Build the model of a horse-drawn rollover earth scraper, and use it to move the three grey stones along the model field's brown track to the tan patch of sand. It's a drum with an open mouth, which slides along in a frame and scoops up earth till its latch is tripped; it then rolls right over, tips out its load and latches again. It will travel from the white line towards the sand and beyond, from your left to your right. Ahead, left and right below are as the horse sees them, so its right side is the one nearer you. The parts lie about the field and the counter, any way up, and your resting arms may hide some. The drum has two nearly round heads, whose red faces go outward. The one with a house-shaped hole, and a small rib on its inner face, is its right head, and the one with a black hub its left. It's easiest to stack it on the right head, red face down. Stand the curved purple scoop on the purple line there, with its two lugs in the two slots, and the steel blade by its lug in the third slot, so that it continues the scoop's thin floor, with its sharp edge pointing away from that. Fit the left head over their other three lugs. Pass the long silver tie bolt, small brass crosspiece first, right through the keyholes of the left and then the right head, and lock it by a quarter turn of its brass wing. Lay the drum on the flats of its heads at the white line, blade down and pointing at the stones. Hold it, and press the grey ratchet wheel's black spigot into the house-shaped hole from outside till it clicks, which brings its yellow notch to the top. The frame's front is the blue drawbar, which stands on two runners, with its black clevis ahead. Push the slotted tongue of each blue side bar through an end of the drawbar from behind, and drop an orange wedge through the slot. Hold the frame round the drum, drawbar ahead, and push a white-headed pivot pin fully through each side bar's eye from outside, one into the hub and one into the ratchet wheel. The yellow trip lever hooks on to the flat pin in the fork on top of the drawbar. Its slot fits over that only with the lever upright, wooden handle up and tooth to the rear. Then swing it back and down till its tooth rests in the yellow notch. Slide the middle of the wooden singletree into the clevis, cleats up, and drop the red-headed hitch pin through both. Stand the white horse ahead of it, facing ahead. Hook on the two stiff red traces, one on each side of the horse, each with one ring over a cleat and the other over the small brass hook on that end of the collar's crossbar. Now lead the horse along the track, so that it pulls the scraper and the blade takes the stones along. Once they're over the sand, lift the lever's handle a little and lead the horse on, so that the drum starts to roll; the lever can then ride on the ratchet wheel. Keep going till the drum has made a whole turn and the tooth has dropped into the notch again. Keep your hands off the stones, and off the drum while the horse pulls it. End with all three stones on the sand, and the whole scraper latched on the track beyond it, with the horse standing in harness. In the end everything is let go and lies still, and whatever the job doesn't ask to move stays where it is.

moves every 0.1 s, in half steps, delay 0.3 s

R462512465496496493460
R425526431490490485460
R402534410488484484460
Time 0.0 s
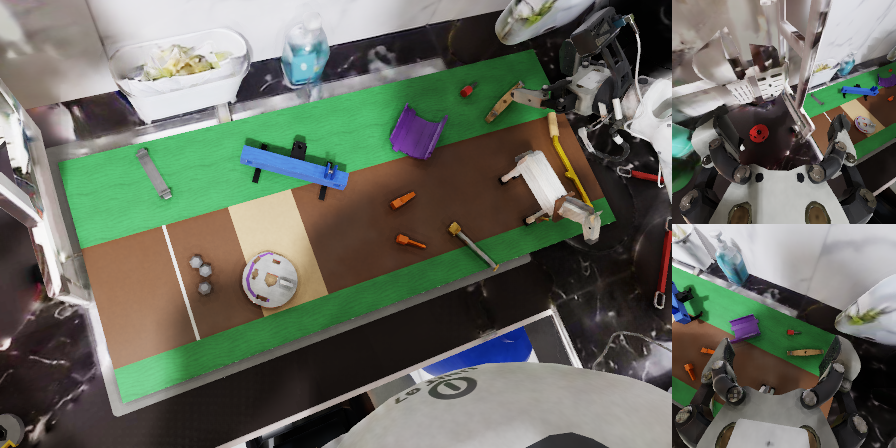C571 R609665362442555561573500569121e662636247 L416630261505527596600500494120e472654171

R404532411488486482460
R404532409488486482471
R402530410488486484485
R405528413488486484500
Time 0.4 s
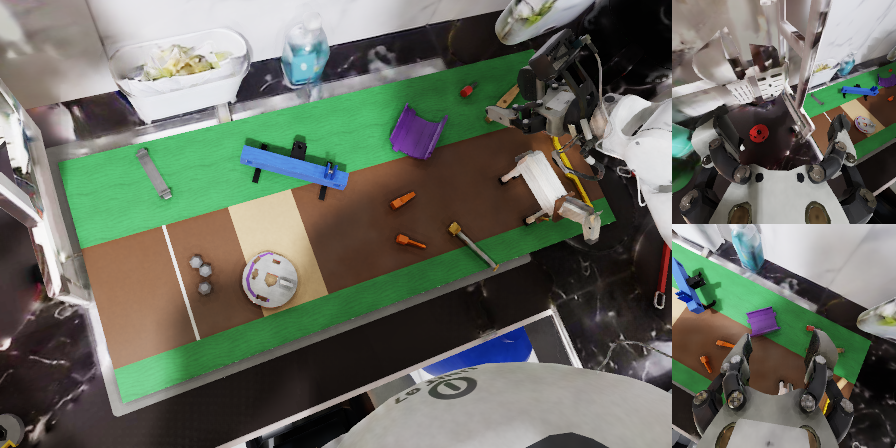C571 R593670347446566552568498573062e662636246 L416630261505527596600500494120e472654171

R403526413490484483500
R403524414490484483500
R401524414490486485500
R400522416490486485500
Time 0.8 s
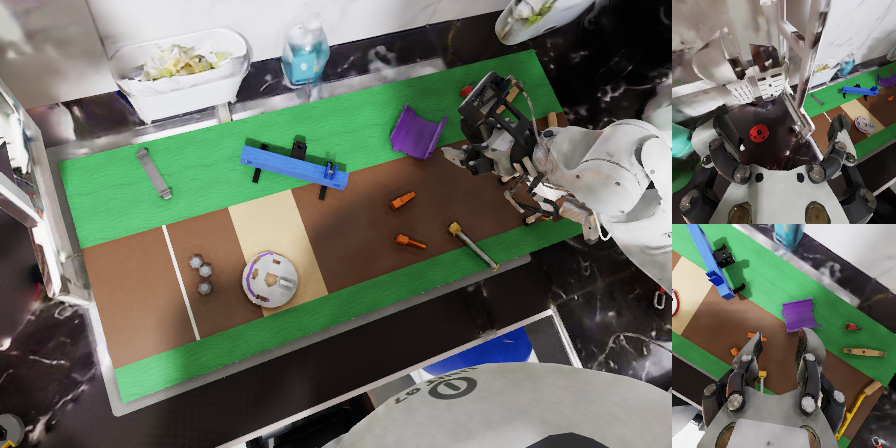C571 R576677332450576542562497579048e660638248 L416630261505527596600500494120e472654171

R397524413489484487500
R396522415489486487500
R399524413488486484500e416530559
R399522413488486484500e413520564
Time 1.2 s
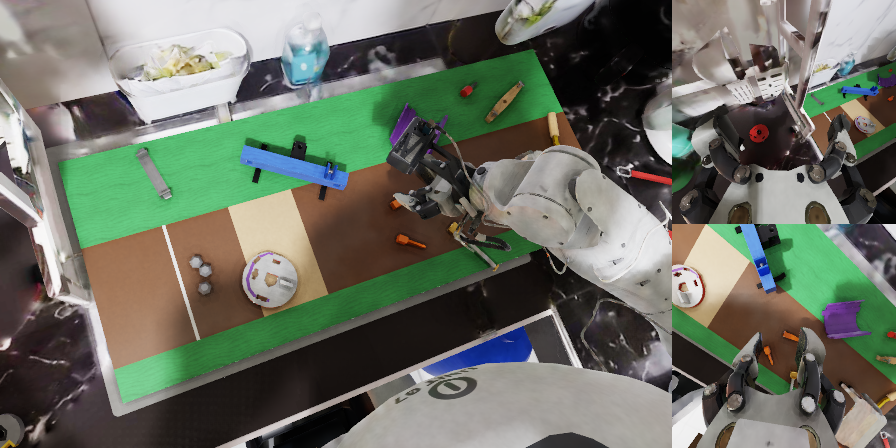C571 R556684312458586530553496585048e649645257 L416630261505527596600500494120e472654171

R403524419492484483500
R400524416490484485500
R407526420490484483500e397446618
R425534441496486484500
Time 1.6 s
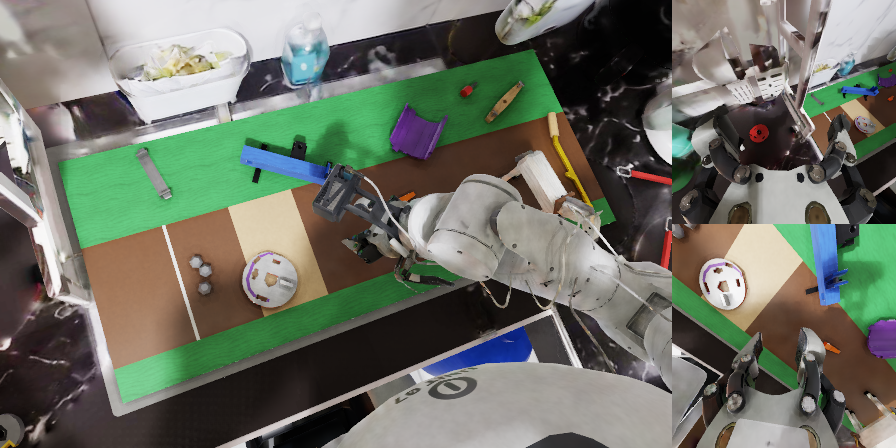C571 R539689296466592520547498588048e633650267 L416630261505527596600500494120e472654171

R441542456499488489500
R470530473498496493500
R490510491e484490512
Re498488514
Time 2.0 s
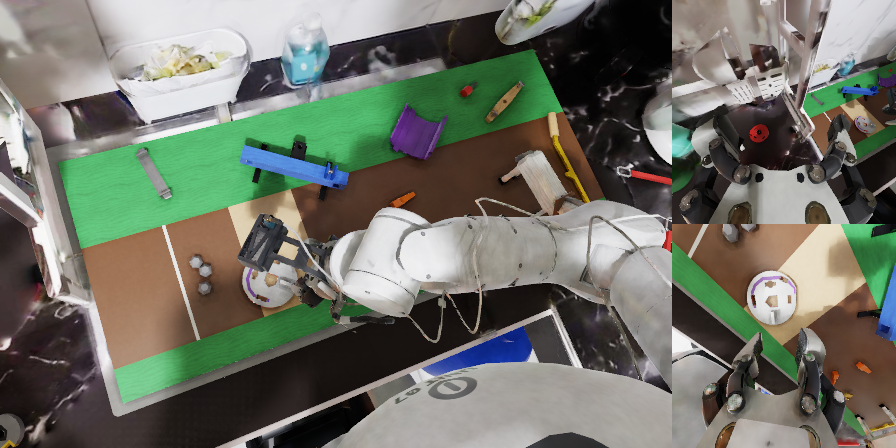C571 R521697280475596510538500593048e615644284 L416630261505527596600500494120e472654171

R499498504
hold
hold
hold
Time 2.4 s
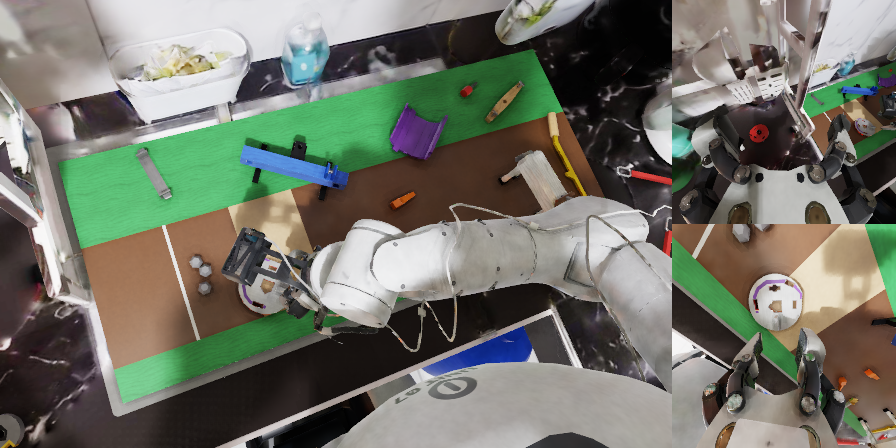C571 R519698279476597510537500593048e611644285 L416630261505527596600500494120e472654171

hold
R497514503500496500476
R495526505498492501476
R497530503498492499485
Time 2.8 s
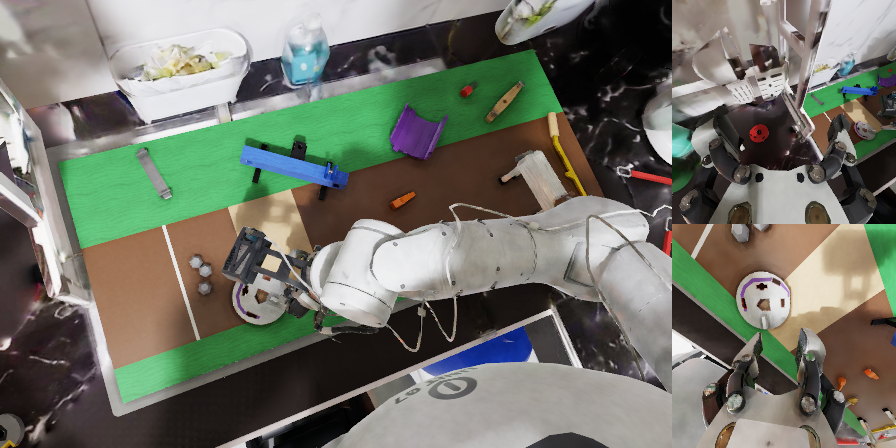C571 R520698279476597510537500593048e611644285 L416630261505527596600500494120e472654171

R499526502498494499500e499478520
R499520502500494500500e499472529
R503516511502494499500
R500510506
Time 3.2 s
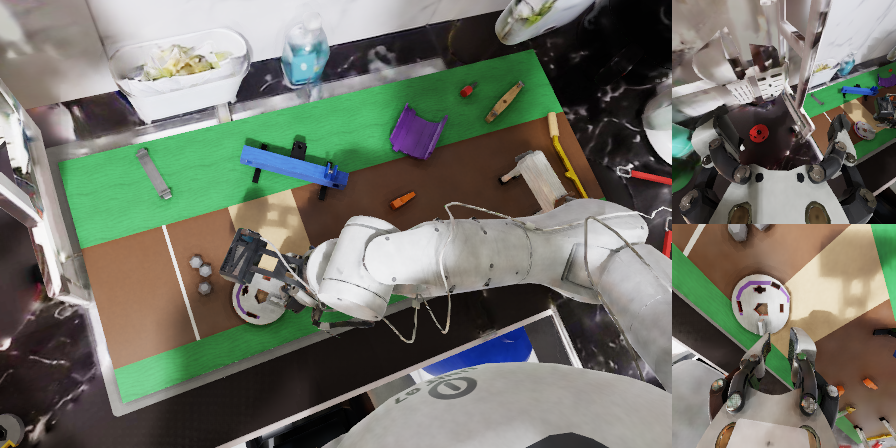C571 R518703278475596507532502595024e611644285 L416630261505527596600500494120e472654171

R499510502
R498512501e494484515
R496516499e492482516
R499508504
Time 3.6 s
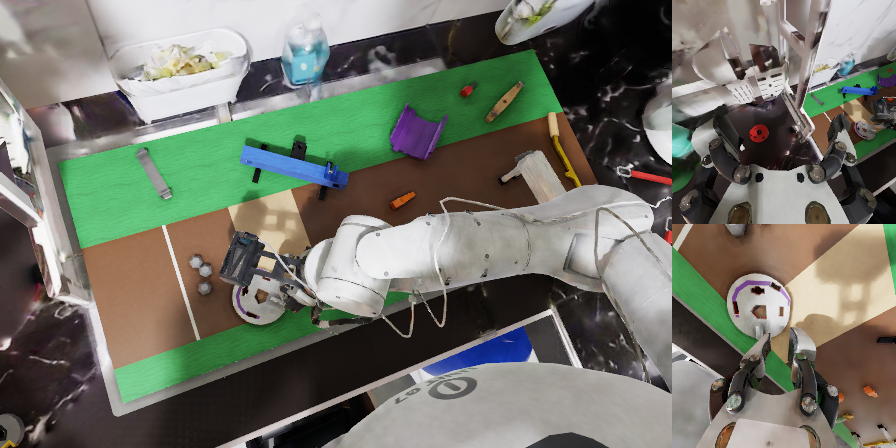C571 R518705281475597508530500595024e611641288 L416630261505527596600500494120e472654171

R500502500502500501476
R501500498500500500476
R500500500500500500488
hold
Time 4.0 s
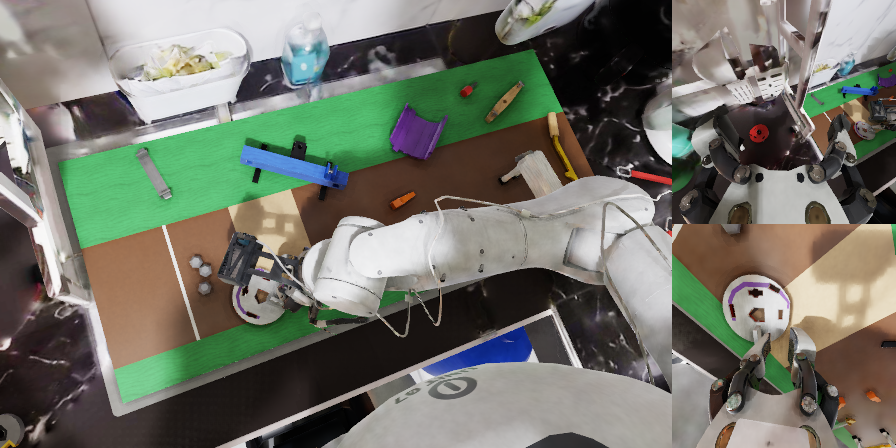C571 R518707280475597507530500595012e610639290 L416630261505527596600500494120e472654171

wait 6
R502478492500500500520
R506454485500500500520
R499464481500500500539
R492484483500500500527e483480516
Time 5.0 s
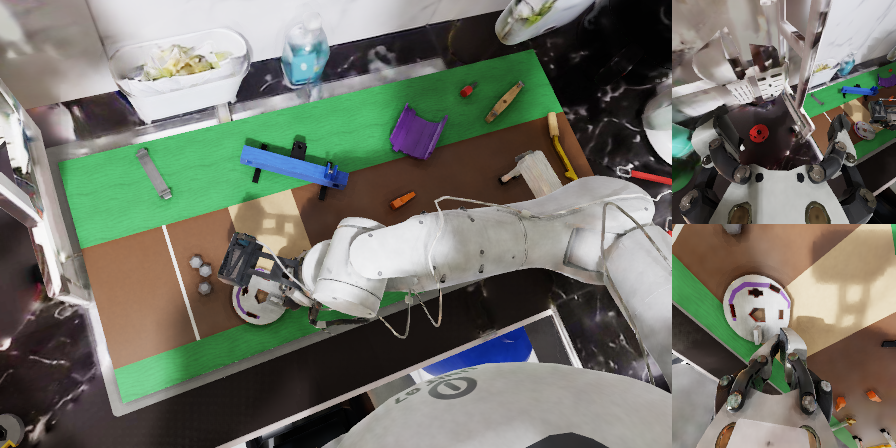C571 R518706280475597507530500595002e610639290 L416630261505527596600500494120e472654171

R490496483500500500515e481478518
R490496489
R493496488
R491498485
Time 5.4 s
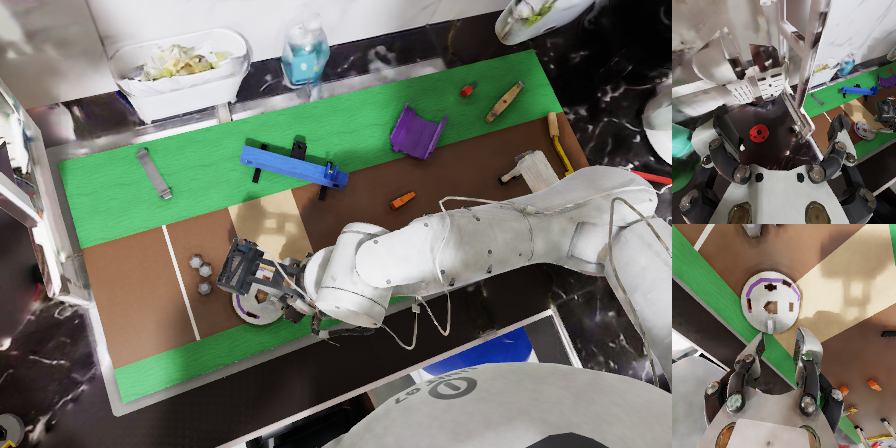C571 R518701276476597507531501595042e609637292 L416630261505527596600500494120e472654171

R491498485
R495498488e487484511
R500500494e491482512
hold
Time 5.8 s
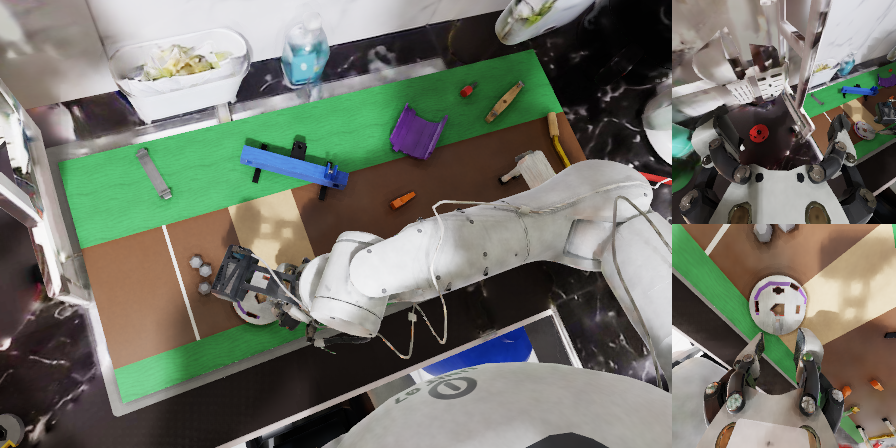C571 R516701274475597507531501595043e606635293 L416630261505527596600500494120e472654171

hold
hold
hold
R496508501500500500481
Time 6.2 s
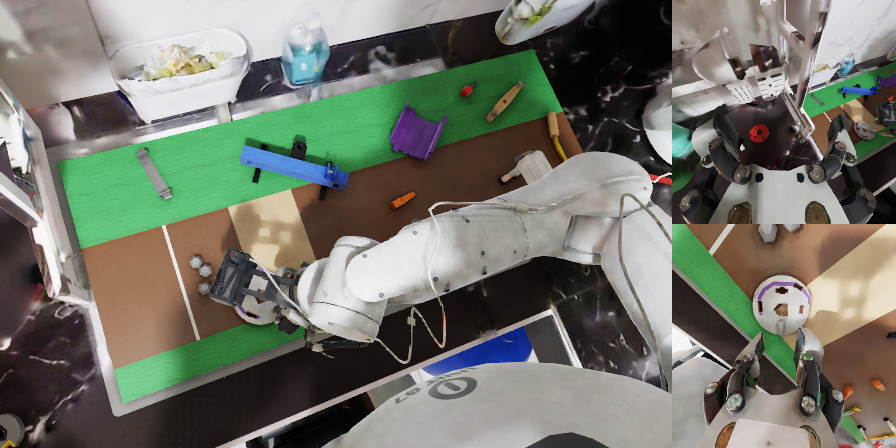C571 R516701273476597507531500595043e605633294 L416630261505527596600500494120e472654171

R495518503500500500481
R496522501499500498488
R498520499
R498514499
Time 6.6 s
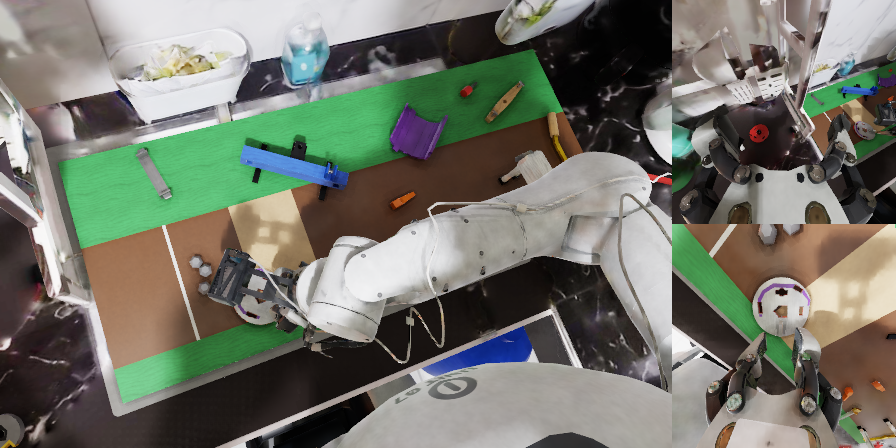C571 R515702273475597508531500595026e604633294 L416630261505527596600500494120e472654171

R499514498
R497514497e493496502
R498516499e493496502
R499508504502500501475
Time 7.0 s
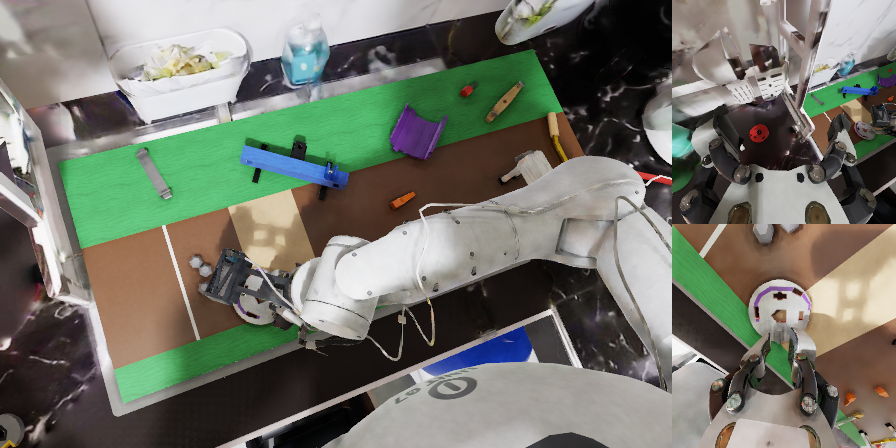C571 R515705274476597507531500595024e603634294 L416630261505527596600500494120e472654171

R499504502502500501475
R500502500500500500487
R500502500500500500495
R500500500500500500495
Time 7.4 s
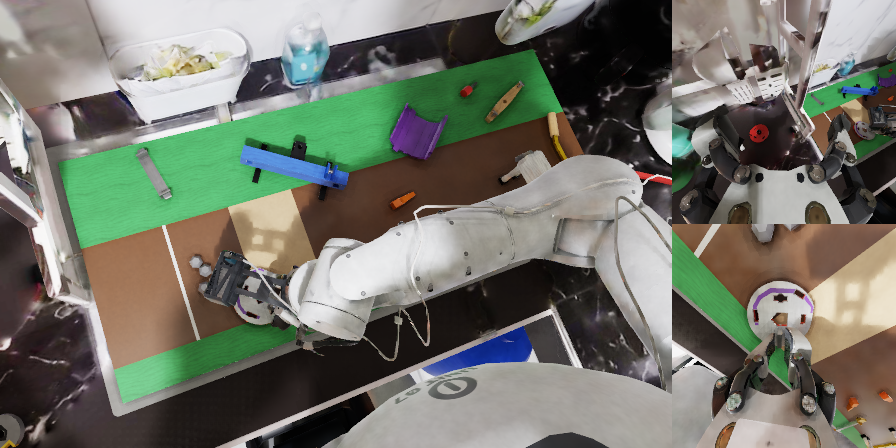C571 R514707274476597507531500595006e603634294 L416630261505527596600500494120e472654171

R500500500500500500495
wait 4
R503474505
R503448511
R506456541499506504495
R514480566499512504495
R521496572499514502495
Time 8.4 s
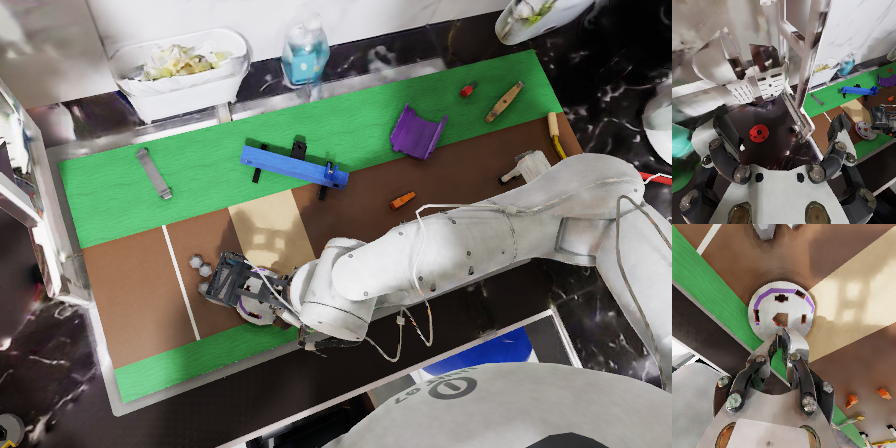C571 R515703274477597507531501595006e604633294 L416630261505527596600500494120e472654171

R512496549499510502495
R502504538500510500495
R497510534502510501495
R496512532502510501495
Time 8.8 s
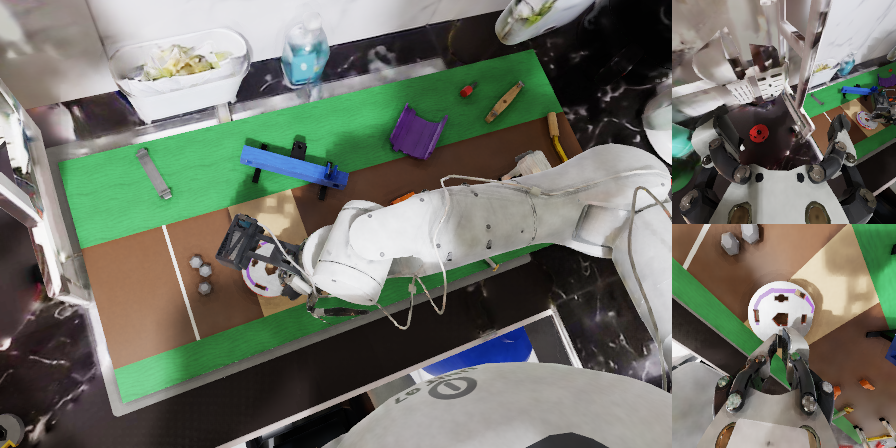C571 R518700285475597508538502593006e609631296 L416630261505527596600500494120e472654171

R496510524502508501495
R495508519502508501495
R497504512
R497506503e495494503
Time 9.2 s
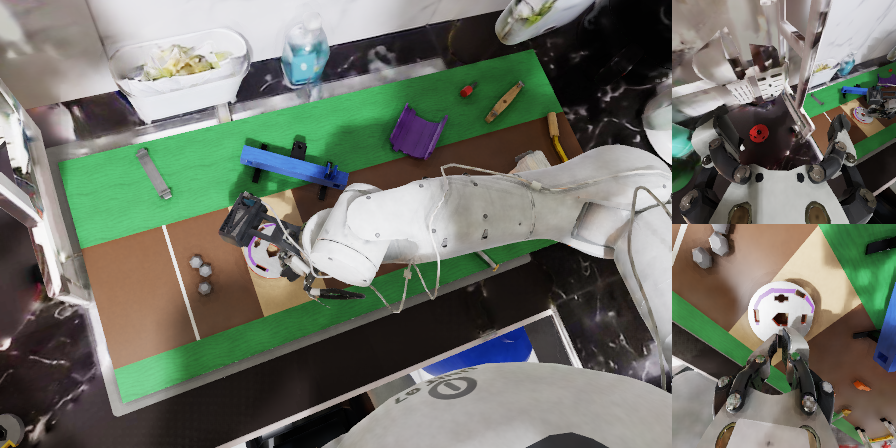C571 R517703291476597510543501590006e609631296 L416630261505527596600500494120e472654171

R498510499e495496503
R500508500
R499508502
R498512499
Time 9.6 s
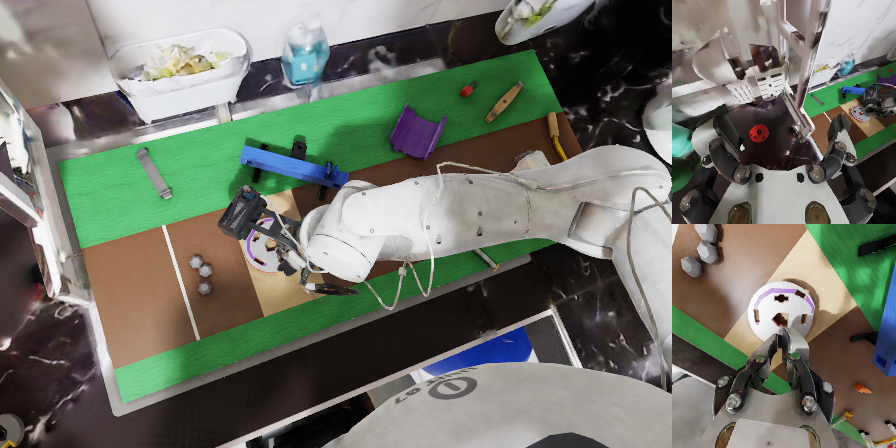C571 R517705293476596512545500589006e609631296 L416630261505527596600500494120e472654171

R499512498
R499504496
hold
hold
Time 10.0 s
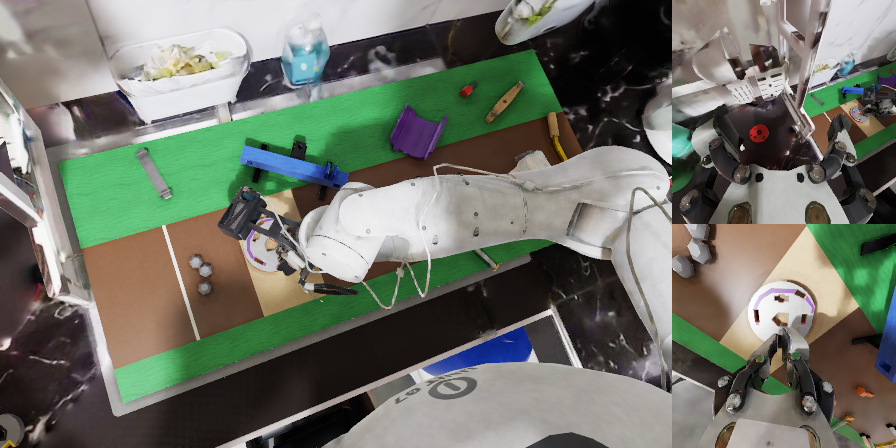C571 R517707293476596512546500589006e608631296 L416630261505527596600500494120e472654171

hold
R501500498500500500514
R501500498500500500511
R500500500500500500508
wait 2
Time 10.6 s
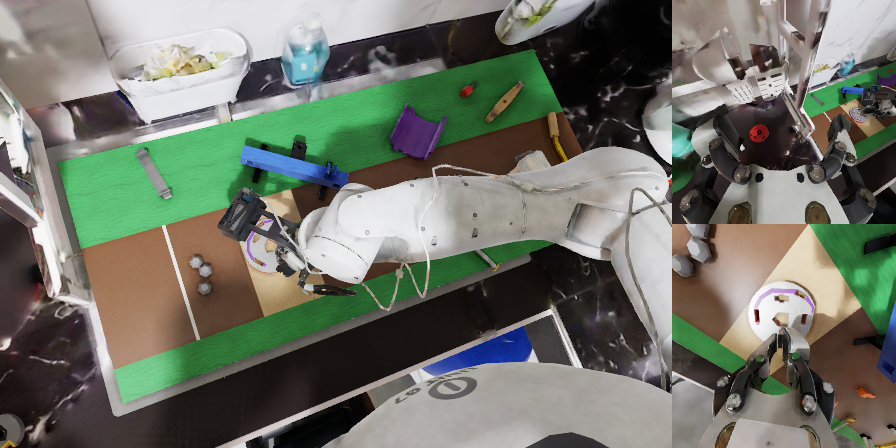C571 R517707293476596512546500589015e608631296 L416630261505527596600500494120e472654171

hold
R502488499
R507474498
R511454497
R513440497
R508458500
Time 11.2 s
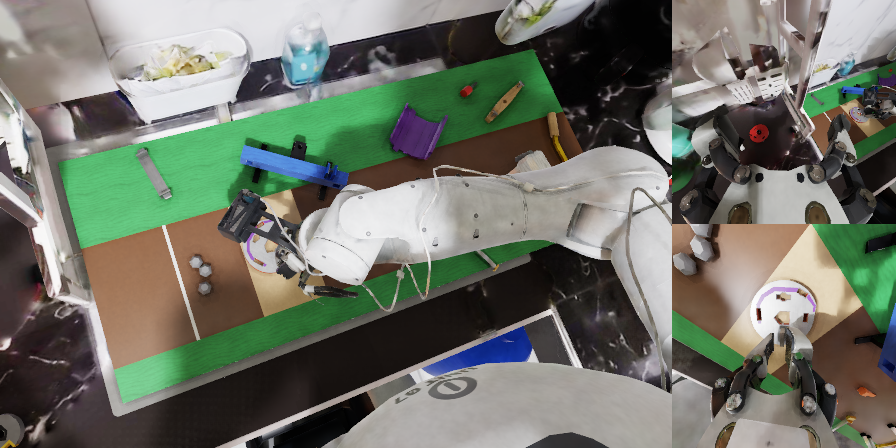C571 R517705292476596512545500589016e609630296 L416630261505527596600500494120e472654171

R503484505
R501498502
hold
hold
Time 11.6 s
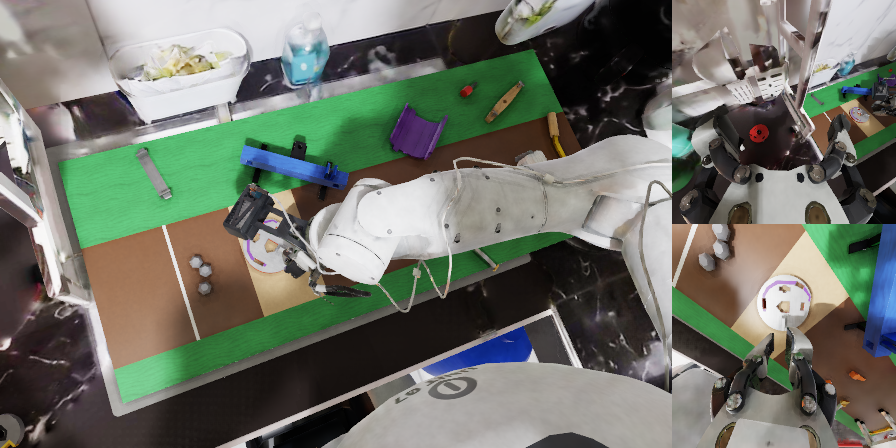C571 R519697291476596512545500589016e611627298 L416630261505527596600500494120e472654171

R520488509500494515540 L515534491501512502460
R539478516502488532540 L529568483501524504460
R571496523504486549531 L553586493487524493460e482434373
R585512524505482561512 L585600500470526488460e480440404
R601524524503482561500 L603582519458516487471
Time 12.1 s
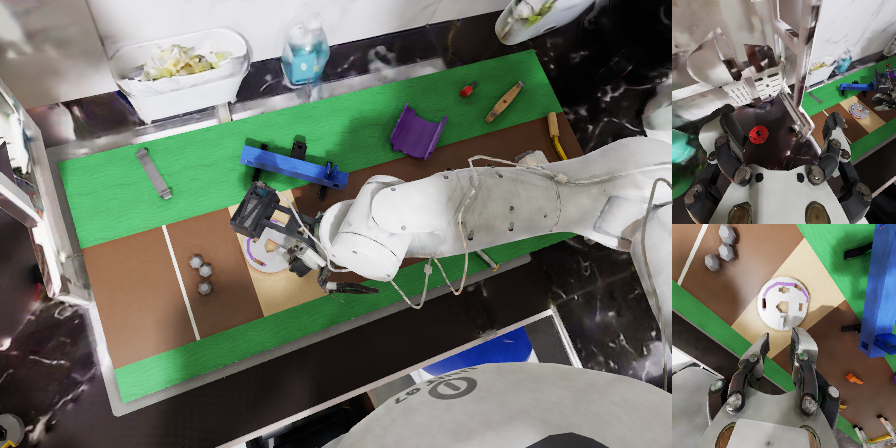C571 R522695294464593512540504591048e623626294 L418633260511524596599503488089e472651166

R601526526503482559500 L608552537456508488485
R598528530504484557500 L612534552456502495500
R598530530502484554500 L609530558454496500500
R563526519501492527500 L606522569459490508500
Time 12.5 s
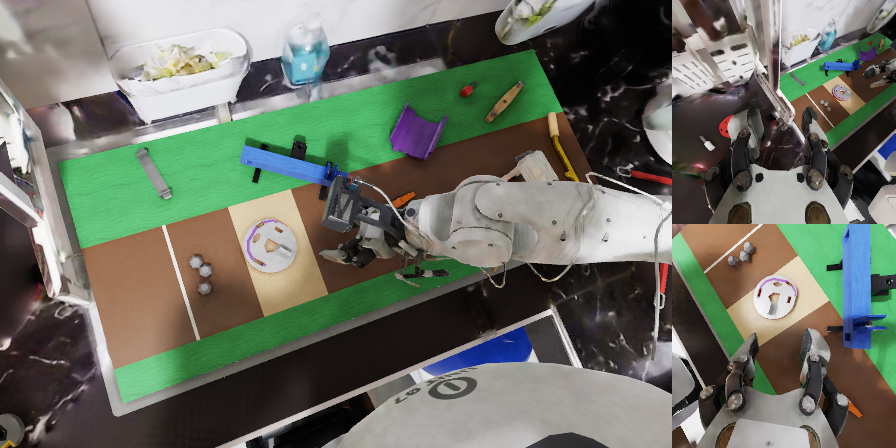C571 R536695299423564505519515597059e652622281 L436649264524547585597489479049e467643154

R529522508e505508487 L600524576463486513500e399480579
Re502506492 L592532582475482518500e397476599
L578546580477478525500
L567560582485476525500
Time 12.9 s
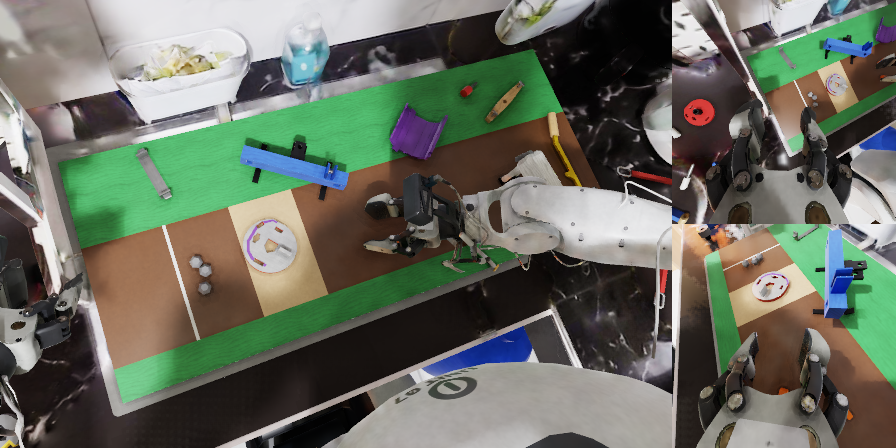C571 R548699303410544500508516598059e659619275 L455657278513572568599486495048e456642163

L558568588495474526500
L550588577501474521500e530534605
L543596573504474518500e552538584
L526602567506474516500
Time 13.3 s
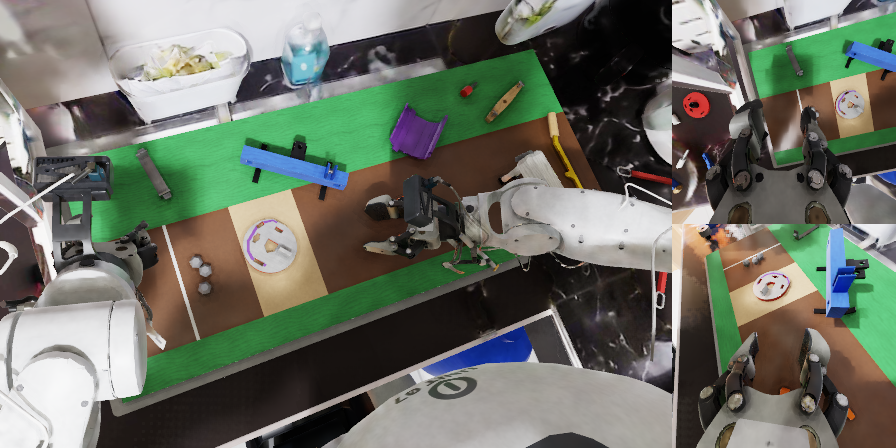C571 R548699302410544500508517598059e659620274 L464669294483578560598507518048e448644185

L527606563509474513500
L517604546506480508500e602544521
L514600533505486505500e602538506
L506564510500490500500
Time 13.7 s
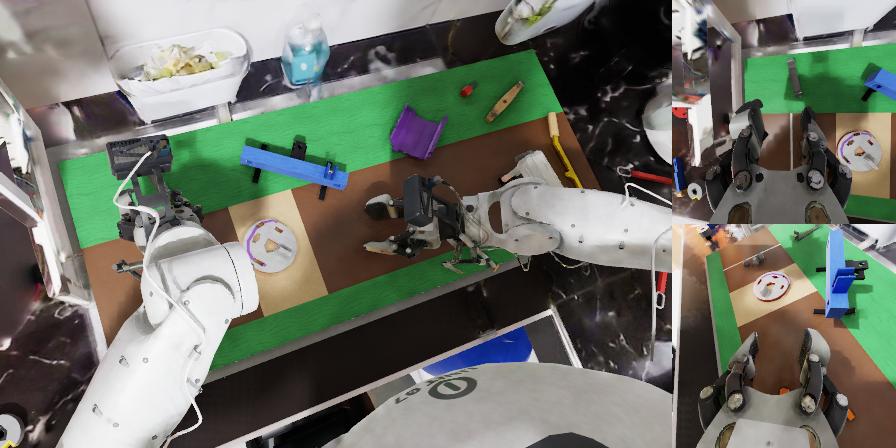C571 R548699302410544500508517598059e659620274 L469685308464572559592516536048e458651199

L503526497
hold
hold
hold
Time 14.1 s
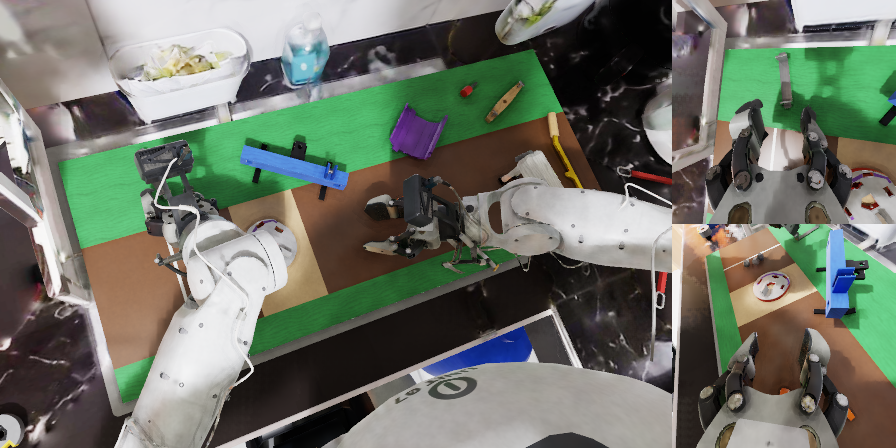C571 R548699302410544500508517598059e659620274 L472700313457569558588518544048e473657202

L495520513508490484491
L489538526516480469491
L483538518509484480494e554512498
L485526509502494494500e543508501
L495514503499498498460
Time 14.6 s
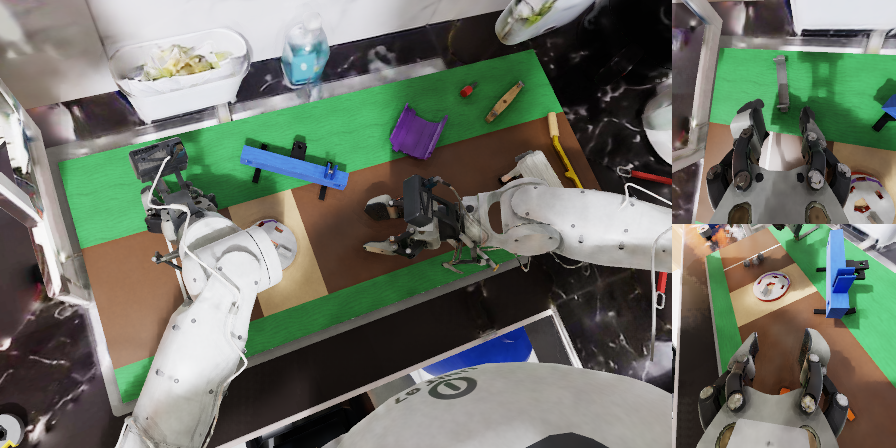C571 R548699302410544500508517598059e659620274 L471703317461570560586504551040e476657202

L496506499500498500461
L500502500500500500474
L498502499500500500482
L498500499500500500482
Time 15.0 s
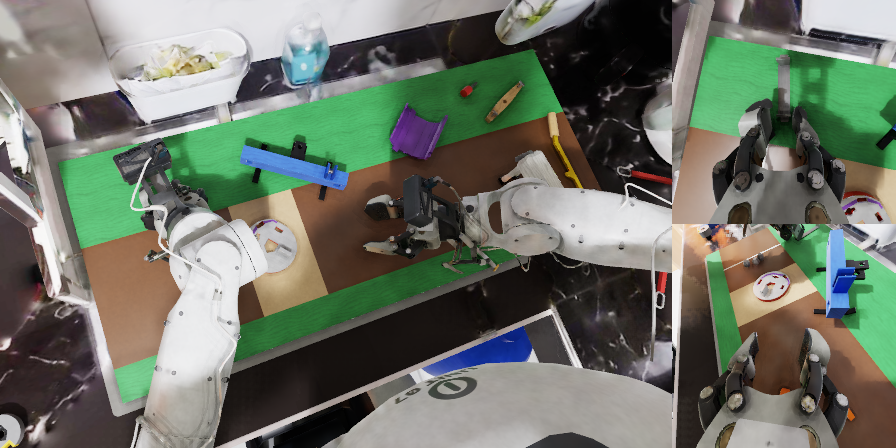C571 R548699302410544500508517598059e659620274 L469706318461571559585502553022e481658202

L498500499500500500482
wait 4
L502472499497504505490
L507446498496510509490
L522442504491532525490
L532458502484550539490e462492502
L537468499480556544490e464490505
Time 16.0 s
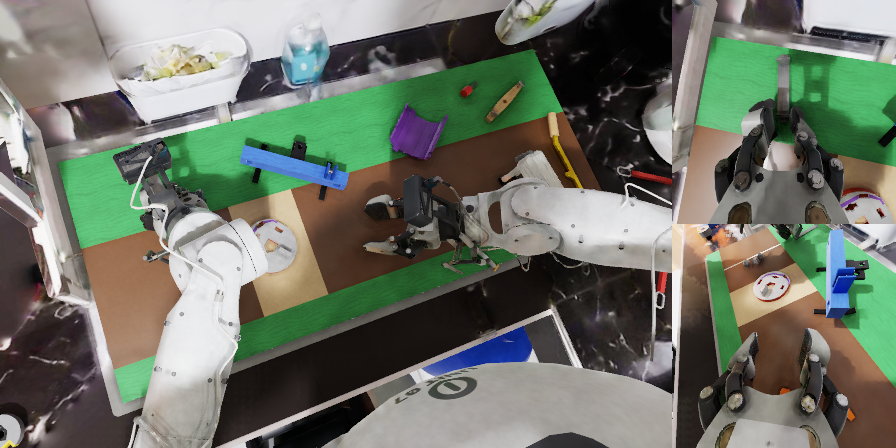C571 R548699302410544500508517598059e659620274 L469702317461571559586506550018e478658202

L539468500483554543490
L535464501484554543490
L536464503484554545490
L534462503486554546490
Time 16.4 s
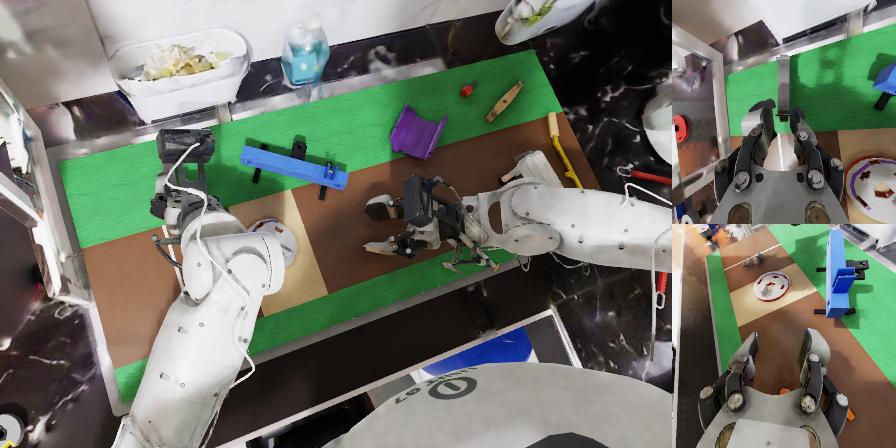C571 R548699302410544500508517598059e659620274 L476695316463568563592538513018e470656203

L534462503486554546490
L533464500487554548490
L535462501487554548490e472482513
L537464499487552548490e476484514
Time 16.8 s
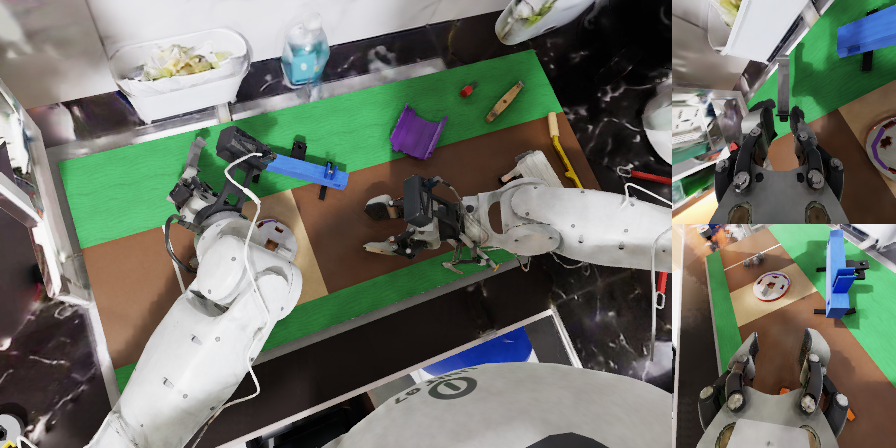C571 R548699302410544500508517598059e659620274 L483689316468565569571565473018e462652206

L537466499490552547490
L535468499489552549490
L535468499491550551490
L538468498491550551490
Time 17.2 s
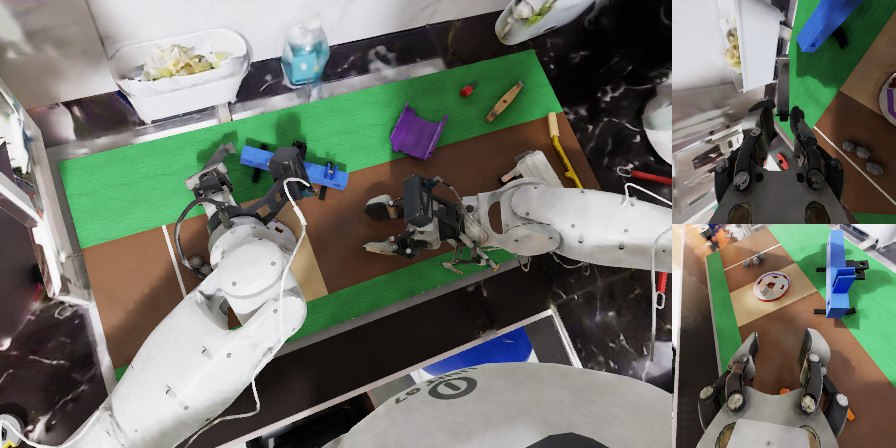C571 R548699302410544500508517598059e659620274 L490683315473561574529579446018e455647209

L540472496490550553490e485478525
L541476494490548553490e486474531
L542482490489548551490
L540484490489550551490
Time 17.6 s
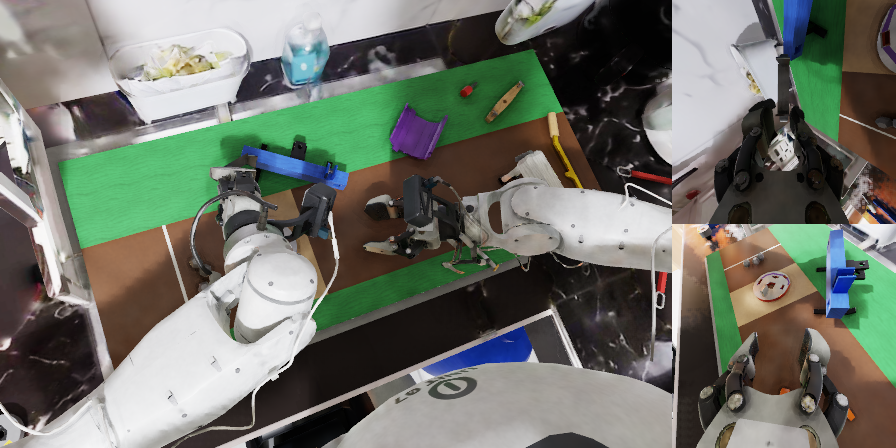C571 R548699302410544500508517598059e659620274 L496678314478558578476575438018e450641215

L538488489489550551490
L539494485489552551490e467386593
L535496486489554549490e477354610
L528496489492560547490
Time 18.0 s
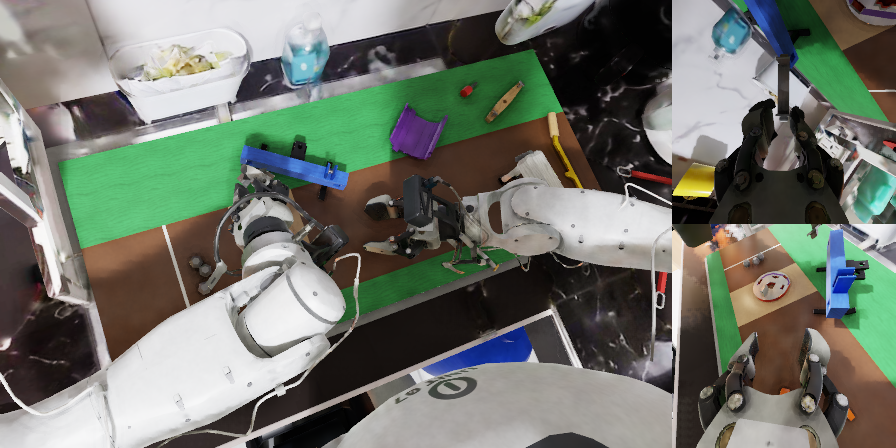C571 R548699302410544500508517598059e659620274 L504676311484559579432552448018e446630225

L528502487491562543490
L522512481490564537490
L519512482492568531490e529342555
L508516484493568527490e540346544
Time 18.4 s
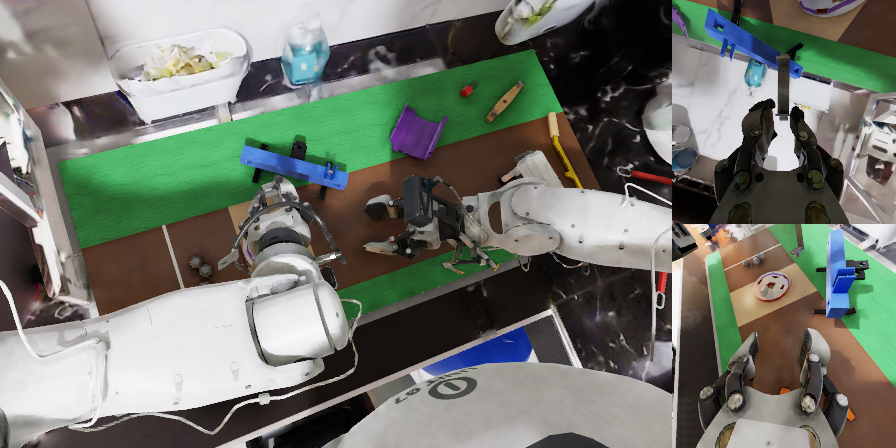C571 R548699302410544500508517598059e659620274 L511678307498563577405522480018e443605240

L501514488495570526490
L494530490497556518490
L491542496499544512490
L491532496498524508490
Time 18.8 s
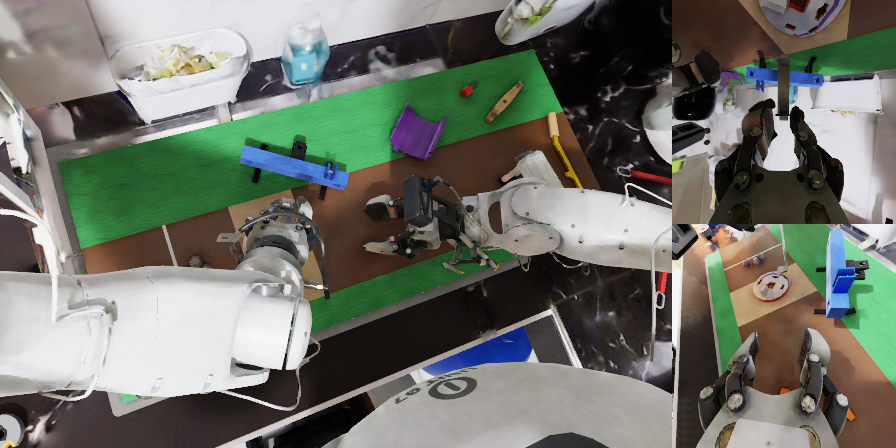C571 R548699302410544500508517598059e659620274 L516681303525570567404506529018e448582248

L491512502501506504490
hold
hold
hold
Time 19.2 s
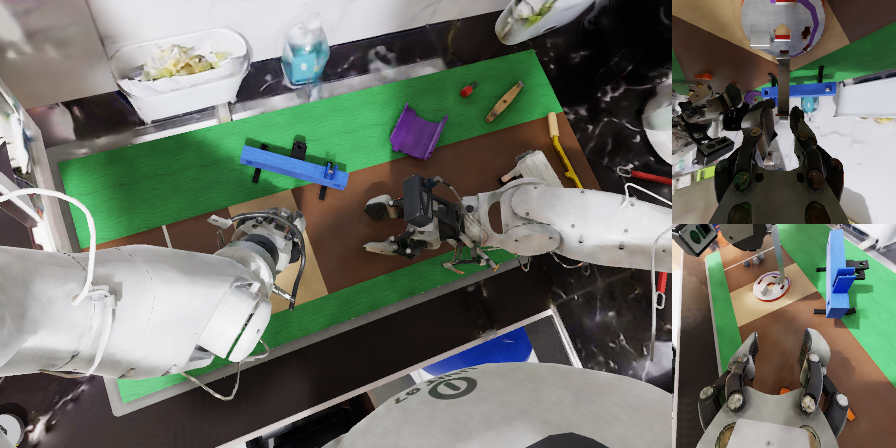C571 R548699302410544500508517598059e659620274 L515686302533571562412501547018e452576250

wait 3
L502504501502502501490
L503508503504506499490
L502508501
L498504499
hold
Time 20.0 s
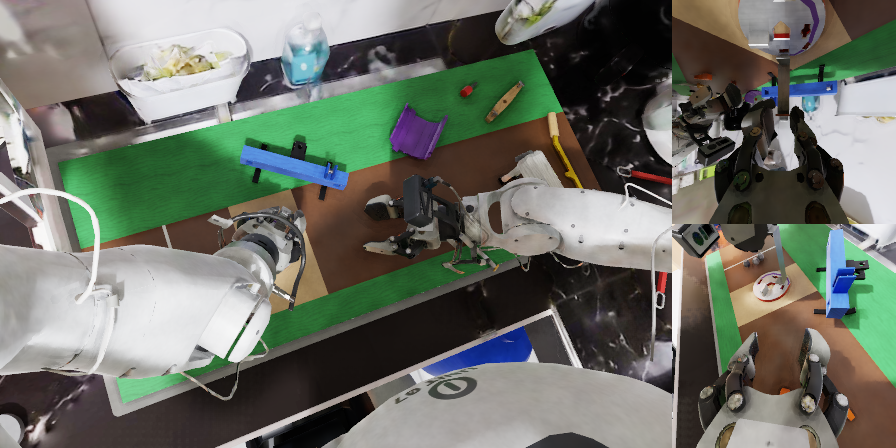C571 R548699302410544500508517598059e659620274 L516687303535570562413500549018e452576251

L500506500
L500510500
L501510498
L502510499
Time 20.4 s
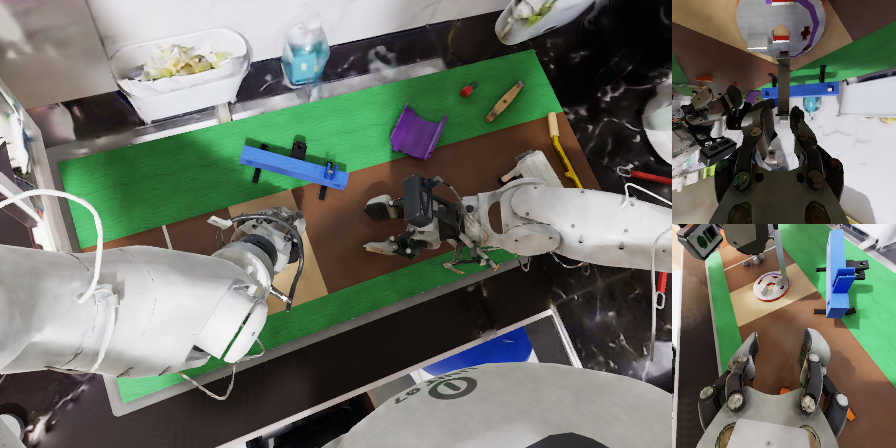C571 R548699302410544500508517598059e659620274 L515688303535570562413500549018e452577251

L500512500
L500510500
L500504500
hold
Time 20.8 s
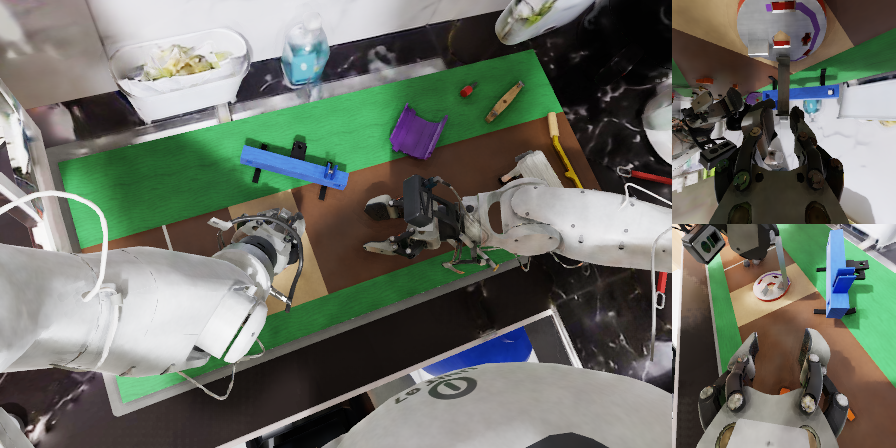C571 R548699302410544500508517598059e659620274 L515690303535570562413500549018e452578251

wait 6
L499502498500500500514
L499502498500500500511
L499502498498500499509
hold
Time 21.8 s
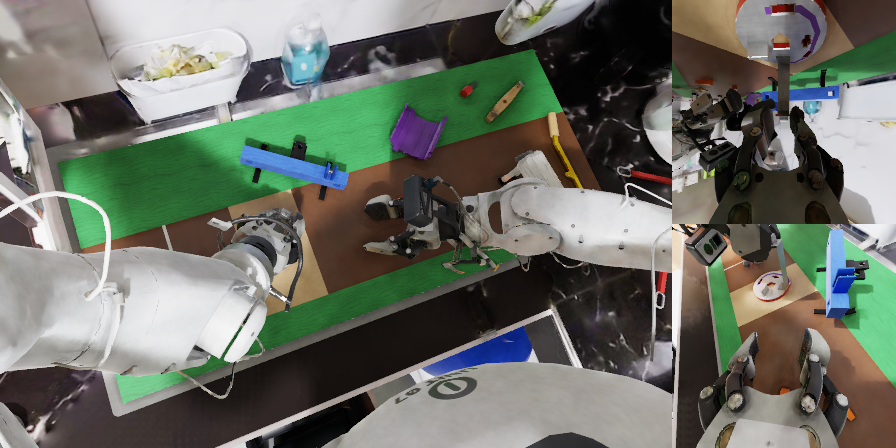C571 R548699302410544500508517598059e659620274 L516690303536569563413500549019e453579252

hold
hold
L496490493
L491482485
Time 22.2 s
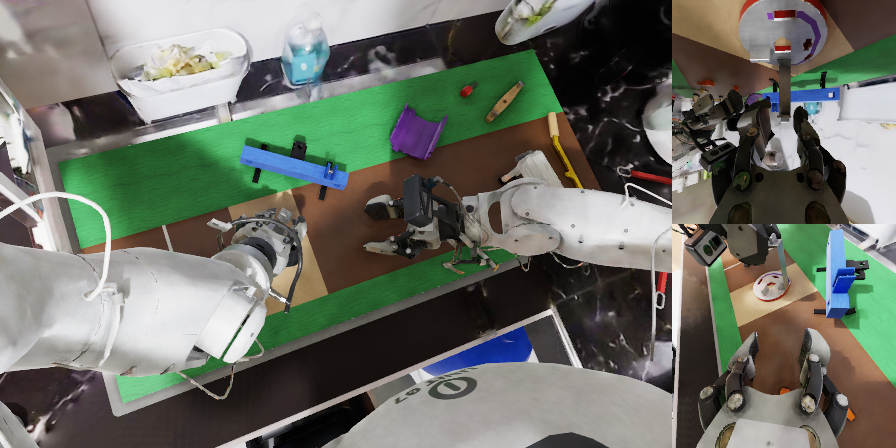C571 R548699302410544500508517598059e659620274 L515691303536570562413500549028e452578251

L483468469
L479458461
L488472474
L498490491
hold
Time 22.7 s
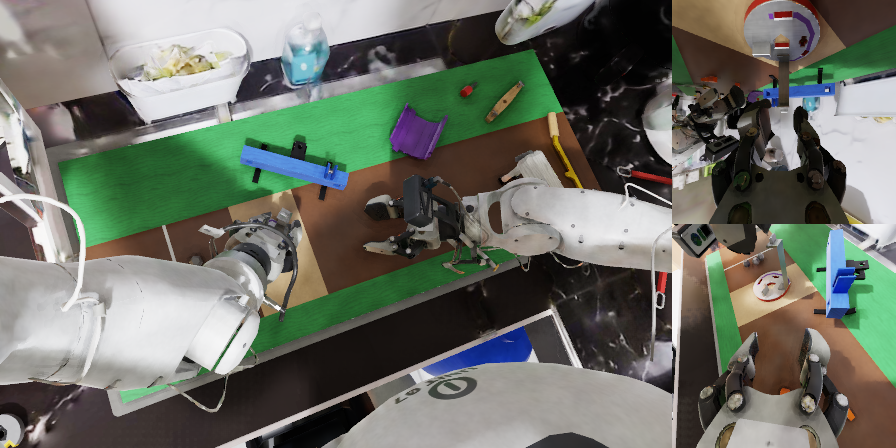C571 R548699302410544500508517598059e659620274 L512685298536570562413501549028e450575249

hold
hold
R514486516507490487488 L490492499501478498531
R531472531516480477488 L481486503501458498531
R541468558530470466493 L486496498495444488520
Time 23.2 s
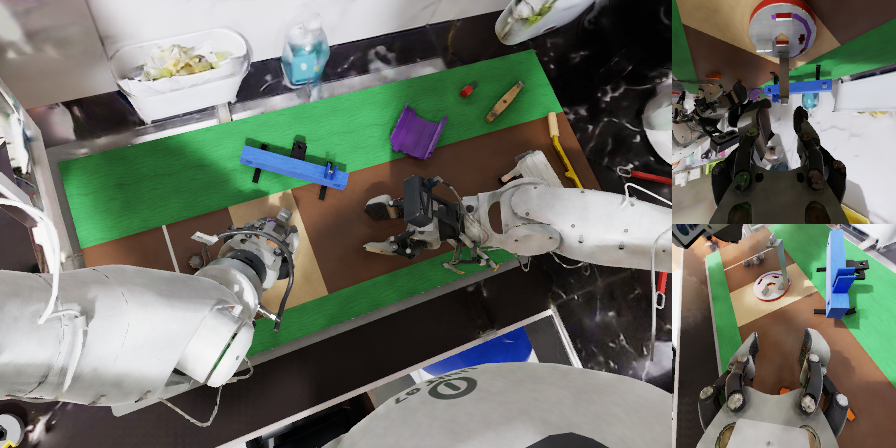C571 R548699302410544500508517598059e660619275 L512684297536570562413501549028e447574247

R543480565534462457500 L487506501492434481505
R541480571536460458500 L489506501486430474500
R539482572536458458500 L493502502483432469500
R539484570534458455500 L488494507482434466500e491544487
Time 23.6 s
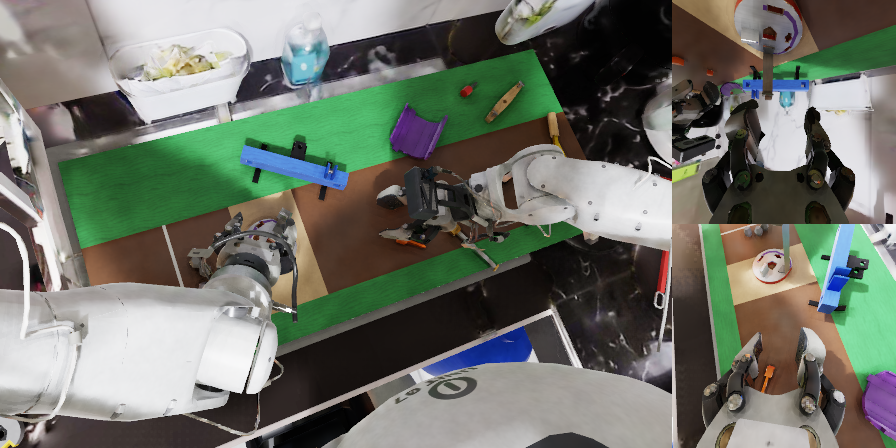C571 R557696309425566490488502599048e659615277 L506682298511570571401505510059e443583244

R538482570536460458500 L488492505478436465500e499516496
R538482568536460458500 L485482510478440467500
R539484564534460457500 L483482508474442464500
R537486563532460457500 L474484504472442464500
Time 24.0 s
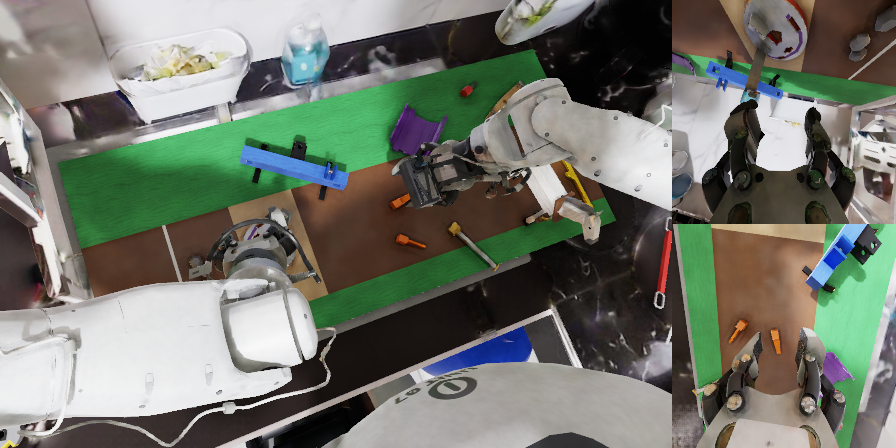C571 R566694322455589490455488589048e654611284 L503683297495580560412525460059e439595240

R543484565533460455500 L468484504472442464500e484476483
R548480570535458453500 L462486502469444461500e479468478
R548480568535458453500 L455482505469446461500
R541498556529464460500 L450484508470448457500
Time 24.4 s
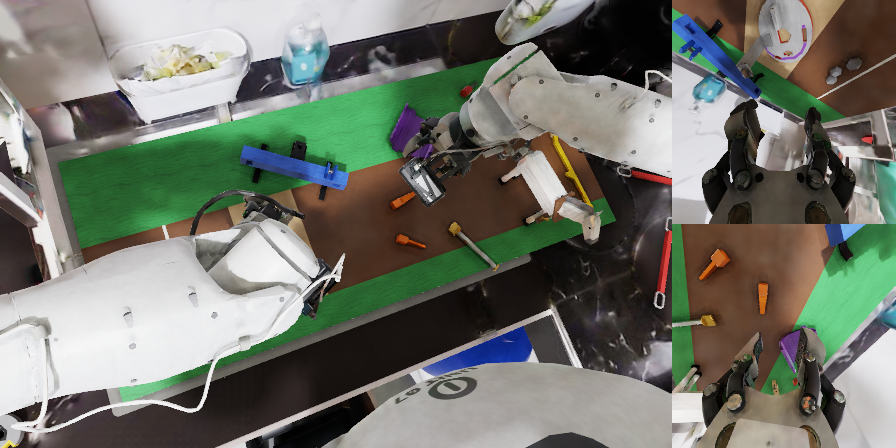C571 R575693333486599502428488568048e646601293 L499681295497593538445530422059e436595236

R532516544523472469500 L450486510471452451500
R518516519511486482500 L449502513474462456500
R505506503503496495500e475470508 L450516516481470462500
R502502501e482470506 L473514509489484479500
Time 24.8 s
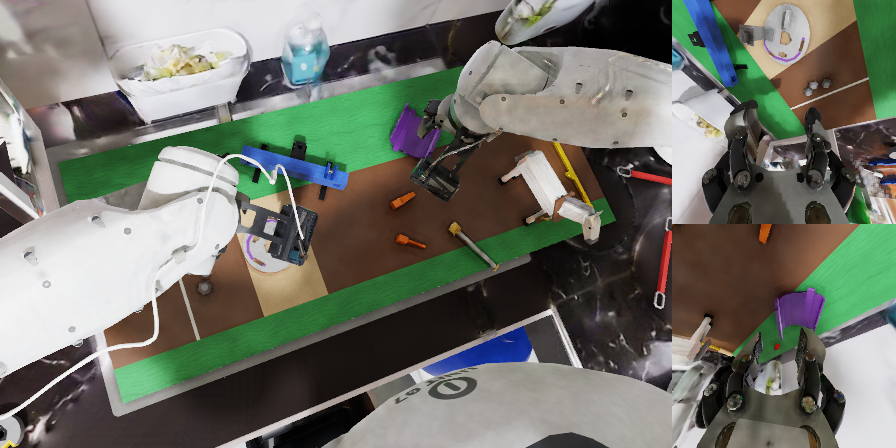C571 R582691344509597522412498547048e637589300 L493678295515597519481522404059e431592230

R505496503 L486508505497494495500e499498498
L503500503
hold
hold
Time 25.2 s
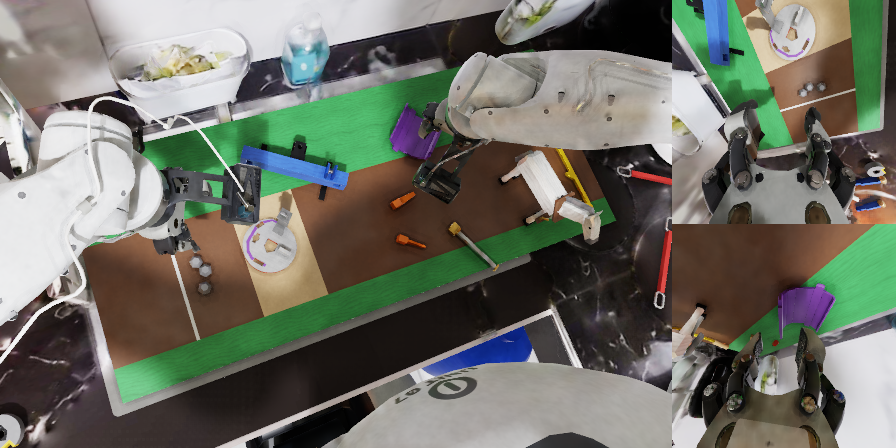C571 R584693346513596525410501543048e632586301 L485679297533594512501512401059e428594225

hold
hold
hold
R503514505498500501474
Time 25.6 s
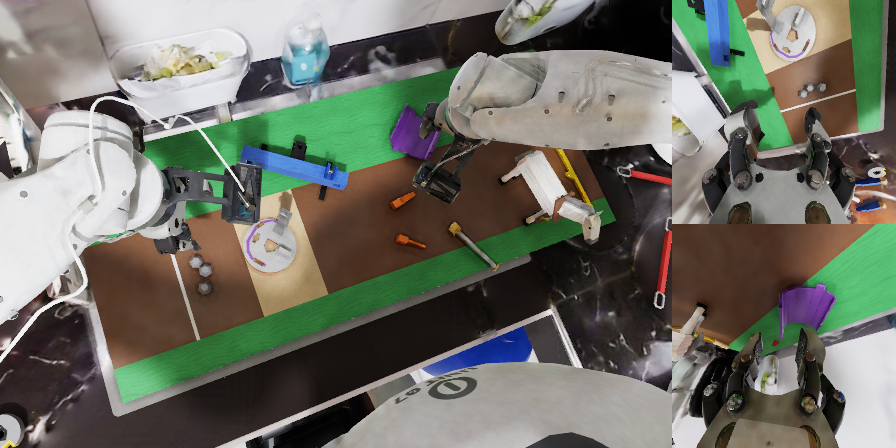C571 R584693346513596525410501543048e632586301 L485679297533594512501512401059e428594225

R504528509497498503474
R506532508498498501484
R505528503e471486509
R503522503e466478510
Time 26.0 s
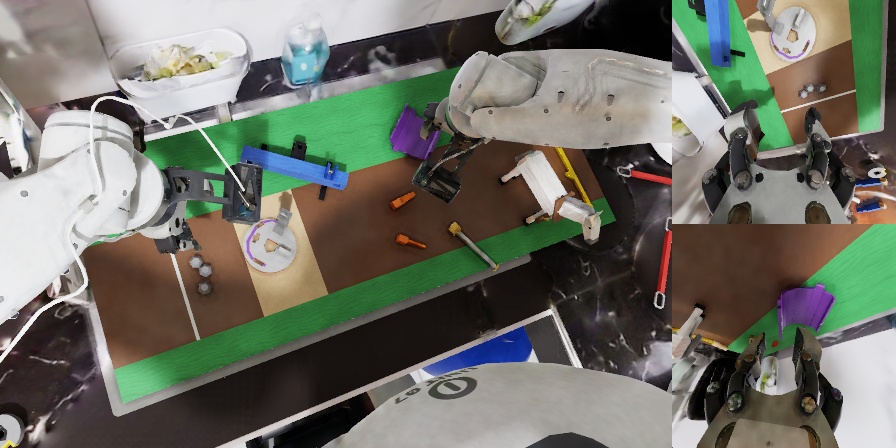C571 R584695347511596525410499543025e631586302 L486679297533594512501513401059e428594225

R508514508
R505510505500500500500
R501512502
R501516502e476488506
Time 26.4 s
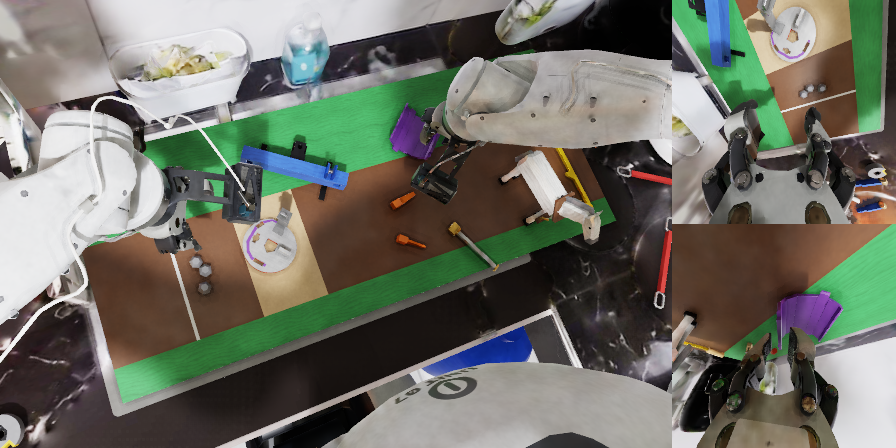C571 R585700348511597524410500543023e627585303 L486679297533594512501513401059e428594225

R503518503e469486506
R505506505
R503500503500500500477
R500500500500500500477
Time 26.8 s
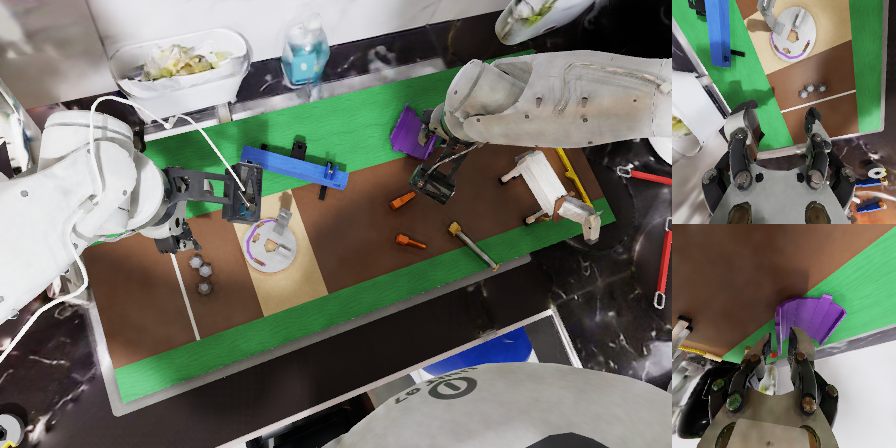C571 R585703348510597523410499543023e625585304 L486679297533594512501513401059e428594225

R500500500500500500489
hold
R500500500500500500495
R500500500500500500495
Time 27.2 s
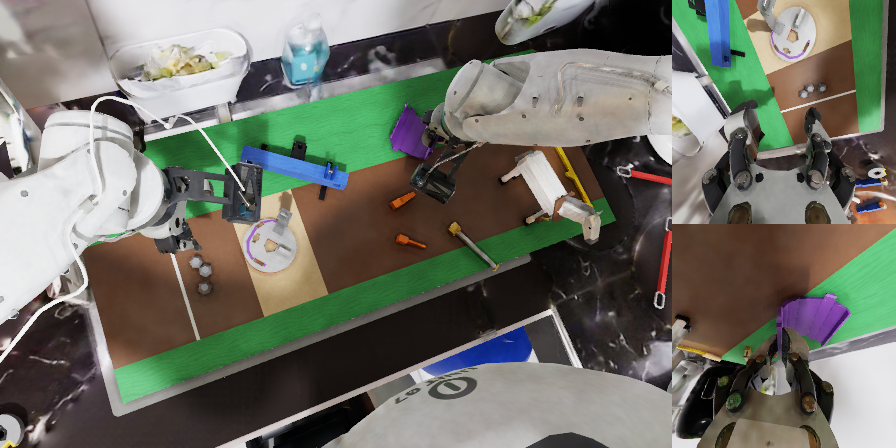C571 R585703348510597524410499543005e623584304 L486679297533594512501513401059e428595225

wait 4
Le499528489
Le499556481
Le502570476
Le506576477
L497504495e507560481
L496508493
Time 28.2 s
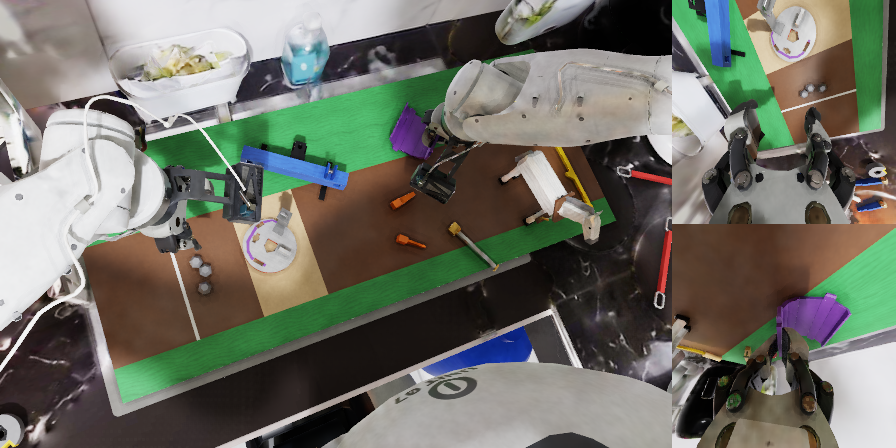C571 R585703348510597524410499543005e623584304 L486679298533594512500513401059e428600223

L491506494
L491502496
L495502497
L496498501
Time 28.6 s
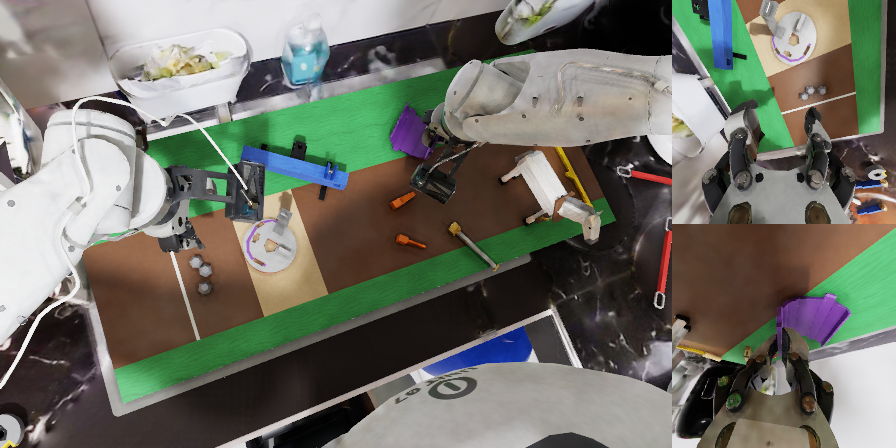C571 R585703348510597524410499543005e623584304 L486679297533593512501513401059e429606221

hold
hold
hold
hold
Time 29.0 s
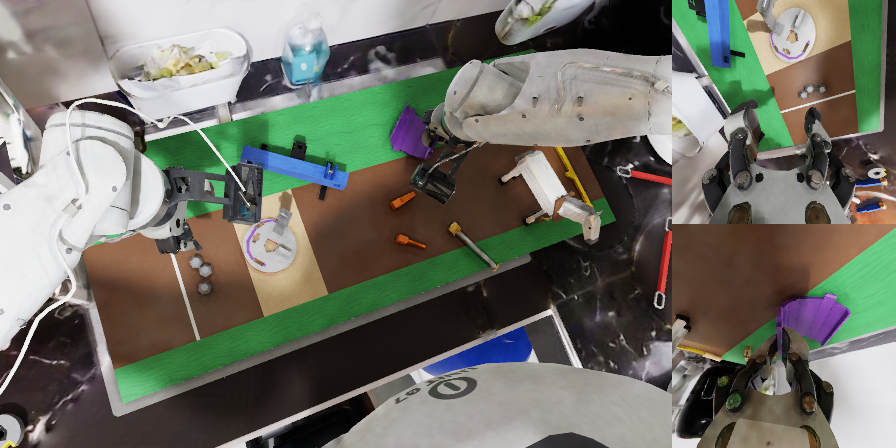C571 R585703348510597524410499543005e623584304 L486679297533594512501513401059e429608221

hold
R489470493500504506495 L503496488495482488540
R478442488501508513495 L507492475492466477540
R438432469499522537495 L492510461487452470528
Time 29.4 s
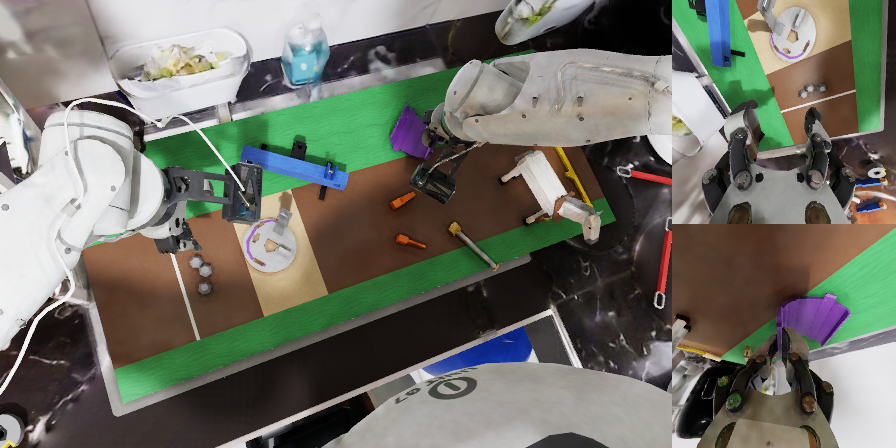C571 R585703348510597524410499543005e624584304 L486679297533594512501513401059e429608220

R406438448495534557495 L486528451481444462509
R395442435488538561495 L474540450476444458500e481494431
R397442434485536558495 L468540456474446458500e487492441
R397442434485534556495 L472544472476454465500
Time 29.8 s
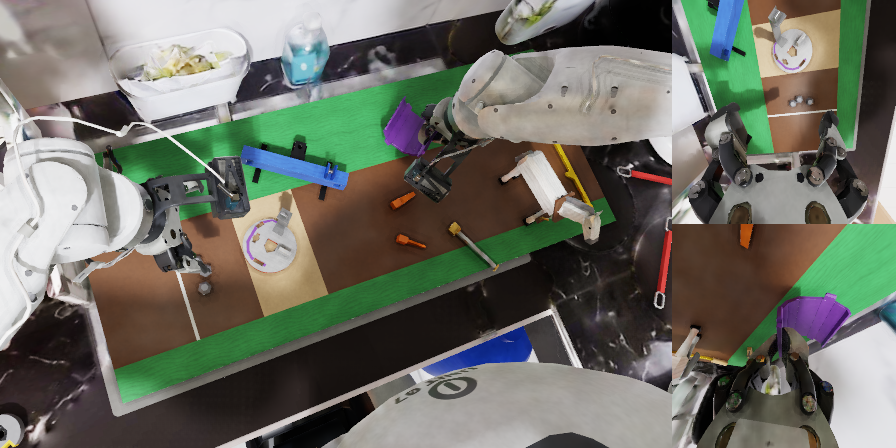C571 R576693343495597522417484553005e631581301 L486679292546587516529502404099e426608212

R398444432482532553495 L486548482479462470500
R399452428480528551495 L496530491488480482500
R398454426480526551495e521548491 L495514495497494497500
R397462419480526553495e511558497
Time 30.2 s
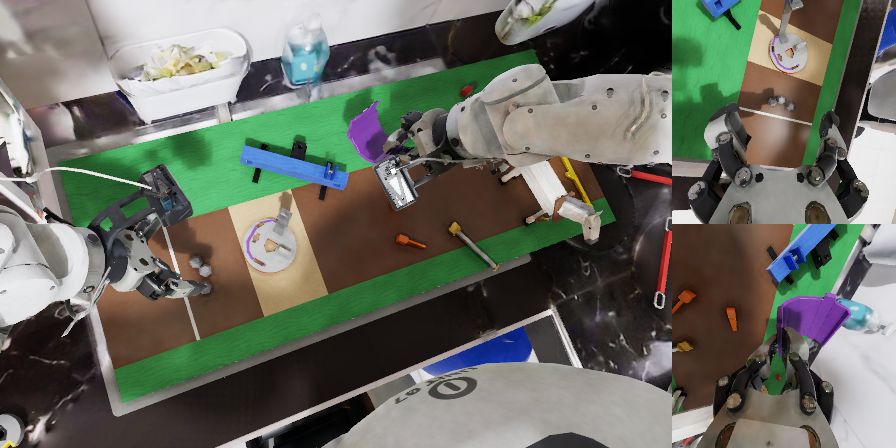C571 R555682330460590518447461575005e642583296 L482686286563574523557475422099e424608201

R397468419478526554495
R397484413476526554495
R393496412475528555495
R399526411473530557495e441620511
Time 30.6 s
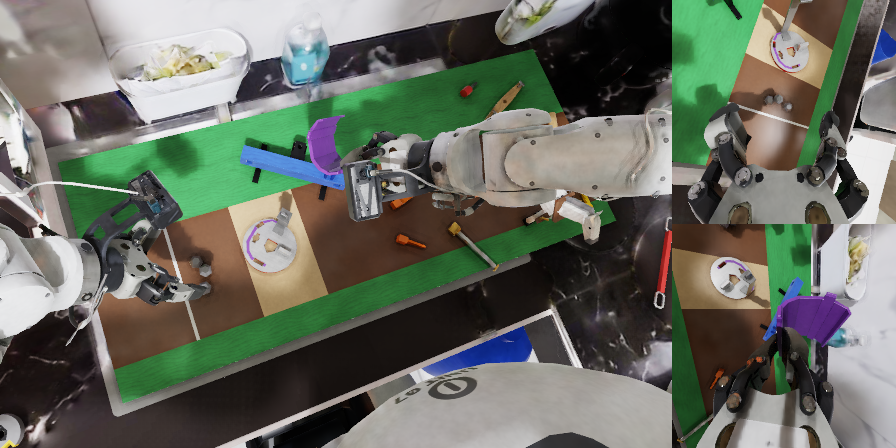C571 R530671314429568520485458590005e643594296 L482689285565572524560470426099e424610200

R408550416469532556495e432654492
R433592431465540549495
R450620446464546542495
R490616458473532524495
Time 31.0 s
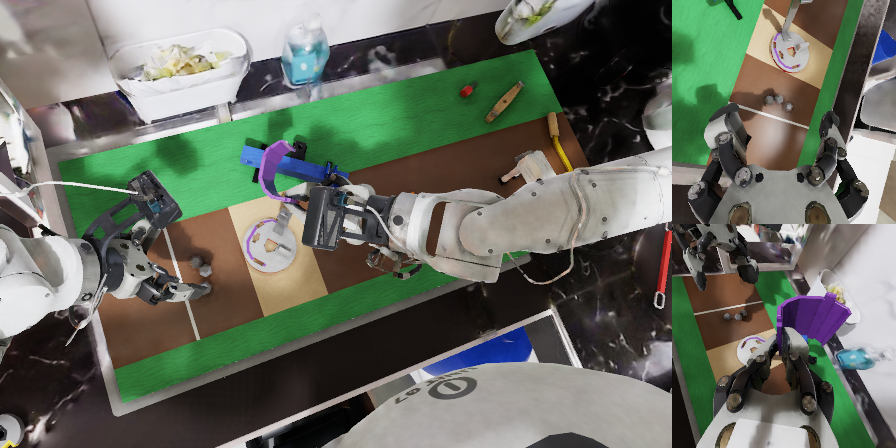C571 R509672300412537530522475594005e634614296 L482689285565572524560470426099e424610200

R520598464485514509495e506580431
R520550487495506503495e513538460
R510520494
hold
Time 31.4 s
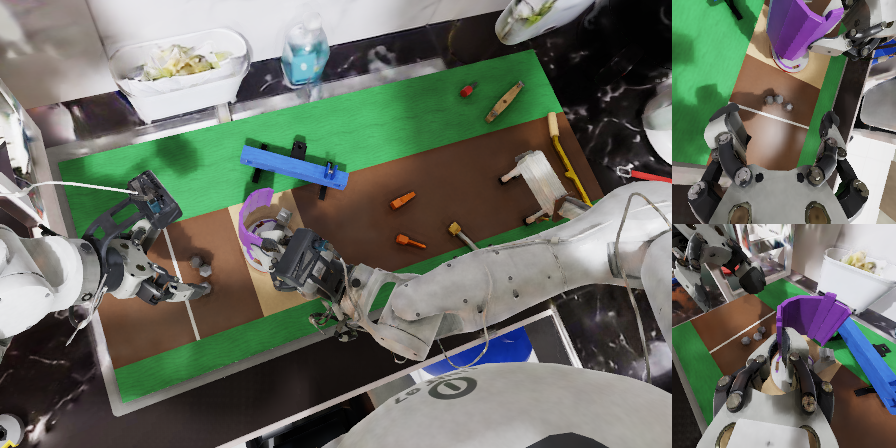C571 R504690292414525544544498590005e626638287 L482689285565572524561470426099e424610200

hold
hold
hold
R502504499
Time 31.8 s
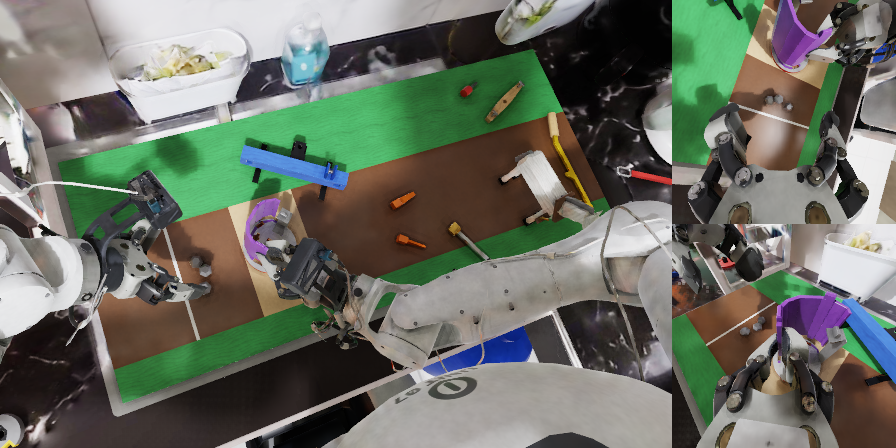C571 R505695291414525545546499589005e627642283 L482689285565572524561470426099e424610200

R503508497499500498495
R505510495
R506510493499500498495
R503508495
R503504497
R502508499
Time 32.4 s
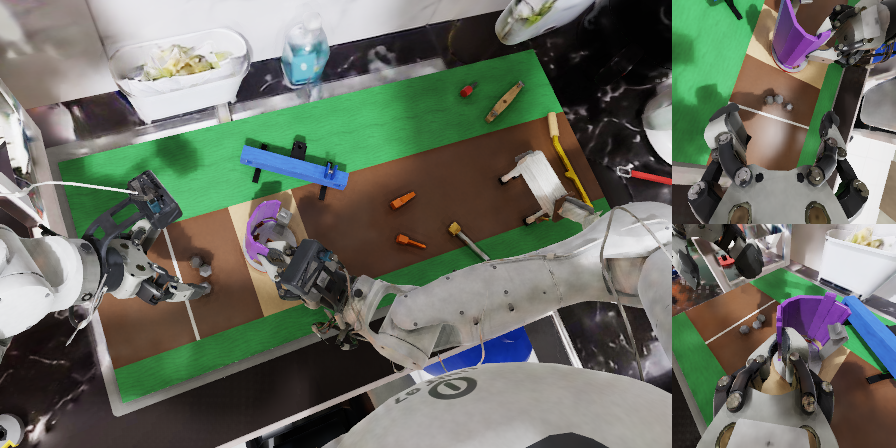C571 R506696290414526545546500589005e627642283 L482689285565572524561470426099e424610200

R501512498
R501516498e502514484
R501516498e503514482
R502512501
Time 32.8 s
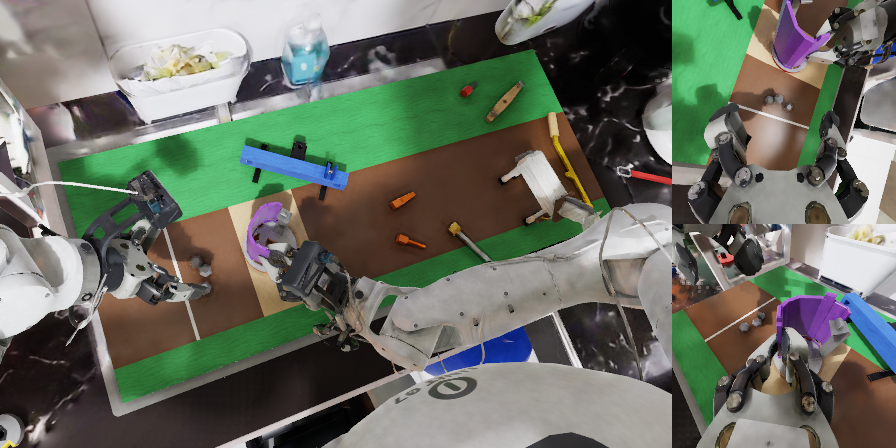C571 R506697290415526545546499589005e628643282 L482689285565572524561470426099e424610200

R502506501
R500504500
hold
hold
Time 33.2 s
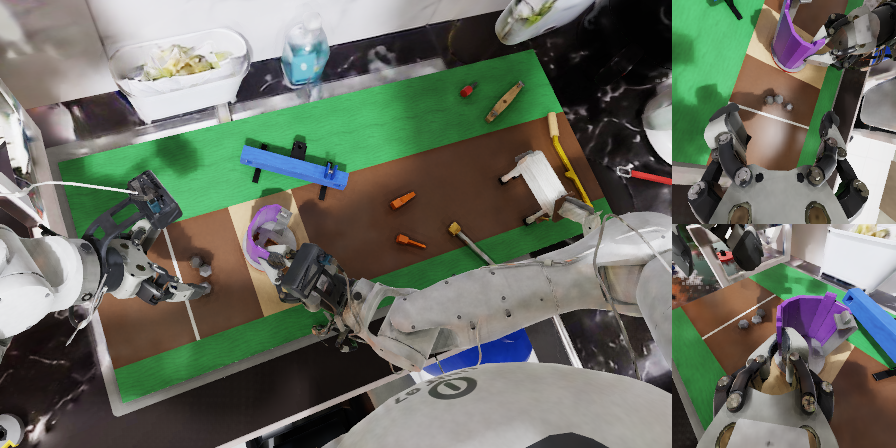C571 R506699290414526545546500589005e628644280 L482689285565572524561470426099e424610200

R501504498
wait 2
R501504498498500499514
R501504498498500499511
R500502500501500498508
hold
R498496499
hold
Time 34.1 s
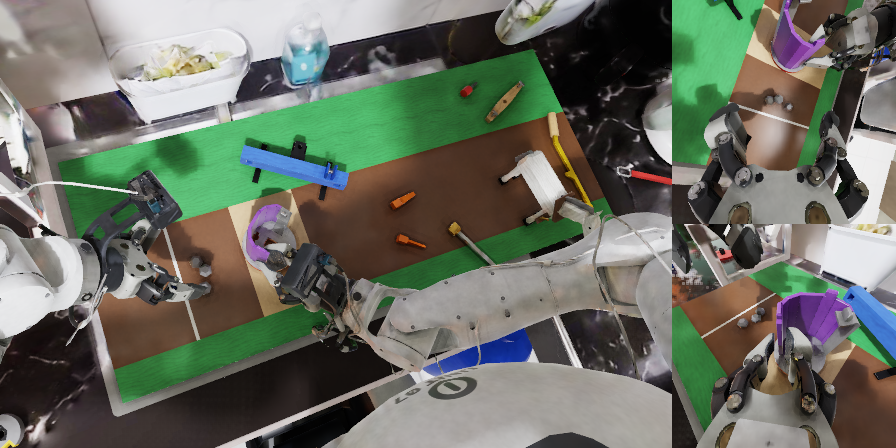C571 R507700290415527545546500589015e628644280 L482689285565572524561470426099e424610200

R512494495
R521490489
R528494489
R524496488
R521498489
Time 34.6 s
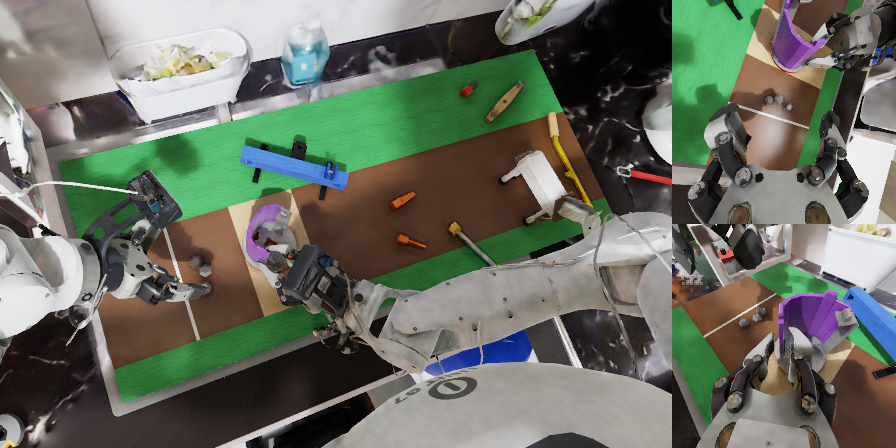C571 R508698289415527545546499589015e629644280 L482689285565572524561470426099e424610200

R517498490e521502485
R516498494e521504483
R516500494
R516498494
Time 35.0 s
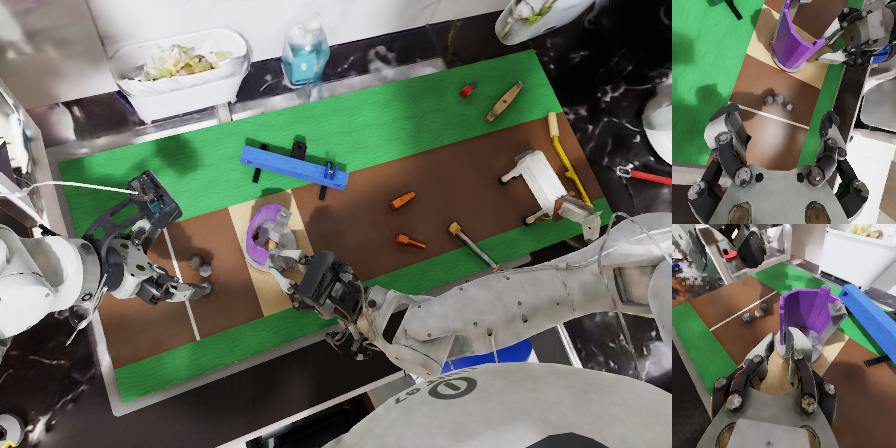C571 R512697286414526544546499589015e633642279 L482689285565572524561470426099e424610200

R514498495
R509500498
R504502499
hold
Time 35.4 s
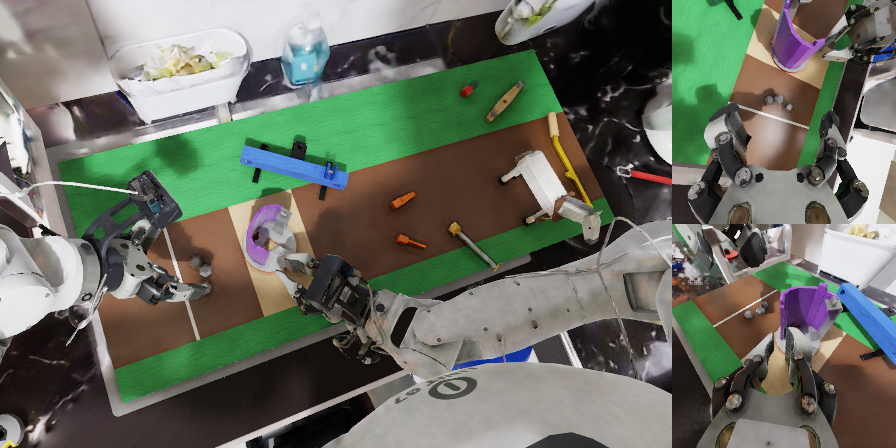C571 R514696285415527545546499589015e636642278 L482689285565572524561470426099e424610200

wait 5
L478466490505494503460
L454430478512488509460
L431410470517478513460
L427406462521474514479
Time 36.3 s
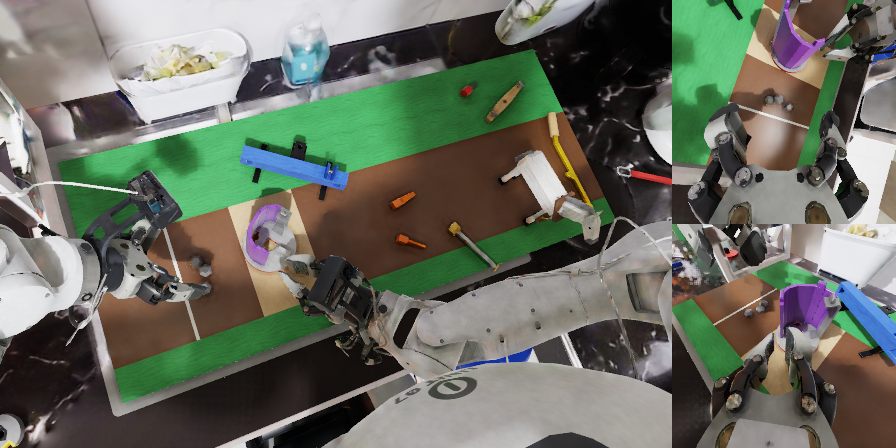C571 R515697285415527545546499589015e636642277 L481688284565572525561470427094e424608198

L408426455517472513491
L397446452512472509500
L383480457502472507500
L378500462497474505500
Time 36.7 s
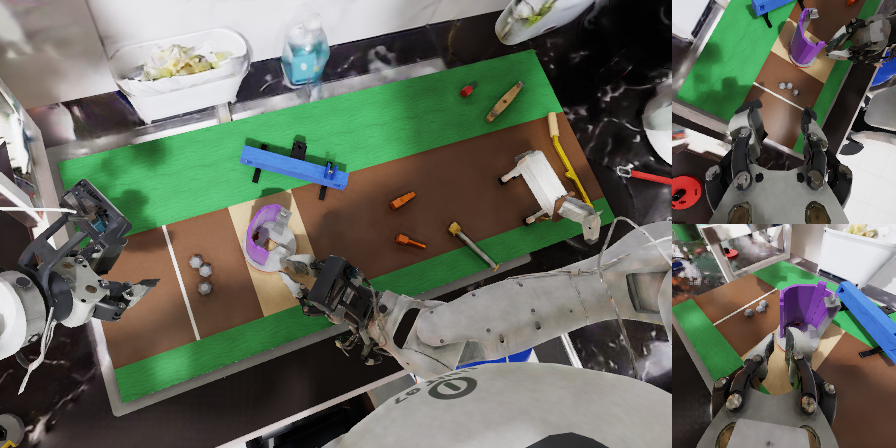C571 R515697285415527545546499589015e636642277 L465669277551573546576486437048e422593178

L375524473491476504500
L373540481486478505500
L378554491482478506500
L382562500480476505500
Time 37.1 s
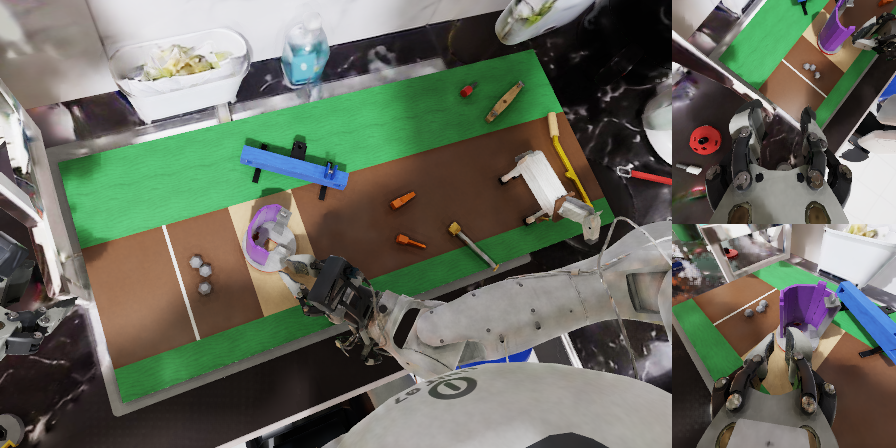C571 R515697285415527545546499589015e636642277 L440668270539575554587489452048e424585168

L388568510478476507500
L388572516475474510500
L392570527474470514500
L395568537474468514500
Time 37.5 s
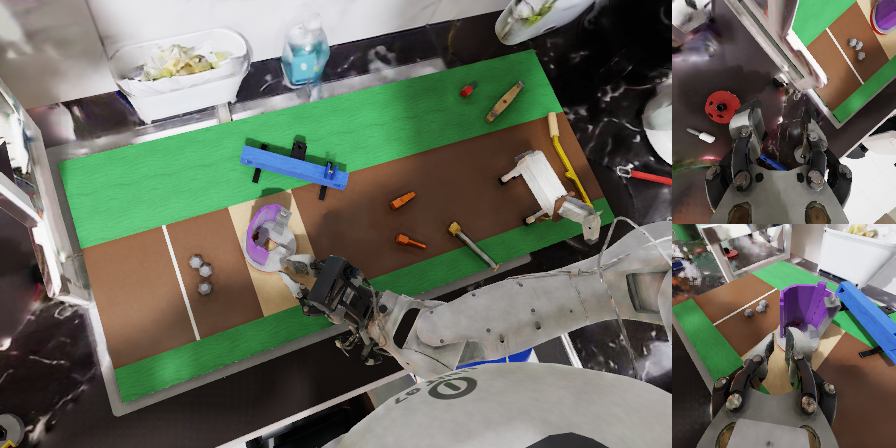C571 R515697285415527545546499589015e636642277 L416680269527584547594487468048e423590175

L400566544473460518500
L400566550470452521500
L446536533482472512500
L486508515495494503500
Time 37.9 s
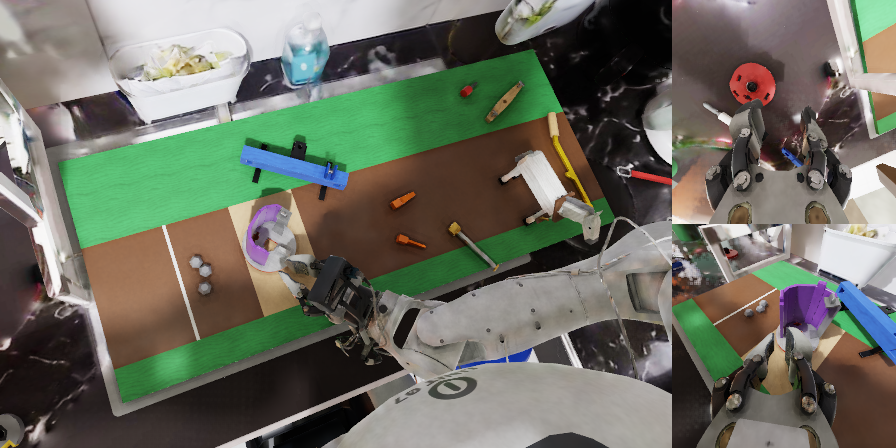C571 R515697285415527545546499589015e636642277 L394695275507594533600495495048e422600189

L493500496
hold
hold
hold
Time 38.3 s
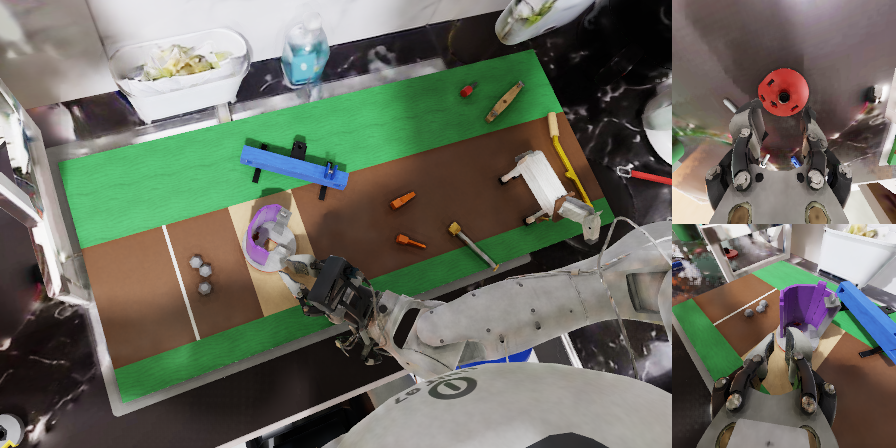C571 R515697285415527545546499589015e636642277 L387699280498597526600500507048e423606200

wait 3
L501516504500502500490
L500528506500504500490
L502532507500504500494
L499526504
L501520502500502500500
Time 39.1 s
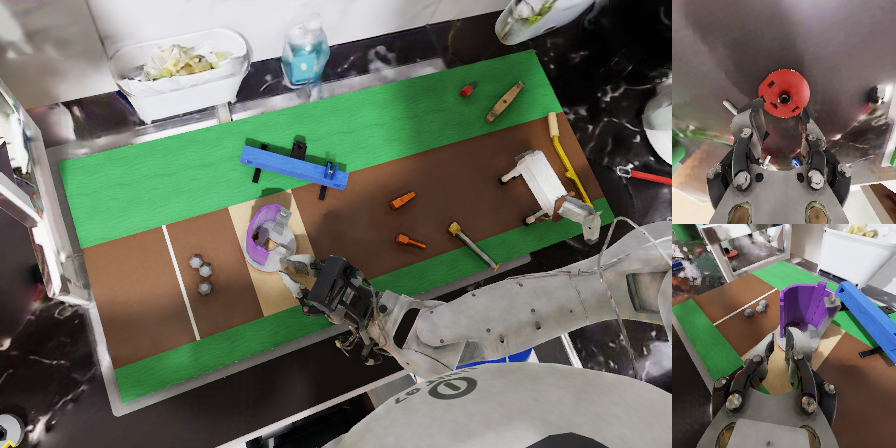C571 R515697285415527545546499589015e636642277 L387701280498597526600500506042e423607201

L501516502
L499512502501502498500
L499512502
L498514499
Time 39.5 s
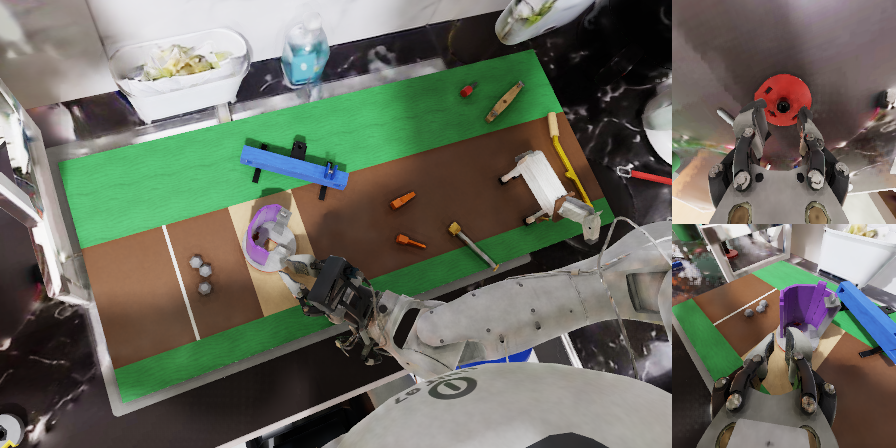C571 R515697285415527545546499589015e636642277 L387706281499597526600500503039e425609205

L501514502
L501512502
L500506500500500500461
L501504498500500500461
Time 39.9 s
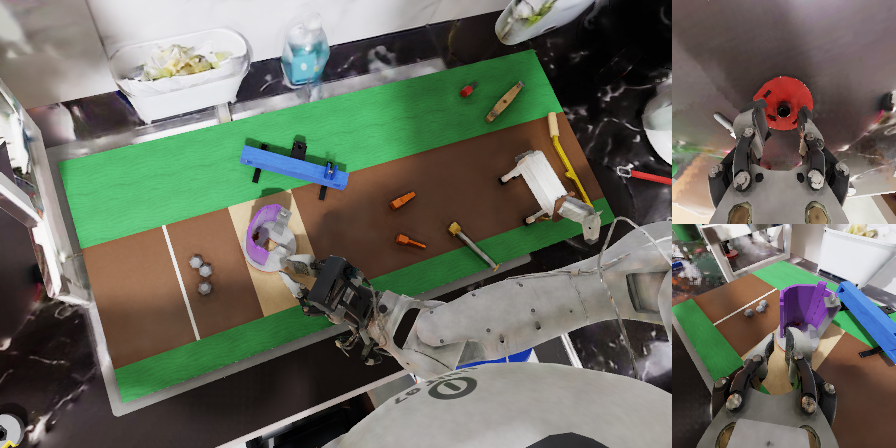C571 R515697285415527545546499589015e636642277 L387708282500597526600500503039e425611206

L500502500500500500475
L500502500500500500481
L501502498500500500481
L501502498499500502481
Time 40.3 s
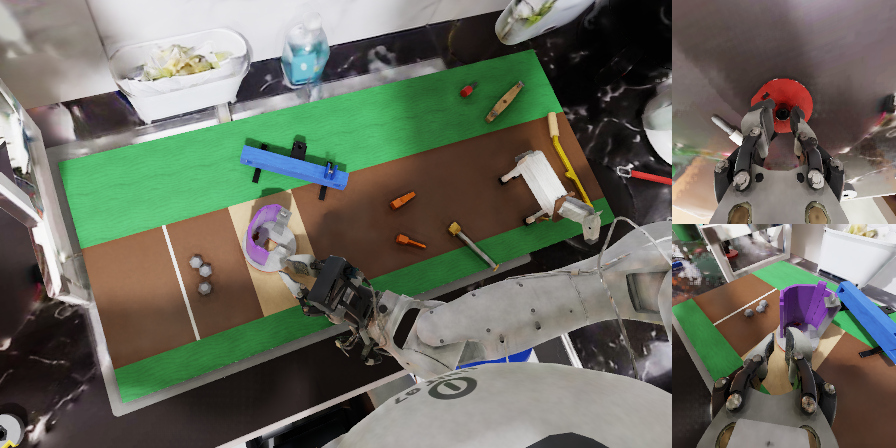C571 R515697285415527545546499589015e636642277 L387709282500597526600499503019e426611207

hold
hold
hold
hold
R536488514487490519540 L504470493501502498490
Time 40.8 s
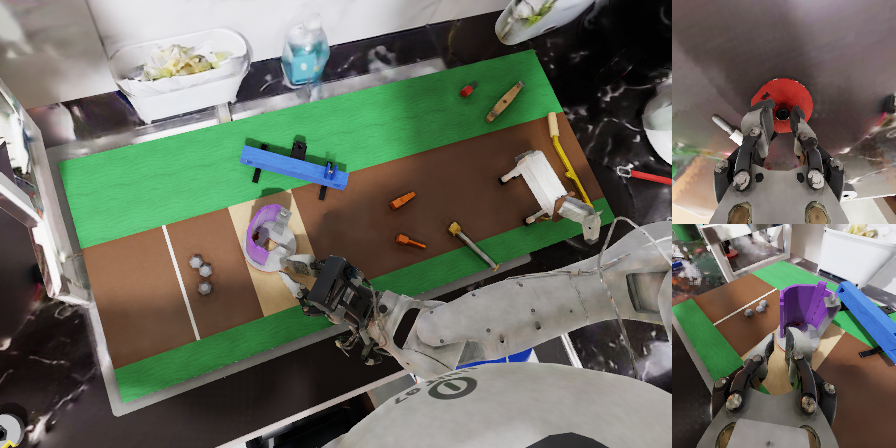C571 R515697285415527545546499589015e637642277 L387709282499597526600500503019e425611207

R571476527475480539540 L507436489501504498490
R599478549472482542540 L526408472510514494490
R597478548474480543540 L550398457517524490490
R557492534486490521540 L565404443515528491490
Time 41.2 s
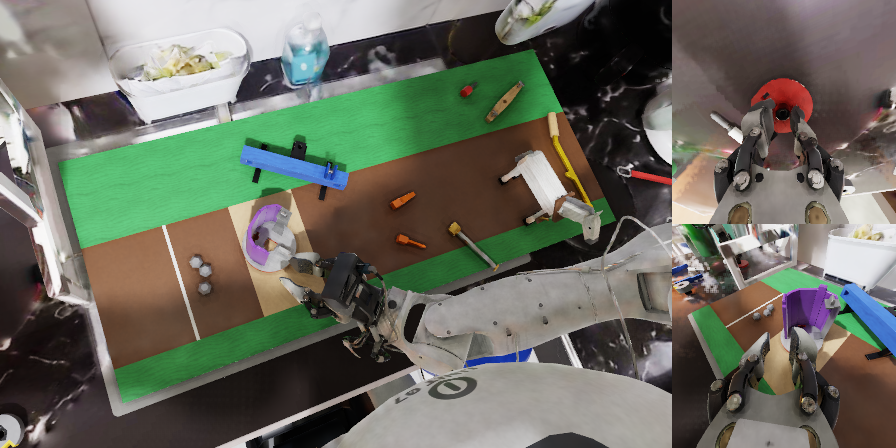C571 R521693286408517534537515592047e642638276 L388704280500597525600499501019e424607201

R521504522499500502526 L576408448514530493490
R498496501500500500510 L592416456516530494490
R498496501 L597422461516530494490
R498498501 L609432471513532497490
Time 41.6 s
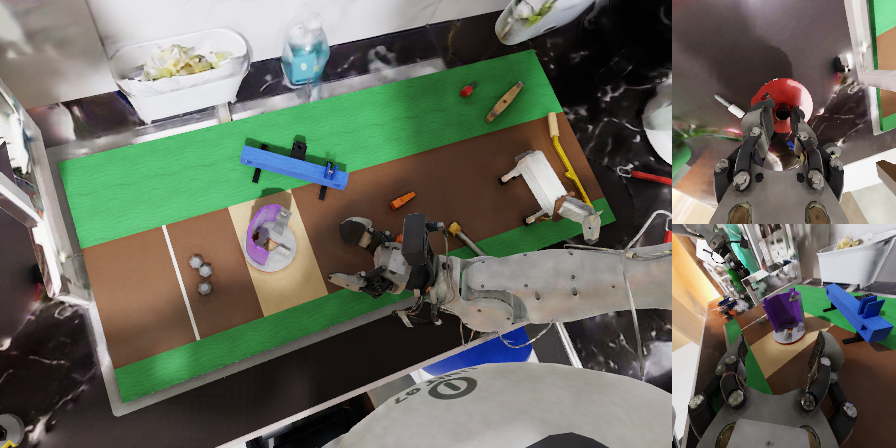C571 R533691291403503525525531592093e651632275 L398687271510594533599495485019e421596185

R499498504 L615440480513532499490
L625448496512532501490
L625456504510532503490
L629466519510532503490
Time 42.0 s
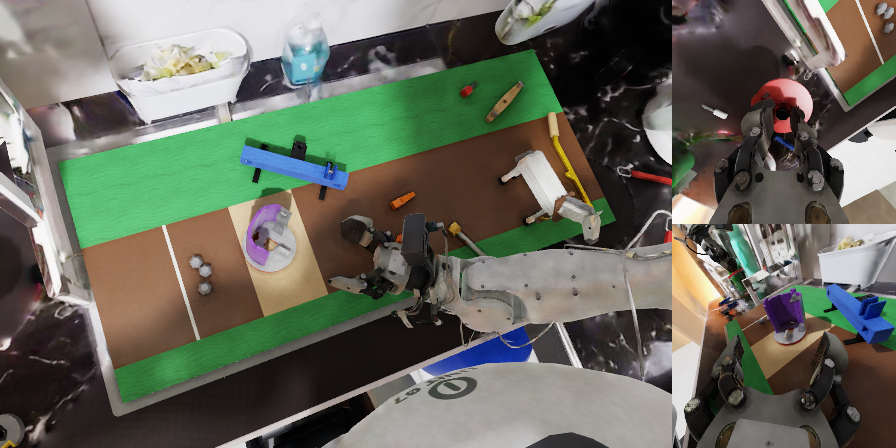C571 R533690291403503525525531592099e651632275 L419673264521590538593494463019e424586170

L625476527507530504490
L627486535505532505490
L627490544505532505490
L625498551502530507490
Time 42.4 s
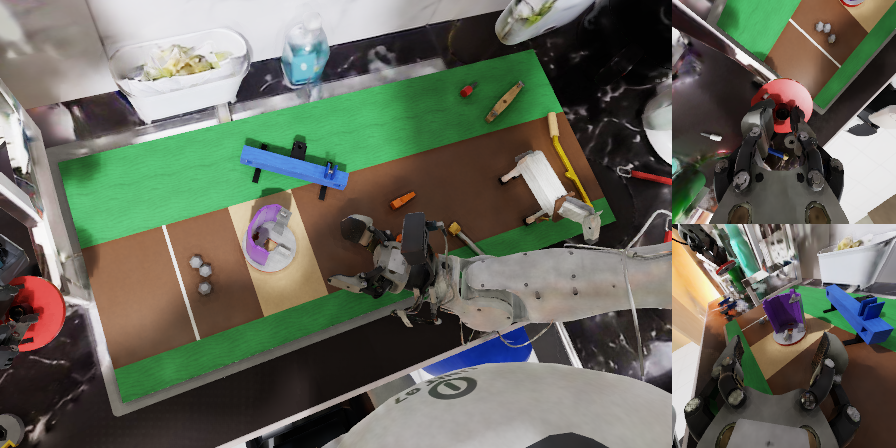C571 R533690292403503525525531592099e651632275 L446665265528588538581499442019e424585169

L622504557502530507490
L622508561500532506490
L618512562498532508490
L614518563496530509490
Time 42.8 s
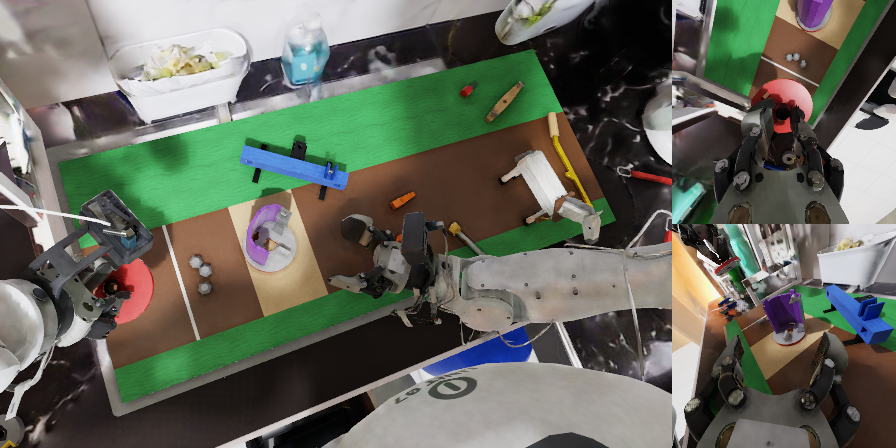C571 R533690292403503525525531592099e651632275 L468666273530589533569504428019e422592181

L611522564493530511490
L612528562489534512490
L613532559486536513490
L590544542487528511490
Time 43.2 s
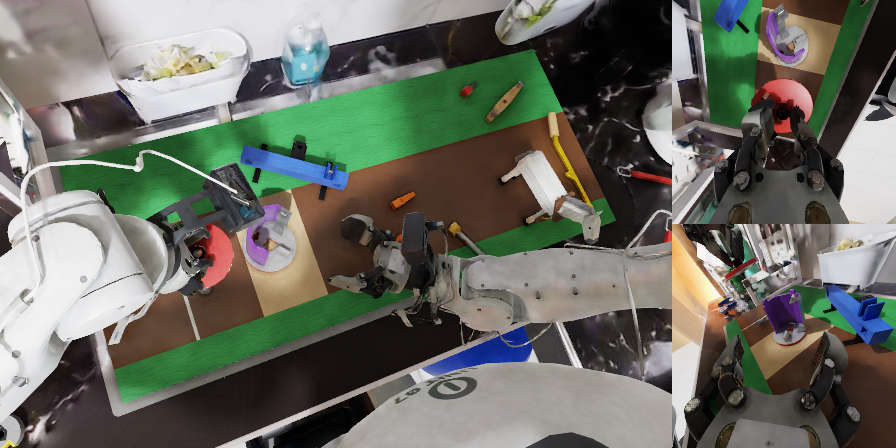C571 R533690292403503525525531592099e651632275 L494670287530593522549505413019e426605211

L569554530490522508490
L531536514494510507490e536494545
L511510505e509486519
L497496505
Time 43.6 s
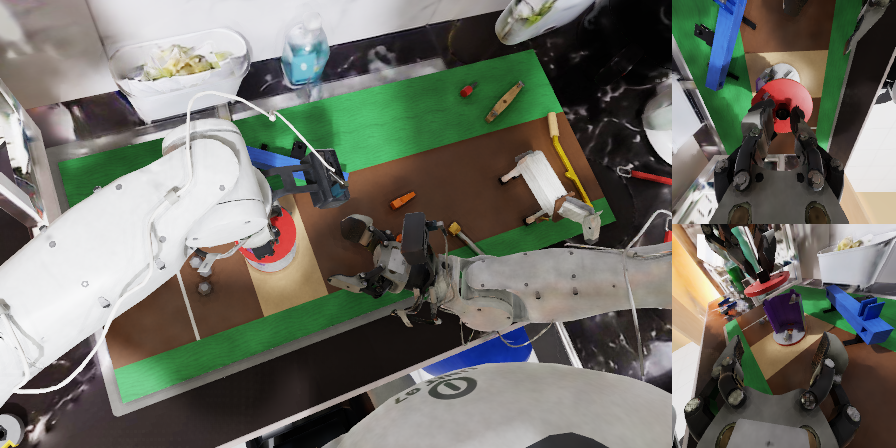C571 R533690292403503525525531592099e651632275 L512679295525596508529500404019e438611234

hold
hold
hold
L501502502501500496490
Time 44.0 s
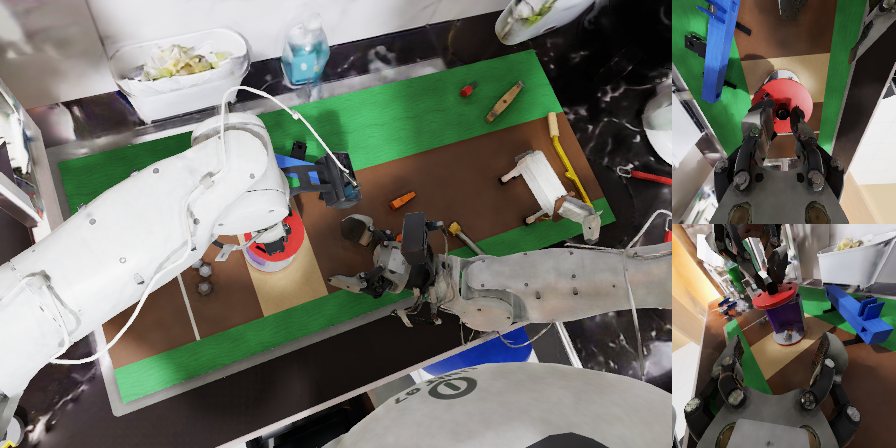C571 R533690292403503525525531592099e651632275 L514681296524597506528499404019e441610238

L500506506502502492490
L497506505
L496502501
L498504499
L500510500
L500510500e501492504
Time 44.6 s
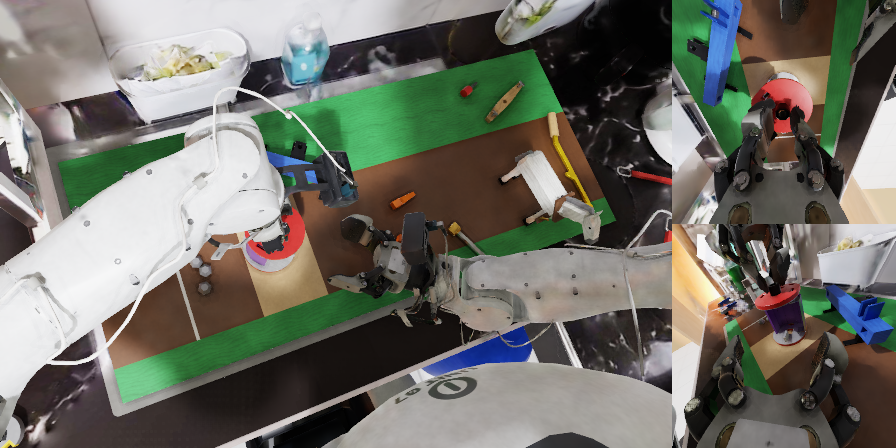C571 R533690292403503525525531592099e651632275 L514681297527596507527499404019e441611237

L500510500e500490506
L498510501
L498508499
L500506500
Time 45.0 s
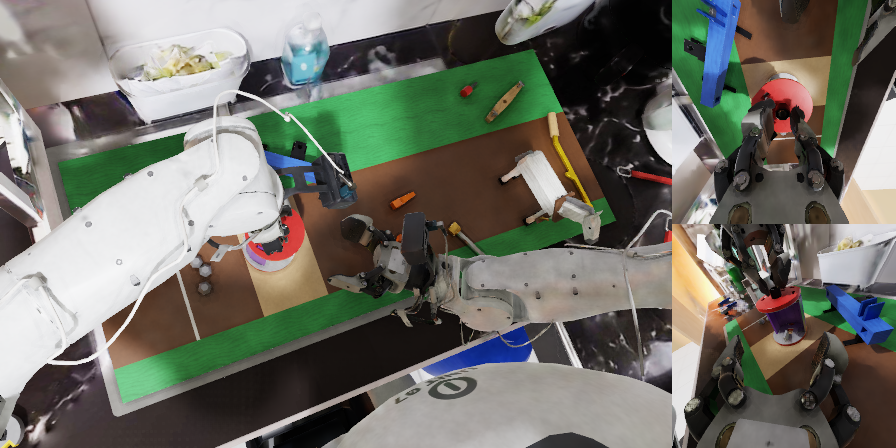C571 R533690292403503525525531592099e651632275 L514683297527596507527499404019e441610238

L500504500
L501504498
L499504498
L499504498
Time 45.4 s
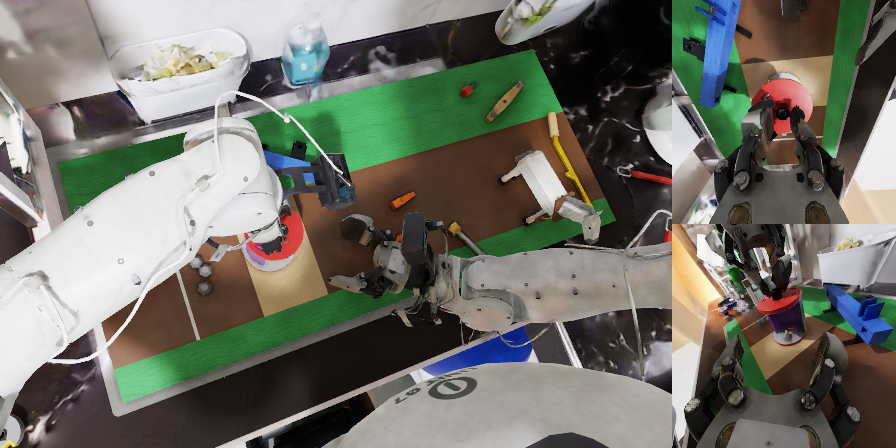C571 R533690292403503525525531592099e651632275 L514684297527596507527500404019e441610238

L500500500
hold
hold
hold
L500500500500500500514
L500500500500500500511
L500500500500500500509
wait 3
L496488499
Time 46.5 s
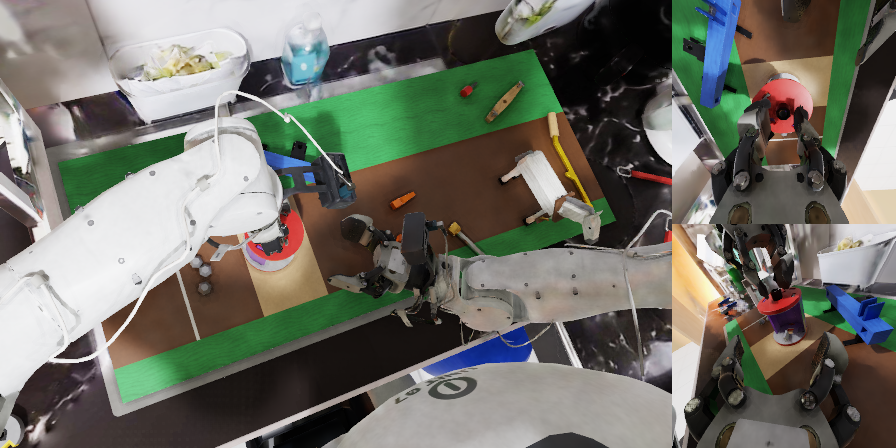C571 R533690292403503525525531592099e651632275 L514684297527596507527500404029e441610238

L492474498
L486452498
L482440497
L487460501
L495486503
hold
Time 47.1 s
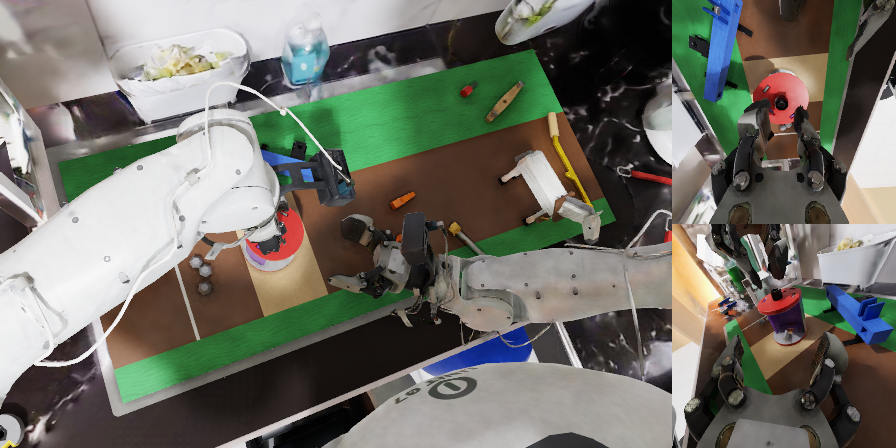C571 R533690292403503525525531592099e651632275 L512678296527596506527499404029e439608237

hold
R524490504495500486460 L504484499492486490530
R547480508491502471460 L509468498485472479530
R576488516487504453461 L496470501477456471519
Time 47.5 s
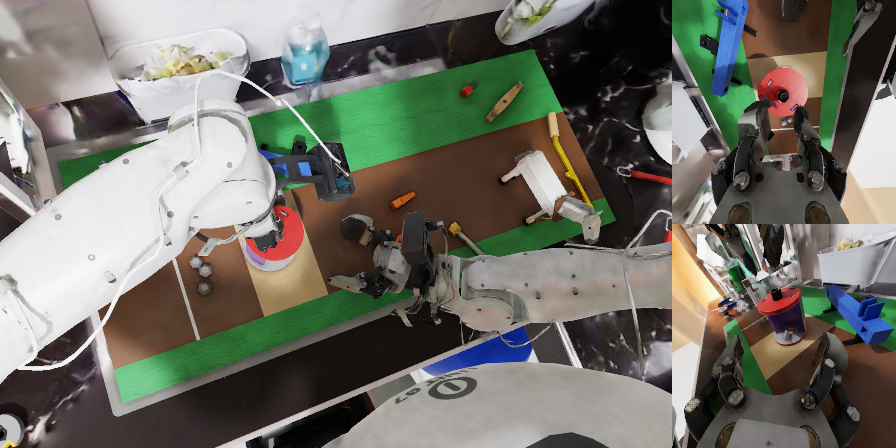C571 R533690292403503525525531592099e653629275 L511674296527596507527499404029e438605236

R592502514482504442481 L488484497472448466500
R601504518481506439492 L483490495470444463500e472506456
R598500520482506442500 L485490494470446463500e473506452
R598502522485504440500 L481492495470446465500
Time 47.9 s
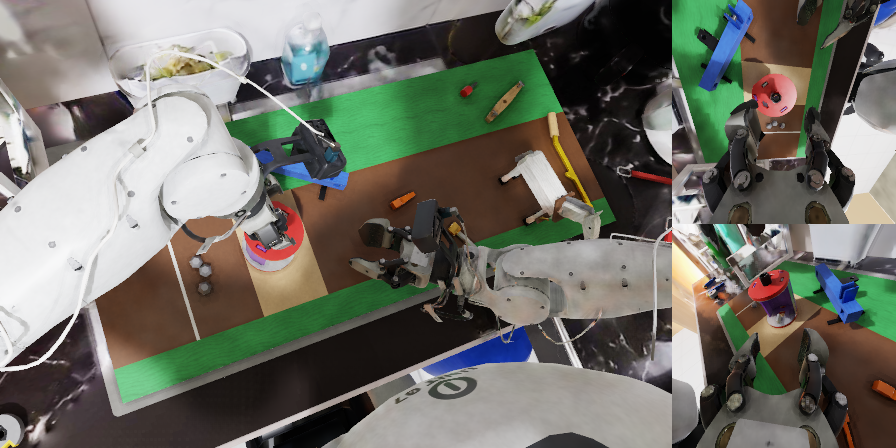C571 R547691293411538524537531588049e662616272 L512668295545589502550477417059e435606232

R595502523485504440500 L483492493468444463500
R595502523483506440500 L484492492468444463500
R595502523483504440500 L486492492470446463500
R593504524485504440500 L488490491470446463500
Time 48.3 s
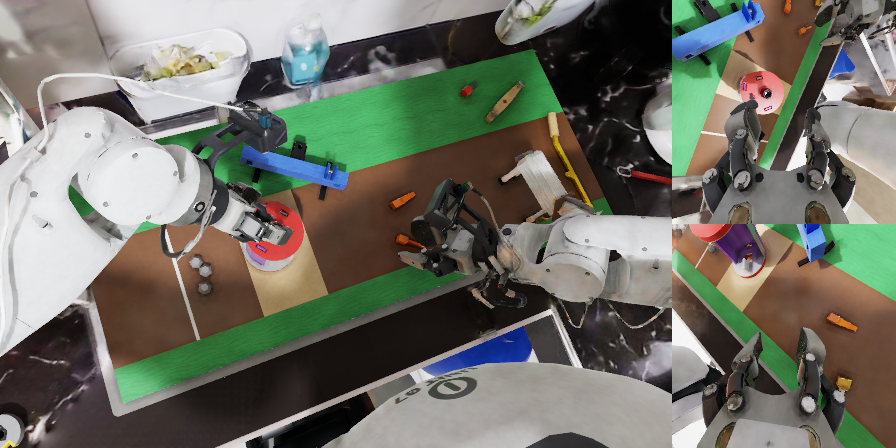C571 R567694296434573519551524583048e670603266 L510666294565576505565448445059e430608223

R590506526485504440500 L486492490468446463500
R579514515487502453500 L493498502473456468500
R566522507490502466500 L498506514479464476500
R537518499494502482500 L503504513489480487500
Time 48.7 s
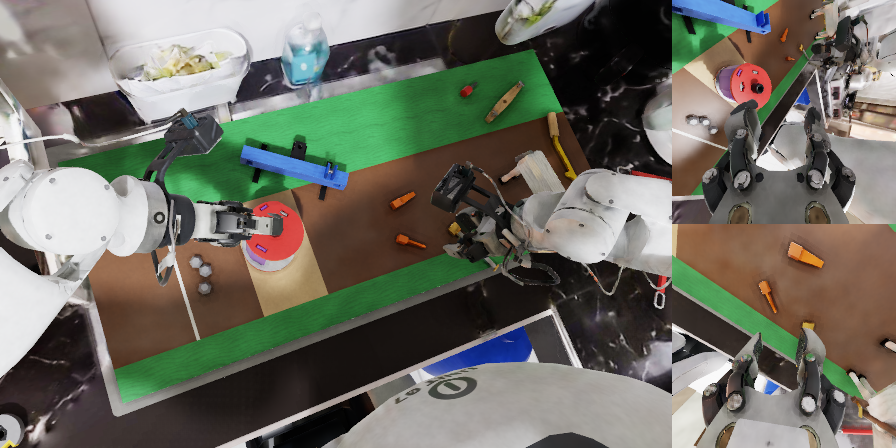C571 R591696299481598507562506578048e669601267 L507662293580556521558419491059e426611210

R508508500 L499504502497496497500
hold
hold
R500518500500500500478
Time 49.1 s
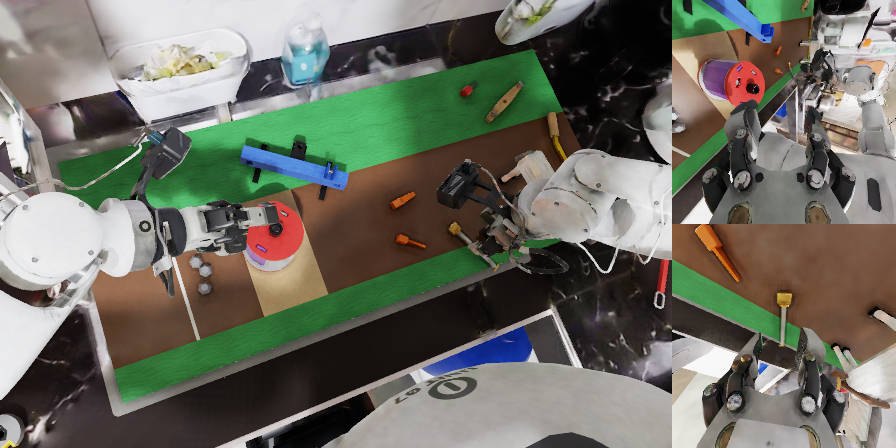C571 R599699300496600503564500577048e667603271 L507663295582549529549413508059e426613205

R502532499500502500478
R505536495500502500486
R505530497
R505524497
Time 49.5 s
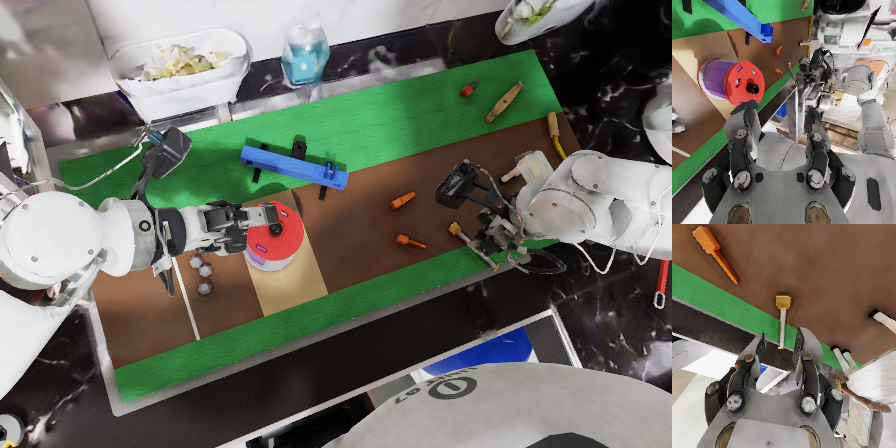C571 R599702301496600504564500577029e667604271 L507663295582549529549413508059e426613205

R503520497
R503518497498502499500
R501516498
R501516498
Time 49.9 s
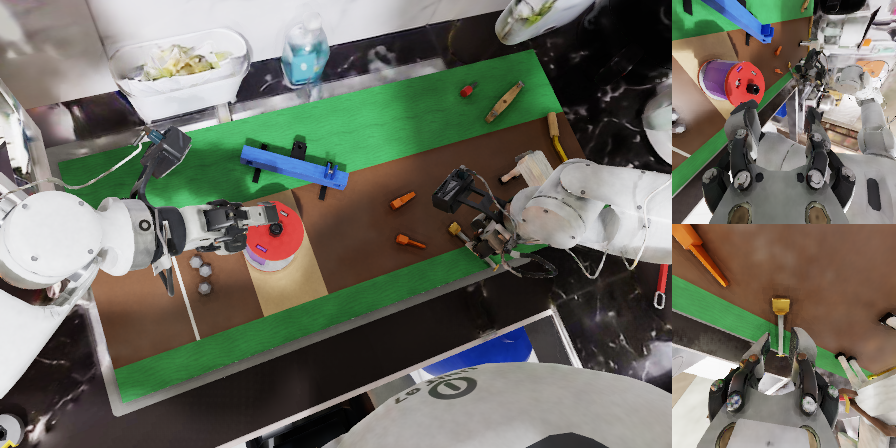C571 R600706300496600504565500576026e666606272 L507663295582549529550413507059e426613205

R499518498
R501512498
R501506498500500500474
R501502498500500500474
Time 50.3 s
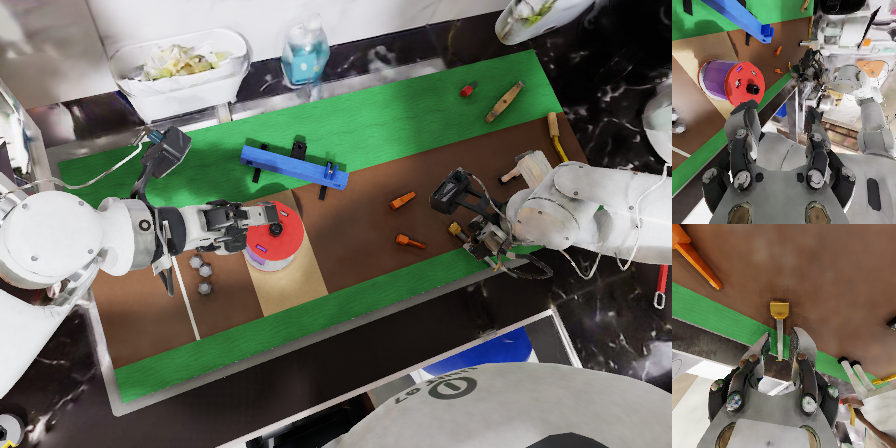C571 R600709300496600503565500576026e666607272 L507663295582549529550413507059e426613205

R501502498500498500486
R501502498500498500494
R501502498500500500494
R501502498500500500494
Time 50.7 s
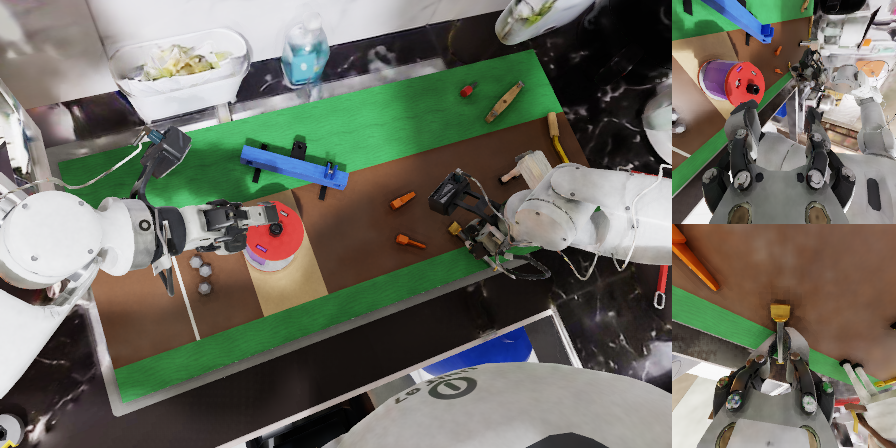C571 R600710300496600504565500576006e665607273 L507663295582549529550413507059e426613205

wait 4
R490472497499498502494 L508504492500500500489
R480442497499496504494 L516508486500500500489
R432434501503486513494 L529520501498500499492
R392444501503478521494 L537528524
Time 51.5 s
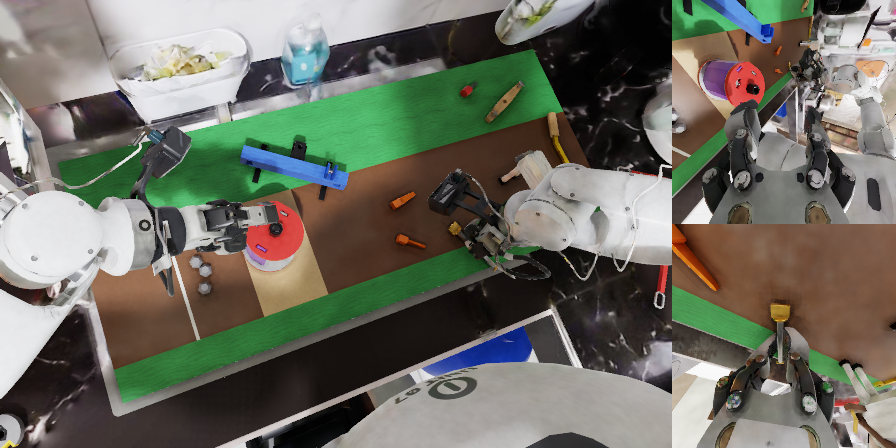C571 R600708299496600503565501576007e665607273 L507663295582549529550413507055e426613206

R373448496502474525494 L525518521
R376446499502476523494 L509506506
R377446497502476523494
R375446496504476524494e455538538
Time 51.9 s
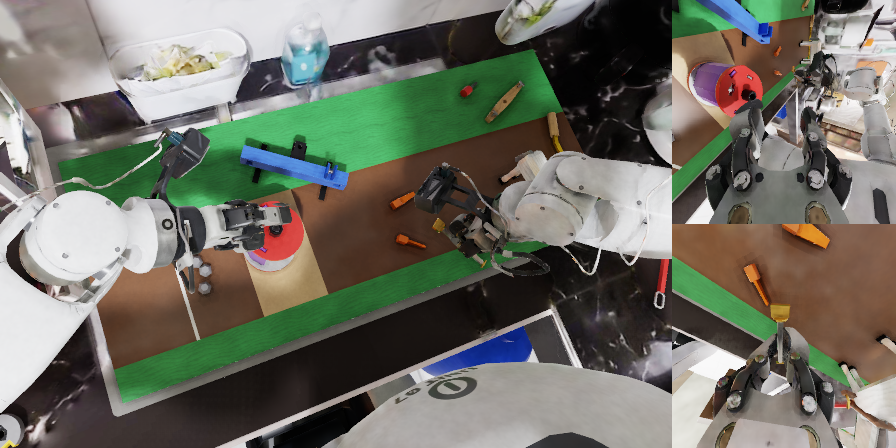C571 R582697299483599502554507584007e662608276 L513666297582549528549413507048e428616209

R375446496504476524494e449540536
R376450492500476525494
R378450493500474523494
R376448499502476523494
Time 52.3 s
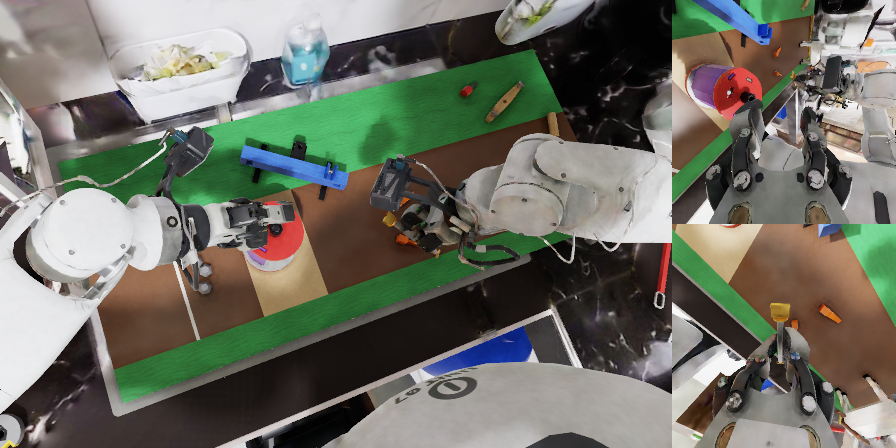C571 R557686298467595500538513592007e653613284 L513666297582549528549413508048e428616209

R395468497503480521494
R416490499502484517494
R457500499500492508494e469524506
R485502500e488516497
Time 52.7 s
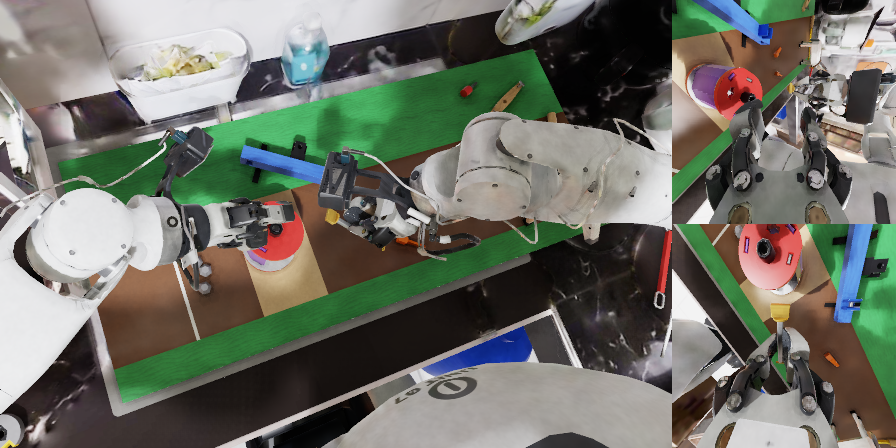C571 R534678296453588493519518597007e642619291 L513667297582549528549413508048e428616209

hold
hold
hold
hold
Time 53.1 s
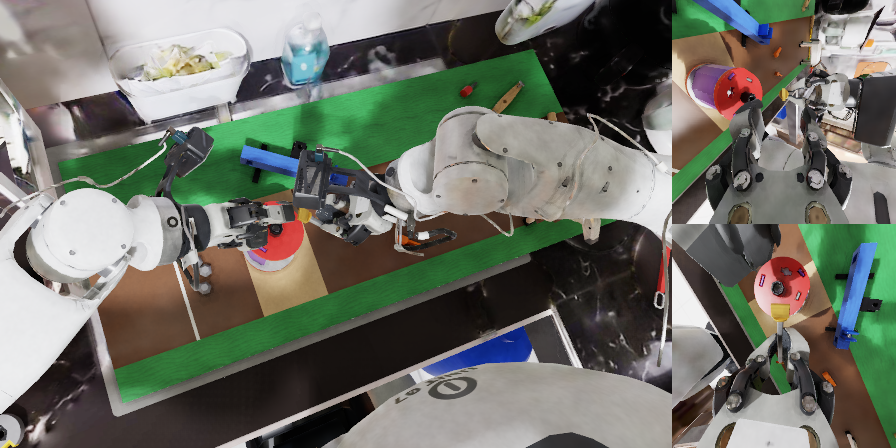C571 R529678296450586491515518597007e637622293 L513667297582549528549413508048e428616210

hold
L513508507500500500473
L524514510500500500473
L529514510501500498483
L521512508
L517512507
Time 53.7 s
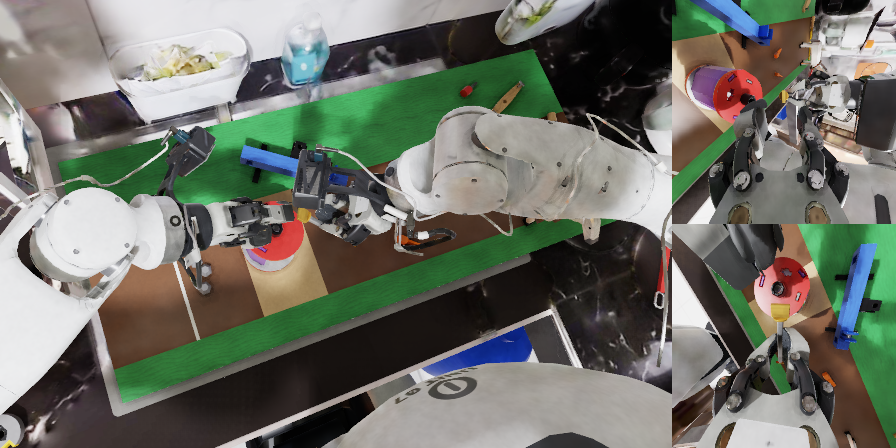C571 R528678296450586491515518597007e637622293 L515668298582549529549413508024e429617211

L513510505
L511508505
L509508504
L509508504
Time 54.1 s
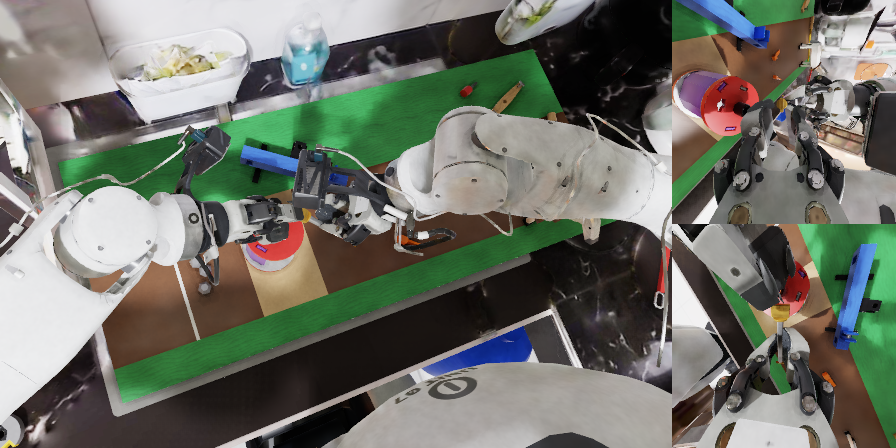C571 R528678296450586491515518597007e637622293 L519669300582549529549413507021e431619213

L510508503
L510508503
L506506502498500499479
L502504501498500499479
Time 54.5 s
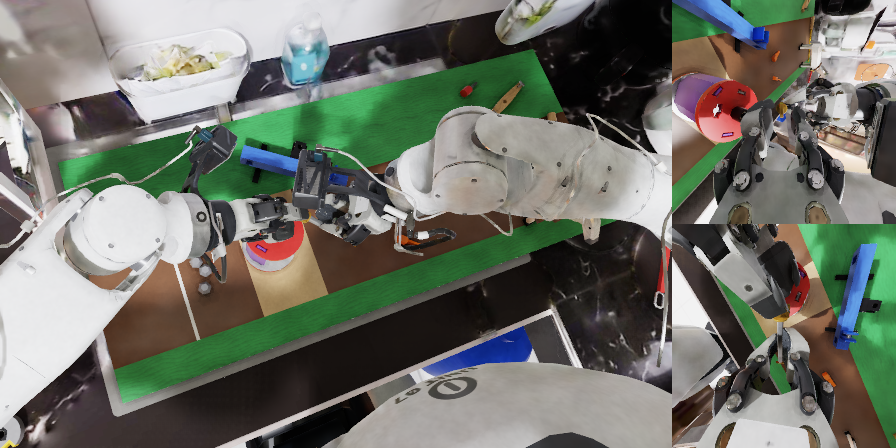C571 R528678296450586491515518597007e637622293 L520670301582549529549413507021e432620214

L500502500500500500490
hold
hold
hold
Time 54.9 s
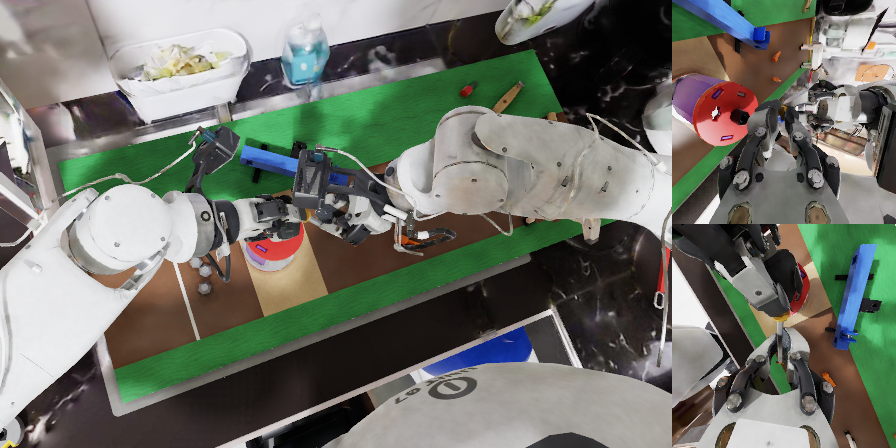C571 R528678296450586491515518597007e637622293 L521671301582549529549413508004e432621215

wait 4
R500500500500500500514
R500500500500500500511
R500500500500500500508
hold
hold
hold
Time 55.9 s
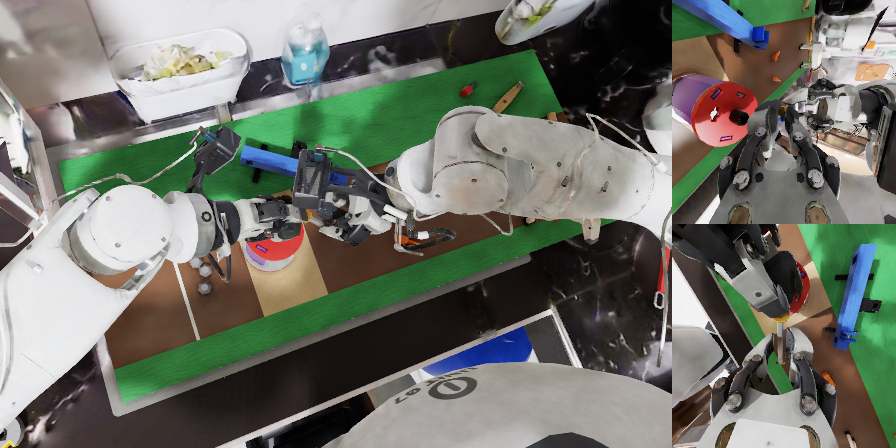C571 R528678296450586491515518597016e638622292 L521671301582549529549413508004e432621215

R510484501
R518468503
R531442508
R541424511
R526448511
R506482508
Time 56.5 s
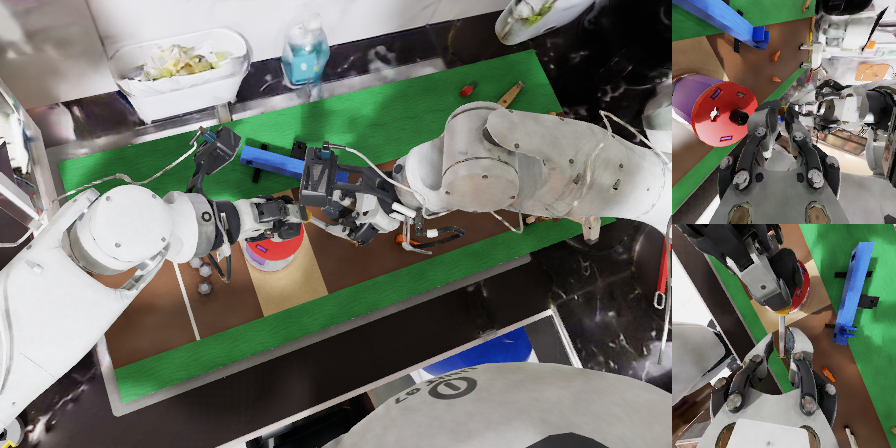C571 R532672296451586490515519597016e640620292 L521671301582549529549413508004e432621215

hold
hold
R514496502504502516540 L488480491509506515496
R528492503506504531540 L476460481519512532496
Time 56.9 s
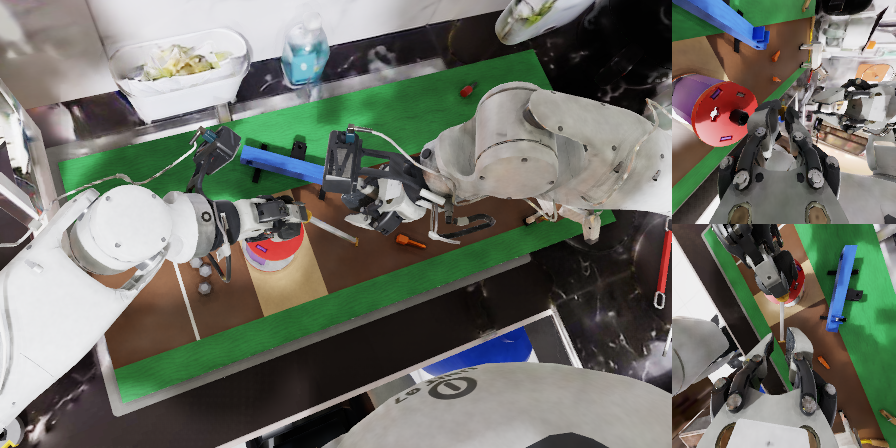C571 R535666297450586492515518597016e645616290 L521671301582549529549413508004e432620215

R546530500503508542540 L475444491529520547496
R547564496504510549540 L479446503534526559496
R560600491506512541539 L481438508536528561496
R565612490510510534524 L481434508534528561496
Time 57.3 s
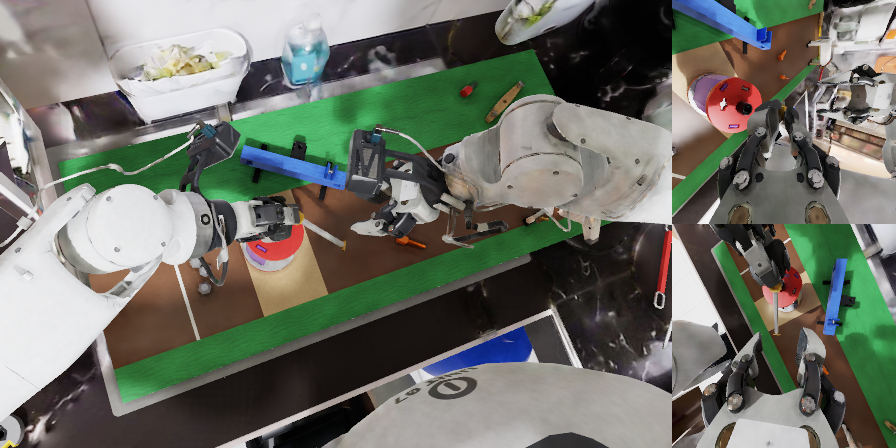C571 R537665299431573496513517598060e655614282 L517666298573562529566425494004e429613215

R549604488509508536509 L480440507533528562496
R528590489510506542500 L478446507533528562496
R494558484503506552500 L482488506526522552496
R472534482497506559500 L486526507518518542496
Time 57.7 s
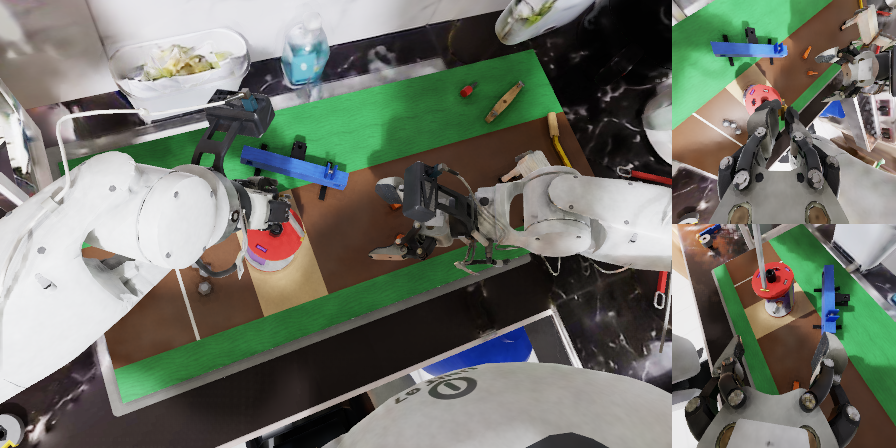C571 R547683299412547507514512598099e664614271 L511655300544582535588467466004e428602221

R461524484493504552500e451598489 L495530497507510522496
R464532486490502539500e446592484 L501508496500504506496
R480520497494504521500
R494512498
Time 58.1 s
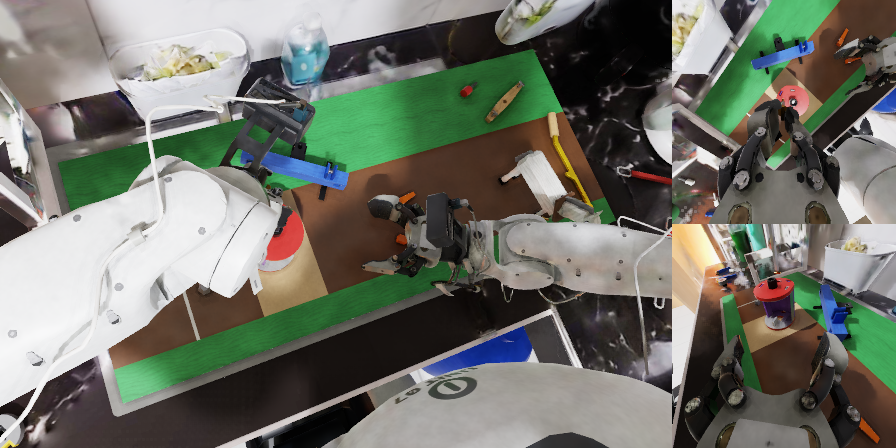C571 R542690296401509510512517598099e659626270 L508656301524587543588499452004e429595226

hold
hold
hold
hold
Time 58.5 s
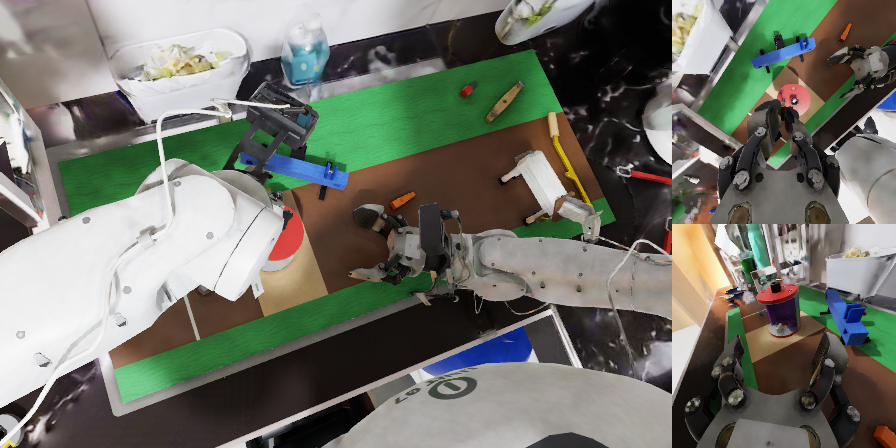C571 R540692295401500512512520597099e654635268 L508656301523587543588500452004e429594227

L500506500
L501510498502498501496
L502514499
L503512497
L502512499
L500512500
L501514498
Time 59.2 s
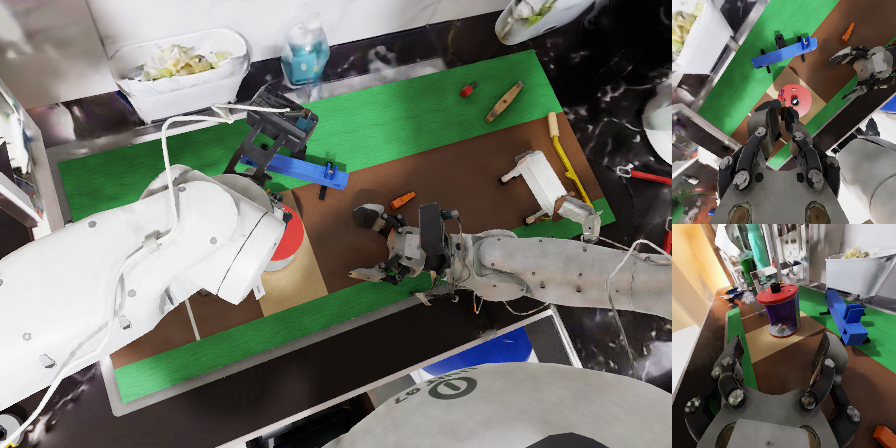C571 R539692295401500512512520597099e654635268 L508658301523587544588501453004e430595227

L501508498
L500510500
L500512500
L500514500
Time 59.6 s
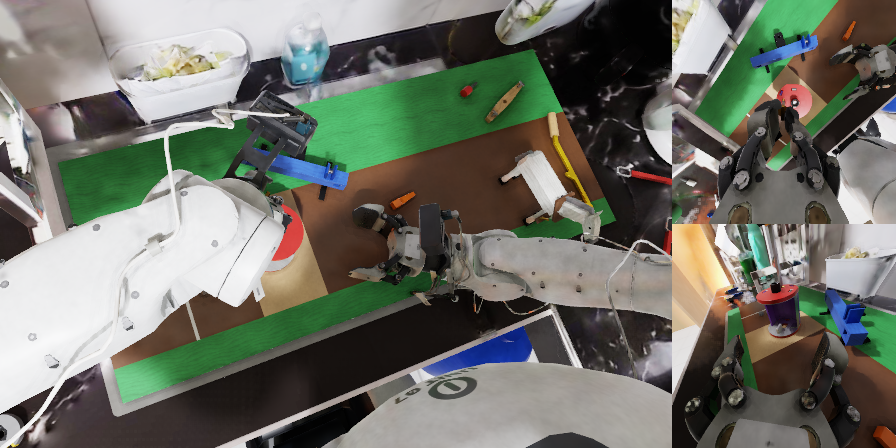C571 R539692295401500512512520597099e654635268 L508660301523587544588501453004e430596227

L500508500
L500510500
L502512501
L502514499
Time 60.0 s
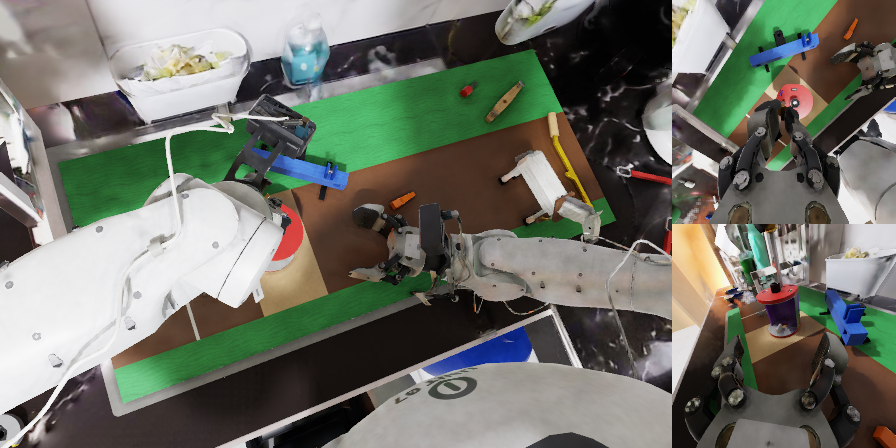C571 R539692295401500512512520597099e654635268 L508662301523587544588501453004e430597227

L501508498
L500510500
L500512500
L501514498
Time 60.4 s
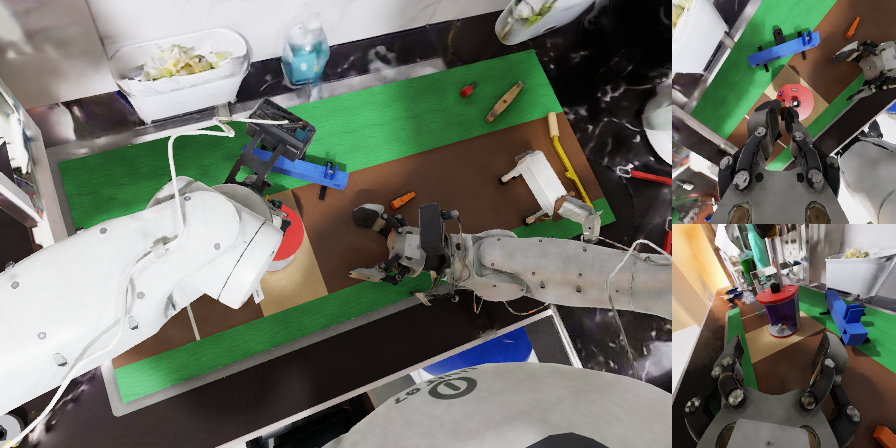C571 R539692295401500512512520597099e654635268 L508664301523587544588501453004e430598227

L501510498
L500510500
L502512501
L502514499
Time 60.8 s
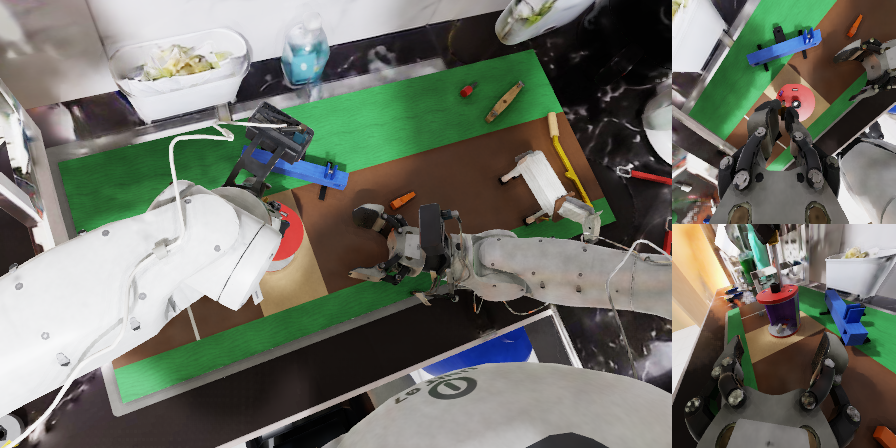C571 R539692295401500512512520597099e654635268 L508666301523587544588501453004e430599227

L501510498
L500510500
L500512500
L501514498
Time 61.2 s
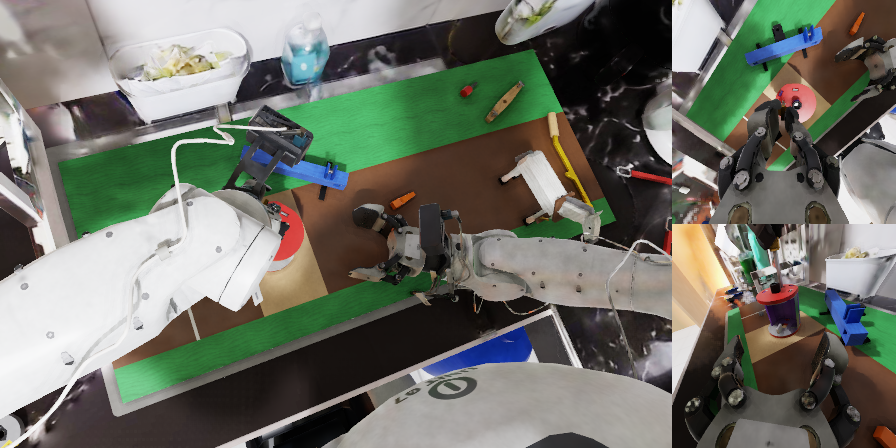C571 R539692295401500512512520597099e654635268 L508668301523587544588501453004e430599227

L501508498
L502508501
L502512501
L501514498
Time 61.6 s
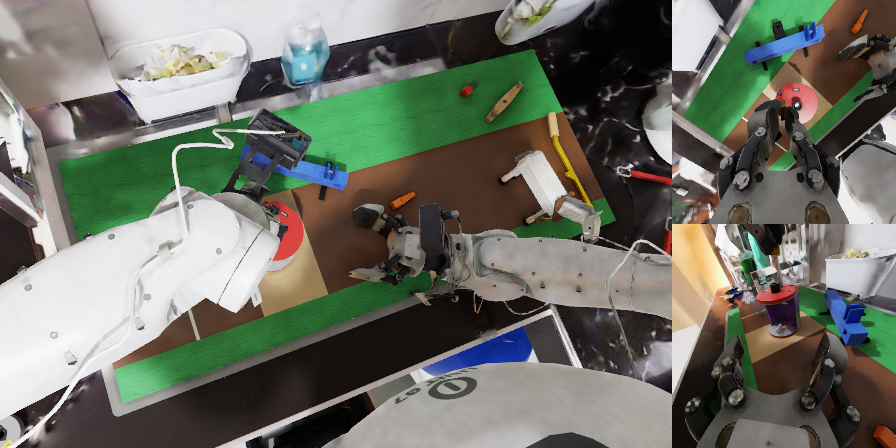C571 R539692295401500512512520597099e654635268 L508670301523587544588501453004e430600227

L501510498
L500510500
L500512500
L502514499
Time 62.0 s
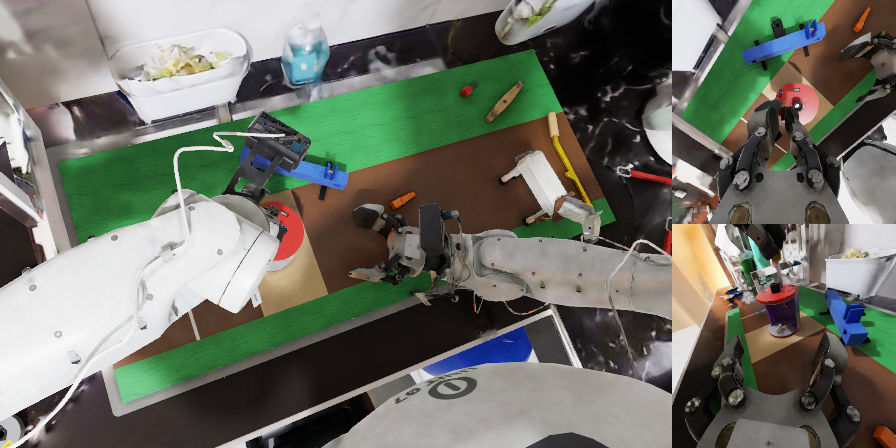C571 R539692295401500512512520597099e654635268 L508672301523587544588501453004e431601227

L502510499
L501510498
L500510500
L500514500
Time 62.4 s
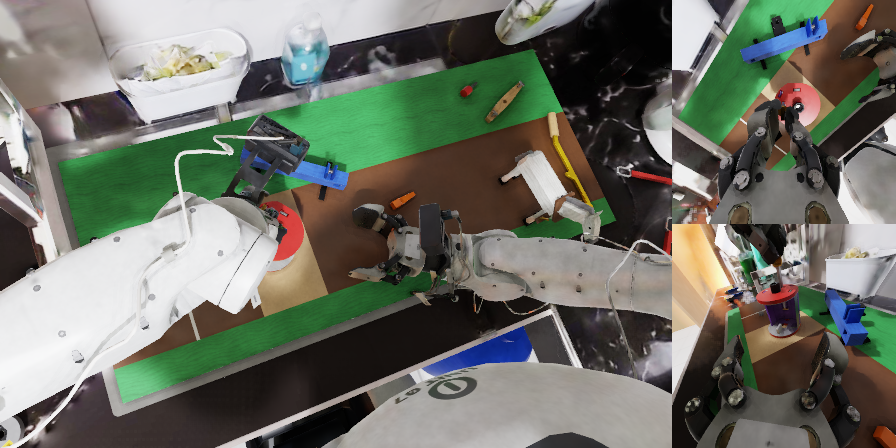C571 R539692295401500512512520597099e654635268 L508674301523587544588501453004e431602227

L502510501
L501510498
L501510498
L501514498
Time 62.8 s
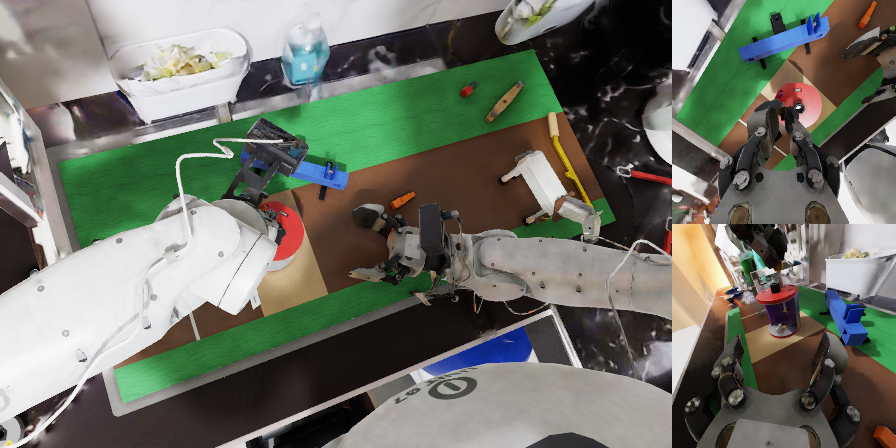C571 R539692295401500512512520597099e654635268 L508676301523587544588501453004e431603227

L500510500
L502510501
L502512499
L501514498
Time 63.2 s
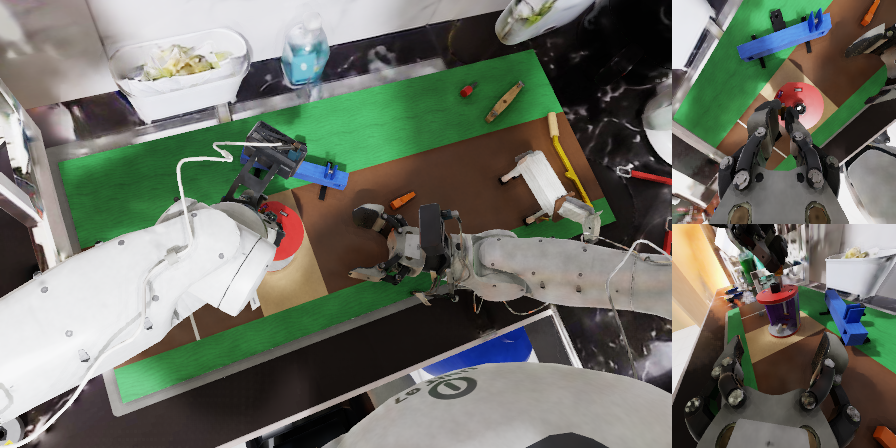C571 R539692295401500512512520597099e654635268 L508677301523587544588501453004e431604227

L501508498
L500508500
L502512501
L502514499
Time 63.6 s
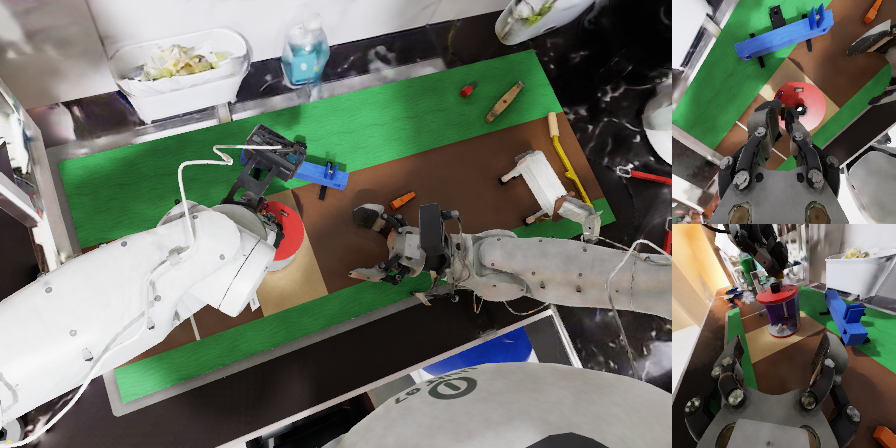C571 R539692295401500512512520597099e654635268 L508679301523587544588501453004e432604228

L502510499
L501510498
L500512500
L500514500
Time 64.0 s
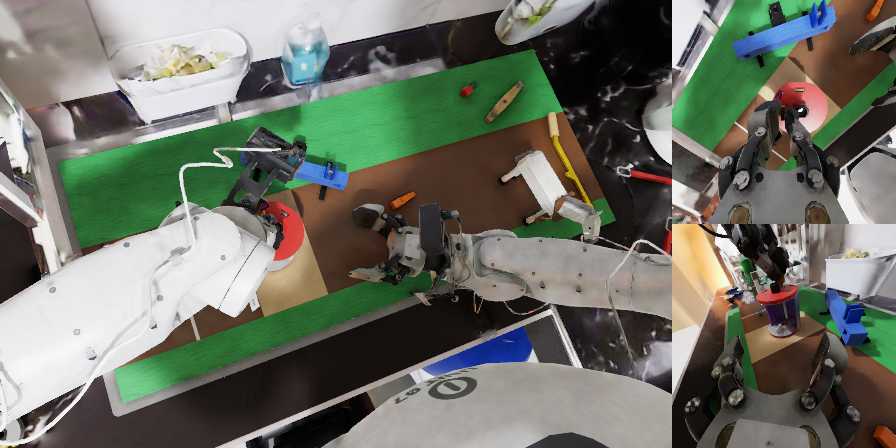C571 R539692295401500512512520597099e654635268 L508681301523587544588501453004e432605228

L500510500
L501504498
hold
hold
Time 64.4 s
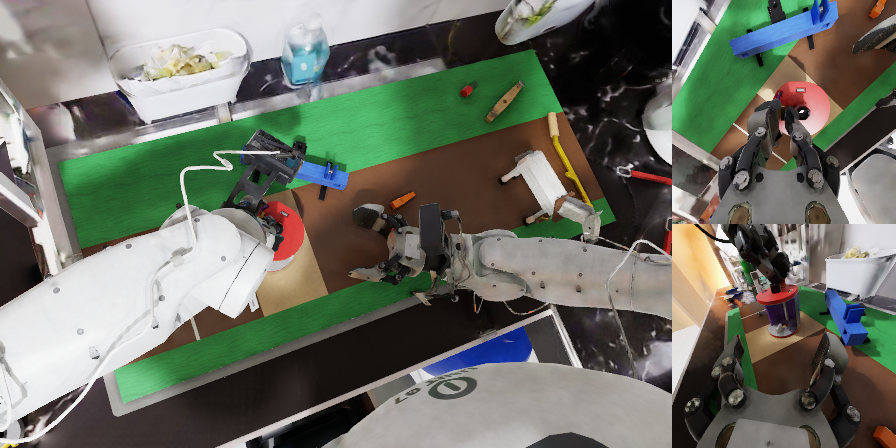C571 R539692295401500512512520597099e654635268 L508683301523587544588501453004e432606228

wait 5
L501502498500516500496
L501502498500530500496
L496502501500532500496
L496500501500534500496
L496500501499534502496
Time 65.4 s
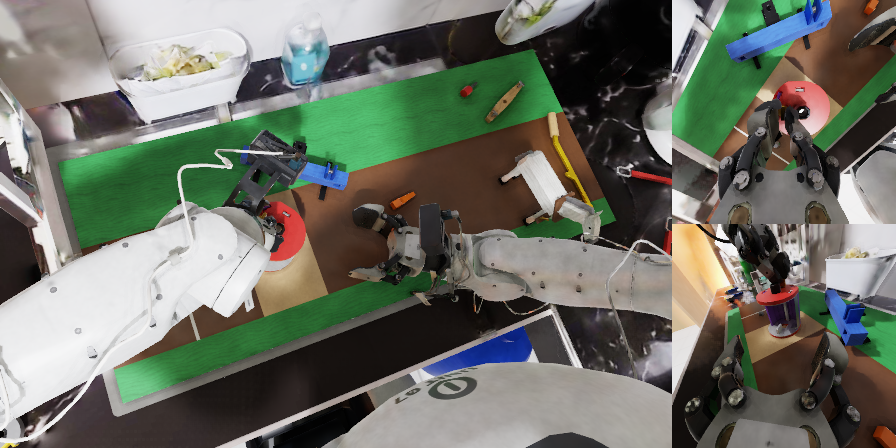C571 R539692295401500512512520597099e654635268 L509683301528587541582501443004e432605227

L496500501499532502496
L496500501500532500496
L498500501500534500496
L498500501500520500496
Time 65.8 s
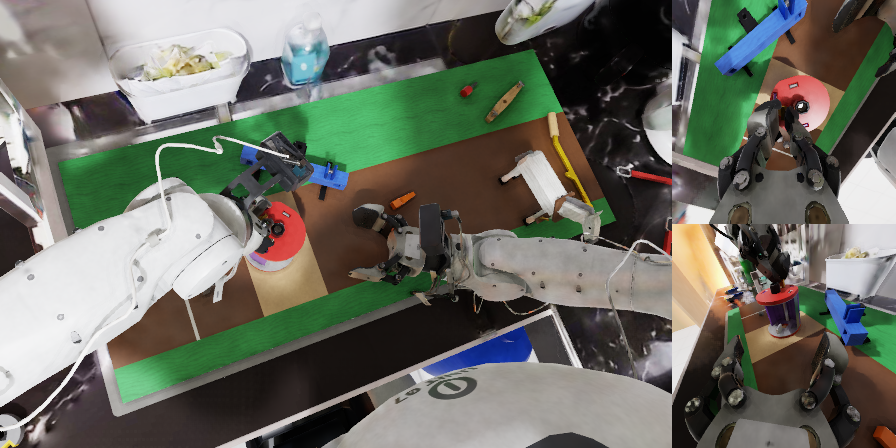C571 R539692295401500512512520597099e654635268 L509683300537587533565501424004e431603228

hold
hold
hold
L499500502500500500514
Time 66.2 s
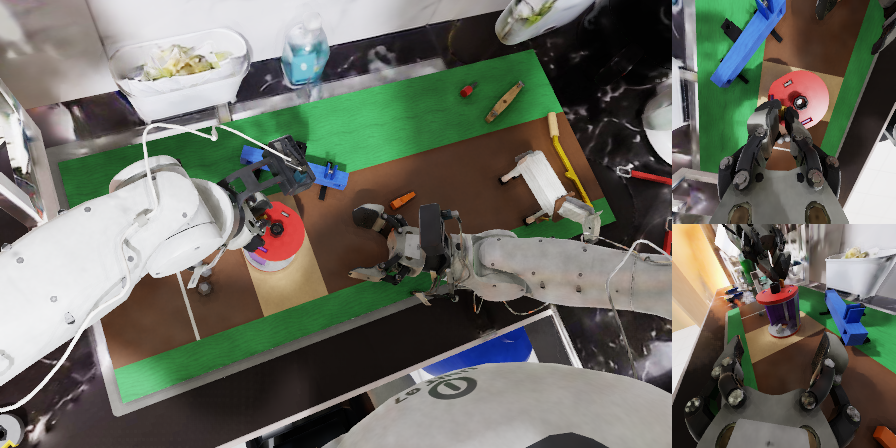C571 R539692295401500512512520597099e654635268 L508683300542587526553500415004e431601229

L499500502500500500508
L500500500500500500505
hold
hold
hold
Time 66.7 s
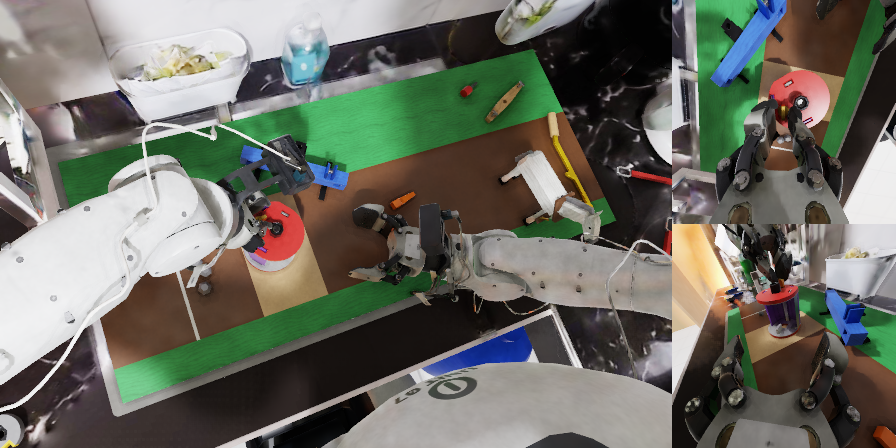C571 R539692295401500512512520597099e654635268 L508683300542587526553501415012e431601228

L497490497
L491478494
L482464491
L476454488
L485468494
L494488498
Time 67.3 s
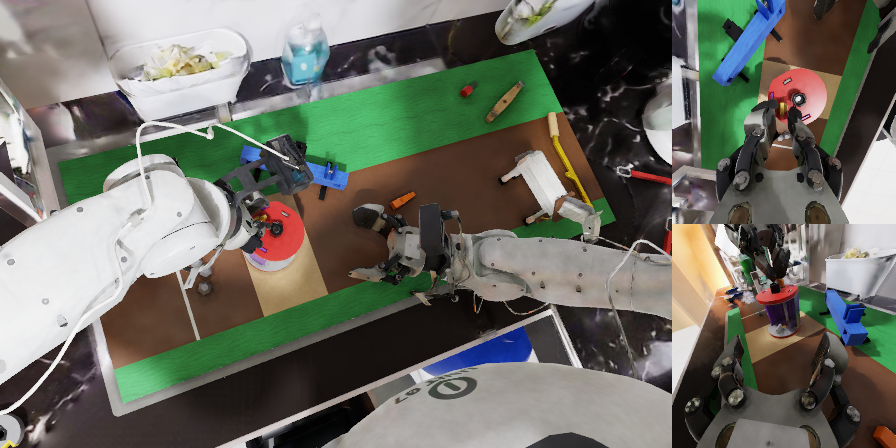C571 R539692295401500512512520597099e654635268 L507679299542587526553500415012e430600227

hold
hold
hold
L504492493517504507513
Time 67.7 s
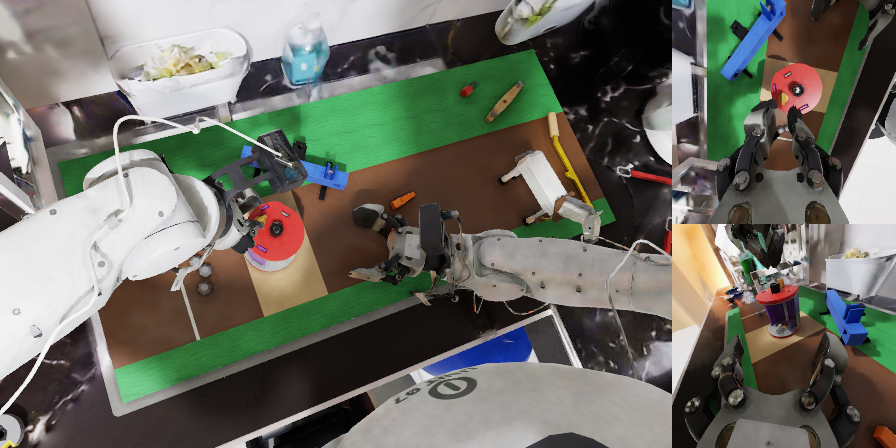C571 R539692295401500512512520597099e654635268 L505675298542587526553501415012e428597224

L508482486536510512513
R486480505505492481460 L515496465550516513509
R473458509510482463460 L512514456558518515500
R457440524517472453460 L515526444558520515500
R446448523521466445462 L515526444559520518500
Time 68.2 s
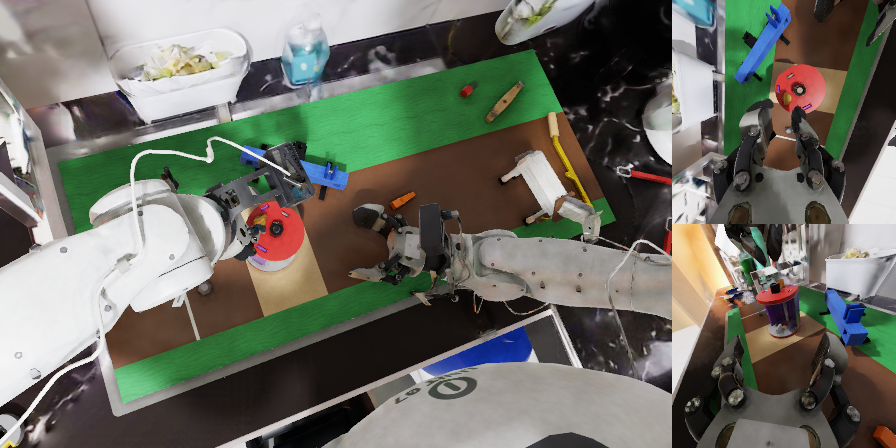C571 R539693295401503511511520597093e654634269 L505673298538583542548521415024e426598219

R440446525525464445474 L513528441558518517500
R436448523525462443488 L511530441556518517500
R433450520527464443500 L508534444558518517500
R431452517529468444500 L506536446558518517500
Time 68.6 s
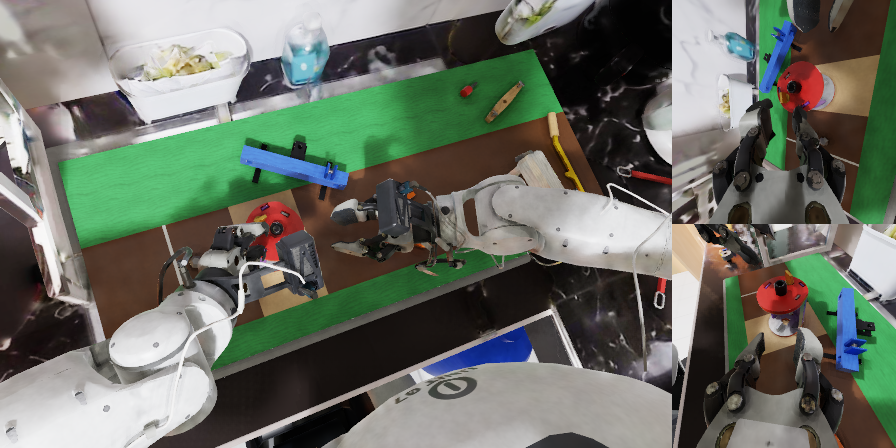C571 R530686298412547490493507600031e651625279 L507676290536556575528571435025e424604208

R431458509530470440500e351496581 L505538448557518519500
R433462505529472437500e326478572 L505538450557518519500
R435464497526474439500 L502548459547514517500
R442470499529476437500 L500558467538510514500
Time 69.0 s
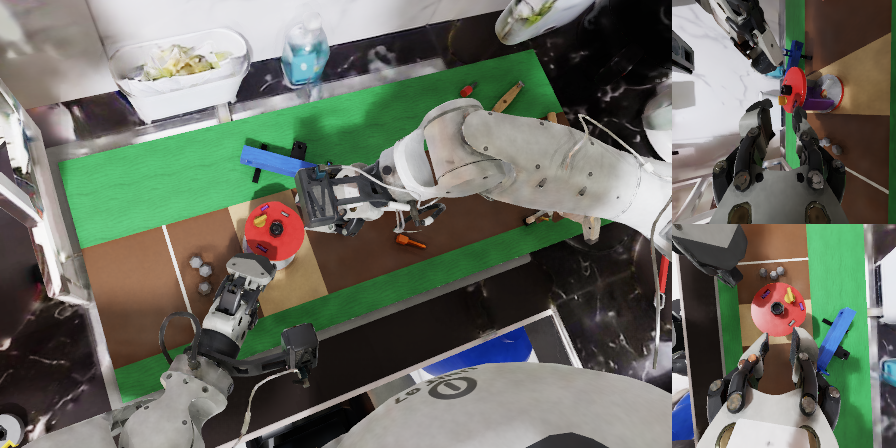C571 R521680300441579485473498596030e633624292 L508678282541525588512594467025e425612204

R455490497522478446500 L500538484519504507500e521544483
R466508495518480455500e364404499 L497520495e507518481
R486510505511490474500e426432499 L498504501
R496498514508498492500
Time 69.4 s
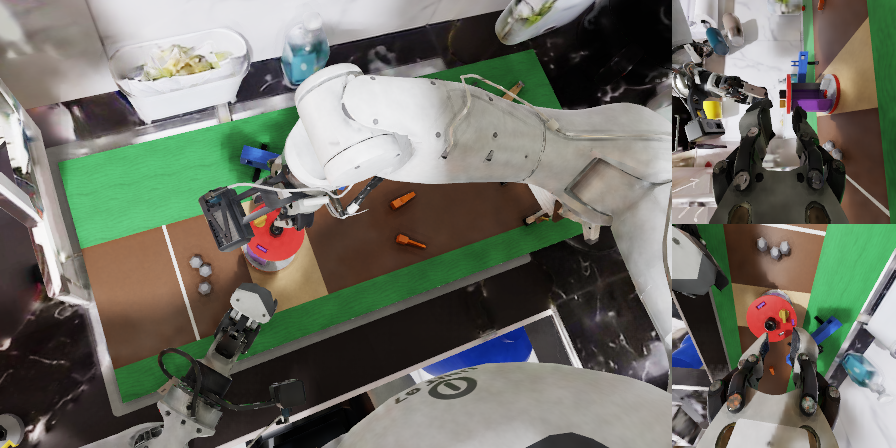C571 R508675299488599495453499588030e597615302 L509687274549500587499600500025e430623203

R502500507
hold
hold
hold
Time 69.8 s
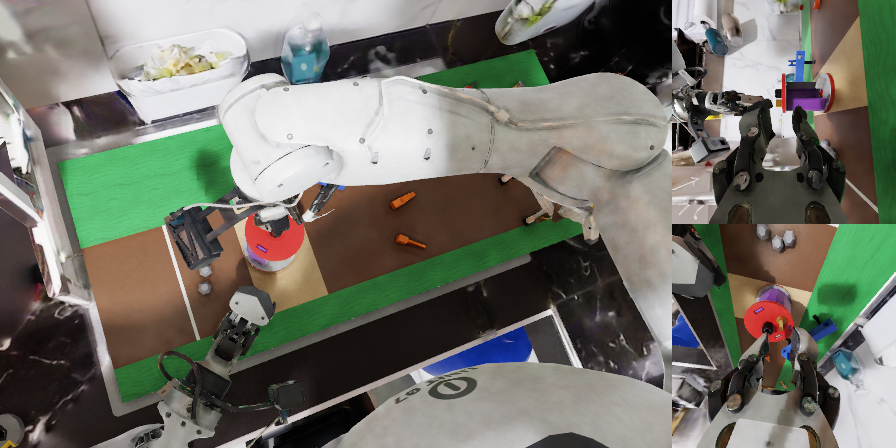C571 R507676299500600500449500586030e584606302 L509687274548500588500600500025e431625202

R500512500500496500484
R500522500500496500484
R502526499501496498490e494482500
R503520497e491470502
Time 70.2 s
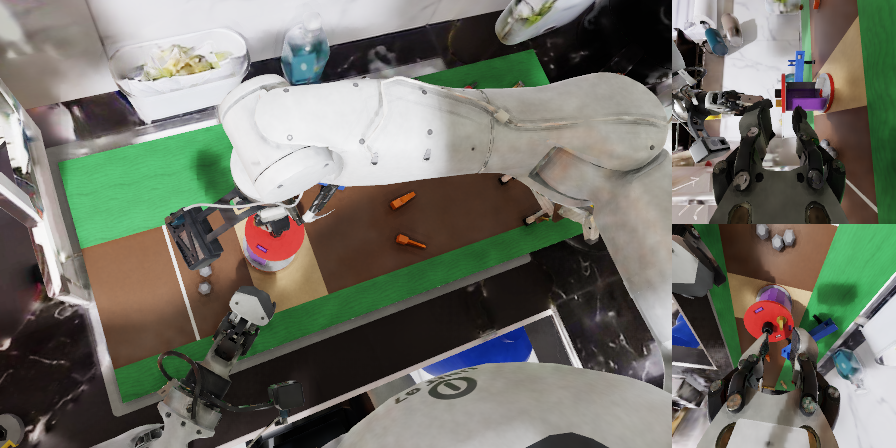C571 R506677300499600500448499585024e584605302 L509687274548500588499600500025e431625202

R503514503
R501508502502498499500
R500510500e494474500
R500514500e491468502
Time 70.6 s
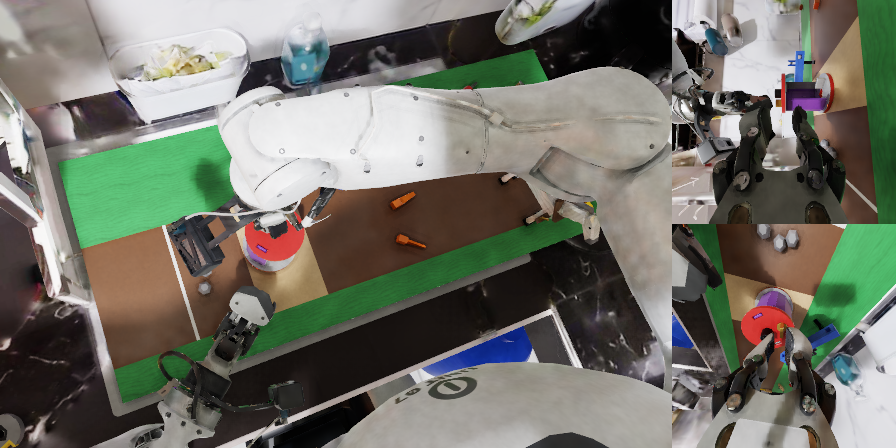C571 R507681299500600500446500584014e583603302 L509687274548500588499600500025e431625202

R504514507
R503508505
R500502500500500500485
R500502500500500500485e496484499
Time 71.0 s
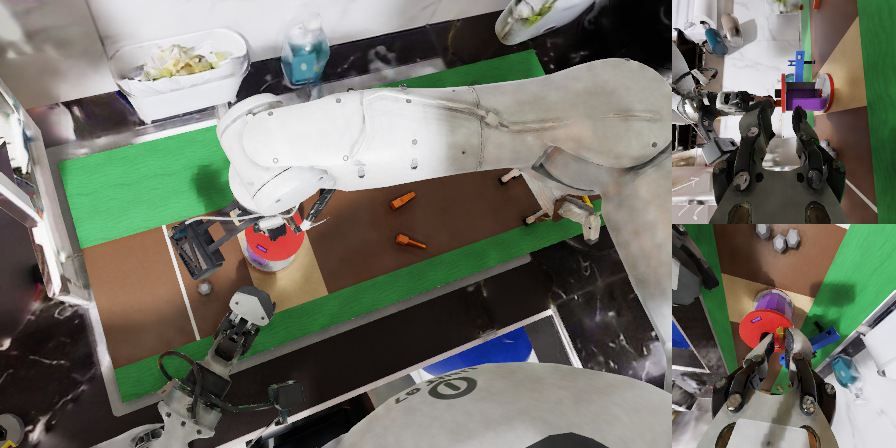C571 R507683299500600501445499584014e581599302 L509687274548500588499600500025e431625202

R500502500500500500495e496484499
hold
hold
hold
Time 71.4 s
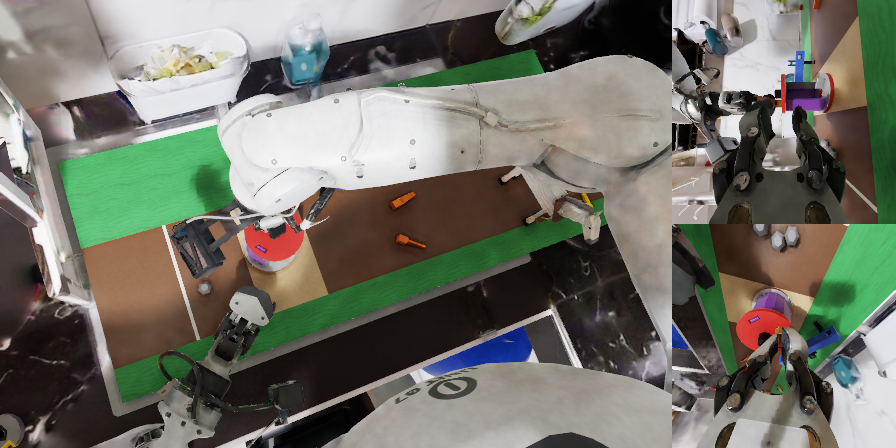C571 R507684299500600501445499584004e581598302 L509687274548500588499600500025e431625202

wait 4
R500500500500522500496
R499500502500542500496
R499500502500546500496
R499500502500546500496e492486498
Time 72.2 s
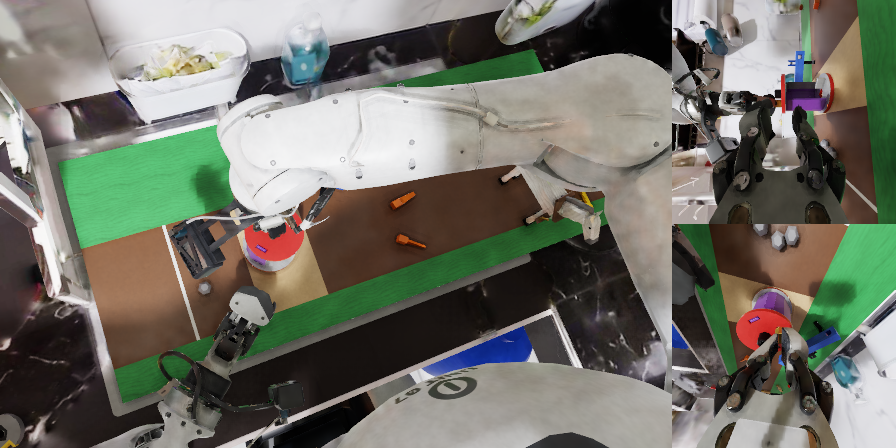C571 R507684299500600501451499587004e581598302 L509687274548500588499600500025e431625202

R500500500500548500496e492482498
R501500502501546498496
R501500504500546500496
R499500504500548500496
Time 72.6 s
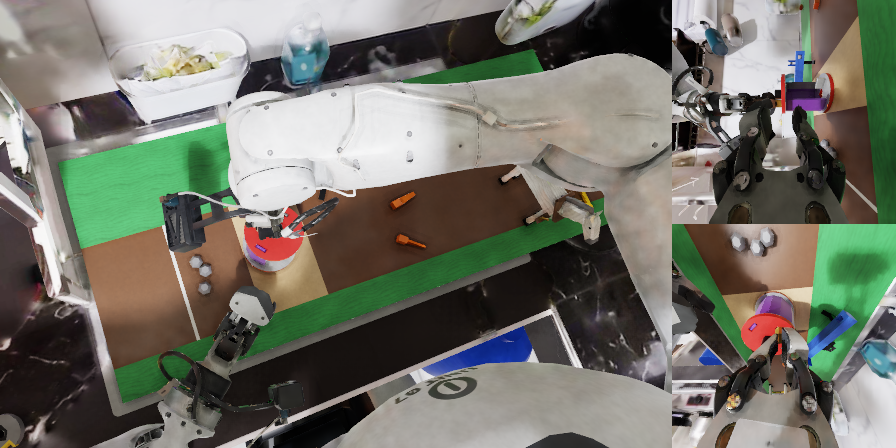C571 R506684299500600501481499598004e580598302 L509687274548500588499600500025e431625202

R499500502500548500496e496492499
R501500502500548500496e496490499
R501500504502546501496
R501500504500546500496
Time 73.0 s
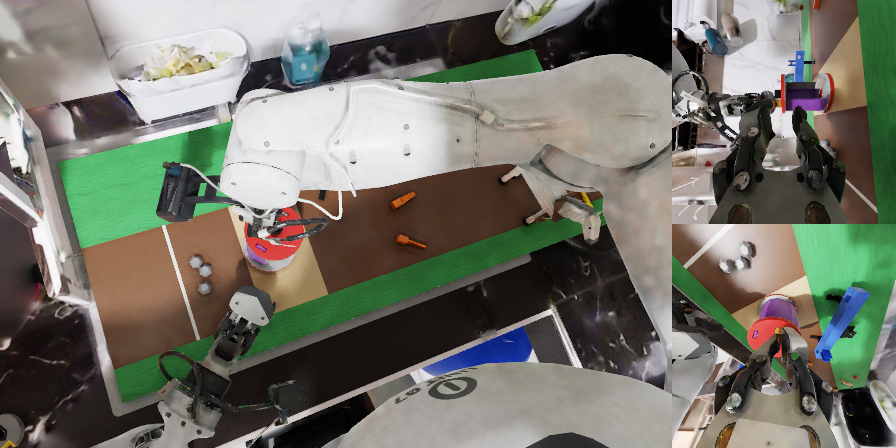C571 R506684300501600500521500598004e580597302 L509687274548500588499600500025e431625202

R499500502500526500496
R499500502500506500496
hold
hold
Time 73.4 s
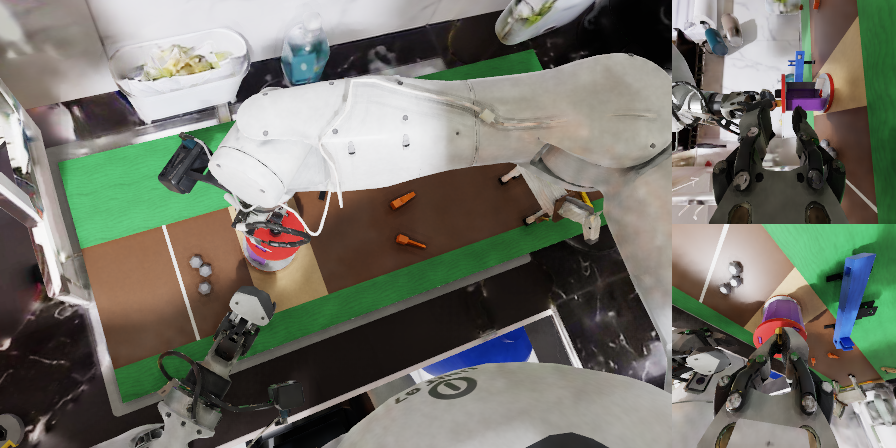C571 R506684300501600500548499588004e580597302 L509687274548500588499600500025e431625202

R499500502500500500514
R499500502500500500507
hold
hold
hold
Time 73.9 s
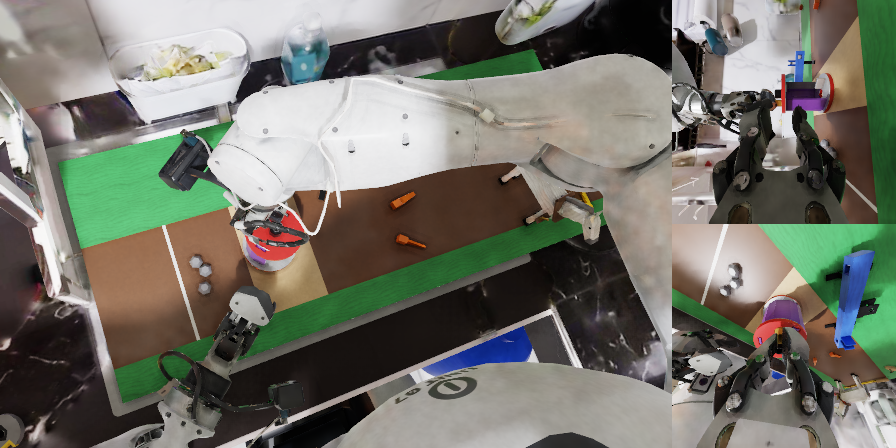C571 R506684300501600500548499588009e580597302 L509687274548500588499600500025e431625202

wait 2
R499486502
R499474502
R500458500
R499446502
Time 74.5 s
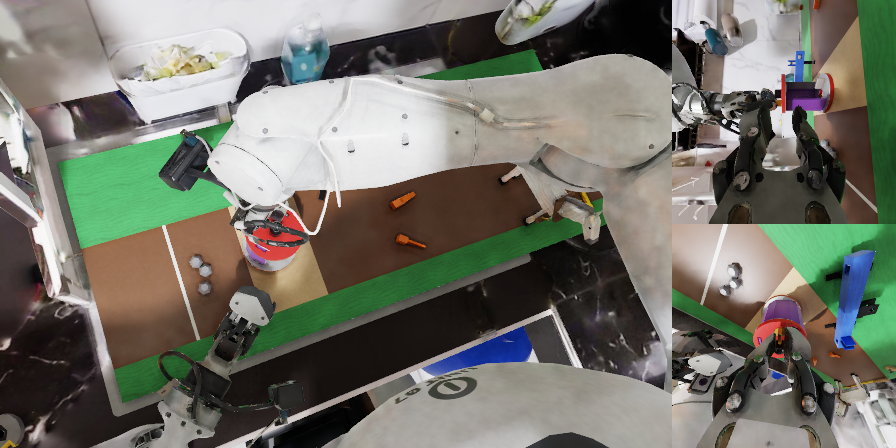C571 R506683300502600500548499588011e580596302 L509687274548500588499600500025e431625202

R497462503e500466500
R499486504e498478499
hold
hold
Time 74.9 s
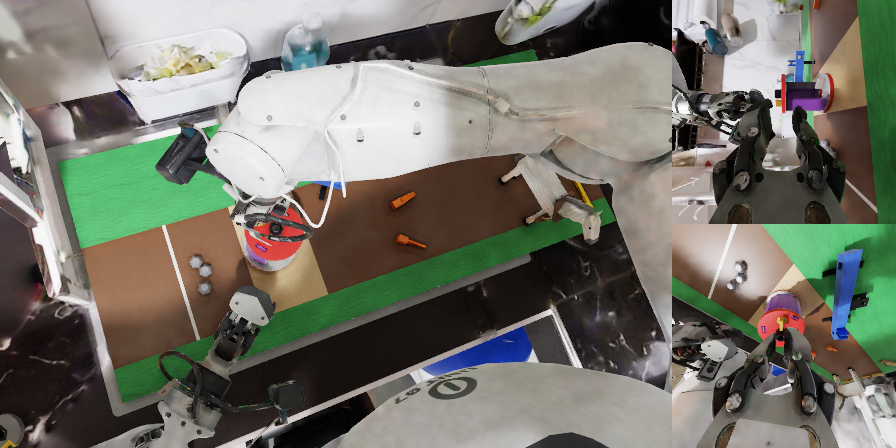C571 R506675300501600499548500588011e580593302 L509687274548500588499600500025e431625202

hold
hold
R524482510503488511540 L511500521
R549464519505476522540 L522500541
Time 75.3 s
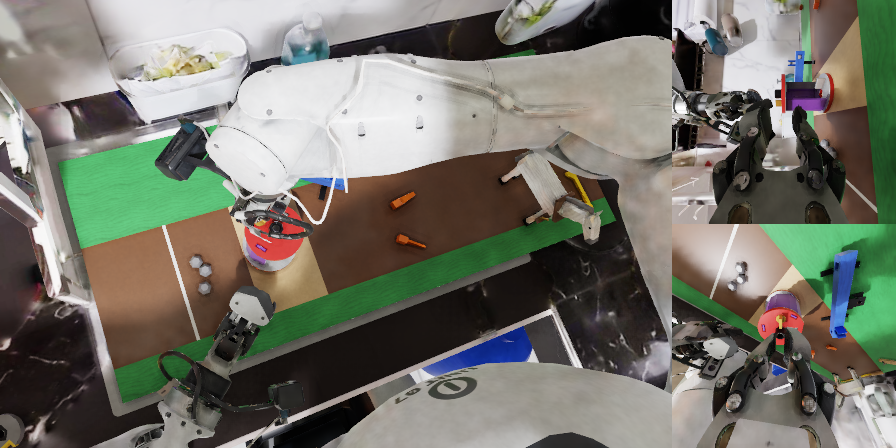C571 R506675300501600500548499588011e583590303 L509687274548500588499600500025e432626202

R582464536507464535536 L528496553502502501500
R601476541509454544517 L528498553
R617484543507454543507 L527498555501502502500
R617486541507454543500 L528496553e518516519
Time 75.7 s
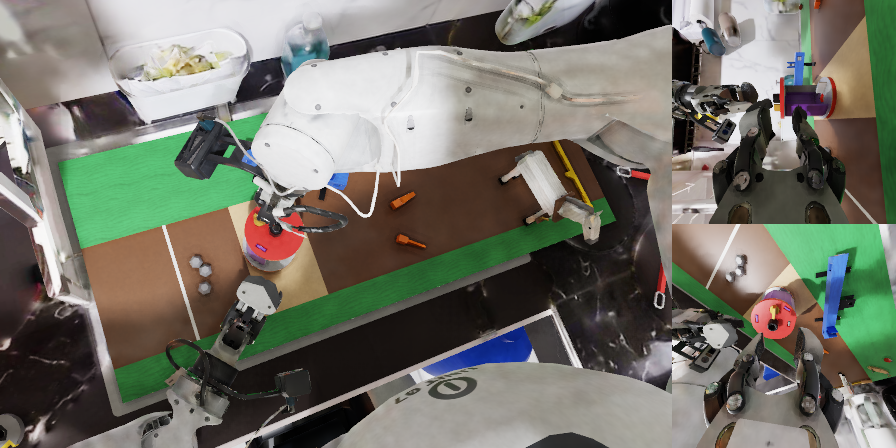C571 R514670304485599502531502595053e600589304 L513688280548501587500600499025e433627206

R592500536505464536500 L520496541e513514507
R567516528503474528500e601538452 L512498526
R533516515502488515500e548528473 L505500512
R513510505 L501500504
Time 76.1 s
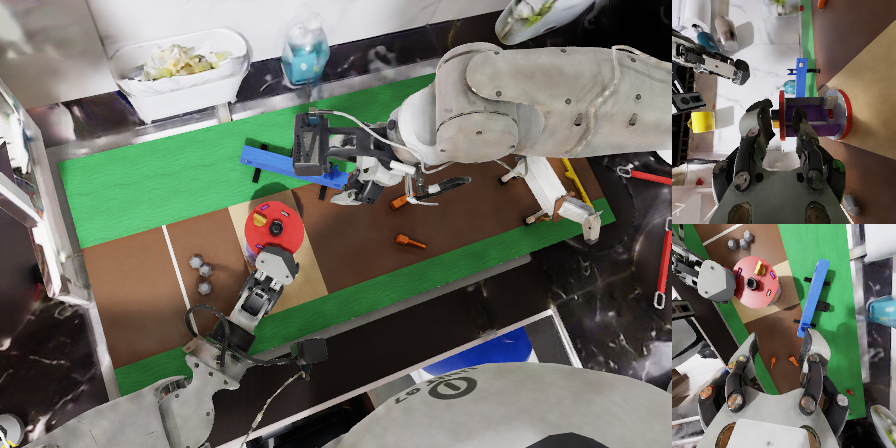C571 R533667311458591498499502600059e632589302 L517687289550501587499600500025e436629211

hold
hold
hold
L500498500500502500475
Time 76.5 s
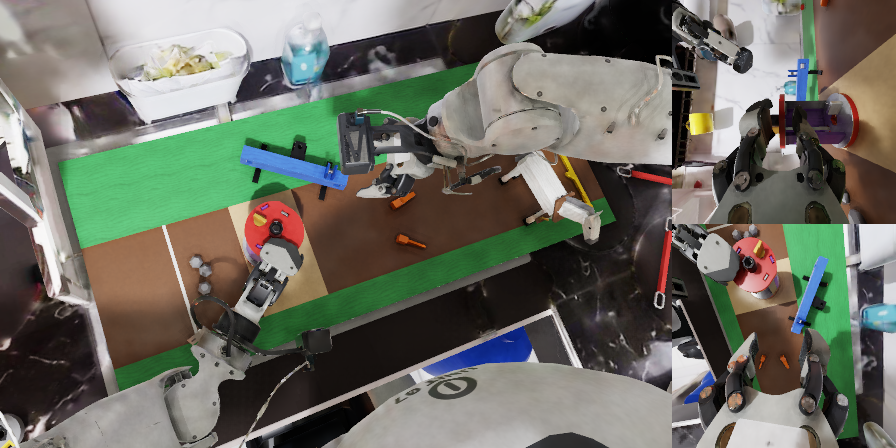C571 R539669313450586495490500600059e643593296 L519688292549501587499600500025e437630212

L500498500500502500475
L498500499500500500486
L498500499500500500492
L500500500500500500492
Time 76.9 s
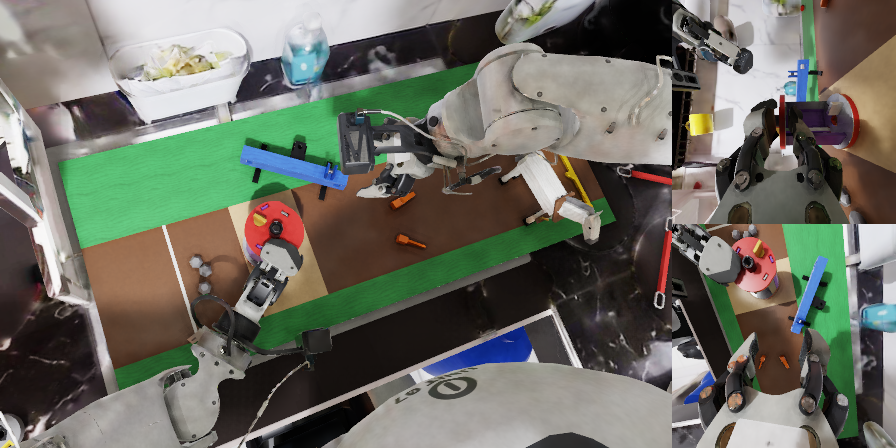C571 R539669314450586495491500600059e643593296 L519687292550501587499600500008e437630212

L500500500500500500492
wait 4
L498470501
L496440501496498501492
L480438511473490501492
L468452519454484502492
L461454517451482504492
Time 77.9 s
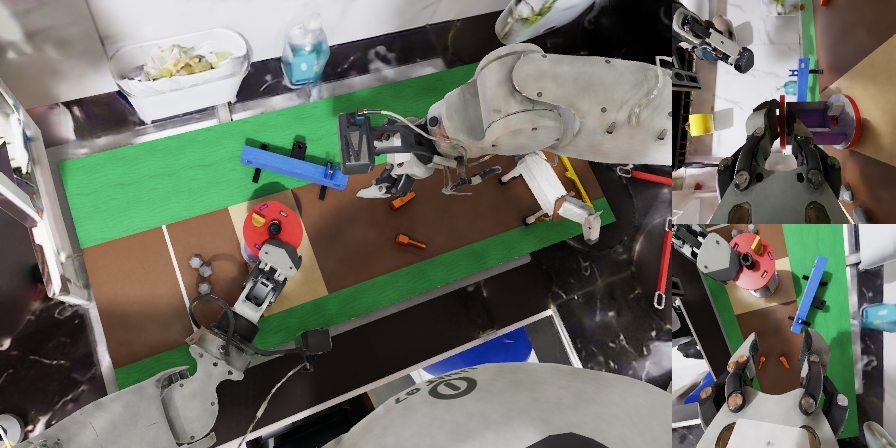C571 R539670314450586496491500600059e643593296 L517684291549504587497600497008e434626210

L462452517451480504492
L459460516451478506492
L456462517453478506492
L453472514455478507492
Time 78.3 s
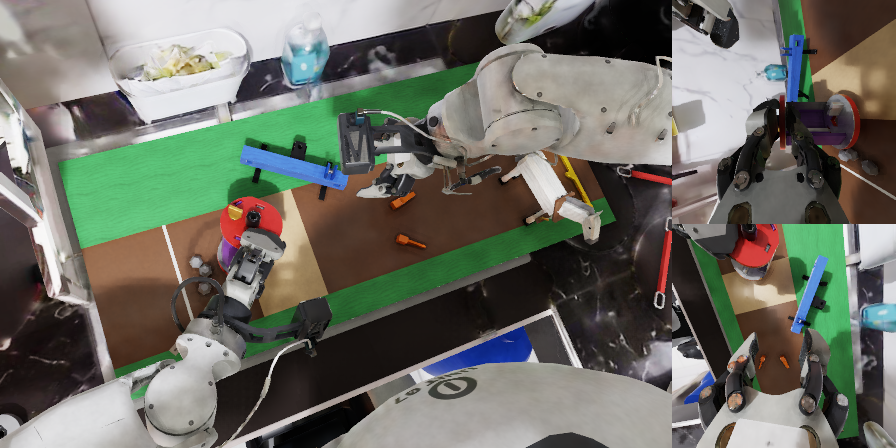C571 R539670314450586496491500600059e643593296 L508679293534541584497590457008e427614208

L451480514454478509492
L451494512452480510492
L452498516452480508492
L451510514450478508492
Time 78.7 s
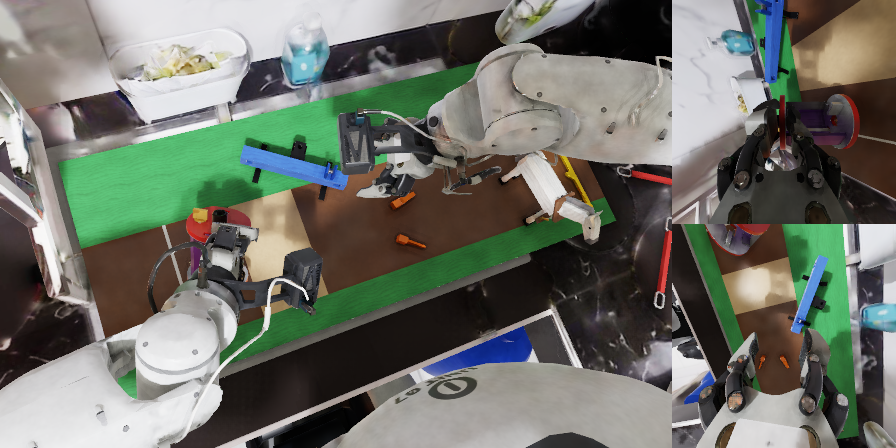C571 R539670314450586496491500600059e643593296 L499678293520570569502570428008e425606210

L455518515450476508492
L462528513451474506492
L466534512453472504492e537508565
L473544509460472502492
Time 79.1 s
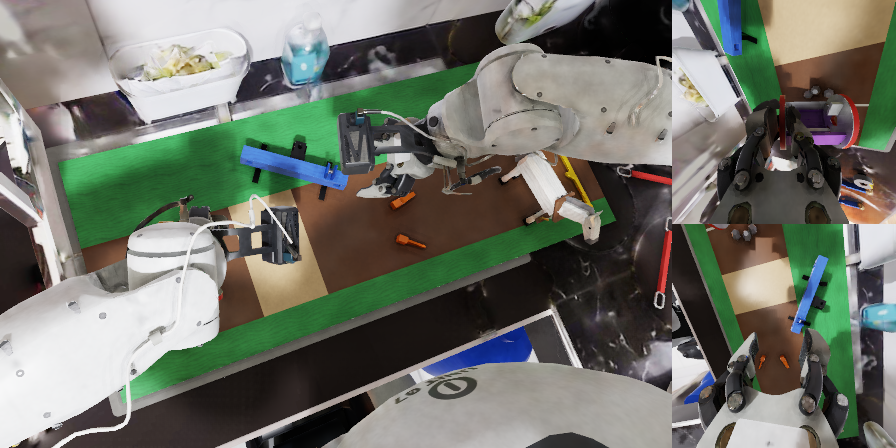C571 R539670314450586496491500600059e643593296 L488682292505594533514532406008e428602221

L481554509467474500492
L490536506482486499492
L497512503494496500492
hold
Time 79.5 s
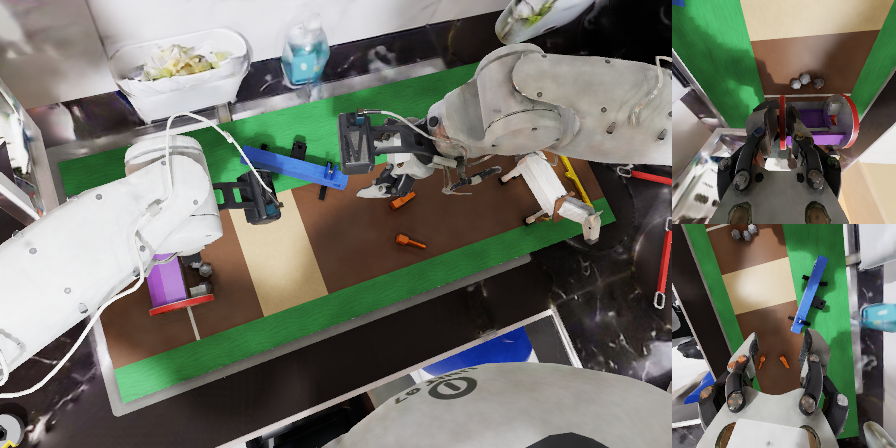C571 R539670314450586496491500600059e643593296 L483690293500600506530505405008e434604231

L503498503
hold
hold
hold
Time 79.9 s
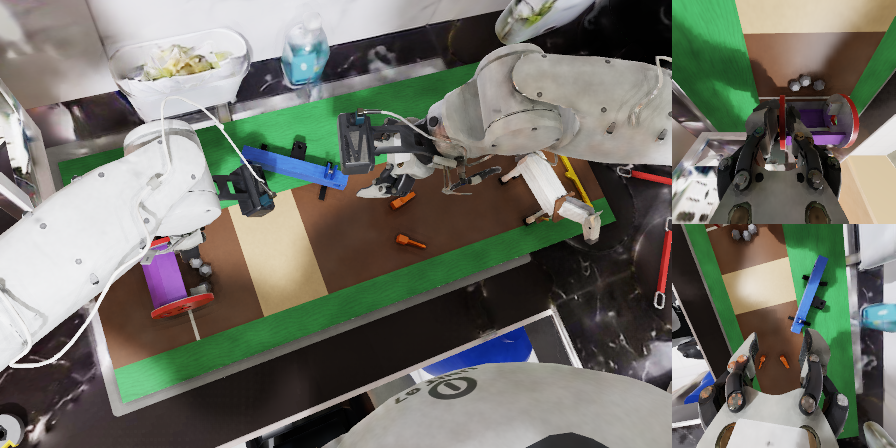C571 R539670314450586496491500600059e643593296 L482693293500600500534500406008e436605234

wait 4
L500504500
L502510501
L502514499
L503512497499500498492
L501512498e502488509
L501514498e503486511
L498514499
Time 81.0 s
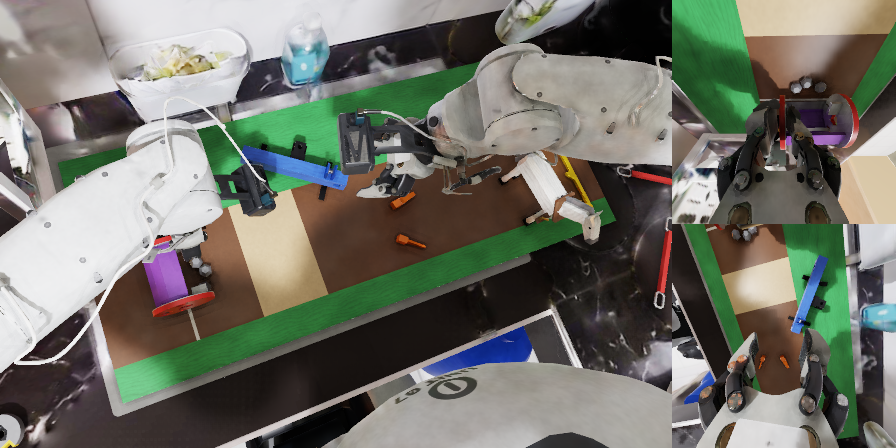C571 R539670314450586496491500600059e643593296 L482694294500600500534500406008e437605235

L498514499
L500514500
L501516498
L501510498
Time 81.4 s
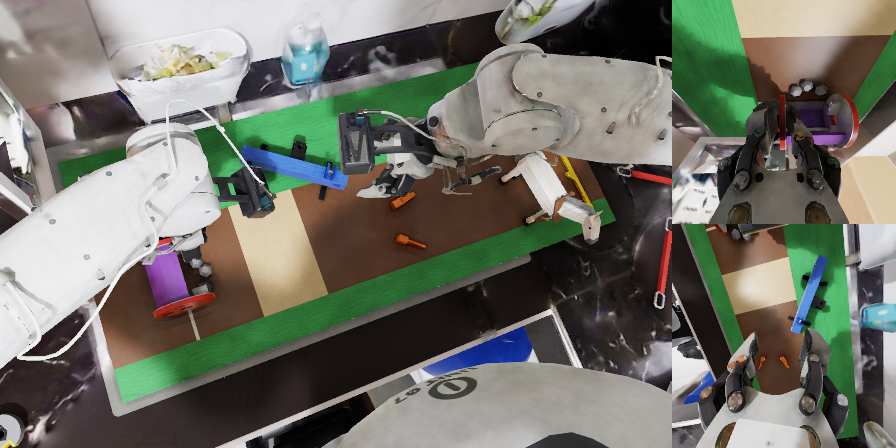C571 R539670314450586496491500600059e643593296 L482696294501600500534499406008e437604236

L501508496
L500500500
hold
hold
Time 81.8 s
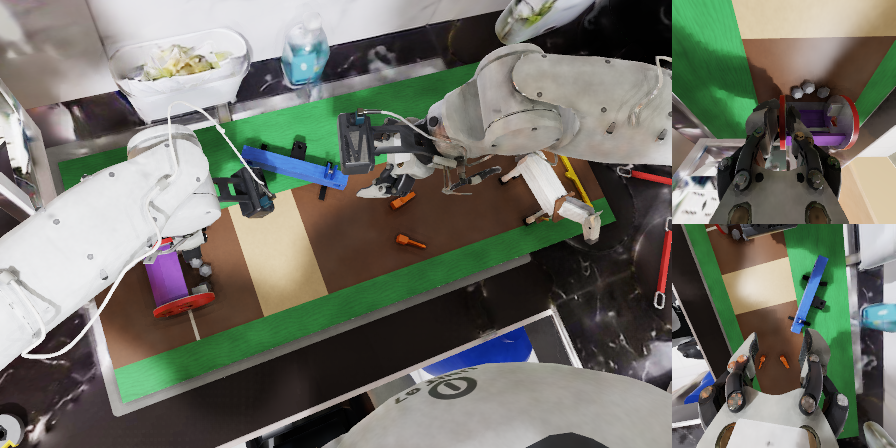C571 R539670314450586496491500600059e643593296 L482697294501600500534499406008e438605236

hold
L500502500500500500514
L500502500500500500511
L501502498500500500508
L501502498
hold
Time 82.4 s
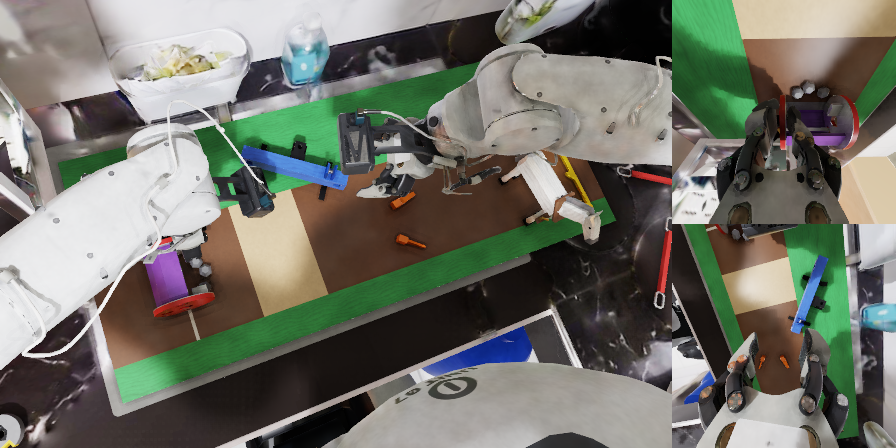C571 R539670314450586496491500600059e643593296 L482697295501600500534499406018e438605236

hold
L512488503
L525476509
L545452518
L556438523
L539458518
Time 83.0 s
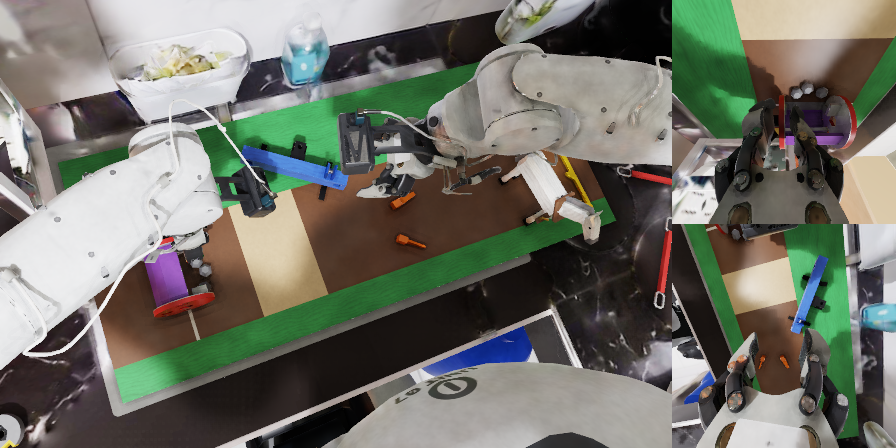C571 R539670314450586496491500600059e643593296 L484696295501600499535499406018e439604238

L512484509e505480512
Le501486504
hold
hold
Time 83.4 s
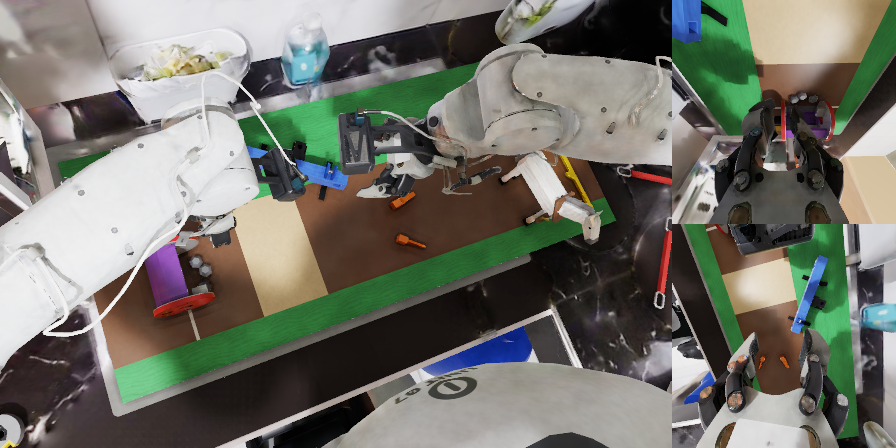C571 R539670314450586496491500600059e643593296 L492688298501600500534499406018e441602241

hold
L487486480505510505540
L471472459508518508540
R463530521499510489488 L444476429509524513540
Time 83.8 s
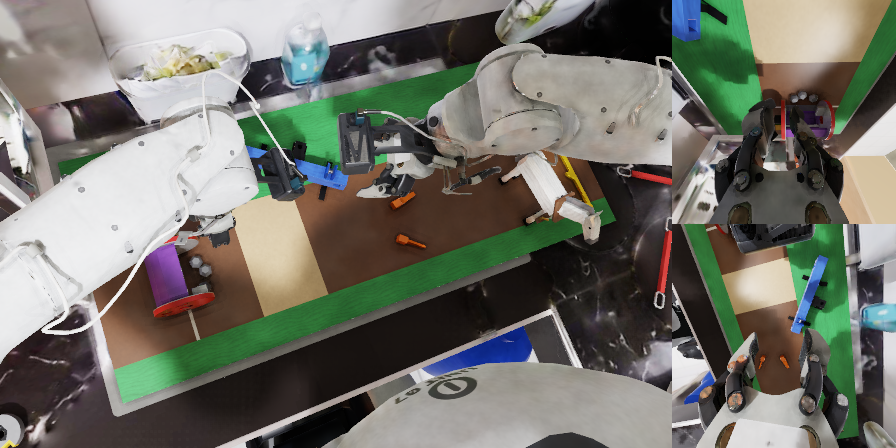C571 R539670314450586496491500600059e642593297 L491688298501600500534499406018e440599240

R425562540499522479488 L426488410510530515522e436460415
R406576542498524475492 L422504395510528515510e437466401
R408578542496524474500 L427510392510526515500
R408578544498524477500e349552516 L432520389509522515500
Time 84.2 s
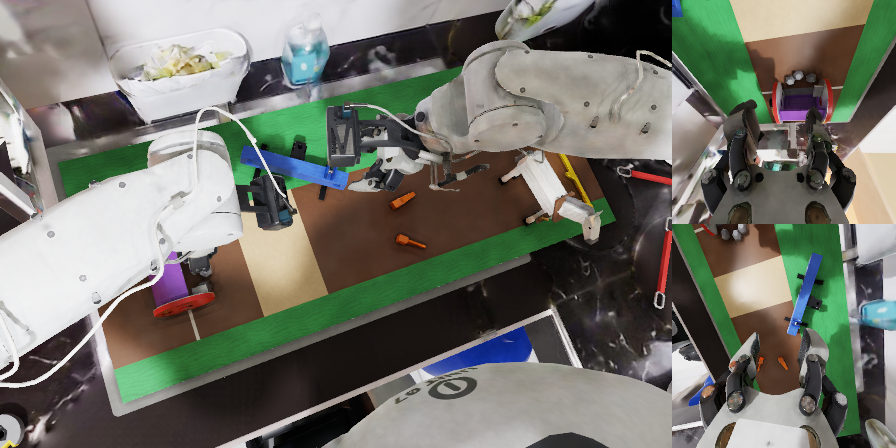C571 R532675319456590500500500600049e632595300 L481684286493599508517509402069e432596229

R405576545498526477500e344560496 L434528390506520516500
R441548522497516487500 L430534389502516517500
R477514502 L429534391501514519500
L422532397498514522500
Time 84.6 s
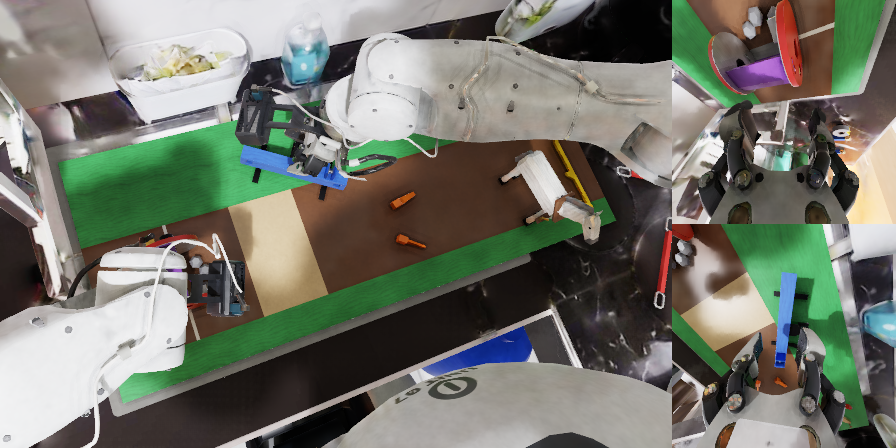C571 R516689327471596505516500599048e608600306 L467686269483597518500519402071e423592211

L420532396492512523500
L414528401488514524500
L414526403485516525500
L412526402481516524500
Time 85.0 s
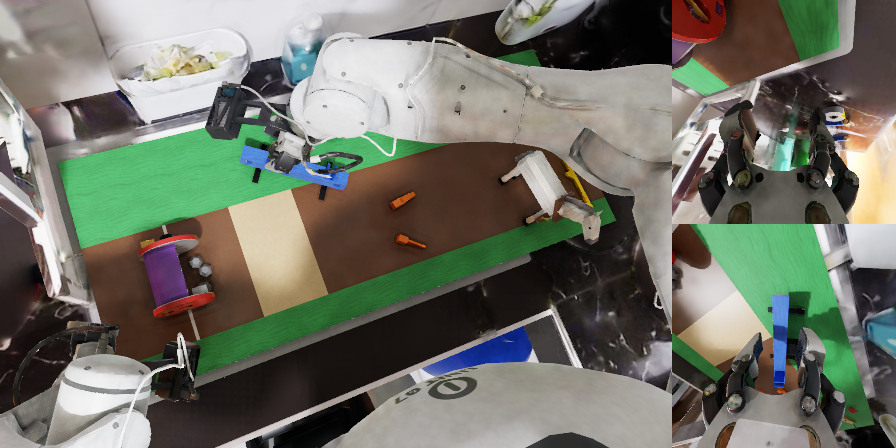C571 R511693329475597505520500598048e598605305 L450692249470592523485520403071e421592189

L410526400477518523500
L446518436484508514500
L483508471493498504500
hold
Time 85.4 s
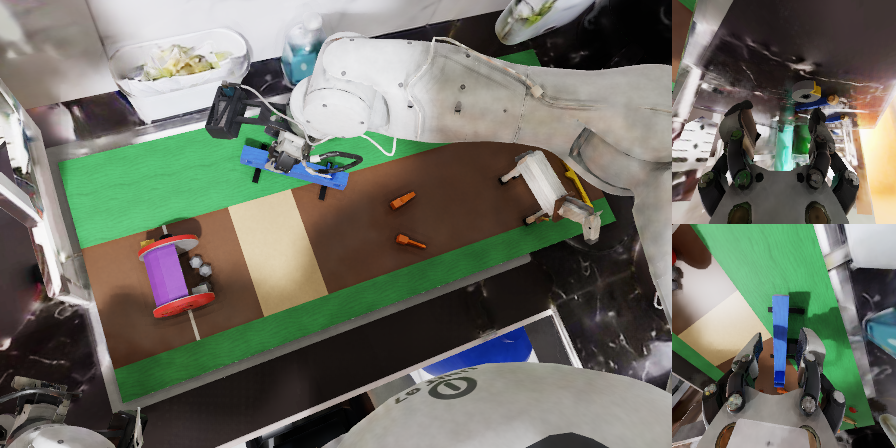C571 R511693329475597505520500598048e598605305 L429697229454587520466503406071e423590173

hold
hold
R496516501500500500493
R493528502500500500493
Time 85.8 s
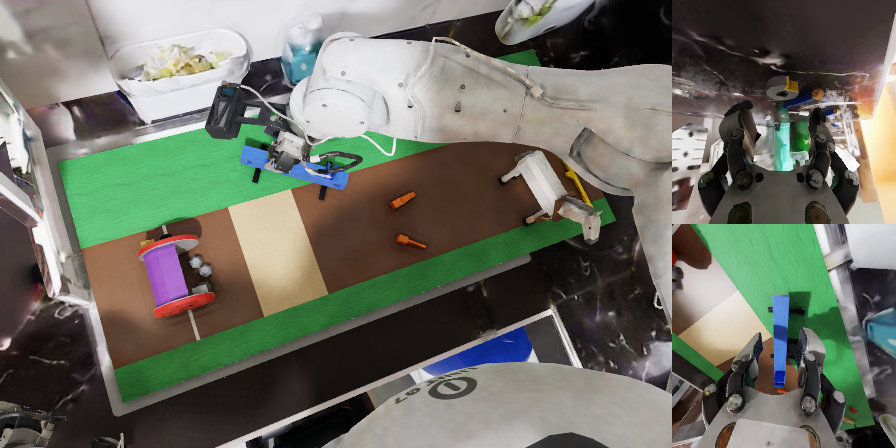C571 R511693329475597505520500598048e597605305 L427698226452586516467500406071e424589170

R494532498
R496528499
R496522499
R496518501
R498514501
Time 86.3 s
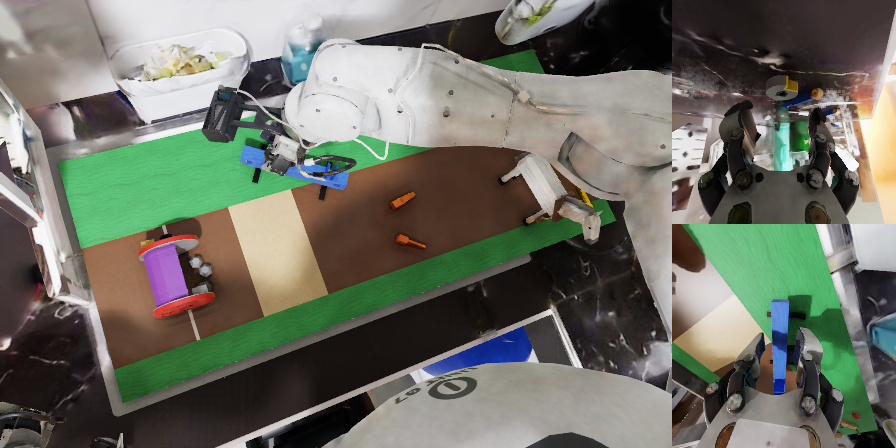C571 R510697329475597505520500598042e595607305 L427698226452586516467500406071e424589170

R498514499
R498516499
R498516499
R500510500502498499460
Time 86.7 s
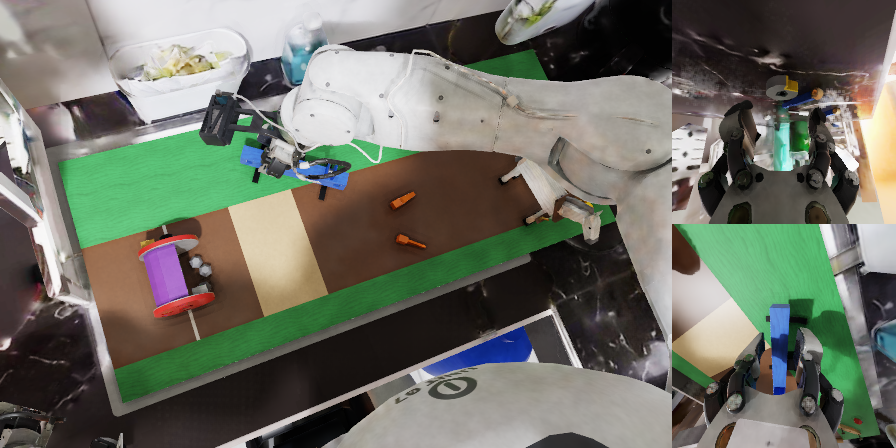C571 R509700329475597505520500598042e593609304 L427698226452586516467500406071e424589170

R500506500502498499460
R500502500500500500472
R500502500500500500477
R500502500500500500477
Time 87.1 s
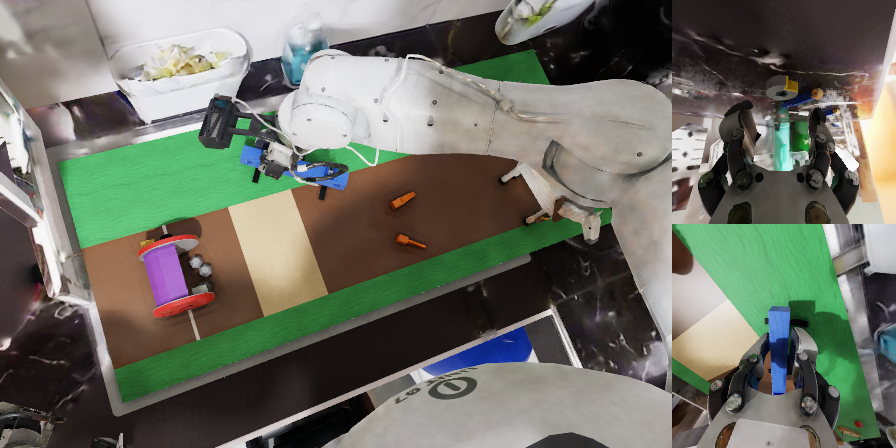C571 R509702329475597506520500598024e593610303 L427698226452586516467500406071e424589170

R500502500500500500477
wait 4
R504476499
R506450500500504500490
R533450498499530502490
R562466492499554504490
R584494481498560501490
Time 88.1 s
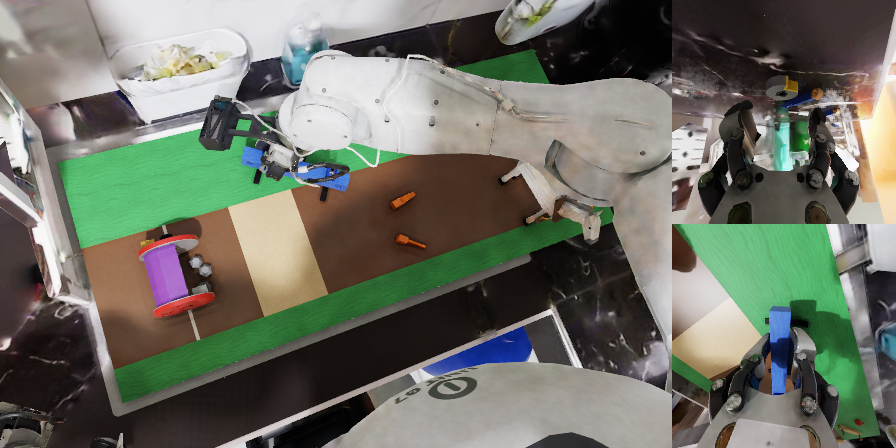C571 R510699328476597505521500598024e596609304 L427698226452586516467500406071e424589170

R582506478498558501490
R581520476498558499490e572538486
R578524477501560498490e563546481
R542522480498534499490
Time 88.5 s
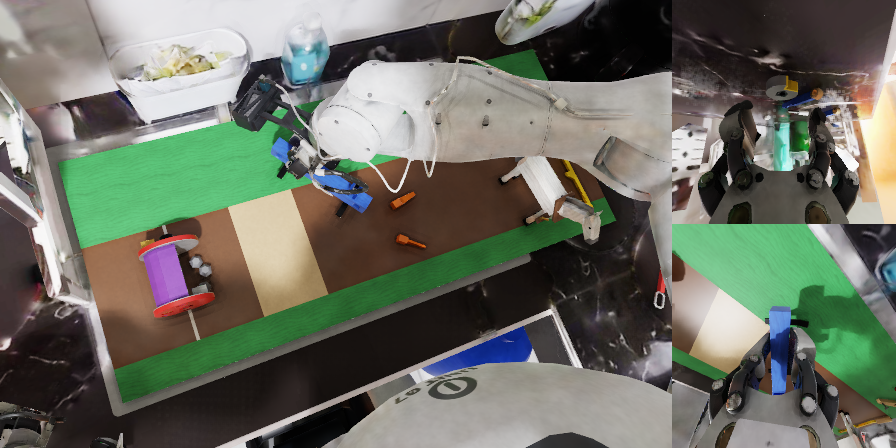C571 R524696327479597516560500580024e609608305 L427698226452586516467500406071e424589170

R511518488498508501490
R498512499
R500516500
R499510502
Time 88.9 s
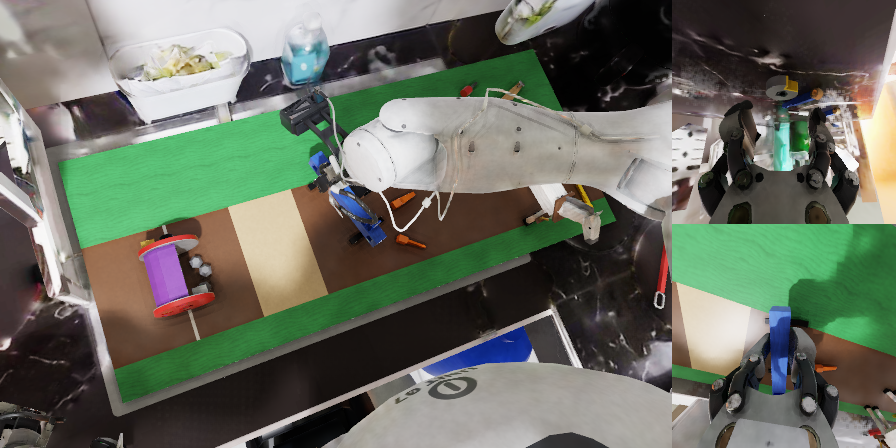C571 R534700324485597520579499562024e617614303 L427698226452586516467500406071e424589170

hold
hold
hold
R498500499500498500514
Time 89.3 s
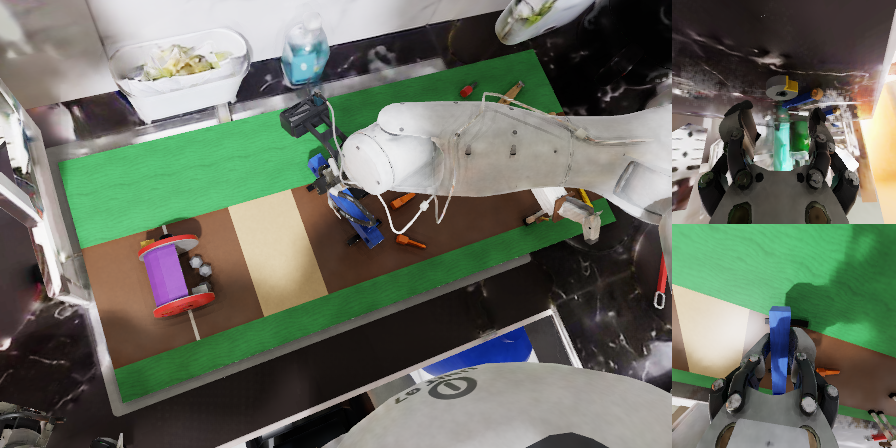C571 R534702324485597520579500561024e617615302 L427698226452586516467500406071e424589170

R498500499500498500511
R500500500500500500509
hold
hold
hold
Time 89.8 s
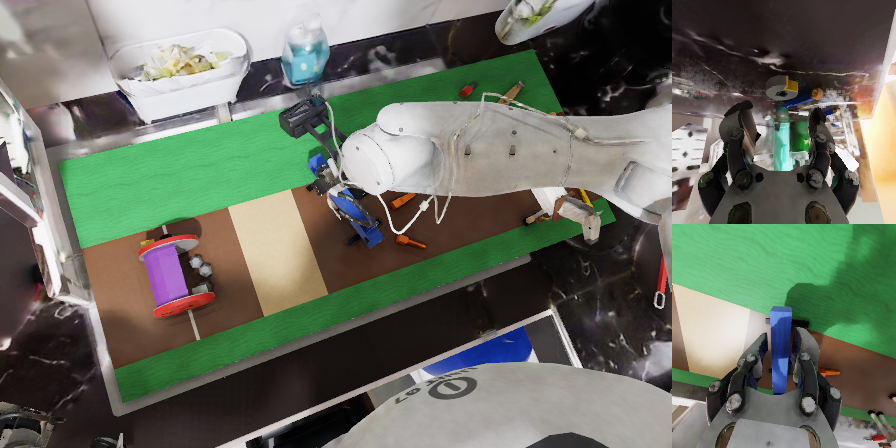C571 R534702324485597520579500562033e617615302 L427698226452586516467500406071e424589170

R502486499
R503474495
R506452493
R509438490
R503458497
R498484501
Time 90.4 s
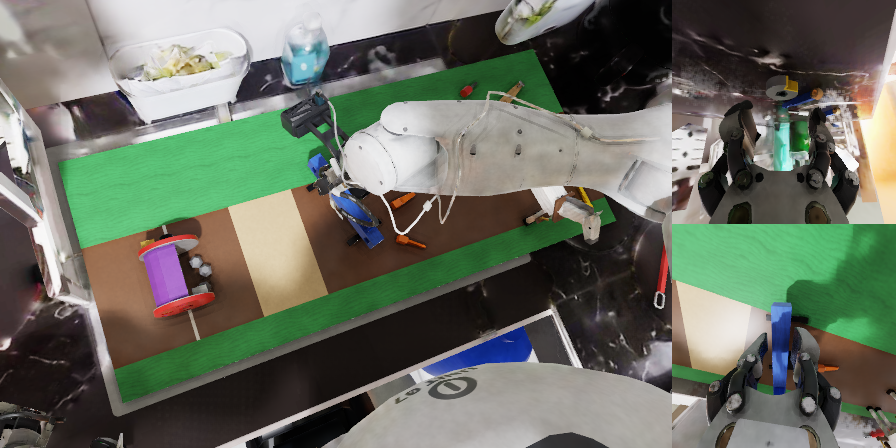C571 R535699322485597520579500561033e618614302 L427698226452586516467500406071e424589170

hold
hold
L495516503
L493528504
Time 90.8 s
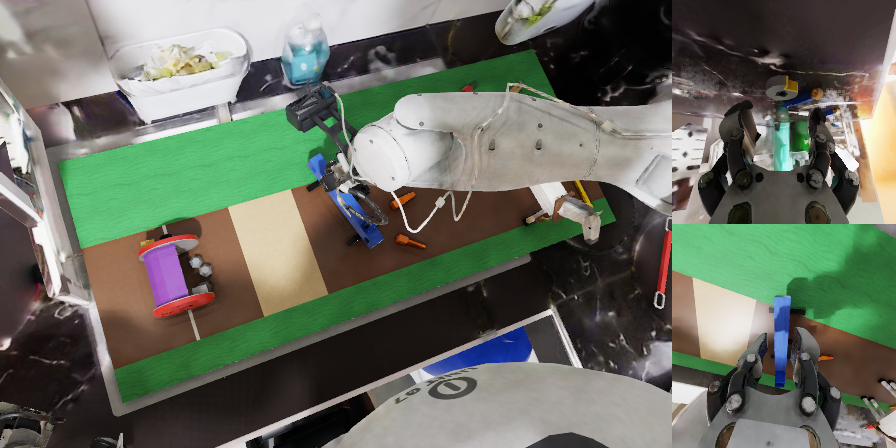C571 R535693322485597520579500561033e620610303 L427698226452586516467500406071e423589171

L491530502
L494524500498502499500
L494518500
L496516501
L498512499
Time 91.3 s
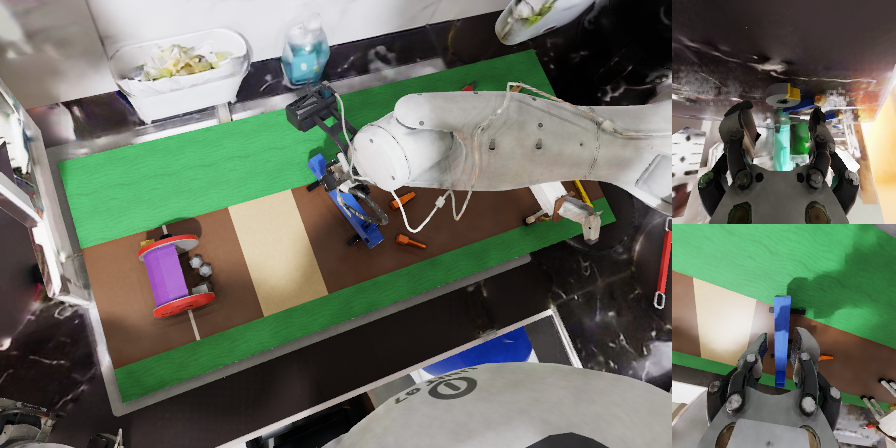C571 R535693322485597520579500561033e620610303 L426703227453587517467500406071e422591174

L496510499
L494510500
L493512502
L496510501
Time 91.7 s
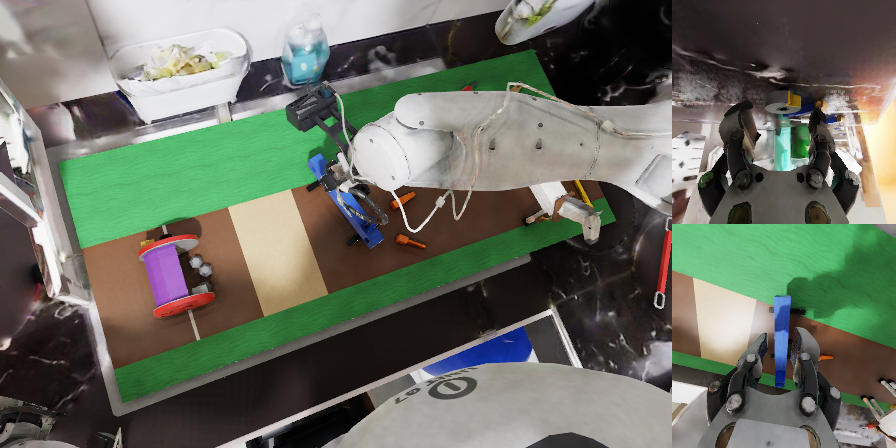C571 R535693322485597520579500561033e620610303 L425705227453587516467500406071e422592176

L498506499500500500460
L500504500500500500460
L500502500500500500460
L500502500500500500460
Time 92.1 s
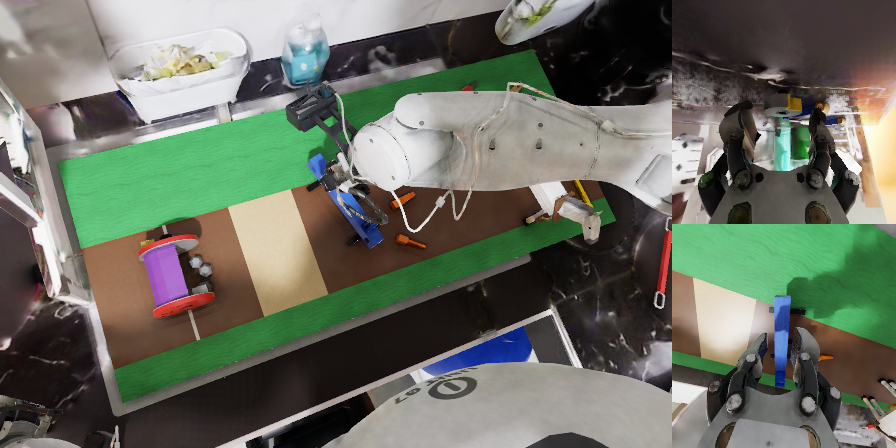C571 R535693322485597520579500561033e620610303 L424707227453587517467500406059e422592178

L501502498500500500460
L501502498500500500460
hold
hold
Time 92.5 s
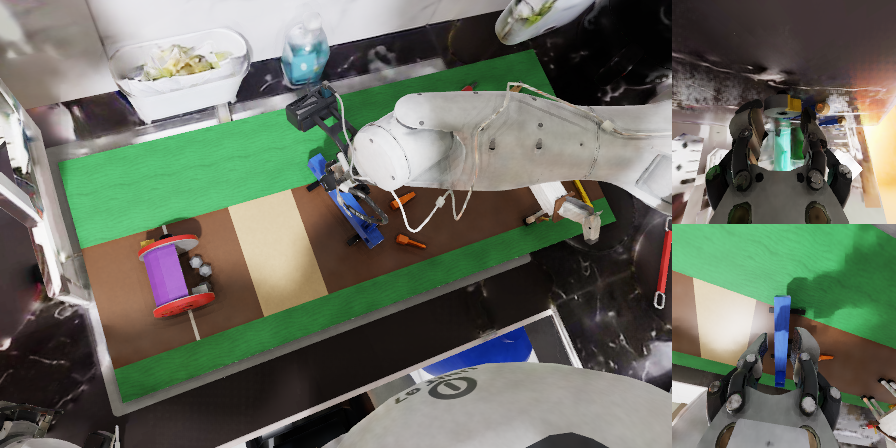C571 R535693322485597520579500561033e620610303 L424707227453586517466500406048e422592177

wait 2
R460478479502468507511 L504474499502496494490
R419456460503438513511 L507446498504492491490
R399460453504426518507 L522446504521476476490
R400478455504428518500 L540462504531462461490
R399494451504430516500 L543470503534456457490
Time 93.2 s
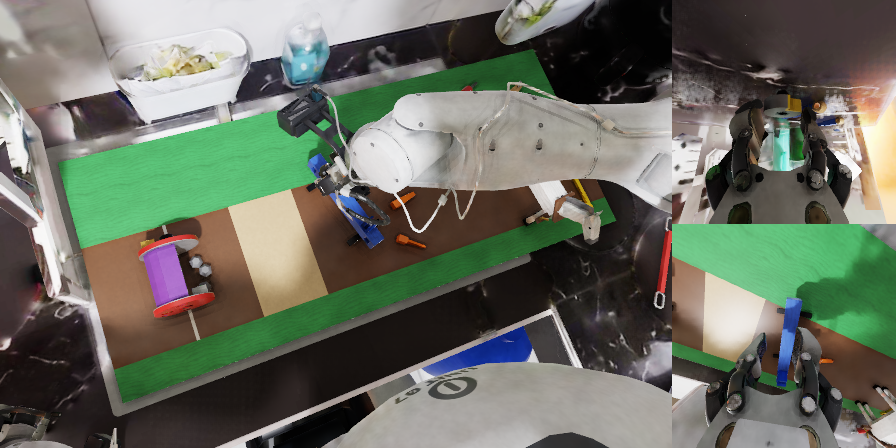C571 R527689317476596516563503577043e618609304 L425702226455588516469501405048e424590171

R395498450504428518500e438520500 L542472507534456457490
R392496445506428516500e429522496 L546476508534454457490
R393494443506430516500 L544478512533454459490
R408506449505440514500 L548486515531454461490
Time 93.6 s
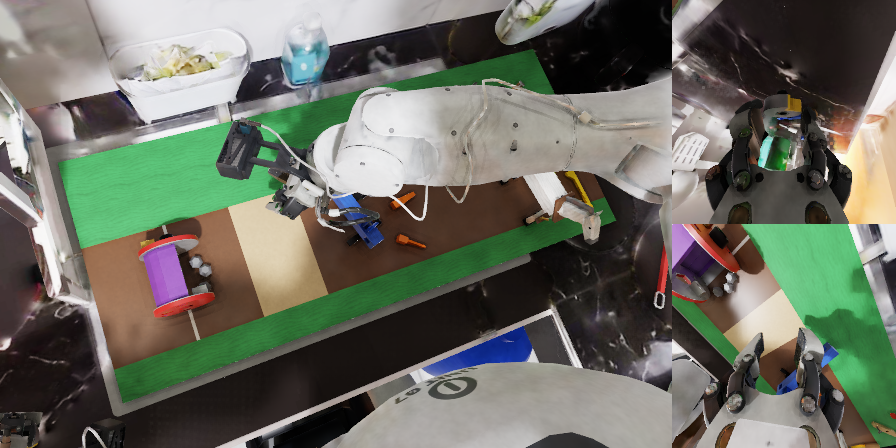C571 R506685307459591500512506599044e607608305 L435696227478594527503528404048e431586154

R427526462505454512500 L549490517531454461490
R464524480503478505500 L553494520532454459490
R492512492 L552496522530454458490
L553500526528454458490
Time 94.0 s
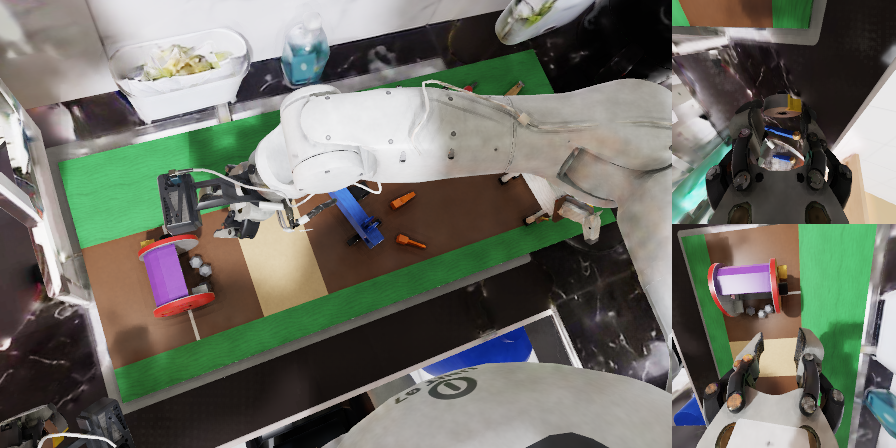C571 R487686297453587484468500595044e594610304 L445693231494589545544543421048e439585144

L553502528526452457490
L554504531524454455490
L555504535524456455490e482534520
L554506539524454455490e482546522
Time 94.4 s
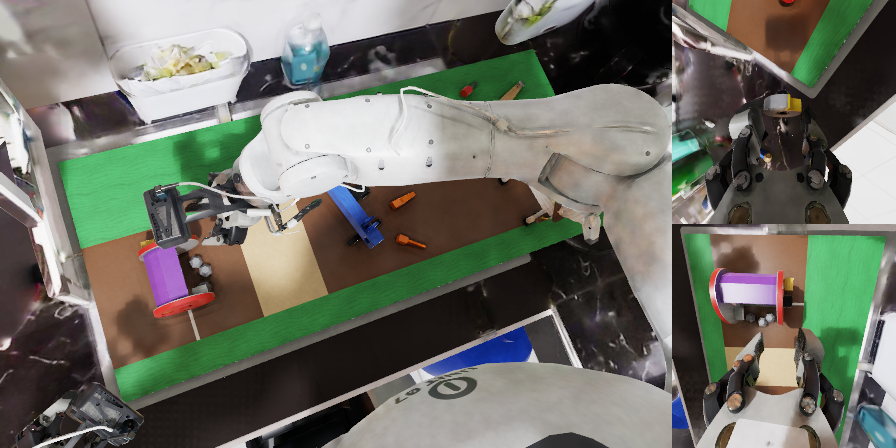C571 R486687296453587483466500594044e591611303 L456692237501578562580536453048e441588142

L560506539522456454490
L563506543522456454490
L565506550524452455490
L569510560525450453490
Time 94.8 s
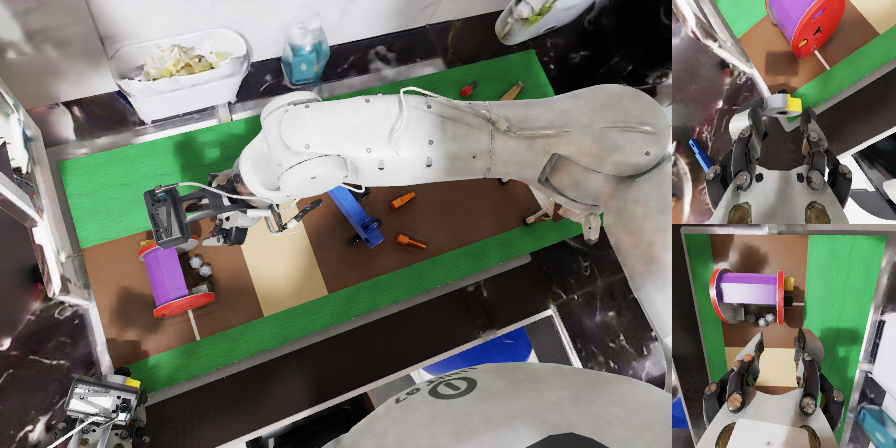C571 R486688296453587483466500594044e591611303 L467693244502565576599510488048e442599142

L574512563525452453490
L562524564520462462490
L550538561516470471490
L524526535508484486490
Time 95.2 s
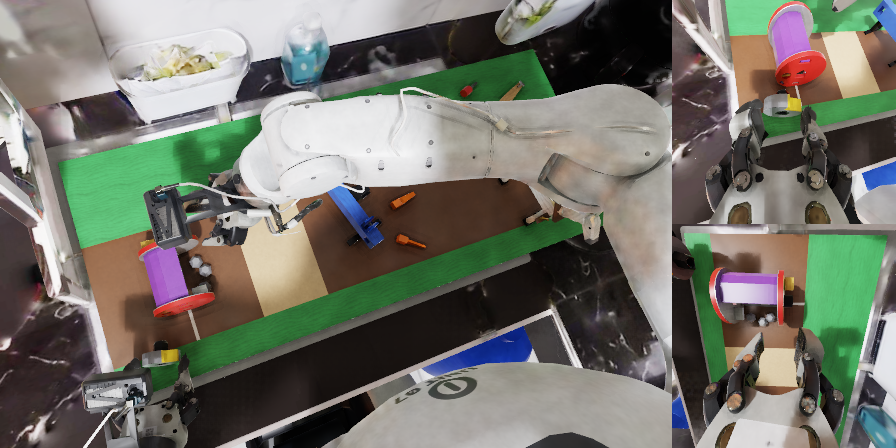C571 R486688296453587483466500594044e591611303 L478694253495554584597481518048e455617138

L509508513503496495490
hold
hold
hold
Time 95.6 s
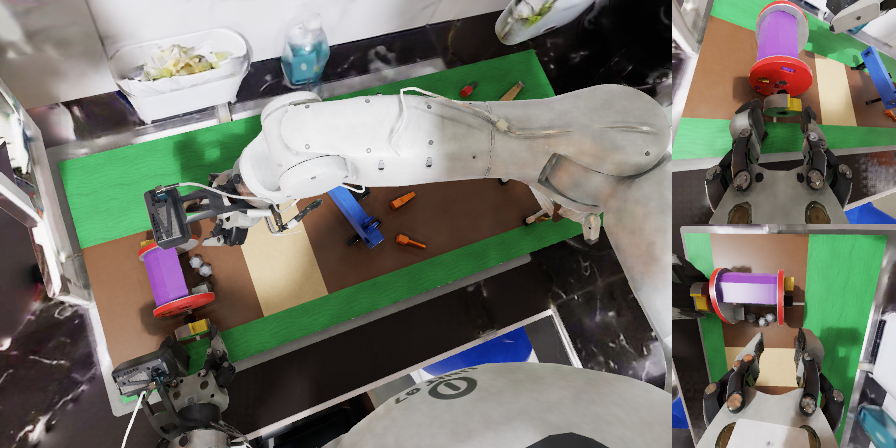C571 R486688296453587483466500594044e591611303 L486699262489547587588463531048e471633140

hold
R491516496500500500482
R482528491500498500482
R484526490500498500488
R487520493
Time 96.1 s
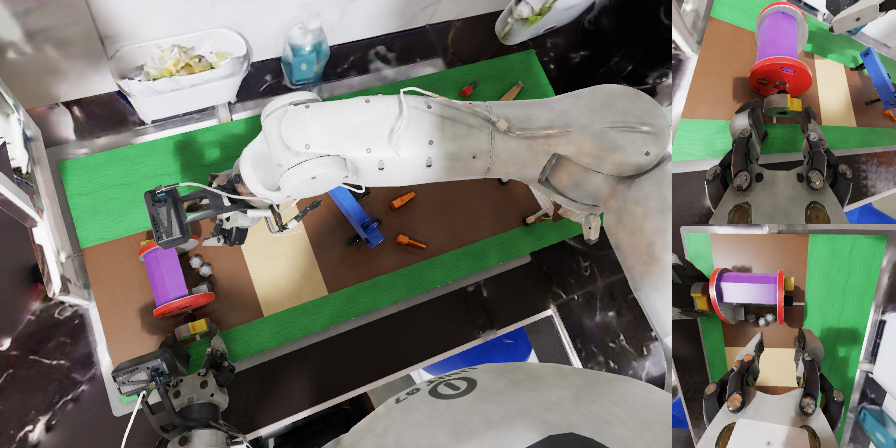C571 R486688296453587483466500594041e590612302 L486699262489547587588463531048e471633140

R487518493
R488518491
R489514493
R491512496
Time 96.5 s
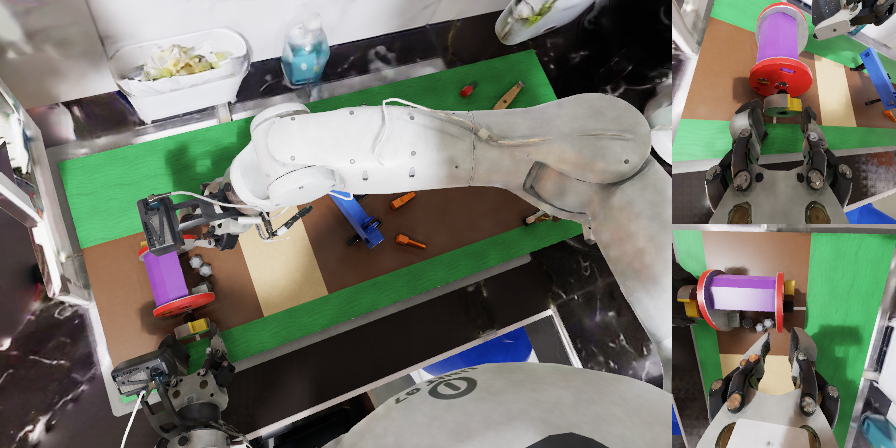C571 R483693295453587483466500594026e587614301 L486699262489547587588463531048e471633140

R491512496
R491512496
R491512496
R493506496
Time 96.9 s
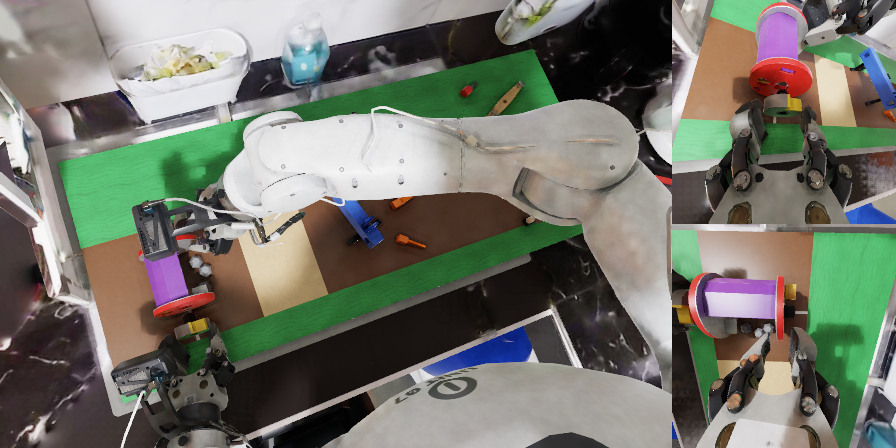C571 R481696294453587483466500594026e585616300 L486699262489547587587463531048e471633140

R497502497498500499474
R497500497498500499474
R499500498500500500486
R499498498500500500492
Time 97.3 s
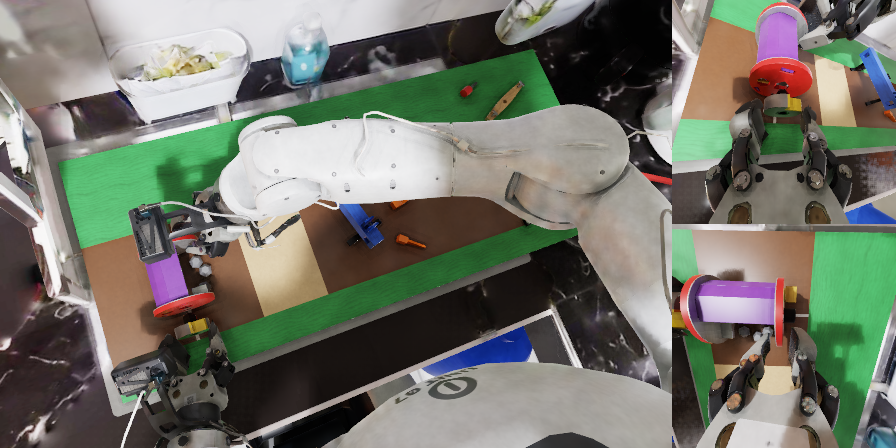C571 R480698294454587483466500594020e583616299 L486699262489547587587463531048e471633140

R499498498500500500492
R499498498500500500492
hold
hold
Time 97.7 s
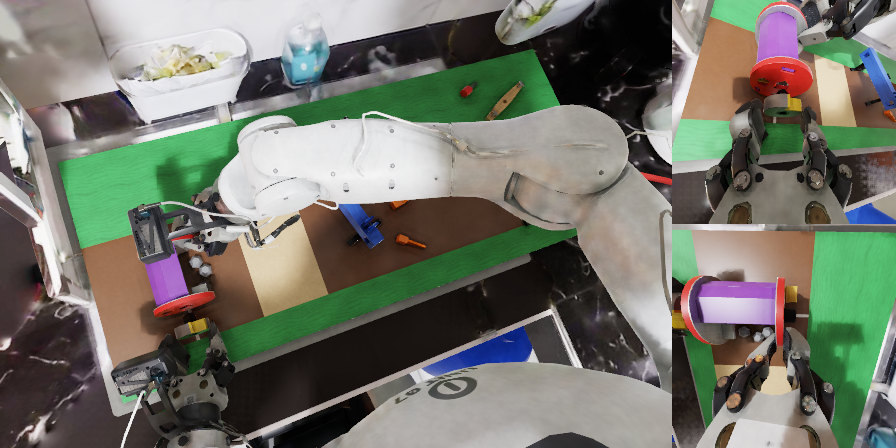C571 R480698293454587483466500594008e583617299 L486699262489547587587463531048e471633140

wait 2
L497502505
L495504511
L496504509
L499502504
L498502506
L496502514
L494500515
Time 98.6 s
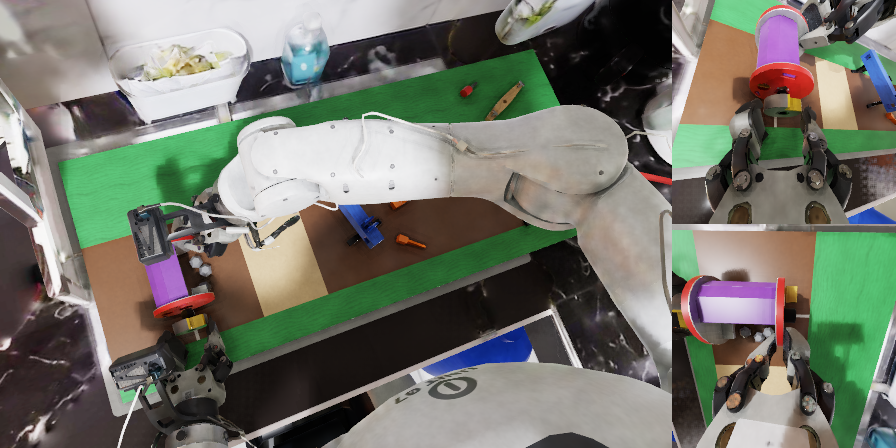C571 R480698293454587483466500594008e583617299 L485699264488547588587463531048e471634141

L495500513
L495500511
L495500513
L495500513
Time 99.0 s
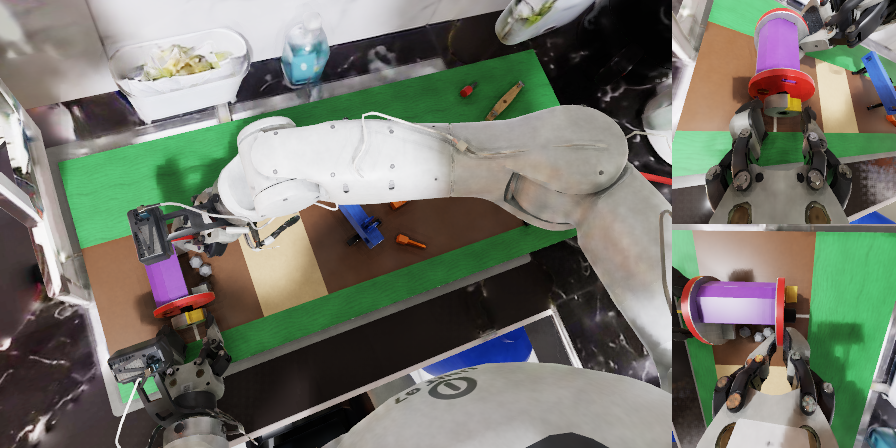C571 R480698293454587483466500594008e583617299 L484700266489547587587463531048e471635142

L495500513
L496500507
hold
hold
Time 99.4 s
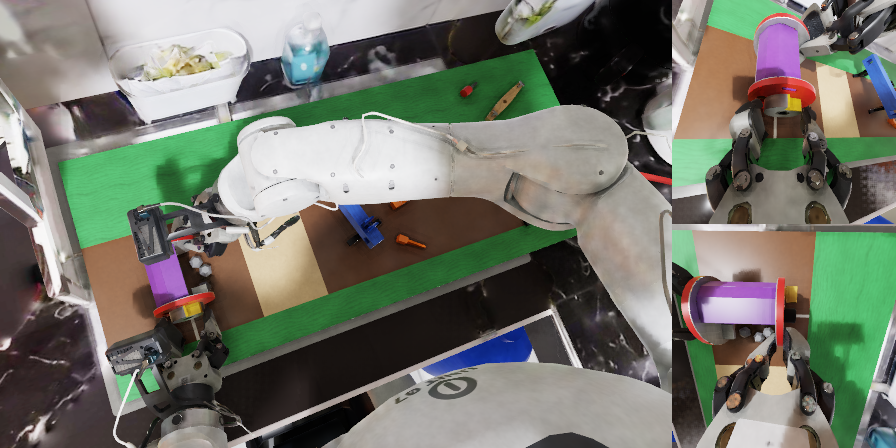C571 R480698293454587483466500594008e583617299 L484700268489547587587463531048e471636143

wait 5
L497500503
L497500505
L497498505
R501502496 L497498503
R500502494
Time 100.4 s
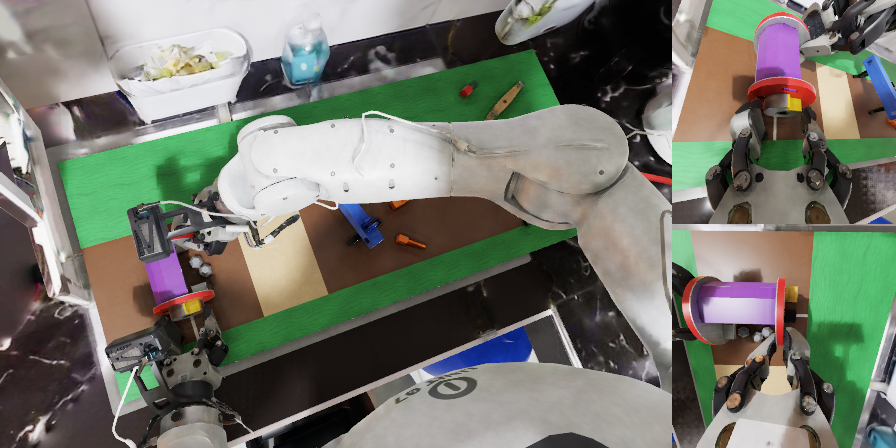C571 R480698294454587484467500594008e583616299 L484700269489547587587463531048e471637144

R500502494
R500502494
R500502494
R500502494
R500502494
R500502494498498499516 L498500499502500501514
R500502494498498499516 L499500498502500501514
R501502496498500499513 L499500498500498500512
R505504505 L503502497
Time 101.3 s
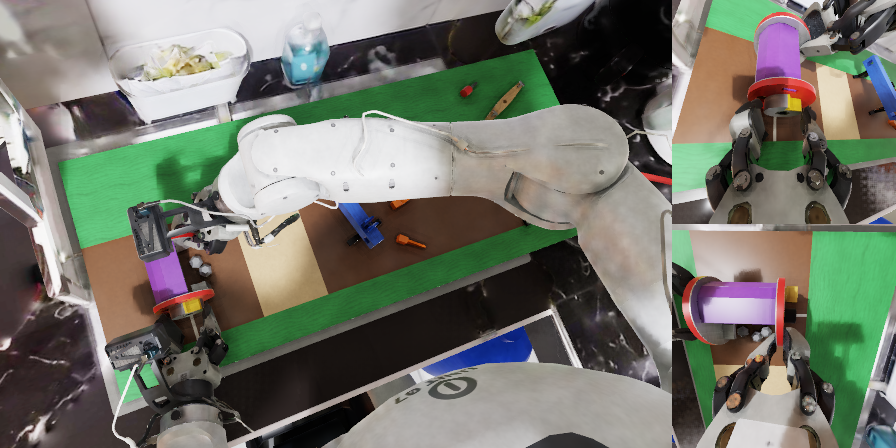C571 R480698294454587483466500594010e583616299 L483700269489547588588463531049e471637144

R514484510 L507486487
R524462512 L512472478
R519460513 L508482484
R512474511 L504496493
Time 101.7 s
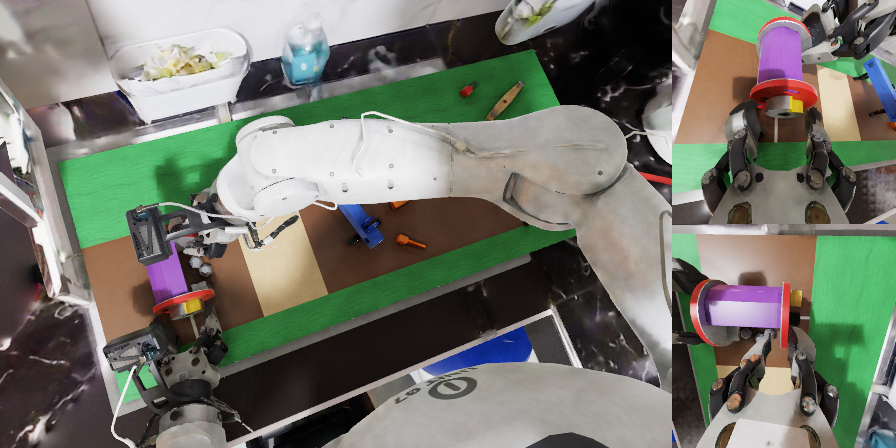C571 R481697293454587482466501594023e584616299 L483698269488546588587463532061e471637143

R509484506
R508486508
R508488508
R508488508
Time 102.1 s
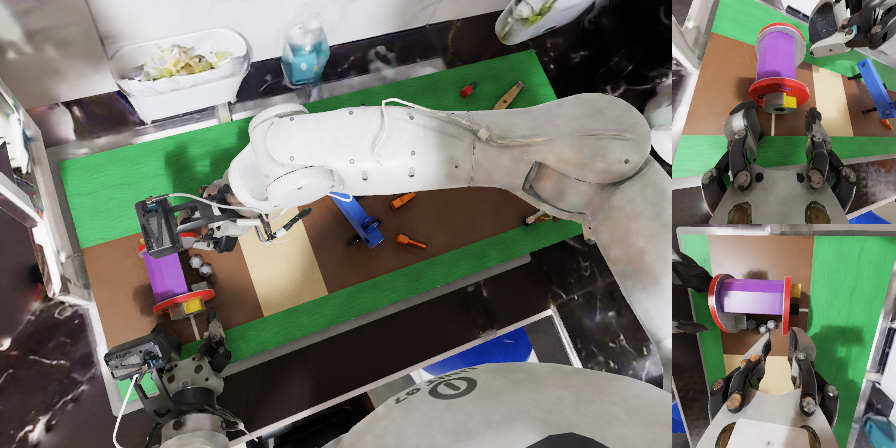C571 R484691294454587482466501594023e588613301 L484696267488547588587463532061e471635142

R507488506
R504488507
R502494507
R503498505
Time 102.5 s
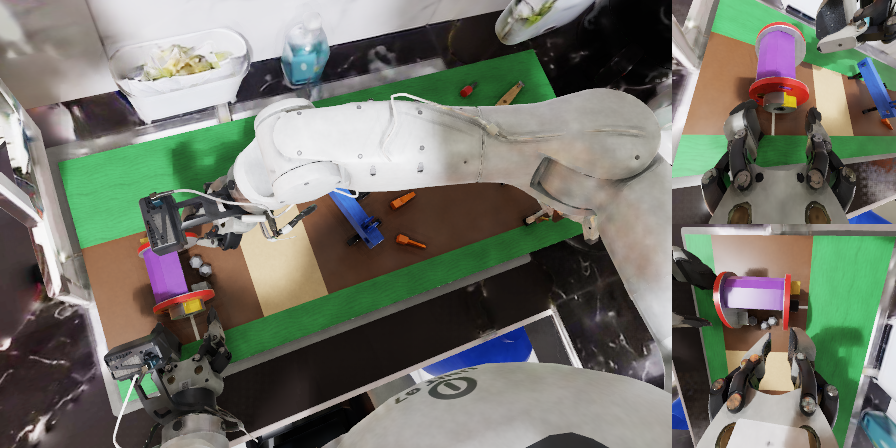C571 R485689294454587482466501594023e589612302 L484696267488547588587463532061e471635142

R503500505
R503500505
R501500504
R501500504
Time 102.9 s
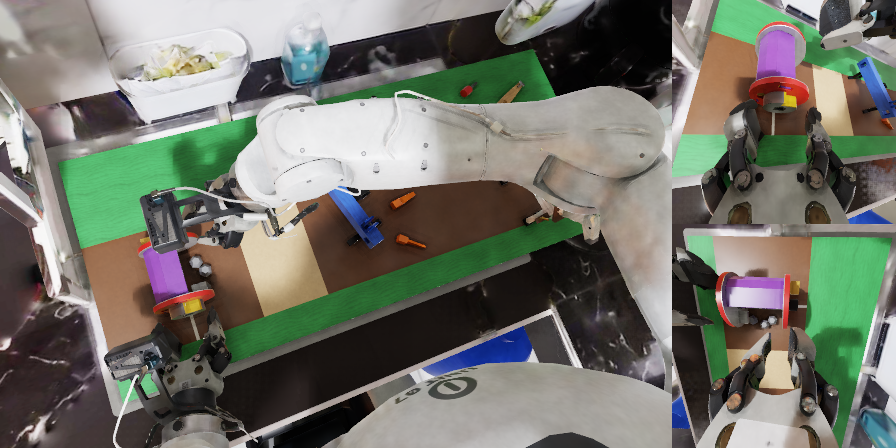C571 R485688295454587482466501594023e590612302 L484696267488547588587463532061e471635142

hold
hold
hold
R528490511499494512531 L472494474495500503487
R555482525496488522531 L444486446491500504487
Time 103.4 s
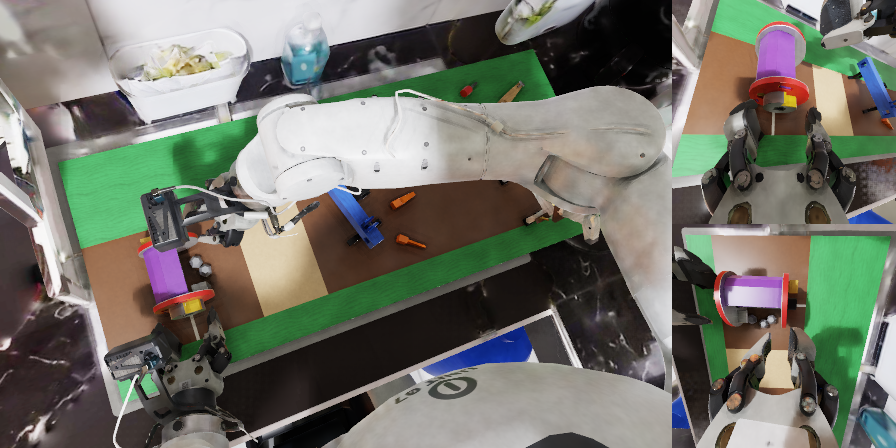C571 R485688295454587482466501594023e591612303 L484696267488547588587463532061e470634141

R588494544494484530520 L407494436484498506491
R601506547493478535500 L388504439481496508500
R615514551489480528500 L376510443479496509500
R613512550488482524500e586524479 L377512441477494508500
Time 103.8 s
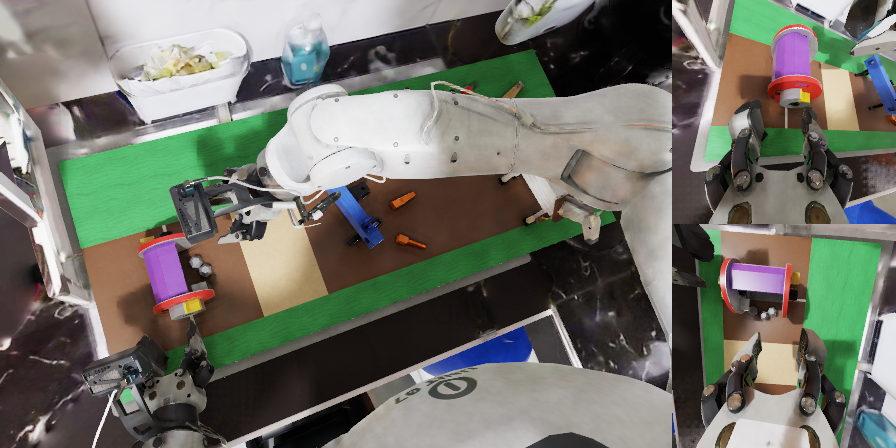C571 R492686298445581477459498591052e601612304 L477695260487551585588466534049e466627138

R608506553489486520500e570518479 L376508438475494508500
R610504554487488517500 L377510435475496508500
R608506553490492514500 L377506435475496510500e484448492
R610512552489498512500 L376504430474496512500e487454495
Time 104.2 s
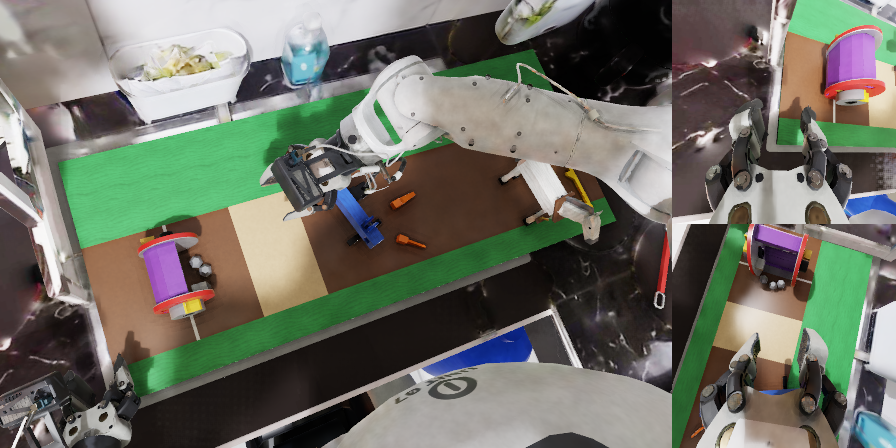C571 R517687309434564460444494583054e622614301 L450698246481565574587476543048e457612135

R611522544488498507500 L378502431475496510500
R615530543489498503500 L376506428473496509500
R591542532489500501500 L375510432475494508500
R570556525490500499500e465514507 L377516433476494504500
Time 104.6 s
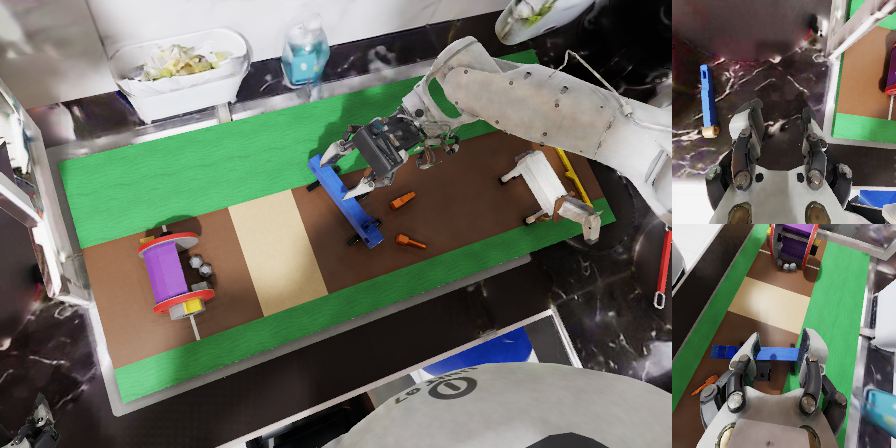C571 R536687317431554452440494580054e629615299 L429699235477575562587488547048e453603134

R533540507494500498500e469508508 L426510460485496502500
R514520502 L471502486495498503500
hold
hold
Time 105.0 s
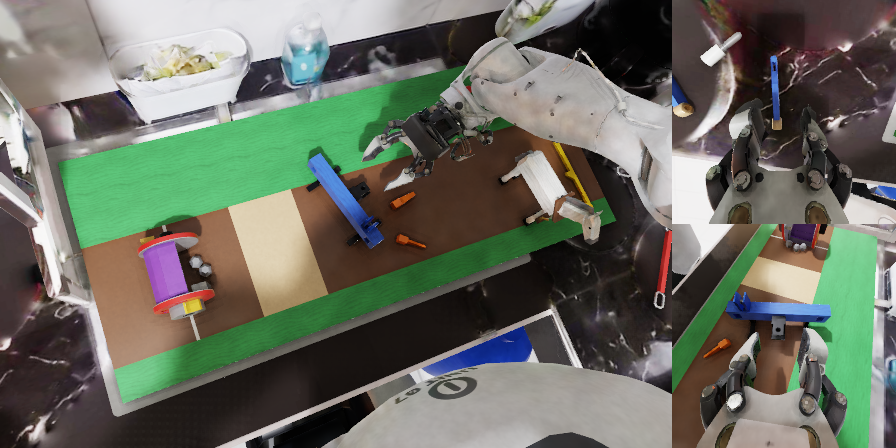C571 R553696323431550448440500580054e626615300 L405702221472584547586500551048e449598135

hold
L497514505502498501480
L495526511502498501480
L496528514500498500488
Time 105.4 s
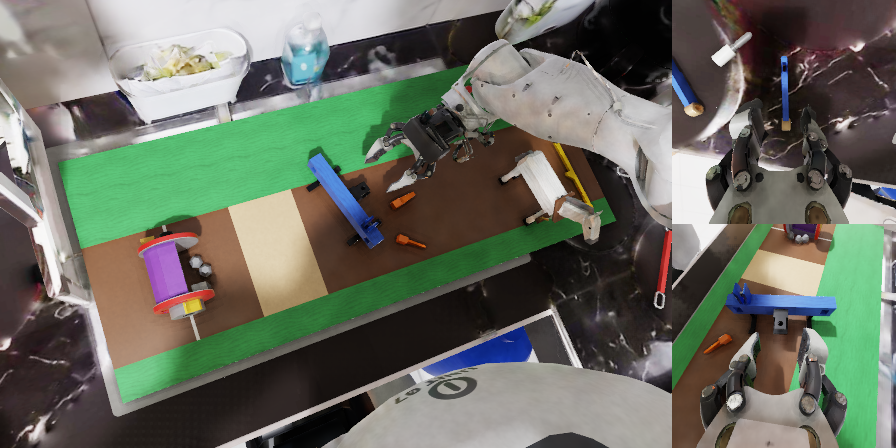C571 R553696323431550448440499580054e625615300 L405702221472584547586500551048e448598136

L496522514
L497516512
L496512507
L497510505
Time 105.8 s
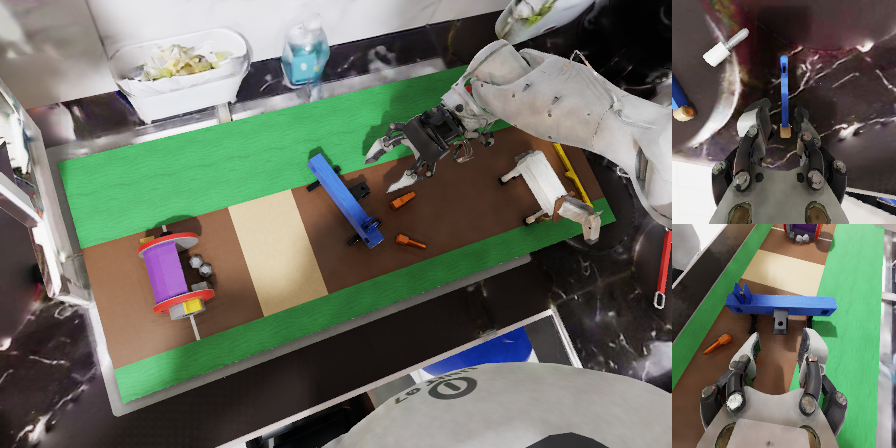C571 R553696323431550448440499580054e625615300 L405707223471584547585500552029e446601139

L497508505
L494508507
L494510509
L494508507
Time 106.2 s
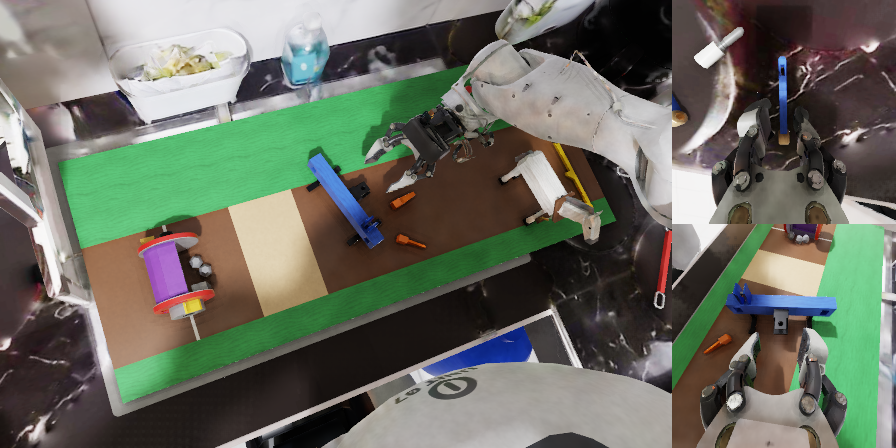C571 R553696323431550448440499580054e625615300 L405709224471584547586500552029e444602140

L497504505502498501471
L498500501502498501471
L499500502500500500484
L498500499500500500491
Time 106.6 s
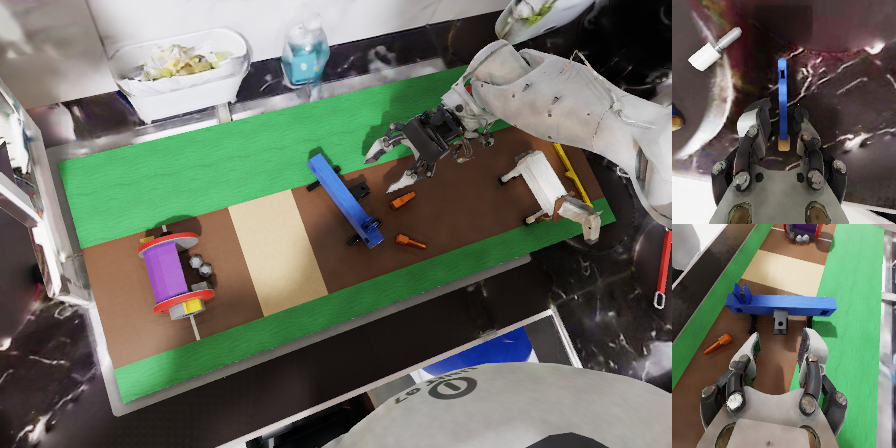C571 R553696323431550448440499580054e625615300 L404711225471584547585500552016e443603142

L498498499500500500491
L500498500500500500491
hold
hold
hold
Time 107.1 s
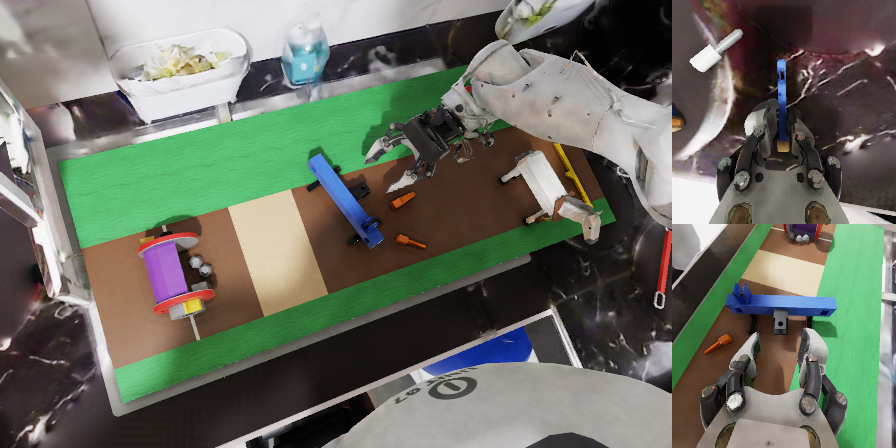C571 R553696323431550448440499580054e625615300 L403711225471583547585501552010e443603142

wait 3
R488510489500498500489 L511474505500506500491
R476518479500498500489 L525446509500512500491
R468524471500498500493 L569450528500532500491
R468524471 L607466542498550499491
R475520477e482500504 L622470555495554495491
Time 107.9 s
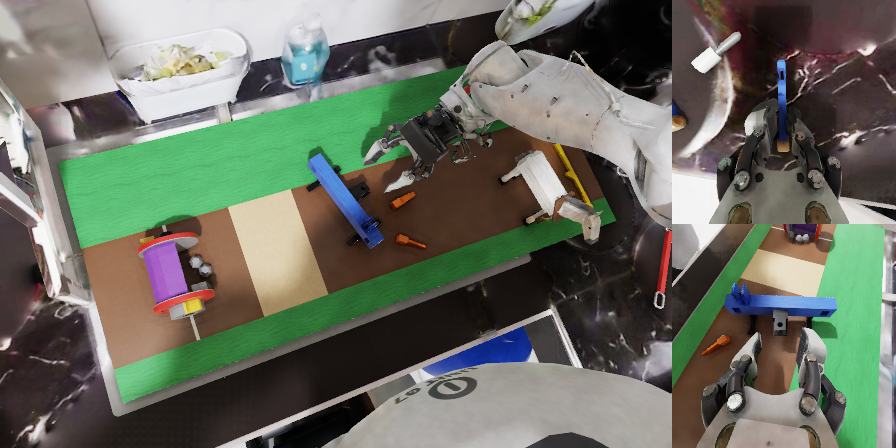C571 R551698321431550448439499579045e624616300 L406706226473584548587500549010e443601141

R480514482e481494508 L617466560496552493491
R494510492 L612462569496548493491
L610460570496546493491
L606456577498544491491
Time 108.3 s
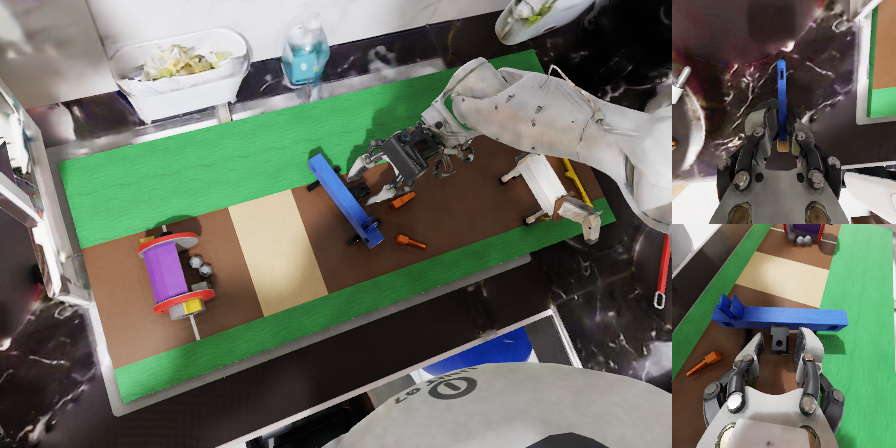C571 R546701317431549448439499579044e622617300 L429699236494585552599498514010e440595143

L601456580498542491491
R499500502500500500460e488488507 L599456588499542496491
R499500502500500500460e487484509 L596460589501542498491
R504502501501500498469 L596466591504542501491
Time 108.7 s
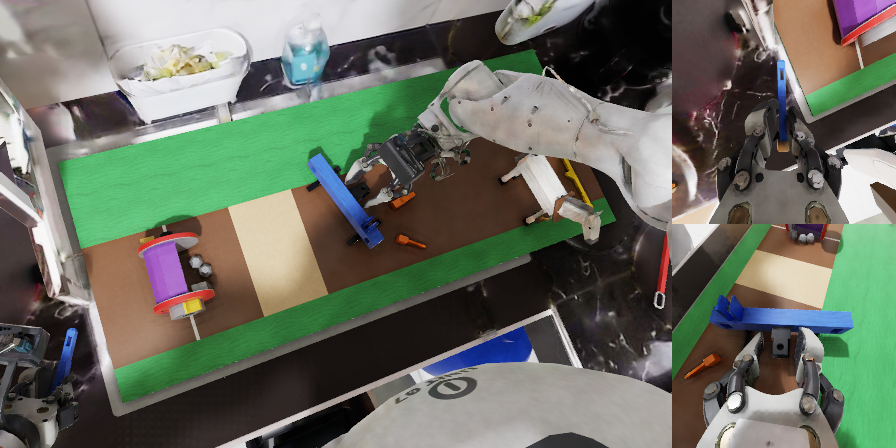C571 R546702316431550447439499579044e621617301 L451691250515587548598492484010e431591157

R502502501500500500475 L592472592506540502491
R502502501500500500475 L589484594505540503491
R500500500500500500475 L586492597507538506491e506486657
L588506600506536508491e522504651
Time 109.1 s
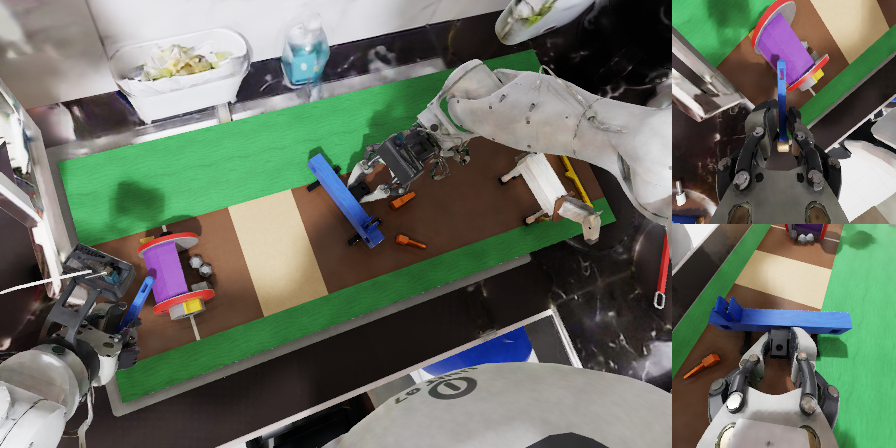C571 R545702317431549447439499579026e620615302 L471684268529586543590491457010e422585184

Re486486507 L590516600507534506491
Re485484509 L588530598507532504491
L584540597507528504491
L581552594508524502491
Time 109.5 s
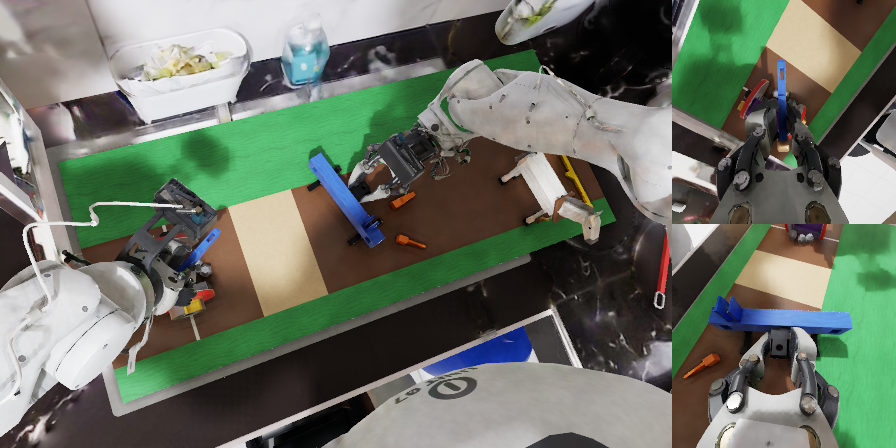C571 R545702317430549448439499580026e619615302 L489684288536585538576497435010e425583215

L581558594507522498491
L572556581505516497491
L568550574505510497491
Re488490505 L539528541
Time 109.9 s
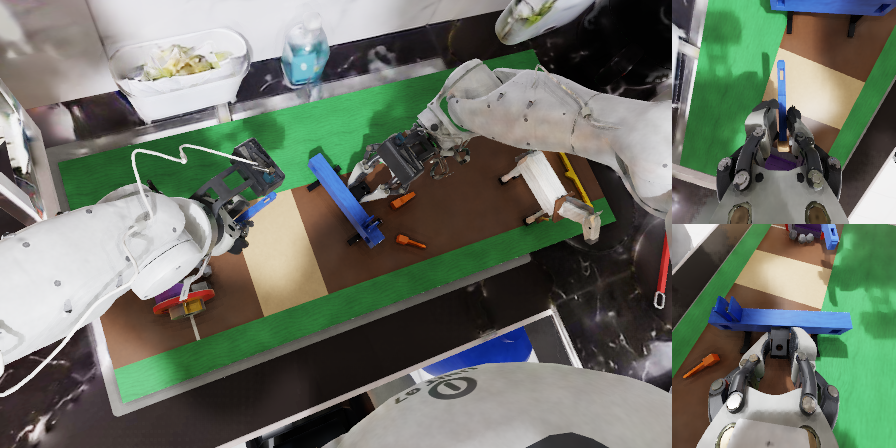C571 R545702317431550447439499579026e618613303 L506693307543584535563501422010e437589238

Re490490506 L513510514
L498500506
hold
hold
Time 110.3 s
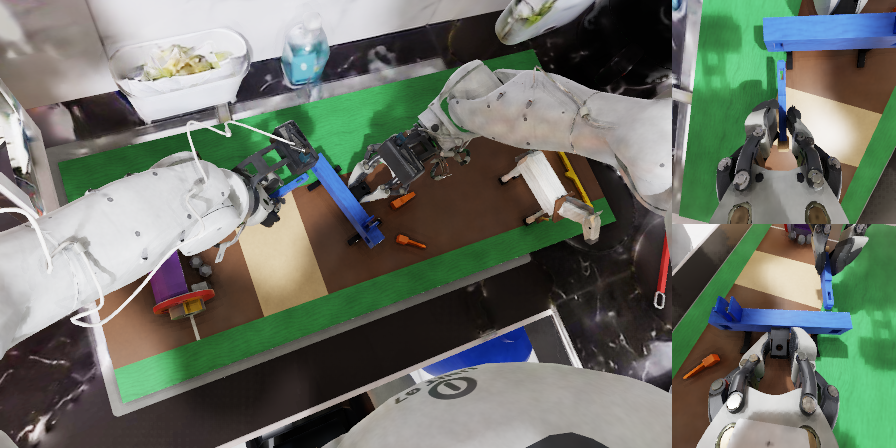C571 R545702317431550447439499579026e617613303 L514700315545582534559501419010e447596247

hold
hold
hold
hold
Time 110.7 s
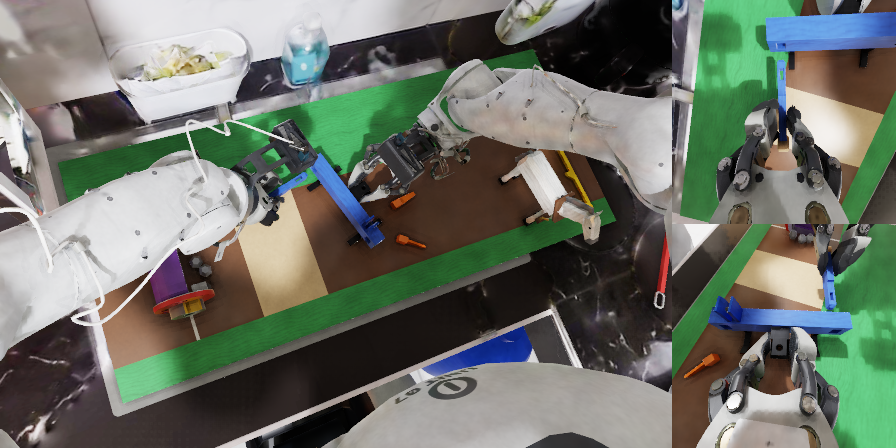C571 R545702317431549447439499579026e617612303 L514700316545582534559501419010e447596247

L503498503
L509498506
L511496507502498499491
L511498507
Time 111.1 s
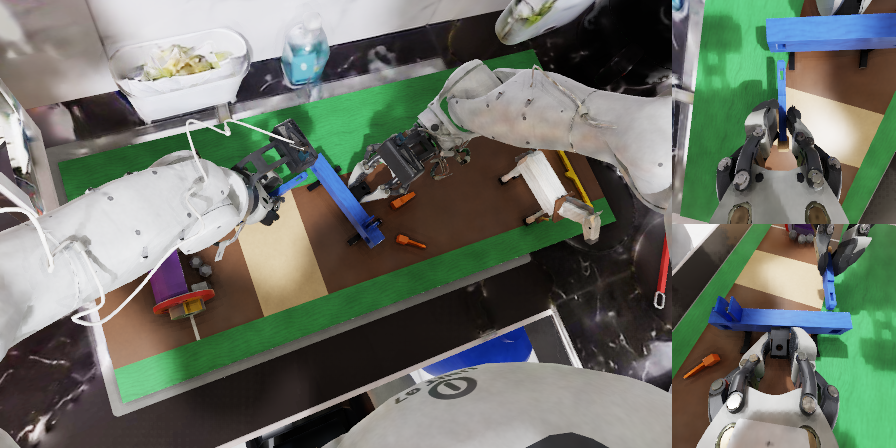C571 R545702317431549447439499579026e617612303 L514699316545582535559502419010e447596248

L508500502
hold
L503502505
L508502508
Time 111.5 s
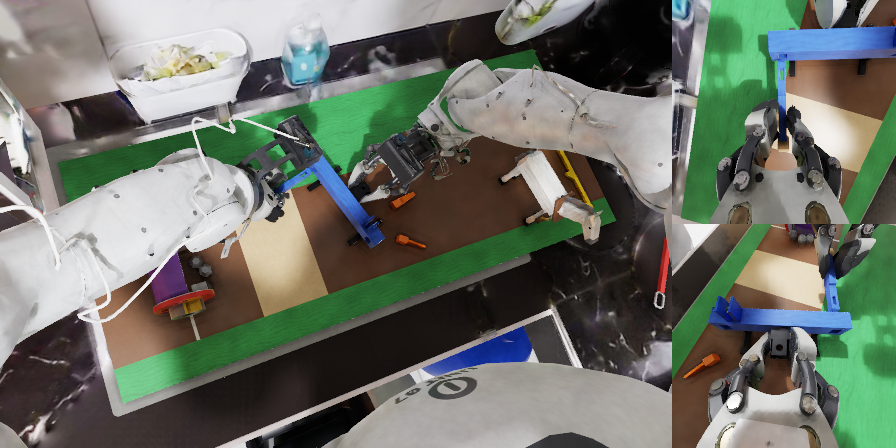C571 R545702317431549447439499579026e617612303 L517699317546581536560502420010e448597248

L514500510
L514500508
L513500512
L515500512
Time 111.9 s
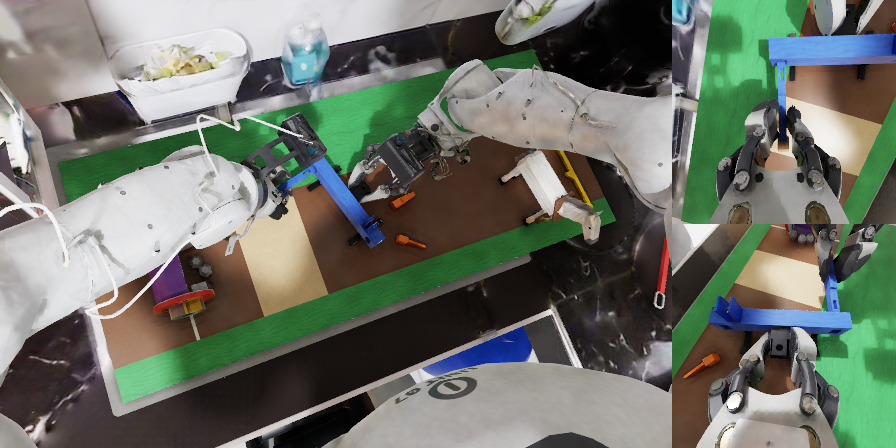C571 R545702317431549447439499579026e617612303 L518699319545582536560502420010e449597249

L515498512
L513498512
L513500512
L513500512
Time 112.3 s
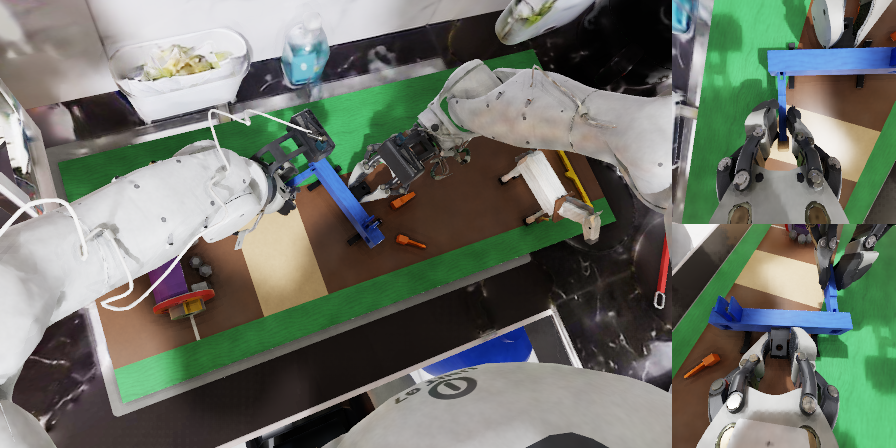C571 R545702317431550447439499579026e617612303 L521699321545582536560502420010e452598251

L514500510
L510500509
L509500506
L509500506
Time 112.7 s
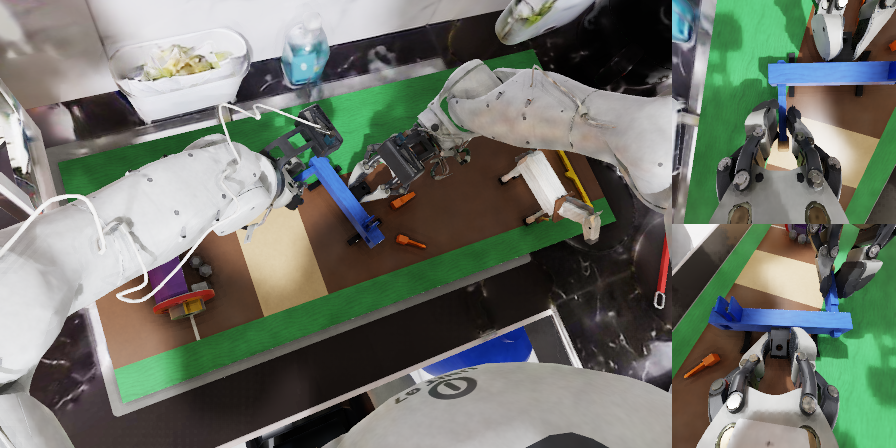C571 R545702317431550447439499579026e617612303 L524699323545582536560502420010e454599252

L511500507
L509500506
L505500503
hold
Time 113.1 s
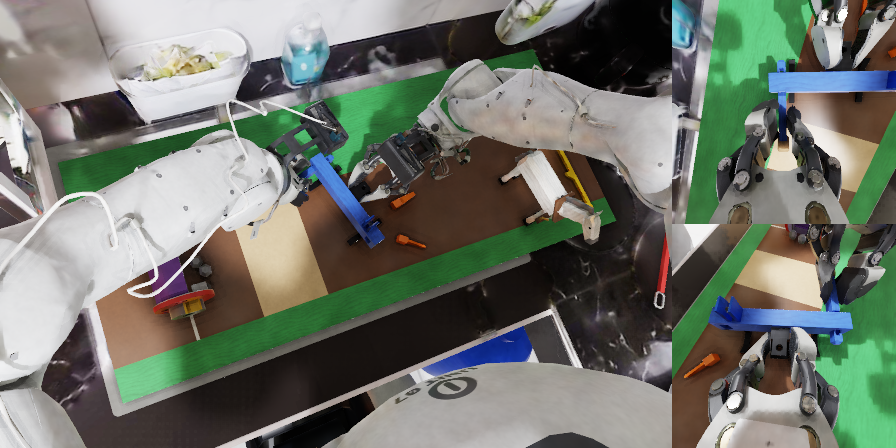C571 R545702317431550447439499579026e617612303 L526699324545582536560502420010e456600253

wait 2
L502498501501500498514
L502498501501500498511
L502500501500500500508
hold
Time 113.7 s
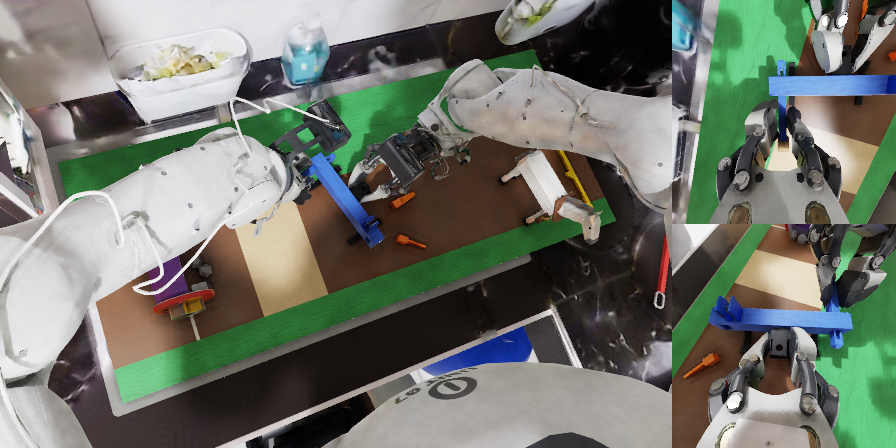C571 R545702317431550447439499579026e617612303 L526699325545582536560502420011e457600254

hold
hold
L493490496
L486478490
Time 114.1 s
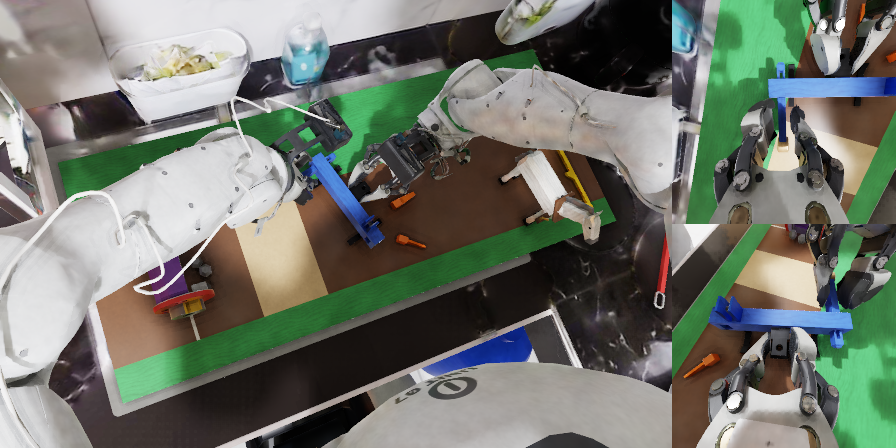C571 R545702317431550447439499579026e617612303 L527699325546581536560502420020e456599253

L477460484
L472450480
L482464489
L495486497
L502498499
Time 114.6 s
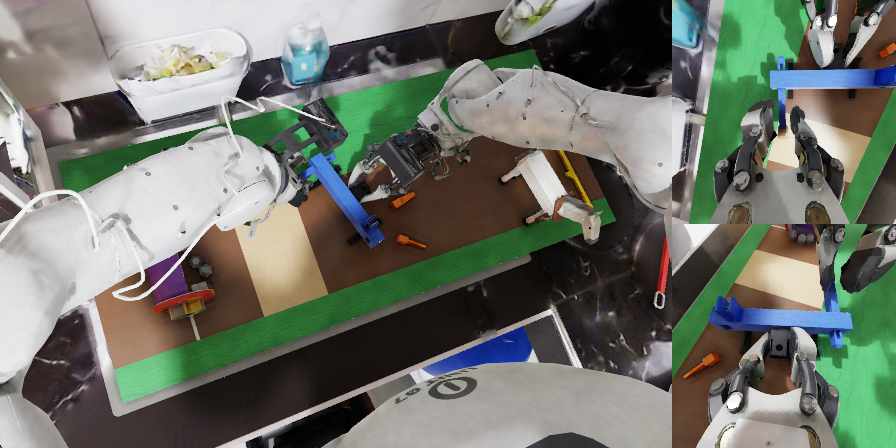C571 R545702317431550447439499579026e617612303 L523694322545582536560502420020e453596252

hold
hold
L479474476501494496528
L461452452503486495528
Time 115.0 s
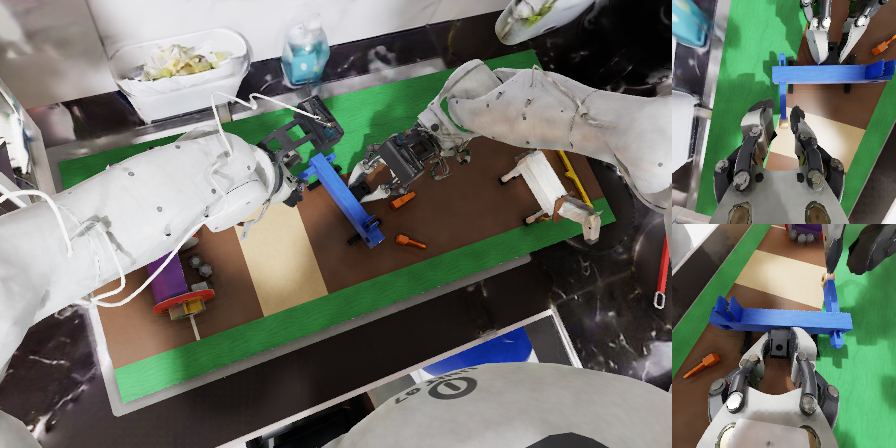C571 R545702317431550447439499579026e617612303 L522691321545582536560502420020e448593249

L439452426504478493518
L430462403501474490500
L418474394498470491500
L419476398498468491500
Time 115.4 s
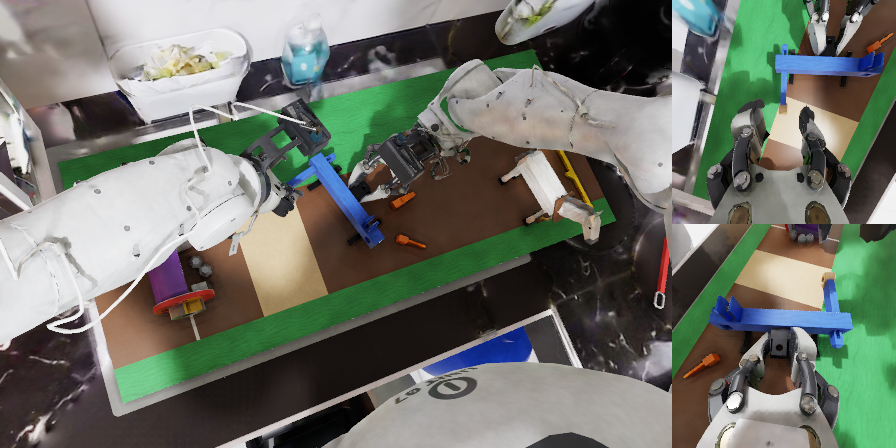C571 R545702317431550447439499579026e617612303 L514684314544579542568502426047e440589240

L419482398498466493500
L417486400497464495500
L414494403495464495500e467508349
L411498406493462494500e481512342
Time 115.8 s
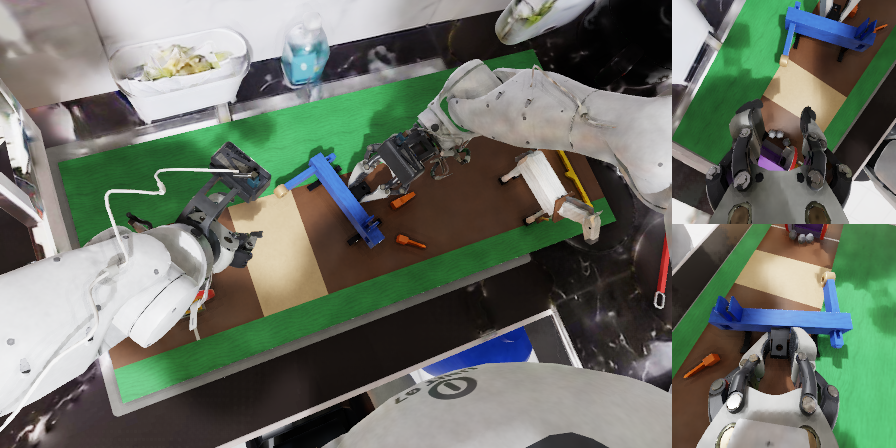C571 R545702317431550447439499579026e617612303 L496680293537578551583497444047e426586216

L404506409493458496500
L404508411492458498500
L400512416494460500500
L397514421496460501500
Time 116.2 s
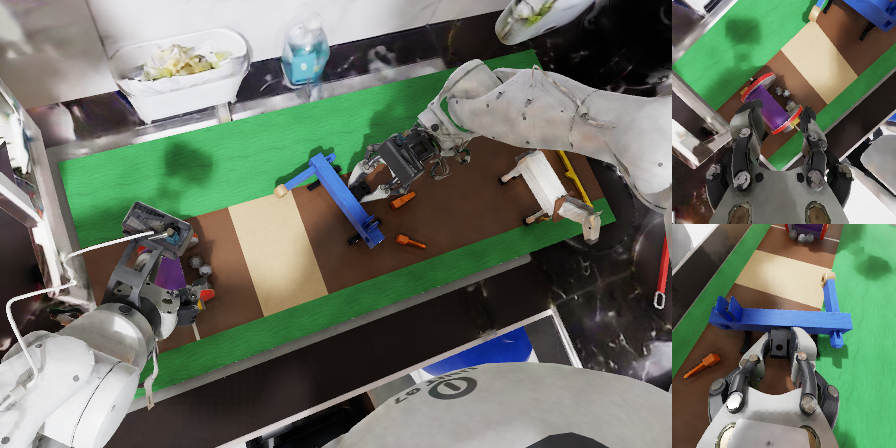C571 R545702317431550447439499579026e617612303 L477679275524579557595494469047e422587186

L394516423494460500500
L394518425494460500500
L388518429497462503500
L384520428497464503500
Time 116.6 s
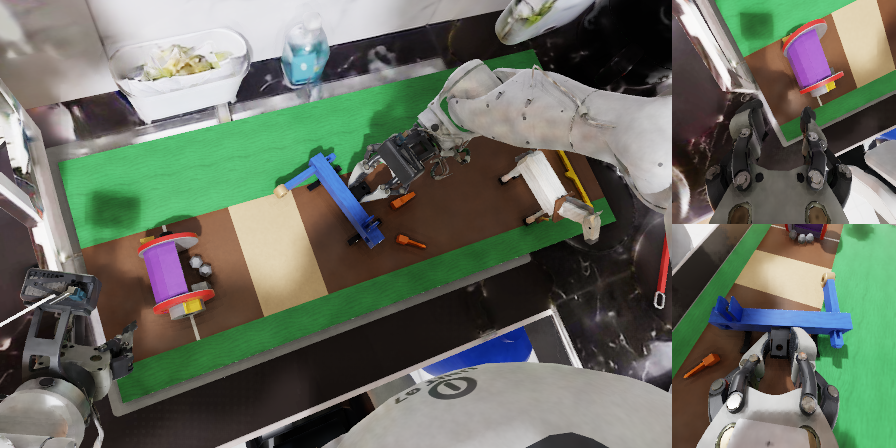C571 R545702317431550447439499579026e617612303 L456682258507582557600493498047e429589159

L382520430498464501500
L381520434499464502500e531490467
L381522434499466504500e523490477
L384524430497468503500
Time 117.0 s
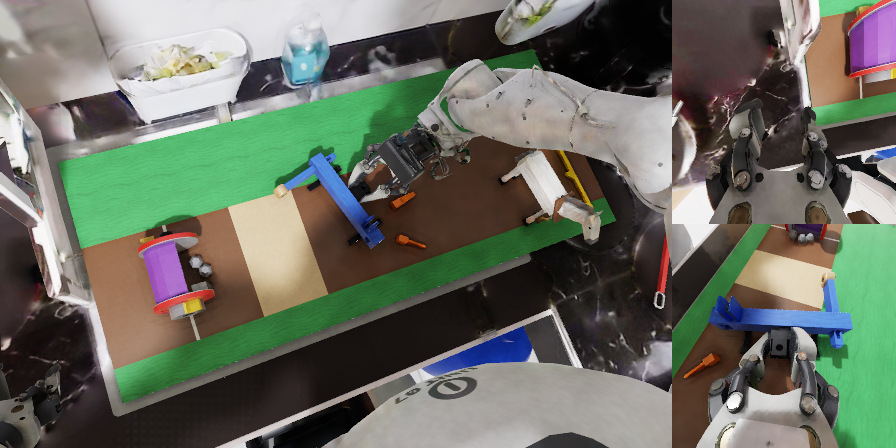C571 R545702317431550447439499579026e617612303 L436685246493583556598495520047e438589145

L384522430499466502500
L383522432499466502500
L383526432497466503500
L383526432497468503500
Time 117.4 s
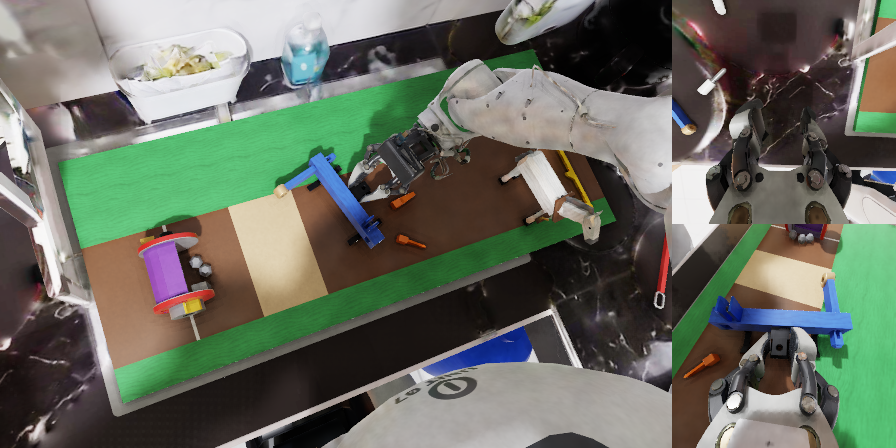C571 R545702317431550447439499579026e617612303 L412690233479583552590496543047e442589140

L386528431497468503500
L386530431497466503500
L390534430497466503500
L390534430495466503500
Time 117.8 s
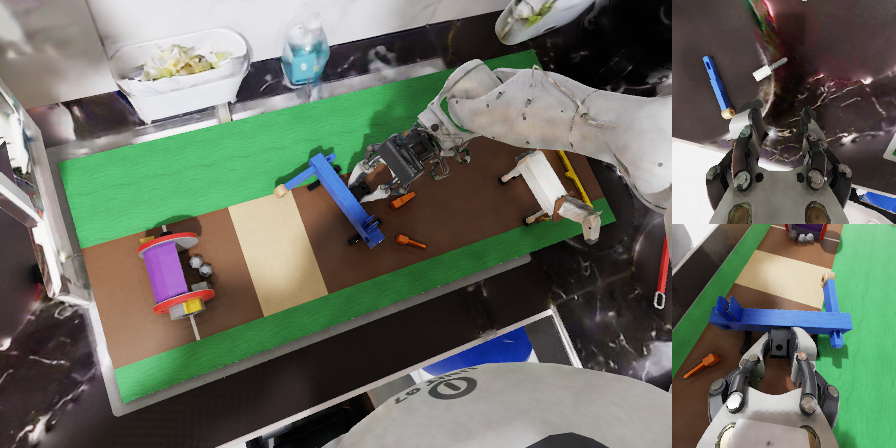C571 R545702317431550447439499579026e617612303 L386696217465583543575498566047e442591141

L435520458498480501500e476504527
L476504490
hold
hold
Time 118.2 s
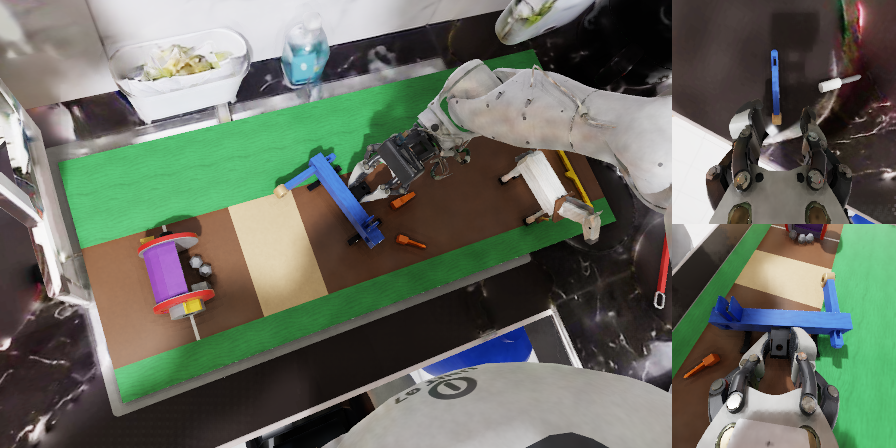C571 R545702317431550447439499579026e617612303 L368702205456584533560500580047e438594145

hold
hold
L493514504500502500481
L488526507500502500481
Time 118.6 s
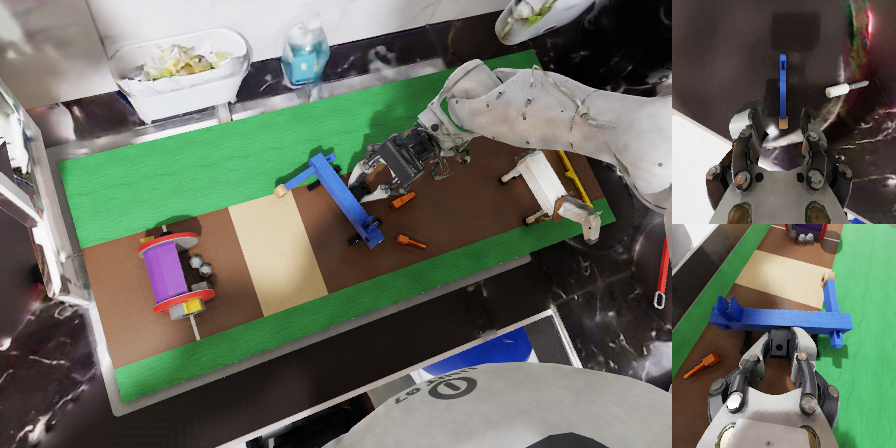C571 R545702317431550447439499579026e617612303 L366702205456584532559500581047e437594146

L487526509498502501487
L490522508
L490518506
L493514504
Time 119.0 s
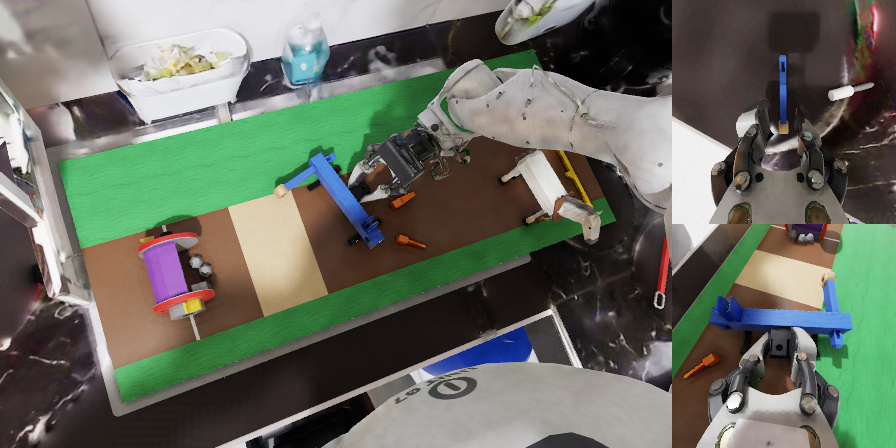C571 R545702317431550447439499579026e617612303 L365706206456584533560500580029e434594150

L495510505
L495508505
L493508504
L492510506
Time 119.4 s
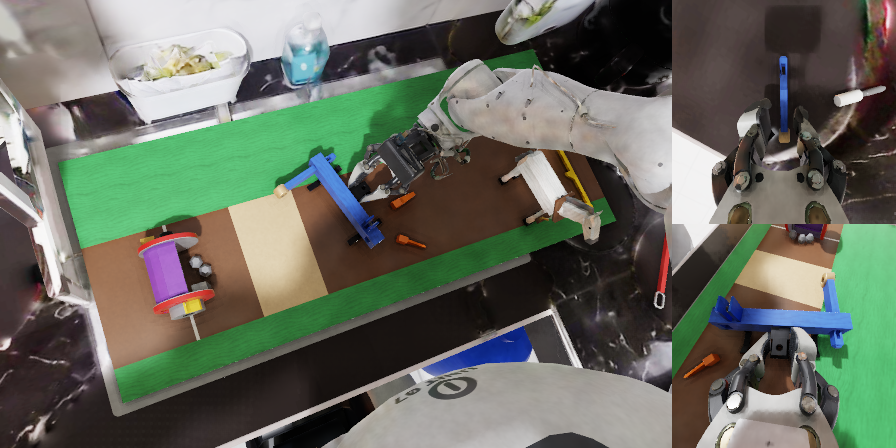C571 R545702317431550447439499579026e617612303 L363709206456584532560501580028e431595154

L494508507
L497502505500502500471
L499500504502500501471
L499500502500500500484
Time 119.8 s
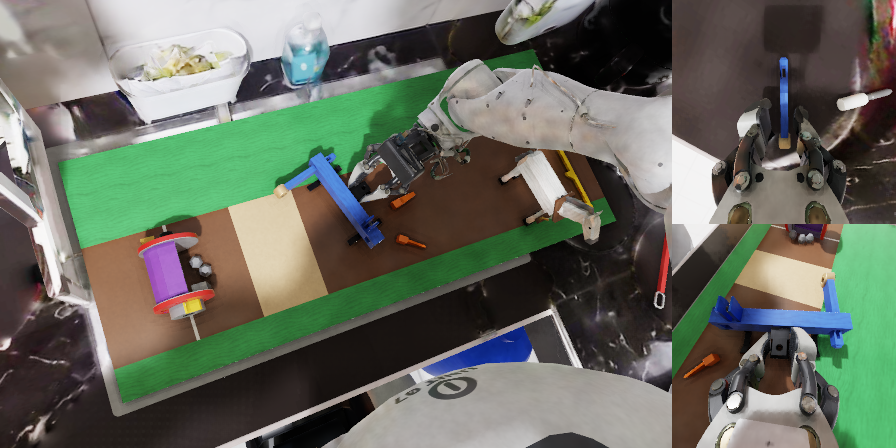C571 R545702317431550447439499579026e617612303 L362711207456584532560501580028e430596156

L500500500500500500490
L500500500500500500490
L500500500500500500491
hold
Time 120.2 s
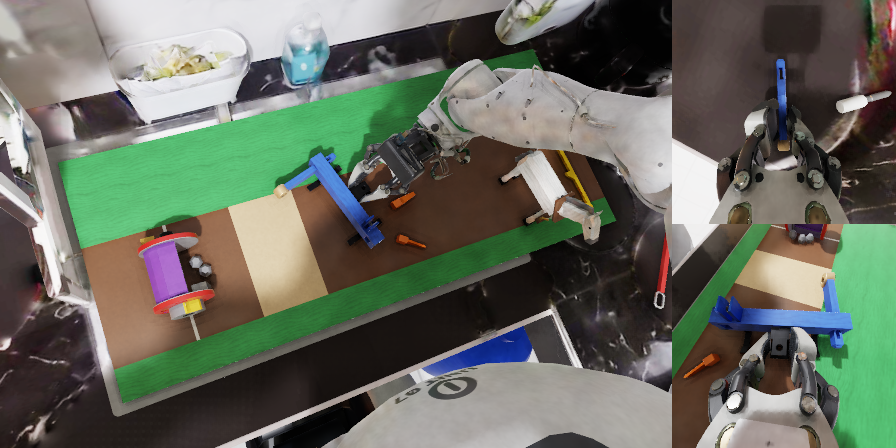C571 R545702317431550447439499579026e617612303 L362711207456584533561501580010e431595155

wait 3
L509474504500504500491
L518446509500508500491
L563456529502524501491
L597474546504536501491
L620486556502540499491
L620484556502540501491
L620484554502540501491
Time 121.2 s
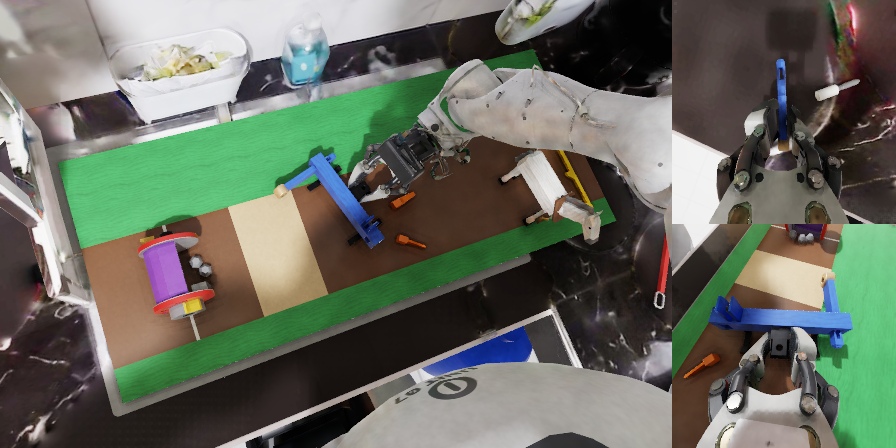C571 R545702317431550447439499579026e617612303 L373703213461583540573501569010e435592149

L621484552502540501491
L621482550502540499491
L622480548501538498491
L621480544501538498491
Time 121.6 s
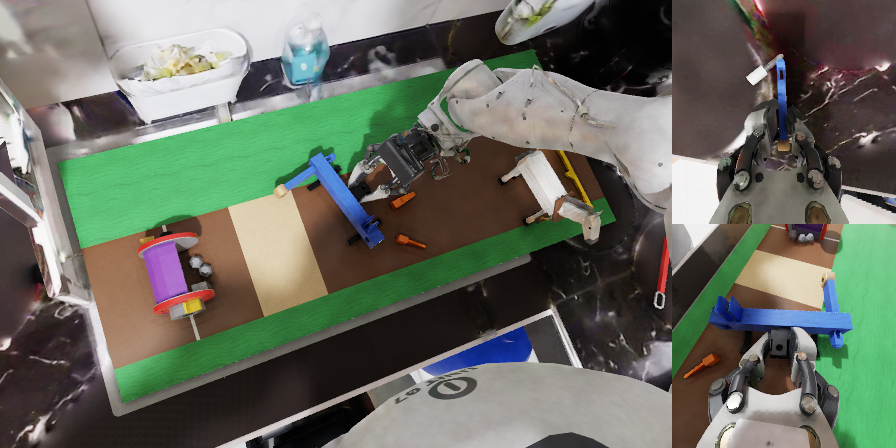C571 R545702317431550447439499579026e617612303 L394700222472583549588502548010e438589145

L623478545501538498491
L623480543501536498491
L625478545501536498491
L625478543501538496491
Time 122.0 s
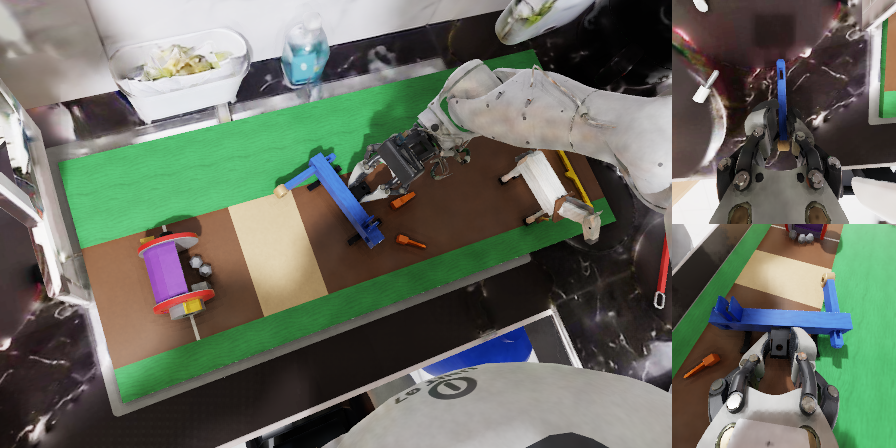C571 R545702317431550447439499579026e617612303 L421696233488583555598502518010e439587144

L625478543501538496491e472494536
L625480543499536496491e465498549
L627482544499536496491
L625484545501536496491
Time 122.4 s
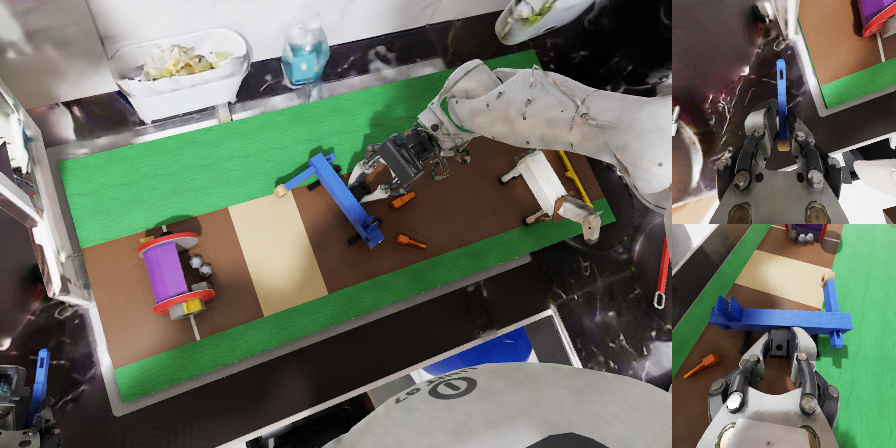C571 R545702317431550447439499579026e617612303 L445692241503582557600501492010e435586149

L624486547501536496491
L626490550503536497491
L626492550503536497491
L623500551501534498491
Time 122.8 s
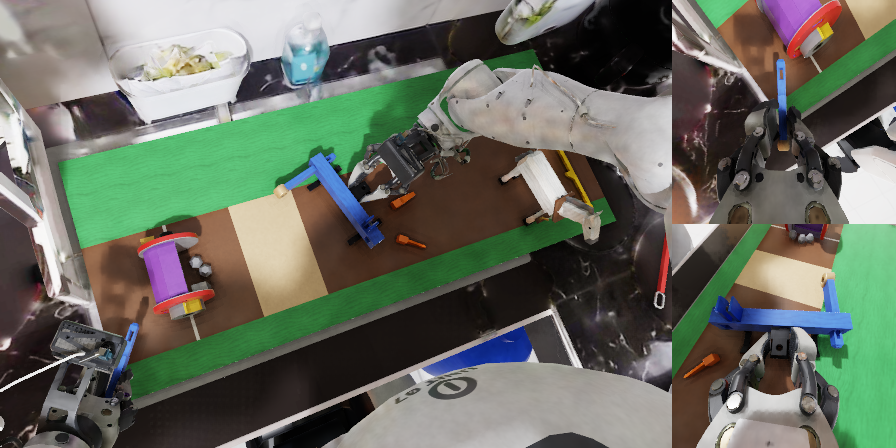C571 R545702317431550447439499579026e617612303 L470689250518583553595499468010e427588164

L620504554501534498491
L617510558502534501491
L614516561502532501491
L614520563502532501491
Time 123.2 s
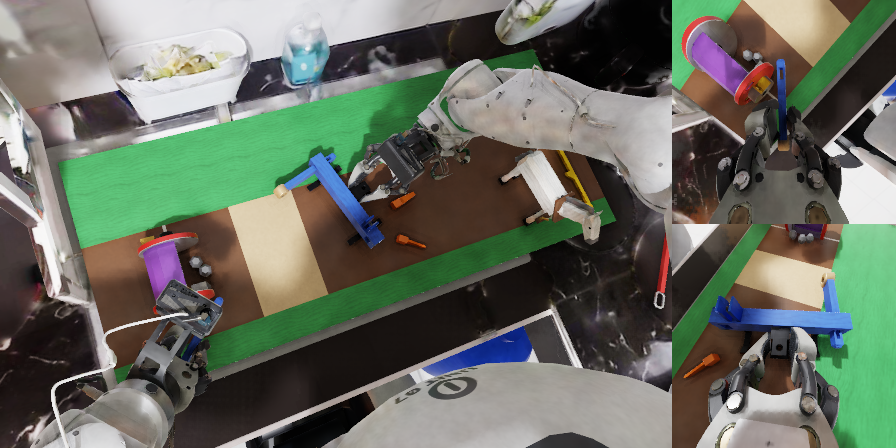C571 R545702317431550447439499579026e617612303 L494689261532582548585498447010e422592192

L609524566501530502491e552546623
L606530567501528502491e564548612
L606532569499526502491
L593530564499522502491
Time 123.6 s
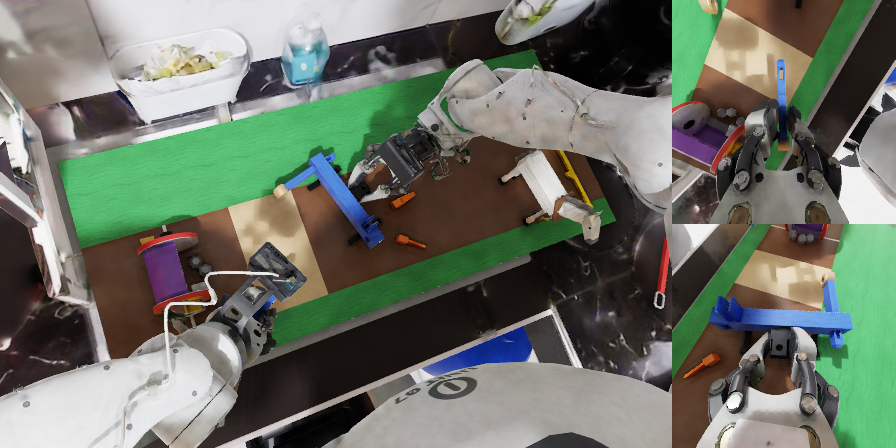C571 R545702317431550447439499579026e617612303 L516693273540582541571500430010e428599221

L583526561501516502491
L547518535501506502491
L518506511
hold
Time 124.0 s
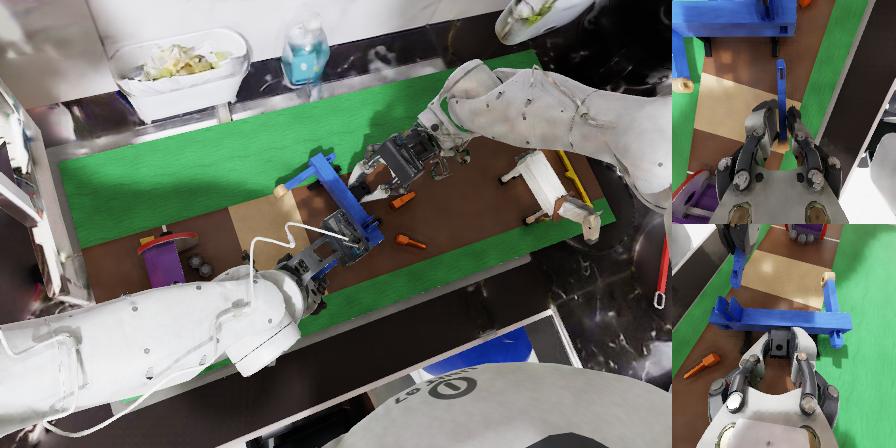C571 R545702317431550447439499579026e617612303 L533698285544583535560501420010e439606238

hold
hold
hold
L506498502502502501491
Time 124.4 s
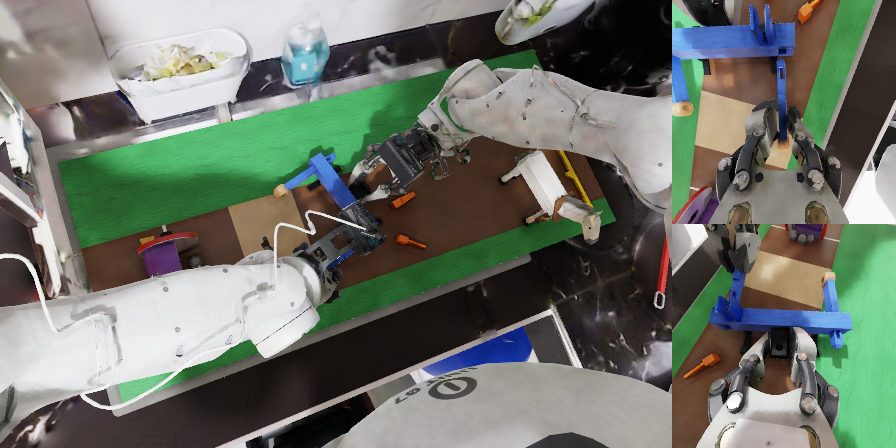C571 R545702317431550447439499579026e617612303 L537699288544583535559502419010e444608242

L509498504506504502491
L505498503
hold
L507498506
L512498509
L515498512
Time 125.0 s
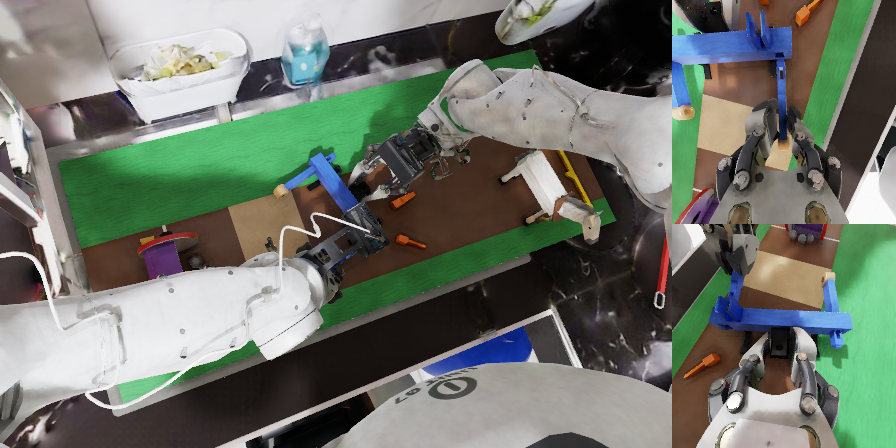C571 R545702317431550447439499579026e617612303 L538699288544582536557504418010e445608243

L515500512
L516498510
L519496513
L519496513
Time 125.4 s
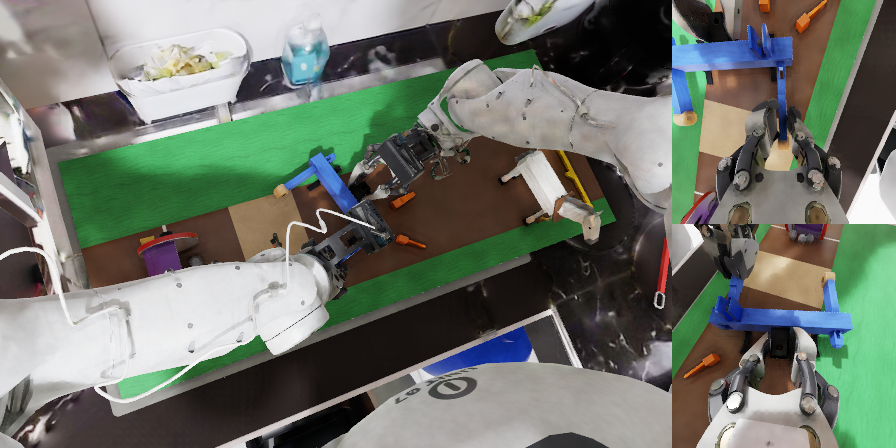C571 R545702317431550447439499579026e617612303 L540700290544583536557505418010e447608244

L519496513
L518498511
L518498511
L516498510
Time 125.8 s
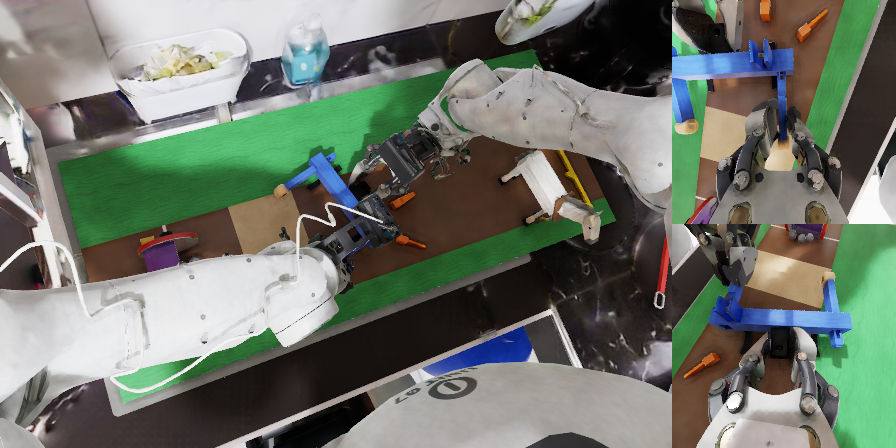C571 R546702317431550447439499579026e617612303 L543699292544582536557505418010e449609246

L518496511
L500500500500500500491
R499500496 L500500500
R497500495
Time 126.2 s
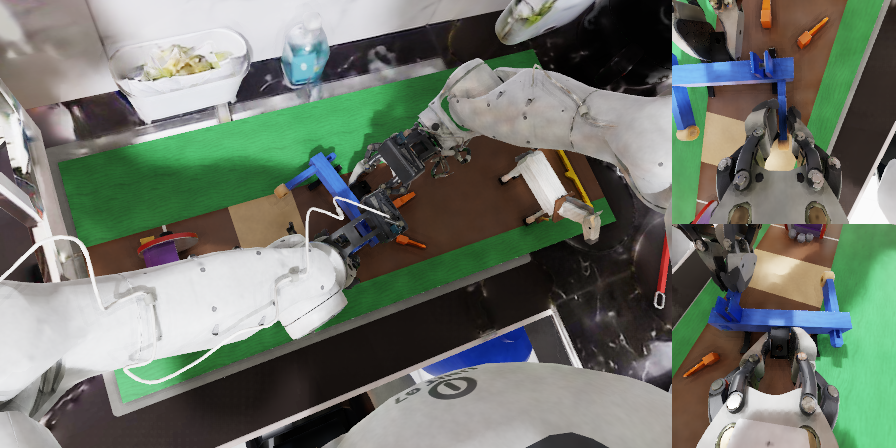C571 R546702317431550448439499579026e617612303 L545700294543583535558505418010e451610247

R499500496
R499500496
R499500496 L505498503498498501491
R499500496 L509496504495498503491
R499500496 L509496504
R499500496 L509494504
R499500496 L500500500500500500491
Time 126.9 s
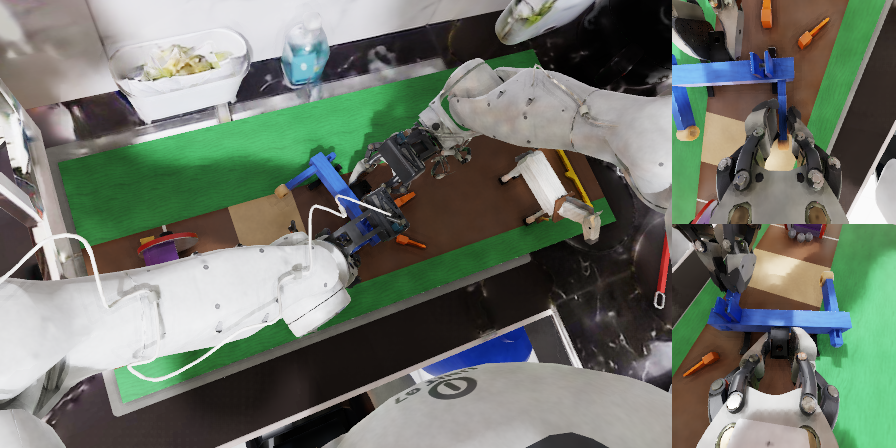C571 R546702317431550448439499579026e617612303 L545700294541584534559504419010e452610248

R499500496
R499500496
R499500496
R499500496 L493500494
R499500496 L485500488
L481500487
R503502503 L482500489
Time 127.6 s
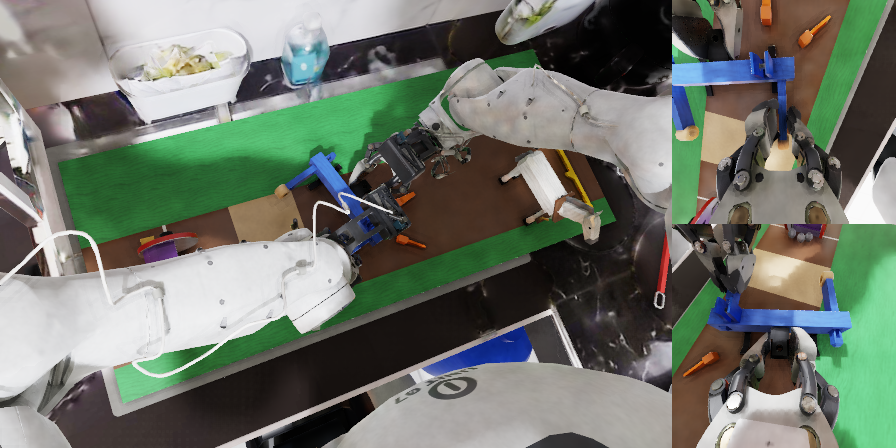C571 R546702317431550448439499579026e617612303 L545700293541585533558504419010e452609248

R503502505 L486498490
R503502505 L491498496
R503502503 L493498496
L491498494
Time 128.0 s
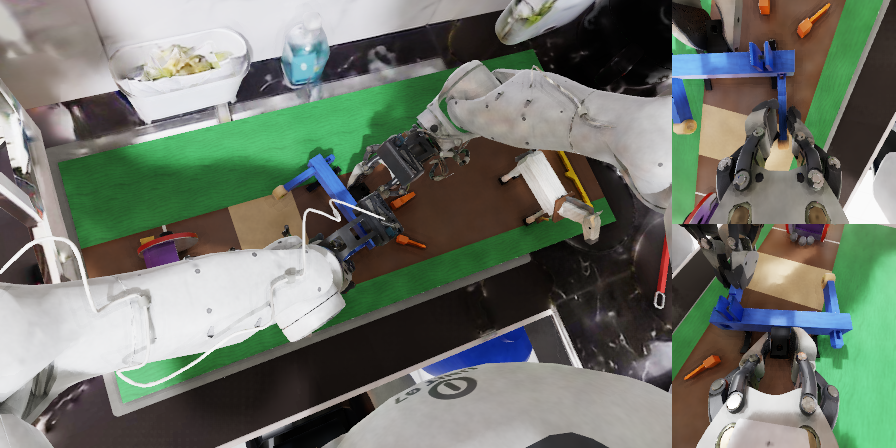C571 R545701316431549447439499579026e617612303 L542700291541585533558503419010e450609246

L490498491
L489498493
L495498497
hold
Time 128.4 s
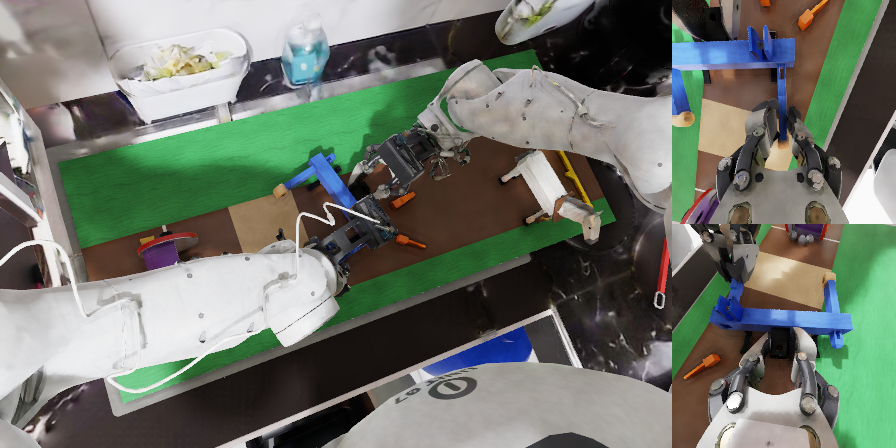C571 R545702316431549447439499579025e617612303 L540700289541585533559504419010e448608245

hold
hold
hold
hold
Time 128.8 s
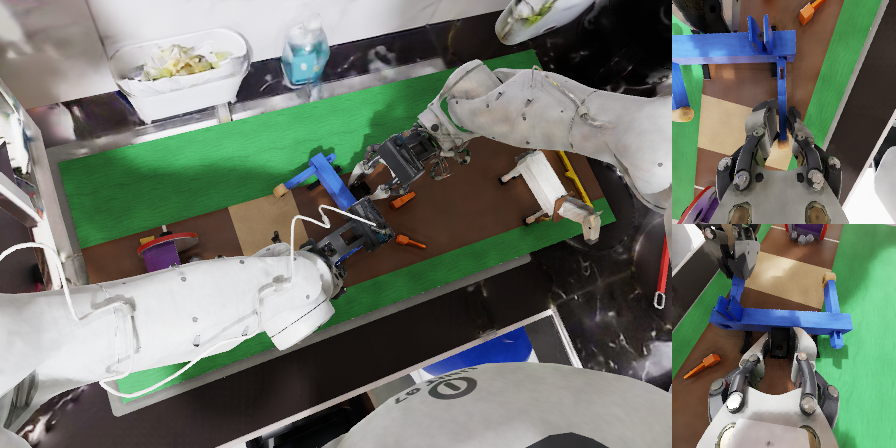C571 R545702317431549447439499579025e617612303 L539700289541585534559504419010e447608245

hold
L497498497499502502491
L494496492499504504491
L495498495
hold
L505502503
L510500509
L513500512
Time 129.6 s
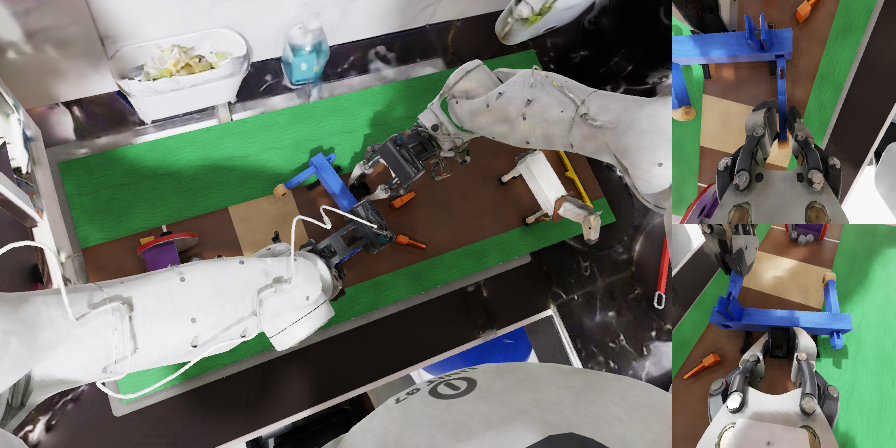C571 R545702317431549447439499579025e617612303 L538699288541585533557504418010e447607245

L515500512
L518500511
L520498511
L518498511
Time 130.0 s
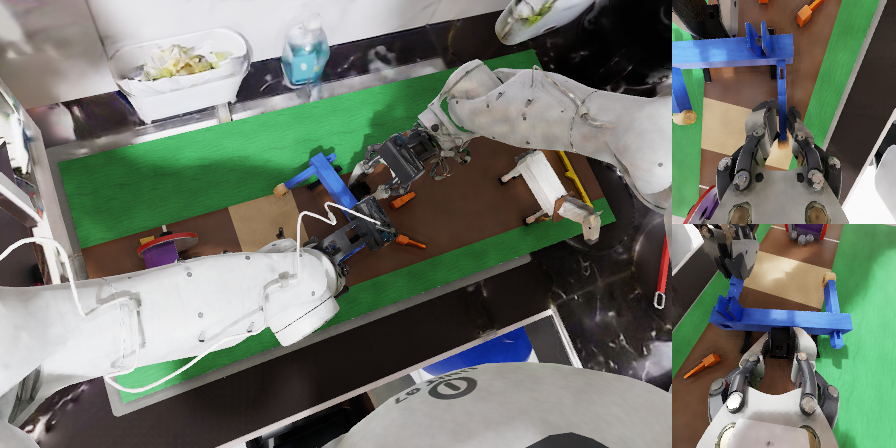C571 R545702317431549447439499579025e617612303 L540699290540586532557504418010e448607246

L518498511
L518498511
L518500511
L513500507
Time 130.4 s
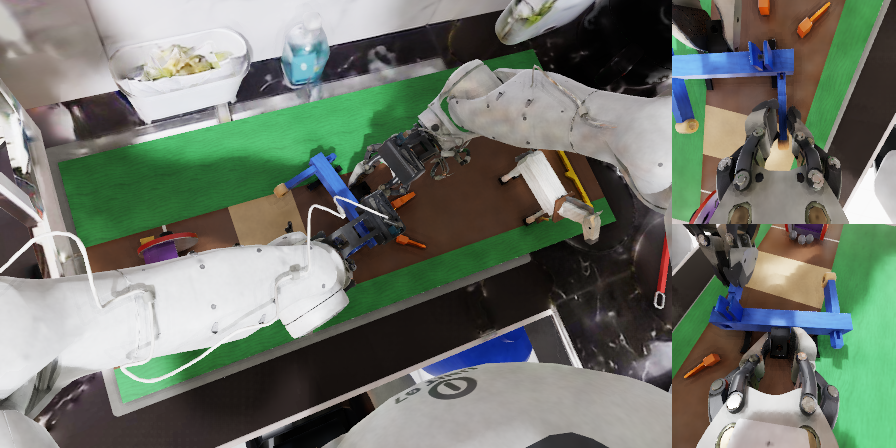C571 R546702317431549447439499579025e617612303 L543699292540586533557504418010e451608248

L511500507
L513500507
L513500507
L511500507
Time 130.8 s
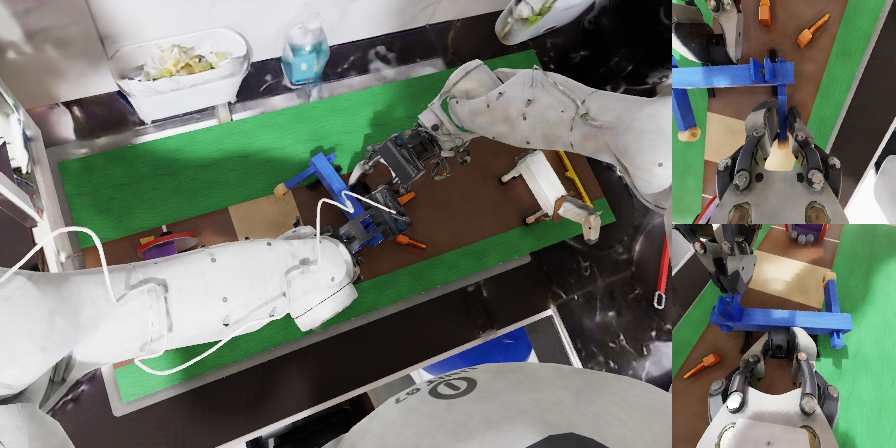C571 R546702317431549447439499579025e617612303 L545699294540586533557504418010e453608249

L511500507
L511500507
L507500504
L504500501
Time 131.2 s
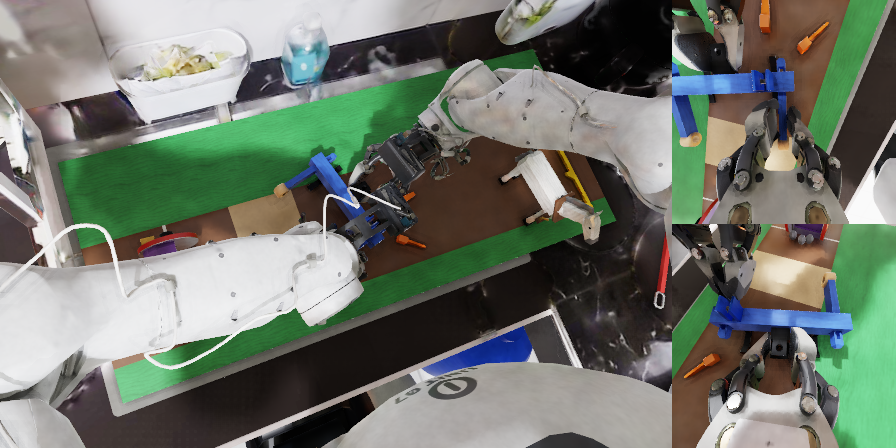C571 R546702317431549447439499579025e617612303 L547699295540586533557504418010e455609250

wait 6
L504498501500500500514
L504498501500500500511
L502500501500500500508
hold
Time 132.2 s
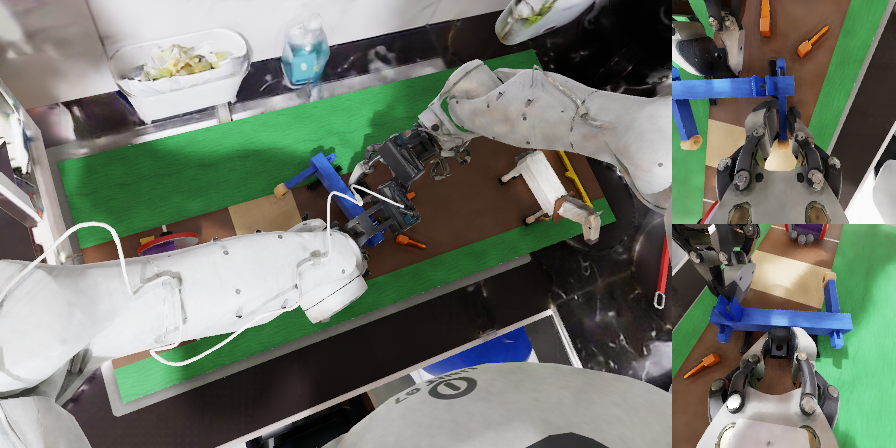C571 R546702317431549447439499579025e617612303 L548699296540586532557504418011e456609251

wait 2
L493490494
L488478491
L481458485
L478444482
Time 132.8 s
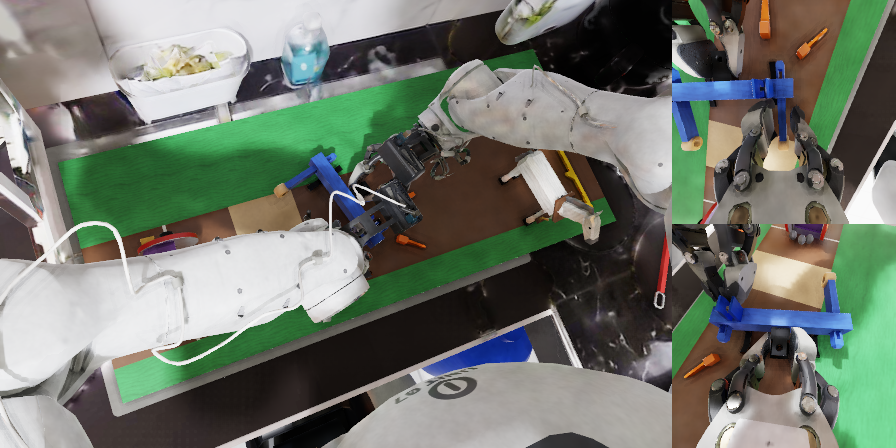C571 R546702317431549447439499579025e617612303 L548699295540586532557504418020e455608250

L486462490
L496486499
hold
hold
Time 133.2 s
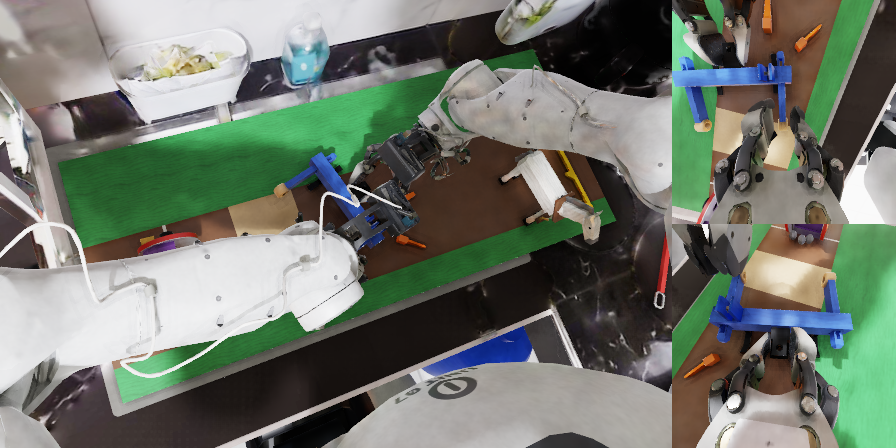C571 R546702317431549447439499579025e617612303 L544692293540586532557504418020e451605249

R500500500500500500514
R500500500500500500511
R500500500500500500509
R496498499
R496498499
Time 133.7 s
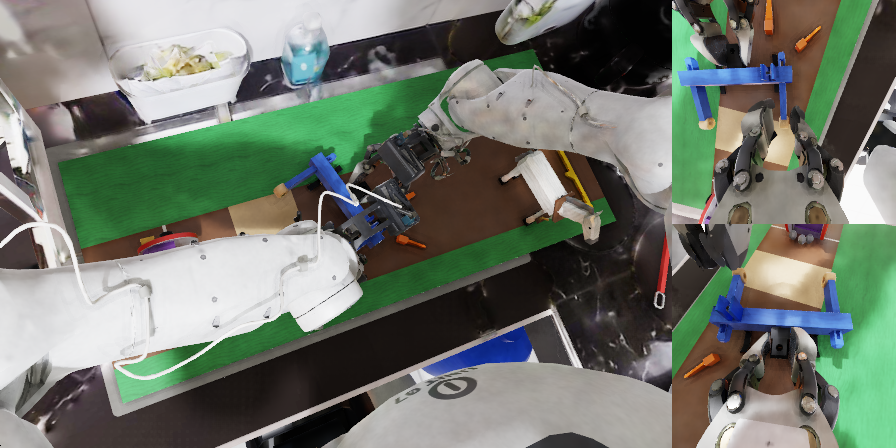C571 R546702317431550447439499579035e617612303 L544691293540586532557504418020e450604248

R496498499
R505492505
R513486512
R513490512
R512490511
R512490509
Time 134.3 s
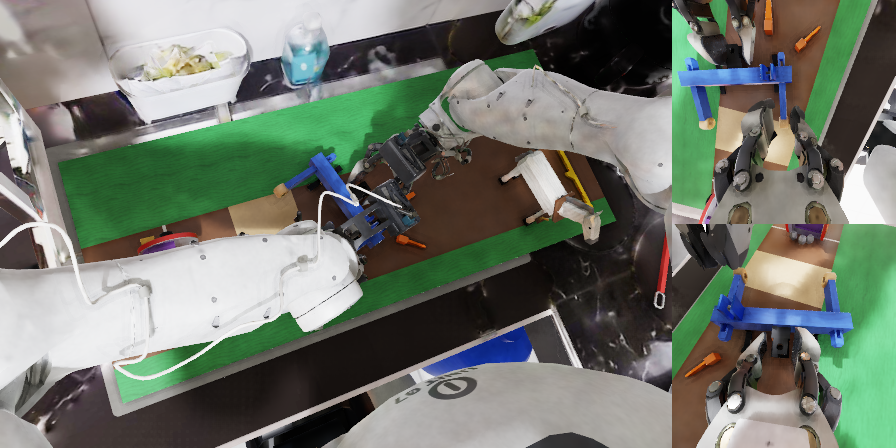C571 R547701317431549447439499579035e617612303 L544691292540586532557504418020e450604248

R513490512
R513492512e493486504
R513492512e492486506
R512492509
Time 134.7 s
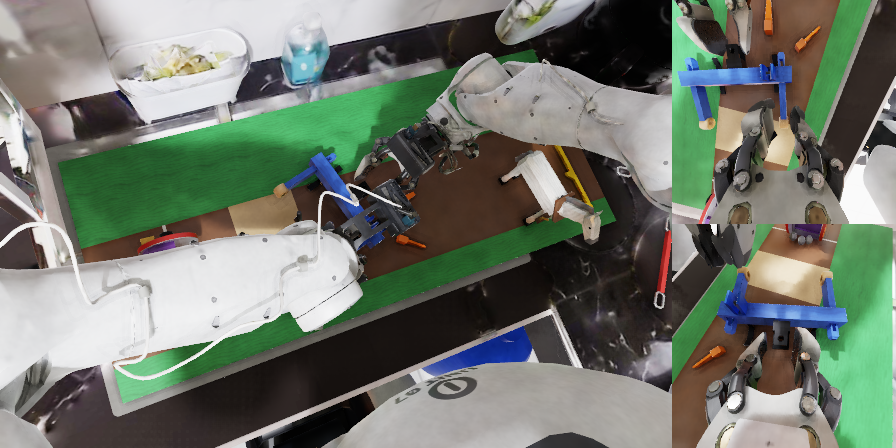C571 R549699319431549447439499579035e618611303 L544691292540586532557504418020e450604248

R510492511
R506494508
R503498505
hold
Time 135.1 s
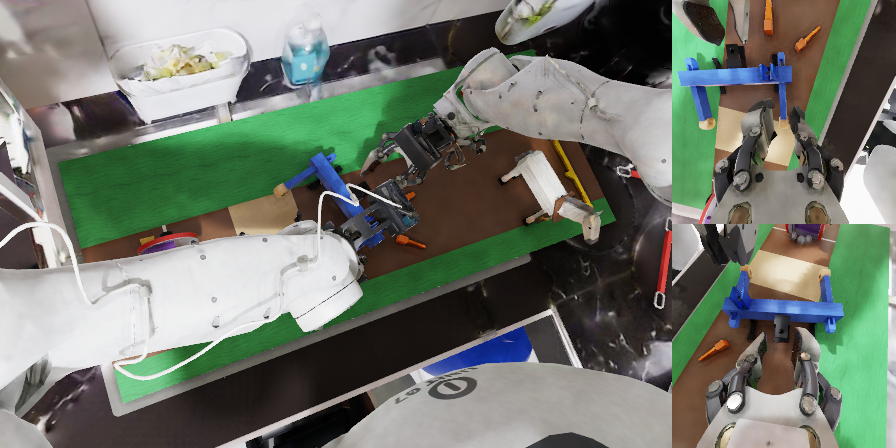C571 R551698321431549447439499579035e617609304 L544691292540586532557504418020e450604248

hold
R515492506507502487512 L476488496499496496540
R530486510514502477512 L454476494498494491540
R528480505523504467508 L421484494495488486527
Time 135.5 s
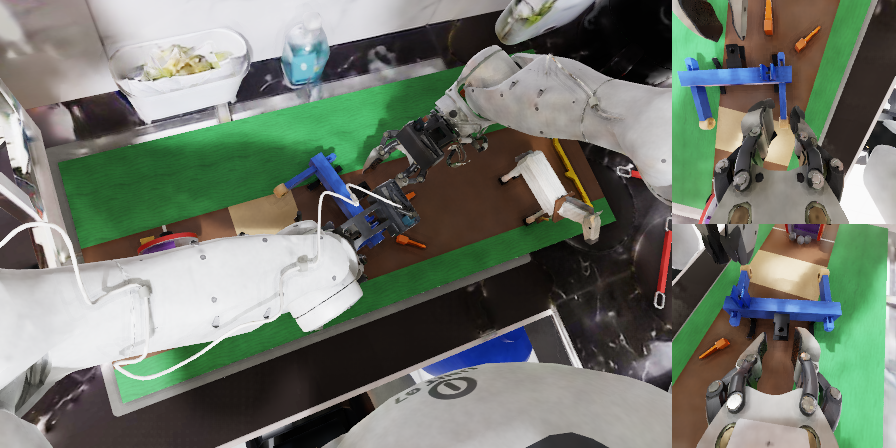C571 R551698321431549447439499579035e618608304 L544691292540586532557504418020e449603248

R518488494529504460500 L401498491494484482509
R514486485530502458500 L411522493495484486500
R514486485530502456500e503412495 L437538494495488488500
R517488484534502451500e480414497 L472526497498494493500
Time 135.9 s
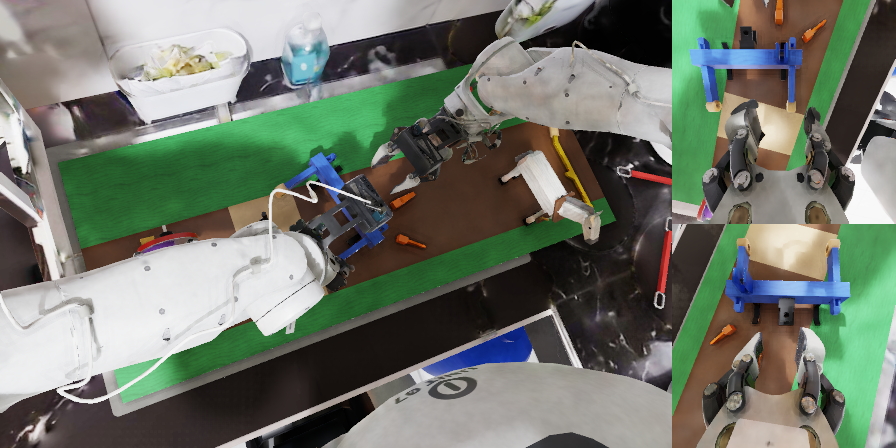C571 R557698322442569457441501581047e624597304 L533687291545583533561498421058e441602240

R523490483537502446500 L485512500
R522490481537502446500
R522492481538502444500
R519508482532500450500
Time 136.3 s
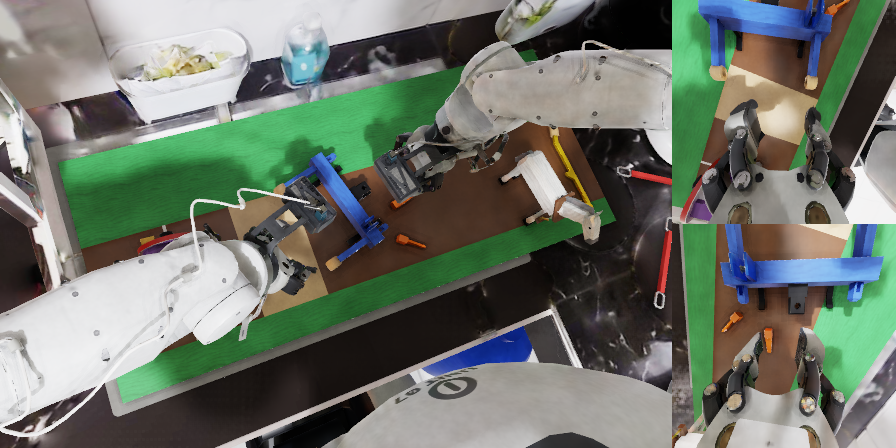C571 R561697321470593479445502584047e624581303 L522692291548581534566492425059e433603231

R515524483525500461500e423510509
R509520488512500478500e463518507
R499508487
hold
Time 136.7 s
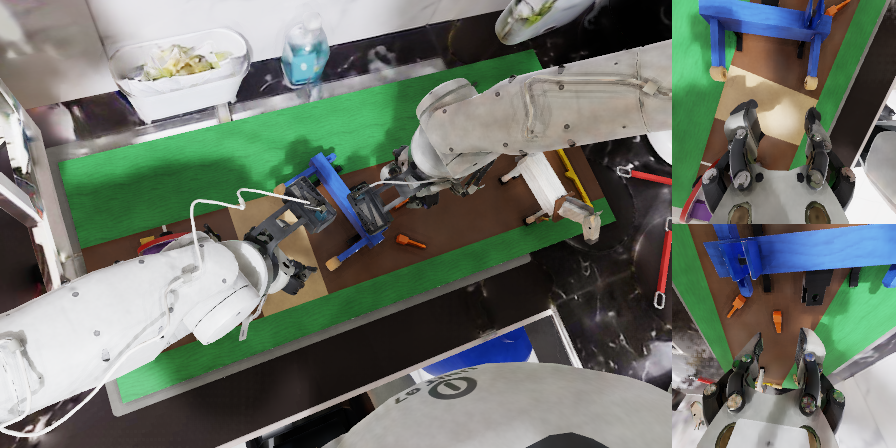C571 R567698319510599507449499586047e610573304 L522692291548581534566492425059e433603231

hold
hold
R499518498500496500484
R497532495500494500484
R500534494500496500490
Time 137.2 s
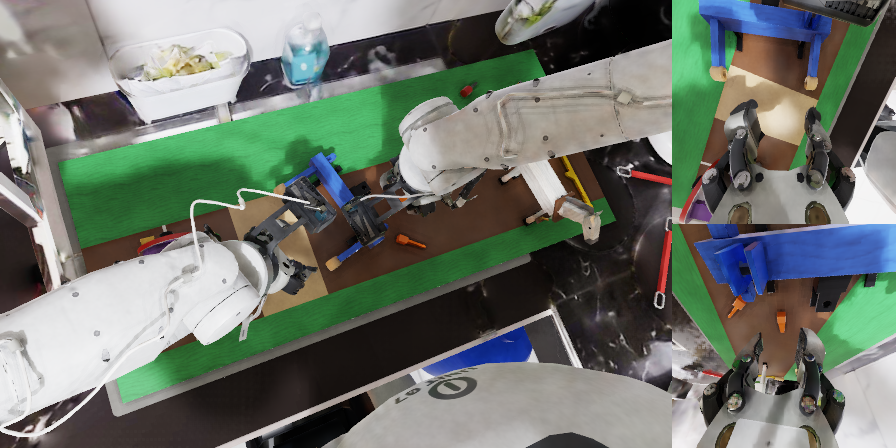C571 R567699317512599507448500586047e606575304 L522692291548581534566492425059e433603231

R501528496
R501522496500498500500
R501518496
R501514498500498500500
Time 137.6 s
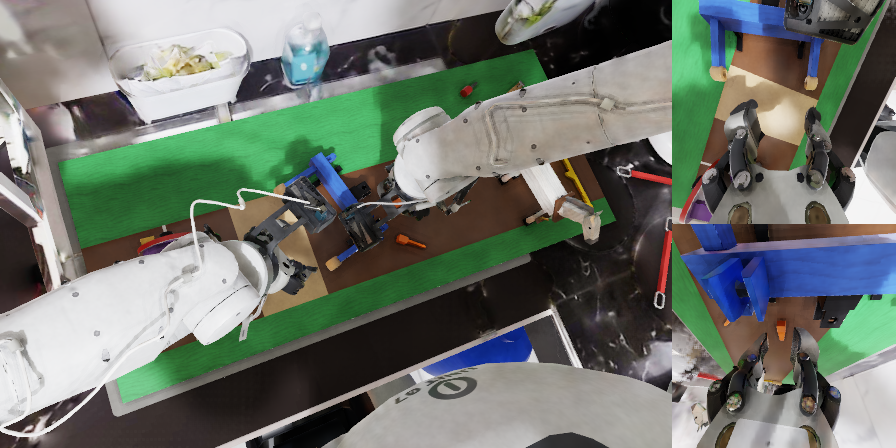C571 R566705317512599508446500584032e604578305 L522692291548581534566492425059e433603231

R500514500
R502514501
R504516501e505516503
R502510501500500500468e508512502
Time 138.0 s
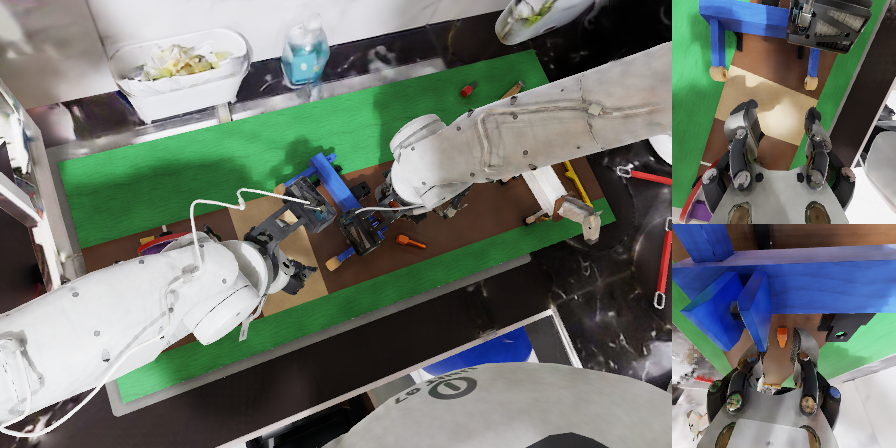C571 R566707316512599508445500583032e603580306 L522692291548581534566492425060e433603231

R502504501499500502468
R499500502500500500481
R500500500500500500488
R500500500500500500488
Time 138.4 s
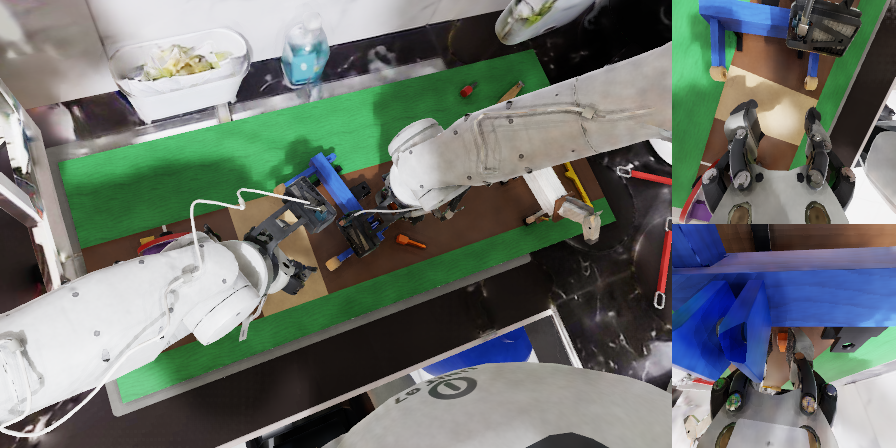C571 R566709316512599508445500583013e604583306 L522692291548581534566492425060e433603231

R500500500500500500488
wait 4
R498472501500502506490 L494488507520498501540
R495444503501506511490 L487476511541494502540
R481444516506522531490 L488488505555494502527
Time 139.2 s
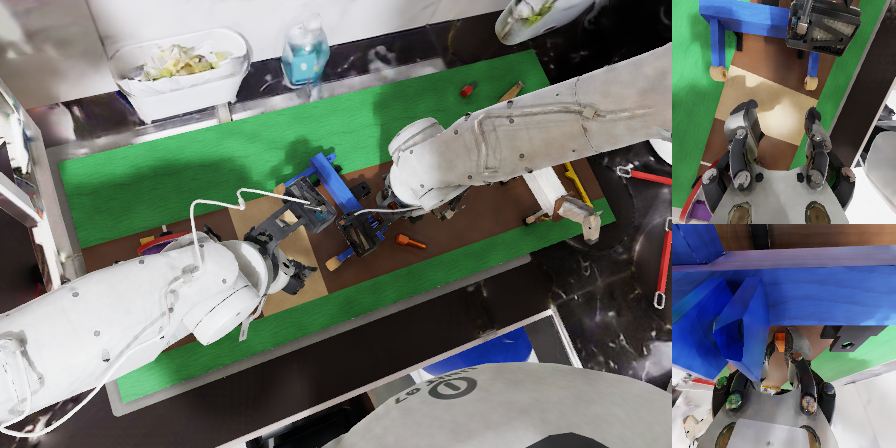C571 R567709316512599508445500583012e606581306 L522692291548581534566492425060e433603230

R471458523510534550490 L491502510565494503509
R474466522508538556490e628516478 L492514506568494501500
R474468520508538558490e624532470 L492516508570492502500
R468472519505540559490 L495532513557492503500
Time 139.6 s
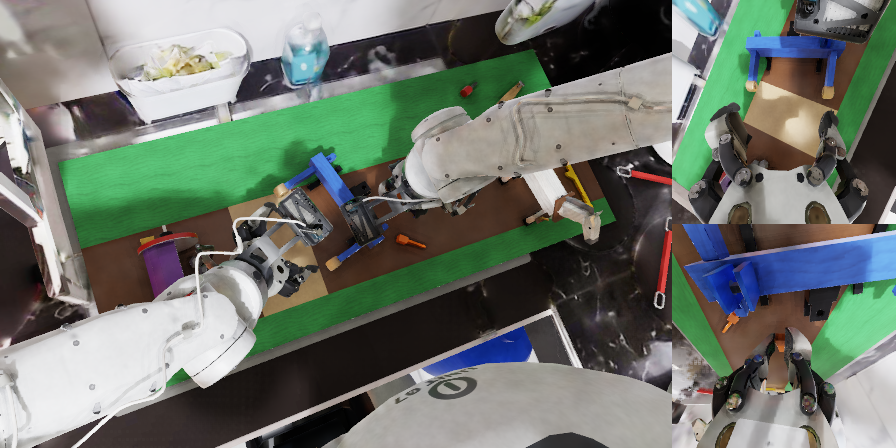C571 R563700318492599511458486590012e618579304 L519688296544559568570525433099e432608225

R466476518504540557490 L501542519543496503500e542594480
R462478519504538555490 L502528515522498502500e525562476
R461480517504538555490 L497516505
R459482514504540555490e539570479
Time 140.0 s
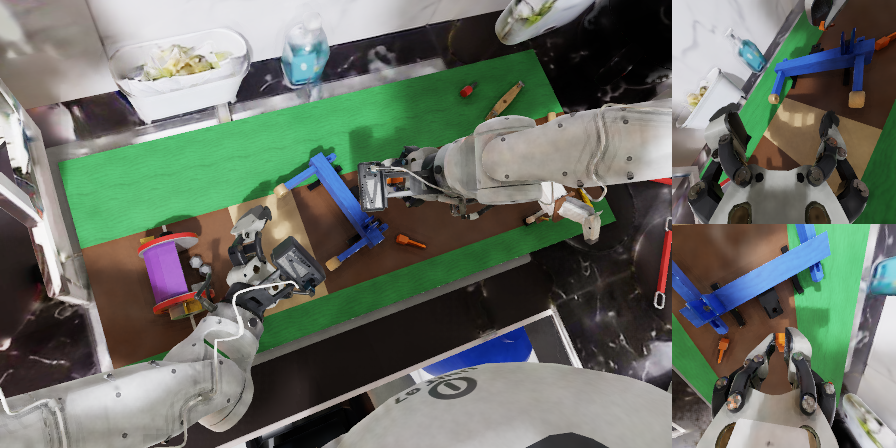C571 R555694324456586525495470595012e638585298 L518691300541524588571553453100e436621223

R460484512502540554490e523576483
R459486508500542554490 Le499512479
R458484510503544552490 Le498516475
R455482505501544550490 L494502498
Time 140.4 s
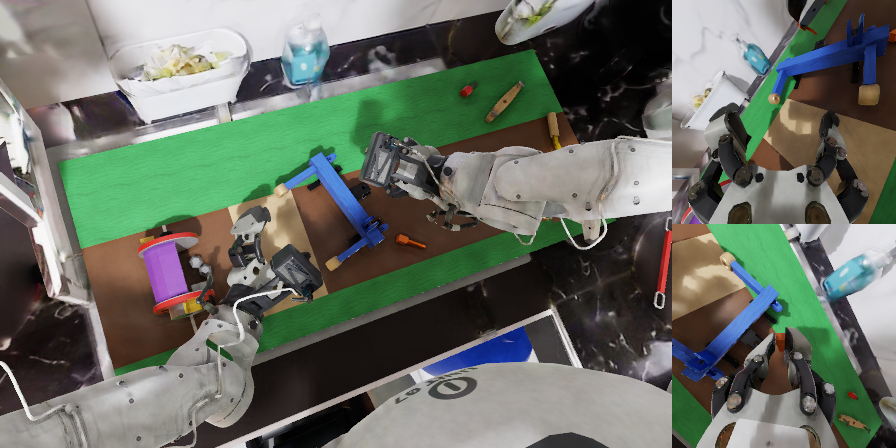C571 R545688329435561544535472590012e645597295 L517693301539522589572553455100e438627220

R456482503499544549490
R465498501498538539490
R473516499496532530490
R484516498498518516490e482560481 Le500512477
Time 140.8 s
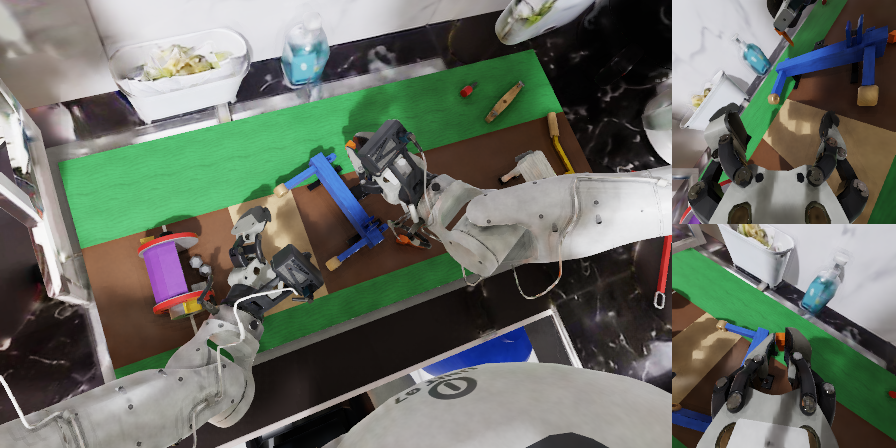C571 R537682333436534569570490571012e642613293 L518693301539522589572553455100e438628217

R493510496497504503490e497526487 Le499512479
R500504500
hold
hold
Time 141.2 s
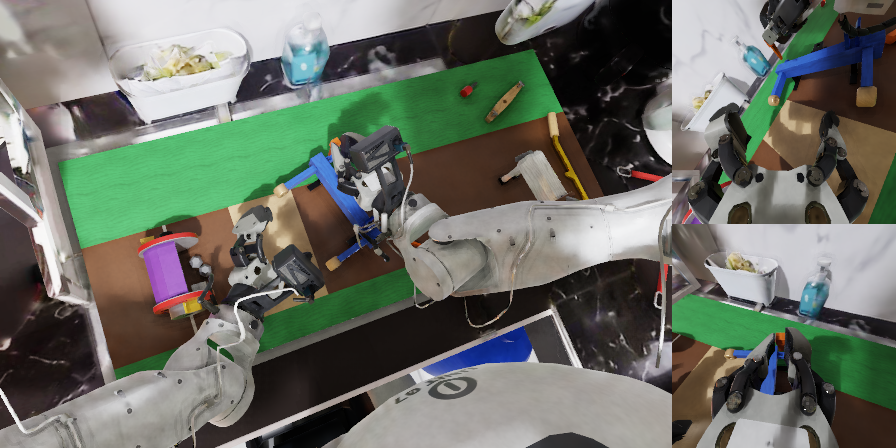C571 R533684333442527577580500560012e638625291 L518693301539522589572553455100e438629216

hold
hold
hold
hold
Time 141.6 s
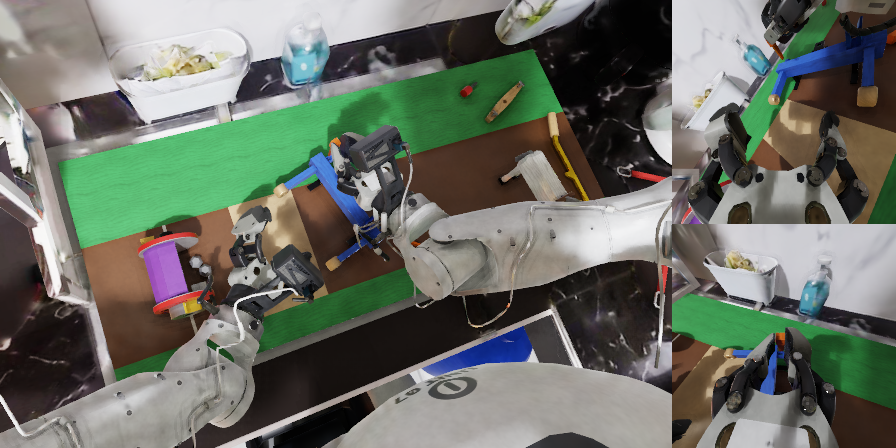C571 R533684333442527577580500560012e638626290 L518693301539522589572553455100e438629215

hold
R501506496500502500490
R502512494498504499490
R500514494
R497506497
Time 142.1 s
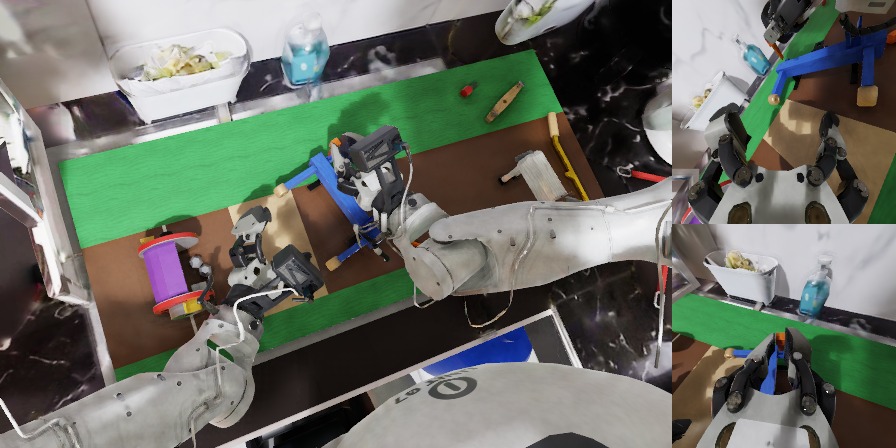C571 R533684333442527577580500560012e638626290 L518693301539522589572553455100e438629215

hold
R498506499
R500512500
R501512498
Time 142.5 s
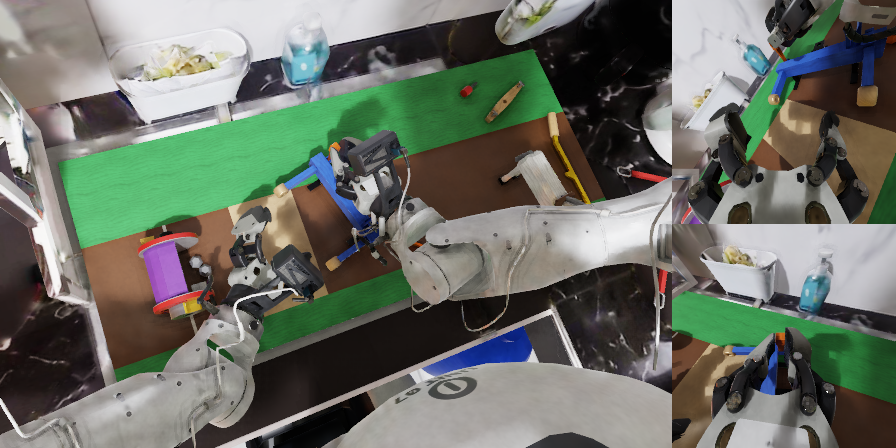C571 R533686332443528577581501559012e637627289 L518693301539522589572553455100e438629215

R501512498
R499516498
R499514498
R499508498
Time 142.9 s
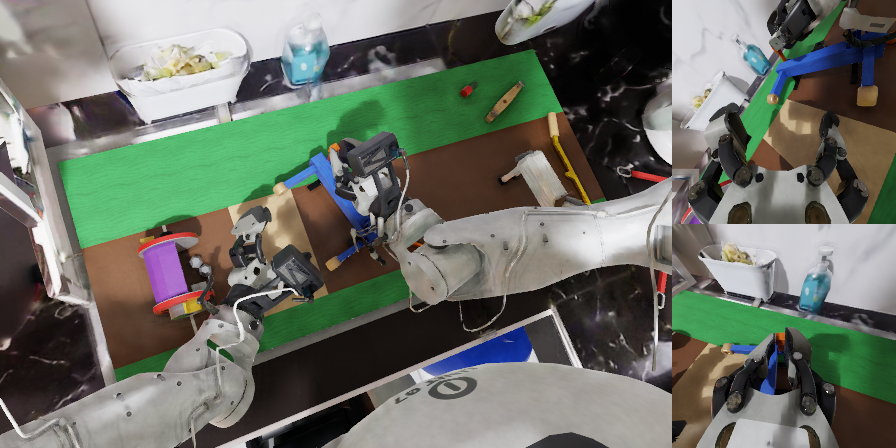C571 R534688332443527578581501559012e637628289 L518693301539522589572553455100e438629215

hold
hold
hold
R498502499500502500514
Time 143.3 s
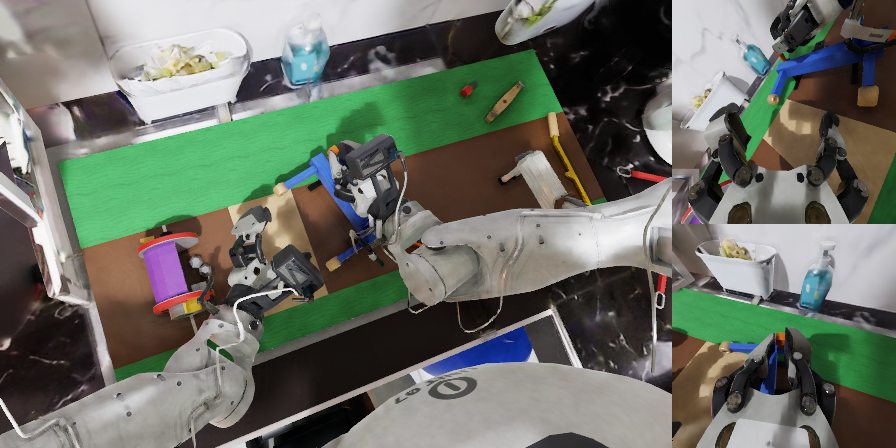C571 R534689332443528578581501559012e636629289 L518693301539522589572553455100e438629215

R498500499500502500507
hold
hold
hold
hold
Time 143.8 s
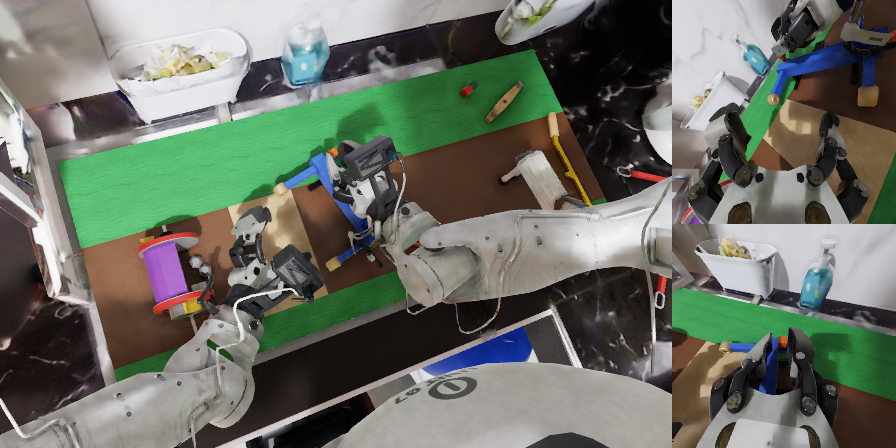C571 R533690332444528578581501558020e636629289 L518693301539522589572553455100e438629215

R506496491
R513494481
R512498485
R512500487
R512496487
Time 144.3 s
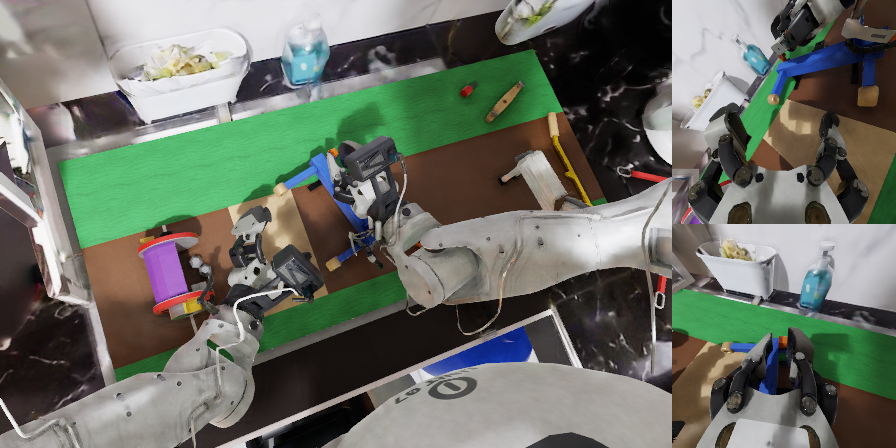C571 R534688331444527578581501558019e637629289 L518693301539522589572553455100e438629215

R512498485
R510498486
R509498488
R510498486
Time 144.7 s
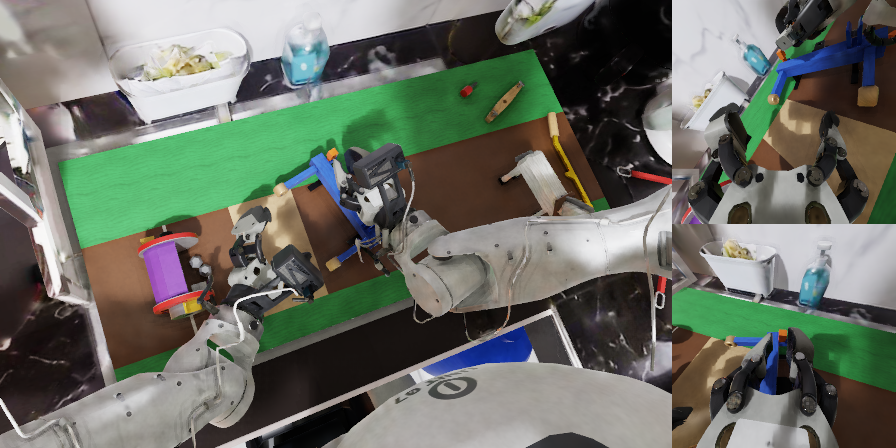C571 R536688328444528578581501558019e639629288 L518693301539522589572553455100e438629215

R510498486
R506500491
R503500497
hold
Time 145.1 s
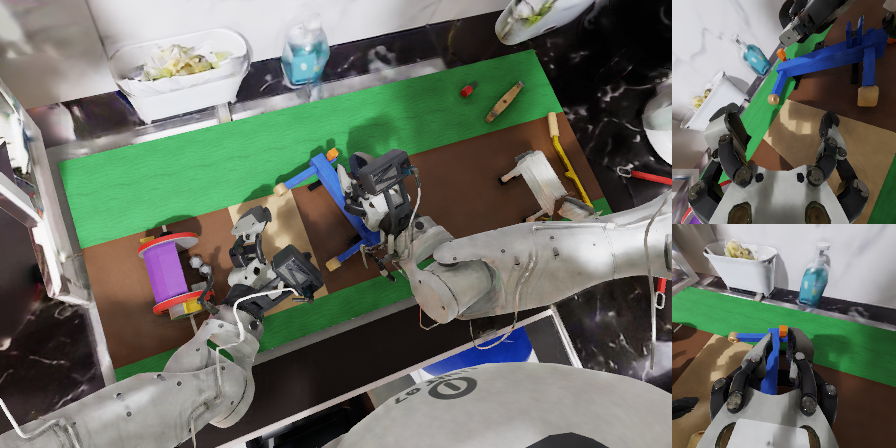C571 R538687326444528578581501558019e640628287 L518693301539522589572553455100e438629215

hold
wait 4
R520492489488490489529
R538482475479480478529
R550480482474472466518
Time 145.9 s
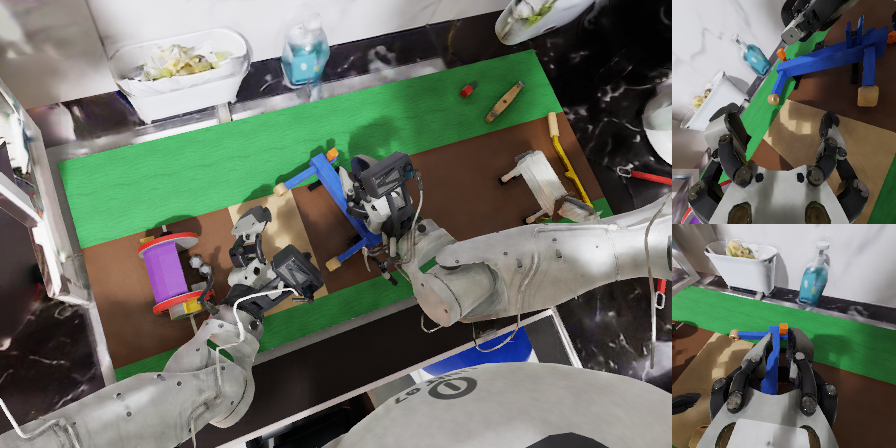C571 R538687325444528578581501558019e643625287 L518693301539522589572553455100e438629215

R554494485468466458500
R558496492469468453500
R557498494472470449500
R548498490472472447500
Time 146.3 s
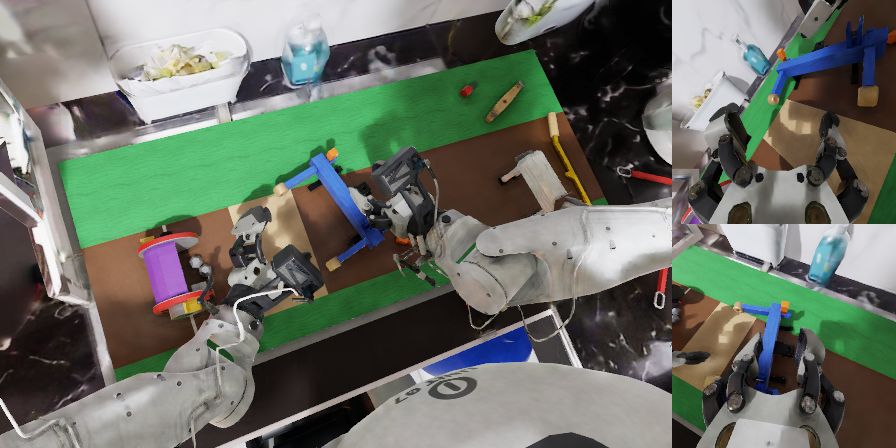C571 R548688318441558556567498574047e650610288 L518693301539522589572553455100e438629215

R543500486473474445500e480470522
R530502479473474445500e455480538
R523504475472476447500
R517510467471478445500
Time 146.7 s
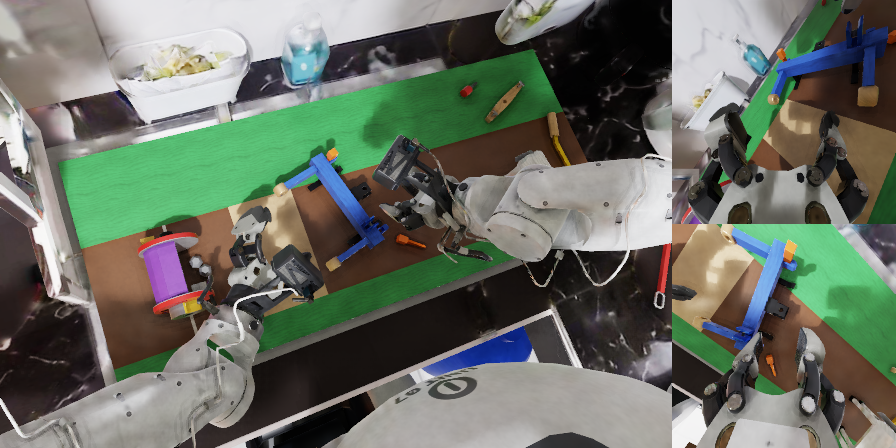C571 R560691313462589527548494588047e651598290 L518693301539522589572553455100e438629215

R517514465472478441500
R511530468478482451500
R505546474485488463500
R505534481491494479500
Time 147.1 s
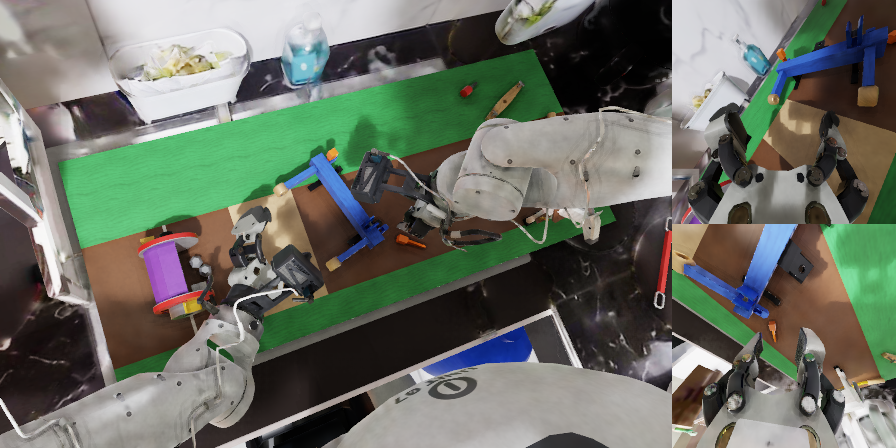C571 R566693305500600502531498595047e637595299 L518693301539522589572553455100e438629215

R500512492496496493500
hold
hold
hold
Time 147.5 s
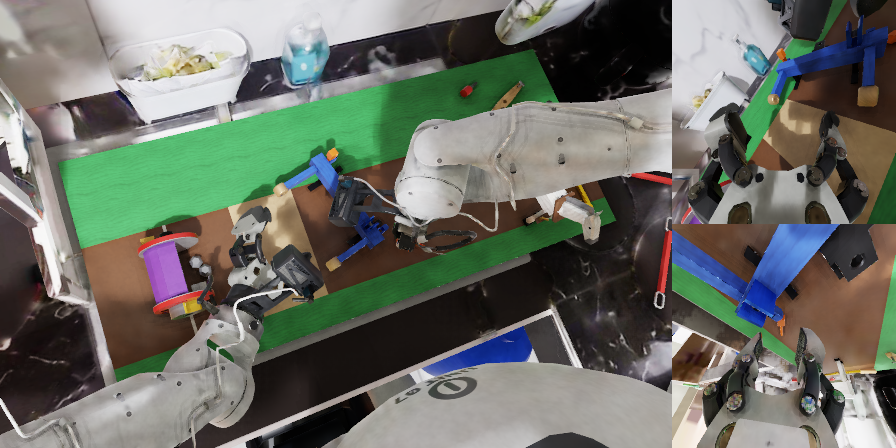C571 R567699302517599496526500597047e623596305 L518693301539522589572553455100e438629215

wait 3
R502516499500500500483
R505530497500500500483
R507534498500498500489
R504526499
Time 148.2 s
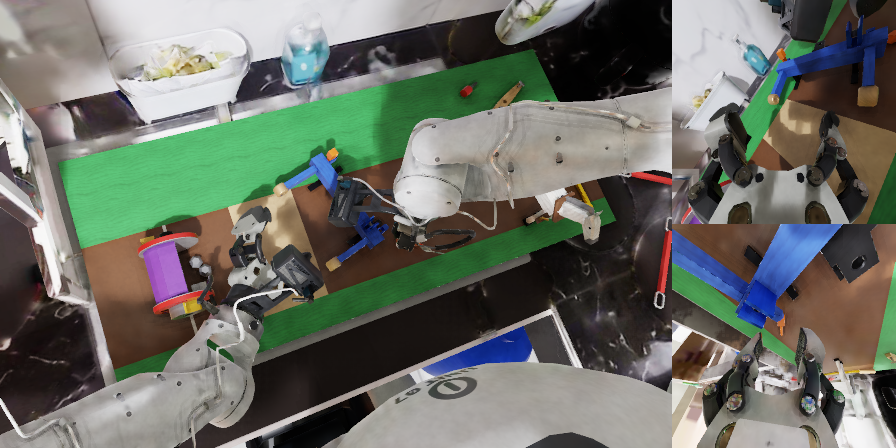C571 R567699302517598495525500597044e622596305 L518693301539522589572553455100e438629215

R502520499
R502518499
R502514501
R502514501
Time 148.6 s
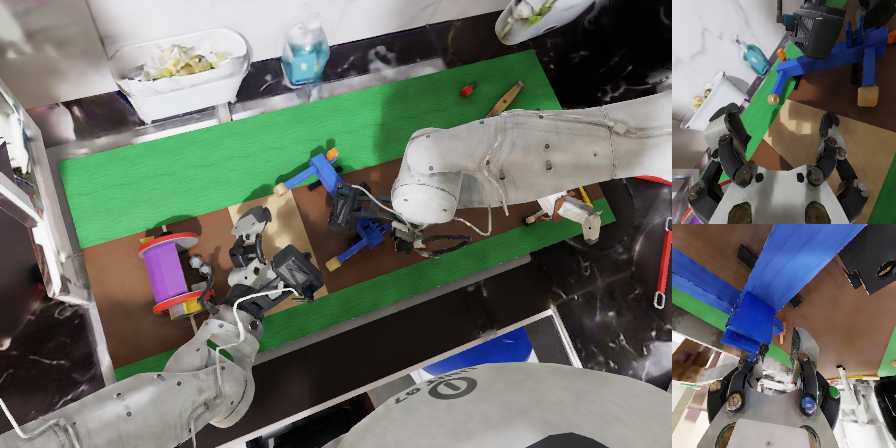C571 R568705301517598495525501597031e622599305 L518693301539522589572553455100e438629215

R502514501
R502516501
R502510501
R500504500502498501469
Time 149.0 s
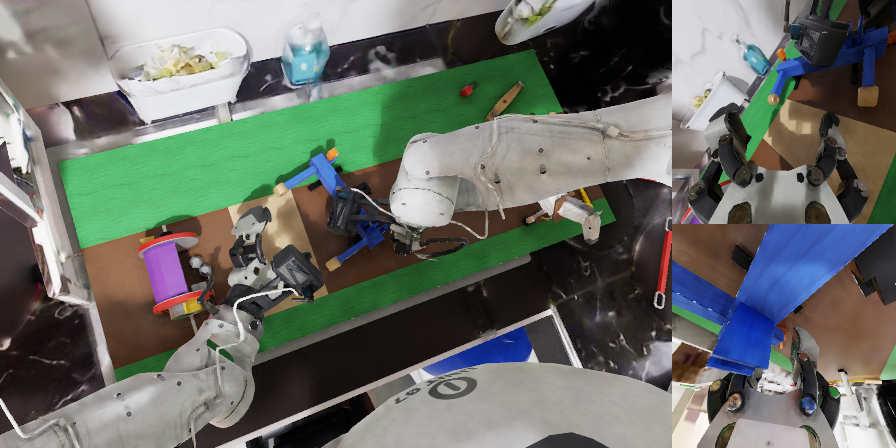C571 R568708301517598495525501597031e621601305 L518693301539522589572553455100e438629215

R499500502502498501469
R499500502500500500482
R499500502500500500489
R499500502500500500489
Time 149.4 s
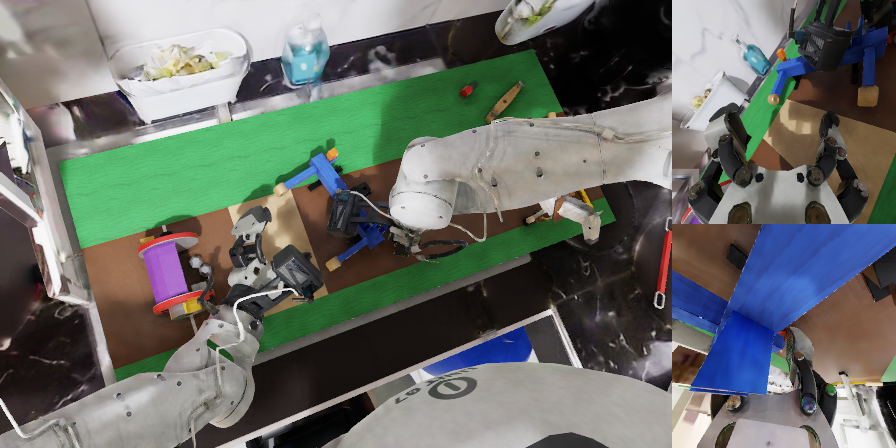C571 R569709301517598495524500597011e621601305 L518693301539522589572553455100e438629215

R499498502502500501489
hold
hold
hold
hold
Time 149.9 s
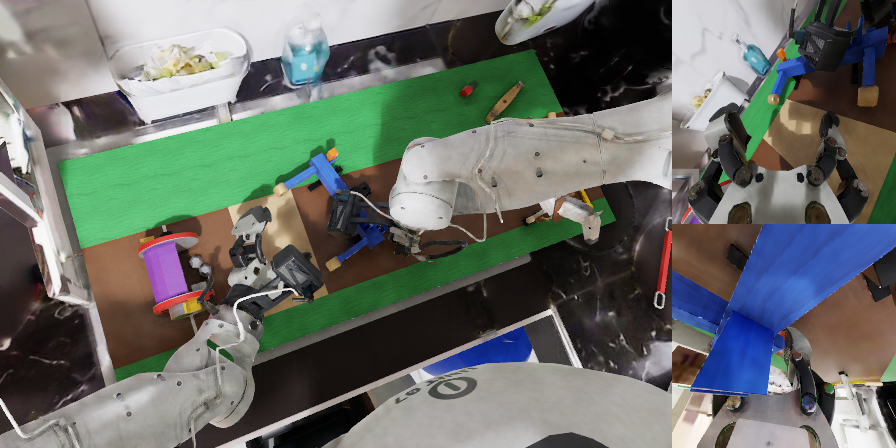C571 R569709301517598496524500597011e622601304 L518693301539522589572553455100e437628215

R501474502498498506490 L513492483490512506500
R501448504499494512490 L524486465481524509500
R499456512498486539490 L541490461472540513500
R498474516497476559490 L554504460465550516500
R505484512494476563490 L553508481472540513500
R498484508493476564490e613516424 L552514497479530511500
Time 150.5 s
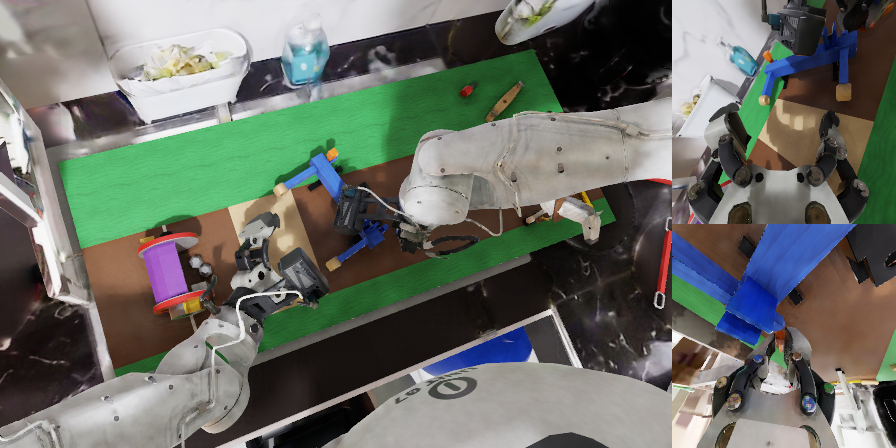C571 R567703302503600495516504599011e631598301 L523693294552537577559549436100e435623217

R495480505493476564490e589522430 L534510503490518506500
R493478504494478563490 L509500506
R491470504490476561490
R489464501488474561490
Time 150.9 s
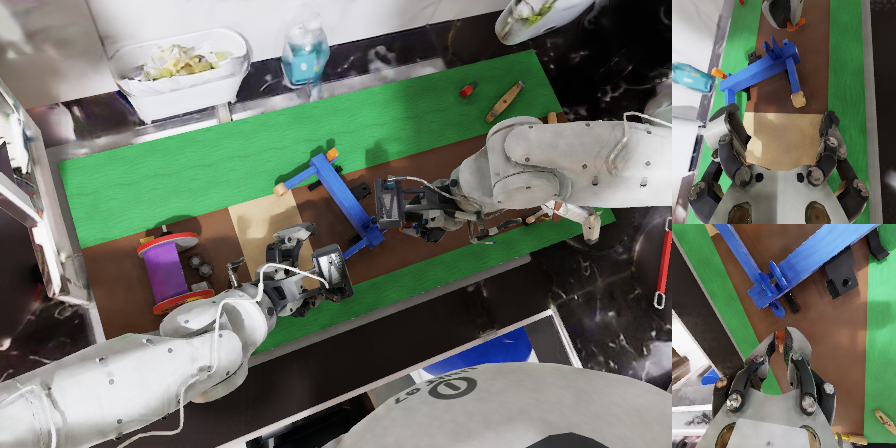C571 R566699303458590487491510599011e652599290 L533696291564553556539541417100e434617223

R488462505487474557490
R489464503486472552490
R485472502486472546490
R484478500486472544490
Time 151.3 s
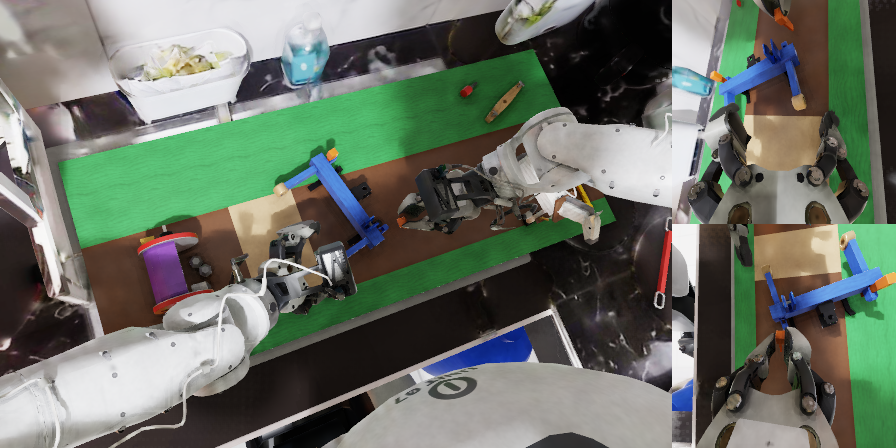C571 R562690303427560469467508594011e655603286 L533696291564553556538541417100e435617224

R475492493489476534490
R465504485491480527490
R474506487495488513490
R491508494
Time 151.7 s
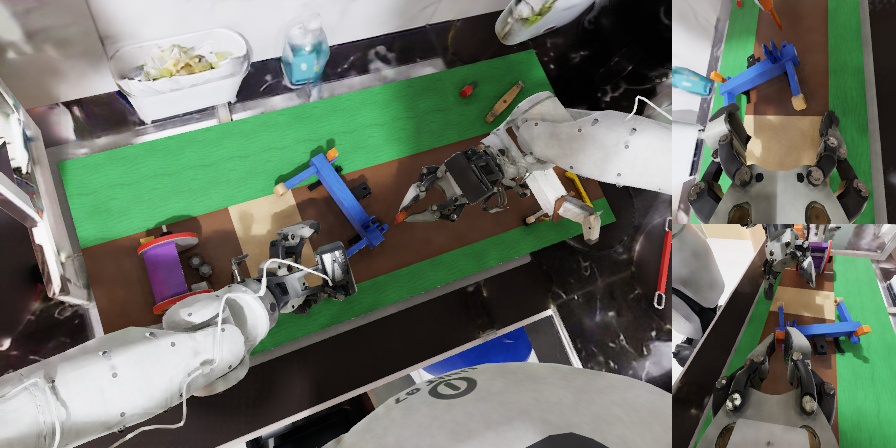C571 R558684303420531449447502585011e647608291 L533696291564553556538541417100e435617224

hold
hold
hold
hold
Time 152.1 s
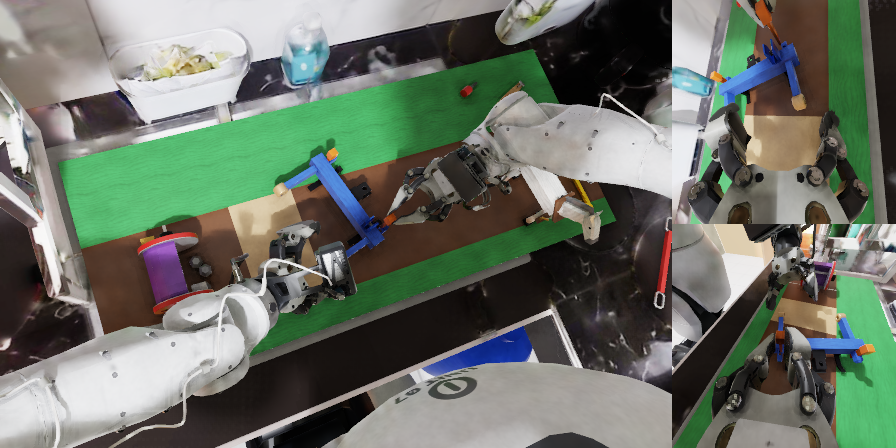C571 R555685302421525444442501582011e641612294 L533696291564553556538541417100e435617224

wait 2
R502506499500498500490
R503512497500496500490
R501510496
R501504498
Re492496506
R500504500e487496509
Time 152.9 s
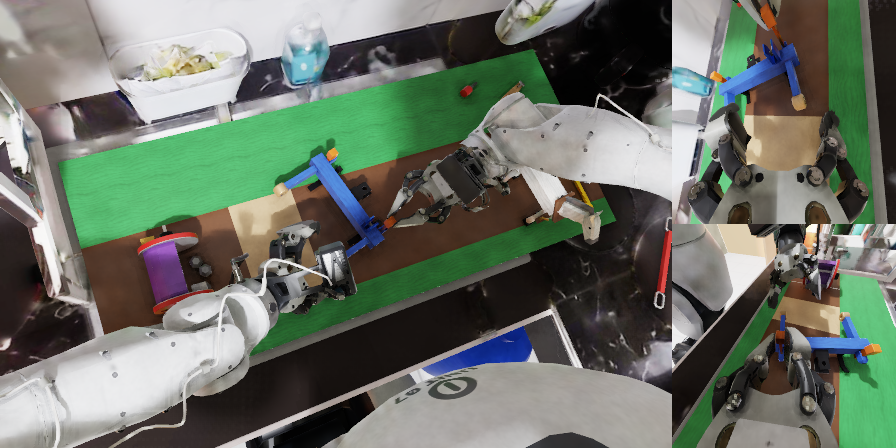C571 R556687301422526443441501581011e640613295 L533696291564553556538541417100e435617224

R497508503
R499508504
R499512502
R500514500
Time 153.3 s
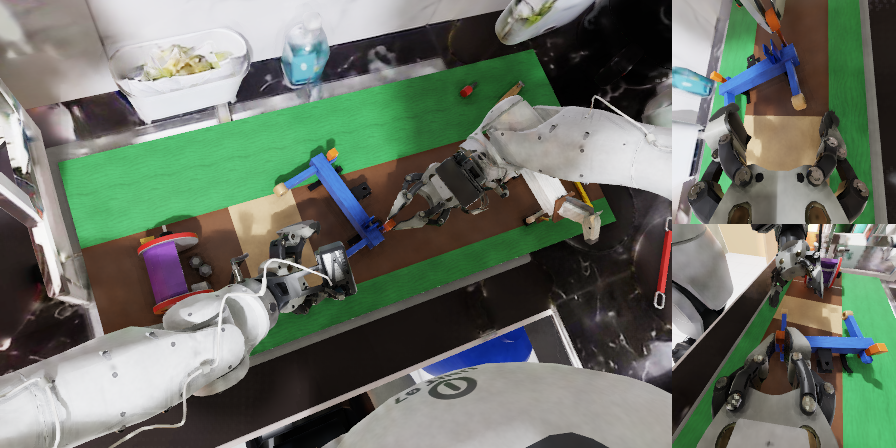C571 R556687301422525442441501581011e639613296 L533696291564553556538541417100e435617224

R501510498
R500504500
Re490496506
Re490496506
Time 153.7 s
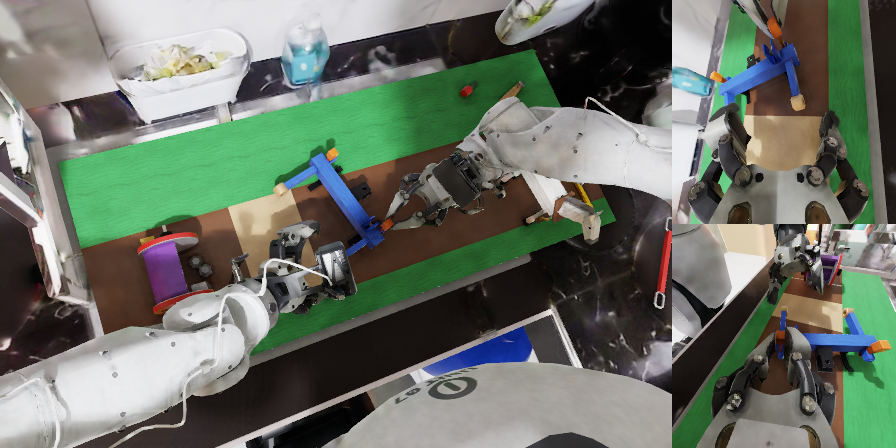C571 R556690301422526443441501581011e637614296 L533696291564553556538541417100e435617224

hold
hold
hold
hold
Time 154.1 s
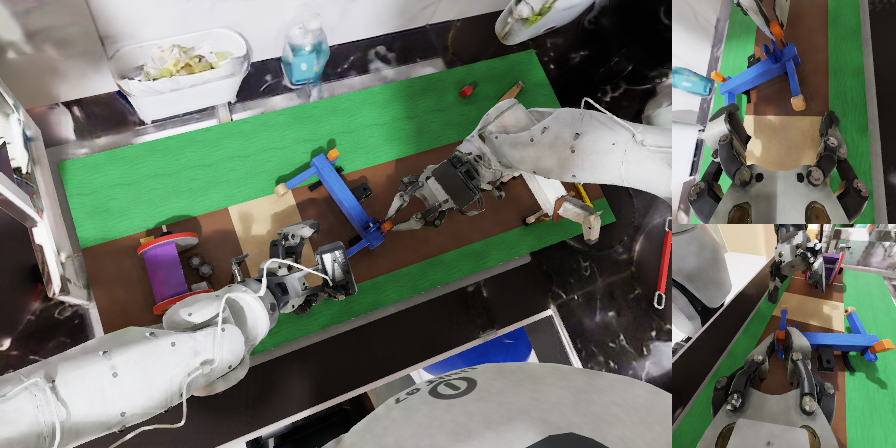C571 R556690301422526442441501581011e636613297 L533696291564553556538541417100e435617224

hold
hold
hold
hold
R500500500499498502514
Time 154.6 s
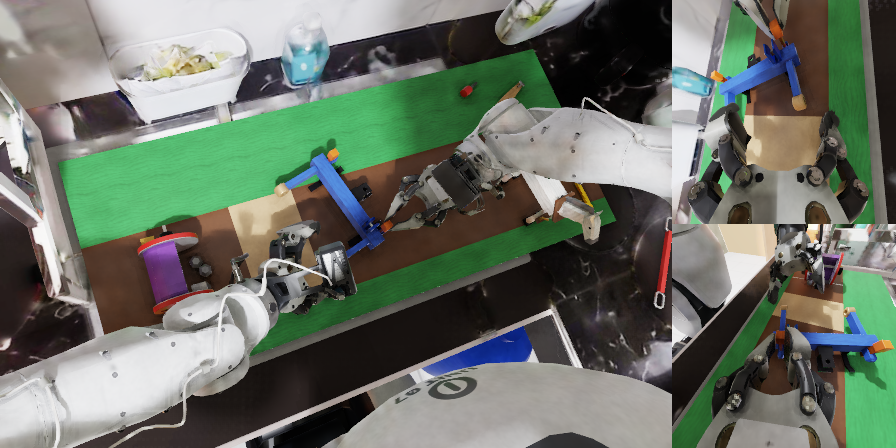C571 R556690301422525443441501581011e636613297 L533696291564553556538541417100e435617224

R500500500499498502507
hold
R501502496
hold
hold
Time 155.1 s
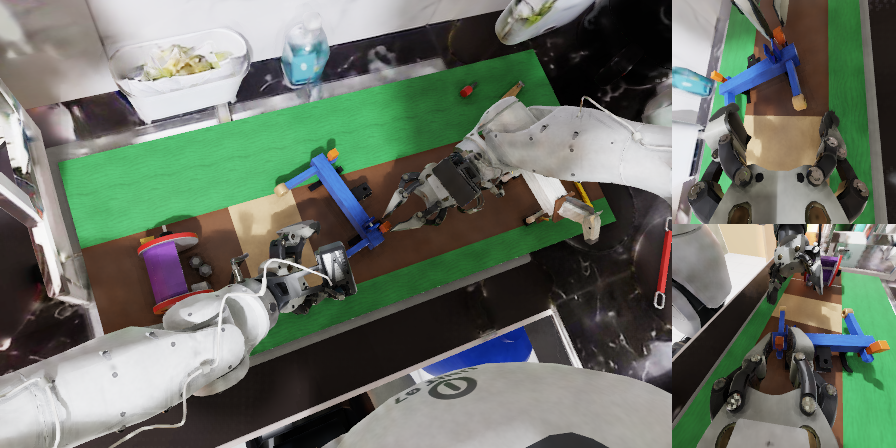C571 R555690301422525442441501580018e636613297 L533696291564553556538541417100e435617224

R511498507
R519494513
R513496512
R511496513
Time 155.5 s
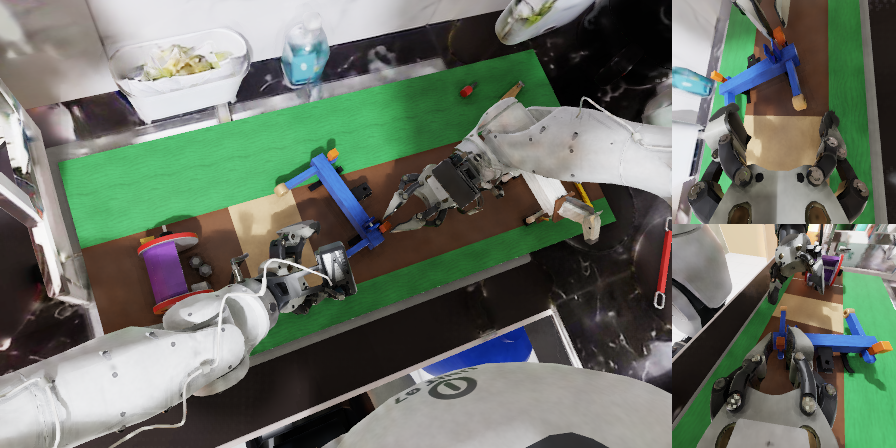C571 R556690301422524442440501580018e636613297 L533696291564553556538541417100e435617224

R513494512
R513494512
R512494511
R512494511
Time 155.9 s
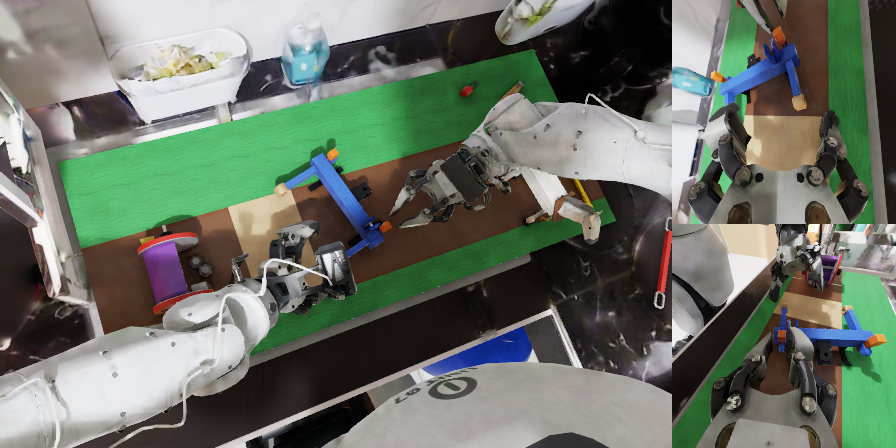C571 R559689303423524442440501580018e636613297 L533696291564553556538541417100e435617224

R513494512
R513496512
R508498508e494490507
R501498504e494490507
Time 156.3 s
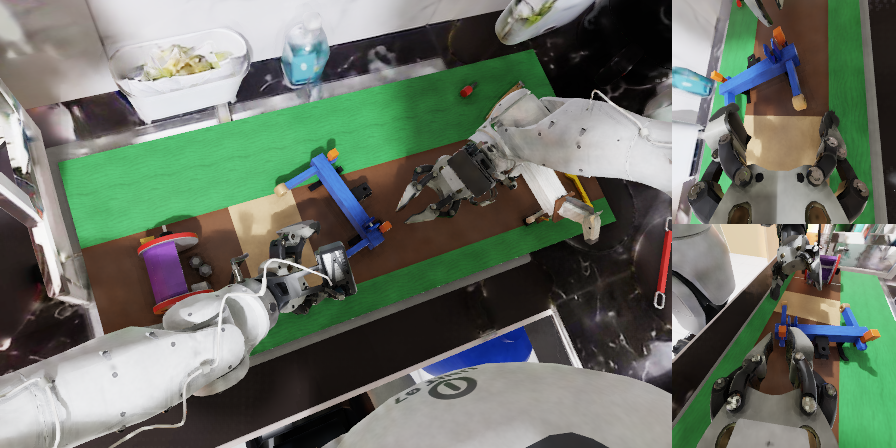C571 R561688304423524442440501580018e636612297 L533696291564553556538541417100e435617224

R498496501
R497496503
hold
hold
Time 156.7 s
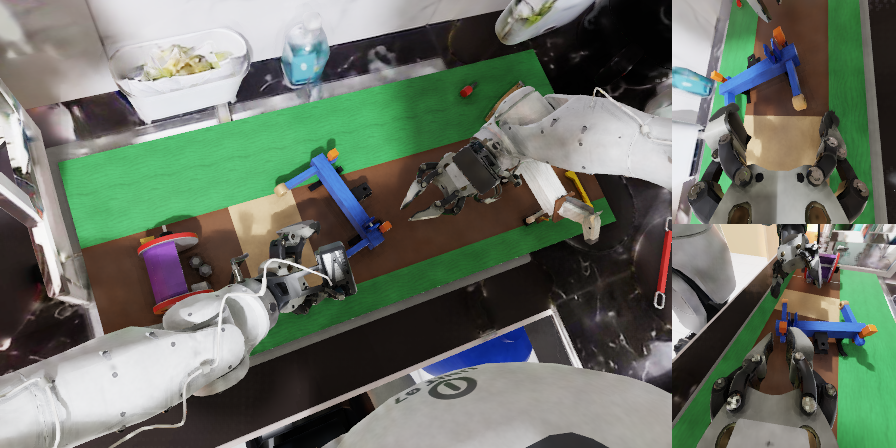C571 R563688305423525442440501580018e636611298 L533696291564553556538541417100e434617224

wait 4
R487504527509504488537 L466480481496490499460
R473506555517506475537 L432460461494480498460
R458524580523502475524 L404454448490468497460
R449552592526496474506 L395452443488460497479
R467540555515496483500 L390456440487458495491
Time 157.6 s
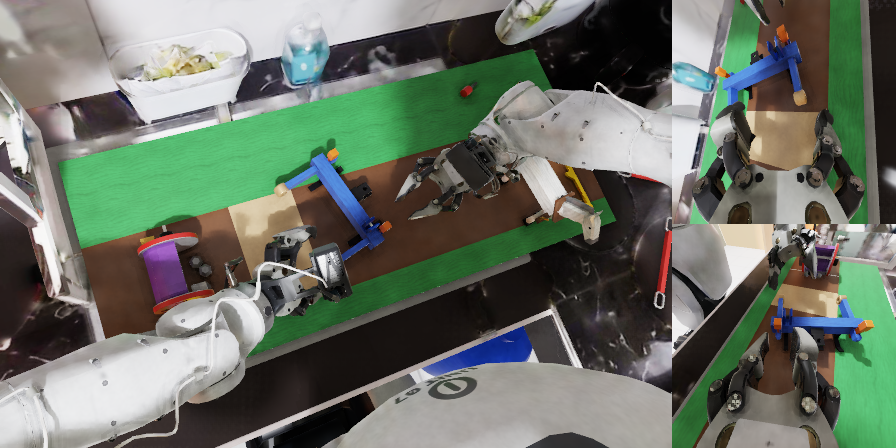C571 R560690311424535445442502582048e632611299 L526692288560553559544539419068e430613217

R490516516505498495500 L390460440487458493500
R506506500 L387468441487456493500
R502504499e490490506 L387474441486456490500
R502504499e488488505 L384484445486458490500
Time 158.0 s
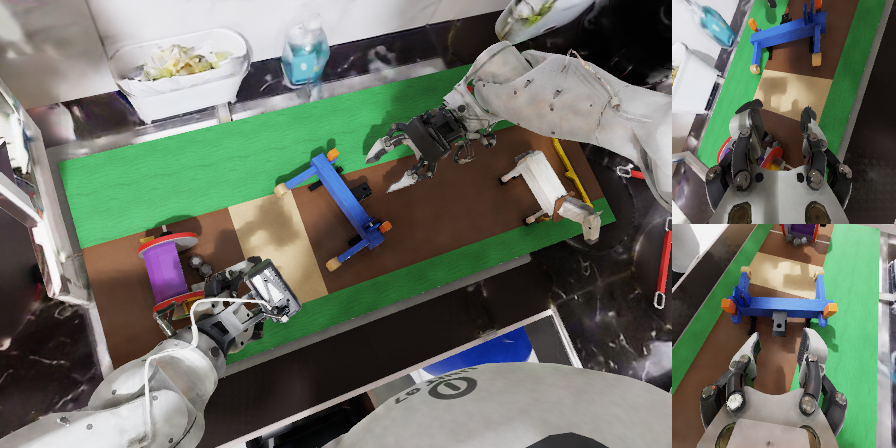C571 R554696323430549449441499581054e623611302 L503683277543557570567531433048e423603195

L379490448486458490500
L376498451484458490500
L375504455484460490500
L370512466486462492500
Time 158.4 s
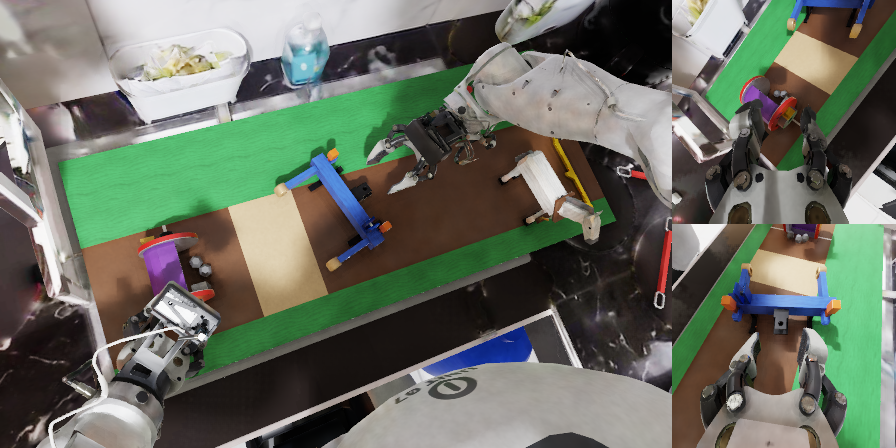C571 R554696323430550449441500581054e622610303 L479679266525562574587520455048e423591173

L365520471486462492500
Re486488507 L367526480487464495500
Re486488507 L368530484486464496500
L370534491487466495500
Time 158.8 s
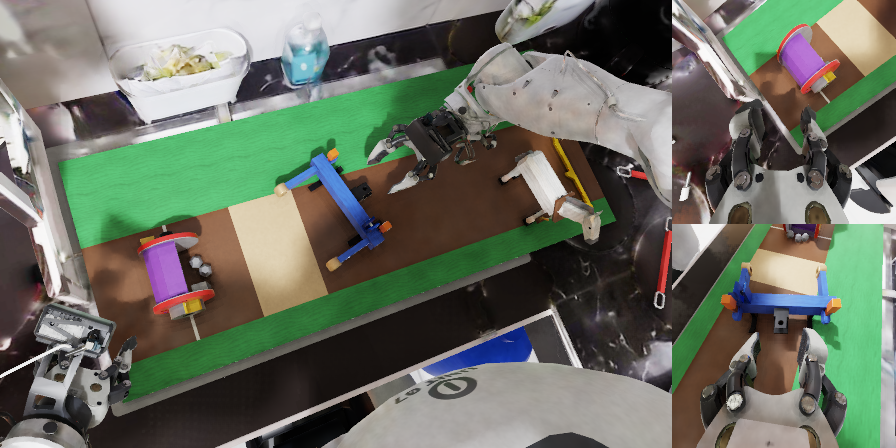C571 R554696323430550449441500581054e622610303 L454682258510569571598507479048e428584161

L369536495487466495500
L369538503486466496500
L370536507486466496500
L371536512485464496500
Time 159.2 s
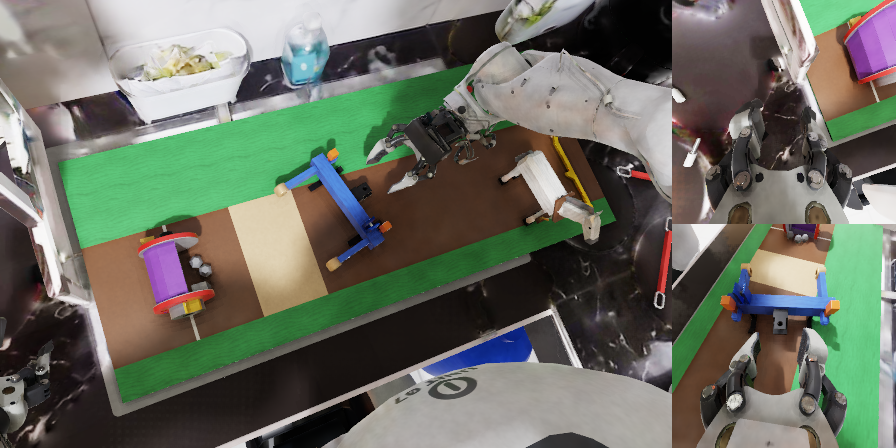C571 R554696323430550449441499581054e621609303 L428689256496576565600502504048e427584161

L370534514485464496500
Re488490505 L371528520486460496500
Re486490505 L369524519485456494500
L368516521484452492500
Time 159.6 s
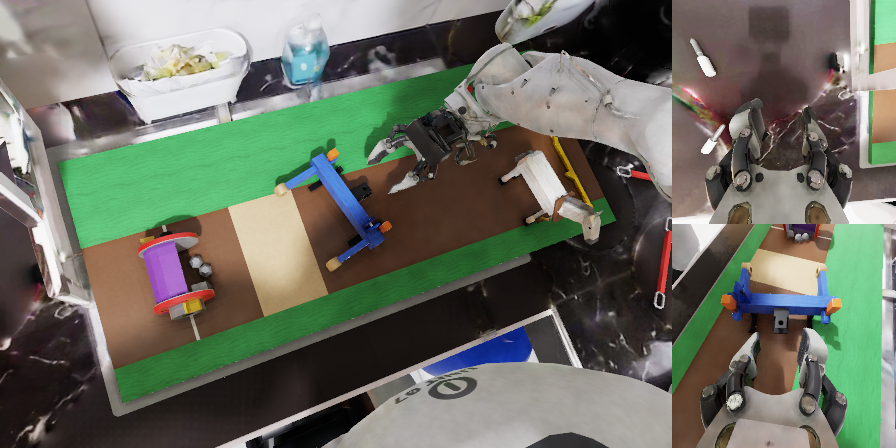C571 R554696323430550449441500581054e620608304 L402698257484583553595499530048e424588170

L364510522482448491500
L417502516490470497500
L471496509499492502500
hold
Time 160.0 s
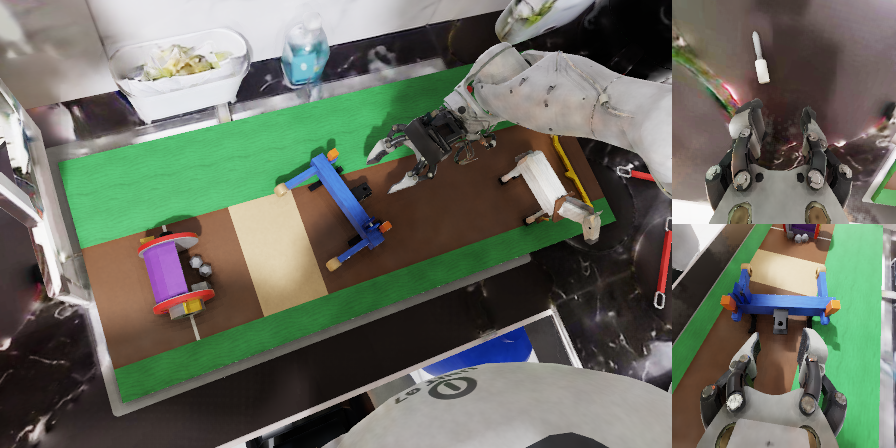C571 R554696323430550449441499581054e619607304 L375702261475591534579499561048e421593182

hold
hold
hold
hold
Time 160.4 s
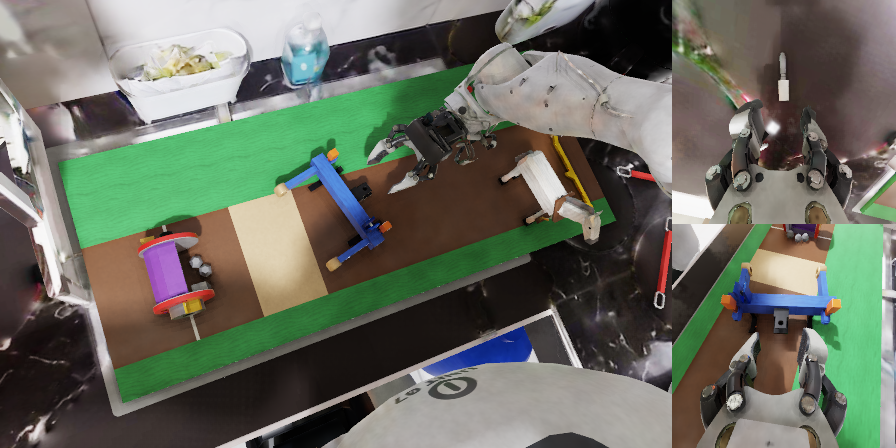C571 R554696323430550449441500581054e619607304 L372702262473591533577500564048e421595188

R488508491500500500489
R478514482500500500490
R475516479498500501493
R480516482
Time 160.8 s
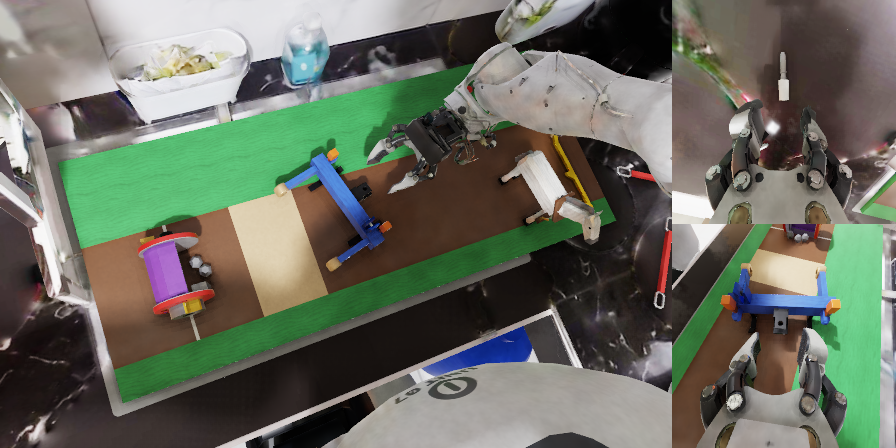C571 R553697322430550449441499581050e618608304 L372702262473591533577500564048e421595188

R485514486
R488510489
R488510491
R490510491
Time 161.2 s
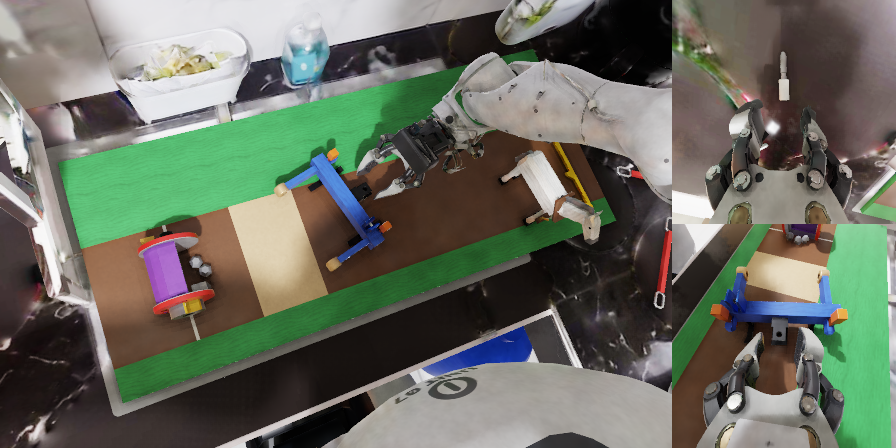C571 R549699319429549449441500581044e617609304 L372702262473591532577500564048e421595188

R490510491e487498503
R490508491e487496503
R496506493501498498460
R501504498502500499460
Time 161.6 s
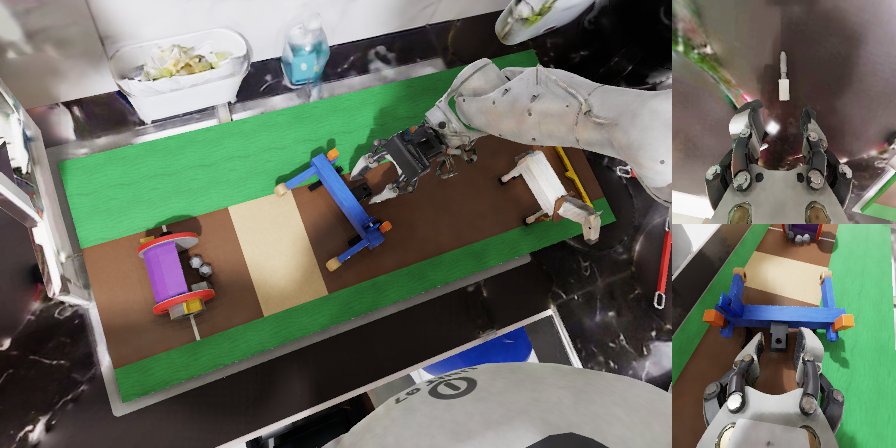C571 R547701318429549449441500581044e616610304 L372702262473591533577500564048e421595188

R500502500502500501470
R502502501500500500475
R502502501500500500475
R502502501500500500475
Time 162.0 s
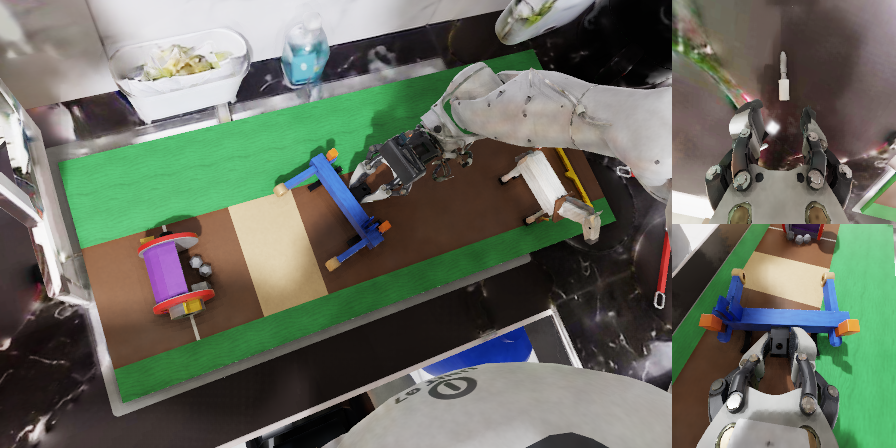C571 R546701317429549449441499581025e615609304 L372702262473591533577500564048e421595188

hold
hold
hold
hold
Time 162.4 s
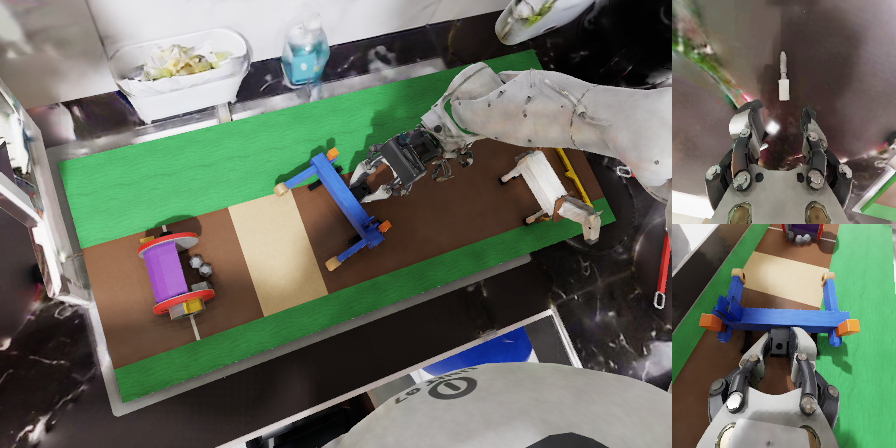C571 R546701317429549449441499581025e615608304 L372702262473591533577500564048e421595188

R484476492500504500490
R467450485498506499490
R427446464497510503490
R395456450499516504490
R388466429497516503490
R391468426499516504490
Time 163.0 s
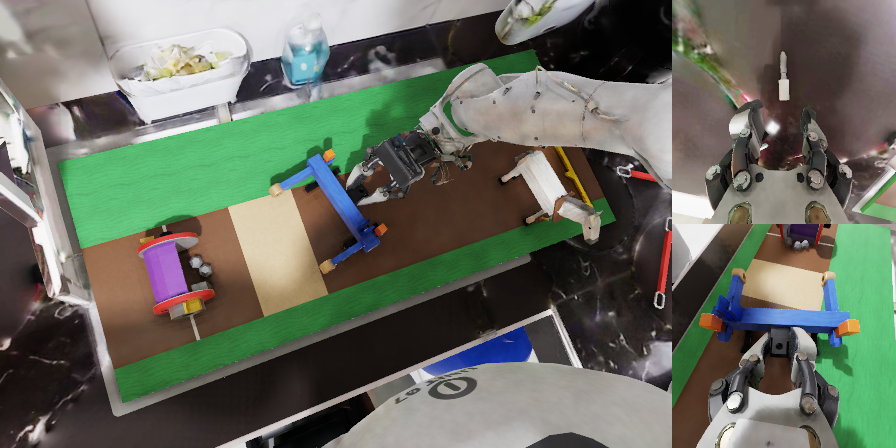C571 R539697314427550453446500584025e617604305 L372702262473591533577500564048e421595188

R391470426499518502490e496506501
R389466427498518501490e490516499
R397476434495516503490
R409492437496510499490
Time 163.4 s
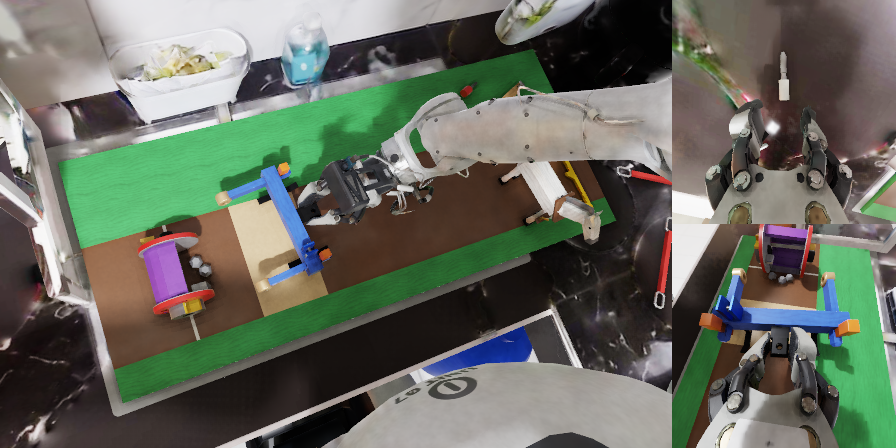C571 R518693301422551464458499591025e616602305 L372702262473591533577500564048e421595188

R449498458
R482494481
R498496501
R498496501
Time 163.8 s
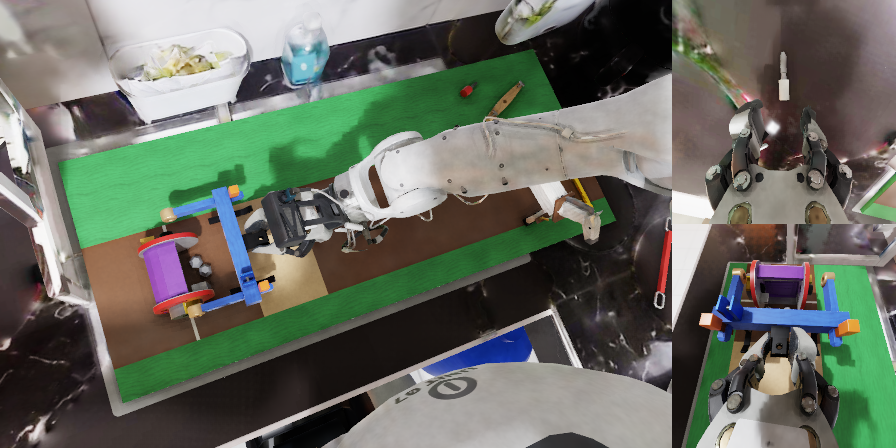C571 R501691290419551470465500594025e612604306 L372702262473591533577500564048e421595188

R498496501
R496496499
R496496499
R498496499
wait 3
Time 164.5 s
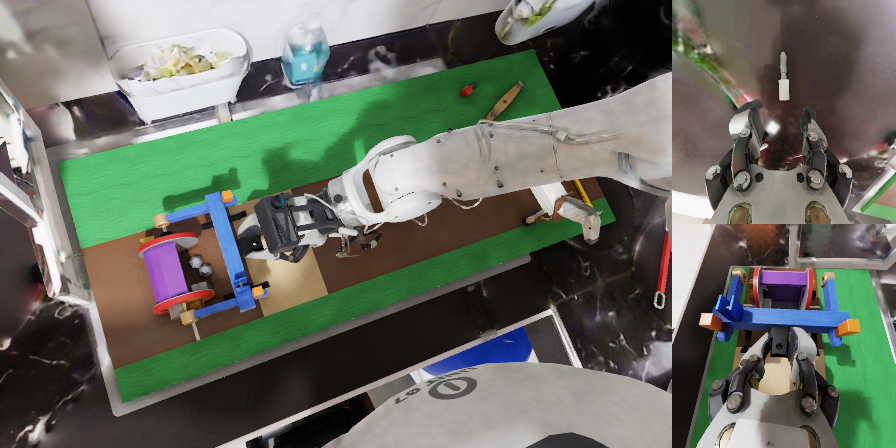C571 R501690290419551470466501594025e610605306 L372702262473591533577500564048e421595188

R498502499
R496504499
R496510499
R498514499
R500514500
R502514501
R502516499
R502516499
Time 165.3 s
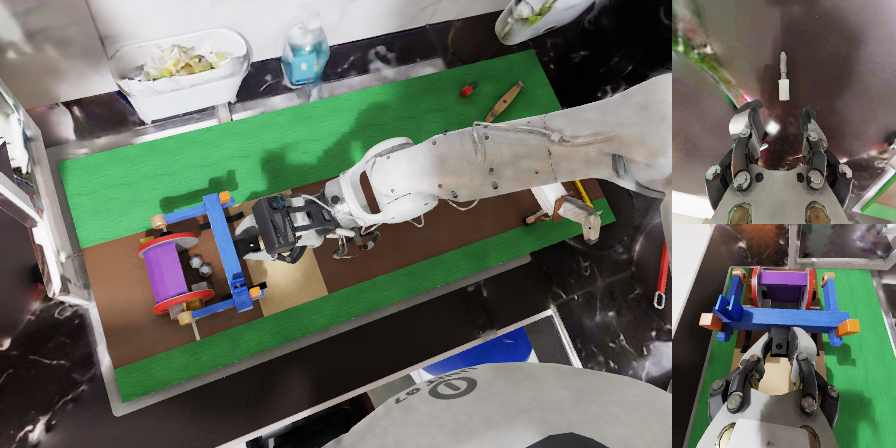C571 R500692290419550470466501594025e609606305 L372702262473591533577500564048e421595188

R502516499
R502516501
R502514499
R502516499
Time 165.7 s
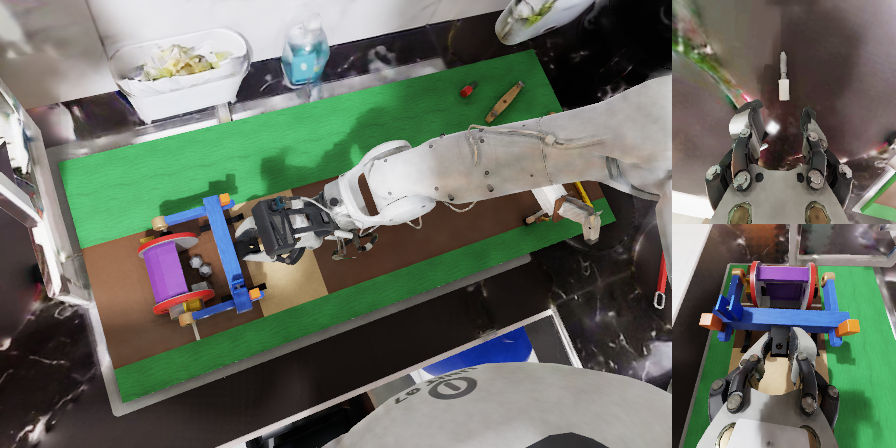C571 R500694290419550470466501594025e609607305 L372702262473591533577500564048e421595188

R502518499
R502516499
R502514499
R502516501
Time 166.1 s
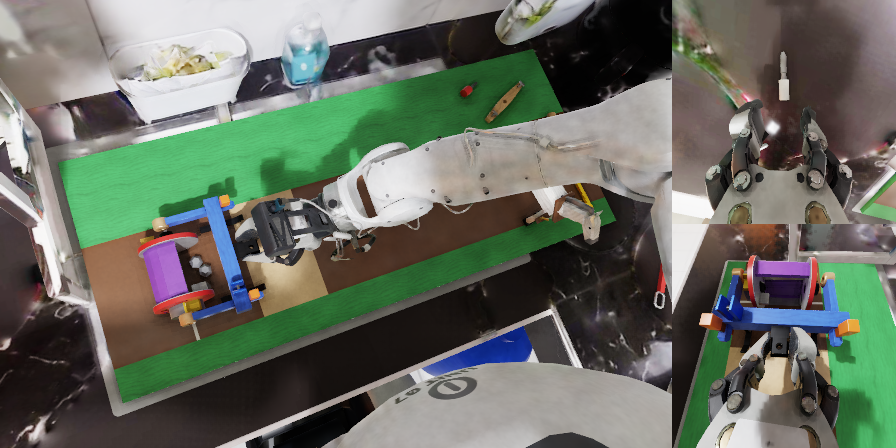C571 R500697290419550470466501594025e608609305 L372702262473591533577500564048e421595188

R502516499
R502516499
R502516499
R502514499
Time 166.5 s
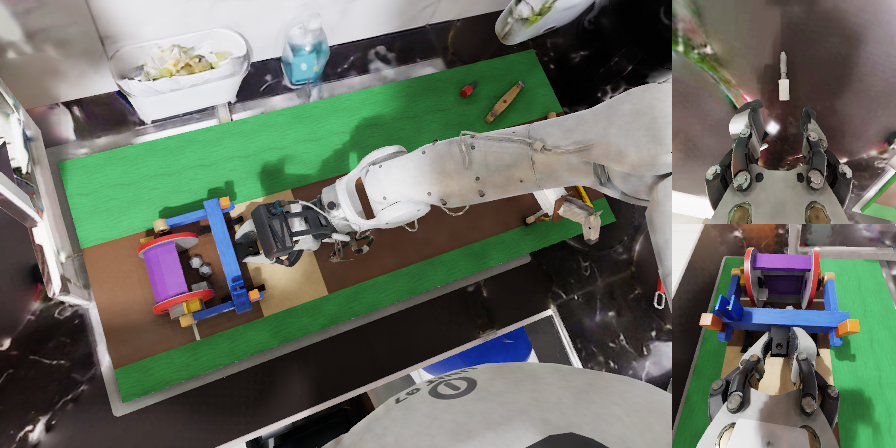C571 R500699290419550470466501594025e607610305 L372702262473591533577500564048e421595188

R502510499
R502506499
R502504499
R502504499
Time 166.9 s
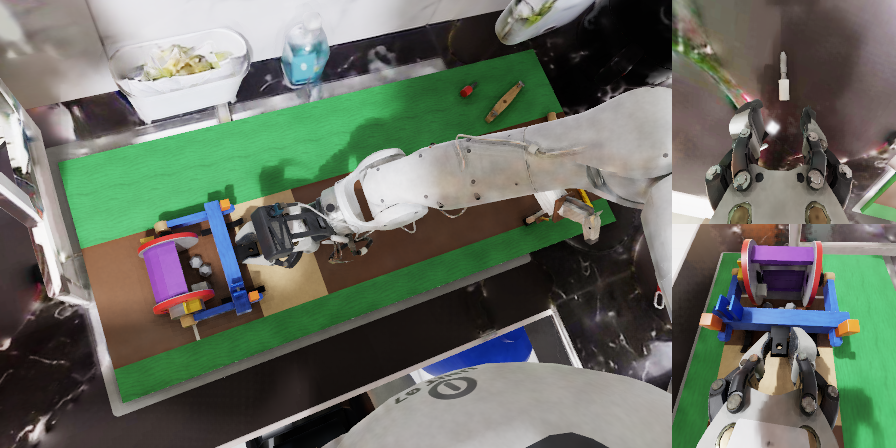C571 R500701290419550470466501594025e606612304 L372702262473591533577500564048e421595188

R502504499
R502504499
R502504499
R502504499
R502504499
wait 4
L503498513474494506500
L504496526450488510500
L511490544472496505500
L502492523
L493500494
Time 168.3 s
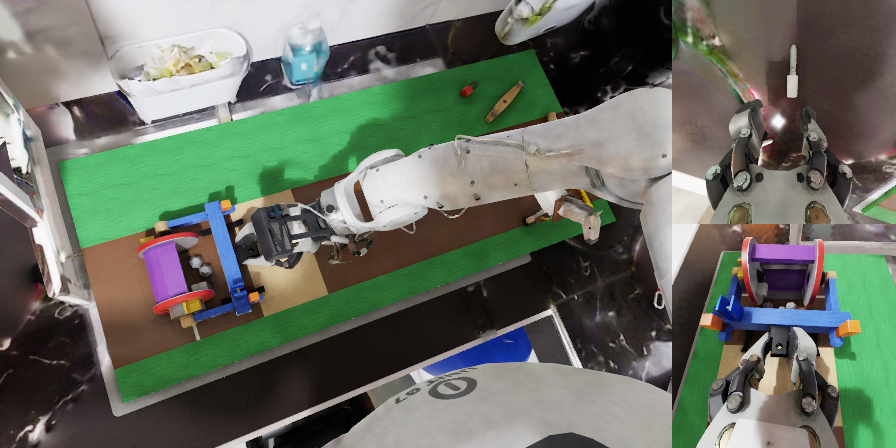C571 R500701290419550470466501594025e606612304 L372703262469594513573515567048e421596192

hold
hold
hold
hold
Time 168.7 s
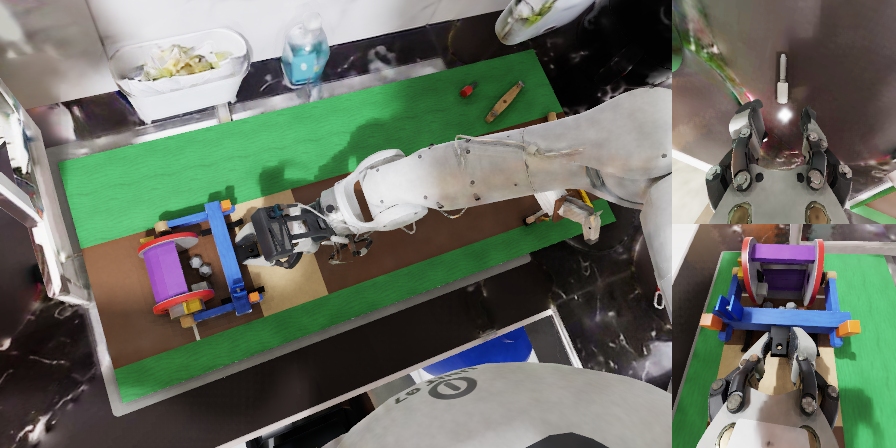C571 R500701290419550470466501594025e606612304 L372701265468594511573517566048e421597200

L498514501500504500487
L493526502500506500487
L490530499500504500492
L490524499
L492520498500502500500
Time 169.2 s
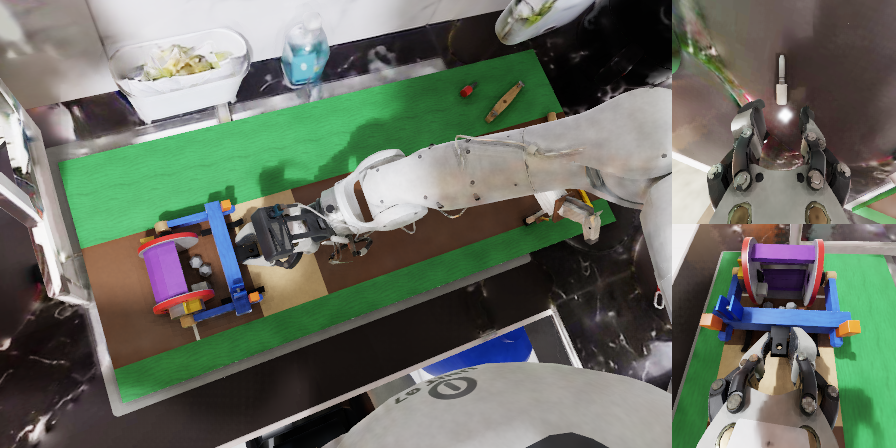C571 R500701290419550470466501594025e606612304 L372704266468594512575517564037e421598201

L494516500
L496510501499502502500
L496510501
L496512501
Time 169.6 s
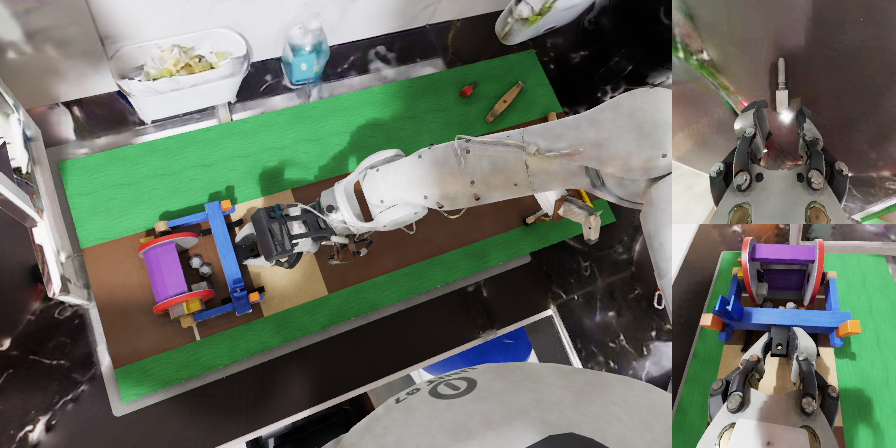C571 R500701290419550470466501594025e606612304 L370708266469594512576517563036e422601203

L496512501
L498510501
L498506499500500500464
L500502500501500498464
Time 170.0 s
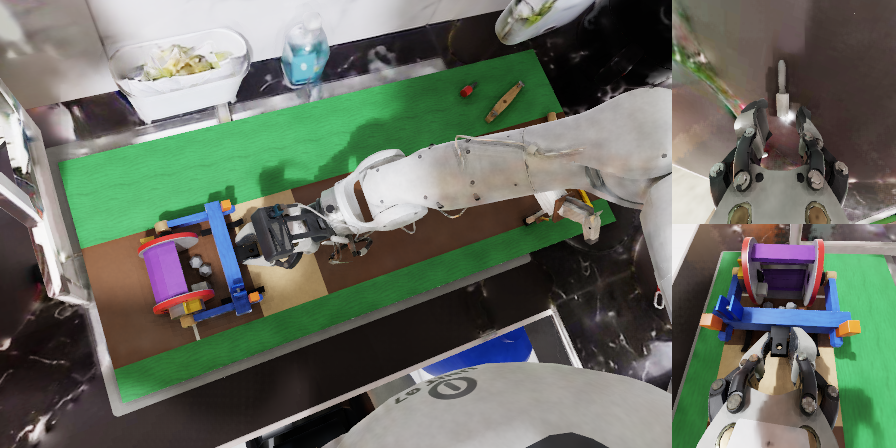C571 R500701290419550470466501594025e606612304 L369710266468594512576518562036e422602204

L499500502500500500478
L499500502500500500486
L500500500500500500486
L500500500500500500486
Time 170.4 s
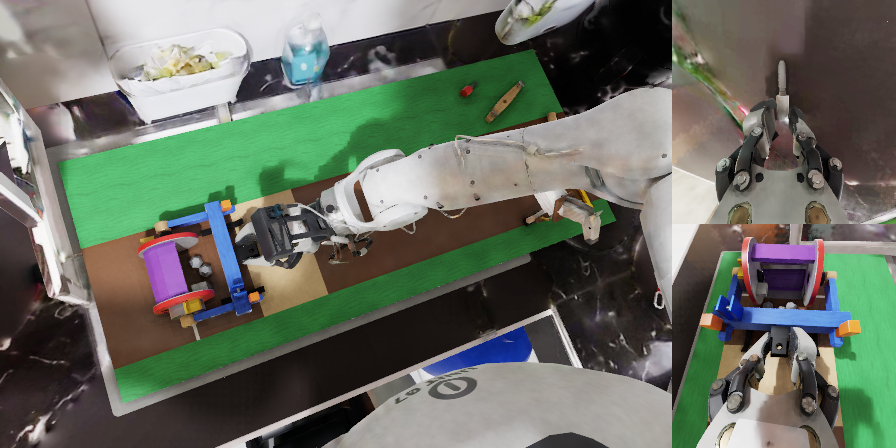C571 R500701290419550470466501594025e606612304 L369711266469594512576517562015e423602204

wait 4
L511476499501500496490
L519450497
L560458493510502486490
L606482489515506473490
L623496479516510469490
L623496479518510472490
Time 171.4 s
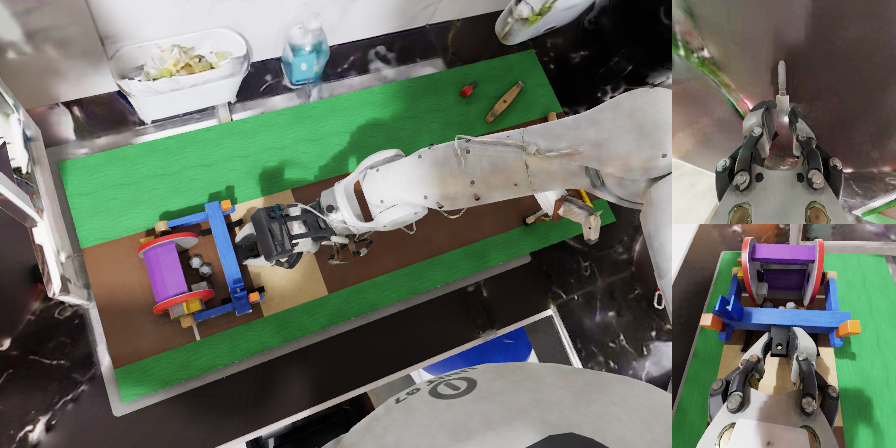C571 R500701290419550470466501594025e606612304 L373706265471595513577514563015e422599200

L623496474517508474490
L623496474519508474490
L621494472519508476490
L623494466518508478490
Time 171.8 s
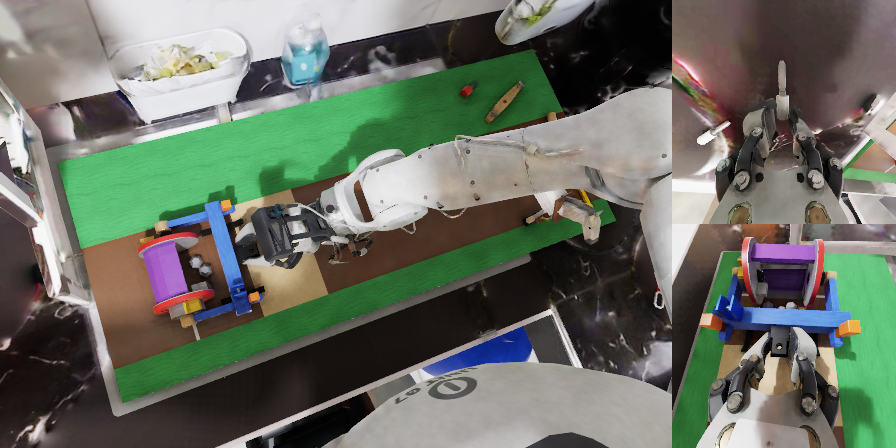C571 R500701290419550470466501594025e606612304 L397704261492596526581491558015e421594185

L623494464518508478490
L623494464517508475490
L621494464514506477490
L621494466514506479490
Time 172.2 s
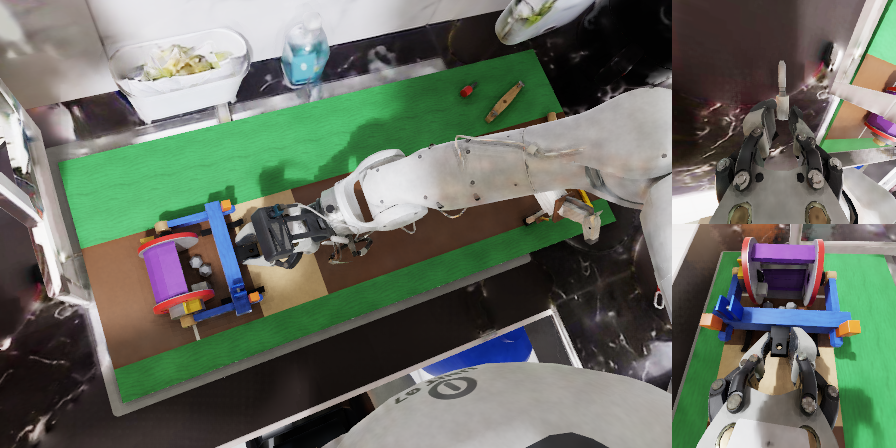C571 R500701290419550470466501594025e606612304 L424702255512590541580467550015e423590173

L626494469514506479490
L625494471512506478490
L625494473512508478490
L624496477514510479490
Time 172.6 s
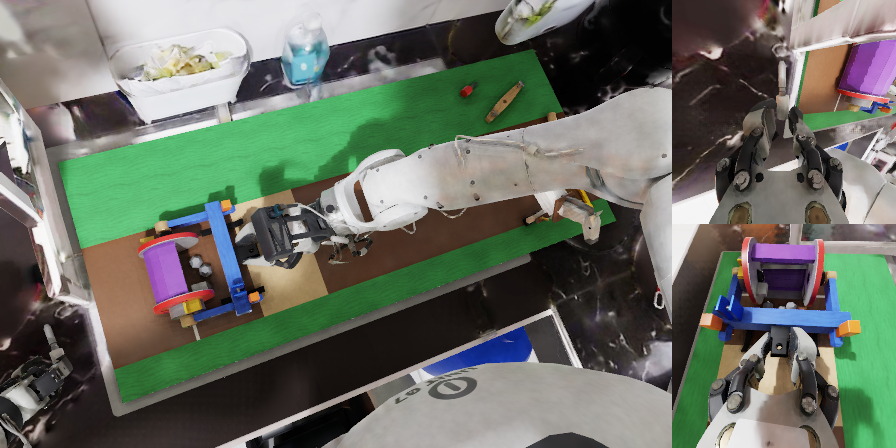C571 R500701290419550470466501594025e606612304 L448700249527582550576450541015e424588168

L629498482514510479490
L630498485511512480490
L607502501510512484490
L584506518510508486490
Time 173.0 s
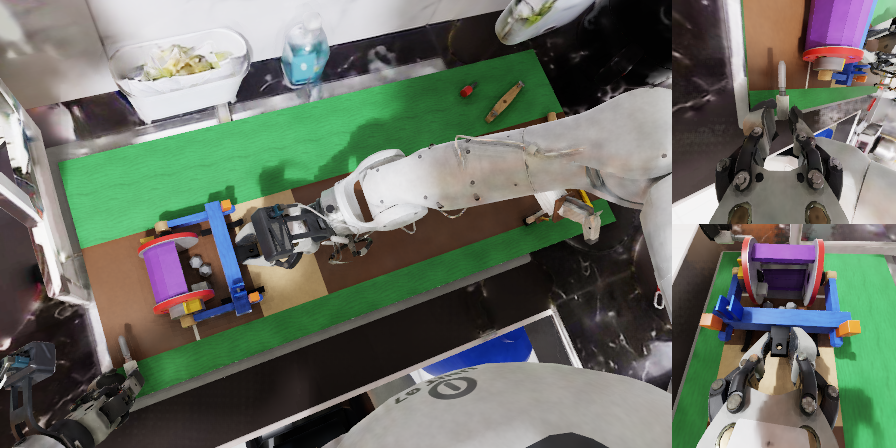C571 R500701290419550470466501594025e606612304 L473699246541572556570436531015e424590170

L544504514504504493490
L514502502
hold
hold
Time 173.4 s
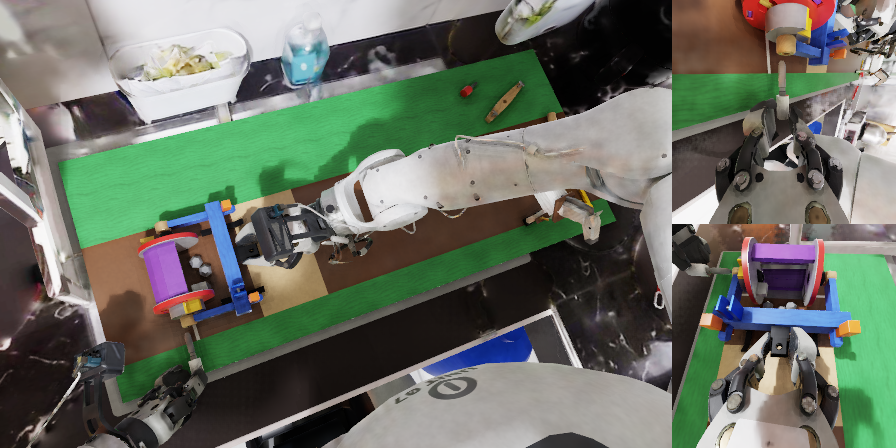C571 R500701290419550470466501594025e606612304 L489699247550564558566428523015e422596176

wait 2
R501500502 L499500504502500501490
R503500503 L500500508504500501490
R503500503 L499500510506502502490
L499500510506502502490
L498502506
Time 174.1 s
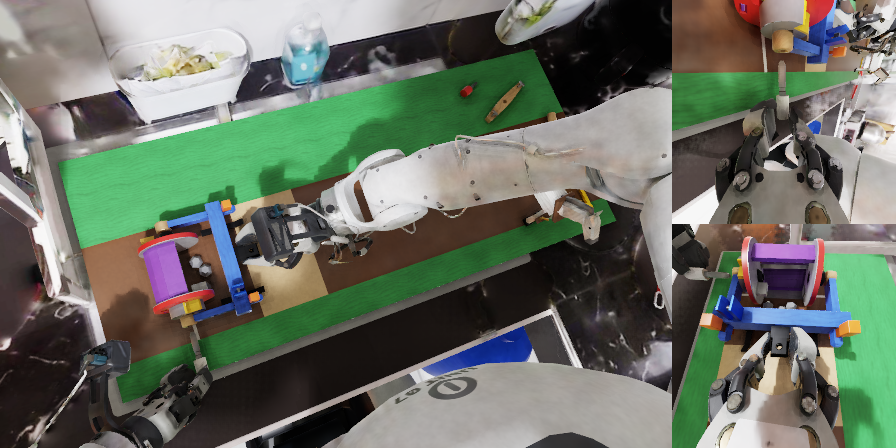C571 R500701290419550470466501594025e606612304 L490699248550564558566428522015e422597177

hold
hold
hold
hold
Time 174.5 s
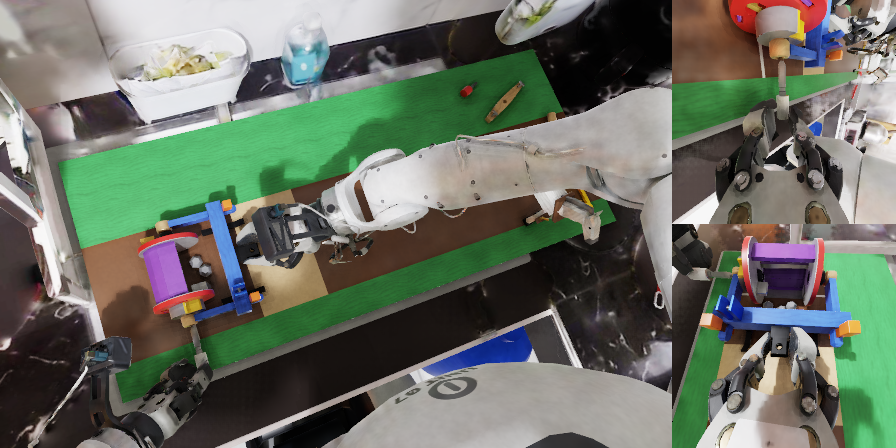C571 R500701290419550470466501594025e606612304 L490699249550563559567428520015e422597178

L498500501
L495500503501502498490
L493500511
L491500518
L494498521
L494498521
L492500521
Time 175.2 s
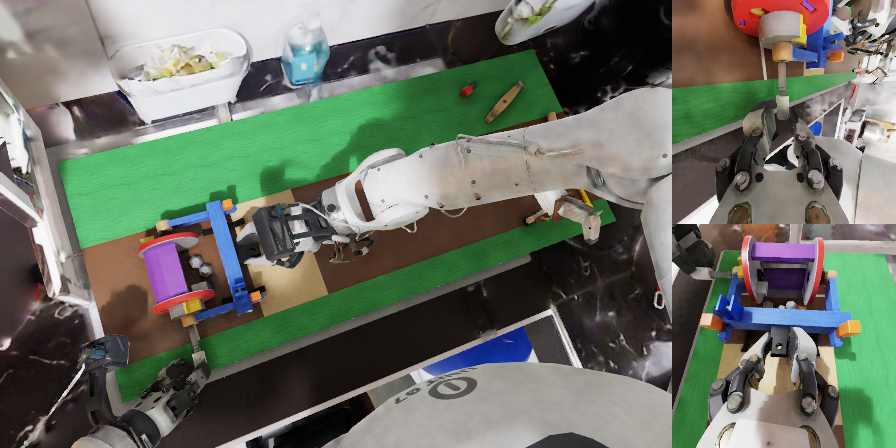C571 R501701290419550470466501594025e606612304 L489699251551562559566427519015e422598178

L492500521
L492498523
L492498523
L491498520
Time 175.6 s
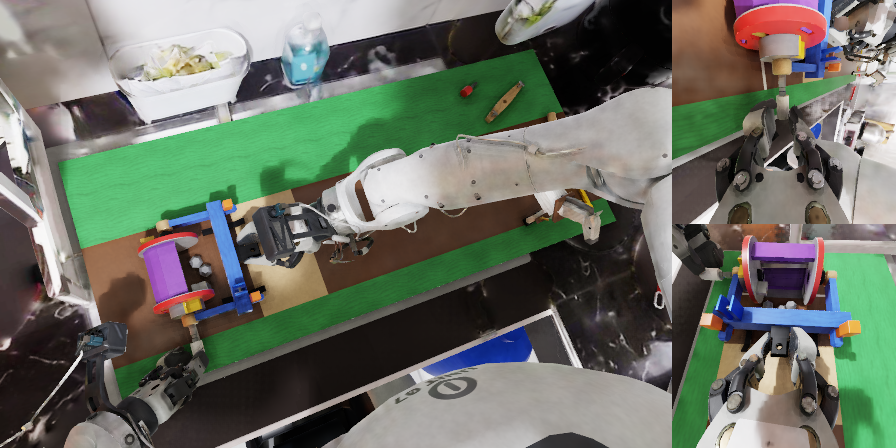C571 R501701290419550470466501594025e606612304 L488699254552562559566427519015e422598180

L491500518
L494500515
L494500515
L492500514
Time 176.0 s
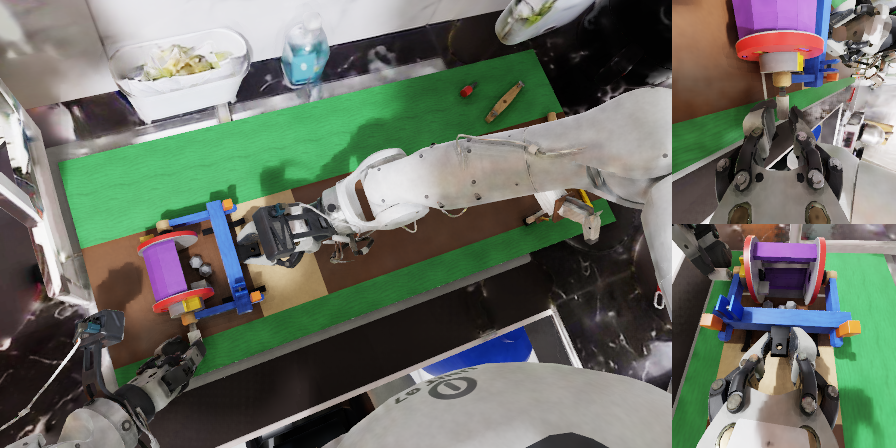C571 R501701290419550470466501594025e606612304 L487699258552562559566427519015e422599181

L492498514
L492498514
L493498513
L493498511
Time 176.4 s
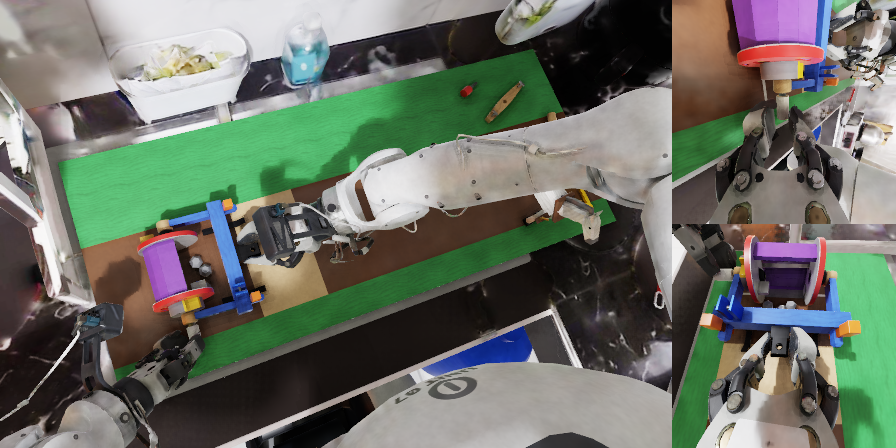C571 R501701290419550470466501594025e607612304 L486699259552562558566427519015e422599182

L493498511
L493498511
L493498511
L494498509
R501500496 L494498509
R501500496 L493498511
L493498511
R499500496 L494498509
L494498509
L494496509
L495498505500502500490
L496498499501504498490
L495498505
L493498511
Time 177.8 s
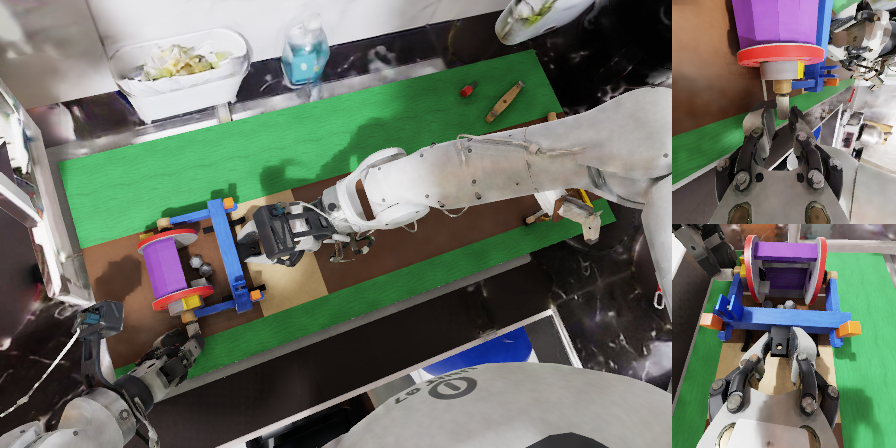C571 R501701291419550470466500594025e607612304 L486700260553562557566427519015e422599183

L493498513
L492498516
L491498520
L488496522
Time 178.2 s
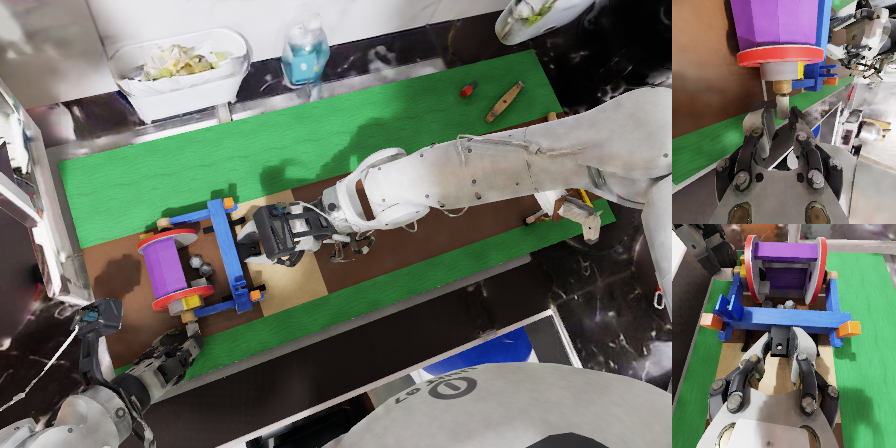C571 R501701291419550470466500594025e607612304 L486699260555562556565426518015e422599183

L488496522
R499500496 L489496520
R499500496 L489496518
R500500494 L489496518
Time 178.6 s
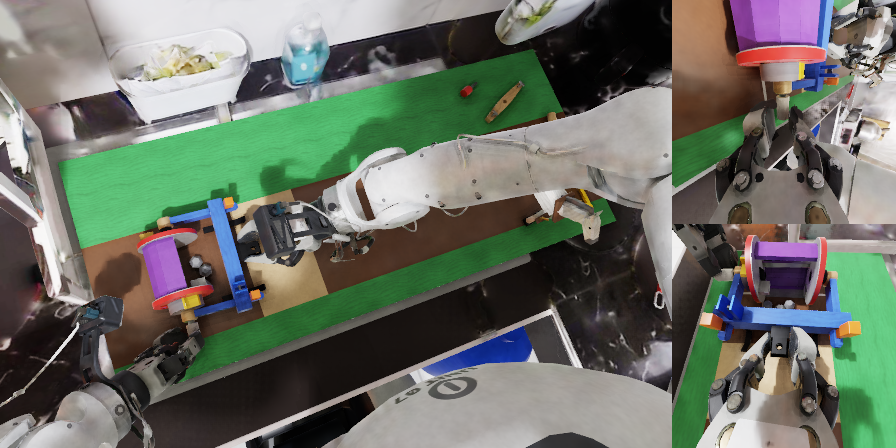C571 R501701291419551471466500594025e607612304 L486700260555562555565426518015e422600184

R500500494 L489494518
R500500494 L489494518
R500500494 L489496518
R500500494 L489496518
R500500494 L490496514
R500500494 L494496509502498501490
R500500494 L495496505500500500490
R500500494 L496496501
R500500494 L494496507
R499500496 L493498513
R499500496 L492498514
R499500496 L491498518
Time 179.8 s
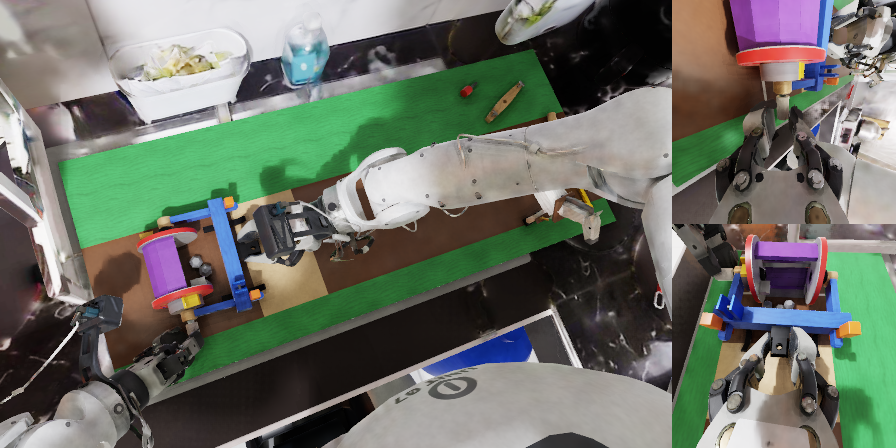C571 R501701291419551471466500594025e607612304 L486700260556562555565426518015e422600184

R499500496 L488496524
R499500496 L487496527
R499500496 L487496526
R500500494 L488494524
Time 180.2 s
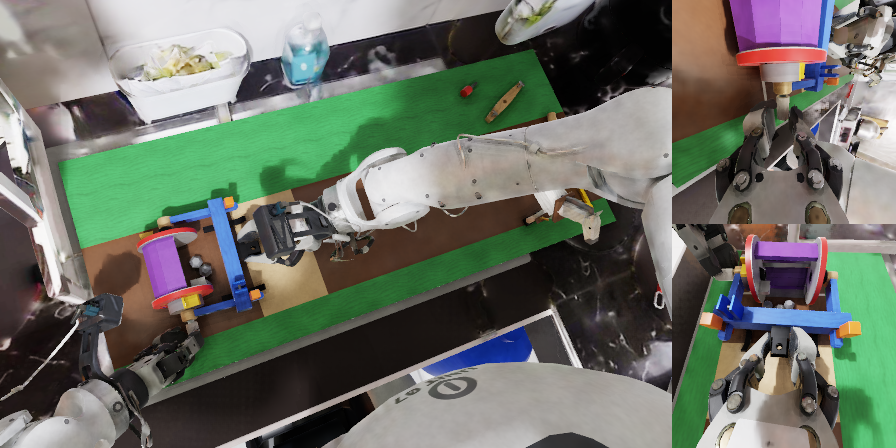C571 R501701291419551471466500594025e607612304 L486700260557562554564426519015e422600184

R500500492 L488494522
R500500492 L488494522
R500500492 L488494522
R500500492 L488494522
R500500492 L488494522
R500500492 L488494522
R500500492 L490494516502498501490
R500500492 L491496510502500501490
R500500492 L493496504502500499490
R500500492 L496496499501502498490
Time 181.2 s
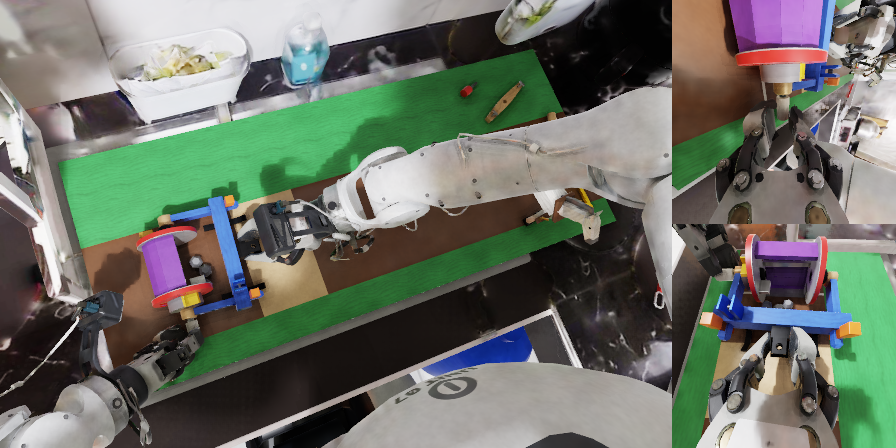C571 R501701291419551471466500594025e607611304 L486700261557563553564426519015e421600185

R500500492 L496498501
R500500494 L495498503
R500500494 L494498509
R499500496 L492498514
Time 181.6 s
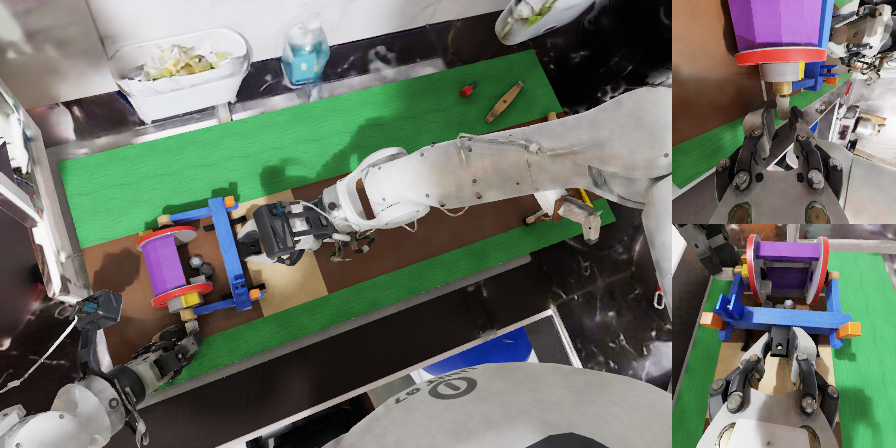C571 R501701291419551471466500594025e607611304 L486700260559562552563425518015e421600185

R499500496 L491498518
R499500496 L490498522
R499500496 L489498526
R500500494 L486496529
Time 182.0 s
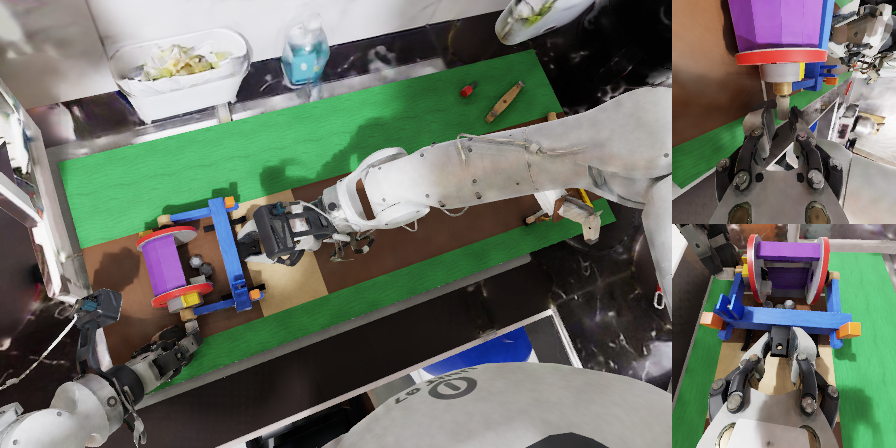C571 R501701291419551471466500594025e607611304 L486700261559562551563425518015e421600185

R500500494 L486494531503496503490
R500500494 L484494529505496503490
R498500491 L485494527505496503490
R498500491 L485494527505496503490
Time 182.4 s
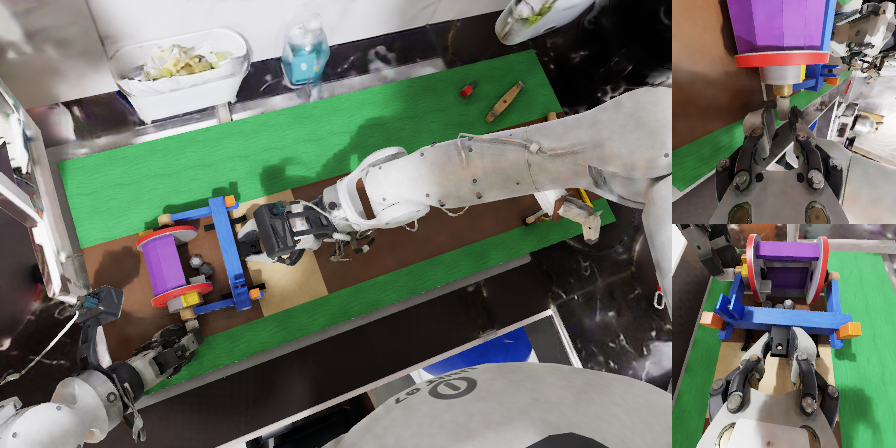C571 R501701291419551471466500594025e607611304 L486700261560562550563424518015e421600186

R498500491 L485494527505496503490
R498500491 L485494527505496503490
R498500491 L485494525505496503490
R498500491 L485494525505494503490
R498500491 L485494525505494503490
R498500491 L485494525503496513490
R499500489 L483492525498496522490
R499500489 L484490523498496524490
R499500489 L484488523500496525490
R499500489 L484486523500496525490
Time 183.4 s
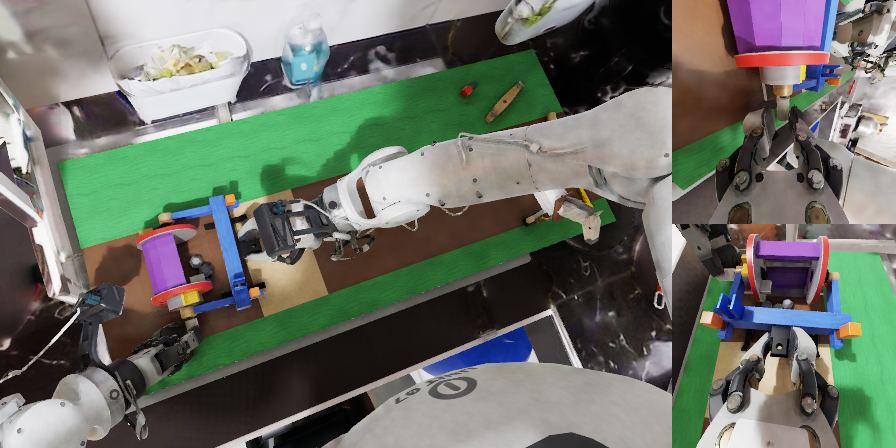C571 R501701292419551471467500594025e607611304 L486700262557565549566428519015e421600186

R499500489 L484486521500496525490
R499500489 L484488521504496516490
R498500491 L489488520507498506490
R498500491 L489490518506498502490
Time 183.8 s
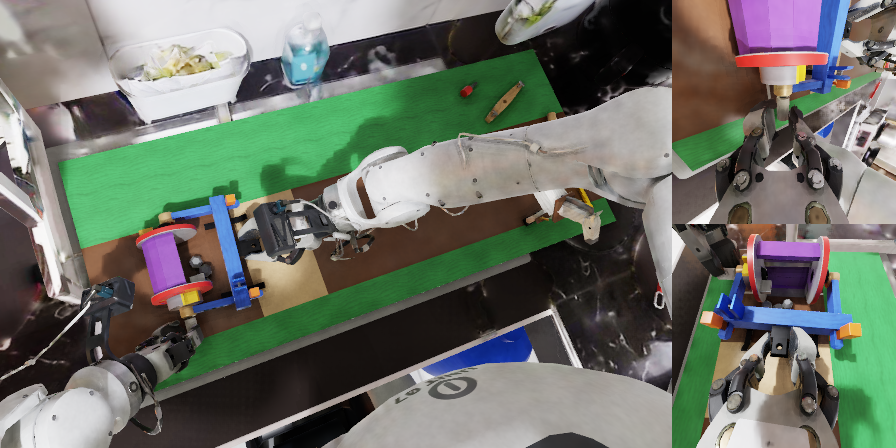C571 R501701292419551471467500594025e607611304 L485700262544577545578442523015e421598186

R498500491 L489490518
R500500492 L492492514
R500500492 L492494514
R500500492 L492494514
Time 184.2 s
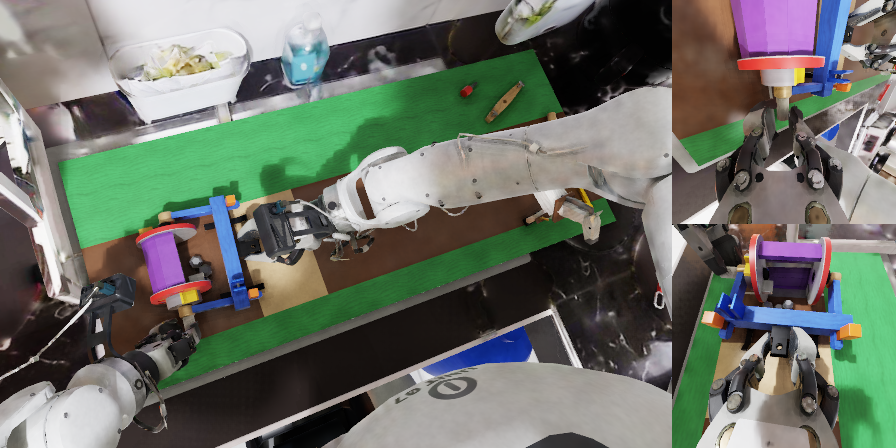C571 R501701291419551471466500594025e607611304 L485699263543578546579443523015e421598186

R500500492 L492492514
R500500492 L496494509
R500500492 L497496503
R500500492 L501498498502500501490
R500500494 L503500495
R500500494 L503500495498500499514
R500500494 L503498497498500499512
L502498499500500500509
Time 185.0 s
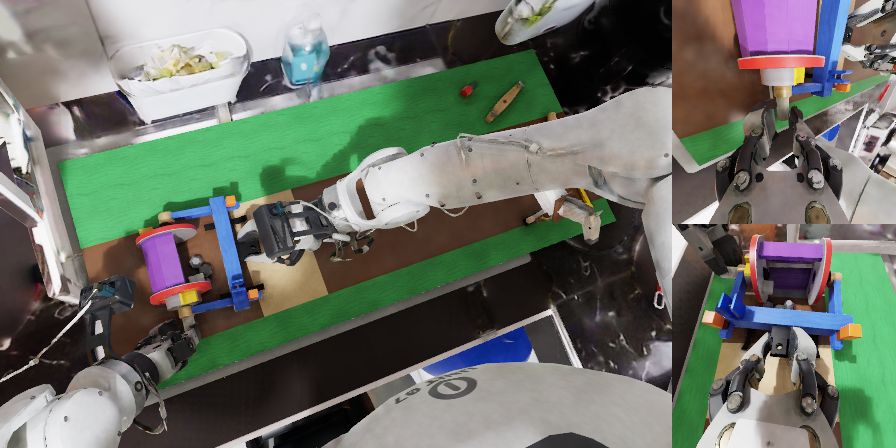C571 R501701291419551471466500594025e607611304 L485699262542577547579443522015e421598185

hold
hold
hold
L485476486
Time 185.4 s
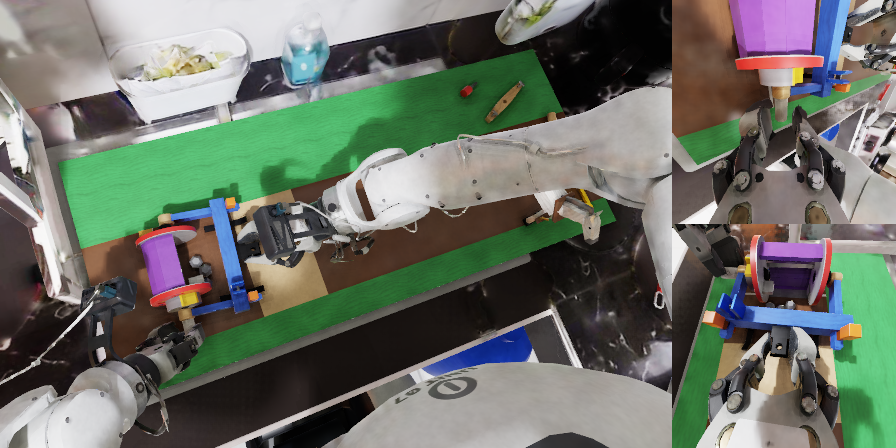C571 R501701290419550470466500594025e607611304 L485699262542578547579443523025e421597184

L474454473
L479464484
L494486498
hold
hold
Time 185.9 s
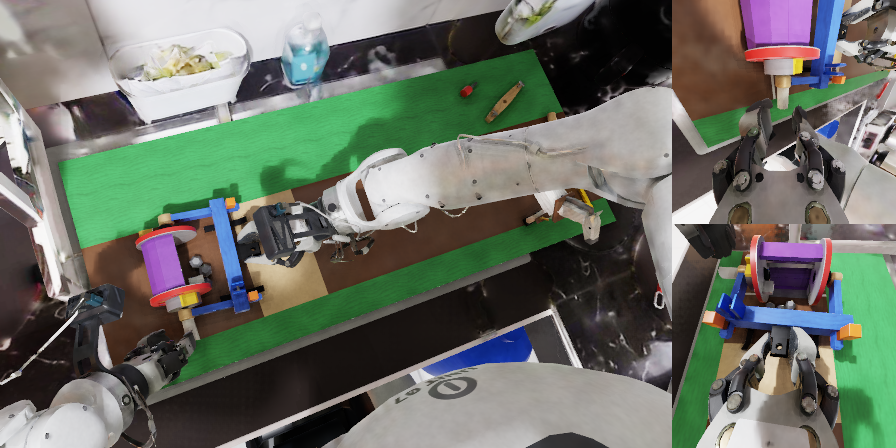C571 R501701290419550470466500594025e607611304 L482694258542578547579444523025e422594179

hold
L477500484494484498523
L453502465490466499523
L423514463482446504514
L409522470477436502500
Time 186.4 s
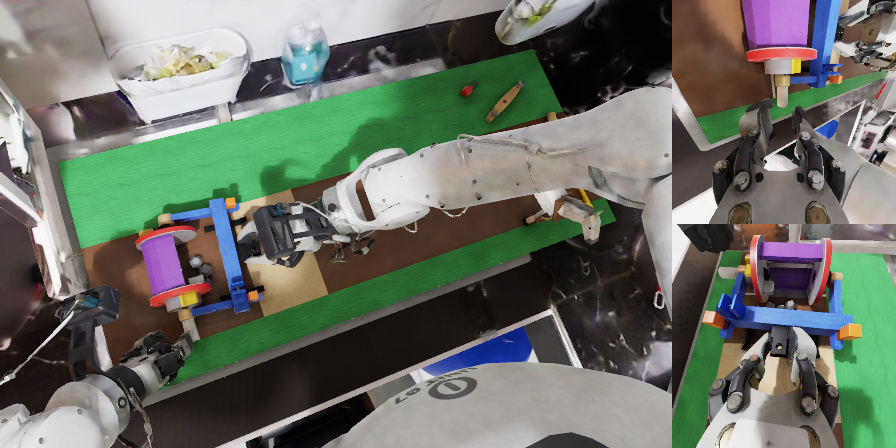C571 R501701290419550470466500594025e607611304 L480693258541578547578443527034e422592176

L398522477477434502500
R498502499501498498490 L394520480477434502500
L385516482476434504500
R498500501502496501490 L380514485476436504500
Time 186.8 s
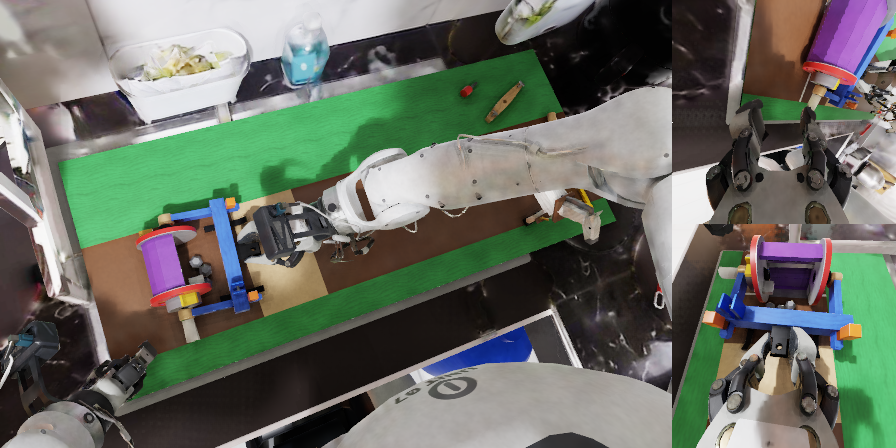C571 R501701290419550470466500594025e607611304 L462697251518586548557451566047e424589169

L374512485476436504500
R499502504500496500490 L370510482476438506500
R497502503 L372508483476440506500
R497500503502498499490 L373506481478440507500
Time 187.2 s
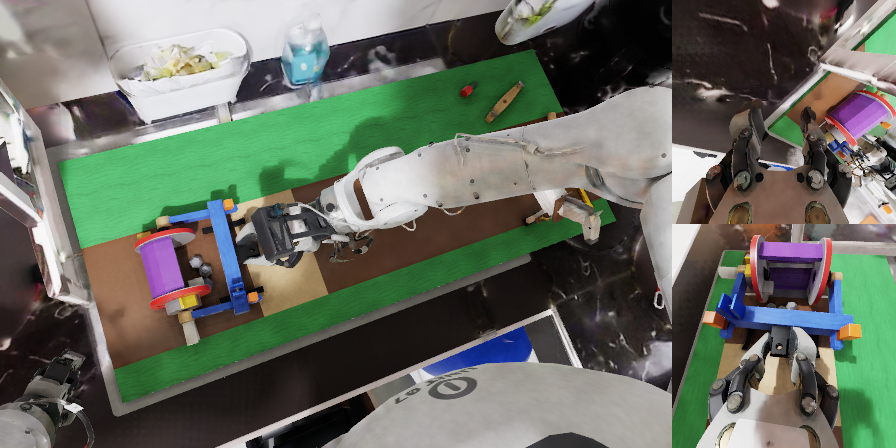C571 R500701290420551469464500593025e606611304 L438701246497594534518467593047e424588169

R499500504 L372504477478438507500
R499500504 L373504471478438507500
R499500504 L374502469479436509500
R499500504 L377502466477434508500
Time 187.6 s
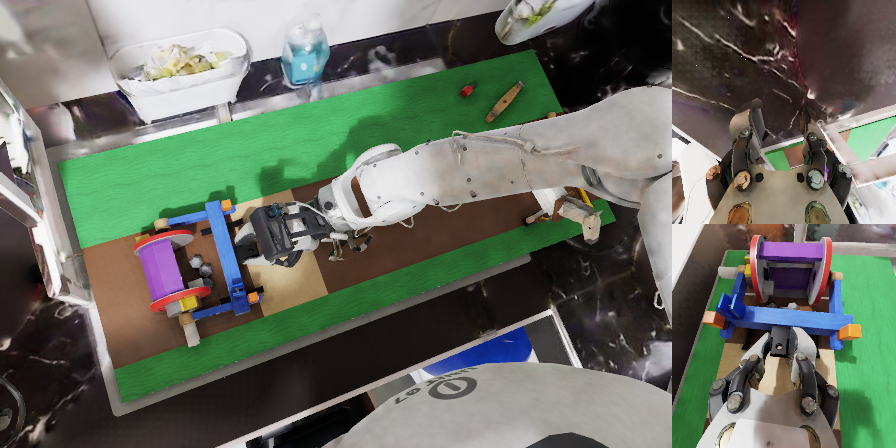C571 R500701290420551467462501593025e605611304 L416702241485598514480483596047e423589172

R499500504 L385498464479432509500
R499500504 L391496465481432509500
R501500504 L402494464481432508500
R501500504 L410490464481432508500
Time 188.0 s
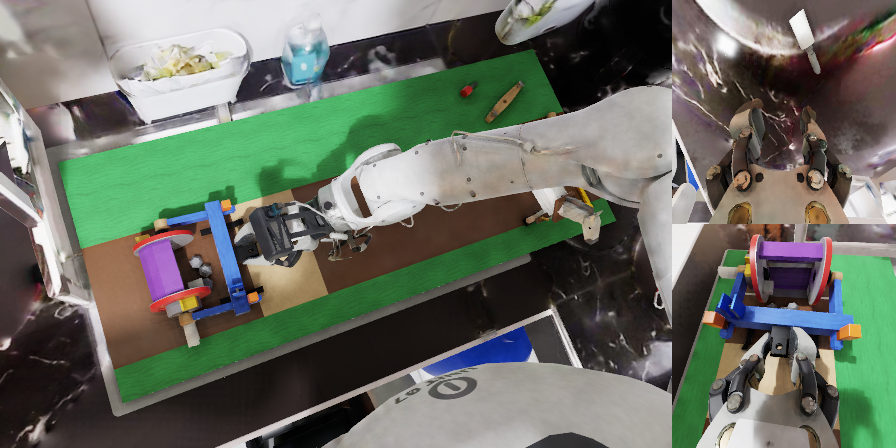C571 R500701290421551467462501592025e605611304 L392703233481597489437496578047e421592180

R499500504 L445492479490460506500
R499500504 L479498492497490503500
R501500504
R501500504
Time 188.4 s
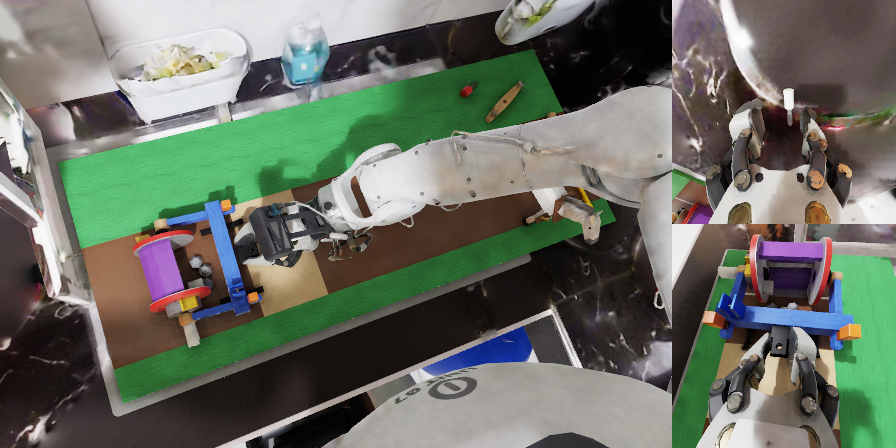C571 R500701290421551467462501592025e605611304 L374702226486594468408500540047e421597192

R499500504
R499500504
R501500504
R501500504
R499500504 L497516495500500500487
R499500504 L494528490500500500487
R499500504 L495530486500498500492
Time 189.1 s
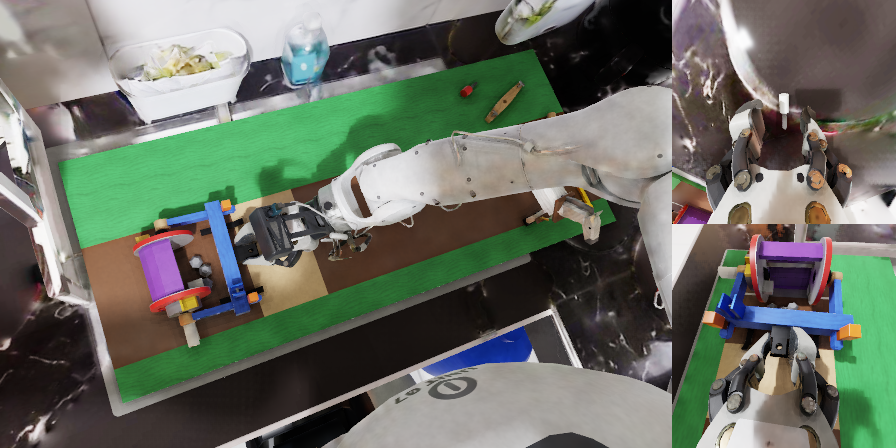C571 R500701290421551467462501592025e605611304 L374702226486594468408500540047e421598193

R499500504 L495524488
R501500504 L496520491
R501500504 L498516493
R499500504 L497512495
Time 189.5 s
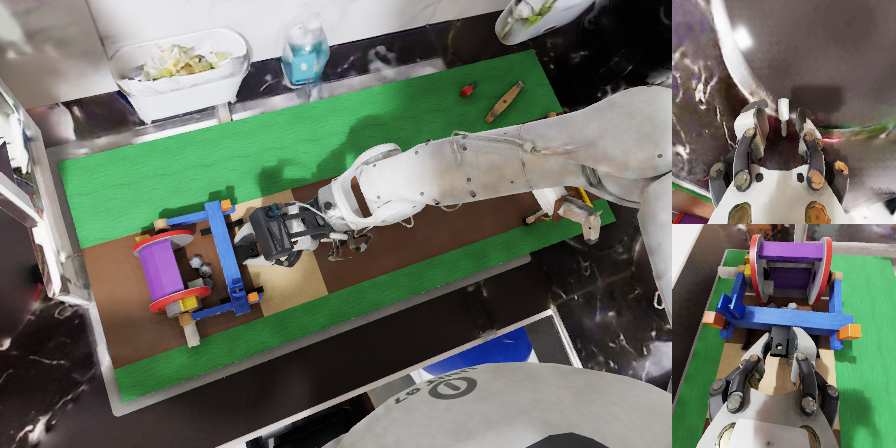C571 R500701290421551467462501592025e605611304 L373707224487594469408500539035e421600194

R499500504 L497512495
R501500504 L497512495
R501500504 L498512493
R499500504 L497510495
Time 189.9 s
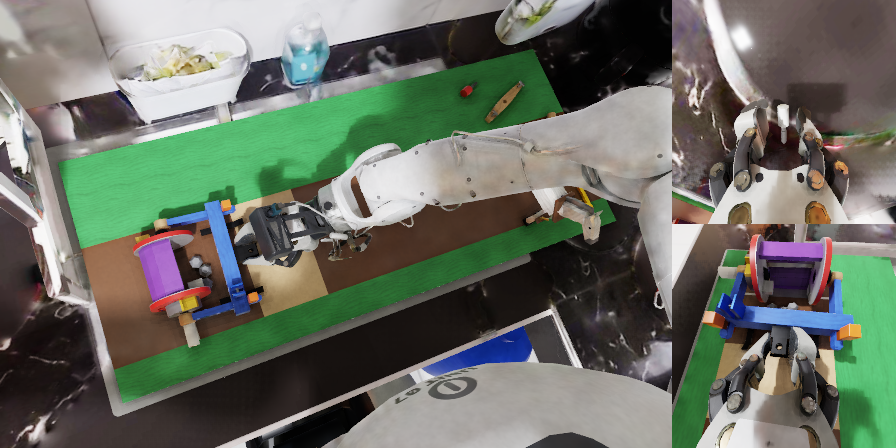C571 R500701290421551467462501592025e605611304 L372710223487594469408500539035e421601196

R499500504 L499506496498500499464
R501500504 L501502498500500500464
R501500504 L500500500500500500478
R499500504 L501500498500500500485
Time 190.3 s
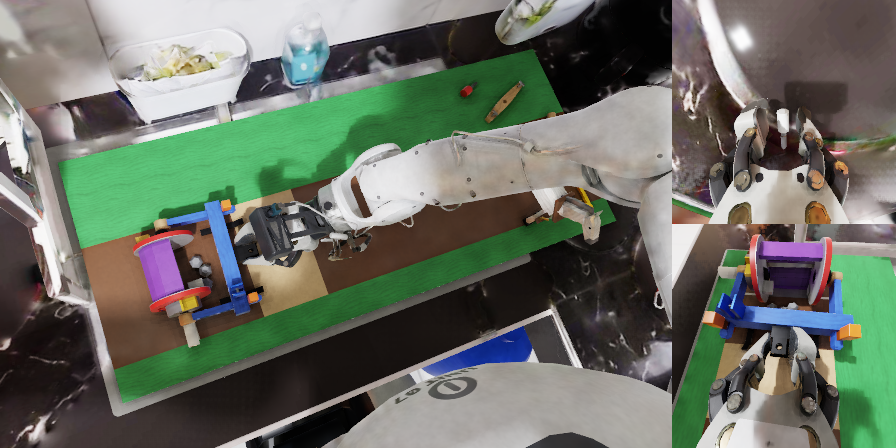C571 R500701290421551467462501592025e605611304 L372712223487594469408500539029e422602196

R499500504 L499498498500500500485
R501500504 L498498499500500500485
R501500504 L500500500
R499500504
R499500504
R499500504
R501500504
R501500504
R499500504
R499500504
R501500504 L503474505502504501490
R501500504 L506448508504510501490
R499500504 L515454529512536503490
R499500504 L531474547517560505490
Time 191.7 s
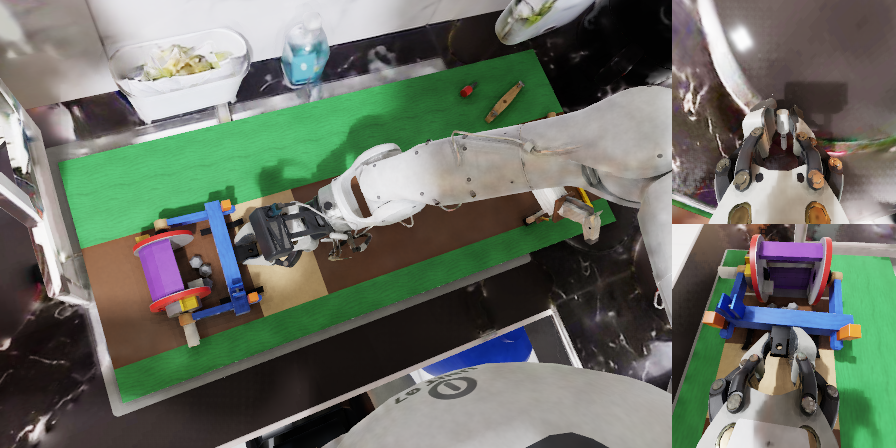C571 R500701290421551467462501592025e605611304 L373710222486594469408500540016e421601194

R501500504 L546486553520566503490
R501500504 L545486551520566503490
R499500504 L545486549520566503490
R499500504 L546486547520564503490
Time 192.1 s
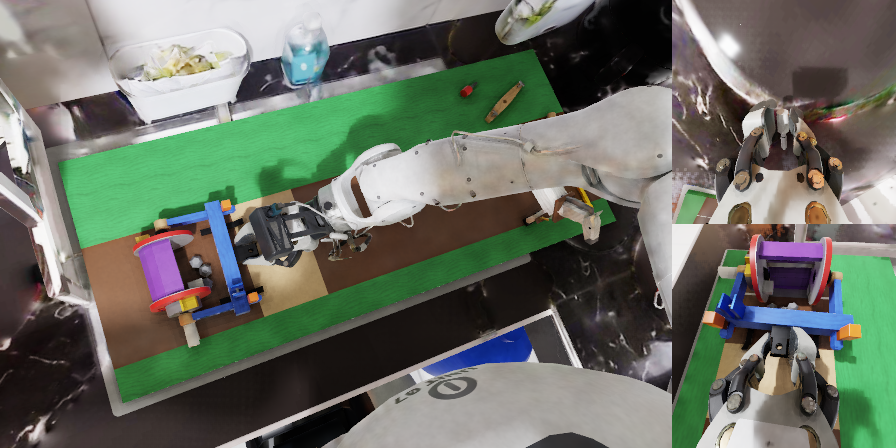C571 R500701290421551467462501592025e605611304 L376703230474595486429491570016e421594184

R501500504 L544486545518564503490
R501500504 L542488544517566505490
R499500504 L542488544517564505490
R499500504 L543488540517564505490
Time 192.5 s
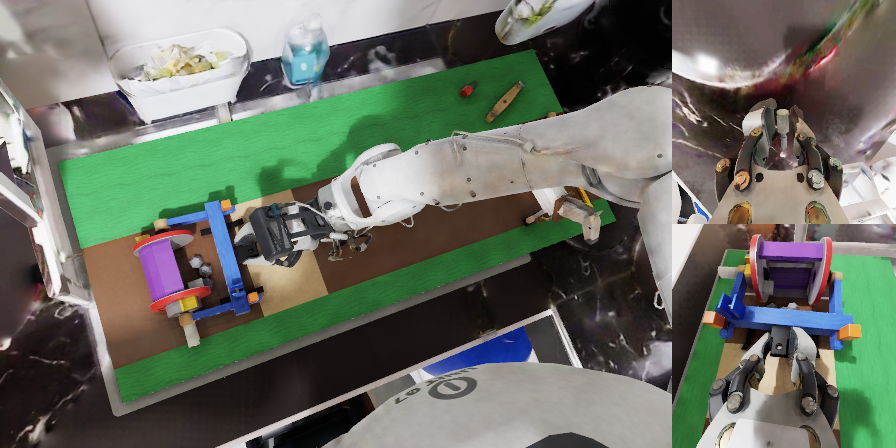C571 R500701290421551467462501592025e605611304 L383701241470595511465479591016e422591176

R501500504 L541488542517564505490
R501500504 L539490539517564505490
R499500504 L537488541517564505490
R499500504 L533488540517562505490
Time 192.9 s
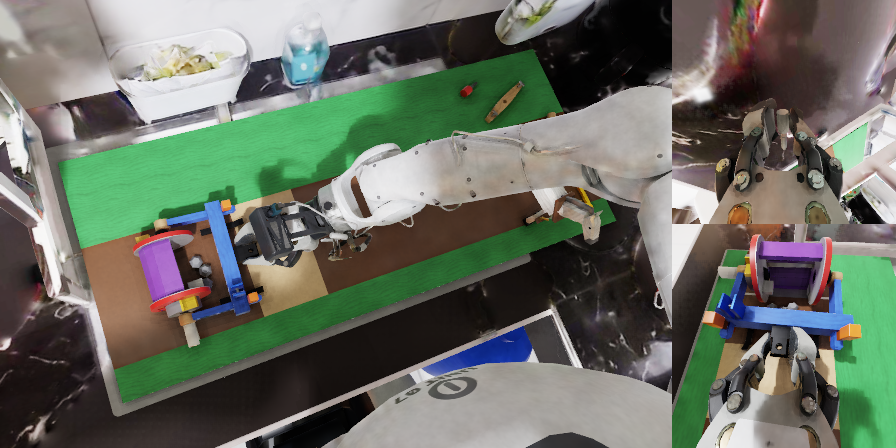C571 R500701290421551467462501592025e605611304 L393697253480589540519464591016e423588171

R501500504 L532488542517562505490
R501500504 L534490542517564507490
R499500504 L526506536515552506490
R499500504 L519520530512542503490
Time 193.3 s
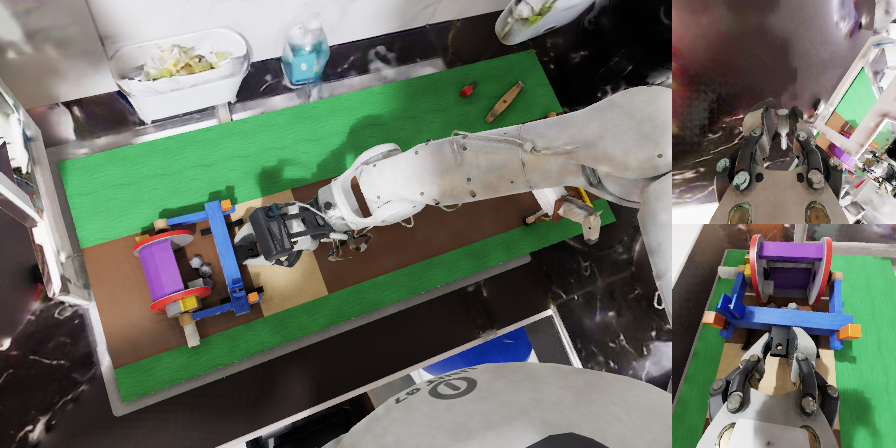C571 R500701290421551467462501592025e605611304 L402694262501582557560453565016e423589172

R501500504 L509520513506522502490
R501500504 L498510501
R499500504 L495502497
R499500504
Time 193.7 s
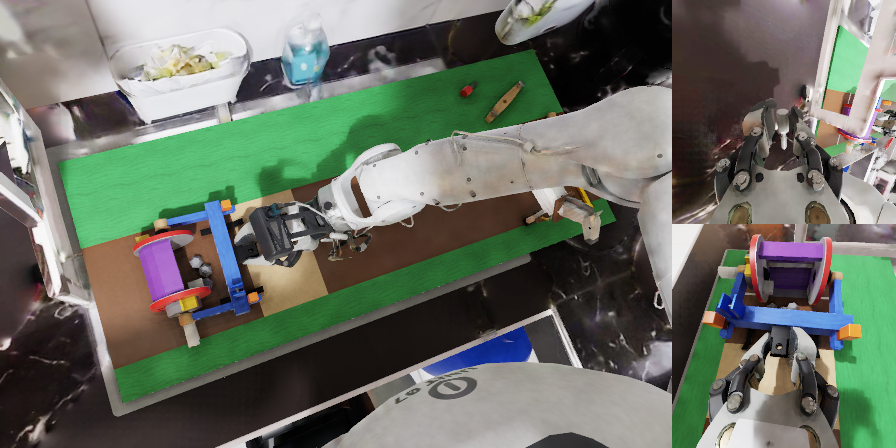C571 R500701290421551467462501592025e605611304 L408696269518577562577450539016e422592177

R501500504
R501500504
R499500504
R499500504
R501500504 Le503510490
R501500504 Le505520483
R499500504 L501504496e508528479
R499500504 L502508492e510534476
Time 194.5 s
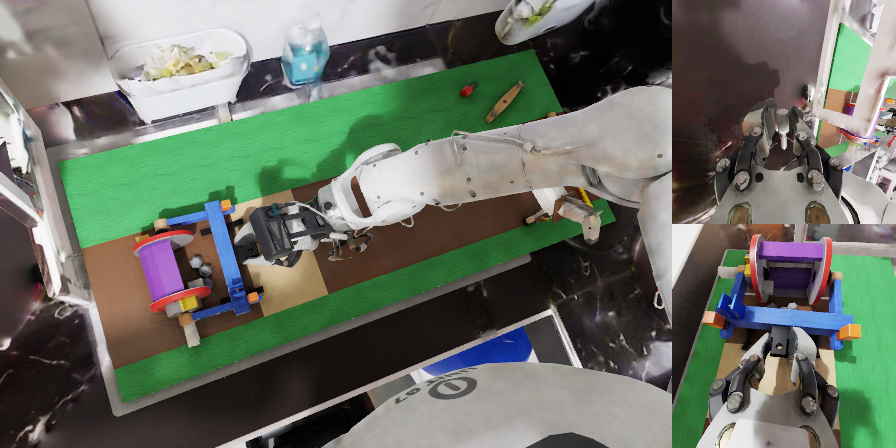C571 R500701290421551467462501592025e605611304 L407696269517577562578451539016e422593178

R501500504 L503510488e514542471
R501500504 L500512485e521558458
R499500504 L496510482e530574450
R499500504 L491510479496498501490e540590442
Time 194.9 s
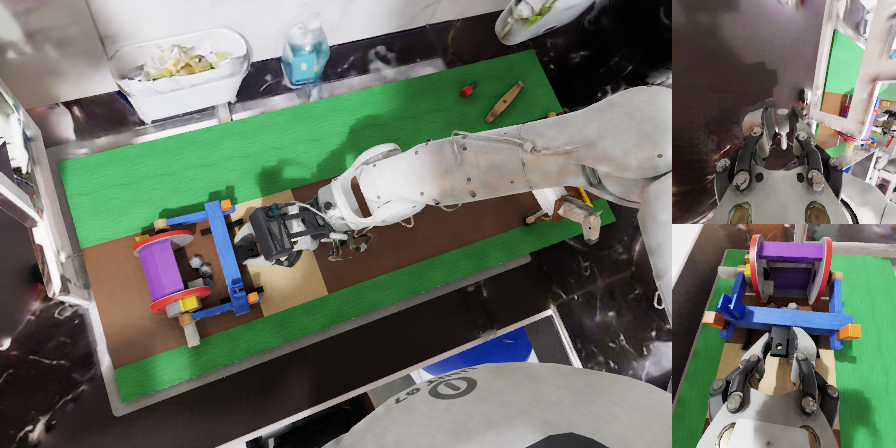C571 R500701290421551467462501592025e605611304 L407694270517575563577450539016e423597175

R501500504 L485508471495496503490e550604437
R501500504 L476508465495492503490e559614433
R499500504 L466506458493490502490e569622433
R499500504 L457506450493486502490e578626438
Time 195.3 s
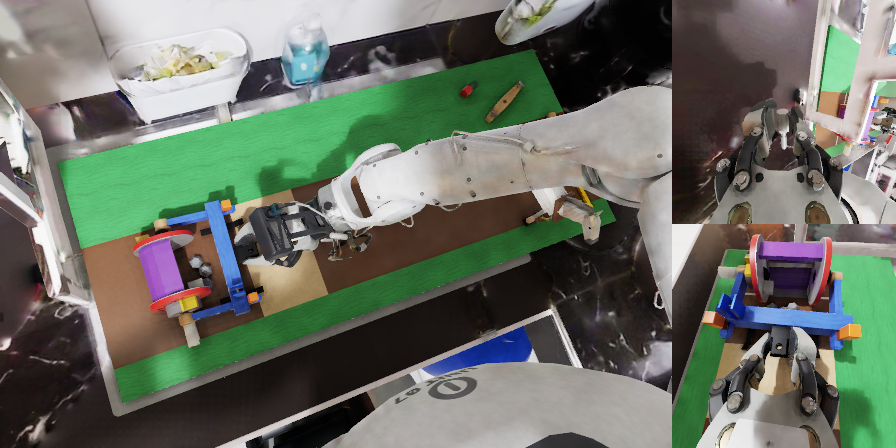C571 R500701290421551467462501592025e605611304 L411695274521575563579449535016e425604173

R501500504 L451506444493484504490e583626445
R501500504 L445506440493482504490e571598450
R499500504 L446508438493482502490e554566458
R499500504 L453508442493484502490
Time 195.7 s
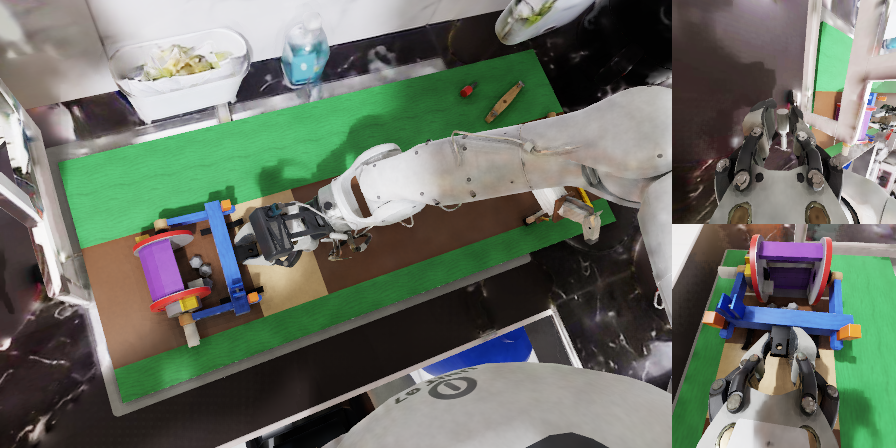C571 R500701290421551467462501592025e605611304 L414695276522575562580449533016e430616170

R501500504 L467508454493490502490
R501500504 L475508460493494502490
R499500504 L475510462493494502490
R499500504 L475510462493494502490
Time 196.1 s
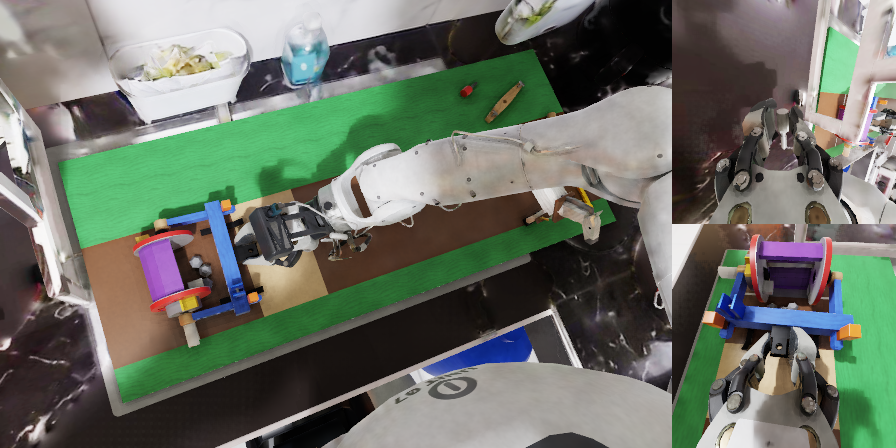C571 R500701290421551467462501592025e605611304 L410695273519575563578449537016e436626167

R501500504 L475510460493494502490
R501500504 L481508470495494503490
R499500504 L488504482
R499500504 L496500493
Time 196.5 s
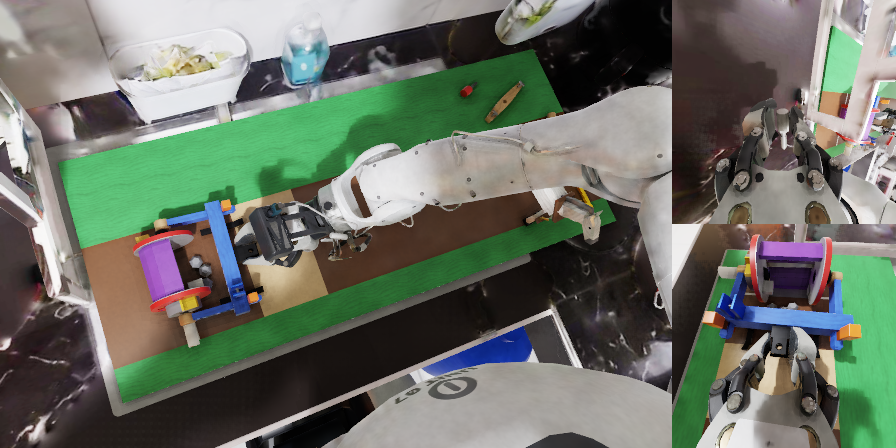C571 R500701290421551467462501592025e605611304 L408695270518576562578450538016e436625166

R501500504 L497500497
R501500504
R499500504
R499500504
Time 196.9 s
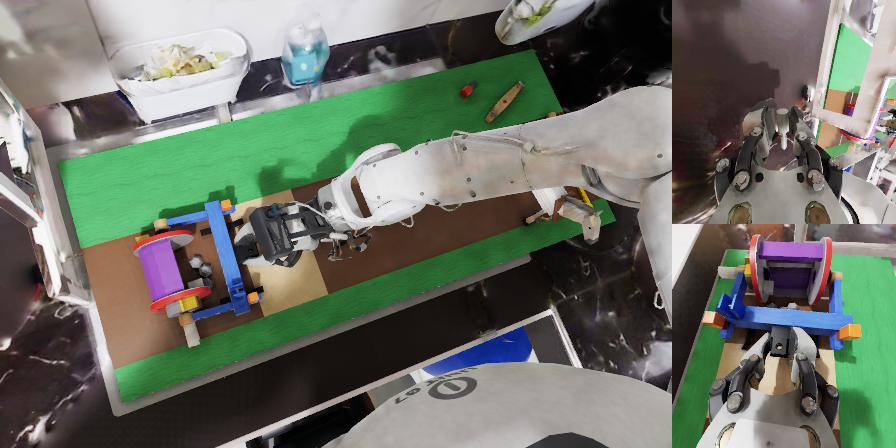C571 R500701290421551467462501592025e605611304 L407696269517577561578451540016e437625164

R501500504
R501500504
R499500504
R499500504 L514464485506502493490
R501500504 L530430471513504489490
R501500504 L555416465516506496490
R499500504 L579418467516508502490
R499500504 L600428489516508510490
R501500504 L605436509511506520490
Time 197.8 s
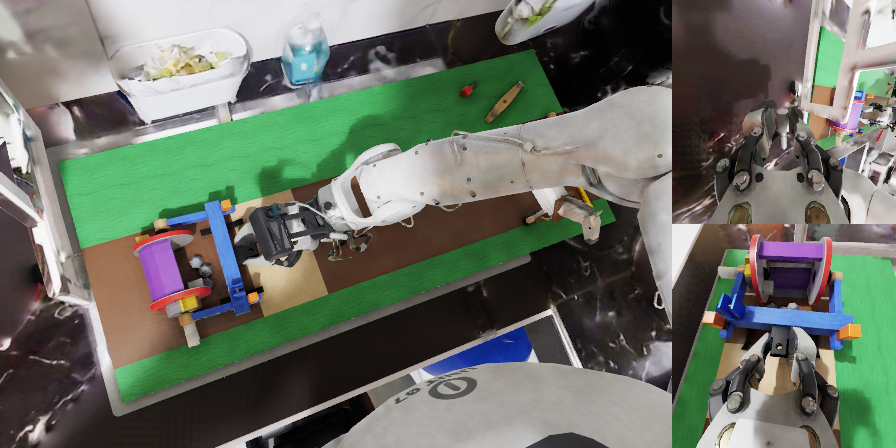C571 R500701290421551467462501592025e605611304 L413684265521571567576445535016e440622157

R501500504 L617446529507504520490
R499500504 L619456542505504522490
R499500504 L623468551501506521490
R501500504 L624476557497506518490
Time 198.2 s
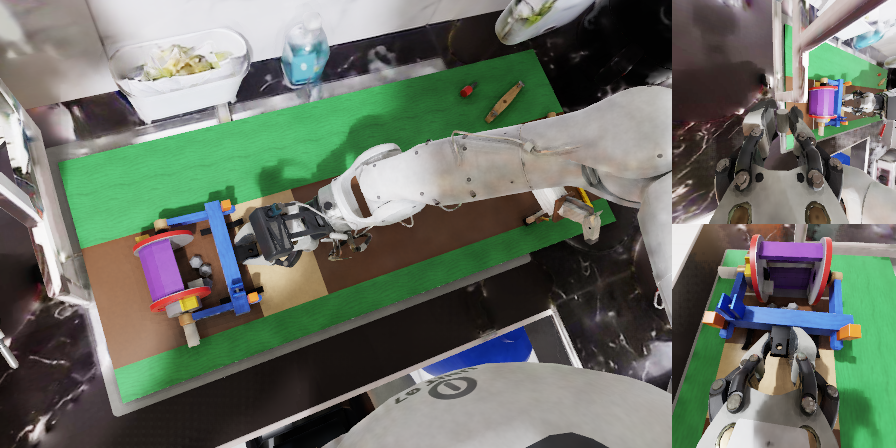C571 R500701290421551467462501592025e605611304 L430672265516568572582451529016e447620147

R501500504 L619484566494506515490
R499500504 L616492572493506513490
R499500504 L603502581491506512490
R501500504 L597510586487508509490
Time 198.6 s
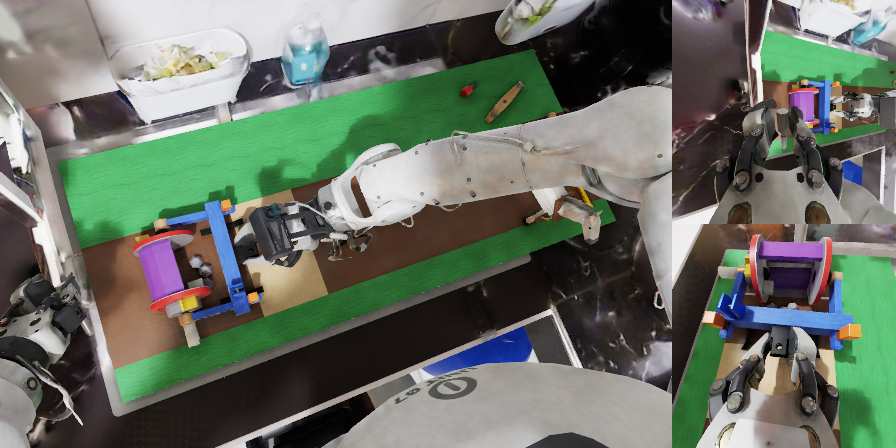C571 R500701290421551467462501592025e605611304 L455667277505572569589465530016e442622156

R501500504 L577528599482508506490
R499500504 L564542610479508503490
R499500504 L522560607473508499490
R501500504 L494572602472508495490e541526620
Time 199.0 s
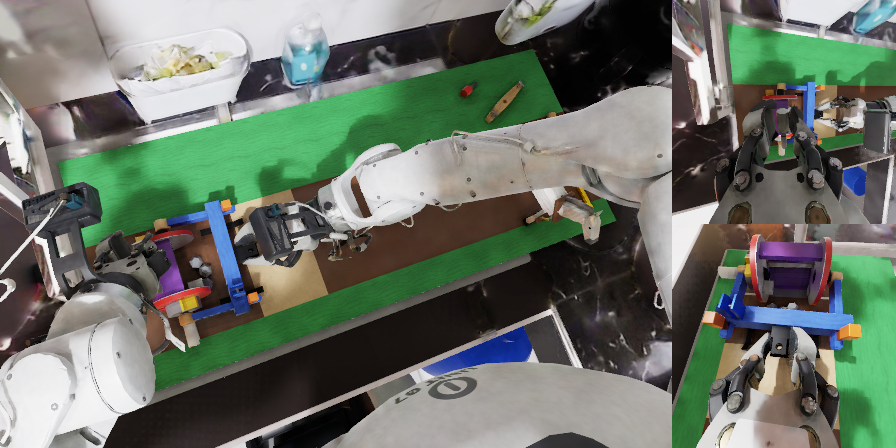C571 R500701290421551467462501592025e605611304 L473671292502579561592475530016e436630183

R501500504 L456580590472506495490e539514597
R499500504 L443582576473506493490
R499500504 L437580558478504496490
R501500504 L450576541484502498490
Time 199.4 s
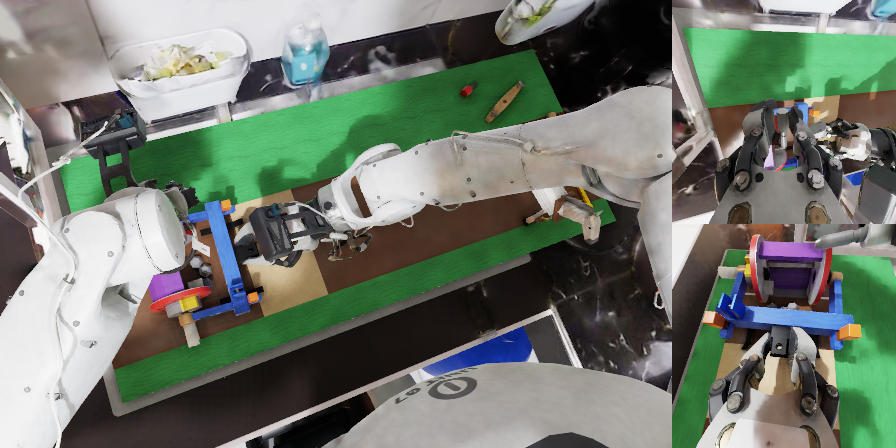C571 R500701290421551467462501592025e605611304 L474686312508589544593478528016e442636209

R501500504 L472548520492500498490
R499500504 L489516503
R499500504
R501500504
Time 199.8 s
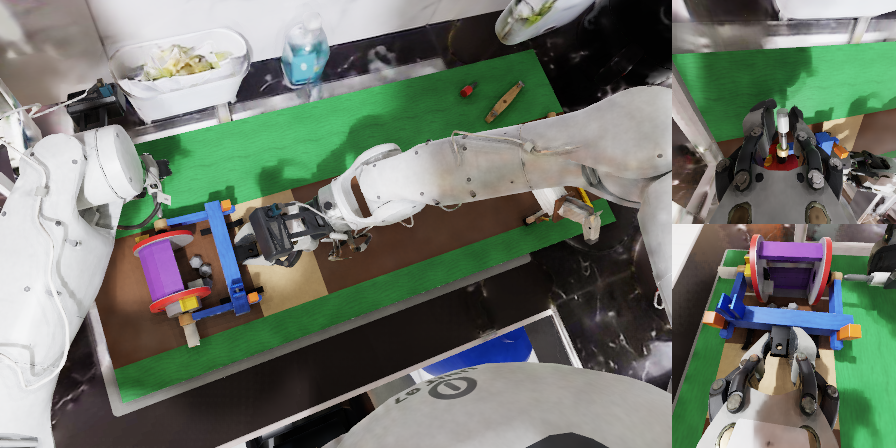C571 R500701290421551467462501592025e605611304 L464700321511593534594479528015e446636220

R501500504
R499500504
R499500504
R501500504
R501500504
R499500504
R499502504
R499502504 L499500496498500501490
R497500503 L500500492
R495500503 L499500496
R493500504 L497502495
R495500503 L499504498
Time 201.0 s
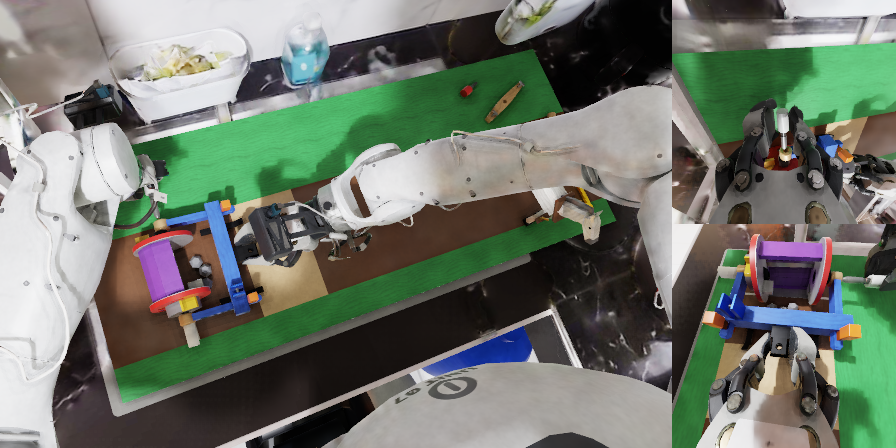C571 R500701290421551467462500592025e605611304 L464699321511594533594479528015e447636221

R497500503 L499504498
R497500503 L499504498
R497500503 L499504498
R497500503 L499504498
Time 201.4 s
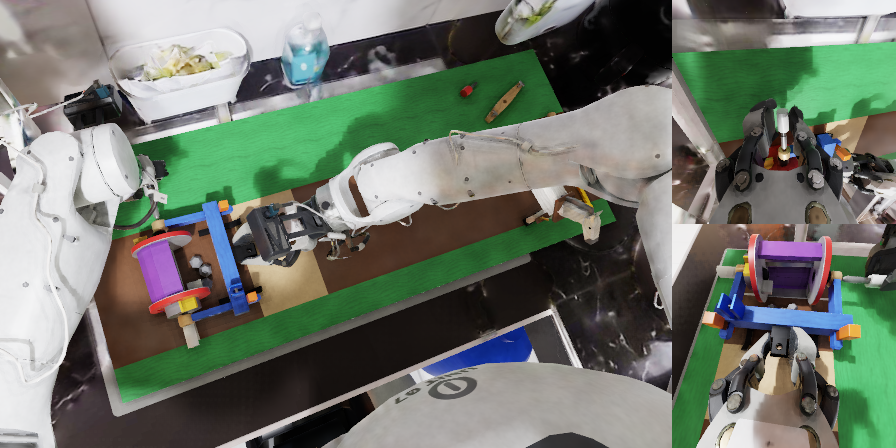C571 R499701290421551467461500592025e604611304 L464699320510594533594479528015e446636221

R497500503
R497500503
R497500503
R497500503
R497498503 L501498496
R497498503 L501498490502498501490
R497498503 L502498486
R499498504 L504498485
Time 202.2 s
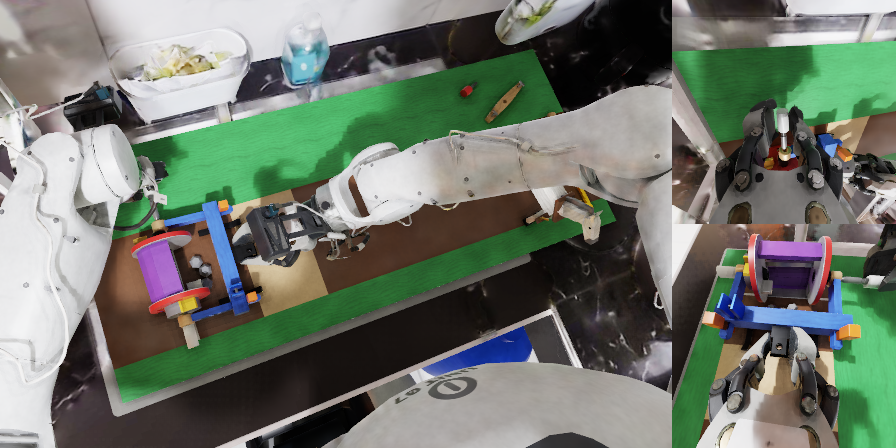C571 R499701290421551467461500592025e604611304 L464700320510594533594480529016e446636220

R499498504 L504498485
R499498504 L505500483
R499498504 L505500483
R499498504 L505498483
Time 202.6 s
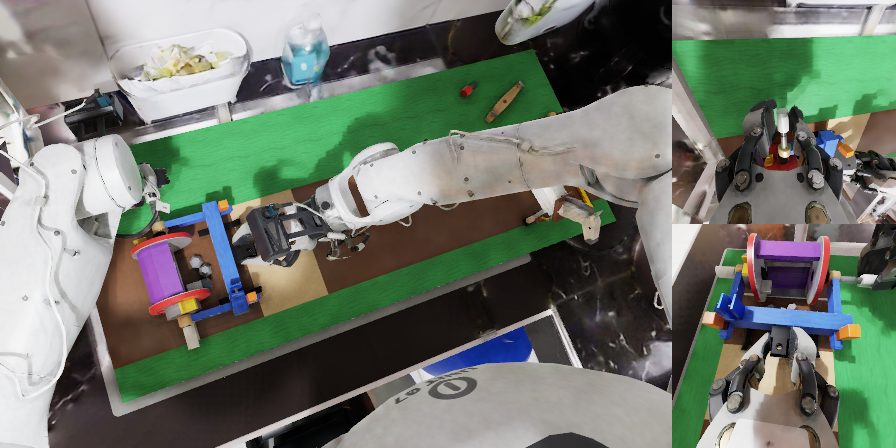C571 R499701289421551467461500592025e604611304 L465700317510594534594480529016e445636217

R499498504 L505498483
R499498504 L503498482
R499498504 L503500482
R499498504 L502500486
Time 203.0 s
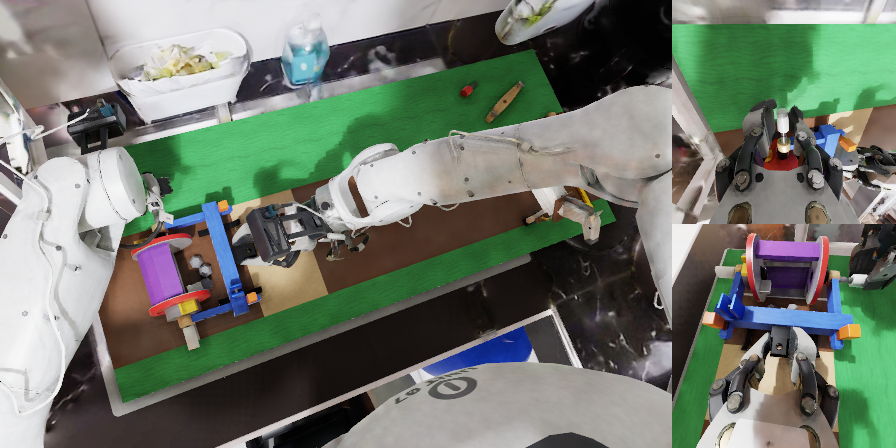C571 R499701289421551467461500592025e604611304 L466700314510594534594480529016e444637214

L501498490e489492493
L501498490e487492493
L501498490
L501498490
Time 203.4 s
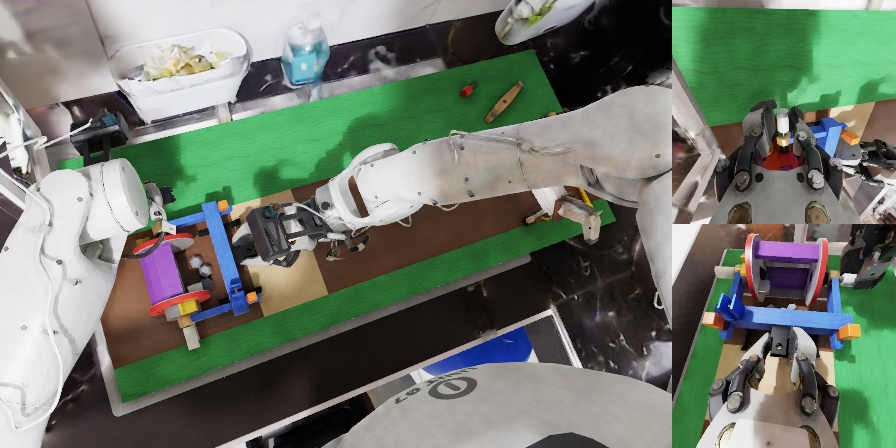C571 R499701290421551467462500592025e604611304 L468700311510594534593479529016e443637212

L500500492
L502500494
L501500496
L501500496
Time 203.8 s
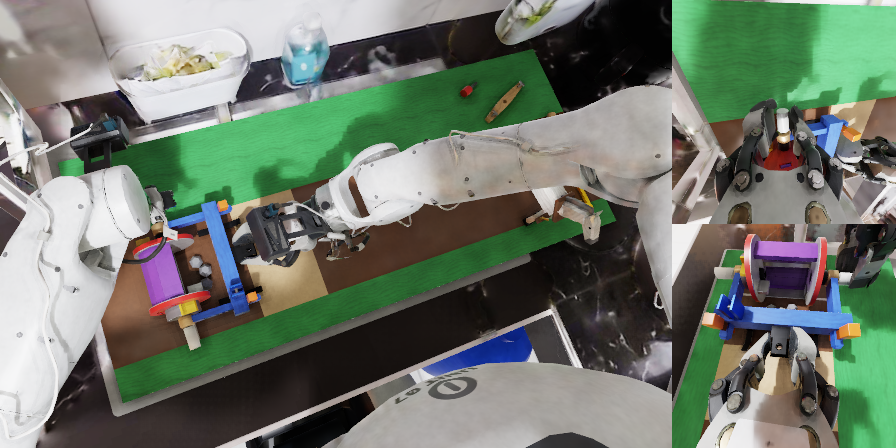C571 R499701290421551467462500592025e604611304 L468699309510593534593480529016e442636211

L501500496
L501500496
L501500496
L501502496
L502502492497500505490
L505502489493500513490
L507502489492502514490
L509502490494502515490
L510502492496502507490
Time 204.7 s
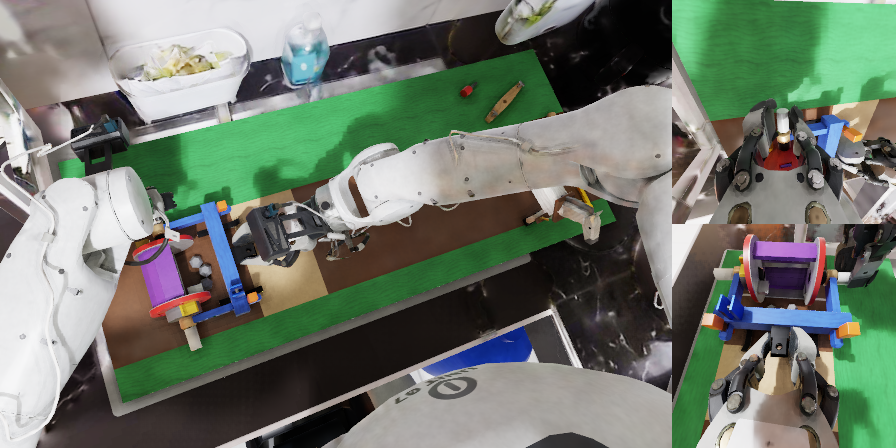C571 R499701289421551467462500592025e604611304 L467700309506594533594483530015e442636211

L510504492
L510504492
L510504492
L510504492
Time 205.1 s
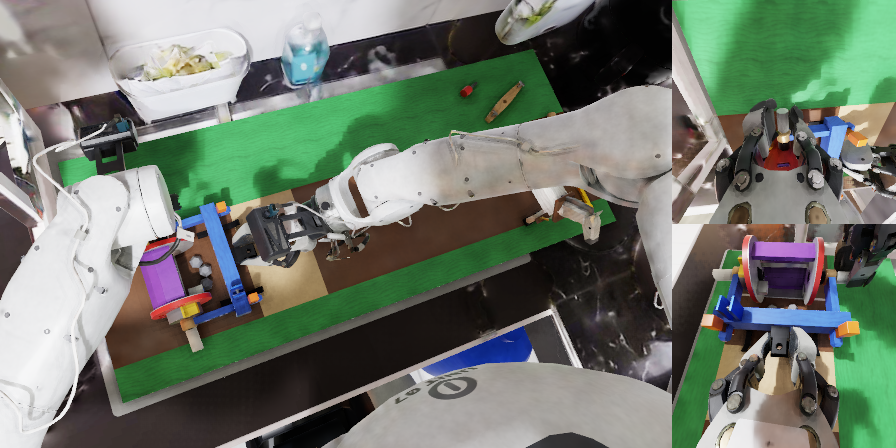C571 R499701289421551467461501592025e604611304 L467699308498595531595492530015e442635213

L510504494
L510504494
L510504492
L510504492500500494490
L508502492501498490490
L509502490501498488490
L511502490501498488490
R499500504 L511502490502498486490
R499500504 L510502492504498486490
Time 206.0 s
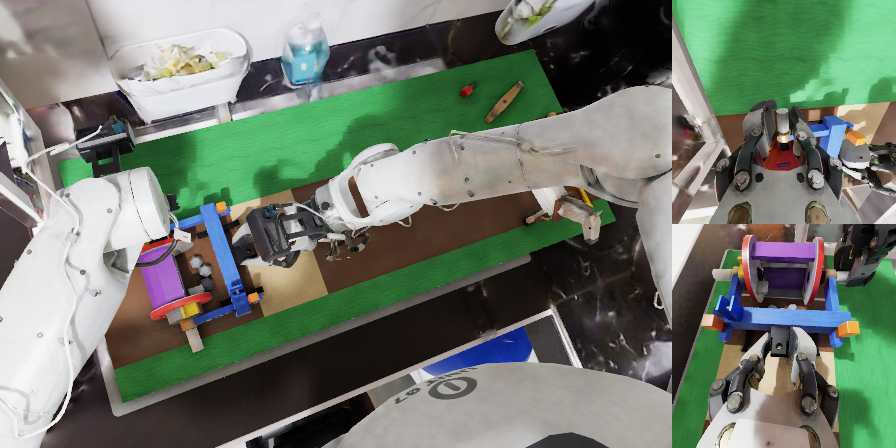C571 R499701289421551466461501592025e604611304 L467699308502594533594487532015e442636211

R499500504 L510502492502500492490
R499500504 L510502492
R499500504 L510504492
R499500504 L512504495
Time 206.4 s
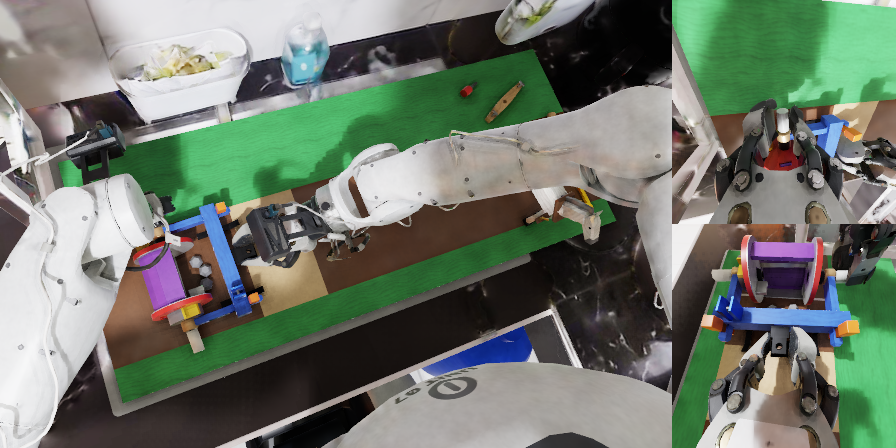C571 R499701289421551466461501592025e604611304 L467699307507593536592480533015e442637209

R498500506 L512504495
R498500506 L512504495
R499500504 L512504495
R499500504 L512504495
R498500506 L507502498
R498500506 L504502501
R499500504 L501500502500500500490
R499500504 L497498505
R499500504 L498498506502500501514
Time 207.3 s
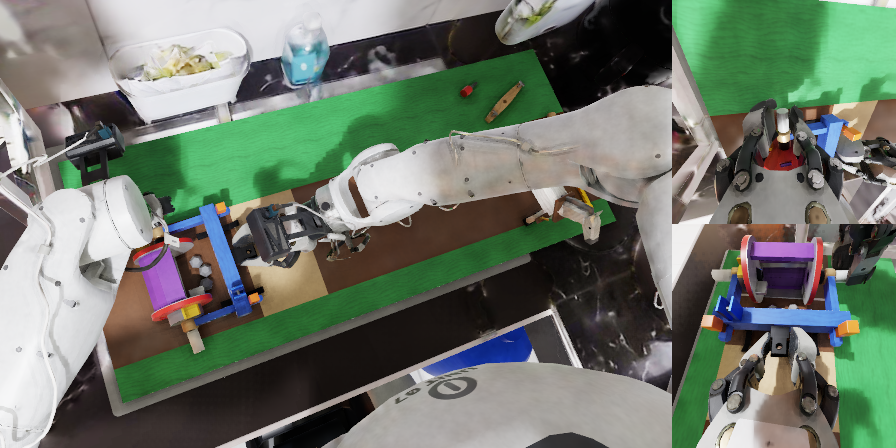C571 R499701289421551466461501592025e604611304 L467699307508593535592480533015e442637208

L499500504502500501512
L499500502500500500509
hold
hold
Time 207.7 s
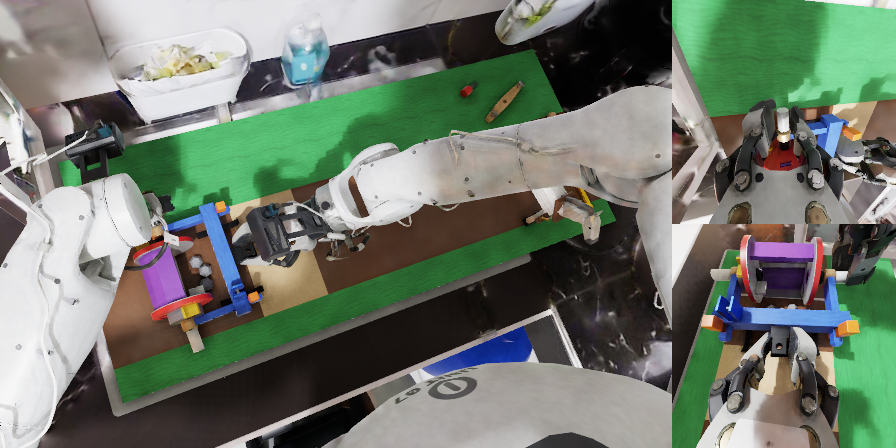C571 R499701290421551467462500592025e604611304 L467699308508593536592480533025e442637209

L501498502
L498470491
L495442480
L494454490
L498482499
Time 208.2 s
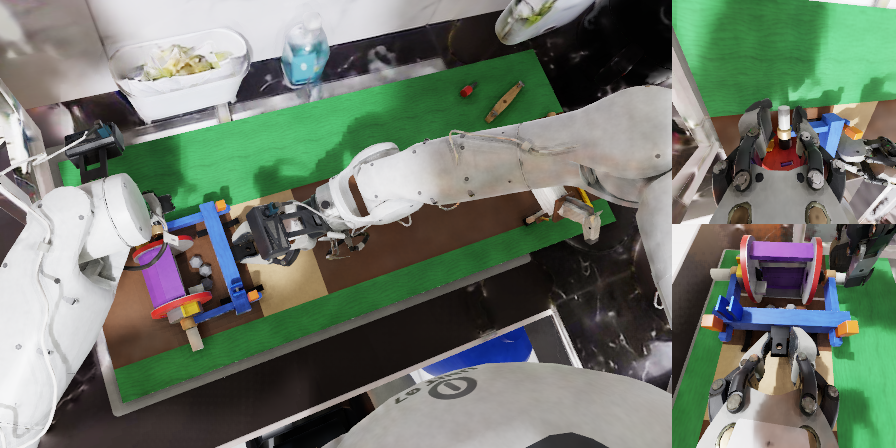C571 R499701290421551467462500592025e604611304 L467698307508593535592480533026e441636208

hold
hold
hold
hold
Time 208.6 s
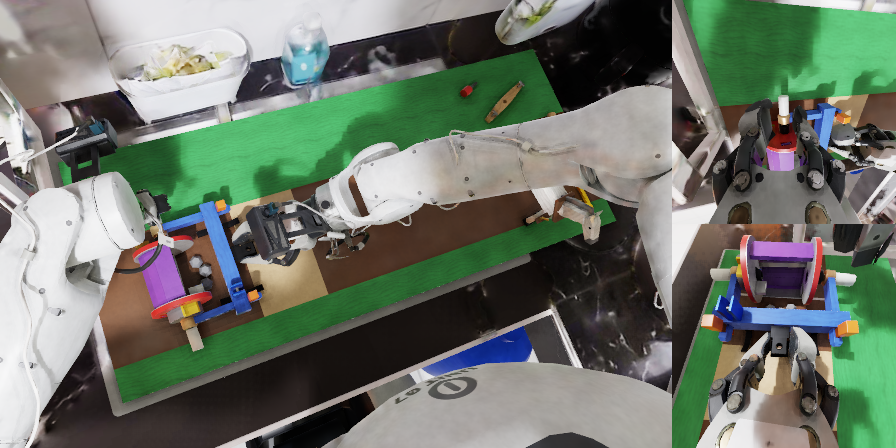C571 R499701290421551467462500592025e604611304 L466692305508593536592480533026e439634207

R501500498500498500514
R501500498500498500511
R500500500500500500509
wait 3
R523486508
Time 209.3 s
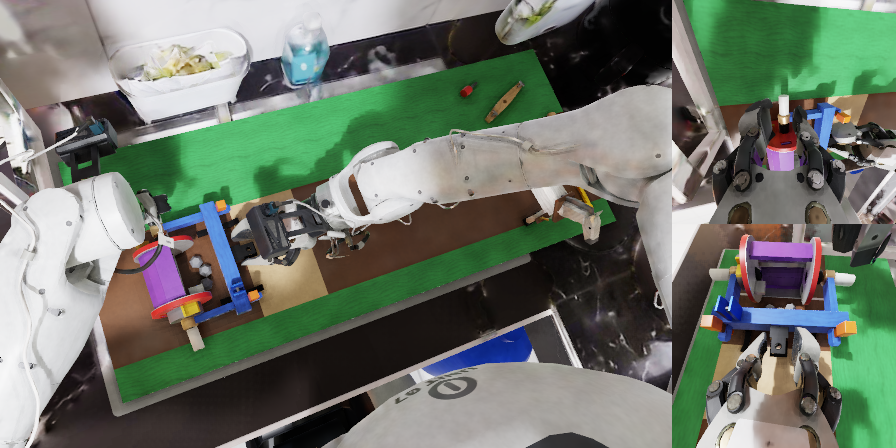C571 R499701290421551467462500592035e606610305 L466692305508593536592480533026e439634207

R547470518
R536476520
R512490509
hold
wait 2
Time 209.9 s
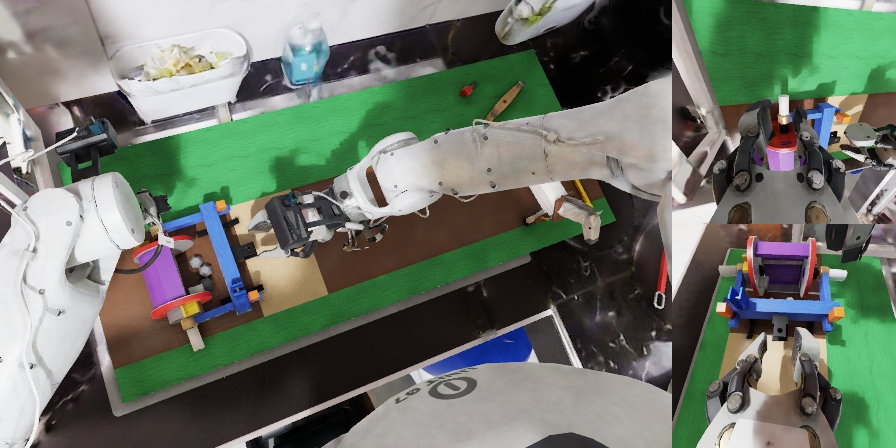C571 R505697292421551467462500592035e610607305 L466692305508593536592480533026e439634207

R538496522493510496513 L513472514506508502534
R573492544486520490513 L525442529512514501534
R603498566484530481508 L549420540520524503522
R608498568485534478500 L568414541524530504505
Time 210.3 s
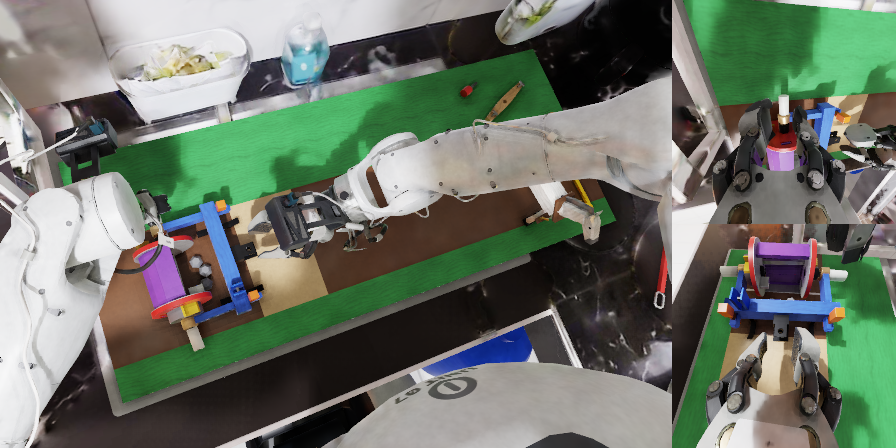C571 R507697293420551467463503593040e613606305 L467691306508593536593480531038e439634208

R615494565488532476500e600476473 L579410537523532506500
R616490563492528477500e600480464 L576410534521532506500
R613484565495528480500 L579410531519532505500e497472545
R611480564495526478500 L582414526519530507500e498468547
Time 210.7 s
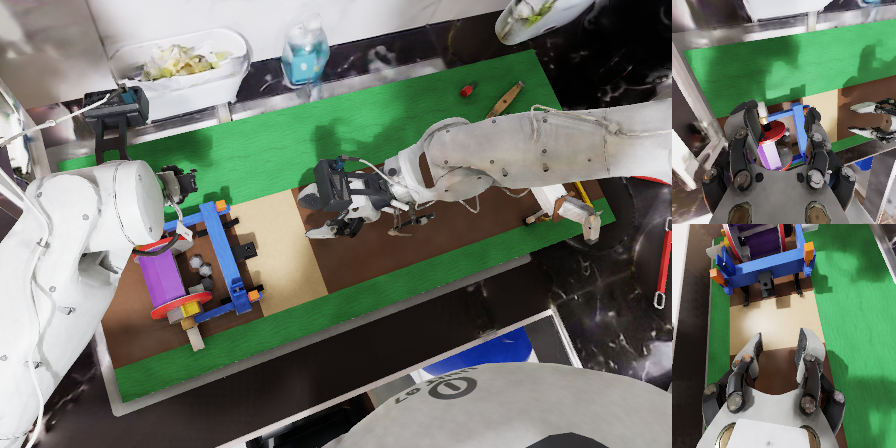C571 R530697306424561479486517598047e629601302 L479674313513587547597480510059e438631212

R614480563497524479500 L592422518518532509500
R613480565499524481500e571488450 L601432510514532508500
R616482563498524483500e568496447 L607442501508534508500
R613480565498526483500 L610446498506536508500
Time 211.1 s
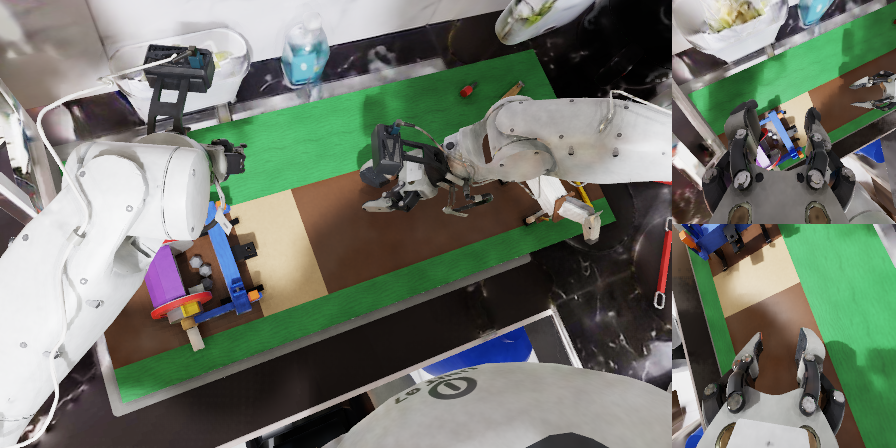C571 R553694318432572489507521598047e646596294 L496657318521581554598484486059e439627221

R615480567496526482500 L592466495500530506500e518460558
R615480567496524482500 L570486492497524505500e511458546
R616482570496524482500 L529496499499512504500
R615484567496524484500e521508475 L510498503
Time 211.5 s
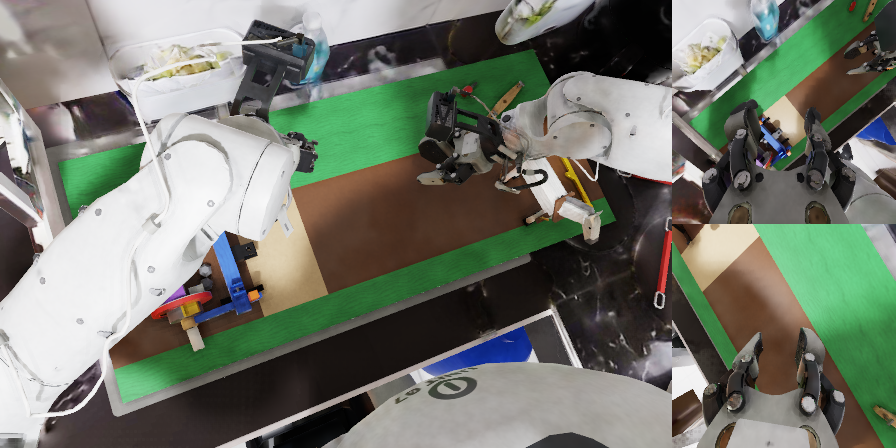C571 R577691330441581498526521594047e657594285 L517647316530581550592489463059e443623232

R617486566494526484500e515510481
R620490563492528483500 Le489474503
R621494561491530481500 Le486470505
R621496559491532481500 L493500504
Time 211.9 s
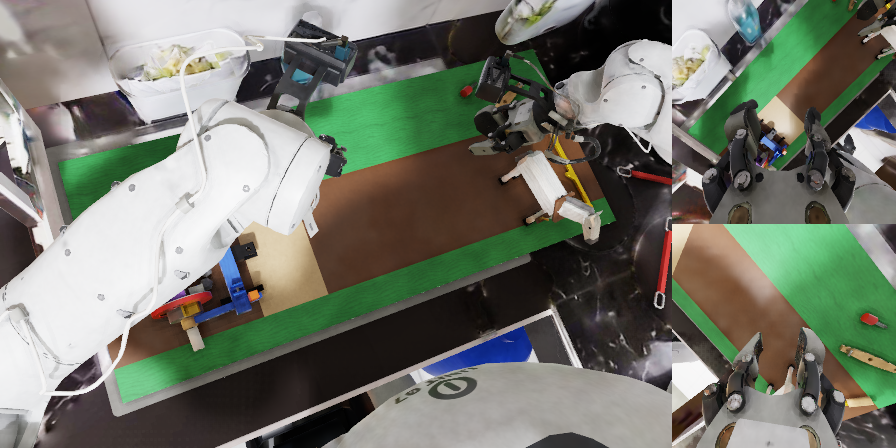C571 R601688343452588503544521587047e661593281 L521647316531582548590490458059e444618236

R621502550487534478500
R626510541486536476500
R625526512485540469500e492516508 Le491476504
R624540483482546464500e503522497 Le489474503
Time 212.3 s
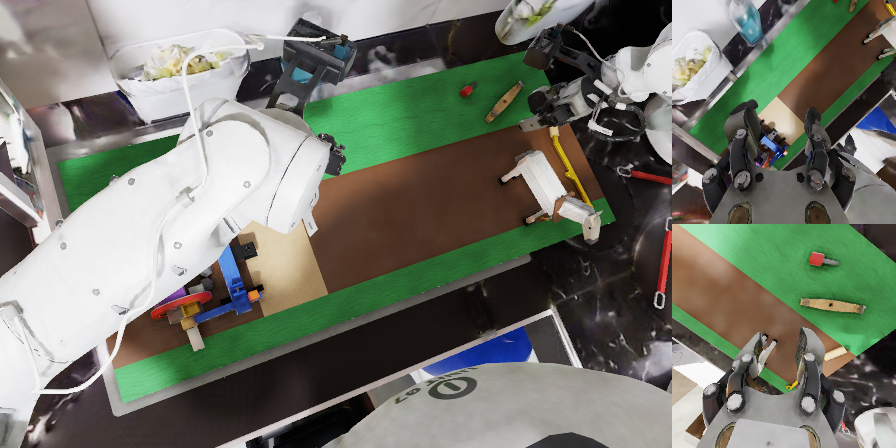C571 R626687354466594505565520573047e660594282 L521647317531582549590491458059e442615236

R589554437488544468500 L496500501
R562560407496538468500
R522538431496518482500
R498510477
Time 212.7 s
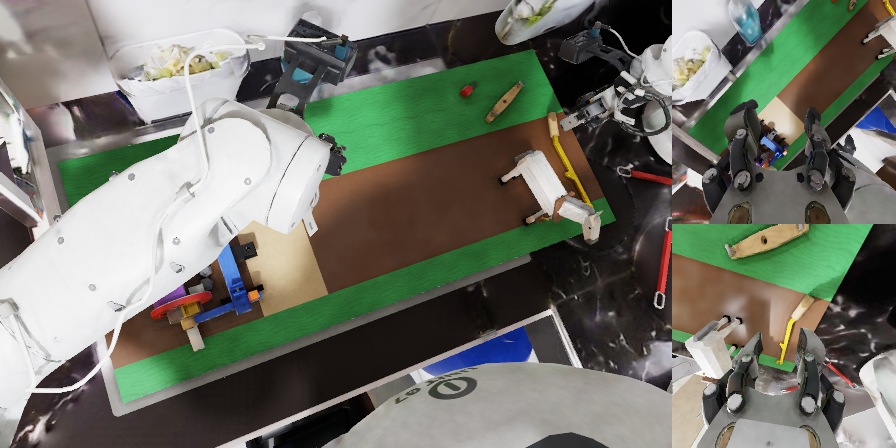C571 R650694352491600503588506547047e660596282 L521647317531582549590491458059e441613237

R496498501
hold
hold
hold
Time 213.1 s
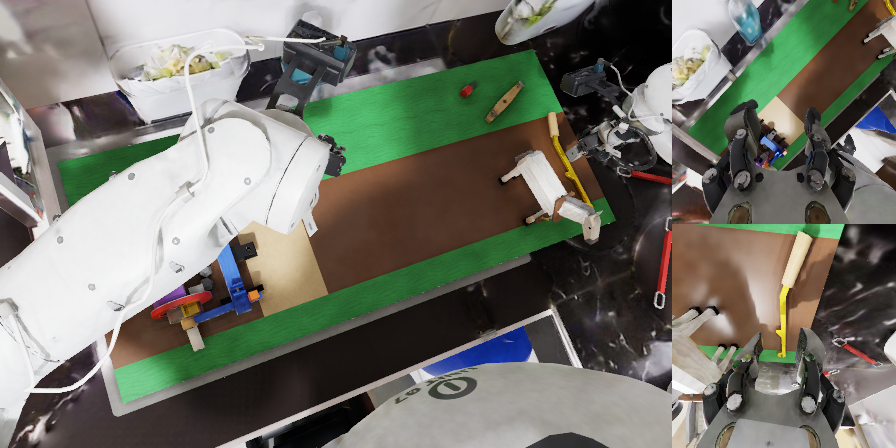C571 R653699344499600502592500540047e665597276 L521647316531582548590490458059e441613237

hold
R499516502502498501479
R501530502502496501479
R503536497500496500486
R505530497
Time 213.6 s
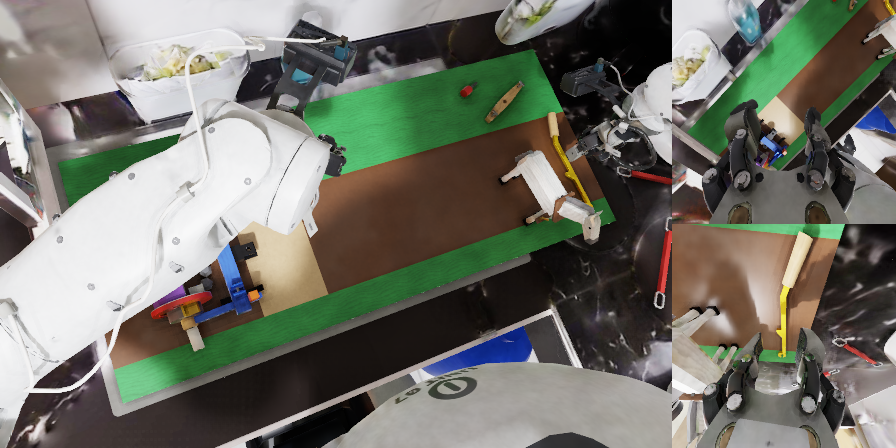C571 R652699344499600503592500540043e664597276 L521647316531582549590490458059e441613237

R503524497
R503522497
R503518497498498499500
R503516497
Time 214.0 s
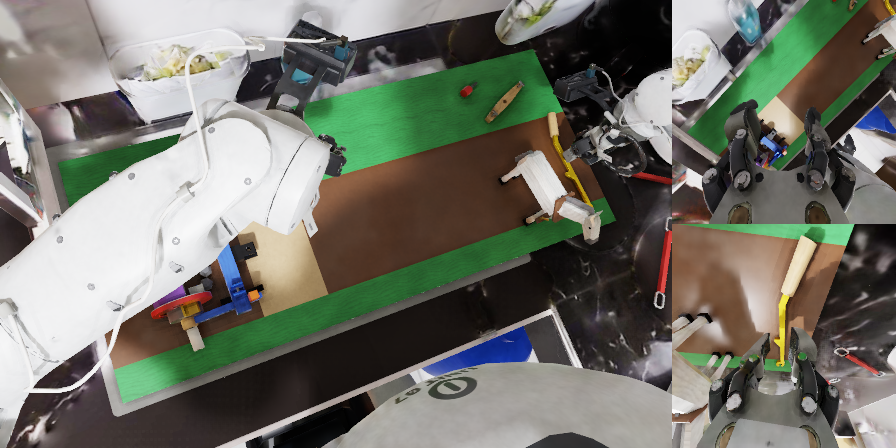C571 R653705345498600504591500541026e663598279 L521647316531582549590490458059e441613237

R501518498
R501518498
R501512496
R501506496500498500474
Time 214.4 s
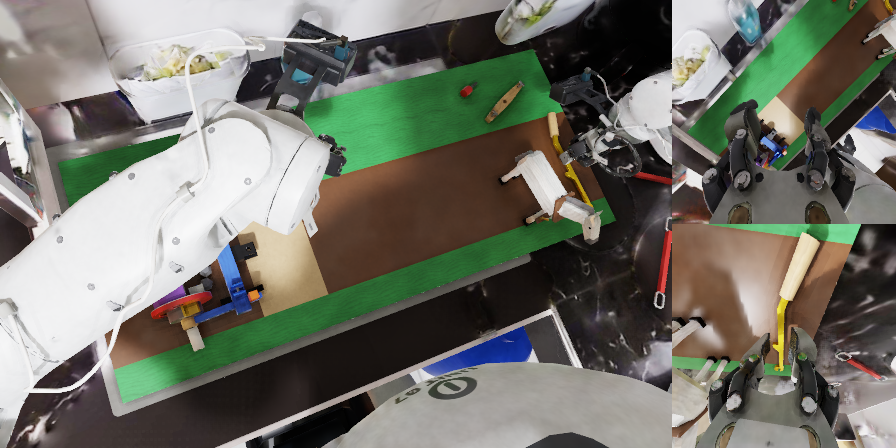C571 R653708345498600503591500542026e661598280 L521647316531582549590490458059e441613237

R501504498500498500474
R503504497500500500486
R503502497500500500493
R503502497500500500493
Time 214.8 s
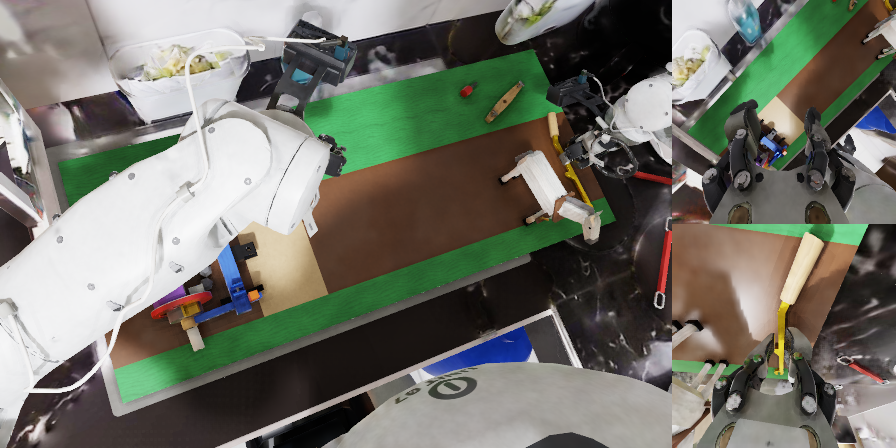C571 R652709345498600503591500542010e661599281 L521647316531582549590490458059e441613237

R503502497500500500493
R503502497
R503502497
R503502497
R503502497
R503502497
R503502497
R503502497
R503502497
R500470500 L502500507500500500489
R499438502502498501493 L505502512500500500489
R483400525516492510493 L512526518500500500492
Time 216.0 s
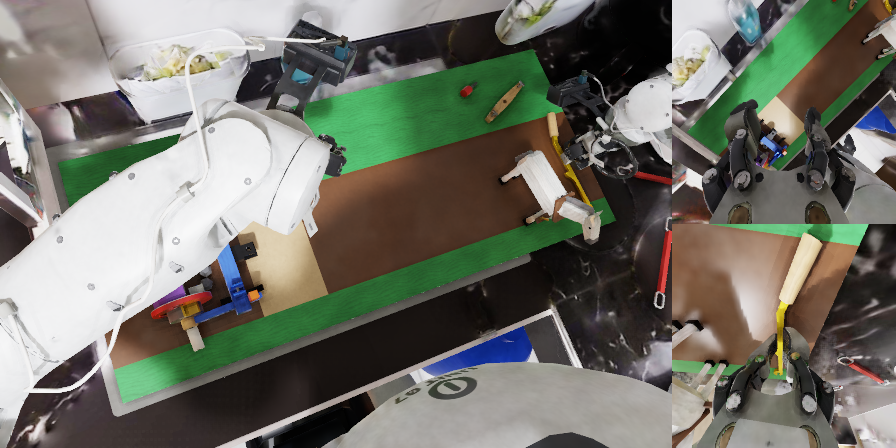C571 R652709345498600504591500542007e662599280 L521647316531582549590490458059e441613237

R472382536526484517493 L515548521
R455378536531482516493 L510540511
R444382531531482514493 L503516503
R424392523533478515493
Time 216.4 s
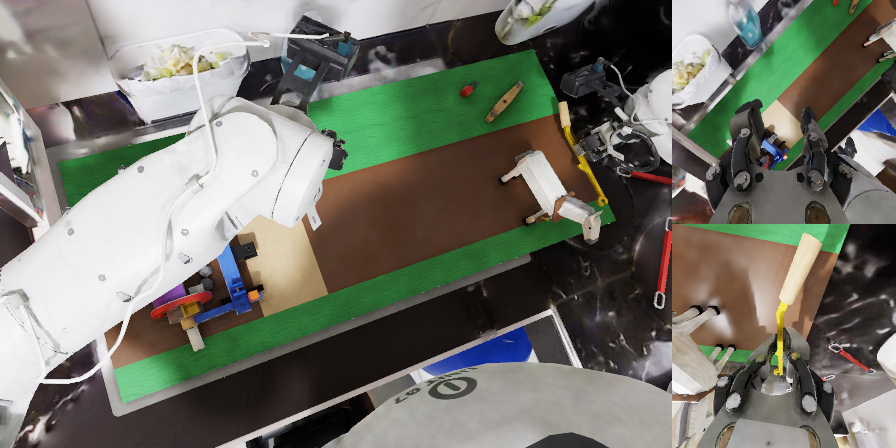C571 R651693347493599511588501548007e667597271 L523651320531581549590491458048e443614238

R412402518536476514493
R395422507534476511493
R385438499533476507493
R377458488531476506493
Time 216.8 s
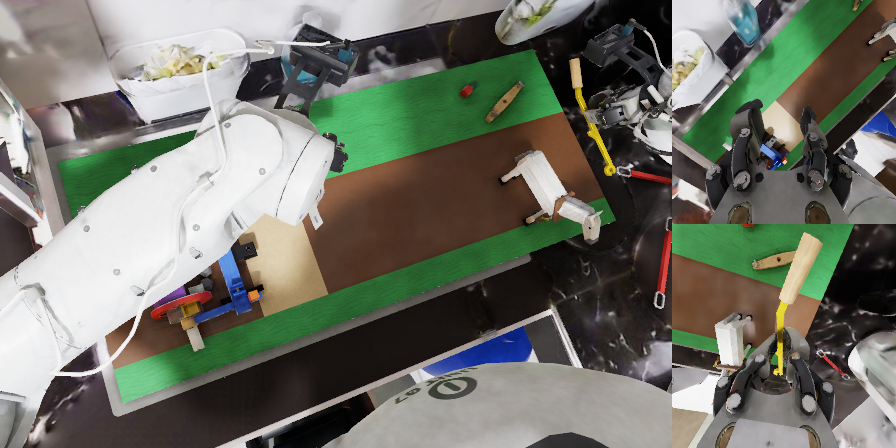C571 R637672351481593531579496561007e673598260 L523653320531582549590490458048e444615238

R376472484531478506493e503490495 Le498490501
R376488478531478506493e499486504 Le498490501
R373502471528476505493
R372510468528476505493
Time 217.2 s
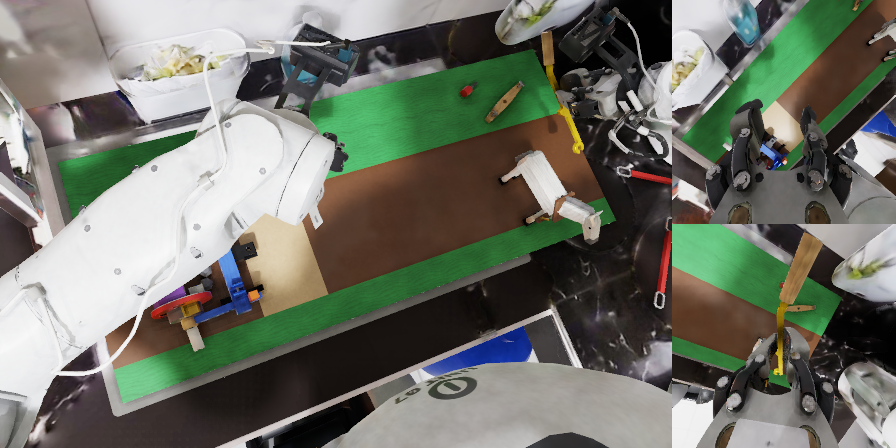C571 R613662351470582549570484569007e674599256 L524653320532582548590490458048e444615238

R372512468529476508493
R371520464529476510493
R373522465530476512493
R374524461531476514493
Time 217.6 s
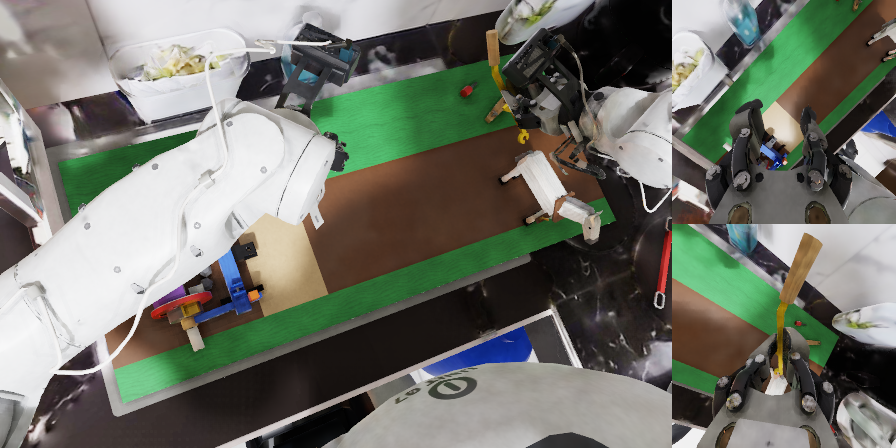C571 R588662347458567561560470574007e672597261 L523653320531582549590490458048e444614239

R376528459533476515493
R375532457535476517493
R377536455536476520493e430568570
R380542452536474520493e424590554
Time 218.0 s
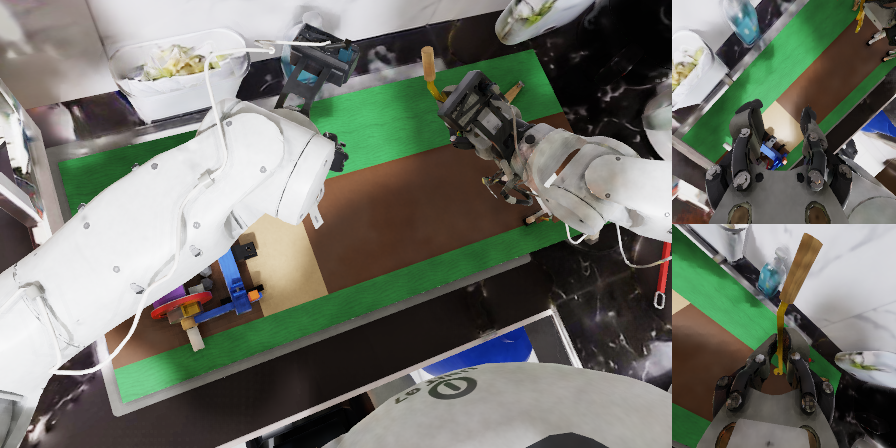C571 R562664342442544569553456573007e665601274 L523653320531582549590490458048e444614239

R385548451536476522493
R408558457528482518493
R429566465519486513493
R466544481509492506493e467556491
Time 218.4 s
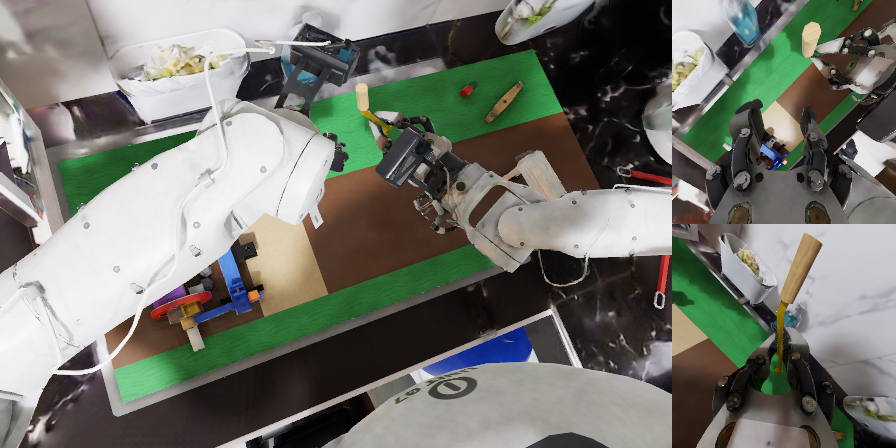C571 R538669334426513566549443566007e651614286 L523653320531582549590490458048e444614239

R489518493e495528488
hold
hold
hold
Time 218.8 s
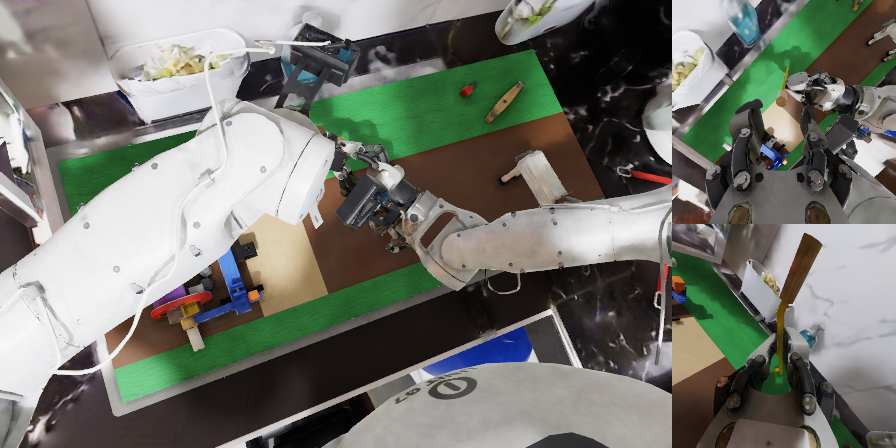C571 R529677330421503562548441565007e641625289 L523653320531582549590490458048e444614239

hold
L504512507500500500485
L509522515500500500485
L510526515500500500490
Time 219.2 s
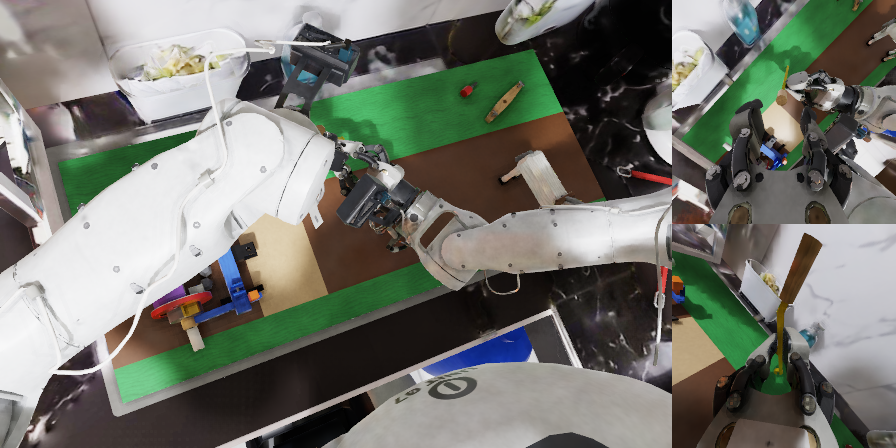C571 R529677330421503562548441564007e641626288 L523653320531582549590490458048e444614239

L509522513
L508518508
L509514506
L507510506
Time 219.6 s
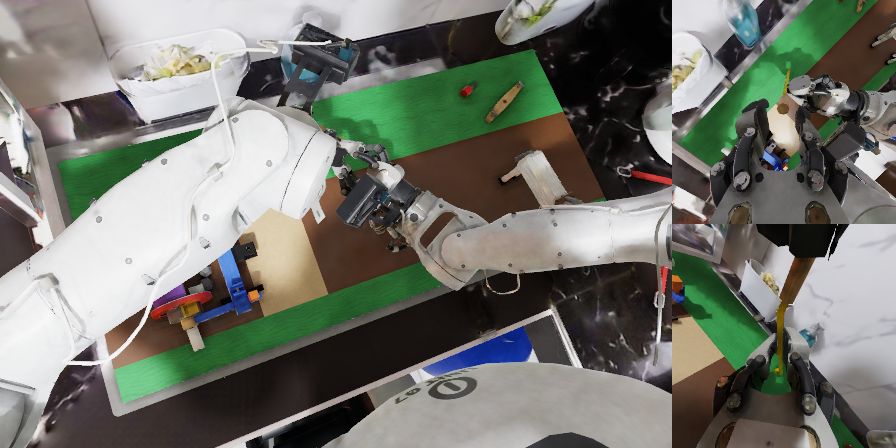C571 R529677330421503562548441564007e641626288 L524657323531581549591491459033e446615240

L505510503
L505510503
L507512504
L507510504
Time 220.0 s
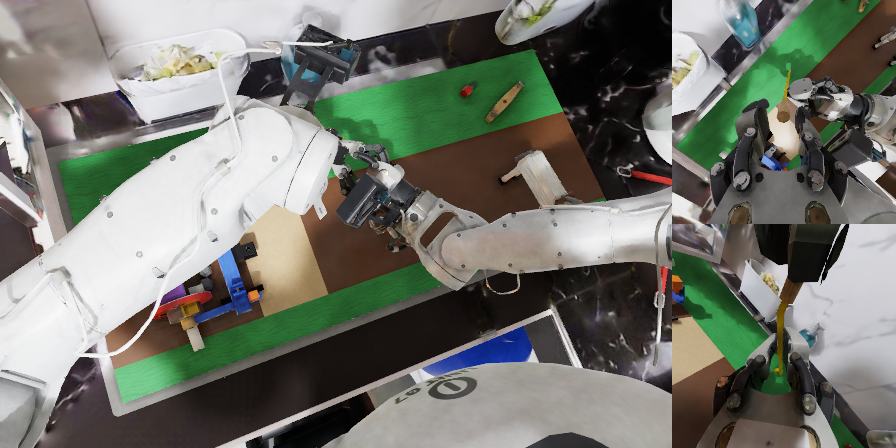C571 R529677330421503562548441564007e641626288 L525659325531581549591491459033e447616241

L506506502500502500467
L504502501500502500467
L502502499500500500480
L502502499500500500484
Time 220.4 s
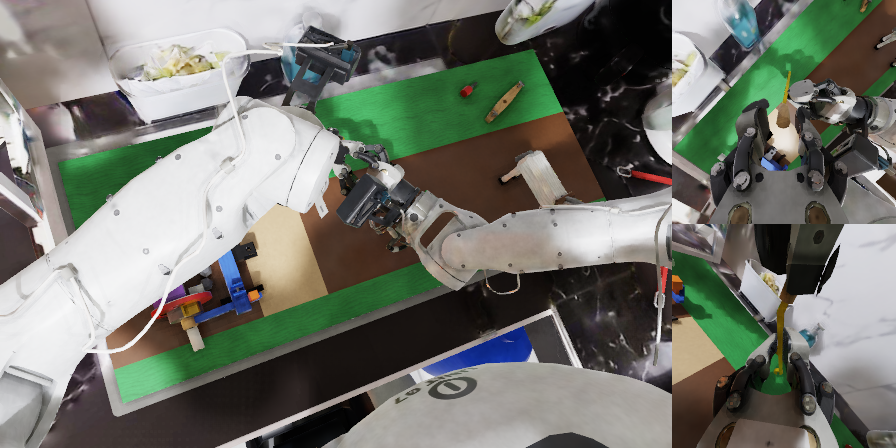C571 R529677330421503562548441564007e641626288 L526661326531582549591491459020e448617241

L502500499500500500484
L502500499500500500484
hold
hold
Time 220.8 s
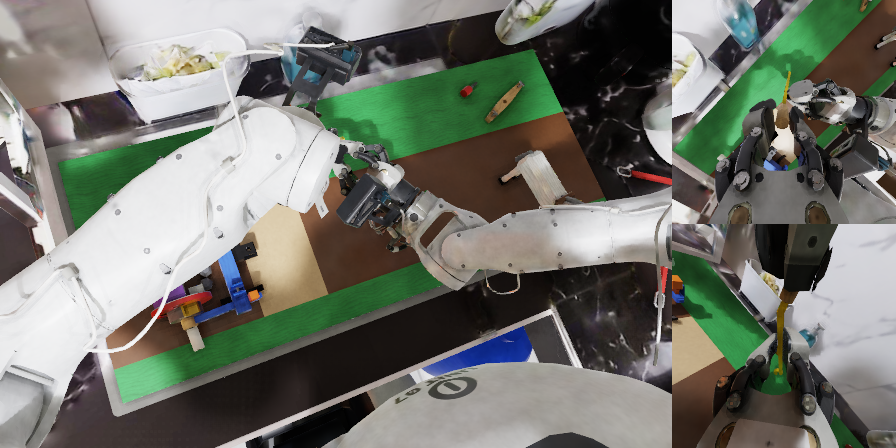C571 R529677330421503562548441564007e641626288 L526661326531581549591491459016e448617241

hold
hold
R500500500500500500514
R500500500500500500511
R500500500500500500508
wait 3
R513498489
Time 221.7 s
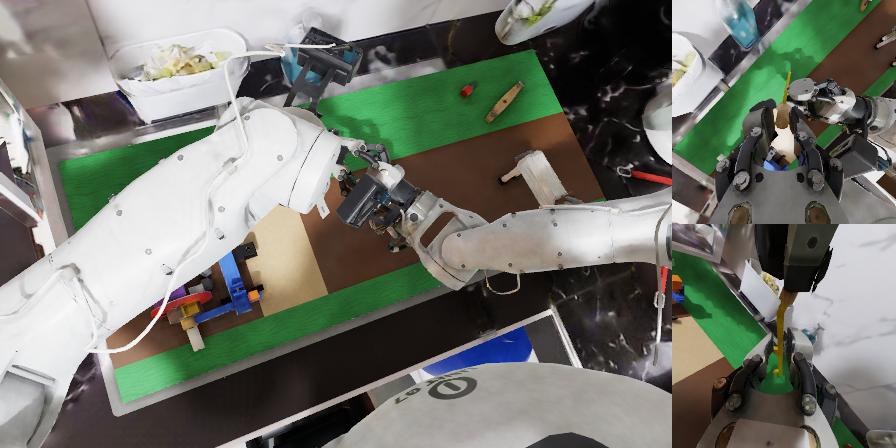C571 R529677330421503562548441564017e642625288 L526661325531582549591491459016e448617241

R528498479
R534502474
R529504477e530506473
R522502479e528510472
R521504485
R516504488
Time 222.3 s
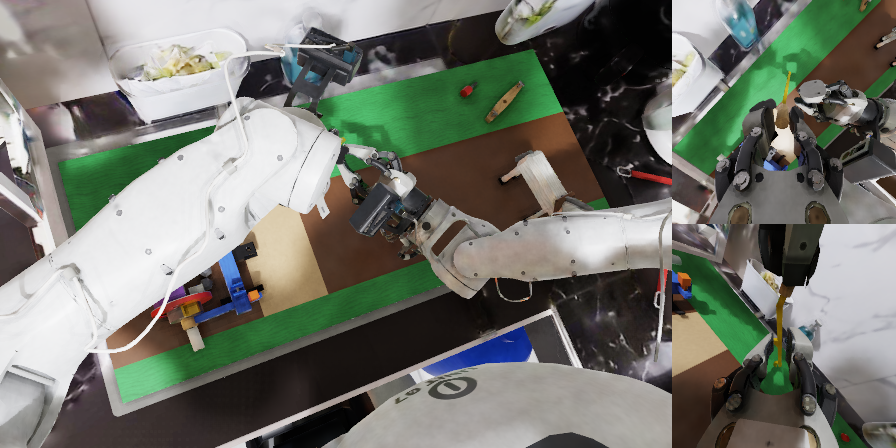C571 R534676326421502561548440564017e646624286 L526661325531582549591490459016e448617241

R513502491
R513502491
R513502489e516508477
R513502489e519510474
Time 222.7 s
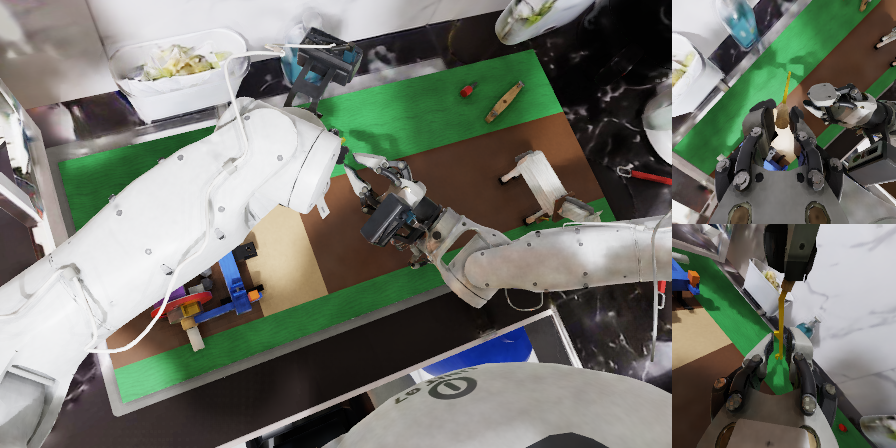C571 R538676323421503562548441564017e650625282 L526661325531582549591490459016e448617241

R510504494
R505504497
hold
hold
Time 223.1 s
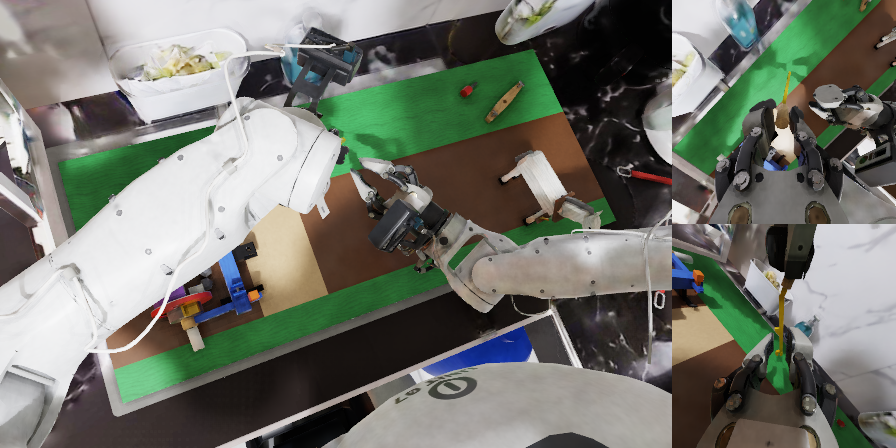C571 R540676322421503562548440564017e652626279 L526661325531582549591490459016e448617241

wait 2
R490498466499482502540 L490474475497508512490
R482494435498466501540 L480446449494516523490
R481516408498450501540 L470434424489524532490
R475534390498440501540 L464444402484528537490
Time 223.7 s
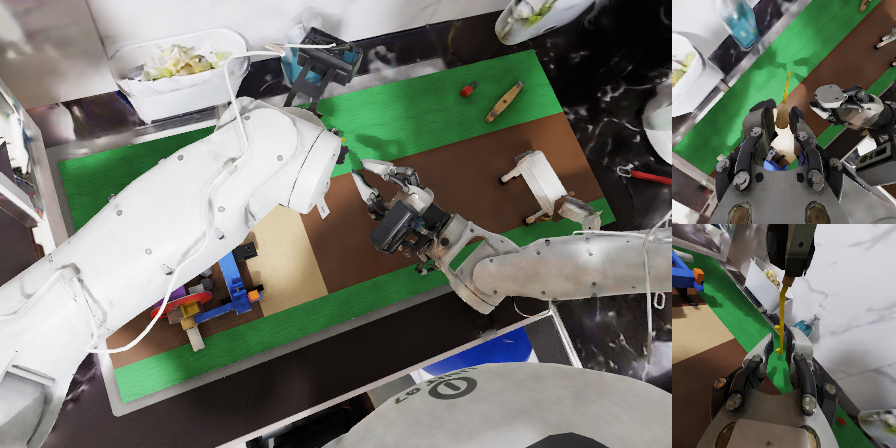C571 R539676319418502557545441567030e653625279 L525660323529584546590492457016e447614241

R476550386496438499539 L460452394480530536490
R472546385498438501524e477528502 L458454394479532534490e474408495
R468546411498448501509e465538507 L451456396479532532490e473374487
R461548436498460501500 L440456399481532534490
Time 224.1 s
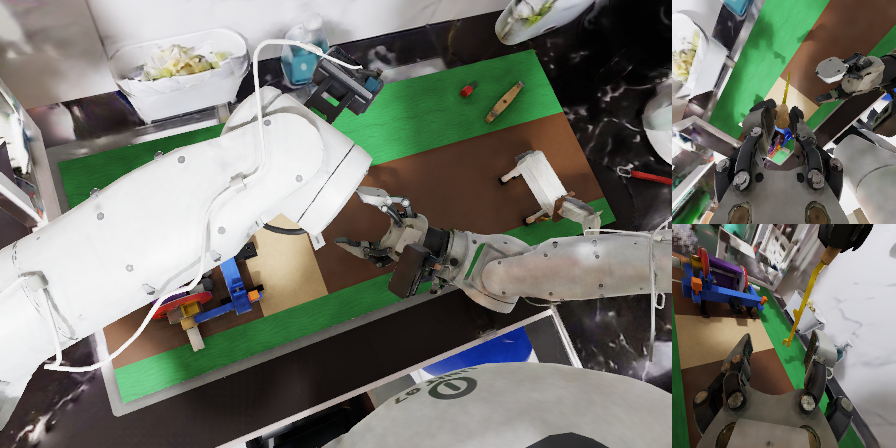C571 R534682296402503519514444581091e652626279 L519649303515594531580507440016e442600242

R473528470499480502500 L444478421482526530490
R489510493 L454498438483522526490e502414484
L471504468490512514490e504450491
L489500495
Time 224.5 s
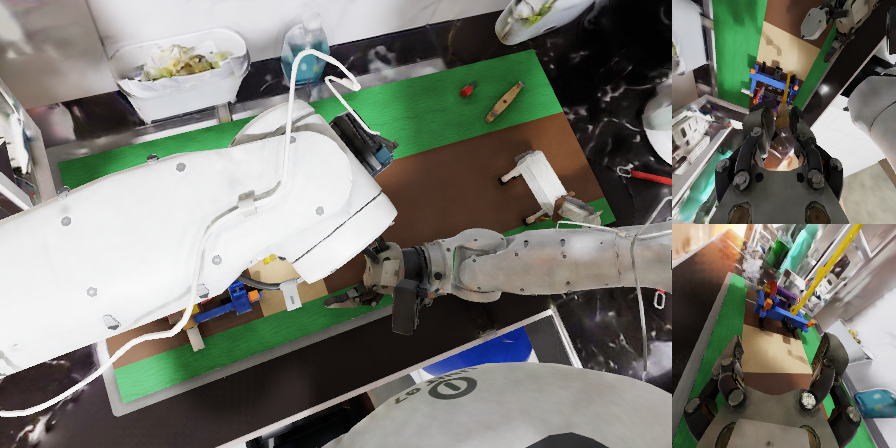C571 R528689282400501490491445583099e647631280 L510643283501599514564510424016e439582240

hold
hold
hold
hold
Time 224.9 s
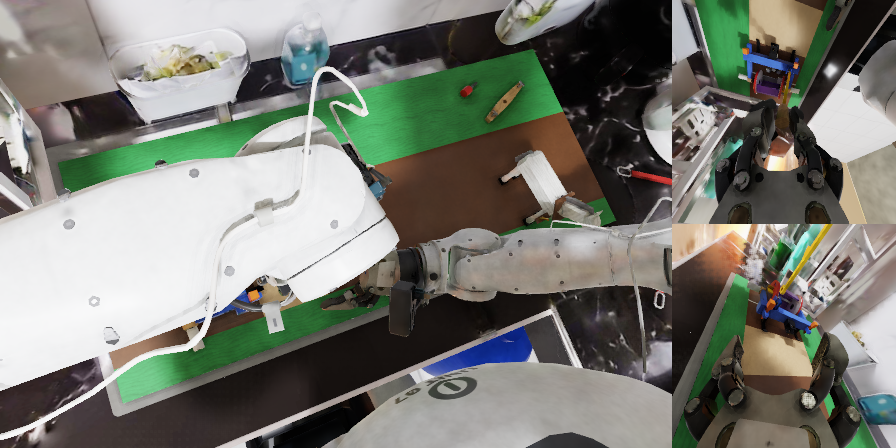C571 R527690281401501489490445583099e646632281 L506643277494599508557511419016e439573238

L501504502502496501490
L501510502
L503512503502496501490
L502508501e507474498
Le507472498
L497502503
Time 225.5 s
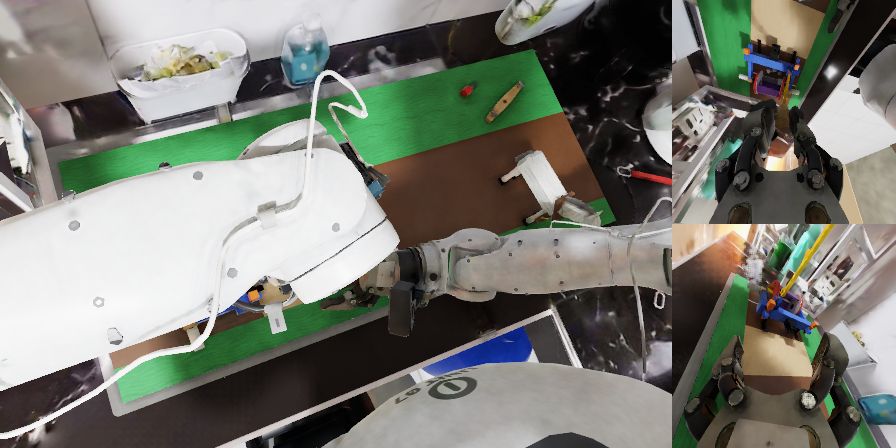C571 R527690281401501489490445583099e645632281 L506644278493599509559512420016e439572238

L500510500
L500512500e509474498
L501512498e511464497
L496510501
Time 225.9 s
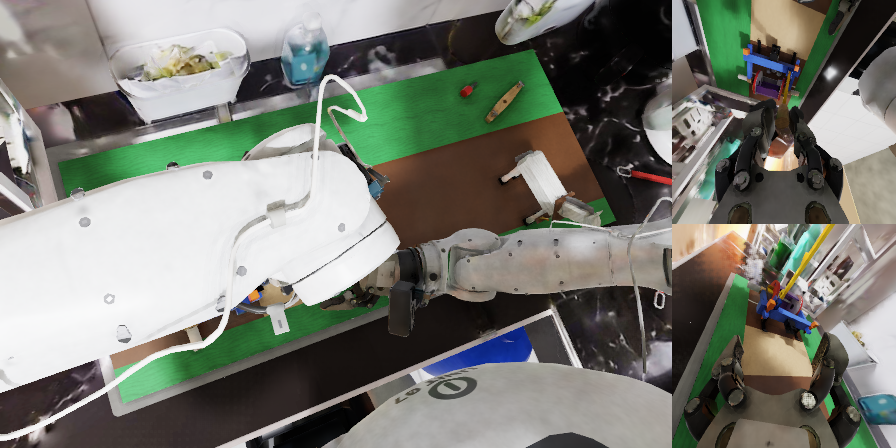C571 R527690281401501489490445583099e645632281 L506646278493599510560512421016e440568238

L498510501
L500510500e511476499
L500512500e513470499
L496510501
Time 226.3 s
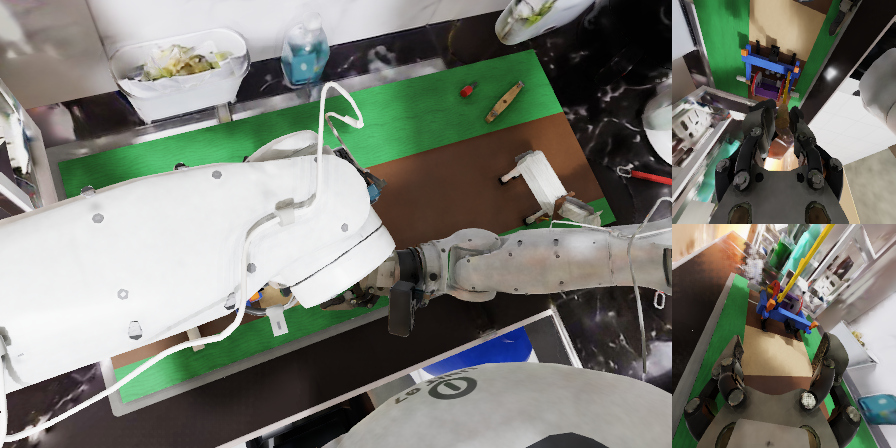C571 R527690281401501489490445583099e645632281 L506648278493599509560512421016e442564238

L498510499
L500512500
L500512500e510484501
L500508500e509482498
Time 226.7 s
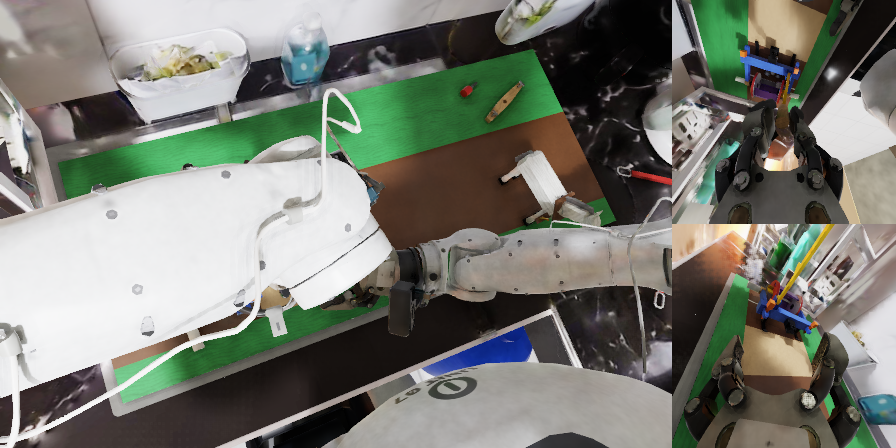C571 R527690281401501489490445583099e645632281 L506650278493599510560512421016e444561238

hold
hold
hold
hold
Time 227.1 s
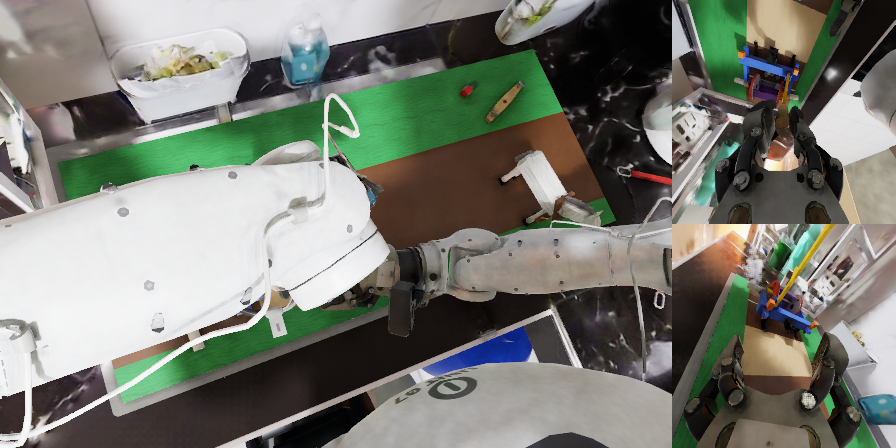C571 R527690281401501489490445583099e645632281 L506651278493599509560512421016e443560237

L473498491507500483490
L449498480513500466490
L437502473515496458490
L439506472515496458490
L441512472515496460490
L441518472513496460490
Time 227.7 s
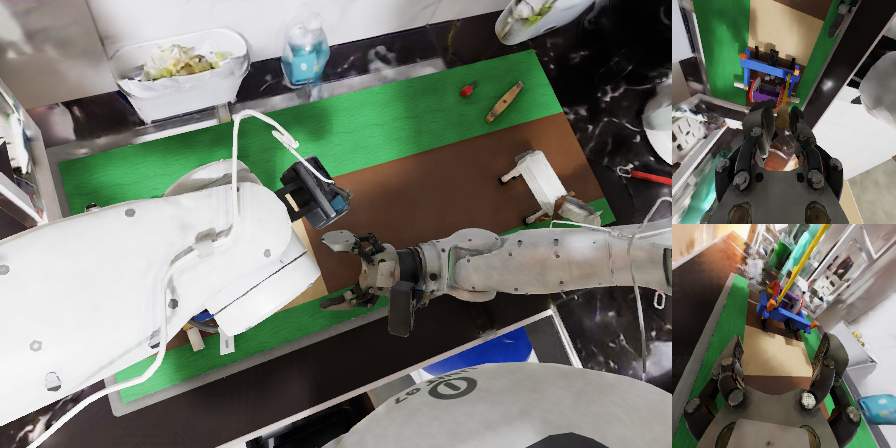C571 R527690281401501489490445583099e645632281 L498651275512598518561506421016e431566220

L443524473513496458490
L443528473513496458490
L445532475513496458490
L446536478513496458490
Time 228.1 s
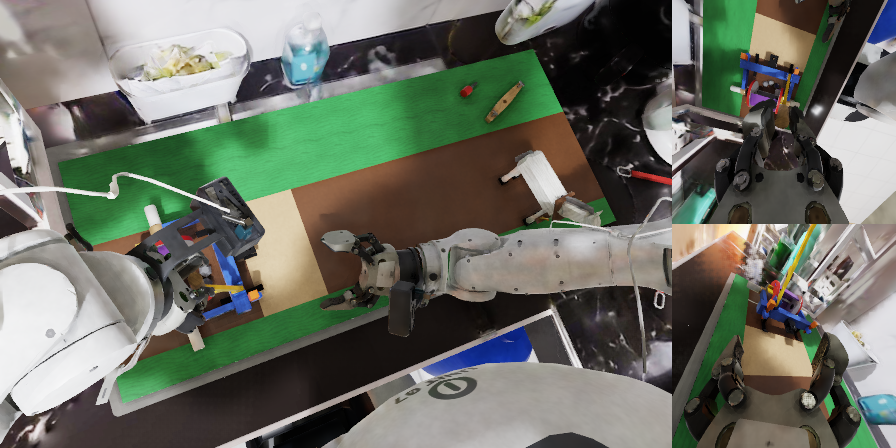C571 R527690281401501489490445583099e645632281 L487654271540587528561498421016e422578190

L448544478513494460490
L450548479511496459490
L452554479511496459490
L454558480511496459490
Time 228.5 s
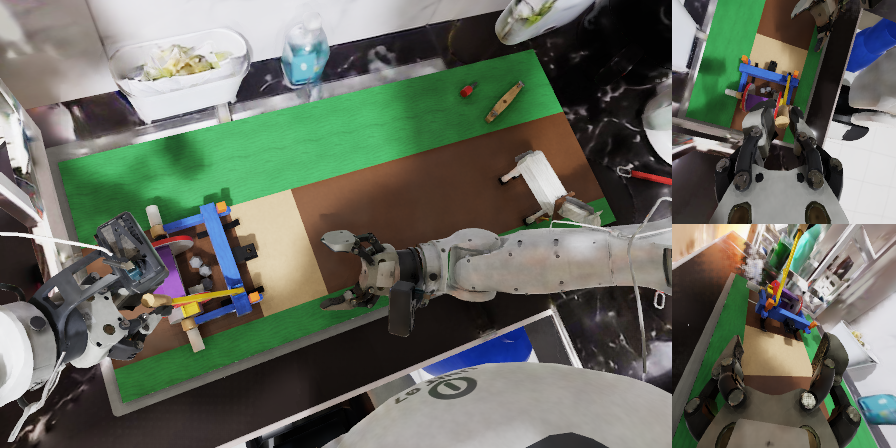C571 R527690281401501489490445583099e645632281 L477659266563568537559490420016e423586173

L459562481510498461490
L463566482510498461490
L469570484512498462490
L472576482512500462490e504584602
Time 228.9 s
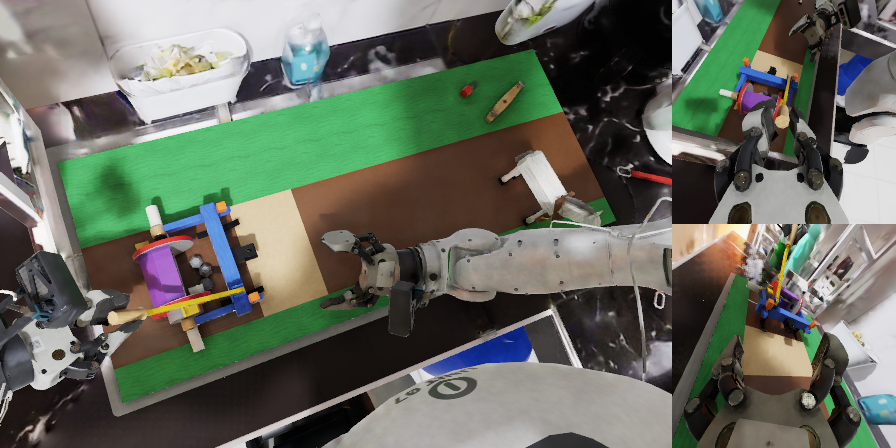C571 R527690281401501489490445583099e645632281 L469667264578545543555482419016e422588177

L480568482508500469490e515590576
L487558486504500476490
L494534490501500490490
L499518496
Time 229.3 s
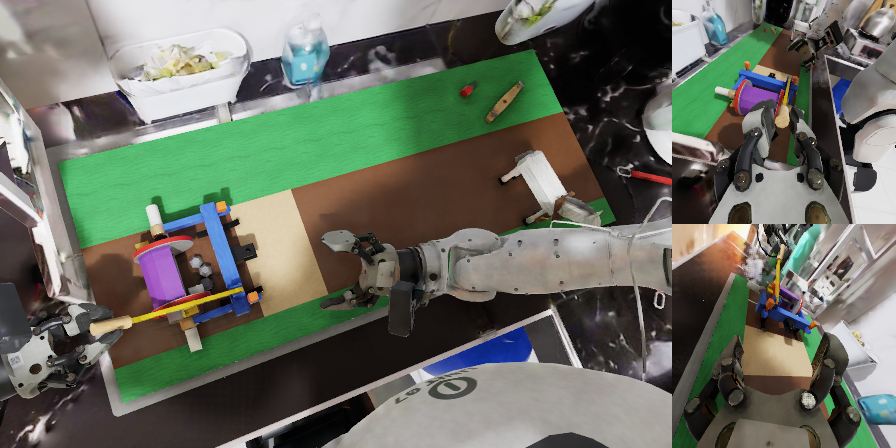C571 R527690281401501489490445583099e645632281 L463678262587517547550477416016e421598196

L499506498
hold
hold
L500502500500500500514
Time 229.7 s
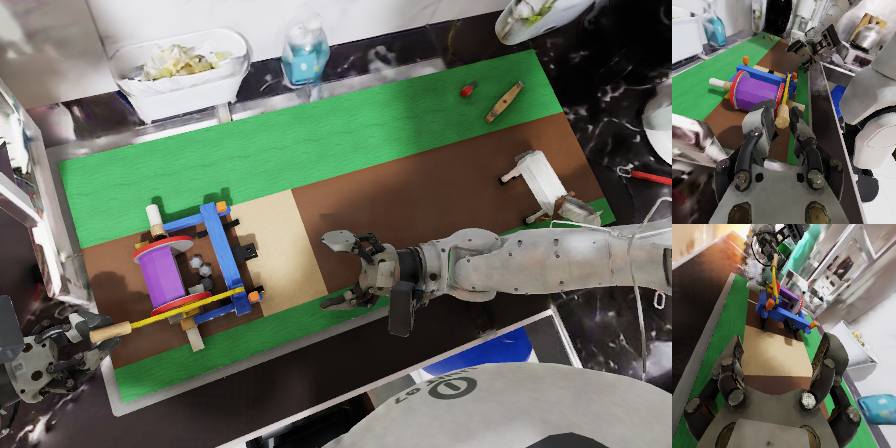C571 R527690281401501489490445583099e645632281 L462683260588510547548474416016e423606202

L500502500500500500511
L500500500500500500508
hold
hold
hold
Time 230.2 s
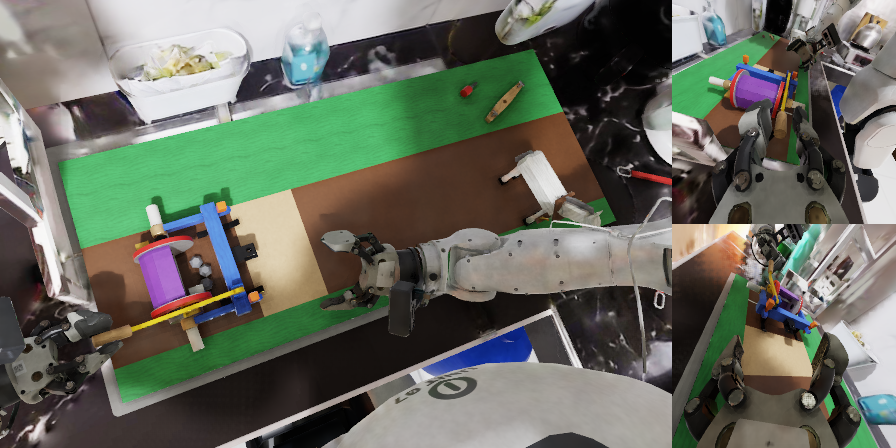C571 R527690281401501489490445583099e645632281 L462684260588510547548474416026e423607202

L489498495
L480496491
L484500492
L484500490
L484500490
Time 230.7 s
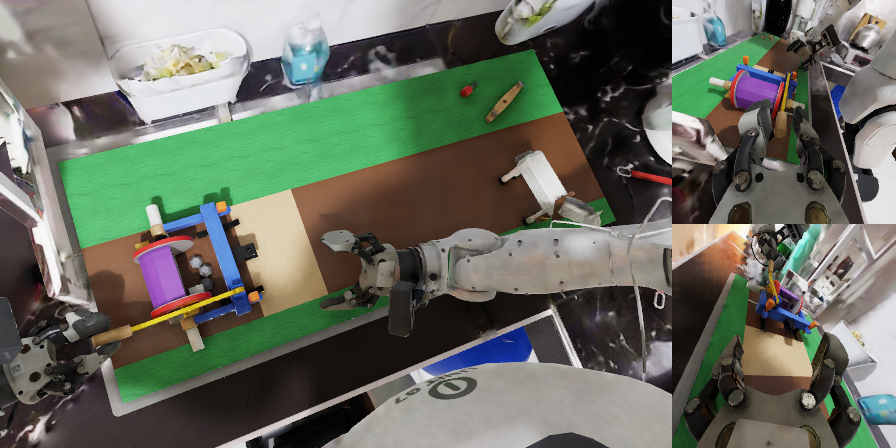C571 R527690281401501489490445583099e645632281 L461683260588509547548474416026e423607202

L482500489
L486500490e500506484
L486500492e501508482
L485500496
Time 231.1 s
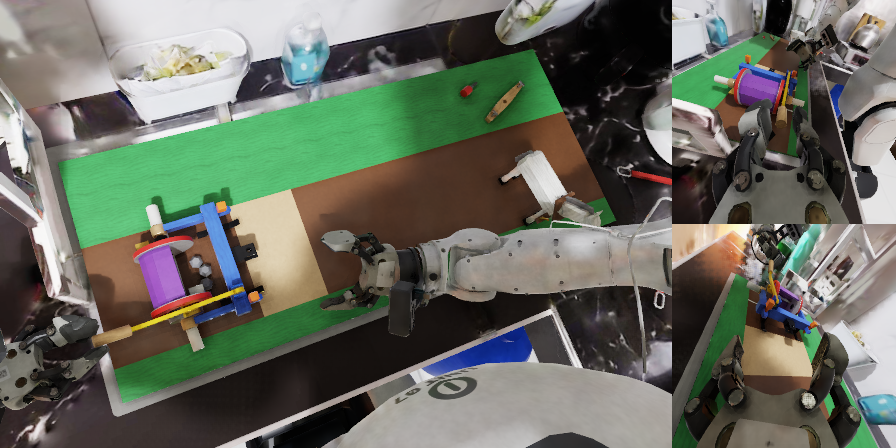C571 R527690281401501489490445583099e645632281 L458683258588509547548474416026e423607202

L487500495
L489500493
L493500494
L497500497
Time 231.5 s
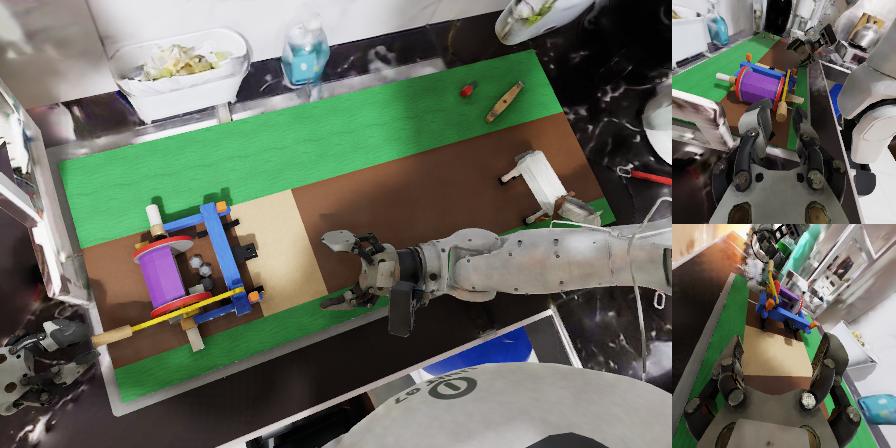C571 R527690281401501489490445583099e645632281 L455683257588510547548474416026e423607199

hold
hold
hold
R520488526492512492460 L492482475510490503534
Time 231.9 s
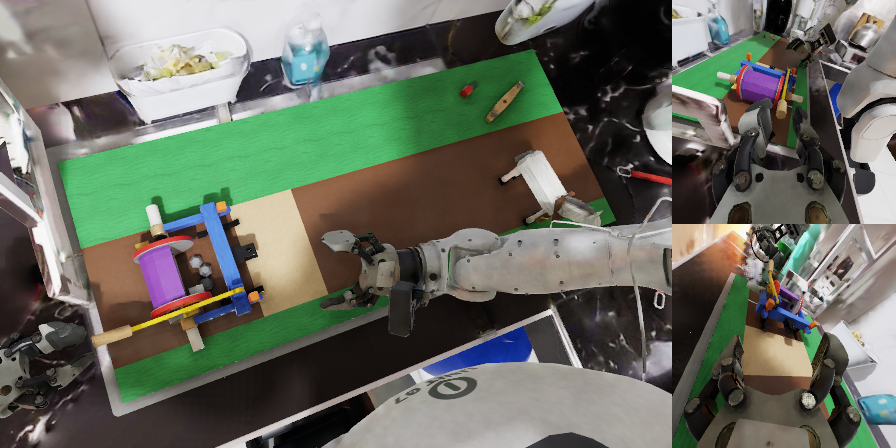C571 R527690281401501489490445583099e646631280 L455683256588510547548474416026e423607198

R538478551484524483460 L484464452522480504534
R565486577479534476461 L525466443529468508522
R580498589477538471480 L576476448533460509505
R592504592477538469491 L607492470525462507500
R593500588479536470500 L615510495514466508500
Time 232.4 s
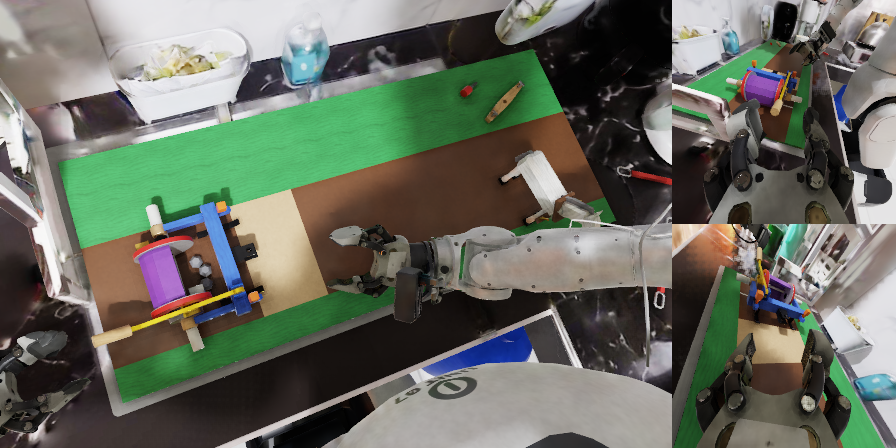C571 R533688288400510501496453588062e652626279 L453679251582507557557486419057e422604191

R593500588480534472500 L615518518510468509500e508536494
R590496590480532474500 L613522528510470509500e513556507
R589498594482530475500 L611526535512466509500
R586496597483530477500 L609534533513462512500
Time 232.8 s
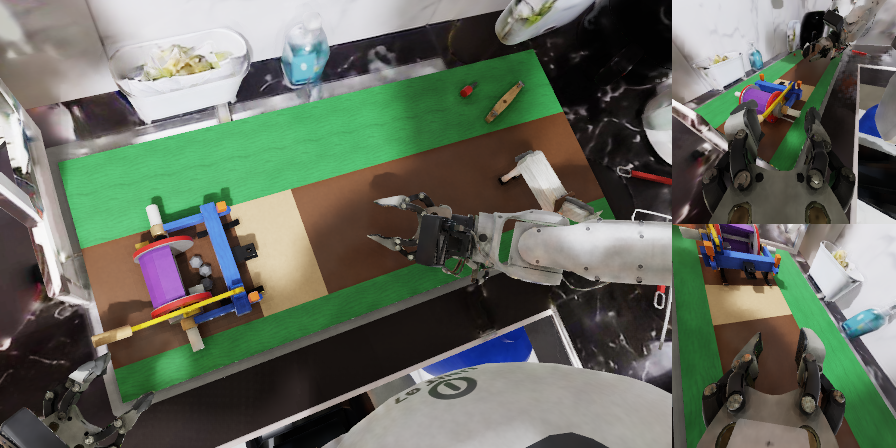C571 R553690309410536525514470594048e663612273 L475680249560502580579508440059e423605182

R585498601481530478500 L596530536510470509500
R582498604482528481500 L581524538507480506500
R582500606482528483500 L541512525503490503500
R582502604480528482500 L515506506e511516490
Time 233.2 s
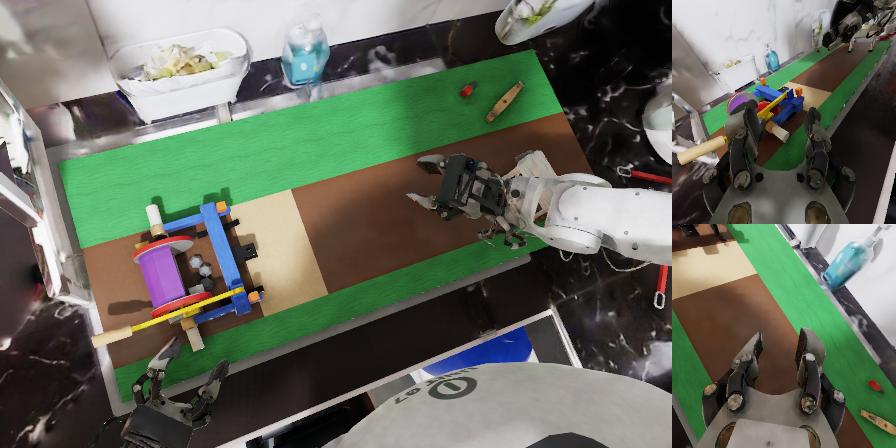C571 R571691327425556536530481593048e668605270 L495686257538499592590521463059e427619186

R585504601480528482500 L499504498e503502482
R586504597479528484500 L497502497
R598510584477528484500e488518515
R605512571477528484500e486520513
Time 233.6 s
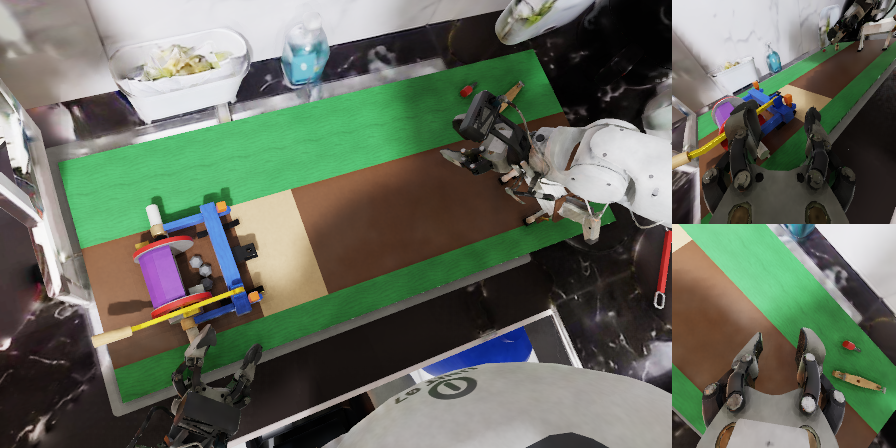C571 R586693344439570539545490589048e667604271 L501687260534497594592523467059e431627188

R617520541479526484500
R622520522479524484500
R576512510488514491500 Le504502486
R525498509 Le504502486
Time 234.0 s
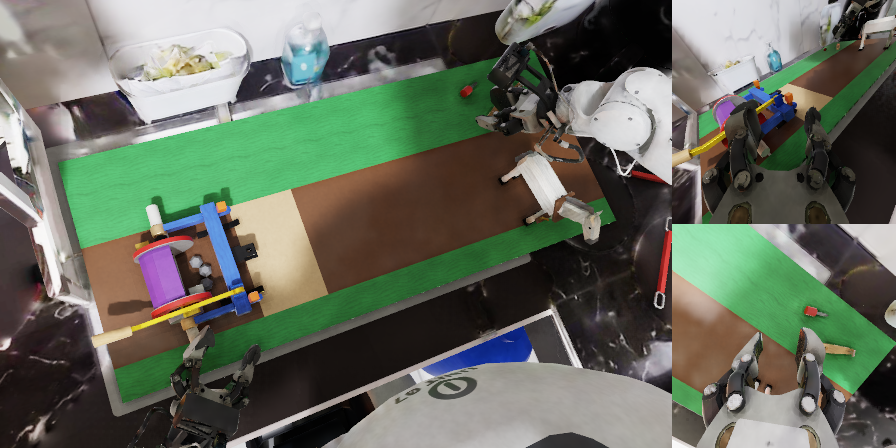C571 R607695359456582536561498580048e665606274 L500687260534498594592523467059e431627187

hold
hold
hold
hold
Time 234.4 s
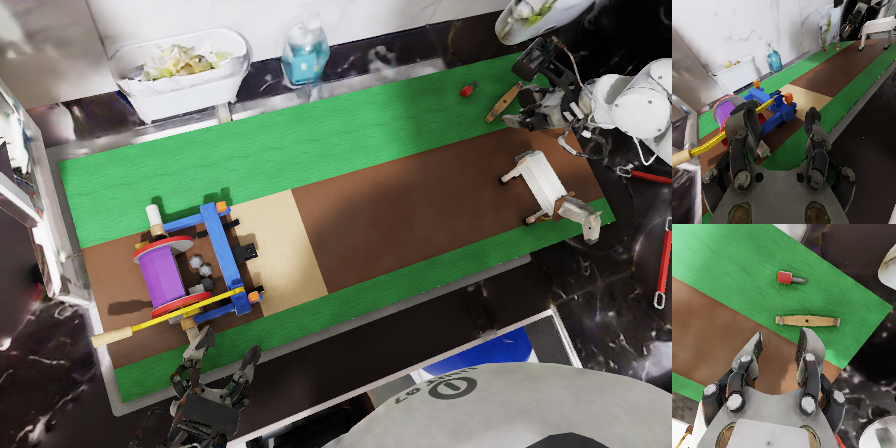C571 R619697361463587533567500574048e665606274 L500688260534498594592523468059e432627186

hold
hold
R495514505500500500474
R489524510500500500474
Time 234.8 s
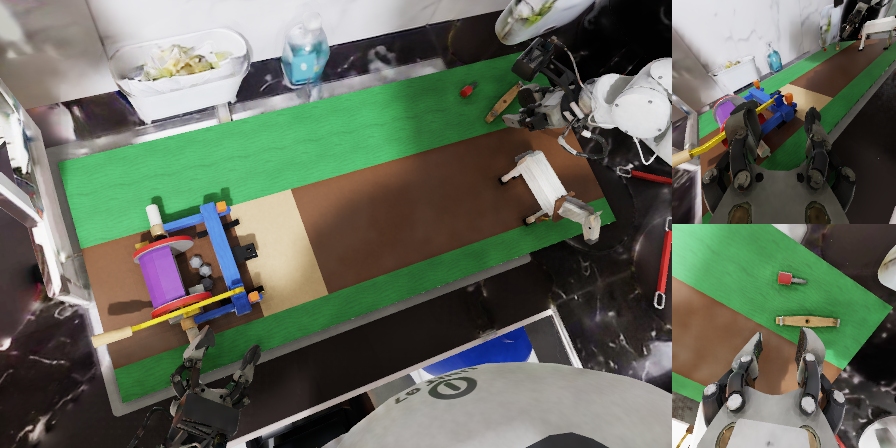C571 R619697361463587533567500574048e664607274 L500687260534498594592523467059e432627186

R486530507498498501484
R490526506
R493522504
R493520502
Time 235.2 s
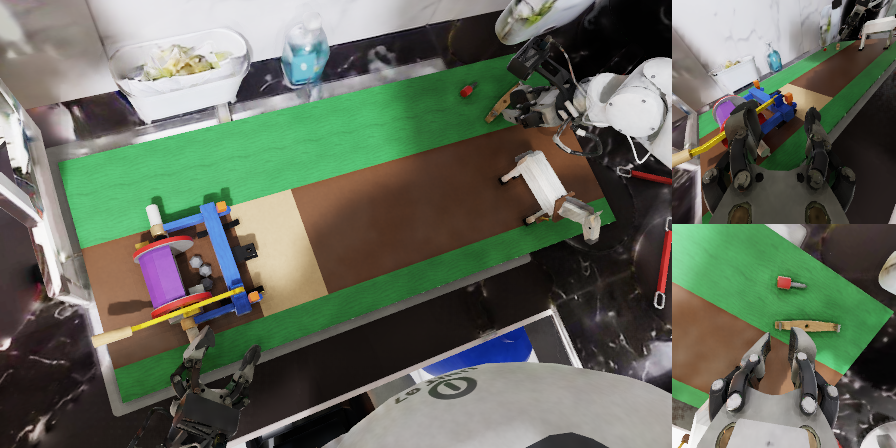C571 R617700363462586533566500575023e663608276 L500687260534498594592523467059e432627186

R496516499
R498516501
R498516501
R496518501
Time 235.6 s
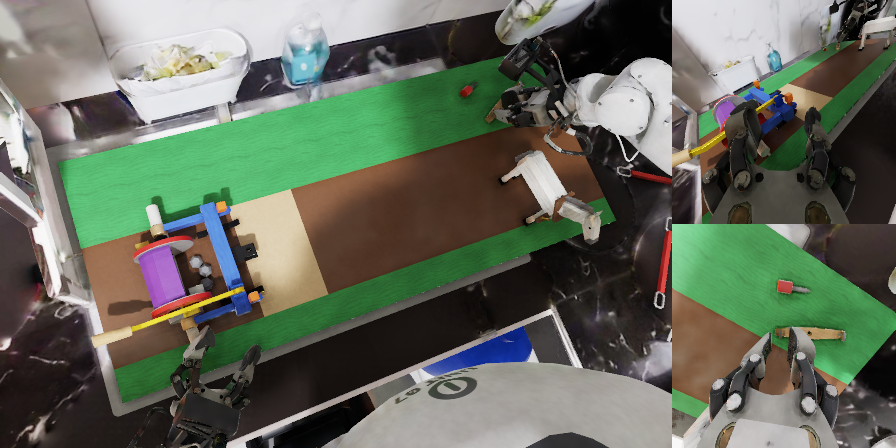C571 R616703364462586533566501575022e661610278 L500687260534498594592523467059e432627186

R496514499
R499510498500500500477
R501506496501500498477
R503506497499500498489
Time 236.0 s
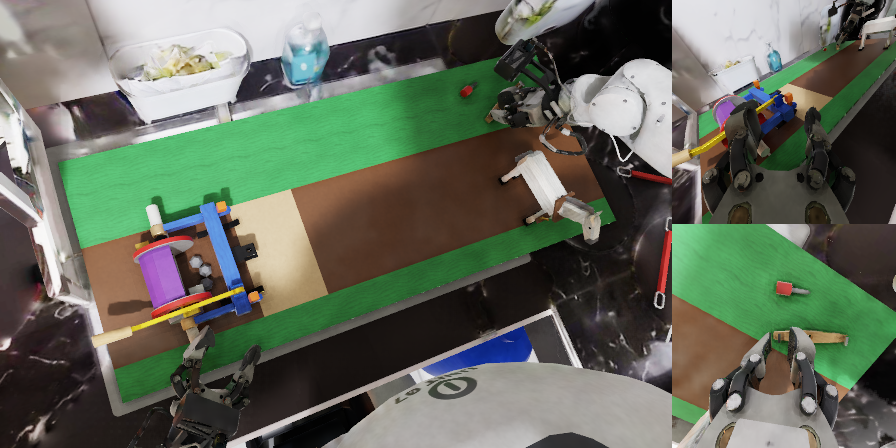C571 R615705365462586533566501575022e660612279 L500687260534498594592523467059e432627186

R503504497
R503504497
R503504497
R503504497
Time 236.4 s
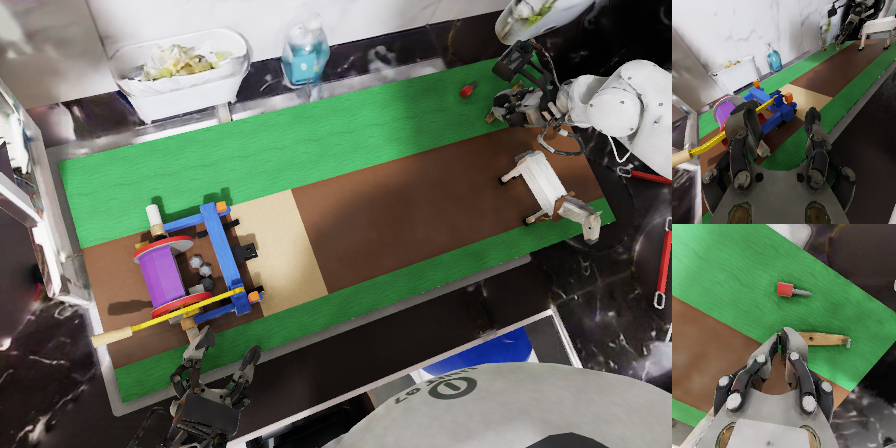C571 R615705365462586533566500575003e660612279 L500687260534498594592523467059e432627186

R501504496
R501504496
R501504498
R501504498
R501504496
R501504496
R501504498
R492476492500498500497
R483450487498494499497
R439446472499482502497
R401458453501470502497
R385476433499466502497
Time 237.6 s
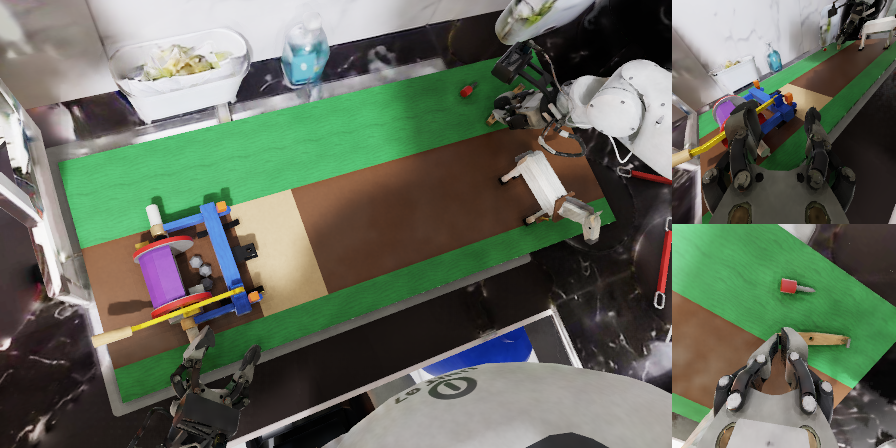C571 R614702362463588531565501576003e660611278 L500687260534498594592523467059e432627186

R390482430499466502497
R393490426501466502497
R392492422501466502497
R396496417501466502497
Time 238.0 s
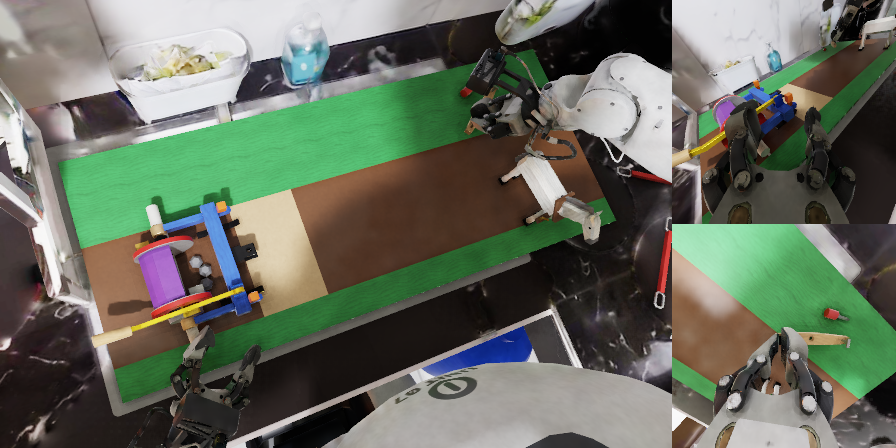C571 R597697352458588523550502587003e661609278 L500687260534498594592523467059e432627186

R396498417501466502497e483528508
R396500415501468504497e479534509
R395498412500468506497
R396496415501468504497
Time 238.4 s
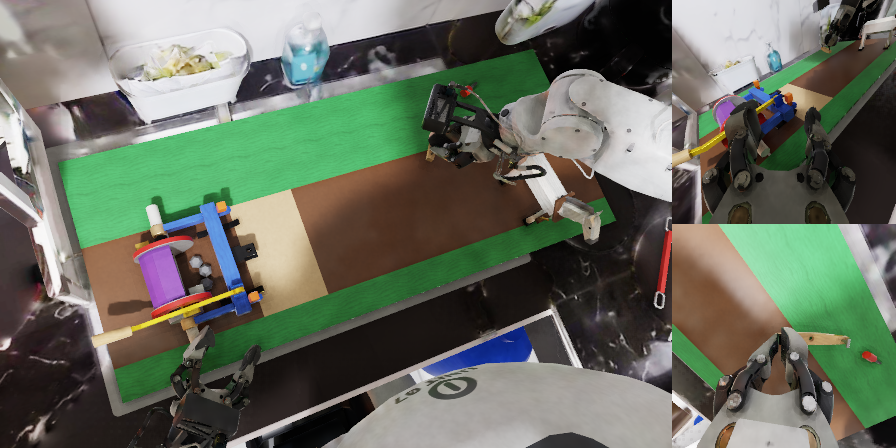C571 R577697336454588513528501596003e659611279 L500687260534498594592523467059e432627186

R394494414503468505497
R394492416503468505497
R396490417503468505497
R396488417503468505497e441546520
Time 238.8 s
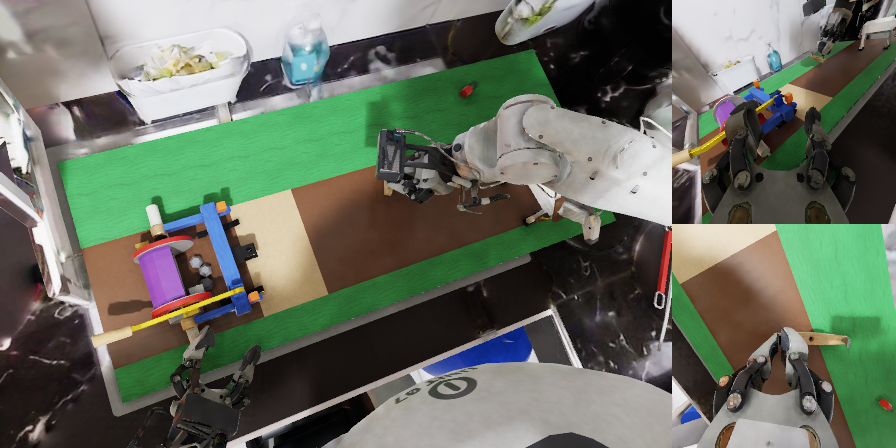C571 R557697319450587502506501600003e653618282 L500687260534498594592523467059e432627186

R396490415501468504497e433550518
R397492413500468506497
R399492413500468506497
R408498424499474504497
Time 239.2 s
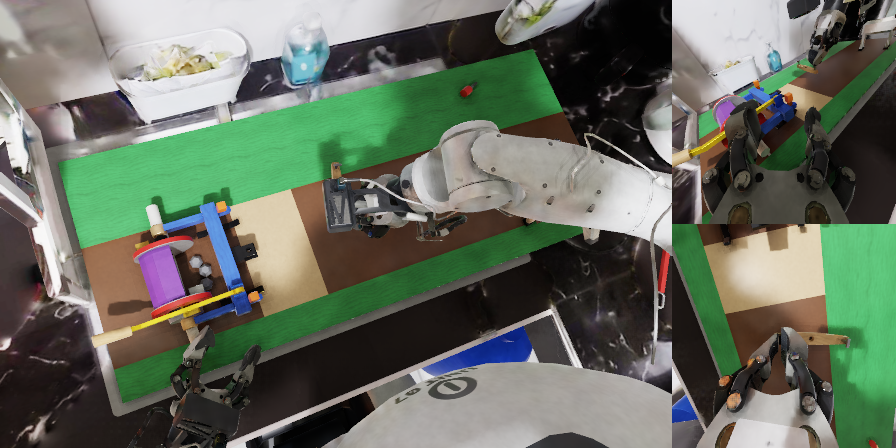C571 R534696300450586491480499598003e640626288 L500687260534498594592523467059e432627186

R413500436501482504497
R449500466501490502497
R480498489
R497498505
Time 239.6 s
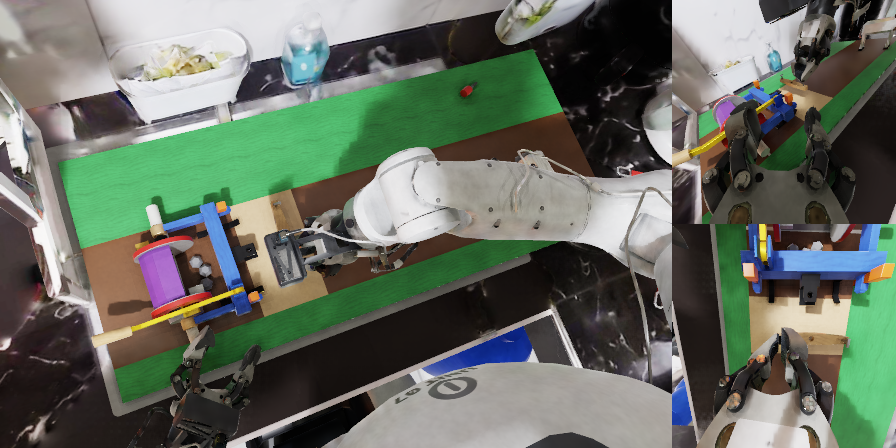C571 R516697284450585482463498593003e627633290 L500687260534498594592523467059e432627186

R498494501
R498494501
R498494501
R498496501
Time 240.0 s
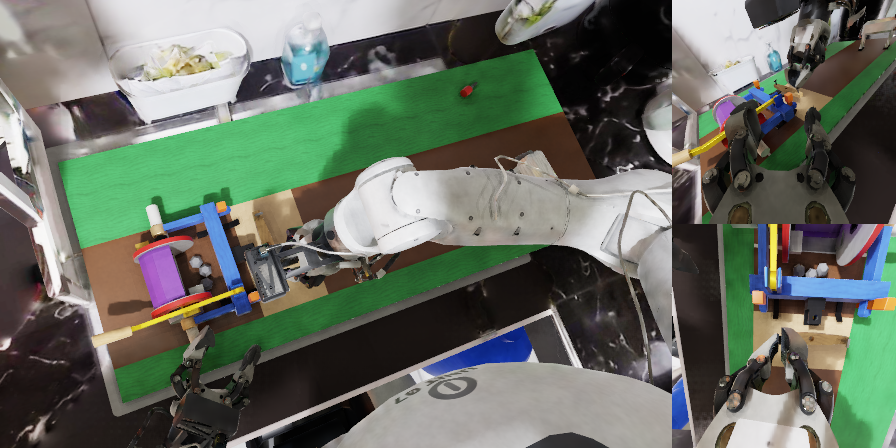C571 R514697283450585481462498592003e623635291 L500687260534498594592523467059e432627186

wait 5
R494498498499500502497
R489494495499500504497
R491496496
R491500496
R489504495
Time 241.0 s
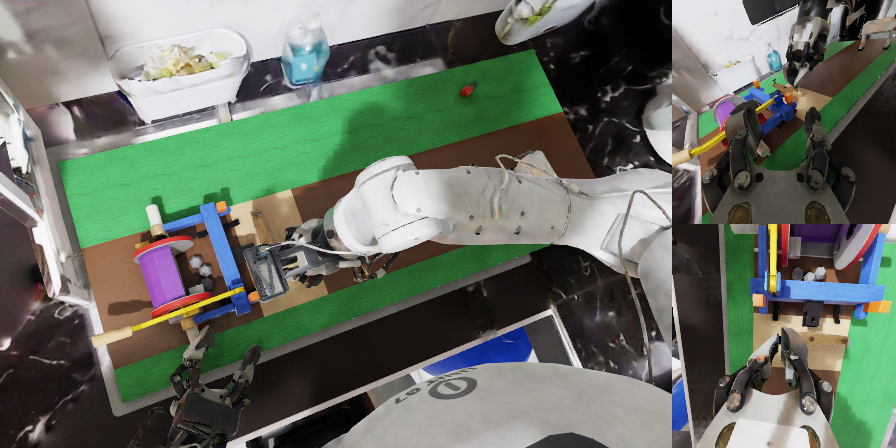C571 R513696283449584481461498592003e622634291 L500687260534498594592523467059e432627186

R487504495
R487504493
R489504493
R493504494
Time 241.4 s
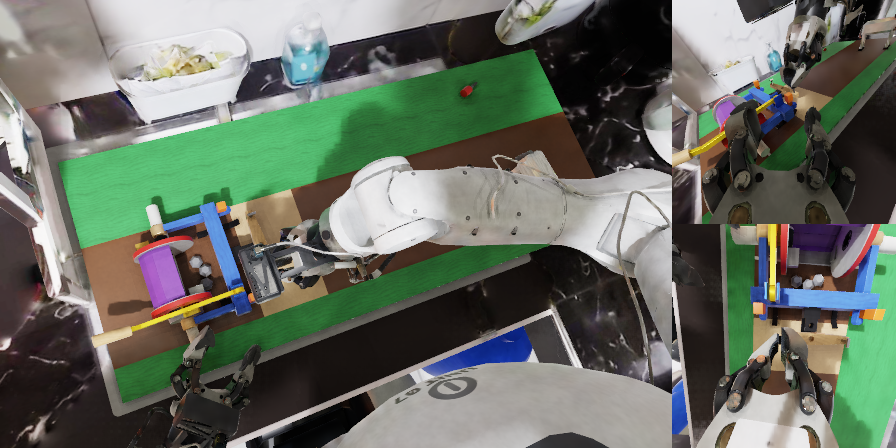C571 R511695282448583481462497592003e621635291 L500687260534498594592523467059e432627186

R495502495
R497502495
R499502496
R499502496
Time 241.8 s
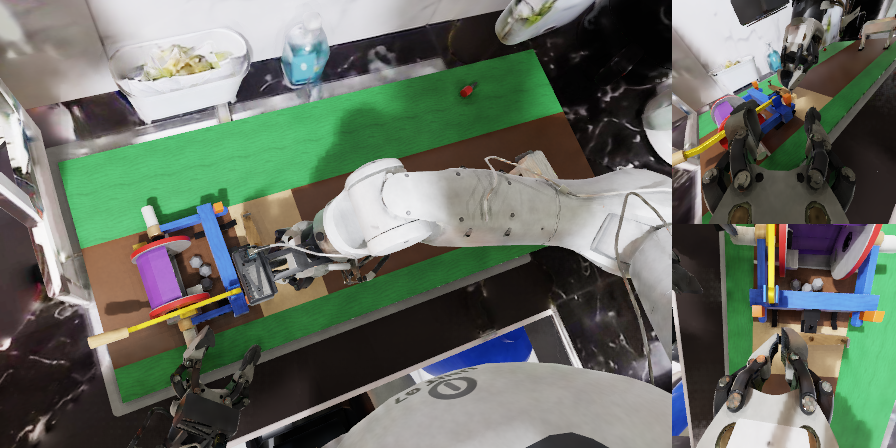C571 R509696282449584481462497592003e620635291 L500687260534498594592523467059e432627186

R499502496
R499502496
hold
hold
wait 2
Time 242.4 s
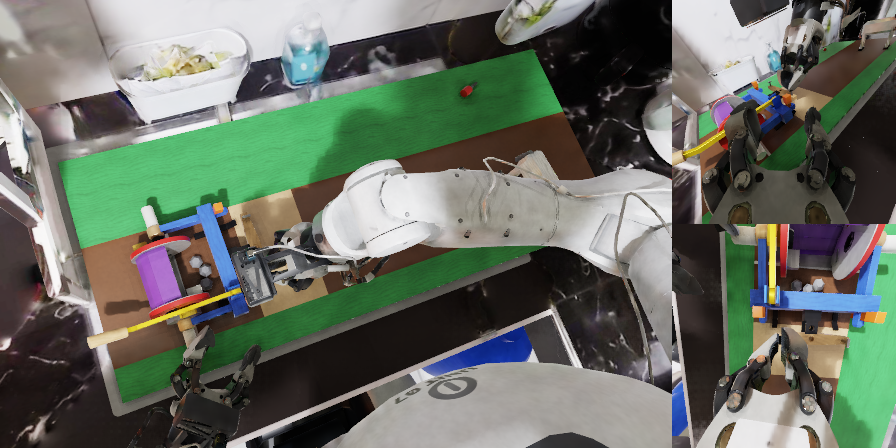C571 R509696281449584481461497592003e620635291 L500687260534498594592523467059e432627186

R506500502498500501497
R512500503
R515500506
R515500506
R517500507499500502497
R517502507
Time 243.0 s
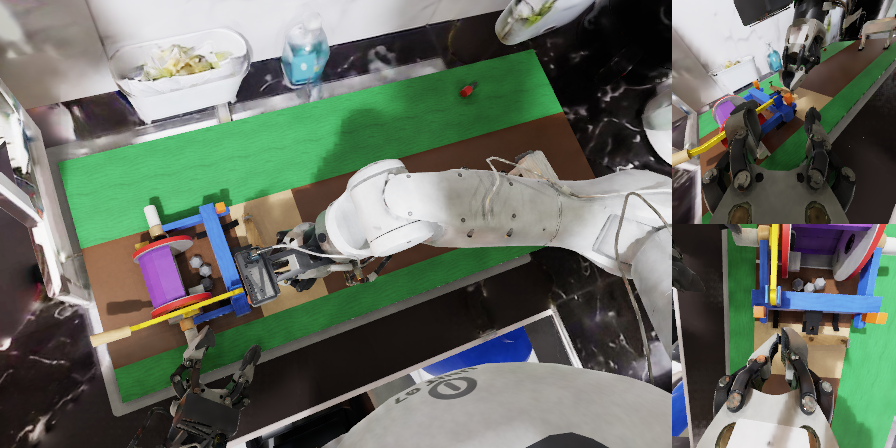C571 R511696281448583480461498592003e621635291 L500687260534498594592523467059e432627186

R513502505
R507502504
R503500503
R503502505
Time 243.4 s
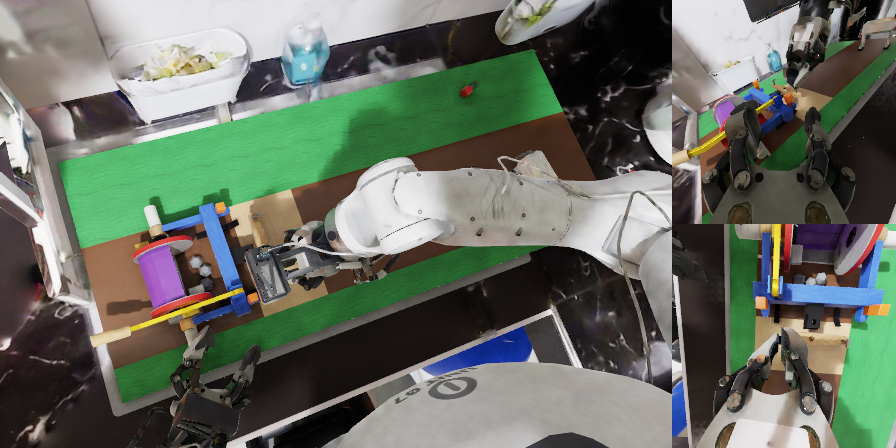C571 R513696282447582479461498592003e624635290 L500687260534498594592523467059e432627186

R503502505
R503502505
R503502505
hold
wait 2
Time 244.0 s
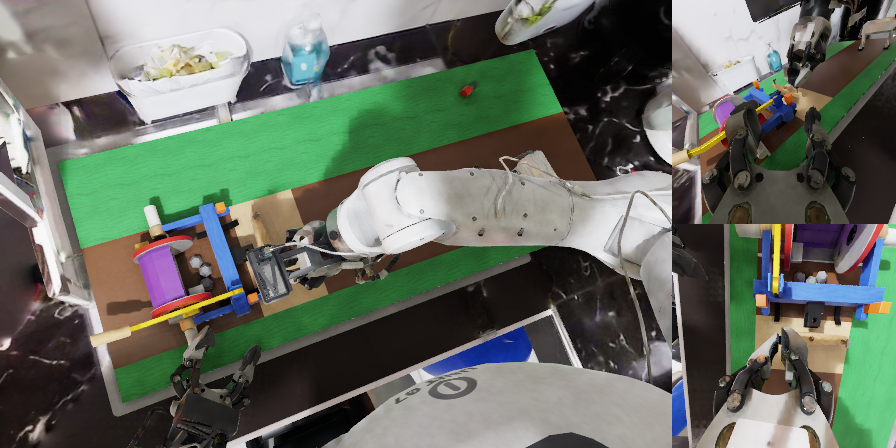C571 R513696282447582480461498592003e624635290 L500687260534498594592523467059e432627186

hold
R496500501501500498497
R490500499501500496497
R485500496
R485502494
R487502495
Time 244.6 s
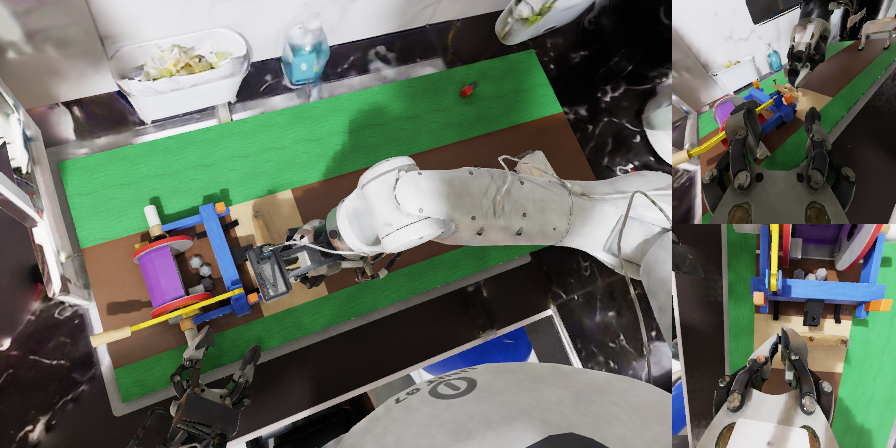C571 R513696282448583480461498592003e624635290 L500687260534498594592523467059e432627186

R487500495
R487500495
R491500494
R500500500
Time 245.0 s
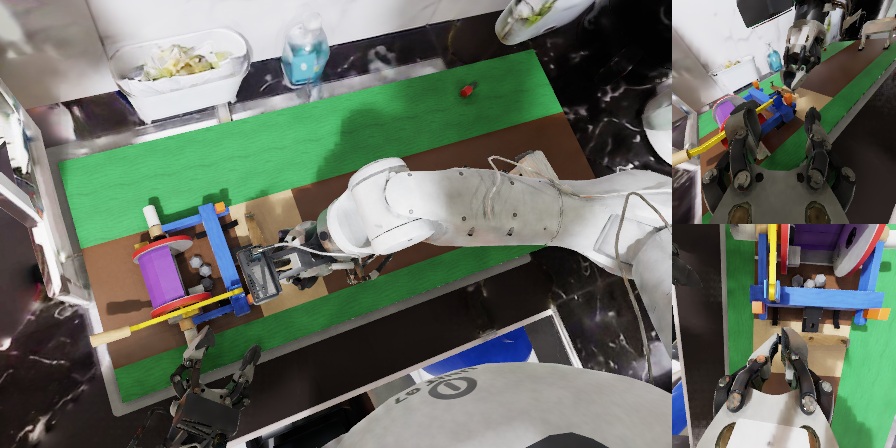C571 R510696282449584480461498592003e621635291 L500687260534498594592523467059e432627186

R500500500
hold
hold
hold
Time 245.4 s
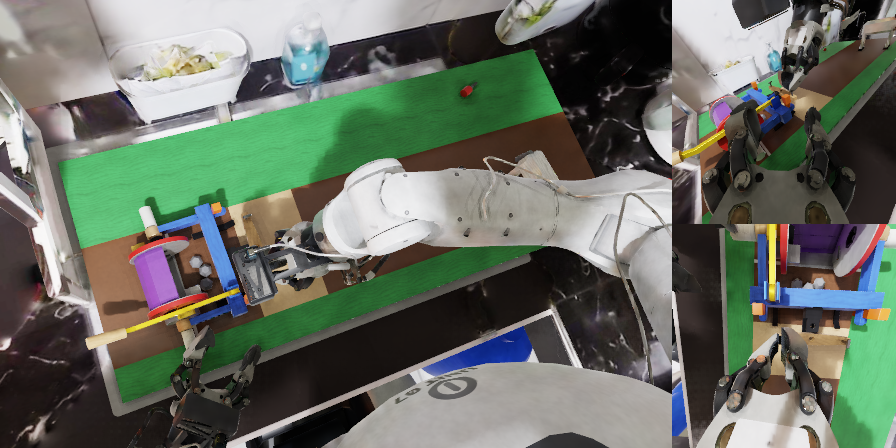C571 R510696282449583480461498592003e620636291 L500687260534498594592523467059e432627186

R504500501
R510498503498500501497
R514498504
R514498504498498501497
R512496501
R512498503
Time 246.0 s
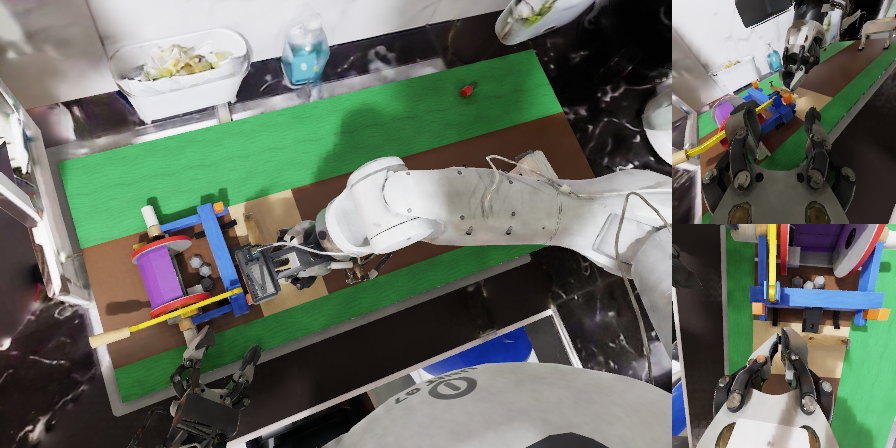C571 R511696282448583480461498592003e621635291 L500687260534498594592523467059e432627186

R506498502
hold
hold
hold
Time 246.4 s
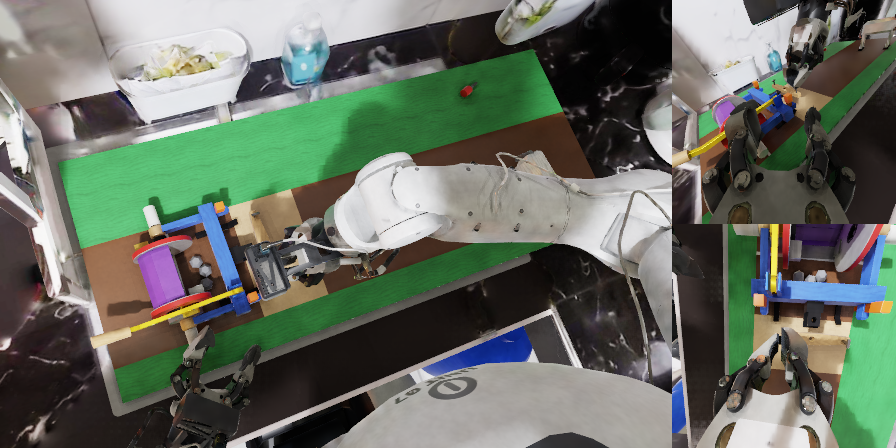C571 R513696283448583478460499592003e623635291 L500687260534498594592523467059e432627186

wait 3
R495498497
R489498495501500498497
R487500495
R486502496
R488504497
R486502496
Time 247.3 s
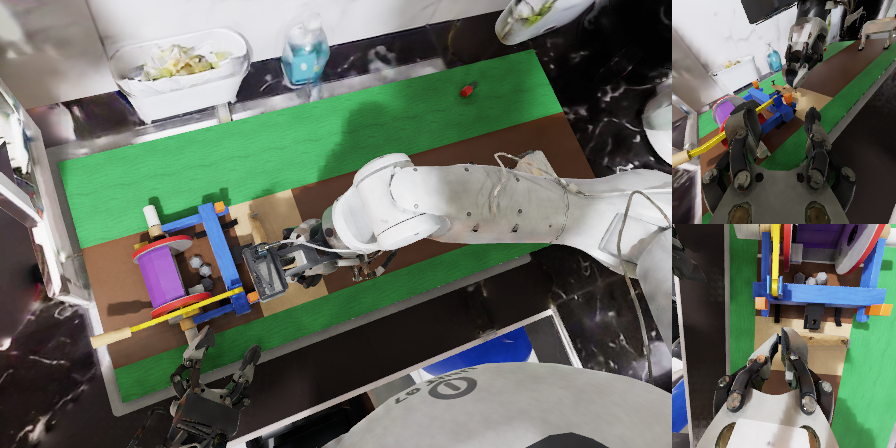C571 R512696282448583478460499592003e622635291 L500687260534498594592523467059e432627186

R486500496
R492500498
hold
hold
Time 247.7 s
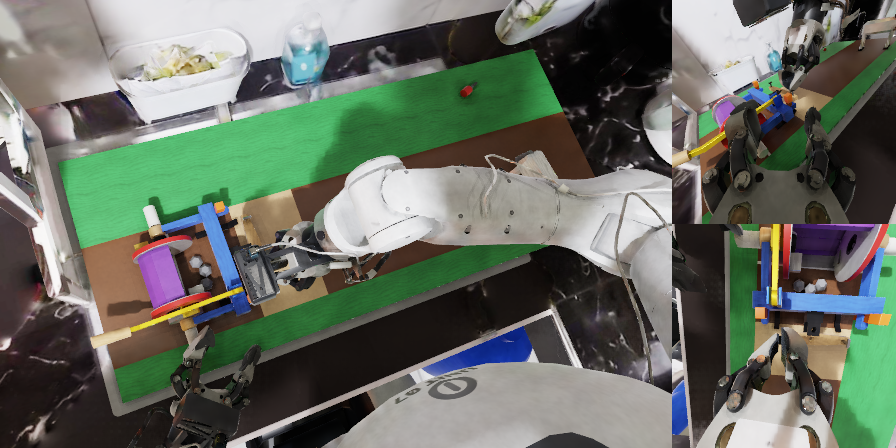C571 R509696281449583478460500592003e620635291 L500687260534498594592523467059e432627186

hold
R492500498
R486500496501500498497
R490500497
R489498495501500498497
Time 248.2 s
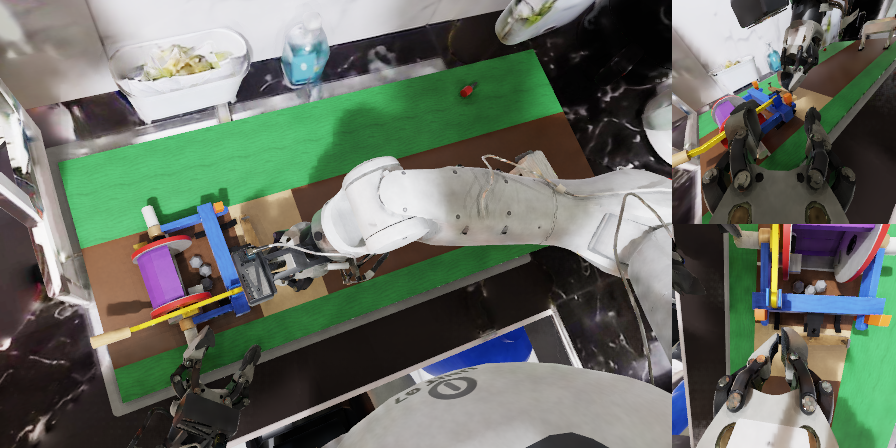C571 R509696281449583479460499592003e619636291 L500687260534498594592523467059e432627186

R489498495
R491498496501498498497
hold
hold
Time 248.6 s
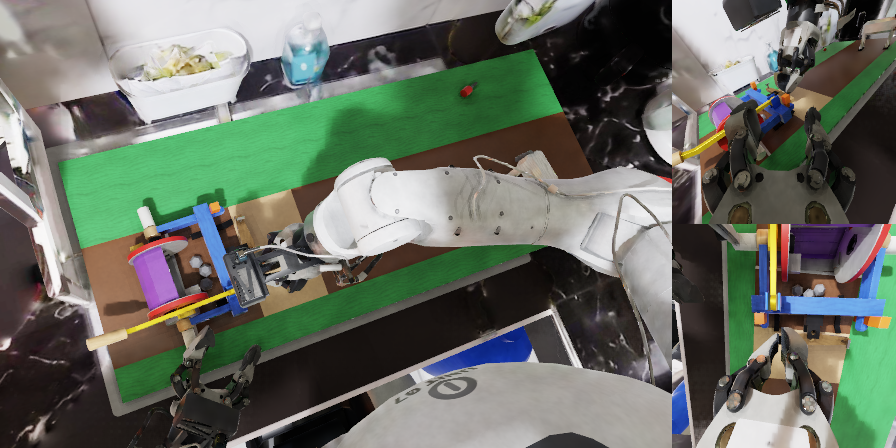C571 R507696280450584479461499592003e616636291 L500687260534498594592523467059e432627186

hold
hold
hold
R500502500500500500514
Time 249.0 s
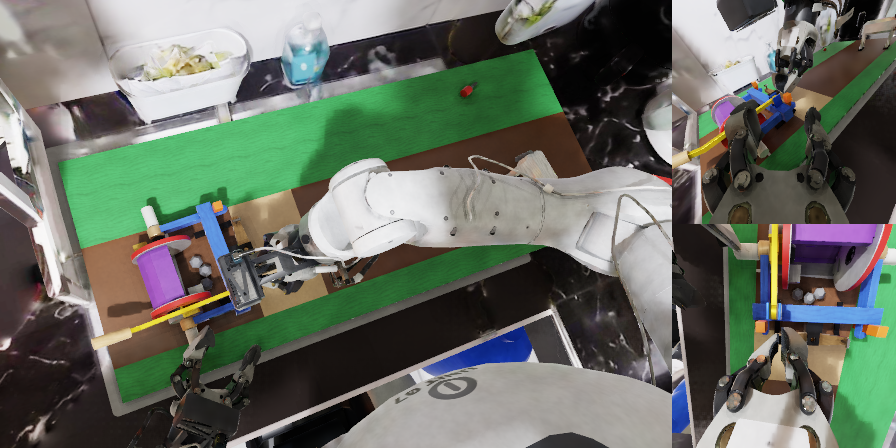C571 R506696280451584479460500592003e615636292 L500687260534498594592523467059e432627186

R500502500500500500508
R500500500500500500505
hold
hold
hold
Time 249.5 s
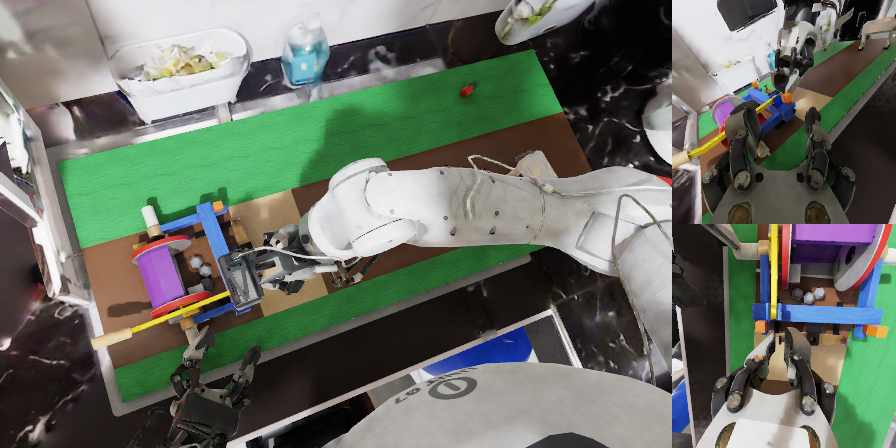C571 R506696280451584479460500592011e615636292 L500687260534498594592523467059e432627186

R505490503
R511480505
R522466512
R527456515
R517470513
R504488507
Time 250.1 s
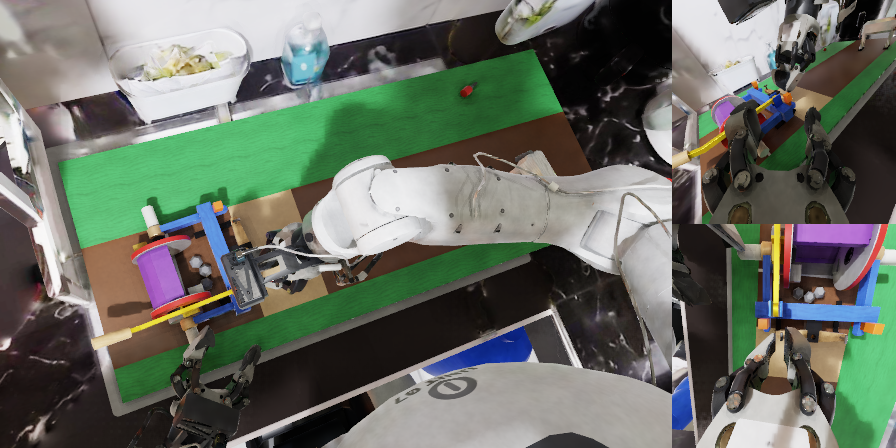C571 R508693280451584478460500591011e617635292 L500687260534498594592523467059e432627186

hold
hold
R526490526505500497536
R549478548508498494537
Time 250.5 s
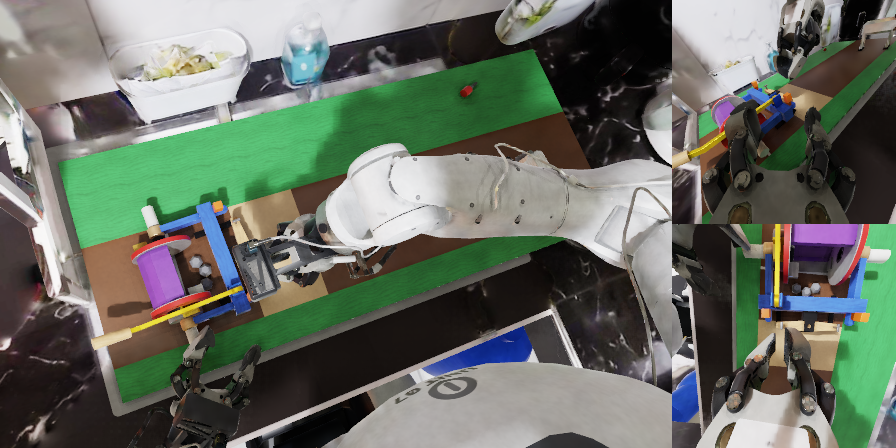C571 R510689282451584479460500592011e620632293 L500687260534498594592523467059e432627186

R575488578513498491525
R588504591515496490506
R598514600518498486500
R595512602518498488500
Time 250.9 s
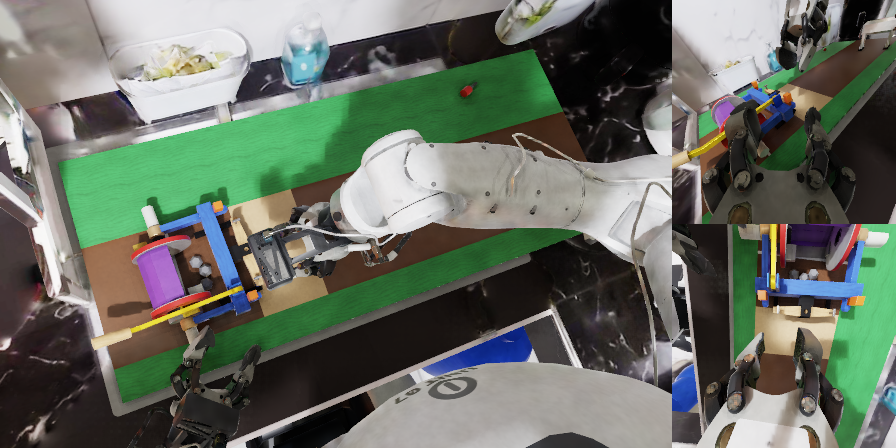C571 R519686289454587481457497590047e626629294 L500687260534498594592523467059e432627186

R596512600516496488500e549480486
R596514600516498488500e543482485
R595514595516498488500
R597514594516498488500
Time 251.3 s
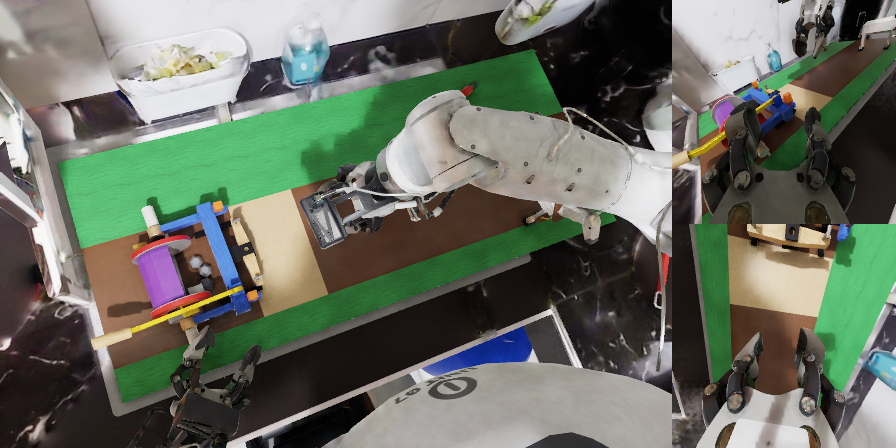C571 R539689309463592490453490588047e636623293 L500687260534498594592523467059e432627186

R598512598518498488500
R599512596516498488500
R597512594515498490500
R597512596515498490500e519450507
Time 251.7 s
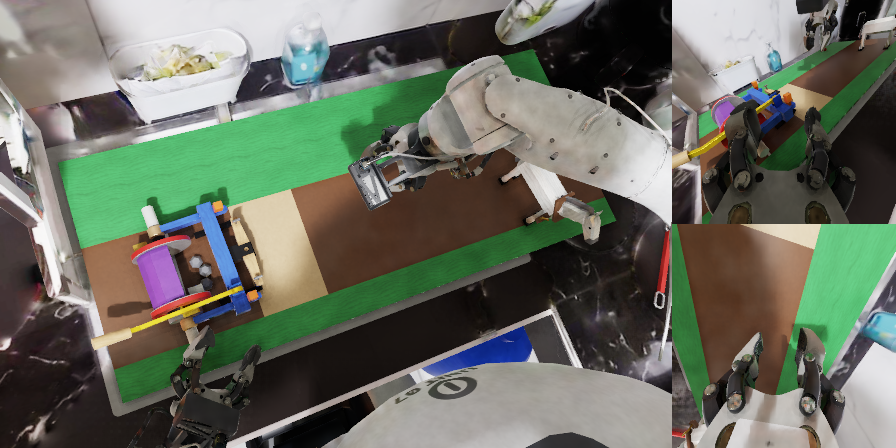C571 R558692328472596501448484584047e643618291 L500687260534498594592523467059e432627186

R601514595516498486500e511440513
R604510600516496486500
R603510597516496486500
R603512595516498486500
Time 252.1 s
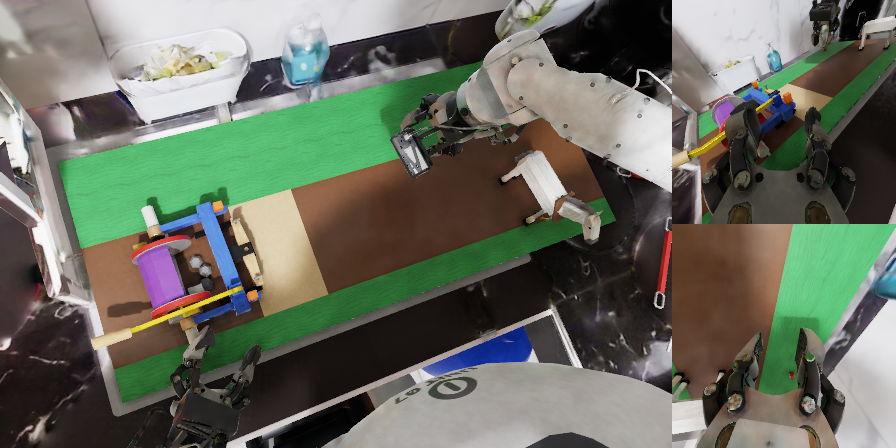C571 R577695347479597510444479581047e647613290 L500687260534498594592523467059e432627186

R598512592516498488500
R597512594516498488500
R558508556508498492500e486484515
R521502516e492486508
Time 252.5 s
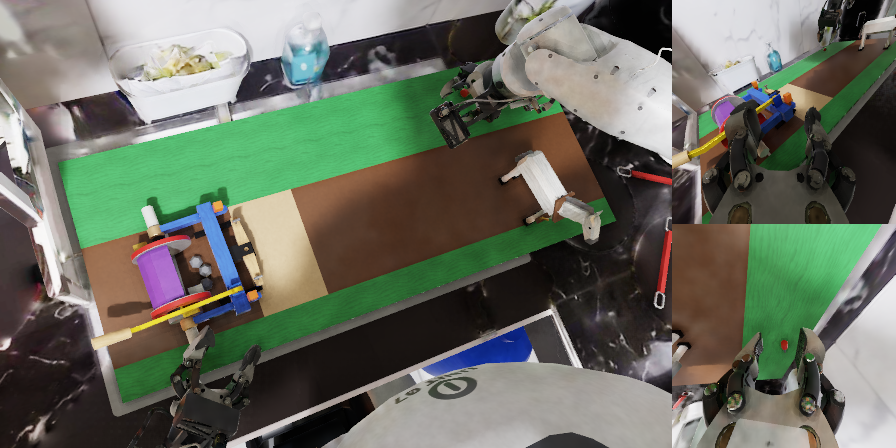C571 R597698367487597521439475576047e646608292 L500687260534498594592523467059e432627186

hold
hold
hold
hold
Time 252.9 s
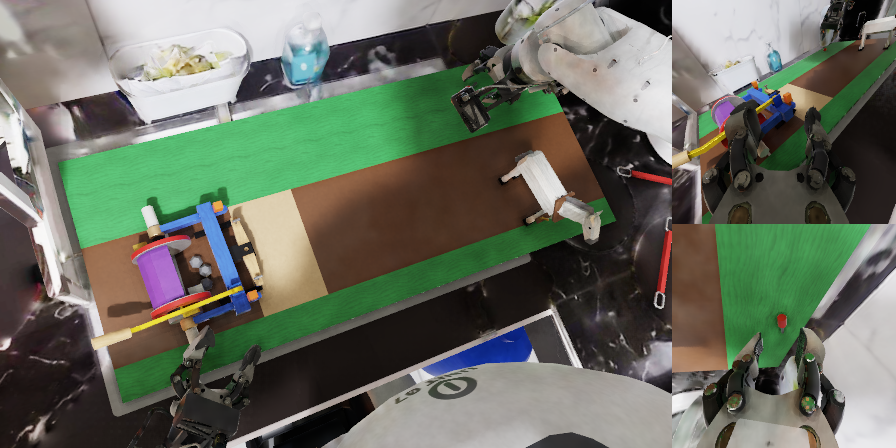C571 R605699373491596525438475574047e645606294 L500687260534498594592523467059e432627186

R497518503499498502486
R496532507499496502486
R501538504501496498492
R501530502501496498500
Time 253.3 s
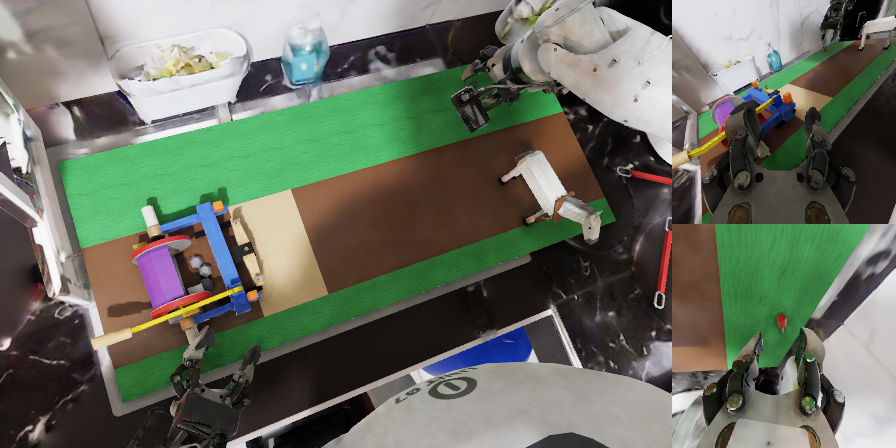C571 R604699374489596525438474574042e644606294 L500687260534498594592523467059e432627186

R500524500
R499520502e483496510
R499518502498498499500e483494510
R501514504
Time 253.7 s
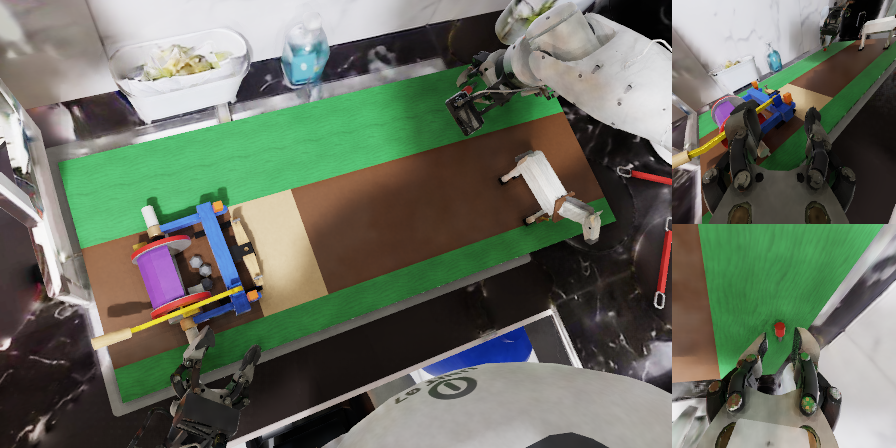C571 R604705375489596525436474572034e641608296 L500687260534498594592523467059e432627186

R501514504
R499516502
R500512500
R501506498500500500466
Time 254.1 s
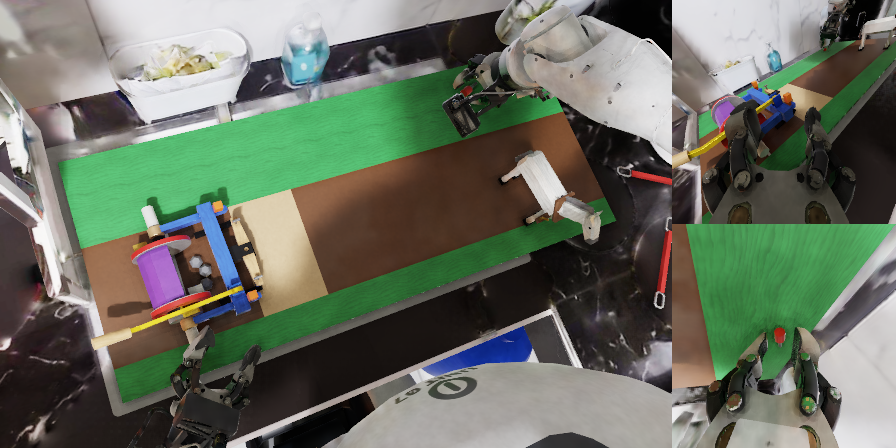C571 R603708376489596525435474572034e638608297 L500687260534498594592523467059e432627186

R501504498500498500466
R502504499500500500479
R502502499500500500486
R502502499500500500486
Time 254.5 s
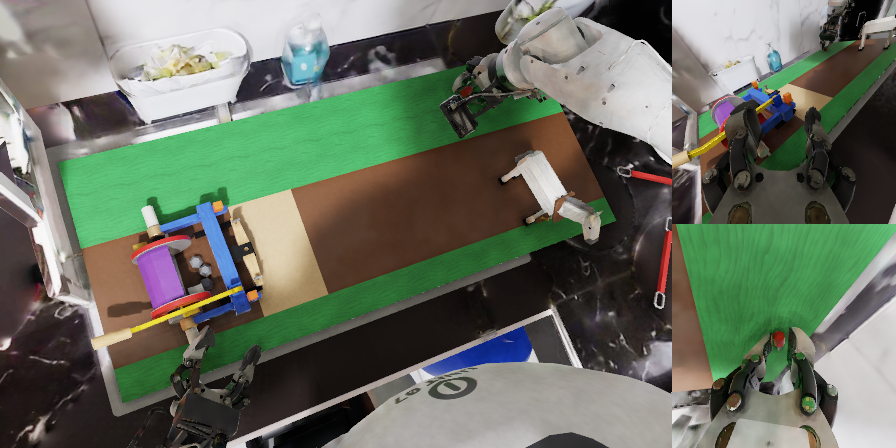C571 R603709376488596525435474571014e638609297 L500687260534498594592523467059e432627186

R502502499500500500486
R502502499
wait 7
R492476490498502501490
R484448483495502505490
R440444461491506520490
R407460436487512534490
R396474417482510537490
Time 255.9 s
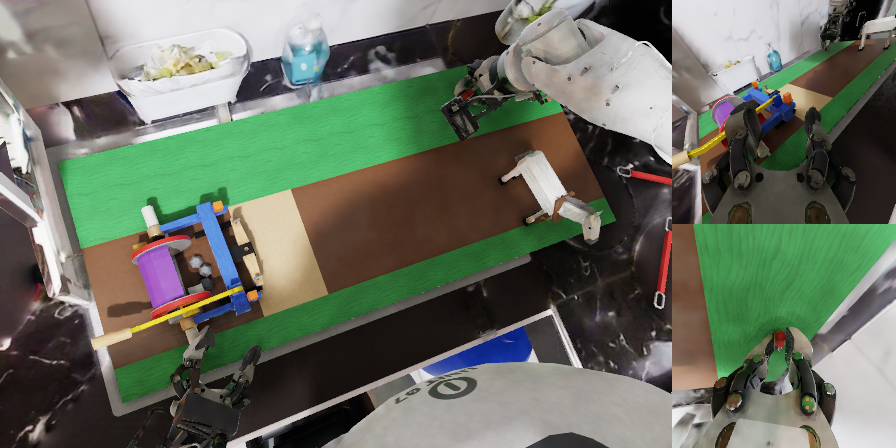C571 R602706373488597522436476573014e640608296 L500687260534498594592523467059e432627186

R401478414483510535490
R400476418483512535490
R398476415481512534490e516500488
R400476416481510534490e513500491
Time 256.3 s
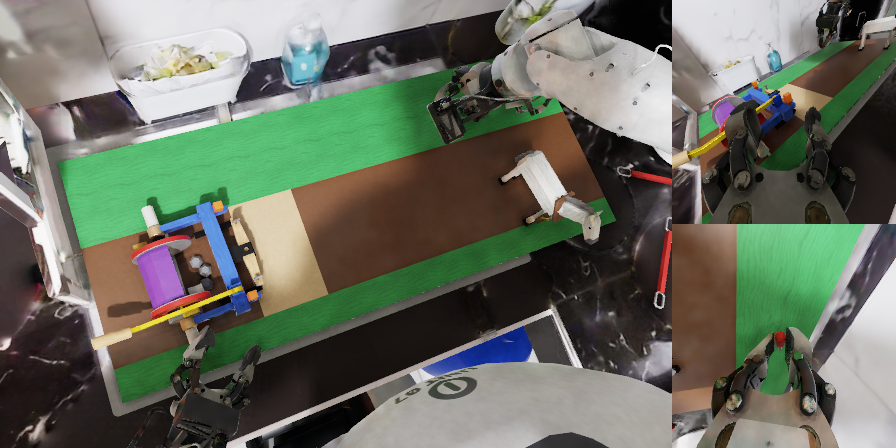C571 R583699358466593513450470581014e646607293 L500687260534498594592523467059e432627186

R403478414483510533490
R404478415483512533490
R401478412481510534490
R403478414481510534490
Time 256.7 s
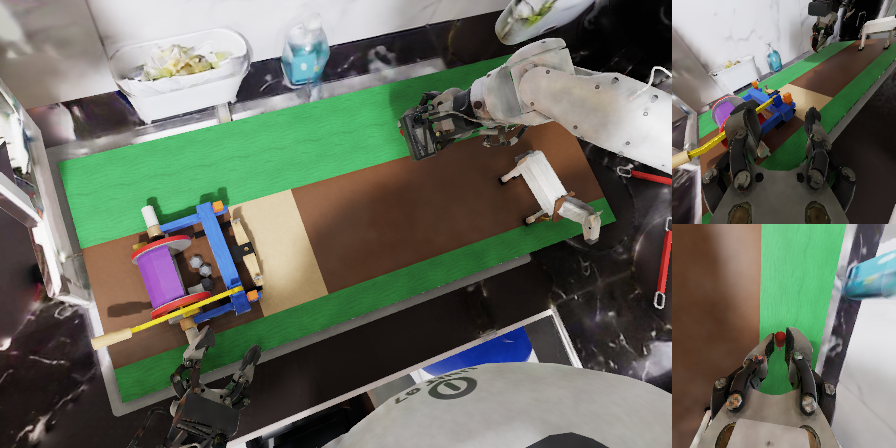C571 R562695341445583506465470589014e649608290 L500687260534498594592523467059e432627186

R401478414481512534490
R398476409480510536490
R398476407480510536490e486548492
R400478410479510534490e480556491
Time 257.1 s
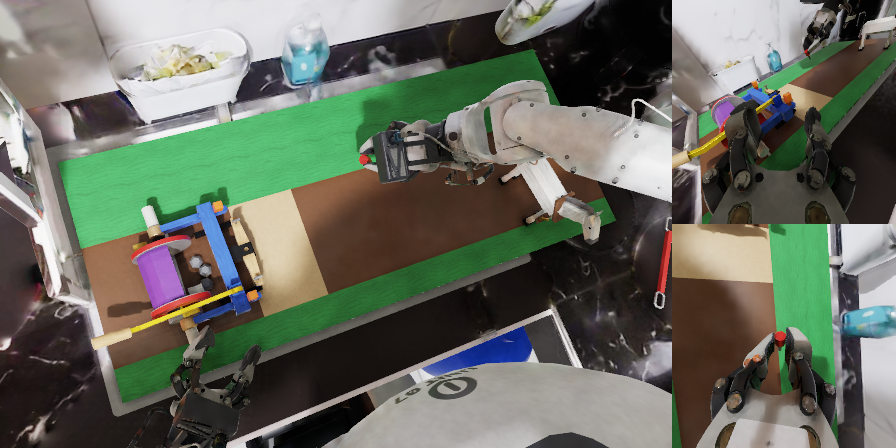C571 R544691327428570502479475595014e650611289 L500687260534498594592523467059e432627186

R398478407478510536490
R400476410480510536490
R400478408479510534490
R410492425482508528490
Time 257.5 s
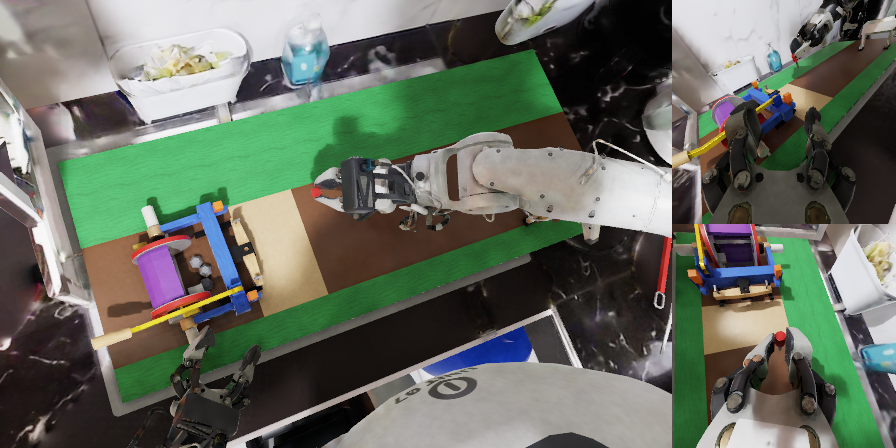C571 R521685308411546502495486599014e645622287 L500687260534498594592523467059e432627186

R419508437486506523490
R456512470493504511490
R485504488e490520489
R499498504e502508492
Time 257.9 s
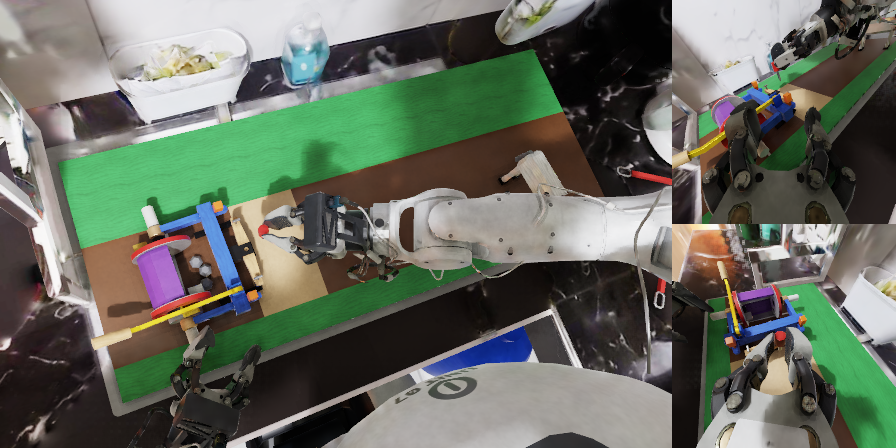C571 R503684293404527504503497600014e638632286 L500687260534498594592523467059e432627186

hold
hold
R498496501
hold
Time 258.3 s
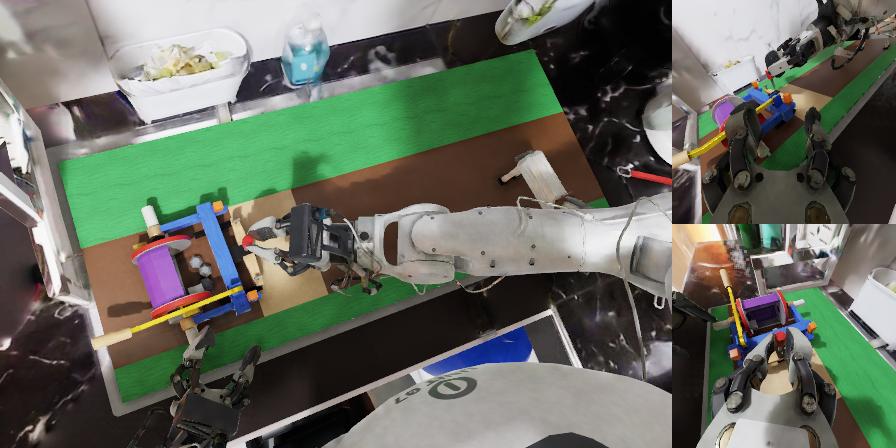C571 R501684291404526504503499600014e635636285 L500687260534498594592523467059e432627186

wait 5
R499506502504500501490
R499512502506498502490
R502516501506498502490
R502512499
R501506496
R501510496
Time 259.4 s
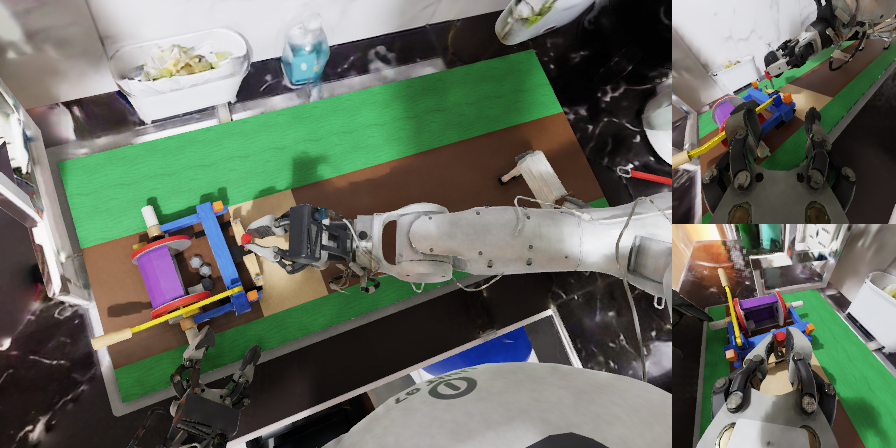C571 R501685292403525504503495600014e634636285 L500687260534498594592523467059e432627186

R501516496
R501518496
R501516496
R503520497
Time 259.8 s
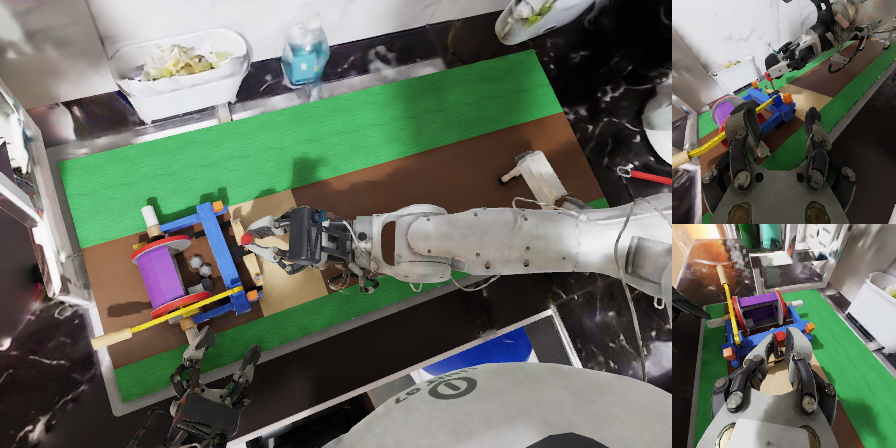C571 R501687292403525504503494600014e634637285 L500687260534498594592523467059e432627186

R505522495
R500500500500500500490
hold
hold
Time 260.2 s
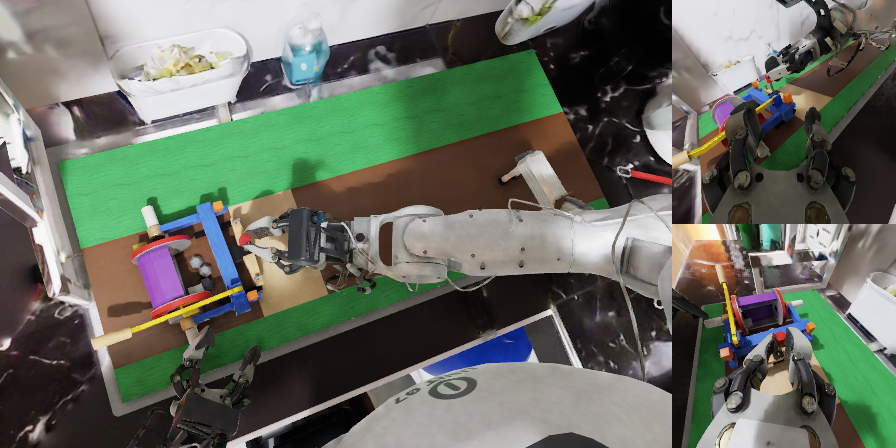C571 R500687292403523504503494600014e633637284 L500687260534498594592523467059e432627186

hold
hold
R499496502
R499490502
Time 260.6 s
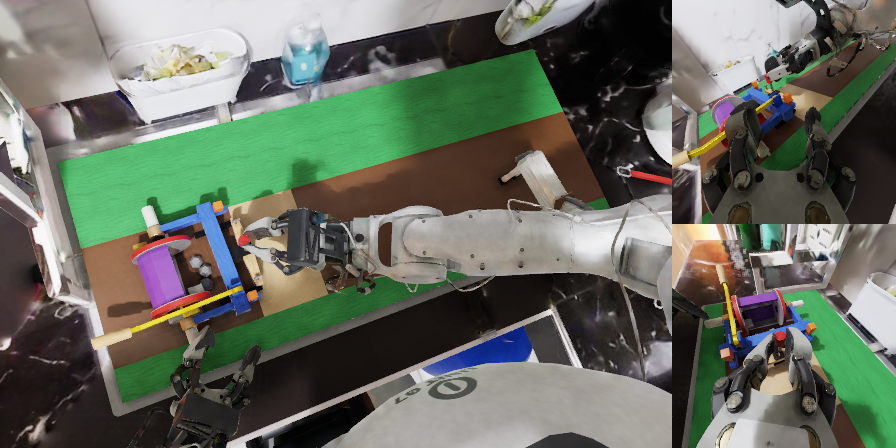C571 R500687292403523504503494600014e633637285 L500687260534498594592523467059e432627186

R499492502
R499496502
hold
hold
hold
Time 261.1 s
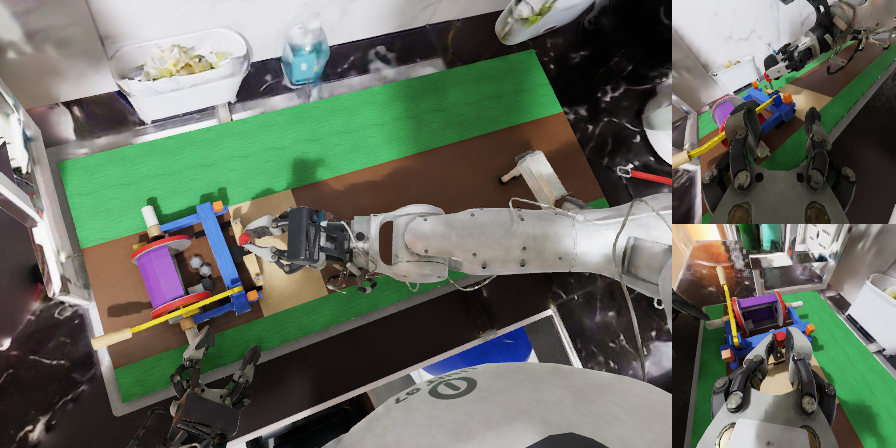C571 R500686292403523504503494600014e633637285 L500687260534498594592523467059e432627186

hold
R505502497
R510504494501500498490
R508504494
R503504495
R501510496
R501516496
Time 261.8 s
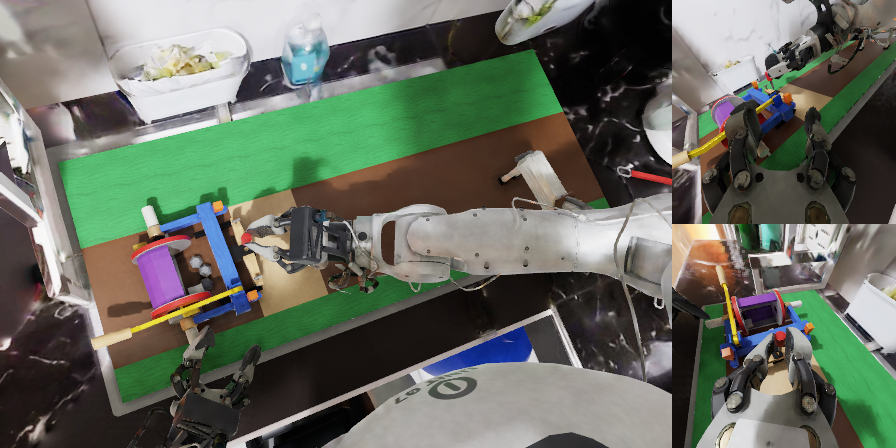C571 R501686292403524504503494600014e634637285 L500687260534498594592523467059e432627186

R500512494
R500512492
R500518492
R502520492
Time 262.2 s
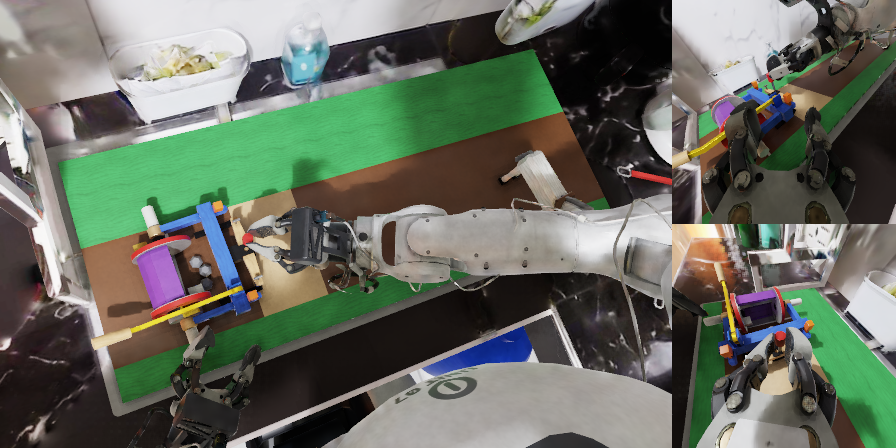C571 R501687293403524505503494600014e634637284 L500687260534498594592523467059e432627186

R500500500500500500490
R500500500
hold
hold
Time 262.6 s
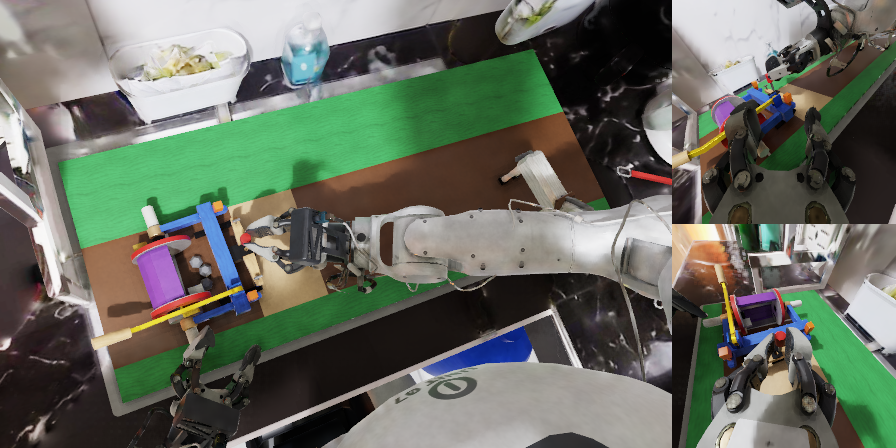C571 R500687293403522505503493600014e633637284 L500687260534498594592523467059e432627186

hold
R500496500
R500490500499500502490
R500490500
R498494499
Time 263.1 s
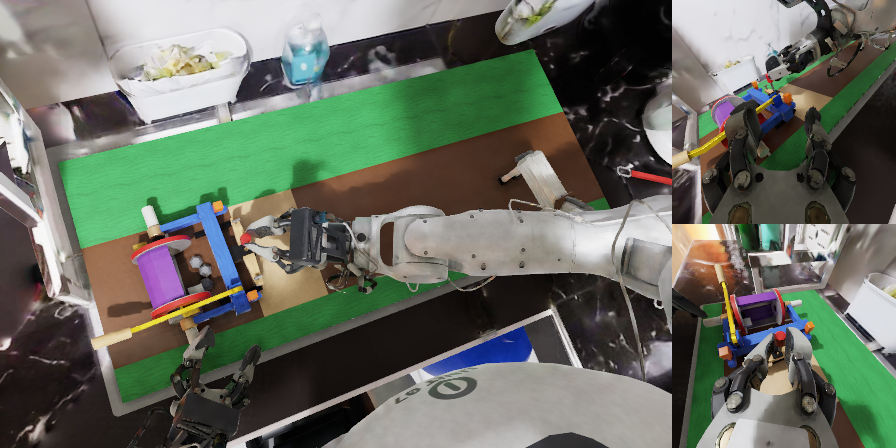C571 R501687293403523505503493600014e633637284 L500687260534498594592523467059e432627186

hold
hold
hold
hold
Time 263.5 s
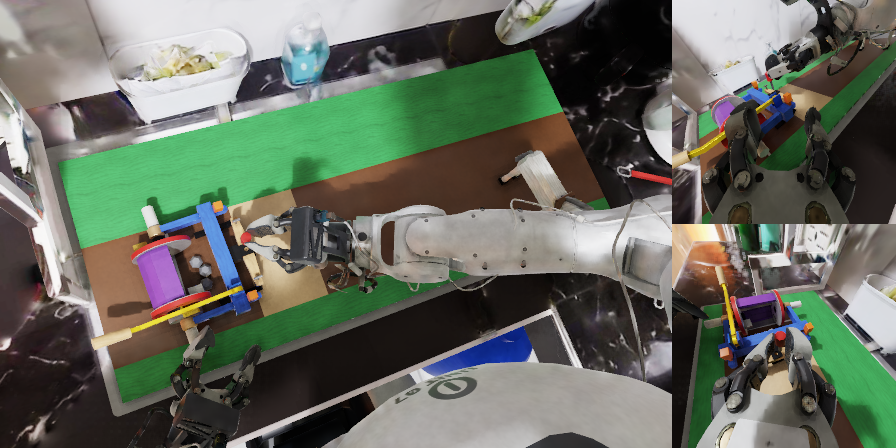C571 R501686293403522505503494600014e634637284 L500687260534498594592523467059e432627186

R502498494498498499490
R503500488494498498490
R504502493
R503504497
R502510499
R502516499
R501514496
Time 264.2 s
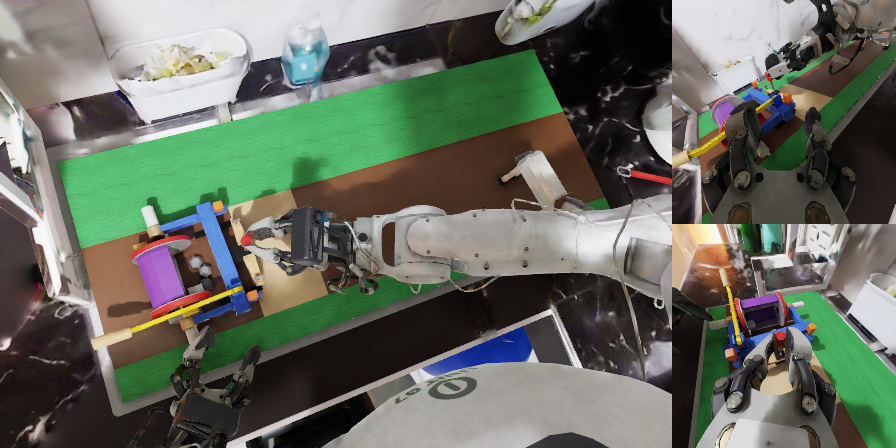C571 R501686292403523504503496600014e634637284 L500687260534498594592523467059e432627186

R500514494
R501516496
R503518497
R500500500500500500490
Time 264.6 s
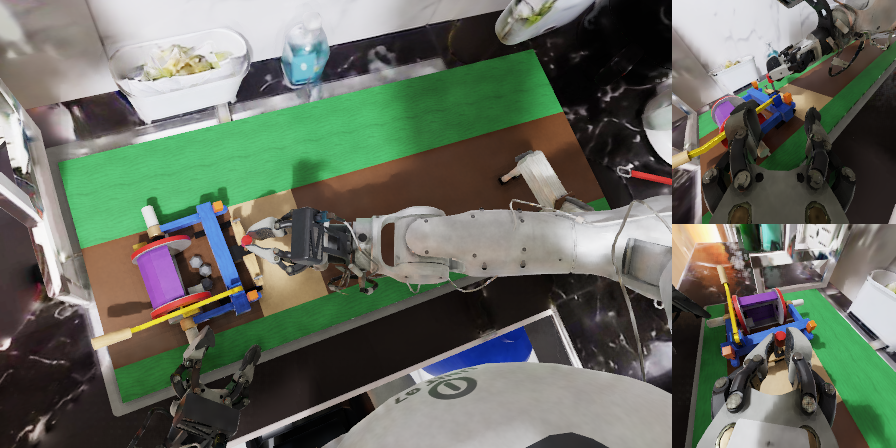C571 R501687292403523504503496600014e633637284 L500687260534498594592523467059e432627186

hold
hold
hold
hold
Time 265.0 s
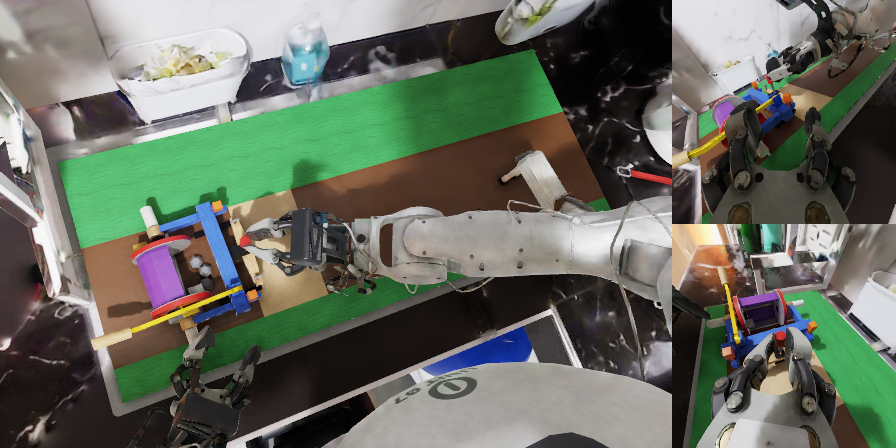C571 R500687292402522503503496600014e633638284 L500687260534498594592523467059e432627186

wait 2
R498492499
R498482501501500502490
R498484501
R500494500
hold
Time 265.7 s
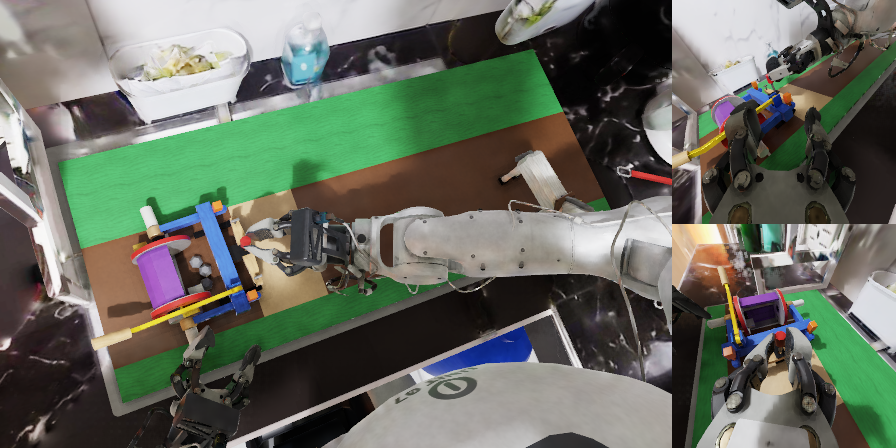C571 R500686292402521503503496600014e633637284 L500687260534498594592523467059e432627186

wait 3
R502504499
R507508498499502504490
R505510497
R503510497
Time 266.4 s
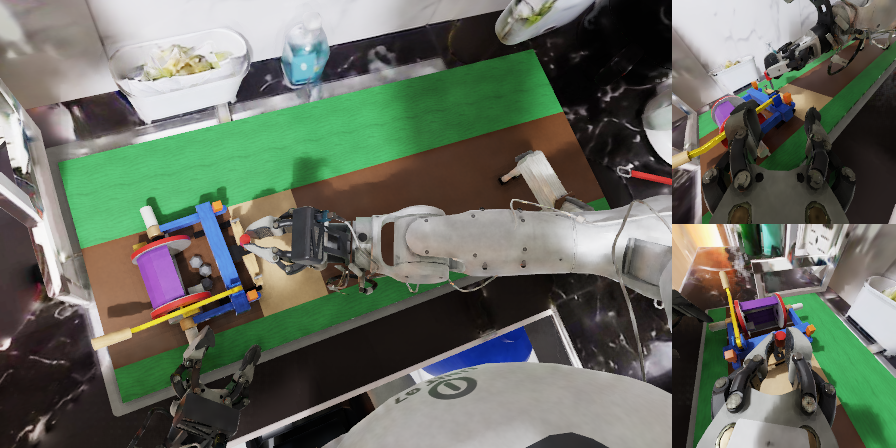C571 R500685292402520504503495600014e634637284 L500687260534498594592523467059e432627186

R501508498
R501514498
R499516496
R500516494
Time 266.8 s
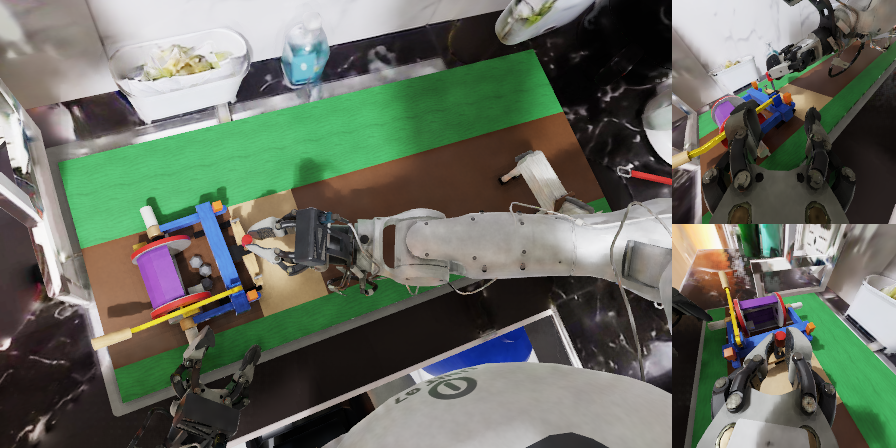C571 R501686292402519505504496600014e634638283 L500687260534498594592523467059e432627186

R500520494
R502522494
R500500500500500500490
R500500500
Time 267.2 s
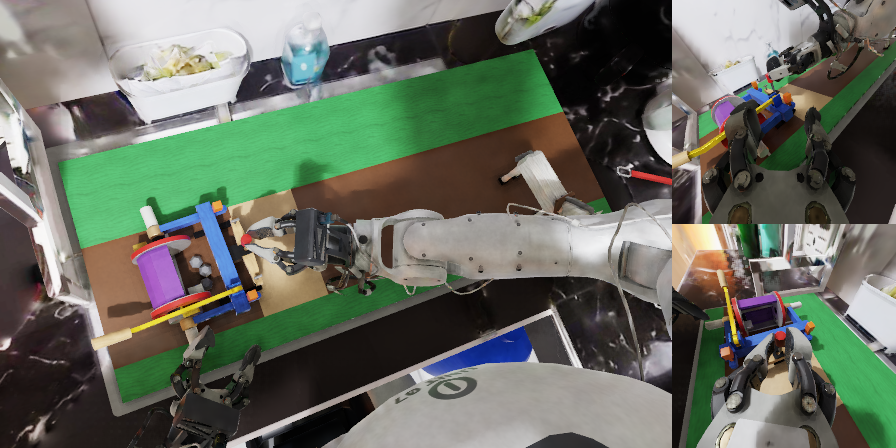C571 R500687292402517505504495600014e633638283 L500687260534498594592523467059e432627186

hold
hold
hold
R500496500
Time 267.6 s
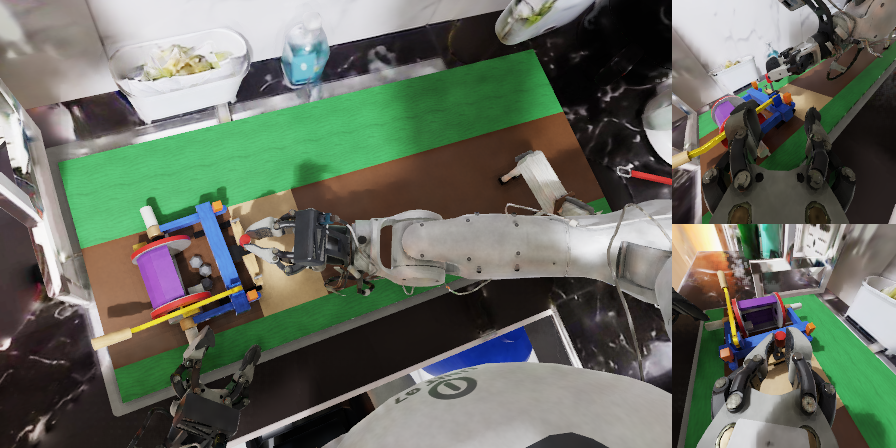C571 R500687292402517505504495600014e633639283 L500687260534498594592523467059e432627186

R498488499
R500488500
R499492502
hold
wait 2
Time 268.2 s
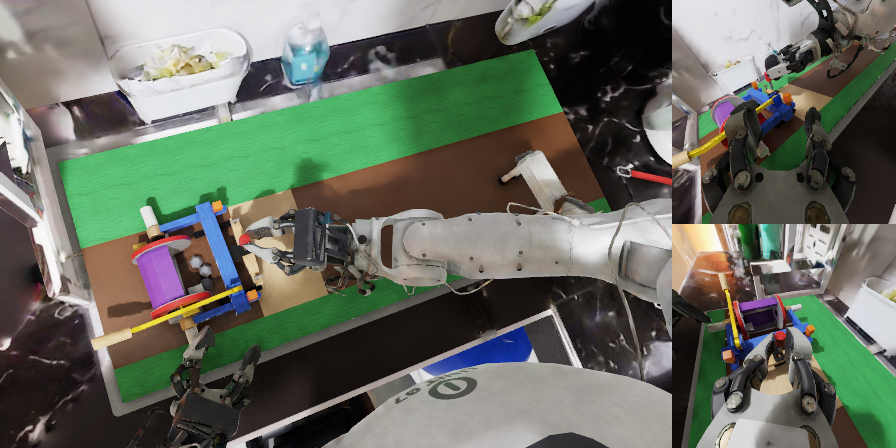C571 R500686292402518505504495600014e633638283 L500687260534498594592523467059e432627186

hold
R503504497499498498490
R506508493497498495490
R505506495
R501502496
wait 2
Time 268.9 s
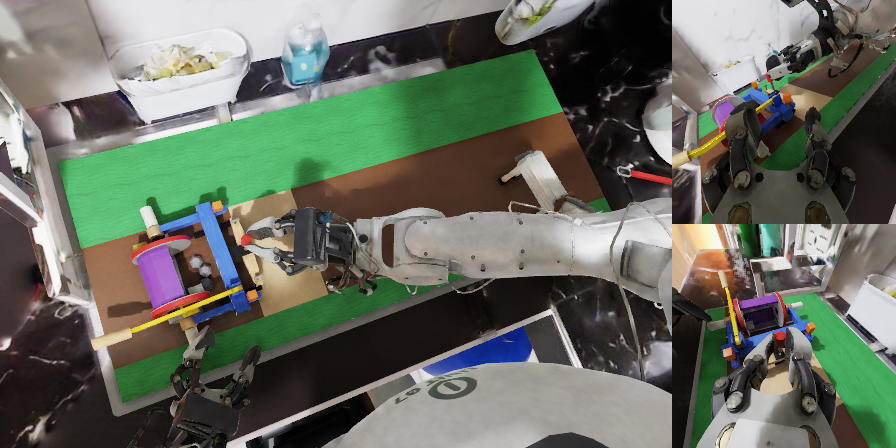C571 R501686292402519504503496600014e634638284 L500687260534498594592523467059e432627186

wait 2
R501500496
R502500494
R501500496
hold
R502504501
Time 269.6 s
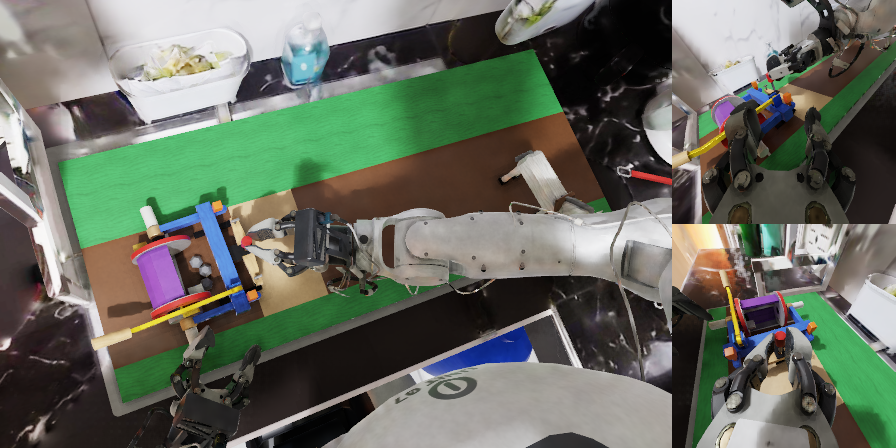C571 R501686291402520504503496600014e634638284 L500687260534498594592523467059e432627186

R502506501
R502508499
R501508498
R499508498
R499506498
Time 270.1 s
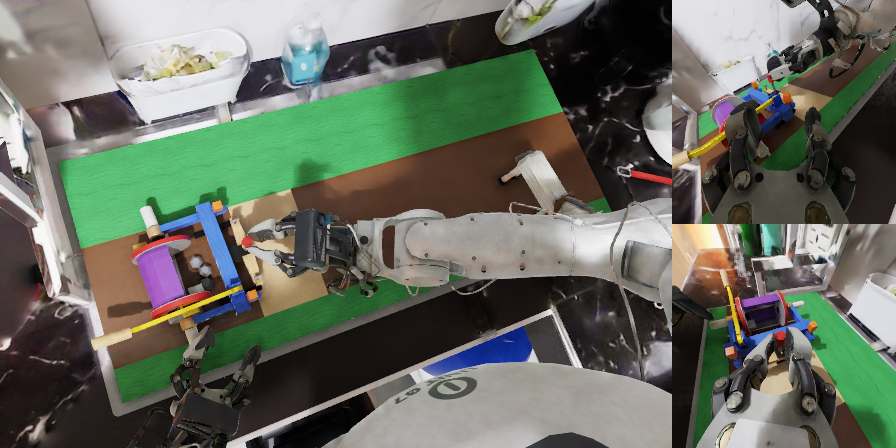C571 R501687291402520504503496600014e634638283 L500687260534498594592523467059e432627186

R499506498
R499508498
R499510498
R501510498
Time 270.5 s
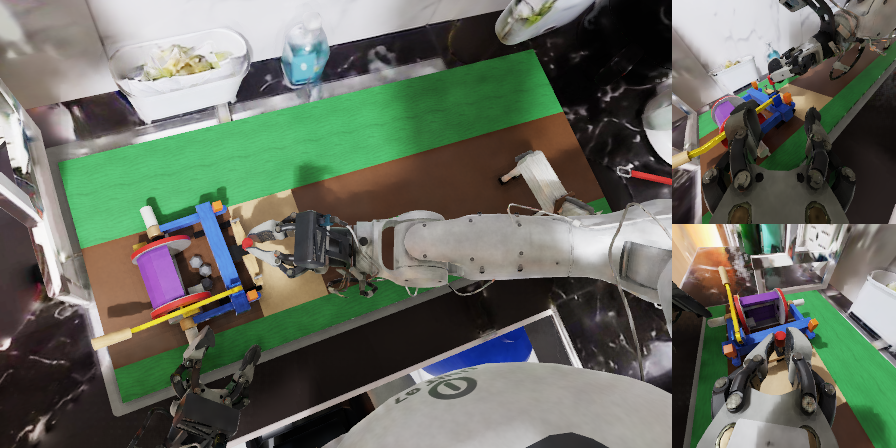C571 R501688292402520504503496600014e633638283 L500687260534498594592523467059e432627186

R501510496
R499512496
R499512498
R499510498
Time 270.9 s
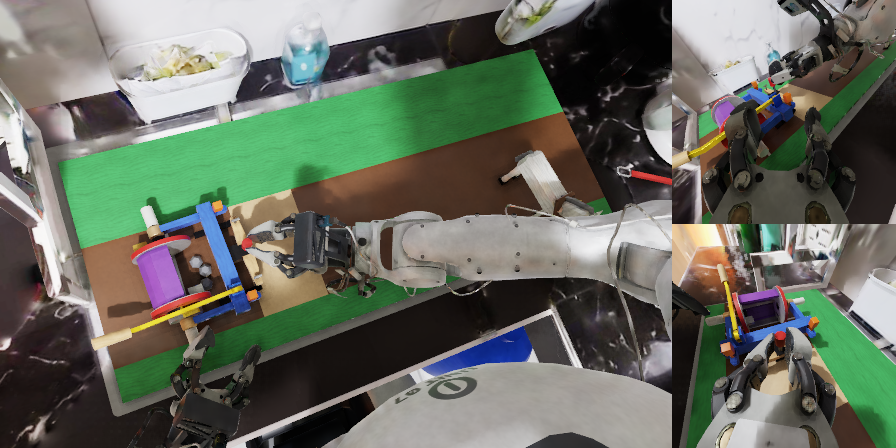C571 R501690292402520504503496600014e633639283 L500687260534498594592523467059e432627186

R499506498
R499502496
hold
hold
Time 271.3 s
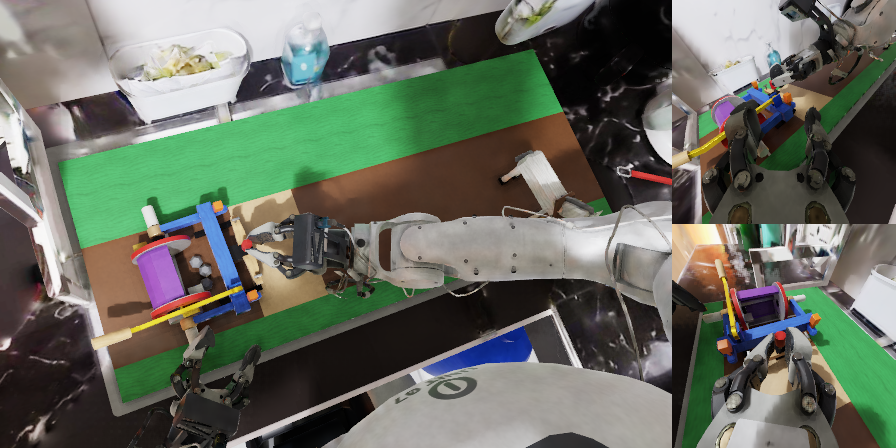C571 R501692292402520504503496600014e632639283 L500687260534498594592523467059e432627186

hold
hold
R501500498500500500514
R501500498500500500508
R501500498500500500505
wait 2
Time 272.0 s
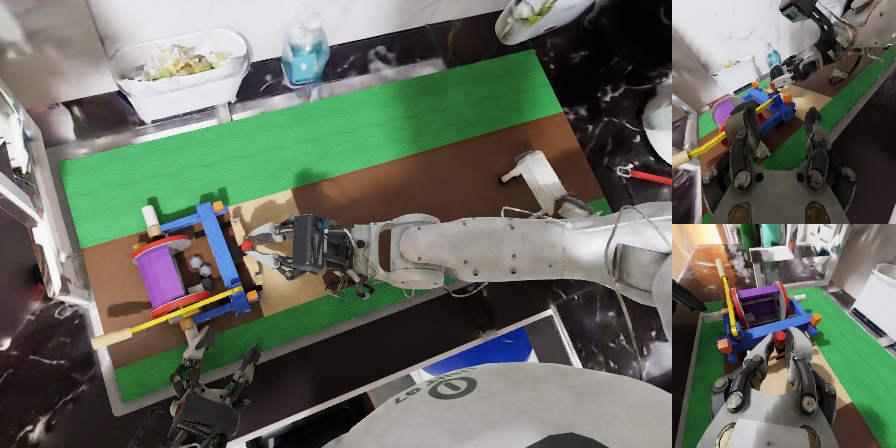C571 R501692291402520504503496600019e632640283 L500687260534498594592523467059e432627186

hold
R512498501
R523496500
R518498501
R515498500
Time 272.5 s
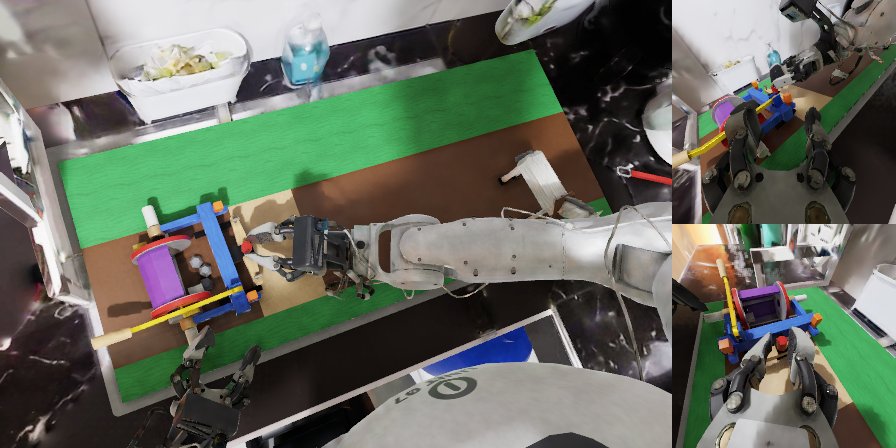C571 R502691291402520504503496600022e633639283 L500687260534498594592523467059e432627186

R517496498
R519498499
R517498498
R515498498
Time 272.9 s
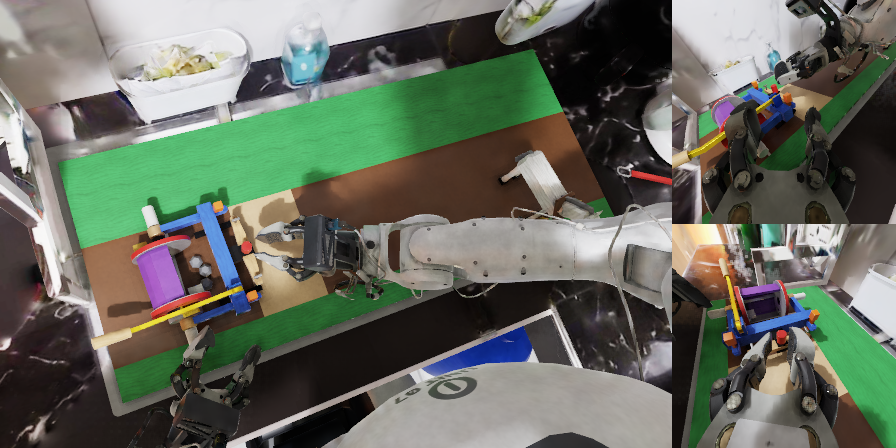C571 R505691291402520504504496600022e636638282 L500687260534498594592523467059e432627186

R515496498
R515496500
R508498500
hold
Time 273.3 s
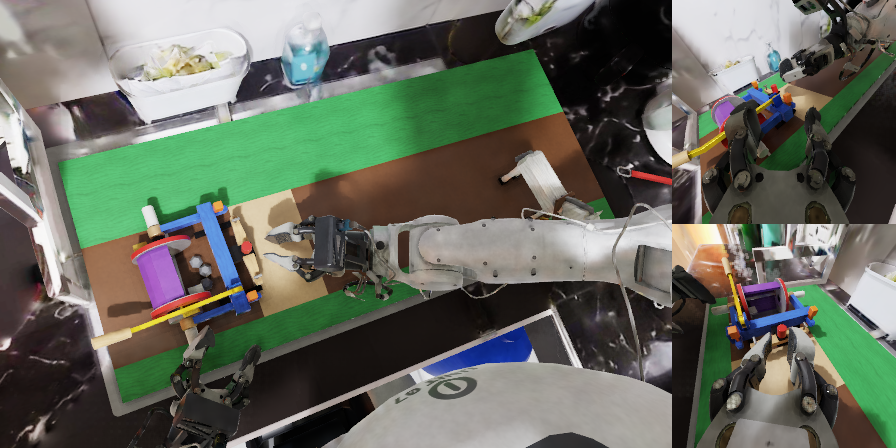C571 R508690291402520504503496600022e638637282 L500687260534498594592523467059e432627186

hold
hold
R539494508496506493538
R578490516491514485538
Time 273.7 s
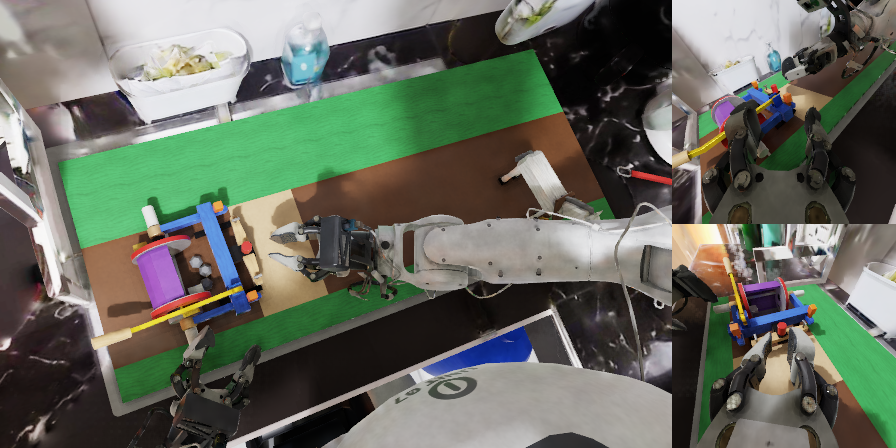C571 R510690291402520504503496600022e640635281 L500687260534498594592523467059e432627186

R605488532488522476526
R613488536483526471507
R615486541483530471500
R615486543485530471500
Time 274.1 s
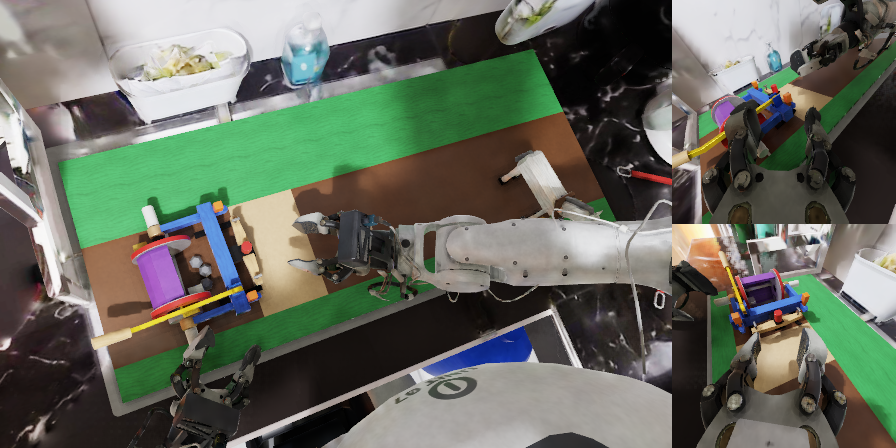C571 R520689293404528509510500600055e648630279 L500687260534498594592523467059e432627186

R615488543485528471500
R616488545484526473500
R617484543484526473500
R617482543486526474500
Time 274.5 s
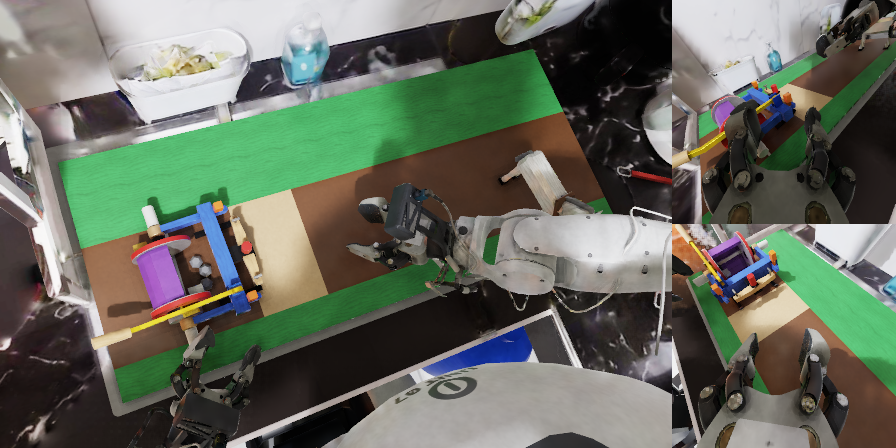C571 R547688301418553524534510594059e664613271 L500687260534498594592523467059e432627186

R615476543488526474500
R615476543489526472500
R614472540489526472500
R615470541489528472500
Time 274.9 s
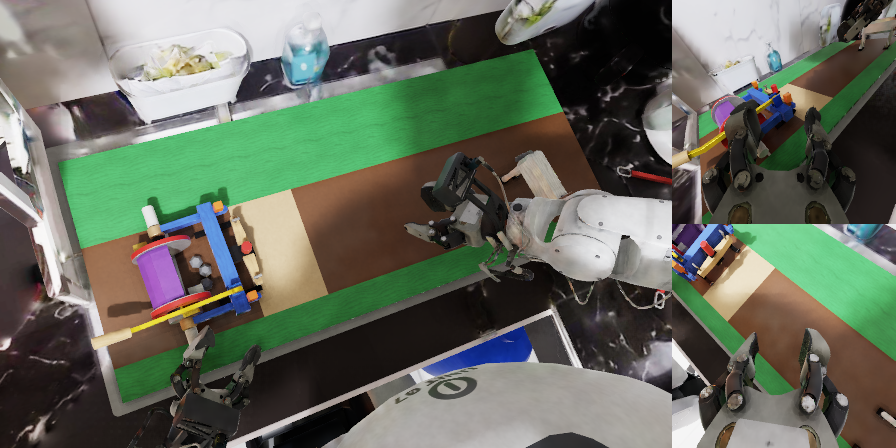C571 R571686309436571530553512584059e672598262 L500687260534498594592523467059e432627186

R616472539489528472500e506442469
R616476537488528474500e502446476
R623496528484530473500
R625506529482532473500
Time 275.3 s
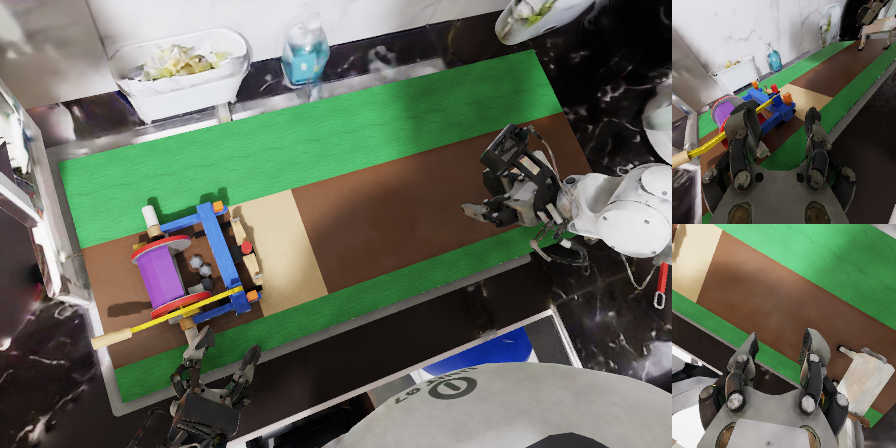C571 R595681316458584533570507571059e675588254 L500687260534498594592523467059e432627186

R618524525479532476500
R614536522478532480500
R565526511486518490500
R519508505497506497500
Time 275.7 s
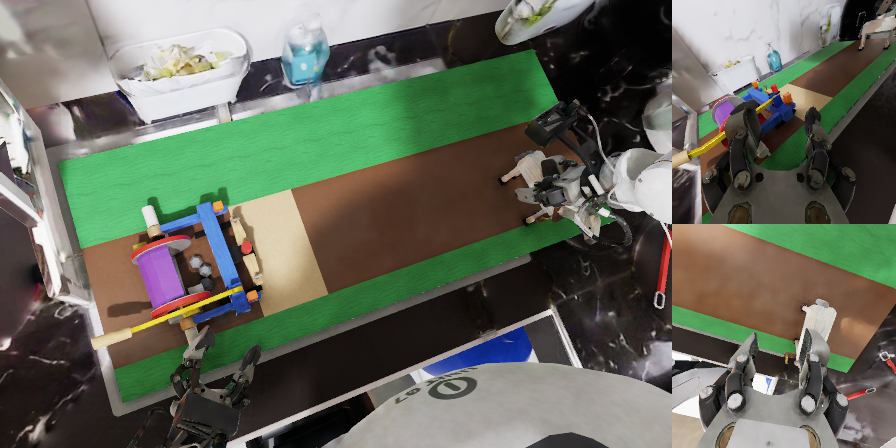C571 R620682321482594527584501554059e675582252 L500687260534498594592523467059e432627186

hold
hold
hold
hold
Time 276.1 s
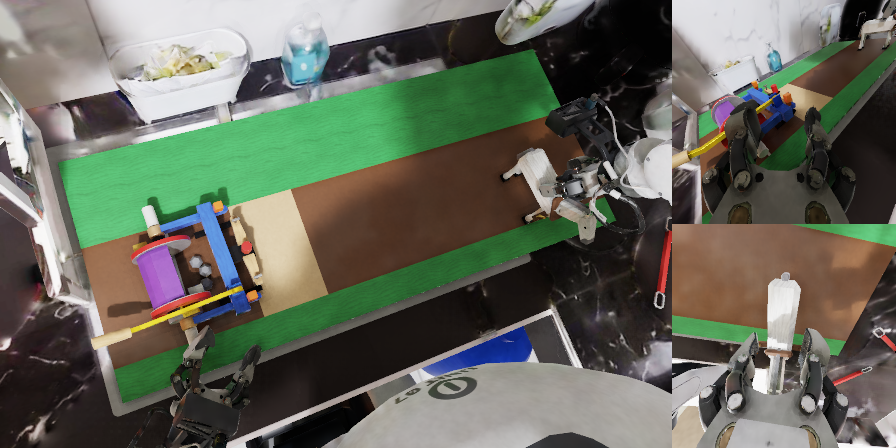C571 R628685322488597523588500547059e675584253 L500687260534498594592523467059e432627186

hold
hold
R506498500499502504500
R510498501498502508500
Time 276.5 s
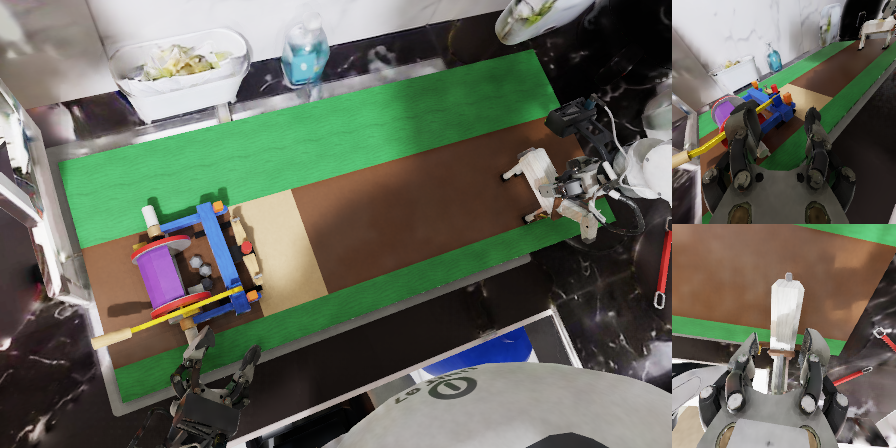C571 R628685322488597523589500547059e675583253 L500687260534498594592523467059e432627186

R520498503500504508500
R520496503500504508500
R514496502498504506500
R508498502
R503498503
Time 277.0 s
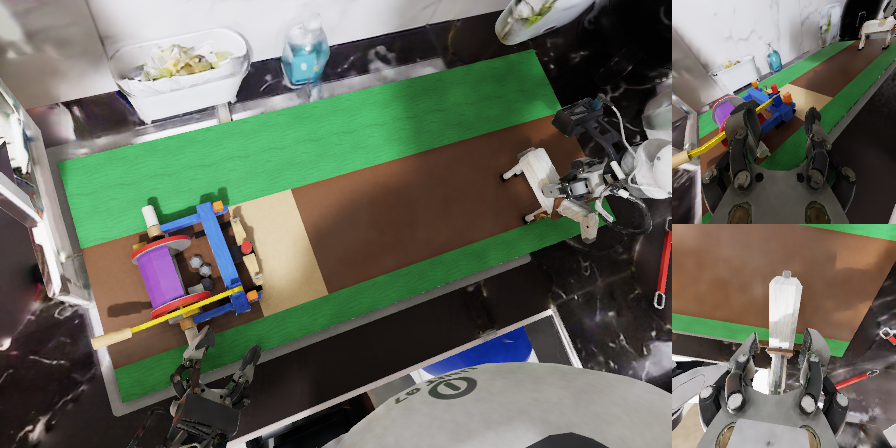C571 R630685322482596522589506545059e675582252 L500687260534498594592523467059e432627186

R503498503
hold
hold
hold
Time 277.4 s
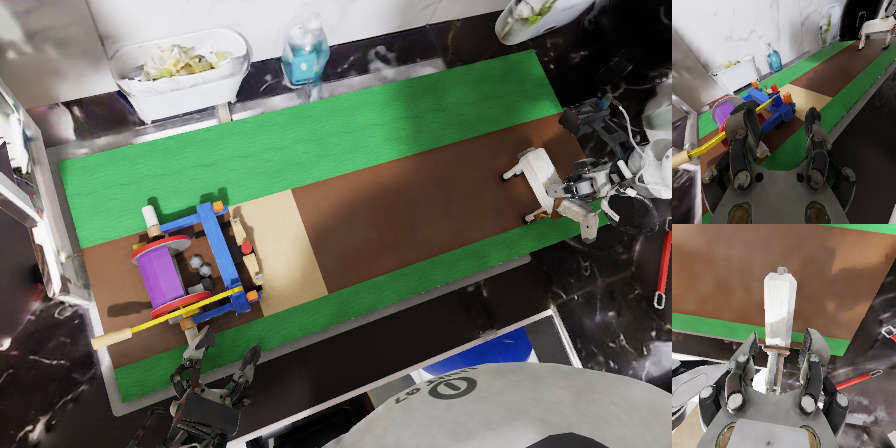C571 R631685322482596521589507544059e675582252 L500687260534498594592523467059e432627186

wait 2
R495516505501502496500
R491528510504504493500
R486532507502502494500
R489526503501502496500
R491522504501502496500
R493518502
R494514500499500498500
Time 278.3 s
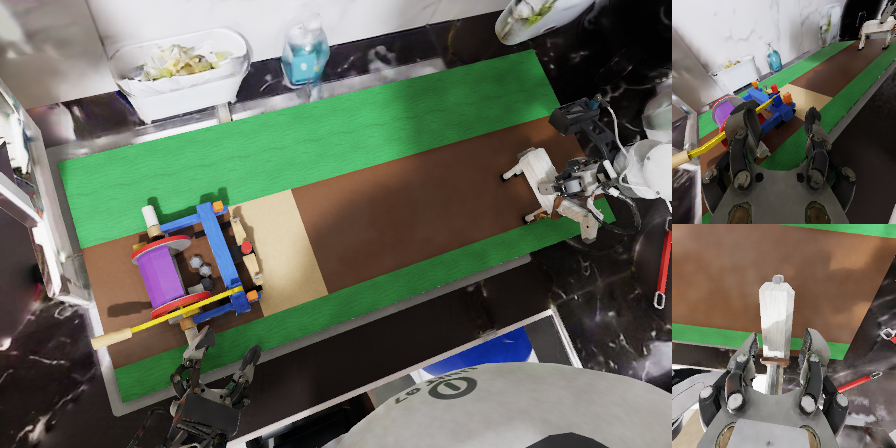C571 R630689324486596524591503542059e675585254 L500687260534498594592523467059e432627186

R498514501
R498516501
R499516504
R500512500
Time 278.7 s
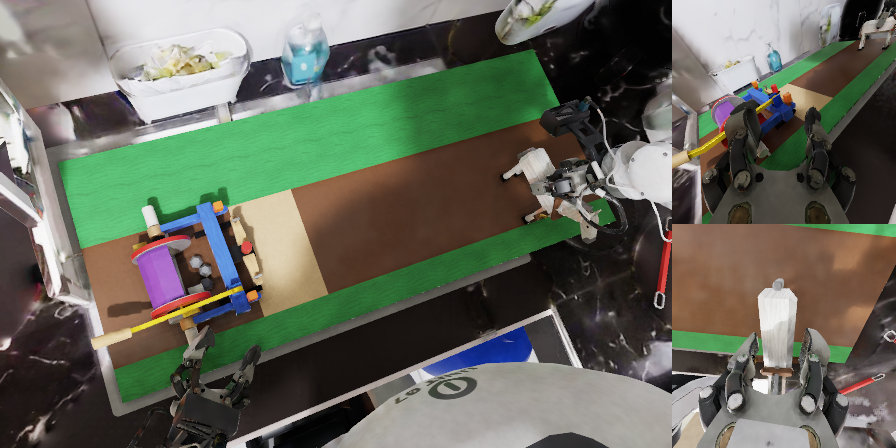C571 R628693325488596524591501541059e674588256 L500687260534498594592523467059e432627186

R499506498501500498460
R499504498501500498460
R497502497500500500460
R499502498500500500460
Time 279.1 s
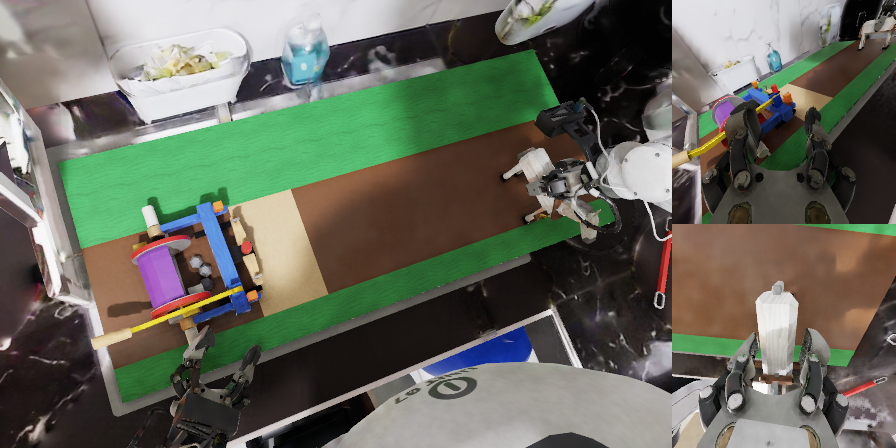C571 R629694325489596525591500541047e674589257 L500687260534498594592523467059e432627186

R499502498500500500460
R498502499500500500460
hold
hold
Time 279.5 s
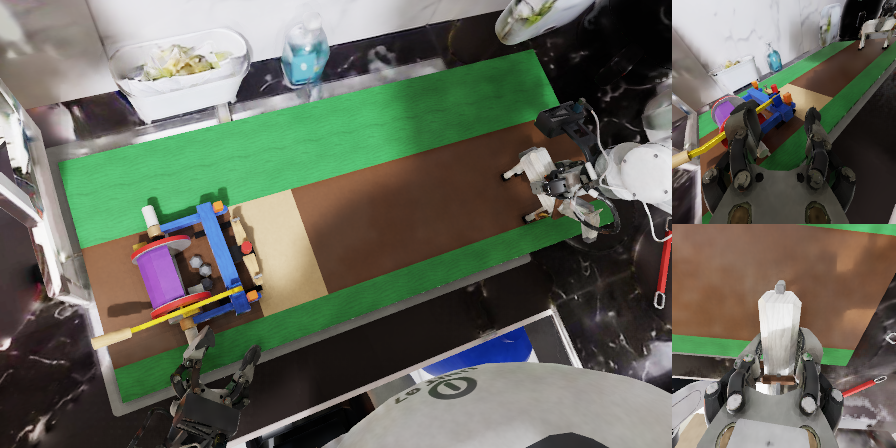C571 R628694325489596525591500540041e674589257 L500687260534498594592523467059e432627186

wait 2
R486478496500494500490
R473452493500488500490
R429458488502470501490
R389480481503454503490
R363494470501444504490
R367496471501446502490
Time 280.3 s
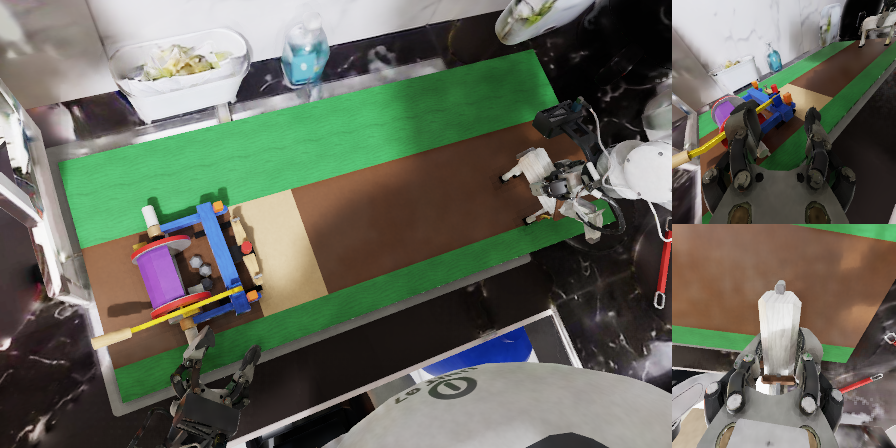C571 R624690323488596523588500547041e674589257 L500687260534498594592523467059e432627186

R366494473501446502490
R366494473501446502490
R366492475503446505490
R366492473503446505490
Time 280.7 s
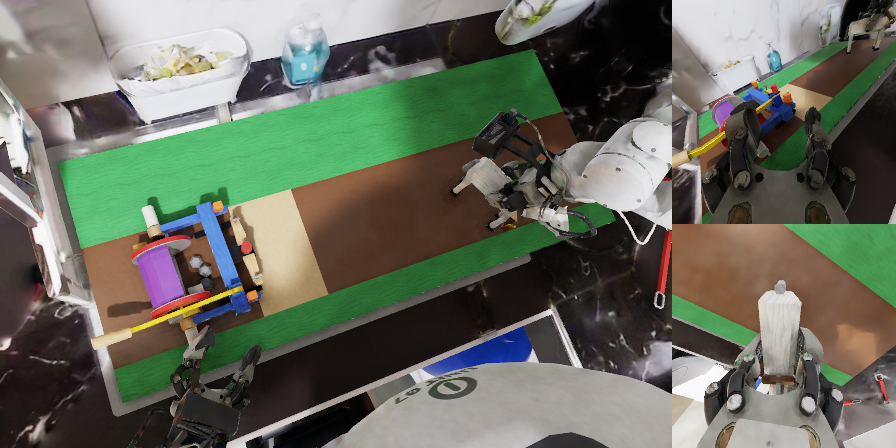C571 R600689317479596517565501576041e671598264 L500687260534498594592523467059e432627186

R368492474501448502490e428590553
R366494473501448502490e414588554
R364494473501448504490
R369494472501448504490
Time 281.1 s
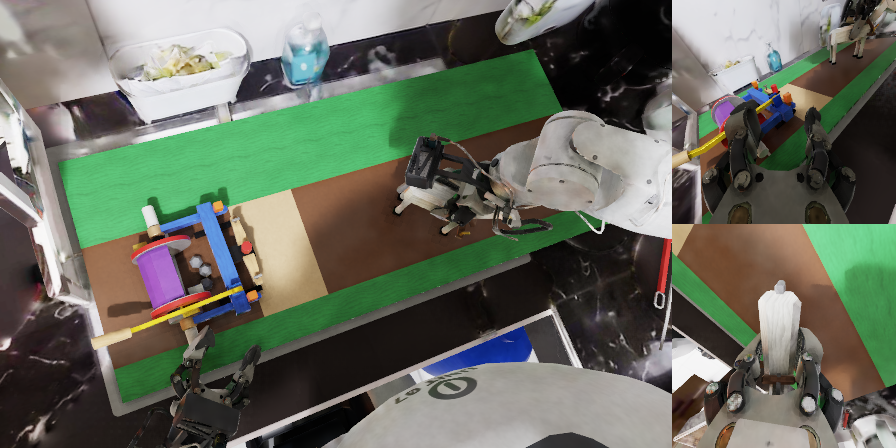C571 R571689310473596506525501597041e658615277 L500687260534498594592523467059e432627186

R368494474501448502490
R370494474501448502490
R390508479501456502490e399502546
R411522485502466501490e416492536
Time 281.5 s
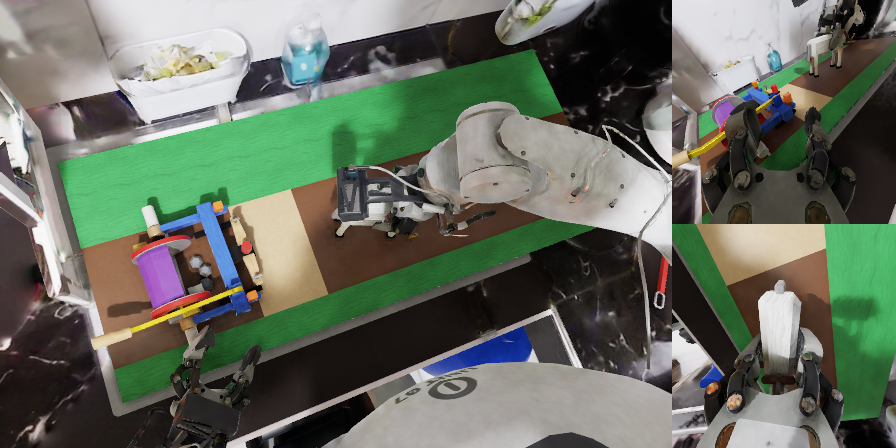C571 R545689304471596495487501599041e639628287 L500687260534498594592523467059e432627186

R456522495502484499490
R484516500
R499516504
R500516500e500484508
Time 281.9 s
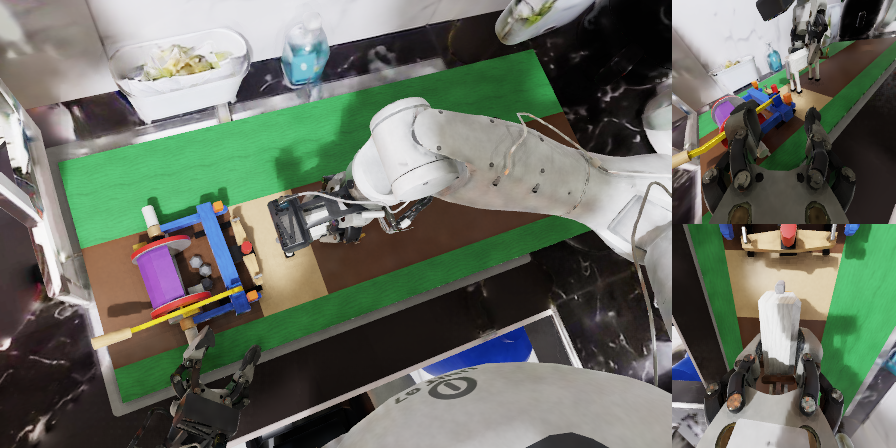C571 R527692300472595488463501593041e623630294 L500687260534498594592523467059e432627186

R499510502e501482511
R503504505
R503502505
R503502505
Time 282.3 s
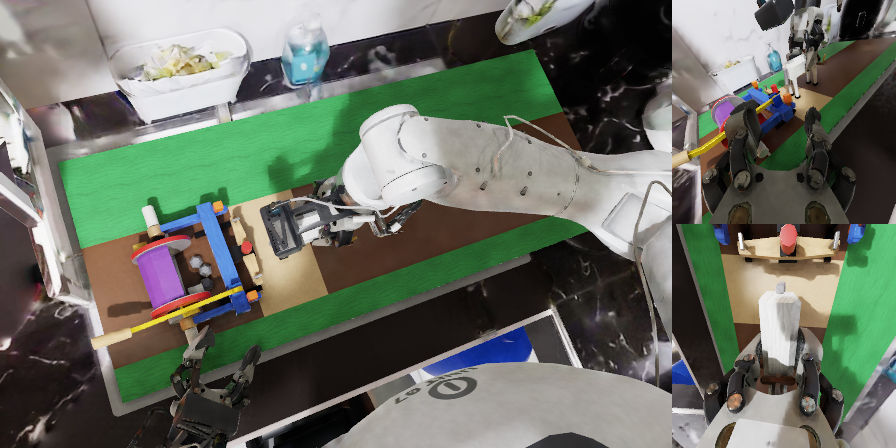C571 R527694299472595488463500593042e621629295 L500687260534498594592523467059e432627186

R503502505
R503502505
R503502505
R503502505
R503502505502500501514
R503502505502500501511
R503502503501500498509
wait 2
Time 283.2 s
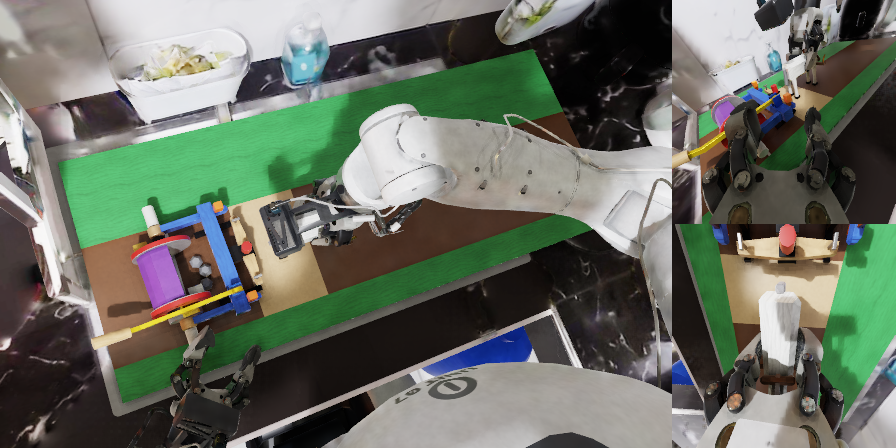C571 R527695300472595489463500593051e621628295 L500687260534498594592523467059e432627186

hold
R503486503
R507474504
R514454508
R518440511
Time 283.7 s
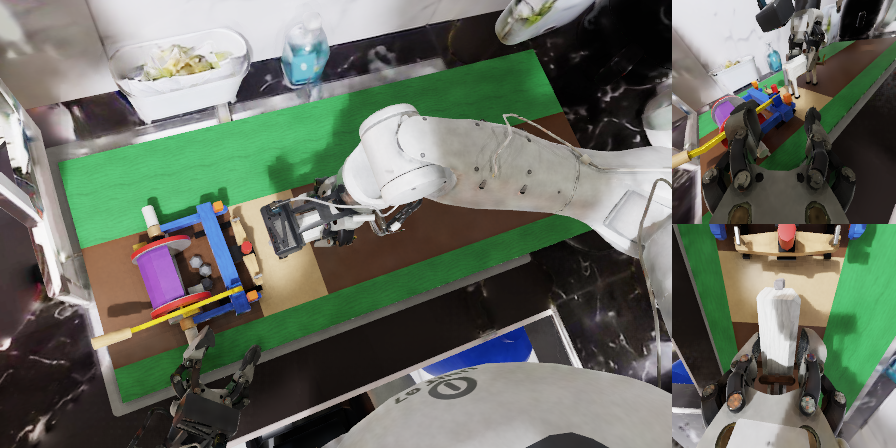C571 R527695300472595489463500593051e622628296 L500687260534498594592523467059e432627186

R510460511e513466514
R500486506e506476510
hold
hold
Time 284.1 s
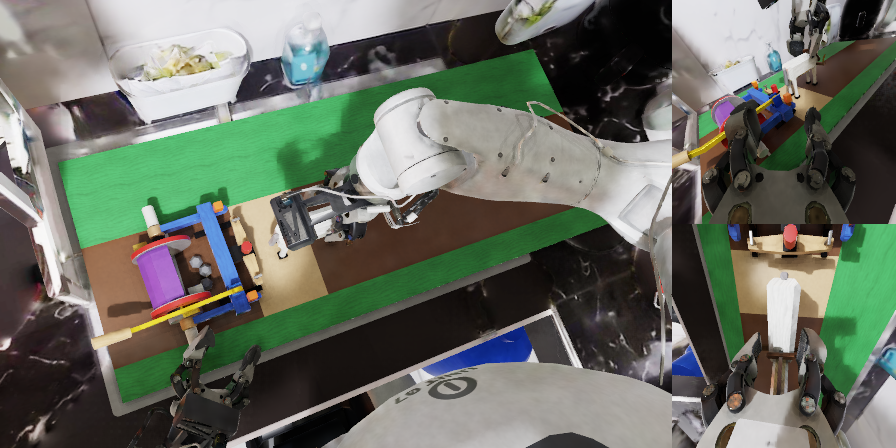C571 R530685301472595488463500593051e624624297 L500687260534498594592523467059e432627186

hold
hold
R514464516497510497500 L506486508
R529428530493520494500 L512470516
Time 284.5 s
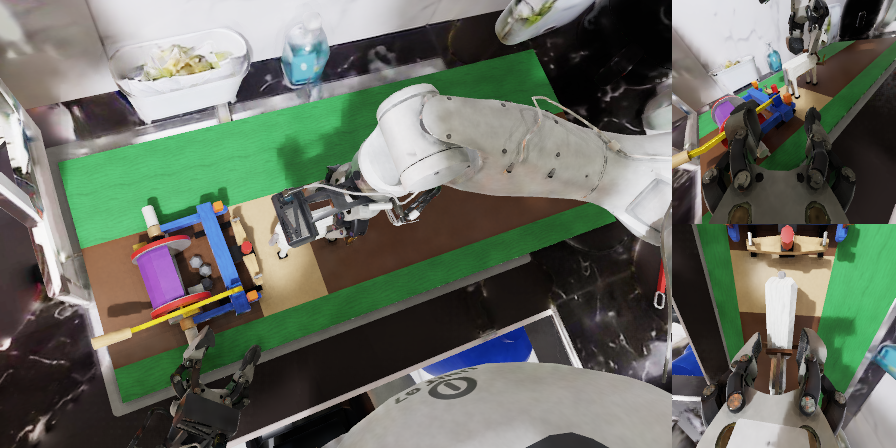C571 R530685301472595489463500593051e625621298 L500687260534498594592523467059e431626186

R557418552492536492500 L526448544
R581430554488548489500e555436502 L538438570
R606458544487552486500e576440487 L536452569e504508518
R619476535489550487500 L531478556e512520509
R627502519487548488500 L513498528
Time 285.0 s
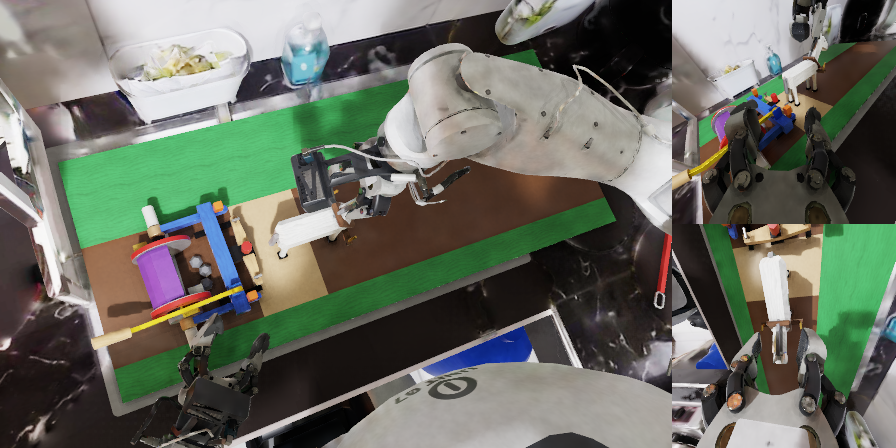C571 R538673306475596486482509598051e630616298 L504681266534499594592523467059e431625188

R625514512488546491500 L504498507
R625526504488544491500
R622530499490544491500e577472433
R623534497490542491500e570470430
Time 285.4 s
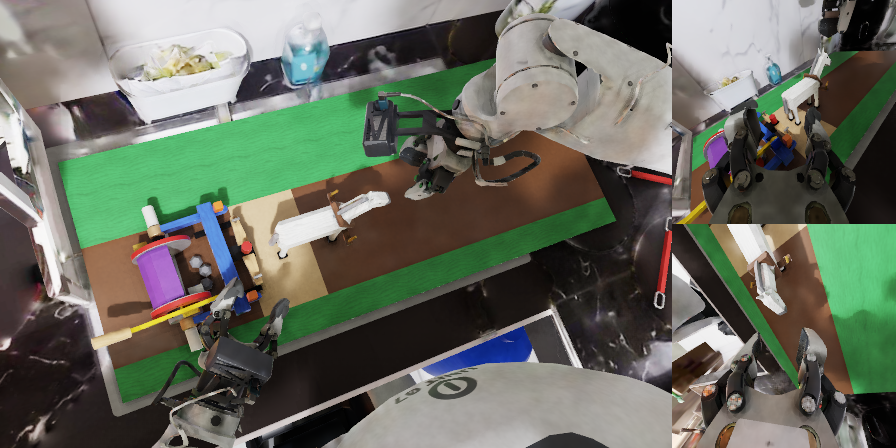C571 R562670312478597486518518597051e647607292 L509677275534498594592523467059e432627190

R625536496492540490500 Le505506483
R624540493492540490500 Le505506481
R622542491492540492500
R624542493492540492500
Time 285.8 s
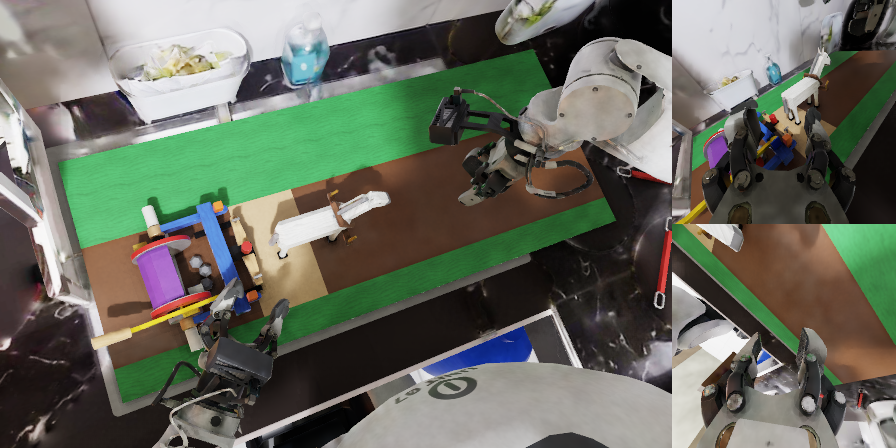C571 R586675313479597486548523585051e662602278 L509677275534498594592523467059e432627190

R626542492492540490500
R624540491492542490500
R624538493494542490500
R626536494496540491500 Le505506481
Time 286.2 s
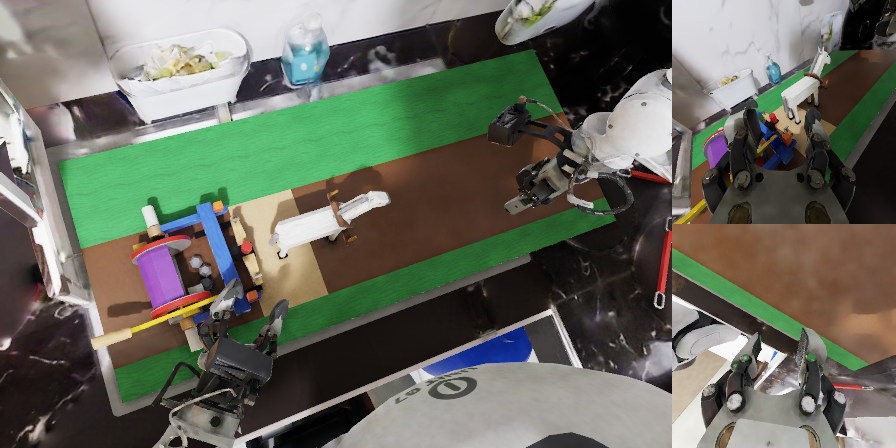C571 R610683312481597487571523567051e671597265 L508677274534498594592523467059e432628188

R628536492494542490500 Le508506479
R628532494497542489500
R630530495499542487500
R630526493499542487500e503476490
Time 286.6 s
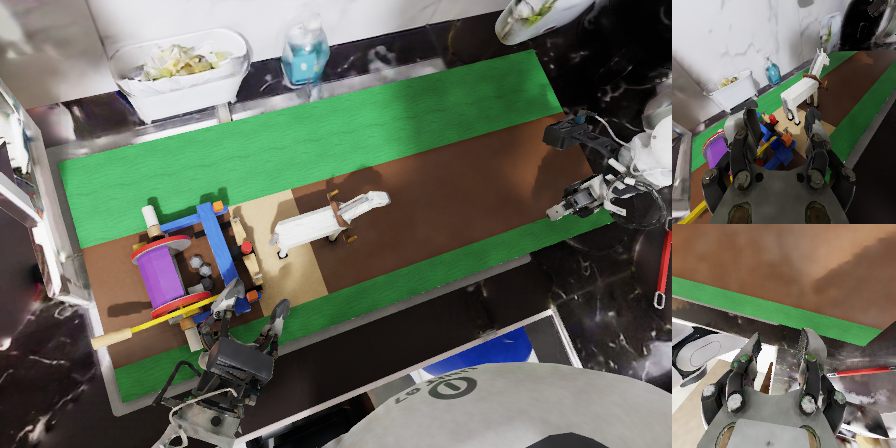C571 R638691311483598489590520539051e675592255 L508677274534498594592523468059e433628187

R630524493499542487500e499478498
R632522487499542487500
R630520486499542487500
R633518483501540488500 Le506506485
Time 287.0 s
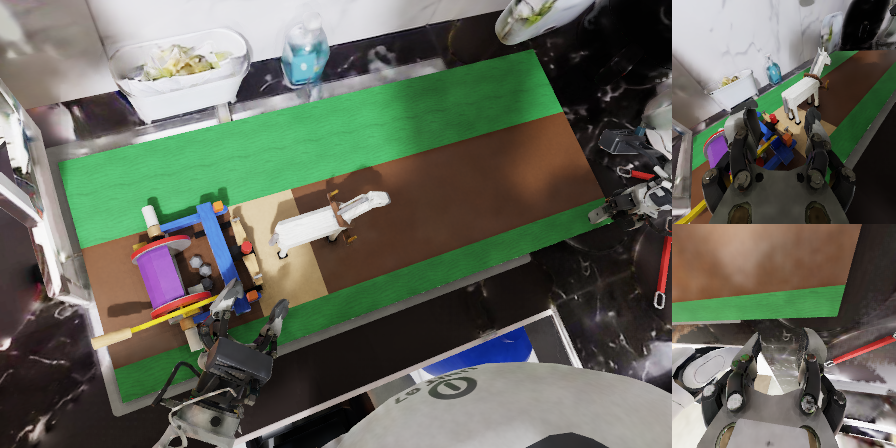C571 R663697311488599494599513510051e676589252 L509677274534498594592523467059e433628185

R631518483504540486500 Le507506483
R628520476502540486500
R625522473501538488500
R575514482502520494500
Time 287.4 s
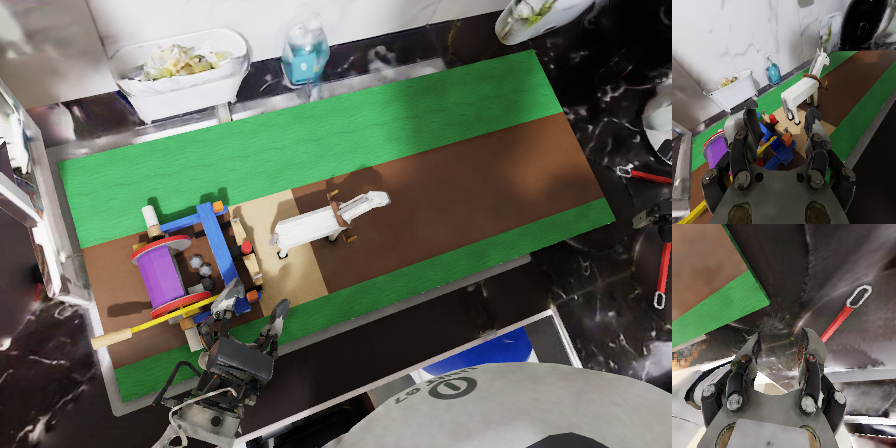C571 R689700309495600499598505480051e676588252 L509677274534498594592523467059e433629184

R527504491499506498500
hold
hold
hold
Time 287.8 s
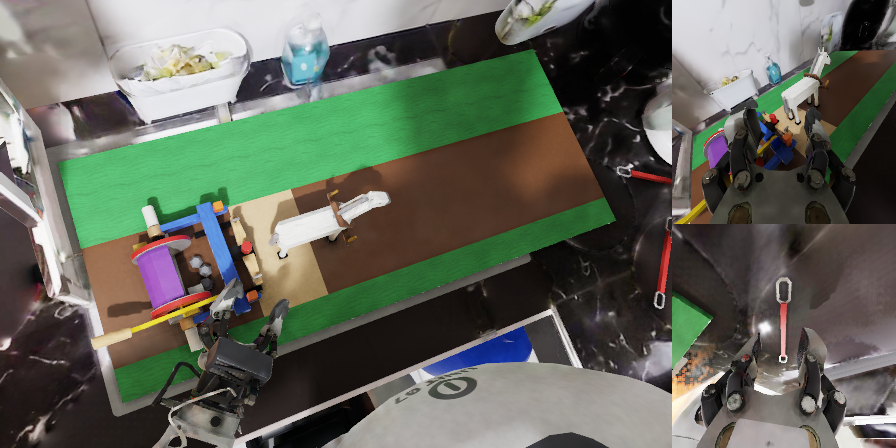C571 R705703306500600500593500464051e675590253 L509677274534498594592523467059e433629184

hold
hold
hold
R504516501500498500477
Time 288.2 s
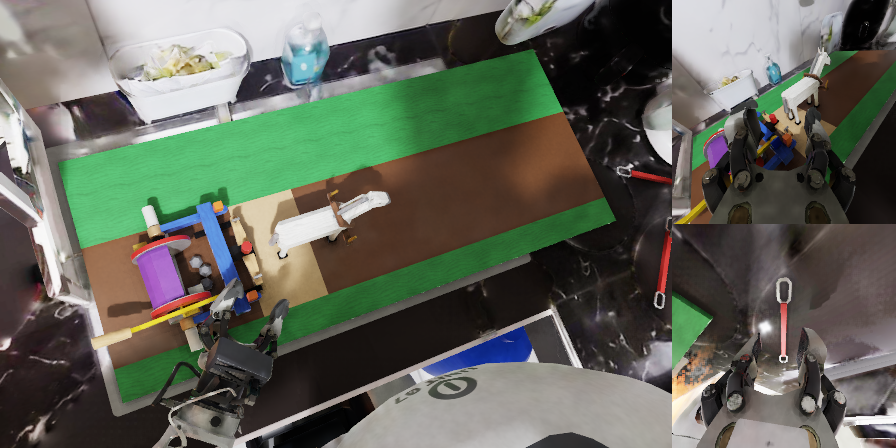C571 R705703306500600500593500464051e675590254 L509677274534498594592523467059e433629183

R505530503500498500477
R506532500498498499485
R508524500
R508520500
R506518500
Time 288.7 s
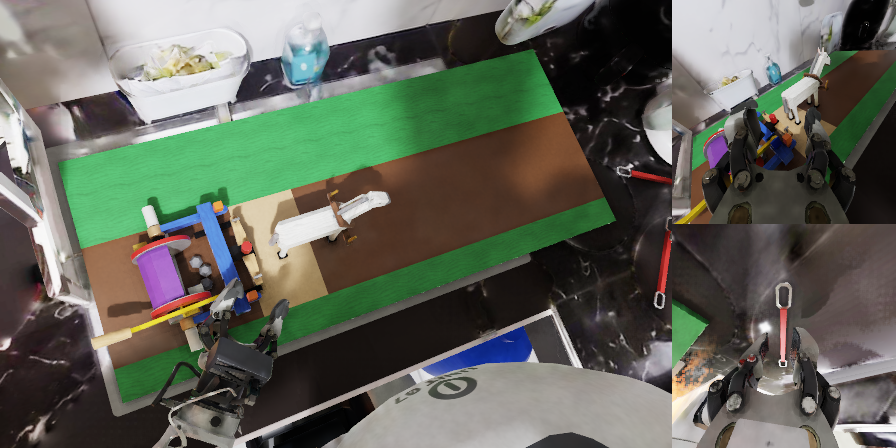C571 R705707306499600500594501465029e674593256 L509677274534498594592523467059e433629183

R502512499
R502512499
R502514501
R501516498
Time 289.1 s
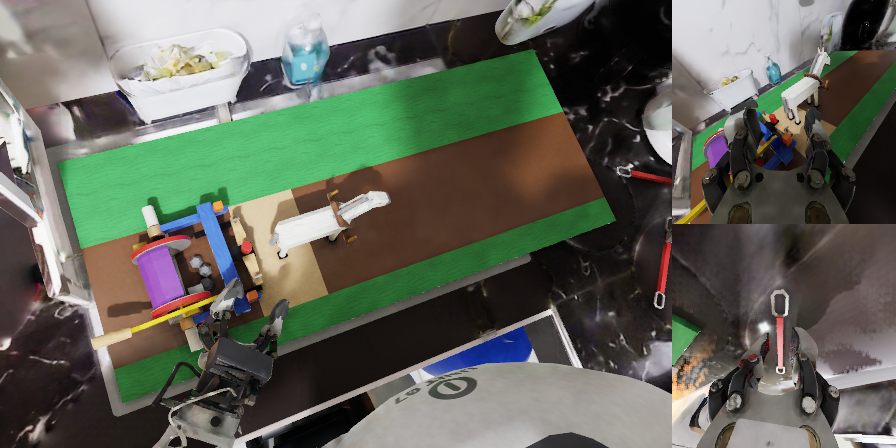C571 R706710307499600499594500465028e674595259 L509677274534498594592523467059e433629183

R501510498500500500471
R501504498500500500471
R502500499500500500484
R501500498500500500493
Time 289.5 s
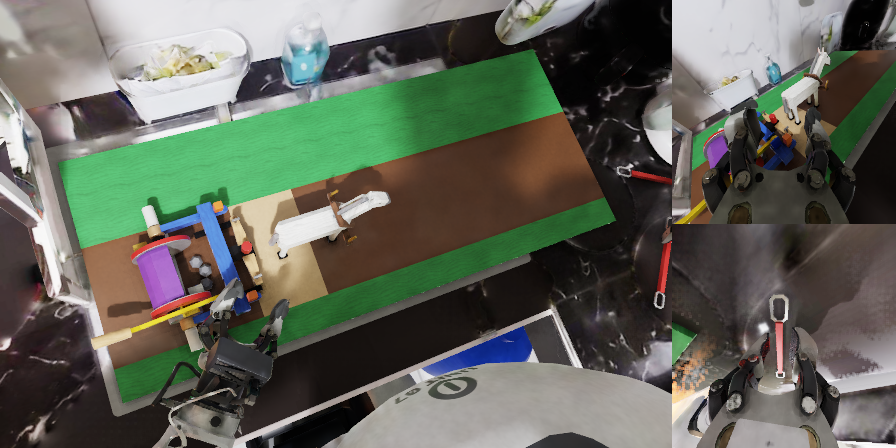C571 R706713307499600499594500465016e673597260 L509677274534498594592523467059e433629183

R501500498500500500493
R501500498500498500493
hold
hold
hold
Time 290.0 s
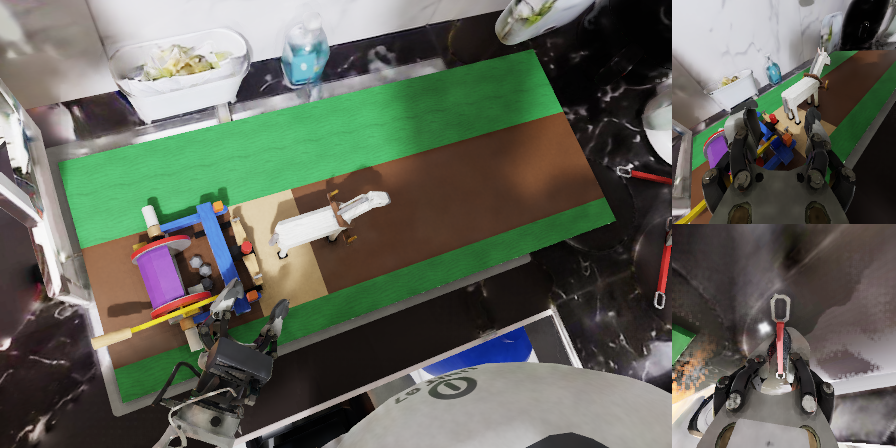C571 R706713307499600499594501465008e673597260 L509677274534498594592523467059e433629183

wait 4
R489476503501496498493
R478450507502494499493
R427458524504480501493
R388480533504464501493
R360492536503458505493
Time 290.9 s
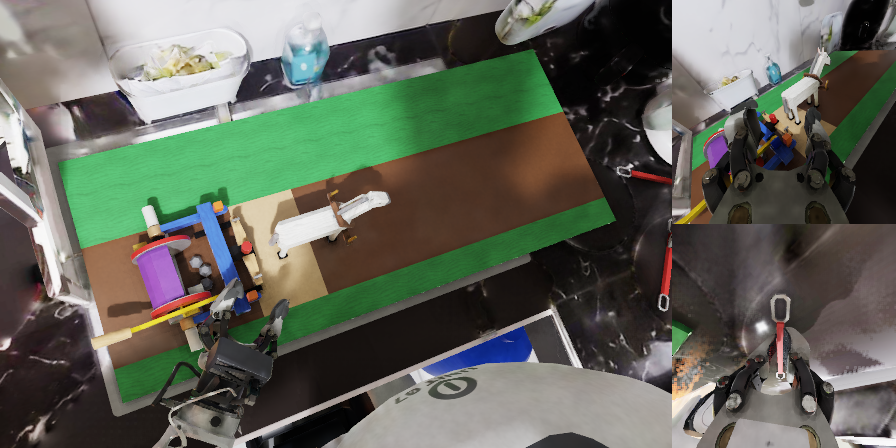C571 R705708306501600499595499468008e674594258 L509677274534498594592523467059e433629183

R366490531501460504493
R367490527499460504493
R365490527497460503493
R363488524497460505493
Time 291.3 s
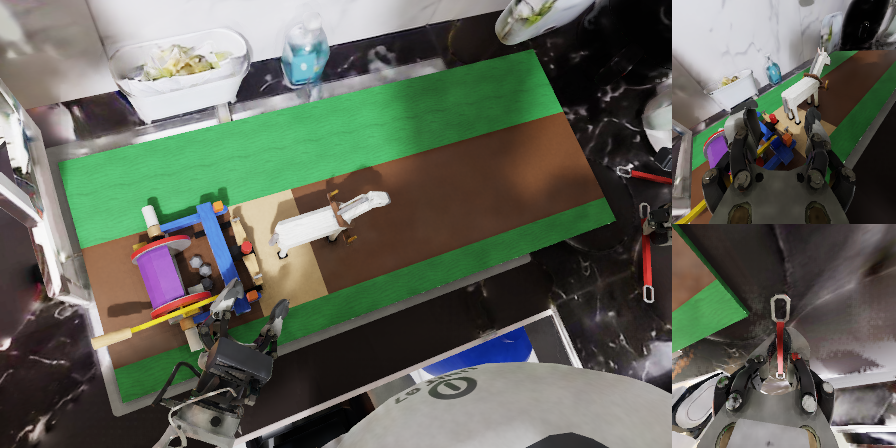C571 R682706311501600500600499495008e675590254 L509677274534498594592523467059e433629183

R363486524497462505493
R365486525495462505493
R363486526495462505493
R367482527495462505493
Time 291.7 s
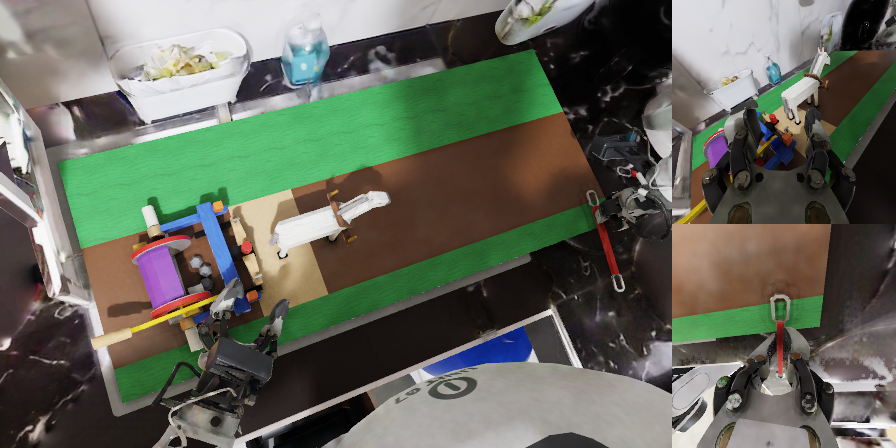C571 R660704314500600497598500519008e674593257 L509677274534498594592523467059e433629183

R365480525494462507493
R367478525496462507493
R367478525497462505493
R367476527497464505493e445560558
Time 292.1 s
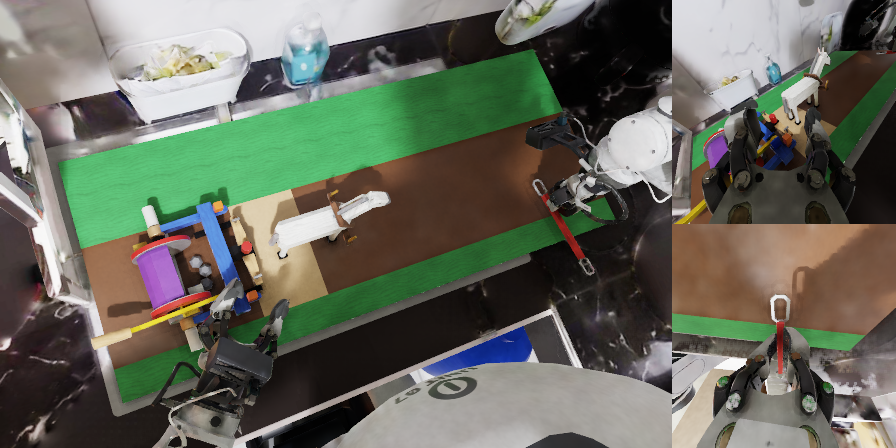C571 R631701318499600491588505548008e669601268 L509677274534498594592523467059e433629183

R365474527497464505493e437560560
R367476519497464505493
R369474519499462504493
R368470521501464502493
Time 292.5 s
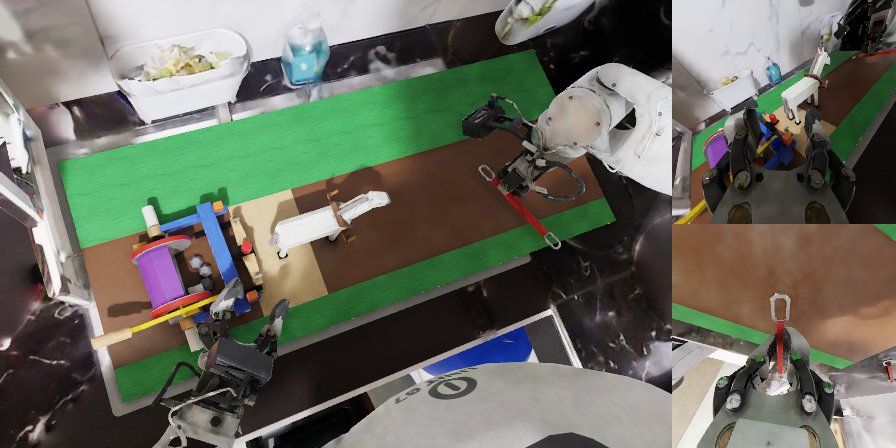C571 R608697323500599488574508567008e660609278 L509677274534498594592523467059e433629183

R369472517502464501493
R370472514502460499493
R373470512502460499493
R373472504505460497493
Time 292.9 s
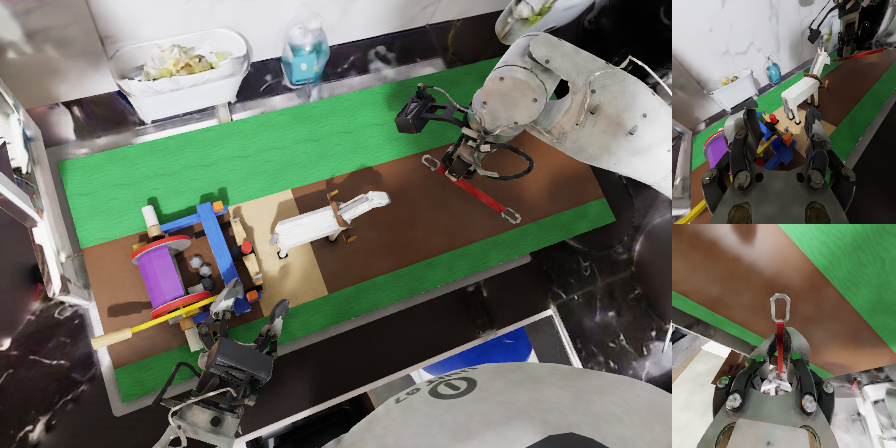C571 R579692326502599487551511585008e641615292 L509677274534498594592523467059e433629183

R373474496507460496493
R372480483507458496493
R374482475508458494493
R378488462508458494493e374470506
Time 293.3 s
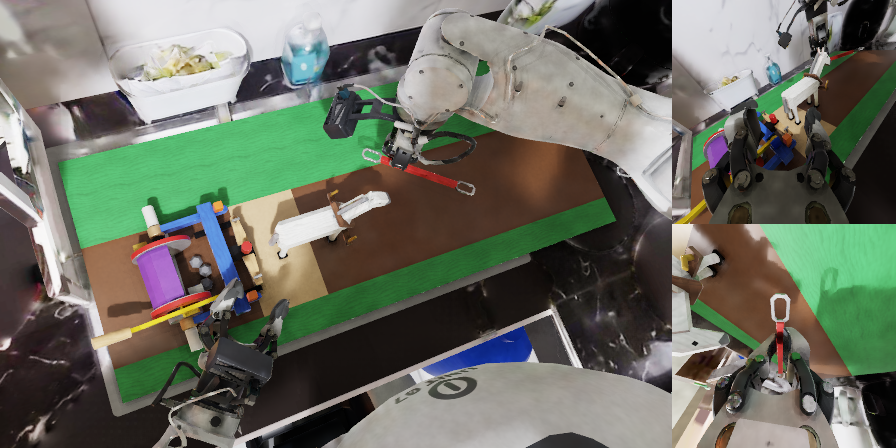C571 R554687326507599490524508597008e619611302 L509677274534498594592523467059e433629183

R380492454508458494493
R387498443508460494493
R391504434508462494493
R407518436506468493493e395488466
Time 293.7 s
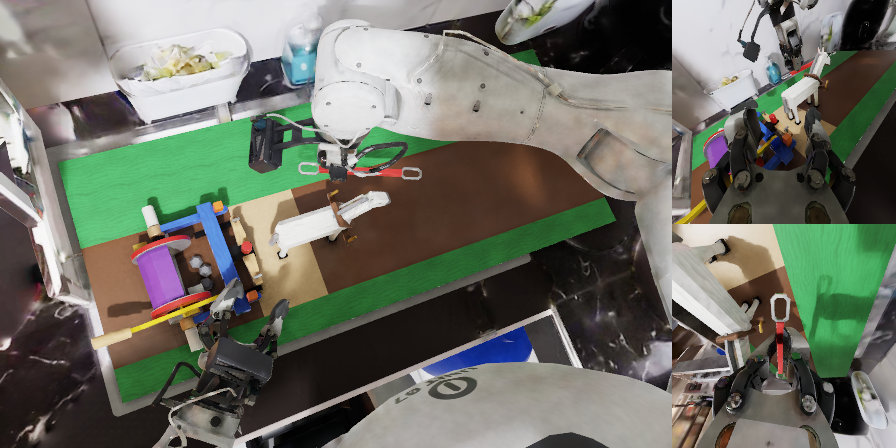C571 R529685319513599498494502600008e595606304 L509677274534498594592523467059e433629183

R422532442503476495493e405490461
R459518475503488497493
R487504495
hold
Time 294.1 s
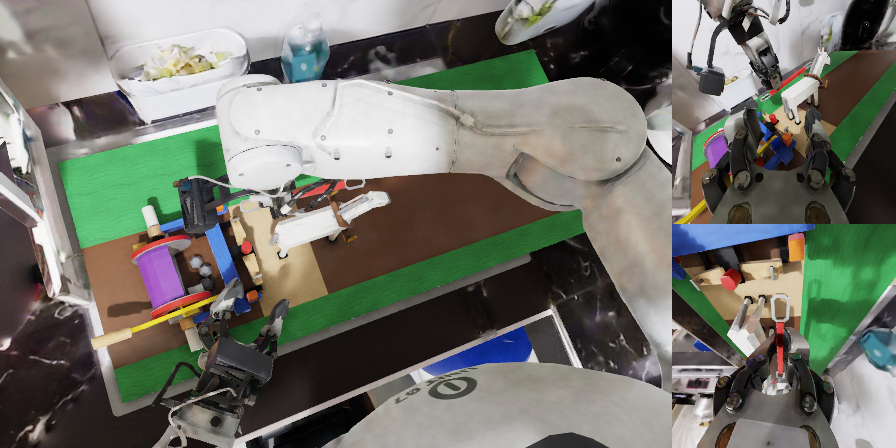C571 R510689306516599506472499596008e577605299 L509677274534498594592523467059e433629183

hold
hold
hold
R497502497
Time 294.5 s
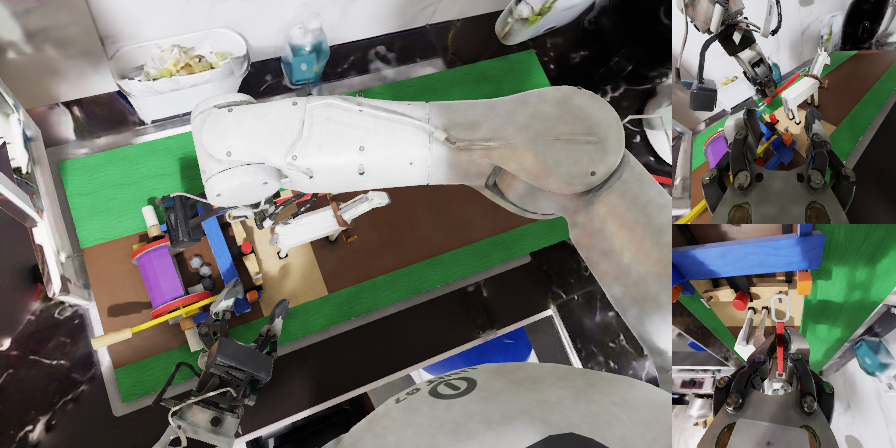C571 R508690306516598506470499595008e572605297 L509677274534498594592523467059e433629183

R495508495
R497506495
R498504499e494486498
R499508502e492480498
R500508506
R501510504
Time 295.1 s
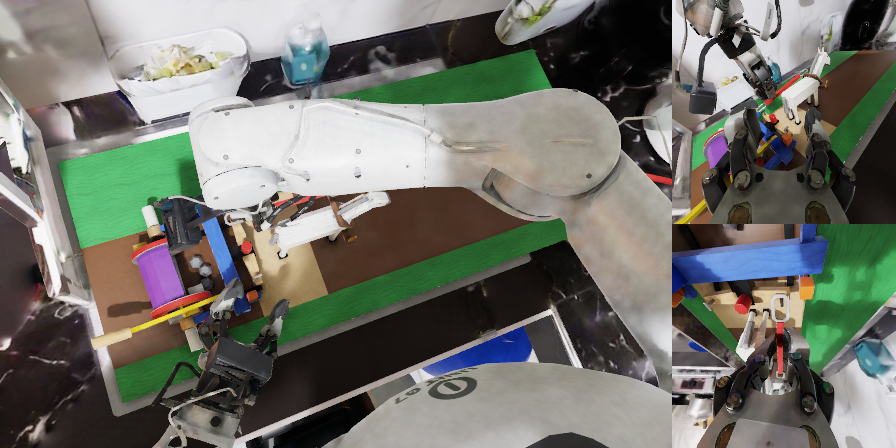C571 R508691305516599505470500595008e571605296 L509677274534498594592523467059e433629183

R498510499
R500514500e487482495
R500514500e485476494
R502508509
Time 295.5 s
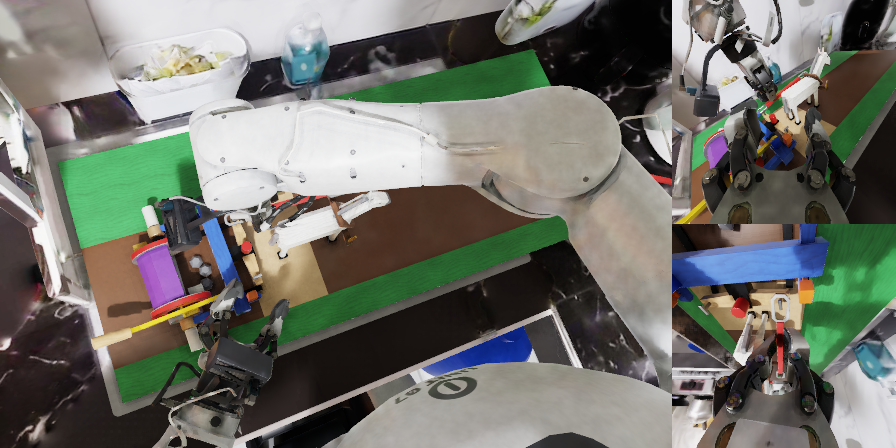C571 R508693305517598506470499596008e570603296 L509677274534498594592523467059e433629183

R501510504
R500512500
R500508500
Re495492497
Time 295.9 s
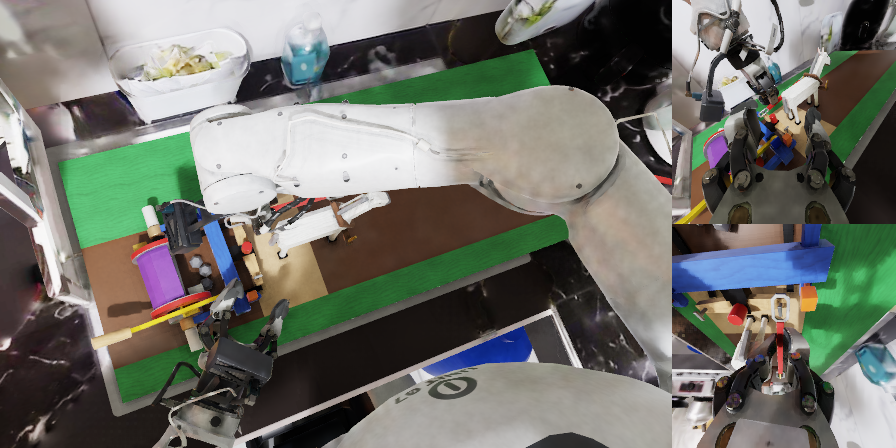C571 R508695305516598506470499596008e568601295 L509677274534498594592523467059e433629183

Re494490498
R499498504
hold
hold
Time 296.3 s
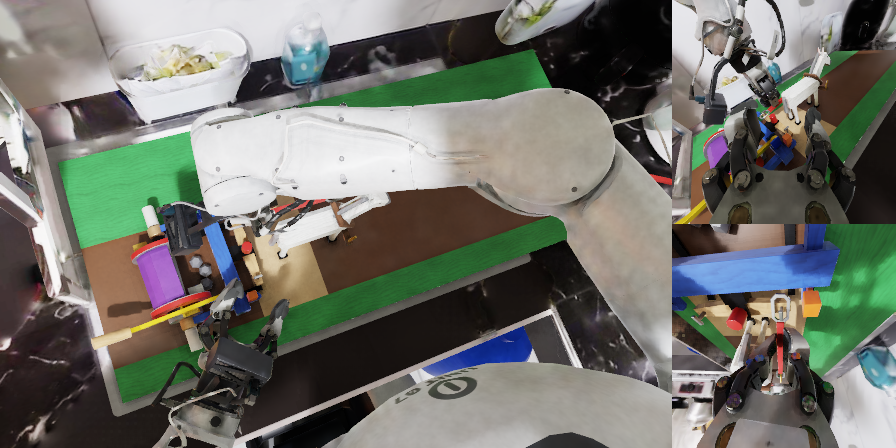C571 R508697305517598506470499595008e567601295 L509677274534498594592523467059e433629183

hold
R498498499500500500514
R498498499500500500506
hold
hold
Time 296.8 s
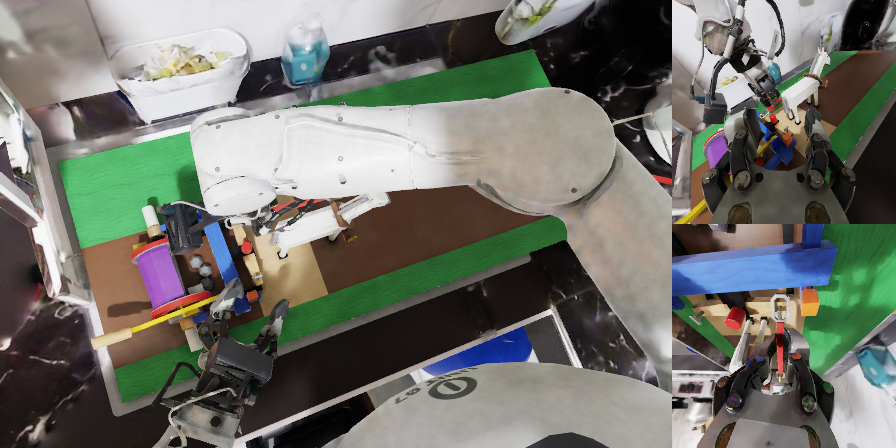C571 R508697305517598506470499595009e567601295 L509677274534498594592523467059e433629183

hold
hold
hold
R498486499
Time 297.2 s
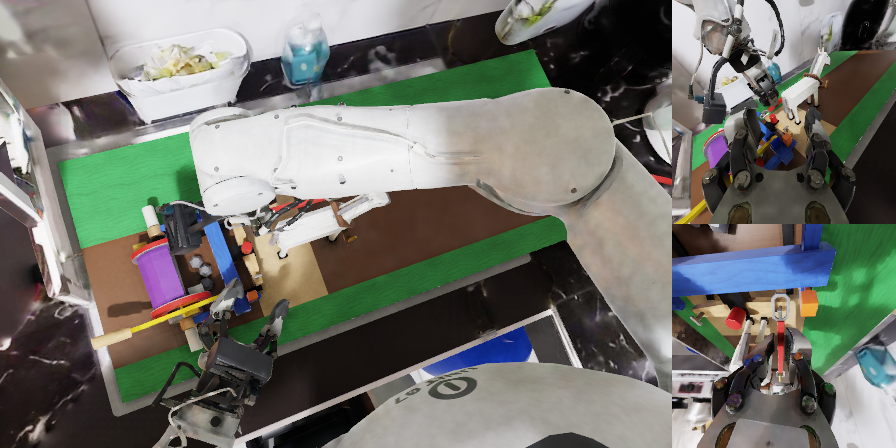C571 R508696305517598506470499595014e567600295 L509677274534498594592523467059e433629183

R496472499
R490448497
R488434497
R492456500
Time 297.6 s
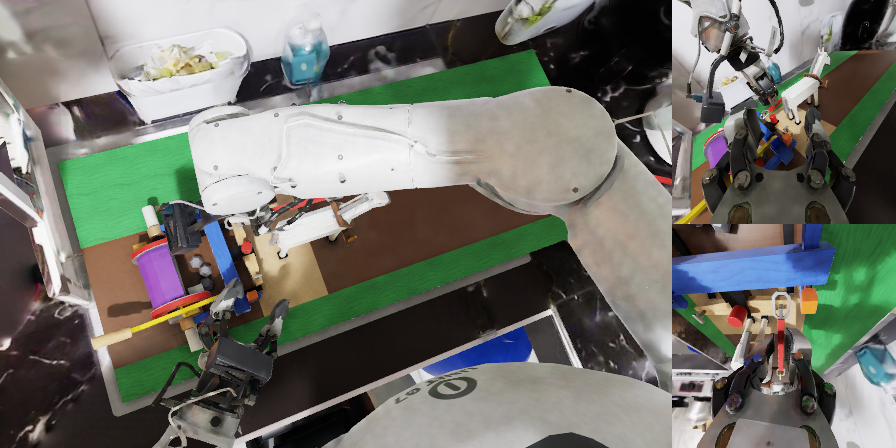C571 R507694305517598506470499595014e567599295 L509677274534498594592523467059e433629183

R497486503e498478499
Re498486499
R501498504
hold
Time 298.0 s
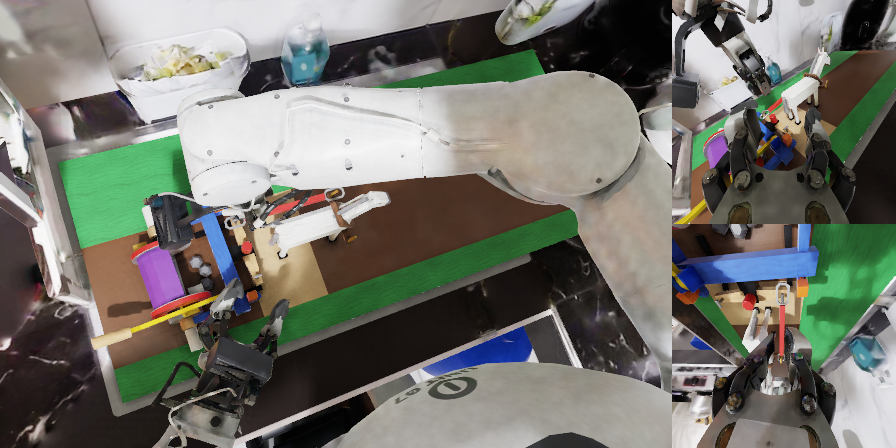C571 R505686304516598506470499595014e567594295 L509677274534498594592523467059e433629183

hold
hold
R526484517498502499526 L500488477501502502500
R551468534496504501526 L500474454501504504500
R580470556496508501516 L500484419500504506500
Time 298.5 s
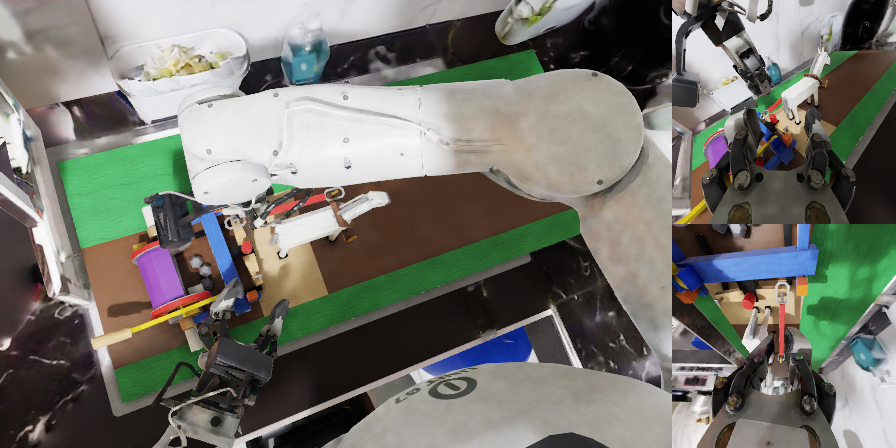C571 R506685305517598506470499595014e568592296 L509677274534498594592523467059e433628183

R600482561494510500500e586458535 L500496399500506508500
R612494561493510502500e593460531 L501508386497508510500
R616496562497508503500 L498506390499506510500e498464446
R619502552497506503500 L503516418500506508500e506484454
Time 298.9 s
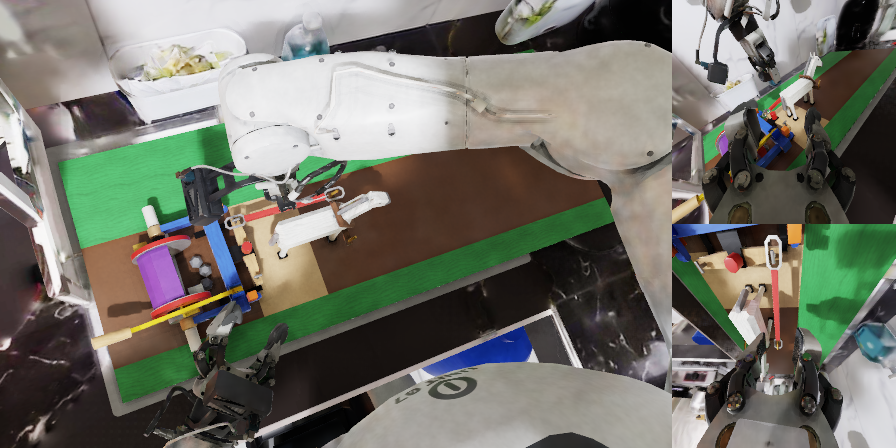C571 R520681313516599501474503597039e580587301 L508673260537498593589528465059e431623177

R618506546497508505500 L506526446498504506500
R620510538498508506500 L504518476
R621514534498508506500 L502506492
R621518526498506508500
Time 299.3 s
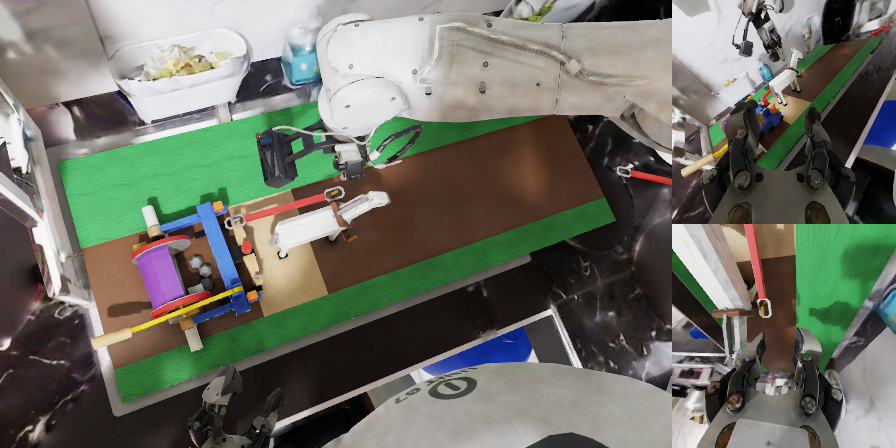C571 R543681324513599498479505598039e601583305 L509676243541500591586534461059e431618170

R622520522500508508500e624520477
R623522514502508509500e625528467 Le506500485
R622528507501508511500 Le507500481
R621530503500508508500
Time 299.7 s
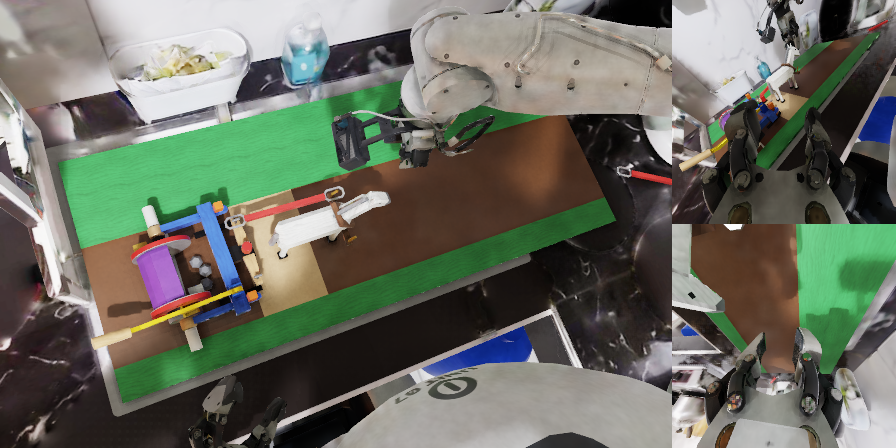C571 R568685331508600498482504598039e624583303 L509677243542500591585534461059e431618169

R623528503502508507500
R621528503504508507500e597534430
R622530499502510509500e590538424
R621532497502510509500
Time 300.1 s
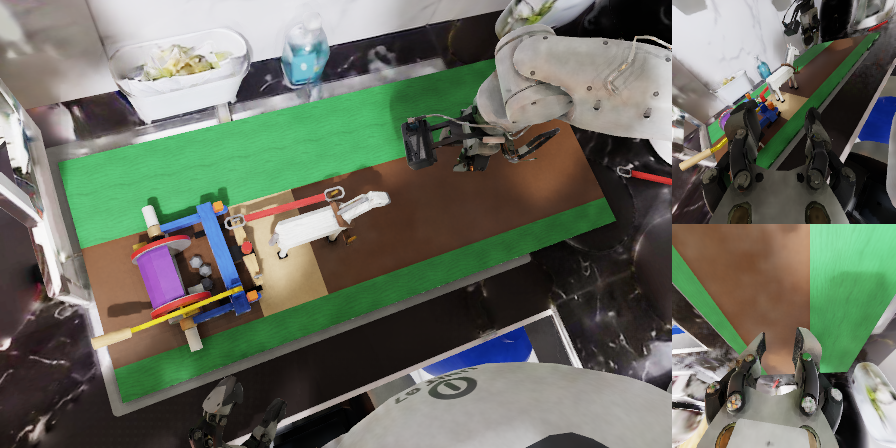C571 R593690332502600500486500599039e646588293 L509677242542500591585534461059e432618167

R623530497505510505500
R623528497505512503500 Le507500483
R623528497503512505500 Le507500481
R627526498503510503500
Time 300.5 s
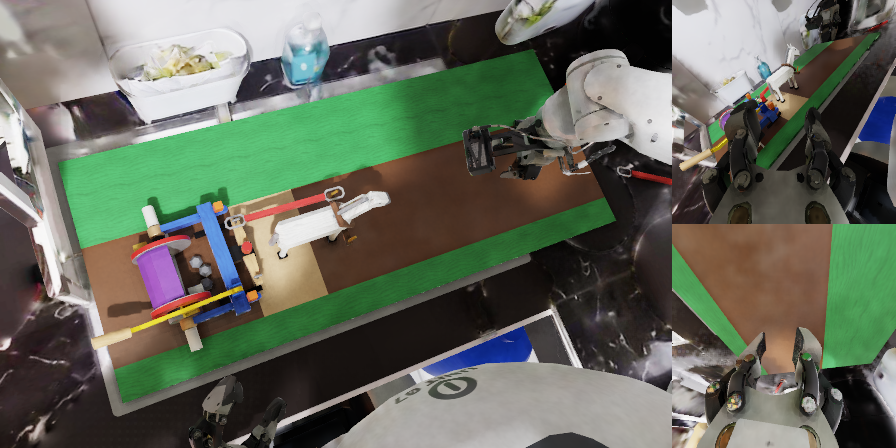C571 R617696333497600504491496600039e662594279 L509677242542500591585534461059e432618167

R629526499504512501500
R626522500504512501500
R628518502506512500500
R630514507507512498500
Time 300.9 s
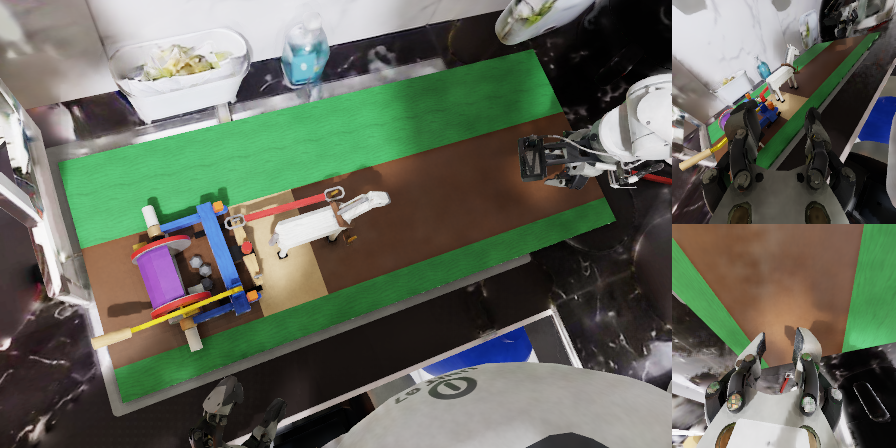C571 R642701334495600507497493600039e670597267 L509677242542500591585534461059e433618165

R628512507505512497500
R629506511505512495500 Le508500486
R631504514504512493500 Le508500484
R630498518504512493500
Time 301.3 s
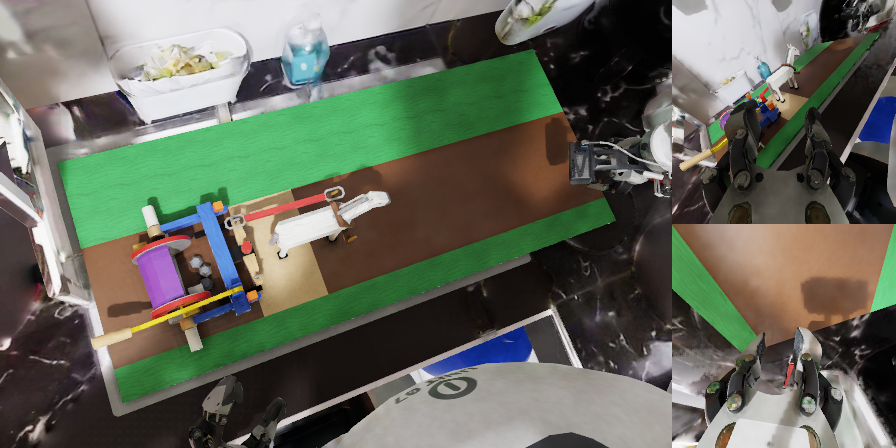C571 R667704336496599513504487599039e672598262 L509677242542500591585534461059e433618164

R627494521506510491500
R579496513504506493500
R529500499
hold
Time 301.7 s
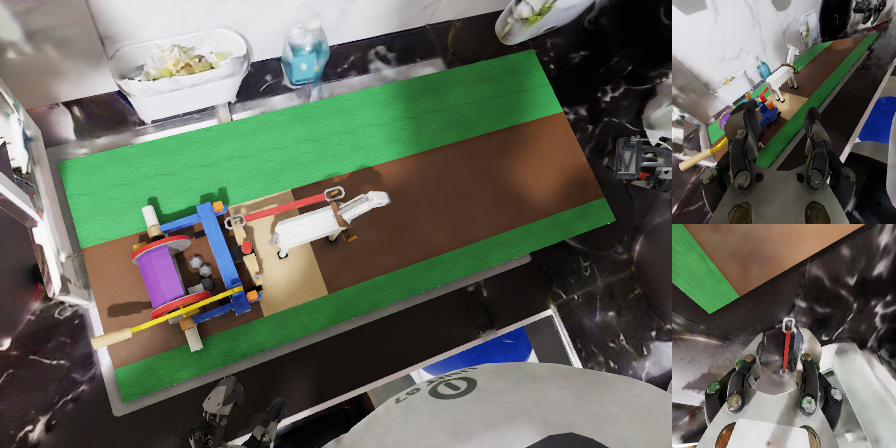C571 R689704339500599517510483598039e671598265 L509677242542500591585534461059e434618163

hold
hold
hold
R499516502500500500485
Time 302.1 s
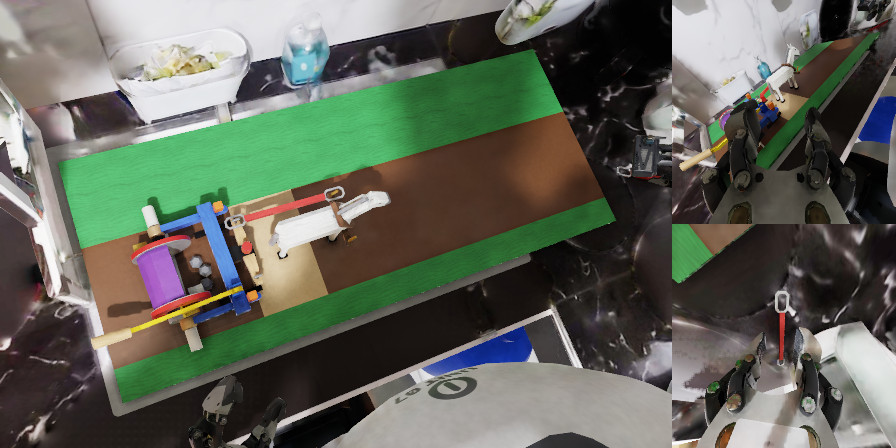C571 R696703340502598517512482598039e670598267 L509677242542500591585534461059e434618163

R501528504500502500485
R502532501498502499490
R504526499
R504522499
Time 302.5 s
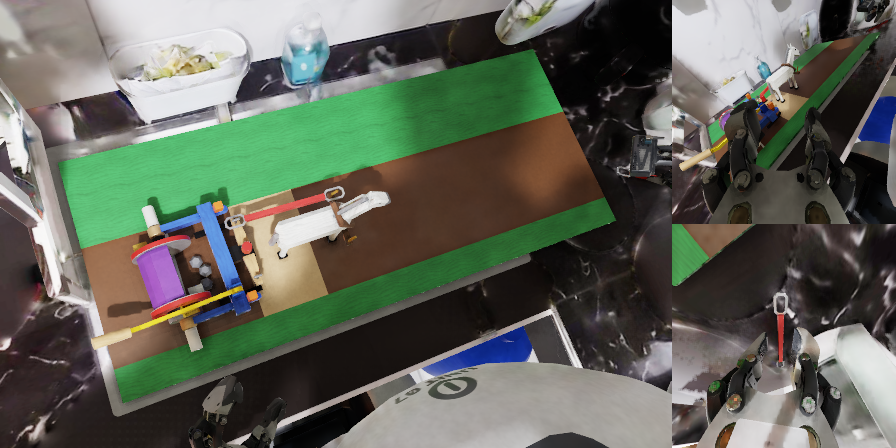C571 R696705341502598518512482598030e669598269 L509677242542500591585534461059e434618163

R504518499
R502512499
R502512501
R499514502
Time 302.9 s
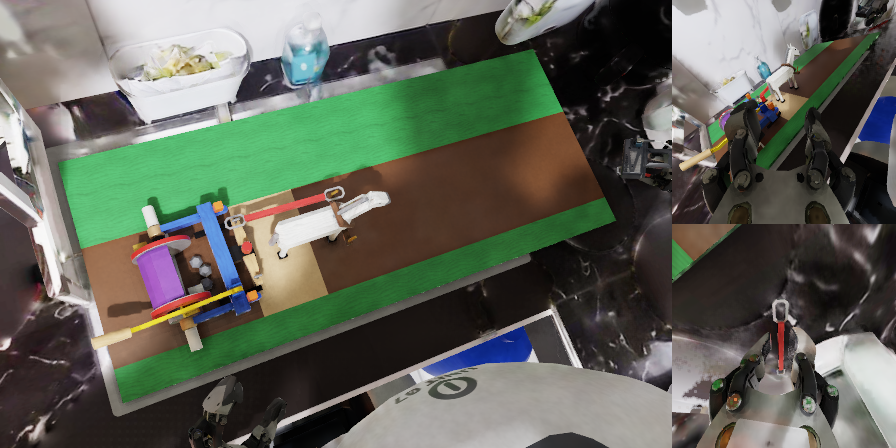C571 R696710341502598518513482598024e666600274 L509677242542500591585534461059e434618163

R501514502
R502508501501500498476
R502504501501500498476
R499502498500500500488
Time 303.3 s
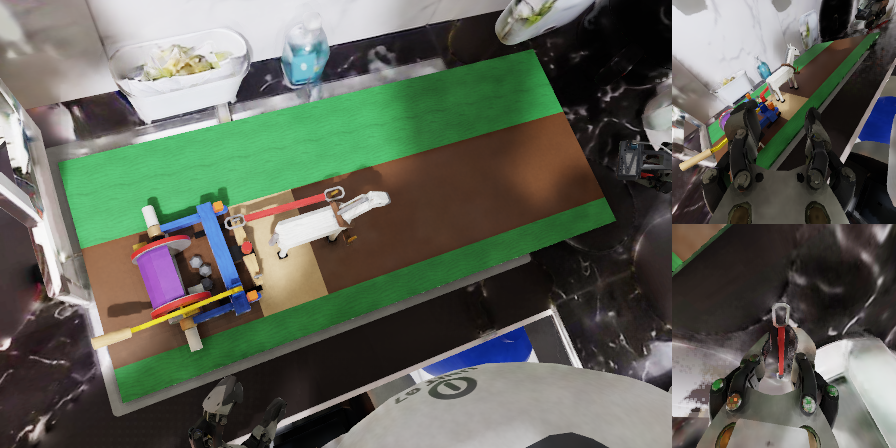C571 R696713342502598517513482598024e664601276 L509677242542500591585534461059e434618163

R500500500500500500492
R500500500500500500492
R500500500500500500492
hold
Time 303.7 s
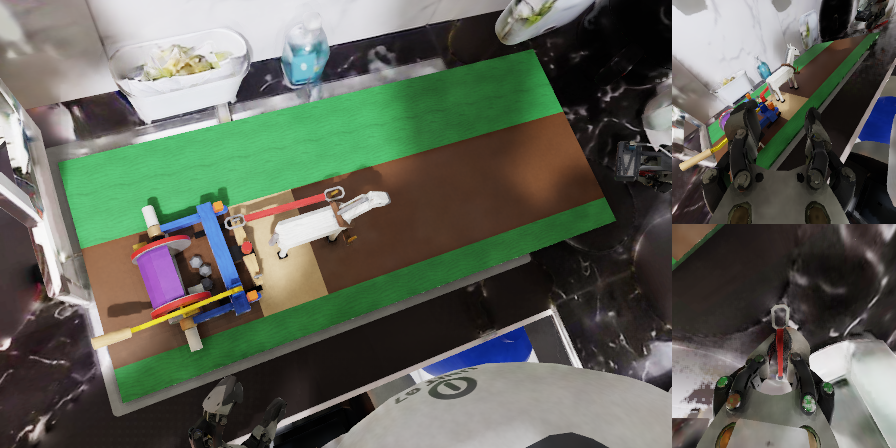C571 R696713342503598518513482598008e665601275 L509677242542500591585534461059e434618163

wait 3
R494476484
R489450470
R438454476503498505492
R390470486502492507492
R363482487500488508492
R366486483498488506492
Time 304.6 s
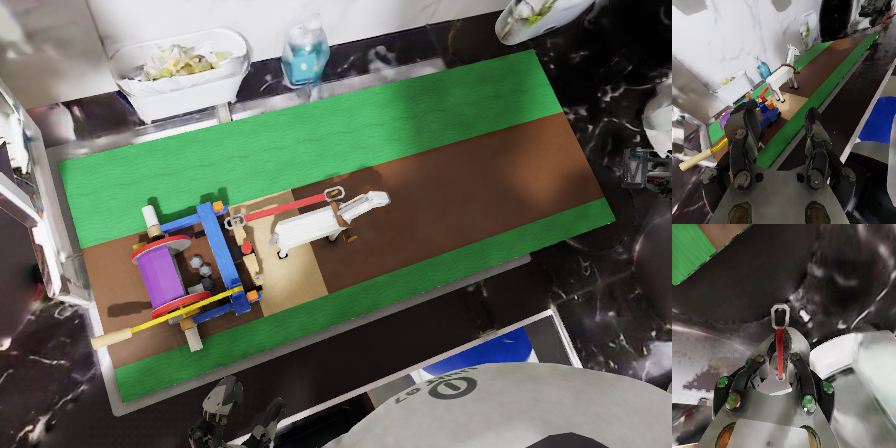C571 R695708336505599515512484598009e669599268 L509677242542500591585534461059e434618163

R367490478497486503492
R368492474498486501492
R371492470498486501492
R372492468498484501492e495490517
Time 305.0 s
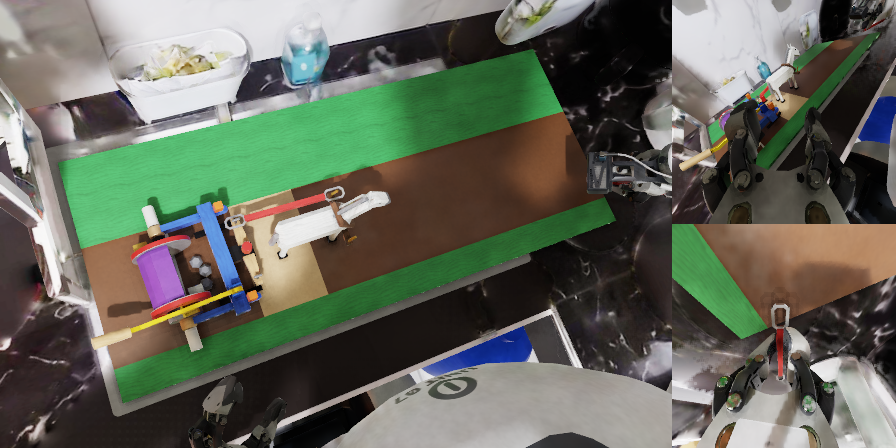C571 R667705331501599513504487599009e674599258 L509677242542500591585534461059e434618163

R374490467498484499492e491488527
R375494457496484499492
R378490453496486499492
R377484455496486499492
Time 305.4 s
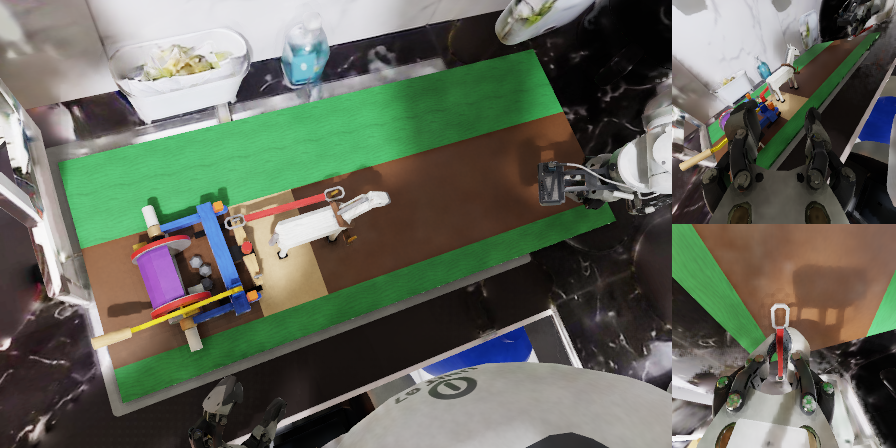C571 R645703326500599513496487599009e673599259 L509677242542500591585534461059e434618163

R377480455498484499492
R378480453498486499492
R379476450498486499492
R381474450500486500492
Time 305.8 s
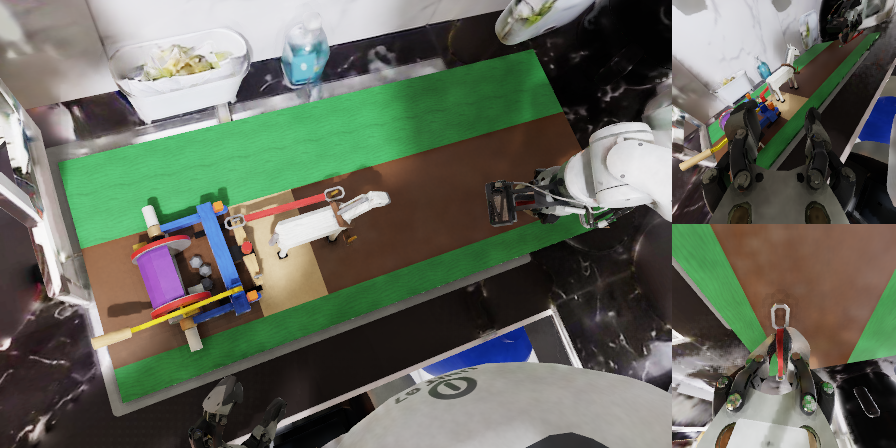C571 R618701316501599510485490598009e669598268 L509677242542500591585534461059e434618163

R381472448500488500492
R383472449500488500492e439522567
R381470450502488501492e428528568
R380472446499490502492
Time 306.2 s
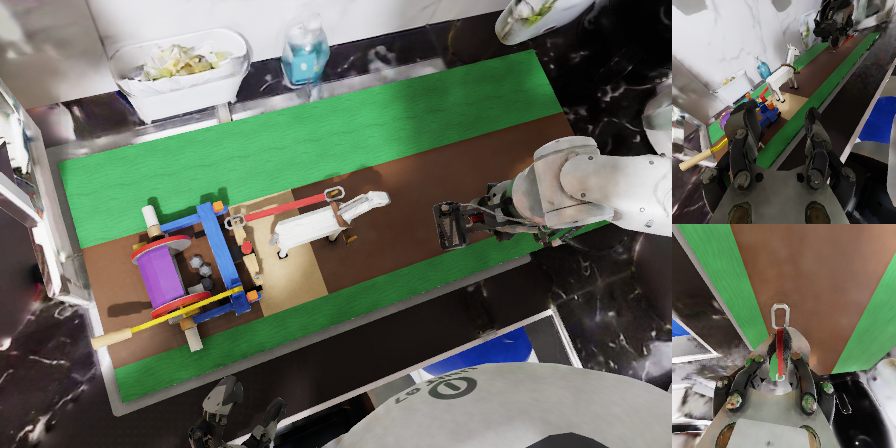C571 R597696307501600510479491597008e662599279 L509677242542500591585534461059e434618163

R379472450502490501492
R379474456504490499492
R376478459504488499492
R375480463505490497492
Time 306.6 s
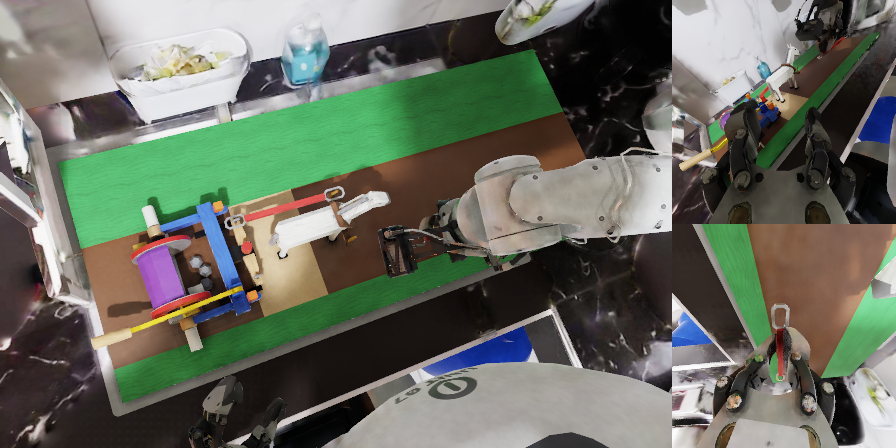C571 R570690296501599511473489596008e643603294 L509677242542500591585534461059e434618163

R372486466507492496492e342490535
R371490470507492496492e336482519
R372496483512490495492
R371502487512490493492
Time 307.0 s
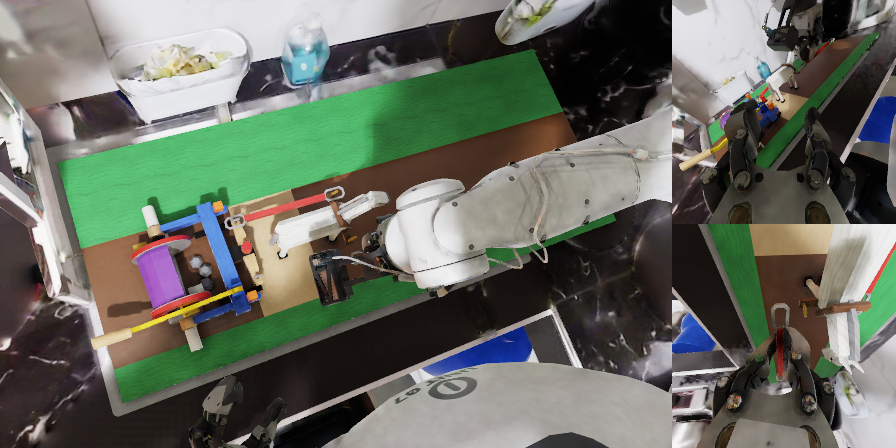C571 R549686289502599514468487594008e619605304 L509677242542500591585534461059e434618163

R386518487508492492492
R402530489506496493492e382496461
R448522493e432488476
R482504504
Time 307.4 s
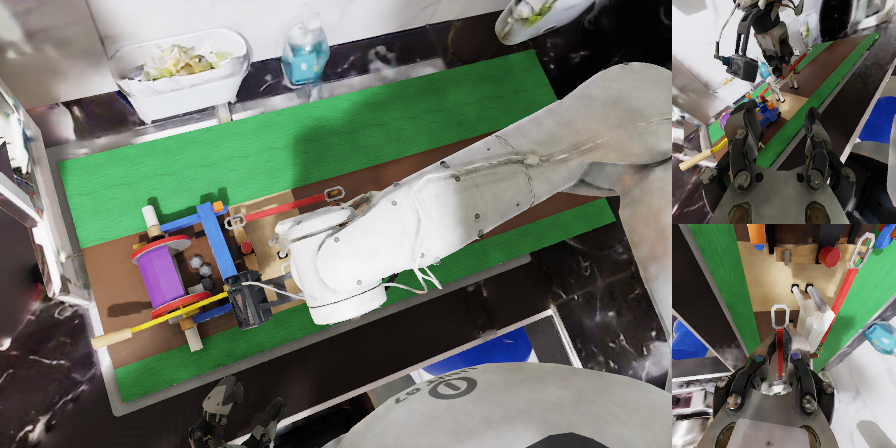C571 R524686285505598521461482590008e589604304 L509677242542500591585534461059e434618163

R499500504
hold
hold
hold
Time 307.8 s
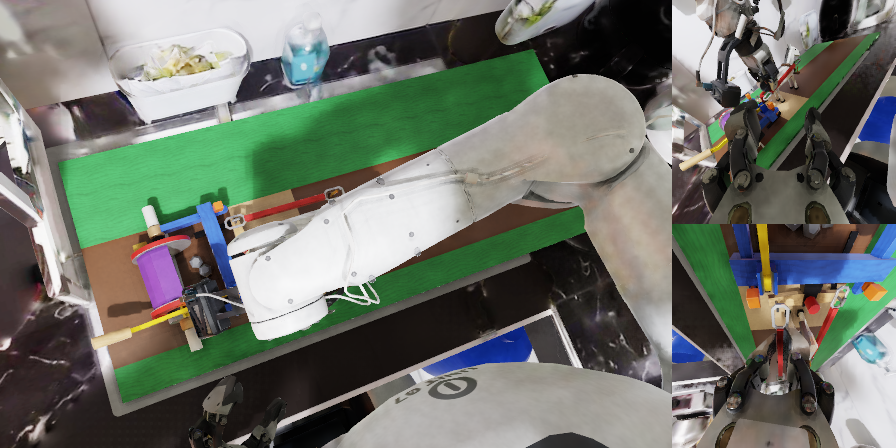C571 R514690284507597523460482590008e576603300 L509677242542500591585534461059e434618163

R500504500502498501492
R499510498504496499492
R501508498e481472495
R501504498e486472496
R500496508
R499506502
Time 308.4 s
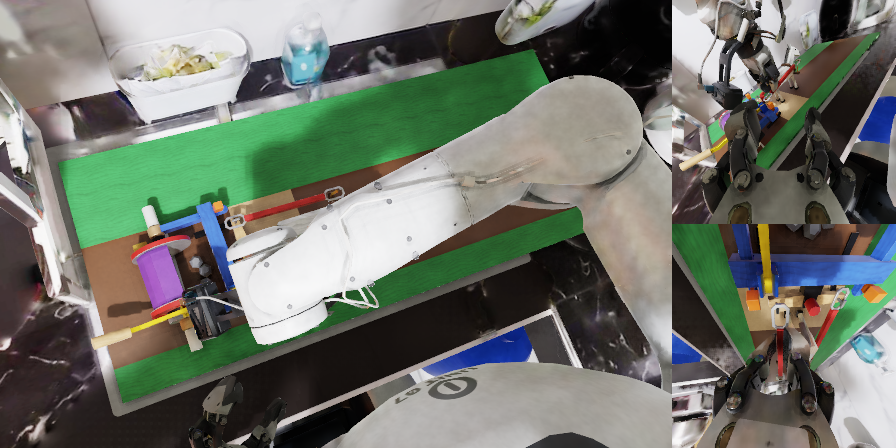C571 R514691284507597524459481589008e575603299 L509677242542500591585534461059e434618163

R499512502
R500514500e487478495
R501514498e481470493
R500510506
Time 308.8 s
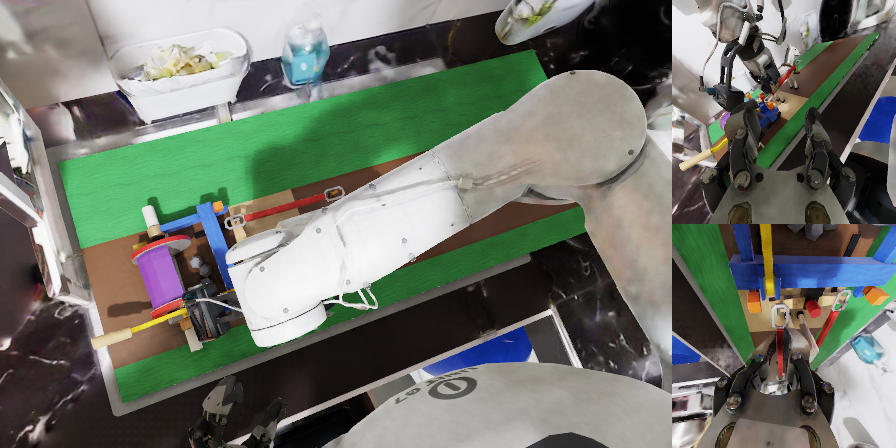C571 R514692284507596525458480589008e573599299 L509677242542500591585534461059e434618163

R501510504
R500512500
R500516500e487486493
R500514500e486482492
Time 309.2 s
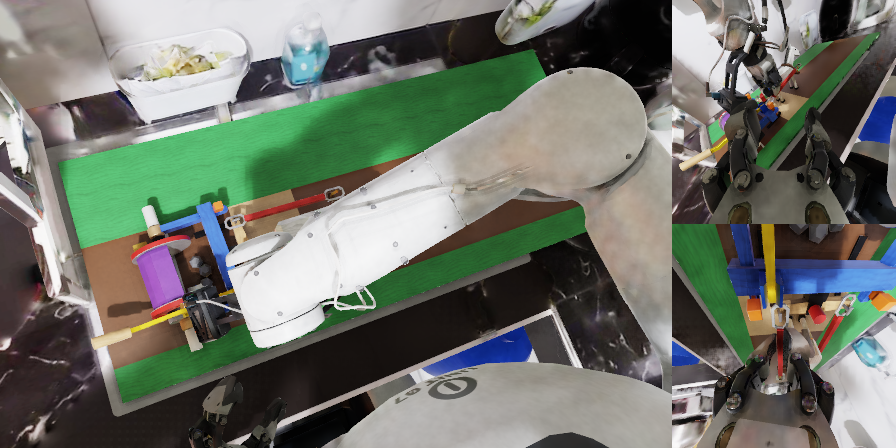C571 R514694284507596525458480589008e571596298 L509677242542500591585534461059e434618163

R501504504
hold
hold
hold
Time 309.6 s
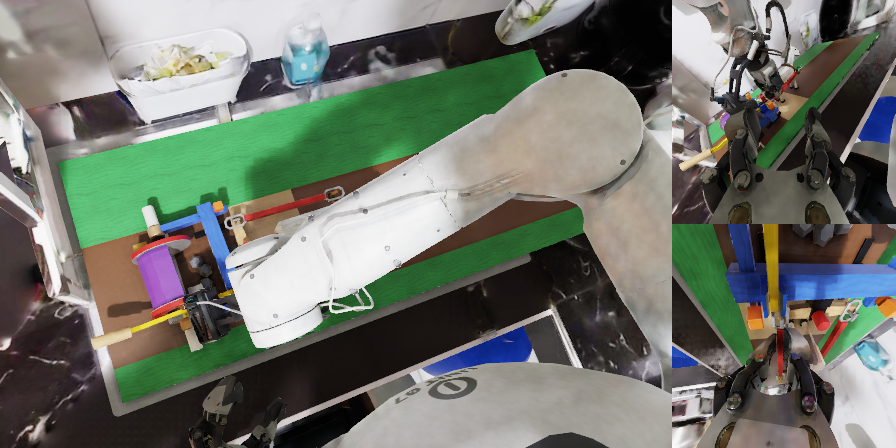C571 R514697284507596525458480589008e569595297 L509677242542500591585534461059e434618163

R500500500500500500514
R500500500500500500506
hold
hold
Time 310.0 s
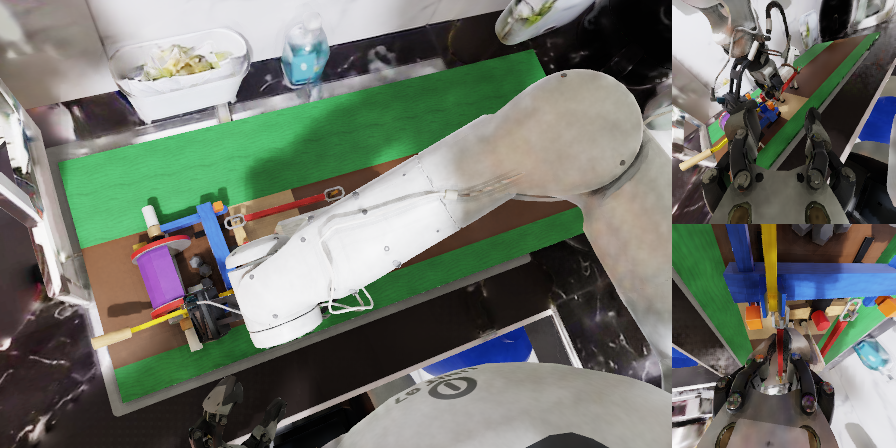C571 R514697284507596525458480589010e569595297 L509677242542500591585534461059e434618163

hold
hold
hold
R499486496
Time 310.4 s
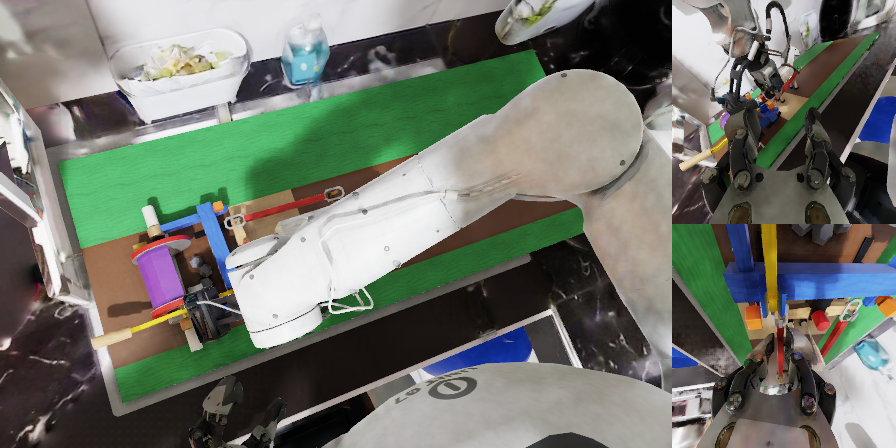C571 R514697284507596525458480589014e569595297 L509677242542500591585534461059e434618163

R498472493
R495448488
R496432484
R494454492e499460498
R496484499e497476497
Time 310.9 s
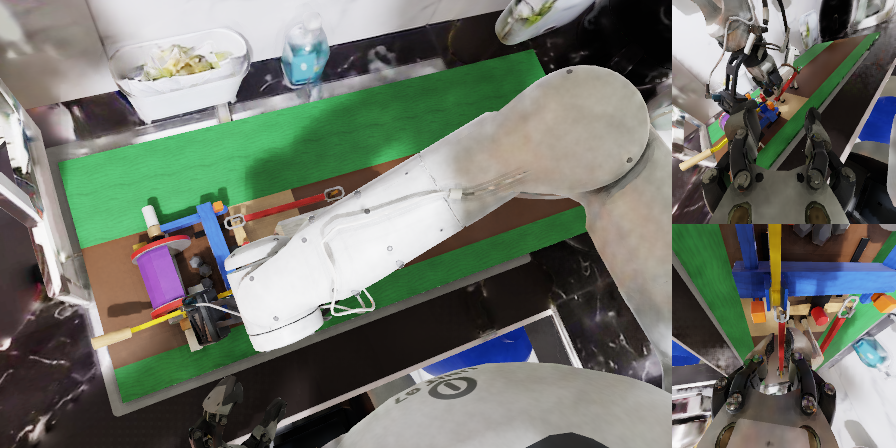C571 R514693283508596525458480589014e569593297 L509677242542500591585534461059e434618163

hold
hold
hold
hold
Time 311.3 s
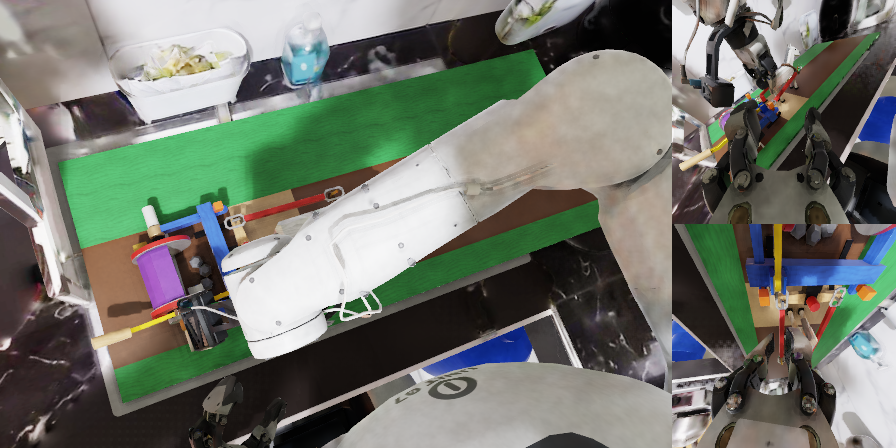C571 R513686281507596525458480589014e570587297 L509677242542500591585534461059e433617163

R517480521489500510540 L482498504486508507485
R534462542478502519540 L463494507472516513485
R554458576467506531535 L449484536461524523491
R568466586459506539516 L449482561454530527500
R563488583464510534506 L445470575455532530500
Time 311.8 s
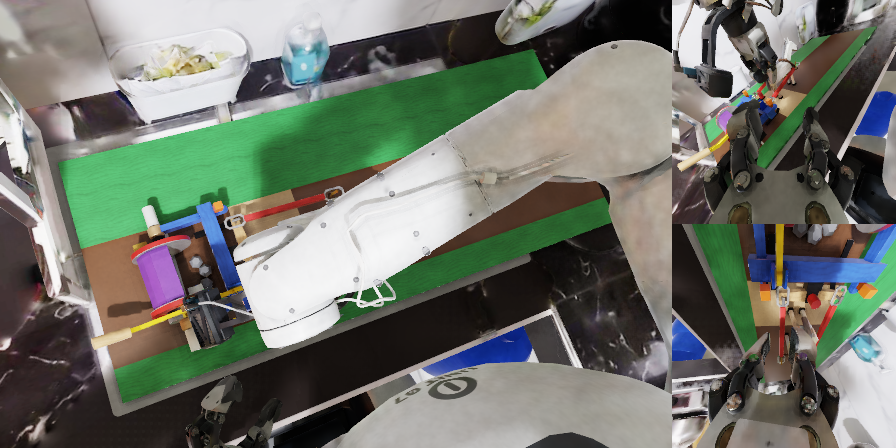C571 R516683285501598518459484590046e581586300 L506678243547512588581533452047e430609164

R547508564473508526500 L445470575455532530500
R525514531486504513500 L445468576457532528500
R513508514 L444468578459530529500
L451486570469524523500
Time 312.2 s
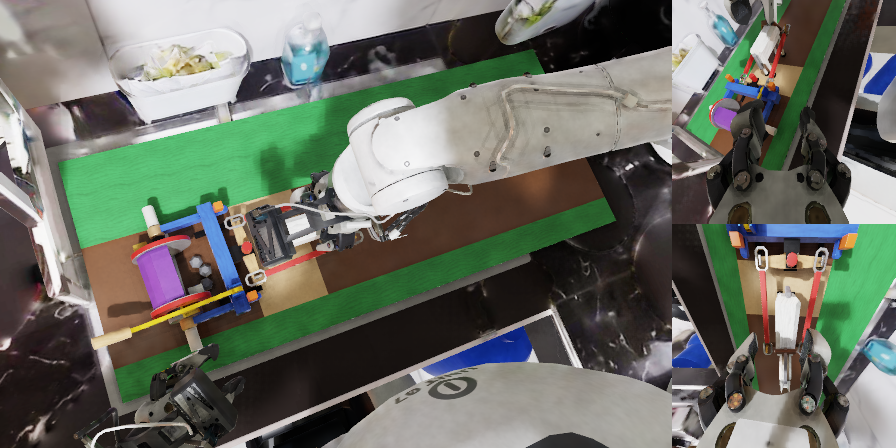C571 R527679299477597492463499593061e610585306 L496677253558553561562520424045e424592169

L463502561481518516500
L479508534492508508500
L493498519
hold
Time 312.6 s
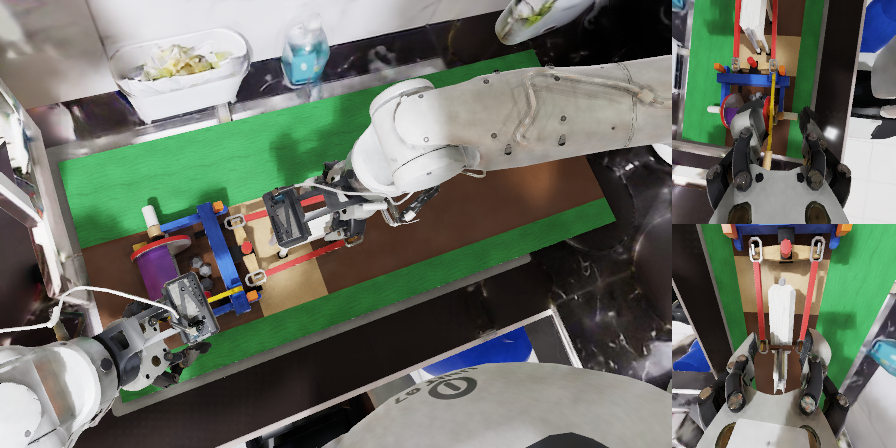C571 R528680300476597491464500593061e615587306 L487676264556576532543506410045e423597174

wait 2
R494516498
R492530498
R493534496
R495528497
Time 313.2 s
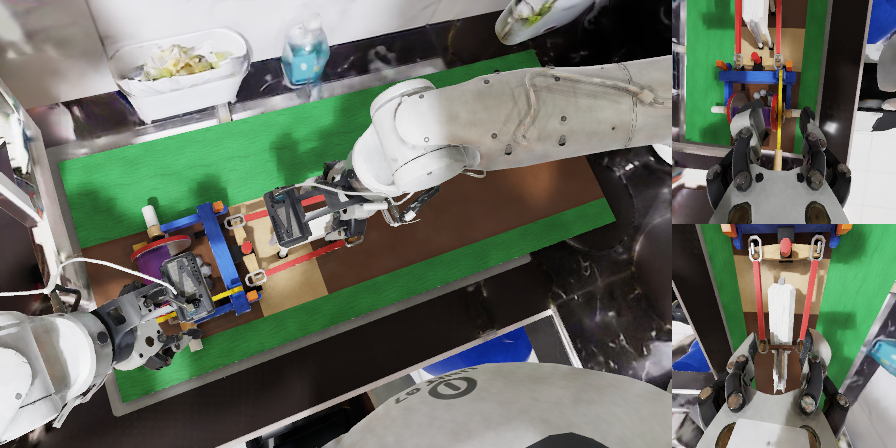C571 R528681301475596491464499593061e614588306 L486676266556576532543507410045e423602176

R495522497499498498500
R497518497
R498516499
R498516499
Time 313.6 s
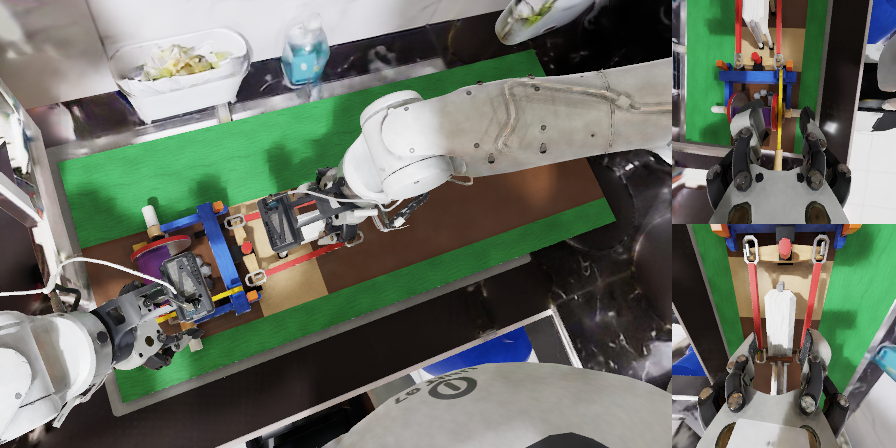C571 R527687300476597491464500593061e612590306 L486676266556576532543507410045e423602176

R497516497
R497516497
R498510499
R500504500500500500460
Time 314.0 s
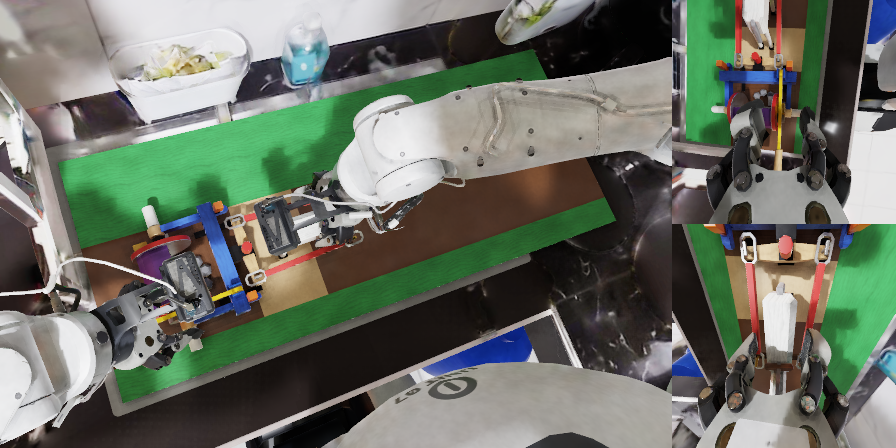C571 R526689300476597490464500593061e610592307 L486676266556576532543507410045e423602176

R500500500500500500460
R500500500500500500460
R500502500500500500460
R500502500500500500460
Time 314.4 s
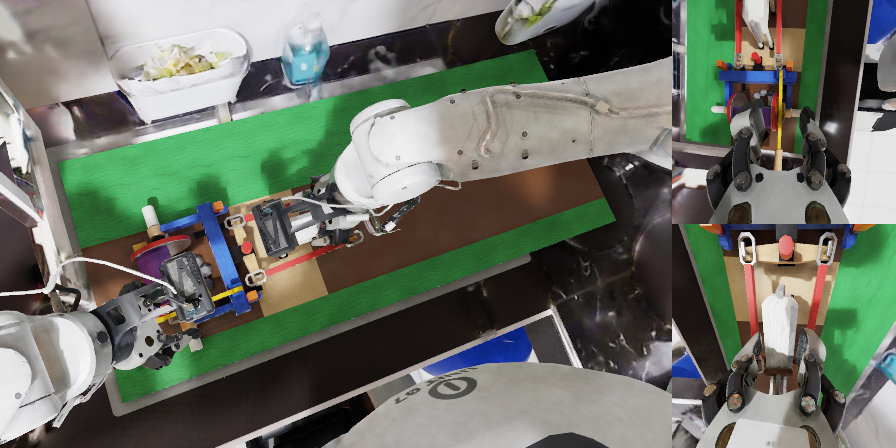C571 R526691299476597490463500593041e610593307 L486676266556576532543507410045e423602176

R500500500500500500460
hold
hold
hold
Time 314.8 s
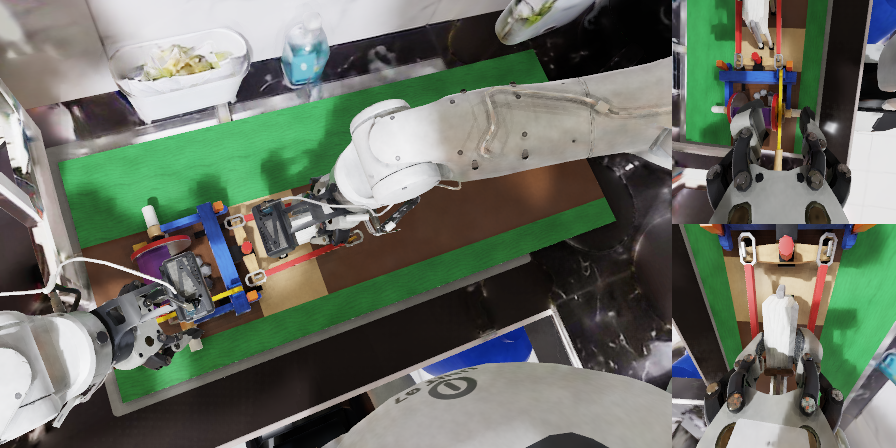C571 R526691299476597490463500593041e610593307 L486676266556576532543507410045e423602176

hold
R511500505
R521498508
R530498512
R530498512
R533498515
R539498516
R543498517
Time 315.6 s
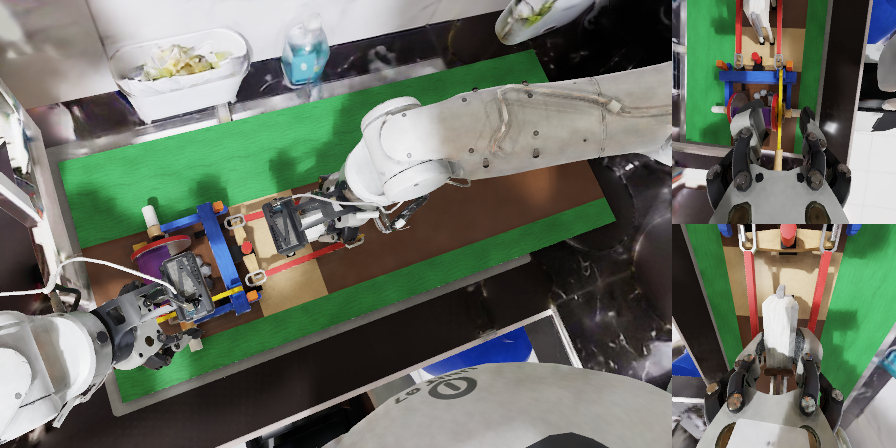C571 R530691301476597490463501593041e614592306 L486676266556576532543507410045e423602176

R543498517
R542498519
R544498520e546508489
R544498520502502499490e547510487
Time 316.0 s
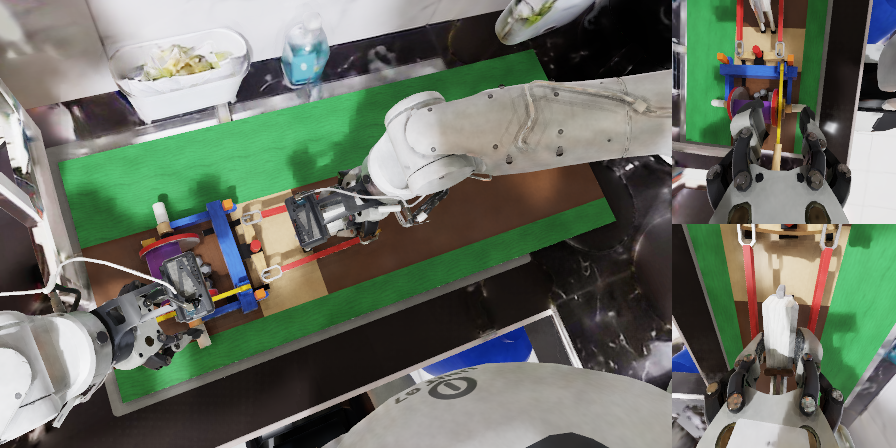C571 R538691303476596490463501593041e621591305 L486676266556576532543507410045e423602176

R543498517
R541498517
R542498521
R542498521
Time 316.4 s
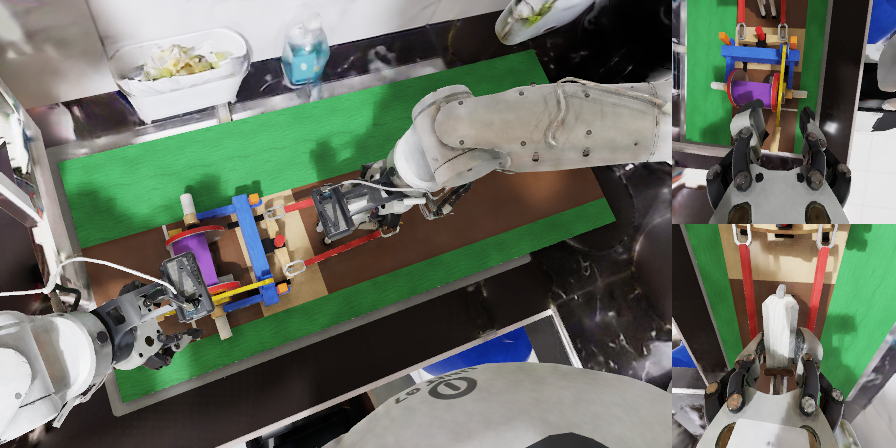C571 R545691306476597490463500593041e628592303 L486676266556576532543507410045e423602176

R542496519
R544496520
R542498519502502501490
R538498520
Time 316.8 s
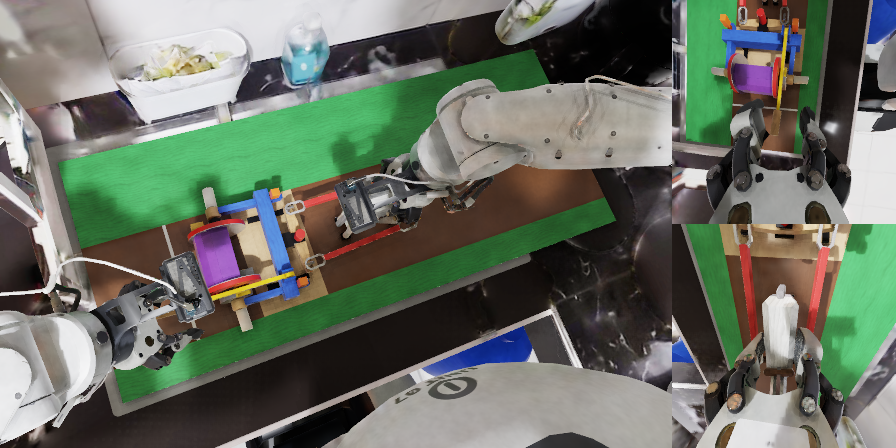C571 R554691309476597490463501593041e636592300 L486676266556576532543507410045e423602176

R533496517
R529498516e524510486
R516498510e517510490
R513498507
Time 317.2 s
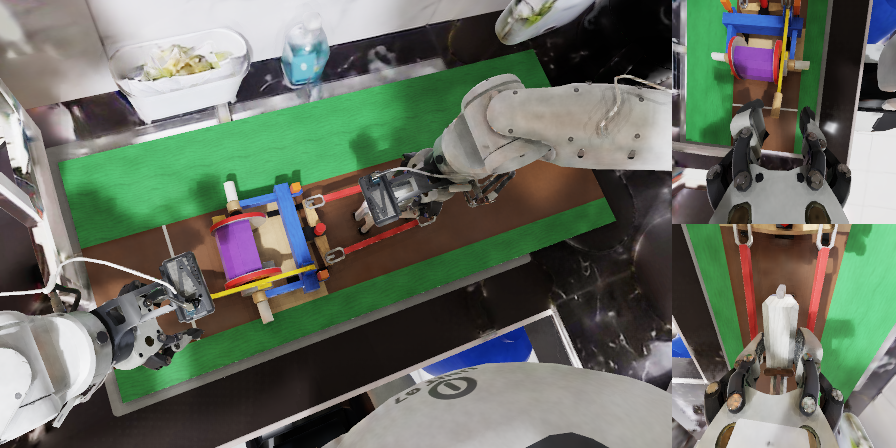C571 R562691312476597490464500593041e642592297 L486676266556576532543507410045e423602176

R514498510
R516498510
R516496510
R518498511
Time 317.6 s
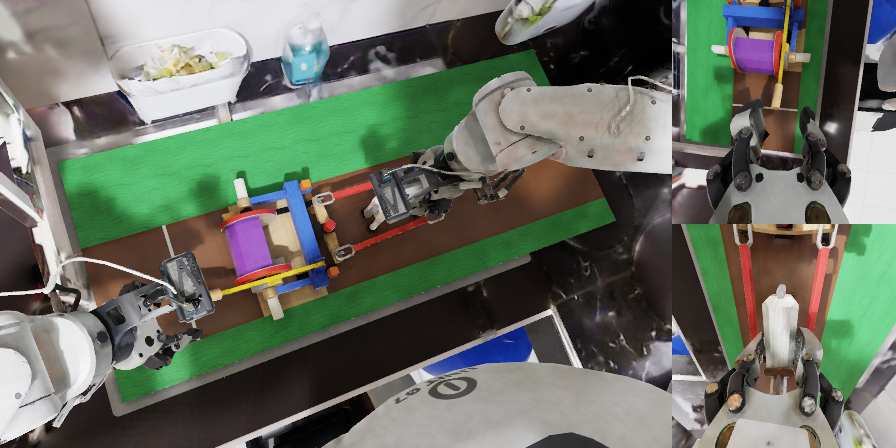C571 R564691313476597490464500593041e645593295 L486676266556576532543507410045e423602176

R514498510
R508496508
R506498508
R502498507
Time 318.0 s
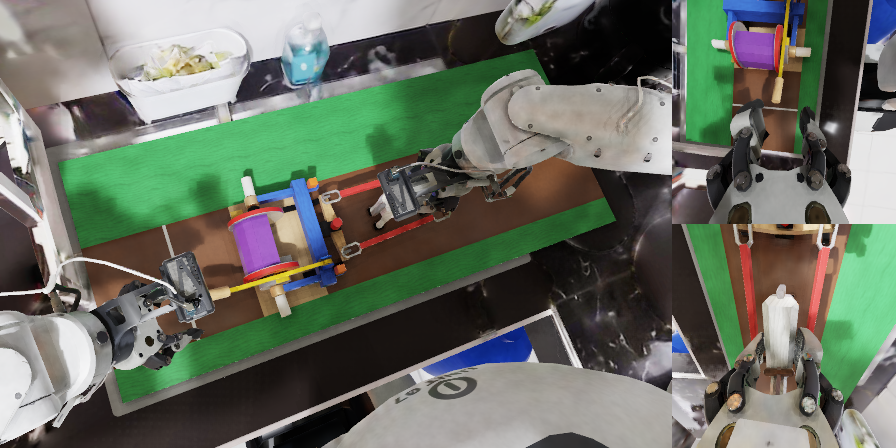C571 R567691314476596490464500593041e647593294 L486676266556576532543507410045e423602176

R502498507
R502496507
R502496507
R503498505
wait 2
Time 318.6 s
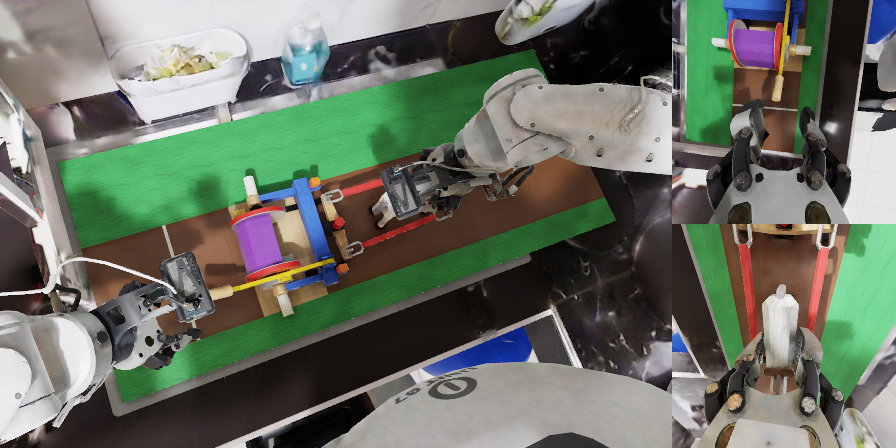C571 R568691314476597490464500593041e647593294 L486676266556576532543507410045e423602176

hold
L513522514502502501490
L524540525503504503490
L525536521502504501494
L518528517502504501500
L514526516
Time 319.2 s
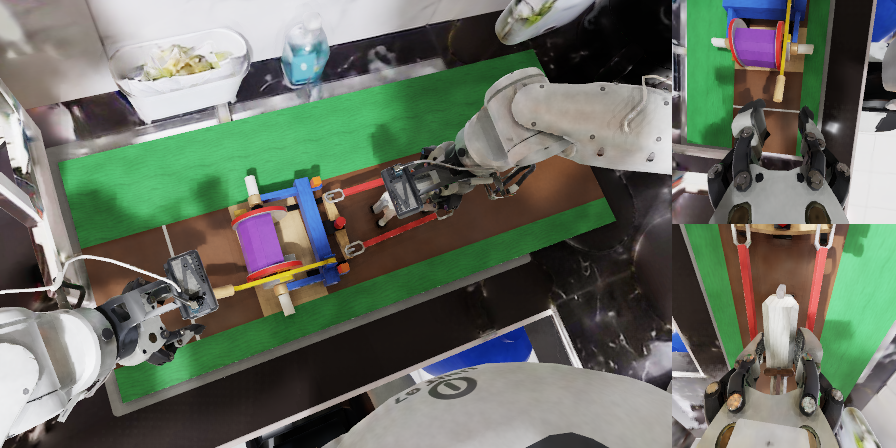C571 R568690315476597491464500593041e647593294 L487679268556577533542508409039e424605178

L515524514501502502500
L512520511
L508514508502502501500
L506512508
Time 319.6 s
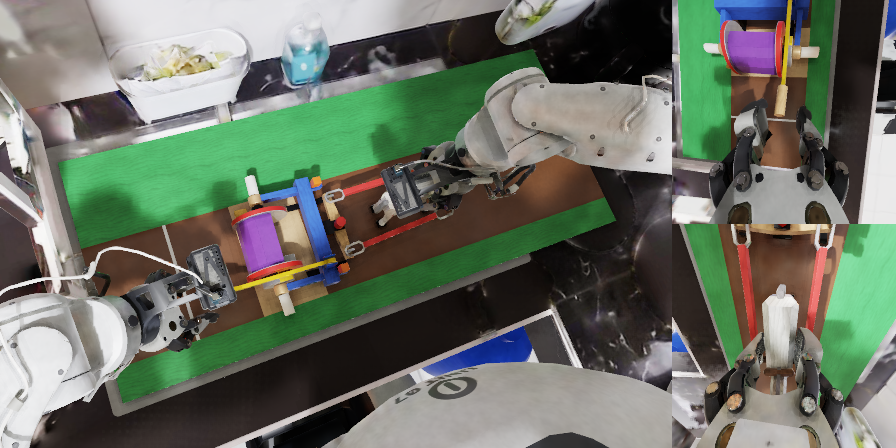C571 R568690315476597491464500593041e647593294 L491685272556577532539510408036e426613182

L505510505
L505510505
L505510505
L507510504
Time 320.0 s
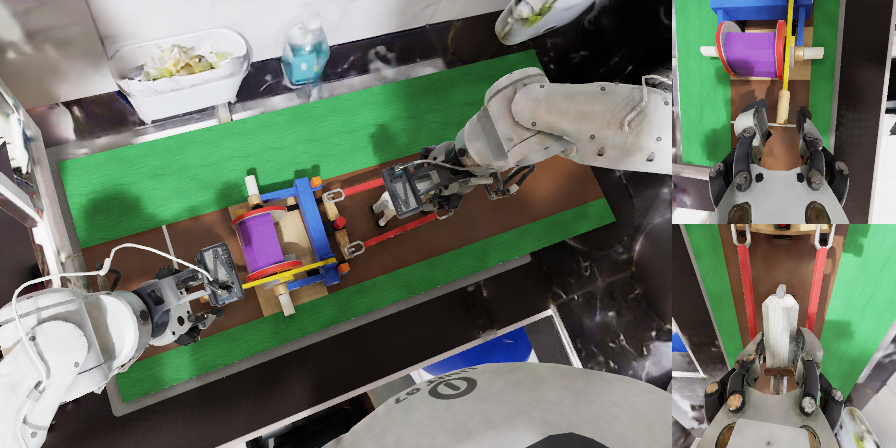C571 R568690315476597491464500593041e647593294 L493688273556576532538511408036e427617184

L503508503
L502504501499500502464
L500502500499500502464
L500500500500500500477
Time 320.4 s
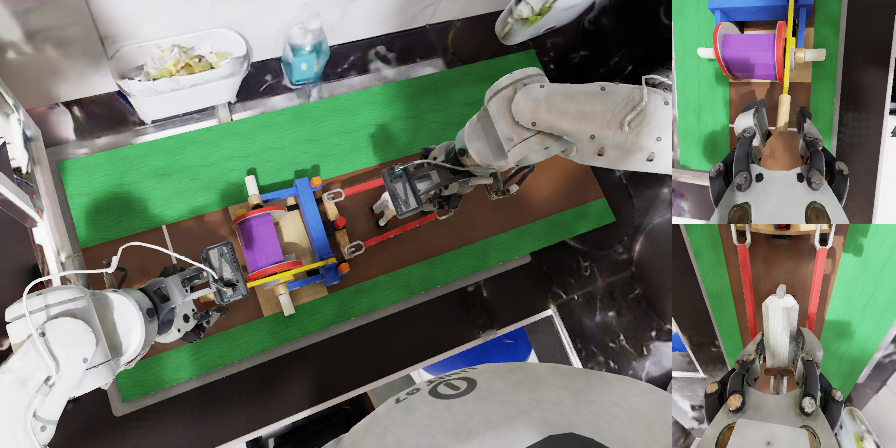C571 R568690315476597491464500593041e647593294 L494689274556576532538511408036e427618185

L499498502500500500484
L499498502500500500485
L499500502500500500485
hold
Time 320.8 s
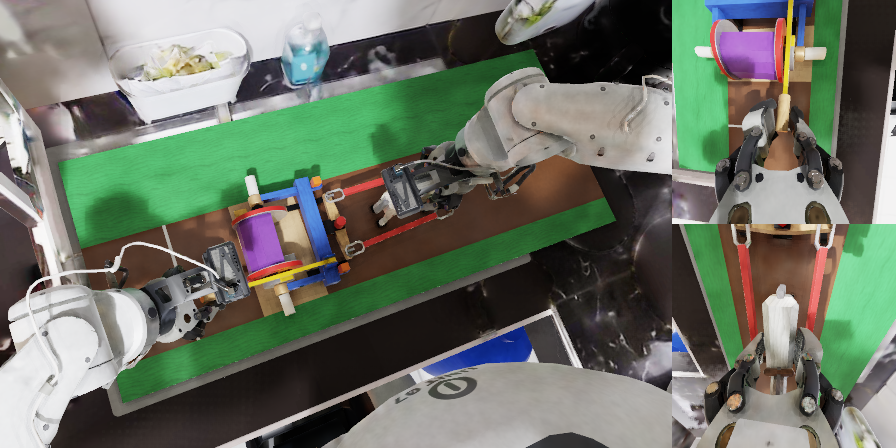C571 R568690315476597491464500593041e647593294 L494690274555577532538511408016e427619186

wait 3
L502486501498500508490
L504472501493500517490
L505462503494502521490
L507462504494502521490
R509500504 L516476508496502514490
R521500508 L526490511
R528500511 L530498510
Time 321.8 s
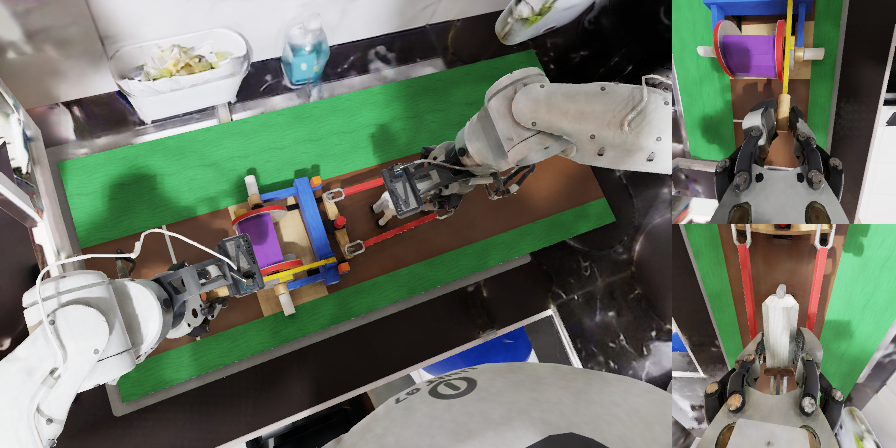C571 R568690315476597491464500593041e648593293 L495684274544585527537511408016e427619190

R530500510 L531498508
R528500511 L529502510501500498525
R528502511 L527504509503500497525
R528502511 L527506507501500496520
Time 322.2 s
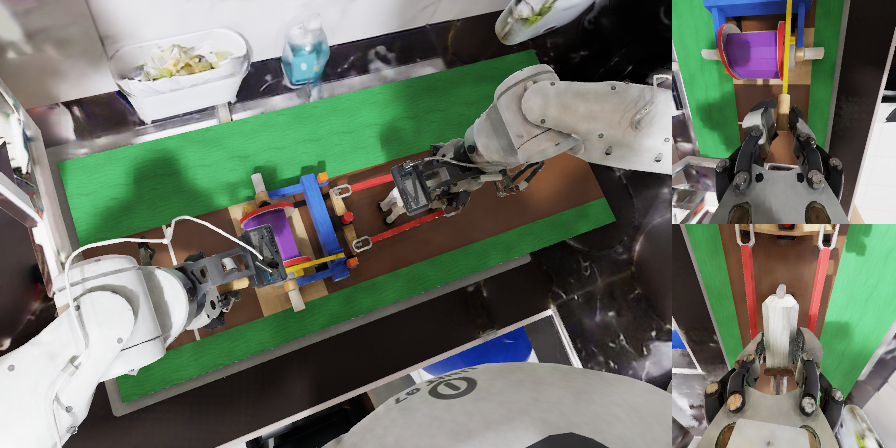C571 R572690316476597491464500593041e650593292 L499683276543586527536511407016e428622194

R530502510 L530508506
R538500514 L507486496
R547500517 L487460486
R553500520 L478454482508498486500
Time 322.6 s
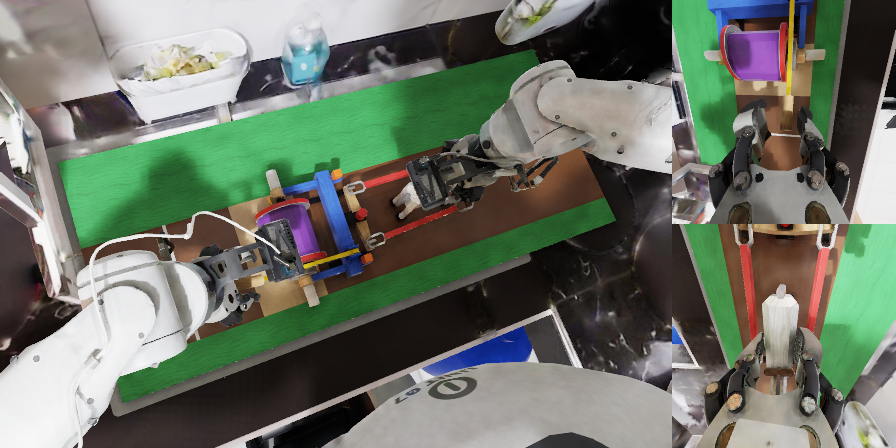C571 R578690318476597491464500593041e653593289 L505683279545585528536512408039e430624196

R553502520 L481460478514496471500
R551500520 L483486471511496466500
R551500520 L489498472512496464500e495470431
R551500520 L491506473512494462500e499476440
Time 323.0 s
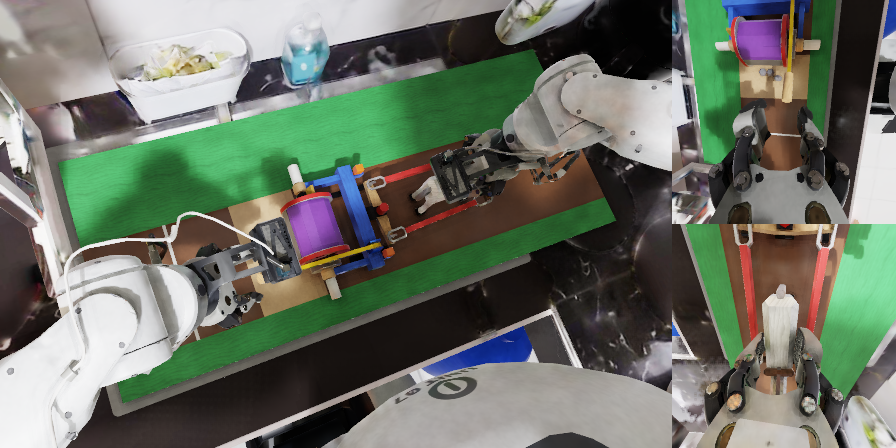C571 R588690322476597491463500593041e658594284 L503675276554577533539512409039e428619190

R550500521 L491506473510492461500
R550500521 L489508472510494461500
R548500521 L490506475510494461500
R549500519 L490508477510494461500
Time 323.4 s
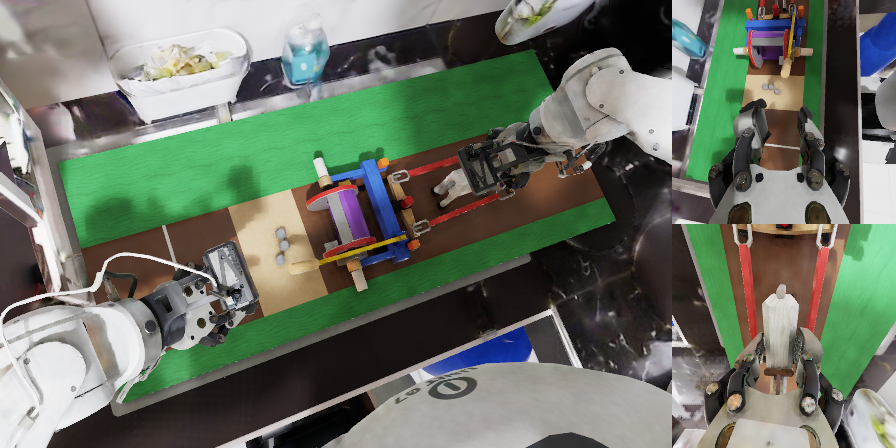C571 R599690326476597491464500593041e662594280 L503672273572554543545510411039e426613178

R551500520 L492508475510494461500
R552498522 L492508475511494459500
R556498523 L494506476513494460500
R553498520 L495510486506496479500
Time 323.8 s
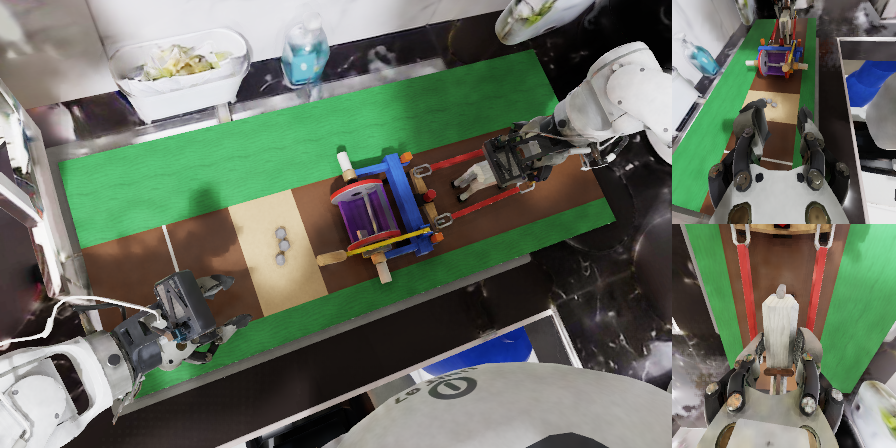C571 R608691329475596491464500593041e663593278 L501671269582530549550506414039e427613174

R552498522 L500510494
R552498522
R553498520
R545500518
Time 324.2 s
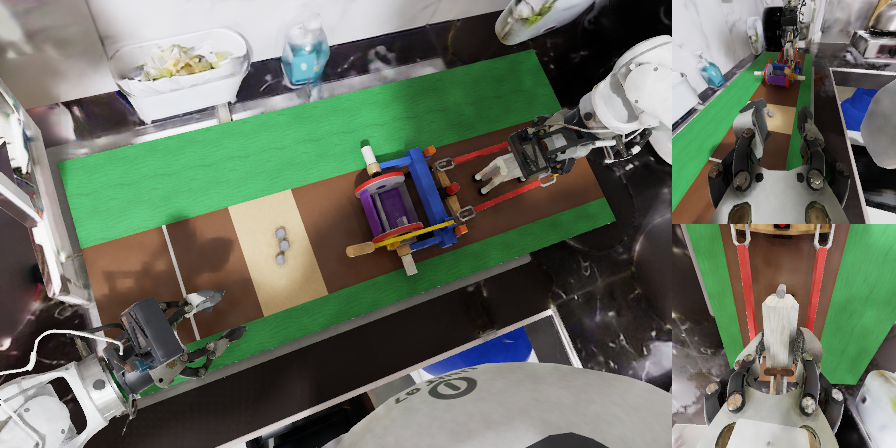C571 R618691333475596491464500593041e663588278 L500672266584508553553501415039e430618173

R539500516e488482513
R534500513e484478514
R534500511
R532500513
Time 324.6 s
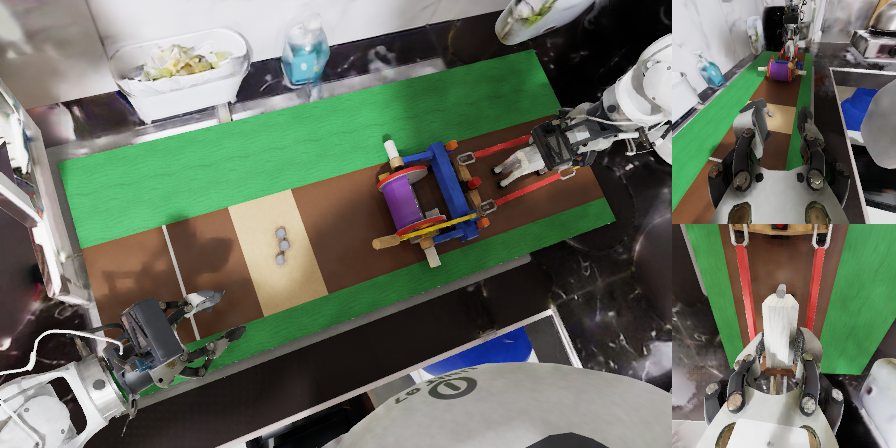C571 R628691337475596491464499593041e662586279 L500672266584509553553501415039e430618173

R528500511
R530502510e478480519
R532502511e473476524
R525500507
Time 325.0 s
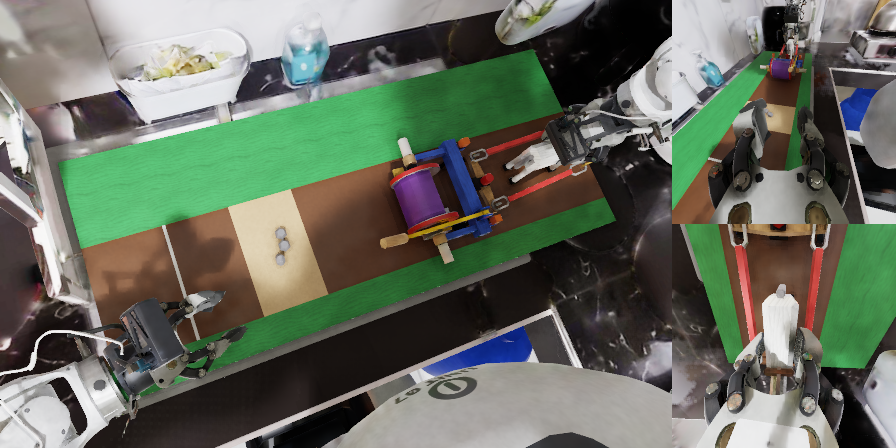C571 R634690339475596491464499593041e660583281 L500672266584509553553501415039e430618172

R514500504
hold
hold
hold
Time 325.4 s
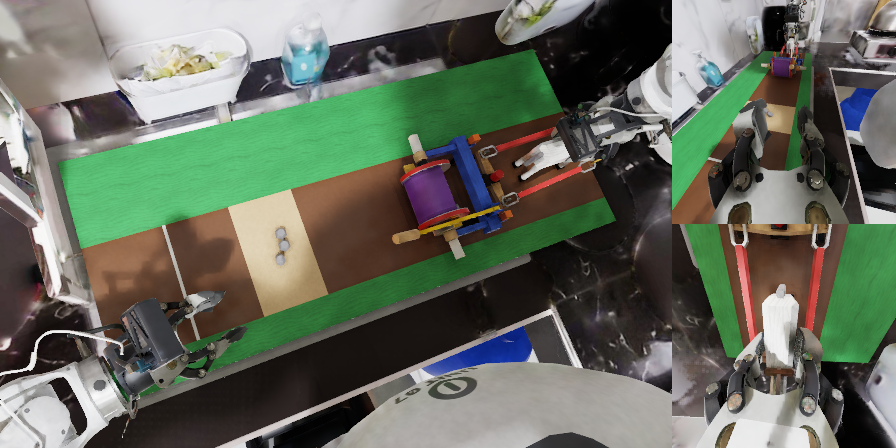C571 R638690341475597491464500593041e657581284 L500672266584509553553501415039e430618172

R500504500
R500506500
R500504500
Re487490511
Re487490509
hold
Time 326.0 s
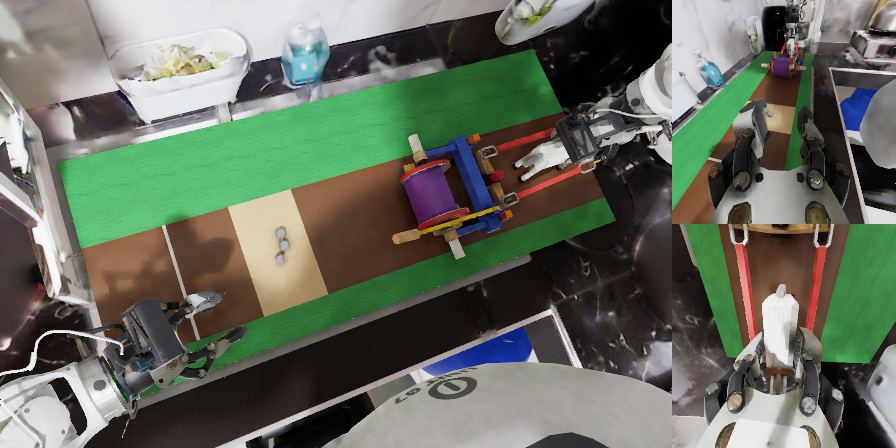C571 R638691340476597491464500593041e657580284 L500672266584509553553501415039e430618172

R501502498498502499517
R500502500498502499517
R500500500500500500515
hold
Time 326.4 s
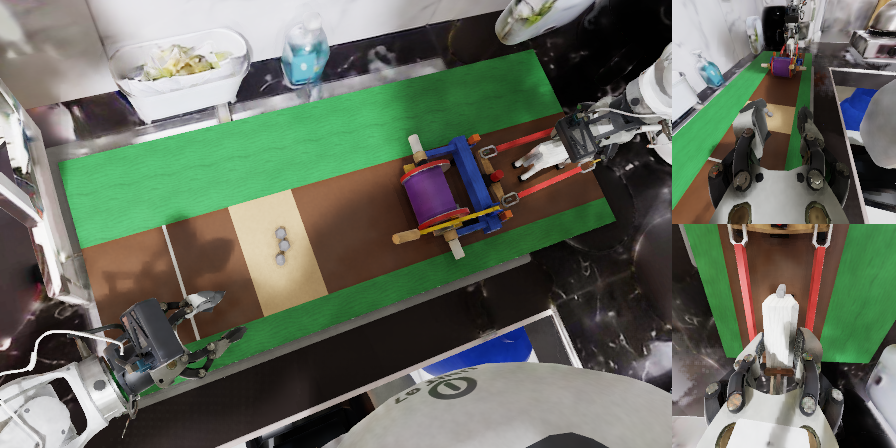C571 R638691341476597491464500593042e656579285 L500672266584509553553501415039e430618172

hold
hold
hold
R502486501
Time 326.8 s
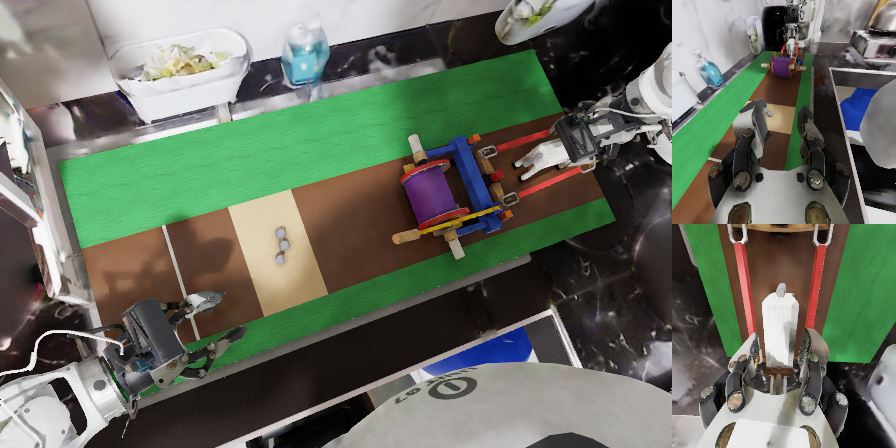C571 R638691341476597491464500593057e656579285 L500672266584509553553501415039e430618172

R506472502
R511458507
R513450505e486458498
R516436508e480444499
R525422509
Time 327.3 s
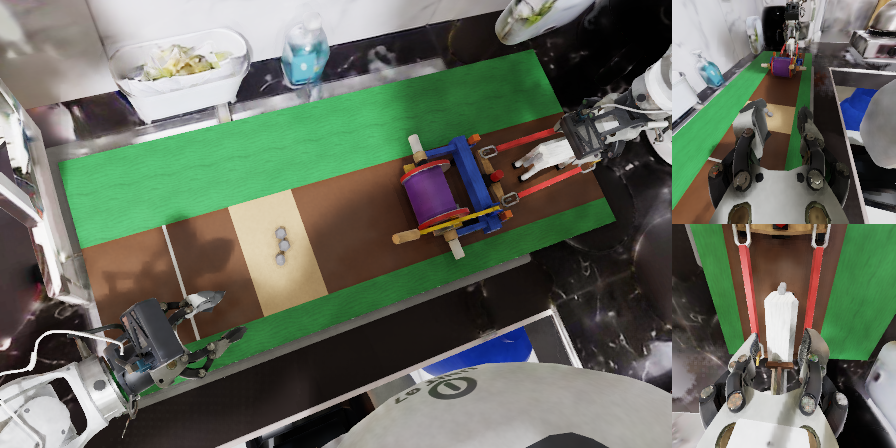C571 R639686341476597490464501593057e655576284 L500672266584509553553501415039e430618172

R516452508
R505484505
hold
hold
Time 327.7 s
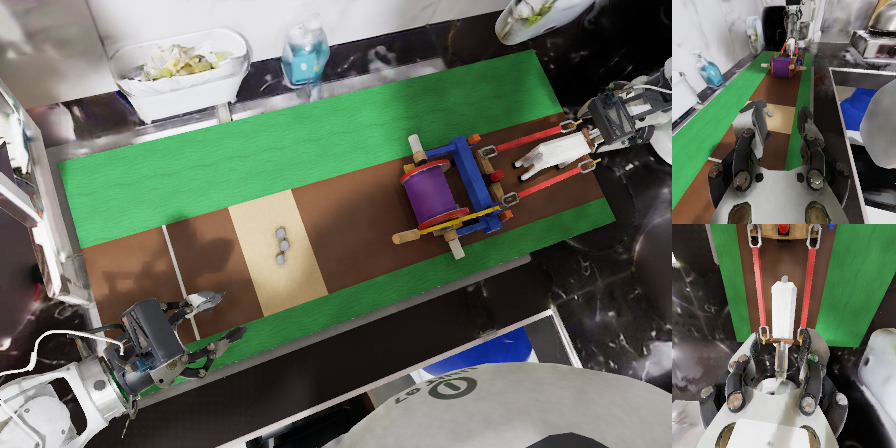C571 R642674342476597491464500593057e654569283 L500672266584509553553501415039e430618172

hold
hold
hold
hold
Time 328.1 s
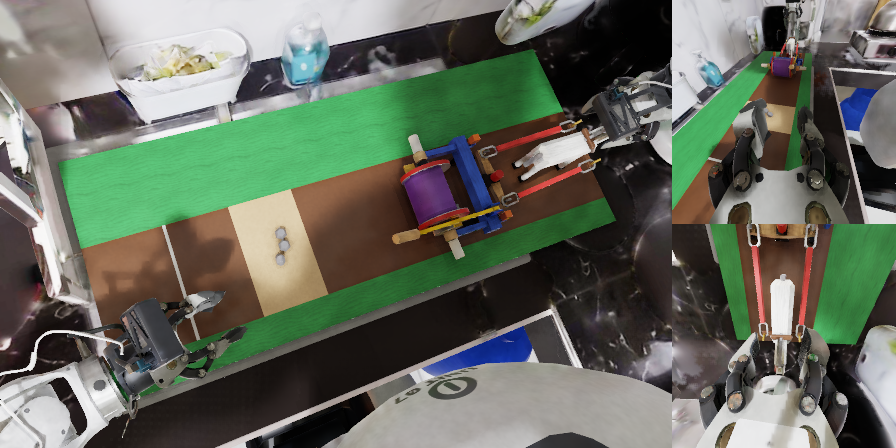C571 R642674342476597491464500593057e654568282 L500672266584509553553501415039e430618172

hold
hold
hold
hold
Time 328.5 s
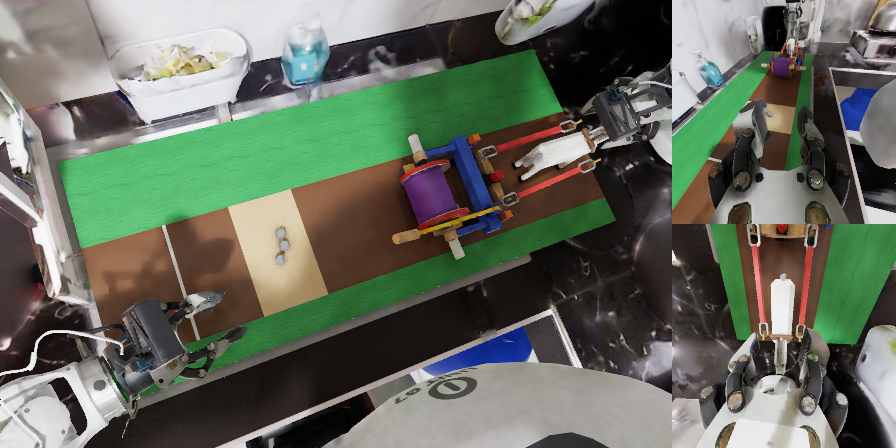C571 R642674342476597491464500593057e654568282 L500672266584509553553501415039e430618172

hold
hold
hold
hold
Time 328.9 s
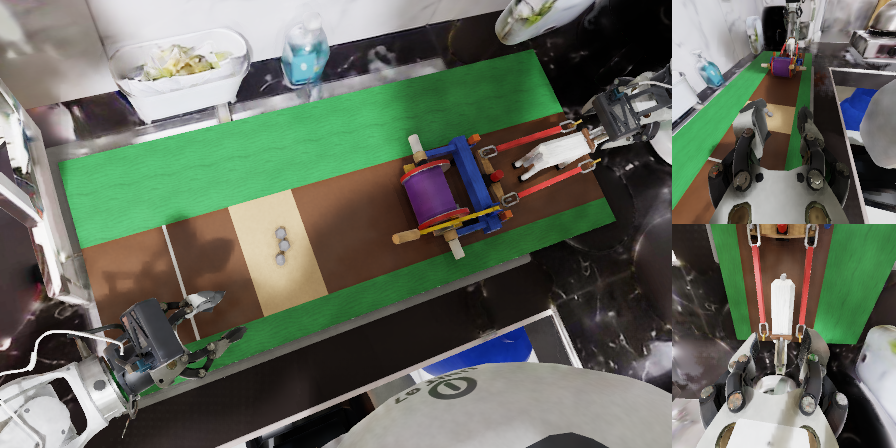C571 R642674342476597491464500593057e654568282 L500672266584509553553501415039e430618172

done
